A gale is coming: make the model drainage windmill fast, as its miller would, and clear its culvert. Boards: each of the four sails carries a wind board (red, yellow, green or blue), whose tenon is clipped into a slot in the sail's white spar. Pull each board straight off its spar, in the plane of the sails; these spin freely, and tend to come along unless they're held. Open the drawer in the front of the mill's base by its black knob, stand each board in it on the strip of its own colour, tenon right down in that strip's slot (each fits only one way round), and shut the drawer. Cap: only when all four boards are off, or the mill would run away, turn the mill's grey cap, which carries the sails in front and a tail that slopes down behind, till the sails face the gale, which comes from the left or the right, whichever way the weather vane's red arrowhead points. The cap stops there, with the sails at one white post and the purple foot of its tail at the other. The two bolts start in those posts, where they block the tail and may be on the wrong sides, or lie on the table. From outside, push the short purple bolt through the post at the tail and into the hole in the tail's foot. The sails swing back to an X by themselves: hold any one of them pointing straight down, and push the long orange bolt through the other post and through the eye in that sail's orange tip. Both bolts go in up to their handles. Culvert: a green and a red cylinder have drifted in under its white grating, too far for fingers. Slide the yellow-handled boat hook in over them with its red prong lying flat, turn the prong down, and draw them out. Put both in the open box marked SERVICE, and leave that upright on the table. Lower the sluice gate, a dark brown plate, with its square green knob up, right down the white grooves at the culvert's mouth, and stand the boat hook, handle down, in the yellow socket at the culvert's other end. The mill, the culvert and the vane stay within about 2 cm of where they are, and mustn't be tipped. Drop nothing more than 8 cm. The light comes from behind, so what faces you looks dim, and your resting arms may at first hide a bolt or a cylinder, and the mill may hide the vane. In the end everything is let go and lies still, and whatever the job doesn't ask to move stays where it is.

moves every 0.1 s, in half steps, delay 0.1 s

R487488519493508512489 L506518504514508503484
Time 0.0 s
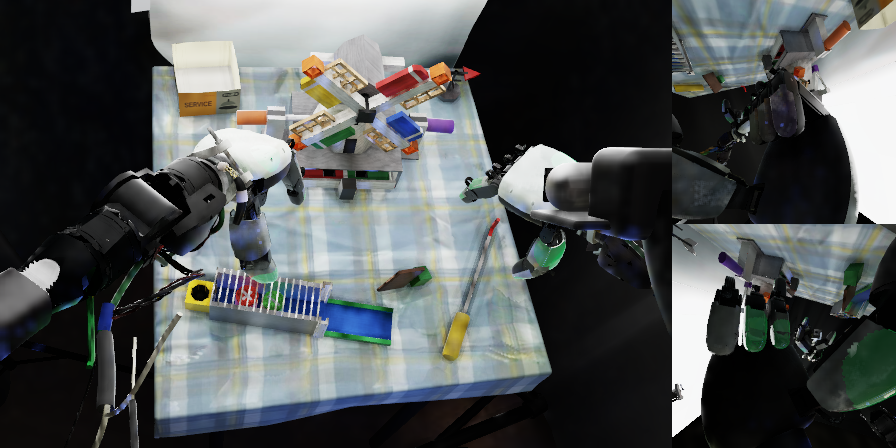C561 R584699357446581479556516419095 L512688345563572471529513595094

R469474536484518523489 L511536509528516506484
R462466552484522529482 L529540516529520512480
R458466551484522531487 L549536523527524514487
R459468549484522529482 L560522528525526514487
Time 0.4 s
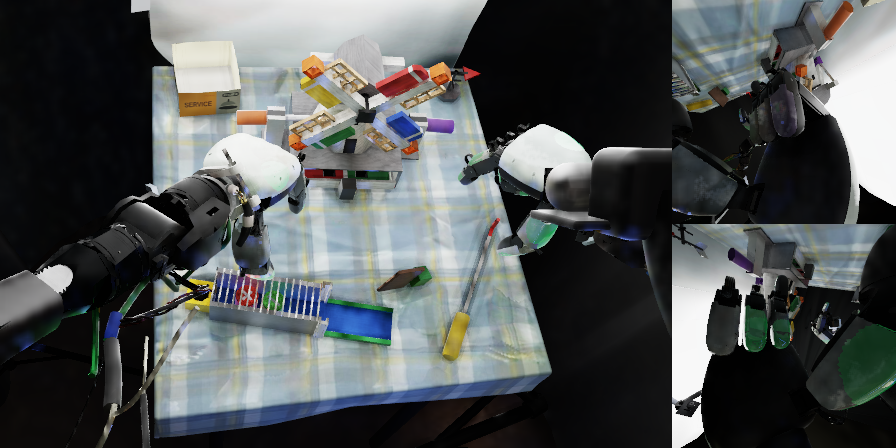C561 R580694364432570479544515411081 L514694348554581478539500592076

R459468549482520529488 L554518530525524516493
R457468547482520531483 L546514527523522518492
R459468549484522531488 L544510527525522518494
R457468549482520531482 L542506525525522518493
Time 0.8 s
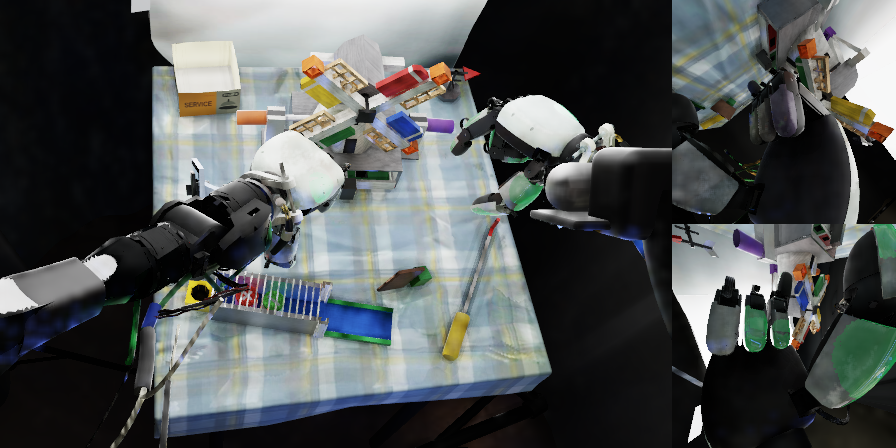C561 R573688374415550484524510403059 L522698354536593487557490582064

R455468547482520531487 L539506523525522518495
R457466547482520531483 L535504520525522518494
R455466545482520531488 L531504522525522520500
R468478528491510517493 L529504520525522520495
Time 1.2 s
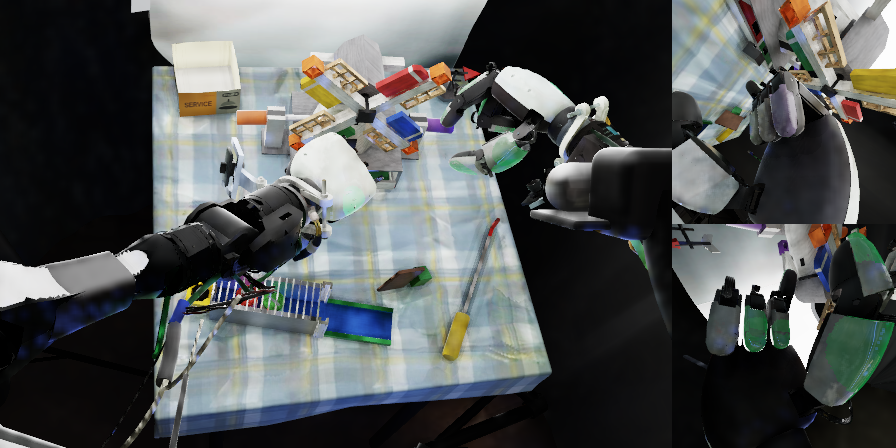C561 R566682383405530494507501400039 L528699358520598500571485569058

R479490511497502508500 L527502520527520520500
R490496501 L525504518525520520495
R494496500 L525504516525520520500
R496496500 L521504515527520522495
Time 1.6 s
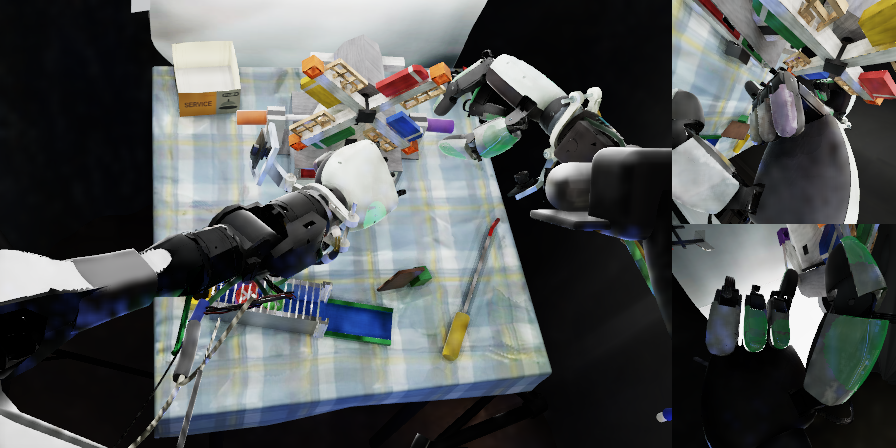C561 R564681384404527494506500400037 L532699362506598518582485555054

R496496500 L521504515525520520500
R496496500 L519504513525520520495
R496496500 L515504515525518522500
L513504513525518522500
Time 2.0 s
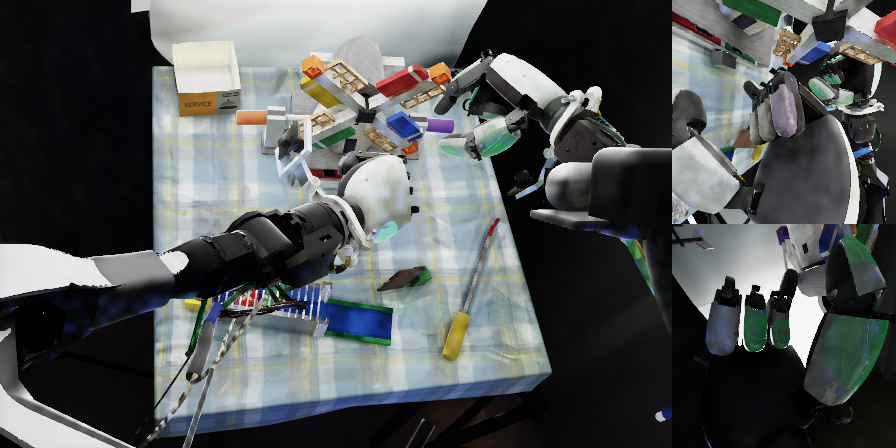C561 R564680385404527494506500400037 L535699365494593536591490540050

L515504515527518520500
L513504515527518520500
L513504513525518522500
L509508515517512515495
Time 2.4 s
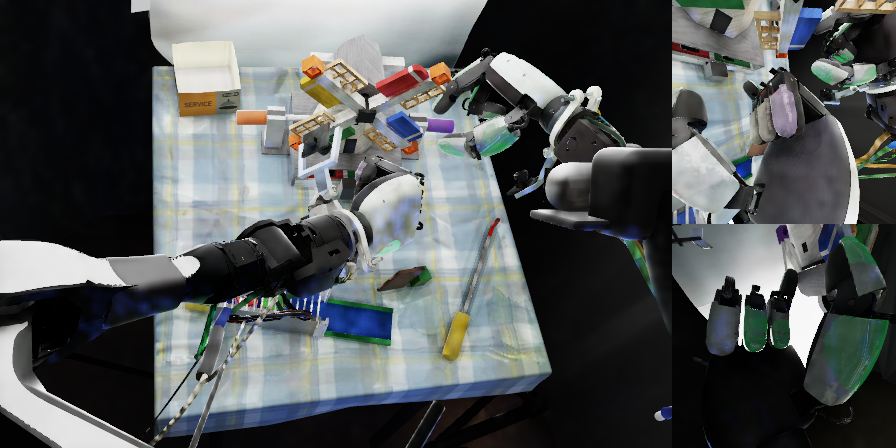C561 R564680385404527494506500400037 L537699367487582555597499525049

L503514514508506507495
L499516514506504504500
L497512516506502504500
L499512516506502504500
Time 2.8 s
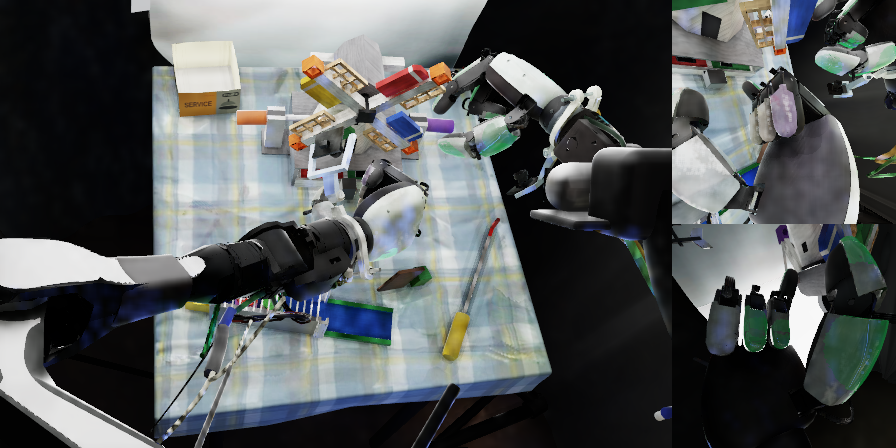C561 R564680385404527494506500400037 L538702369485578560598502521046

L499510516506502504500
L499508510
L500504506
L500500504
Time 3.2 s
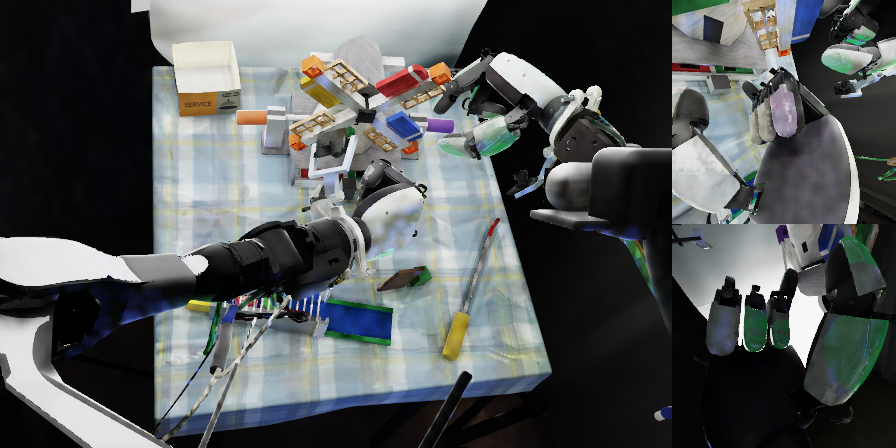C561 R564680385404527494506500400037 L538703371484576562598504520046

hold
L500500504
hold
hold
hold
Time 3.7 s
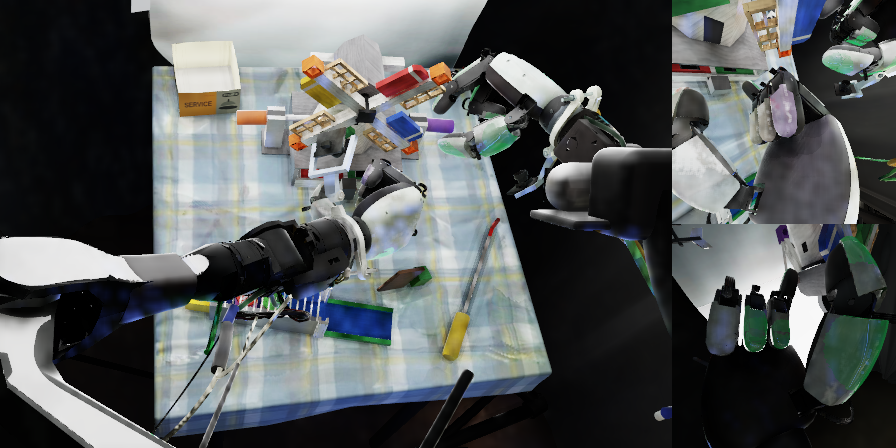C561 R564680385404527494506500400037 L538703371484576563598504520046

hold
L499510508
L499520516
L496528522500500500500
L496532524
L497520516500500500460
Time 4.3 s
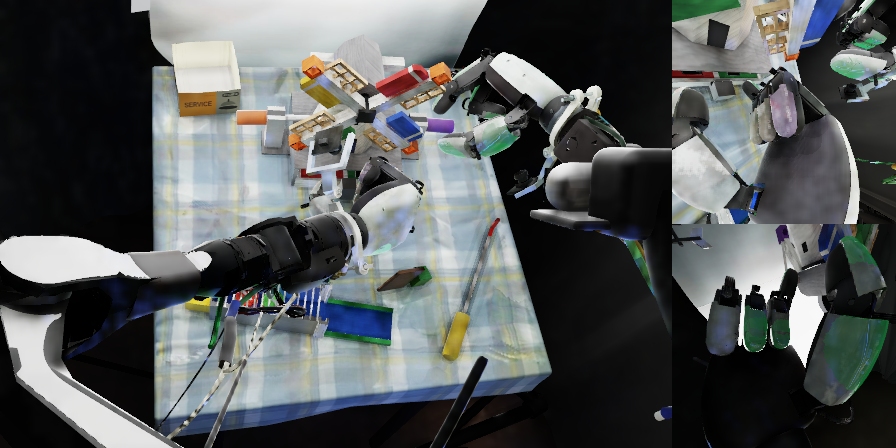C561 R564680385404527494506500400037 L537707375485577563598503520046

L500510506502500500460
L498504502500500500470
L498502500500500500483
L498502500500500500483
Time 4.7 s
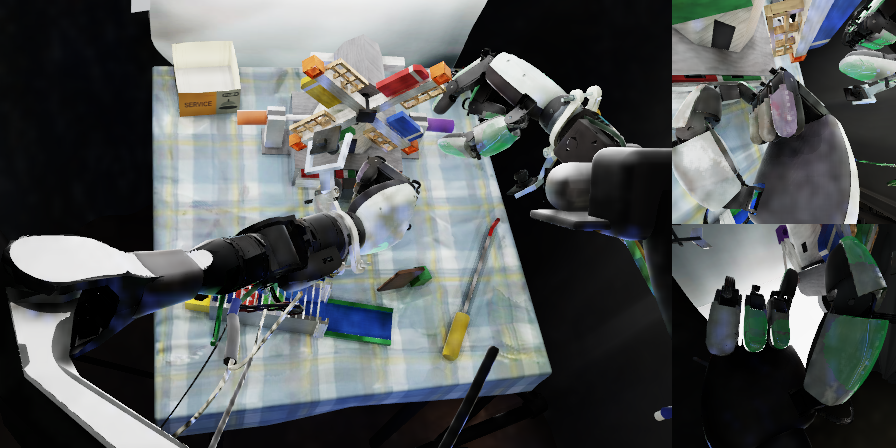C561 R564680385404527494506500400037 L537708376485576563598503519021

L498502500500500500483
L499502482482500497490
L500502464466498494490
L497500456460496493490
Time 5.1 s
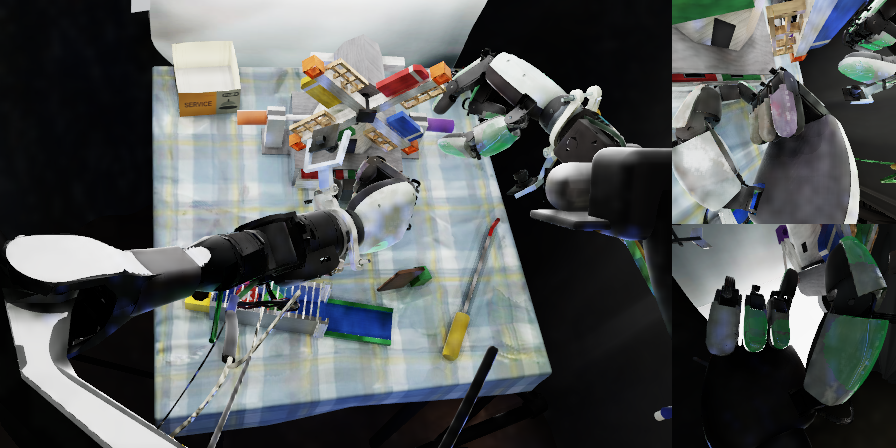C561 R564680385404527494506500400037 L538708373488582555598502519021

L497500450458496493490
L497500450458496493490
L497500452458496493490
L497502452458496493490
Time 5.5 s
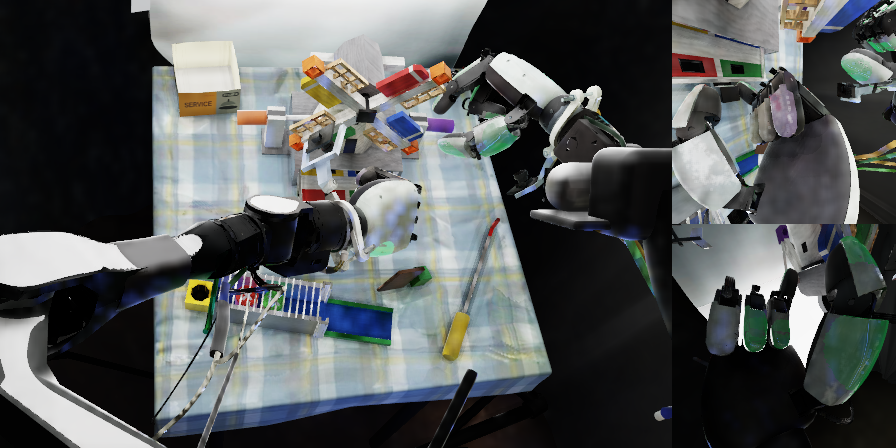C561 R564680385404527494506500400037 L538708365491594533598503518020

L497502454459496491490
L499502456461496491490
L499502460466498494490
L500502468472498494490
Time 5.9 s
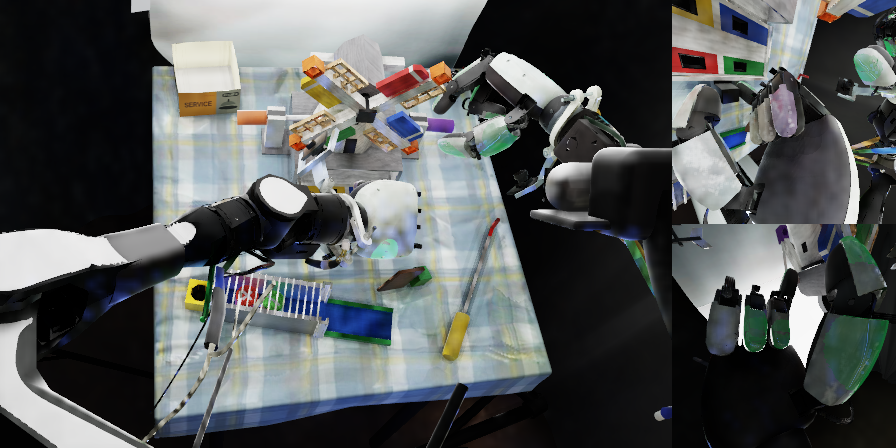C561 R564680385404527494506500400037 L539708355496600505598503519020

L499502480484500497490
L497502482486500497490
L497502482484500497490
L499502480484500497490
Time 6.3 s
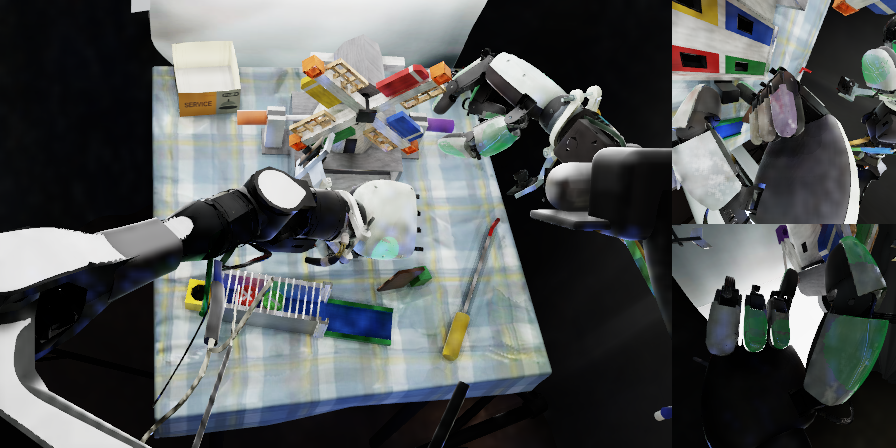C561 R564680385404527494506500400037 L539708352499600494598503519020

L499502482486500497490
L499502482486500499490
L499502482486500499490
L499502488490500499490
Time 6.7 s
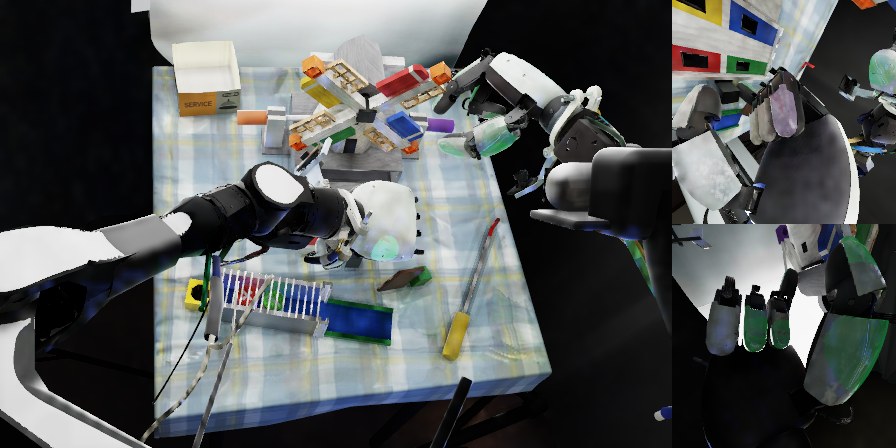C561 R564680385404527494506500400037 L539708349500599486598503520020

L499502492
L499502492496500500520
L499502490498500500520
L501502490498502500517
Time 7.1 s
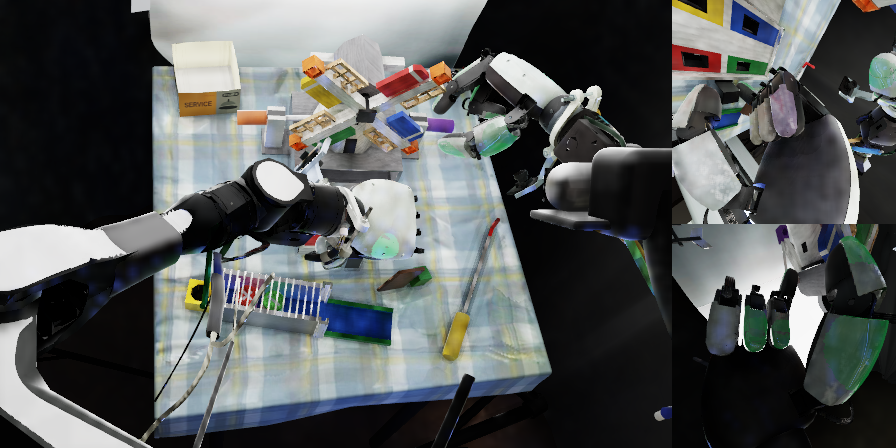C561 R564680385404527494506500400037 L539709349500599484598503520022

L498502496498502500510
L500500498500500500507
L500500500500500500505
L500500500500500500505
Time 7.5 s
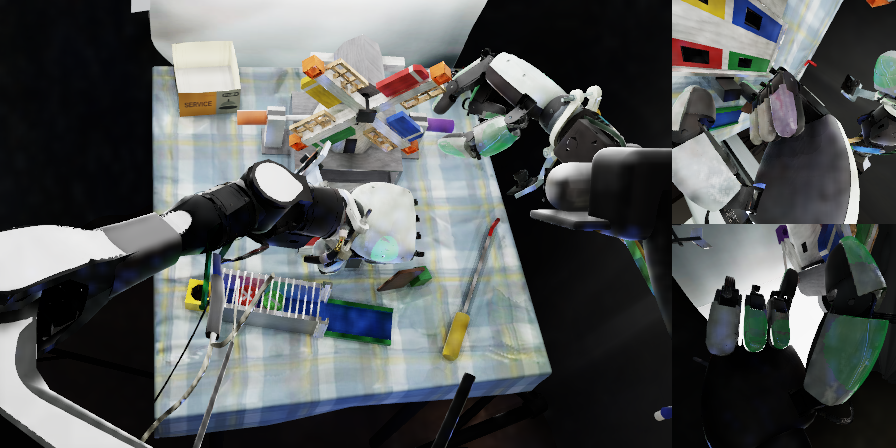C561 R564680385404527494506500400037 L539709348500599483598503520030

hold
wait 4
R500504500500500506500 L498470502502500498500
R498506500499500514500 L496440504504500496500
R500514500501500512500 L496424506506500494500
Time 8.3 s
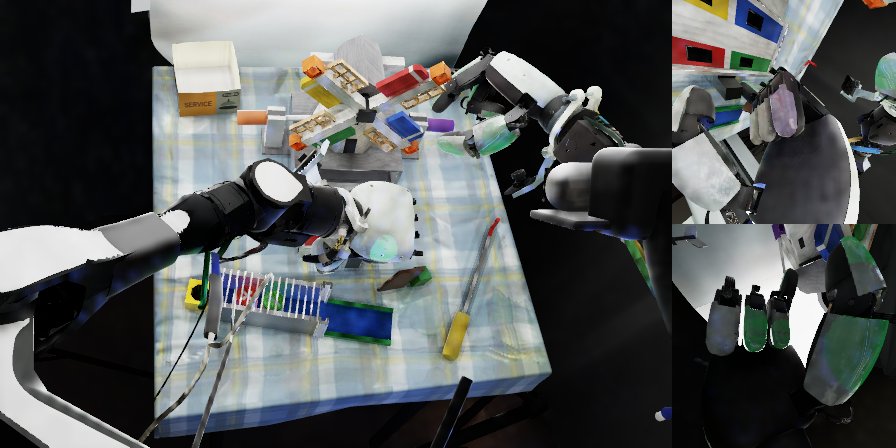C561 R562679384402520494506500400037 L538705348501598483598503520031

R488516499501500508500 L485424515515498487500
R472514498500500506500 L474428522523496480500
R472510496 L471454518517494487500
R484508495 L465458520517492487505
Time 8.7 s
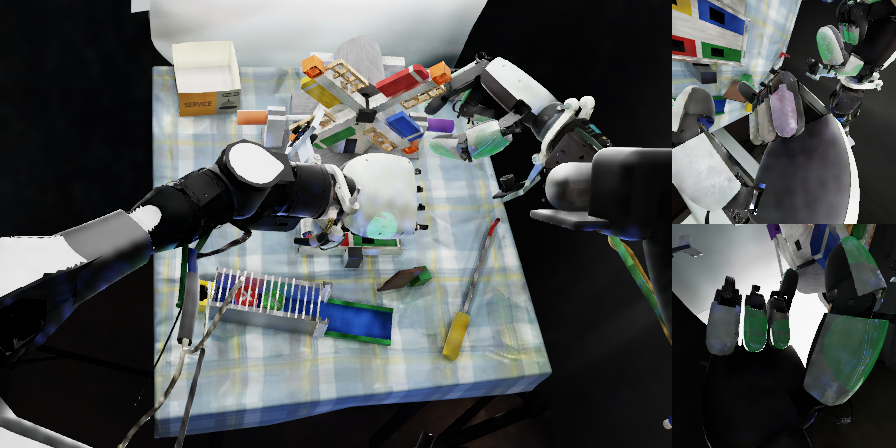C561 R559682384401516494506500400037 L535692352511599494597491521031

R498504500 L466446526525494482505
L473462514517496487500
R504502502 L467464518517494487505
L468452528523494480500
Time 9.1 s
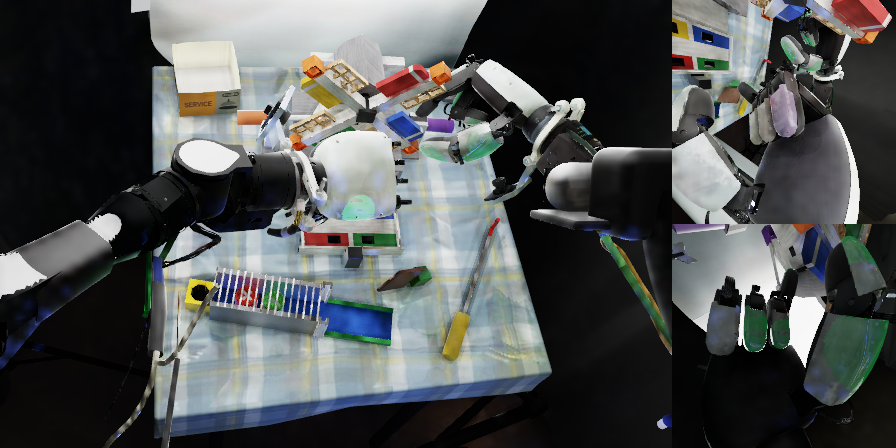C561 R558682384401516493507500400037 L531683357522597510595477522032

L479464517515496485500
L473468520517496487500
L472454532525494482500
L479468521517496487500
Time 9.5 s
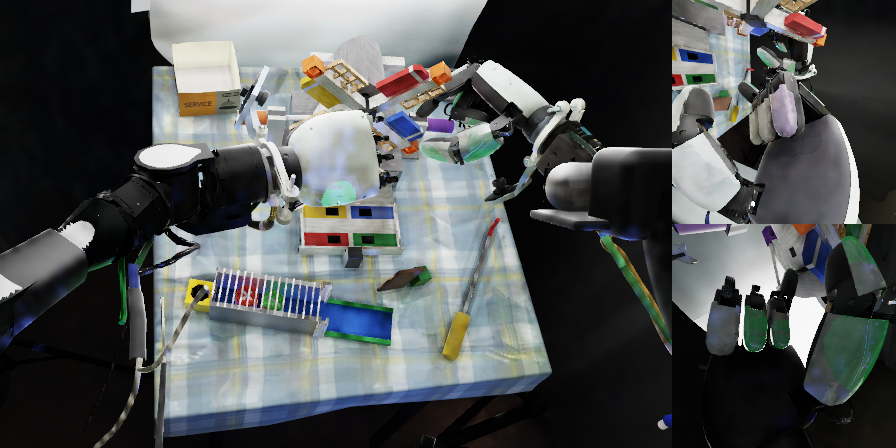C561 R558682384401516493507500400037 L529675360533592522591463519033

L472468524517496487505
L470456532523494482505
L478466525517496485500
L472468526517496487505
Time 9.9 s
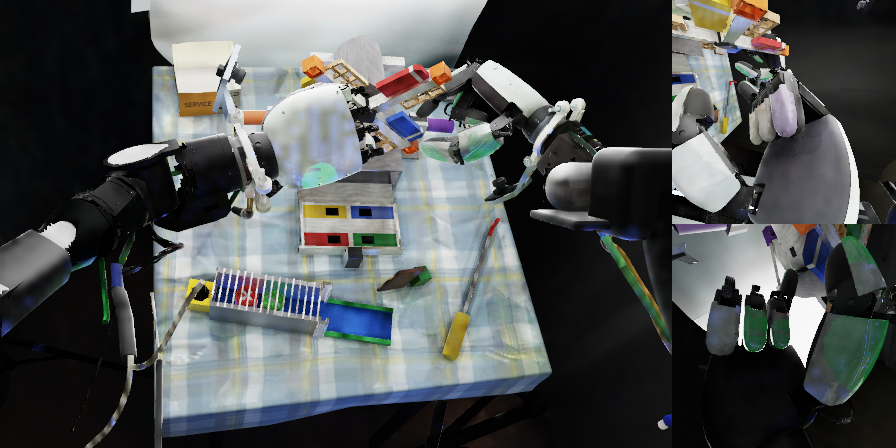C561 R558682384401516493507500400037 L524666366543582537584449516033

L470458532523496482500
L474464526517496485500
L474468526517496485505
L474462528521496483500
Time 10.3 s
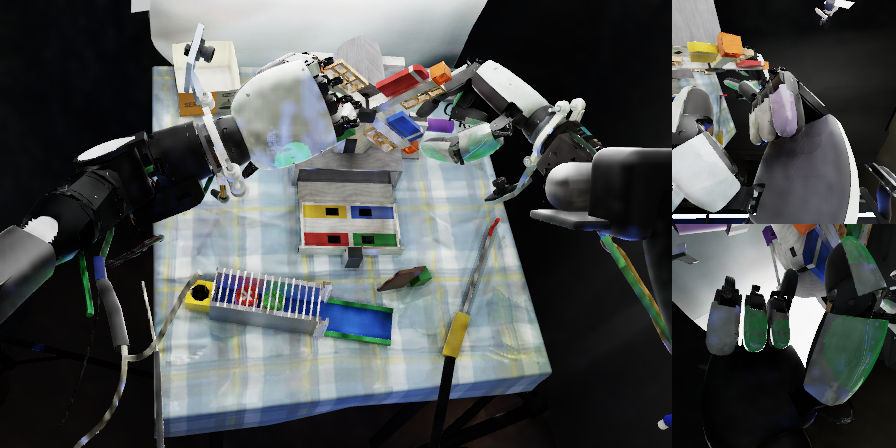C561 R558682384401516493507500400037 L519660371549573548579439512034

L474464526519498485500
L484478529515498489500
L494486534513498489500
L500496526509498493500
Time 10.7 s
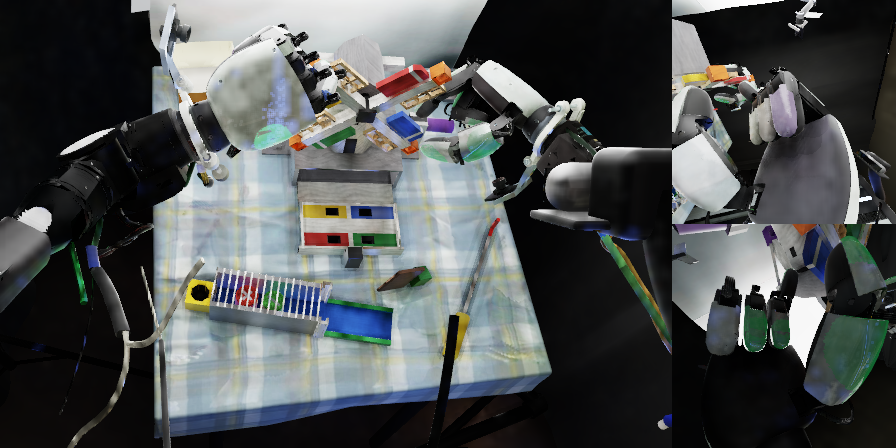C561 R558682384401516493507500400037 L514653376554561557572431506035

L509506517
L513512511
L515512511
L513512511
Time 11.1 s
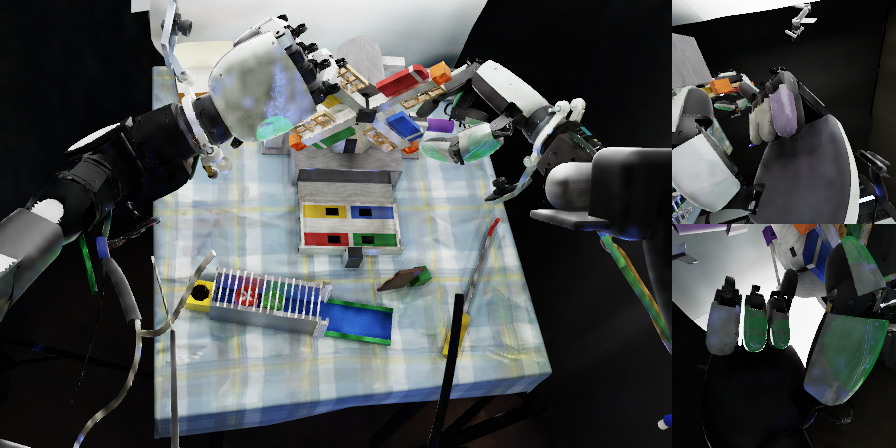C561 R558682384401516493507500400037 L516654380555559559570429504035

L511512511
L511512511
L511510511
L508506507500502500480
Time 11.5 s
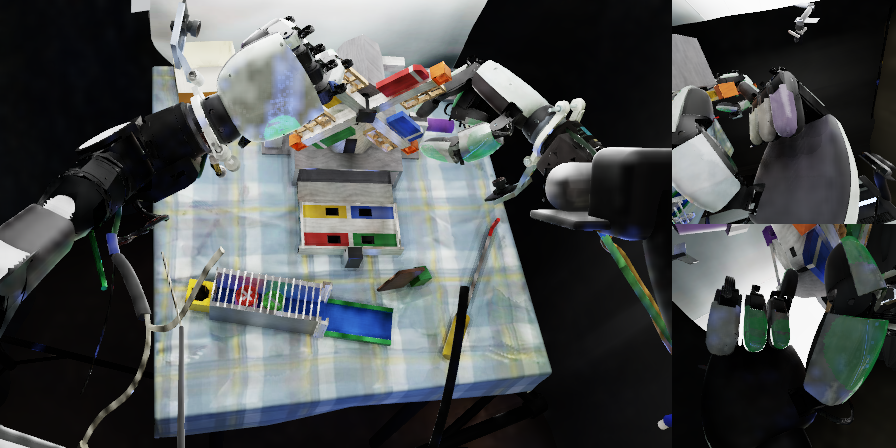C561 R558682384401516493507500400037 L518656381556559559570429504035

L504502504500500500480
L500500502500500500486
L500500500500500500495
hold
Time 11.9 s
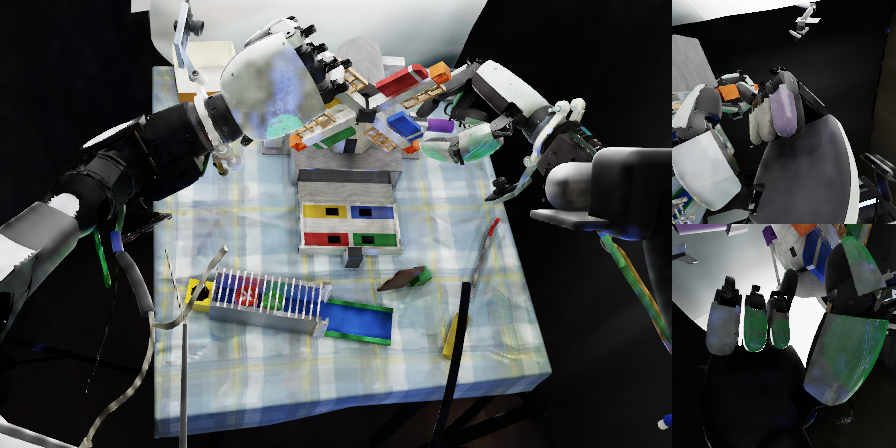C561 R558682384401516493507500400037 L518656382556559559570429504019

hold
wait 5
R490502499
R480504499502502500500
R472504498
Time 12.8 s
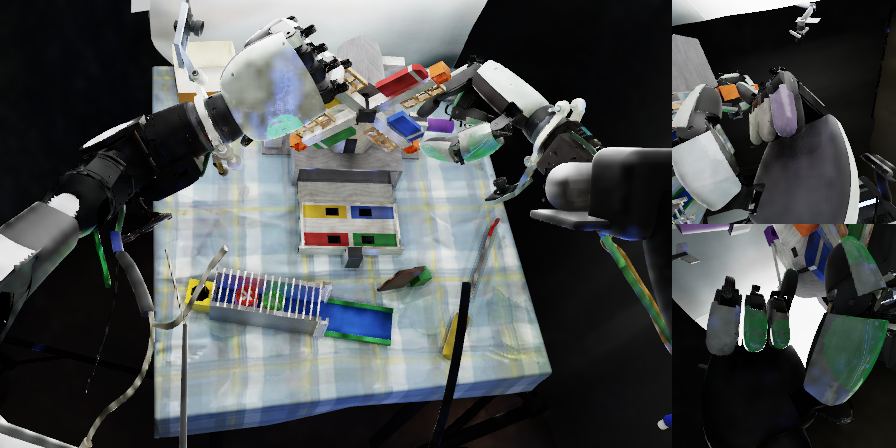C561 R559683384402517495506501400037 L518656382556559559570429504019

R464504494
R472502494
R484498495
R494496498500500502465
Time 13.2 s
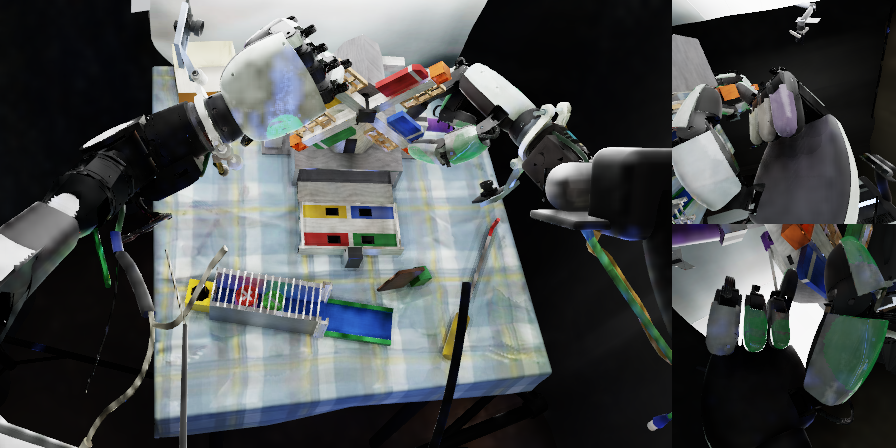C561 R554684384402517495505501400037 L518656382556559559570429504019

R496496500500500500465
R498498500500500500479
R498496500
hold
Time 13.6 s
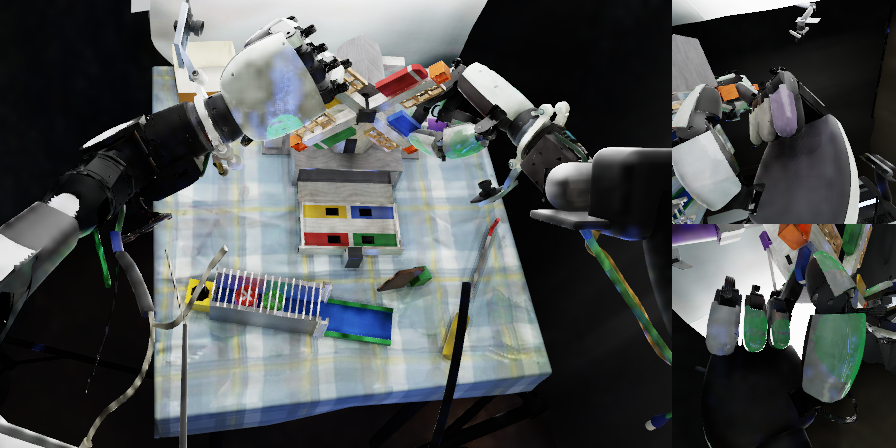C561 R554684384402517495505501400007 L518656382556559559570429504019

hold
R502494500
R506490500
R512484501
R516480501
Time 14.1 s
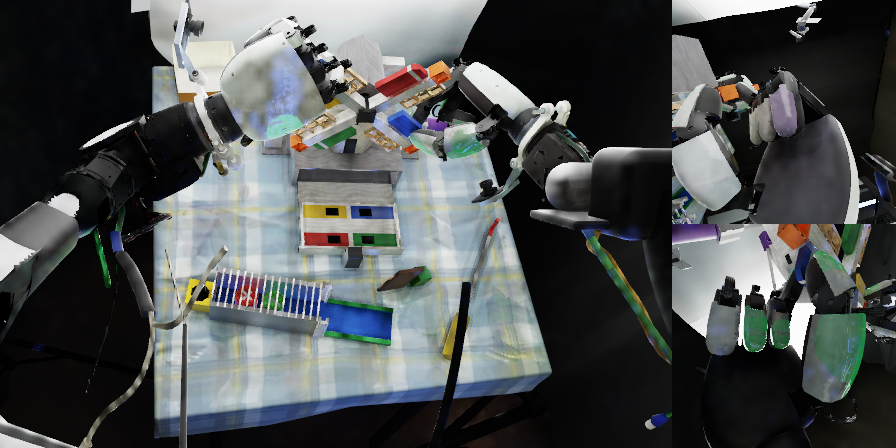C561 R555683384402517495506501400007 L518657382555559559571430505019

R522476502
R524474502
R530478476500498496497
R534482450498494494497
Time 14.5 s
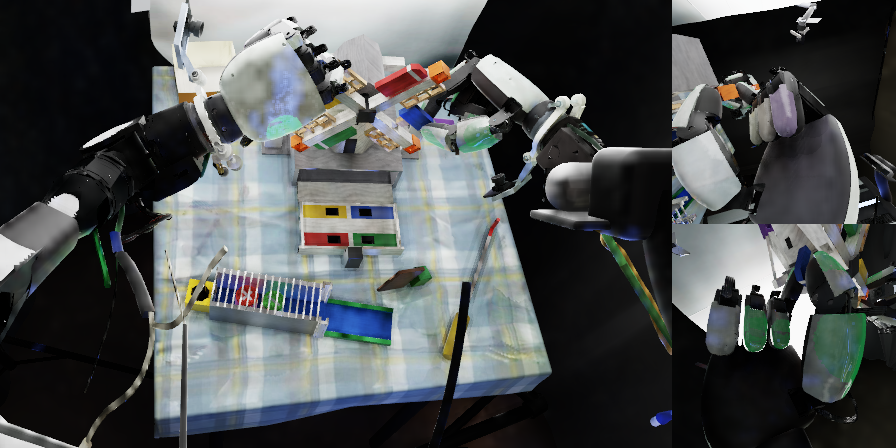C561 R558679383401516494506501400007 L518657382555559559571429504019

R528492436497482486497 L500500500500500500521
R526504438496472478497 L500500500500500500521
R524512444492472471497 L485486485500500500516
R522516449490476467497 L470470470500500500510
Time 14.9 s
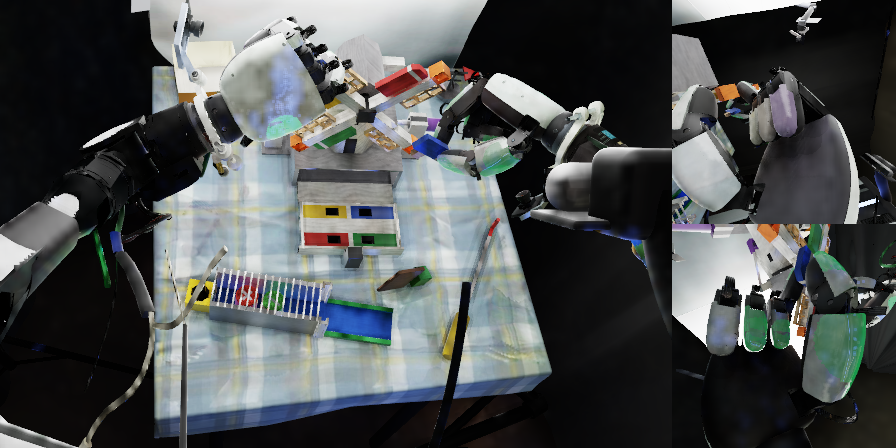C561 R561678371406526479521497402007 L518656382556559559571429504028

R511520451488482465497 L474488464490500493506
R503524454491486461497 L486514467481498489505
R491526461493494461497 L506550468471498486500
R486530471501500458497 L524570468465500484500
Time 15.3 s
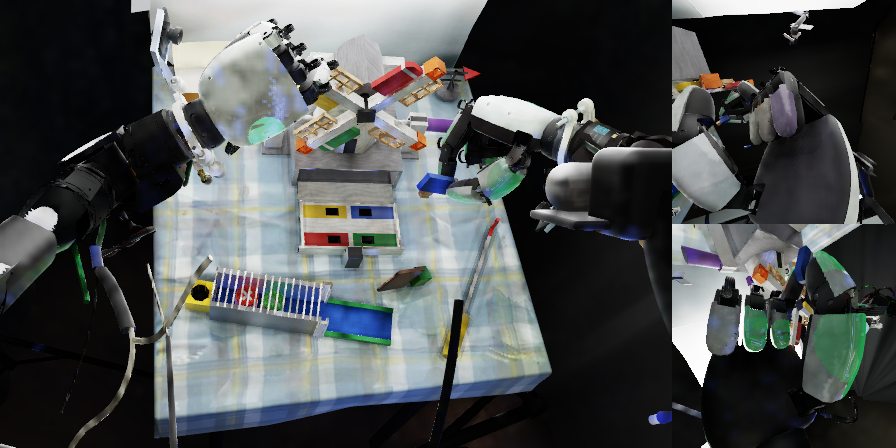C561 R564682362417544465530483406007 L514655377559559555566425511032

R485524483504500468497 L522552477477502490500
R475522488508502472497 L526552476477504490500
R470528492510506471497 L524558476471500484500
R476522492508504476497 L517548479479500489500
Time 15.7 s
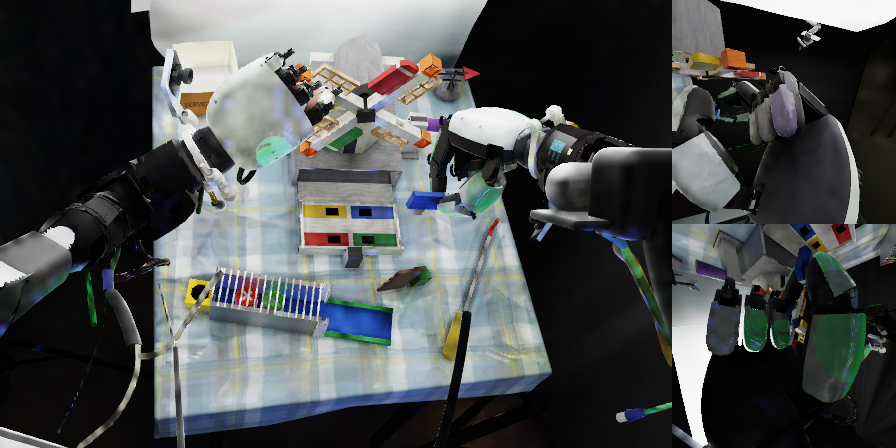C561 R562687360428563470523480405007 L517665373564562545558422525032

R464522494513504483497 L526554476477504488500
R463526507521510479497 L526560476471502484500
R474524502515504483497 L519548481479500491500
R466526500517504489497 L522552477477502490500
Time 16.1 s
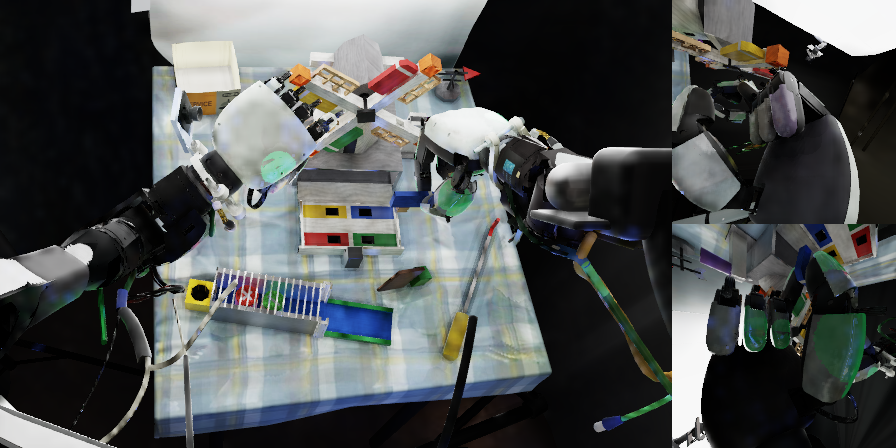C561 R556691362437576483514489402007 L521676369570563533550423539032

R467526510525508490497 L521554479473500484500
R477526508521506489497 L517548483479500489500
R472526506518504495497 L515528487490502495500
R473526512522506498497 L504510494
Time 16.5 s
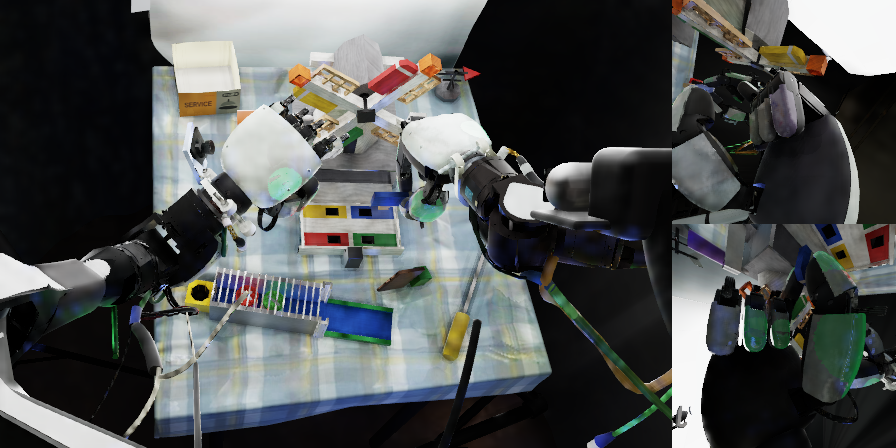C561 R551694364439579498509504401007 L526683365576561524545425549032

R477526514520506495497
R486520505510504497497
R492520499
R498522500
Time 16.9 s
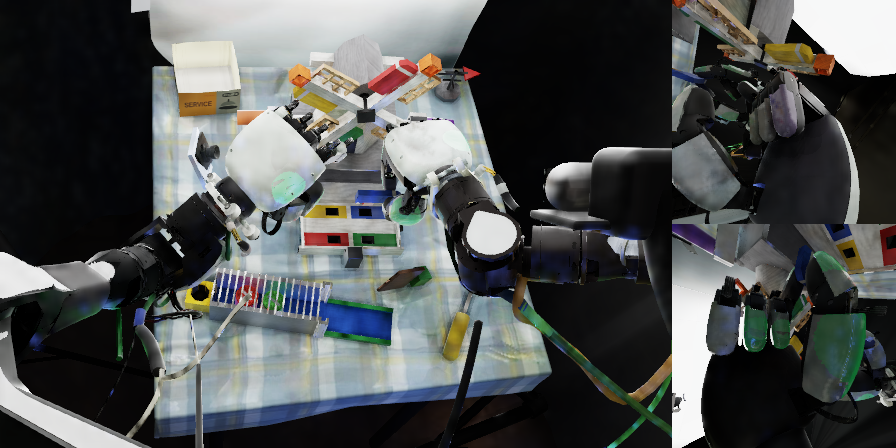C561 R547698366440580507507514401007 L526683365576560524544425549032

R502524502502502498497
R500522502
R500520500
R500520500
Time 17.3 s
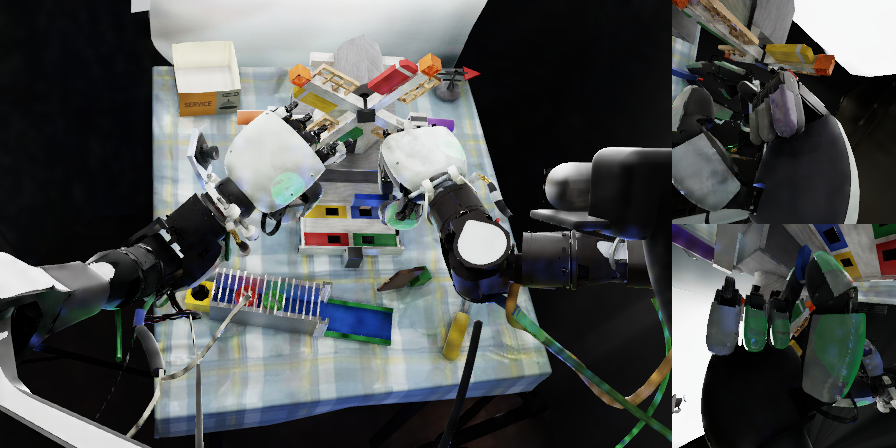C561 R547701366440580508506515401007 L526683365576560524544425549032

R500518502502500498497
R502512502
R502508500
R502504500
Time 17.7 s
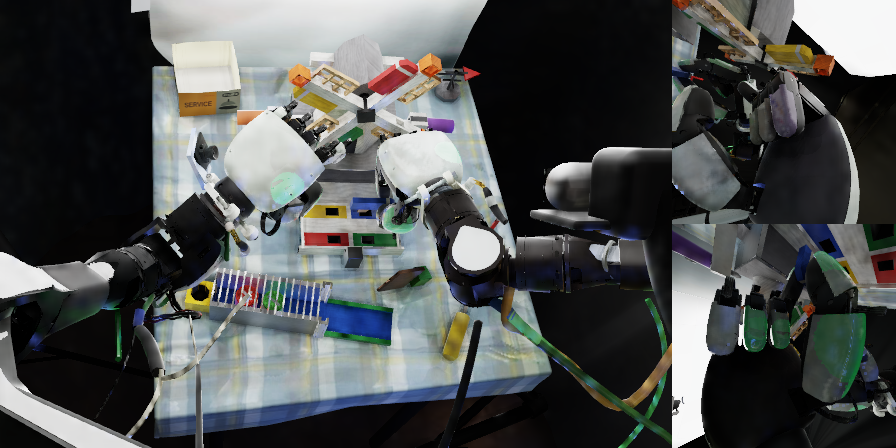C561 R547703366440580509506516401007 L525683365576560524544425549032

R502504500
R502504500
R502504500
hold
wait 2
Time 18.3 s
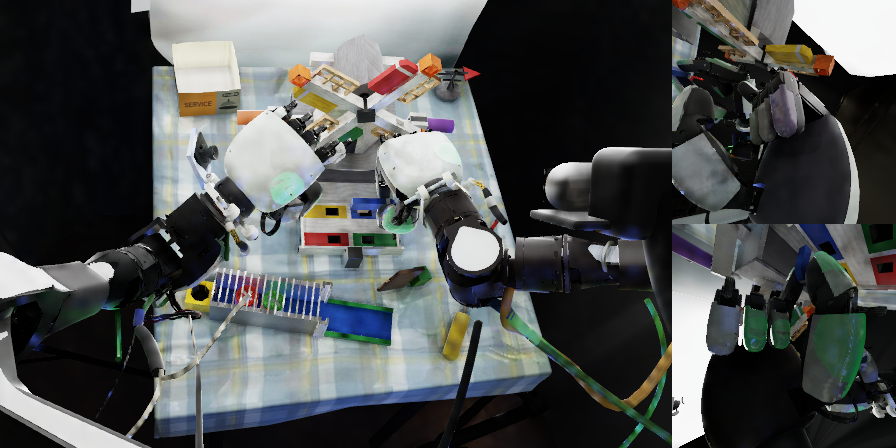C561 R547703366441580509506516401007 L525683365576560524544425549032

hold
R502500500502500502497
R506502502504500502497
R510504501504500502497
R508502501506498504497
R508506503
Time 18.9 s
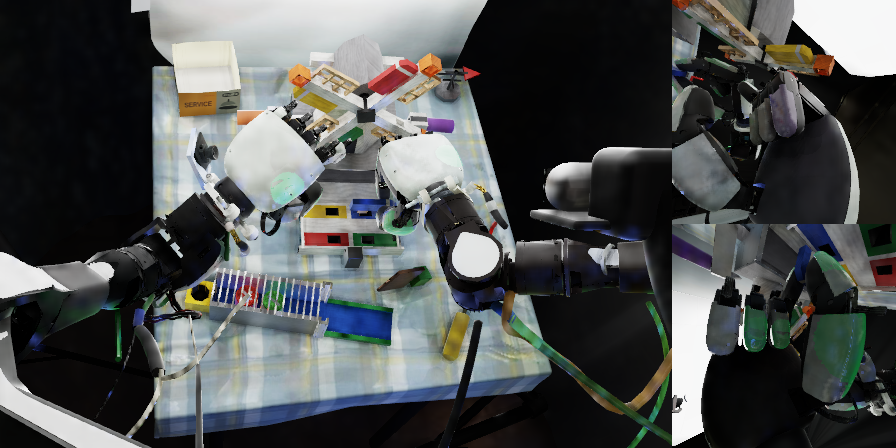C561 R548704367438578511506519402007 L525683365576560524544425549032

R508512503
R504512500
R502512502
R500514500
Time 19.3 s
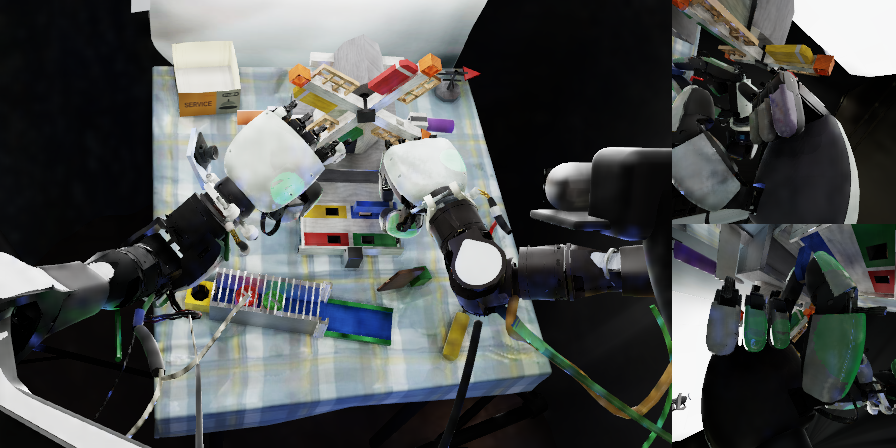C561 R549706367439578511506519402007 L525683365576560524544425549032

R498512500
R500506500
hold
hold
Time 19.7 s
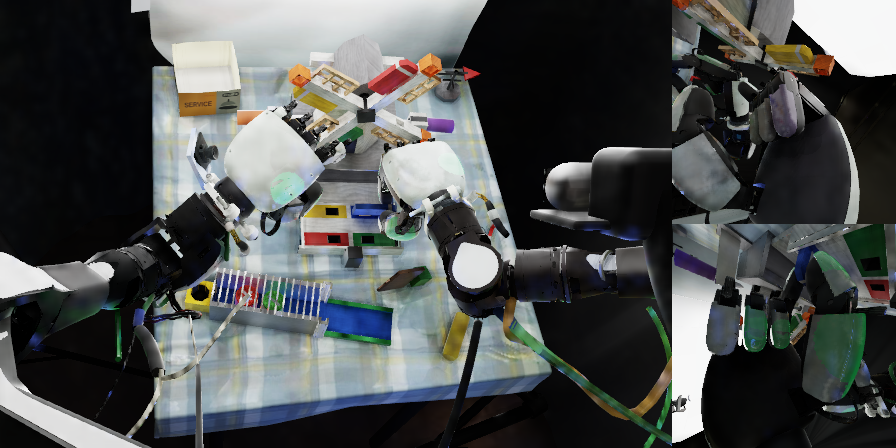C561 R549707367439578511506519402007 L525683365576560524544425549032

hold
R498500500500500500518 L486474497488496493500
R498500500500500500518 L470448494477490486500
R498500500500500500512 L468448494481490491500
R500500500500500500509 L466446496481492489500
R500500500500500500506 L462444497471490484500
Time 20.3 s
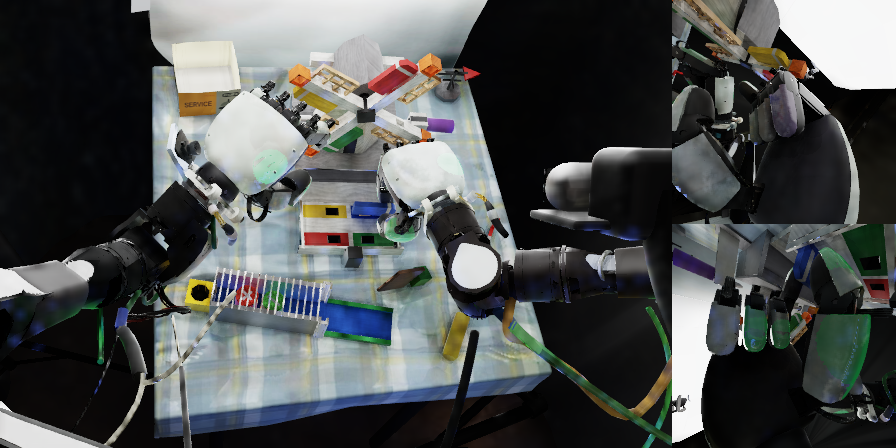C561 R549707367439578511507519402014 L519675365580557520534430563032

R500500500500500500505 L455450507469490480500
R500500500500500500505 L449460517471492480500
R502470500500502500505 L448478530469494480500
R502442500 L449490539469494480500
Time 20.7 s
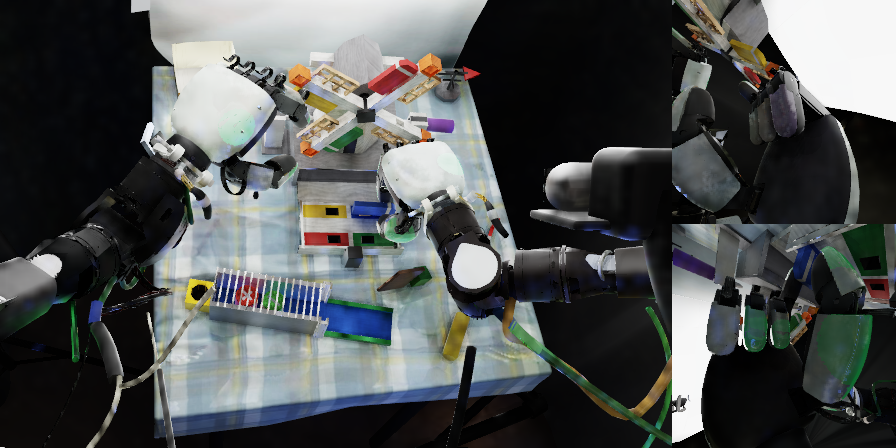C561 R549707366439579511506518402015 L513668366588546510521442579032

R508428501499504514500 L453496543469494480500
R522434502498508524500 L461498541469494480500
R542448505498514528496 L475498538469492482500
R547454509498516532500 L488498535469492482500
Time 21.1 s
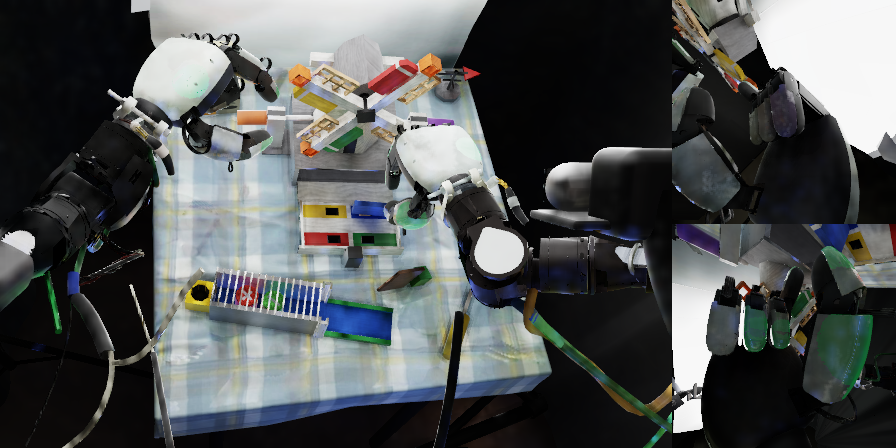C561 R551695366429569513499517401016 L505667373594534505509460591032

R549460517498518532500 L502498528467492482500
R550464524500518530500 L510498527465490484500
R550470532500518530495 L516498523465490484500
R552476536500518528495 L521496521465490484500
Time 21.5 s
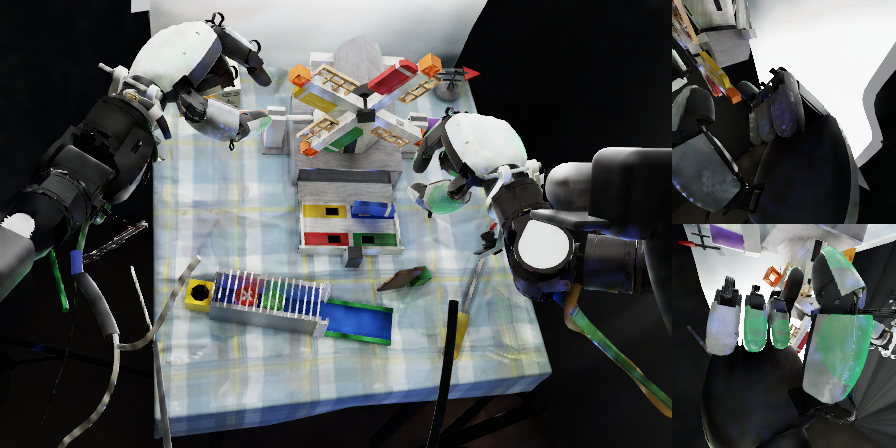C561 R556688369417552520485514402015 L505666378597524505501479598032

R551482546500520528495 L535498518469492486500
R552488556500522528500 L549500517473494486500
R546494561502520526492 L542500507485500491500
R536500559503516520494 L528502500494504498500
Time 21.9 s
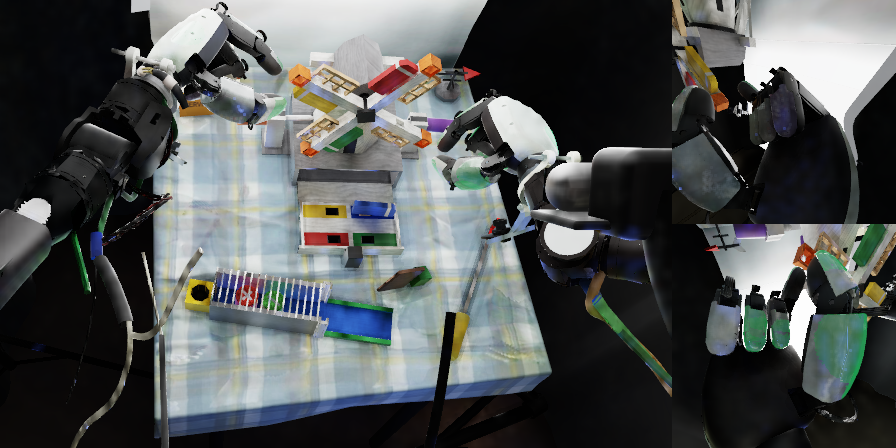C561 R565684379410530532468508405003 L510666382599515507493499600032

R525502544501510512500 L512500499
R497502520500504506500 L506500498
R476500504
R466498498
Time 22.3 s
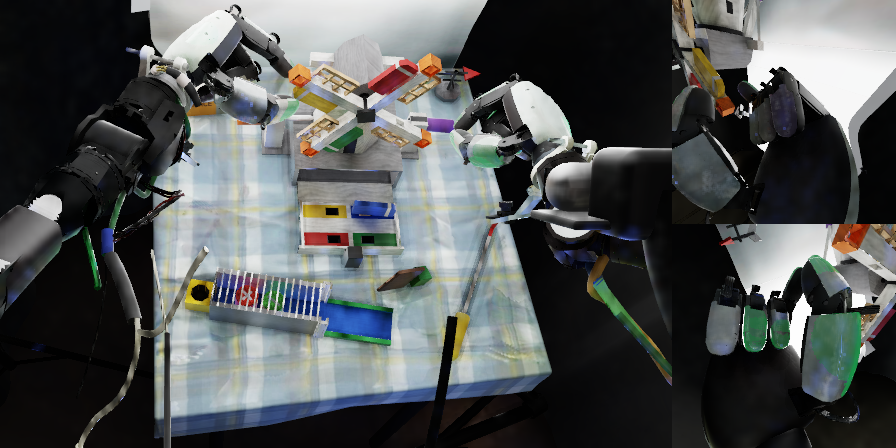C561 R568684385411526538463507407000 L512666382599515506494500600032

R470496498
R480502499
R484508499
R488512499
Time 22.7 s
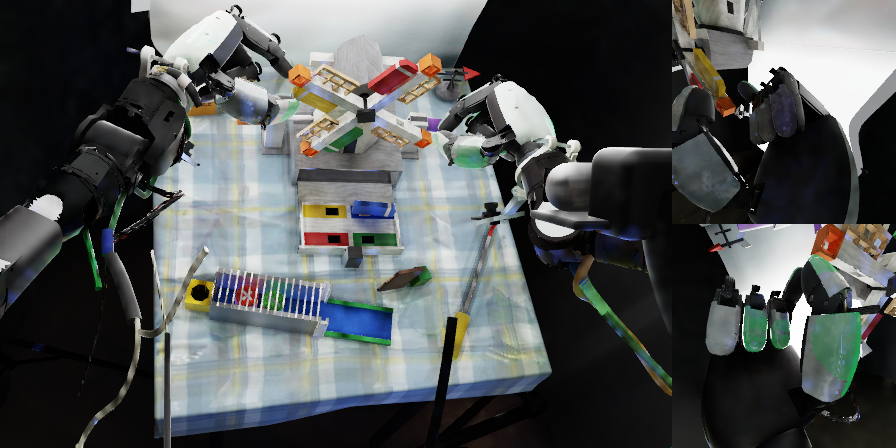C561 R563685385410525537464506407000 L512666382599515506494500600032

R488512499
R488514497
R490510499500500502500
R494506498
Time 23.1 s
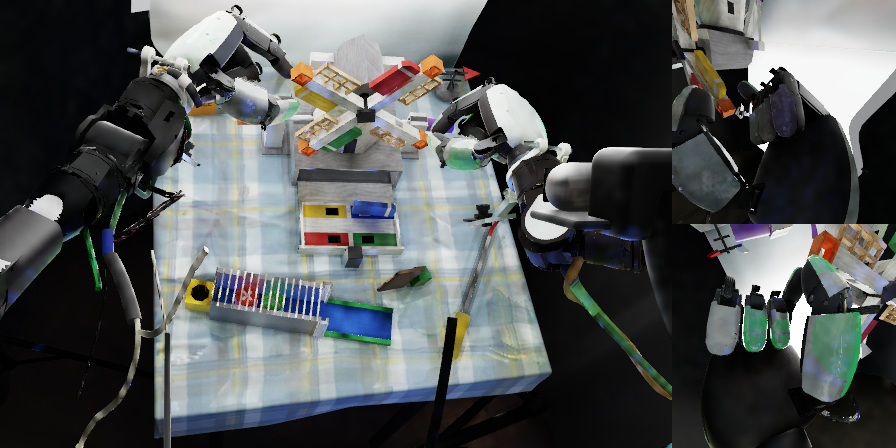C561 R561687384410524537463506407000 L512667382599515506494500600032

hold
hold
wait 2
L512500501
L524500502
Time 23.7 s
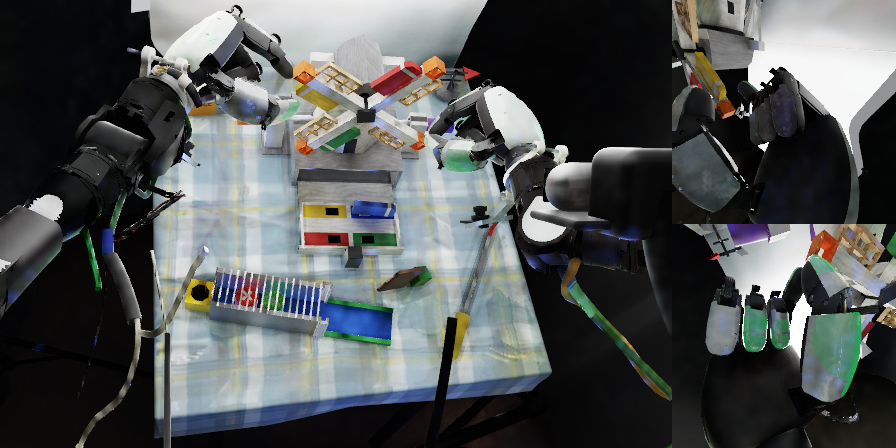C561 R561687384410524537463506407000 L512667382599515506494500600032

L534500498
L540502497
L530502496
L516500497
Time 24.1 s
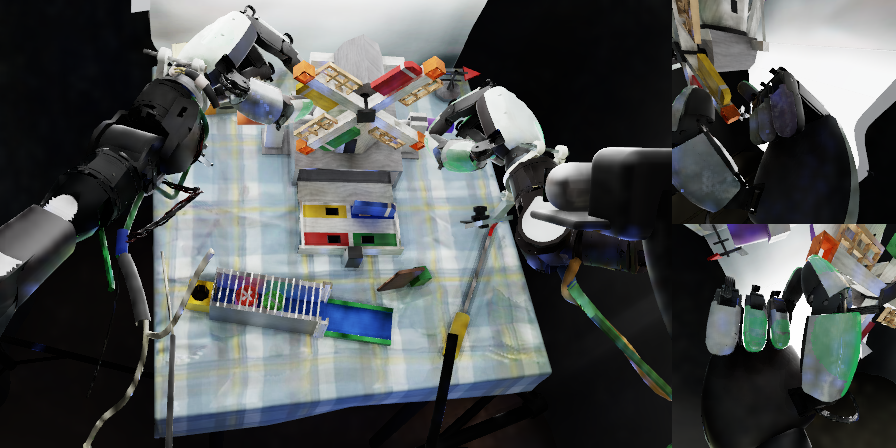C561 R561687384410524537463506407000 L517667382599516507493500600032

L504500500500502500466
L500500500502500500466
L498500502500500500479
hold
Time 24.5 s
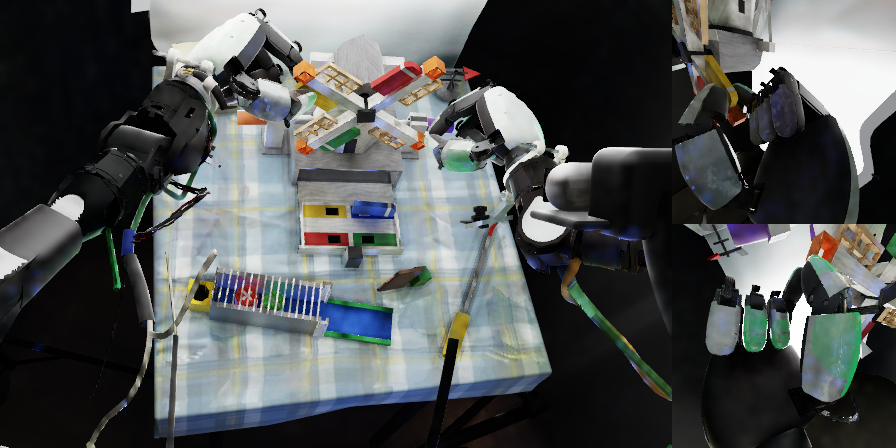C561 R561687384410524537463506407000 L518667382599515506494500600006

hold
hold
L496506500
L492510499
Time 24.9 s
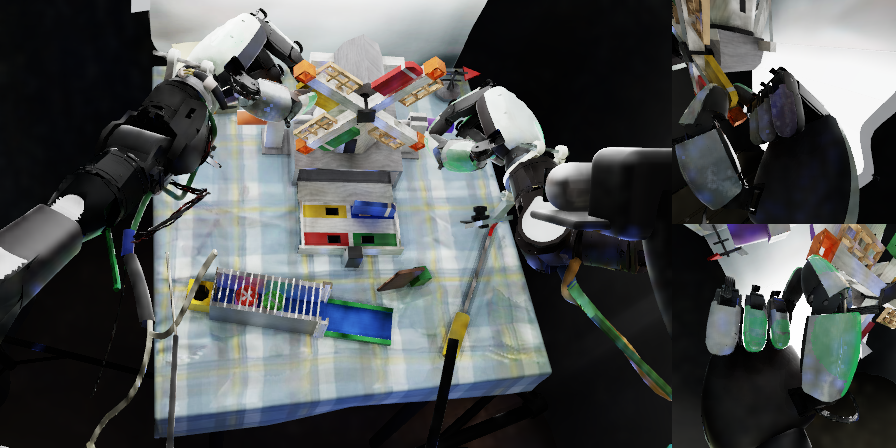C561 R561687384410524537463506407000 L519666382599515505495500600006

L488516499
L484522499
L480530499
L476536498
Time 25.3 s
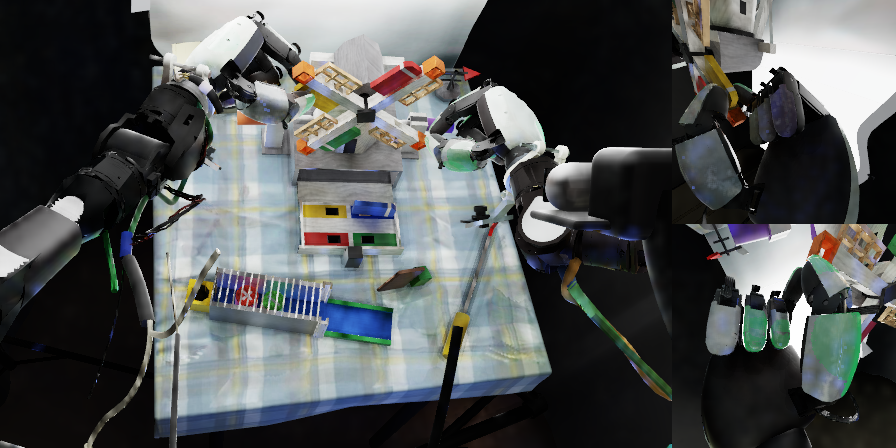C561 R561687385410524537463506407000 L517669381599514505495499600006

L488528473511508511497
L502516448525516516497
R530494502 L513510431527520516497
R560488504 L511508429525520516497
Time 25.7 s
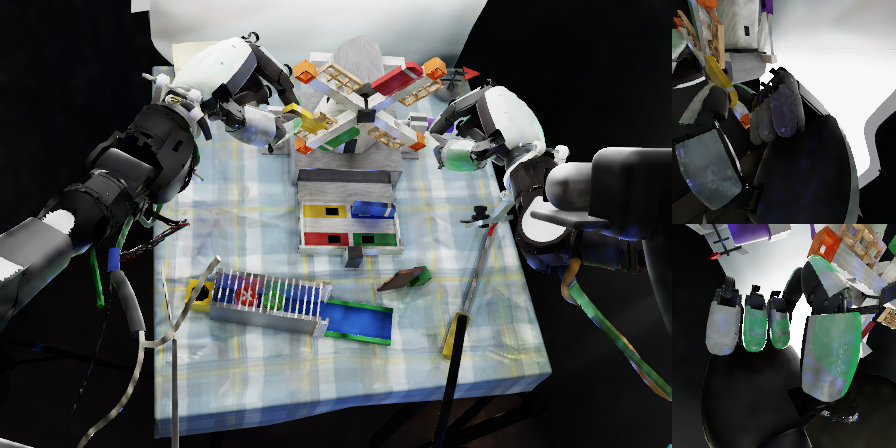C561 R561687384410523536465505407000 L516674374597523499504487599006

R560490508 L505504452515514509497
R554486498499502488514 L505502452517514509497
R541482481493498481506 L508506440525518514497
R521480459486492477506 L513508427527522516497
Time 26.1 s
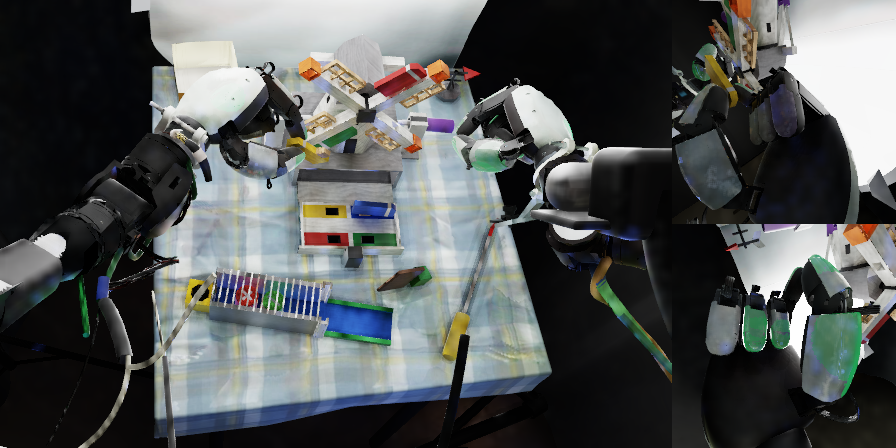C561 R570686384411530536464506407001 L517675366595532493515475596006

R511474453484490471505 L513508425527524516497
R501474452482486473507 L513506427527522516497
R497476452482482477507 L513506429527522516497
R499478456481480479507 L515508433525522514497
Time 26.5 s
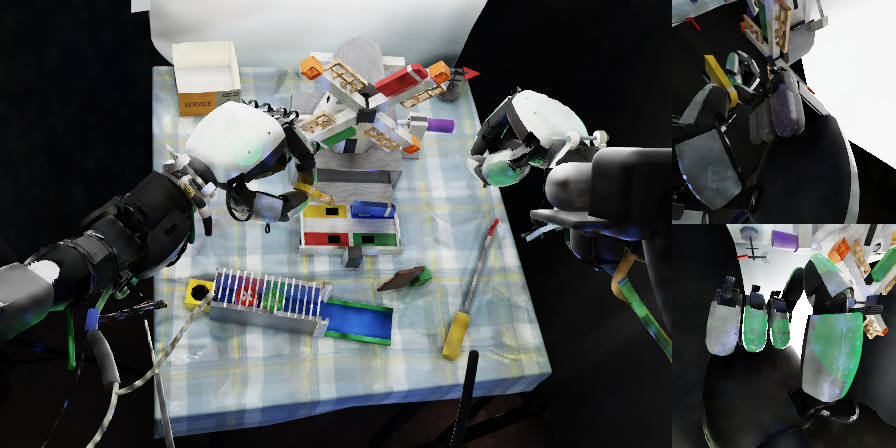C561 R573684373419556520475500403002 L520677351587548487536459584006

R503482460482478477507 L516508439527522514497
R500484464483476481509 L518512445527522514497
R498486468483474483508 L520512447527524512497
R502490470485472485509 L521514453527524512497
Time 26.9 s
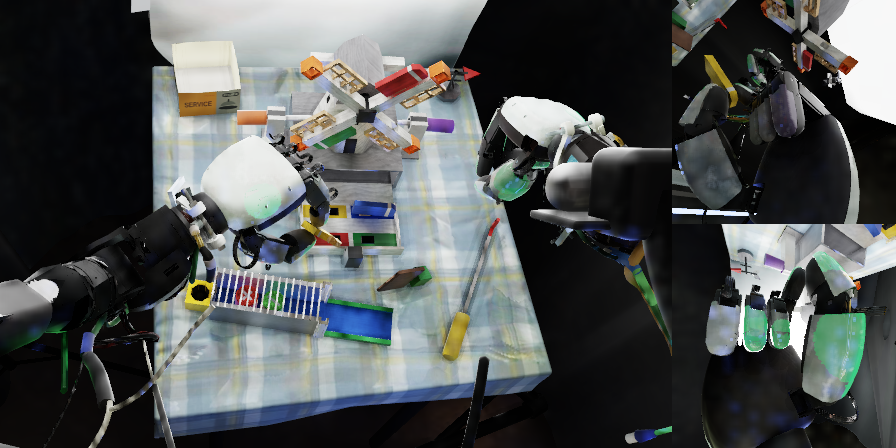C561 R575683364430571498492489401006 L523680340578560485553448567006

R502492474485470487508 L523516459527522510497
R506496478487470487509 L526518466525522510497
R503496480489468489508 L528520468525524510497
R502498478488466493509 L530520476527524510497
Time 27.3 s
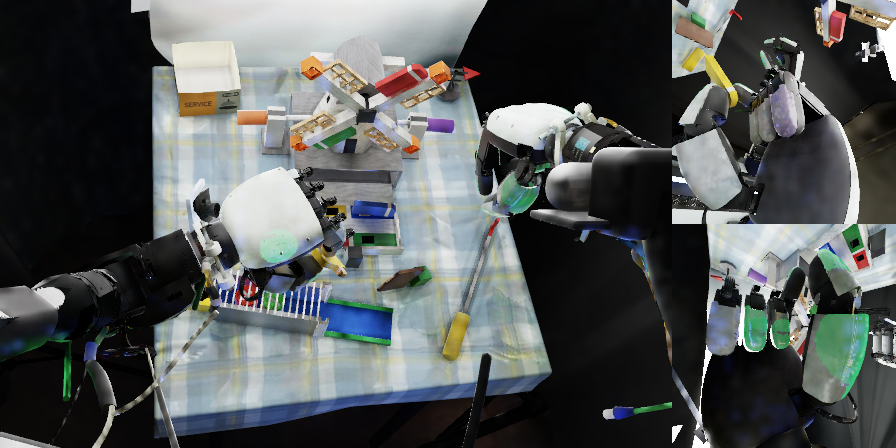C561 R576683359441577477511480403011 L526683334571570487566443549006

R499500480488466495507 L531520480530522508497
R501502482492466495509 L533522486530520508497
R501502482494464498508 L537520487530522508497
R497504480496464500509 L539518489529520510497
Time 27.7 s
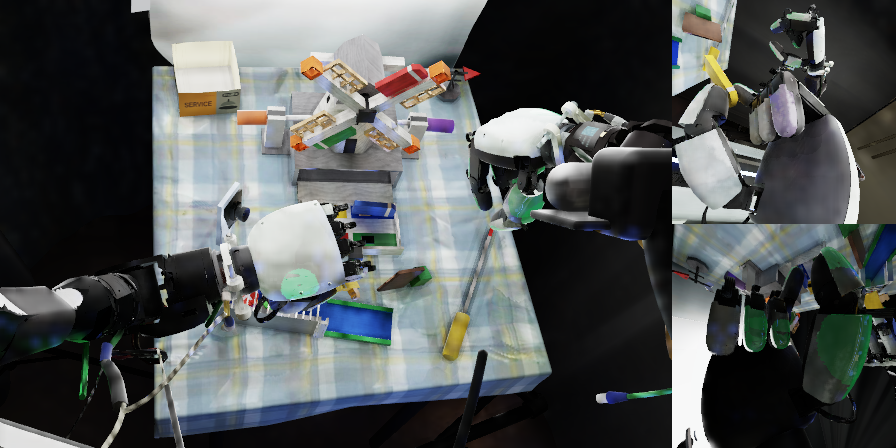C561 R576684353457578455538471412016 L532688330562578493577440522006

R497506482496464502508 L541516491529518510497
R497508482498464502509 L545514493531518510497
R497510480500464504508 L549514493531518510497
R496510478502464506509 L552512496531516510497
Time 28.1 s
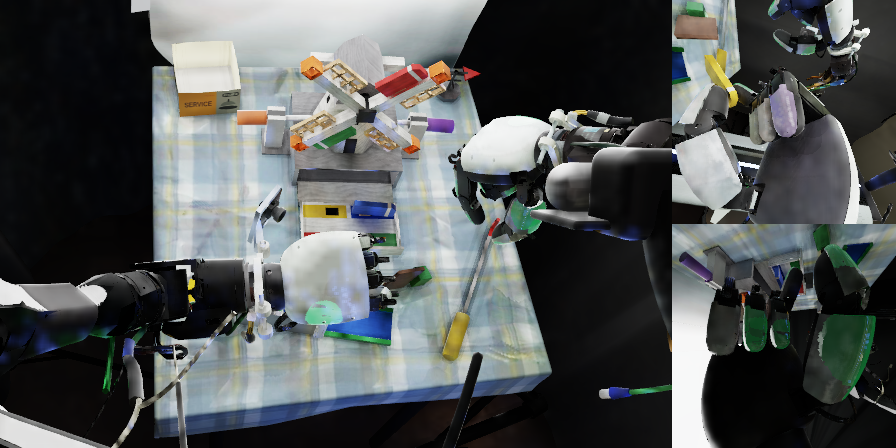C561 R575685350469578445559471425020 L539691329556583503583444501006

R496512476502464506508 L554512496531514510497
R494514476505466508509 L558510496533514510497
R492514475505466510508 L561508494533514510497
R492530465505474508508 L561508494532514508497
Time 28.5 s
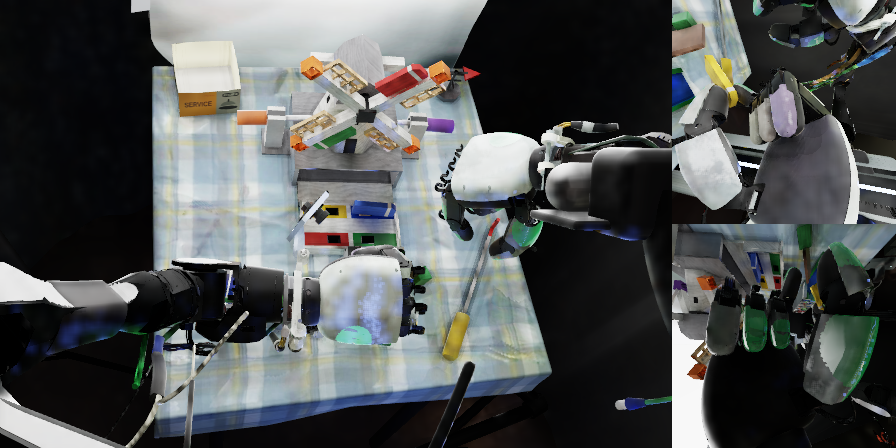C561 R573687345480579442579478443025 L547694329549585519587455481006

R491542459502484504507 L557506494528512508497
R494536464500492500506 L542504495520510505497
R495516480498496500505 L540504495520510505497
R498504494500500502505 L538506499522510508497
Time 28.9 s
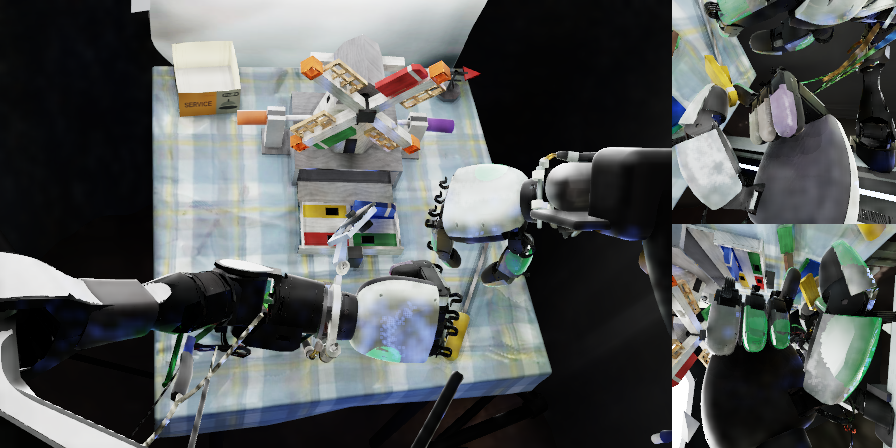C561 R572693339485579441586481452028 L557695329545583533587466465006

R500500500500500500505 L538506499520508507497
L526500498512504503497
L522502496510504501497
L520502495510506503497
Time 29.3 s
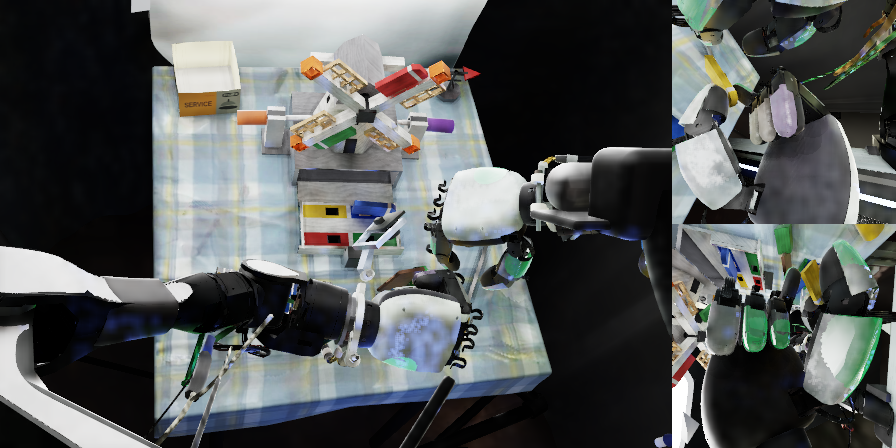C561 R572694339485579441585481452029 L561696329544580540587473459006

L520504495510506505497
L520502499510504503497
L518502499510504503497
L520502497510504503497
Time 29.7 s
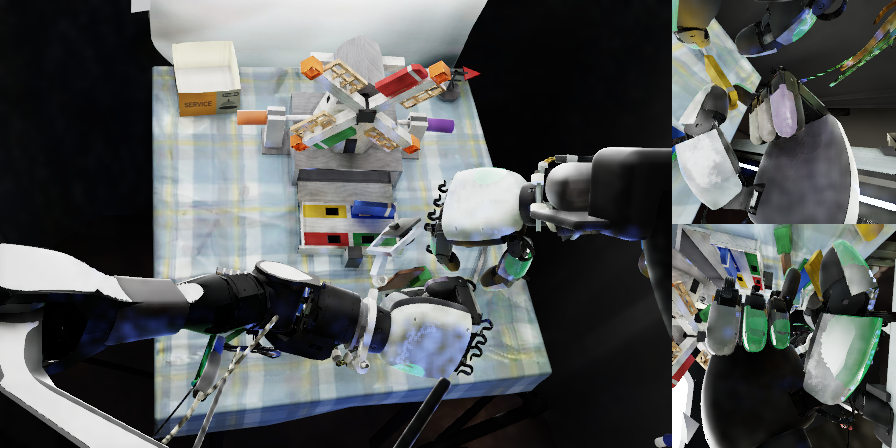C561 R572694339485579441585481452029 L565697329543579544586479454006

L516500499508504503497
L510500499
L504498500
hold
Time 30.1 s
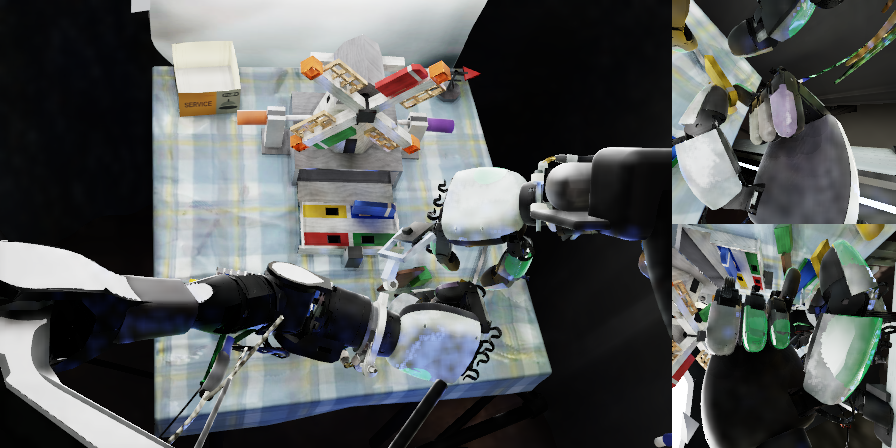C561 R572694339485579441585481452029 L567697329543578546586481452006

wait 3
R496510494
R495516490
R497520486
R497514488
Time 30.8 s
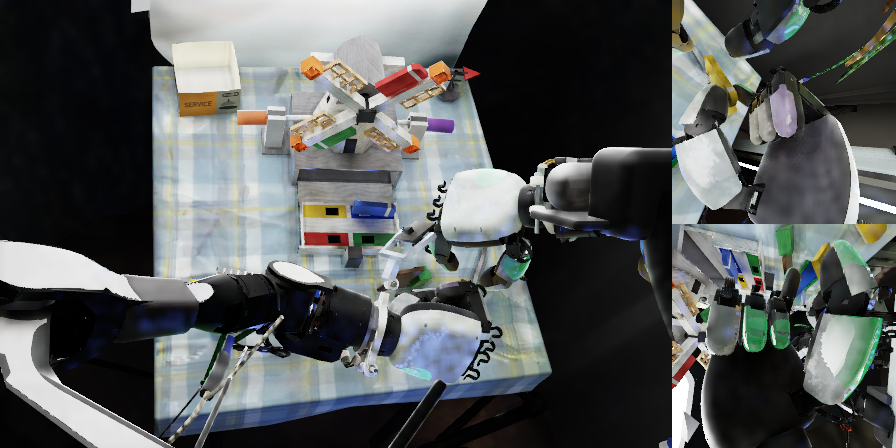C561 R572695339484580442585481451029 L567697329543578546586481452006

R497512490498500498500
R495512492
R495514488
R495516488498498498500
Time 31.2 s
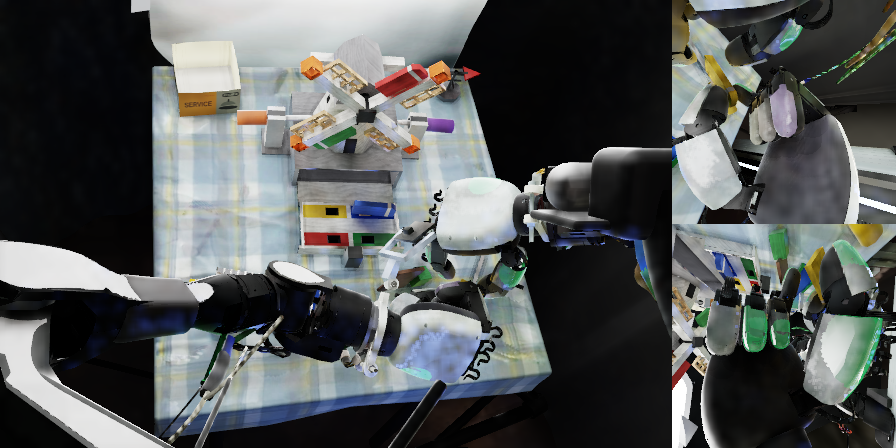C561 R571697337485580442585481451029 L567697329543578546586481452006

R495514488
R494508494
R498506496
R500504498498500500470
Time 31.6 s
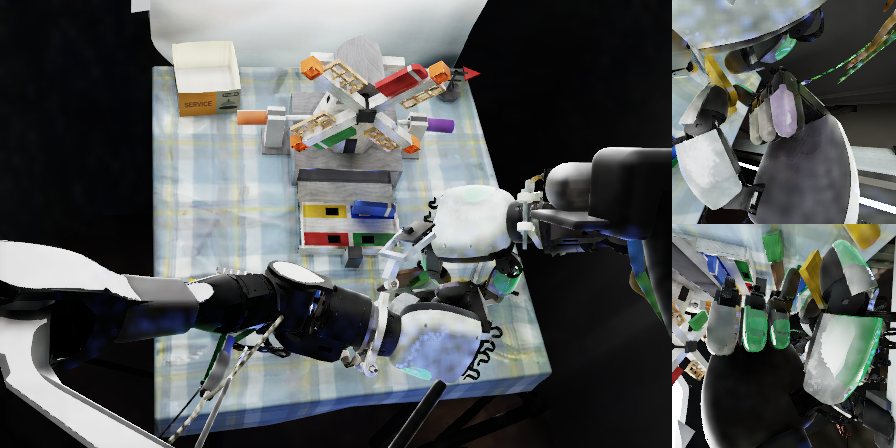C561 R570699336486579441585480452029 L567697329543578546586481452006

R500502498498500500470
R500502498500500500482
hold
hold
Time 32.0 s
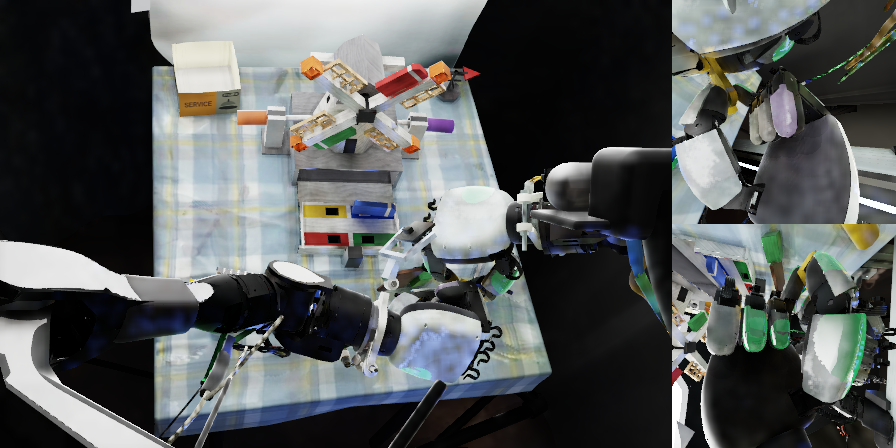C561 R570699335486579441585479452007 L567697329543578546586482452006

hold
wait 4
L500500498500500500531
L500500498500500500531
L500502500500500500524
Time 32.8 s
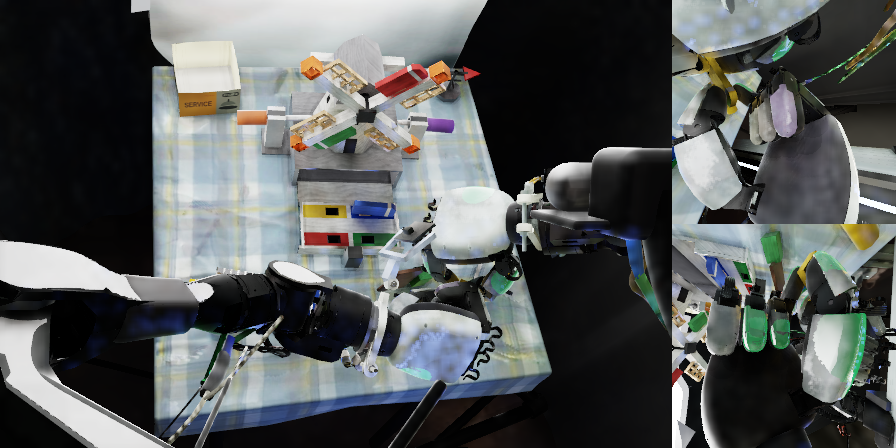C561 R570699335486579441585479452007 L567697329543578546586482452013

L500502502500500500515
L500500500500500500510
L500500500500498500507
L498502500500498500505
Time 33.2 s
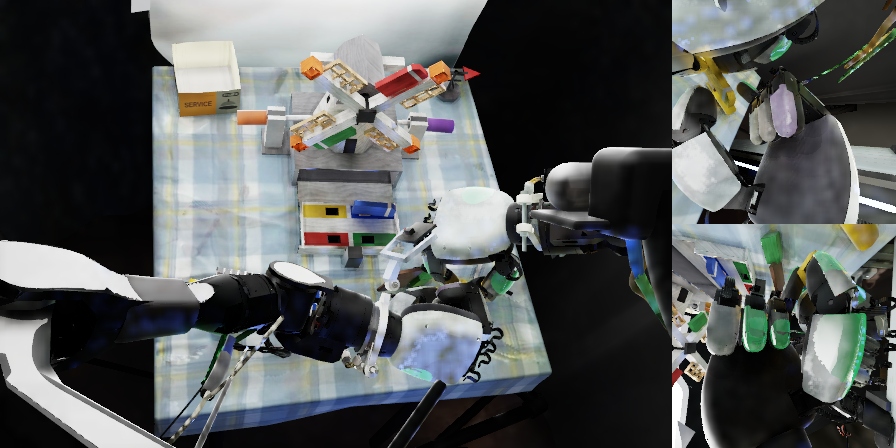C561 R570699335486579441585479452007 L567697329543577546586481452028

L498502502500500500505
hold
L483478489
L467454478498496500500
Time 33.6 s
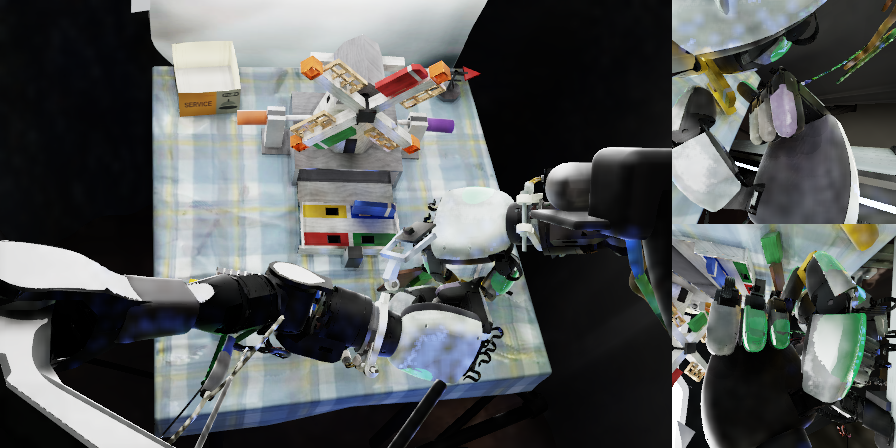C561 R570699335486579441585479452007 L567697328543577546586481452029

L462450475
L448462500492490497500
L434474522486484495500
L438484528488484495500
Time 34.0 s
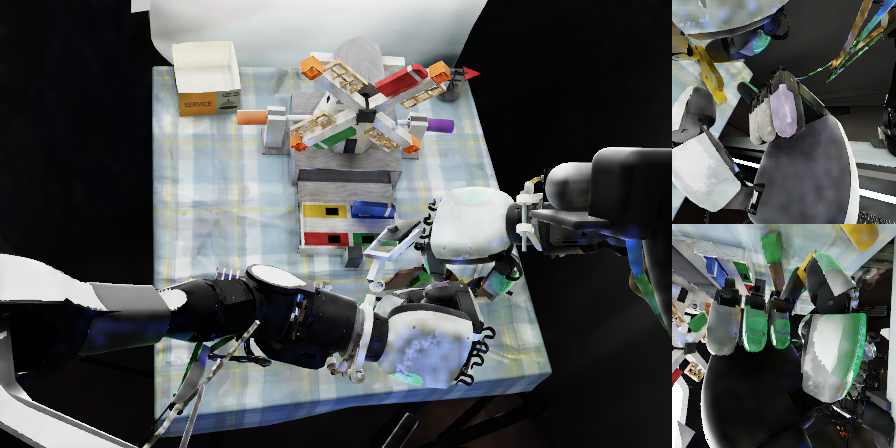C561 R570699335486579441585479452007 L559688326544579543587475458029

R510472503504504500497 L438490528488484497500
R518444503508510501497 L438492530486482497500
R526424508514512501497 L436490534486482495500
R522448508512508501497 L454496525492488497500
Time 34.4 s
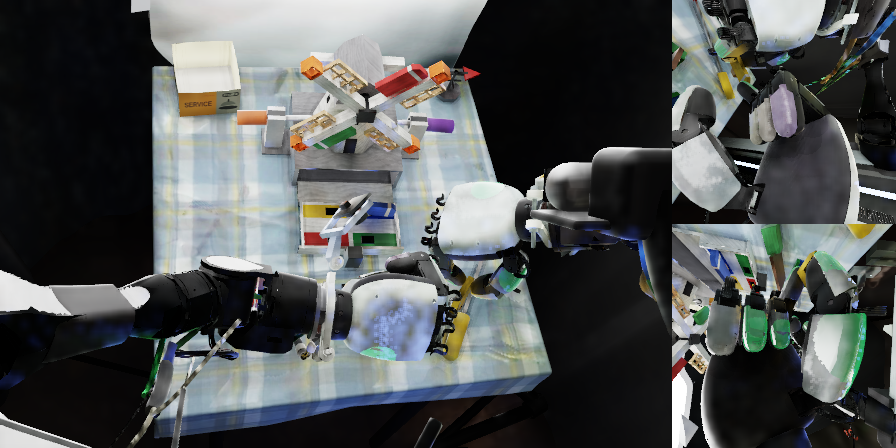C561 R573691335483581444583481447007 L548686331542582540590468471029

R520448505512510501497 L450494527492488499500
R524440506510514501497 L442490532486484497500
R522428508514512503497 L435486538486482495500
R519438513512516501497 L427486543488482497500
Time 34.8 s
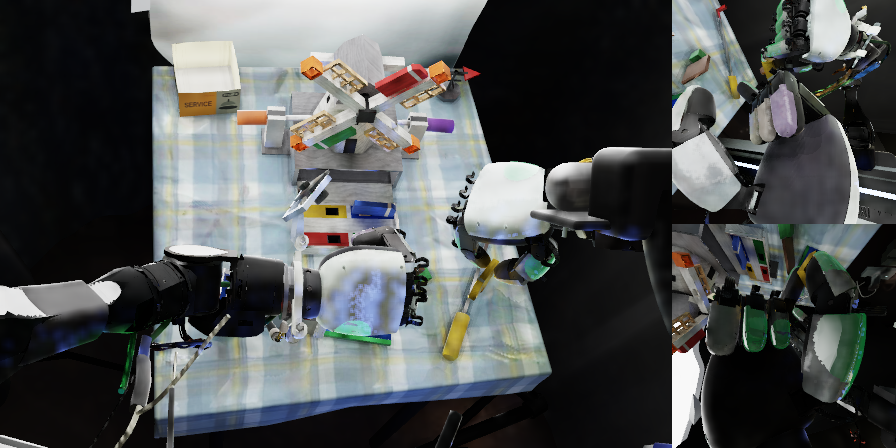C561 R576680337479585451579485440007 L539684336540584536591464482029

R513446513510518499497 L427484541488482497500
R507452515510516499497 L429484541488482497500
R495464520508520497497 L429490541488482497500
R488474525506524496497 L427496543486480495500
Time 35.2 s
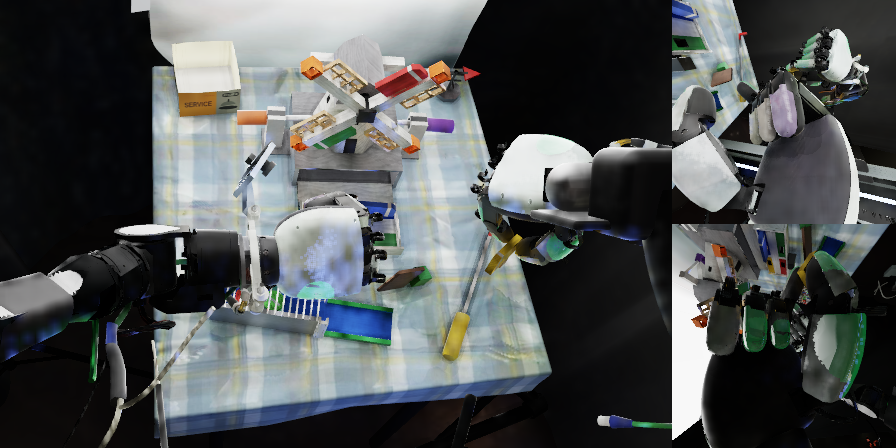C561 R578671340473587459568487428007 L527682343539587531591460496029

R484480523506516494497 L435500538488482495500
R472488524506518494497 L438518534488484497500
R466498532504524494497 L438530530486482497500
R468500528505518492497 L446532526488484499500
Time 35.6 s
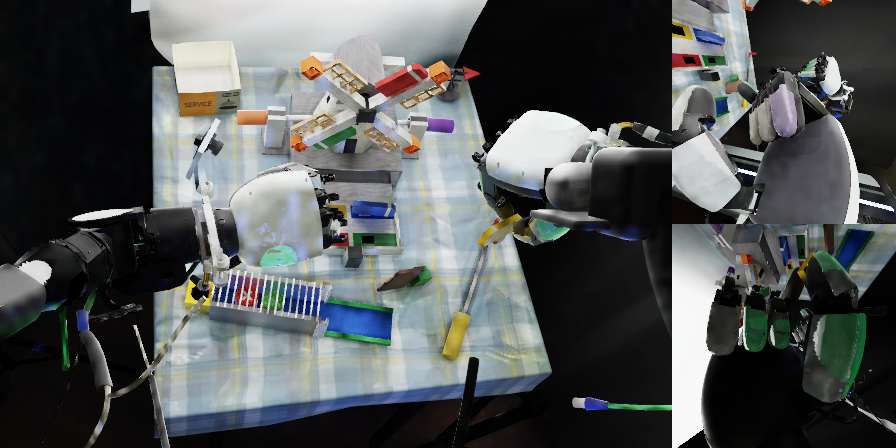C561 R575669346469590468553489416007 L515684350539588528589456512029

R462508523505514492497 L455542519488486497500
R460516527507518492497 L457552517486486495500
R458518525507516490497 L457558515486486497500
R452526523509516491497 L459562515486486497500
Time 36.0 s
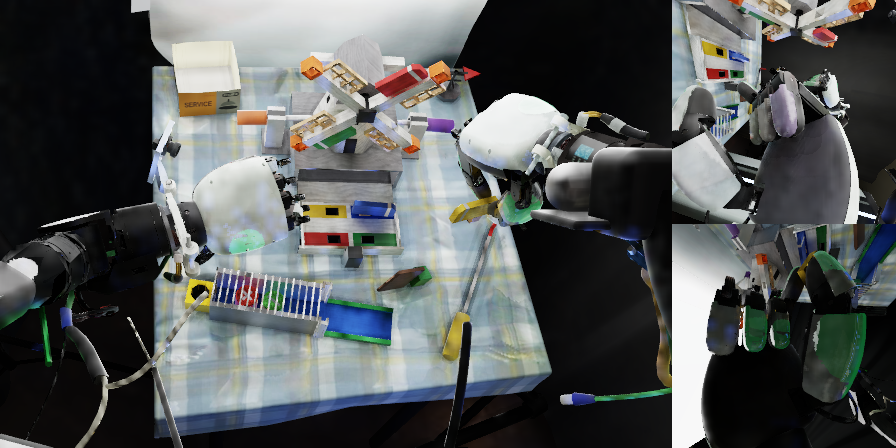C561 R569671351468592476541490409007 L506692353538589524586456525029

R444532524511516491497 L459564515484486495500
R444536520511514489497 L459566513484488497500
R439540518511512489497 L475542508492494499500
R434544520513512489497 L492518503
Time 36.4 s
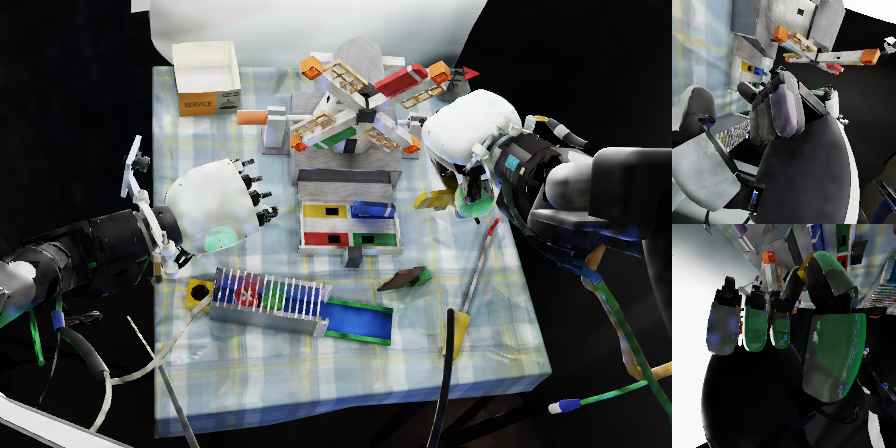C561 R561676356470594486529495404007 L499701356539590519583456536029

R433548517513512489497
R453532507509506493497
R451534507509506493497
R449538519513512493497
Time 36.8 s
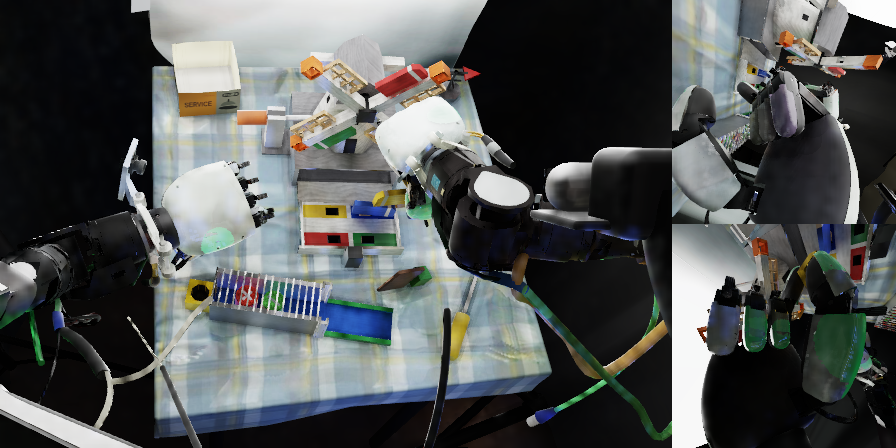C561 R551683359474597496521502402007 L499703356539590519582456536029

R438550520515514489497
R449536509509506493497
R450534505506506494497
R455534513508510495497
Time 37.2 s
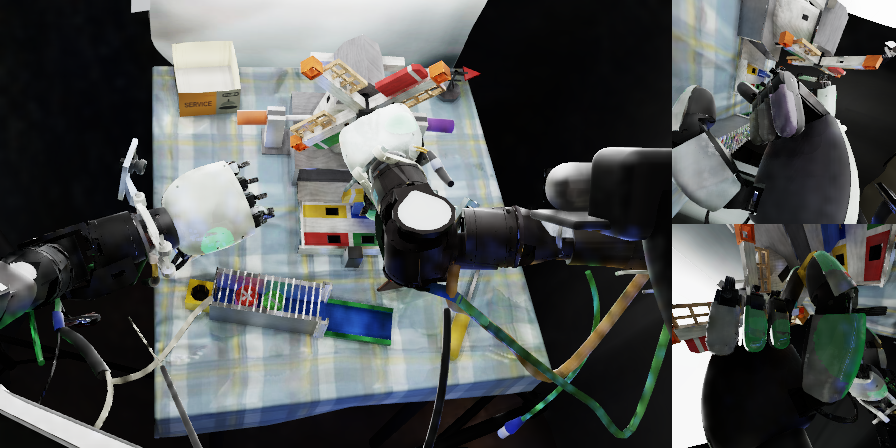C561 R542690363479598507514510401007 L499703356539590519582456536029

R459536515511512493497
R459532507508508495497
R468524504506506496497
R480522503
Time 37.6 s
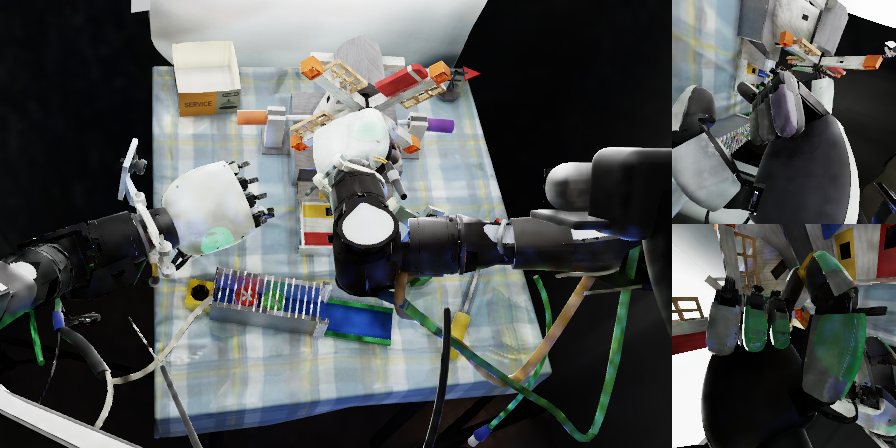C561 R536696366484598514508516402007 L499703356539590519582456536029

R490522501
R496522502
R496520502
R496518502
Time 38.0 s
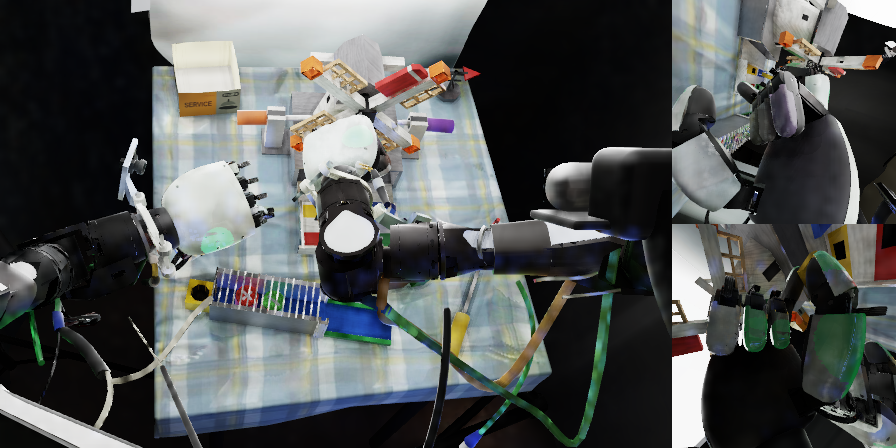C561 R535699366484598515507516402007 L499703356539590519582456536029

R496518500500502498497
R496516502
R496512500
R498506500
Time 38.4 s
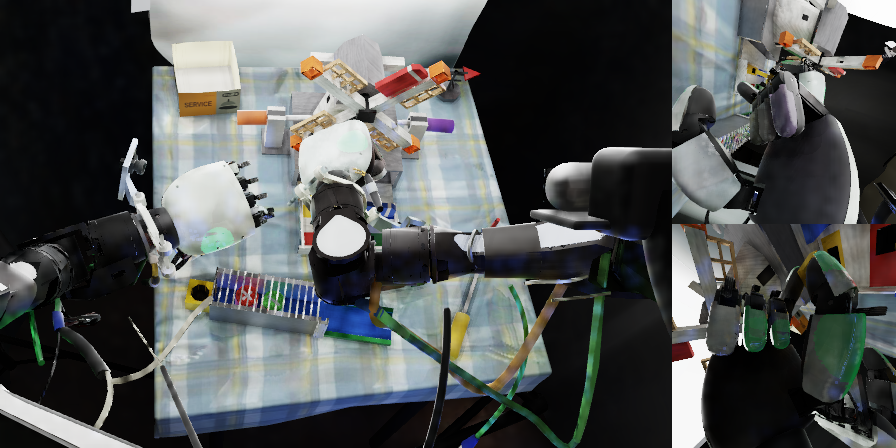C561 R534702366485598515506516401007 L499703356539590519582456536029

hold
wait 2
R498504500502496496497
R496506500505494492497
R496512498502496494497
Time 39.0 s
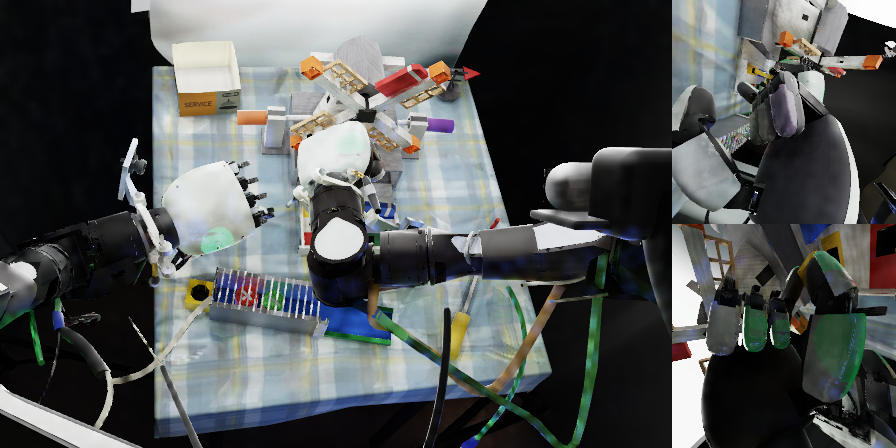C561 R534702366486598516507517402007 L499703356539590519582456536029

R496516498
R500514498
R500512500
R500514500
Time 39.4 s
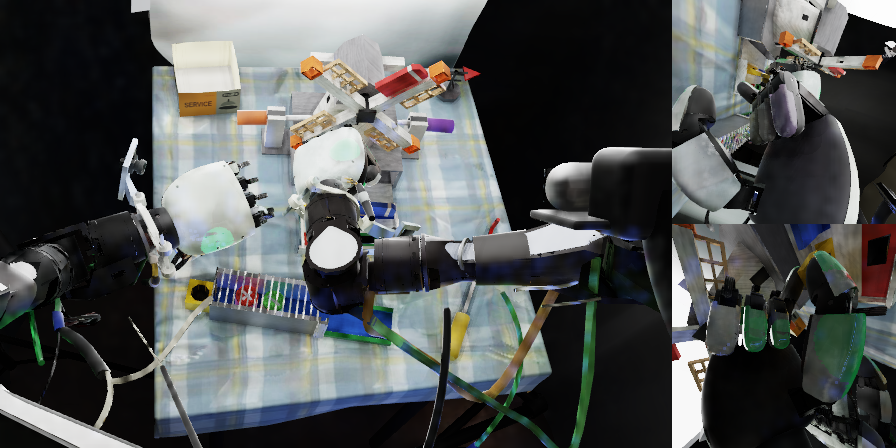C561 R534705366488598517509518402007 L499703356539590519582456536029

R500512500
R502508500
hold
hold
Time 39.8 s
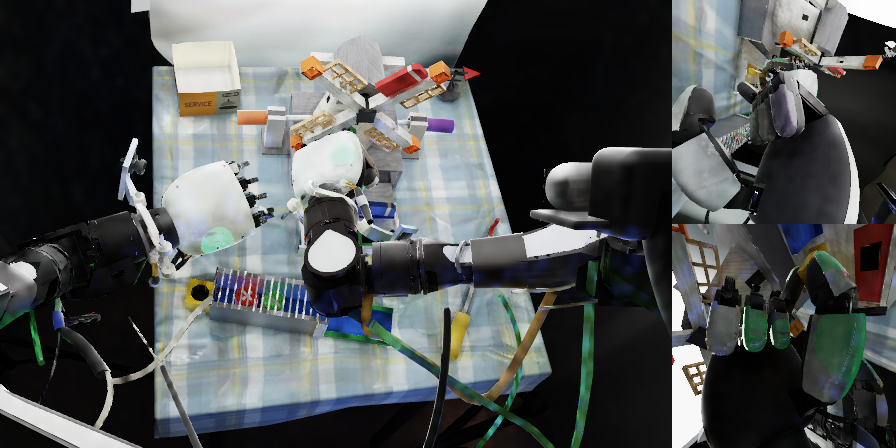C561 R533706366488598516509518402007 L499703356539590519582456536029

hold
R500500500500500500518
R500500500500500500518
R500500500500500500512
R500500500500500500509
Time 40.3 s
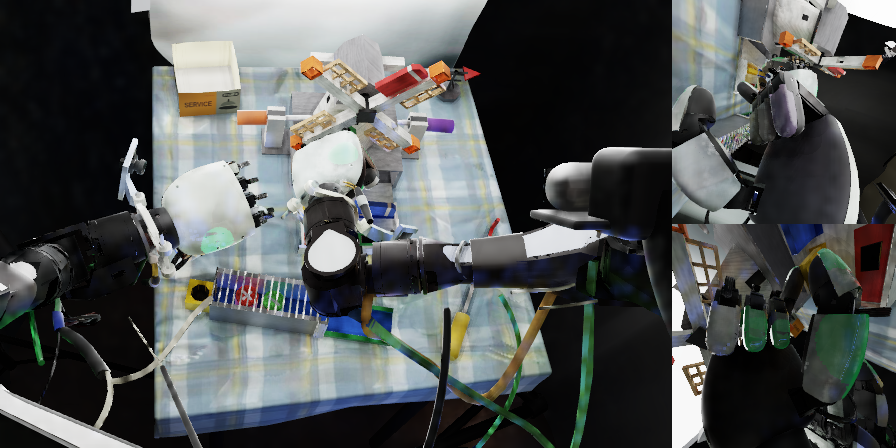C561 R533706366488598516509518402013 L499703356539590519582456536029

R500500500500500500506
R500500500500500500505
R500500500500500500505
R500500500500500500505
R502470500
R502440500
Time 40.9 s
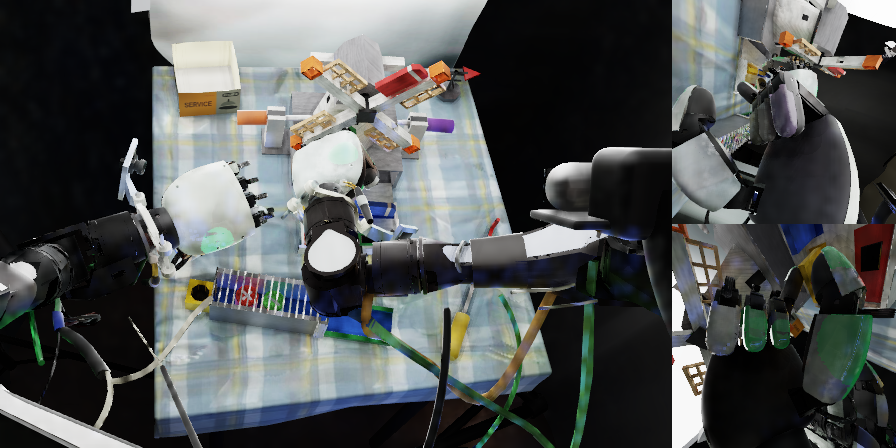C561 R534706366489598516510517402016 L499703356539590519582456536029

R506438498501498514500 L514474505492490499500
R514452499504498524500 L527448510482482499500
R526472498501500520500 L531434510484482497500
R530480496501500520500 L529428514488482497500
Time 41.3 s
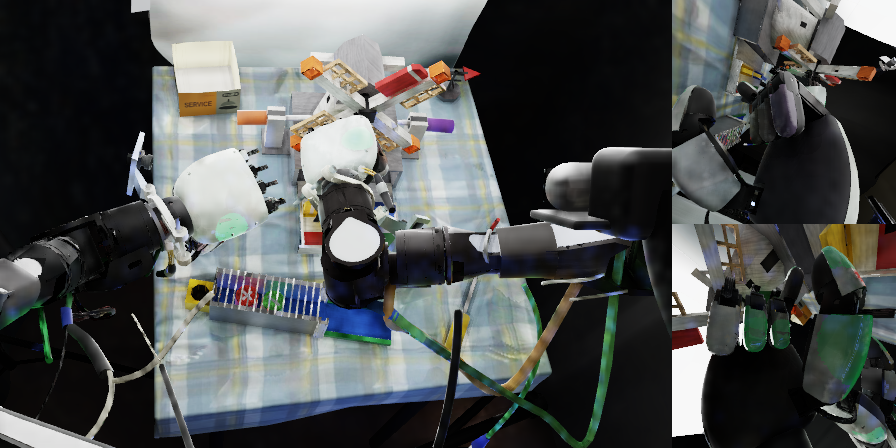C561 R535697365478596517508519402016 L503696357539591514578459547029

R528480496502500526500 L531430514486482497500
R530480496502500526500 L533428514488482497500
R534482498500502524496 L535428516490482497500
R534484500500502524500 L537430517492482497500
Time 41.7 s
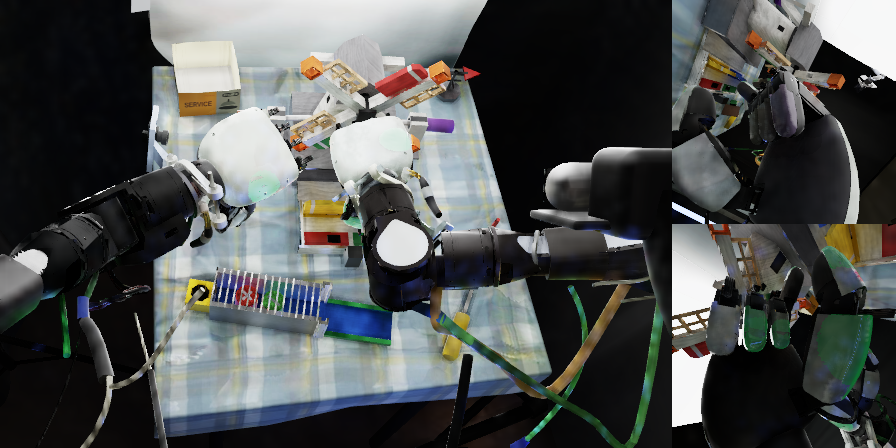C561 R537693364461591517505521402016 L508686360539592510572463559029

R534484500500502524500 L541430517492484495500
R526490500501502514500 L530454508496490498500
R528492504501504514500 L531456512498490500500
R526492504501506520500 L535452514496488502500
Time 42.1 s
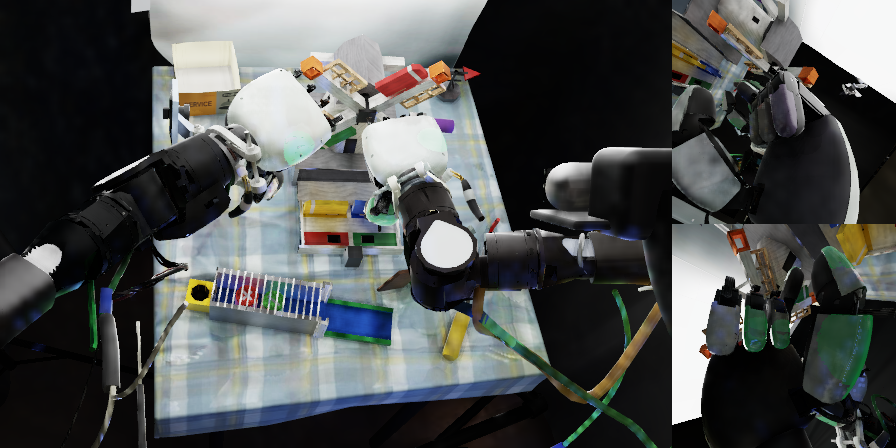C561 R542691364447583519499522402016 L514675363538592510565466568029

R530490504500504524500 L547436521496488500500
R528492506501504512500 L539456511498494498500
R530494508499506512500 L541458513500494502500
R525492510501506520500 L545456517497490508500
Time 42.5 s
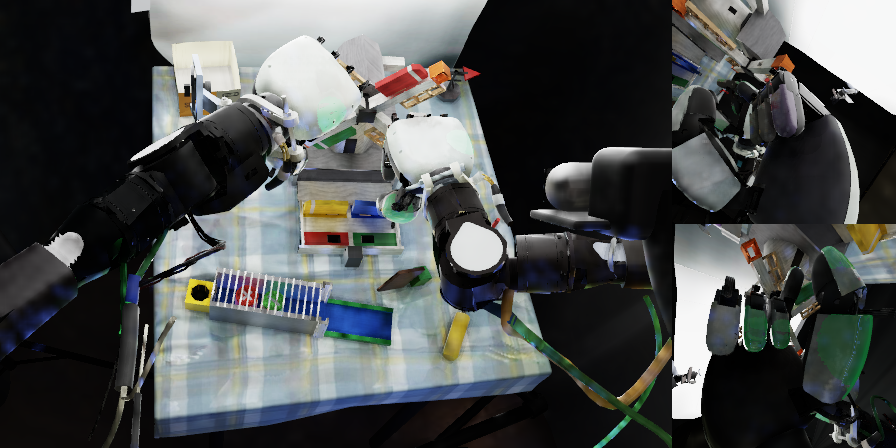C561 R546689365437575521493521402016 L520666367537592511560468574029

R529492510500506524500 L554442524497488508500
R530496508499506512500 L547458511
R531498514499506514495 L549464513499494510500
R529496518500508524495 L551462522497488518500
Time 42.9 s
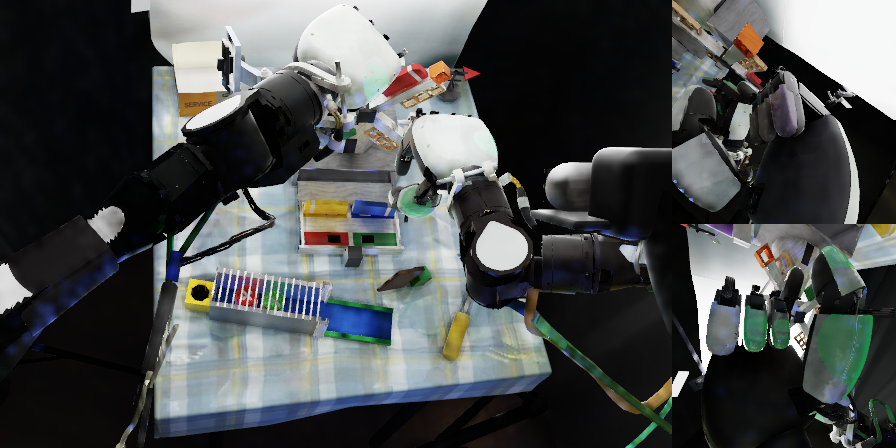C561 R549688367428565523486519403015 L527659370531594511556473578029

R533500518500508522500 L554456524499488518500
R546500529500512524500 L564458524497486520500
R548502537500512530500 L562464526494480526500
R559506550500514532500 L560470526494474528500
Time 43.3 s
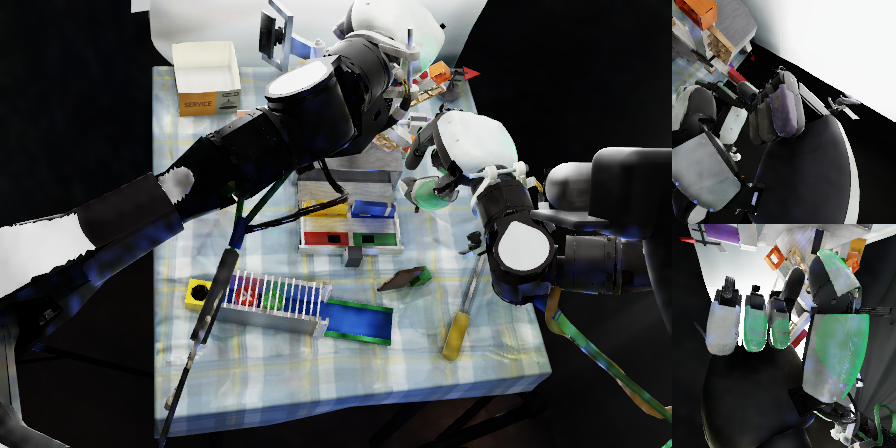C561 R553687370418550526478515404011 L534652375517598512550481585029

R564510559500516532500 L563476522494474524500
R560512560500516530491 L555484518492472522500
R552514560500514528491 L547490515493468520500
R517506539501510518500 L539492513493466516500
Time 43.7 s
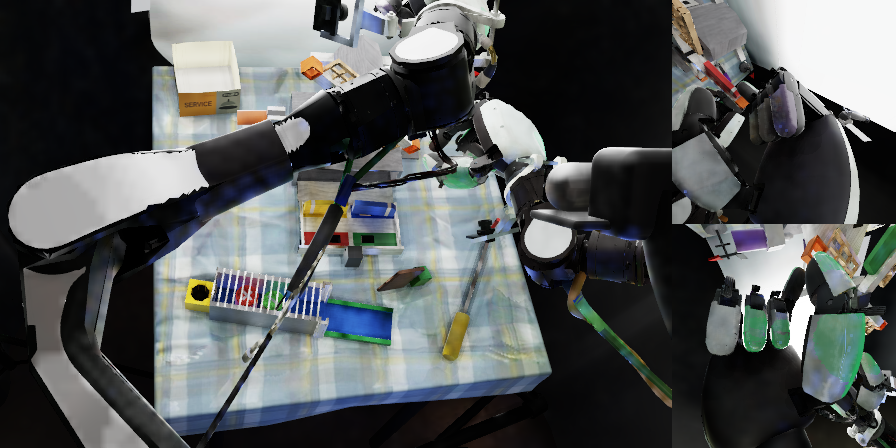C561 R563689382410525535465506407000 L542649380498600508531493595029

R487498521502506506500 L537496511493466514500
R474494504 L526500506495478508500
R466504498 L522500506498480506500
R472514498 L516504505496478506500
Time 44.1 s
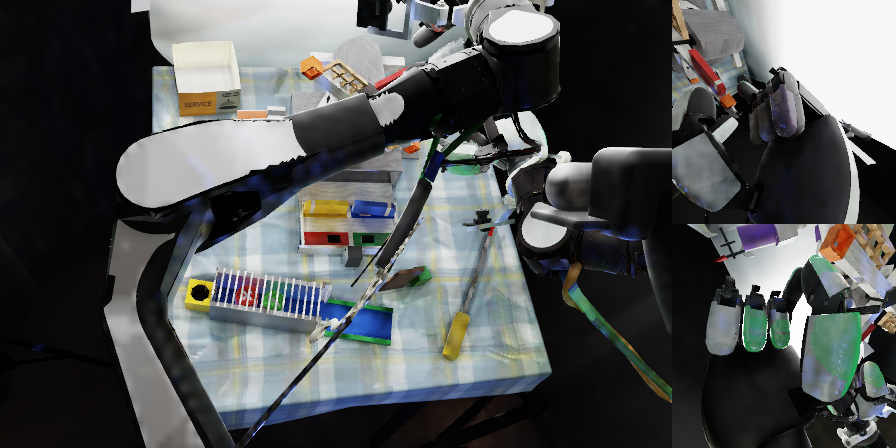C561 R561689384410523538462506408000 L547648382491599505514497599029

R474516498 L512504507495476508500
R482510497 L514502503498486504500
R490506497 L512508501498492504500
L506514500498492504500
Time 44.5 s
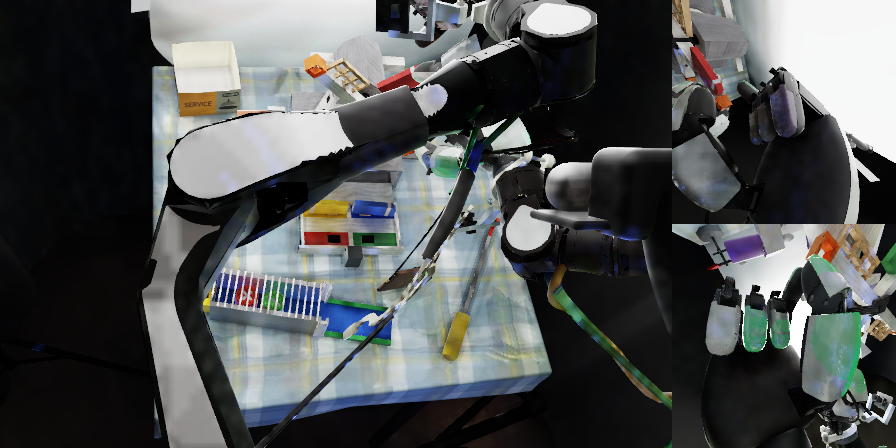C561 R558691384410523538463506407000 L549648383487599502503498600029

L502518502498490504500
L502518502498490502500
L504516502498490502500
L502514500498492502500
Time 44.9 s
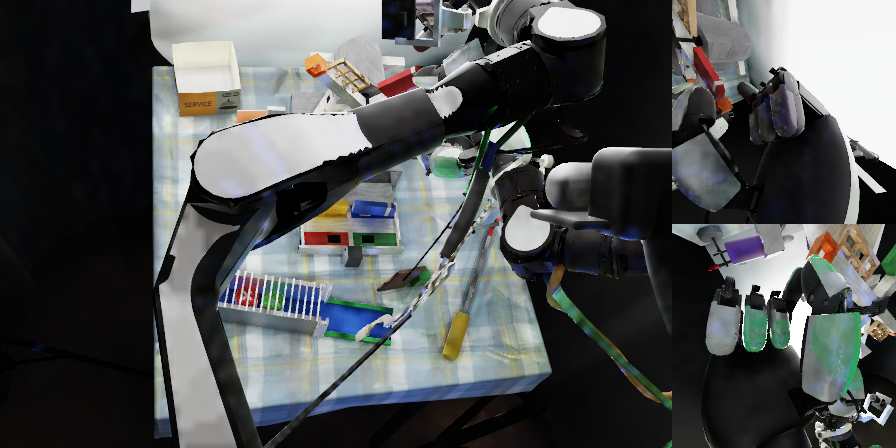C561 R558691384410523538462506408000 L549651384486599500496500600029

L502508500
hold
hold
hold
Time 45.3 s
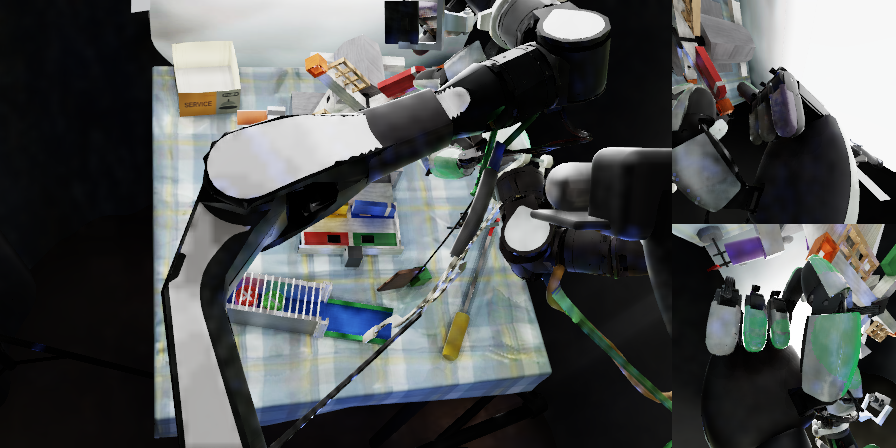C561 R558691384410523538463506407000 L549652384485599499495500600029

hold
L498512500
L498526500500500502500
L496534498
L496538496500500504500
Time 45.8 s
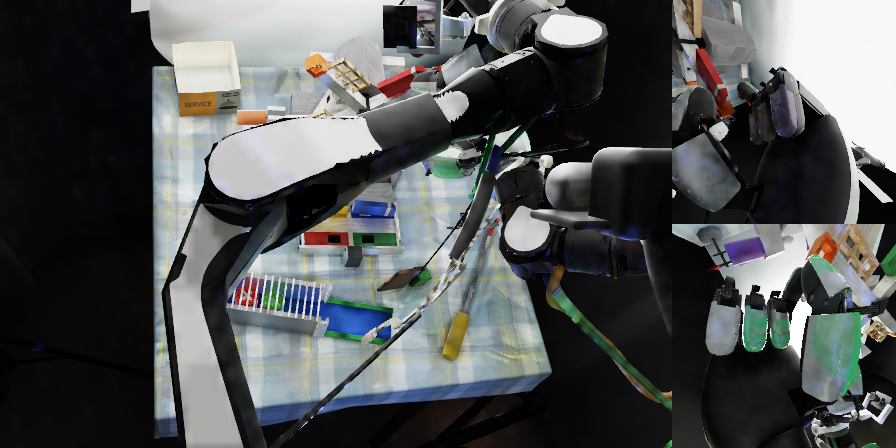C561 R558691384410523538463506407000 L549654384484599499494500600030

L500522498
L500510498
L500502500498500500469
L500498500500500500469
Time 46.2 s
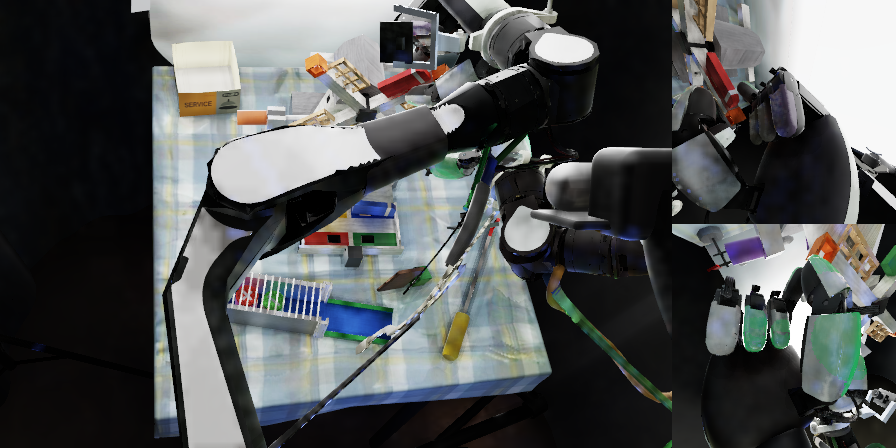C561 R558691384410523538463506407000 L548659384483598499494500600025

L500498500500500500481
hold
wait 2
L496494500
L492490499
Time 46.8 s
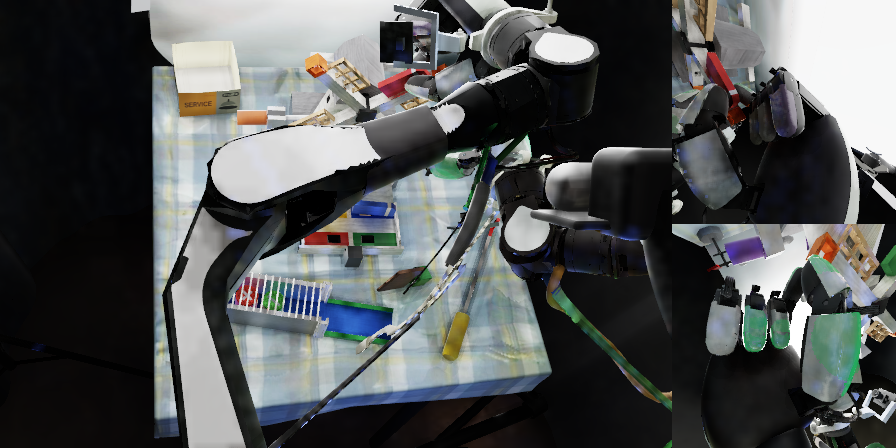C561 R558691384410523538463506407000 L548659383483599498494501600006

L488484501
L482480501
L476472500
L476474498
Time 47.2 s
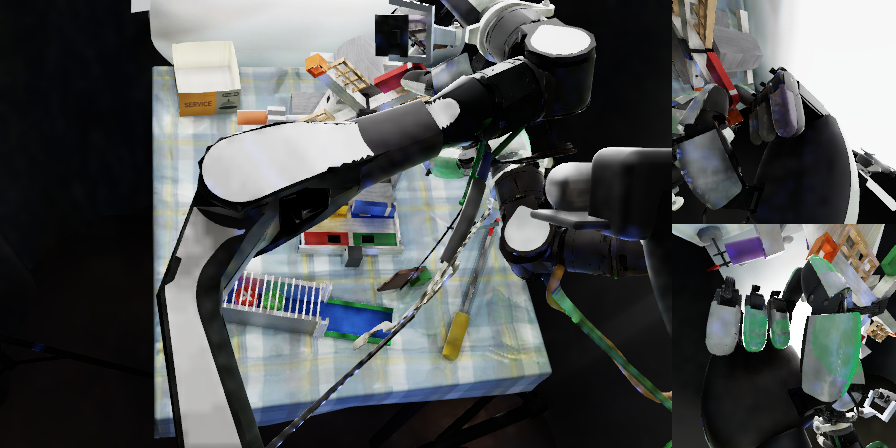C561 R558691384410523538462506407000 L546656383483598498494501600006

L483480491502516498497
L489486485502532500497
L491490481502542500497
L489490481502542498497
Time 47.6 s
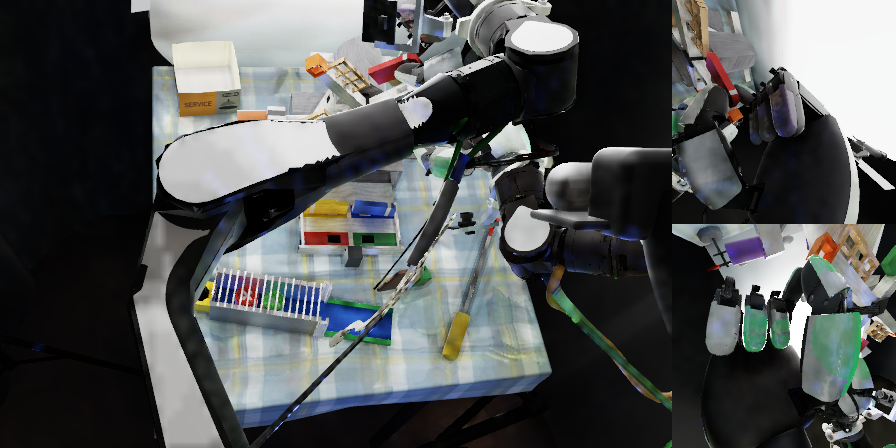C561 R558691384410523538462506407000 L544652381482598502512500599006

R530496502 L487490481502540498497
R560492504 L485490481502538498497
R560494506 L489494487502524498497
R554492500501498490514 L487496485504526496497
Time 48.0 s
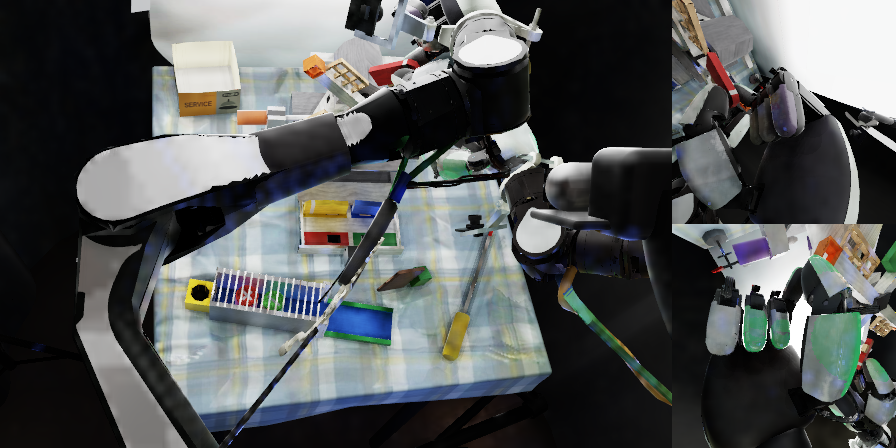C561 R562691384410522537463505407000 L543650378484598507534499594006

R539492489501490484505 L487498481506534498497
R520496471500480474505 L484500475508540497497
R506498464500476468505 L478502472508538495497
R499496462502476470505 L474506468511536493497
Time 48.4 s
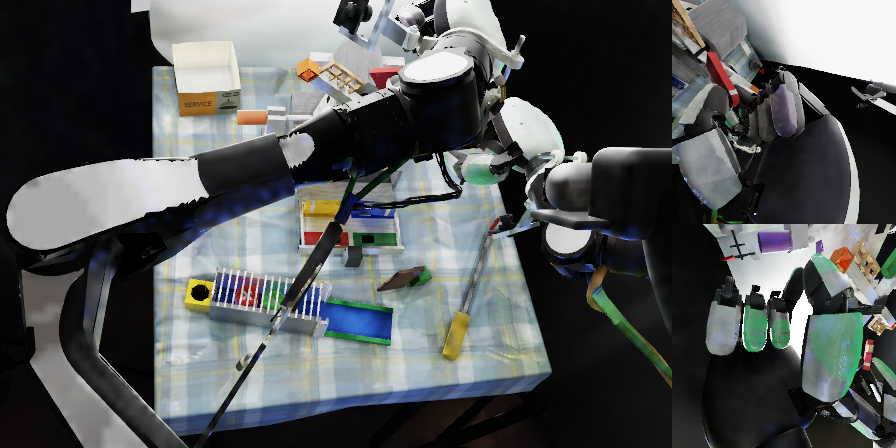C561 R569691380412539527475511404001 L542650374488598516559494581006

R493492461502476472505 L472510468513536491497
R495494460502474470506 L473520462513536491497
R493492457502472472506 L469530458515534491497
R495492456502472472507 L469542452517534493497
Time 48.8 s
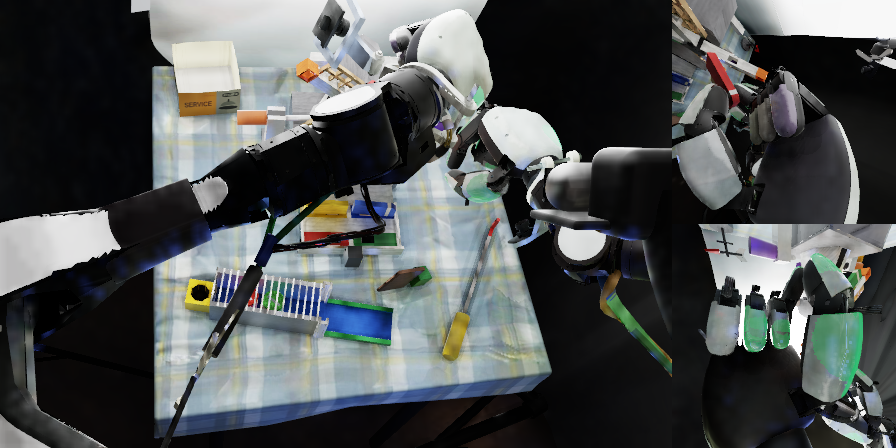C561 R568691373418555514493515401001 L540651368497596526576485564006

R495492456502472472507 L470552444517534493497
R495492458502472476508 L476560442516530497497
R495492458499474480507 L482562445516526499497
R498492468499480486506 L489552455510520503497
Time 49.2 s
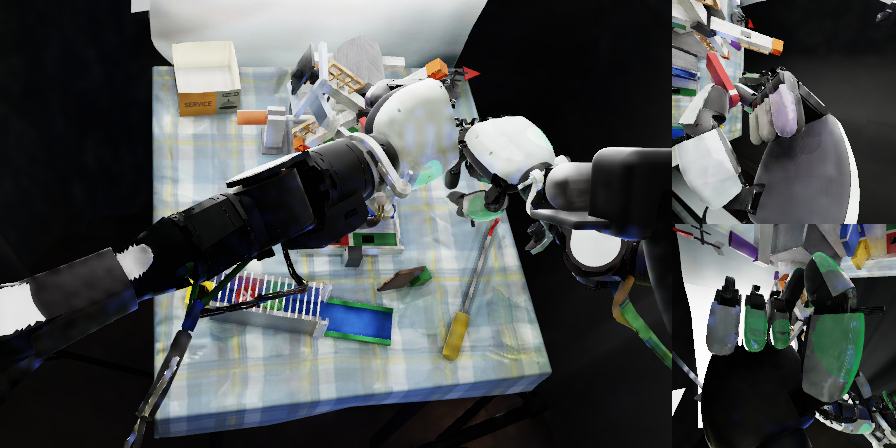C561 R567691365429570500516516403004 L537660359507592539588476542006

R498492468499480488508 L501552454508520505497
R500492464499476486508 L511554455514524505497
R500492466499478488507 L515556455508522505497
R502492466497476490510 L521558455508522505497
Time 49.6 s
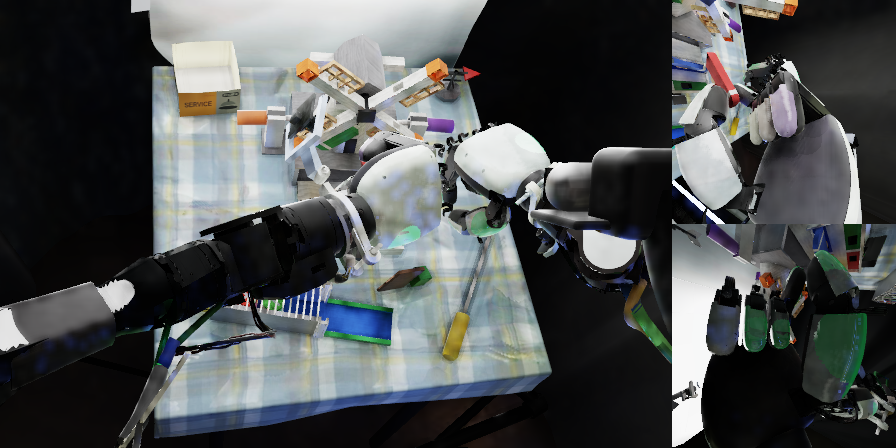C561 R566690357438578487534512407008 L538671350511588546594476524006

R503492462495472488509 L529558456512526507497
R504492468497476490507 L529554458506524504497
R504490468494476496510 L535550462508524505497
R508490466492472493509 L540550467514526505497
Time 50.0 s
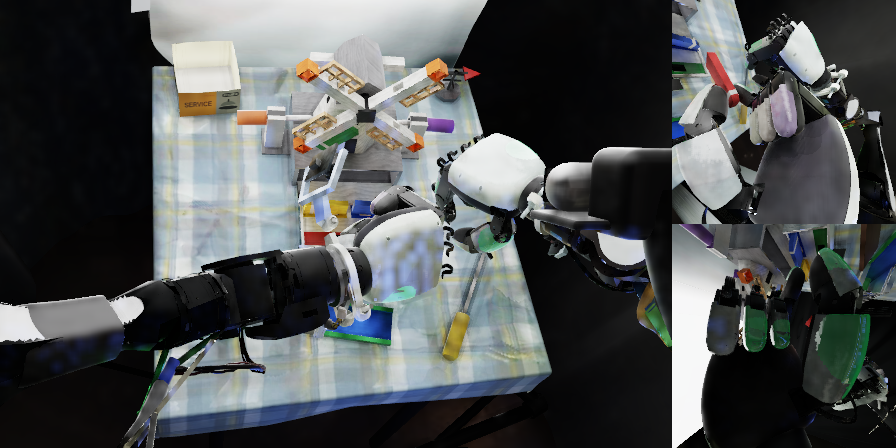C561 R566689351447581474551506414013 L543679343515584552598479506006

R510492475492476493508 L536546468510522505497
R509492481492476497510 L542548467508524505497
R511494483492472495509 L548548467514528503497
R513494487494476498508 L542542473510522503497
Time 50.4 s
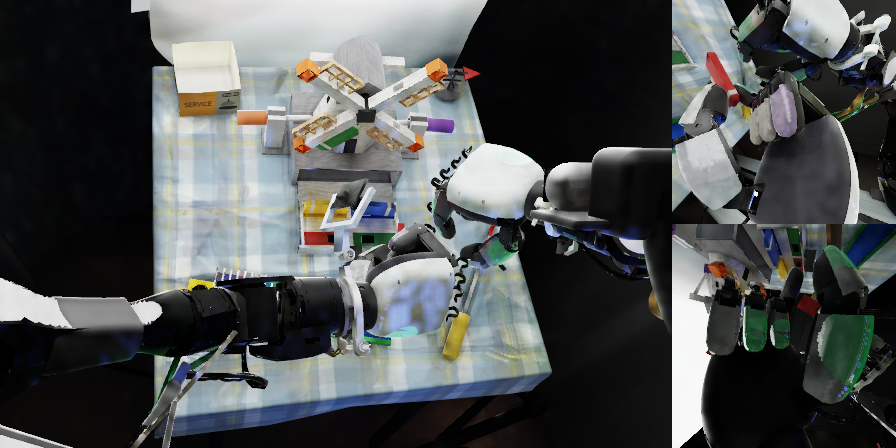C561 R567689345456581462565499424018 L549686338521580557598483489006

R513494489494474500509 L546542471510522503497
R513496489494470500508 L554542470518524503497
R511496493494478500507 L544538475512520503497
R510498499496478498509 L544538473508520503497
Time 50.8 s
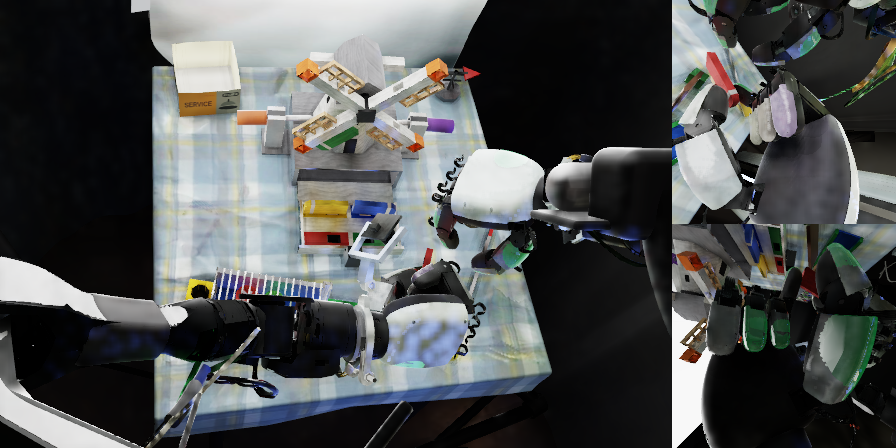C561 R569688343465580451578495438023 L558693333528574562595487472006

R508498501498476498508 L542532477512518501497
R506498498498478498507 L537530481512516501497
R504498498498484500506 L533526480508514501497
R500506494500488500506 L519516489502508500497
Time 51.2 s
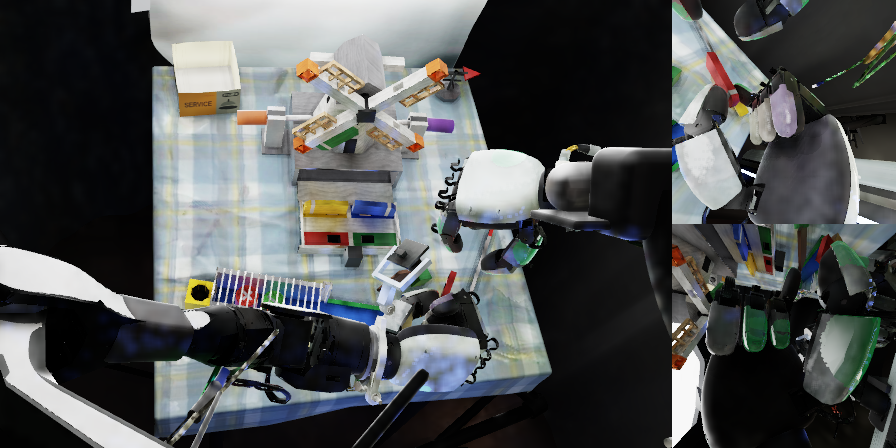C561 R571688342475579445587493451027 L565698329535568564591492459006

R497512490500492500506 L506508496
R497516486498494500505
R497516486498494500505
R497514488498494498505
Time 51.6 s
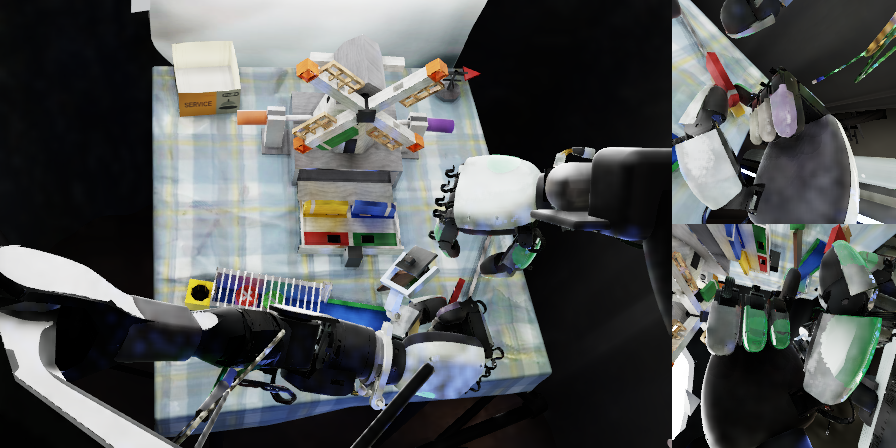C561 R571690341477580444589494455028 L567699328536568564590492458006

R497512488498494498500
R497512488
R499510490498496500500
R500504494
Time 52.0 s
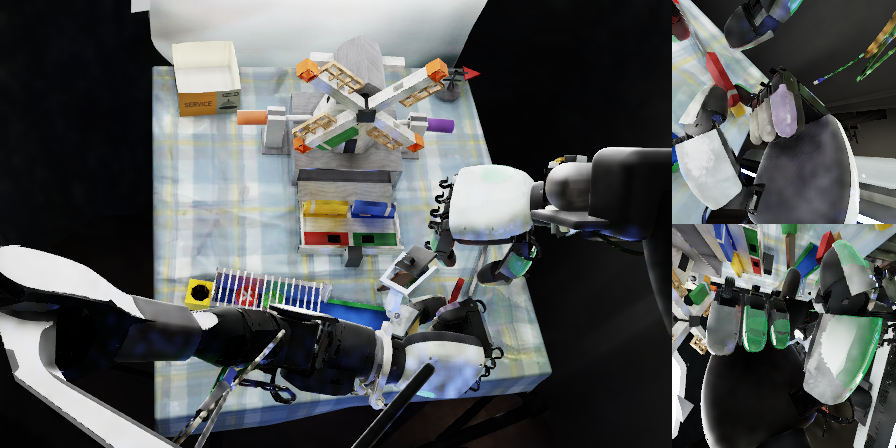C561 R570692339480580443590493457029 L567699328536568564590492458006

hold
hold
hold
R496508494
R495516488502500498500
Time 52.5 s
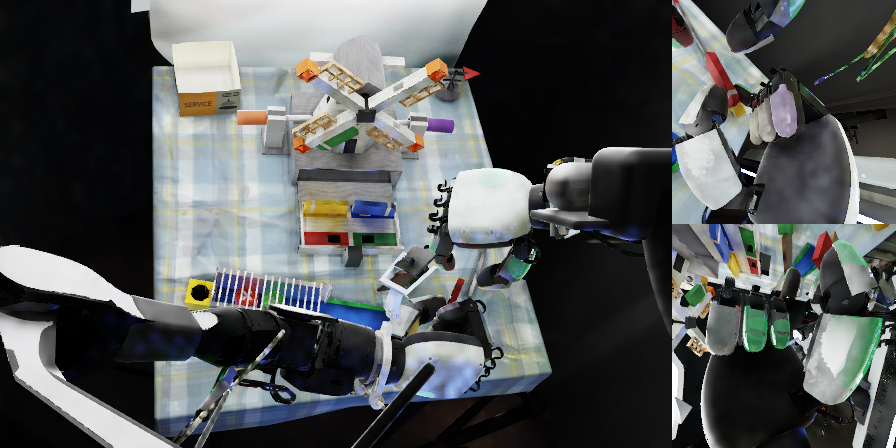C561 R570693338480579443591493458029 L566699328536568564590492458006

R497514488
R493512483
R493512485
R495514486500500498500
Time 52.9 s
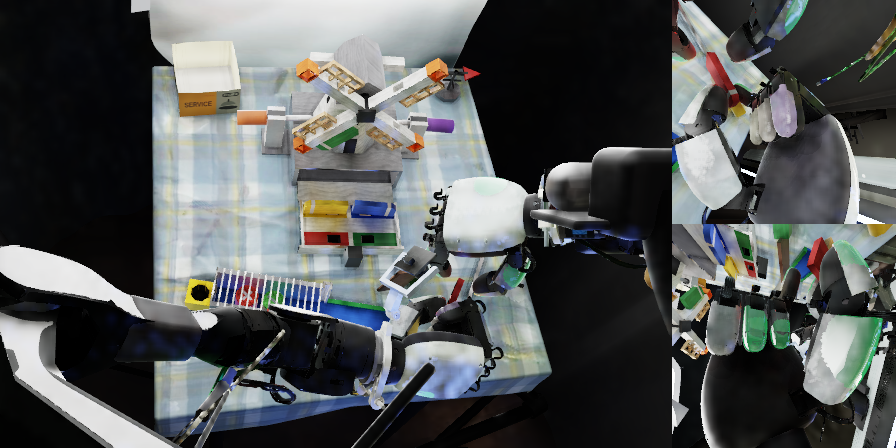C561 R569695336481580443590492458029 L566699328536568564590492458006

R495512486
R495512488500500498500
R495512486
R495510488500500498500
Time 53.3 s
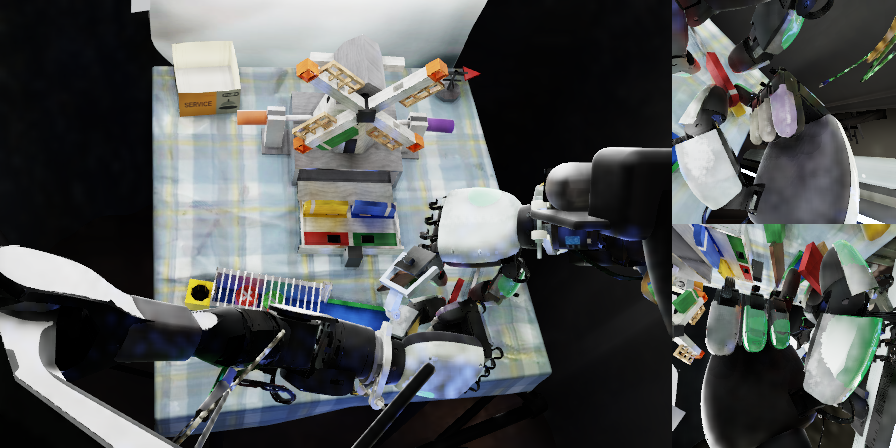C561 R569698335481581444590491458029 L566699328536568564590492458006

R497506492
R498502496
R500500498500500500470
R500500498500500500470
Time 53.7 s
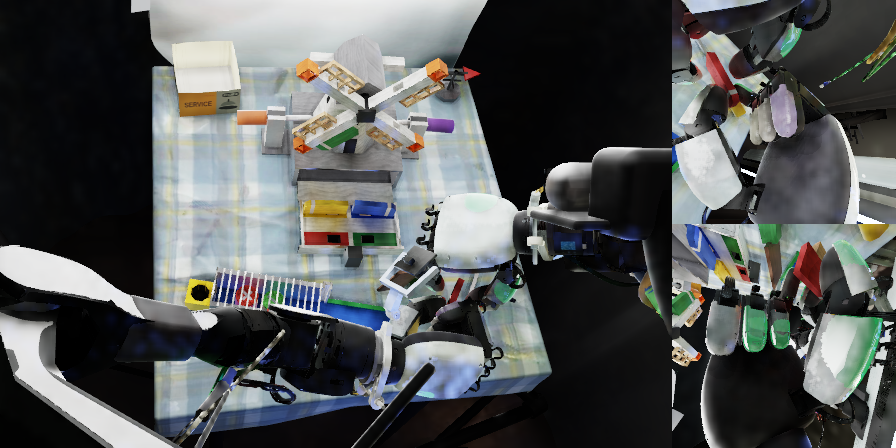C561 R568698334482581444590491458021 L566699328536568564590492458006

R500500498500500500481
hold
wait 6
L500500500500500500531
L500500500500500500531
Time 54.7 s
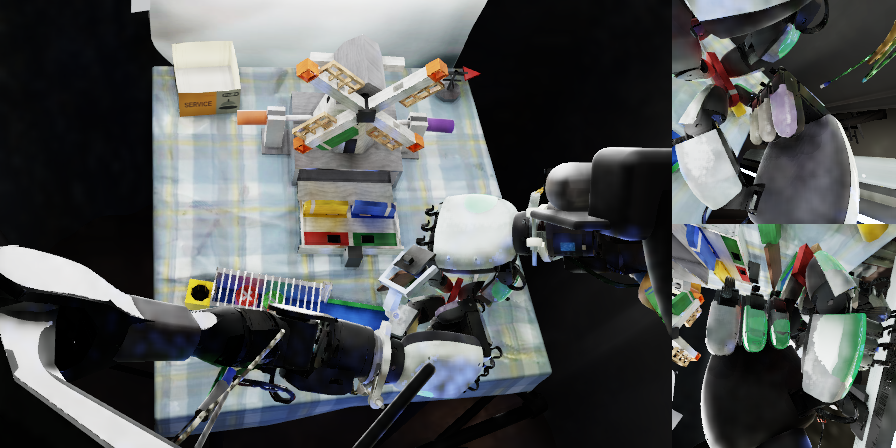C561 R568698334482581444590491458007 L566699328536568564590492458007

L502500500500500500524
L502500500500500500514
L500500500500500500509
L500500500500500500507
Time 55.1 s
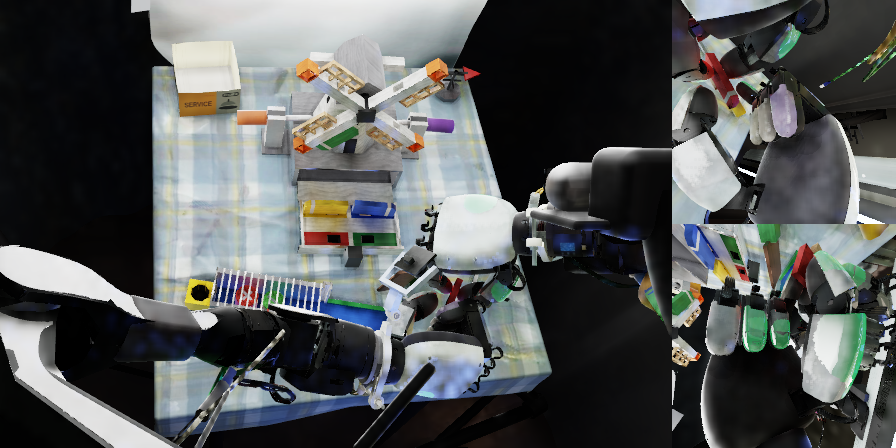C561 R568698333482581444590491458007 L566699328536568564590492458027

L500500500500500500506
L500500500500500500505
hold
L483480483
L468462468498498498500
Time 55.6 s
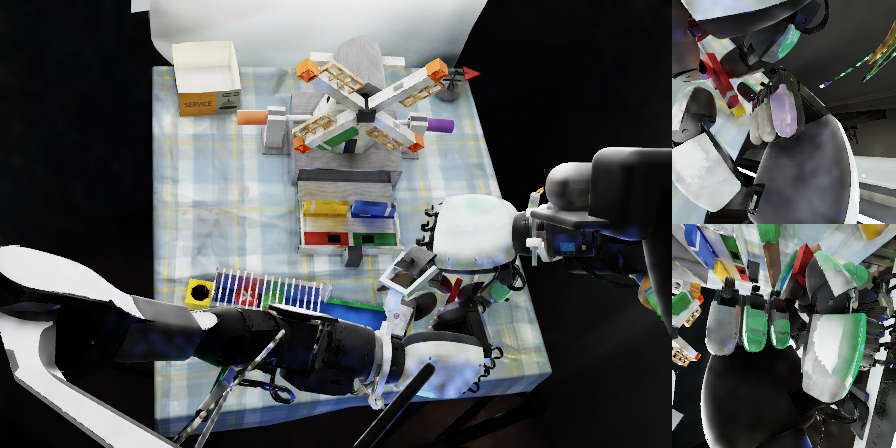C561 R568698333482581444590491458007 L566699328535569564591492458029

L464458463496498498500
L447476482488496495500
L430492503481494491500
L423500515481492491500
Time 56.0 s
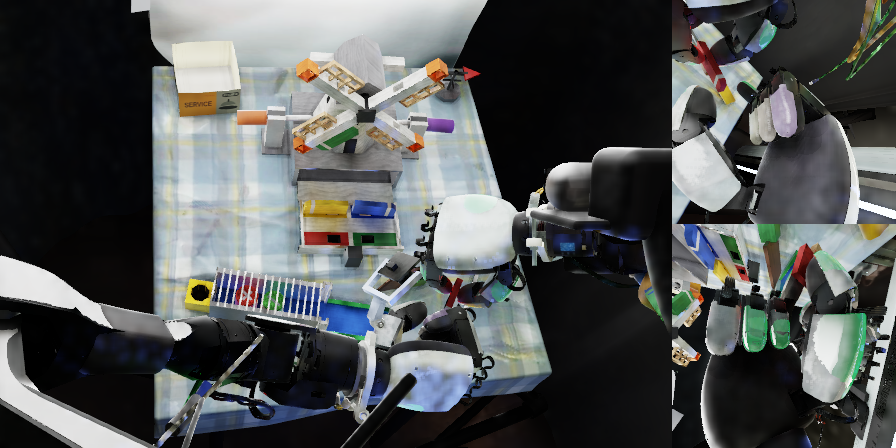C561 R568698333482581444590491458007 L558693322539571558590483460029

R486494495504510500497 L418506524482490493500
R473486488508520501497 L418508522481490491500
R465480480510524501497 L418506522481490491500
R457478483510524501497 L416504522479490491500
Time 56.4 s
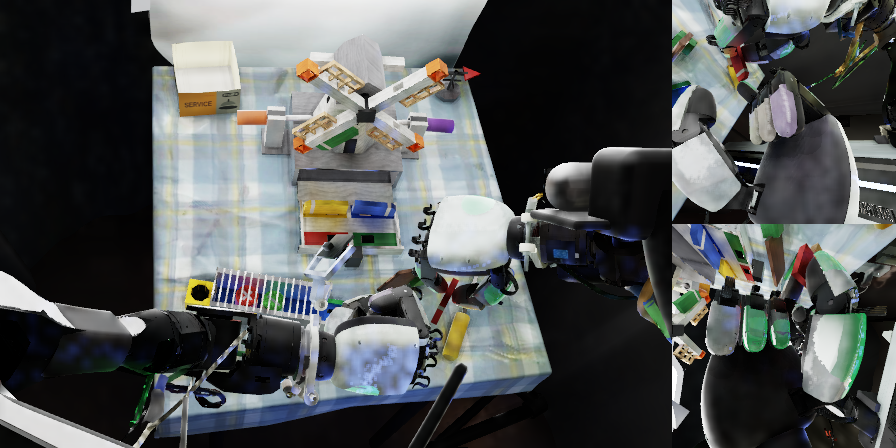C561 R564697332476583450585493448007 L544694325541577549591471469029

R453480489510528499497 L416502524477488488500
R456484493508524499497 L428500521483490491500
R448486496506524496497 L429496519481490491500
R441488508506528496497 L425488517475490488500
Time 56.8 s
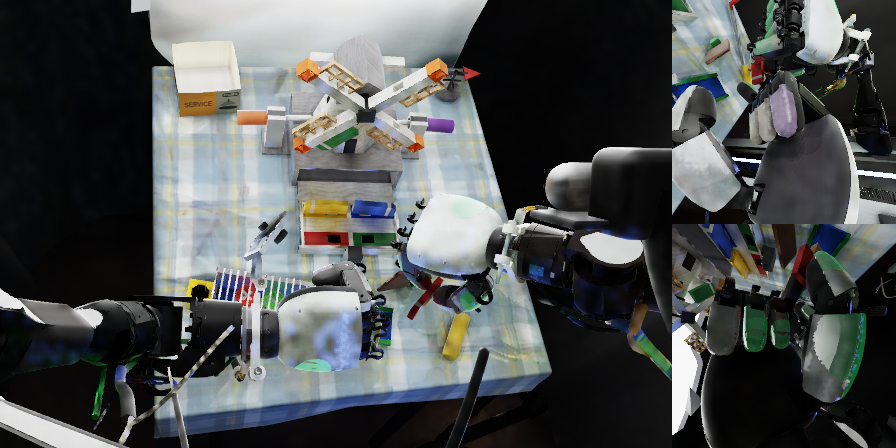C561 R557694332469587460573495432007 L532694328545580539589459480029

R454492505504520498497 L443490516483492491500
R451496513504522498497 L445484516483492491500
R446498526506530496497 L443476512475490488500
R441502540508536497497 L441466512471488486500
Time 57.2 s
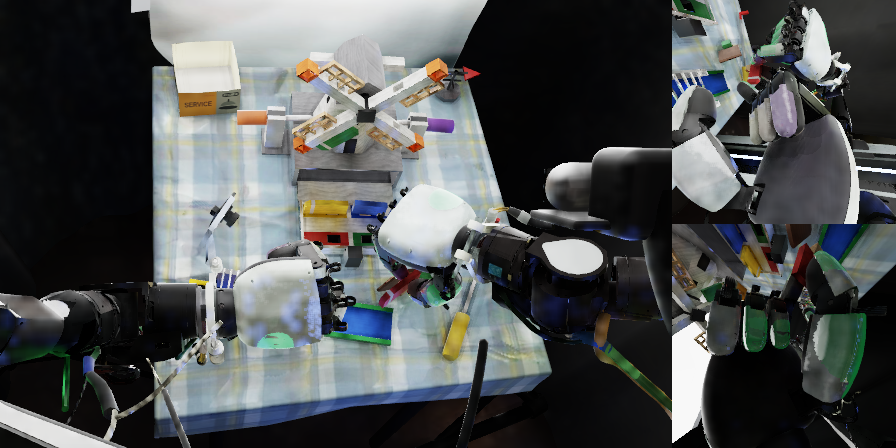C561 R551693335465588468561495421007 L523691330549582529587451492029

R439504540506534498497 L439462516471486486500
R445508542506536498497 L451466515473486486500
R451510545508536501497 L459470515473486488500
R455512545508536501497 L469478516471488486500
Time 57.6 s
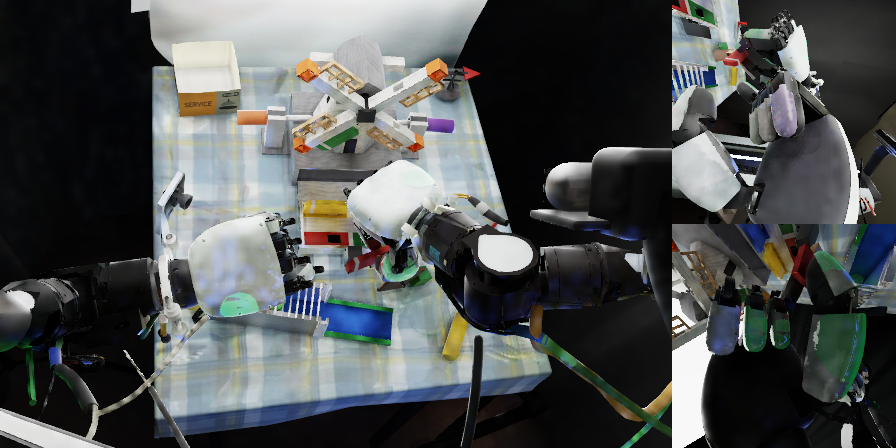C561 R541694345459590484535499406007 L513684333557581514579441515029

R459512545508536501497 L477482520473488486500
R470508528504522500497 L485492515484492493500
R474508522504518502497 L493496514484492495500
R478510525506520502497 L499498516480492493500
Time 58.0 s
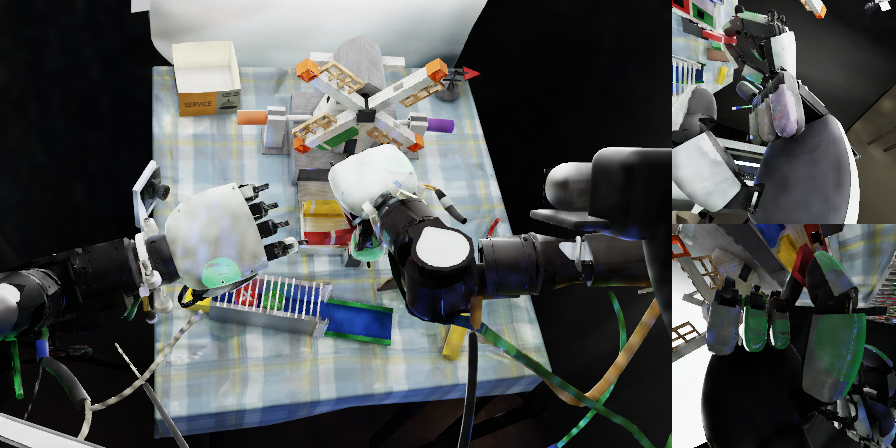C561 R535696351456590494518503402007 L510682335563578504573439529029

R482512529506520500497 L499498518483492491500
R485508515502512500497 L497498512492494495500
R492514503 L499500510492496497500
R496516502 L501500508490496495500
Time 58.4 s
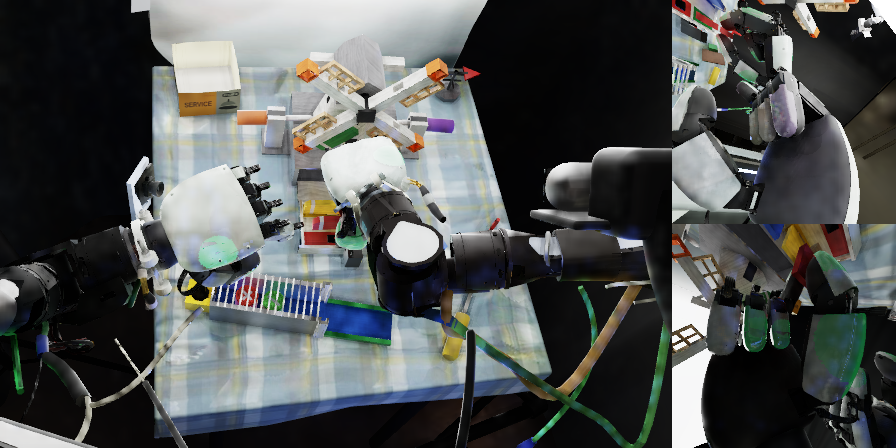C561 R533697355455589501509506401007 L509682338566575500569439538029

R500520500500502500497 L501500510490496495500
R500518502 L501500508490496495500
R498518502 L501500508492496495500
R498516502502502498497 L499500508492496495500
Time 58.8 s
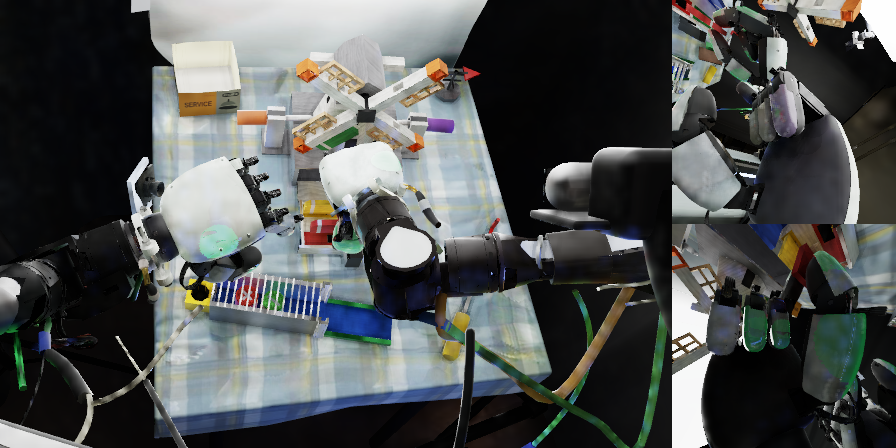C561 R533700356455589502507506400007 L509682339568573497566439544029

R498512500 L499500508492496497500
R498508498 L500500506
hold
hold
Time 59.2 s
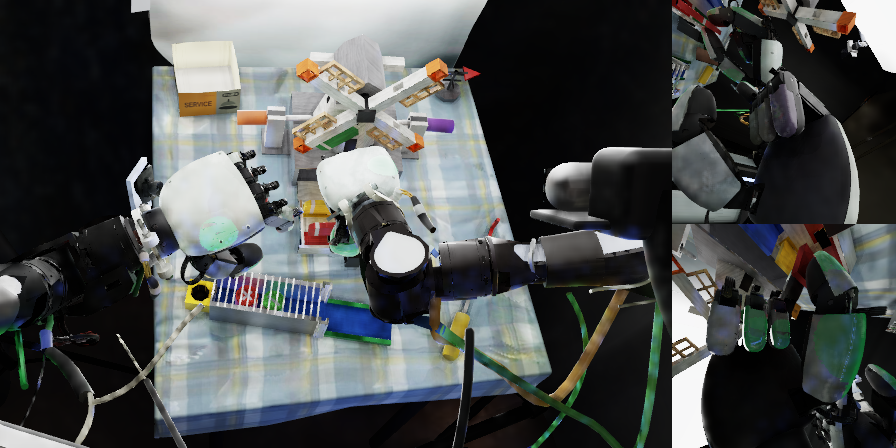C561 R533702356456590503507506400007 L509682340569572496565440548029

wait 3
R500504502502502502497
R498506504
R500512502
R500514500
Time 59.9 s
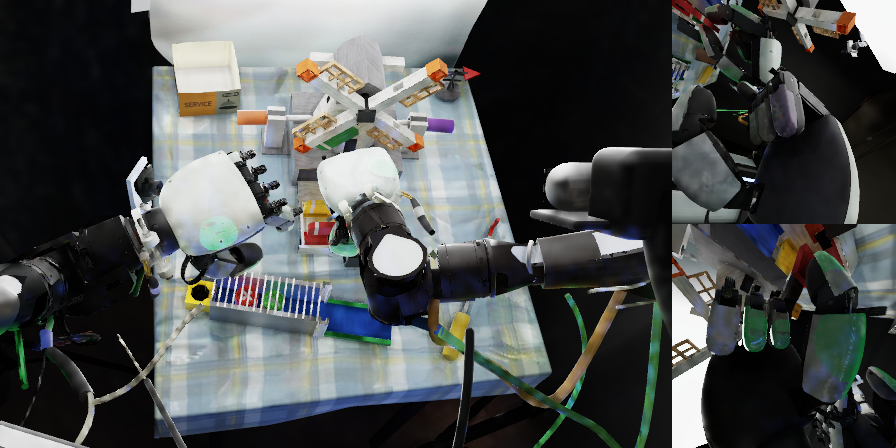C561 R532703356455589504506507400007 L509682340569572496565440548029

R500514500
R500514500
R498514500
R500514498
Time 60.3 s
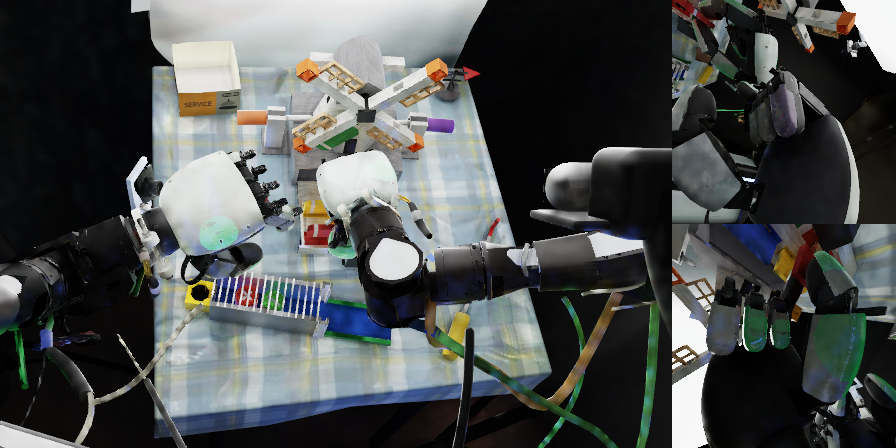C561 R532705357455589505506509401007 L509682340569572496565440548029

R500510496
R500510494
R500500500500500500497
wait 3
R500506498
R500510498
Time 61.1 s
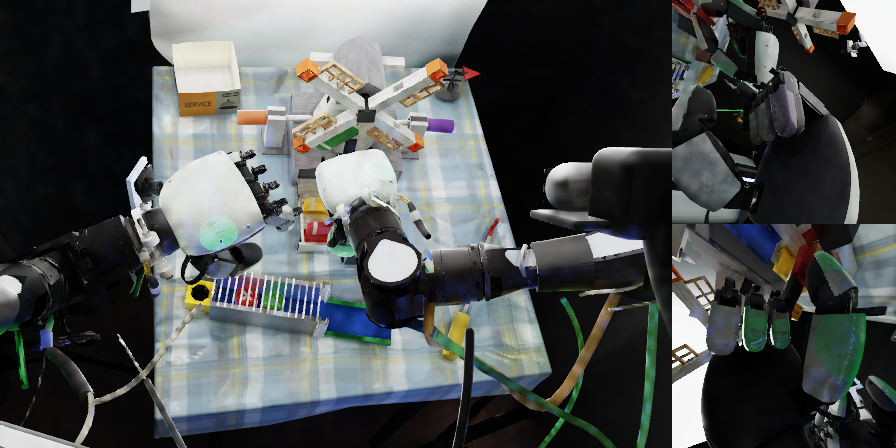C561 R532705358455589506506510401007 L509682340569572496565440548029

R500512496498498500497
R500516494
R501516492494498500497
R503516492494500500497
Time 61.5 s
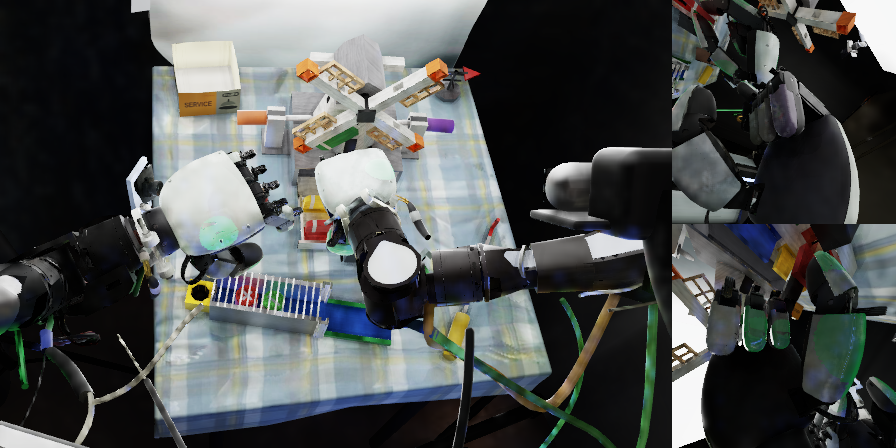C561 R532705358455589507506512401007 L509682340569572496565440548029

R500500500500500500497
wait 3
R500484498
R500464498
R500476500
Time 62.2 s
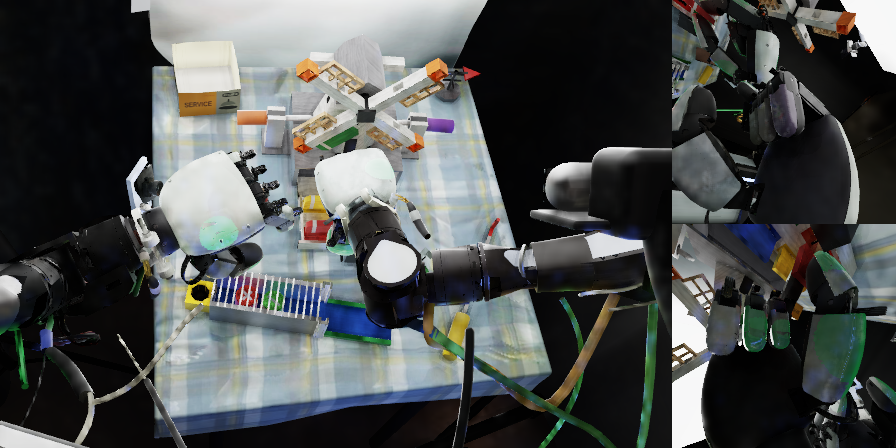C561 R532704357455589505507509401007 L509682340569572496565440548029

R501490508498500500497
R504506506
R504504506
R501498508
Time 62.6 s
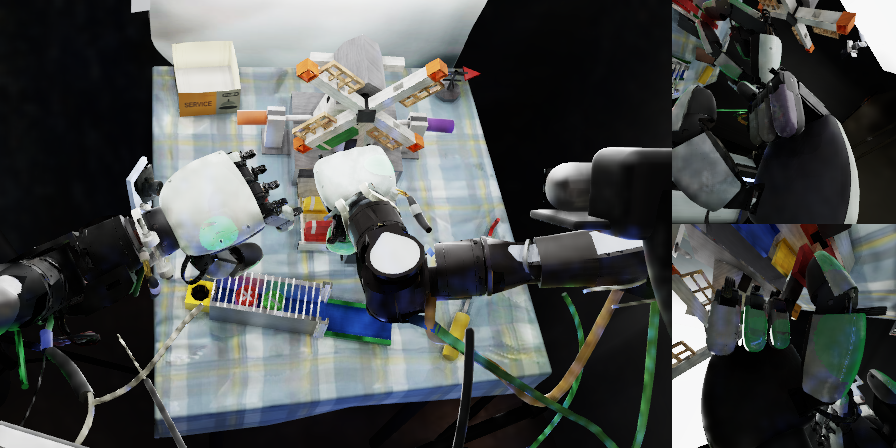C561 R532703357455589504507508401007 L509682340569572496565440548029

R502498504
R502498504
R502498504
R502496504
R502496504
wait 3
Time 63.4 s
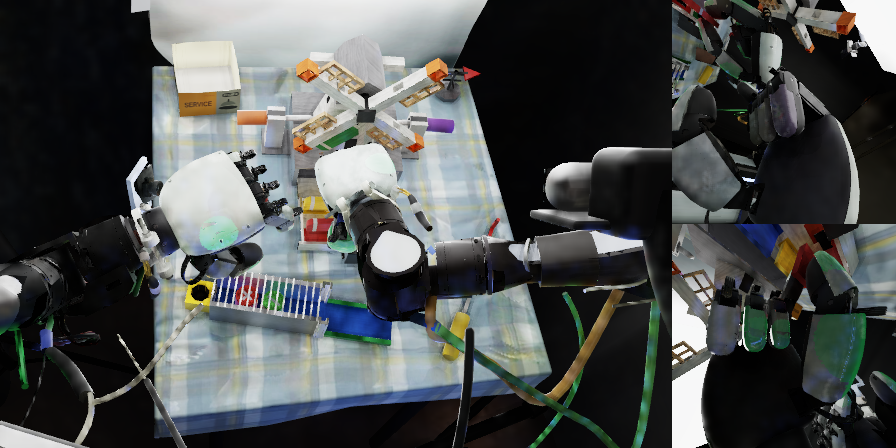C561 R532703358455589504507508401007 L509682340569572496565440548029

hold
R500502498
R500504496498500498497
R500508496
R498512498
R500512498
R498516496
R496516496
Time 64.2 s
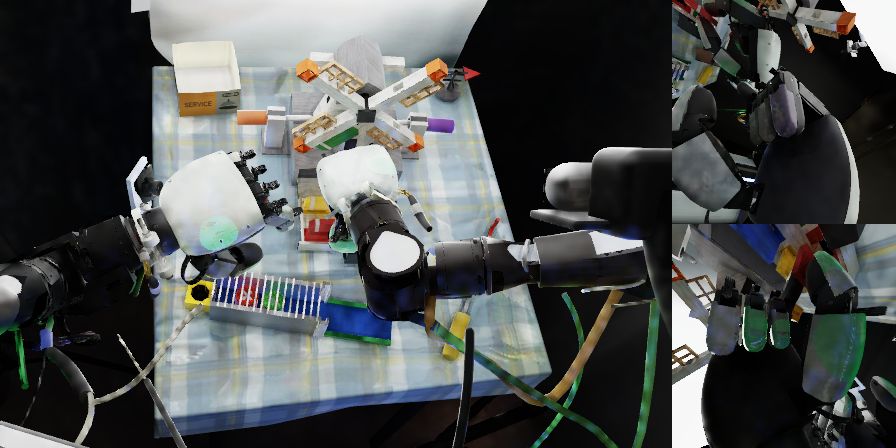C561 R533705358456590505506508401007 L509682340569572496565440548029

R496516496
R496514494
R497514492
R500500500500500500497
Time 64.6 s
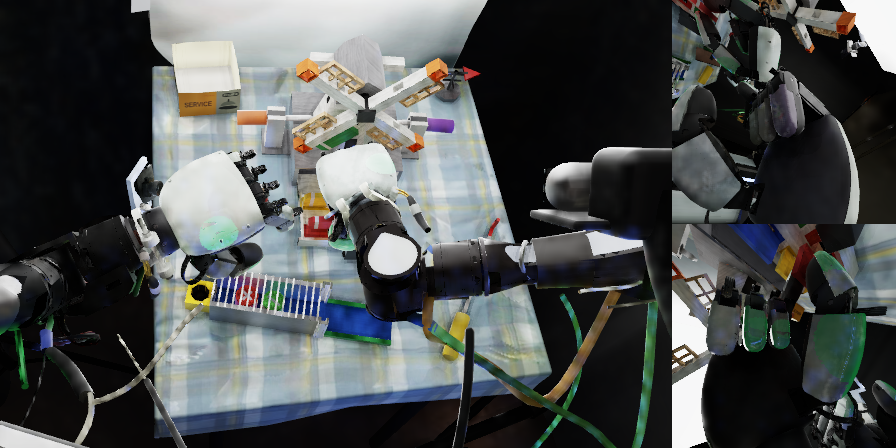C561 R533705360456590507506510401007 L509682340569572496565440548029

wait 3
R498484498
R500466498
R498478498
R496494504500500502497
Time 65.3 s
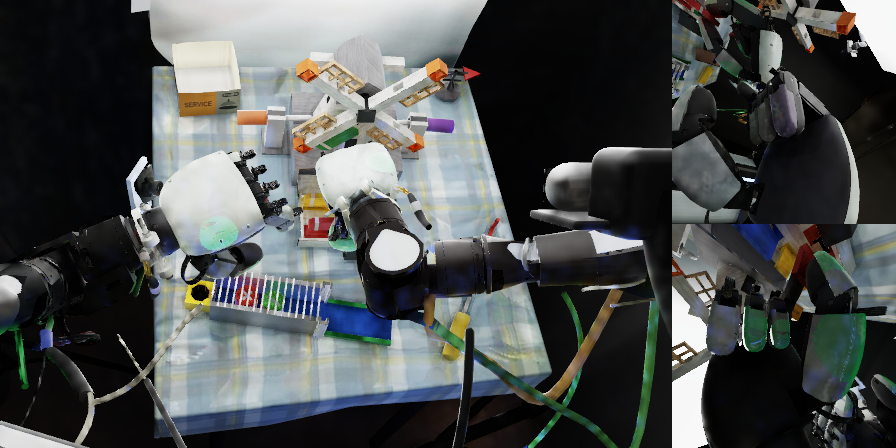C561 R532703359456590505507509401006 L509682340569572496565440548029

R496510502498498500497
R498508502
R500504500
hold
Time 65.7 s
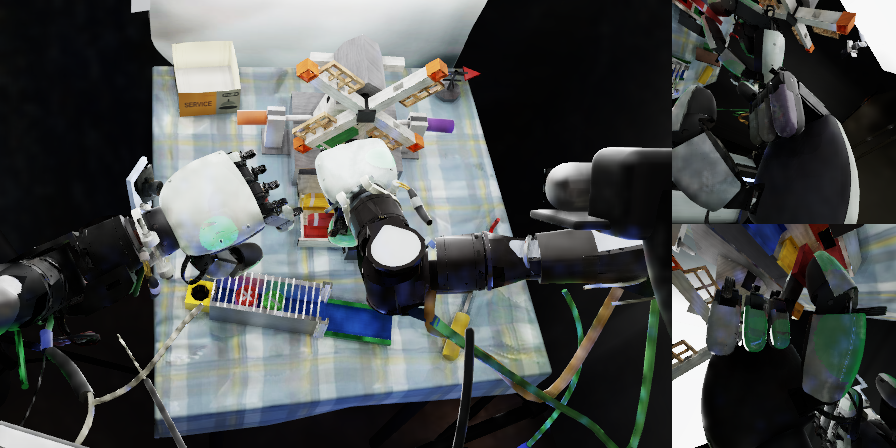C561 R532703359456590505507509401006 L509682340569572496565440548029

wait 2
R498504496
R498506494498502502497
R496512494
R498514498
R498514498
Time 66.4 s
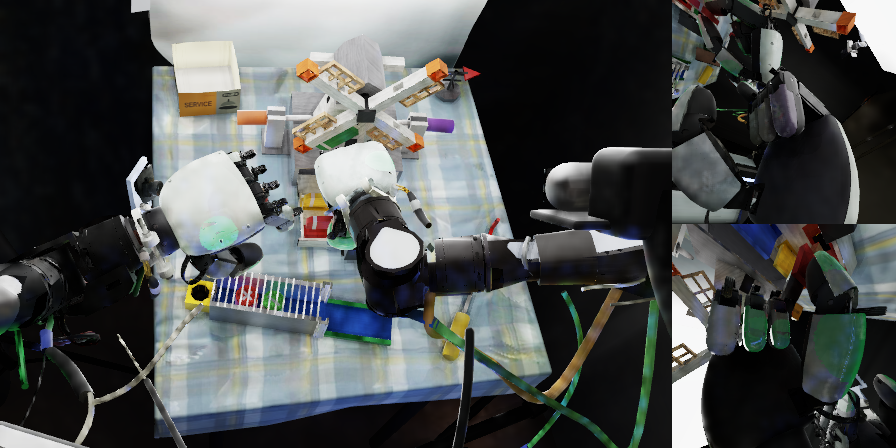C561 R532705359455589504507508400006 L509682340569572496565440548029

R500512500
R498514498
R500514498
R500512496
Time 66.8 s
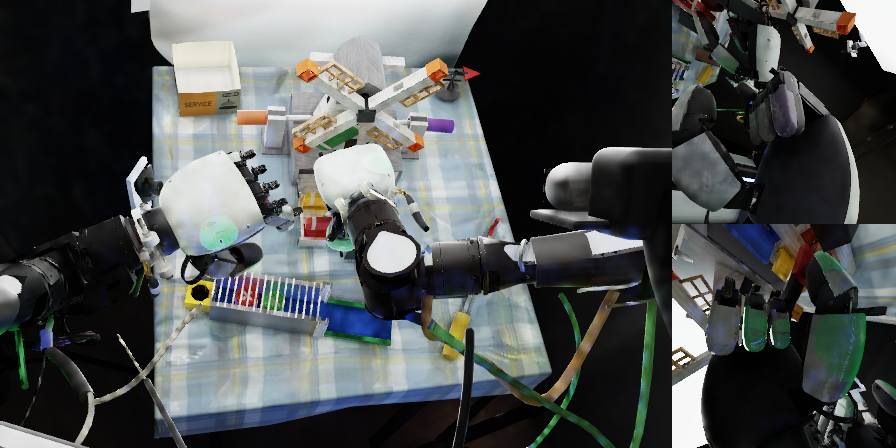C561 R532705360455589506507510401006 L509682340569572496565440548029

R500500500500500500497
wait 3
R500508498
R500514498
R502516498
R502516494
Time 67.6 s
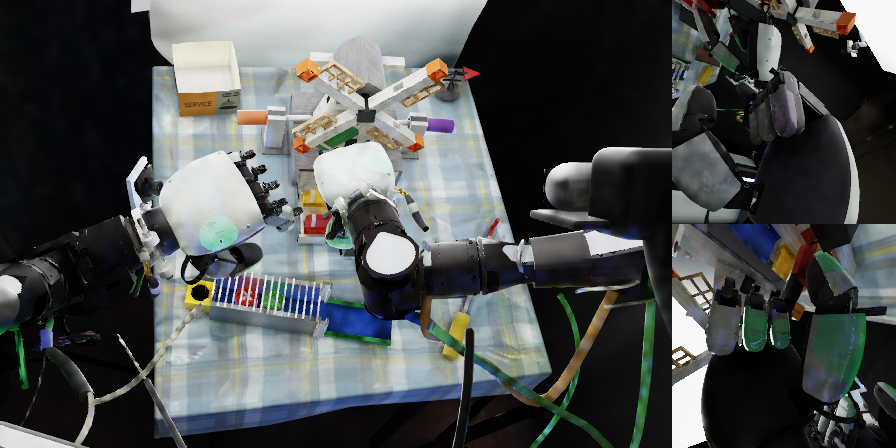C561 R532705361455589507507512401006 L509682340569572496565440548029

R503514492
R503514490
R503514490
R503514490
R500500500500500500497
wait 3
R500482498
R502462500
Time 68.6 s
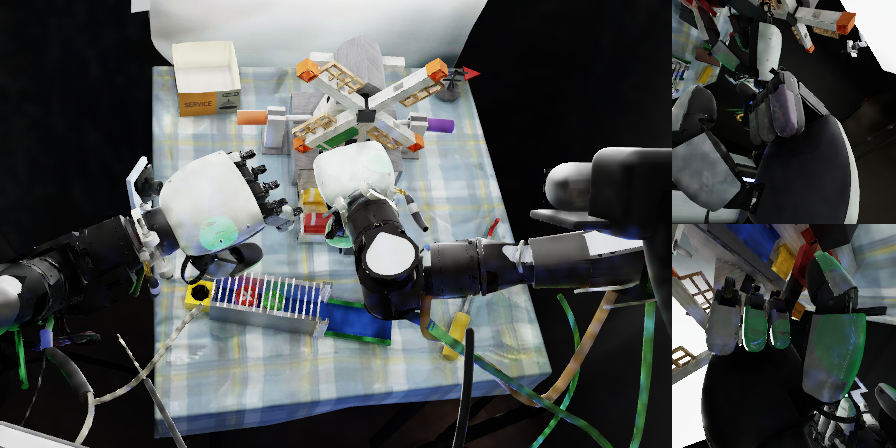C561 R532705361455589507507511401006 L509682340569572496565440548029

R500472502
R499486510502500502497
R501500508
R501500508
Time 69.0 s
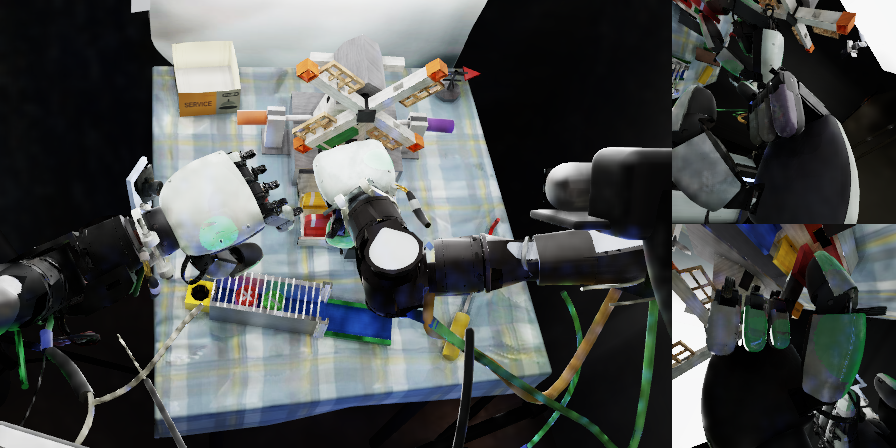C561 R531703359455589505508509401006 L509682340569572496565440548029

R501496508
R499492508
R499492508
R499492508
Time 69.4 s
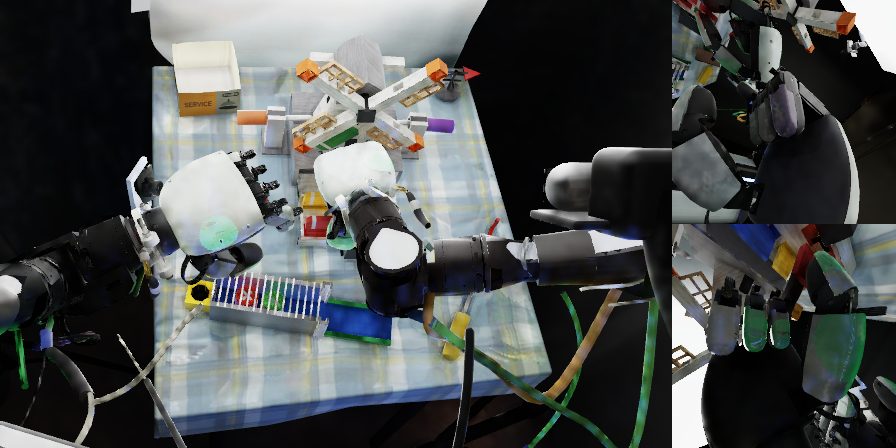C561 R532704359455589504507509401006 L509682340569572496565440548029

R500492506
R500494504
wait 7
R500502498502502496497
R500502494504502494497
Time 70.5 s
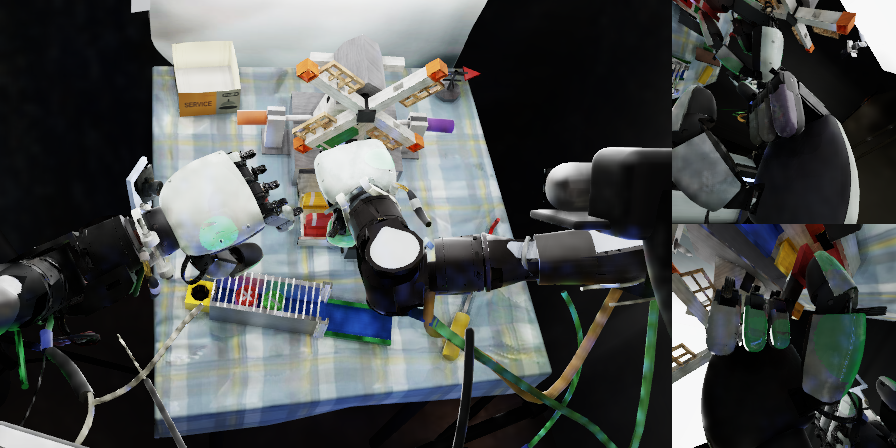C561 R532704360456589506507510401006 L509682340569572496565440548029

R500508494
R495516492
R498516494
R500516496
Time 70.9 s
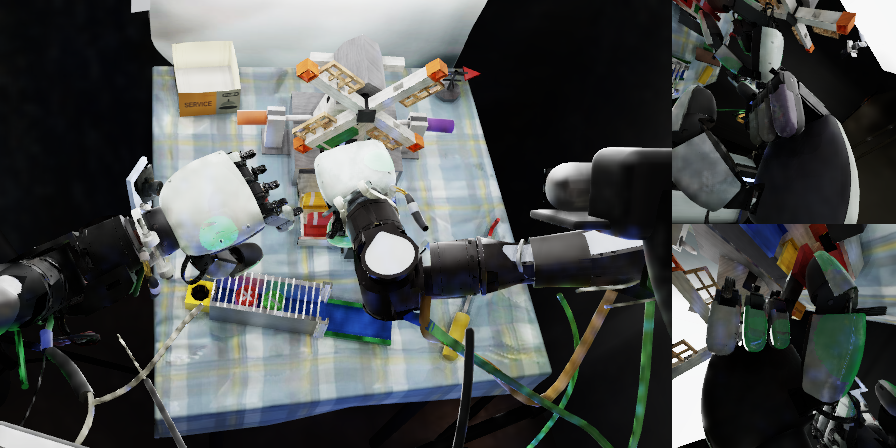C561 R532705360457590508506512401006 L509682340569572496565440548029

R498516498
R498514496
R498512494
R499510492
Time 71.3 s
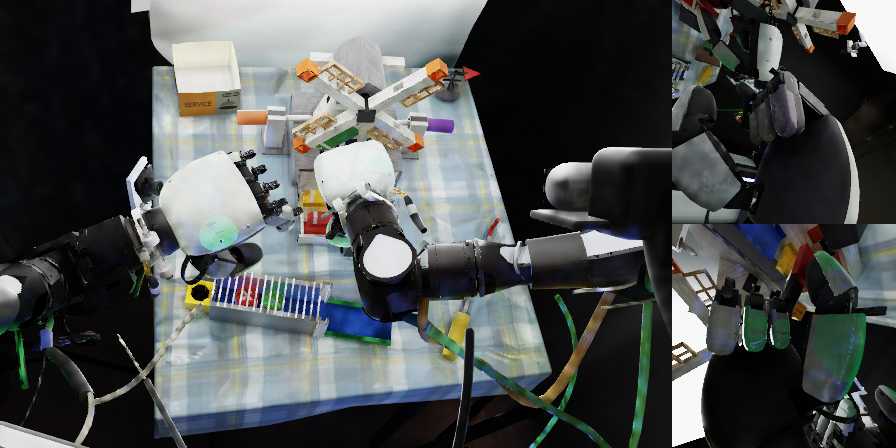C561 R532705361457590510506514401006 L509682340569572496565440548029

R499510492
R499510492
R499510492
R500500500500500500497
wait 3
R500484498
R500466498
R500474502
R497486510504498502497
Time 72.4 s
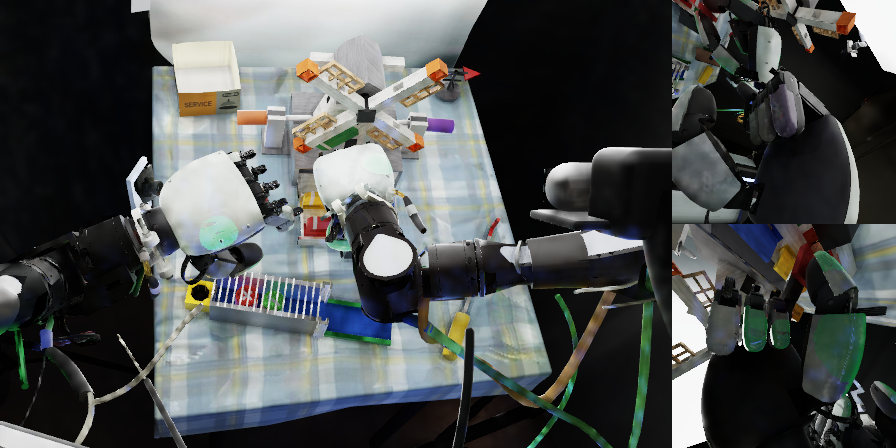C561 R532704359457590506507510401006 L509682340569572496565440548029

R503492512
R505490514
R505490514
R503488512
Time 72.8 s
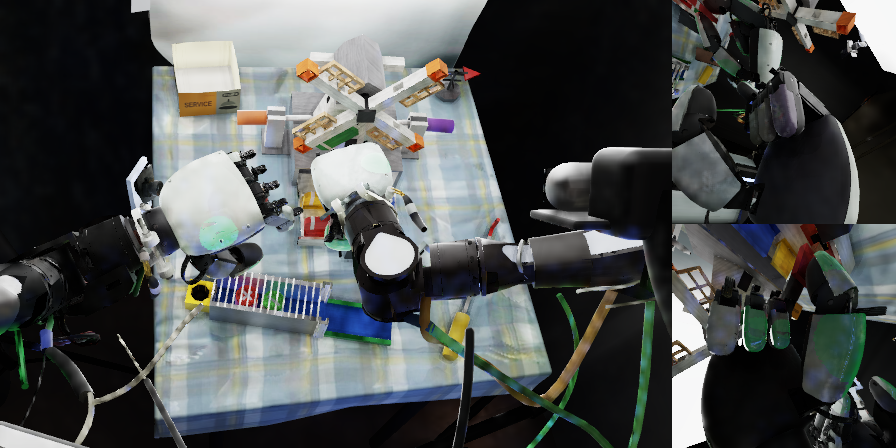C561 R531704359457590506508510401006 L509682340569572496565440548029

R503488512
R503488512
R503490508
R504494506
R502496504
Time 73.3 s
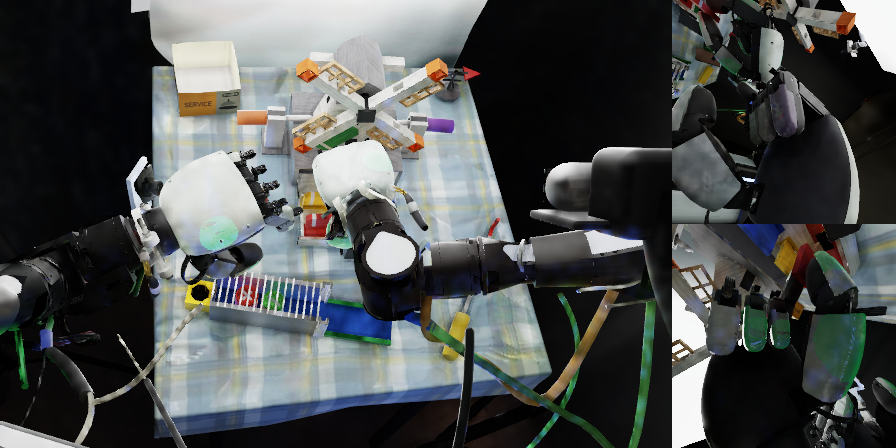C561 R532704360457590507507512401006 L509682340569572496565440548029

R500496502
hold
hold
hold
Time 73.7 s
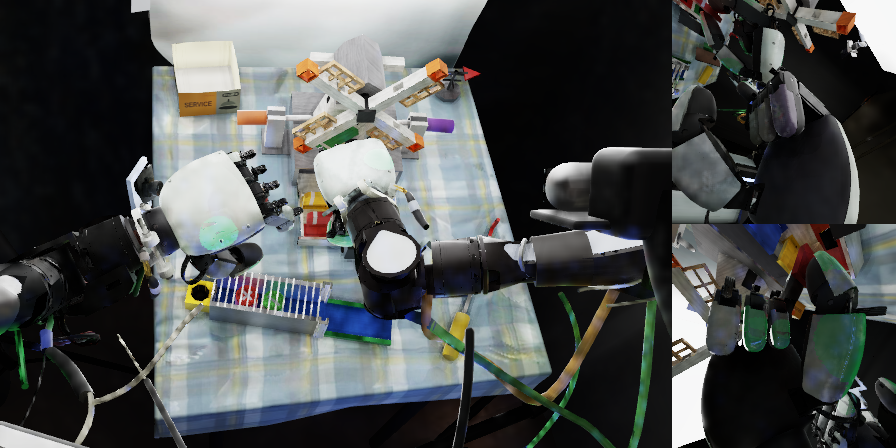C561 R532703360457590508507512401006 L509682340569572496565440548029

hold
R500502496498500502497
R499504492
R501508492
R500514494
R500514496
R500518496
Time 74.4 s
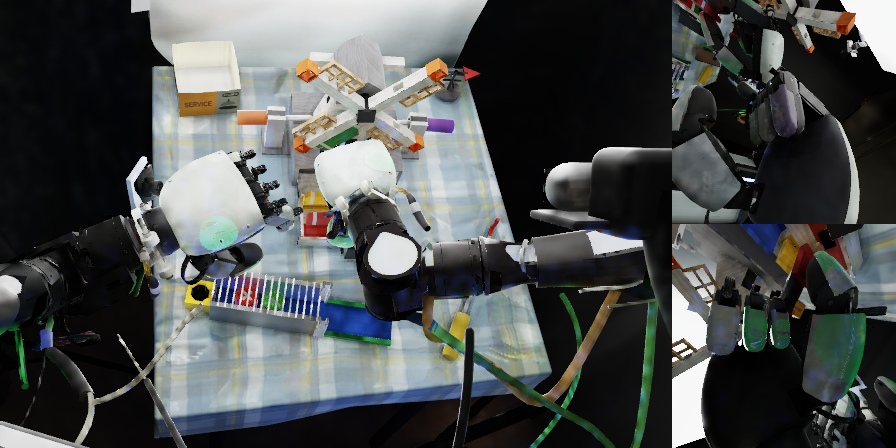C561 R532704360456589508507512401006 L509682340569572496565440548029

R500520498
R498518498
R500500500500500500497
R500500500
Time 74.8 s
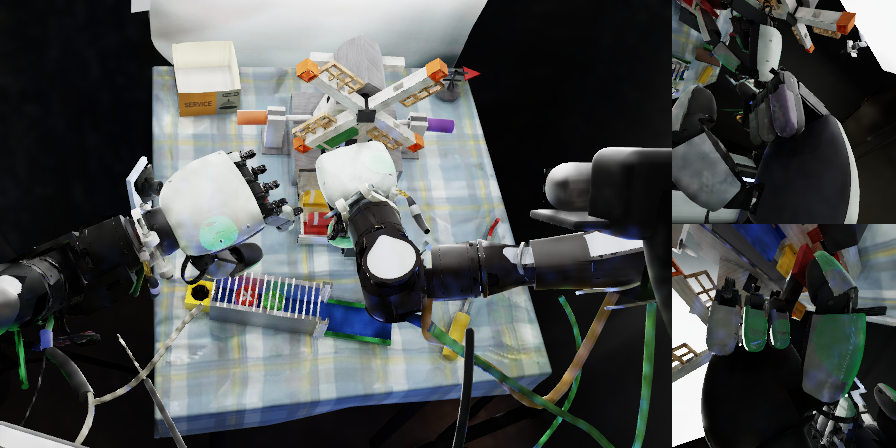C561 R533705361456589509507514401006 L509682340569572496565440548029

hold
R500506496
R498488496
R498470496
R496478498
R496496498
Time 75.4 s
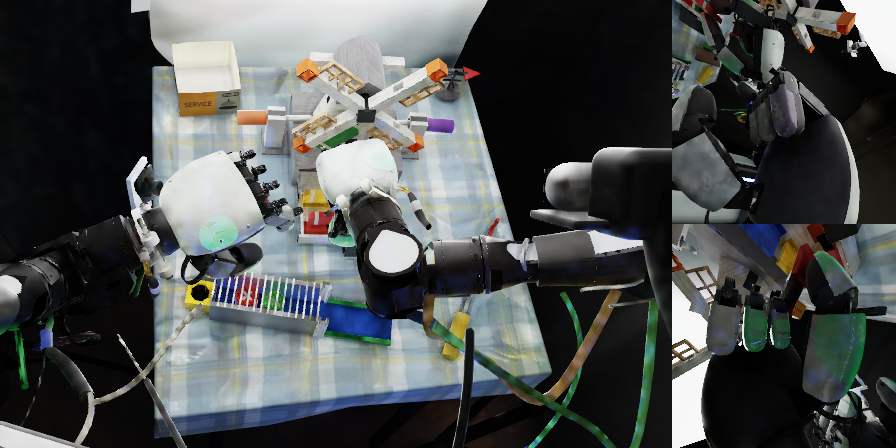C561 R532701361455589508507513401006 L509682340569572496565440548029

R498512494498498498497
R501518492
R498512494
R498508496
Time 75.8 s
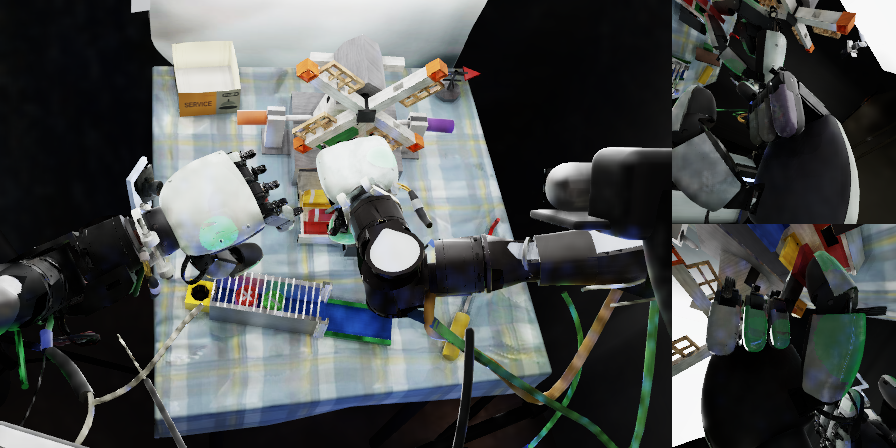C561 R532702361456589508507513401006 L509682340569572496565440548029

R496504496
R498504496
R498504496
R498504496
R498504496
R498504498
hold
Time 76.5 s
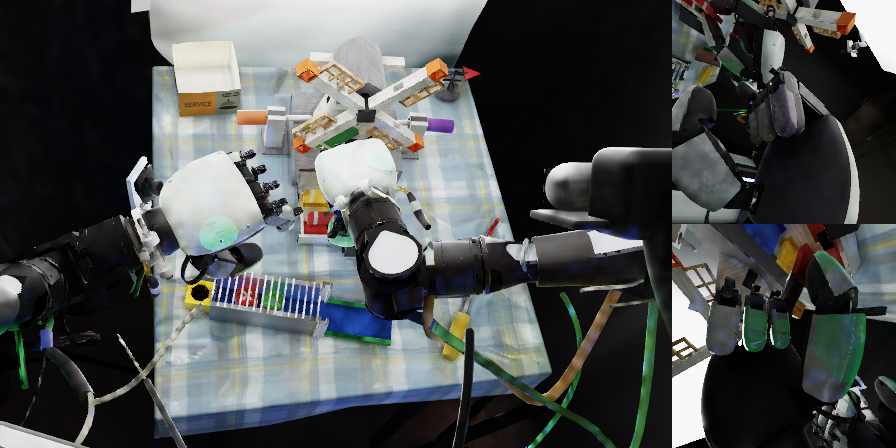C561 R532703360456590508507512401006 L509682340569572496565440548029

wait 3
R500502500496504496497
R498504500494508494497
R494504500492508493497
R490502501494508494497
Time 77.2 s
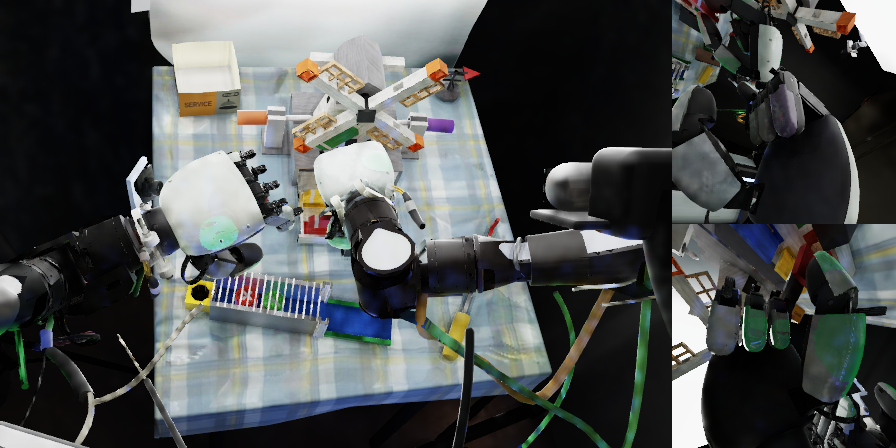C561 R533705360460592506504508400006 L509682340569572496565440548029

R492500501496506496497
R494498502
R496496502
hold
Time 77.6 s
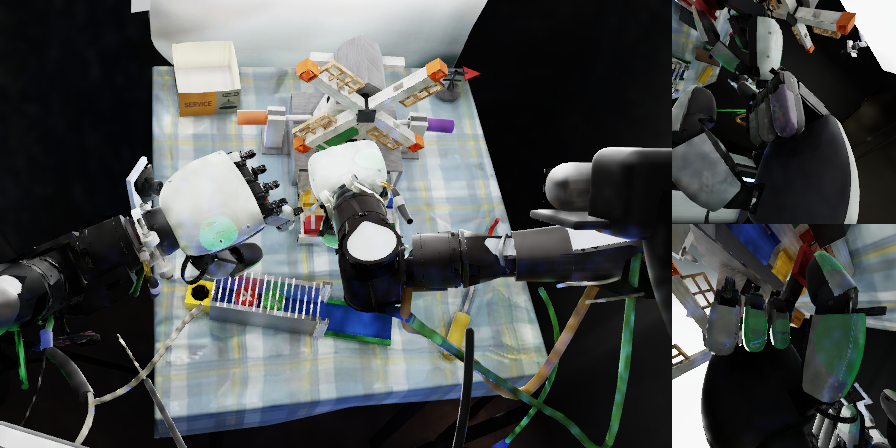C561 R532705360462593505502506400006 L509682340569572496565440548029

hold
hold
hold
hold
hold
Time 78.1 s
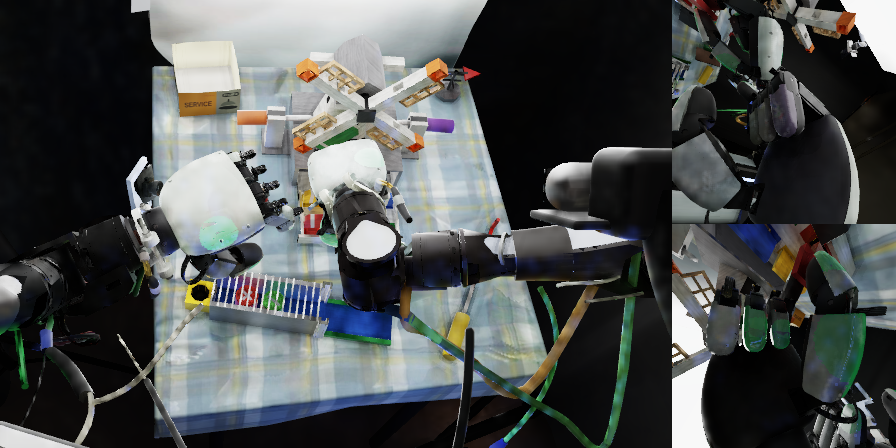C561 R531705360462592505502506400006 L509682340569572496565440548029

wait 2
R500500502
R500506502
R500510502
R500510500
R500506500
R500504498
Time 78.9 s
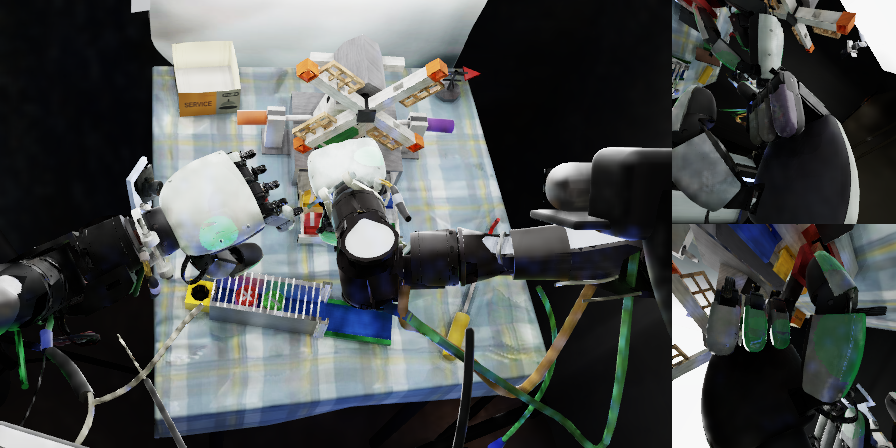C561 R531705361462592505502506400006 L509682340569572496565440548029

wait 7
R500502500
R500506500502500500497
R500506494502500502497
R503506490
R503504486504500506497
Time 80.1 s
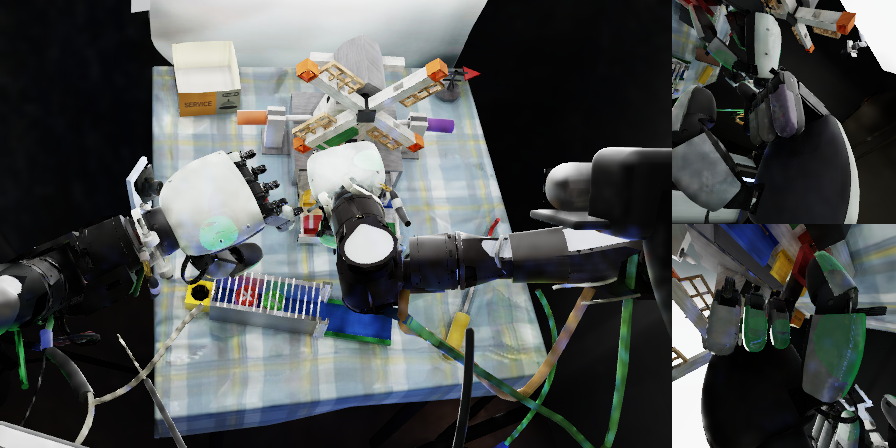C561 R531706360462592507502508400006 L509682340569572496565440548029

R503502484503498510497
R503502486502498506497
R505504486500498506497
R505504486501500510497
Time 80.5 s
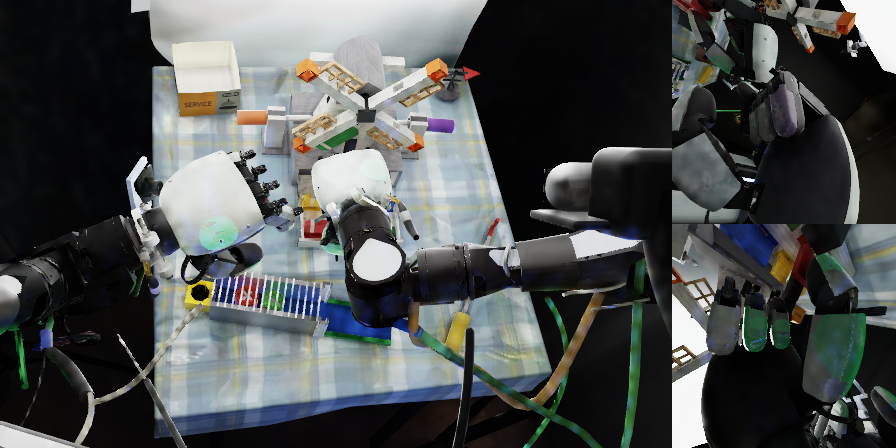C561 R532706358457590509502511401006 L509682340569572496565440548029

R505506488499500508497
R507506492
R504506494
R502506494
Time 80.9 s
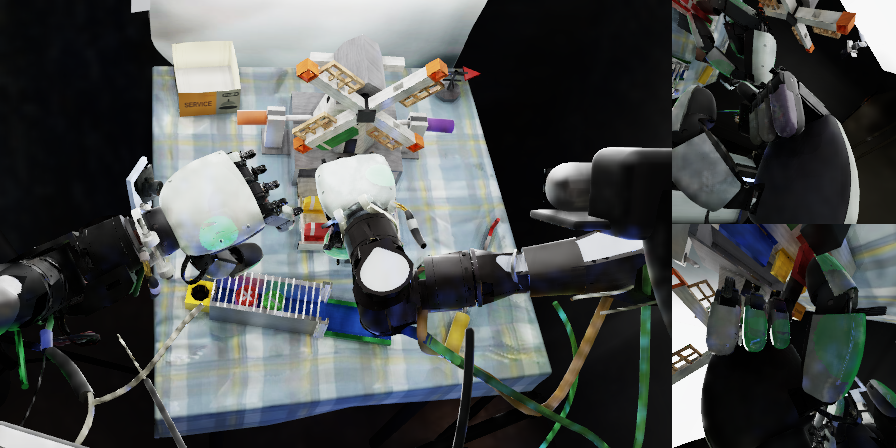C561 R532706357453588510502512401006 L509682340569572496565440548029

R502506494
R502506494
R502506496
R500506496
R500504496
R502504498
R500500500
R500500500
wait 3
R502496502
R504494504
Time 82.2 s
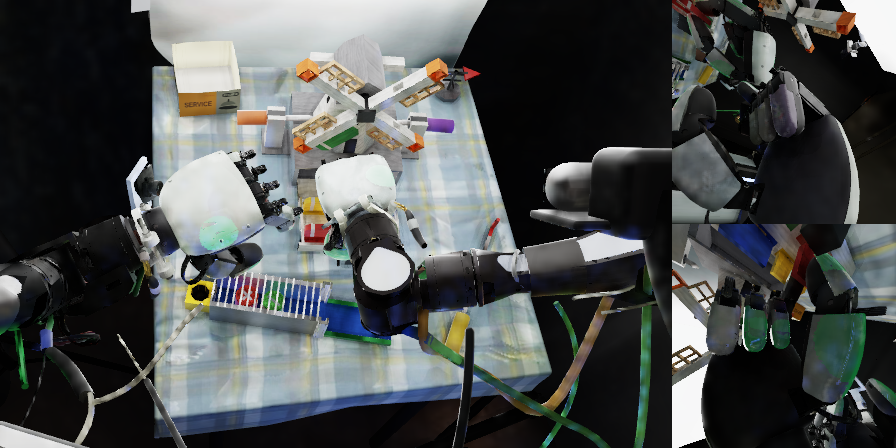C561 R532706357454588509502511401006 L509682340569572496565440548029

R502494504
R504494506
R502494506
R502494504
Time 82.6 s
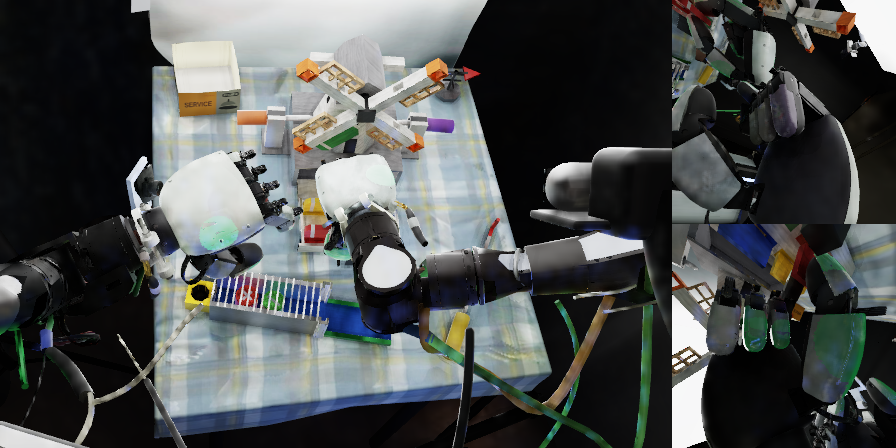C561 R532706357453588508502510400006 L509682340569572496565440548030

R502494504
R502494506
R502494506
R502496506
R502496504
R502496504
R502496504
R500496504
R502496504
R502498504
hold
R500498502
R498498502
R498500500502500500518
R498500500502500500518
R498500500502500500513
R496502496500498500509
R494502496498498500507
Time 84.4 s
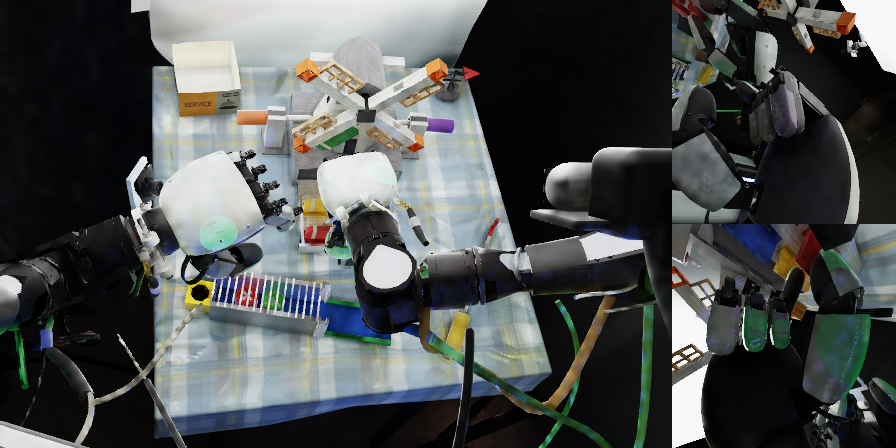C561 R532705358453588510501512401014 L509682340569572496565440548030

R494502496498498500505
R496502496498500502505
R498502498500500502505
hold
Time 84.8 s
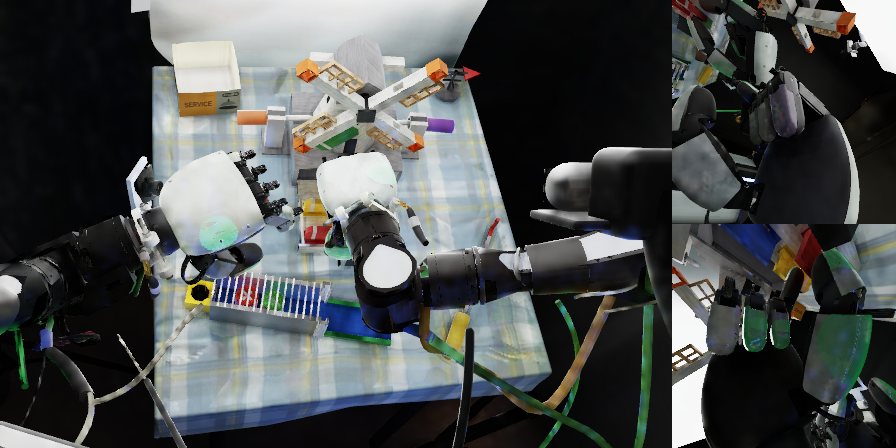C561 R532706357453588509502511401015 L509682340569572496565440548030

hold
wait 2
R496470498
R494440498
R494442502
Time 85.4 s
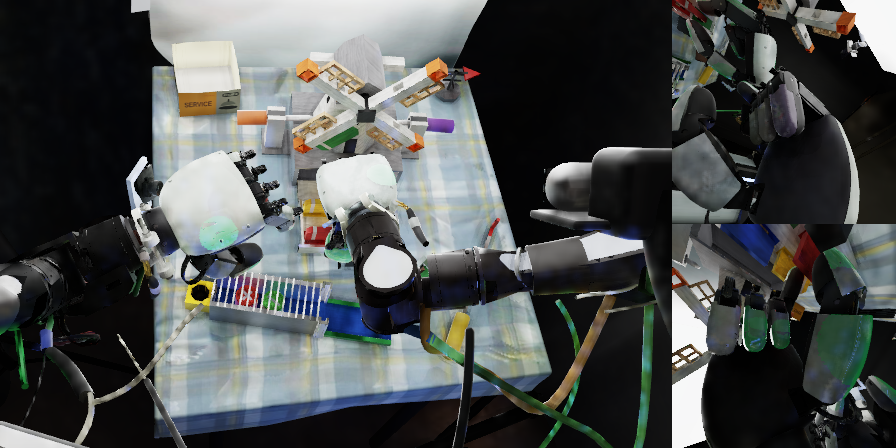C561 R532704356454588508502510400016 L509682340569572496565440548030

R504438506505504512500
R516432505503508518500
R526424504503510518500
R517442509505506512500
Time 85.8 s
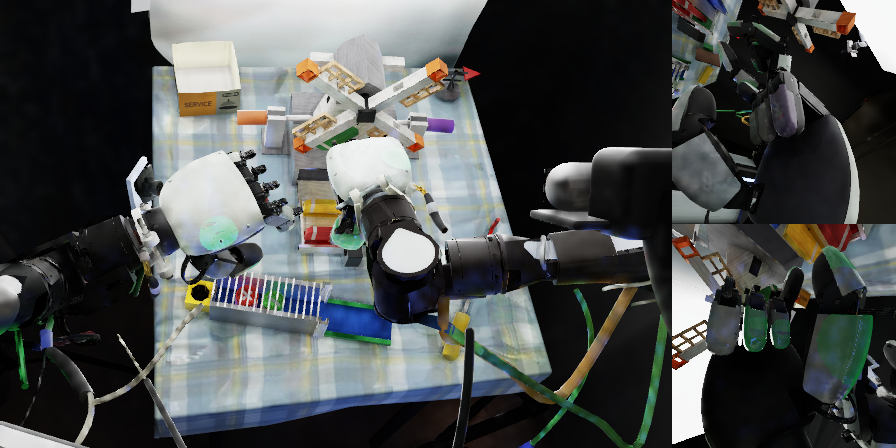C561 R533690356447584511497511401016 L509682340569572496565440548030

R519446509505506514496
R522438508505508520500
R525422512506508522500
R521442511505506514500
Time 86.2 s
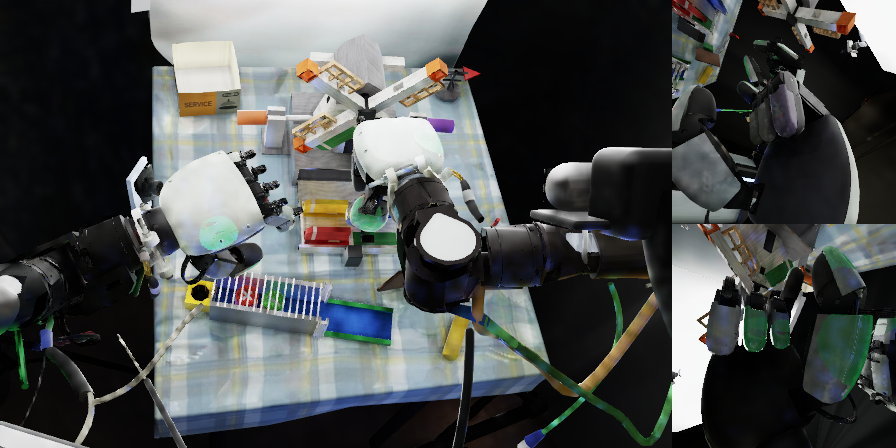C561 R535681357439578514493513401016 L509682340569572496565440548030

R523448518505508516500
R523442522504510522500
R526430528506510524500
R522450524505508514500
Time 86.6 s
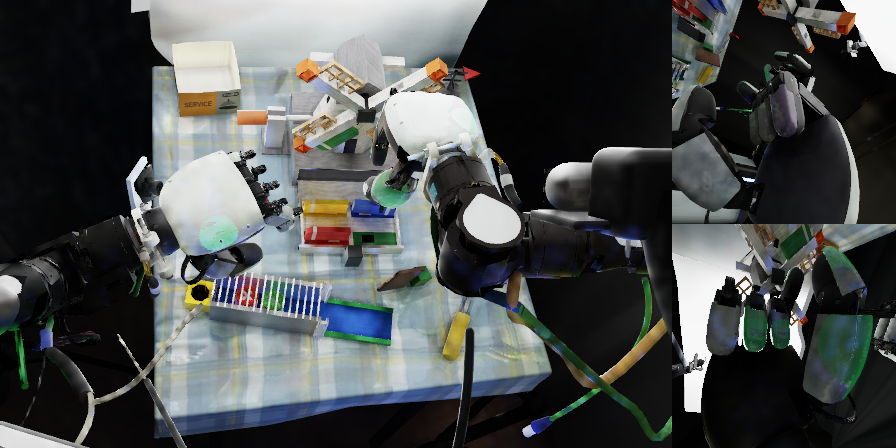C561 R539670360431569520486514402016 L509682340569572496565440548030

R524454530505508516494
R521448538504510522494
R527438548506512526500
R524458536505508516500
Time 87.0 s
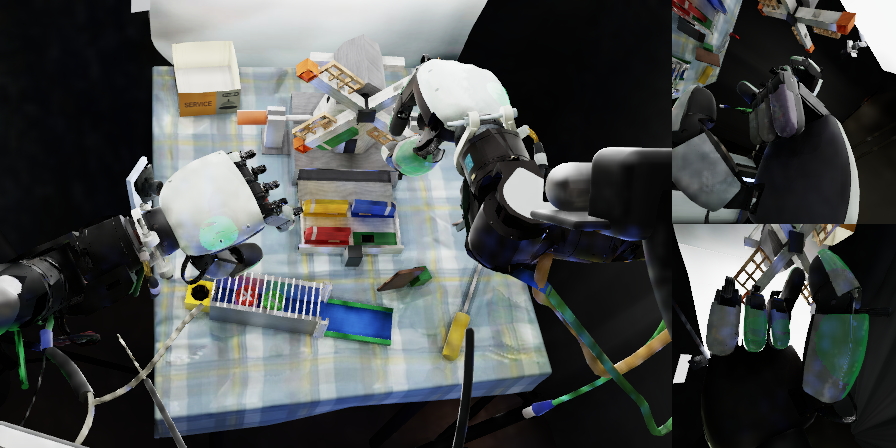C561 R542659367422557527478515404009 L509682340569572496565440548030

R523466542505508514500
R520462552505510520500
R524454564504512524500
R523466548505510516500
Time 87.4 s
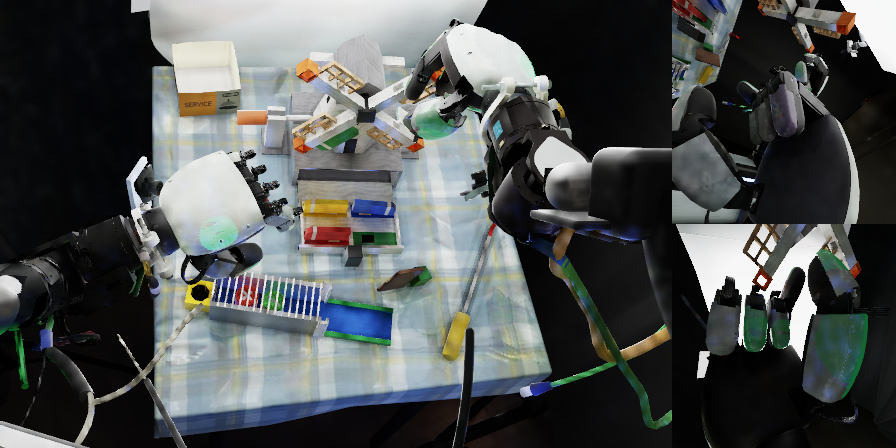C561 R545653375417546532471513405009 L509682340569572496565440548030

R519482543505508514493
R511494543503506516493
R524508534503504510500
R537524517
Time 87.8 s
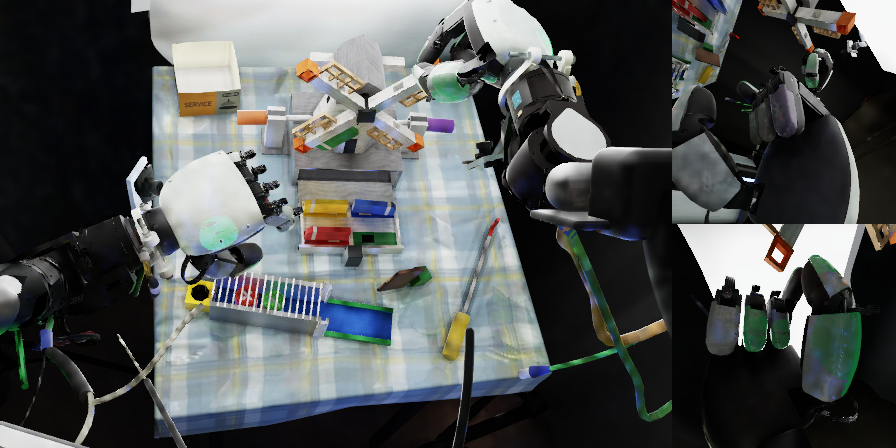C561 R547650382414537536466513407000 L509682340569572496565440548030

R548536507500502502500
R552538506498502504500
R550544503498502504500 L503498512491500487500
R548546503500502504500 L504494524480498475500
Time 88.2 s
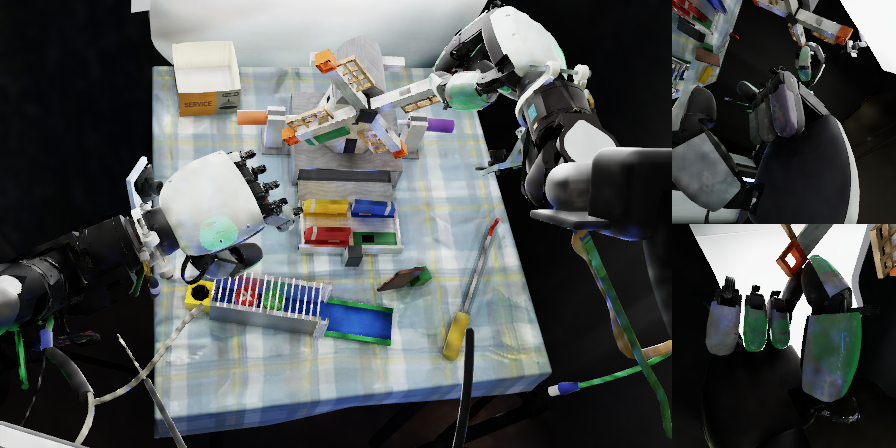C561 R556657384413533537465511407000 L510681340572569493563440550030

R540552503500500502500 L504494536478496470500
R536554502500500502500 L506496536478496472500
R528558502498502504500 L506498536478498472500
R524560502498502504500 L506498536478498470500
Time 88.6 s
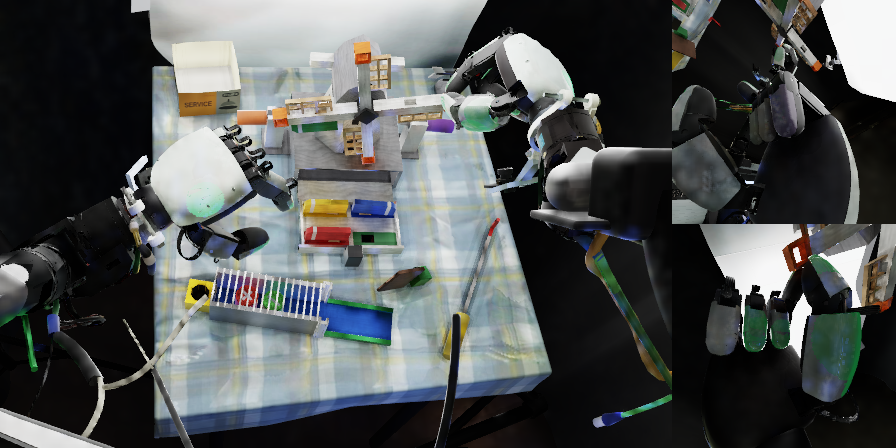C561 R561667384412529537465509407000 L510679347585551484548439562030

R516562503500500502500 L506498536478496470500
R510562503500500502500 L508498535478496470500
R502562502498502502500 L508498535478498470500
R492562499498500504500 L508498535478498470500
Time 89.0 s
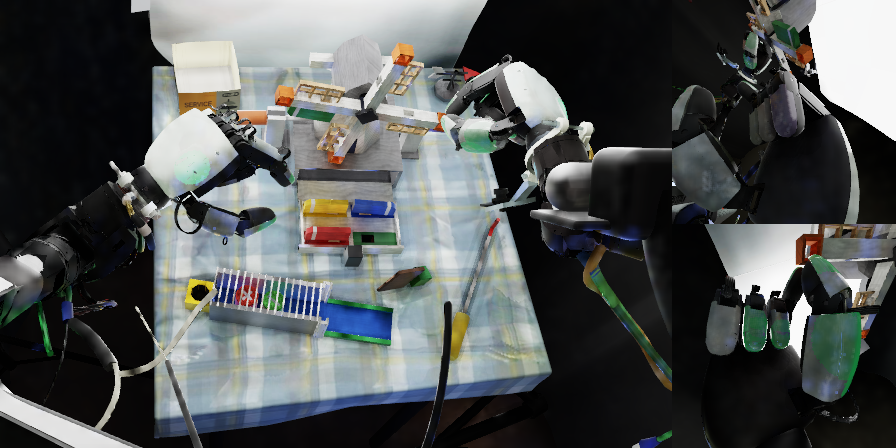C561 R563677384411527537464508407000 L511678353593531480535441573030

R482560499500500504500 L507500537478496472500
R478560498500500504500 L508500535476496472500
R472552498500498504500 L508500535476496472500
R470546498498498504500 L508500533478496472500
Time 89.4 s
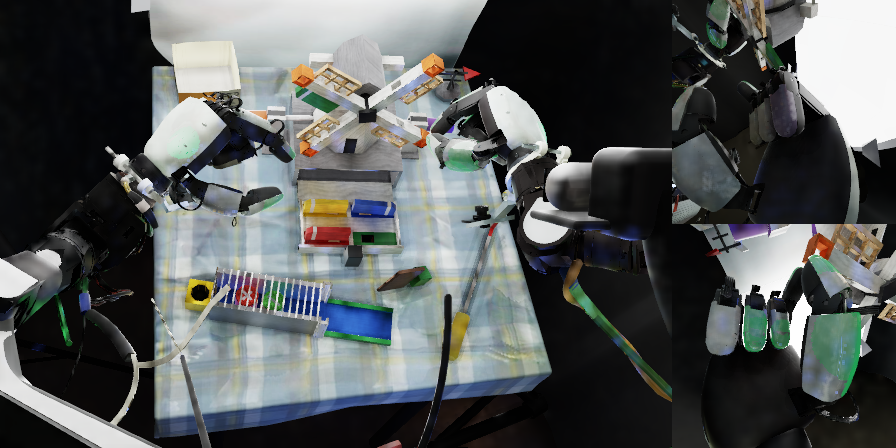C561 R560688384410523537463506407000 L511676360598504480520449584030

R478528498 L510500533476498470500
R488512499 L510500533476498470500
R496502500 L510500535476496472500
L510500533476496472500
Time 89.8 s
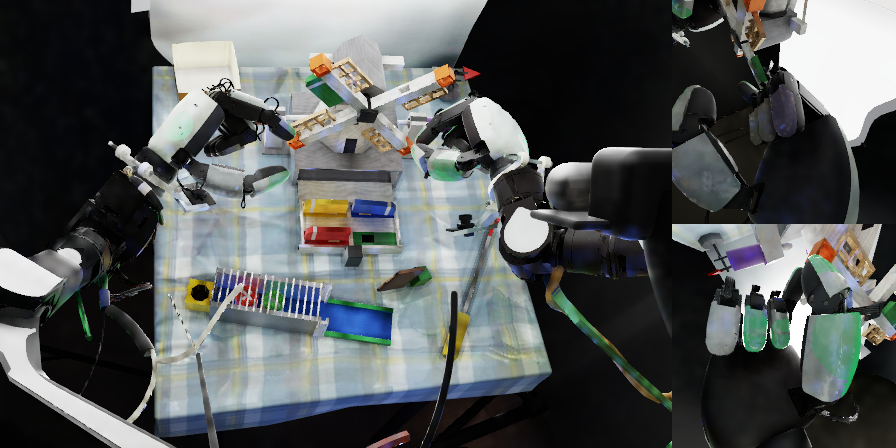C561 R558692384410523537464505407000 L512675367597480483508462592030

L508498533476498470500
L508498533476498470500
L510498535476496472500
L510498533474496472500
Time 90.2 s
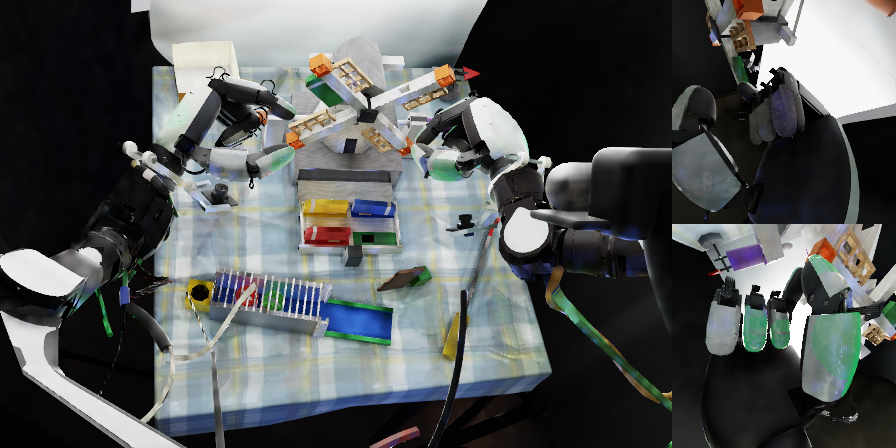C561 R558692384410523537464505407000 L513674373590458491499477597030

L510498533474498470500
L510498529478498472500
L509500521485498483500
L513496511491500489500
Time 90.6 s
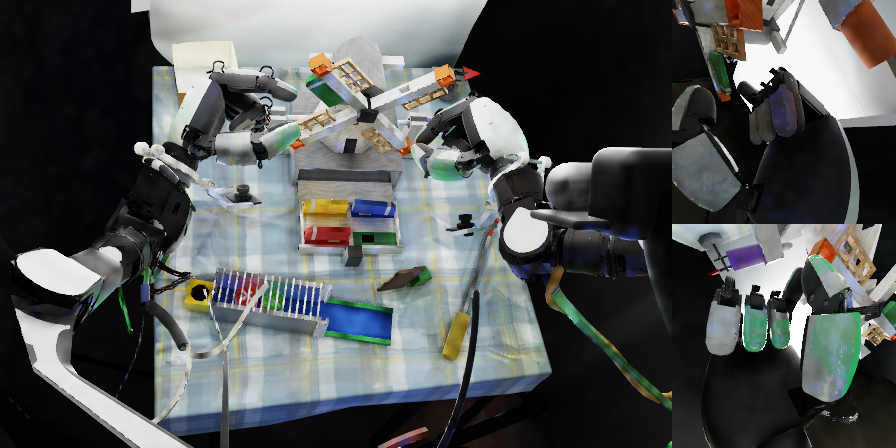C561 R558692384410523537463505407000 L514673379581442500494493600030

L511490509494500494500
L511488509494500494500
L514490507494500494500
L514490505494500494500
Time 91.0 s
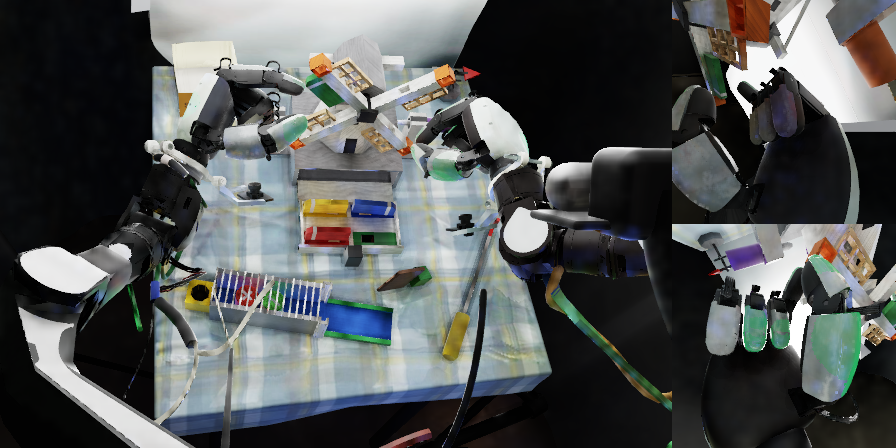C561 R558692384410522537463505407000 L516672380579439503494496600030

L512488505496500494500
L510492505496500494500
L504496502
hold
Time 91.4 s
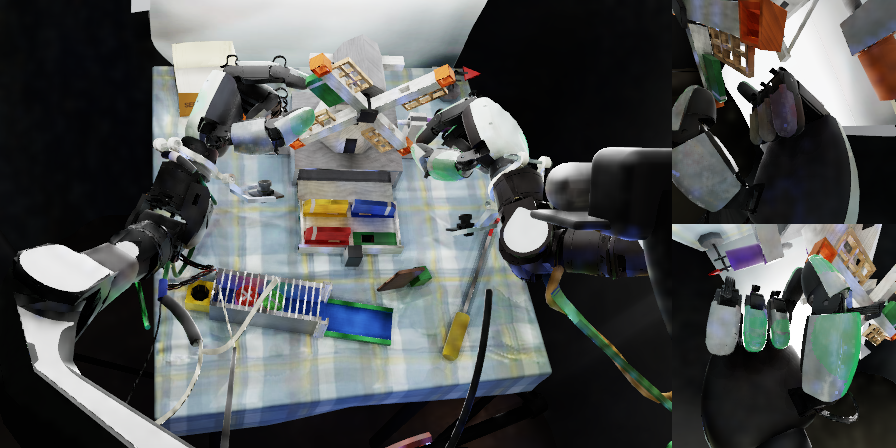C561 R558692384410522537463505407000 L517670381577436505493499600030

hold
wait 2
L510492501
L520484501
L526476502500498498500
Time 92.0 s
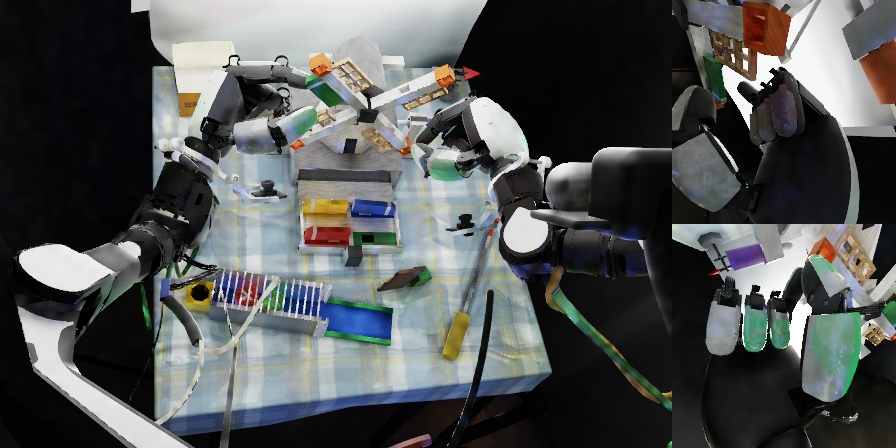C561 R558692384410522537463505407000 L519669381577436505493500600030

L526476502
L516484499
L506492498
L502498498500500500469
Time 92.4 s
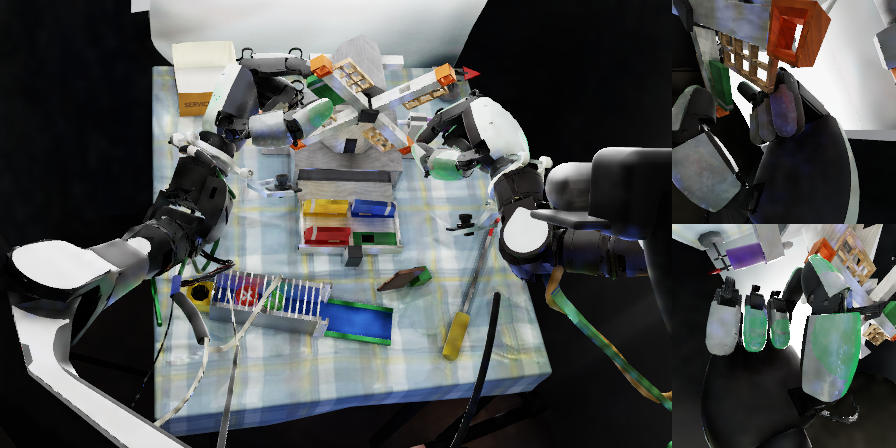C561 R558692384410522537463505407000 L522666382576435506492500600030

L502498500500500500469
L502498498500500500480
hold
hold
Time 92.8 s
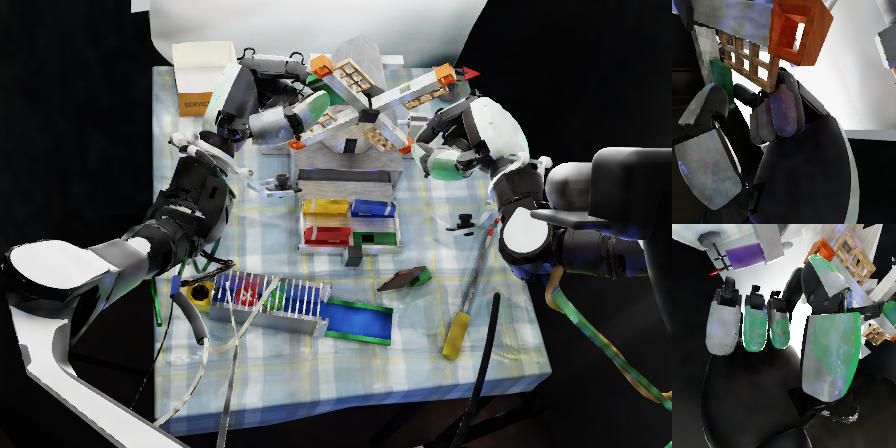C561 R558692384410522537463505407000 L522666382576436507491500600007

hold
L496504500
L492508499
L486512499
L480516499
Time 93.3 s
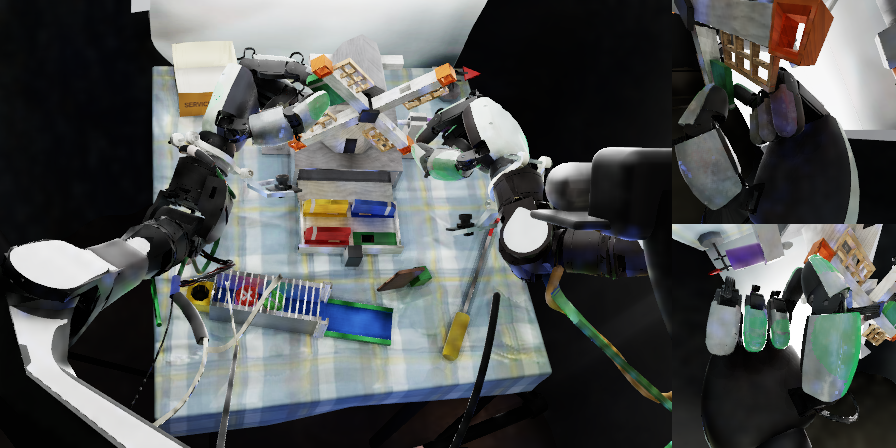C561 R558692384410522537463505407000 L522666382576435507492501600007

L474522498
L470524498
L470524472498500504497
L468520446495502510497
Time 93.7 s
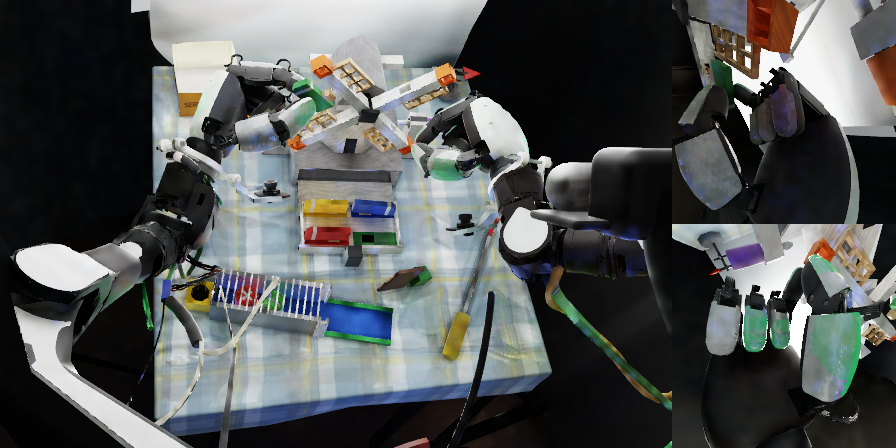C561 R558692384410522537463505407000 L517670380576435506492501600007

L477512456495502508497
L467496458491504517497
L459490449484508527497
L463488461487504521497
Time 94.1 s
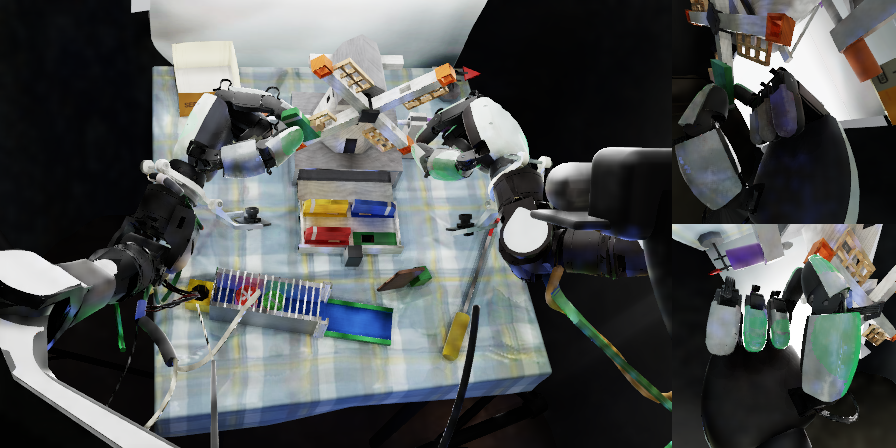C561 R558692384410522537463505407000 L514672369583444505498507600007

R522498502 L454486463486502523497
R544496503 L457486449482506529497
R542498505 L469492460487506521497
R552496508 L458486463488502523497
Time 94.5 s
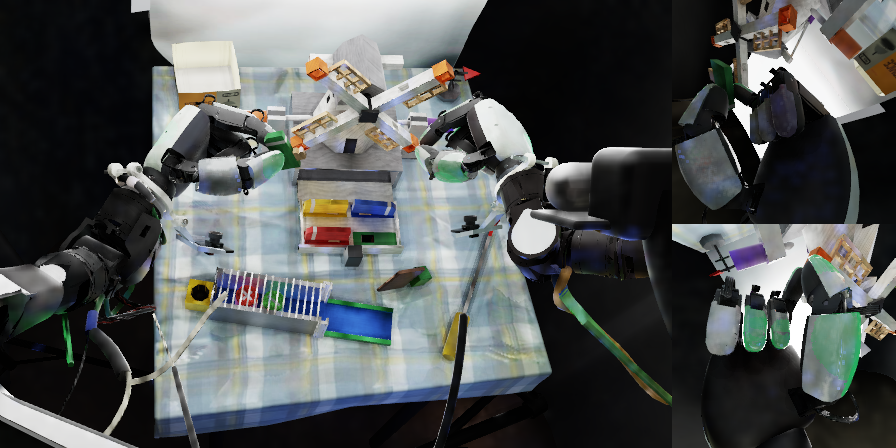C561 R562692384409522536464505407000 L508670361591458506500516599007

R556492506 L459488451484506531497
R542498503 L458488439481506537497
R528498506 L452482443483502539497
R508496503 L458484443483502539497
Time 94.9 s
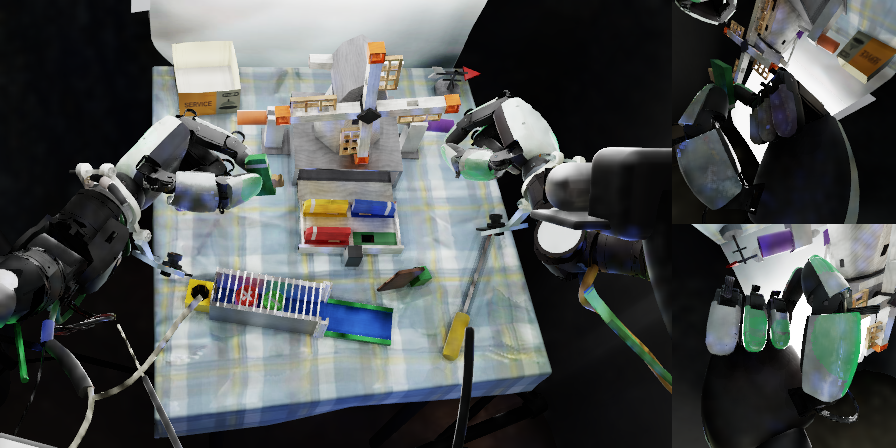C561 R568691385410522537463505407000 L503670352597476505502526596007

L462486443485502541497
L470486446487500541497
L478488448489498539497
L495494458491500539497
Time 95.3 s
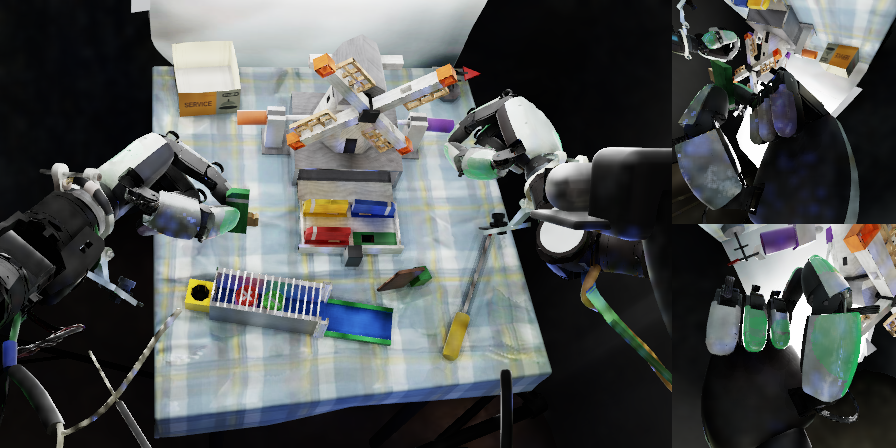C561 R569691385410522537463505407000 L498669340600508502495537593007

L510502465493502540497
L533506486500502536497
L552514500502506534497
L567518511504512532497
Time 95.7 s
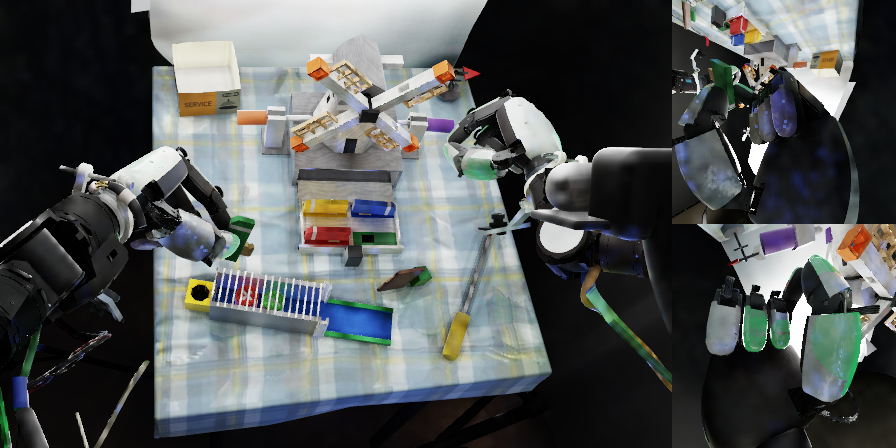C561 R569691385410522537463505407000 L501673335593538498487536592007

L577522517504516532497
L579524523504520532497
L578526525504522532497
L576528525506520534497
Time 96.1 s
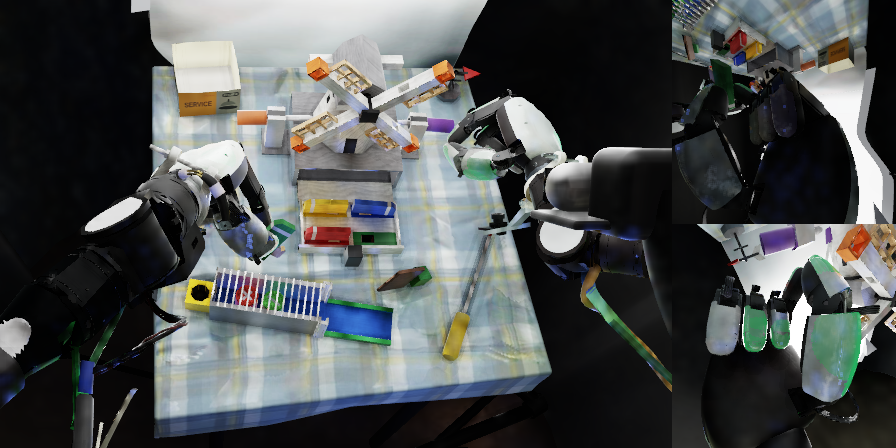C561 R569691385410522537463505407000 L511677339582557492488530595007

L574530525506520534497
L574530525506518534497
L572530525506518534497
L568532527507516537497
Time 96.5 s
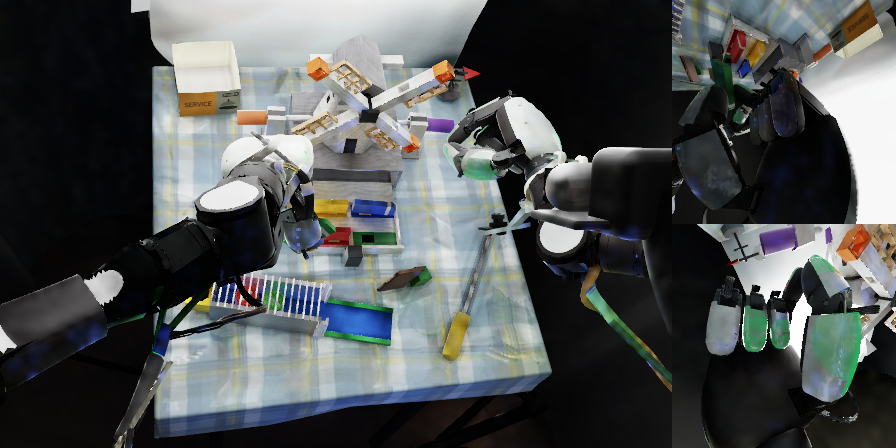C561 R568691385410522537463505407000 L523683345561578487493522597007

L568534527509514537497
L570536525509512537497
L569538521507510539497
L569540521509506539497
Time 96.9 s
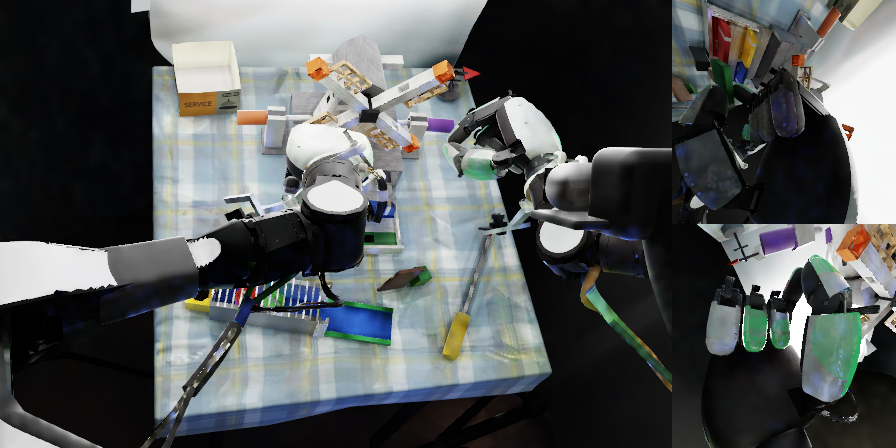C561 R568691385410522537463505407000 L533689351537592491495512599007

L567538523509504537497
L550530507504502522497
L544528507505500518497
L531528512506500522497
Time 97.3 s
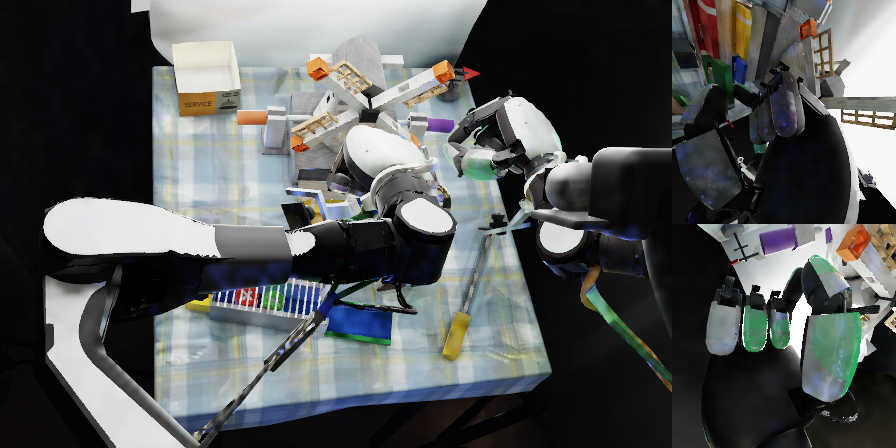C561 R568691385410522537463505407000 L541693355521598496496505600007

L529528514504498522497
L528522504501500512497
L518522501502500506497
L506522498
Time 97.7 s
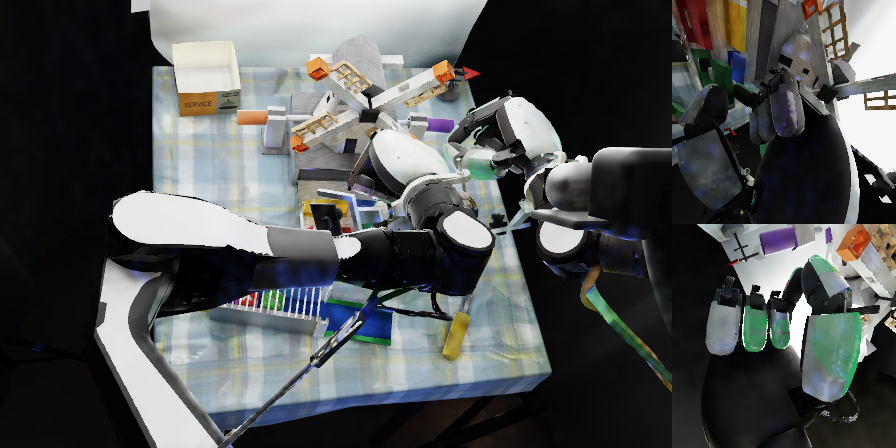C561 R568691385410522537463505407000 L546696357510599500495500600007

L498524500
L498522500498498504497
L498520502
L502520500
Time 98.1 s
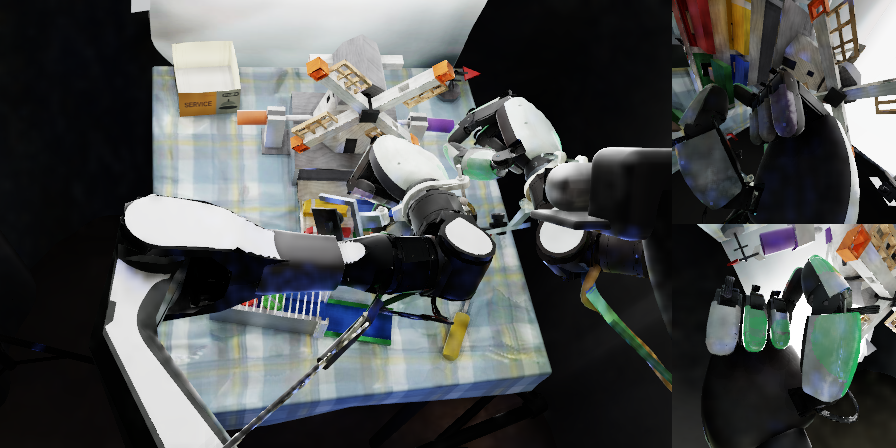C561 R568691385410522537463505407000 L546700357508600501494500600007

L500520500500500502497
L498514500
L498510498
L498504500
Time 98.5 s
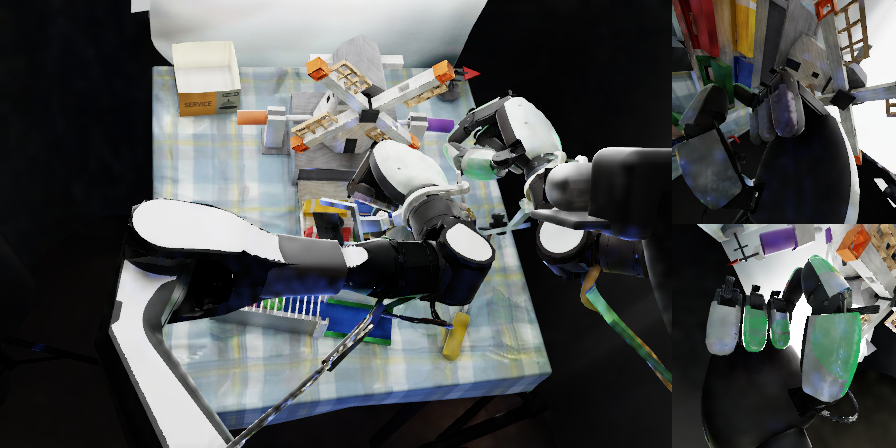C561 R568691385410522537463505407000 L546702357507600501495499600007

hold
L498504500
L498504500
hold
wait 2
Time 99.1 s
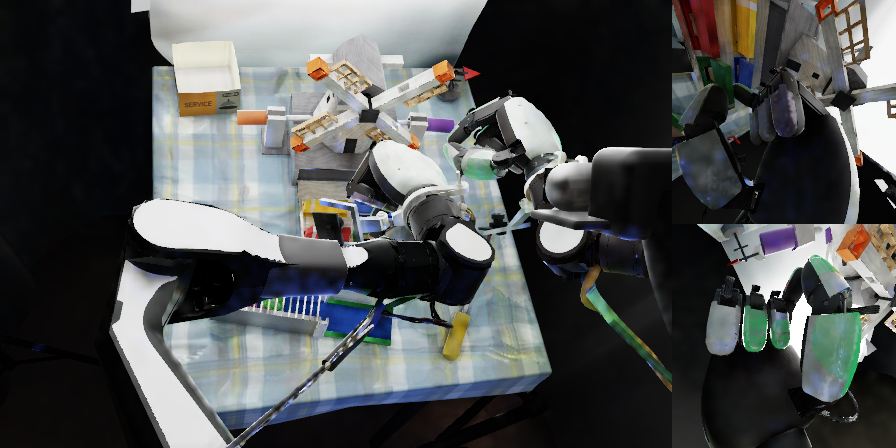C561 R568691385410522537463505407000 L546702358507600501494500600007

hold
L502500498502500500497
L502498496504500500497
L504496494506500500497
L502496494508500501497
L504504494
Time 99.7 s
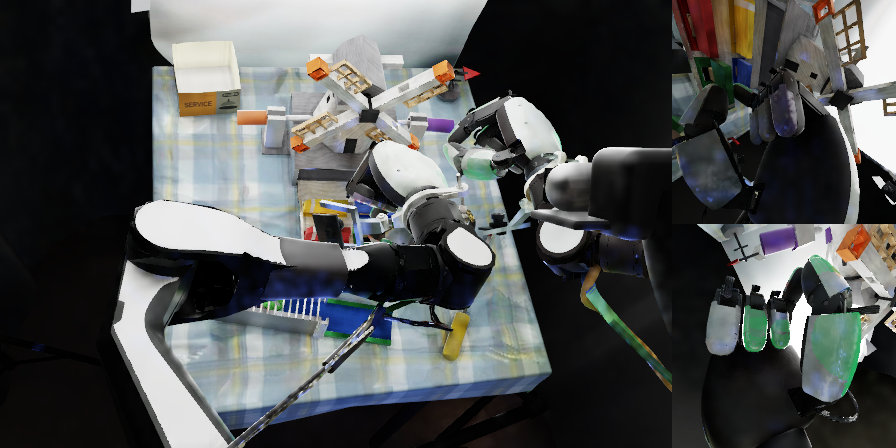C561 R568691385410522537463505407000 L546702358507600505494495600007

L502512494
L500510496
L500510498
L502512500
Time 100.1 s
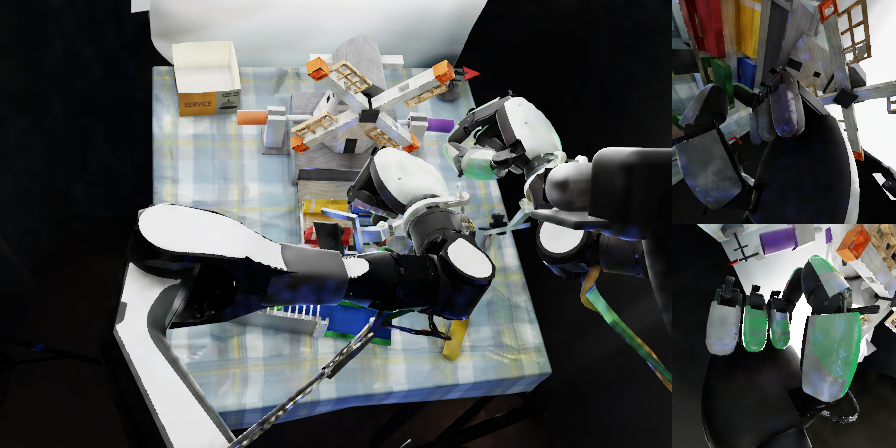C561 R568691385410522537463505407000 L547704357507600505494495600007

L502510500
L500504500
hold
hold
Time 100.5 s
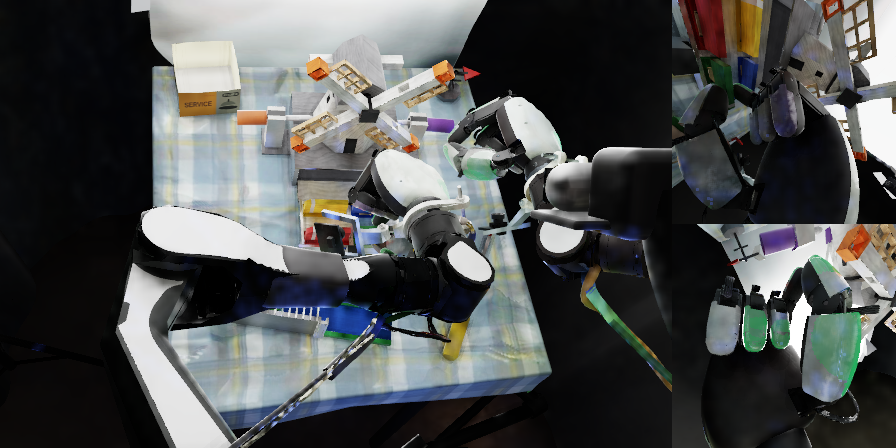C561 R568691385410522537463505407000 L547705357507600506495495600007

hold
L498506498
L498510498
L500512498
L500512498
L500508498
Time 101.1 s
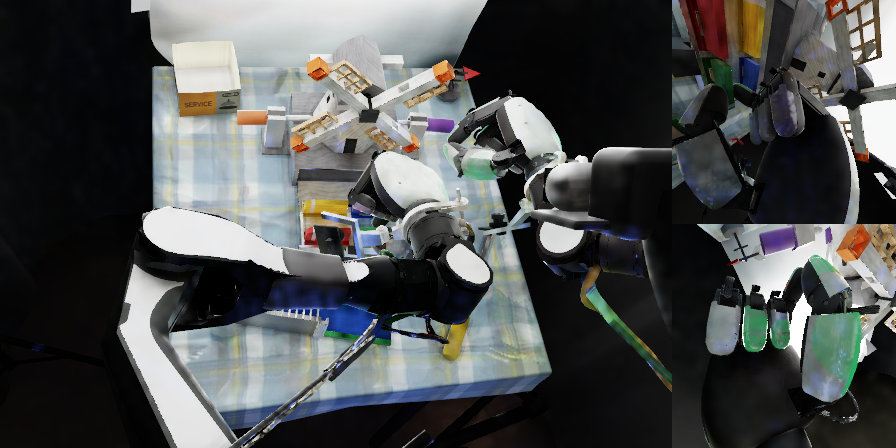C561 R568691385410522537463505407000 L547706357507600506495495600007

L500504500
hold
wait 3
R505502508501496486514 L500500500500500500515
R509502515500490470508 L500500500500500500515
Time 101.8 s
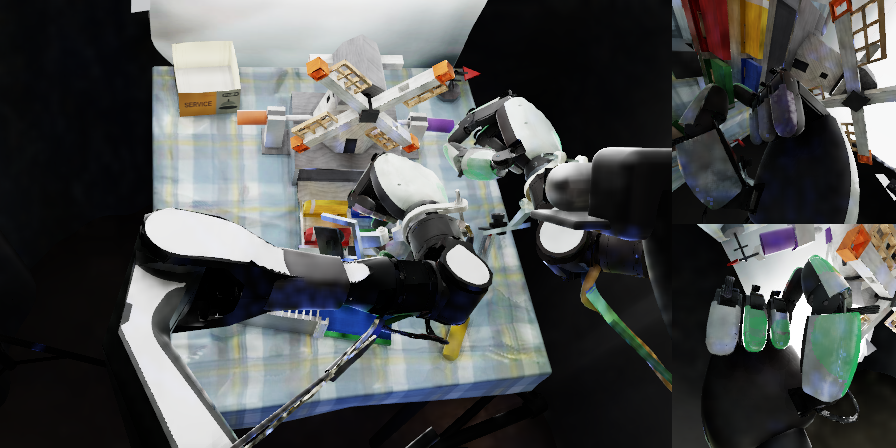C561 R569692385410524536464506407000 L547707357507600506495495600007

R509496521500488466509 L500500500500500500511
R508492525502490468507 L500500500500500500507
R510494525502490468512 L500500500500500500506
R508496525500490468511 L500500500500500500505
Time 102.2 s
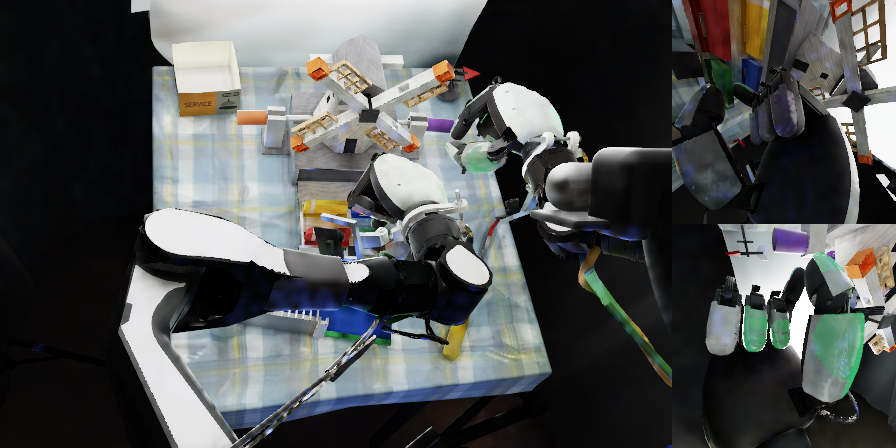C561 R571692388416546529475514404005 L547707357507600505495495600012

R506496522500488468514 L500470500
R502496522500488468512 L498440500
R503498520500488468514 L502440500504516500505
R503498520500488468512 L500458500508528503505
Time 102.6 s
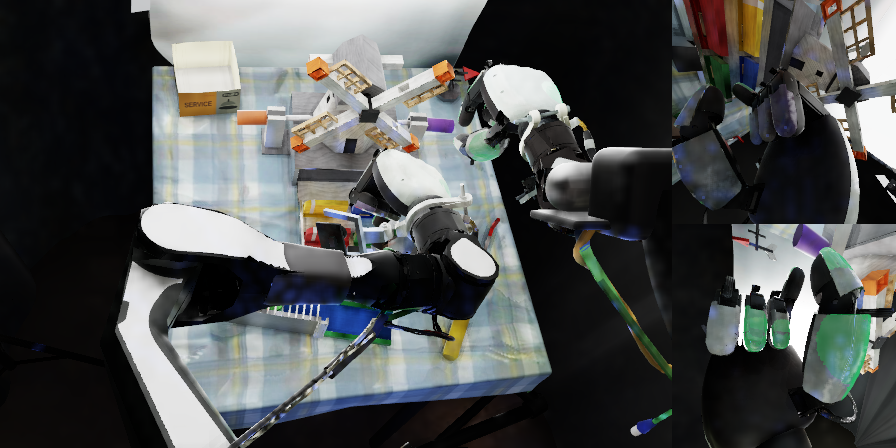C561 R574692392431569523488520403015 L547699357506600506498494600013

R503498520500488468515 L495484490504536506506
R500498522500488468512 L493496485503538508506
R491510521500490474513 L491498487503540508507
R483524521499492480510 L489500487501540508506
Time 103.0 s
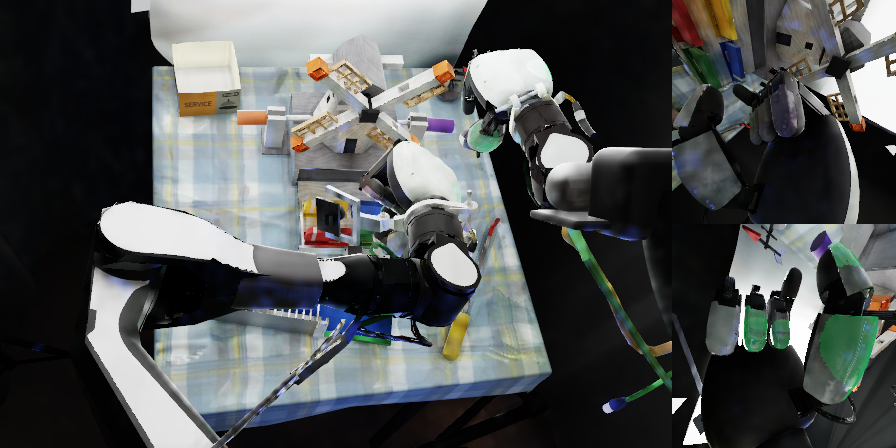C561 R576692396446582518500522402024 L547697356503600508520492598015

R481522511499494488508 L487498489500540506507
R486510503498498496506 L487496491498540504507
R494504500500500500505 L482498495496540502508
R500500502500500500505 L480498497496540500507
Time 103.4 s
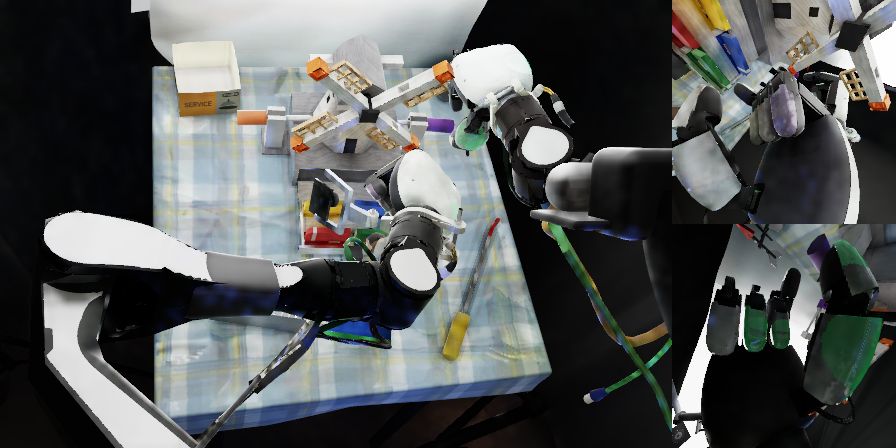C561 R573695397451586516504521402028 L547697354501600506547494588018

R504500502500500500505 L476498500492538495509
R502500502500500500505 L472498500490538493508
L470498504487536489509
L467498508487534487508
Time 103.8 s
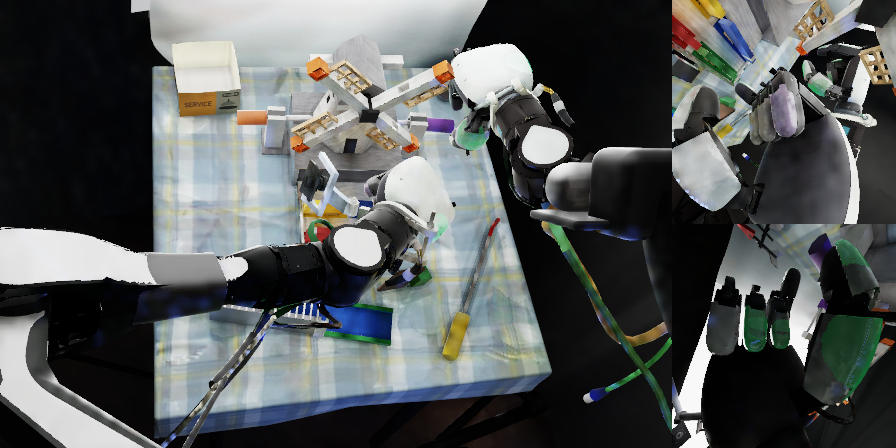C561 R573695398451586517504521402029 L545698351506600499571497571023

L465498512489530485509
L469498508489532485508
L474500502491534487509
L476500498495536490508
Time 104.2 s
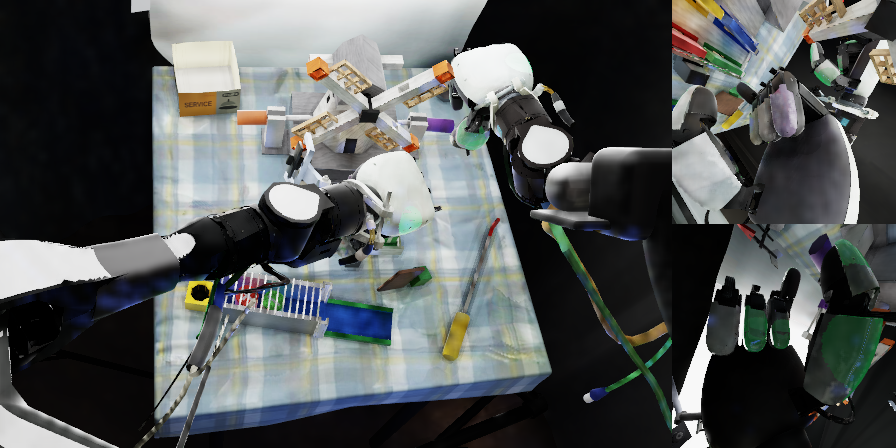C561 R573695398451586517504521402029 L541697351515598487586493550028

L480502493500538494509
L485502487504540496508
L493508489504528498508
L496514494502516498507
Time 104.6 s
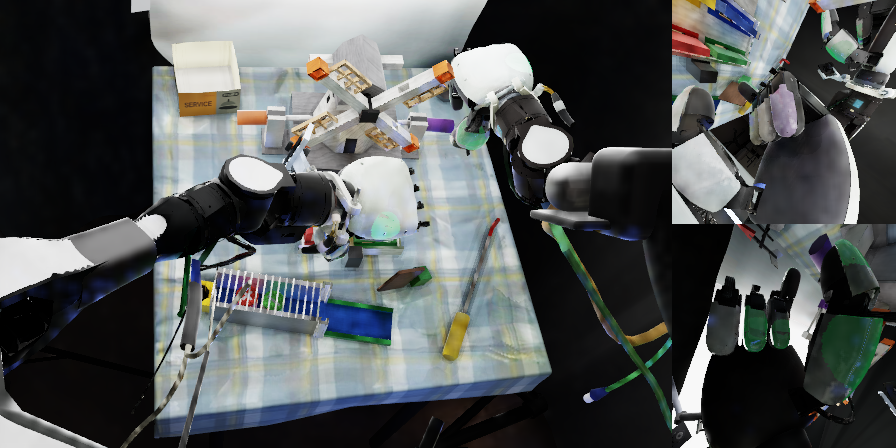C561 R573695398451586517504521402029 L539698349515598485595490529033

L498518498502510500506
L500516496500508500505
L504516494500508500500
L502514494502508500500
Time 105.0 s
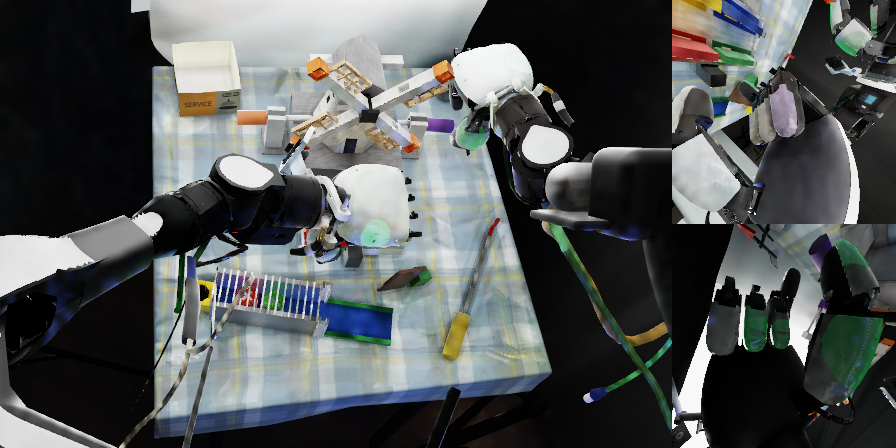C561 R573695398451586517504521402029 L538701349514598485597490522035

L502508496
L502504498
hold
hold
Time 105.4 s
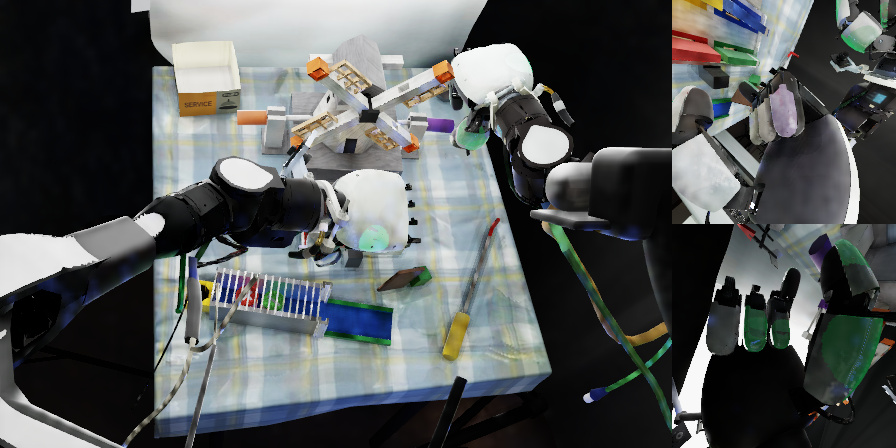C561 R573695398451586517504521402029 L538702349513598486597490520035

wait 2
R494514504 L502514498
R486526505 L504528498
R480536505500500502500 L504538496
R474538504 L506538496
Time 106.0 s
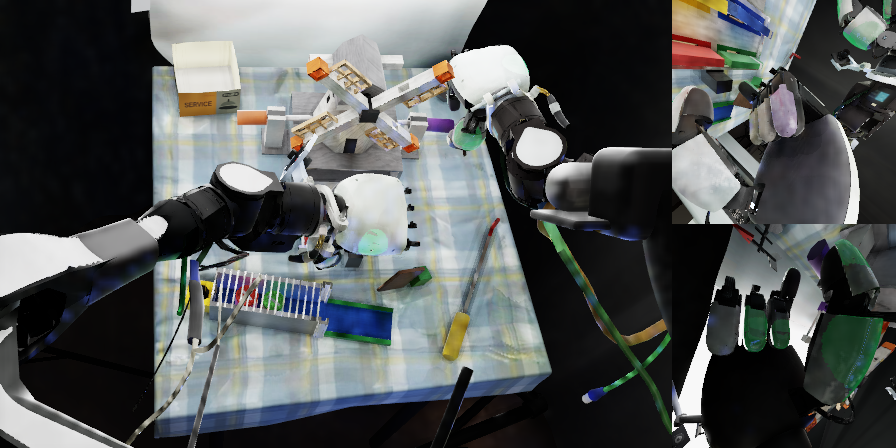C561 R572698399450585517504522402030 L539706349514598486597489520035

R484526503 L506524498498502502472
R492512501 L504510498498502502472
R496504500 L502502500498500500480
L500500500500500498491
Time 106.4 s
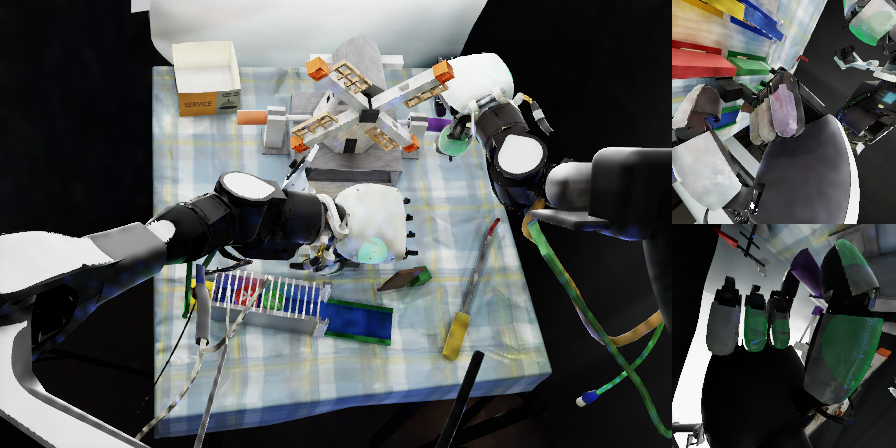C561 R569701399450585516504521402030 L539709348513598485598490519020

L500500502500500500491
L502498500500500500491
R500500500500498500469
R500500500500498500469
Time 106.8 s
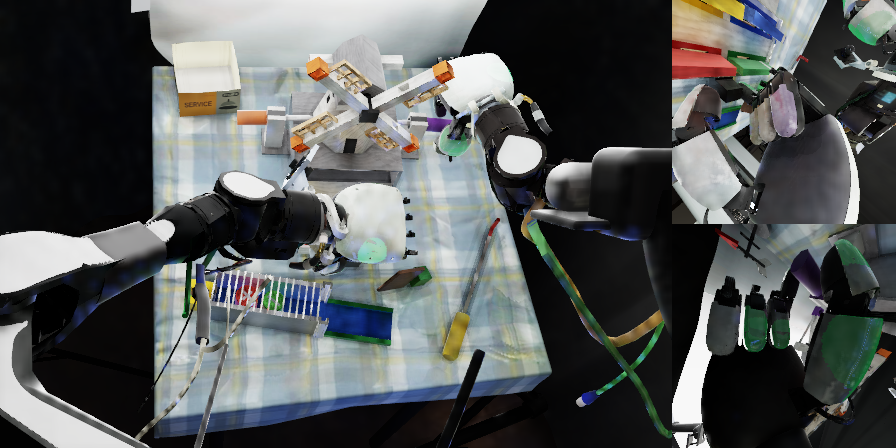C561 R569701399450585517504521402025 L539709348513598485598490519020

R502500500500500500481
R502500500500500500486
R500500500500500500486
R500500500500500500486
L499500518514498505490
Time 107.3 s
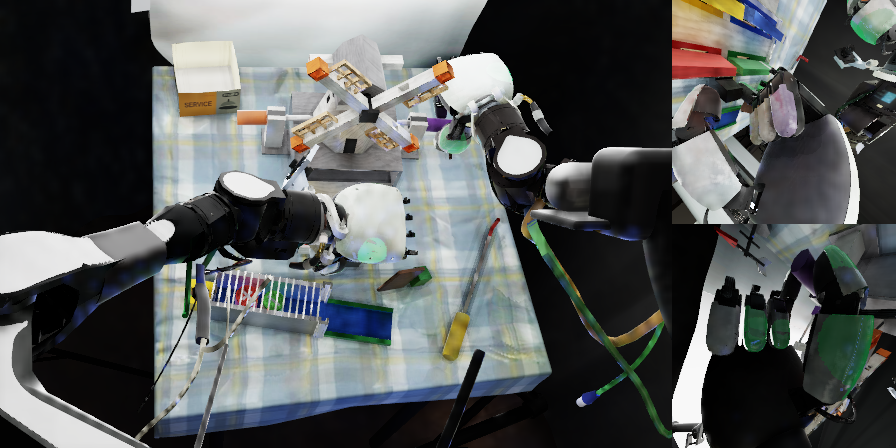C561 R569701399450585517505522402018 L539709348513598485598490519020

L496500536529498510490
L495500546537498515490
L495498542537498515490
L495498542537498513490
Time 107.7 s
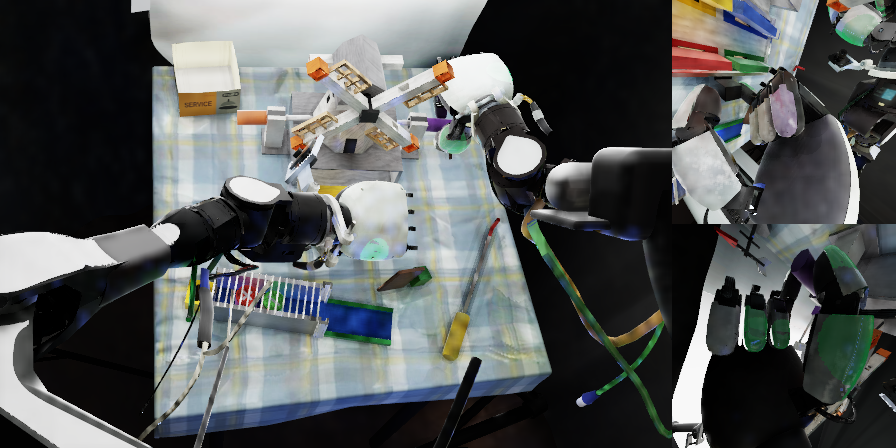C561 R569701399450585517505522402018 L539709356505600507598493518020

L497500540535498512490
L497500540535498514490
L497500542537498515490
L499500540537498515490
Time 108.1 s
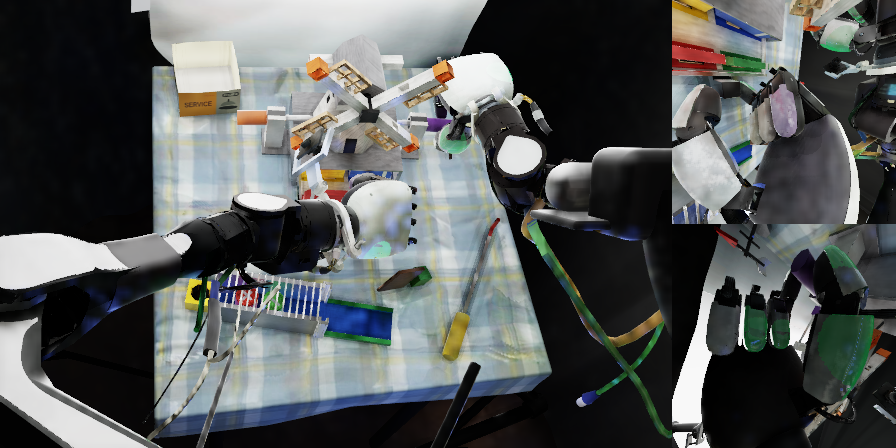C561 R569701399450585517505522402018 L538709364497595532598497519020

L499500540535500514490
L499500538533500514490
L499500540533500512490
L502500532529502510490
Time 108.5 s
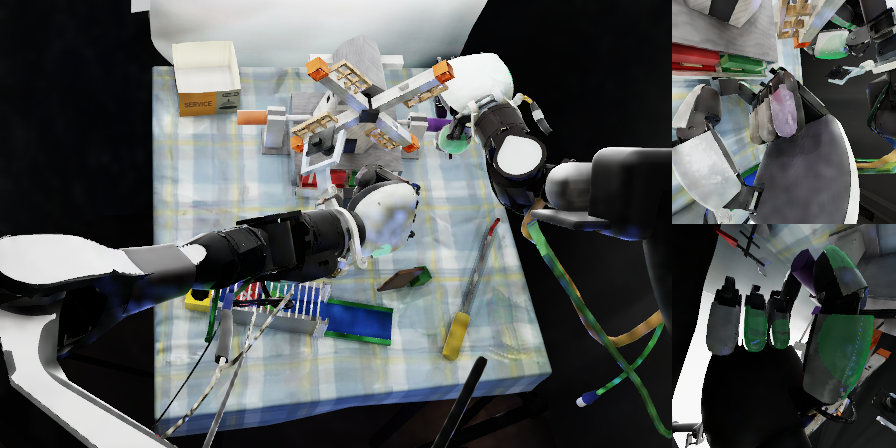C561 R569701399450585517505522402018 L538709372487584553598502520019

L500500528524502508490
L501500516514500503490
L497498512506500502490
R514500499 L495496510504500502524
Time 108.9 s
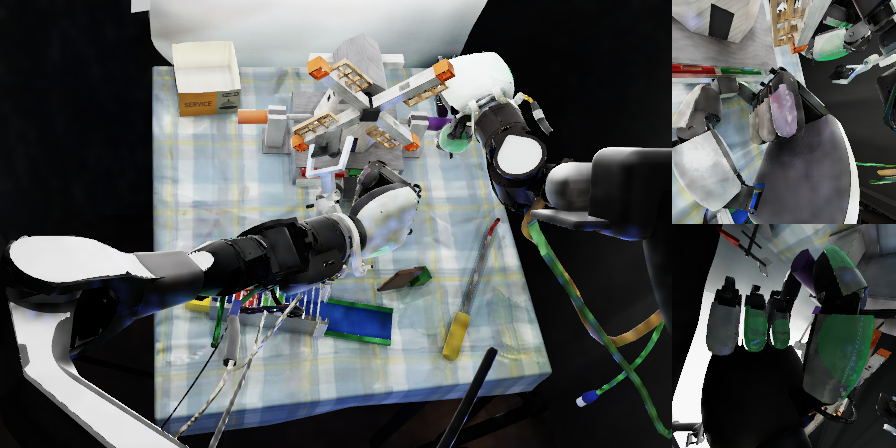C561 R570701400450585517504522403018 L538709374486578561598503519019

R526500500 L495496510502498500524
R552500502 L495496510502498500517
R572502503 L496498504500498500512
R584492496499502492490 L503478484500500500508
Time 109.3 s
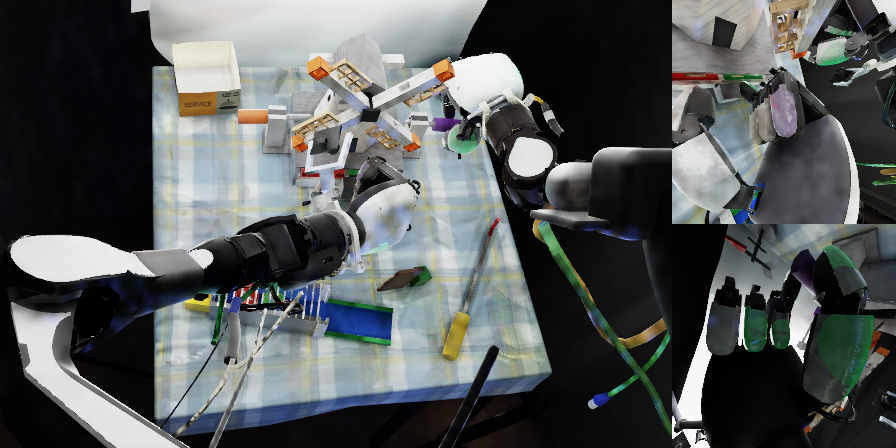C561 R574701400449584516505522403018 L537709376485577563598503519031

R587482488497500486490 L506458466500500500506
R555484490499500490490 L506462470500500498505
R538472475497496486490 L496470478498496494500
R529460456496490478490 L483474481499490490500
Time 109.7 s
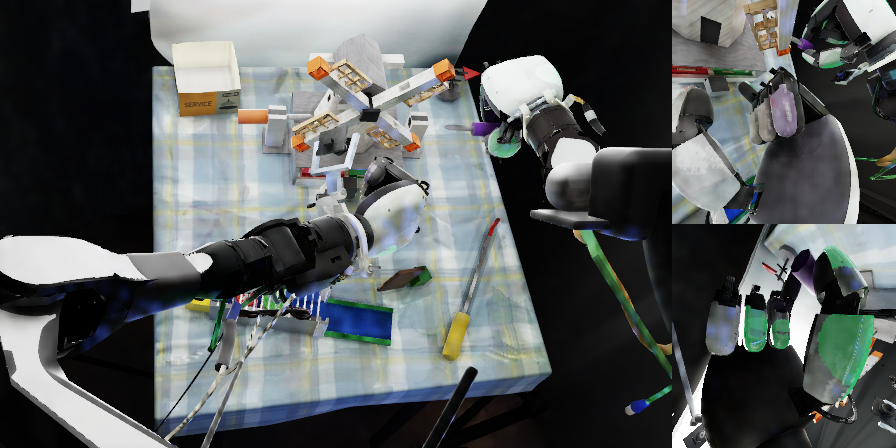C561 R588699397457589515507519402018 L538703372485577562598502521034

R516452449495488482490 L477472484499490490500
R502452448501484486490 L469472488499486484500
R486456443503478486490 L459474491497482480500
R481466449501478488490 L460478495499484482500
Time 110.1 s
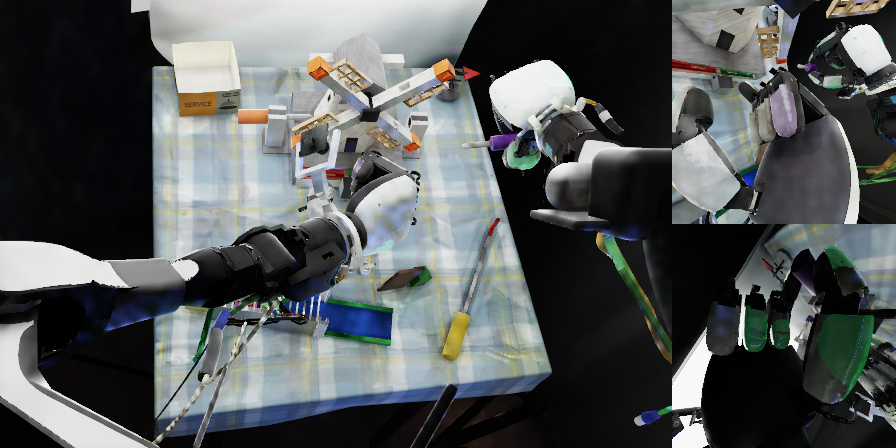C561 R590692388469595509520515403018 L534698370487579560595494529034

R463474449501474492490 L456478497497482482500
R455478451503470492490 L454476495495478480500
R459484459502476494490 L462480495499482484500
R452492463500474496490 L462480495499484482500
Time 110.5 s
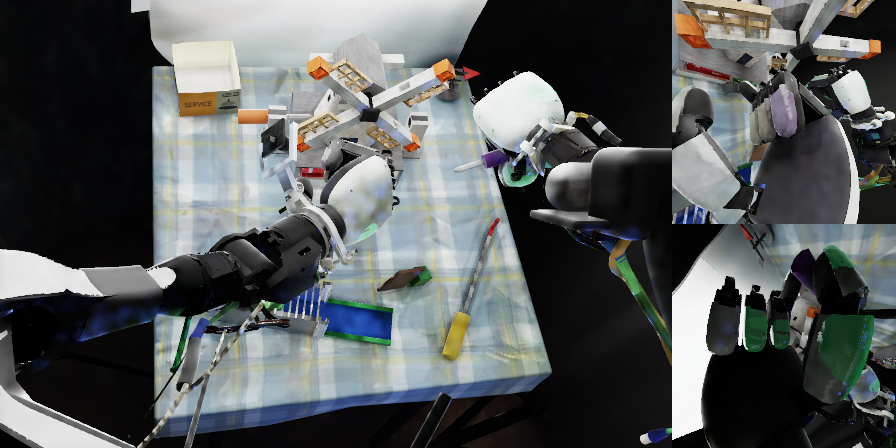C561 R582688377476597504540514409018 L525693370490582557588481543034

R444496462500468494490 L460482495498480478500
R454496471500474496490 L466486496497484484500
R446502470498472498490 L466486498497484484500
R440508470498468498490 L464486498496480478500
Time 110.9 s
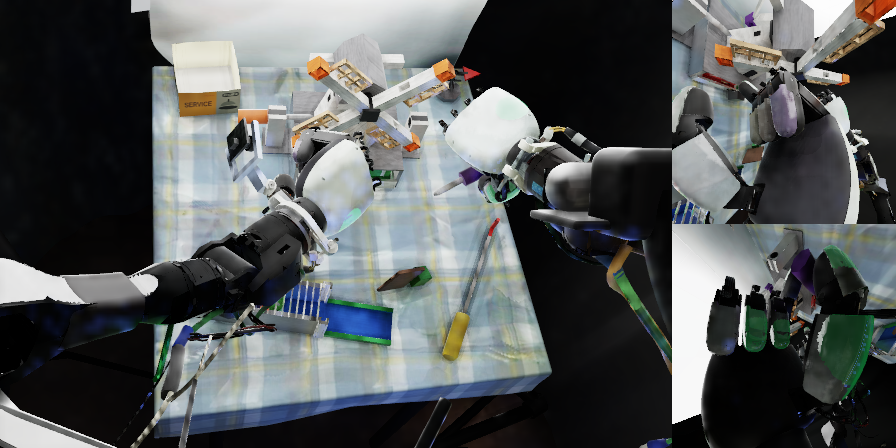C561 R575688372479598500555512417018 L520691369494584554580472552034

R448508476498474500490 L472488498497484482500
R444514476498472500490 L472490500499484482500
R437518478498466498490 L470494500496482478500
R449518480498474498490 L476496498495486484500
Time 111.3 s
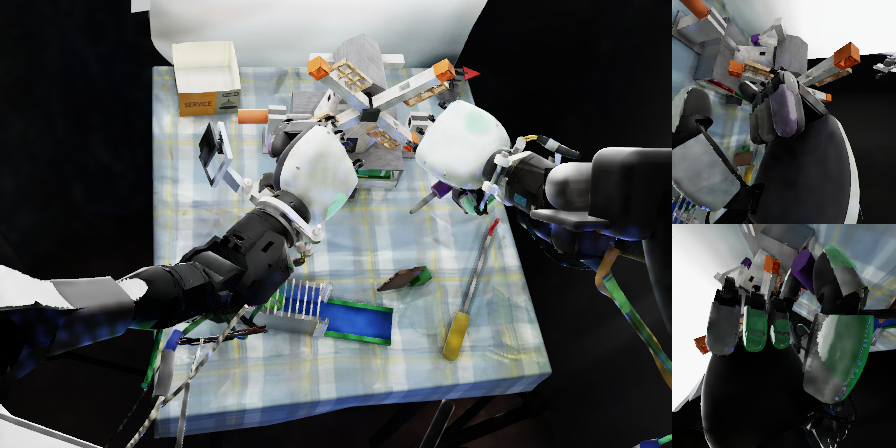C561 R563690367481598495572510431018 L514689369502586551567461563034

R445522482496474500490 L474494502497486484500
R441528484494468500490 L476496504496482478500
R451524489496474500490 L478498504497484482500
R447530488494472502490 L479498511499484484500
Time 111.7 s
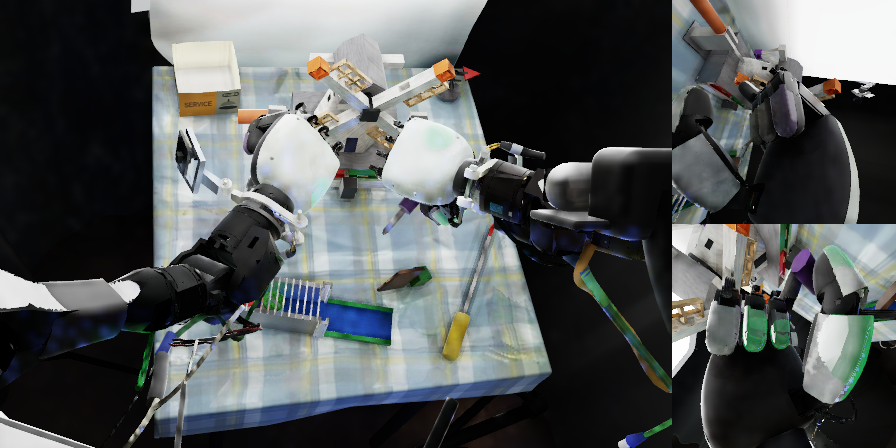C561 R555694364482598489582508443018 L510688370507587549556456570034

R441536488494468502490 L479500515497482482500
R448532492496474502490 L483500515497484484500
R447538488494476504490 L485502521497482482500
R445548488492474505490 L484504529496476478500
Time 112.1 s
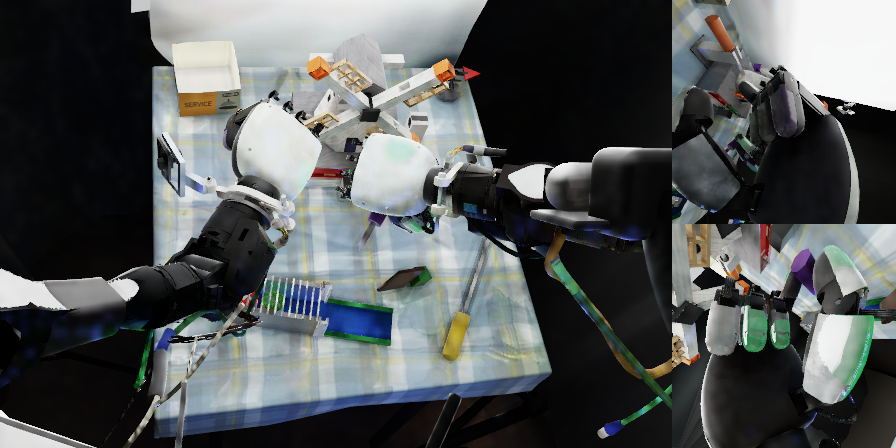C561 R545700362485597483591507459018 L506689372512587548542452577034

R458538493494482504490 L488502525497482486500
R478536496496490502490 L494502532499482486500
R490542499 L491508543497476480500
R500542502 L488510551498472478500
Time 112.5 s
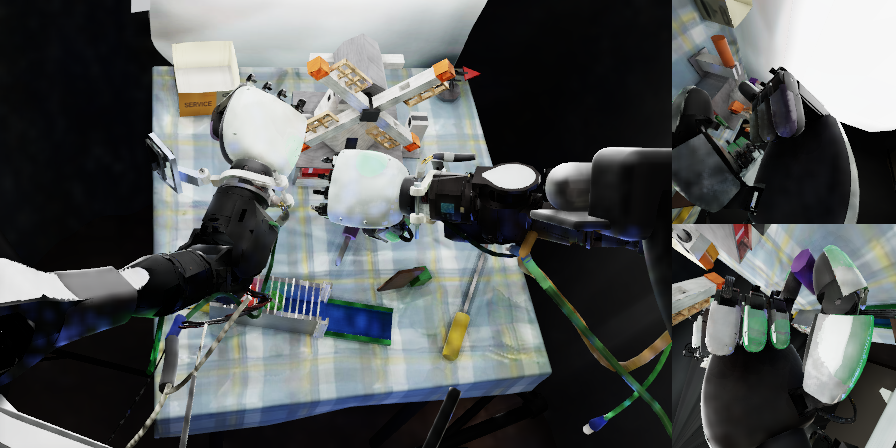C561 R539707360485596478595508470018 L503690378516587547523450584034

R502530500 L493506548497476482500
R496518500 L499506538497482486500
R496508500 L502508530499488492500
R498504500 L502512524500490494500
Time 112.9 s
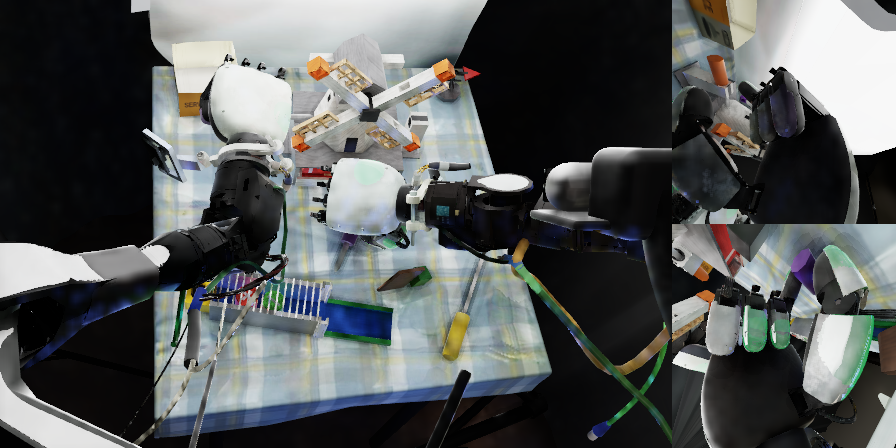C561 R539712361485596477595508469018 L501692386519586548503451587034

L503512518500492496500
L503512516500494496500
L501510514498496496500
L499510514498496496500
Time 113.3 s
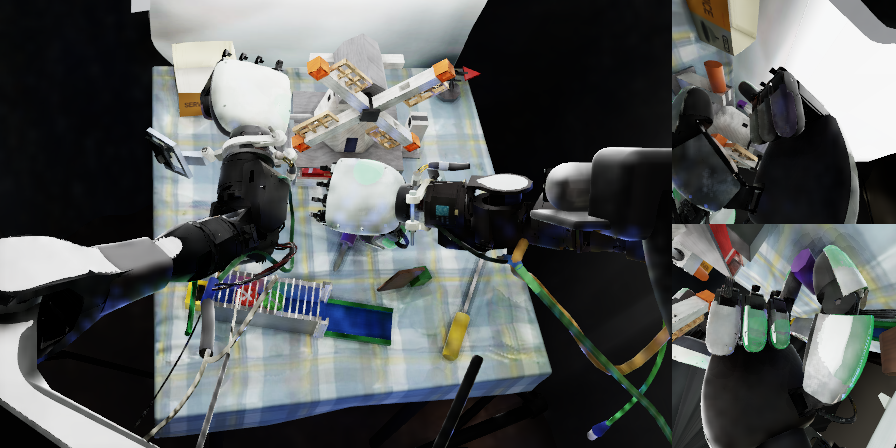C561 R539712361485596478595508469018 L501694390519585548498451587034

L499510514500494498500
L501510510
R500502500500500498522 L504506504
R500502500500500498522
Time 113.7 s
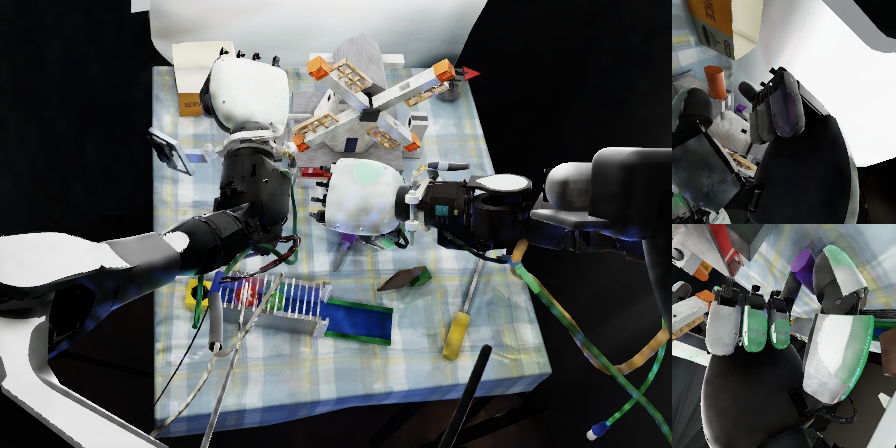C561 R539712361485596478595507469018 L501695391520585549495451587034

R500500500502500500518
R500496502500500502511
R502498502500502500508
R502498504502500500506
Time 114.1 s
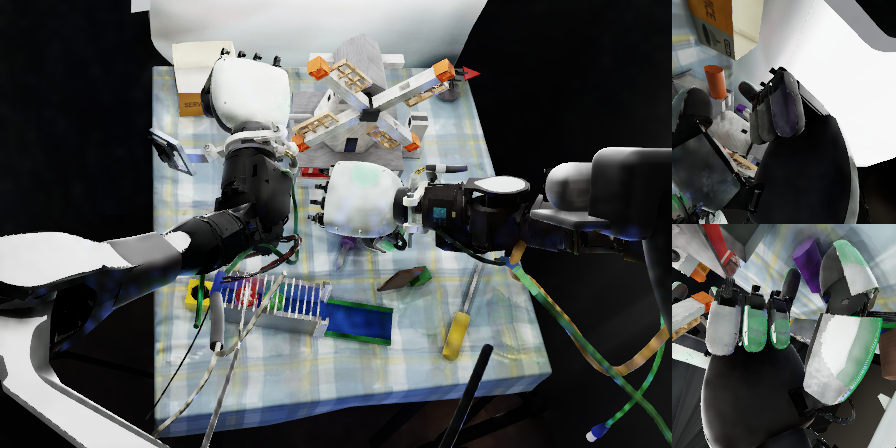C561 R539713360486596478595507469029 L501695392519585549495451587034

R500498500500500500505
R500498500500500500505
R500498502500500500505
hold
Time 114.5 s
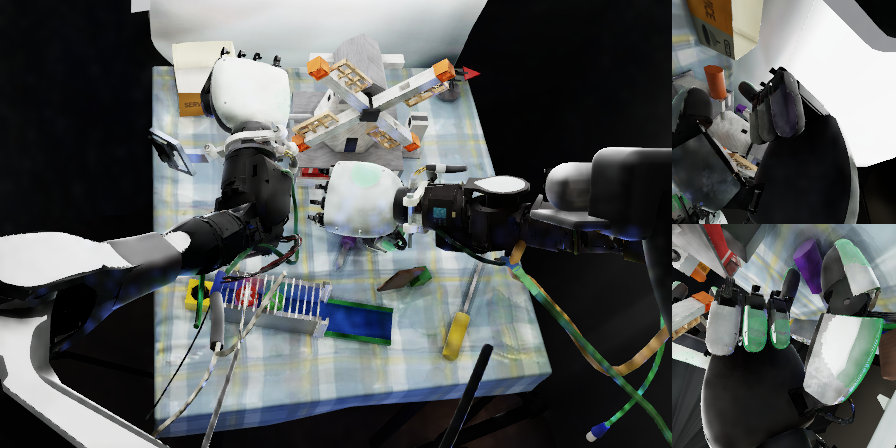C561 R539713360486596478595507469030 L501695392519585549495451587034

hold
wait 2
L503514508500498498500
L507526517
L511534521
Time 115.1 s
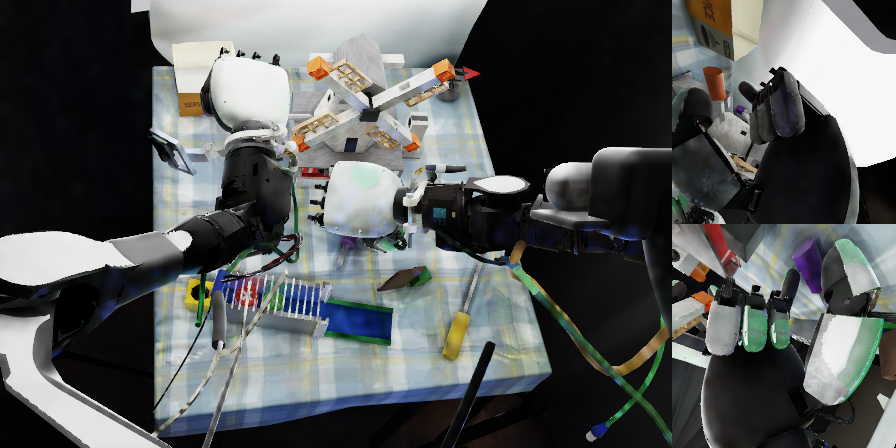C561 R539713360486596478595507470031 L501696393519585550494451587034

L515538521498498500500
L511526513
L508512505
L504504500500502500464
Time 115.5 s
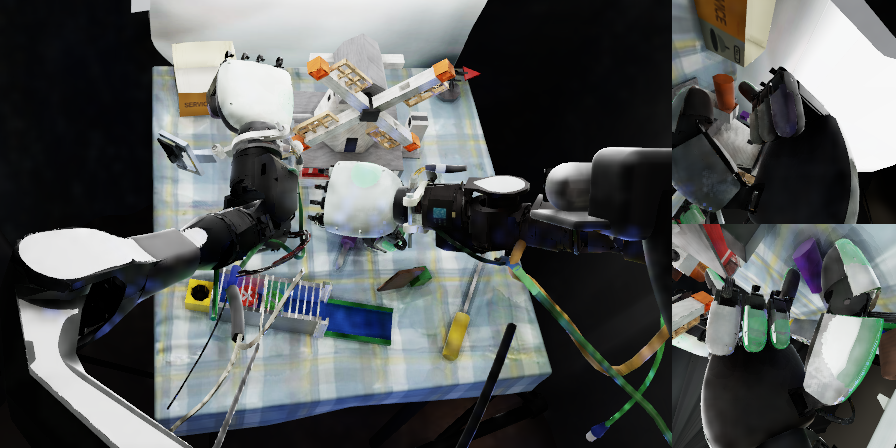C561 R539713360486596478595507470031 L503701396519585549493451587034

L500502500500500500464
L498502500500500500477
L498500500500500500485
L498500500500500500485
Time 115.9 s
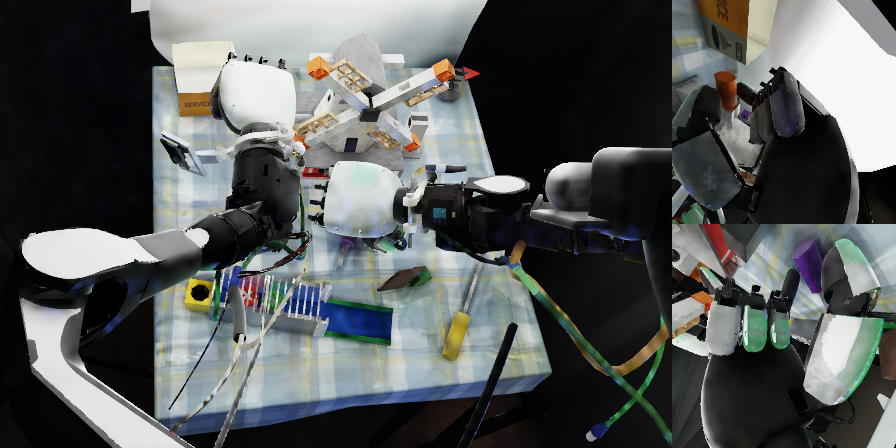C561 R539713360486596478595507470031 L504701396519585549493451587019

L498500500500500500485
R500470500500502502500 L488500499
R502440500 L476502498
R502446504 L478502498
R494444506506510504500 L466502498
R484440497501520508500 L458500499
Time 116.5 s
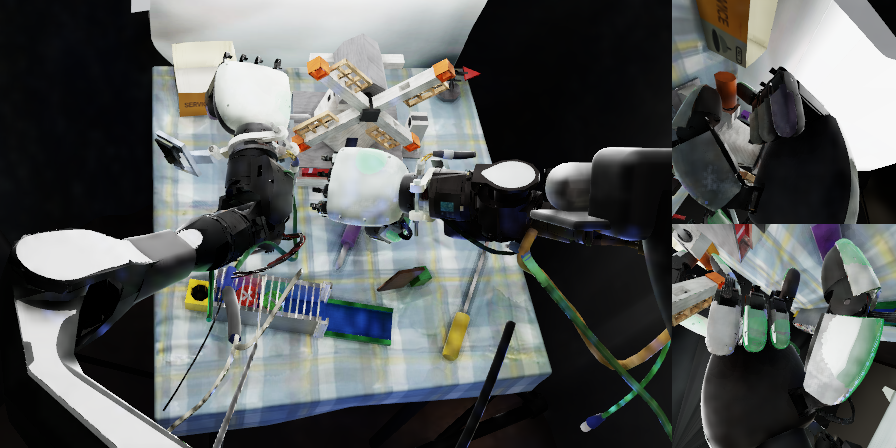C561 R538705360484596477594508468031 L502701396521584549494451587019

R478432492501520510500 L450502499
R470432492501518510500 L444500498
R468432494501520510500 L438500498500496504490
R464430496501520508500 L432500499500494504490
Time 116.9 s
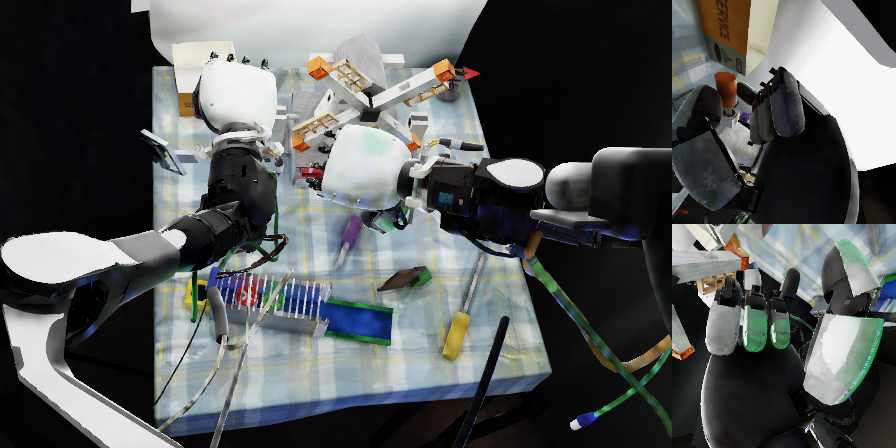C561 R534693360476595480588513454031 L498702395523584549495451587019

R456432497504518506500 L430500499500494504490
R450436501504518504500 L424498499500492506490
R442436498506516504500 L416498498500492506490
R458458495504508502500 L440496502500494504490
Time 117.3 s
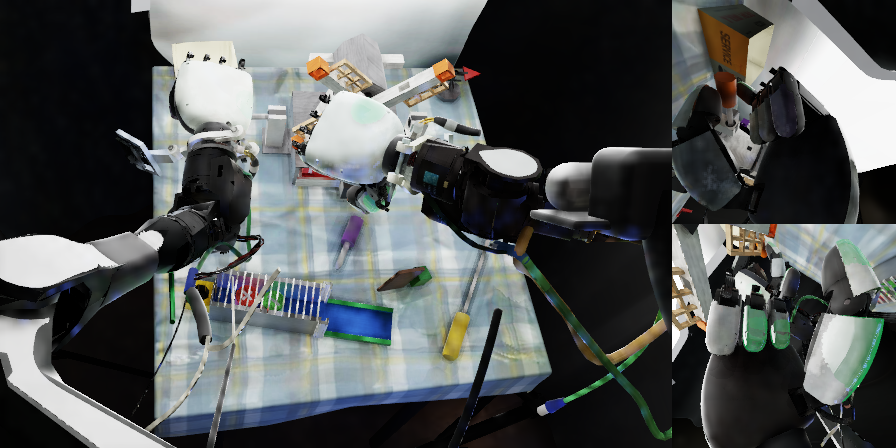C561 R528681361470594486580517442031 L489702395522585548494452587018

R458462501506510498500 L476494502
R453456513506516494500 L496496502
R445446518508520495500
R440440524511522493500 L504498500
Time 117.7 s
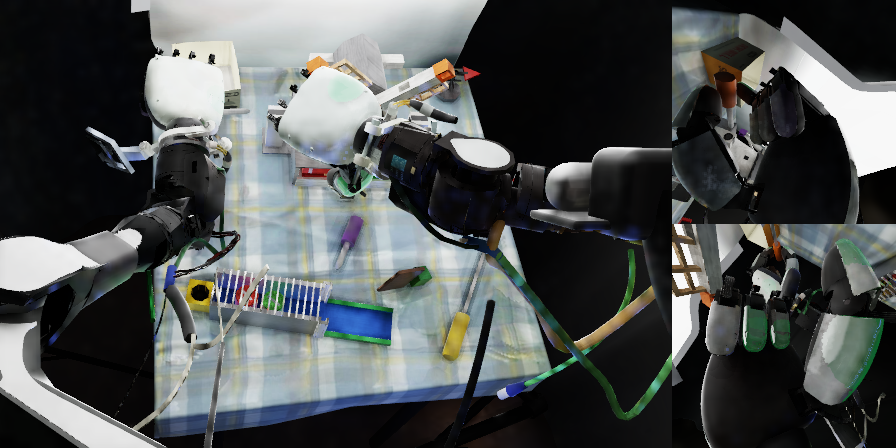C561 R521673363470595493573518435031 L482702395518585549492452587018

R446442530509526489500 L504498500
R460458523507520490500 L502498500
R474458526503522490500 L502498500
R490456535499530488500
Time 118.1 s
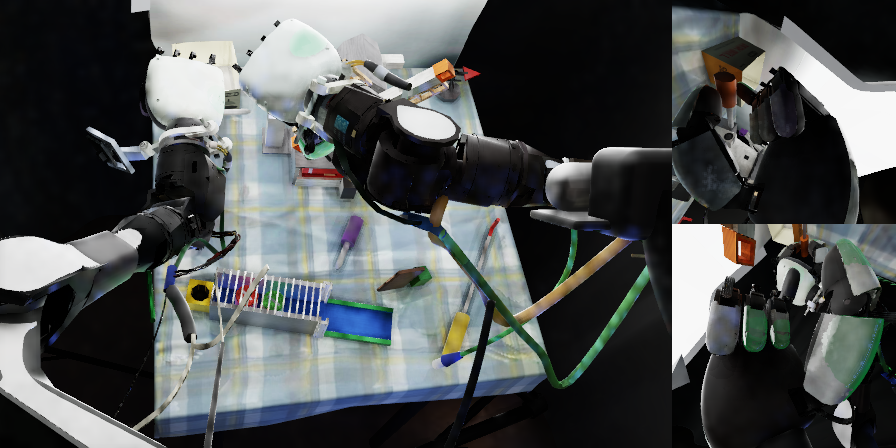C561 R513662369477597502563516424031 L482702395519585549493452587018

R509450549495538488500
R517446547493536489500
R529452542486536493500
R537456541482536495500
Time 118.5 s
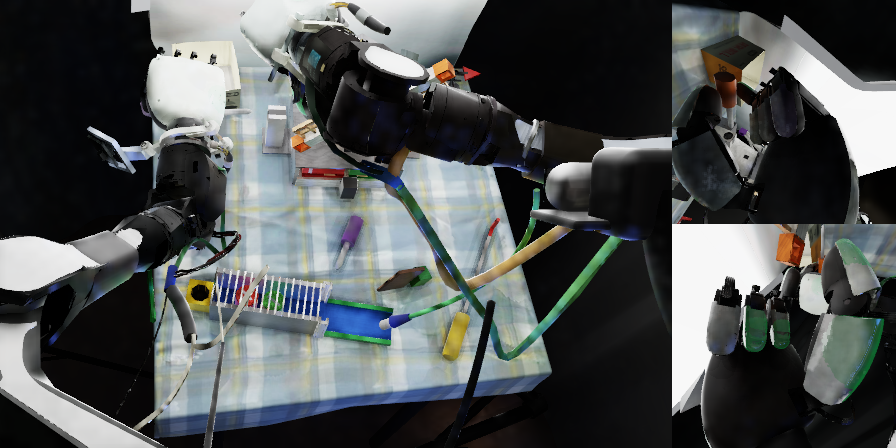C561 R517654377485599500543507410031 L482702395519585549493452587018

R528482530486526495500
R515508521492518497500
R498540504496506498500
R490558495
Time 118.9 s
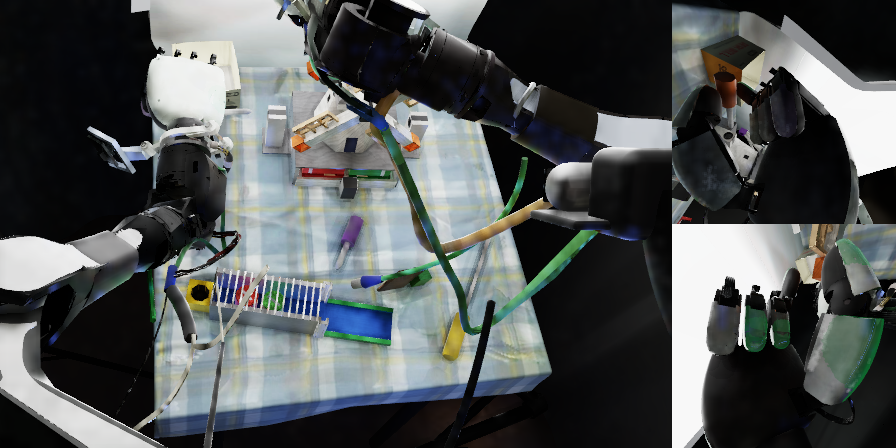C561 R521653382486599497530501405031 L482702395519585549493452587018

R497542486
R504516476
R518500471502482500500
R534496472502470500500
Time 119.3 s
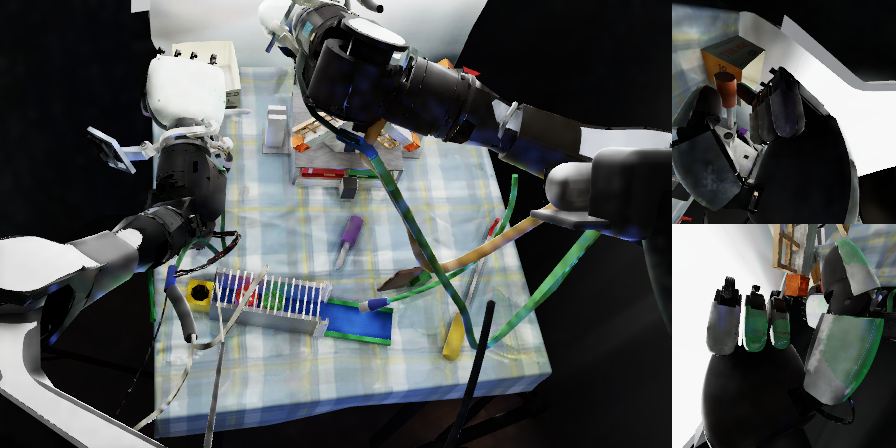C561 R521659378488599496535501406031 L482702395519585549493452587018

R546500473498462500500
R552500476498462502500
R555500482500462502500
R559500486500462502500
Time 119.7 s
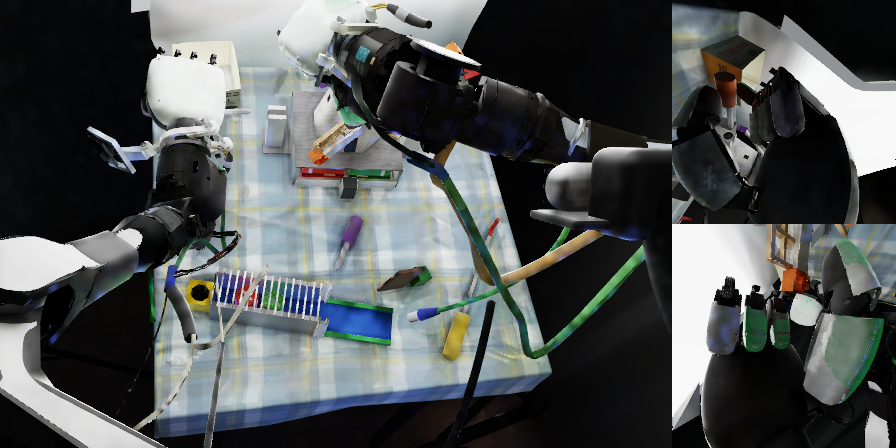C561 R529659374490599493559500419031 L482702395519585549493452587018

R559500492500464504500
R562498496498466504500
R562498504498466504500
R561498510498468504500
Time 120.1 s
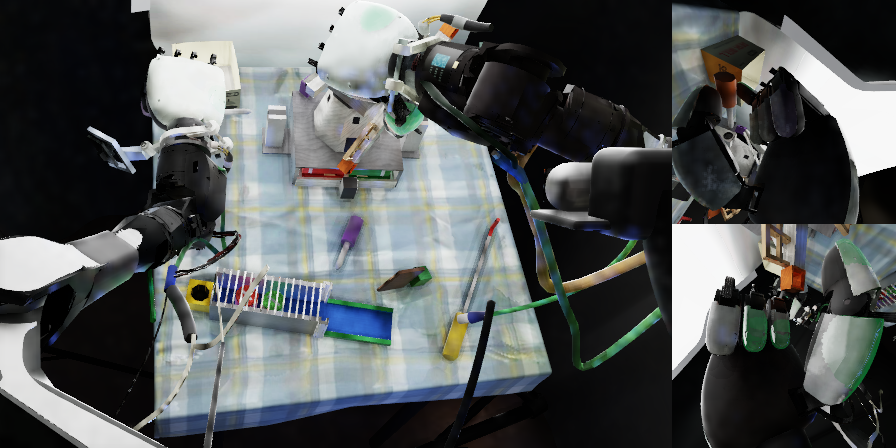C561 R538659372493599490580499440031 L482702395519585549493452587018

R561500516498470504500
R561500520498472504500
R545500517498486504500
R541502521496490502500
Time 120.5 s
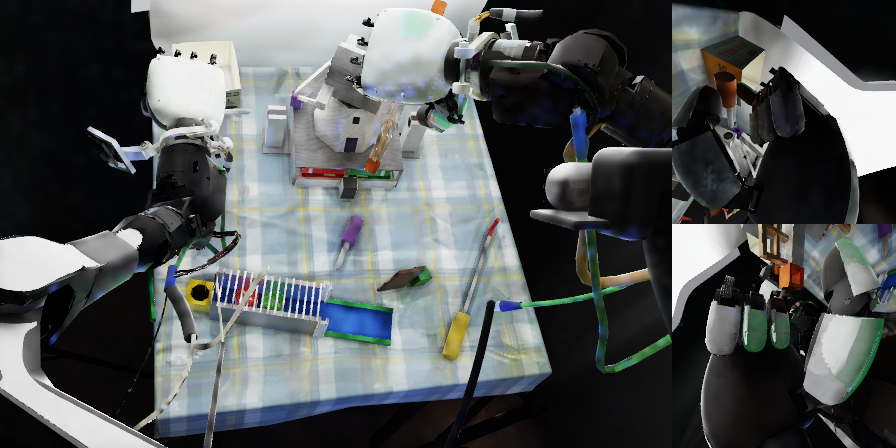C561 R546658374493599488591501458031 L482702395519585549493452587018

R535502518498482498500
R535500518498486500500
R533502518498488500500
R527502518498490500500
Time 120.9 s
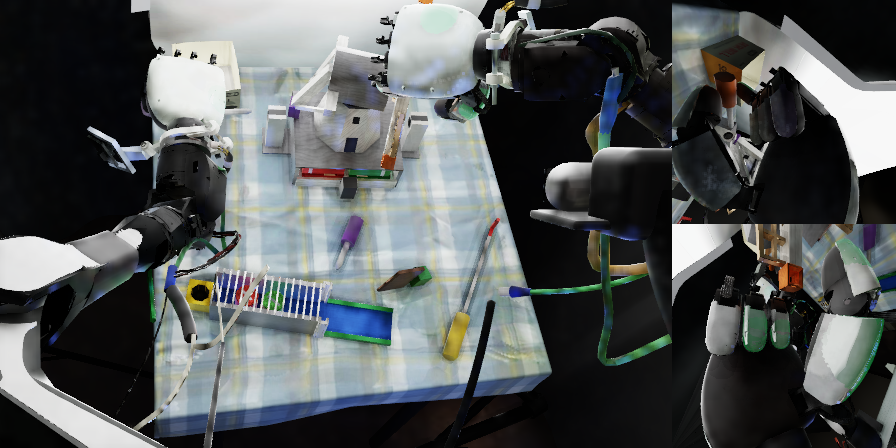C561 R550658376495599487596501471031 L482702395519585549493452587018

R525502516498492498500
R517502511
R513500511500496500500
R511500511502490500500
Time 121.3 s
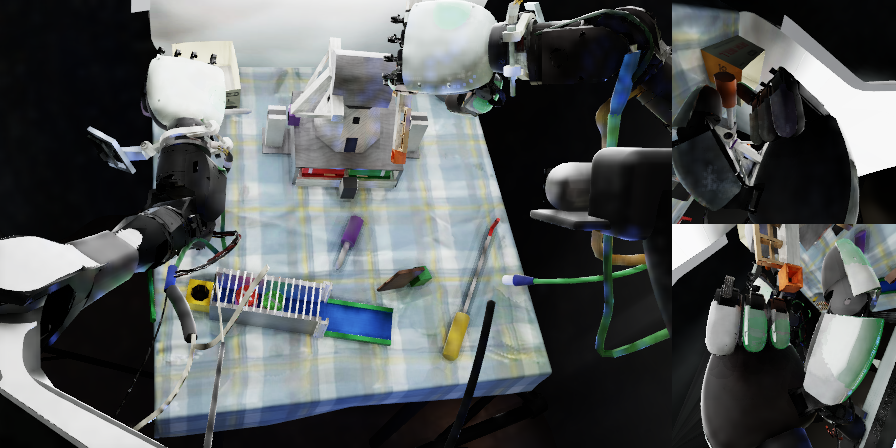C561 R553659378496599487597500476031 L482702395519585549493452587018

R515500511500490500500
R515502511498490498500
R511502509500494498500
R511502509
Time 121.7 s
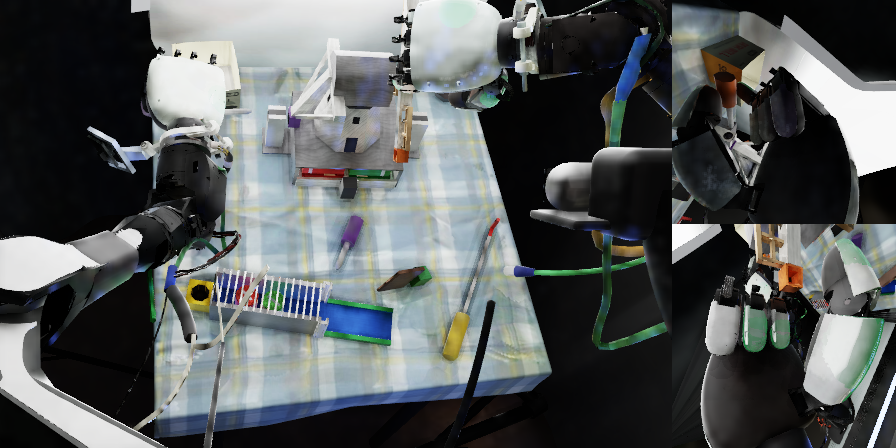C561 R554658379497599486599501483031 L482702395519585549493452587018

R509502509
R510502507
R510502507
R510502507
R510500507
R510500507
R510502507
R508502505
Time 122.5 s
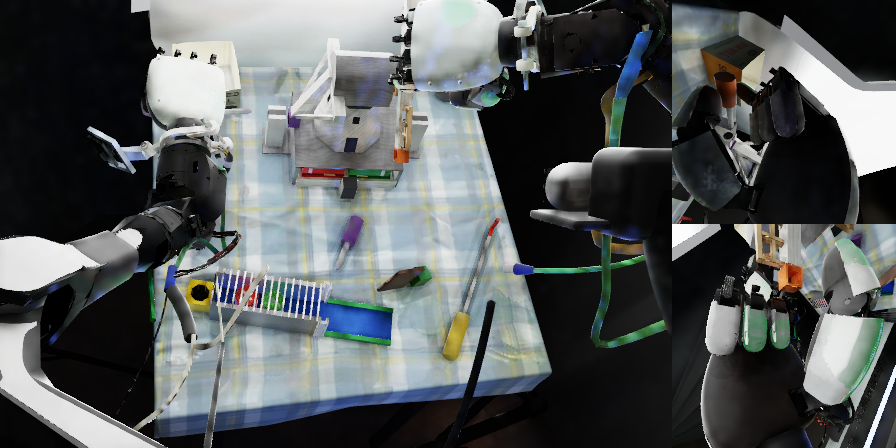C561 R554658379497599486599501483032 L482702395519585549493452587018

R508502505
R506500504
R506500504
R506502502
R504502502
R504502502
R488502503 L510490477500516504490
R474502506 L519480451499532508490
R474472504 L516476437497538508490
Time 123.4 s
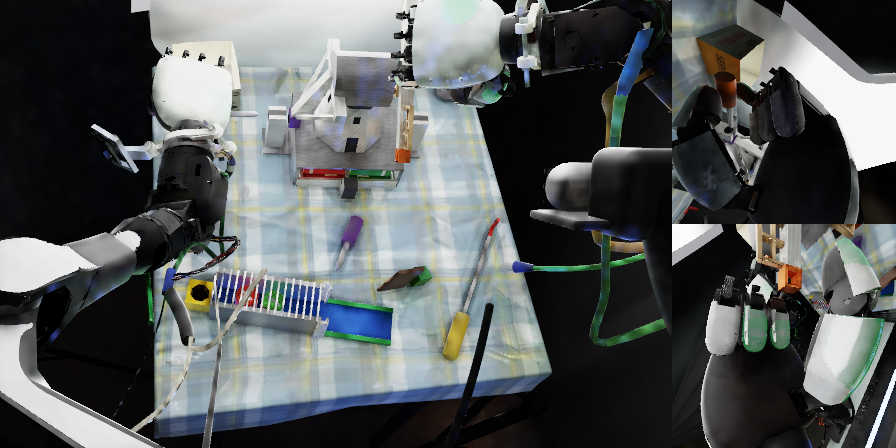C561 R554658381497599487598500482032 L487700392523585547505450587018

R476440494 L505476434495534508490
R477442490500494504500 L493482457497520508490
R492460467504498500500 L499482456497522508490
R510476443504502494500 L512478447497532508490
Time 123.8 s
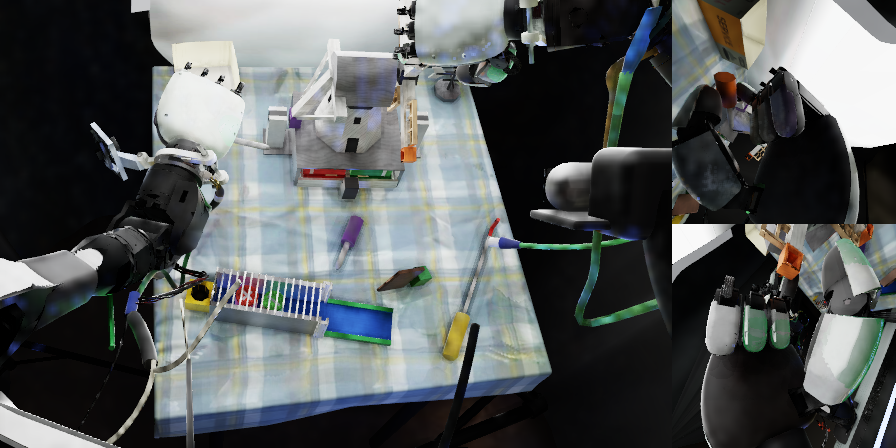C561 R554651382499599488598499479033 L489696383528586542522452585018

R527492430509504493500 L514480445497530510490
R535506430510506495500 L503482454497522510490
R529516424508504495500 L507484460495522508490
R506510436504498496500 L504490472496514504490
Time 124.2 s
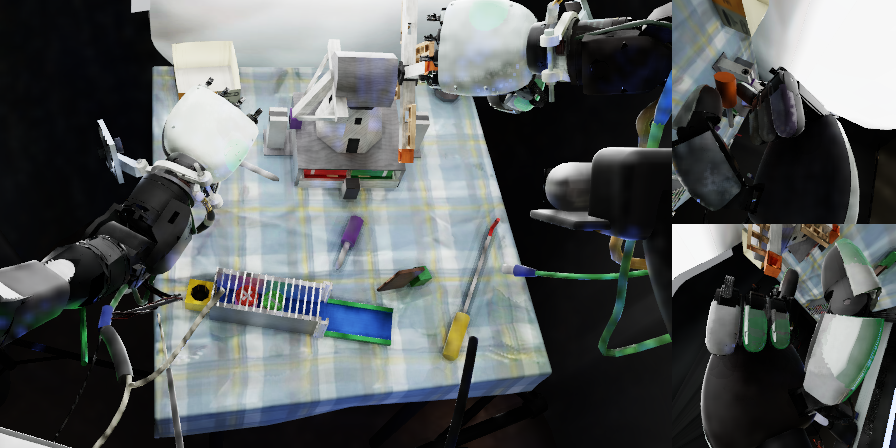C561 R565652372507600494595492470033 L495692373532589533544455578018

R506512440504504500500 L504488474498514506490
R518518439504512504500 L514486467497520508490
R527524430504514504500 L521484461495524508490
R512518447502506504500 L510488477498512504490
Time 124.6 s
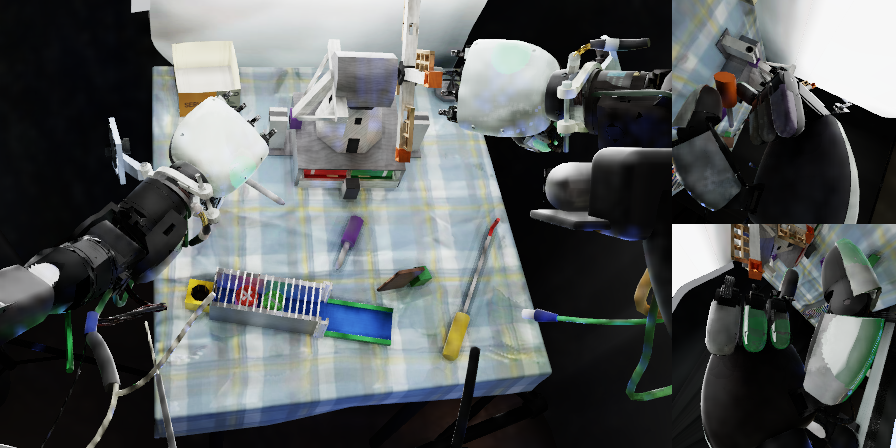C561 R572656364507600498591492459033 L498691366532591526557460572018

R513520453500508506500 L512486475498514506490
R521524451499518512500 L525486464495524510490
R526528450499518510500 L526484466497522508490
R531532454497518510500 L528482468499520508490
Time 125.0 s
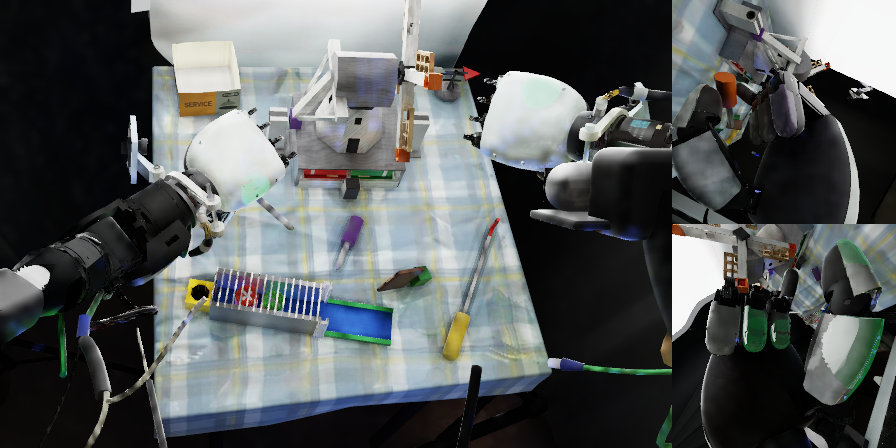C561 R579659359504600499585496448033 L502689361531593520567464565018

R533534458497522512500 L537484460499524512490
R529532462497518512500 L536486466497522510490
R530534468495516508500 L538484471499520508490
R534540472495516508500 L540486473501520510490
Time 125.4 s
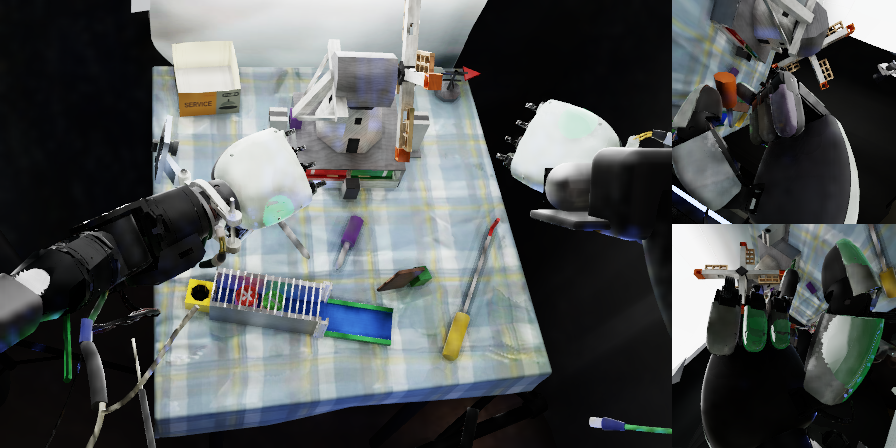C561 R590666354499600499574500433033 L510686353526595514580470551018

R538544477496516506500 L546488469499522510490
R540548479494512504500 L554490472501522510490
R537548485494504500500 L558492478505520510490
R537550487494502498500 L562494478505520510490
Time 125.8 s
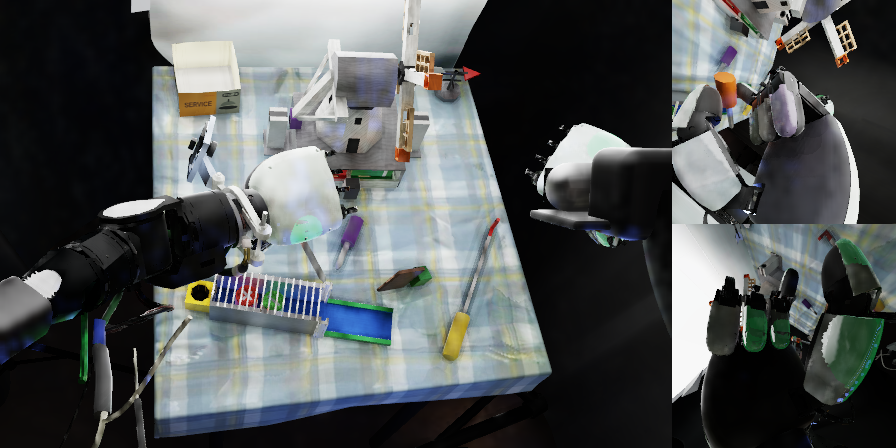C561 R602675352500600498567499425033 L518685348519597512590478538018

R521536489494502500500 L549494483502514506490
R519538491492492495500 L553498488504514506490
R519548493492486495500 L561502490507518511490
R531560490486486493500 L575504487507522513490
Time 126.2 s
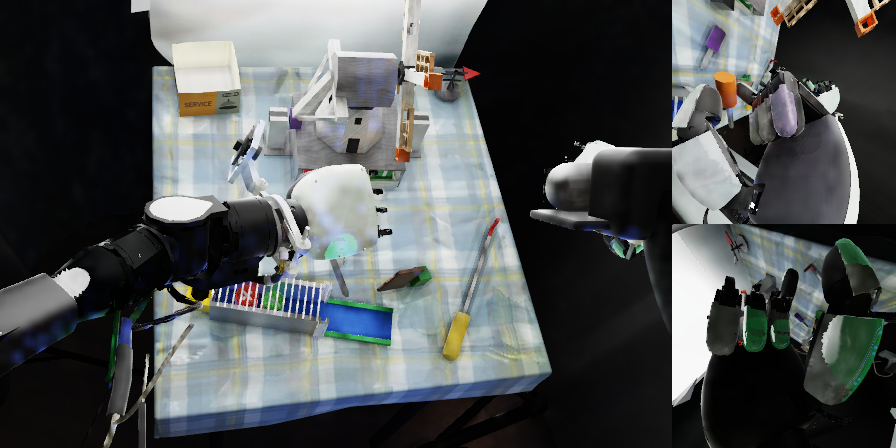C561 R610680353505600498567495426033 L526685345514598512594483529018

R513540491490488497500 L559498488504516504490
R505536492490484497500 L560502496506514502490
R503544490488480499500 L566512505508514507490
R513554487486476495500 L582514506507516509490
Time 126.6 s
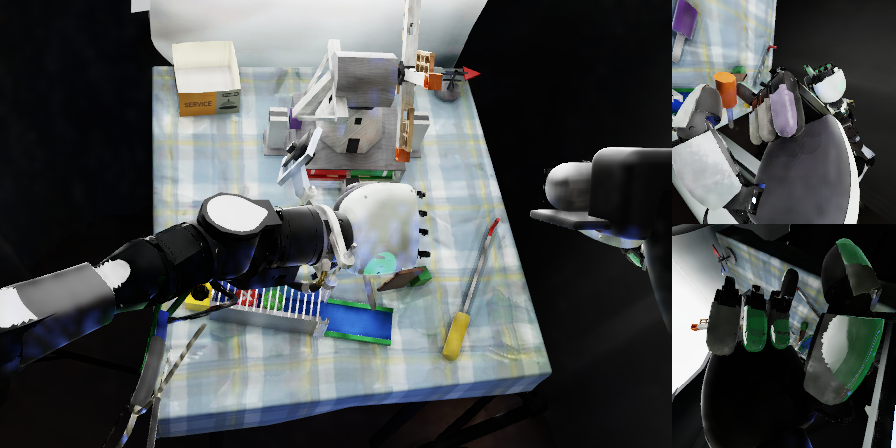C561 R619688352514599494573486433033 L538686344509598516598488516018

R503540488490484499500 L562508502504514504490
R485526489492494505500 L561510512504512502490
R473518488493500510500 L560518524504510504490
R471514488493500510500 L570522533506510506490
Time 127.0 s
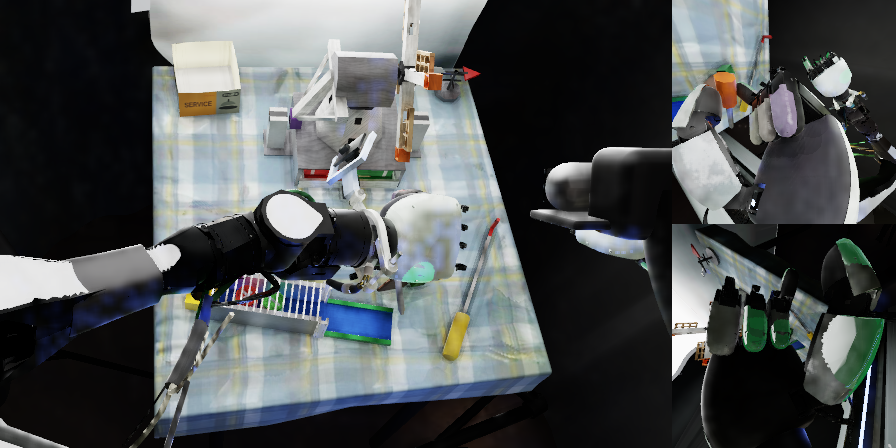C561 R623691353519598493577481439033 L549689346506598518599492508018

R471514488493500510500 L557514518504510502490
R473512490495500510500 L554516524500510502490
R473512490495500510500 L552524538498508506490
R479510491496500506500 L556528554499508508490
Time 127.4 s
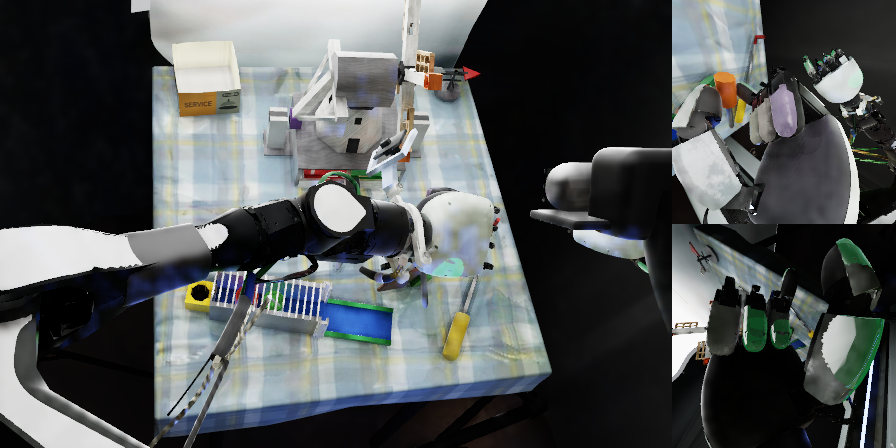C561 R621692352517598492577482439033 L559693351504598519600496501018

R486508493 L546518533500506504490
R492504495 L544520535496506506490
R496502498 L541526547491506509490
L543528567491504511490
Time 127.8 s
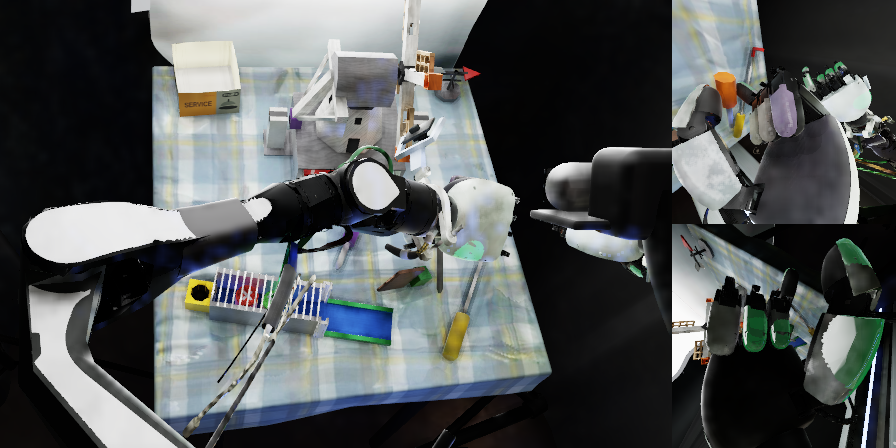C561 R619693351515598491577482439033 L566698358499599515600501496018

L533518546493502508490
L531524544491502509490
L531536548487502511490
L528536554489500511490
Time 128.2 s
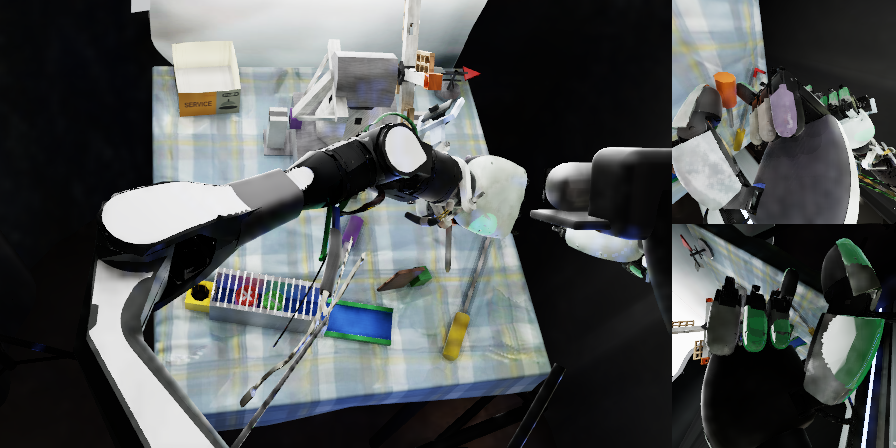C561 R619693351515598491577482439033 L571703367492599509599508494018

L520538531494500506490
L513542511
L504542500
L498540498
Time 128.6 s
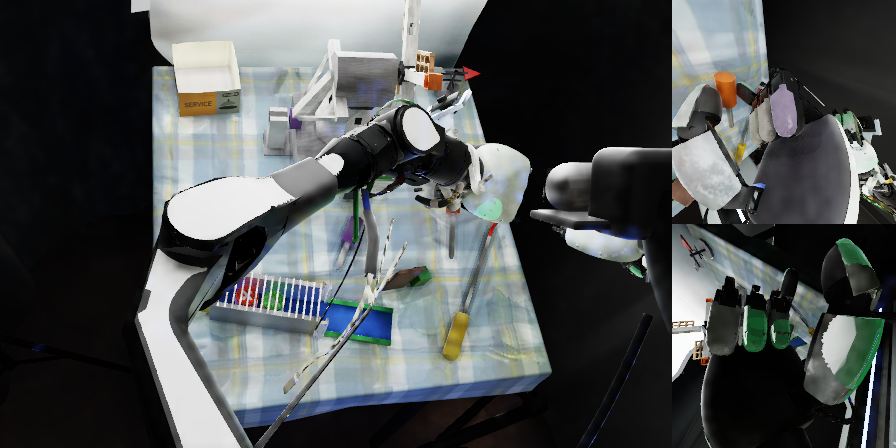C561 R619693351515598491577482439033 L574709372490599507599510493018

L498522500
L500510500
L500508498500500500521
L498508498500500500521
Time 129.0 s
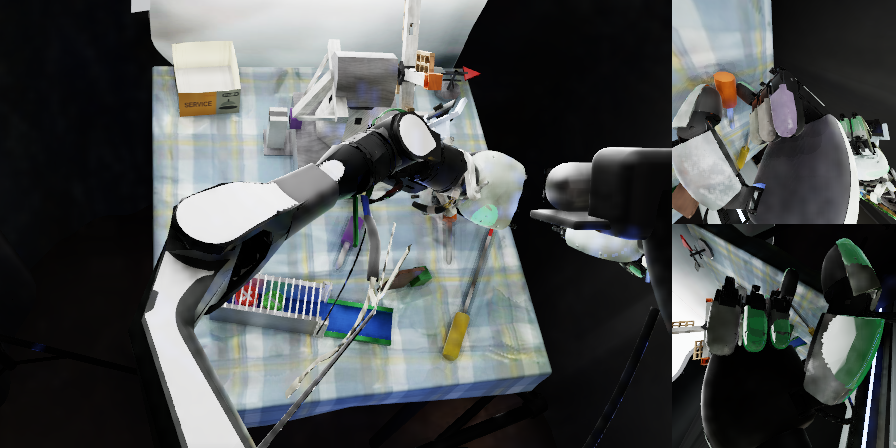C561 R619693351515598491577482439033 L574711372491599506599509493018

L498508498500498502518
L498504500500498502511
L502500500500500500508
L502500500500500500506
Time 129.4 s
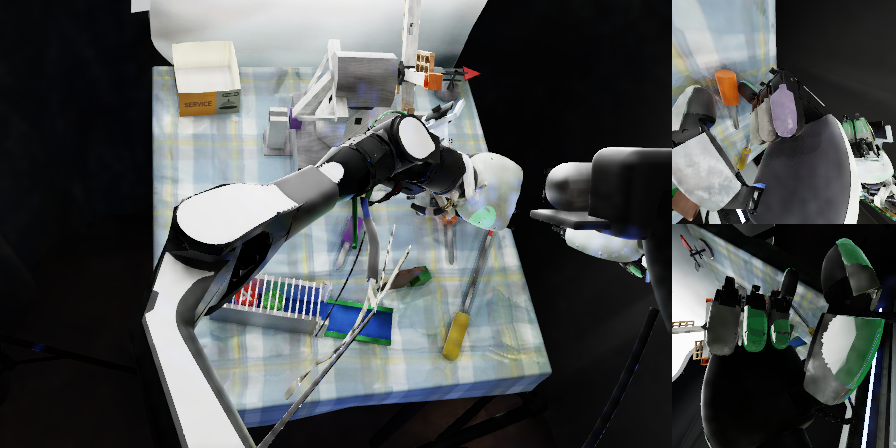C561 R619693351515598491577482439033 L574712372490599507599510494029

L502500500500500500505
hold
hold
L496470498
L495440492500504498500
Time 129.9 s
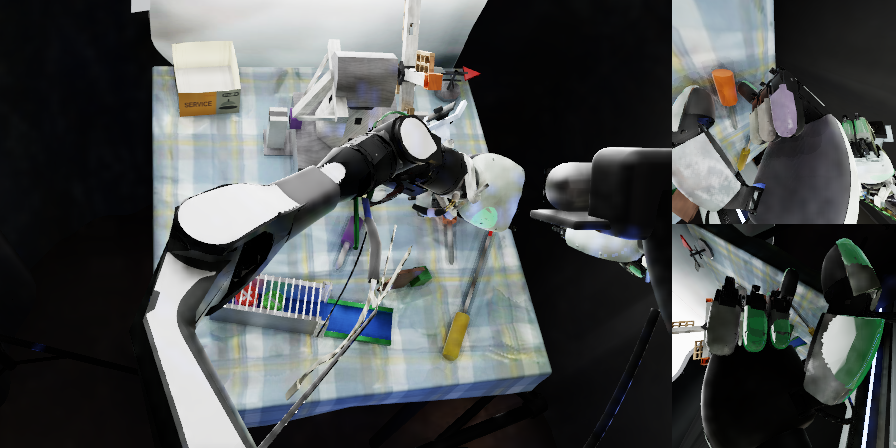C561 R619693351515598491577482439033 L574712371489599506599511494031

L498446494
R483502511499492508500 L484460477502512496500
R467506520497486518500 L469474452502520496500
R456506529498482522500 L460472437502526496500
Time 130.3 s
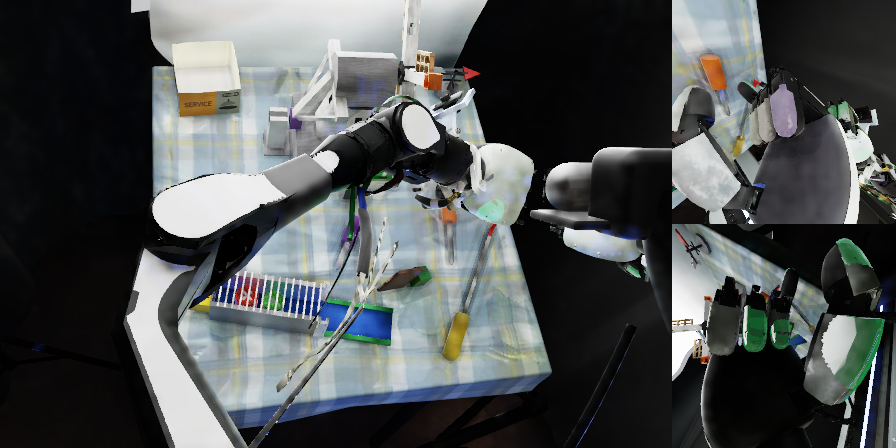C561 R617693352512599489580484442033 L573703368492599508599509488031

R456510533497482520500 L444474446504524494505
R452512533495480520500 L429478459509524493505
R451512535495480520500 L420484468509520493505
R451512535495480518500 L415500486504512496505
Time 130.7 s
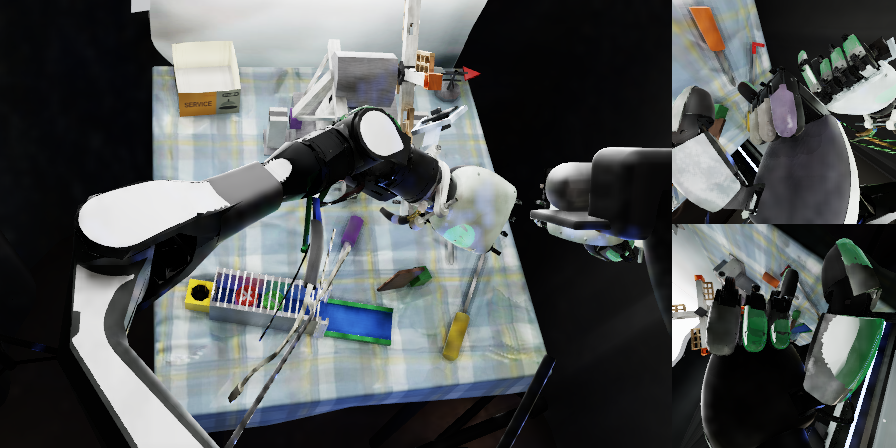C561 R608695357499599486588494452033 L565698359499599514595505471032

R449514535495480516500 L412512500502506500505
R448516534493480516500 L411516510
R462512523495486512500 L435512508500500502500
R456512529493484510500 L443524512498498506500
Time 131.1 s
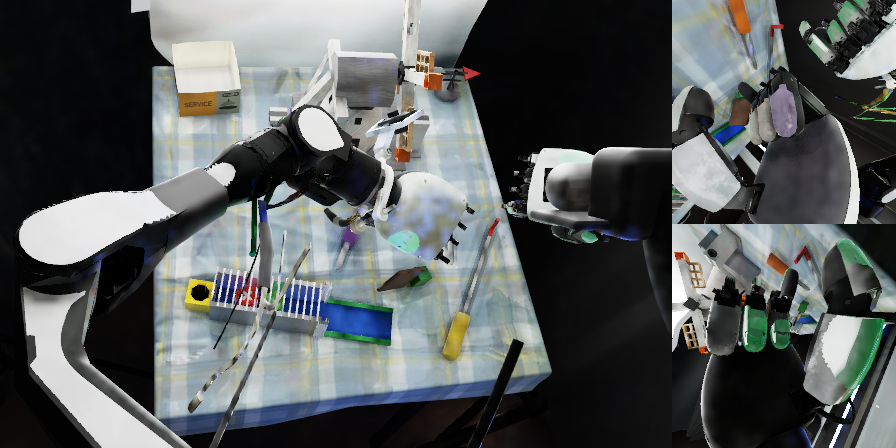C561 R599698362491598480593501463033 L551699357502599516594504465032

R446514532487478509500 L443538516498498506500
R439514542491478509500 L445544514496498506500
R433516541489478507500 L463530509496498506500
R437516536486480503500 L481512507
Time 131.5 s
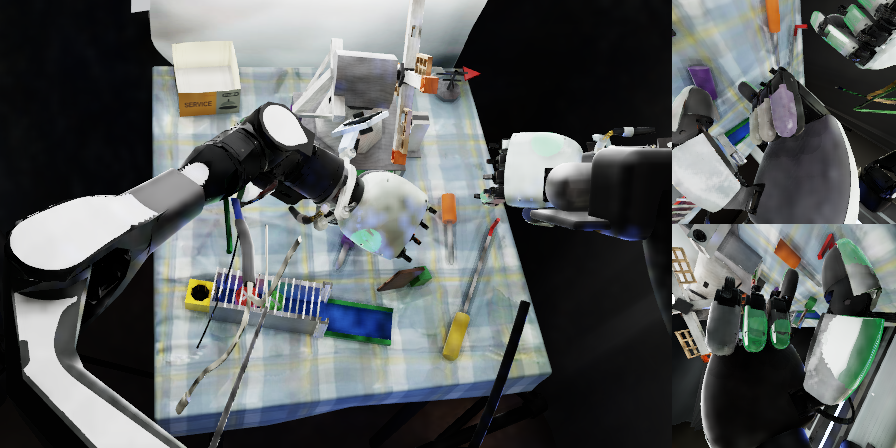C561 R589700368489595470597504477033 L541706360498599514593507465033

R442512534488482501500 L494502504
R452510529492486501500 L496502504
R471506518496492500500 L498502502
R479510511496494498500 L498500502
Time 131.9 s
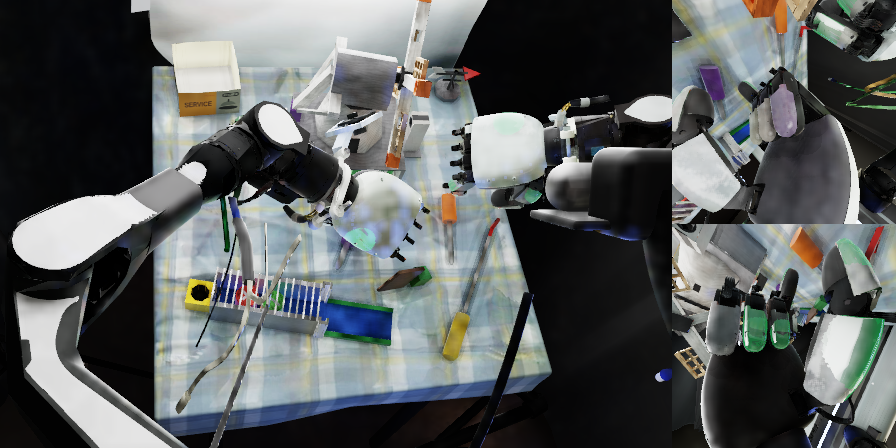C561 R581702372491592463599503485033 L540706360498599514593507465033

R481512507494494498500 L498500502
R483514509494496496500
R481512507494496498500
R484510505496494498500
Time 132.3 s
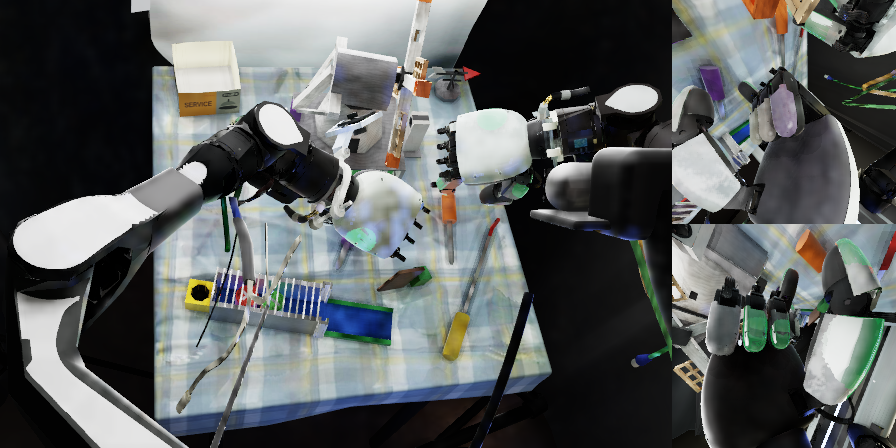C561 R577704374494591459599501488033 L540706360498599514593507465033

R488510505496496498500
R488510505496496498500
R488510505496496498500
R492506503
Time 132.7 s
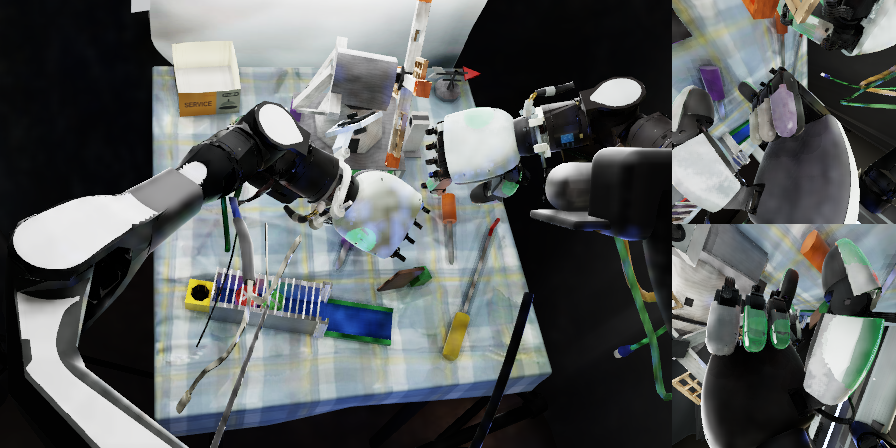C561 R575706374497590456600499490034 L540706360498599514593507465033

R496504502
hold
hold
hold
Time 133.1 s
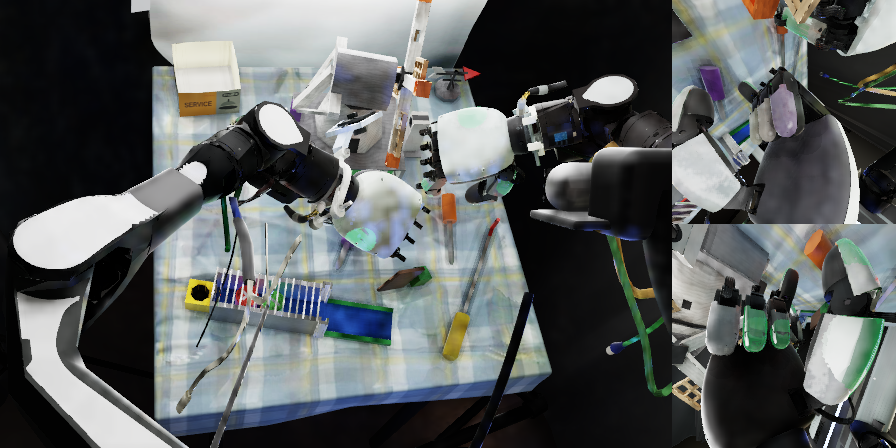C561 R574706375497590456600499491034 L540706360498599514594507465033

hold
R502514496500496500500 L498516504
R501528492500490500500 L498532506
R499536488498488498500 L494542506
R497538486498488498500 L496544504
R497524490498492500500 L500528500
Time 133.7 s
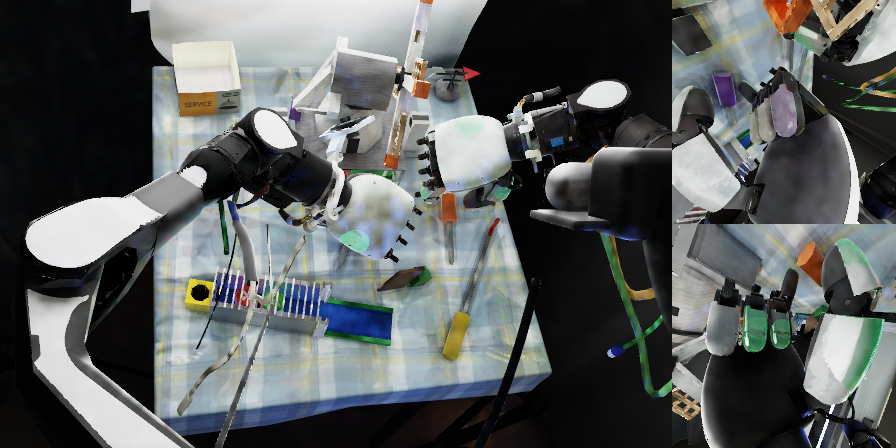C561 R574711373501590456600499498034 L539712362497599515594507467033

R498512494 L502514496
R500502500500500500466 L502506494500502502466
R500502500500500500466 L502506494500500502466
R500502498500500500480 L505504492500500500479
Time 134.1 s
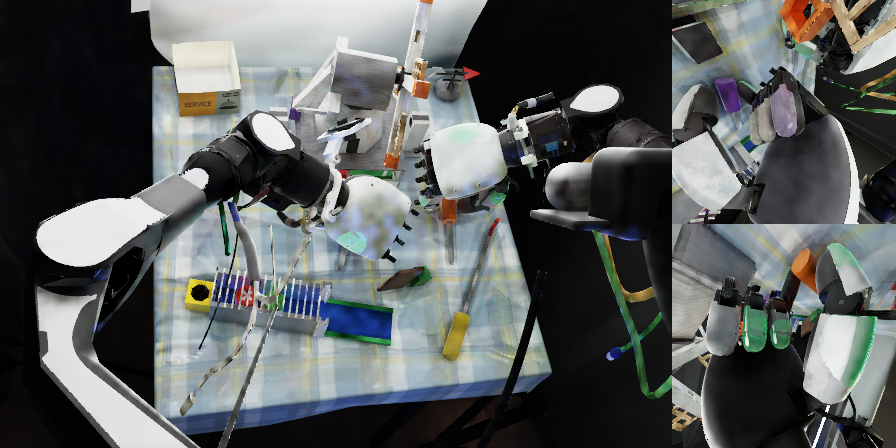C561 R574712373501590456600499500017 L539713363497599514594508467018

R500502498500500500486 L502504494500502500486
R502502498500500500486 L500504494500502500486
R502502500500500500486 L500504494500502500486
R502474502500502500490 L498476496498498500490
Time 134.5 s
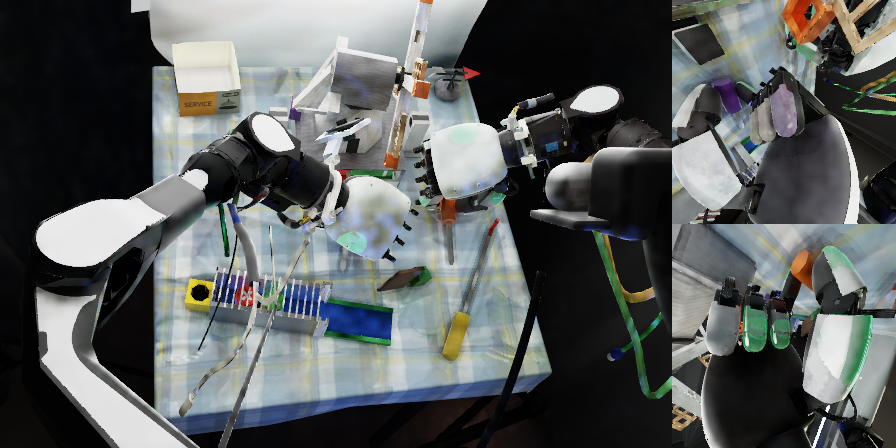C561 R574713373500589455600499499017 L539713363498599515594507467018

R502446504500504502490 L496448498
R506446522501516508490 L488444505502484496490
R515458543501528512490 L473452518507468492490
R524476552501536512490 L456470521506460496490
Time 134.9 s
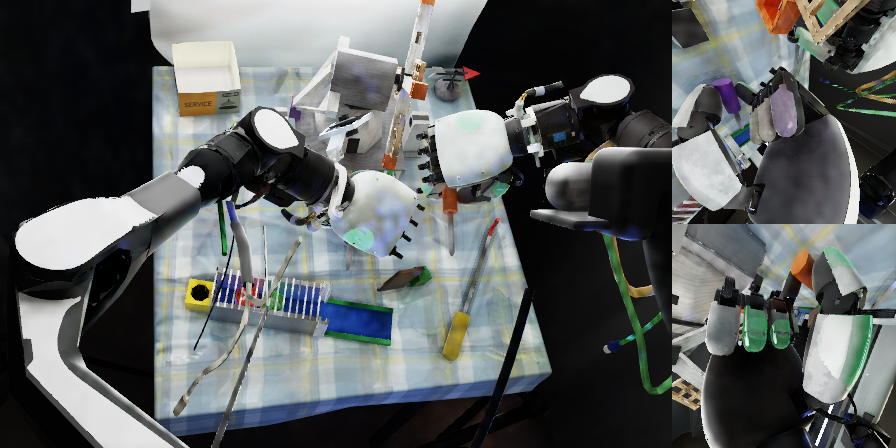C561 R573706374495589455600502494017 L539708361497599512596506472018

R526482552501540512490 L448476520506456498490
R525484550499540512490 L446478522508454499490
R525486548497538512490 L449482517508456501490
R521484546497540512490 L453484515508460503490
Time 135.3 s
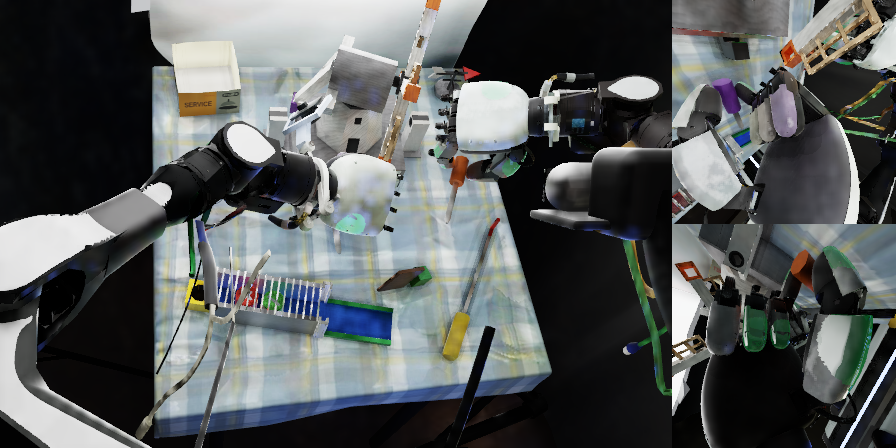C561 R576702383476587458594511469017 L530704365494599515600506501018

R519484543497540510490 L455484517510460503490
R517482541497540510490 L455484517512460505490
R513482537497538510490 L451486517514458507490
R512482533497538510490 L453488519514460507490
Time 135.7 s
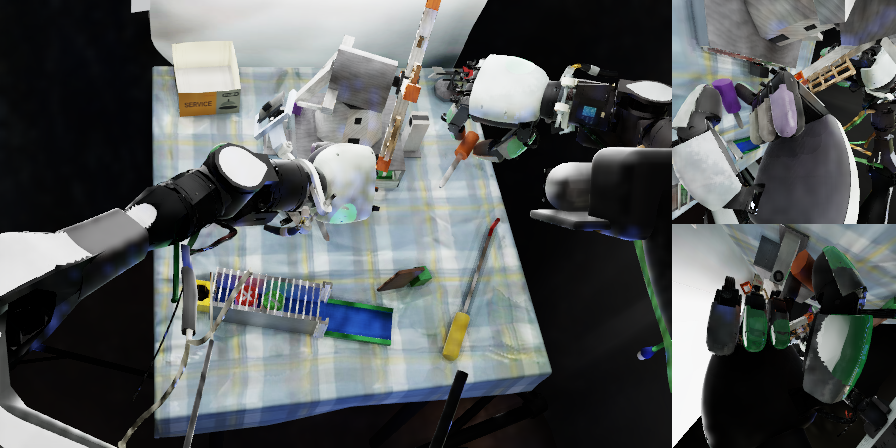C561 R579699393457583466579518442017 L521702368485597519594508532017

R512482533495540508490 L452490521514460507490
R510482531493540508490 L454490525514460505490
R508482529494540506490 L456492525514460503490
R504478528494538506490 L458494527514460501490
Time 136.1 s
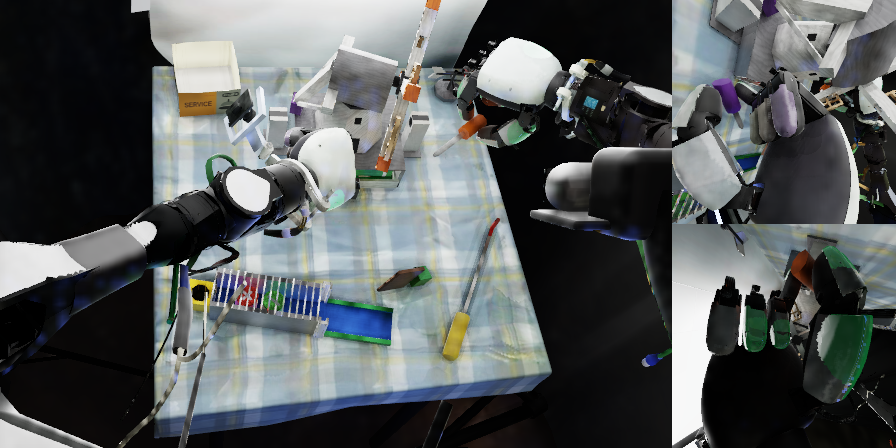C561 R581697398446581475563518424017 L513701372477595522584509554017

R502480528492538503490 L458496527514460499490
R502480528492540501490 L462496529512462497490
R502480528492540499490 L466498530512462495490
R498480524490538495490 L468498532513460491490
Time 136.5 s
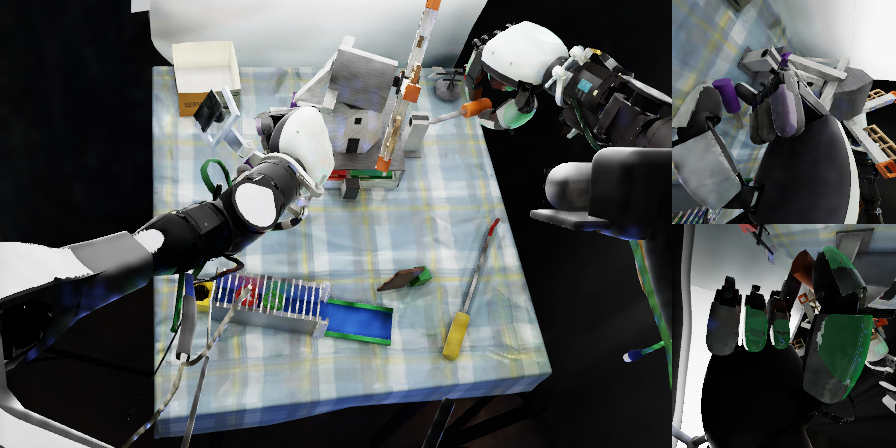C561 R582693405440579488537514408017 L504701377472593522564501576017

R498482526489536491490 L465496536513460489490
R492482526487534489490 L467496536511462489490
R488484527485532487490 L467496536511462487490
R472488522489524491490 L470496534511462485490
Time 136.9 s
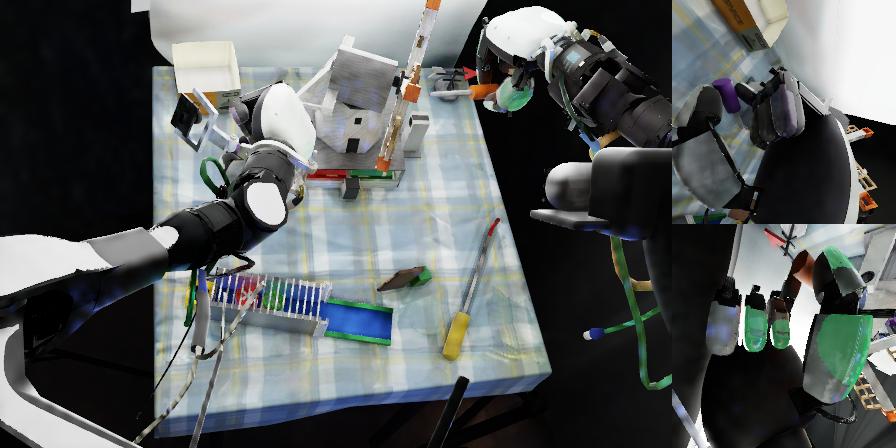C561 R584691410446584495514504401017 L498701383475594521542491590017

R461490517492516495490 L470496534511462485490
R467494510496506498490 L472496534511464483490
R478496504 L476494534511466483490
R492496501 L484492525509478491490
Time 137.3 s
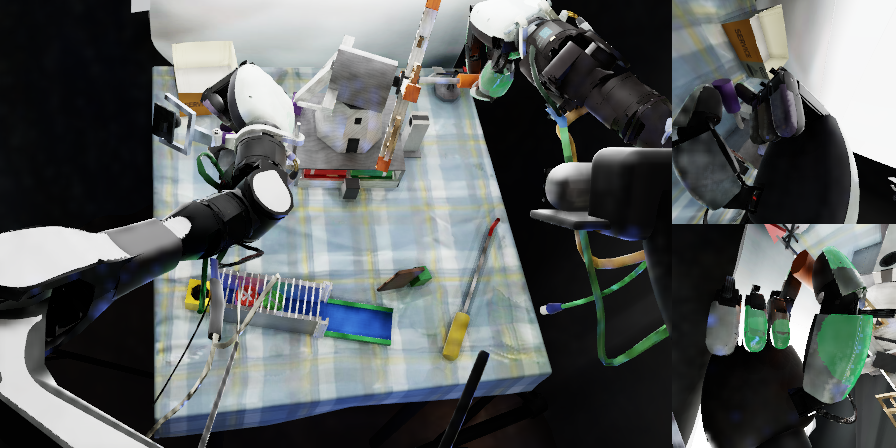C561 R579690411448585496508500400017 L493702387480596521520483596017

R502496502 L487492521509480493490
R500496504 L489494519507480490490
R500496504 L487494519507480490490
R502496502 L487492519507484490490
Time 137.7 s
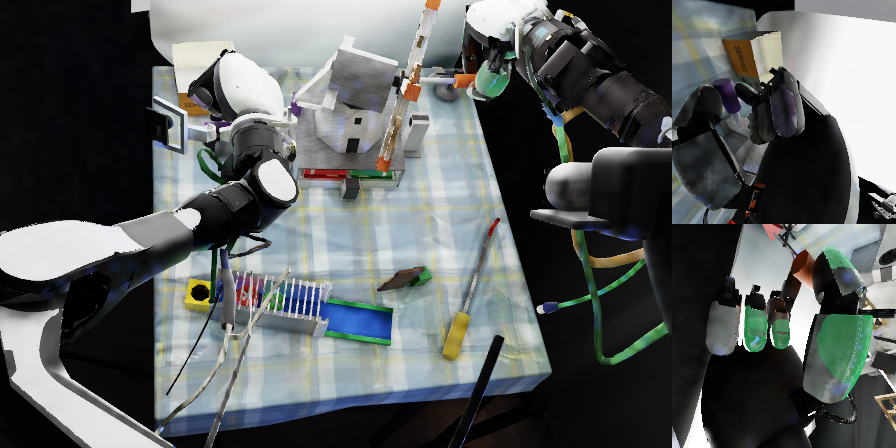C561 R578690412448585496508500400017 L491702390482596523506478597017

L497492516505486492490
L503492514504488494490
L513494515504488494490
L511494513504492494490
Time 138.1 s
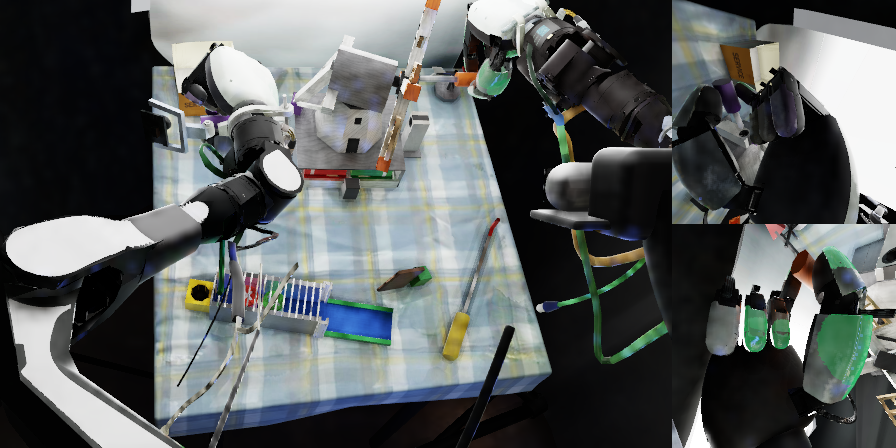C561 R579690412448585496507500400017 L490702393485596524495475597017

L505494508
L500494506
L496494504
L496492504
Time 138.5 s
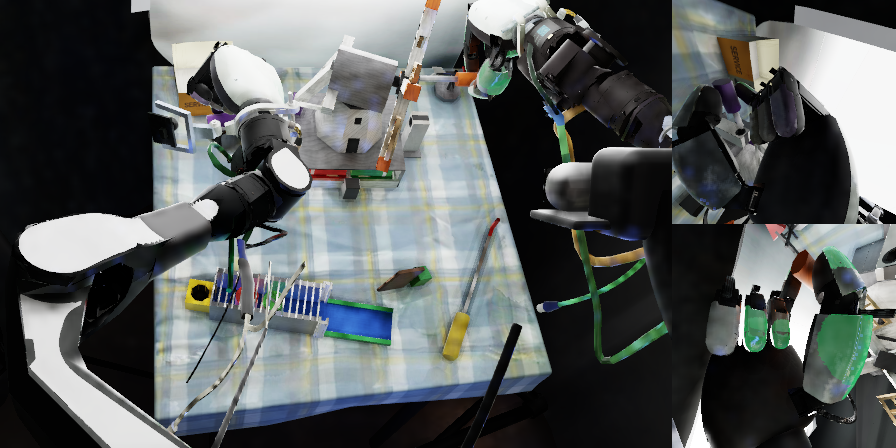C561 R579690412448585496507500400017 L492702393486596525494474596017

L496494504
L498494504
L498496502
hold
hold
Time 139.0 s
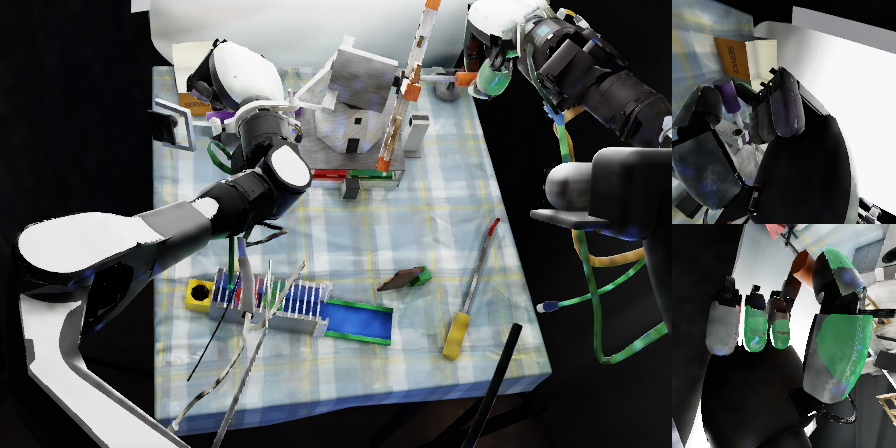C561 R579690412448585496507500400017 L492701394487596525493474596017

hold
R498498494502502502490
R499496490
R501498484502502500490
R501498488
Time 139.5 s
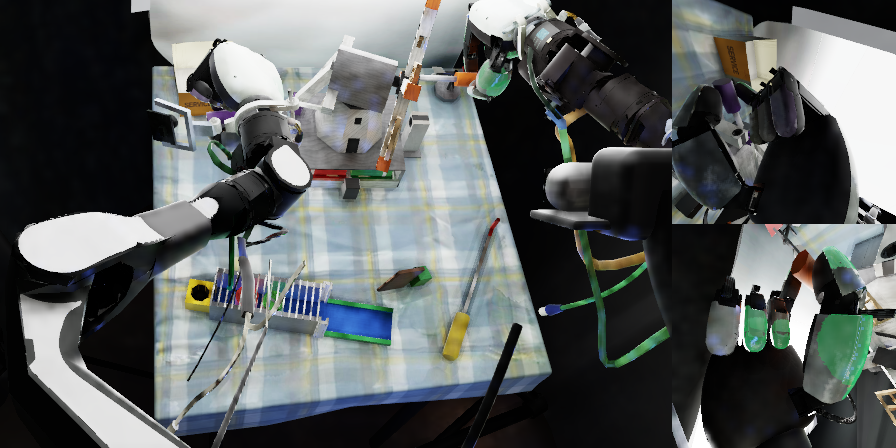C561 R578689411446584498506501400017 L492701394487596525493474596017

R498500498
R494502506
R491502507
R487502509
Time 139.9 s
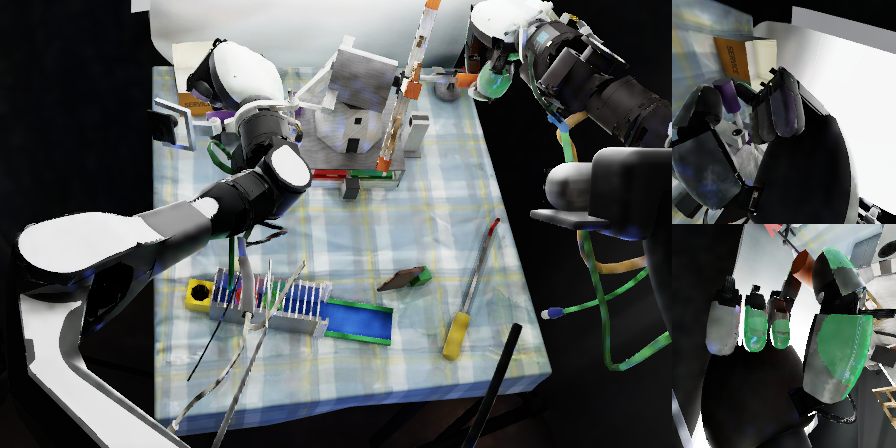C561 R578689411446584499505501400017 L492701394487596525493474596017

R485500511
R487500511
R487500511
R485502513
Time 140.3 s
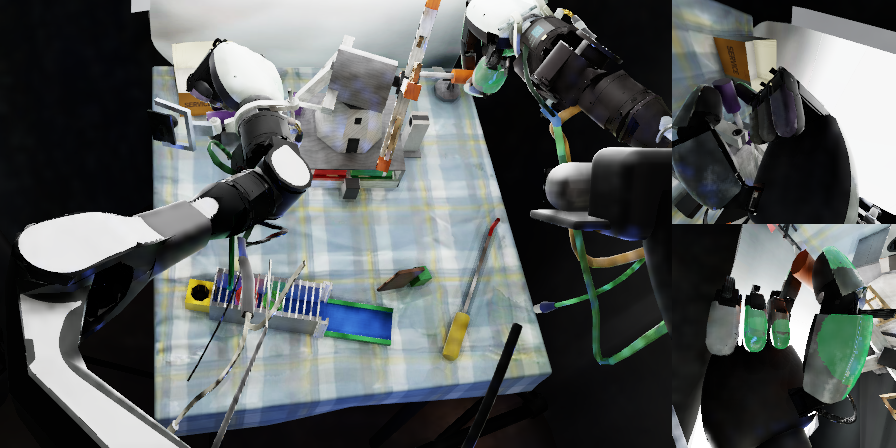C561 R577689412446584498505501400017 L492701394487596525493474596017

R485500511
R485500509
R485500509
R485500511
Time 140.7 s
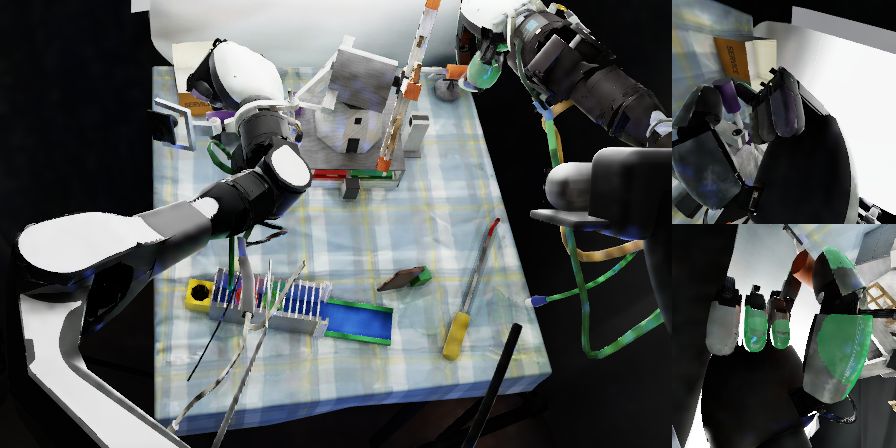C561 R575689414446584498505501400017 L492701394487596525493474596017

R485500511
R487500507
R492500501
R496500500
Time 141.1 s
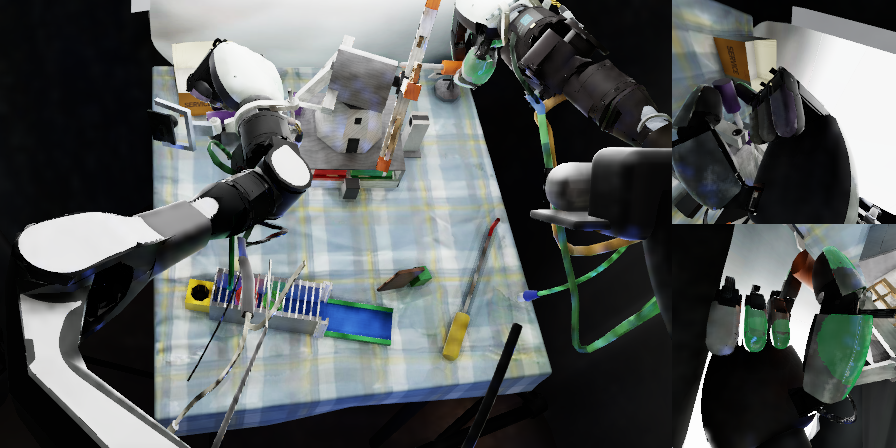C561 R574689416446584498505501400017 L492701394487596525493474596017

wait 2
R516502503
R532502504
R536502498
R542500495
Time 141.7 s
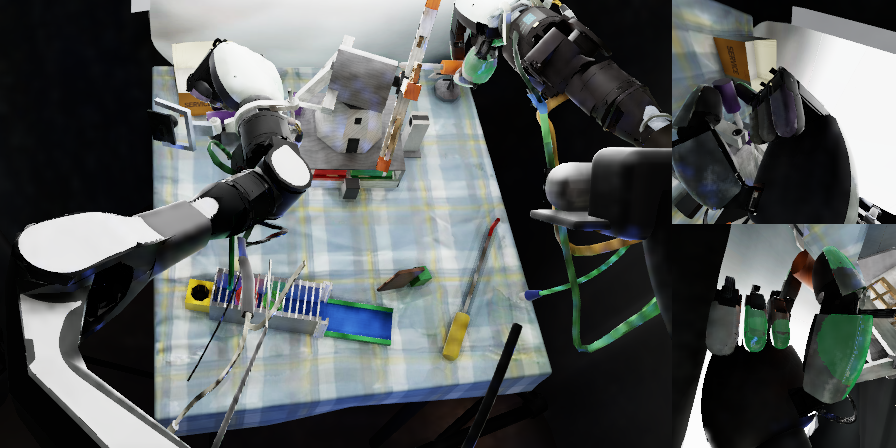C561 R575688416445584498506502400017 L492701394487596525493474596017

R531504482502500500490
R516506473
R506506474
R506504478498496500490
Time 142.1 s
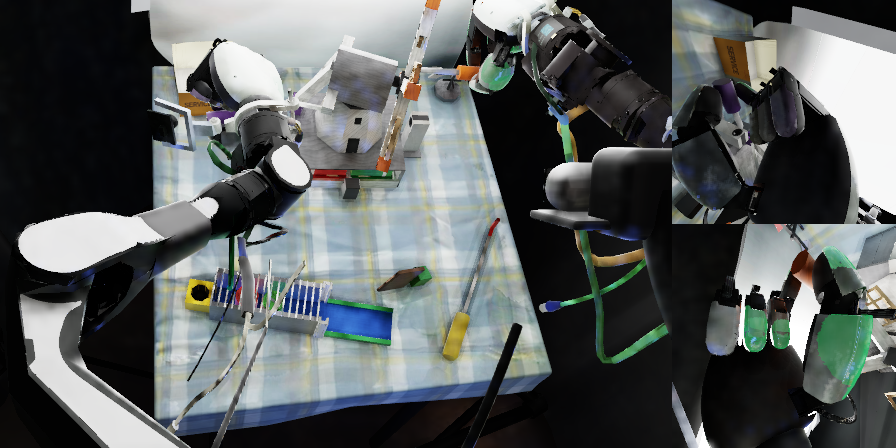C561 R579688412445583499506503400017 L492701394487596525493474596017

R505504482
R507504482
R507504482502498498490
R505504486
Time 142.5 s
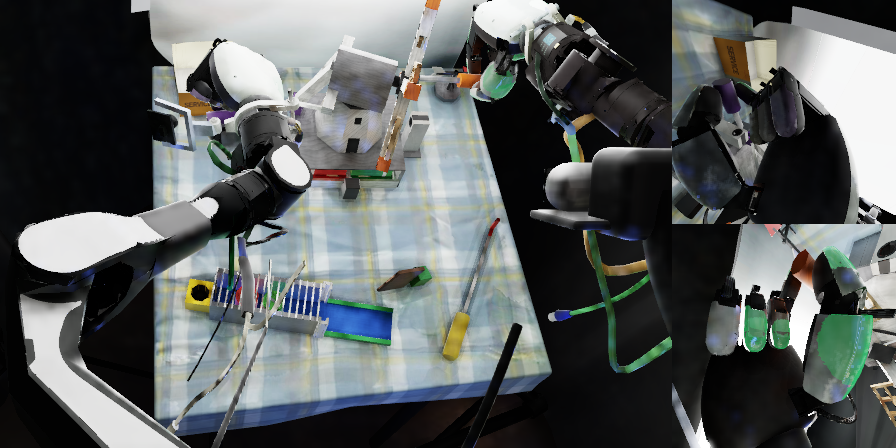C561 R579688410444583498507503400017 L492701394487596525493474596017

R500504494
R494502498
R492502497
R496502498
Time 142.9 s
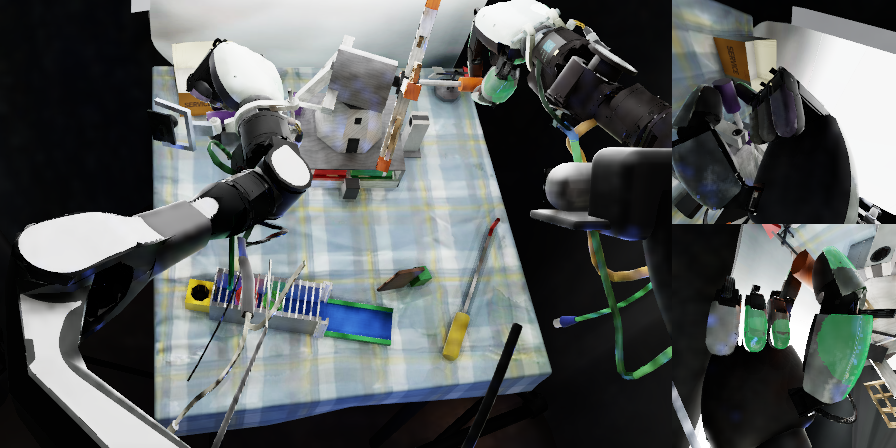C561 R579689409445584499507503400017 L492701394487596525493474596017

R496504498
R498504498
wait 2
R494506500
R490508499
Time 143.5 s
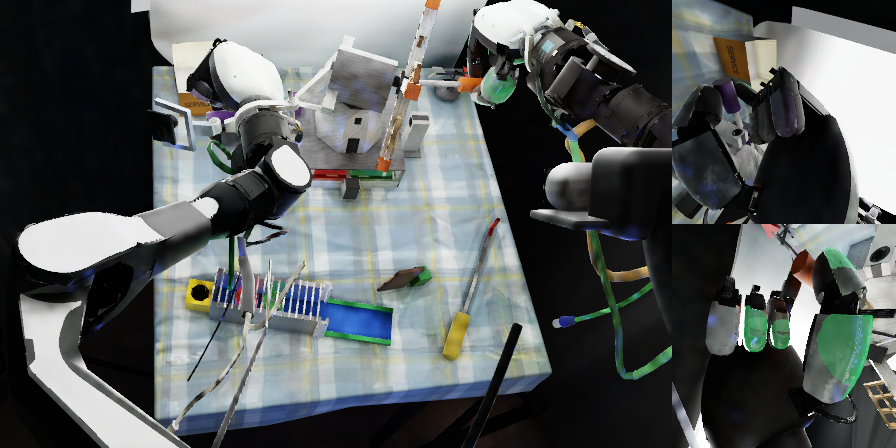C561 R579689409445583499507503400017 L492701394487596525493474596017

R490508499
R490504499
R492502501
R490502503
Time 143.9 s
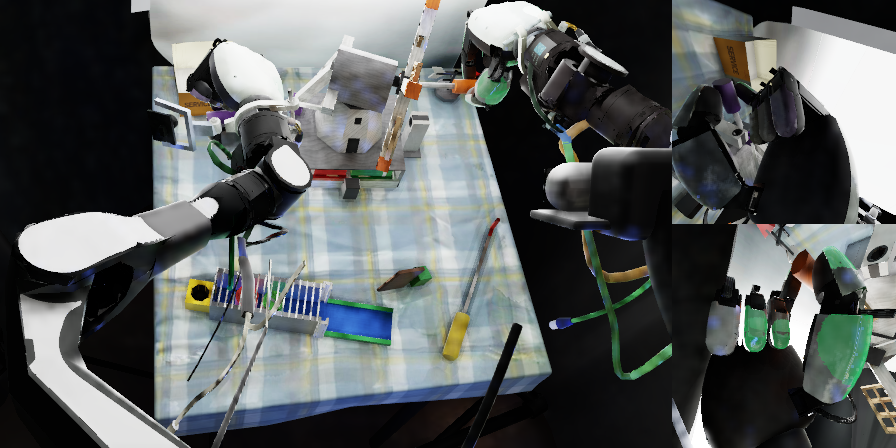C561 R577690409445584498508503400017 L492701394487596525493474596017

R487502507
R485502511
R485500507
R485500509
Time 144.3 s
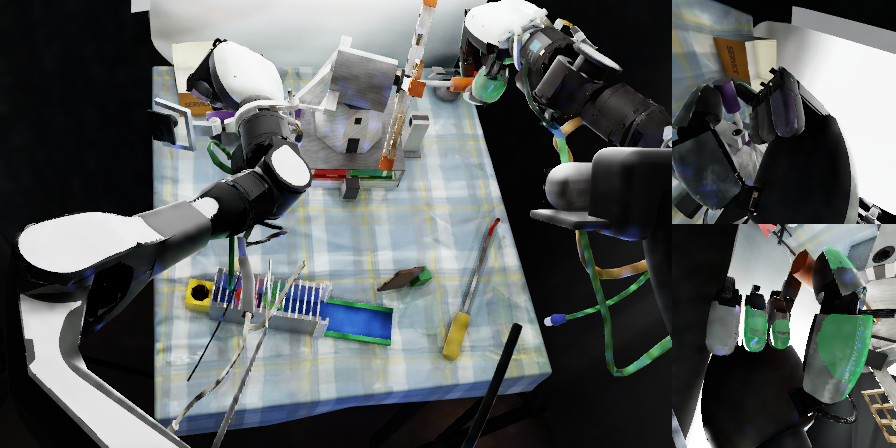C561 R577690410446584499507503400017 L492701394487596525493474596017

R485500511
R483498509
R483498509
R483498511
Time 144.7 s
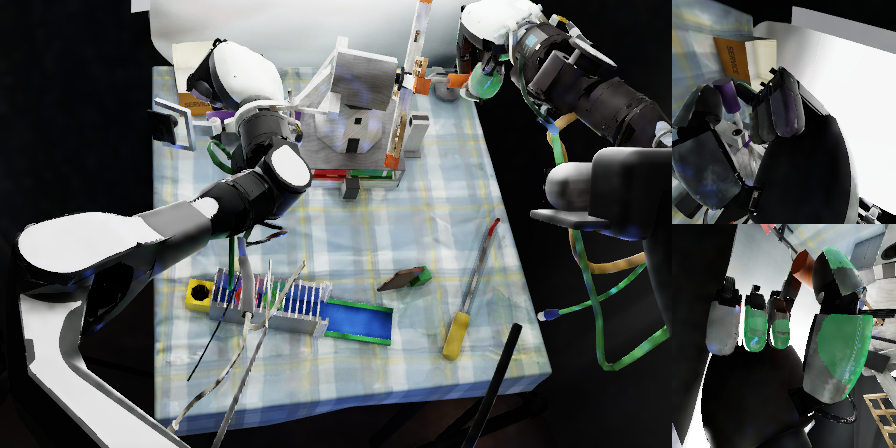C561 R576691412447585498507503400017 L492701394487596525493474596017

R481498511
R481496511
R483498511
R483498511
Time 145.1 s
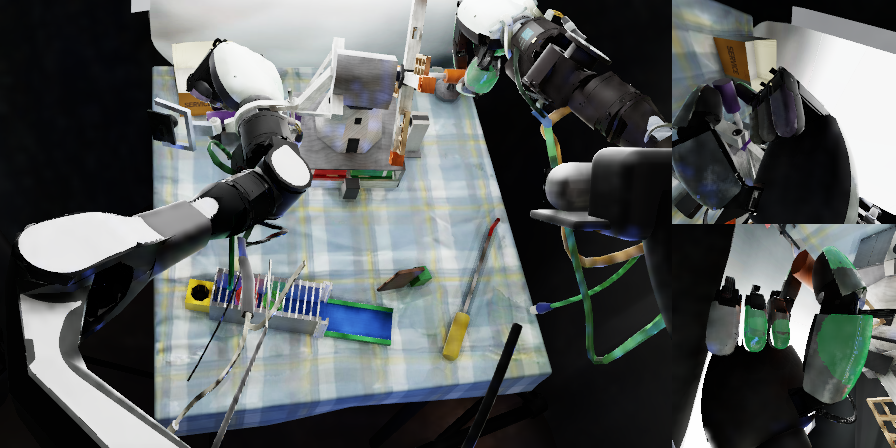C561 R575691414447585499507503400017 L492701394487596525493474596017

R486498505
R488496501
R490496499
R490498499
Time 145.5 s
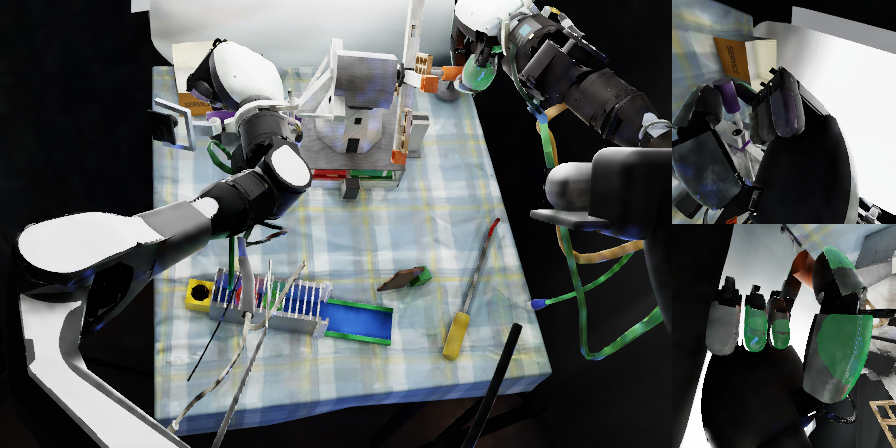C561 R574691415447585499507503400017 L492701394487596525493474596017

R490498499
R490498499
R490498499
R492498499
R492498499
R492498499
R494500500
hold
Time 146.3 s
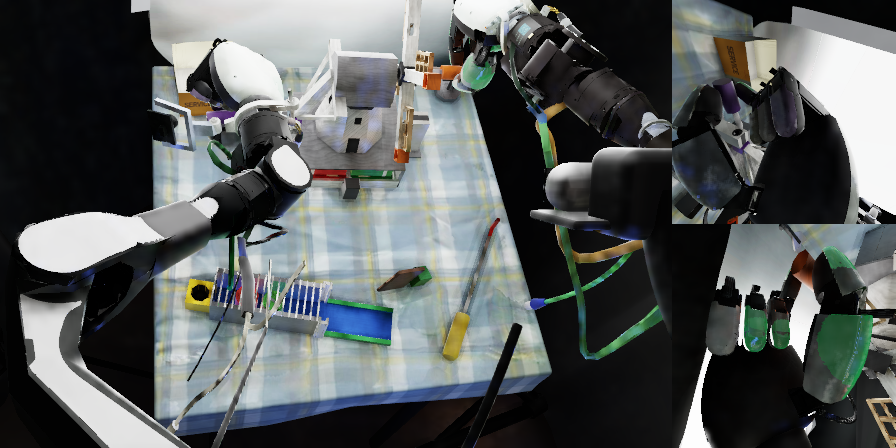C561 R573690415446584498507503400017 L492701394487596525493474596017

hold
hold
L500498500498506502490
L498496498496512504490
L494494498496516504490
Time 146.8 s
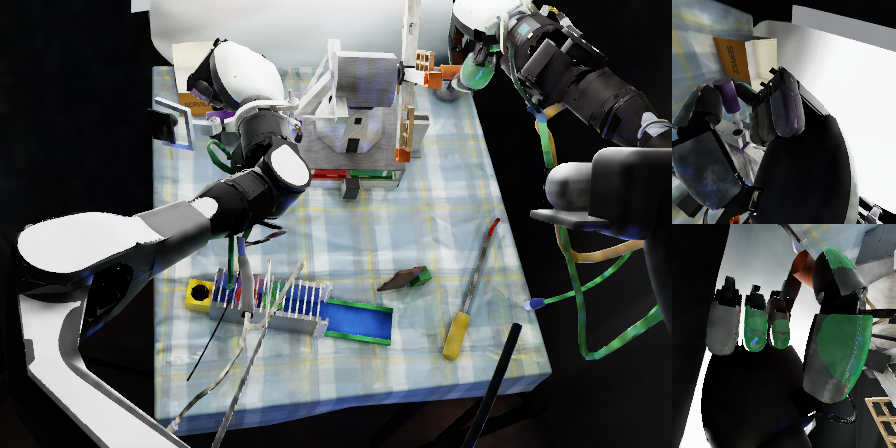C561 R573690415446584499507503400017 L491701394486596524497475597017

L492492497496518504490
L490492497496516504490
L490494497496516504490
L494496498498510502490
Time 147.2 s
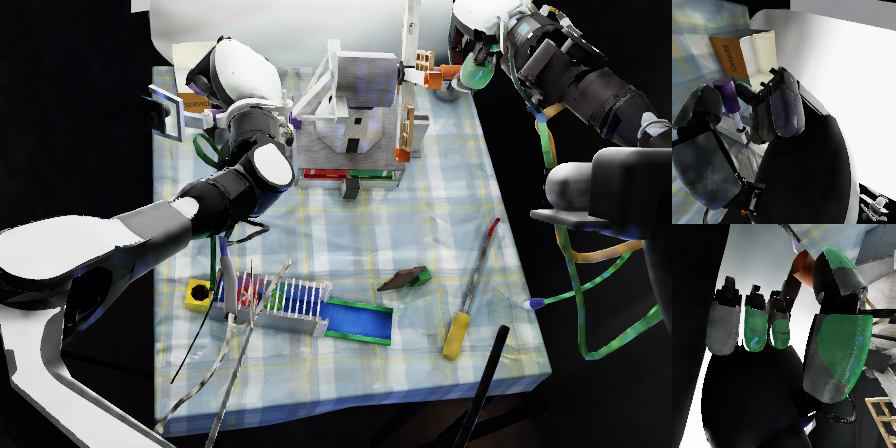C561 R573690415446584499507503400017 L491700394486596523507477597017

L496498498
hold
hold
hold
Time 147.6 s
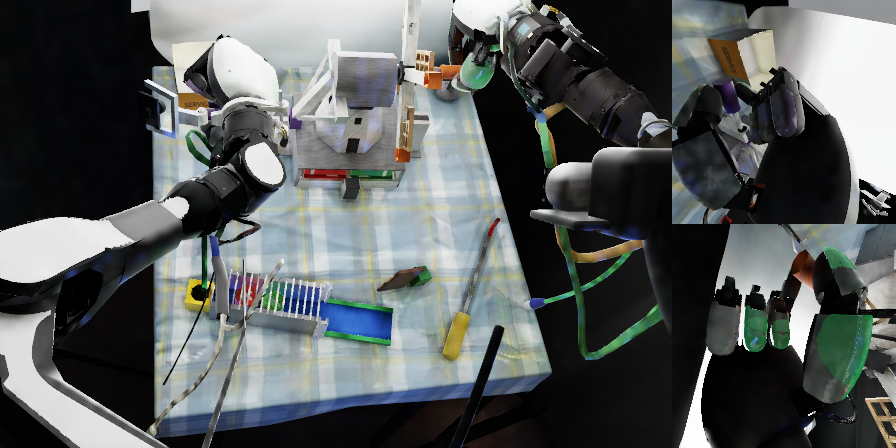C561 R573690415446584499507503400017 L490699393486596523510478597017

L504502500496494504490
L508504501493486508490
L518502505498490504490
L530500506
L524500504
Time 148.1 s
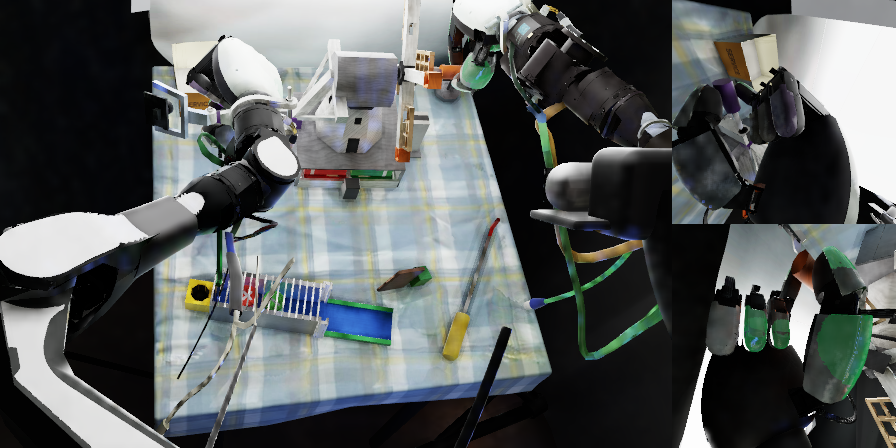C561 R573690415446584499507503400017 L492700393482596519506481598017

L516500503
L516500503
L520500501
L518500501
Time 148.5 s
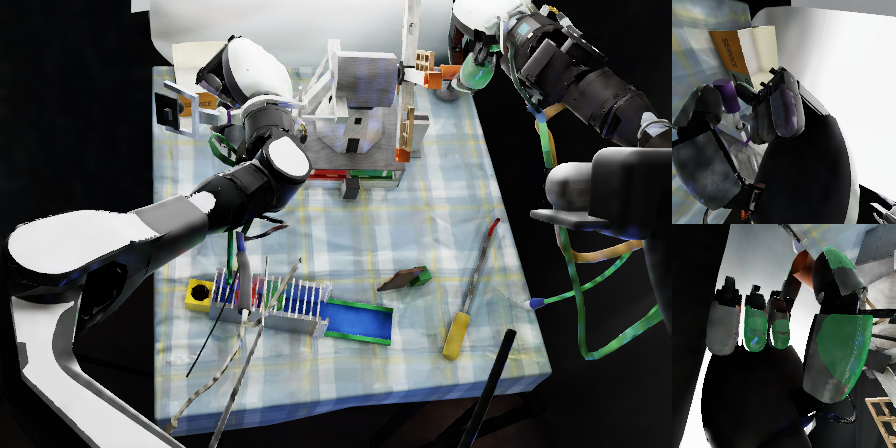C561 R573690415446584499507503400017 L493700393481596520505481598017

L522500504
L522500504
L522500504
L522500502
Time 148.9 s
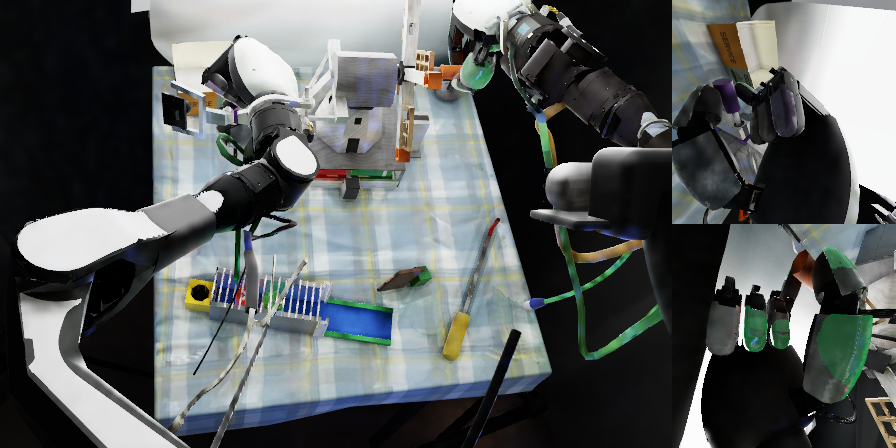C561 R573690415446584499507503400017 L496700394481596519504481598017

L522500502
L522500502
L522500504
L524500502
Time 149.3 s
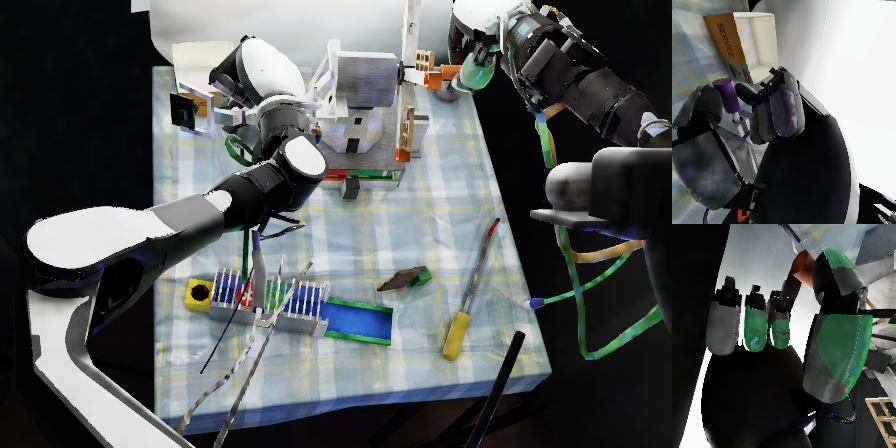C561 R573690415446584499507503400017 L498700394481596520504481598017

L522500502
L522498502
L526498502
L528498504
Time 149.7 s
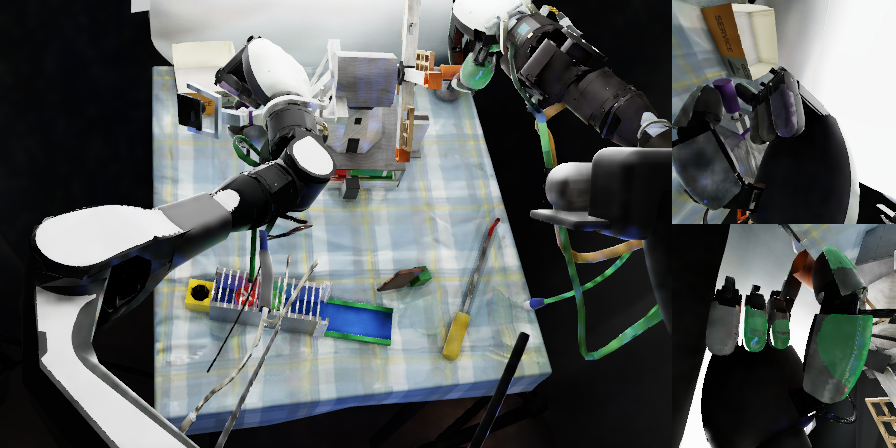C561 R573690415446584499507503400017 L499700394480596519503481598017

L532500502
L538500503500506496490
L540500503500506496490
L540500503500508496490
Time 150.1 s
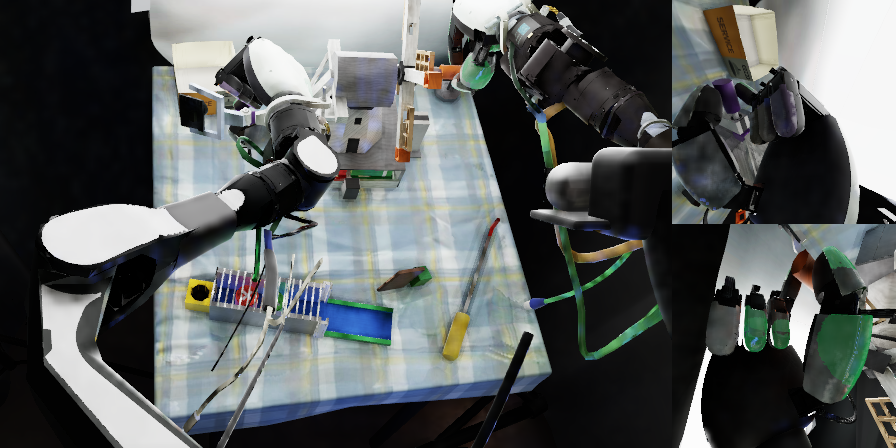C561 R573690415446584499507503400017 L499700394479596519501481598017

L540500503500508494490
L500500500500500500490
hold
hold
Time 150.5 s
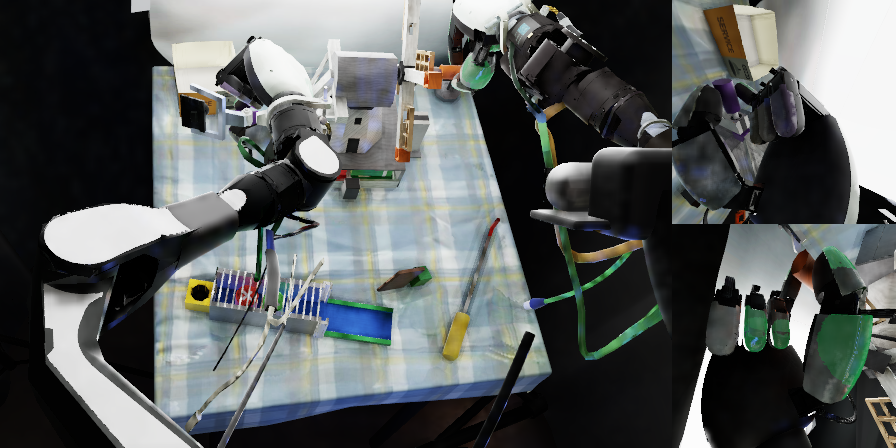C561 R573690415446584499507503400017 L499700394479596519501481598017

hold
R530500500
R558500502
R577510487
R592522476500508496490
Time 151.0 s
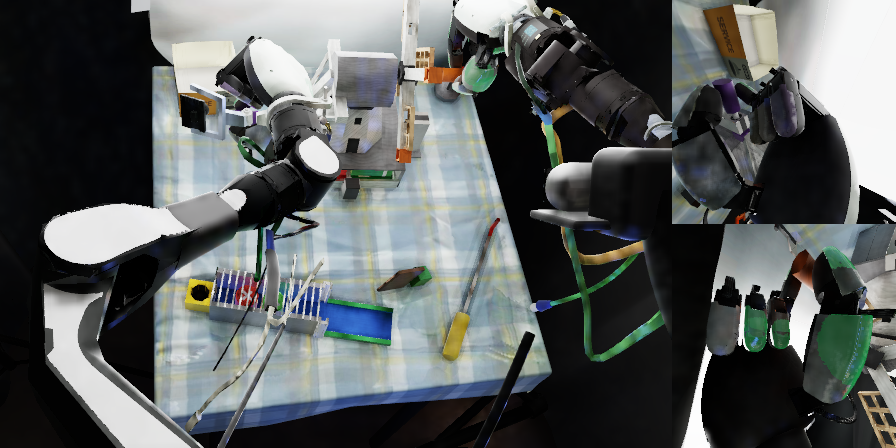C561 R574690413441581496511503401017 L499700394479596519501481598017

R586522480499508490490
R576522479499506488490
R562520476501506492490
R556522474501504492490
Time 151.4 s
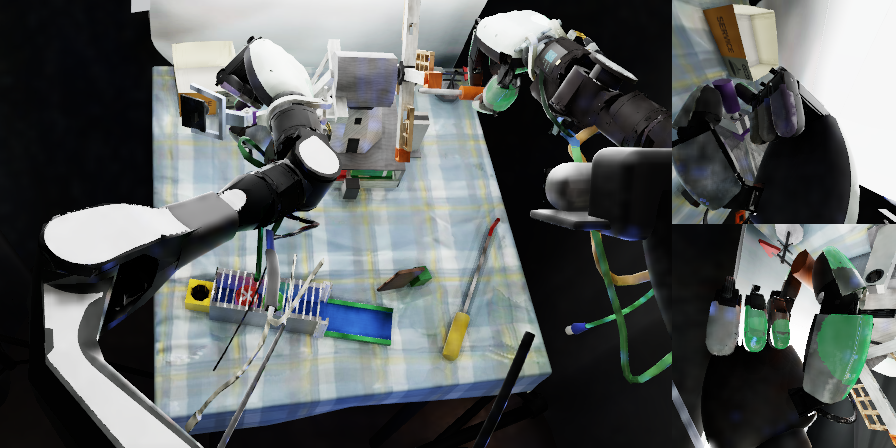C561 R582695408442582496509501400017 L499700394479596519501481598017

R554520480501504490490
R553514488501506490490
R551510491503506492490
R548506497503506490490
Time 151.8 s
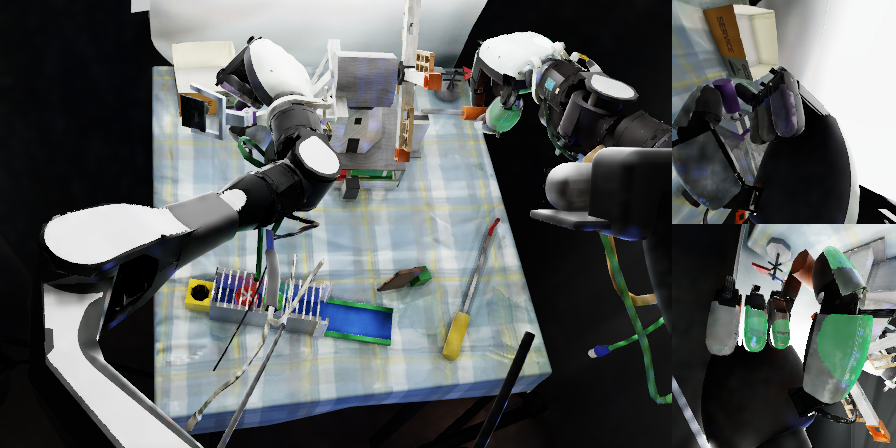C561 R583698403441581495509500400017 L499700394479596519501481598017

R542506499503504488490
R532506500503506490490
R528508498503504490490
R526508496503504490490
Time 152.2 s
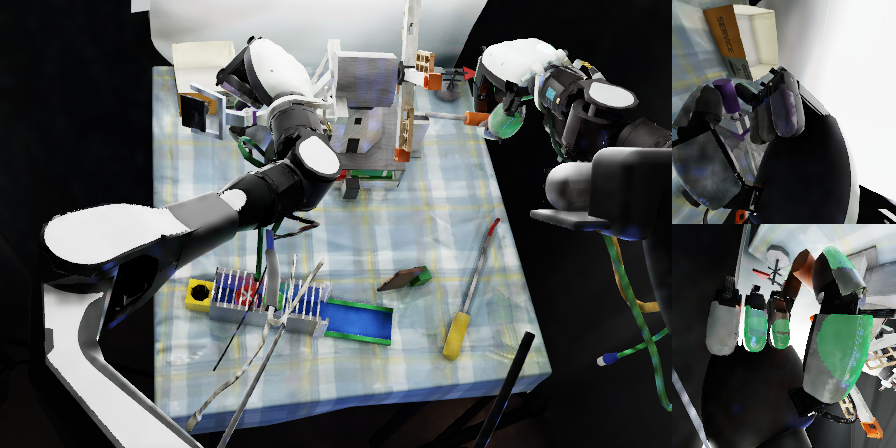C561 R584699402442581495508500400017 L499700394479596519501481598017

R528508498503504490490
R528506500503504492490
R528502504503504492490
R530500506503504492490
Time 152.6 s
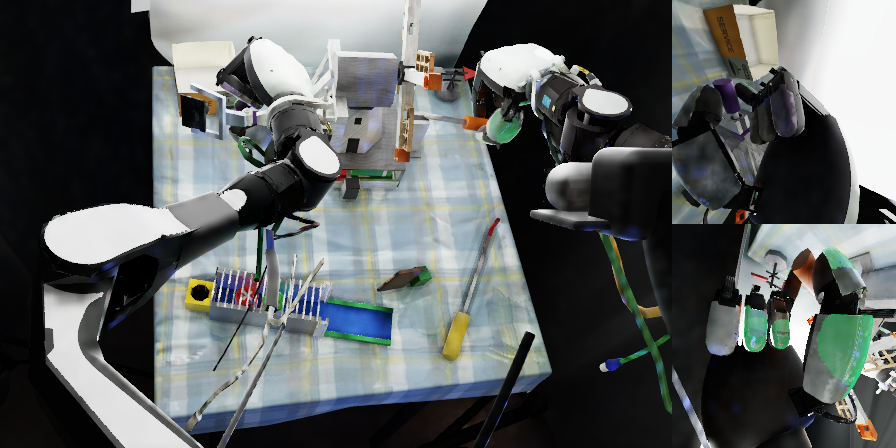C561 R584700400443582496508500400017 L499700394479596519501481598017

R530500508503504492490
R530500508503504492490
R530498508503504492490
R526498506502504494490
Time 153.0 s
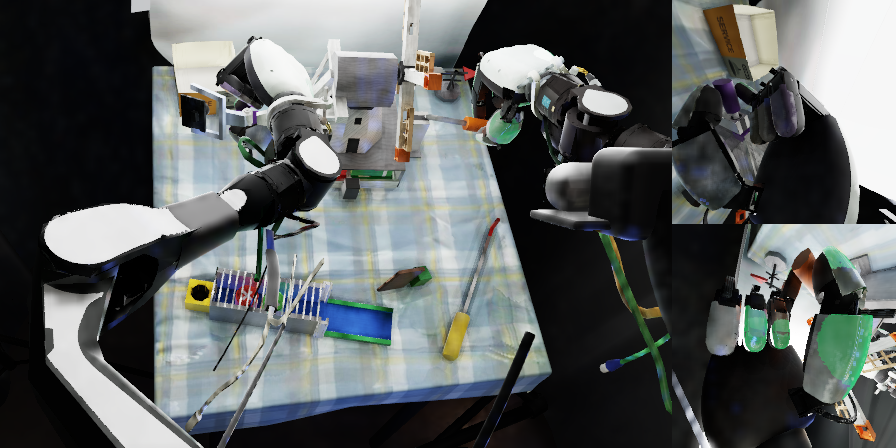C561 R584701400444583495508500400017 L499700394479596519501481598017

R520500505
R514498505
R504496502
hold
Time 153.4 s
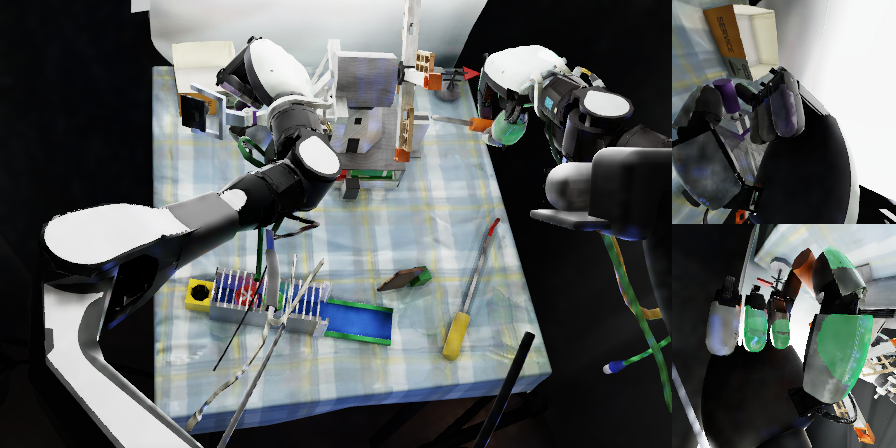C561 R587701401446584496507500400017 L499700394479596519501481598017

hold
hold
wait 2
L498498500498506496490
L494496500497514492490
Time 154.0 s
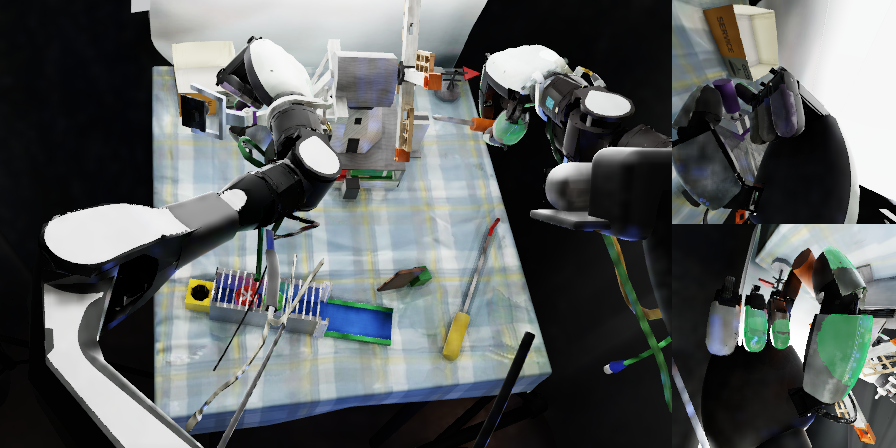C561 R587701401446584497507501400017 L499700394479596519502481598017

L498496500496510494490
L500494500
L500496500
L506496502
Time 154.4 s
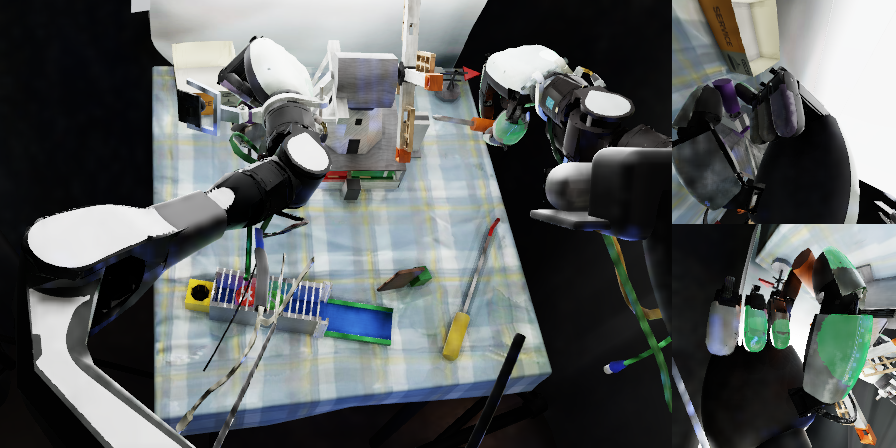C561 R587701401446584497507501400017 L500700394483597518507483598017

L512496503
L516496503
L516496503
L514496503
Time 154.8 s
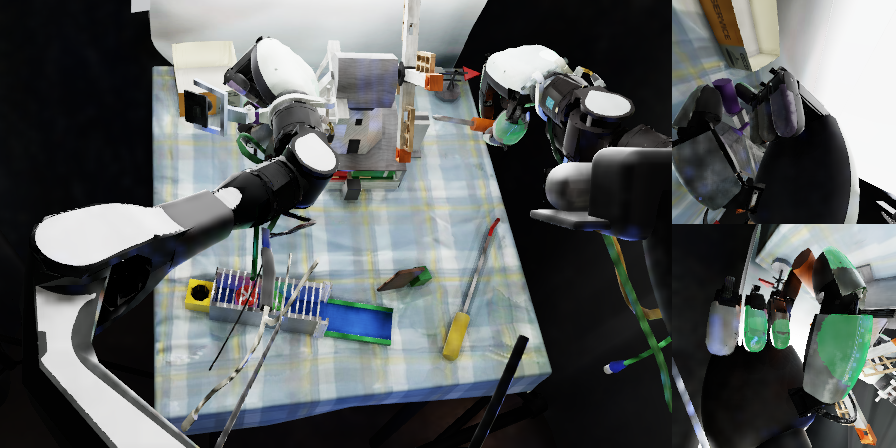C561 R587701401446584497507501400017 L502700394483597518507483598017

L514496503
L514496503
L514496505
L512496505
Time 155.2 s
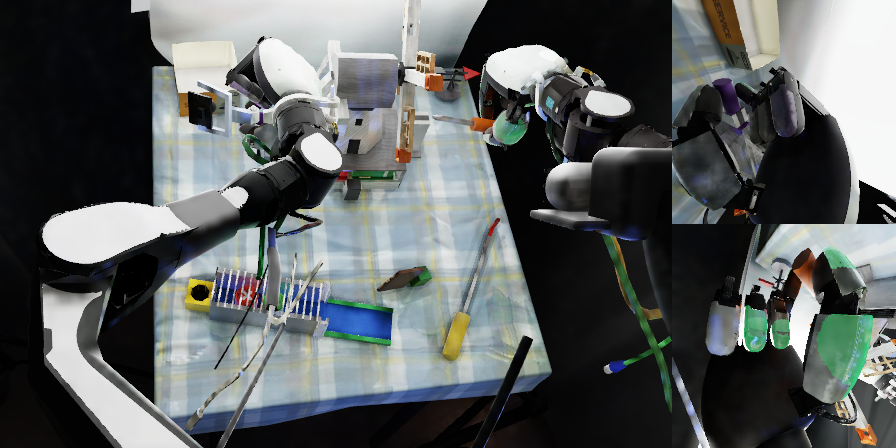C561 R587701401446584497507501400017 L502700394482597517505483598017

L514496505
L512498503
L512496505
L512496503
L512496503
R500500500494498498490 L512498503502504498524
R500502502490498495490 L512498503502504498524
R496498506488498499490 L510498503500502498519
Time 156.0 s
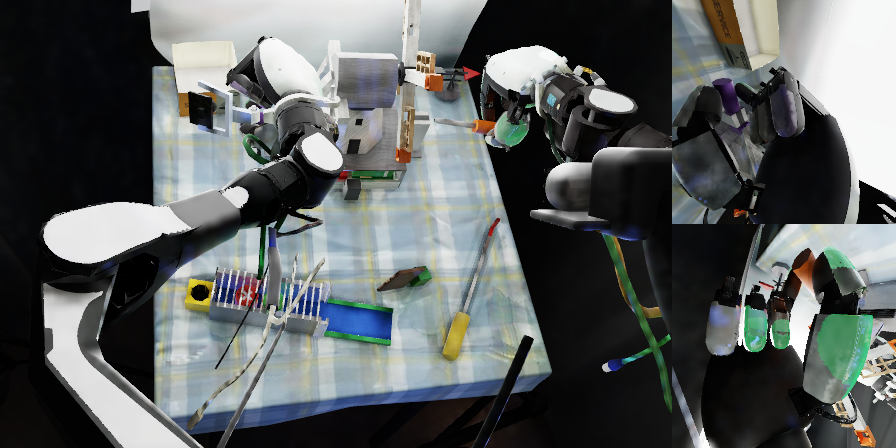C561 R588701400449586494508498400017 L504699395483597519506482598021

R492500503488498499490 L494508494498498502512
R488500503488500499490 L492508495498498502508
R490500503488498497490 L492508495498498502506
R490500503488498497490 L483478491500500500505
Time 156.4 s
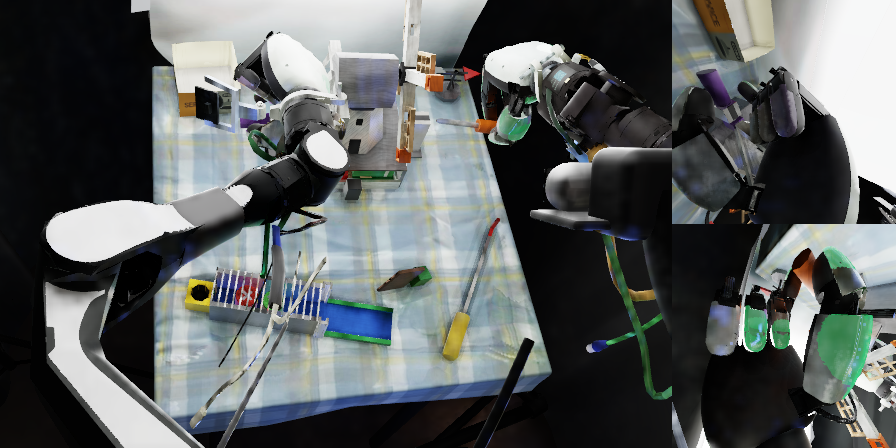C561 R589701401452587485510488401017 L505698395483597520507481598032

R492500503490500497490 L471452484
R492500503494500500490 L469454488
R492500503492500499490 L470440492510506499500
R494500502490498497490 L473430486516516497500
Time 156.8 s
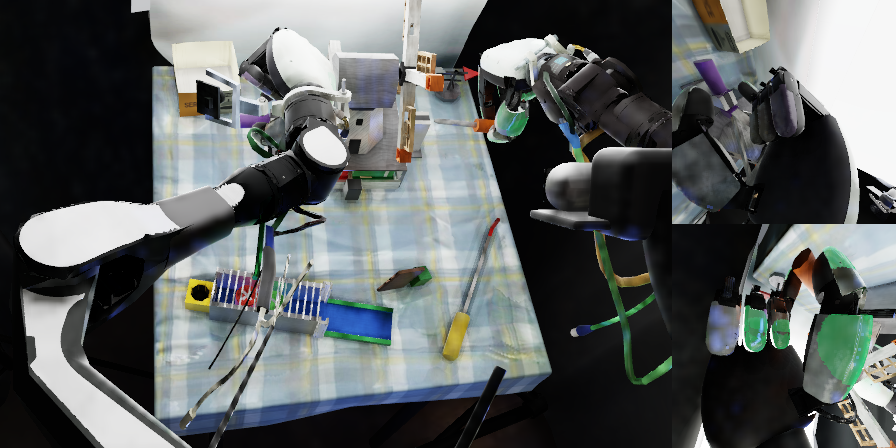C561 R588701401454587480510482402017 L507692392486597521513481597032

R494500502494500498490 L471450488510510499500
R492500501492500497490 L473448488510512497496
R494502502490498495490 L485438489515520493500
R492500503492500499490 L483448489512514497500
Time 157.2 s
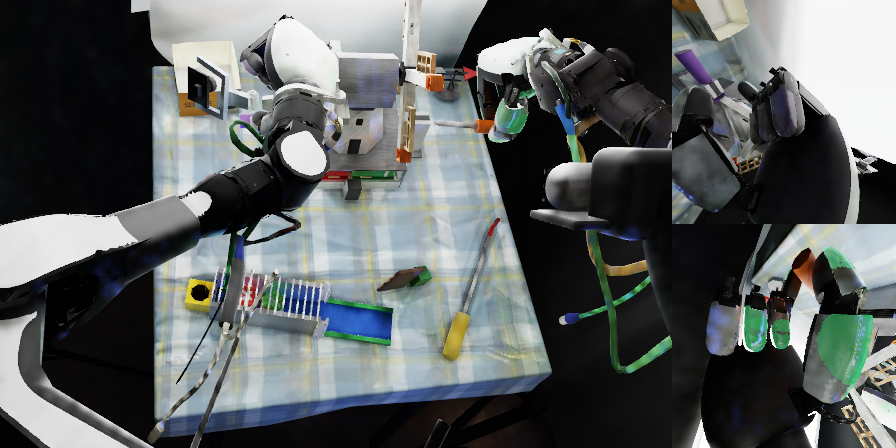C561 R589702401457587474510476403017 L509681390495595531528472592032

R492502503494500500490 L483448491508512495500
R494502502492498497490 L494438494509520491500
R496500502492498495490 L492442497509516493500
R492500501492500497490 L494444500507516492493
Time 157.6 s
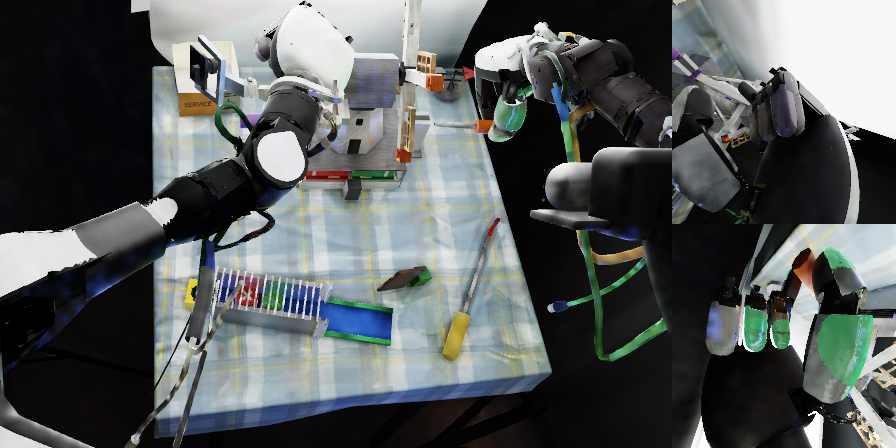C561 R589702401459586470510472405017 L512672388505594535539466586032

R492500501490498497490 L506442500505520490493
R492500501492498497490 L504448502505518492494
R492500503 L510450503503518492493
R492500501 L518450505498524494494
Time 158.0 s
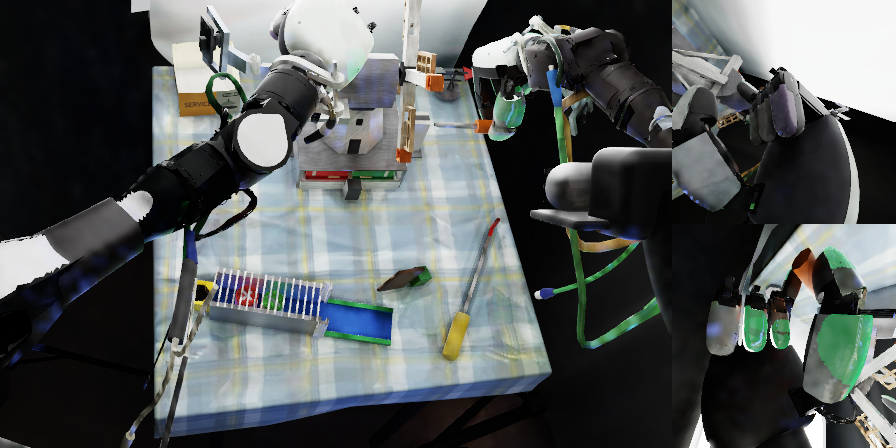C561 R589702402461585466510467406017 L519662386518592534552462576025

R494500500 L512458507498518494500
L515458513500518496494
L527456512498526498495
L519466511498518498500
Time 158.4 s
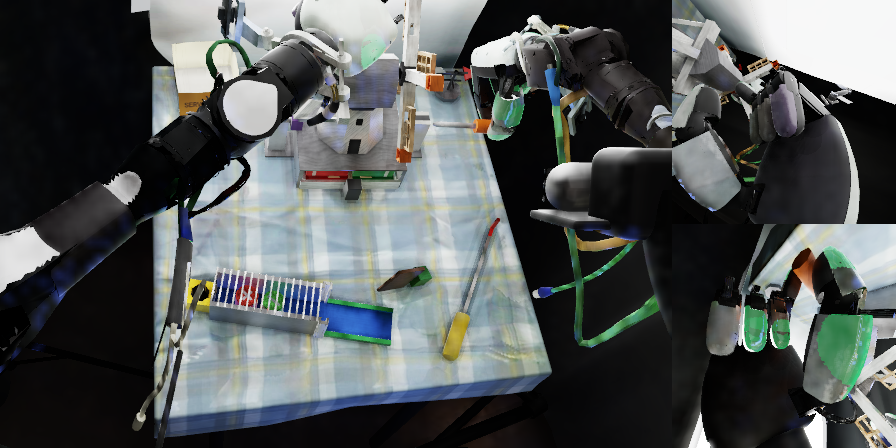C561 R588702402461585465510467406017 L527655386527593527566462565019

L523470512498518502494
L533470510498526504495
L543468509499534508494
L548470507501534510500
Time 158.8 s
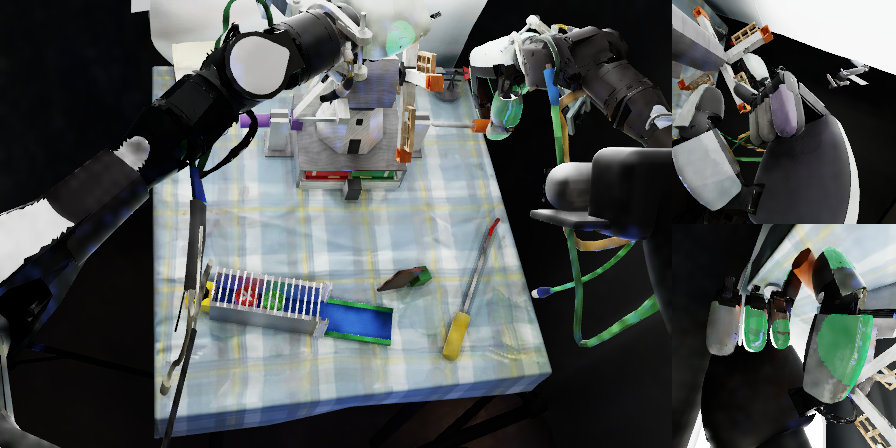C561 R588702402461585465510467406017 L535651385529594520577465553014

L546478505503534512500
L544482503505534514500
L540486501509532517500
L538488501511530517500
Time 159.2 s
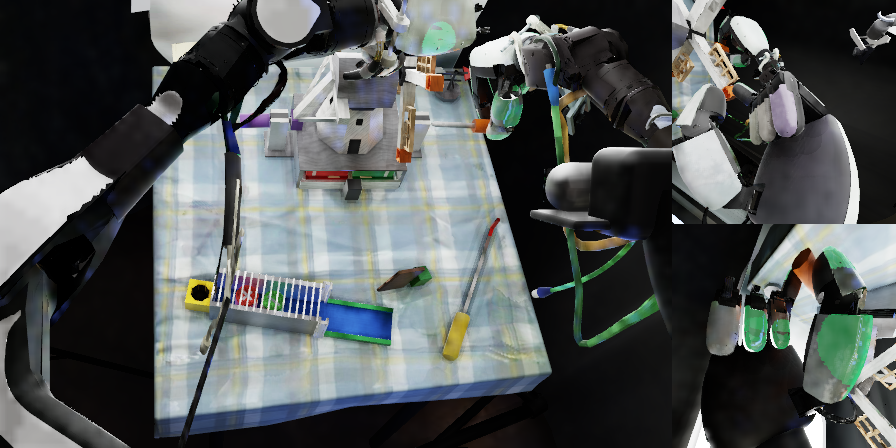C561 R588702402461585465510467406017 L547647383522596515593474526011

L532496500511526515491
L528502500511524515491
L514524505507512509500
L501542512
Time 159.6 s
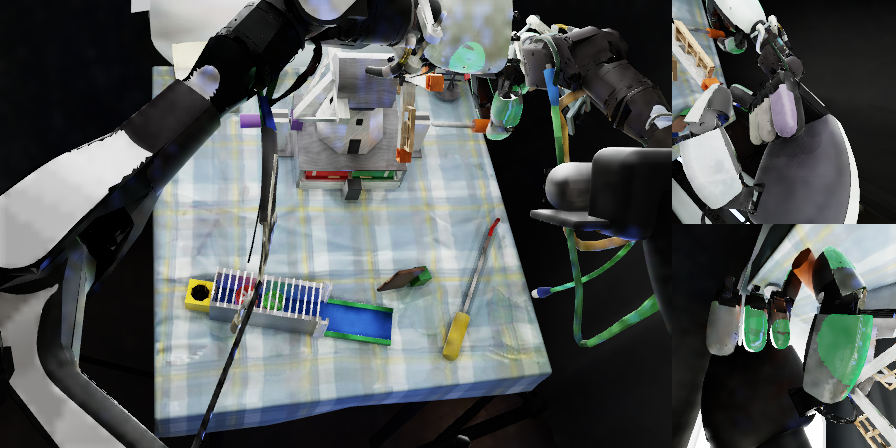C561 R588702402461585465510467406017 L554647381516597518598482507000

L490548503
L482540493498492500500
L479532489500492500500
L483530485500494500500
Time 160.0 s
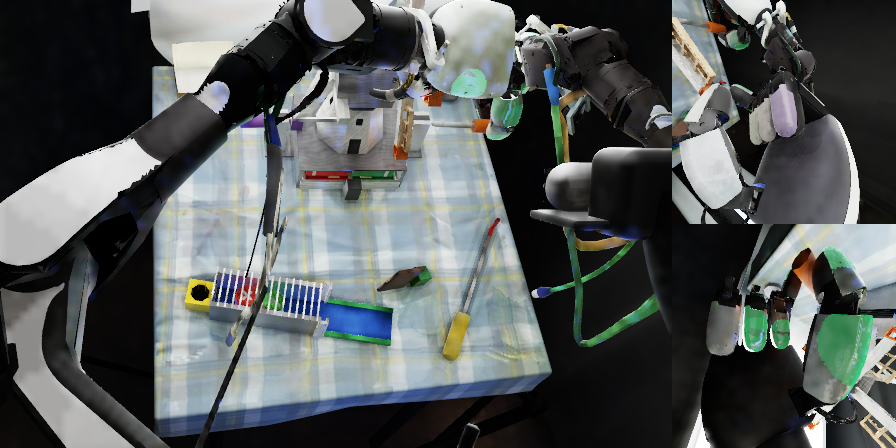C561 R588702402461585465510467406017 L555655378516597518598483505000

L485532487500494500500
L485532489502494500500
L483536491500492500500
L482536493500492498500
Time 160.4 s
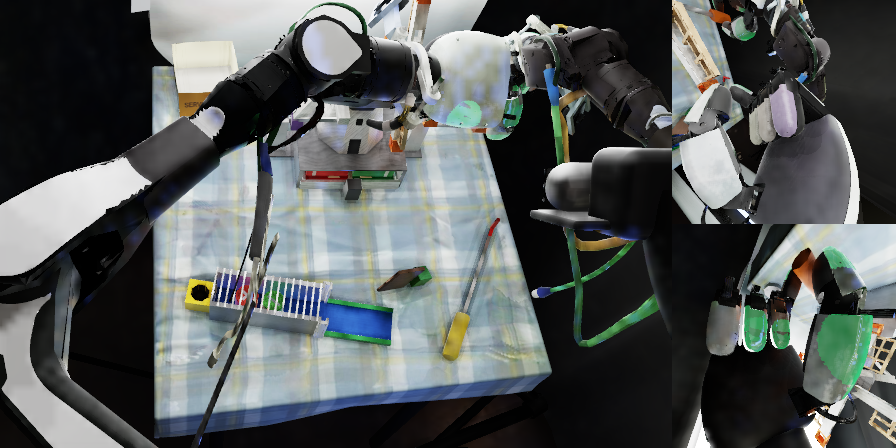C561 R588702402461585465510467406017 L556661373516597518598483505000

L482536499500492498500
L482532501500492500500
L482526505500492502500
L481516509500492500500
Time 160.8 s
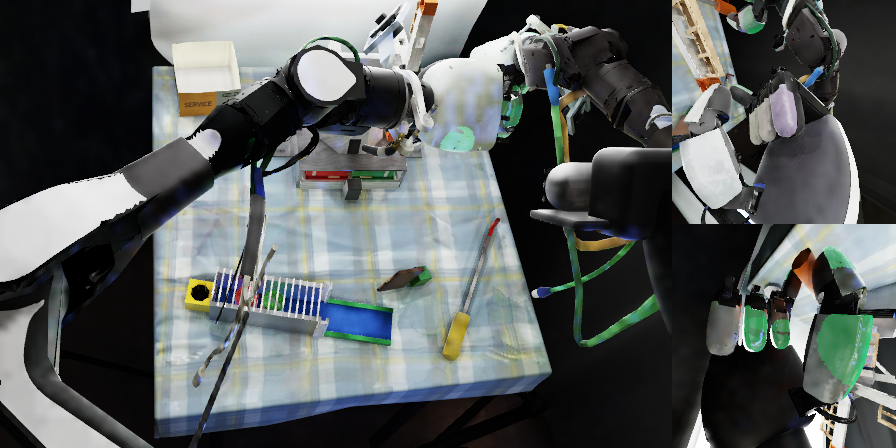C561 R588702402461585465510467406017 L556667371516597518598483505000

L483512511502492500500
L481514513502492500500
L483516511500494500500
L481518511500492500500
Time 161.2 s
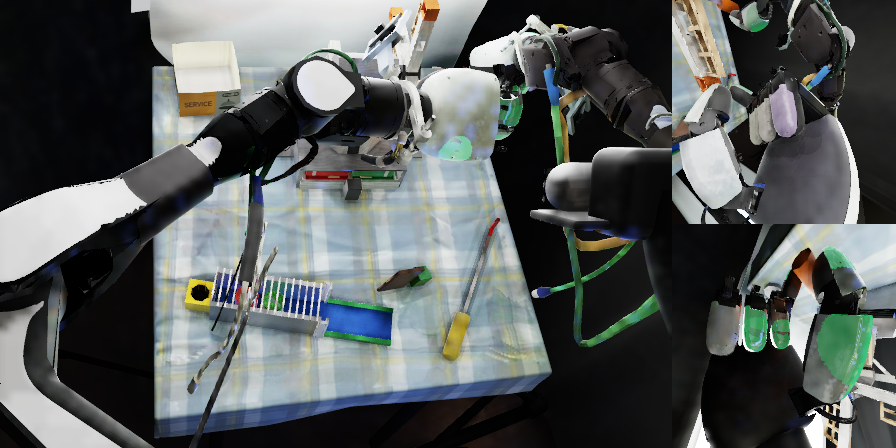C561 R588702402461585465510467406017 L556669370517597518598482504000

L481518511500492500500
L481512513500492500500
L481506515502492500500
L481502515502492500500
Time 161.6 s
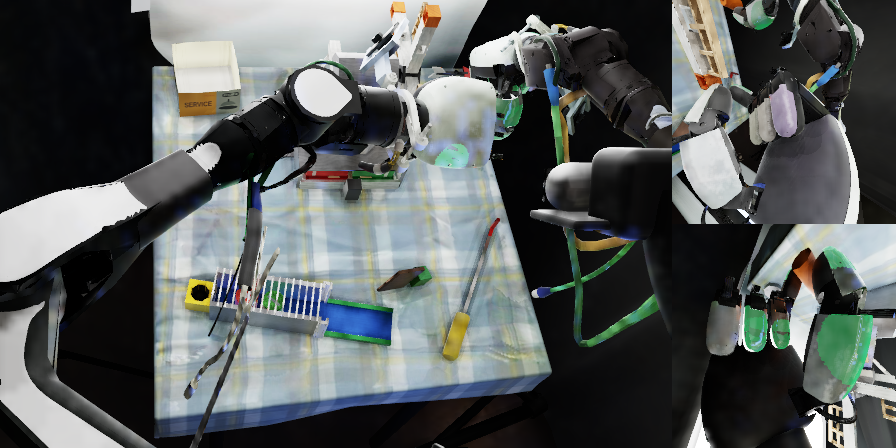C561 R588702402461585465510467406017 L556671370517597518598482505000

L481502515500492502500
L481502515500492502500
L483498517502492500500
L487498513
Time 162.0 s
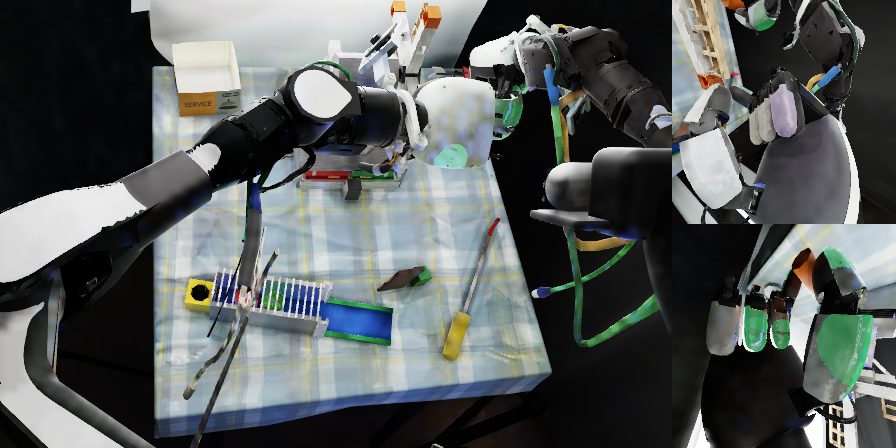C561 R588702402461585465510467406017 L556671370516597518598483506000

L489500507
L496500504
hold
hold
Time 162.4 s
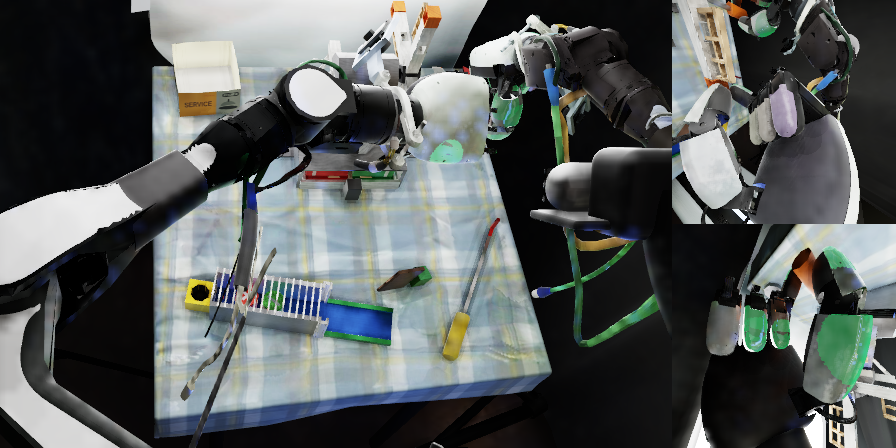C561 R588702402461585465510467406017 L554671371516597519598482508000

hold
R498500502
R494500502500500502490
R488500501
R486500499
R484500499
R484500499
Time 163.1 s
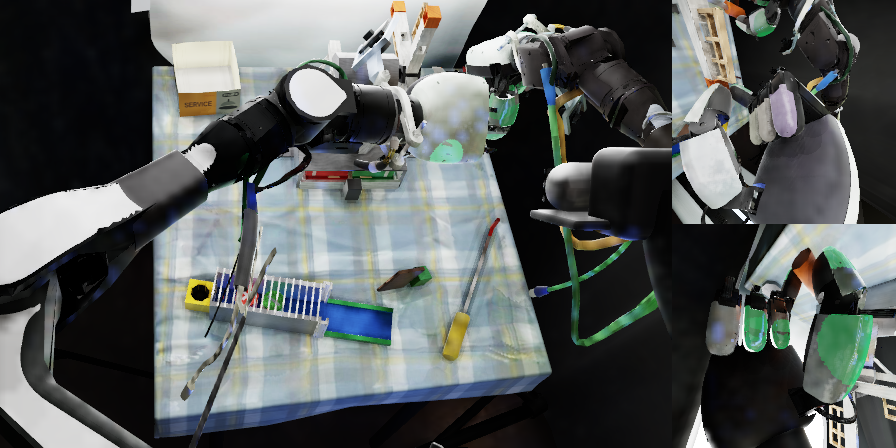C561 R586702402460585466510467406017 L554671371516597519598482508000

R482500499
R478500496
R480502499
R474502498
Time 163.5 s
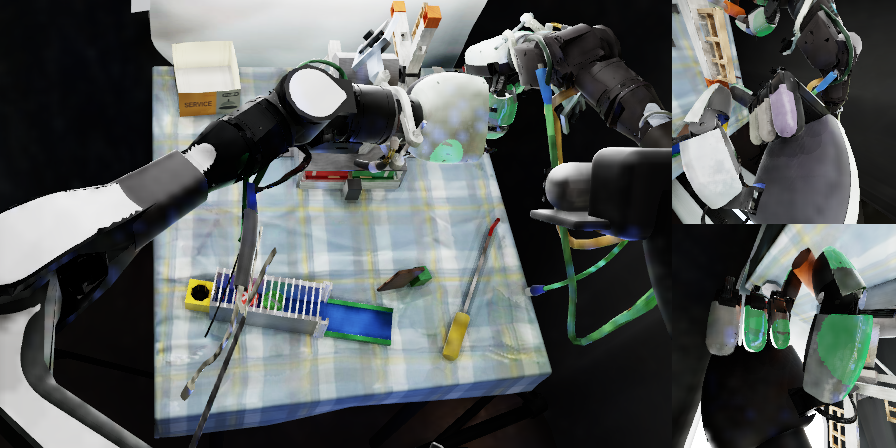C561 R586702402461586466509466406017 L554671371516597519598482508000

R468502498
R466500496
R500500500500500500490
hold
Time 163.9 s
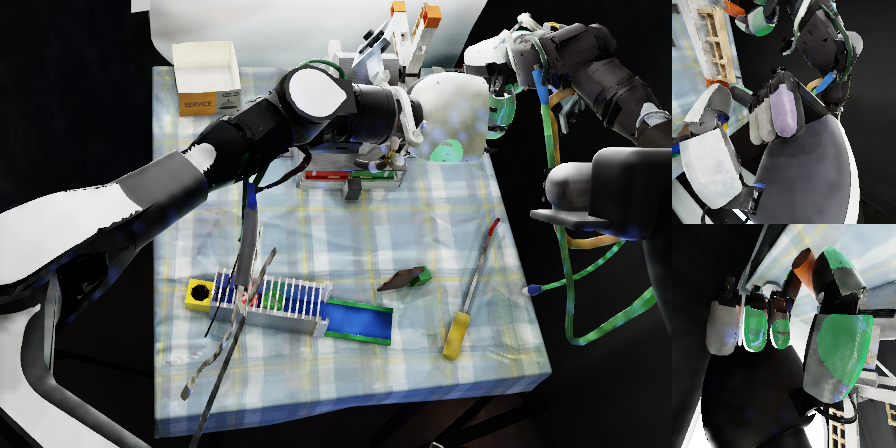C561 R586702402463586466508466406017 L554671371516597519598482508000

hold
hold
R502498496502498502490
R506496494504494504490
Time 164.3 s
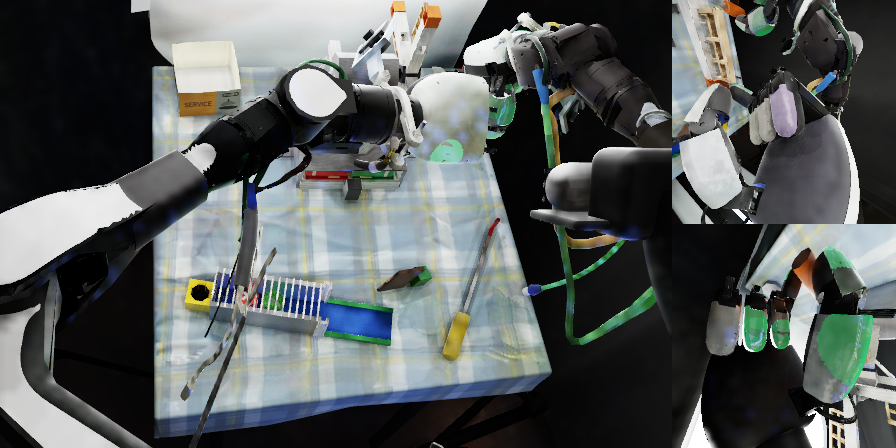C561 R586702402462586466509467406017 L554671371516597519598482508000

R506498494504496504490
R506500496
R498500496
R490500497
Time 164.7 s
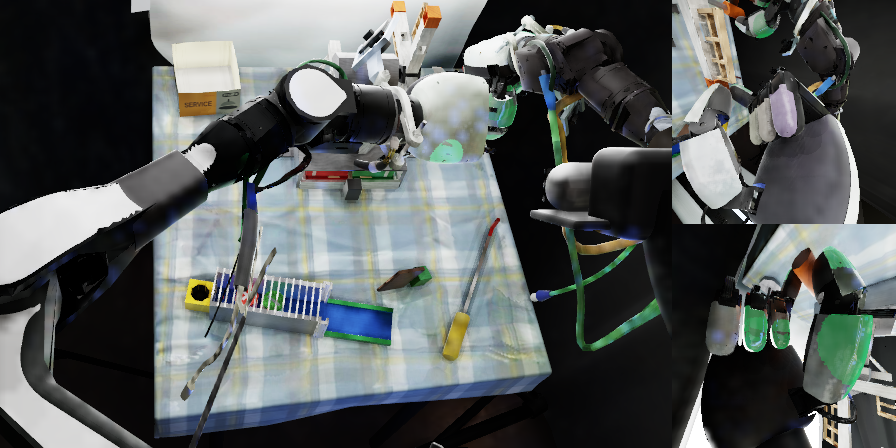C561 R585701401461586467511469406017 L554671371516597519598482508000

R488500497
R486500499
R482500499
R478500496
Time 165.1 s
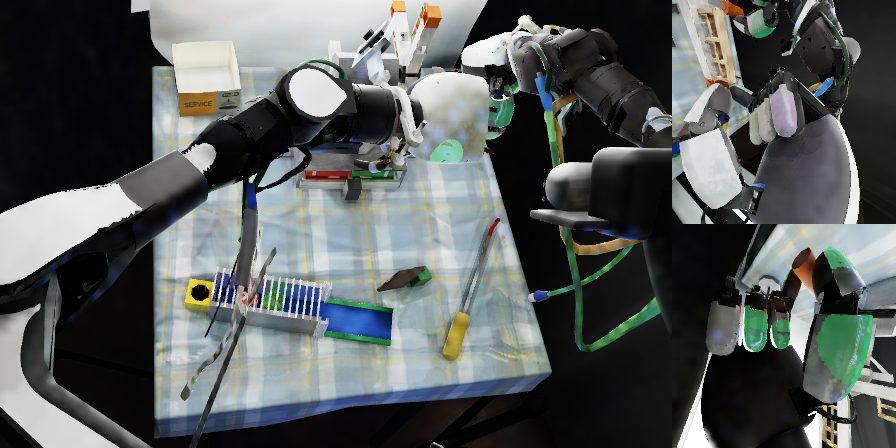C561 R584701401461586467511469406017 L554671371516597519598482508000

R478498496
R484498497
R484498497
R480498497
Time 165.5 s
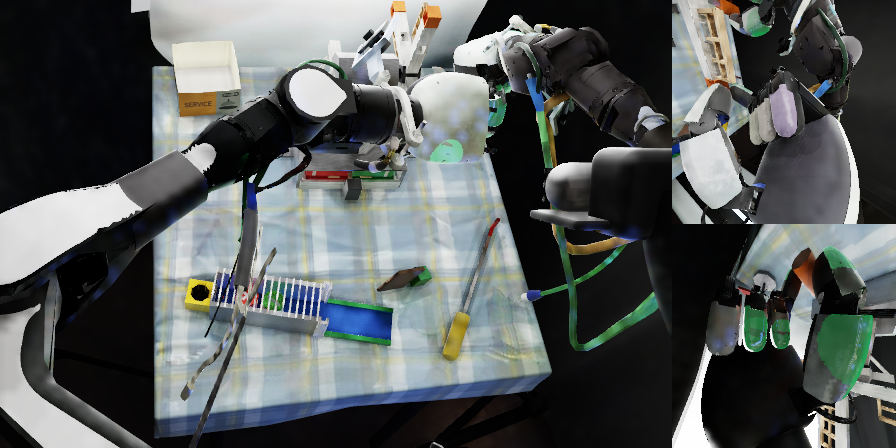C561 R581701401461586467511469406017 L554671371516597519598482508000

R480498497
R480498497
R480498497
R480500497
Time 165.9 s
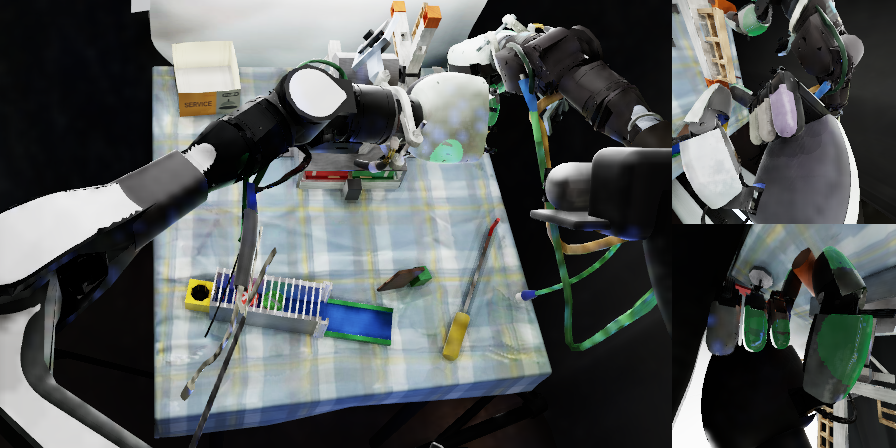C561 R579701401461586467511469406017 L554671371516597519598482508000

R478500496
R480498497
R484498497
R484500497498498498490
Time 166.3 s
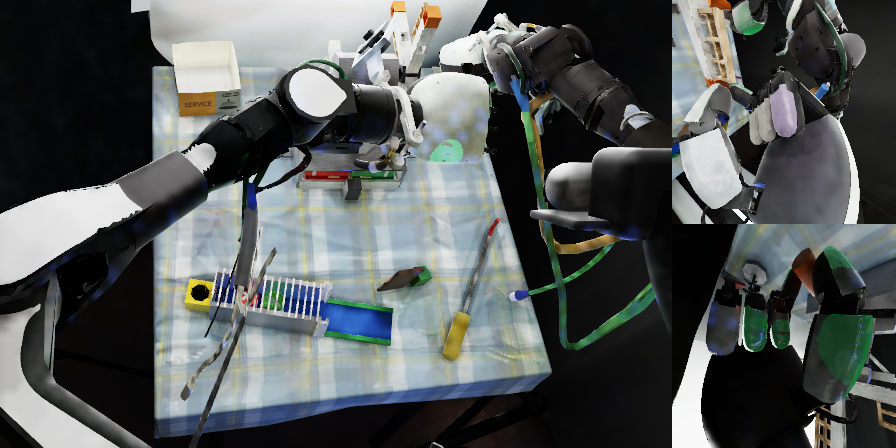C561 R576701400461586467511469406017 L554671371516597519598482508000

R480500497
R482500497
R484500497
R484500497
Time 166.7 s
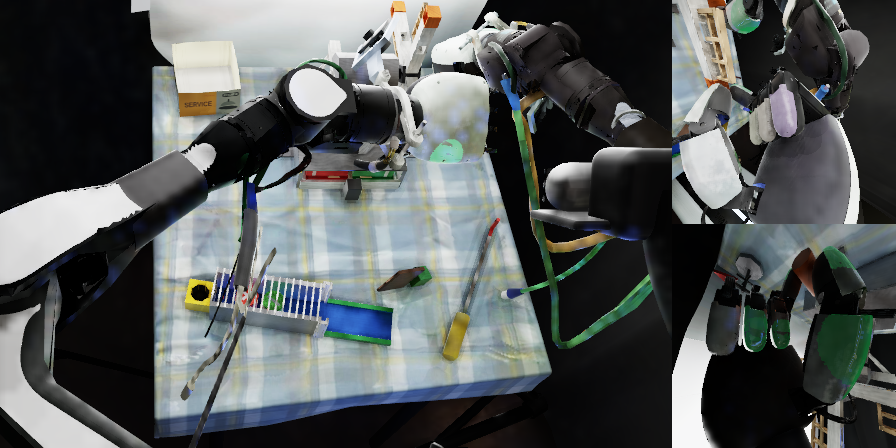C561 R574701400462586467511469406017 L554671371516597519598482508000

R484500497
R482500497
R478500494
R480500495
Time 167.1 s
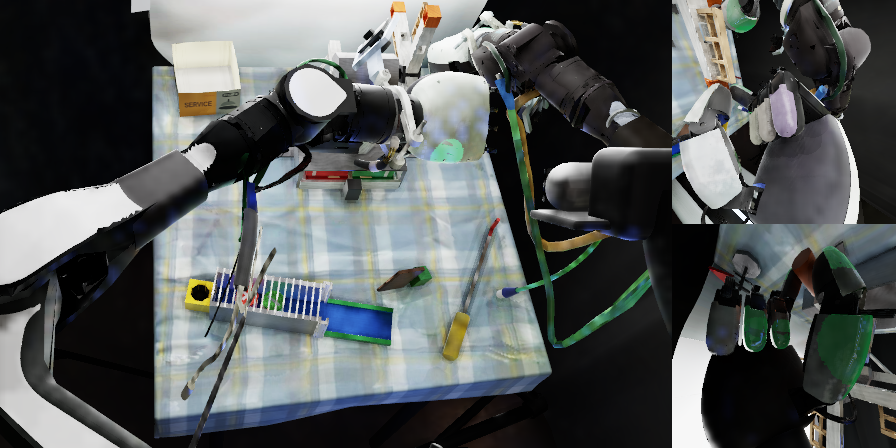C561 R571701400462586467511469406017 L554671371516597519598482508000

R482500497
R480500497
R480500497
R484500495
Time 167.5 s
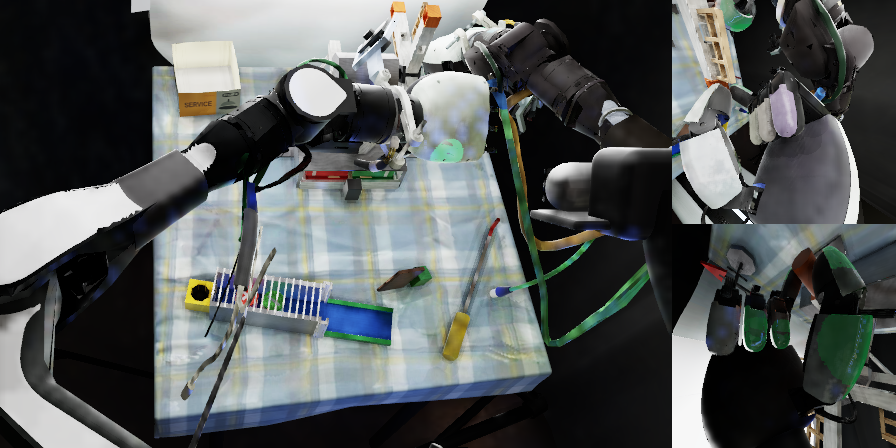C561 R570701400463587467510468406017 L554671371516597519598482508000

R484500495
R484500495
R484500495
R484500495
R484500495
R486500495
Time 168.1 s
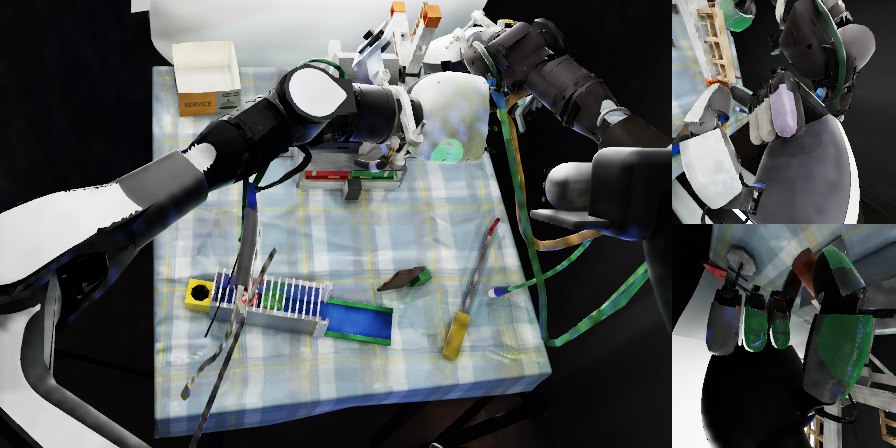C561 R570701400463587467510468406017 L554671371516597519598482508000

R486500495
R486500497
R488500497
R488500497
R488500497
R500500500500500500490
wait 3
R498500500500500500525 L498486474498504498514
R500500500500500500525 L498470448496506494506
R500500500500500500519 L495470450496506494505
R524500508503500492512 L489490449491512487507
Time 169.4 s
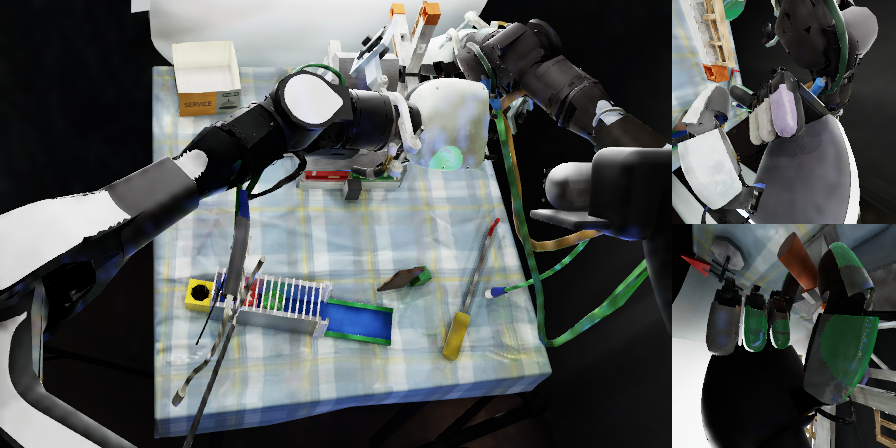C561 R565701399461585465513468406029 L554668365518597516598480506002

R532500508500504494508 L480512444485518479507
R530500508502504494506 L468528440481520479511
R522500508502502496505 L462534439479520481511
R539484513500502498505 L466532442479520479515
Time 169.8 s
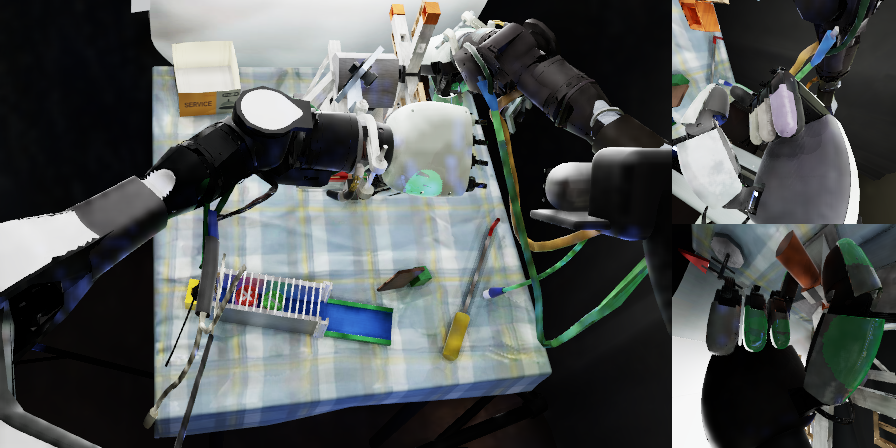C561 R567700400462586466512468406032 L552670353535594502593465495006

R555466520 L466530446479520479512
R547468519 L474524466487512487510
R550482505506494498500 L476522464487512487513
R553496490508480495500 L477522452483518481512
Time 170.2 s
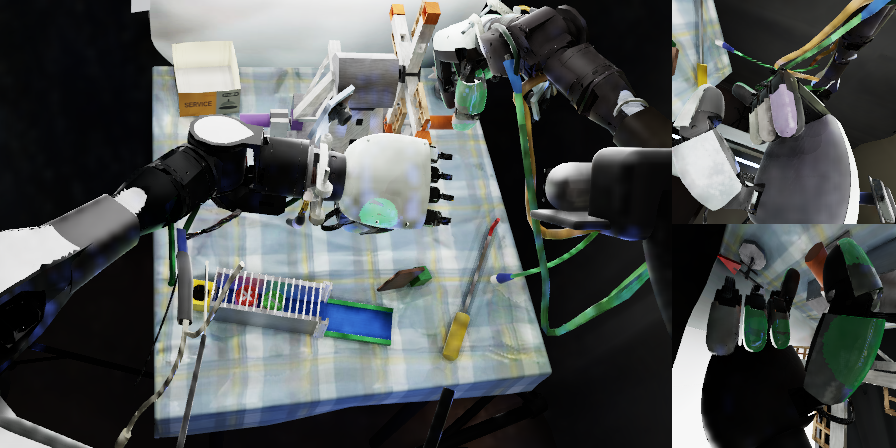C561 R576695402464587467513470406032 L547674344547588488587452491015

R554508472512470495500 L472528440481522479515
R561518464516468495500 L470532440479522479513
R564522450518466495500 L474530440480522477516
R564520442518468495500 L476530442482522477513
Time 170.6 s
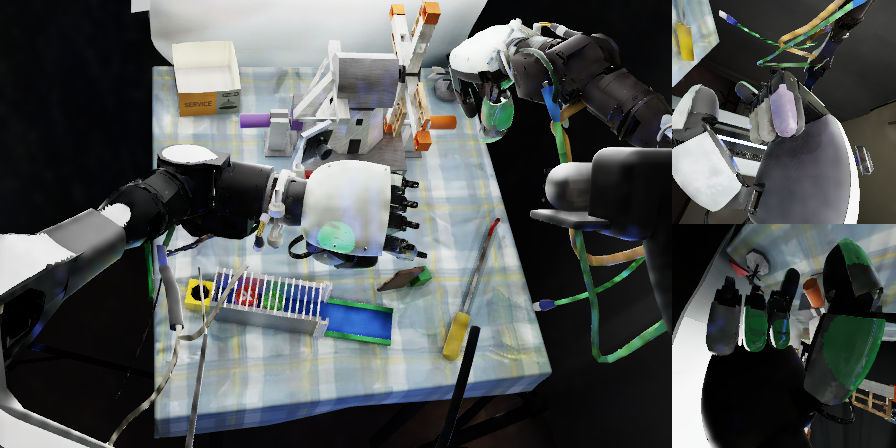C561 R583697398473591468532477408033 L542678334555578472578440486025

R545512457512480499500 L485522463487514485510
R537506452512484499500 L493510483494506494507
R534506440516480499500 L500500498500502498506
R529508432514478499500 L502498502500500500505
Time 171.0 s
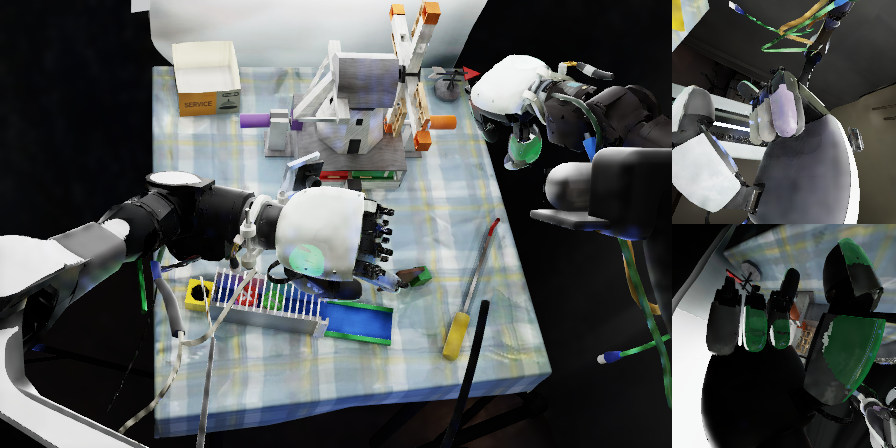C561 R591700387480595475548488413033 L539682327559571462572432485032

R527506428512482497500 L502498504
R517502425514482497500 L502496502
R510500416516480497500 L502496502
R506500442510486499500
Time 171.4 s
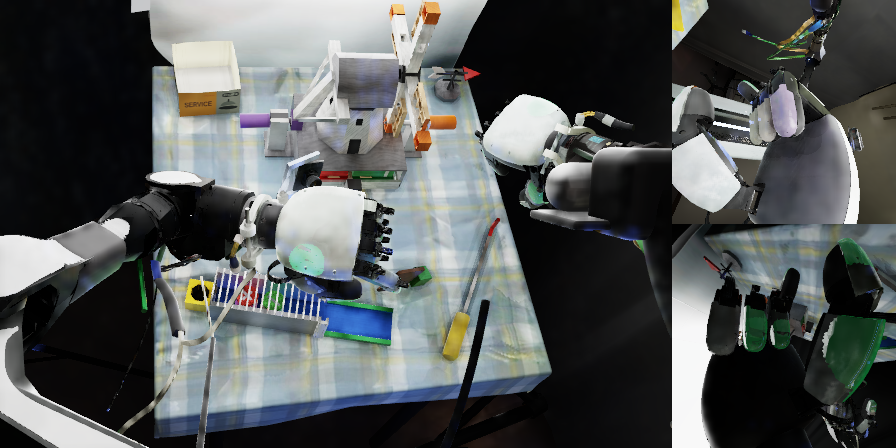C561 R594701374485597482560494420033 L539682328559571462572432485033

R496498442508490499500
R488498435510486495500
R480500416508484497500
R484502437504488498500
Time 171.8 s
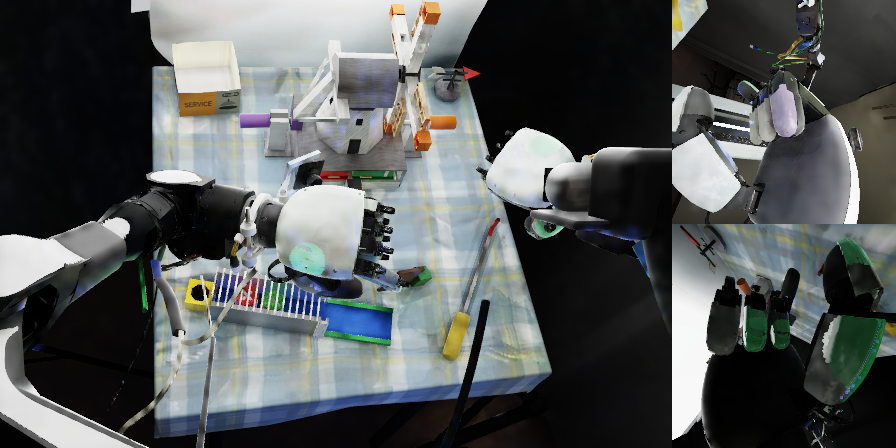C561 R593701362489599487566498425033 L540682328559571462572432485033

R482500443506488496500
R478498438510484495500
R467502422508480497500
R474502440504486496500
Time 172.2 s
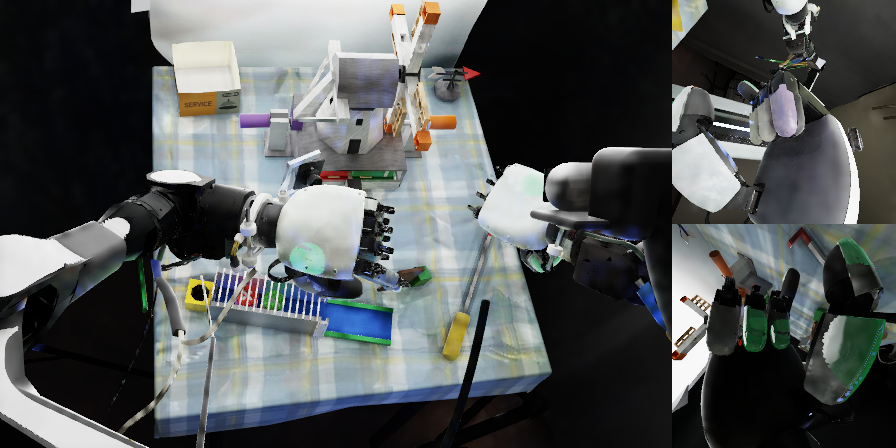C561 R589701351493599493574500432033 L540682328559571462572432485033

R474502444506486496500
R468502440508482497500
R461504425508480495500
R468504442504486496500
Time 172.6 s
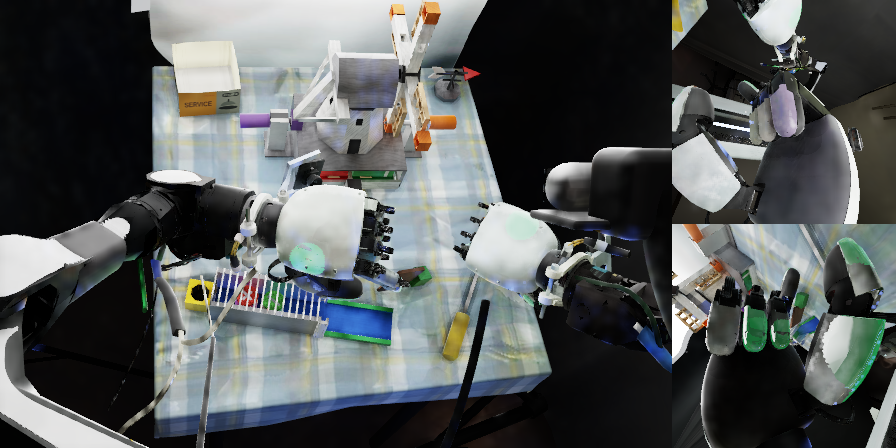C561 R585701343498600499579501439033 L540682328559571462572432485033

R464506441502484498500
R460506439508480497500
R456508435506480496500
R460510439502484498500
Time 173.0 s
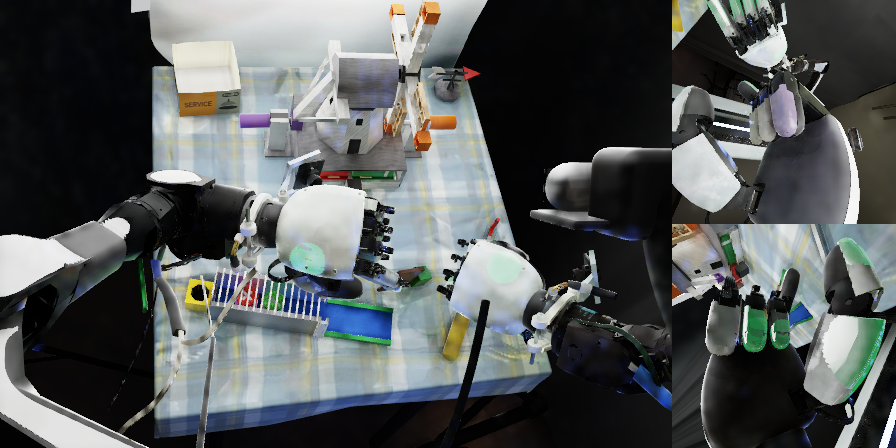C561 R579701332503600506587501450033 L540682328559571462572432485033

R467514452500488500500
R475516460502490500500
R478516466502492500500
R480512473500492500500
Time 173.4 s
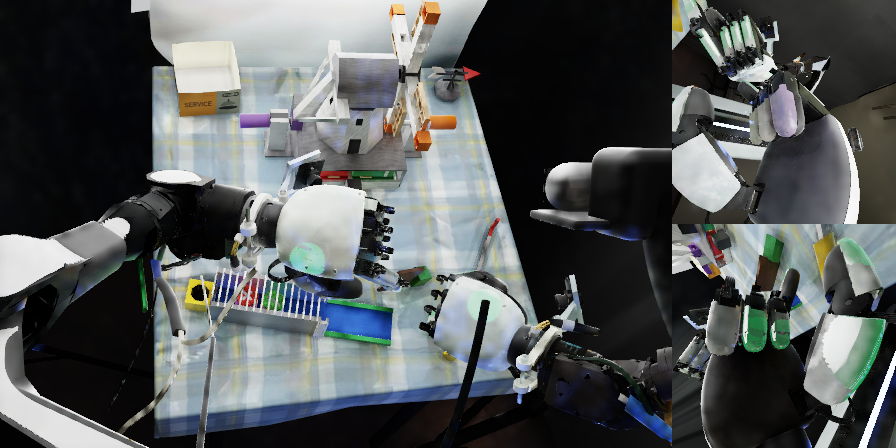C561 R574703326504600509590501456033 L540682328559571462572432485033

R482510477500494500500
R487508481500494500500
R487510479
R489508483500494500500
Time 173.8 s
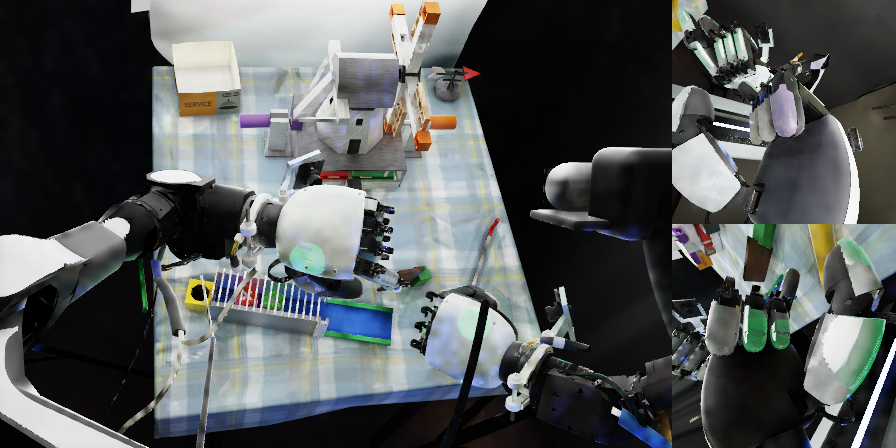C561 R572705323504599510591500459033 L540682328559571462572432485033

R487508483
R491506485
R493502489
R496502494
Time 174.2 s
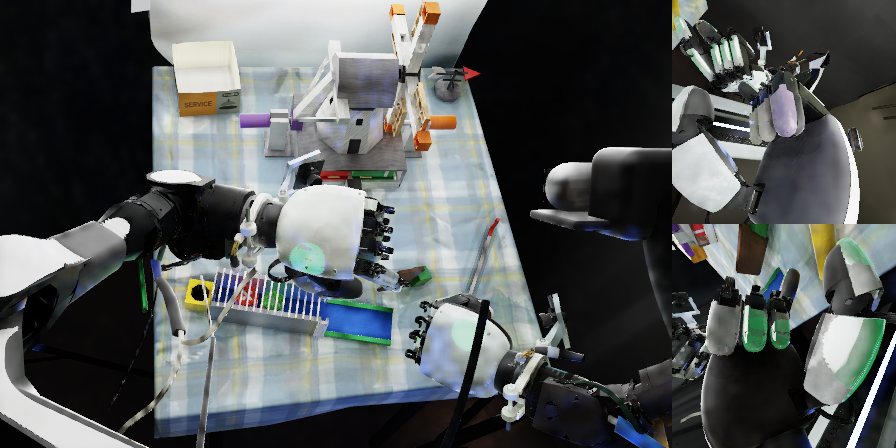C561 R571706321504599510592500461033 L540682328559571462572432485033

R498500496
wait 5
R498516502502498500500
R500530502
R502542502
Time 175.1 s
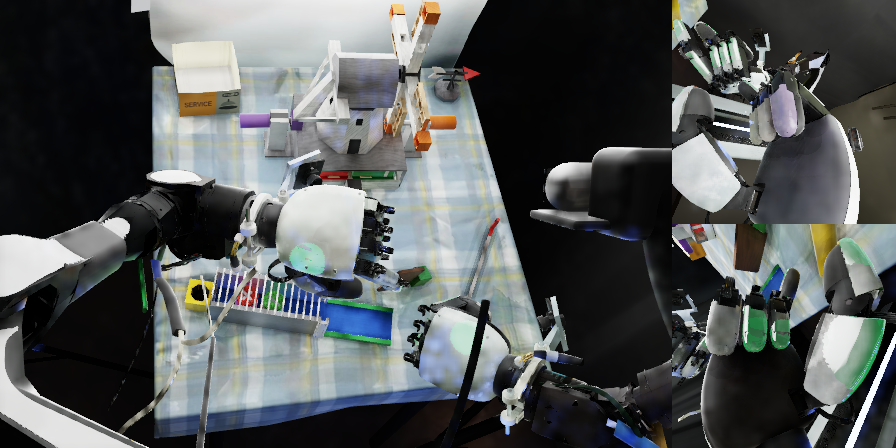C561 R570708320503599511593501462033 L540682328559571462572432485033

R504544504500498498500
R500528504
R500512502
R500504502500500500466
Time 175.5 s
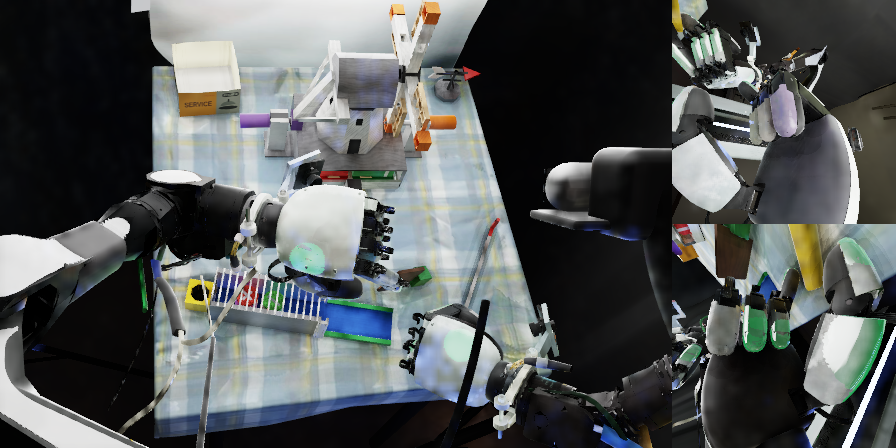C561 R571713321504599511593501463033 L540682328559571462572432485033

R502504502500500500466
R502502502500500500478
R502502500500500500486
R502502500500502500486
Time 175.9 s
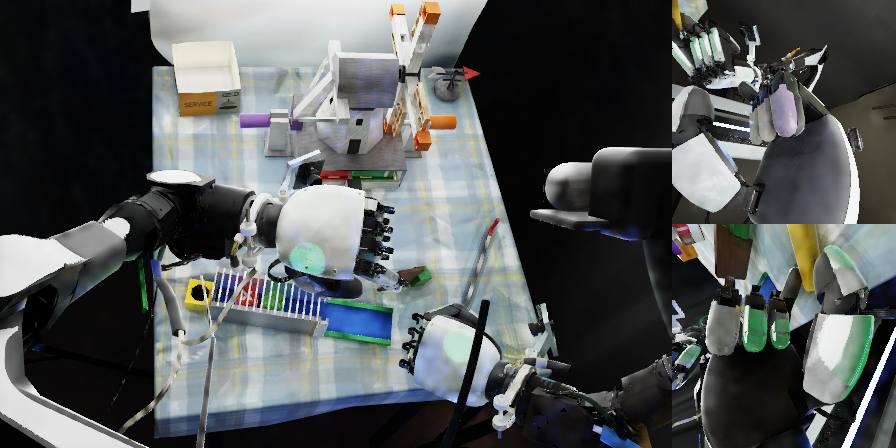C561 R571713321504599511593501463017 L540682328559571462572432485033

R502502500500502500486
R500478500
R500454500
R494446498504496506490
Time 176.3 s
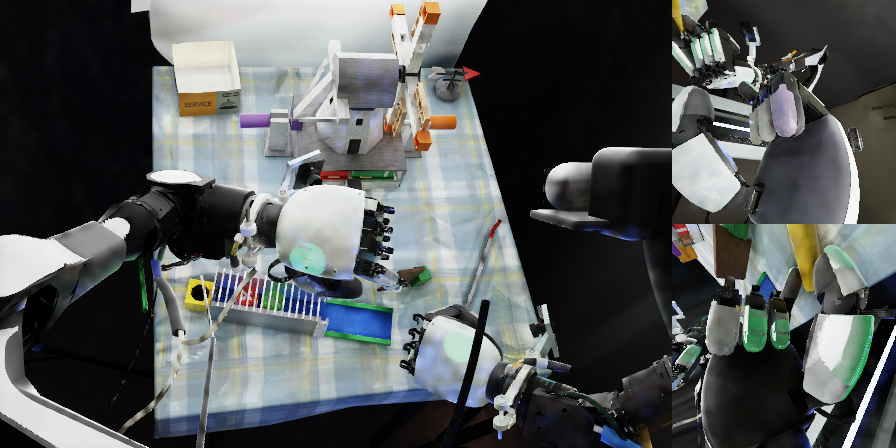C561 R571711320505600508593499462017 L540682328559571462572432485033

R486446501511490515490
R482464495514486523490
R481478491516484527490
R477488488516484531490
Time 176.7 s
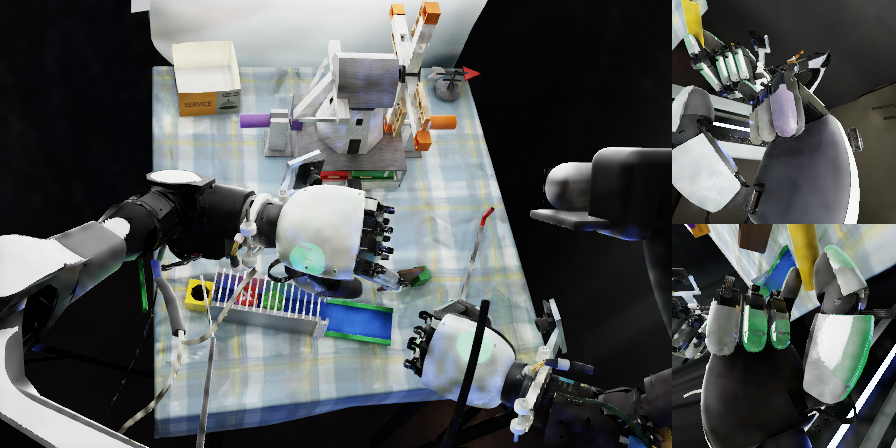C561 R566703318488598516595516472017 L540682328559571462572432485033

R473490490516484533490
R471490488516482533490
R471492486516482533490
R471492488516484533490
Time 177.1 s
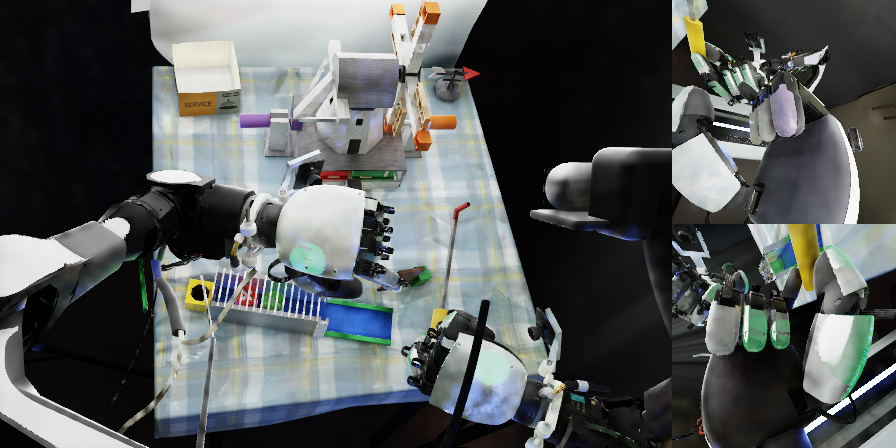C561 R561701316464590523591539488017 L540682328559571462572432485033

R469492488516484535490
R467490486516482535490
R469490486516482535490
R471492488514484533490 L511516493
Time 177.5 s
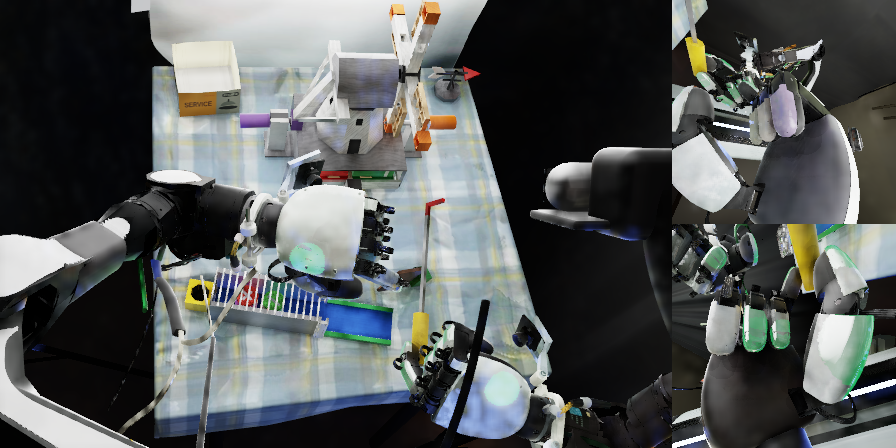C561 R555699313442577526580559504017 L540682328559571462572432485033

R475494490512486529490 L521526487
R479494491510490523490 L525532482
R486496495507494515490 L517520485
R492494499504498506490 L513516487
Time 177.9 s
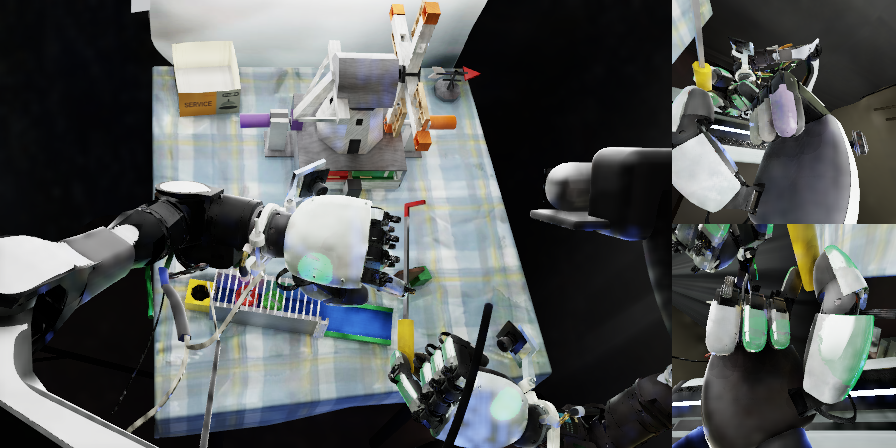C561 R552699311431567525571569513017 L542685327559572463572433485033

R496494502 L513514489
R498492502 L513516489
R498494502 L513514489
R498494502 L513514489
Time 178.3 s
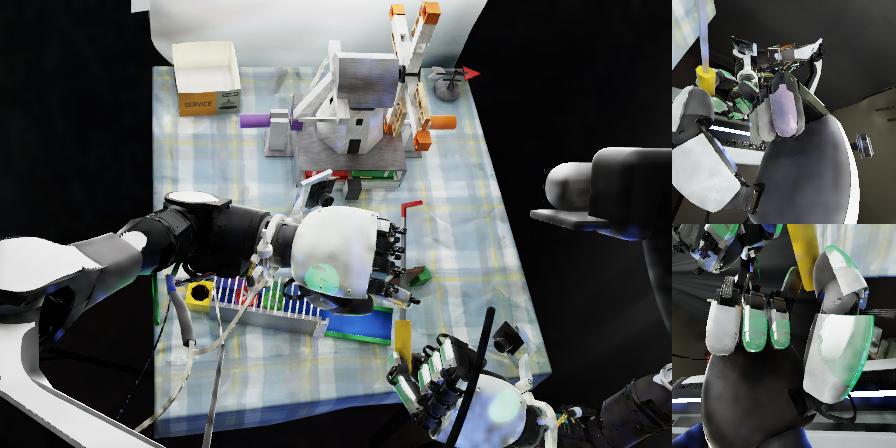C561 R551699311430566525571569514018 L544688325559572463572433484033

R498494502 L513512491
R500496500 L513512491
L509510493
L504506494
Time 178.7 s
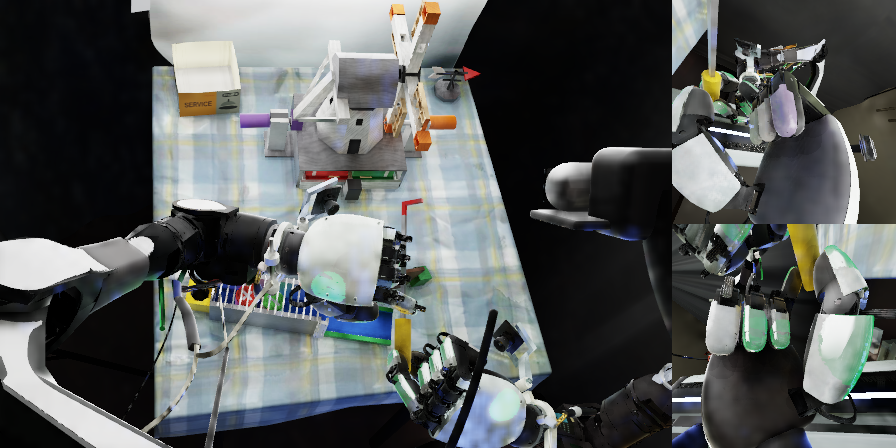C561 R551698311429566526570570514018 L546690324559572462572433484033

L502502496
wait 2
L506510494
L513518491
L515520489498502500500
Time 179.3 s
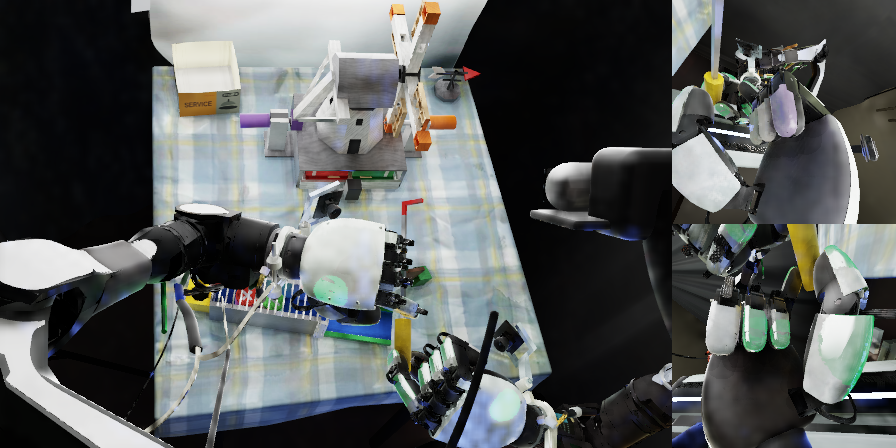C561 R551698311429566526570570515018 L547691324559571463572432485033

L513518491
L513516493498502500500
L506510496
L506510498
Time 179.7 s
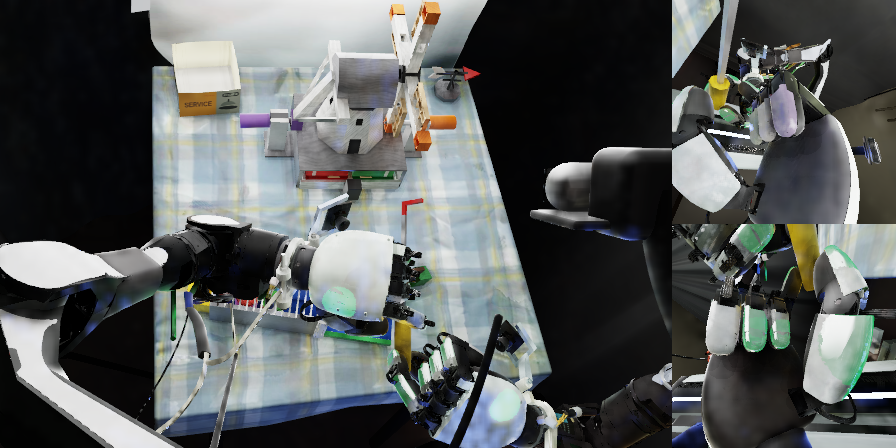C561 R551698311429566526570570515018 L550694321559570460571432485033

L506512496498500500500
L506514496
L506514494
L504508498
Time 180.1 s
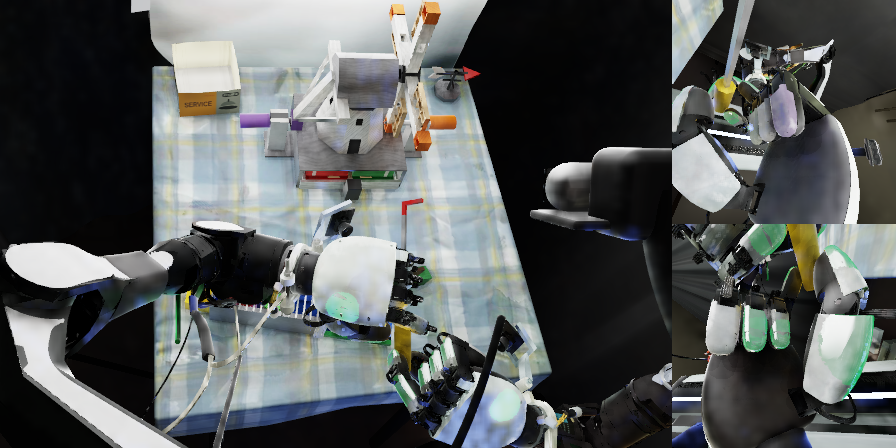C561 R551698311429566526570570515018 L551696320559570460571432485033

hold
L500502502500500500466
L498500502500500500466
L500500502500500500477
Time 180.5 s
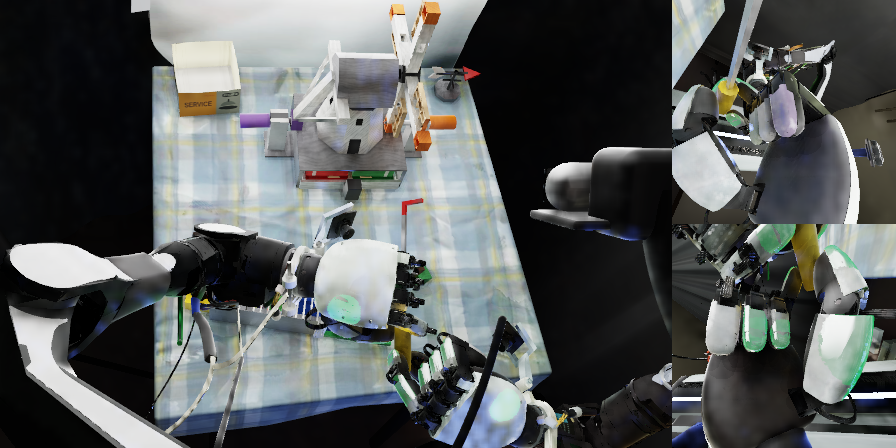C561 R551698311429566526570570515018 L551697320559570460571432485018

L500500502500500500486
L500500502500500500486
L500500500500500500486
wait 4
R500500500500500502522
R500500500500500500522
R500500502500500500518
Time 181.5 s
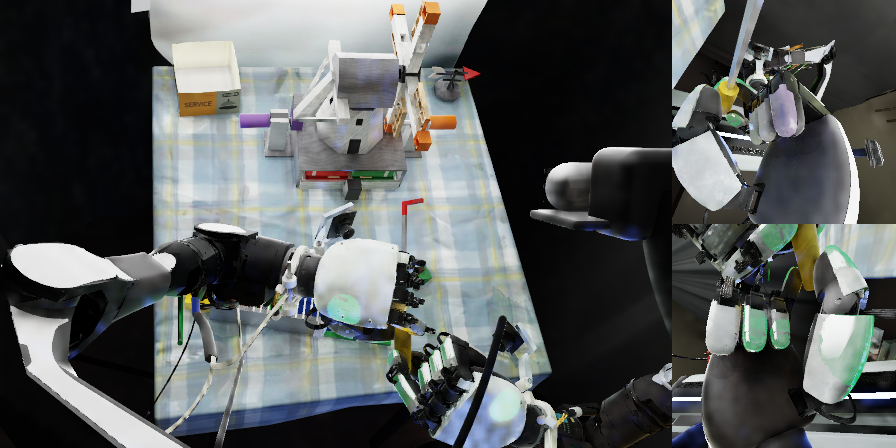C561 R551698311429565526569570515024 L551697320559570460572432485018

R500502502500500500511
R500502500500500500508
R500502502500500500506
R500502502500500500505
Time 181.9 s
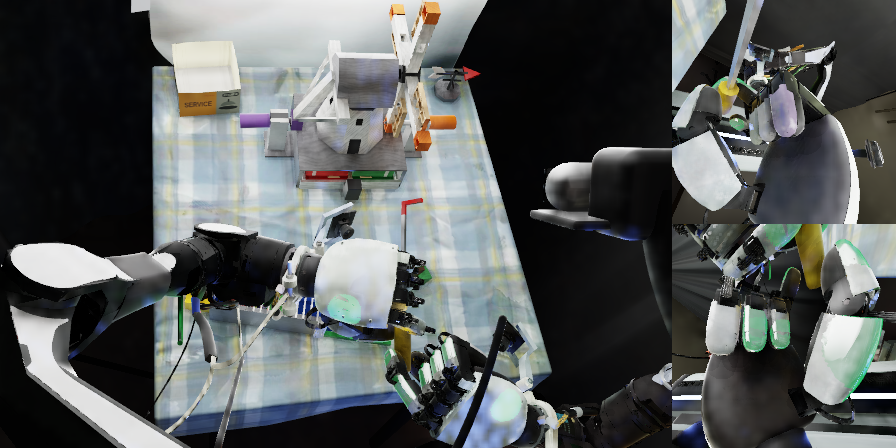C561 R551698311429565526569570515030 L551697320559570460572432485018

R500502500500500500505
R500500500500500500505
R521480491498502500500
R541460485496502500500
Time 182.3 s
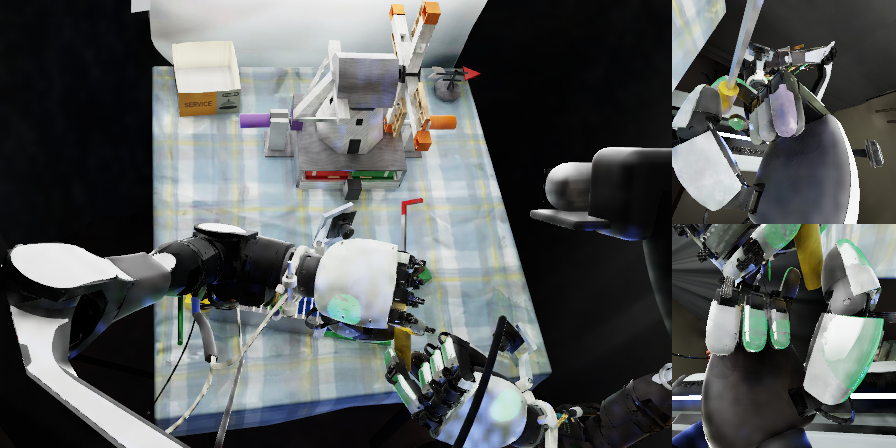C561 R551697311429565526569571514030 L551697320559570460572432485018

R549452483494502500500
R543448487484506495500 L496500502493492514490
R537444487472510492500 L492498501486486527490
R532440500466512496500 L488496503484482533490
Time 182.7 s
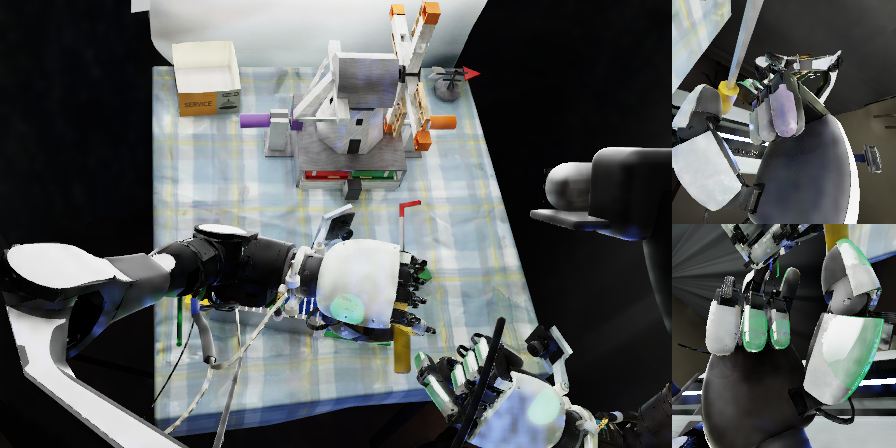C561 R559688307431569521571570504031 L551698320554573458578438492018

R531440516466514496500 L488490503486480533490
R529446544474514498500 L492492503488480531490
R528452560480514499500 L496492502490482527490
R524462562486514499500 L500494500492486522490
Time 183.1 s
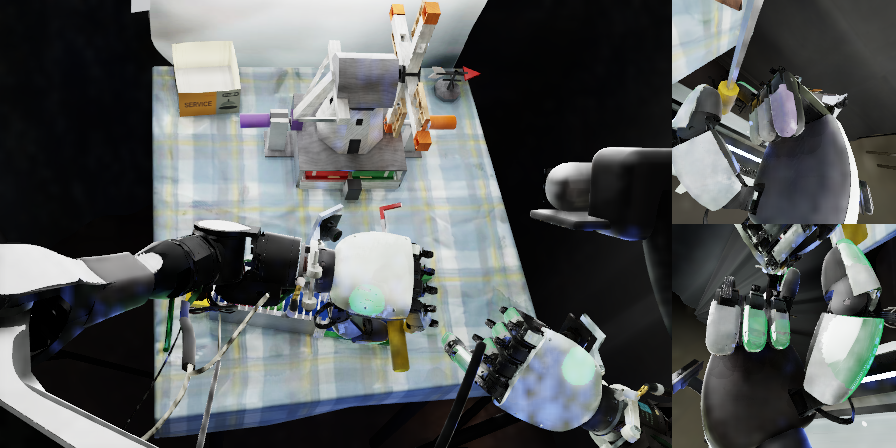C561 R564680312432573509571568480031 L549698321543579456589456508018

R524464566488512499500 L502494500495486520490
R521464568488512501500 L506494498497484520490
R525462578490514499500 L506494498496484522490
R517474551496508498500 L504494496497492514490
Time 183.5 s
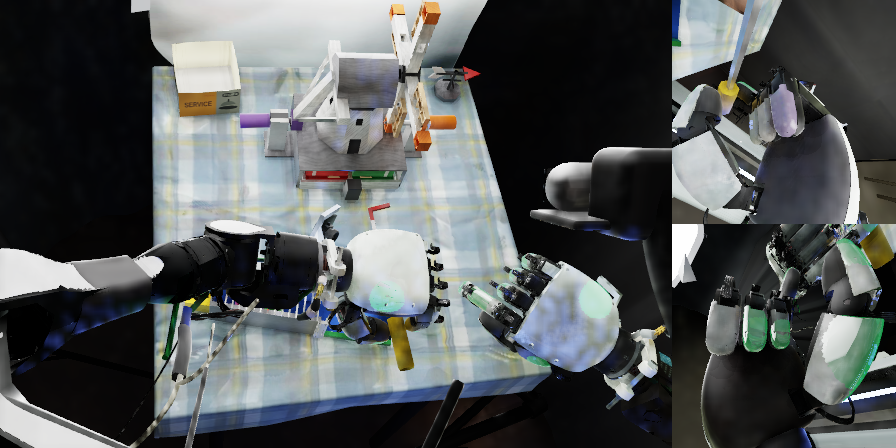C561 R568674324431572505567566465031 L550698321536583457593470519018

R518474553496508498500 L508494499499490512490
R518474559486510501500 L512496499497484516490
R525466576486514499500 L514496495496482522490
R522474556496510498500 L512494495499490514490
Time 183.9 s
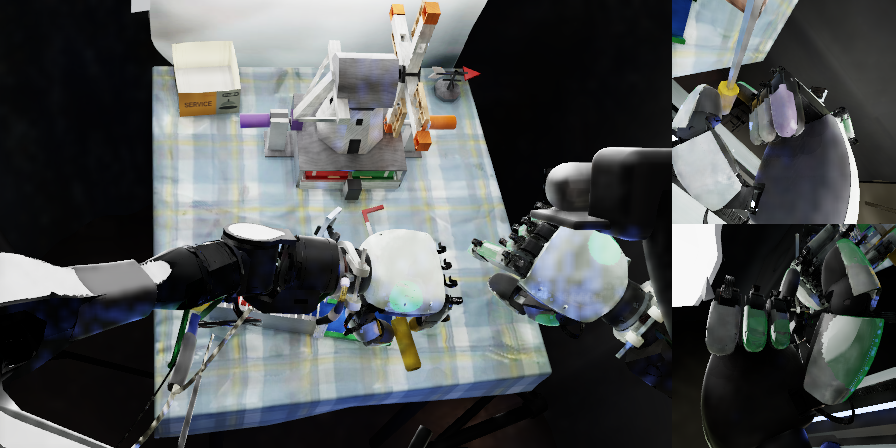C561 R570670334430572501564562455031 L551697320530586458594481528018

R520478556494512498500 L518494497501488512490
R520482564484512501500 L522498498501482518490
R520478566484512501500 L522498494501482518490
R521492572482516499500 L535494490503478516490
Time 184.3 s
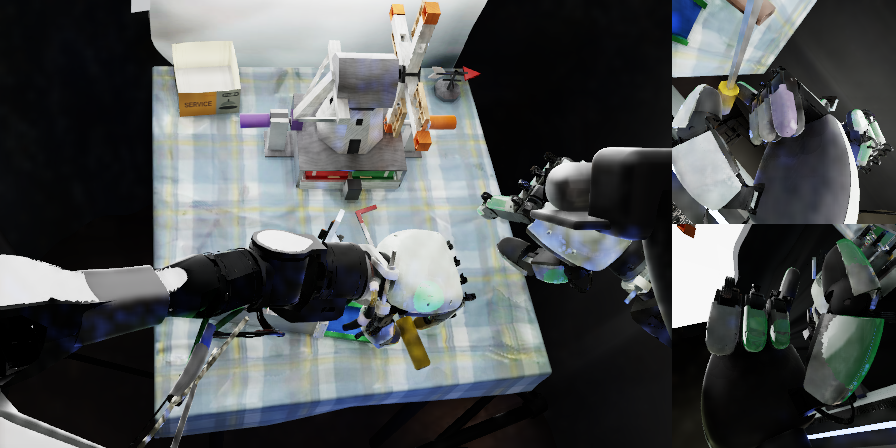C561 R572667343430571499561558446031 L553697321525589461592490537018

R515508569474516500500 L543496489503470520490
R504536556468514500500 L547502487503466518490
R493556544468512502500 L555498490505464510490
R482572523468508502500 L547500487502468506490
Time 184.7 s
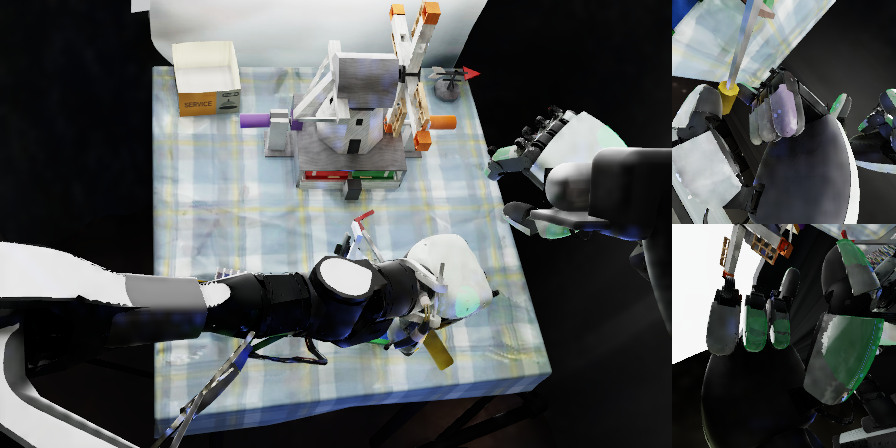C561 R575672355429570492553546428031 L560698321522592469581501559018

R475578510470504502500 L541502489500472504490
R474576502474502502500 L532502494500476502490
R476578500474502502500 L528504496498476500490
R476578500472502502500 L526504498498474498490
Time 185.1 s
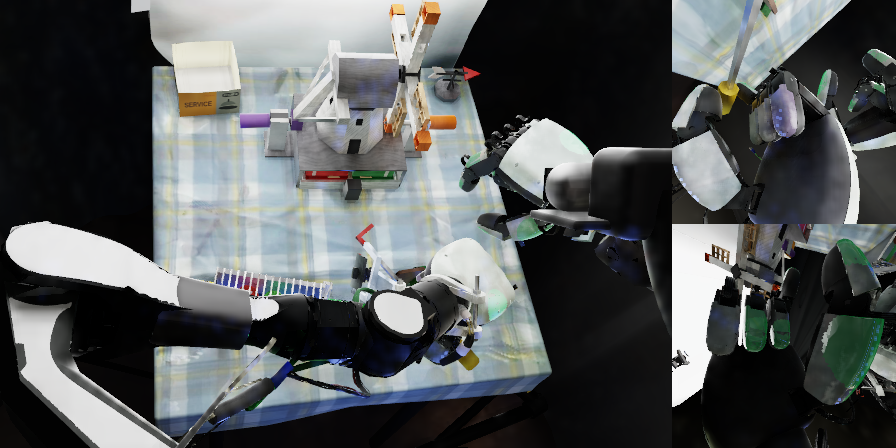C561 R571685357427566482550533420031 L566698320526592472568503573018

R478572500474502502500 L522504498500476498490
R484550501484500501500 L516504497500486498490
R492526499494500500500 L518506499498478496490
R498508500 L522508504497466492490
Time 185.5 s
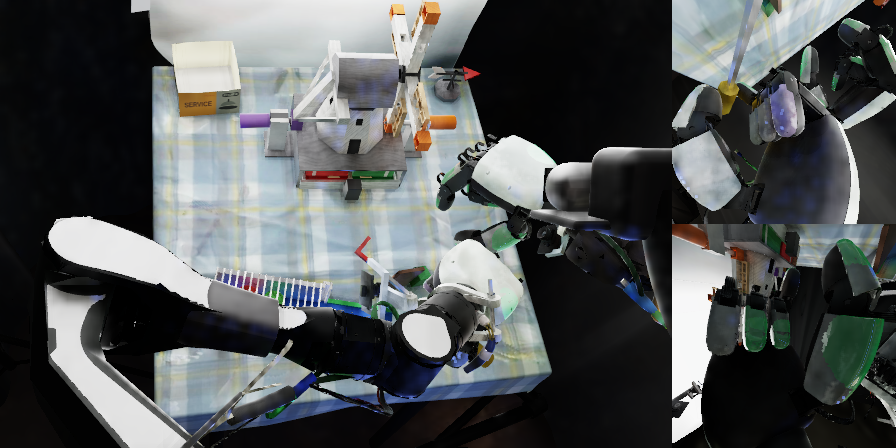C561 R568694357426563475549523416031 L569699320532591475558502581018

L522510504497462492490
L522512504497462490490
L520512505499462488490
L518512507499462488490
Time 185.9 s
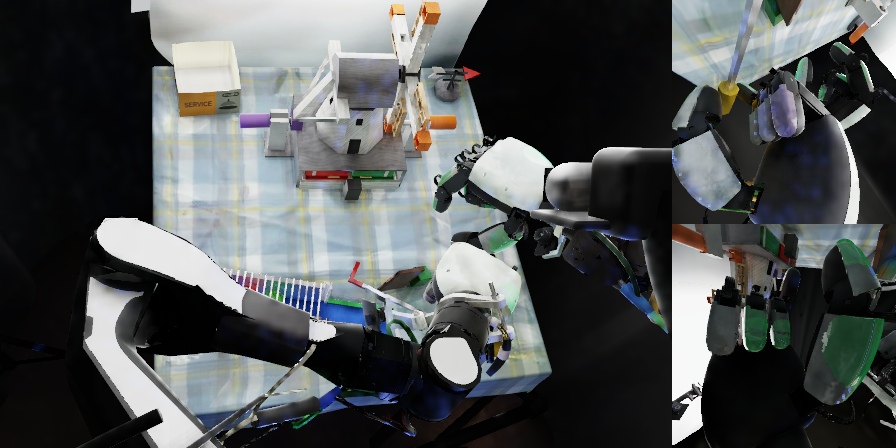C561 R568695357426563474549523416031 L573700321546587484532500595018

L514514505497466490490
L510514505499470490490
L506510504500482496490
L498510502500492500490
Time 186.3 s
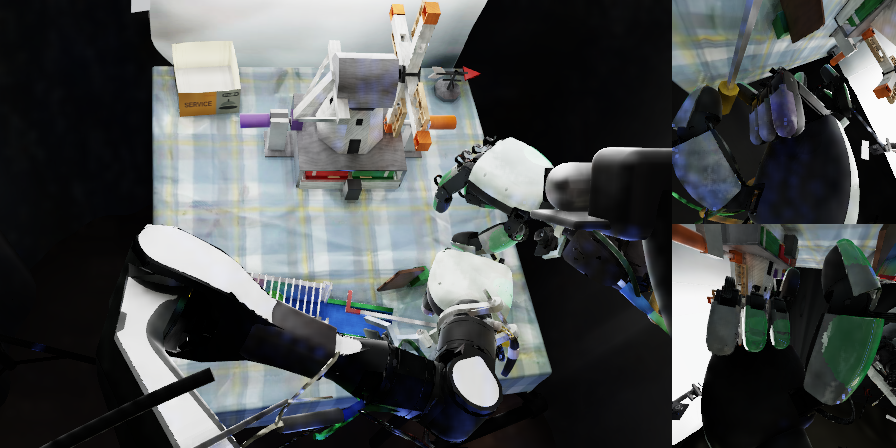C561 R568695357426563474549523416031 L575703322554584492513501599018

L494510502
L488510503
L488512503
L490506505
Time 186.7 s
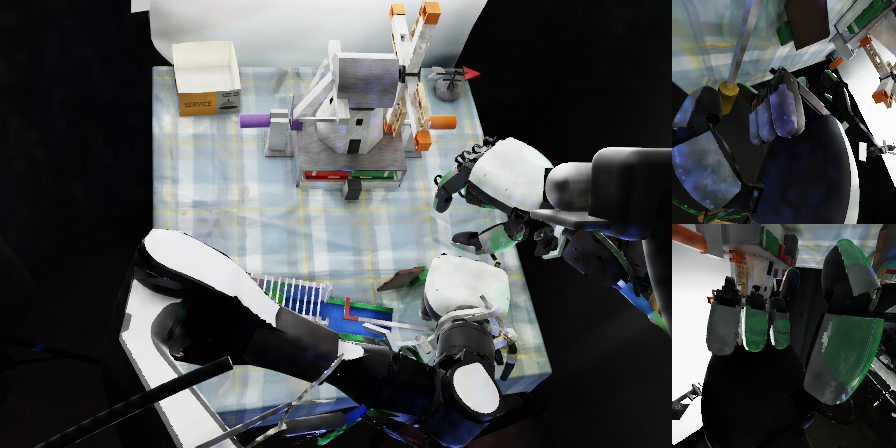C561 R568695357426563474549523416031 L574705322554584492513501599018

L496502504
L498500504
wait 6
L494500502
L490500503502498498490
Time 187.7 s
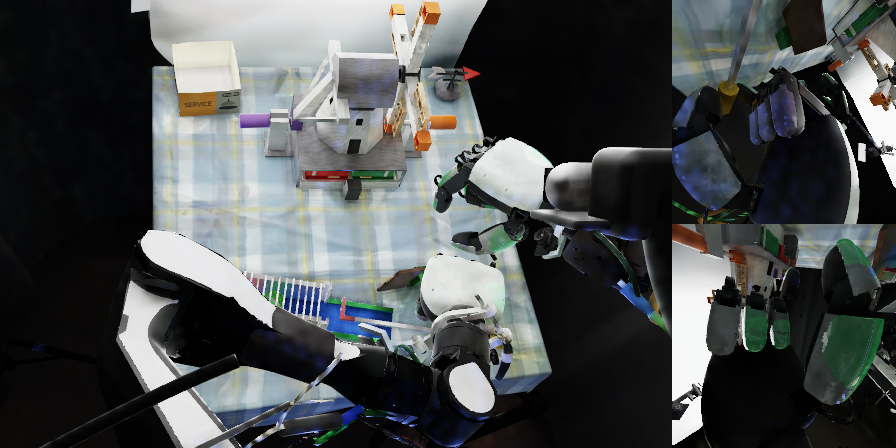C561 R568695357426563474549523416031 L574705322554584493512501599018

R503516488490504497500 L484500503
R506534474478508494500 L480502501
R506544464472508492505 L476500500
R505544462472506492505 L472498500
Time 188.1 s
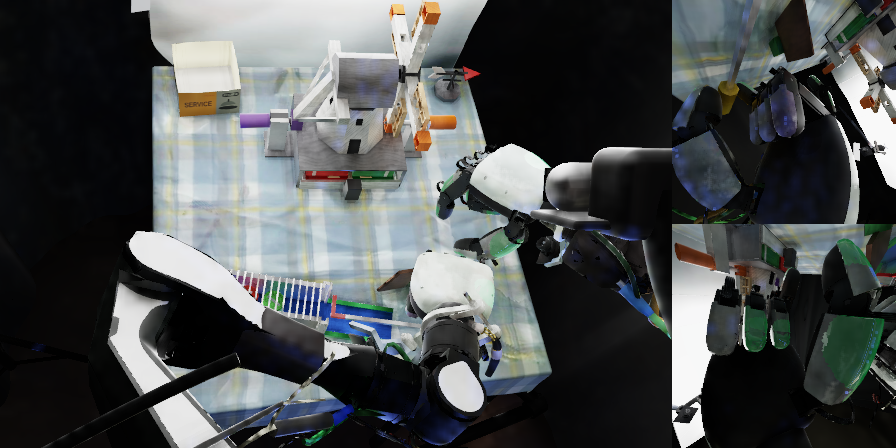C561 R570700354427562472544512411031 L570705324555584495511499599018

R491546461478506494506 L468498502
R480548465484504495505 L466500502
R478530472490500499505 L460500503
R483512483494498502505 L452500503
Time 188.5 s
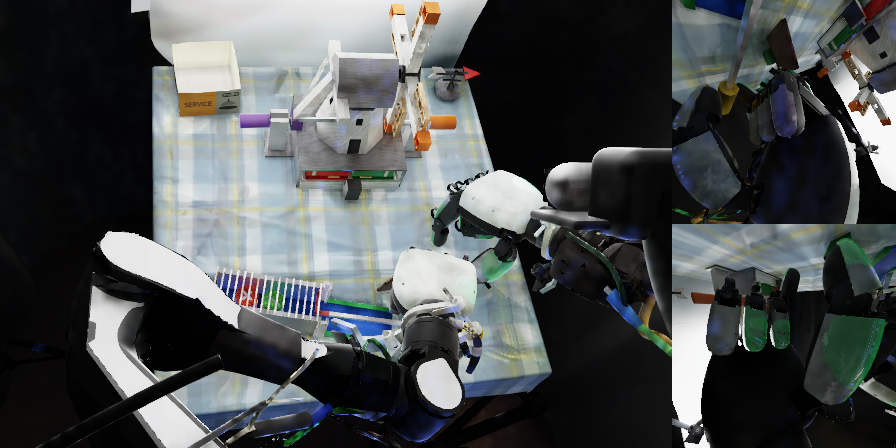C561 R568708349428561467542501409032 L564705324555583495511499599018

R492502493 L448500504
L444502504
L444500504
L444500504
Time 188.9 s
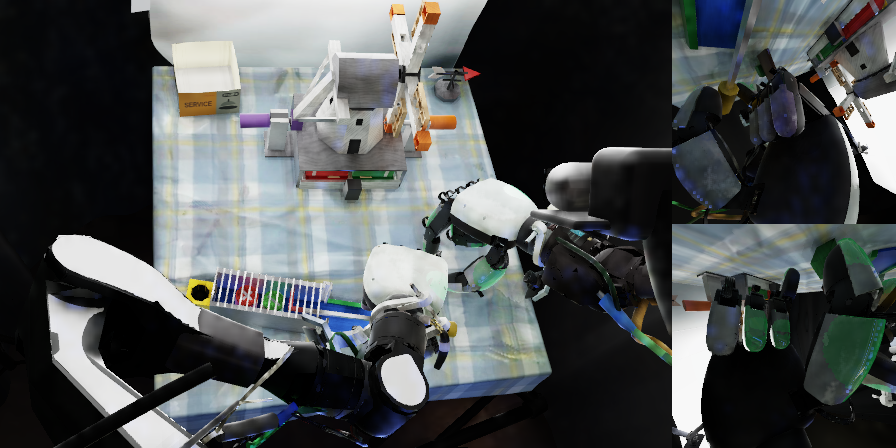C561 R567708348428561467542500409033 L556705325555583495511499599018

L444500504
L448500504
L460502501
L468500502
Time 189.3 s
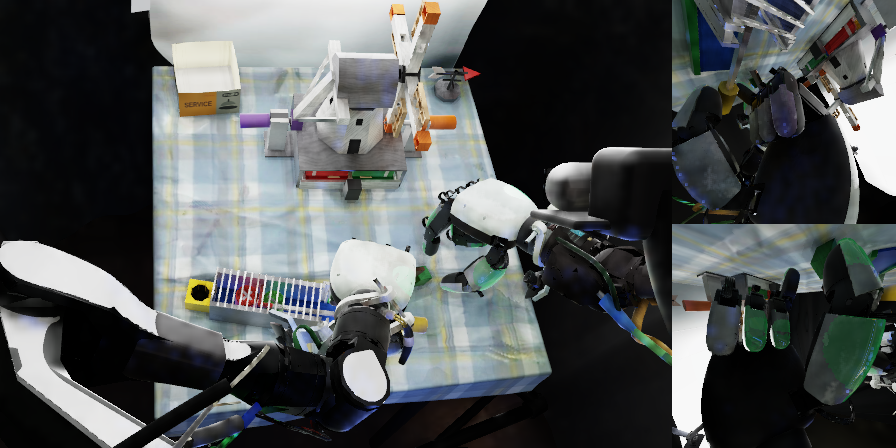C561 R567708348428561467542500409033 L547705326555583495511499599018

L474500500
L476500500
L478500500
L484500499
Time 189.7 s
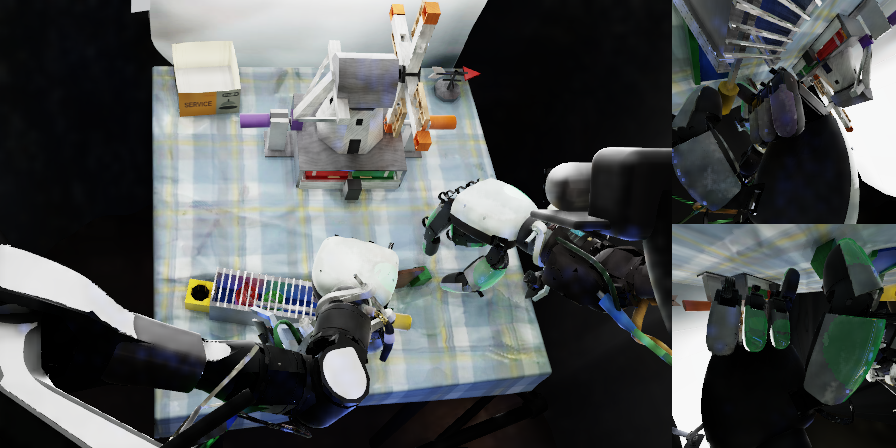C561 R567708348428561467542500409033 L542705327555584495511499599018

L486500499
L486498497
L484498499
L486500499
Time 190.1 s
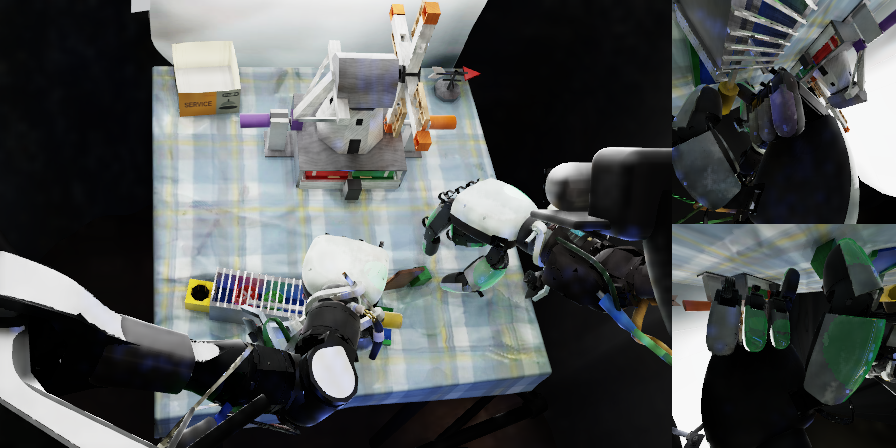C561 R567708348428561467542500409033 L540705327555584495511499599018

L492500499
hold
hold
L502500496
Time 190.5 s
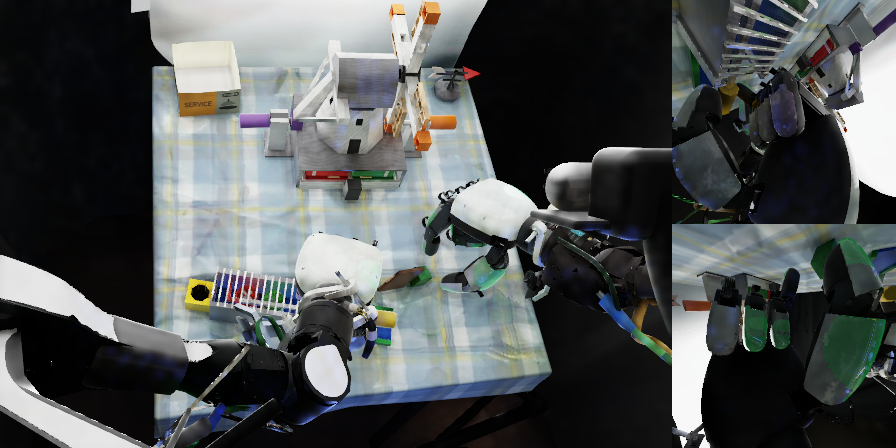C561 R567708348428561467542500409033 L539705327555584495511499599018

L502500496
L502500496
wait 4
R488508495
R479518491
R467522484
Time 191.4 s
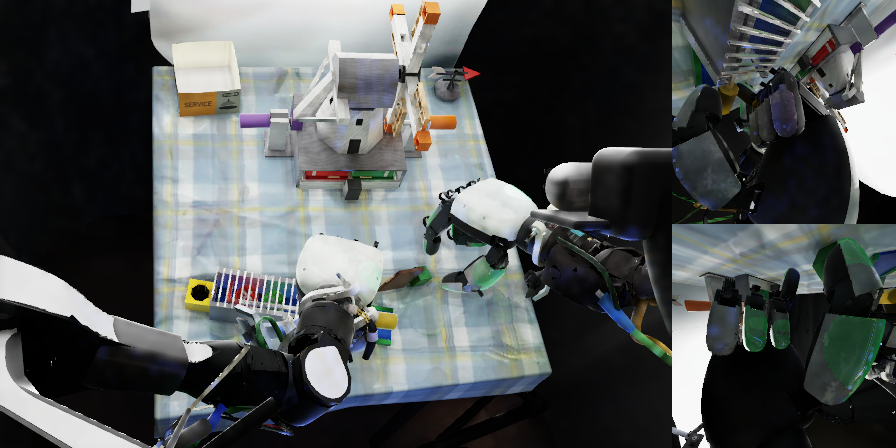C561 R567709348428562468541501409033 L539705327555584495511499599018

R463524479
R475516484
R487508489
R496502496500500500466
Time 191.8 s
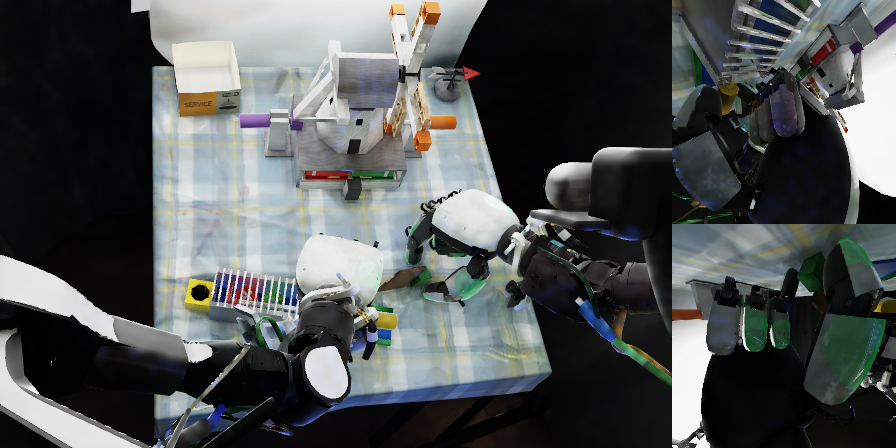C561 R562712345428561467542500409033 L539705327555584495511499599018

R498500498500500500466
R498500498500500500478
R498500500500500500485
R498500500500500500485
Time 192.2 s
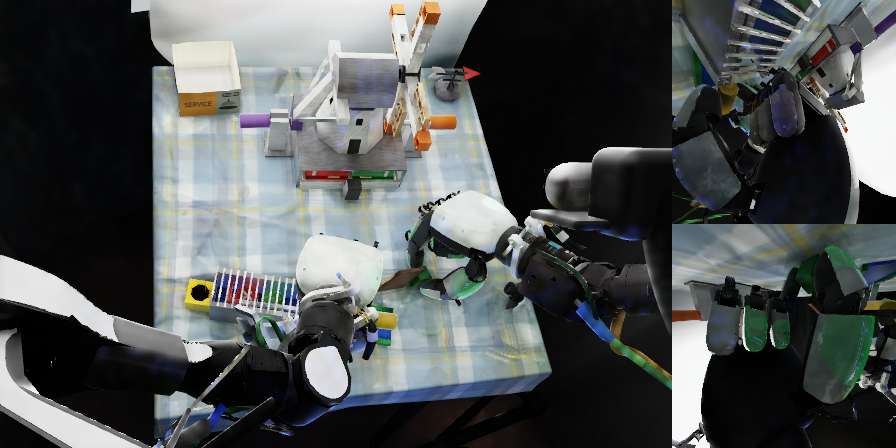C561 R562712345428561467542500409018 L539705327555584495511499599018

R500500500500500500485
R500482500
R500464500
R522462504
R543468509
R569484513
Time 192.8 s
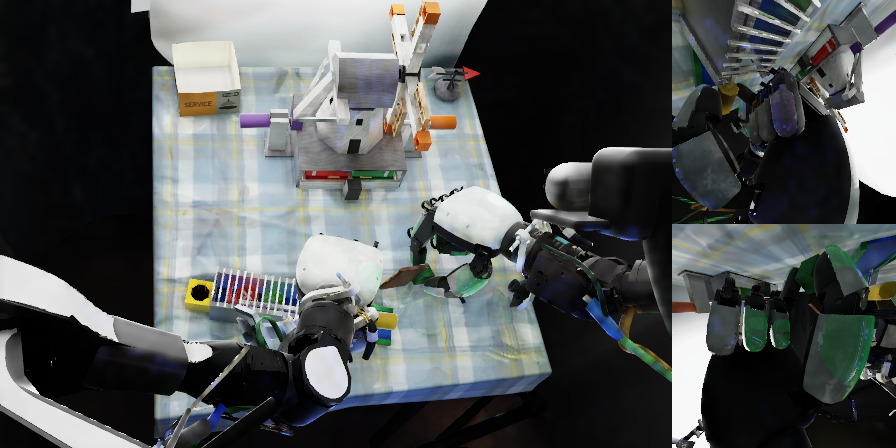C561 R563706345427559466543500410018 L539705327555584495511499599018

R585492514
R571498515
R571498519504502496490
R565496513
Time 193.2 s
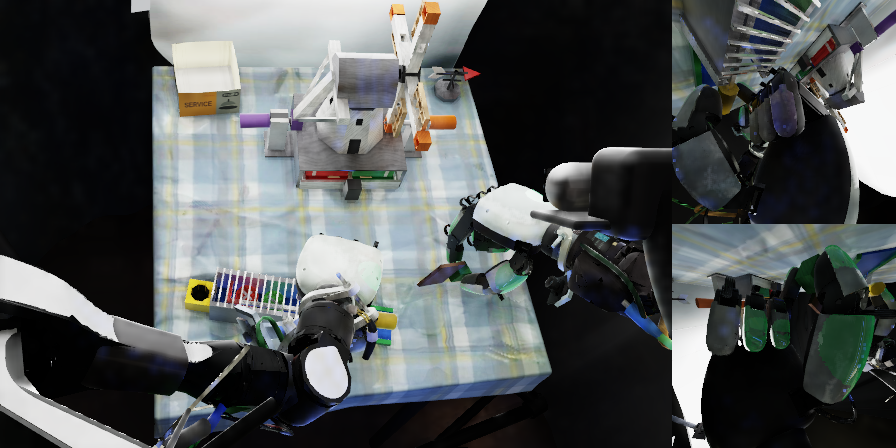C561 R575705346427559466543500410018 L539705327555584495511499599018

R565500513
R545498513504502496490
R535498510
R532498506
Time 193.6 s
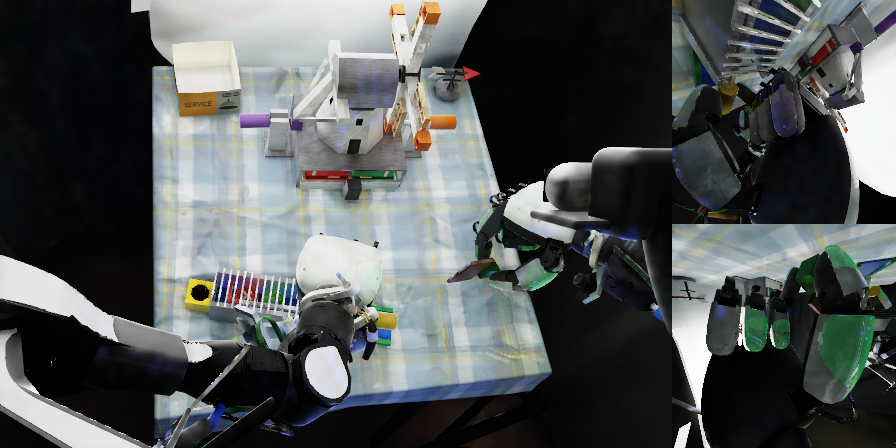C561 R584705347427560466542500409018 L539705327555584495511499599018

R532500506
R529498510
R524498508
R522498506
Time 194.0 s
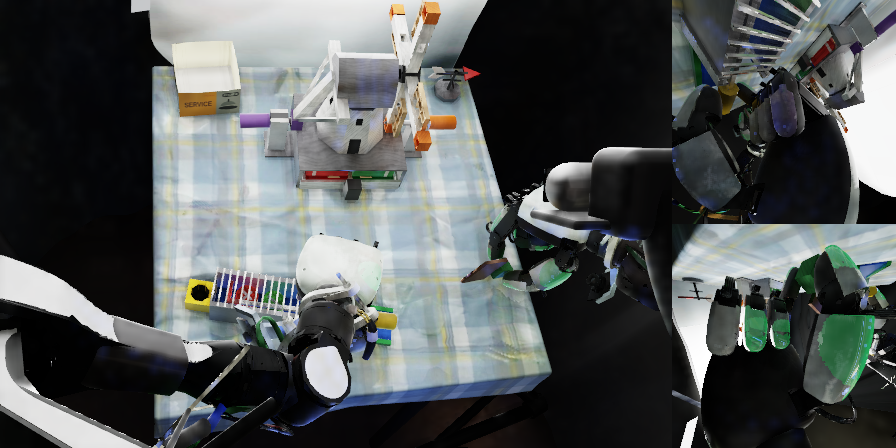C561 R589705347428560466542500409018 L539705327555584495511499599018

R520498505
R520498505
R520500505
R514500503
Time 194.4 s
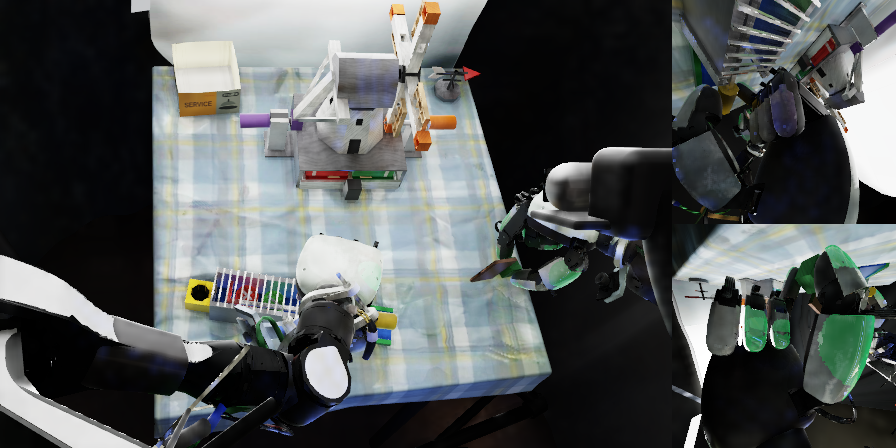C561 R592705347428560466542500409018 L539705327555584495511499599018

R508500503
R504498502
R502498502
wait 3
L500500504486498501490
L502500506470496502490
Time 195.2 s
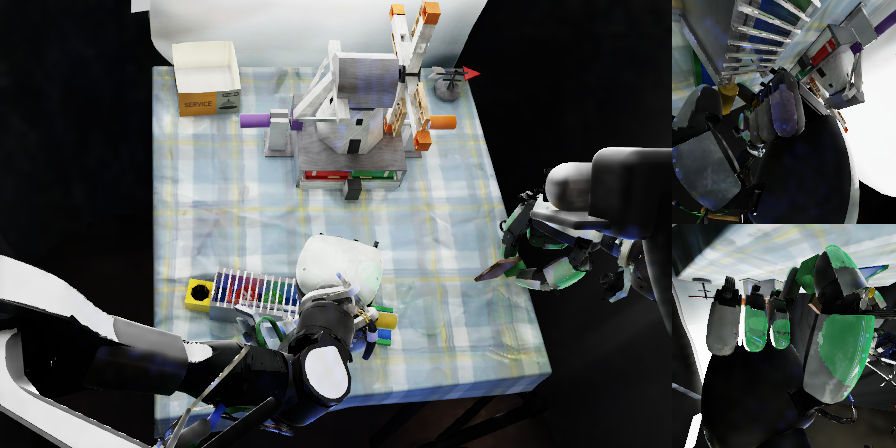C561 R592705348428561467542500409018 L538706325553584490511505599018

L507492519466496500490
L506490522466494498490
L506490524466494498490
L504490526466494498490
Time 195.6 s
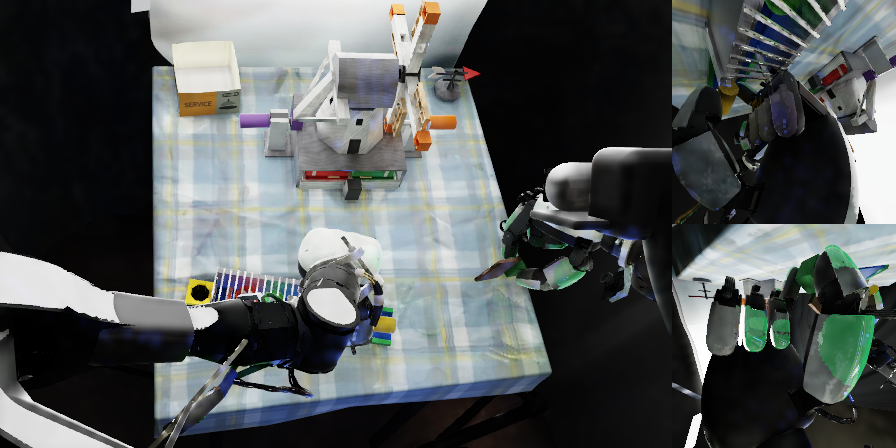C561 R592705348428561467542500409018 L539706326552581472509528596018

L504492528466492500490
L504494528466492500490
L506496528466492498490
L504496528466492498490
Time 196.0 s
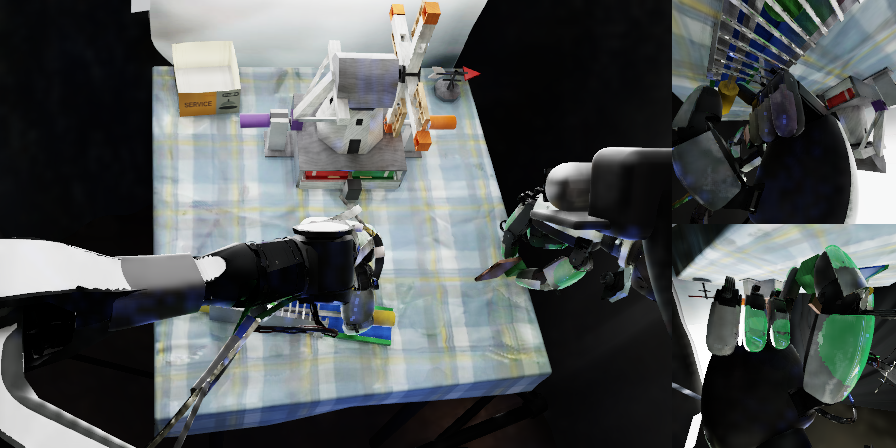C561 R592705348428561467542500409018 L538706328553569451505555583018

L502498526466494500490
L502500522464496502490
L500504522464498502490
L501504520464498502490
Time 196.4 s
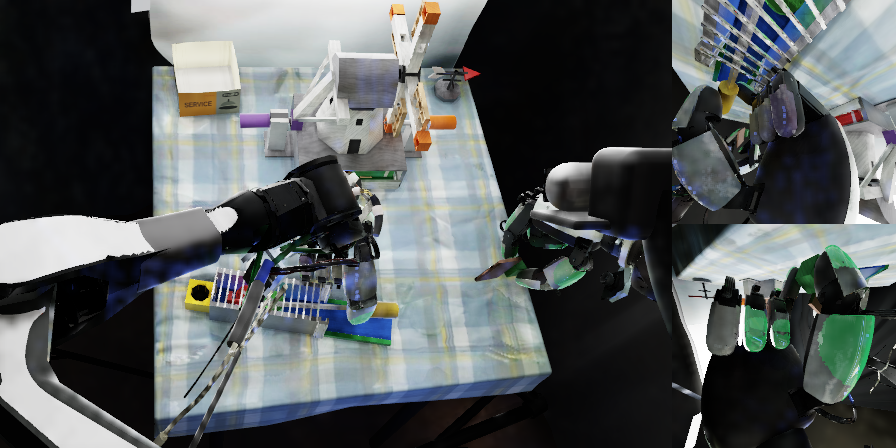C561 R592705348428561467542500409018 L539704330554554435506575566018

L501506518464496502490
L501506514462498501490
L501504514462498503490
L501506514462498503490
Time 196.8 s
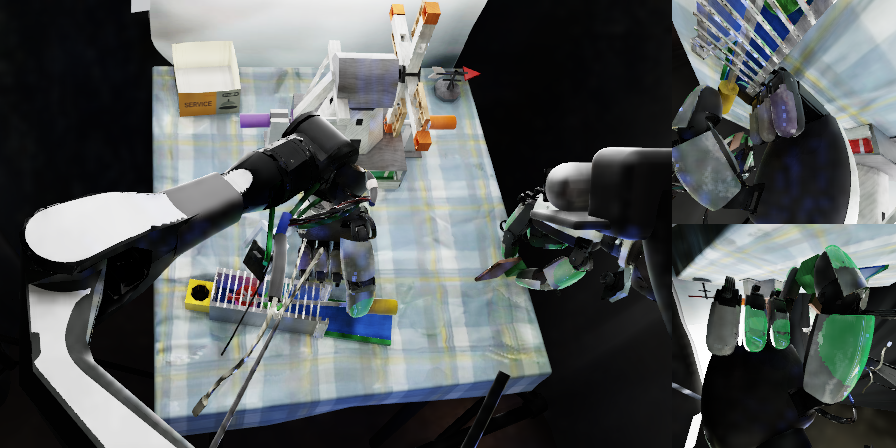C561 R592705348428561467542500409018 L539705330553537424506588547018

L513504511478498502490
L524506508492496503490
L528502500
L530498496
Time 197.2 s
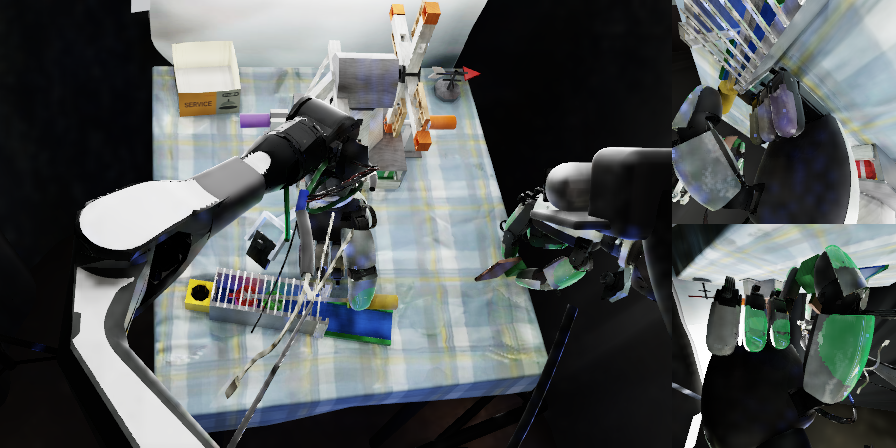C561 R592705348428561467542500409018 L541706331553528420504594535018

L534498496
L540496499
L546496497
L550496495
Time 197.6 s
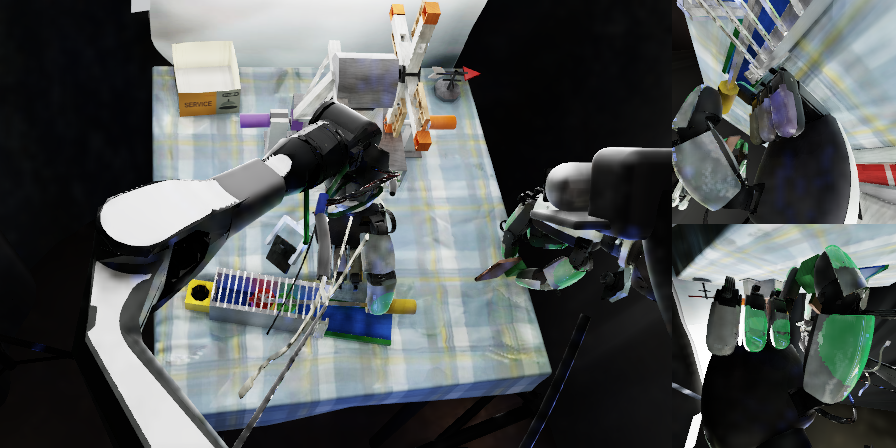C561 R592705348428561467542500409018 L548706331553528420503594535018

L548498495508500499490
L546498495516500497490
L543494491526502496490
L541492489532502496490
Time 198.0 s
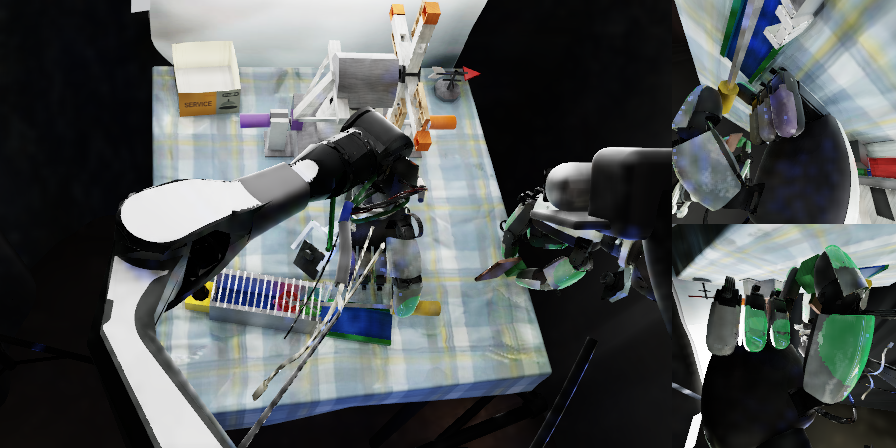C561 R592705348428561467542500409018 L556707331554537424502590545018

L543490487522504496490
L545490483508504497490
L547494489
L551496491
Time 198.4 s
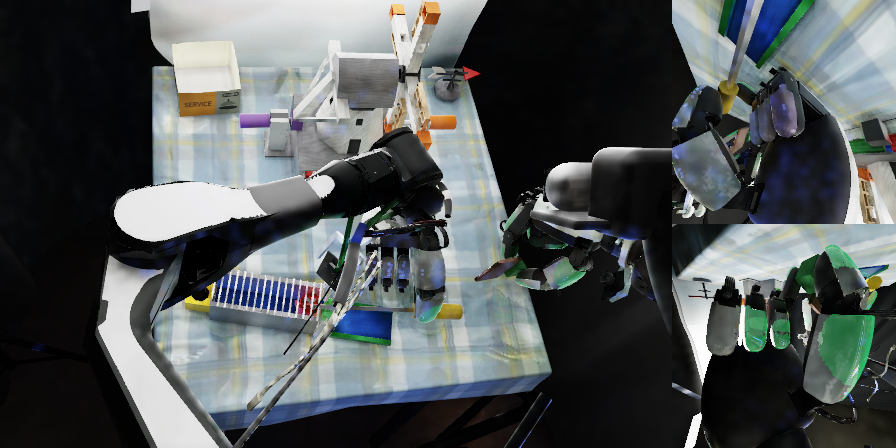C561 R592705348428561467542500409018 L561706330554544428502584554018

L536496494
L530498498490502497490
L528498500484500499490
L522500508488498501490
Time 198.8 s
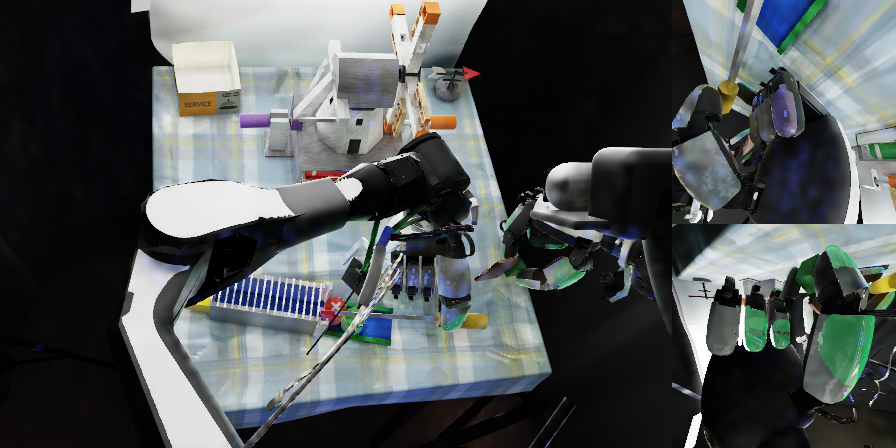C561 R592705348428561467542500409018 L569705328553539425505587549018

L522500504484498501490
L522500502480500499490
L522502506482498501490
L516502507488498501490
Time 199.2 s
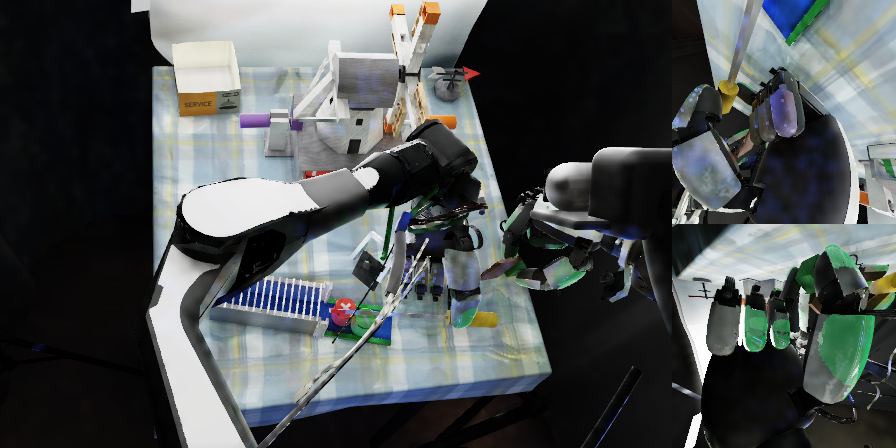C561 R592705348428561467542500409018 L572705328553530421505592538018

L516502503492498501490
L518500501
L516500499
L512498497
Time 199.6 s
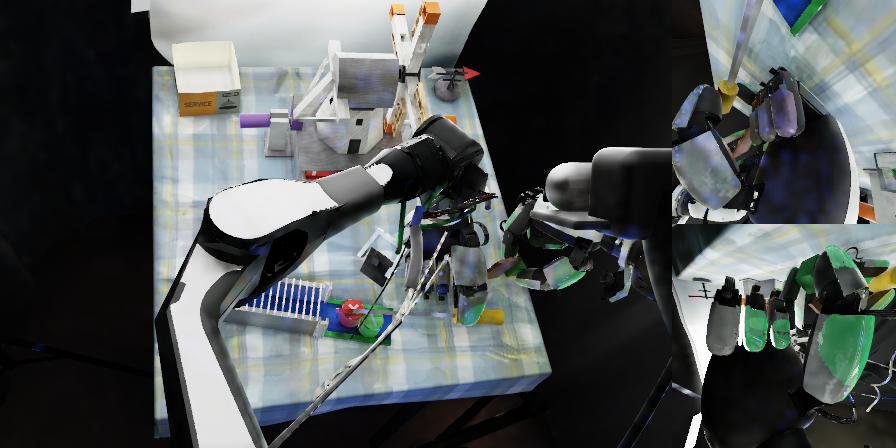C561 R592705348428561467542500409018 L574705329553528420504593536018

L506498498
hold
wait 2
R526500504 L494496500506500500490
R552502506 L486492497514500499490
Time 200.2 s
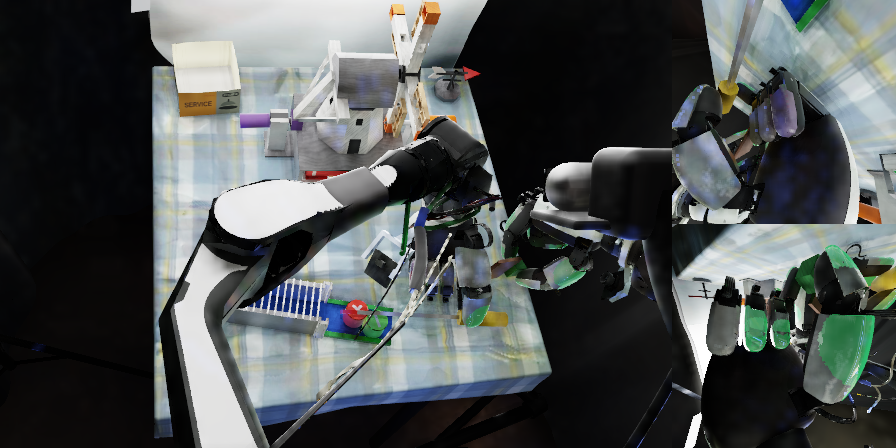C561 R593705348427560466542500409018 L575706328553529420504593536018

R548502507 L488476493528500498490
R524500508 L490462493538500499490
R504498502 L497450488540504497490
L499450482540504495490
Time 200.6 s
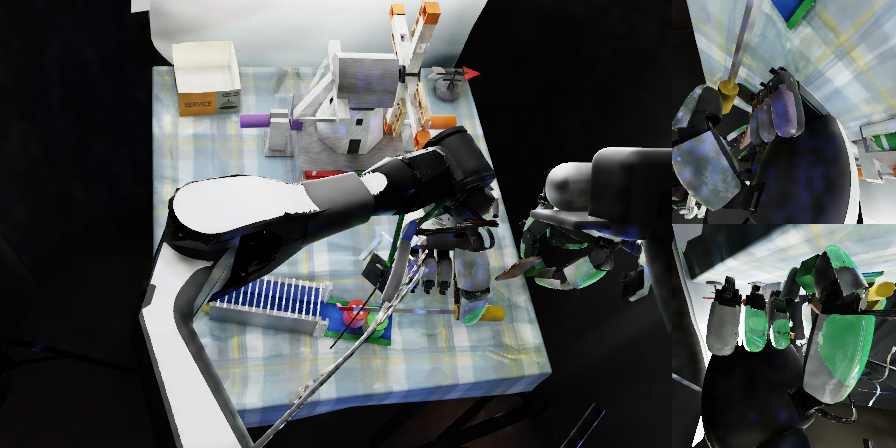C561 R600705349428561467542500409018 L573702329555545430501584555018

L493456483538506499490
L485460483536510502490
L469472490531516512490
L454480495527520520490
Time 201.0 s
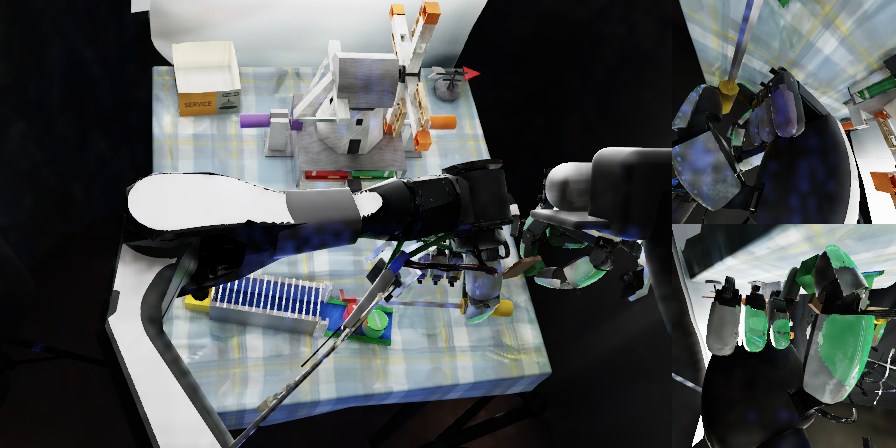C561 R599705349428561467542500409018 L572695328552563442503567575018

L446488500522522526490
L444488504522522526490
L442488504522522526490
L442490504522522526490
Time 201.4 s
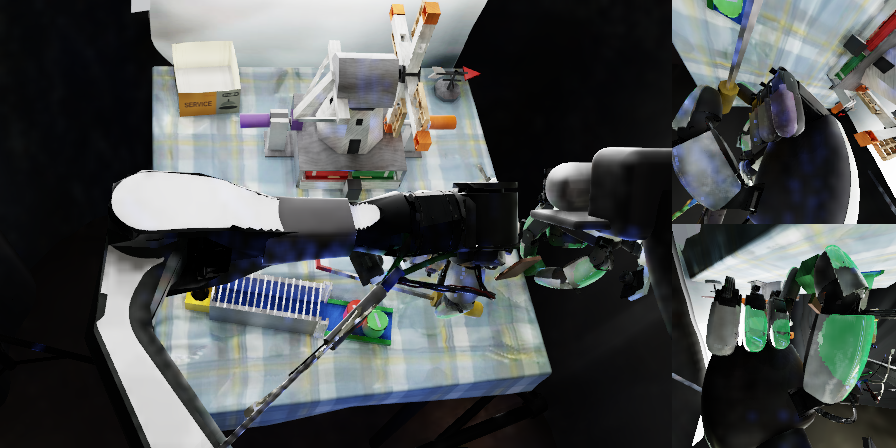C561 R599705349428561467542501409018 L560692329528581449505552585018

L438490502522520526490
L436490502522522526490
L432492499522522526490
L428494499522522526490
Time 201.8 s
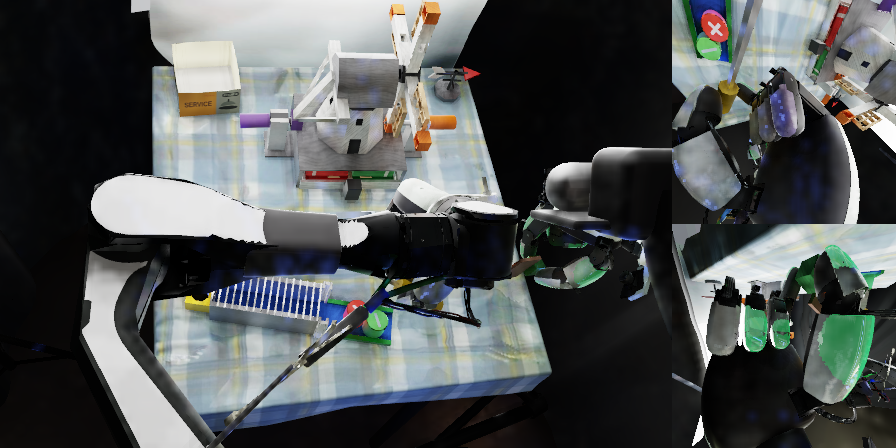C561 R599705349428561467542501409018 L548690331505592461511538592018

L422494497520522525490
L420494494520520525490
L448496494513510517490
L448498492511512517490
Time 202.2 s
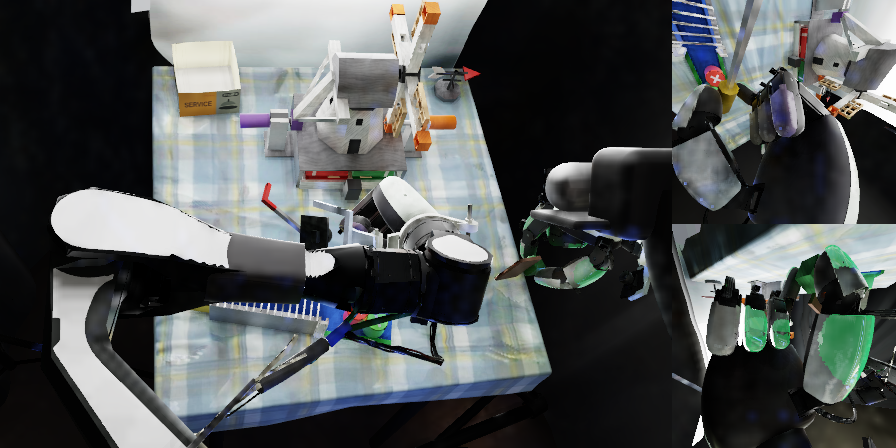C561 R599705349428561467542501409018 L535689331486596474517528595018

L436494500517518521490
L448498494513512515490
L440498494513512517490
L432496499518518523490
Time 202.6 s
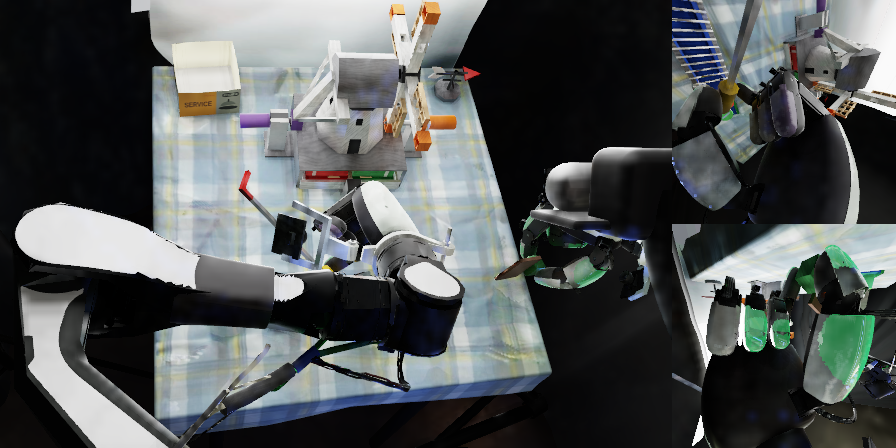C561 R599705349428561467542501409018 L525688332472595488524520595018

L424496495520522525490
L420500492518520527490
L424502495520520527490
L426504495520520527490
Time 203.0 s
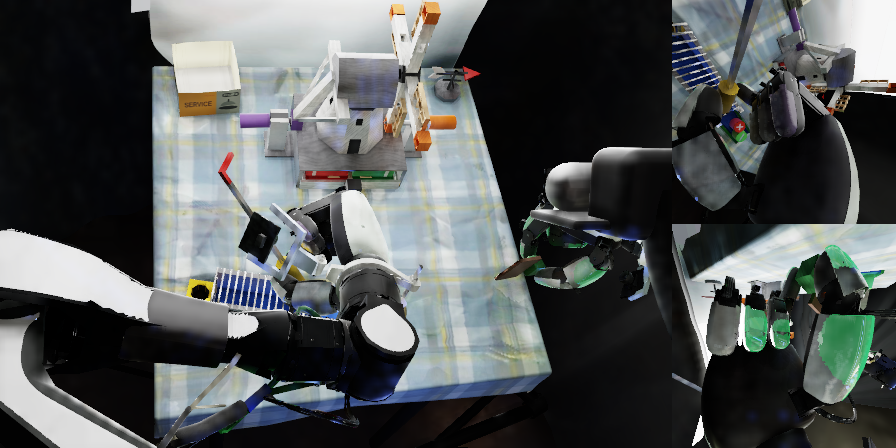C561 R599705349428561467542501409018 L513686334456589509537508593018

L430506493518520529490
L432506493518520531490
L436508496518520531490
L436510496518518531490
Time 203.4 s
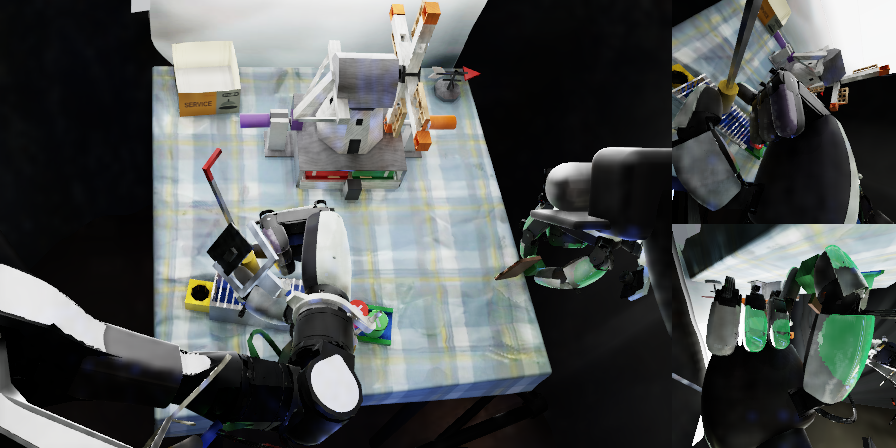C561 R599705349428561467542501409018 L503686334444578529548502588018

L438512498518518529490
L440512500518518529490
L454510499511510521490
L464518500505504514490
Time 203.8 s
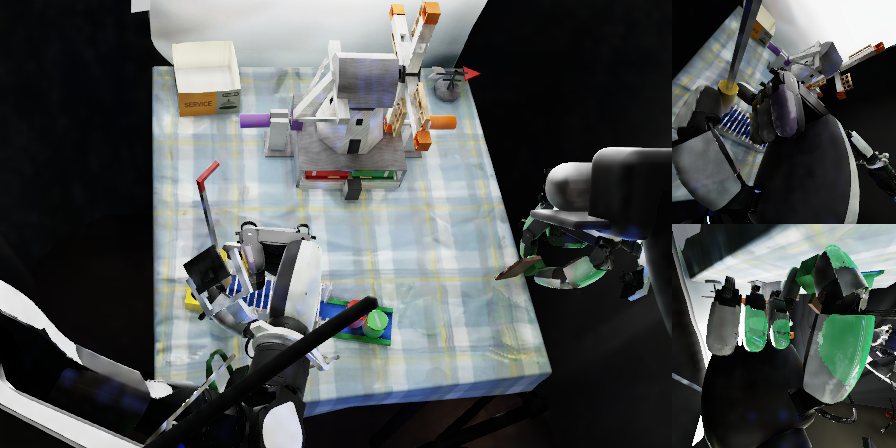C561 R599705349428561467542501409018 L494688334437563546560501580018

L478520502507504511490
L482518503505504510490
L490522499
L498518502
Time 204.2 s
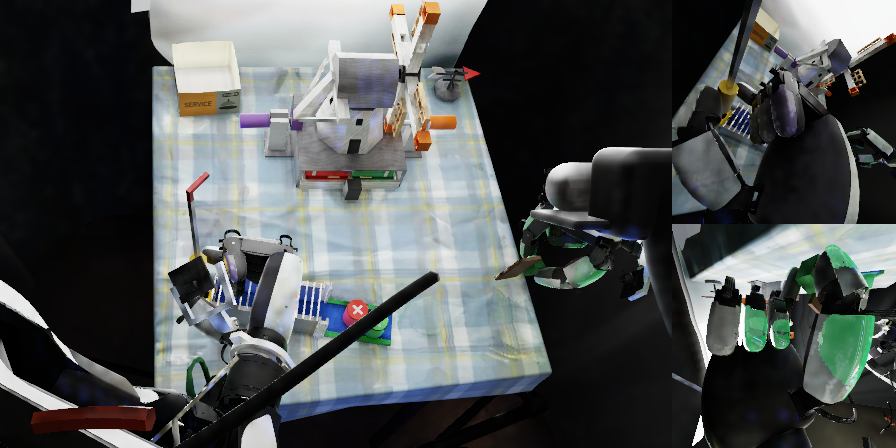C561 R599705349428561467542501409018 L490691334435558550562502579018

L500516502
L500516500
L500516500
L500516500
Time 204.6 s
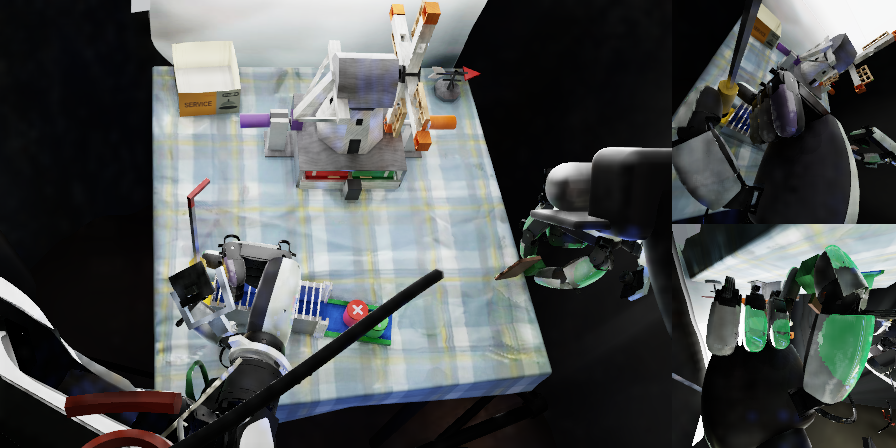C561 R599705349428561467542501409018 L490694334435557550562502578018

L500510502
L500504502
hold
hold
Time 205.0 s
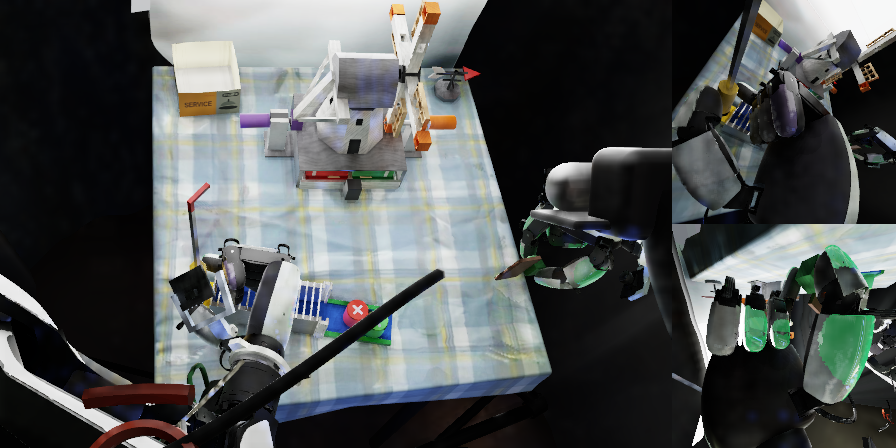C561 R599705349428561467542501409018 L490696334435558550562502579018

hold
L498502502
L498506502502500498490
L498512500
L498516500
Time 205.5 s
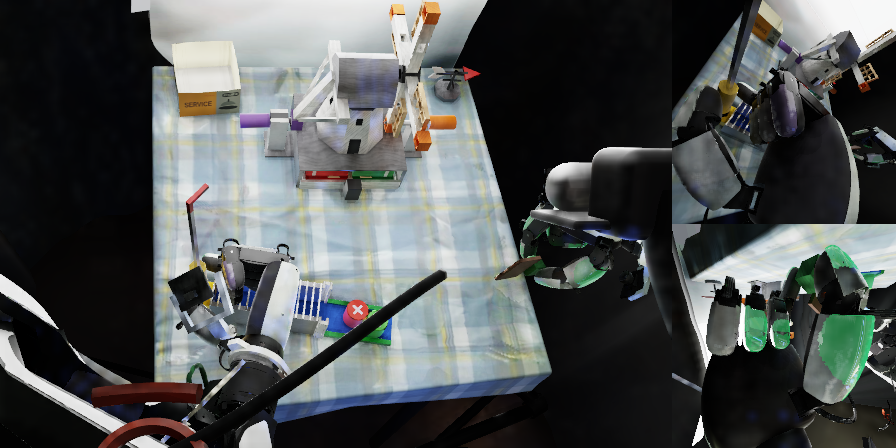C561 R599705349428561467542501409018 L490696335436558550562501578018

L500516500
L502516500
L502516500
L500516500
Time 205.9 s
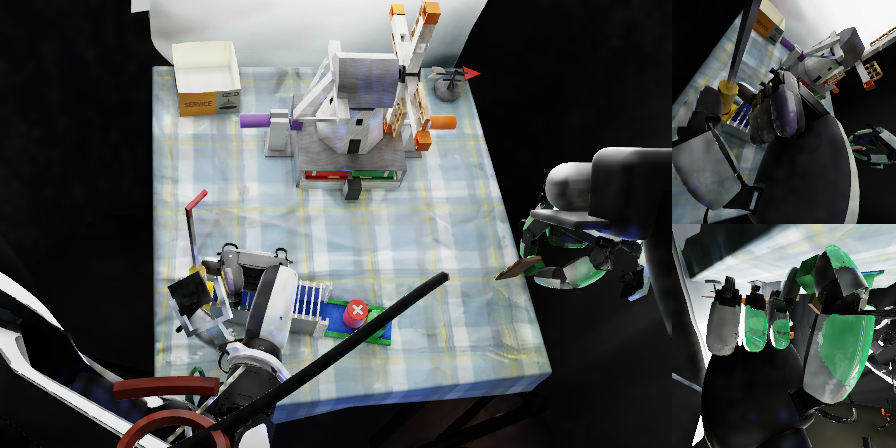C561 R599705349428561467542501409018 L490699335436557550562501578018

L500512500
L500504500
hold
hold
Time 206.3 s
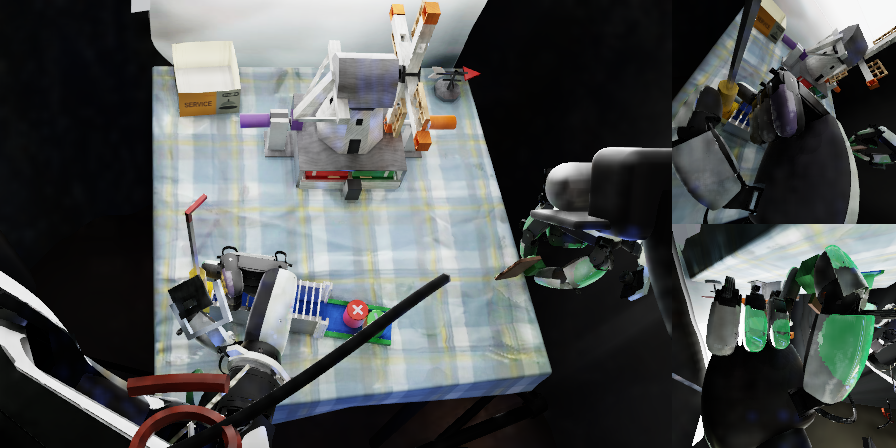C561 R599705349428561467542501409018 L490701335436558550562500579018

hold
L500502500500500502522
L500500500500500502522
L500500500500500500517
L500500500500500500511
L500500500498500500507
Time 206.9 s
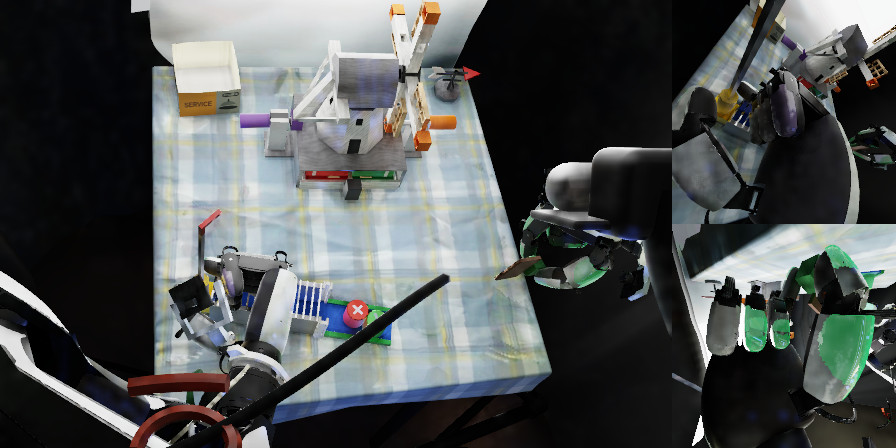C561 R599705349428561467542501409018 L490700335435557551562500579029

L500500500498500500506
L502502500500500500505
L502504500498500500505
L521484483
L540466469
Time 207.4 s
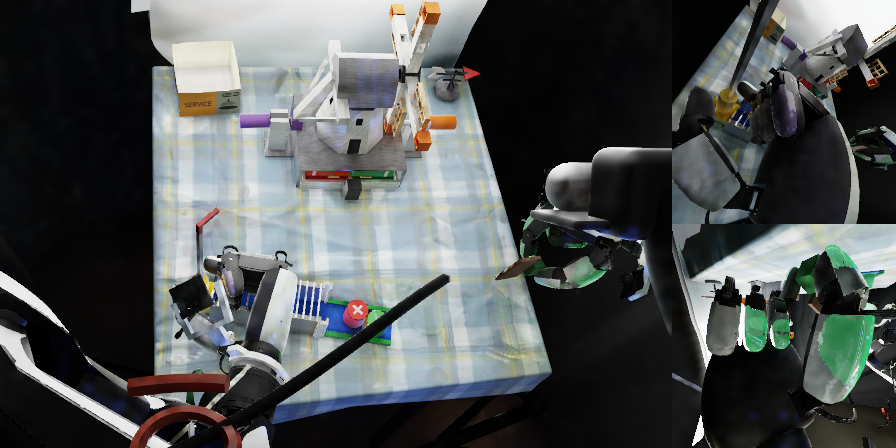C561 R599705349428561467542501409018 L490700334434556550561502579031

L560462470495498486505
L568466479492494473505
L569468491488490467506
L572470499489490463506
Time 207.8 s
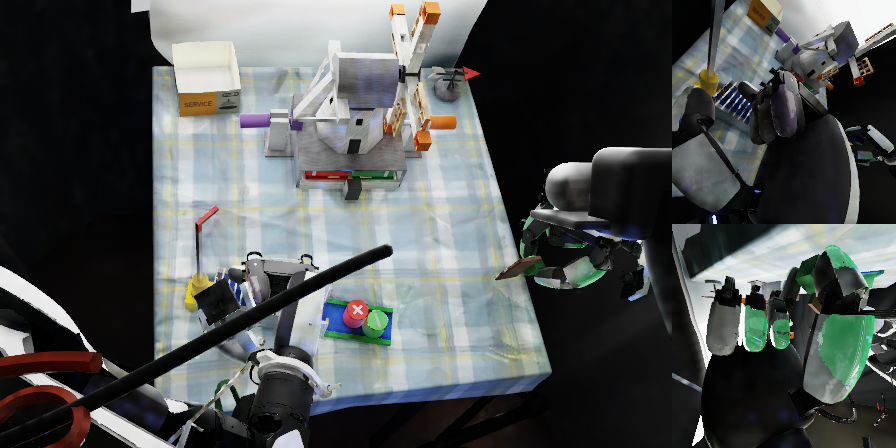C561 R599705349428561467542501409018 L499695330438565544558502581032

L576472503489490461507
L574476503489490463507
L572480501487490463507
L572482503489492461507
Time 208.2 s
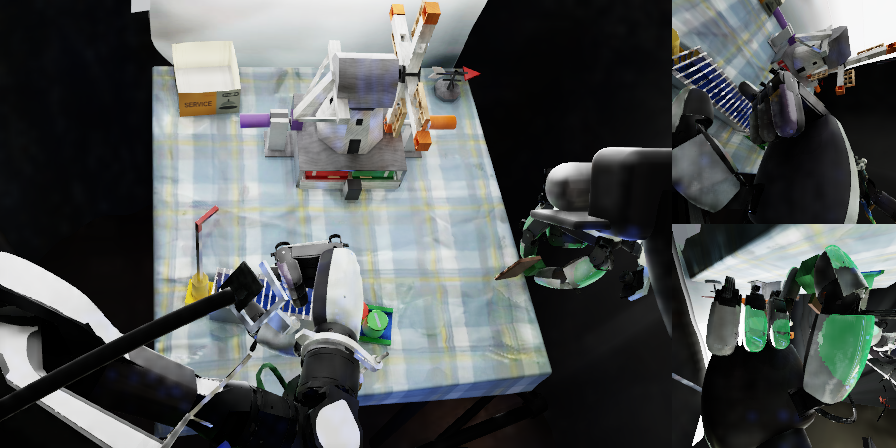C561 R599705349428561467542501409018 L513693329454584528549498587035

L570486505489492461508
L566490505487490463507
L562494504486490465507
L562496506488490465506
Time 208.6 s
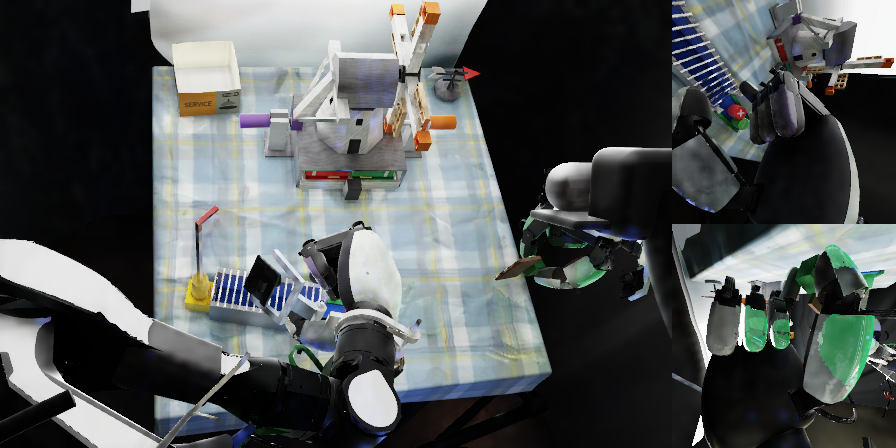C561 R599705349428561467542501409018 L524692328474595516543497590038

L556504504488488467507
L554508504488488467507
L552512504488490469508
L544512505490490473507
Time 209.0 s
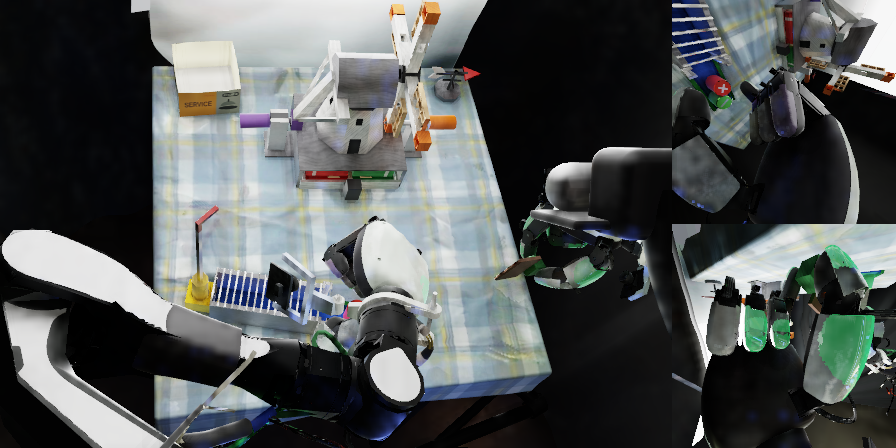C561 R599705349428561467542501409018 L536695327500600503534497594041

L532510506491492479506
L520512505495496488506
L514514505499496492506
L510516503498496494505
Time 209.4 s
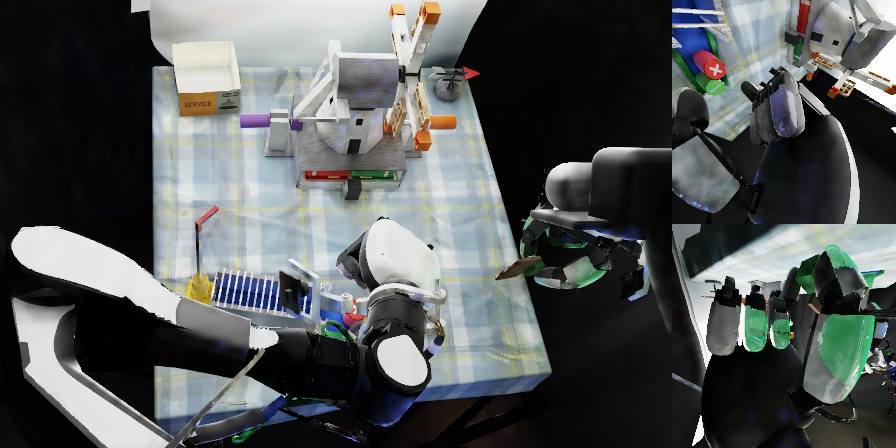C561 R599705349428561467542501409018 L541697328511599499530498595044

L508516501498498496505
L508514503498498496505
L508512503498498496500
L508512503498498496500
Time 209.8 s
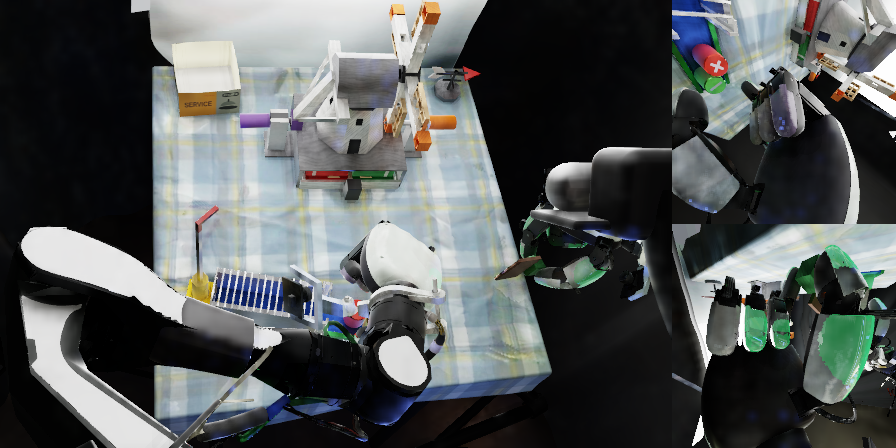C561 R599705349428561467542501409018 L543700327515599496529499596045

L506510502
L502506502
hold
hold
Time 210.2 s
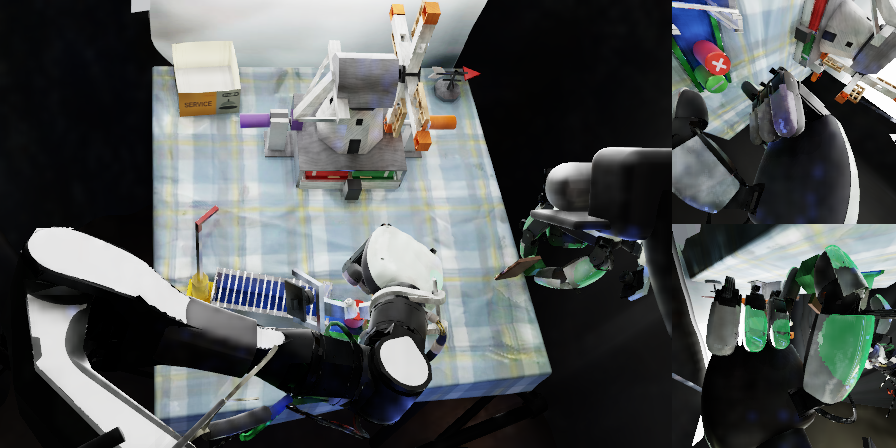C561 R599705349428561467542501409018 L544701327516599496529499596045

hold
hold
hold
L502512500500498500500
L504524500
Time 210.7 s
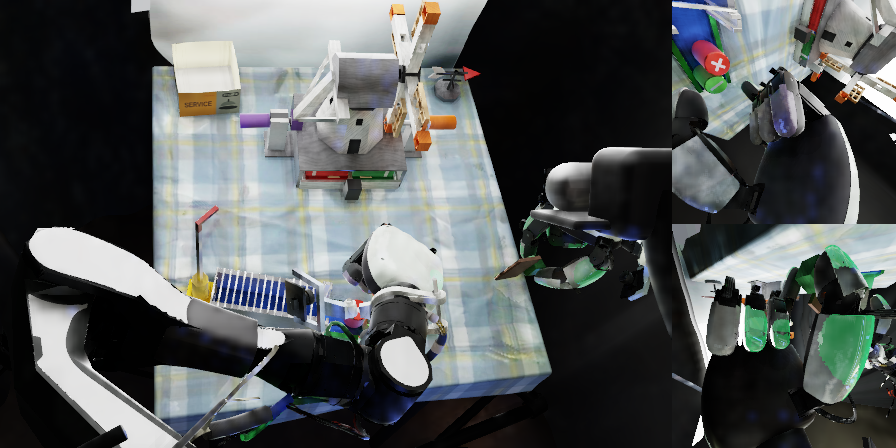C561 R599705349428561467542501409018 L544702328517599497528498596045

L504532496
L506534496
L506534496
L506534496
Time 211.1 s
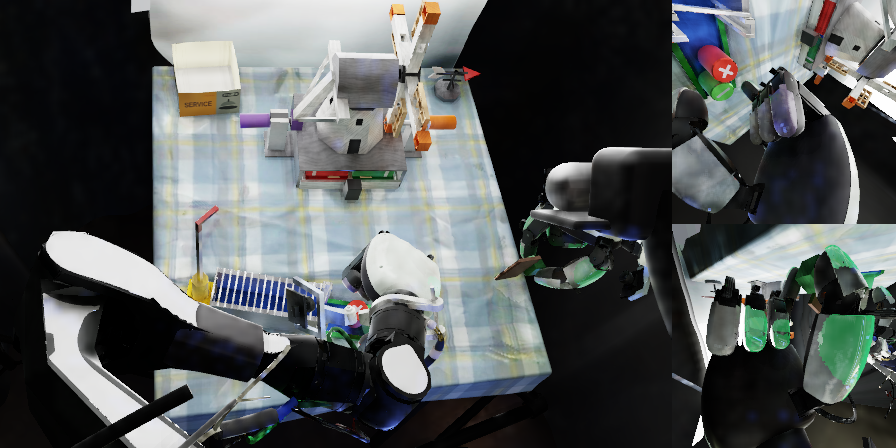C561 R599705349428561467542501409018 L545707328517599497527498596045

L504522496
L502510498
L502500500498500500460
L500498502500500500460
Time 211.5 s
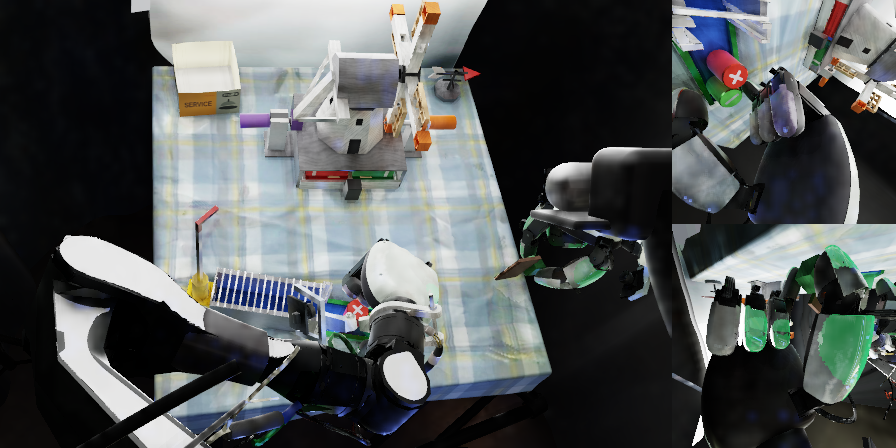C561 R599705349428561467542501409018 L546710327516599496527499596040

L500498502500500500466
L500500500500500500477
L500500500500500500478
L500500500500500500478
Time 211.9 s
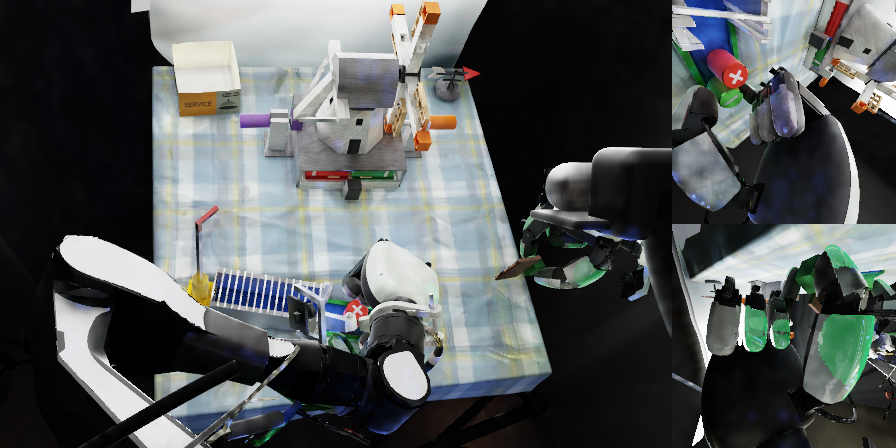C561 R599705349428561467542501409018 L546710327516599496527500596026

L500468500
L500438500
L491416515506506506490
L478412529509512513490
L463414548513512515490
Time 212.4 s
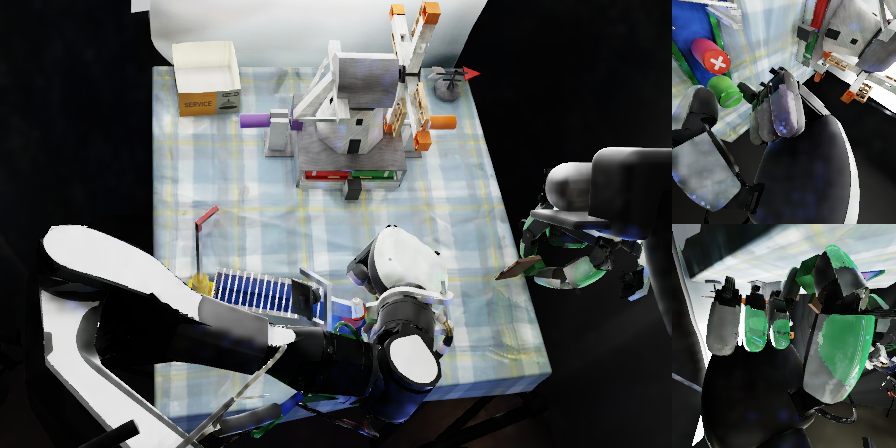C561 R599705349428561467542501409018 L544699329509599496531501595026

L454416559515512515490
L445422574515504509490
L442426584514496501490
L444442582512490497490
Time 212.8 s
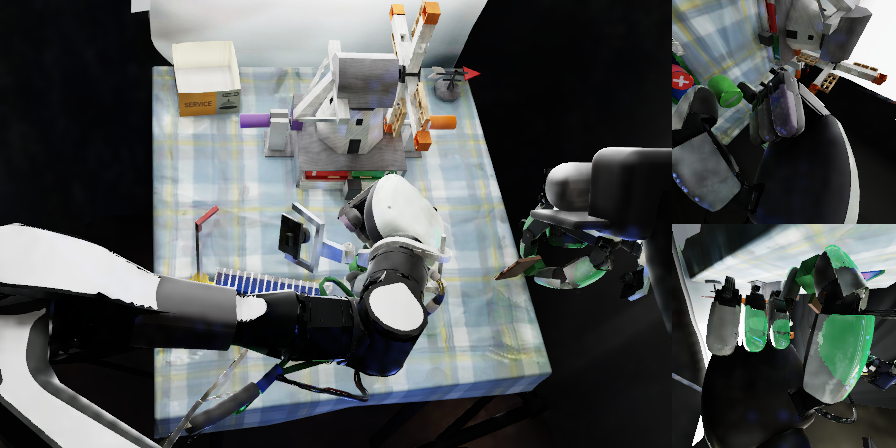C561 R599705349428561467542501409018 L537686339502600502538497592026

L449456575511488493490
L453466567507488492490
L469478544504492494490
L469480548504492494490
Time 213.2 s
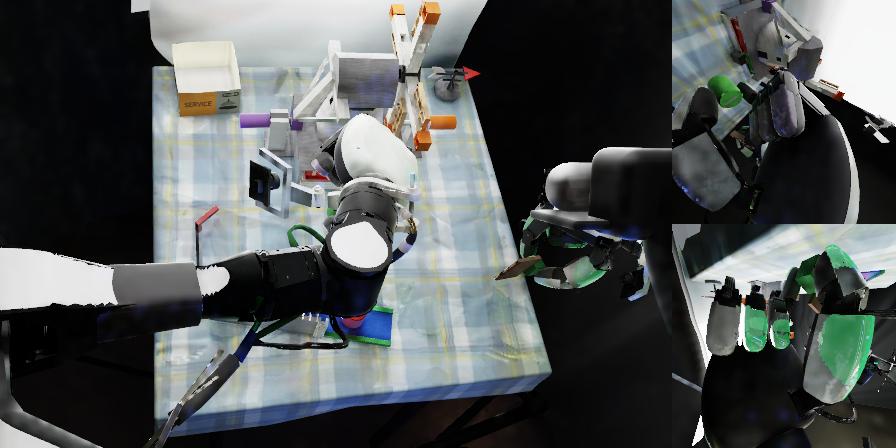C561 R599705349428561467542501409018 L528677353506599509532490594026

L466480556505494492490
L461476569507492488490
L466482550505492492490
L465488548502492494490
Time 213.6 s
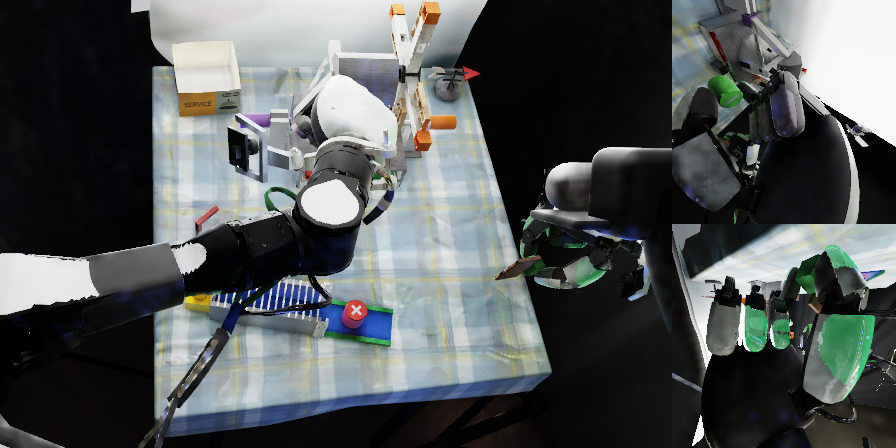C561 R599705349428561467542501409018 L523674362511599511527486595026

L466488556503494490490
L461486569505494488490
L469490548504494494490
L466494550502494494490
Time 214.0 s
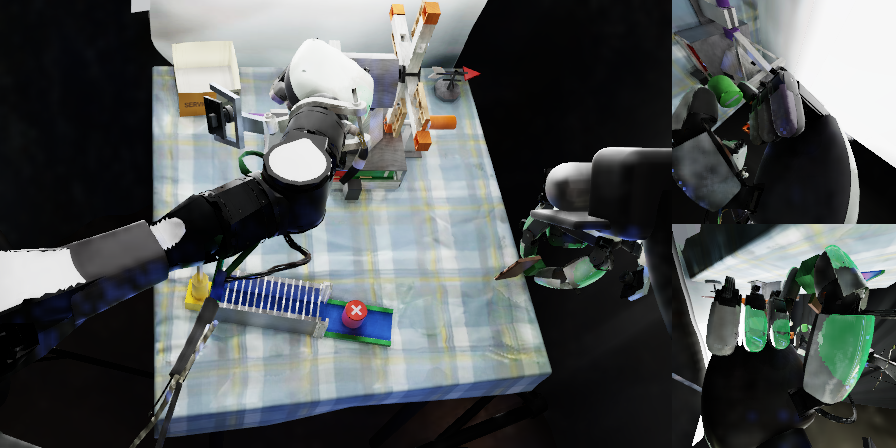C561 R599705349428561467542501409018 L518673371517598513525483595026

L466496558503496492490
L459494571505496490490
L469496548502496494490
L471502548502500496490
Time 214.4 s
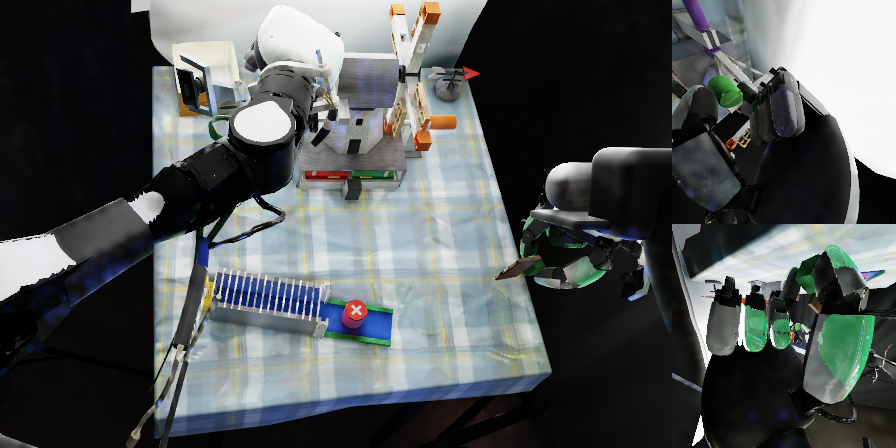C561 R599705349428561467542501409018 L512672381521597515521480596026

L470506558
L465508568502502496490
L471506546
L471512544502502500490
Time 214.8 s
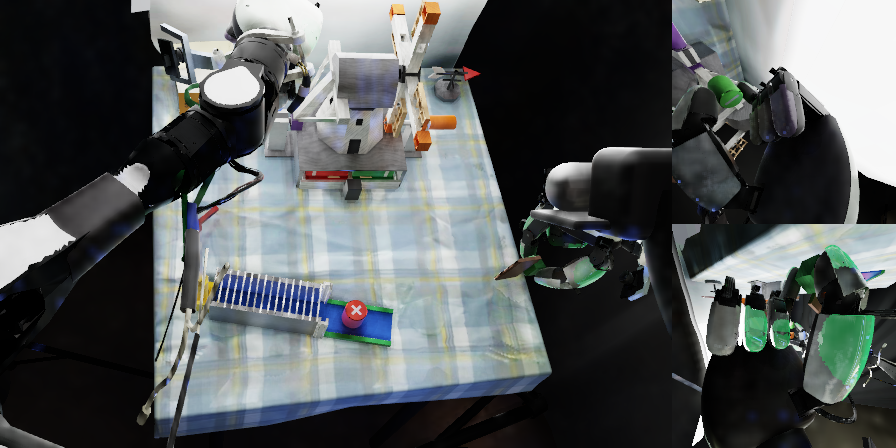C561 R599705349428561467542501409018 L505672392524596517521478595026

L468518554502508500490
L468524564502510500490
L471516544
L471522542502506506490
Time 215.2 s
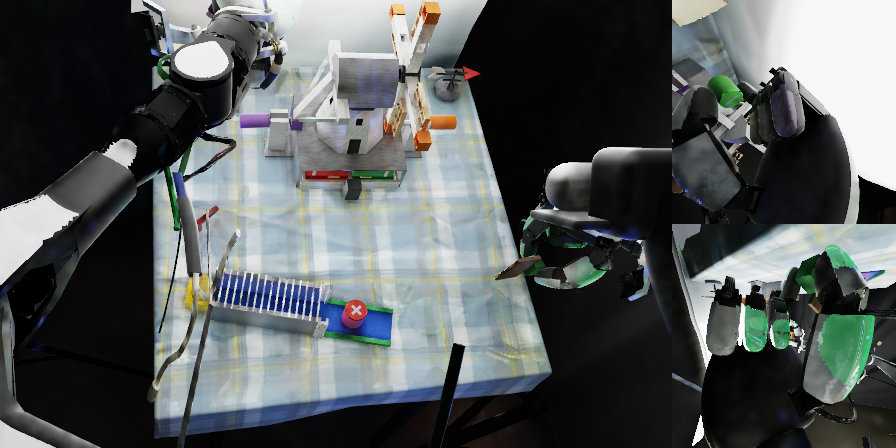C561 R599705349428561467542501409018 L501675401525595517526476594026

L468530550501510510490
L470536556501514510490
L464540556503514512490
L466540550507514515490
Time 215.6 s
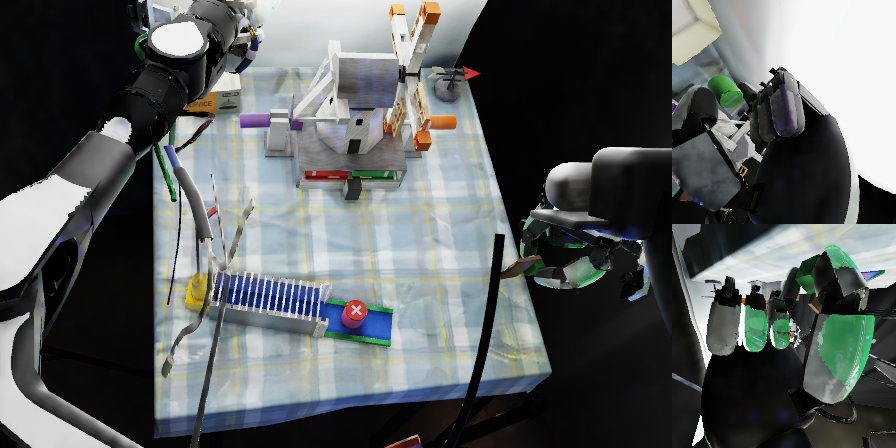C561 R599705349428561467542501409018 L494680411519597517536477590026

L475540540505512514490
L484534531503510510490
L491530521502508506490
L495528514500504504490
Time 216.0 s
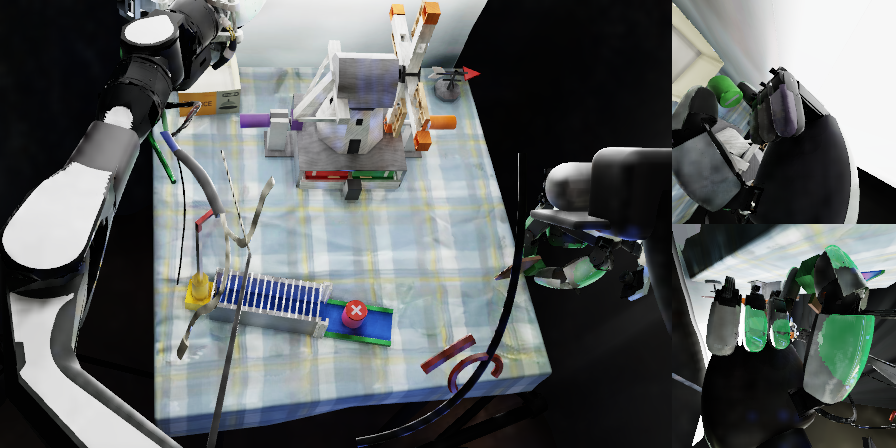C561 R599705349428561467542501409018 L489687417513597519544477587026

L497524508500502504490
L500520506
L500518506500504502490
L498518506
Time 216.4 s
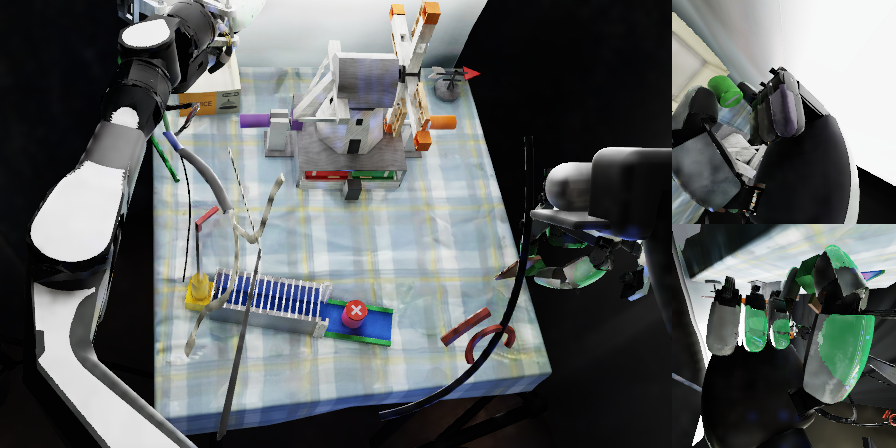C561 R599705349428561467542501409018 L489690419512597519546478586026

L498518506502502504490
L498518504
L502512502
L502506500
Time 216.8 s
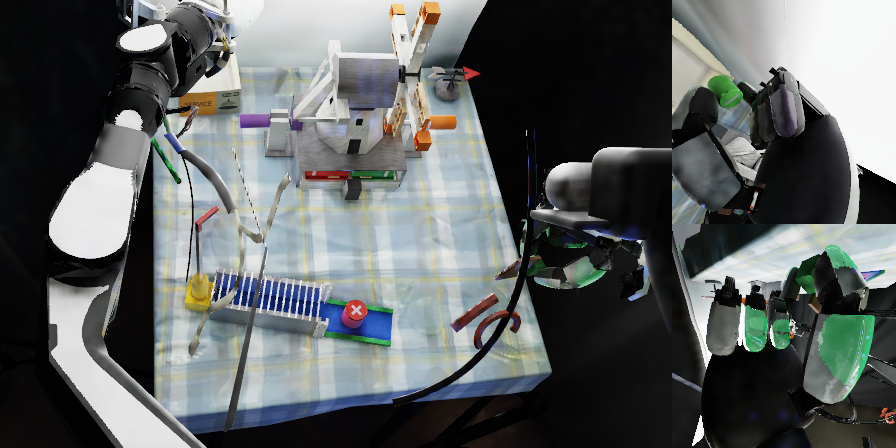C561 R599705349428561467542501409018 L488693420510598520547478585026

hold
hold
hold
L502512500
L502524500498502502490
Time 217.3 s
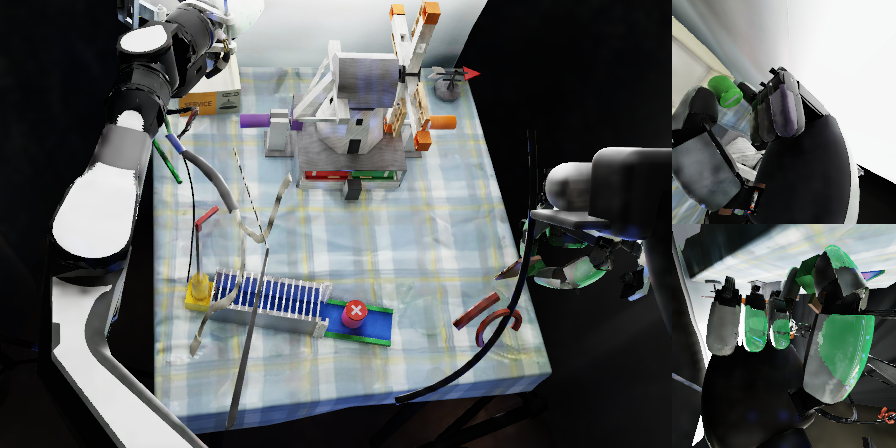C561 R599705349428561467542501409018 L488693420510597520547478585026

L504532498
L506534500
L504534500
L502536498
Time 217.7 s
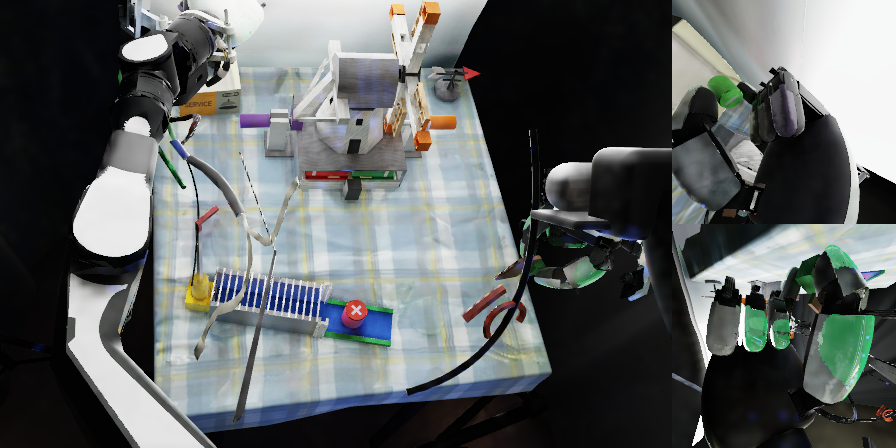C561 R599705349428561467542501409018 L488699420509598519548479585026

L502524498
L502512498
L502504500500500500514
L502500502500500500513
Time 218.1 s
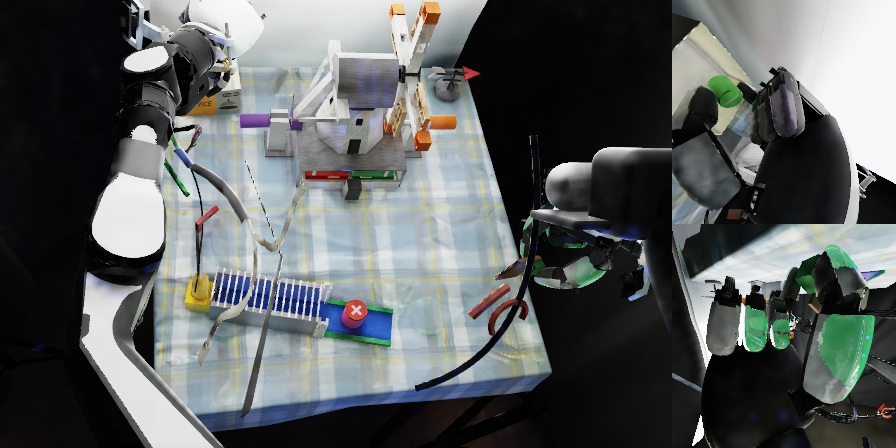C561 R599705349428561467542501409018 L488702419509598519548479585026

L500500500500500500510
L502500500500500500506
L500500500500500500505
hold
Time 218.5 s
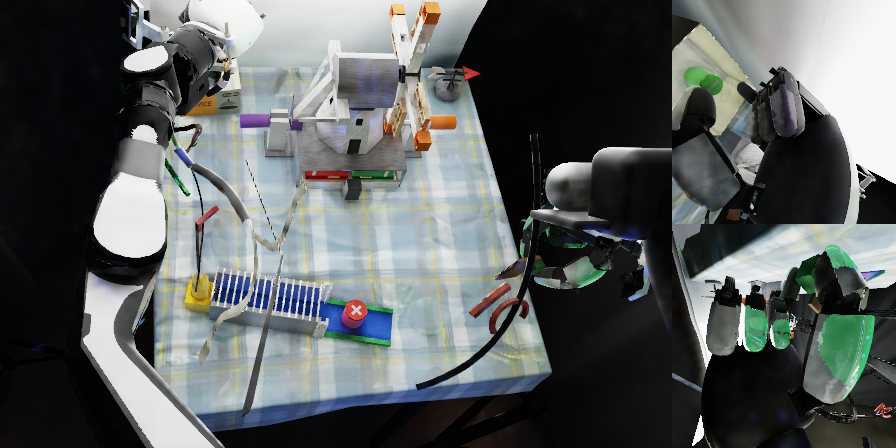C561 R599705349428561467542501409018 L488702420509598519548479585029

hold
L500470500
L500438500
L507414484500492496505
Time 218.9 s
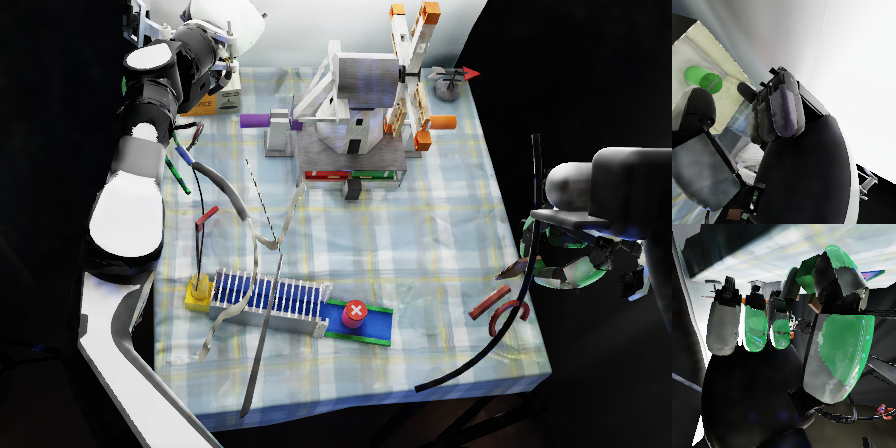C561 R599705349428561467542501409018 L489700419508598518549481585030

L504408468500482496505
L514414437498474496506
L528418418498468496506
L536434414498470496507
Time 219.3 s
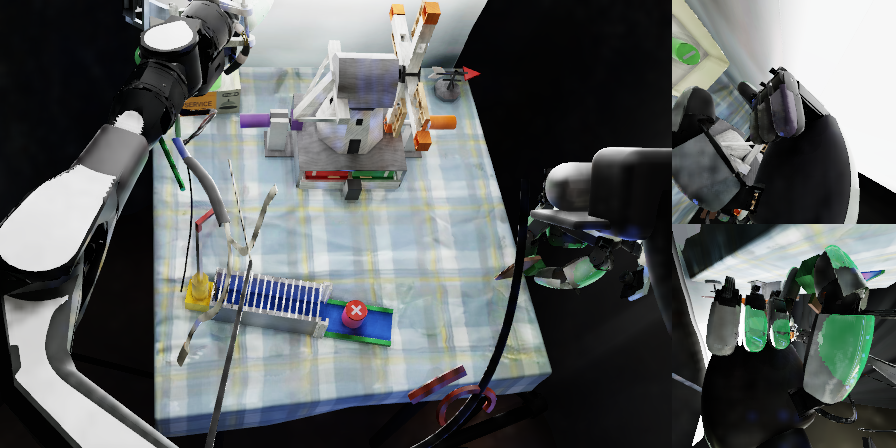C561 R599705349428561467542501409018 L491685413508598518536481591031

L540446421500474498506
L539456429502478498505
L527474454500488500505
L529480456500492500506
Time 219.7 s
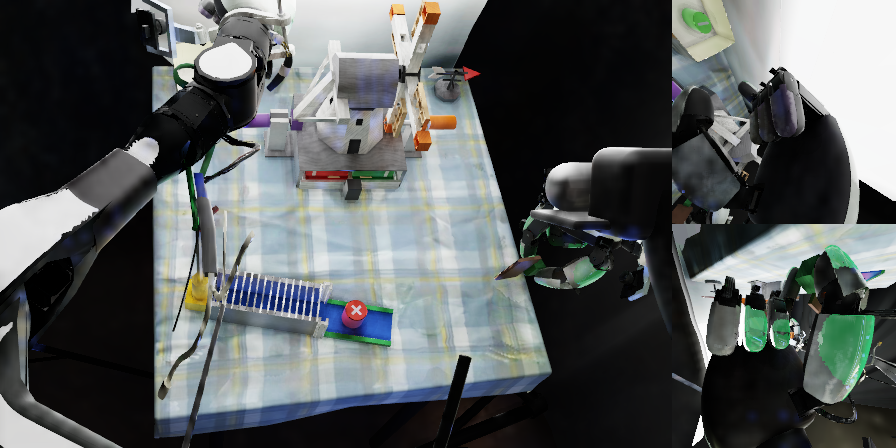C561 R599705349428561467542501409018 L499675398506598519520480596033

L534478448500488500506
L538474436500486500505
L533482456500492498505
L537488456500496498506
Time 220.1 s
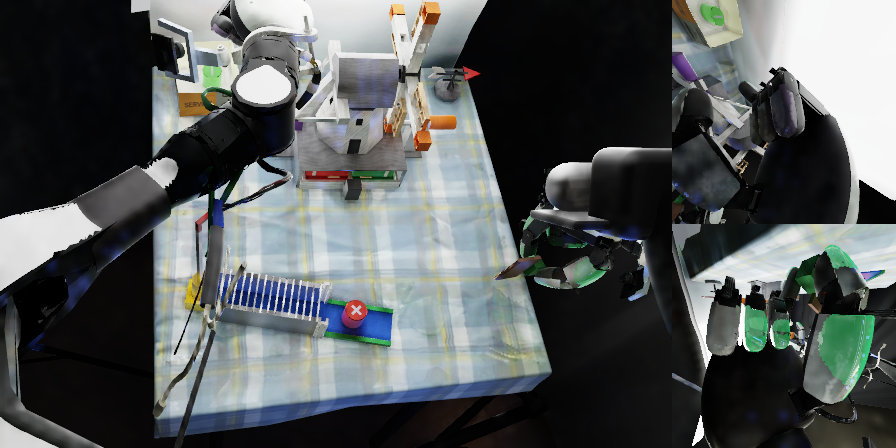C561 R599705349428561467542501409018 L502671390504598519511481597035

L540490447498494500506
L546490437498494502505
L537492456500498500505
L539498455498502500506
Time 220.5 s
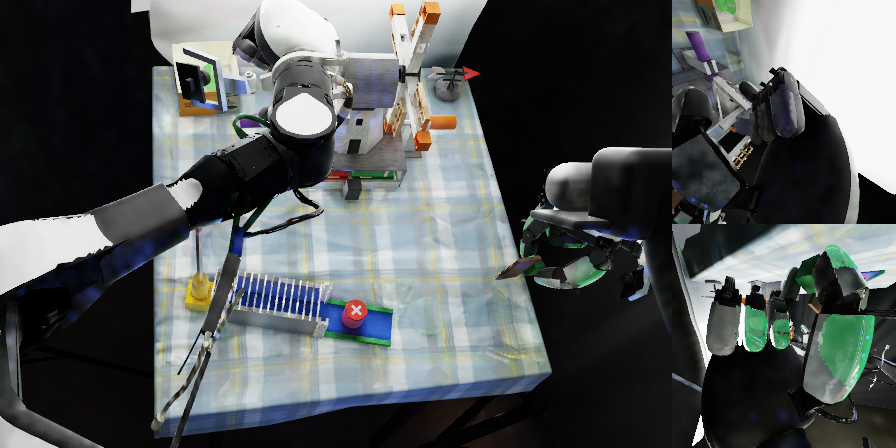C561 R599705349428561467542501409018 L510670380503598518507482598036

L542502447498502500506
L548504437498500502505
L537504456498502502505
L539510455496506500506
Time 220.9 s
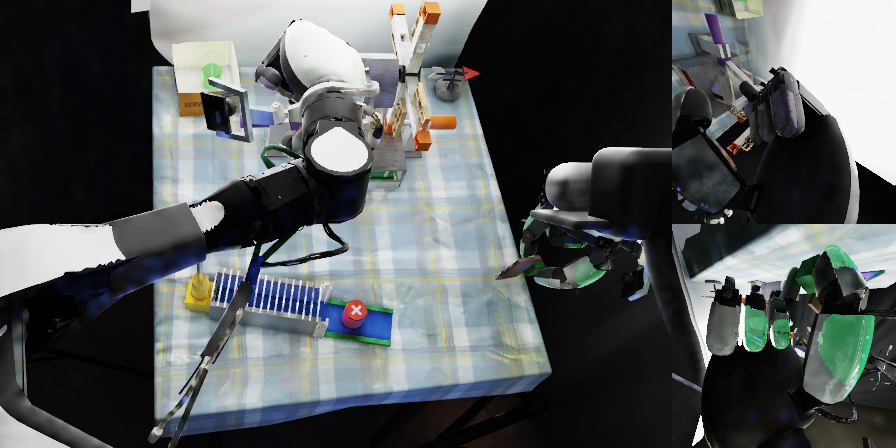C561 R599705349428561467542501409018 L517670371503598517507483598038

L540516445496506500506
L543520435494506500506
L533514454496506500505
L533518456496508500506
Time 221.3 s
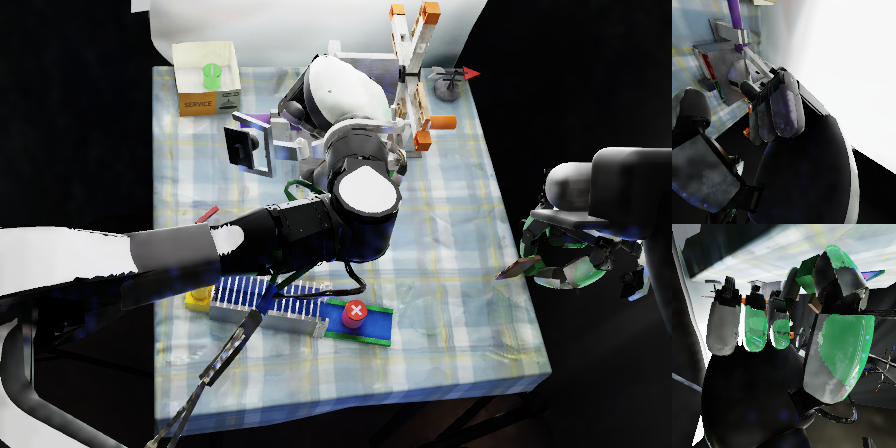C561 R599705349428561467542501409018 L522672363504599515509485598039

L532526448494508500506
L536536436492510497505
L529524456494510498505
L525528456494510498506
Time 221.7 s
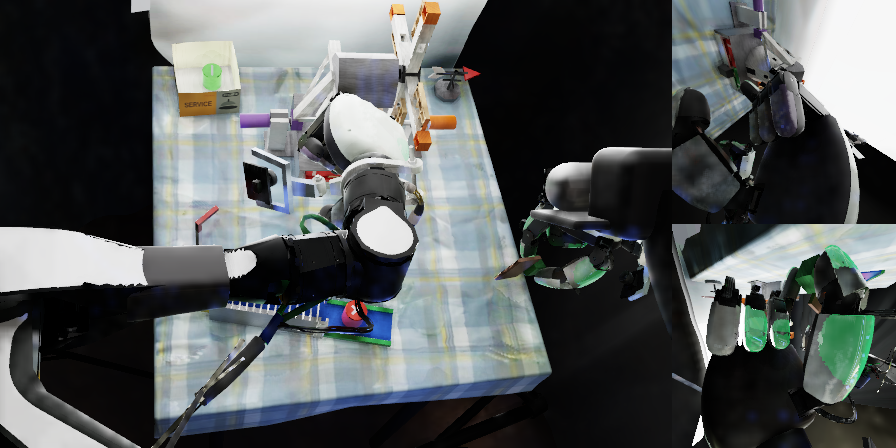C561 R599705349428561467542501409018 L529678353506599510515489598041

L524536450494510498506
L526546438490512497505
L519532455492508497505
L517534459492508495506
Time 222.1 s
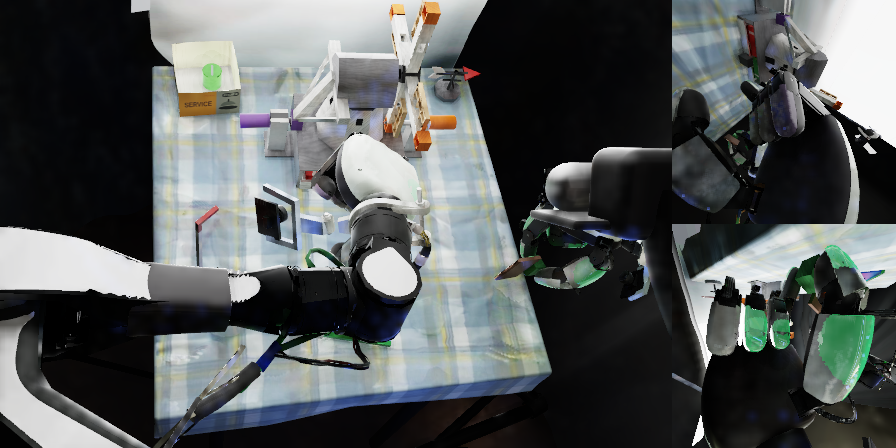C561 R599705349428561467542501409018 L533684344509599506520493598042

L515544455490508493506
L514554447488510495505
L509540461492508497505
L508534470494504498505
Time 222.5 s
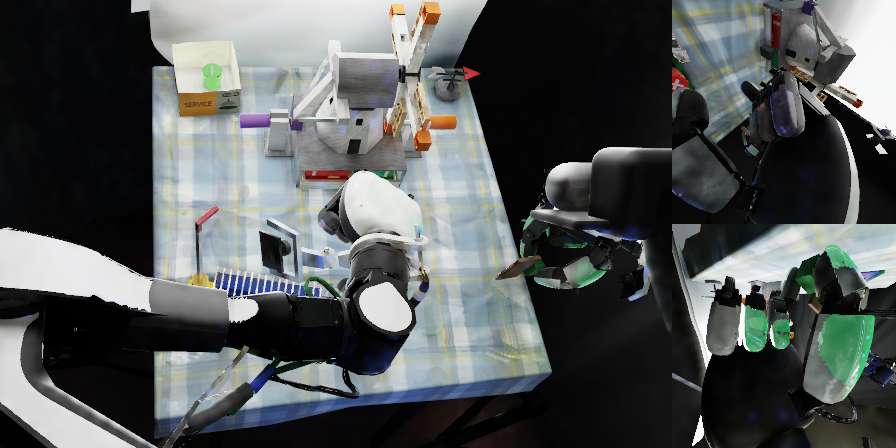C561 R599705349428561467542501409018 L535691337513599501524496597044

L508532476494504498505
L508532478494504498505
L505528482494504498505
L505522486
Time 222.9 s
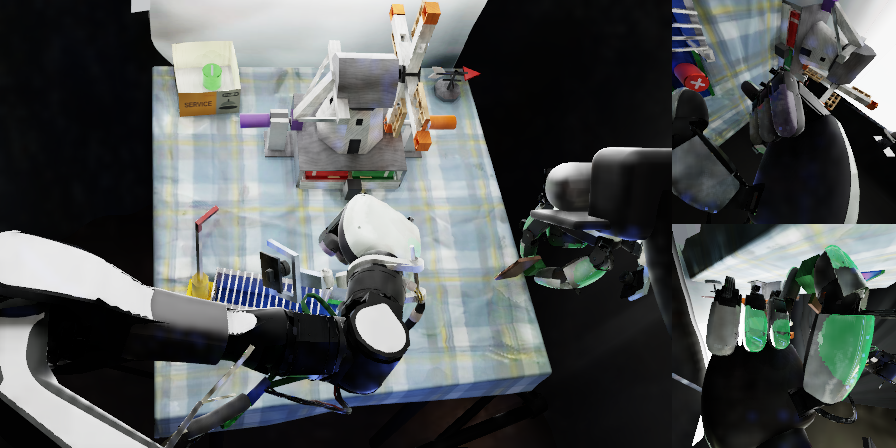C561 R599705349428561467542501409018 L537696333515599498526498597044

L503520490
L505518490
L503516492498502500500
L503516492
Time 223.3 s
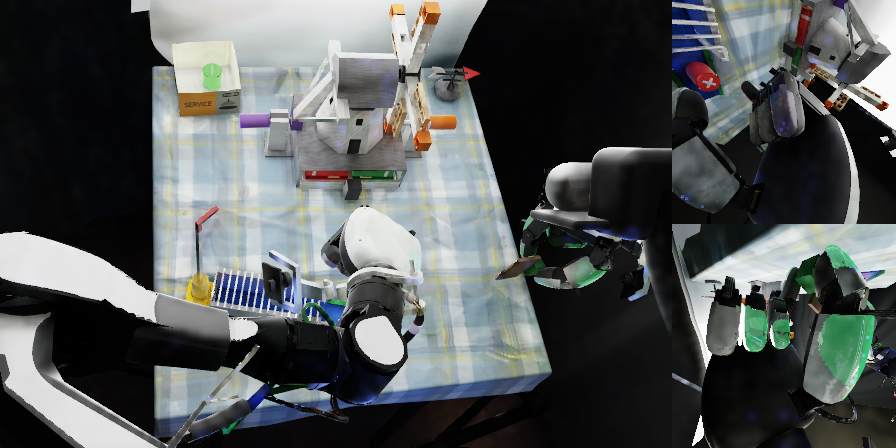C561 R599705349428561467542501409018 L538699331516599496527499596045

L500514494498500498500
L500510494
L500504498
hold
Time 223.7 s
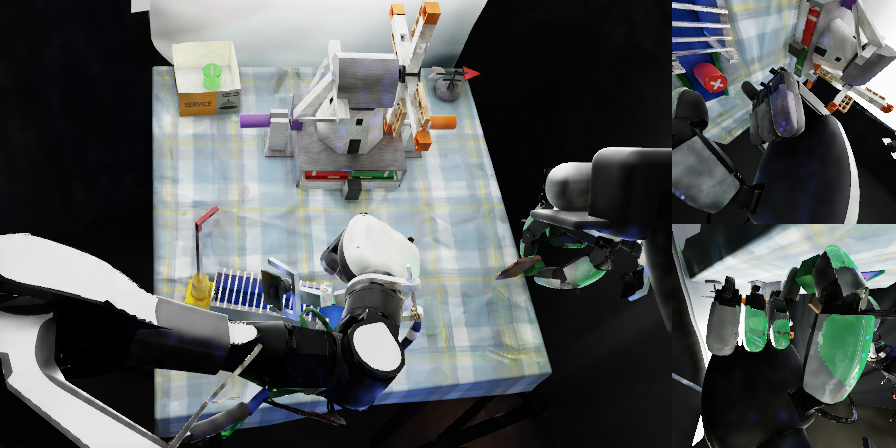C561 R599705349428561467542501409018 L538701330517598496527500596045

hold
L502514500
L504526500
L504534496
L504536496496502502500
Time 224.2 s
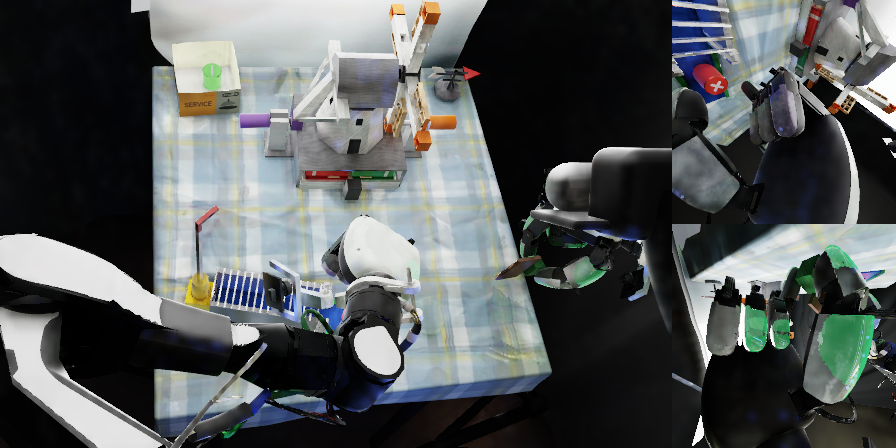C561 R599705349428561467542501409018 L539704330517598496528499596045

R486490495489508511490 L504534498
R472482492480514523490 L504534498
R469478490478516527490 L504522498
R469476490478516529490 L502512498
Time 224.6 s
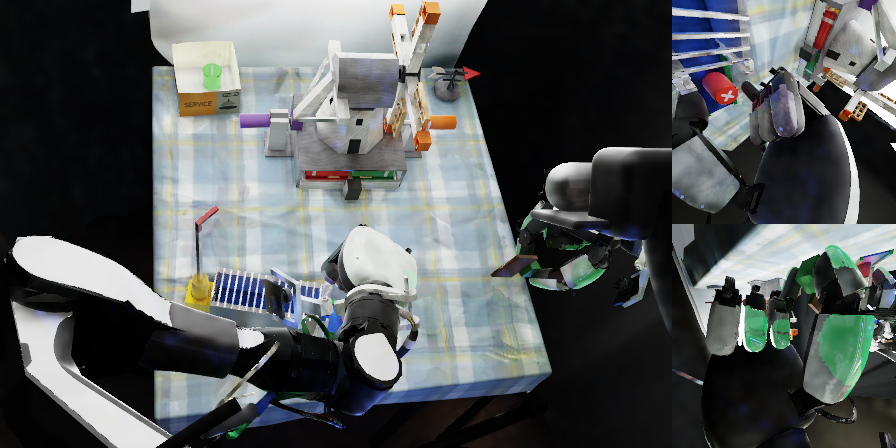C561 R596703347420550466537496407018 L539709330516599495528500596045

R467478490478516529490 L500504500500500500460
R469480490478516529490 L500502500500500500460
R469480488476514528490 L500500500500500500466
R467482488476514530490 L500500500500500500478
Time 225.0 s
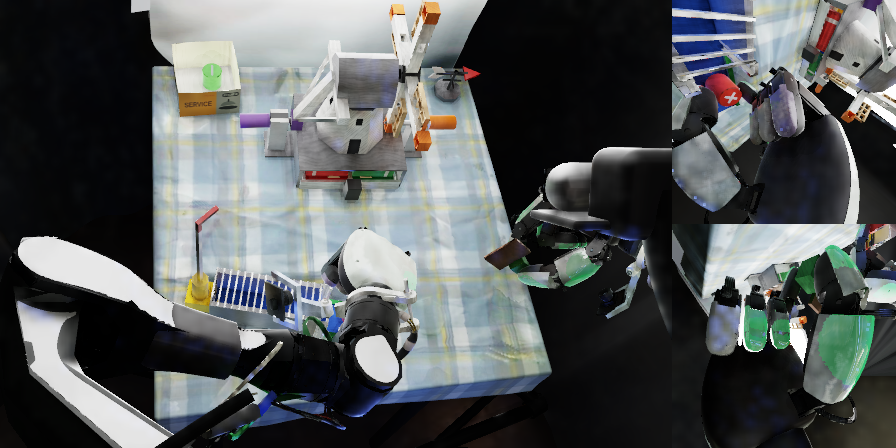C561 R590698346409528470527487405018 L539710330516599495528500596026

R467484488476514528490 L500500500500500500478
R467484488474514528490 L500500500500500500478
R469486486474512528490 L500470500
R471488488476512528490 L500440502
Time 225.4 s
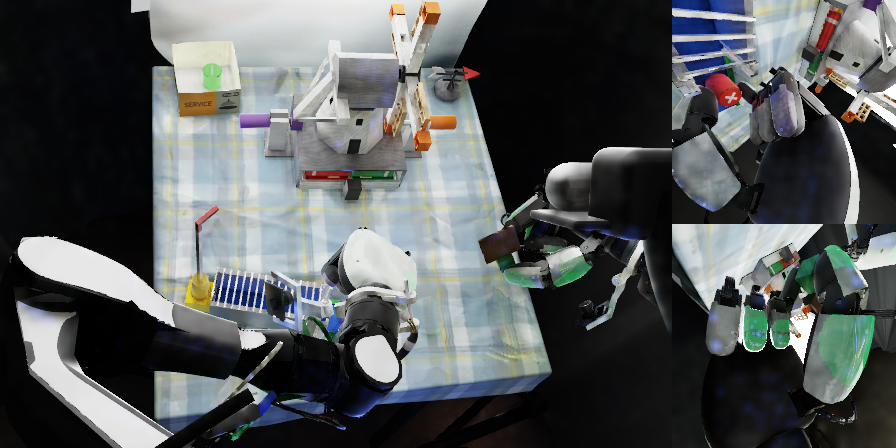C561 R583693344402500479521474406018 L539710330516599493528502596026

R481494491485508517490 L504444502
R483496491485506515490 L498442524506494496490
R480492493483508519490 L490444533504488498490
R480494493483508519490 L489436543506486496490
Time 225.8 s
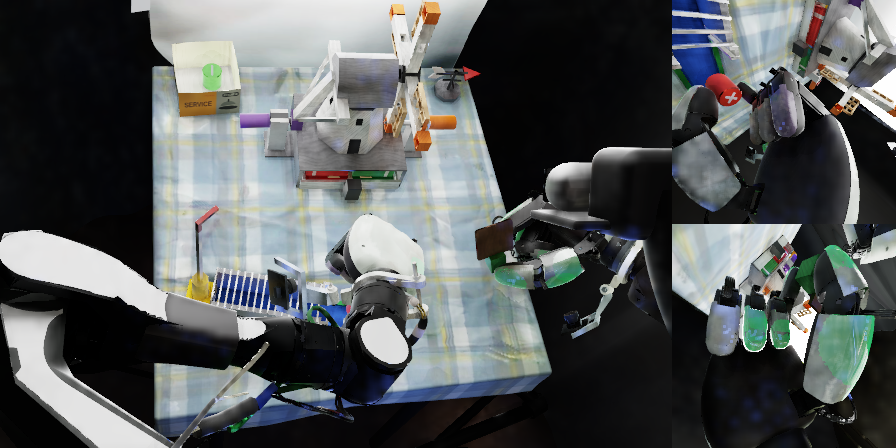C561 R580691343402485486519466408018 L539700332516598494525502597026

R481494491483506519490 L488434551508484495490
R481494491483506519490 L488438553506482496490
R480494493483508519490 L486436557508482497490
R486498493489504513490 L491454543506486496490
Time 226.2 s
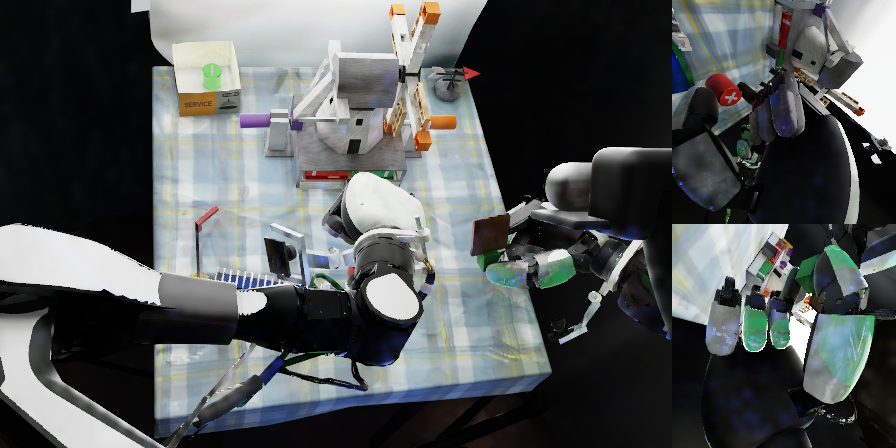C561 R577690342404473492519459411018 L537690339519598498517499599026

R485498491487504513490 L487458545506486496490
R482494493483506517490 L480458551504484496490
R480494493483508519490 L476450560506482496490
R479494491483508521490 L469456568508482495490
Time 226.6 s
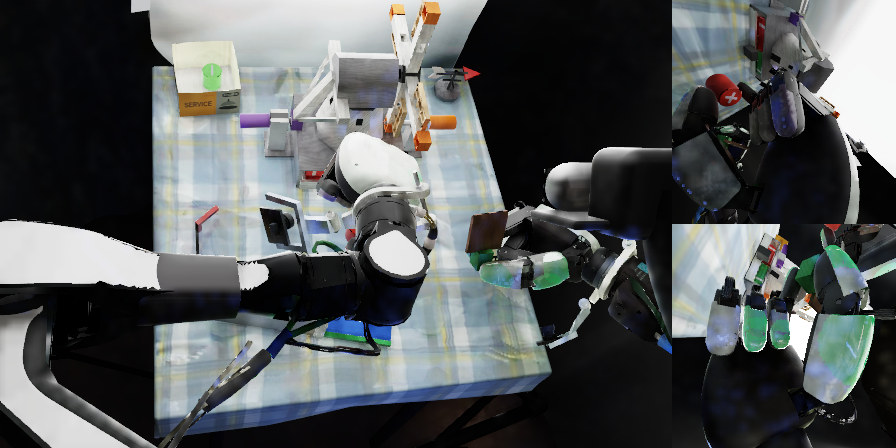C561 R574688341408461500520452415018 L535681349521598503506495600026

R479494491478508523490 L463468570506482494490
R481496491481506519490 L462476564504482496490
R481496491483506519490 L458486563504484496490
R480494493483506521490 L455494565504486496490
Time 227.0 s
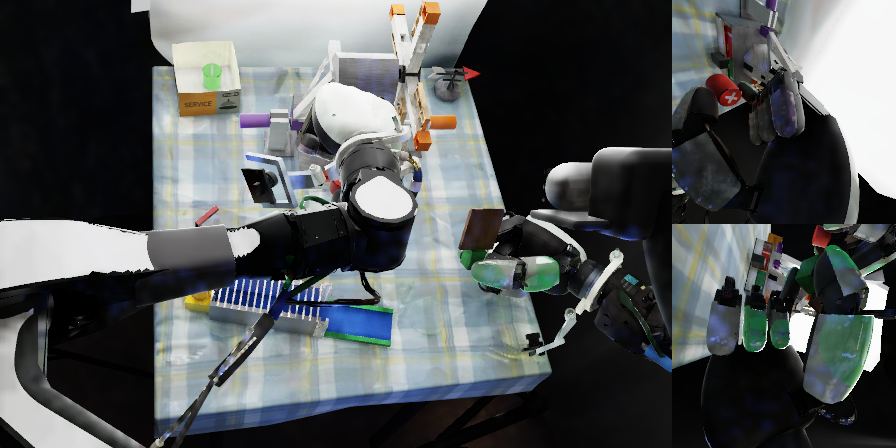C561 R570686340415449511523444420018 L529676361523597509496492600026

R481496491481506521490 L450500563504486496490
R481496491481506519490 L448506563502486496490
R481496491483506519490 L446512562502488496490
R480496493483504519490 L443516564502488496490
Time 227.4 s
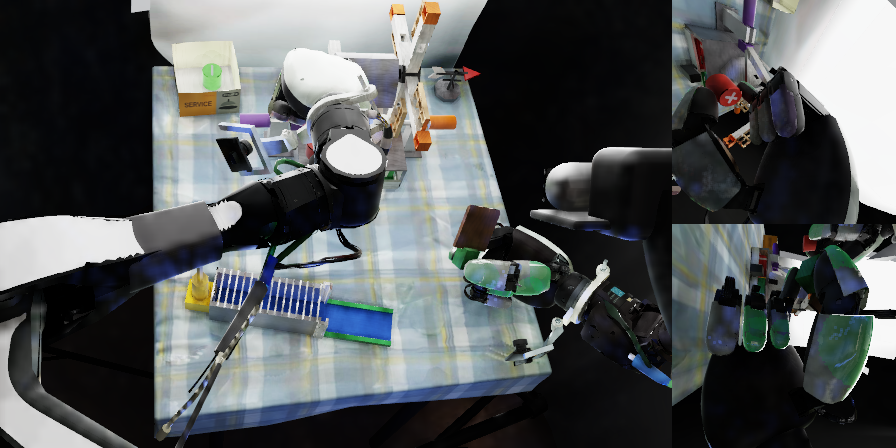C561 R567685339423440522527438426018 L520677373526596512488490599026

R486498493487502513490 L457514543502490498490
R484496493487504513490 L457512543502490498490
R484494495485506517490 L455514549502490498490
R480494493483506521490 L448518559502488496490
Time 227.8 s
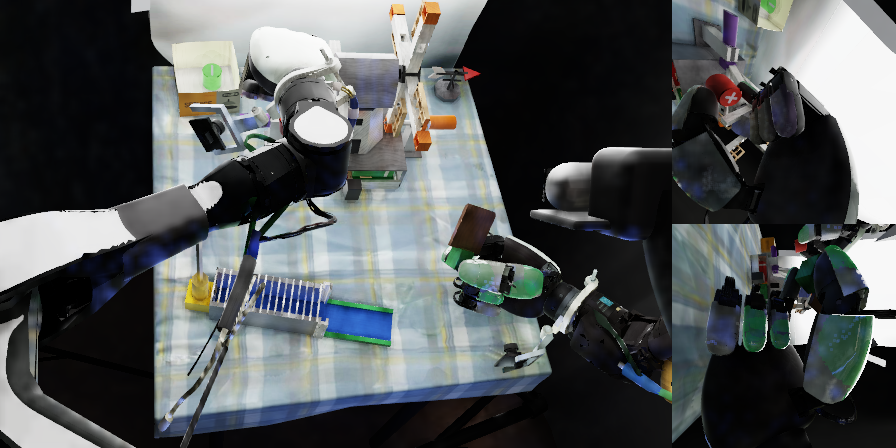C561 R566685338429436529531434431018 L513679381526595515482489598026

R484496493487502515490 L459512543500490498490
R484496493487502513490 L459512541500490498490
R484496495485504517490 L459514549500488496490
R482494495483506519490 L452518557500486496490
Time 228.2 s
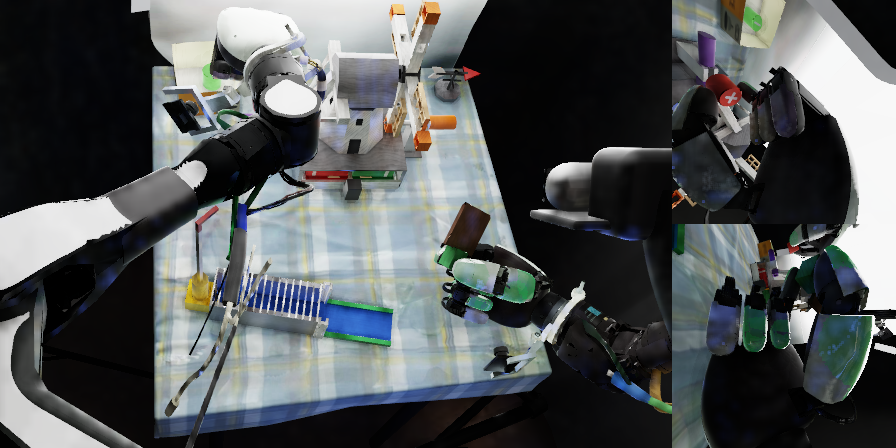C561 R563684338438432539536431437018 L504682391528594518475489596026

R484498493489502513490 L461512541500488498490
R484496493489502515490 L461512541500488498490
R484494497485504517490 L457514549500486496490
R482494495483504519490 L452518557500484496490
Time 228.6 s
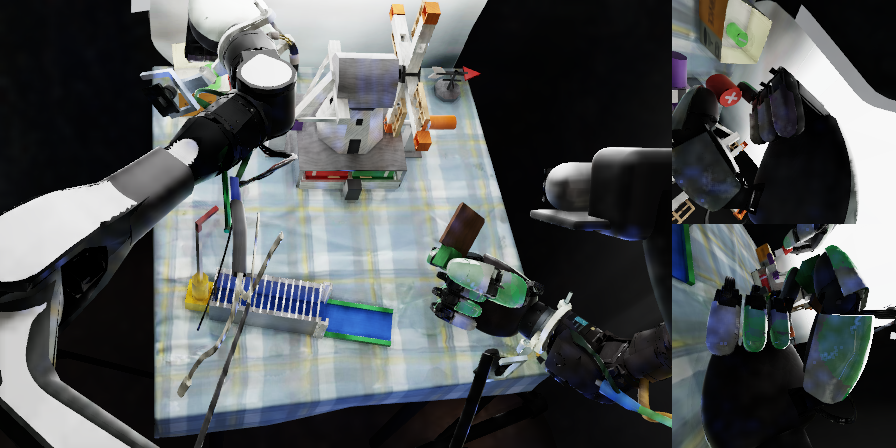C561 R561683337445430546541430442018 L497684398528594520467490594026

R486496493487502513490 L461512541500486498490
R484498493487502513490 L461512541500486498490
R484496497485504517490 L459514549498484496490
R480496495483506521490 L454518557498482494490
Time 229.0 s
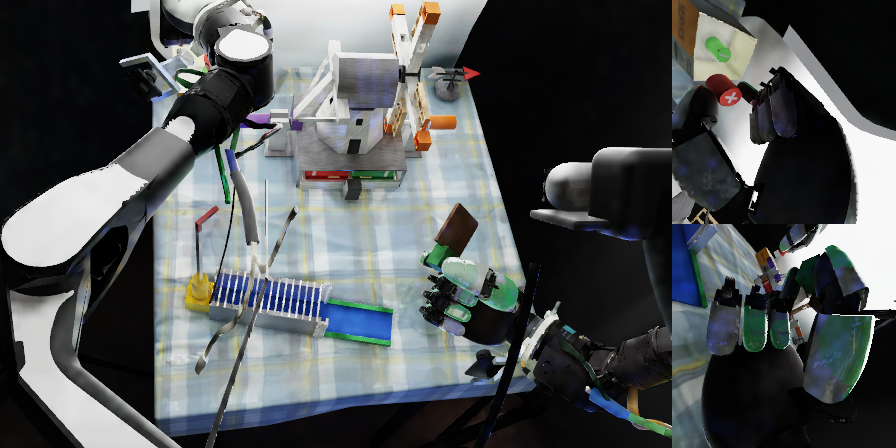C561 R559682337455430555548429448018 L488687408529593523457492590026

R484498493487504515490 L463510542500486498490
R481496491483502519490 L468526534500490500490
R478492492476504526490 L474544532500490498490
R472492492472506530490 L487536521500494498490
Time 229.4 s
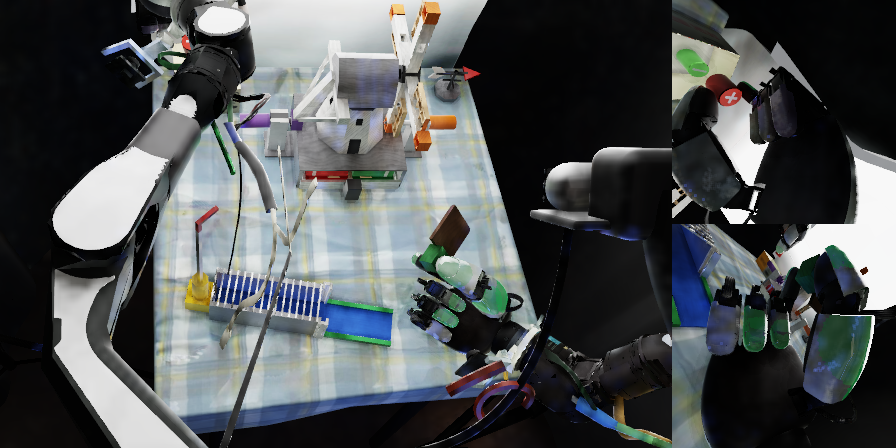C561 R556682336465432564554429454018 L481691415528593525450492586026

R471494488470506530490 L495516508
R469494488470504530490 L504502502
R471494488472504530490
R471494490472504532490
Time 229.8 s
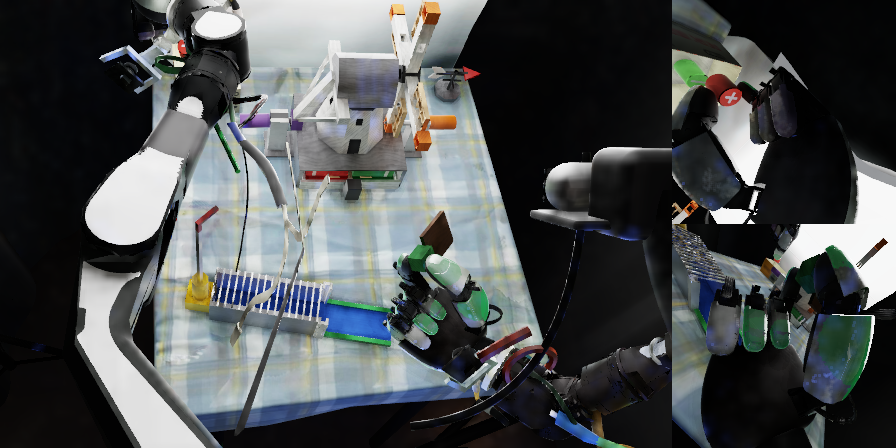C561 R552680335483442580567434466018 L480694416528593525448493585026

R471494490470504532490
R469494488470504530490
R469494488470504530490
R469494488470502532490
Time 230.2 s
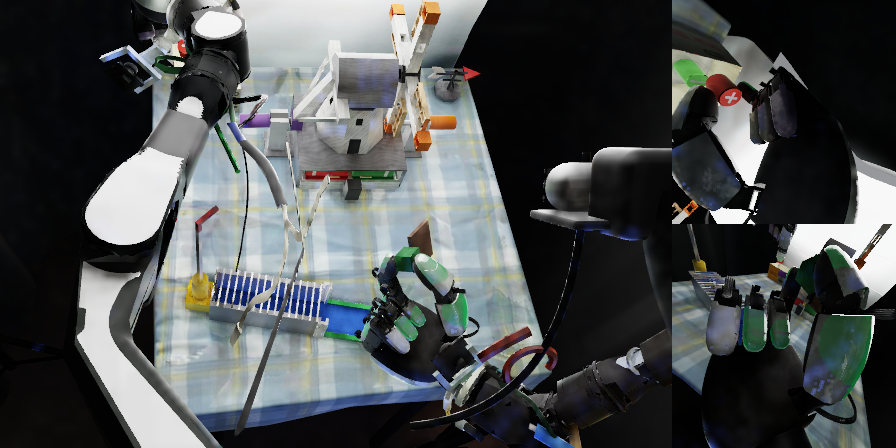C561 R547680334497458591579443476018 L480694416528593525448493585026

R469494488472502532490
R469494490472502530490
R469496490470502530490
R469494488470502530490
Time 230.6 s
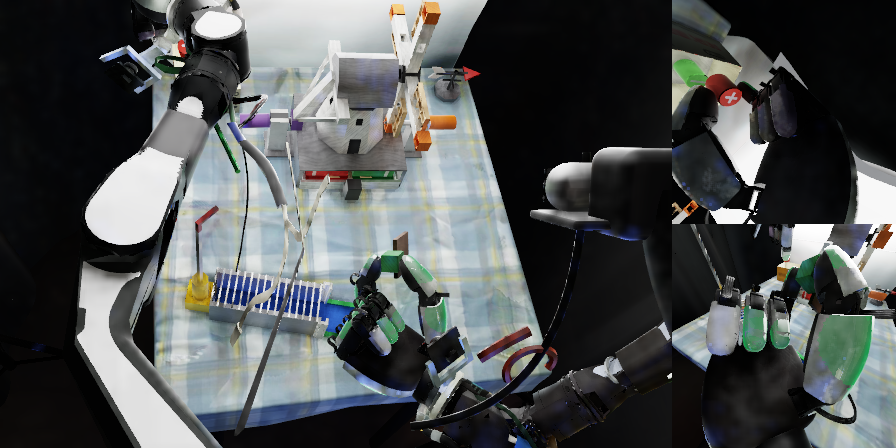C561 R543679333507478597589457484018 L480694416528593525448493585026

R469494488470502530490
R469494490470502530490
R469496490470502530490
R467496490470502530490
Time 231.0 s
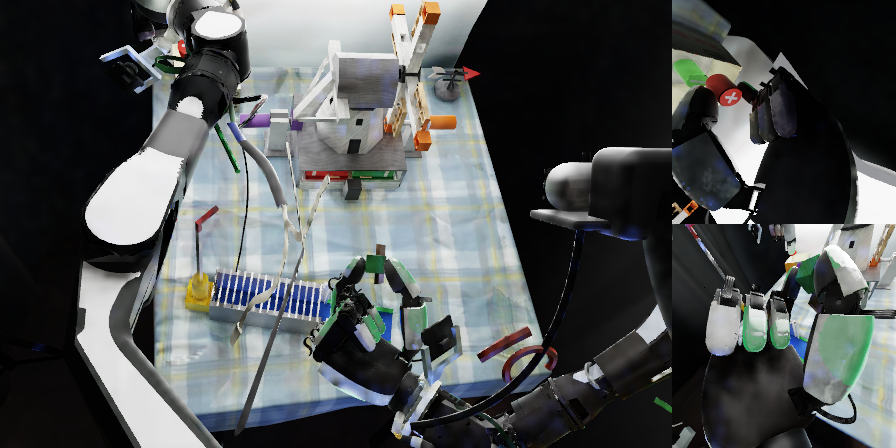C561 R538680333512501599596473489018 L480694416528593525448493585026

R467496488472500530490
R467496488472500530490
R467496490470500528490
R469498490472500526490
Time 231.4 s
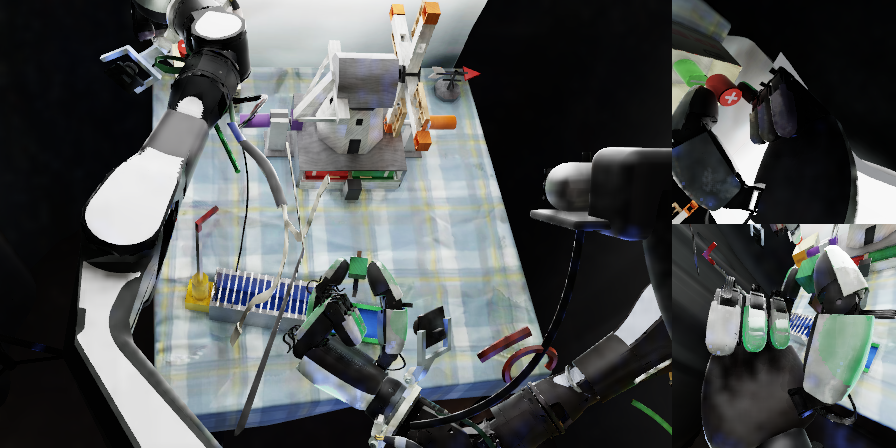C561 R533680331512524596599490491018 L480694416528593525448493585026

R473500490476500522490
R480500493485500515490
R488504495493500508490
R494508498
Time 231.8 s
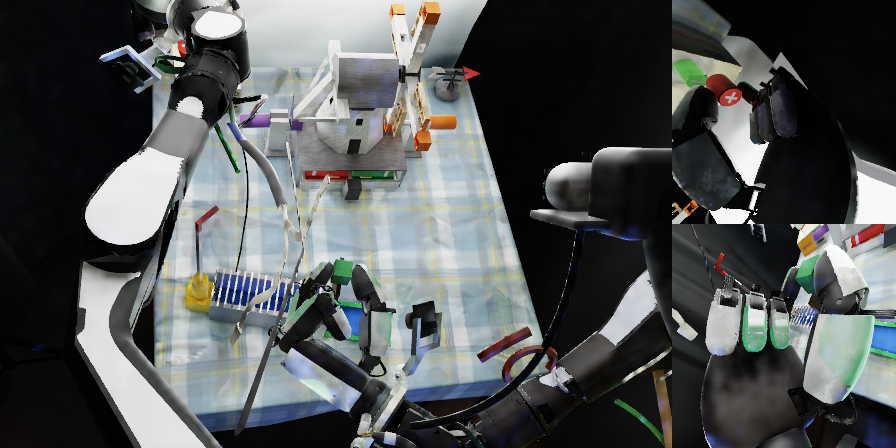C561 R530681330509536593600499491018 L480694416528593525448493585026

R496514498
R496516500
R498516498498500502490
R498510498
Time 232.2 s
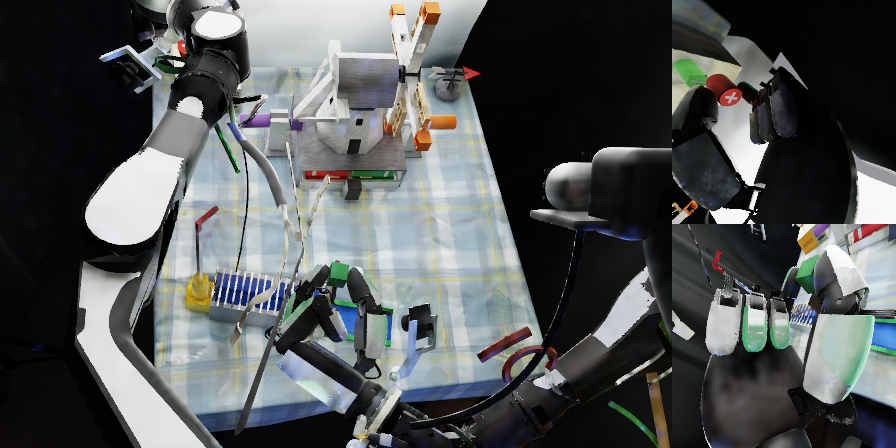C561 R529683330508537593600501491018 L480694416528593525448493585026

hold
hold
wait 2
L502512502
L502524502498502500490
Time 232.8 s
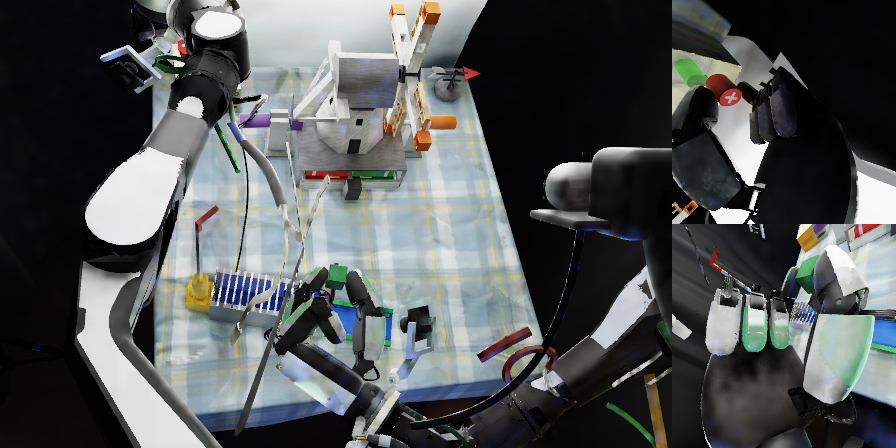C561 R529683330508537592600501491018 L480694417528592526448492585026

L502536500
L500542498
L500528496
L500514498
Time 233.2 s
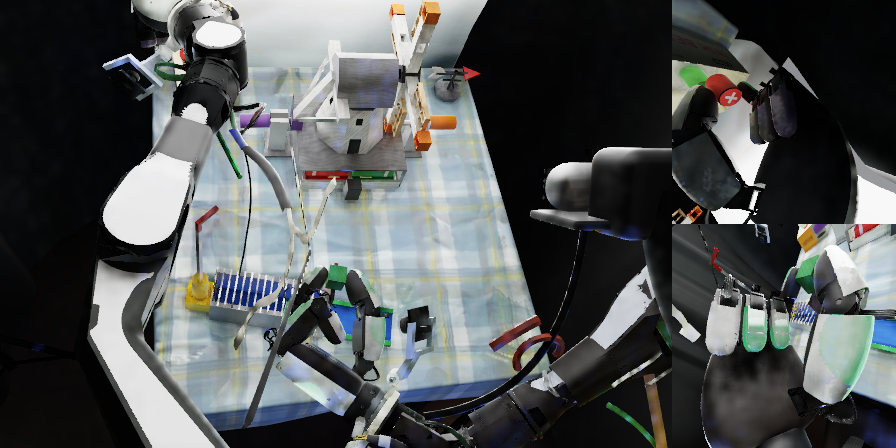C561 R529683330508537592600501491018 L480700417529592525449493586026

L500504500500500500514
L500502500500500500513
L498502498500500500511
L498502498500500500506
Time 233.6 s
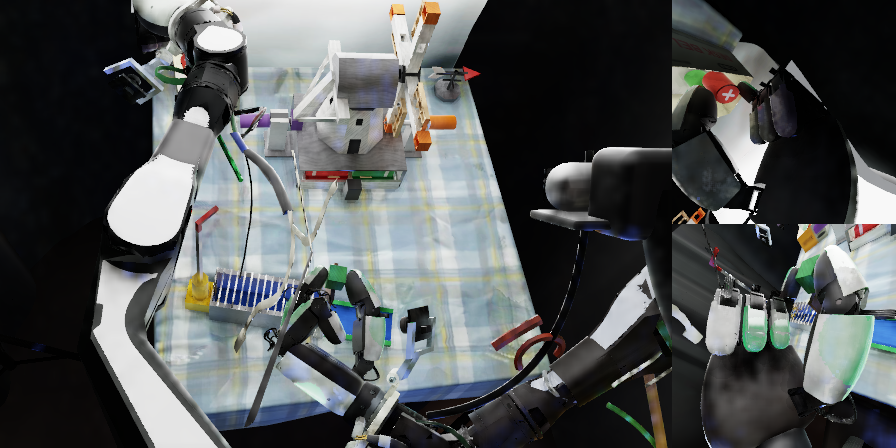C561 R529683330508537592600501491018 L481701417529592525449493586029

L498500500500500500505
L500500500500500500505
hold
L502472500
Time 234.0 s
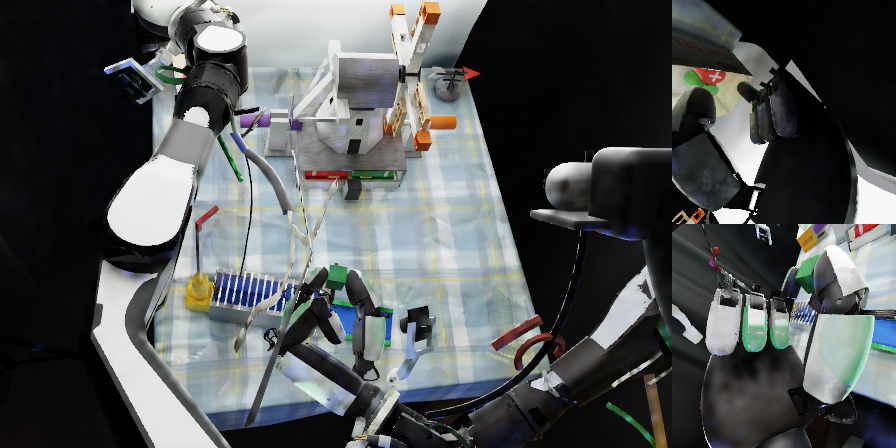C561 R529683330508537592600501491018 L481701417529592525449493586030

L500442500
L513436481498506496500
L521450459495512492500
L528474440489518489500
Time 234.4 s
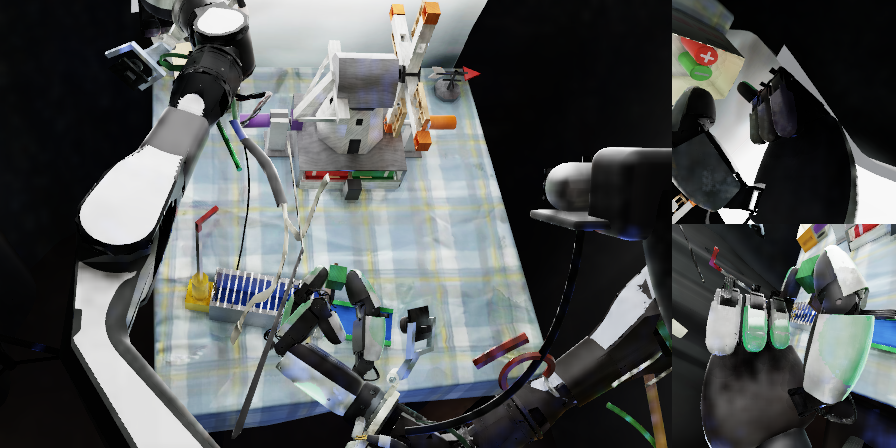C561 R529683330508537592600501491018 L484692413532592521453496588030

L531486434489520489500
L528490438491520489500
L528492438491520491500
L530492436489520489500
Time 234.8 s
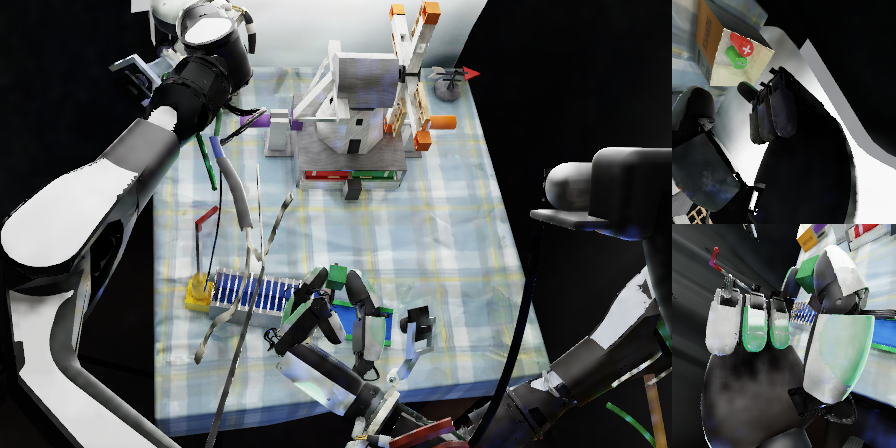C561 R529683330508537592600501491018 L490691403539592510463506593030

L530492440489520489500
L532490440491520489500
L532490436491520489500
L532492438491520489500
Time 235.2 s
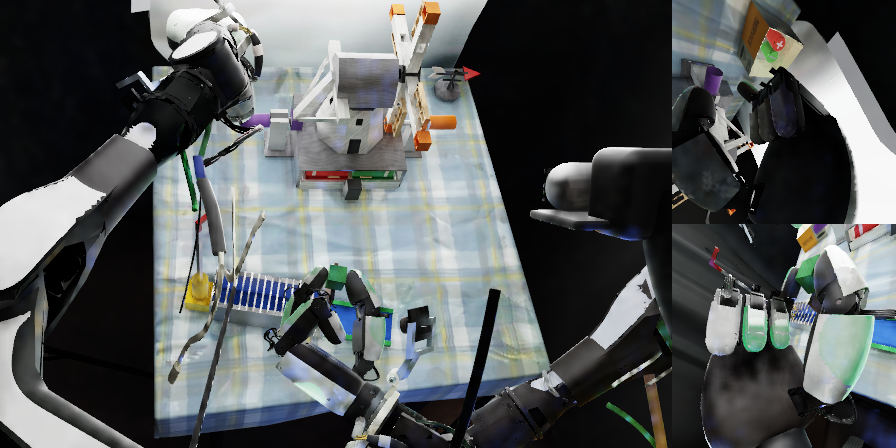C561 R529683330508537592600501491018 L498690389547588494479517596030

L532492440491520491500
L532492438489520491500
L534492442491518489500
L534492442491518489500
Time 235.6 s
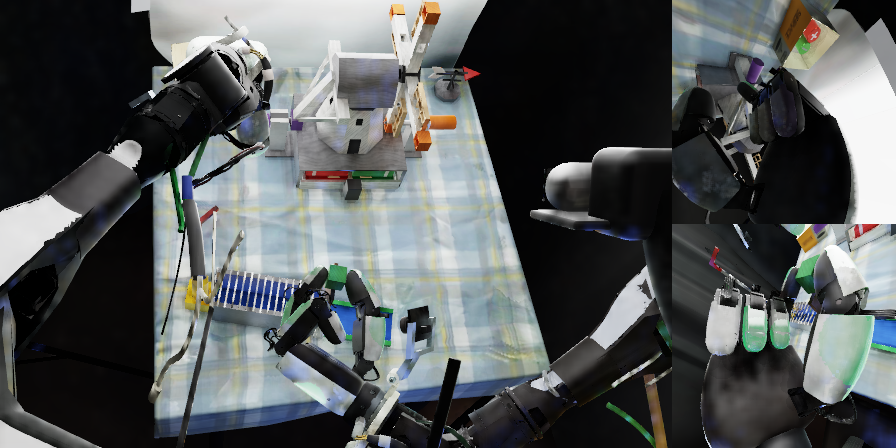C561 R529683330508537592600501491018 L505689377552583481494526596030

L534492438489520489500
L532494440491520489500
L532494442491520491500
L532494440491518491500
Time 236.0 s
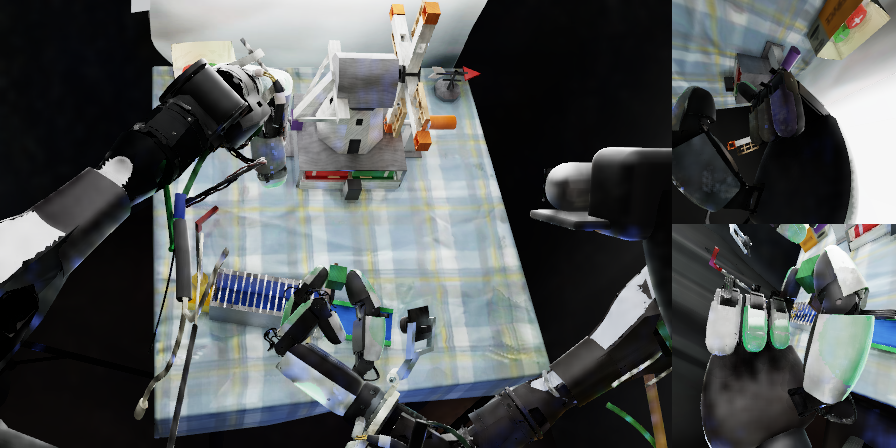C561 R529683330508537592600501491018 L512688366553578467510533594030

L532494444491516491500
L521496463494512494500
L514498471494510496500
L514498473494508496500
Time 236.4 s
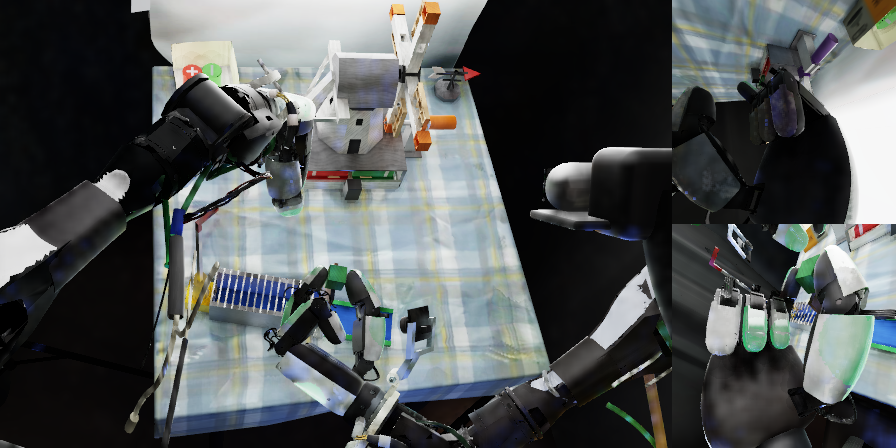C561 R529683330508537592600501491018 L517687357553573458520537591030

L516498473494508496500
L512498475496508498500
L509498481496506498500
L507498482498504498500
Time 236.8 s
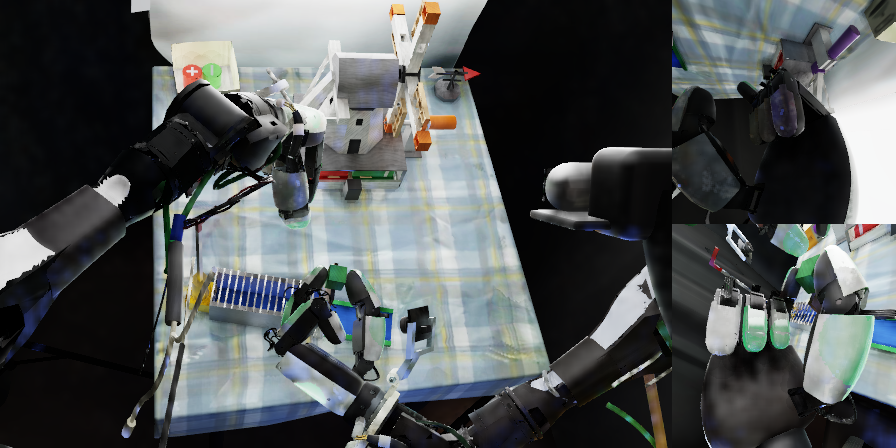C561 R529683330508537592600501491018 L520687353553570453525540588030

L507500486498504498500
L507500484498506498500
L507500486496504498500
L507500488
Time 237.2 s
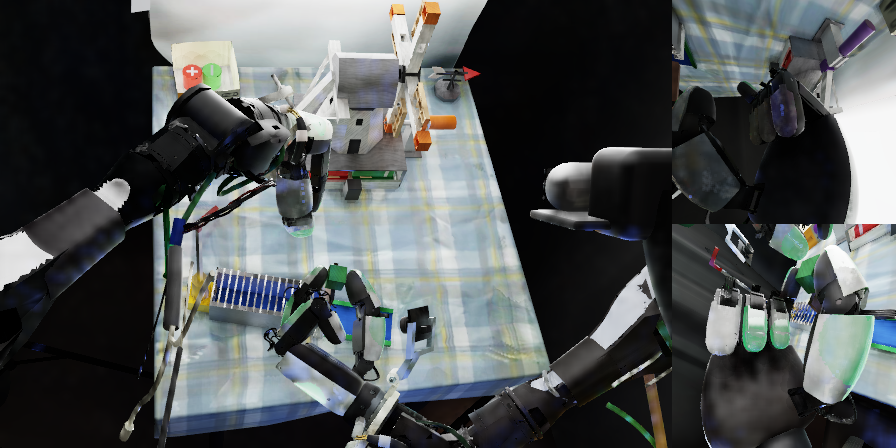C561 R529683330508537592600501491018 L521686350553569450529540587030

L503500492
L500500494
hold
hold
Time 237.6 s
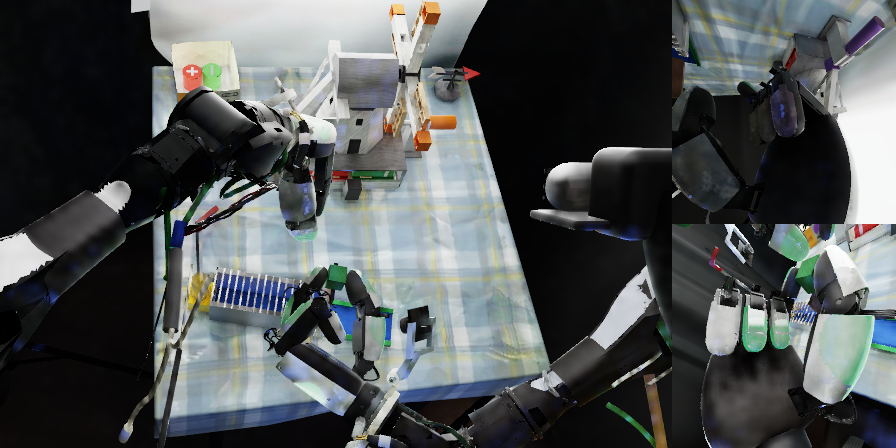C561 R529684330508537592600501491018 L522686349553568450529541587030

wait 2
R500502500498500498490
R498504500496500496490
R498506500494500496490
R496504498494500496490
R496506500
R496508500
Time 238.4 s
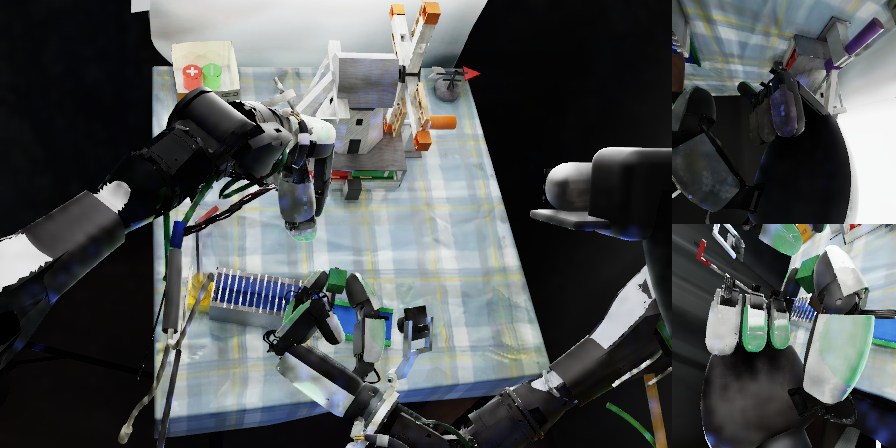C561 R529686330510541591599497490018 L522686349553568450529541587030

R498510500
R498512500
R500516500
R500514500
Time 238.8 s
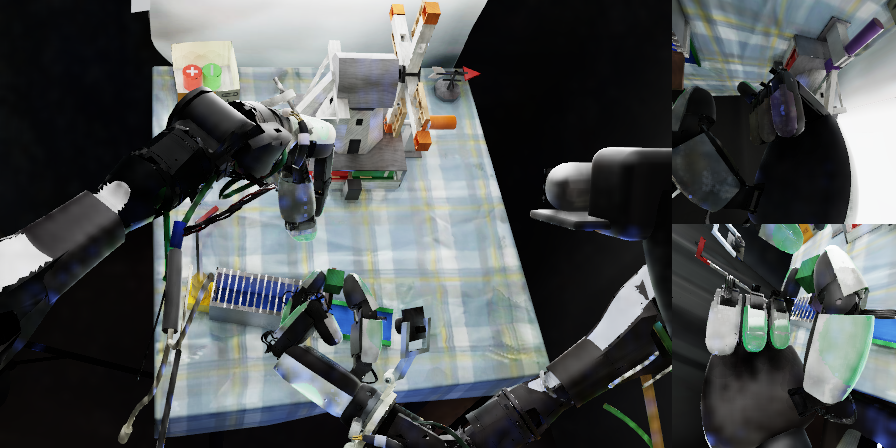C561 R528687330509540591600499491018 L522686349553568450529541587030

R500516500
R500522502
R500500500500500500490
R500500500500500500490
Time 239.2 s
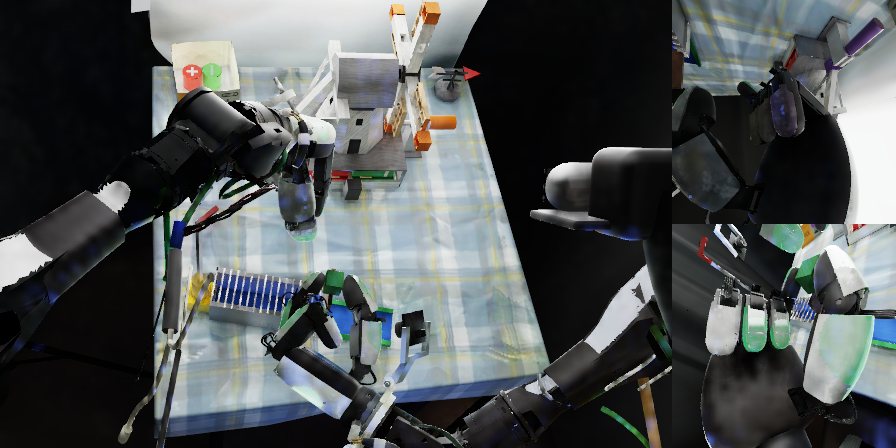C561 R528687330509538592600500490018 L522686349553568450529541587030

hold
hold
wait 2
R500506500
R500512500
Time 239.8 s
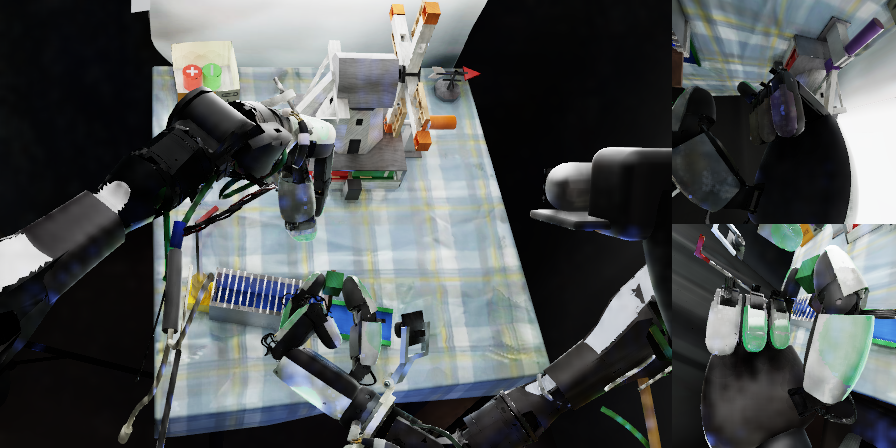C561 R528687330509538592600499490018 L522686349553568450529541587030

R500512500
R500514500
R500514500
R500514500
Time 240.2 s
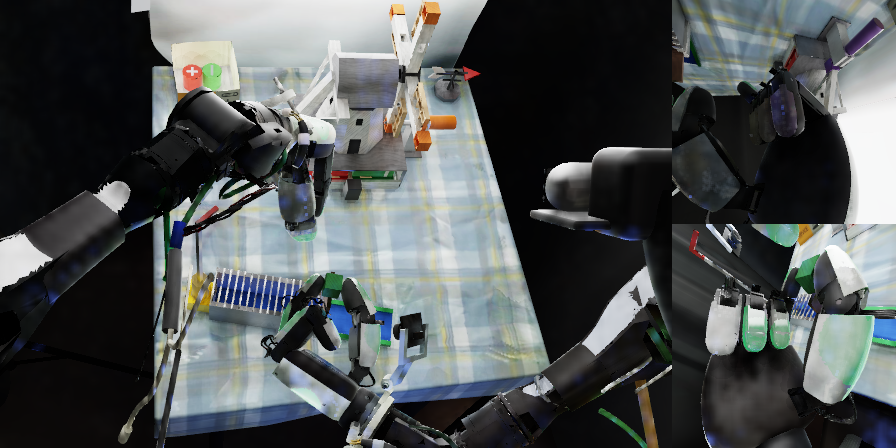C561 R528690330509538592600499490018 L522686349553568450529541587030

R500514500
R500514500
R500512500
R500514500
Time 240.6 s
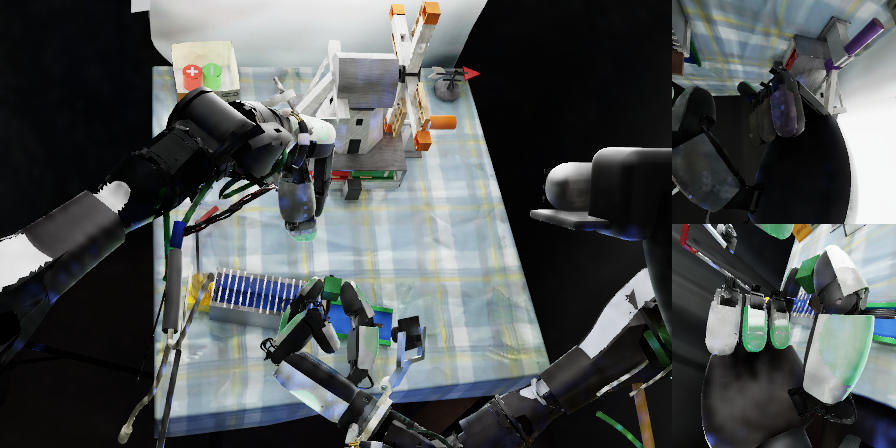C561 R528692330509538592600499491018 L522686349553568450529541587030

R498516500
R500514500
R500514500
R500516500
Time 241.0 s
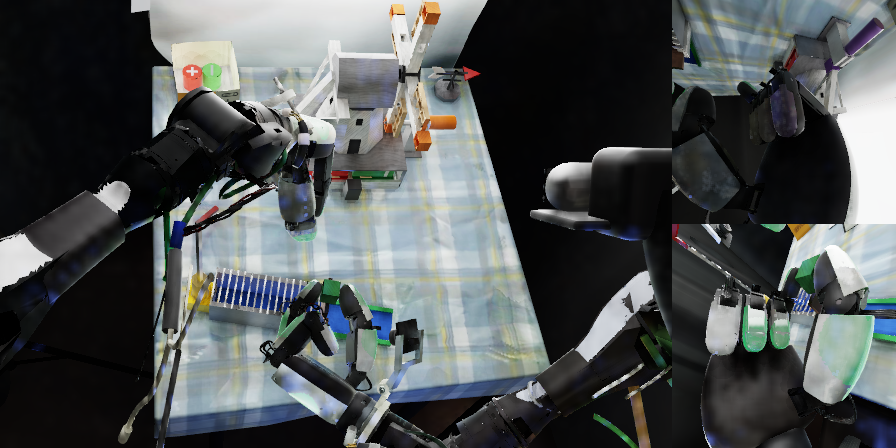C561 R528694330509538592600499490018 L522686349553568450529541587030

R500514500
R500514500
R500514500
R500514500
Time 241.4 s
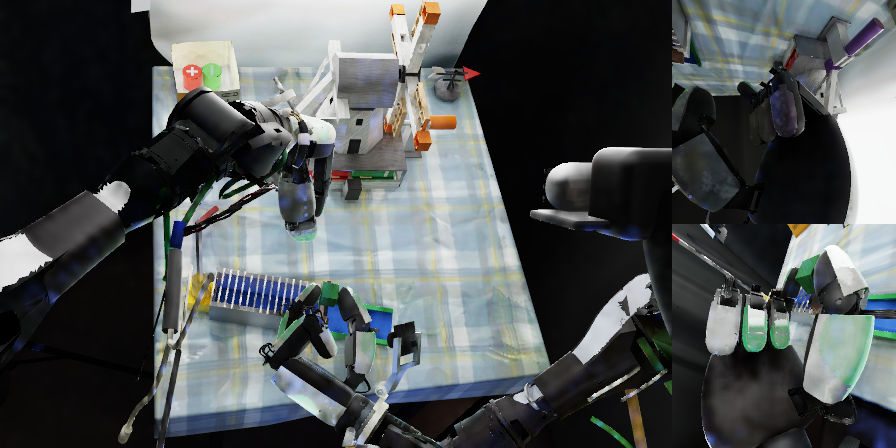C561 R528696330509538592600499491018 L522686349553568450529541587030

R500508500
hold
hold
hold
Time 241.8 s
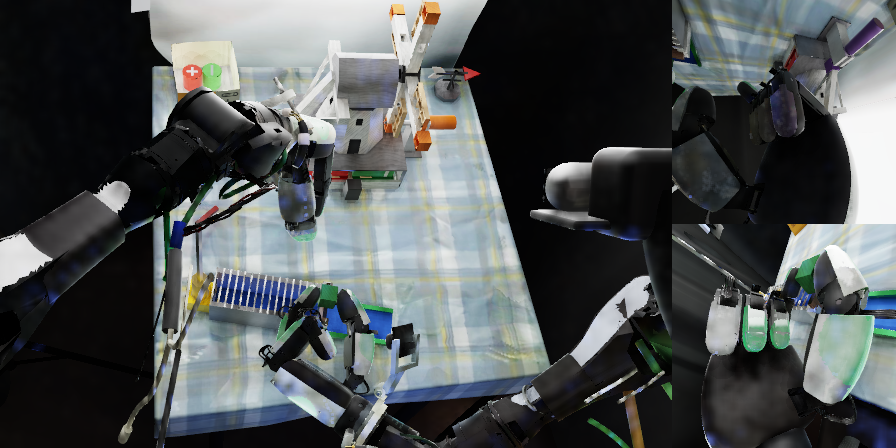C561 R528697330509538592600499491018 L522686349553568450529541587030

R500502500 L481488521
R500504500 L461476539500502500500
L467480538
R500502500500500500524 L459478537502494498500
R500500500500500500524 L450474533
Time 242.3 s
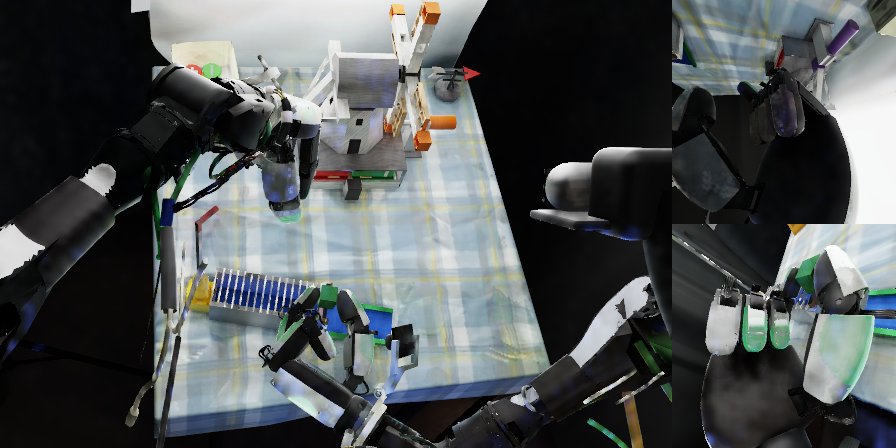C561 R528698330509538592600499491018 L516683354552568449531541586030

R500500500500500500519 L436468526
R500500500500500500512 L424468523
R500500500500500500508 L421468511
R500500500500500500506 L419468508
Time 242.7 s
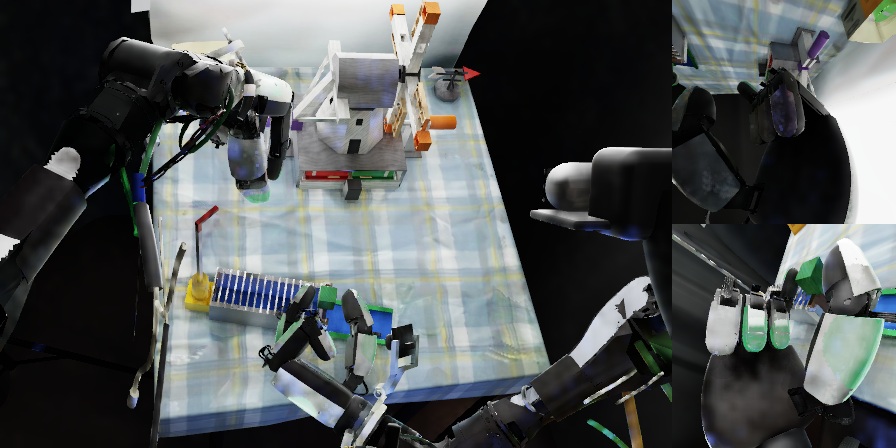C561 R528698330509538592600499491032 L504677357552568448531541586030

R500500500500500500505 L447478506
R497482480 L447478506
R495462460 L440474504
R494470466 L456480505
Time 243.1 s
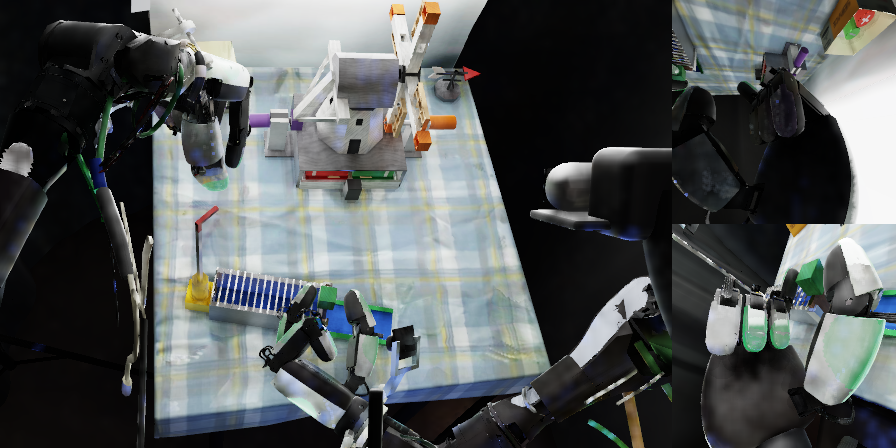C561 R529696328510537592599498490032 L495674357552568448531541586030

R491470457 L451482507
R495468454 L450480505
R495466452 L454478505
R491474453 L472486504
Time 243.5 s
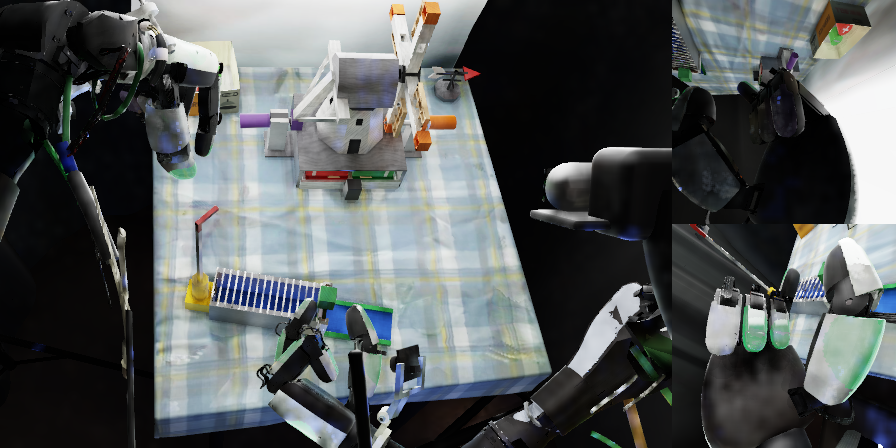C561 R527689320509537592600499490032 L485670358552569449530541586030

R495480462 L490494501
R496484468
R498486474
R497488480
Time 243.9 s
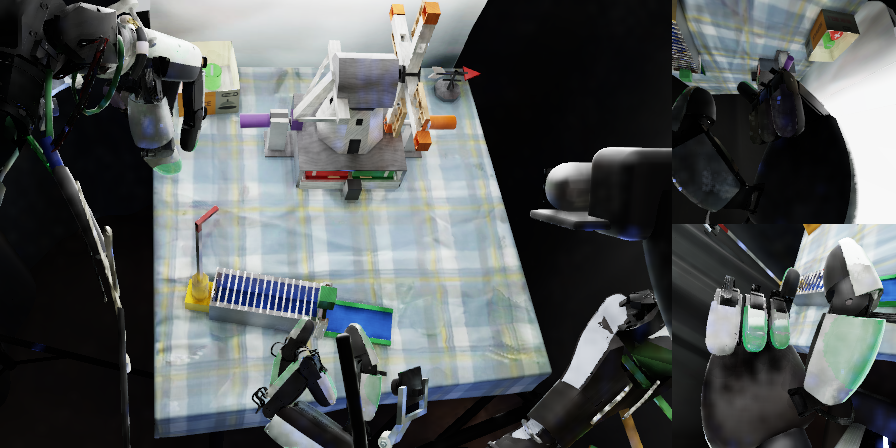C561 R527685314509537592600499490032 L483669358553568450530541586030

R499492482
R499492484
R499492484
R497490484
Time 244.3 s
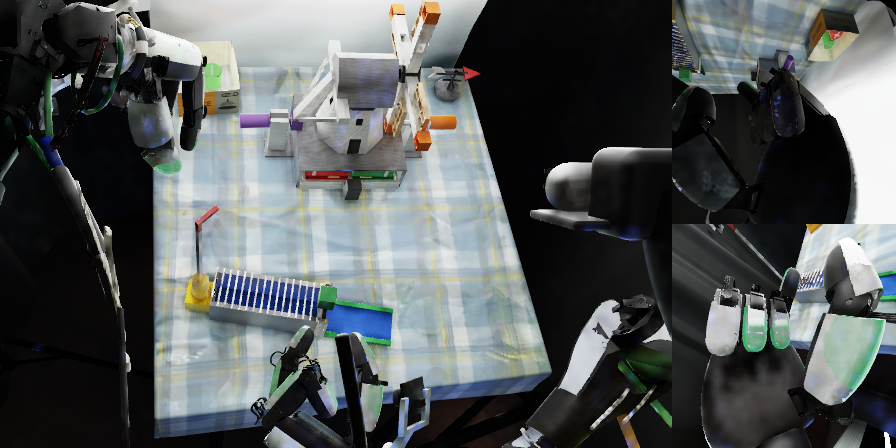C561 R526684311509538592600499490032 L483669358553568450529541586030

R499494488
R499498492
hold
hold
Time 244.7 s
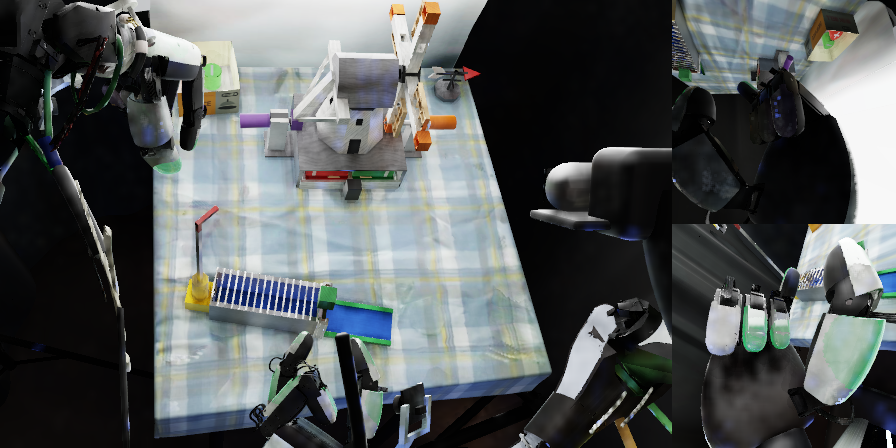C561 R526683309509538592600500491032 L483669358553568450529541586030

hold
hold
hold
hold
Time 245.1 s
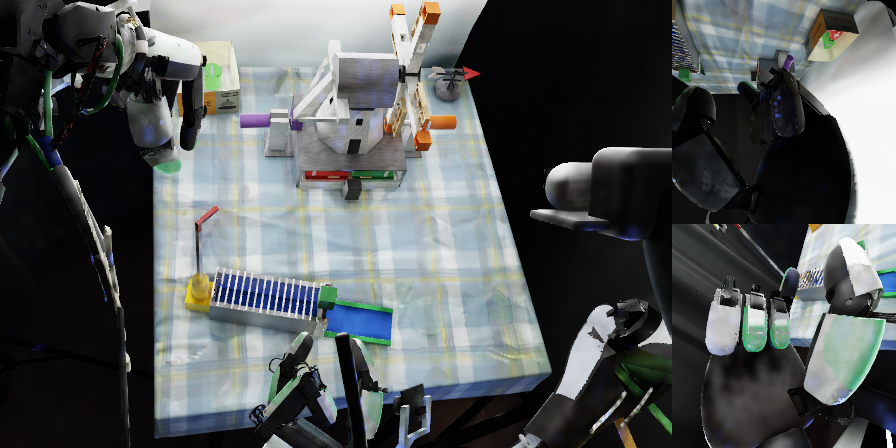C561 R526683309509538592600499491032 L483669358553568450529541586030

hold
hold
hold
hold
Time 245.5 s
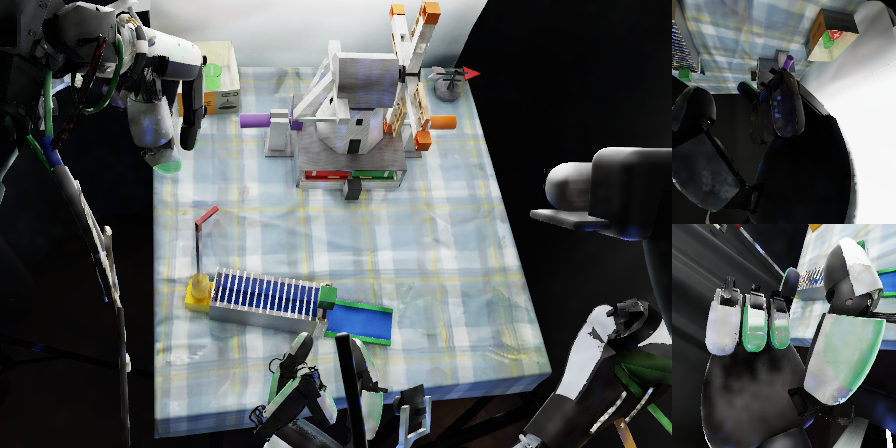C561 R526683309509538592600499491032 L483669358553568450529541586030

hold
hold
hold
hold
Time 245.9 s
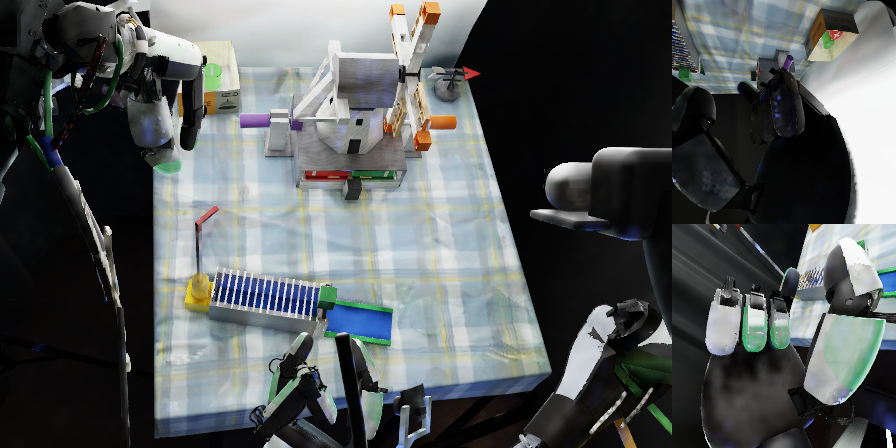C561 R526683309509538592600499491032 L483669358553568450529541586030

done
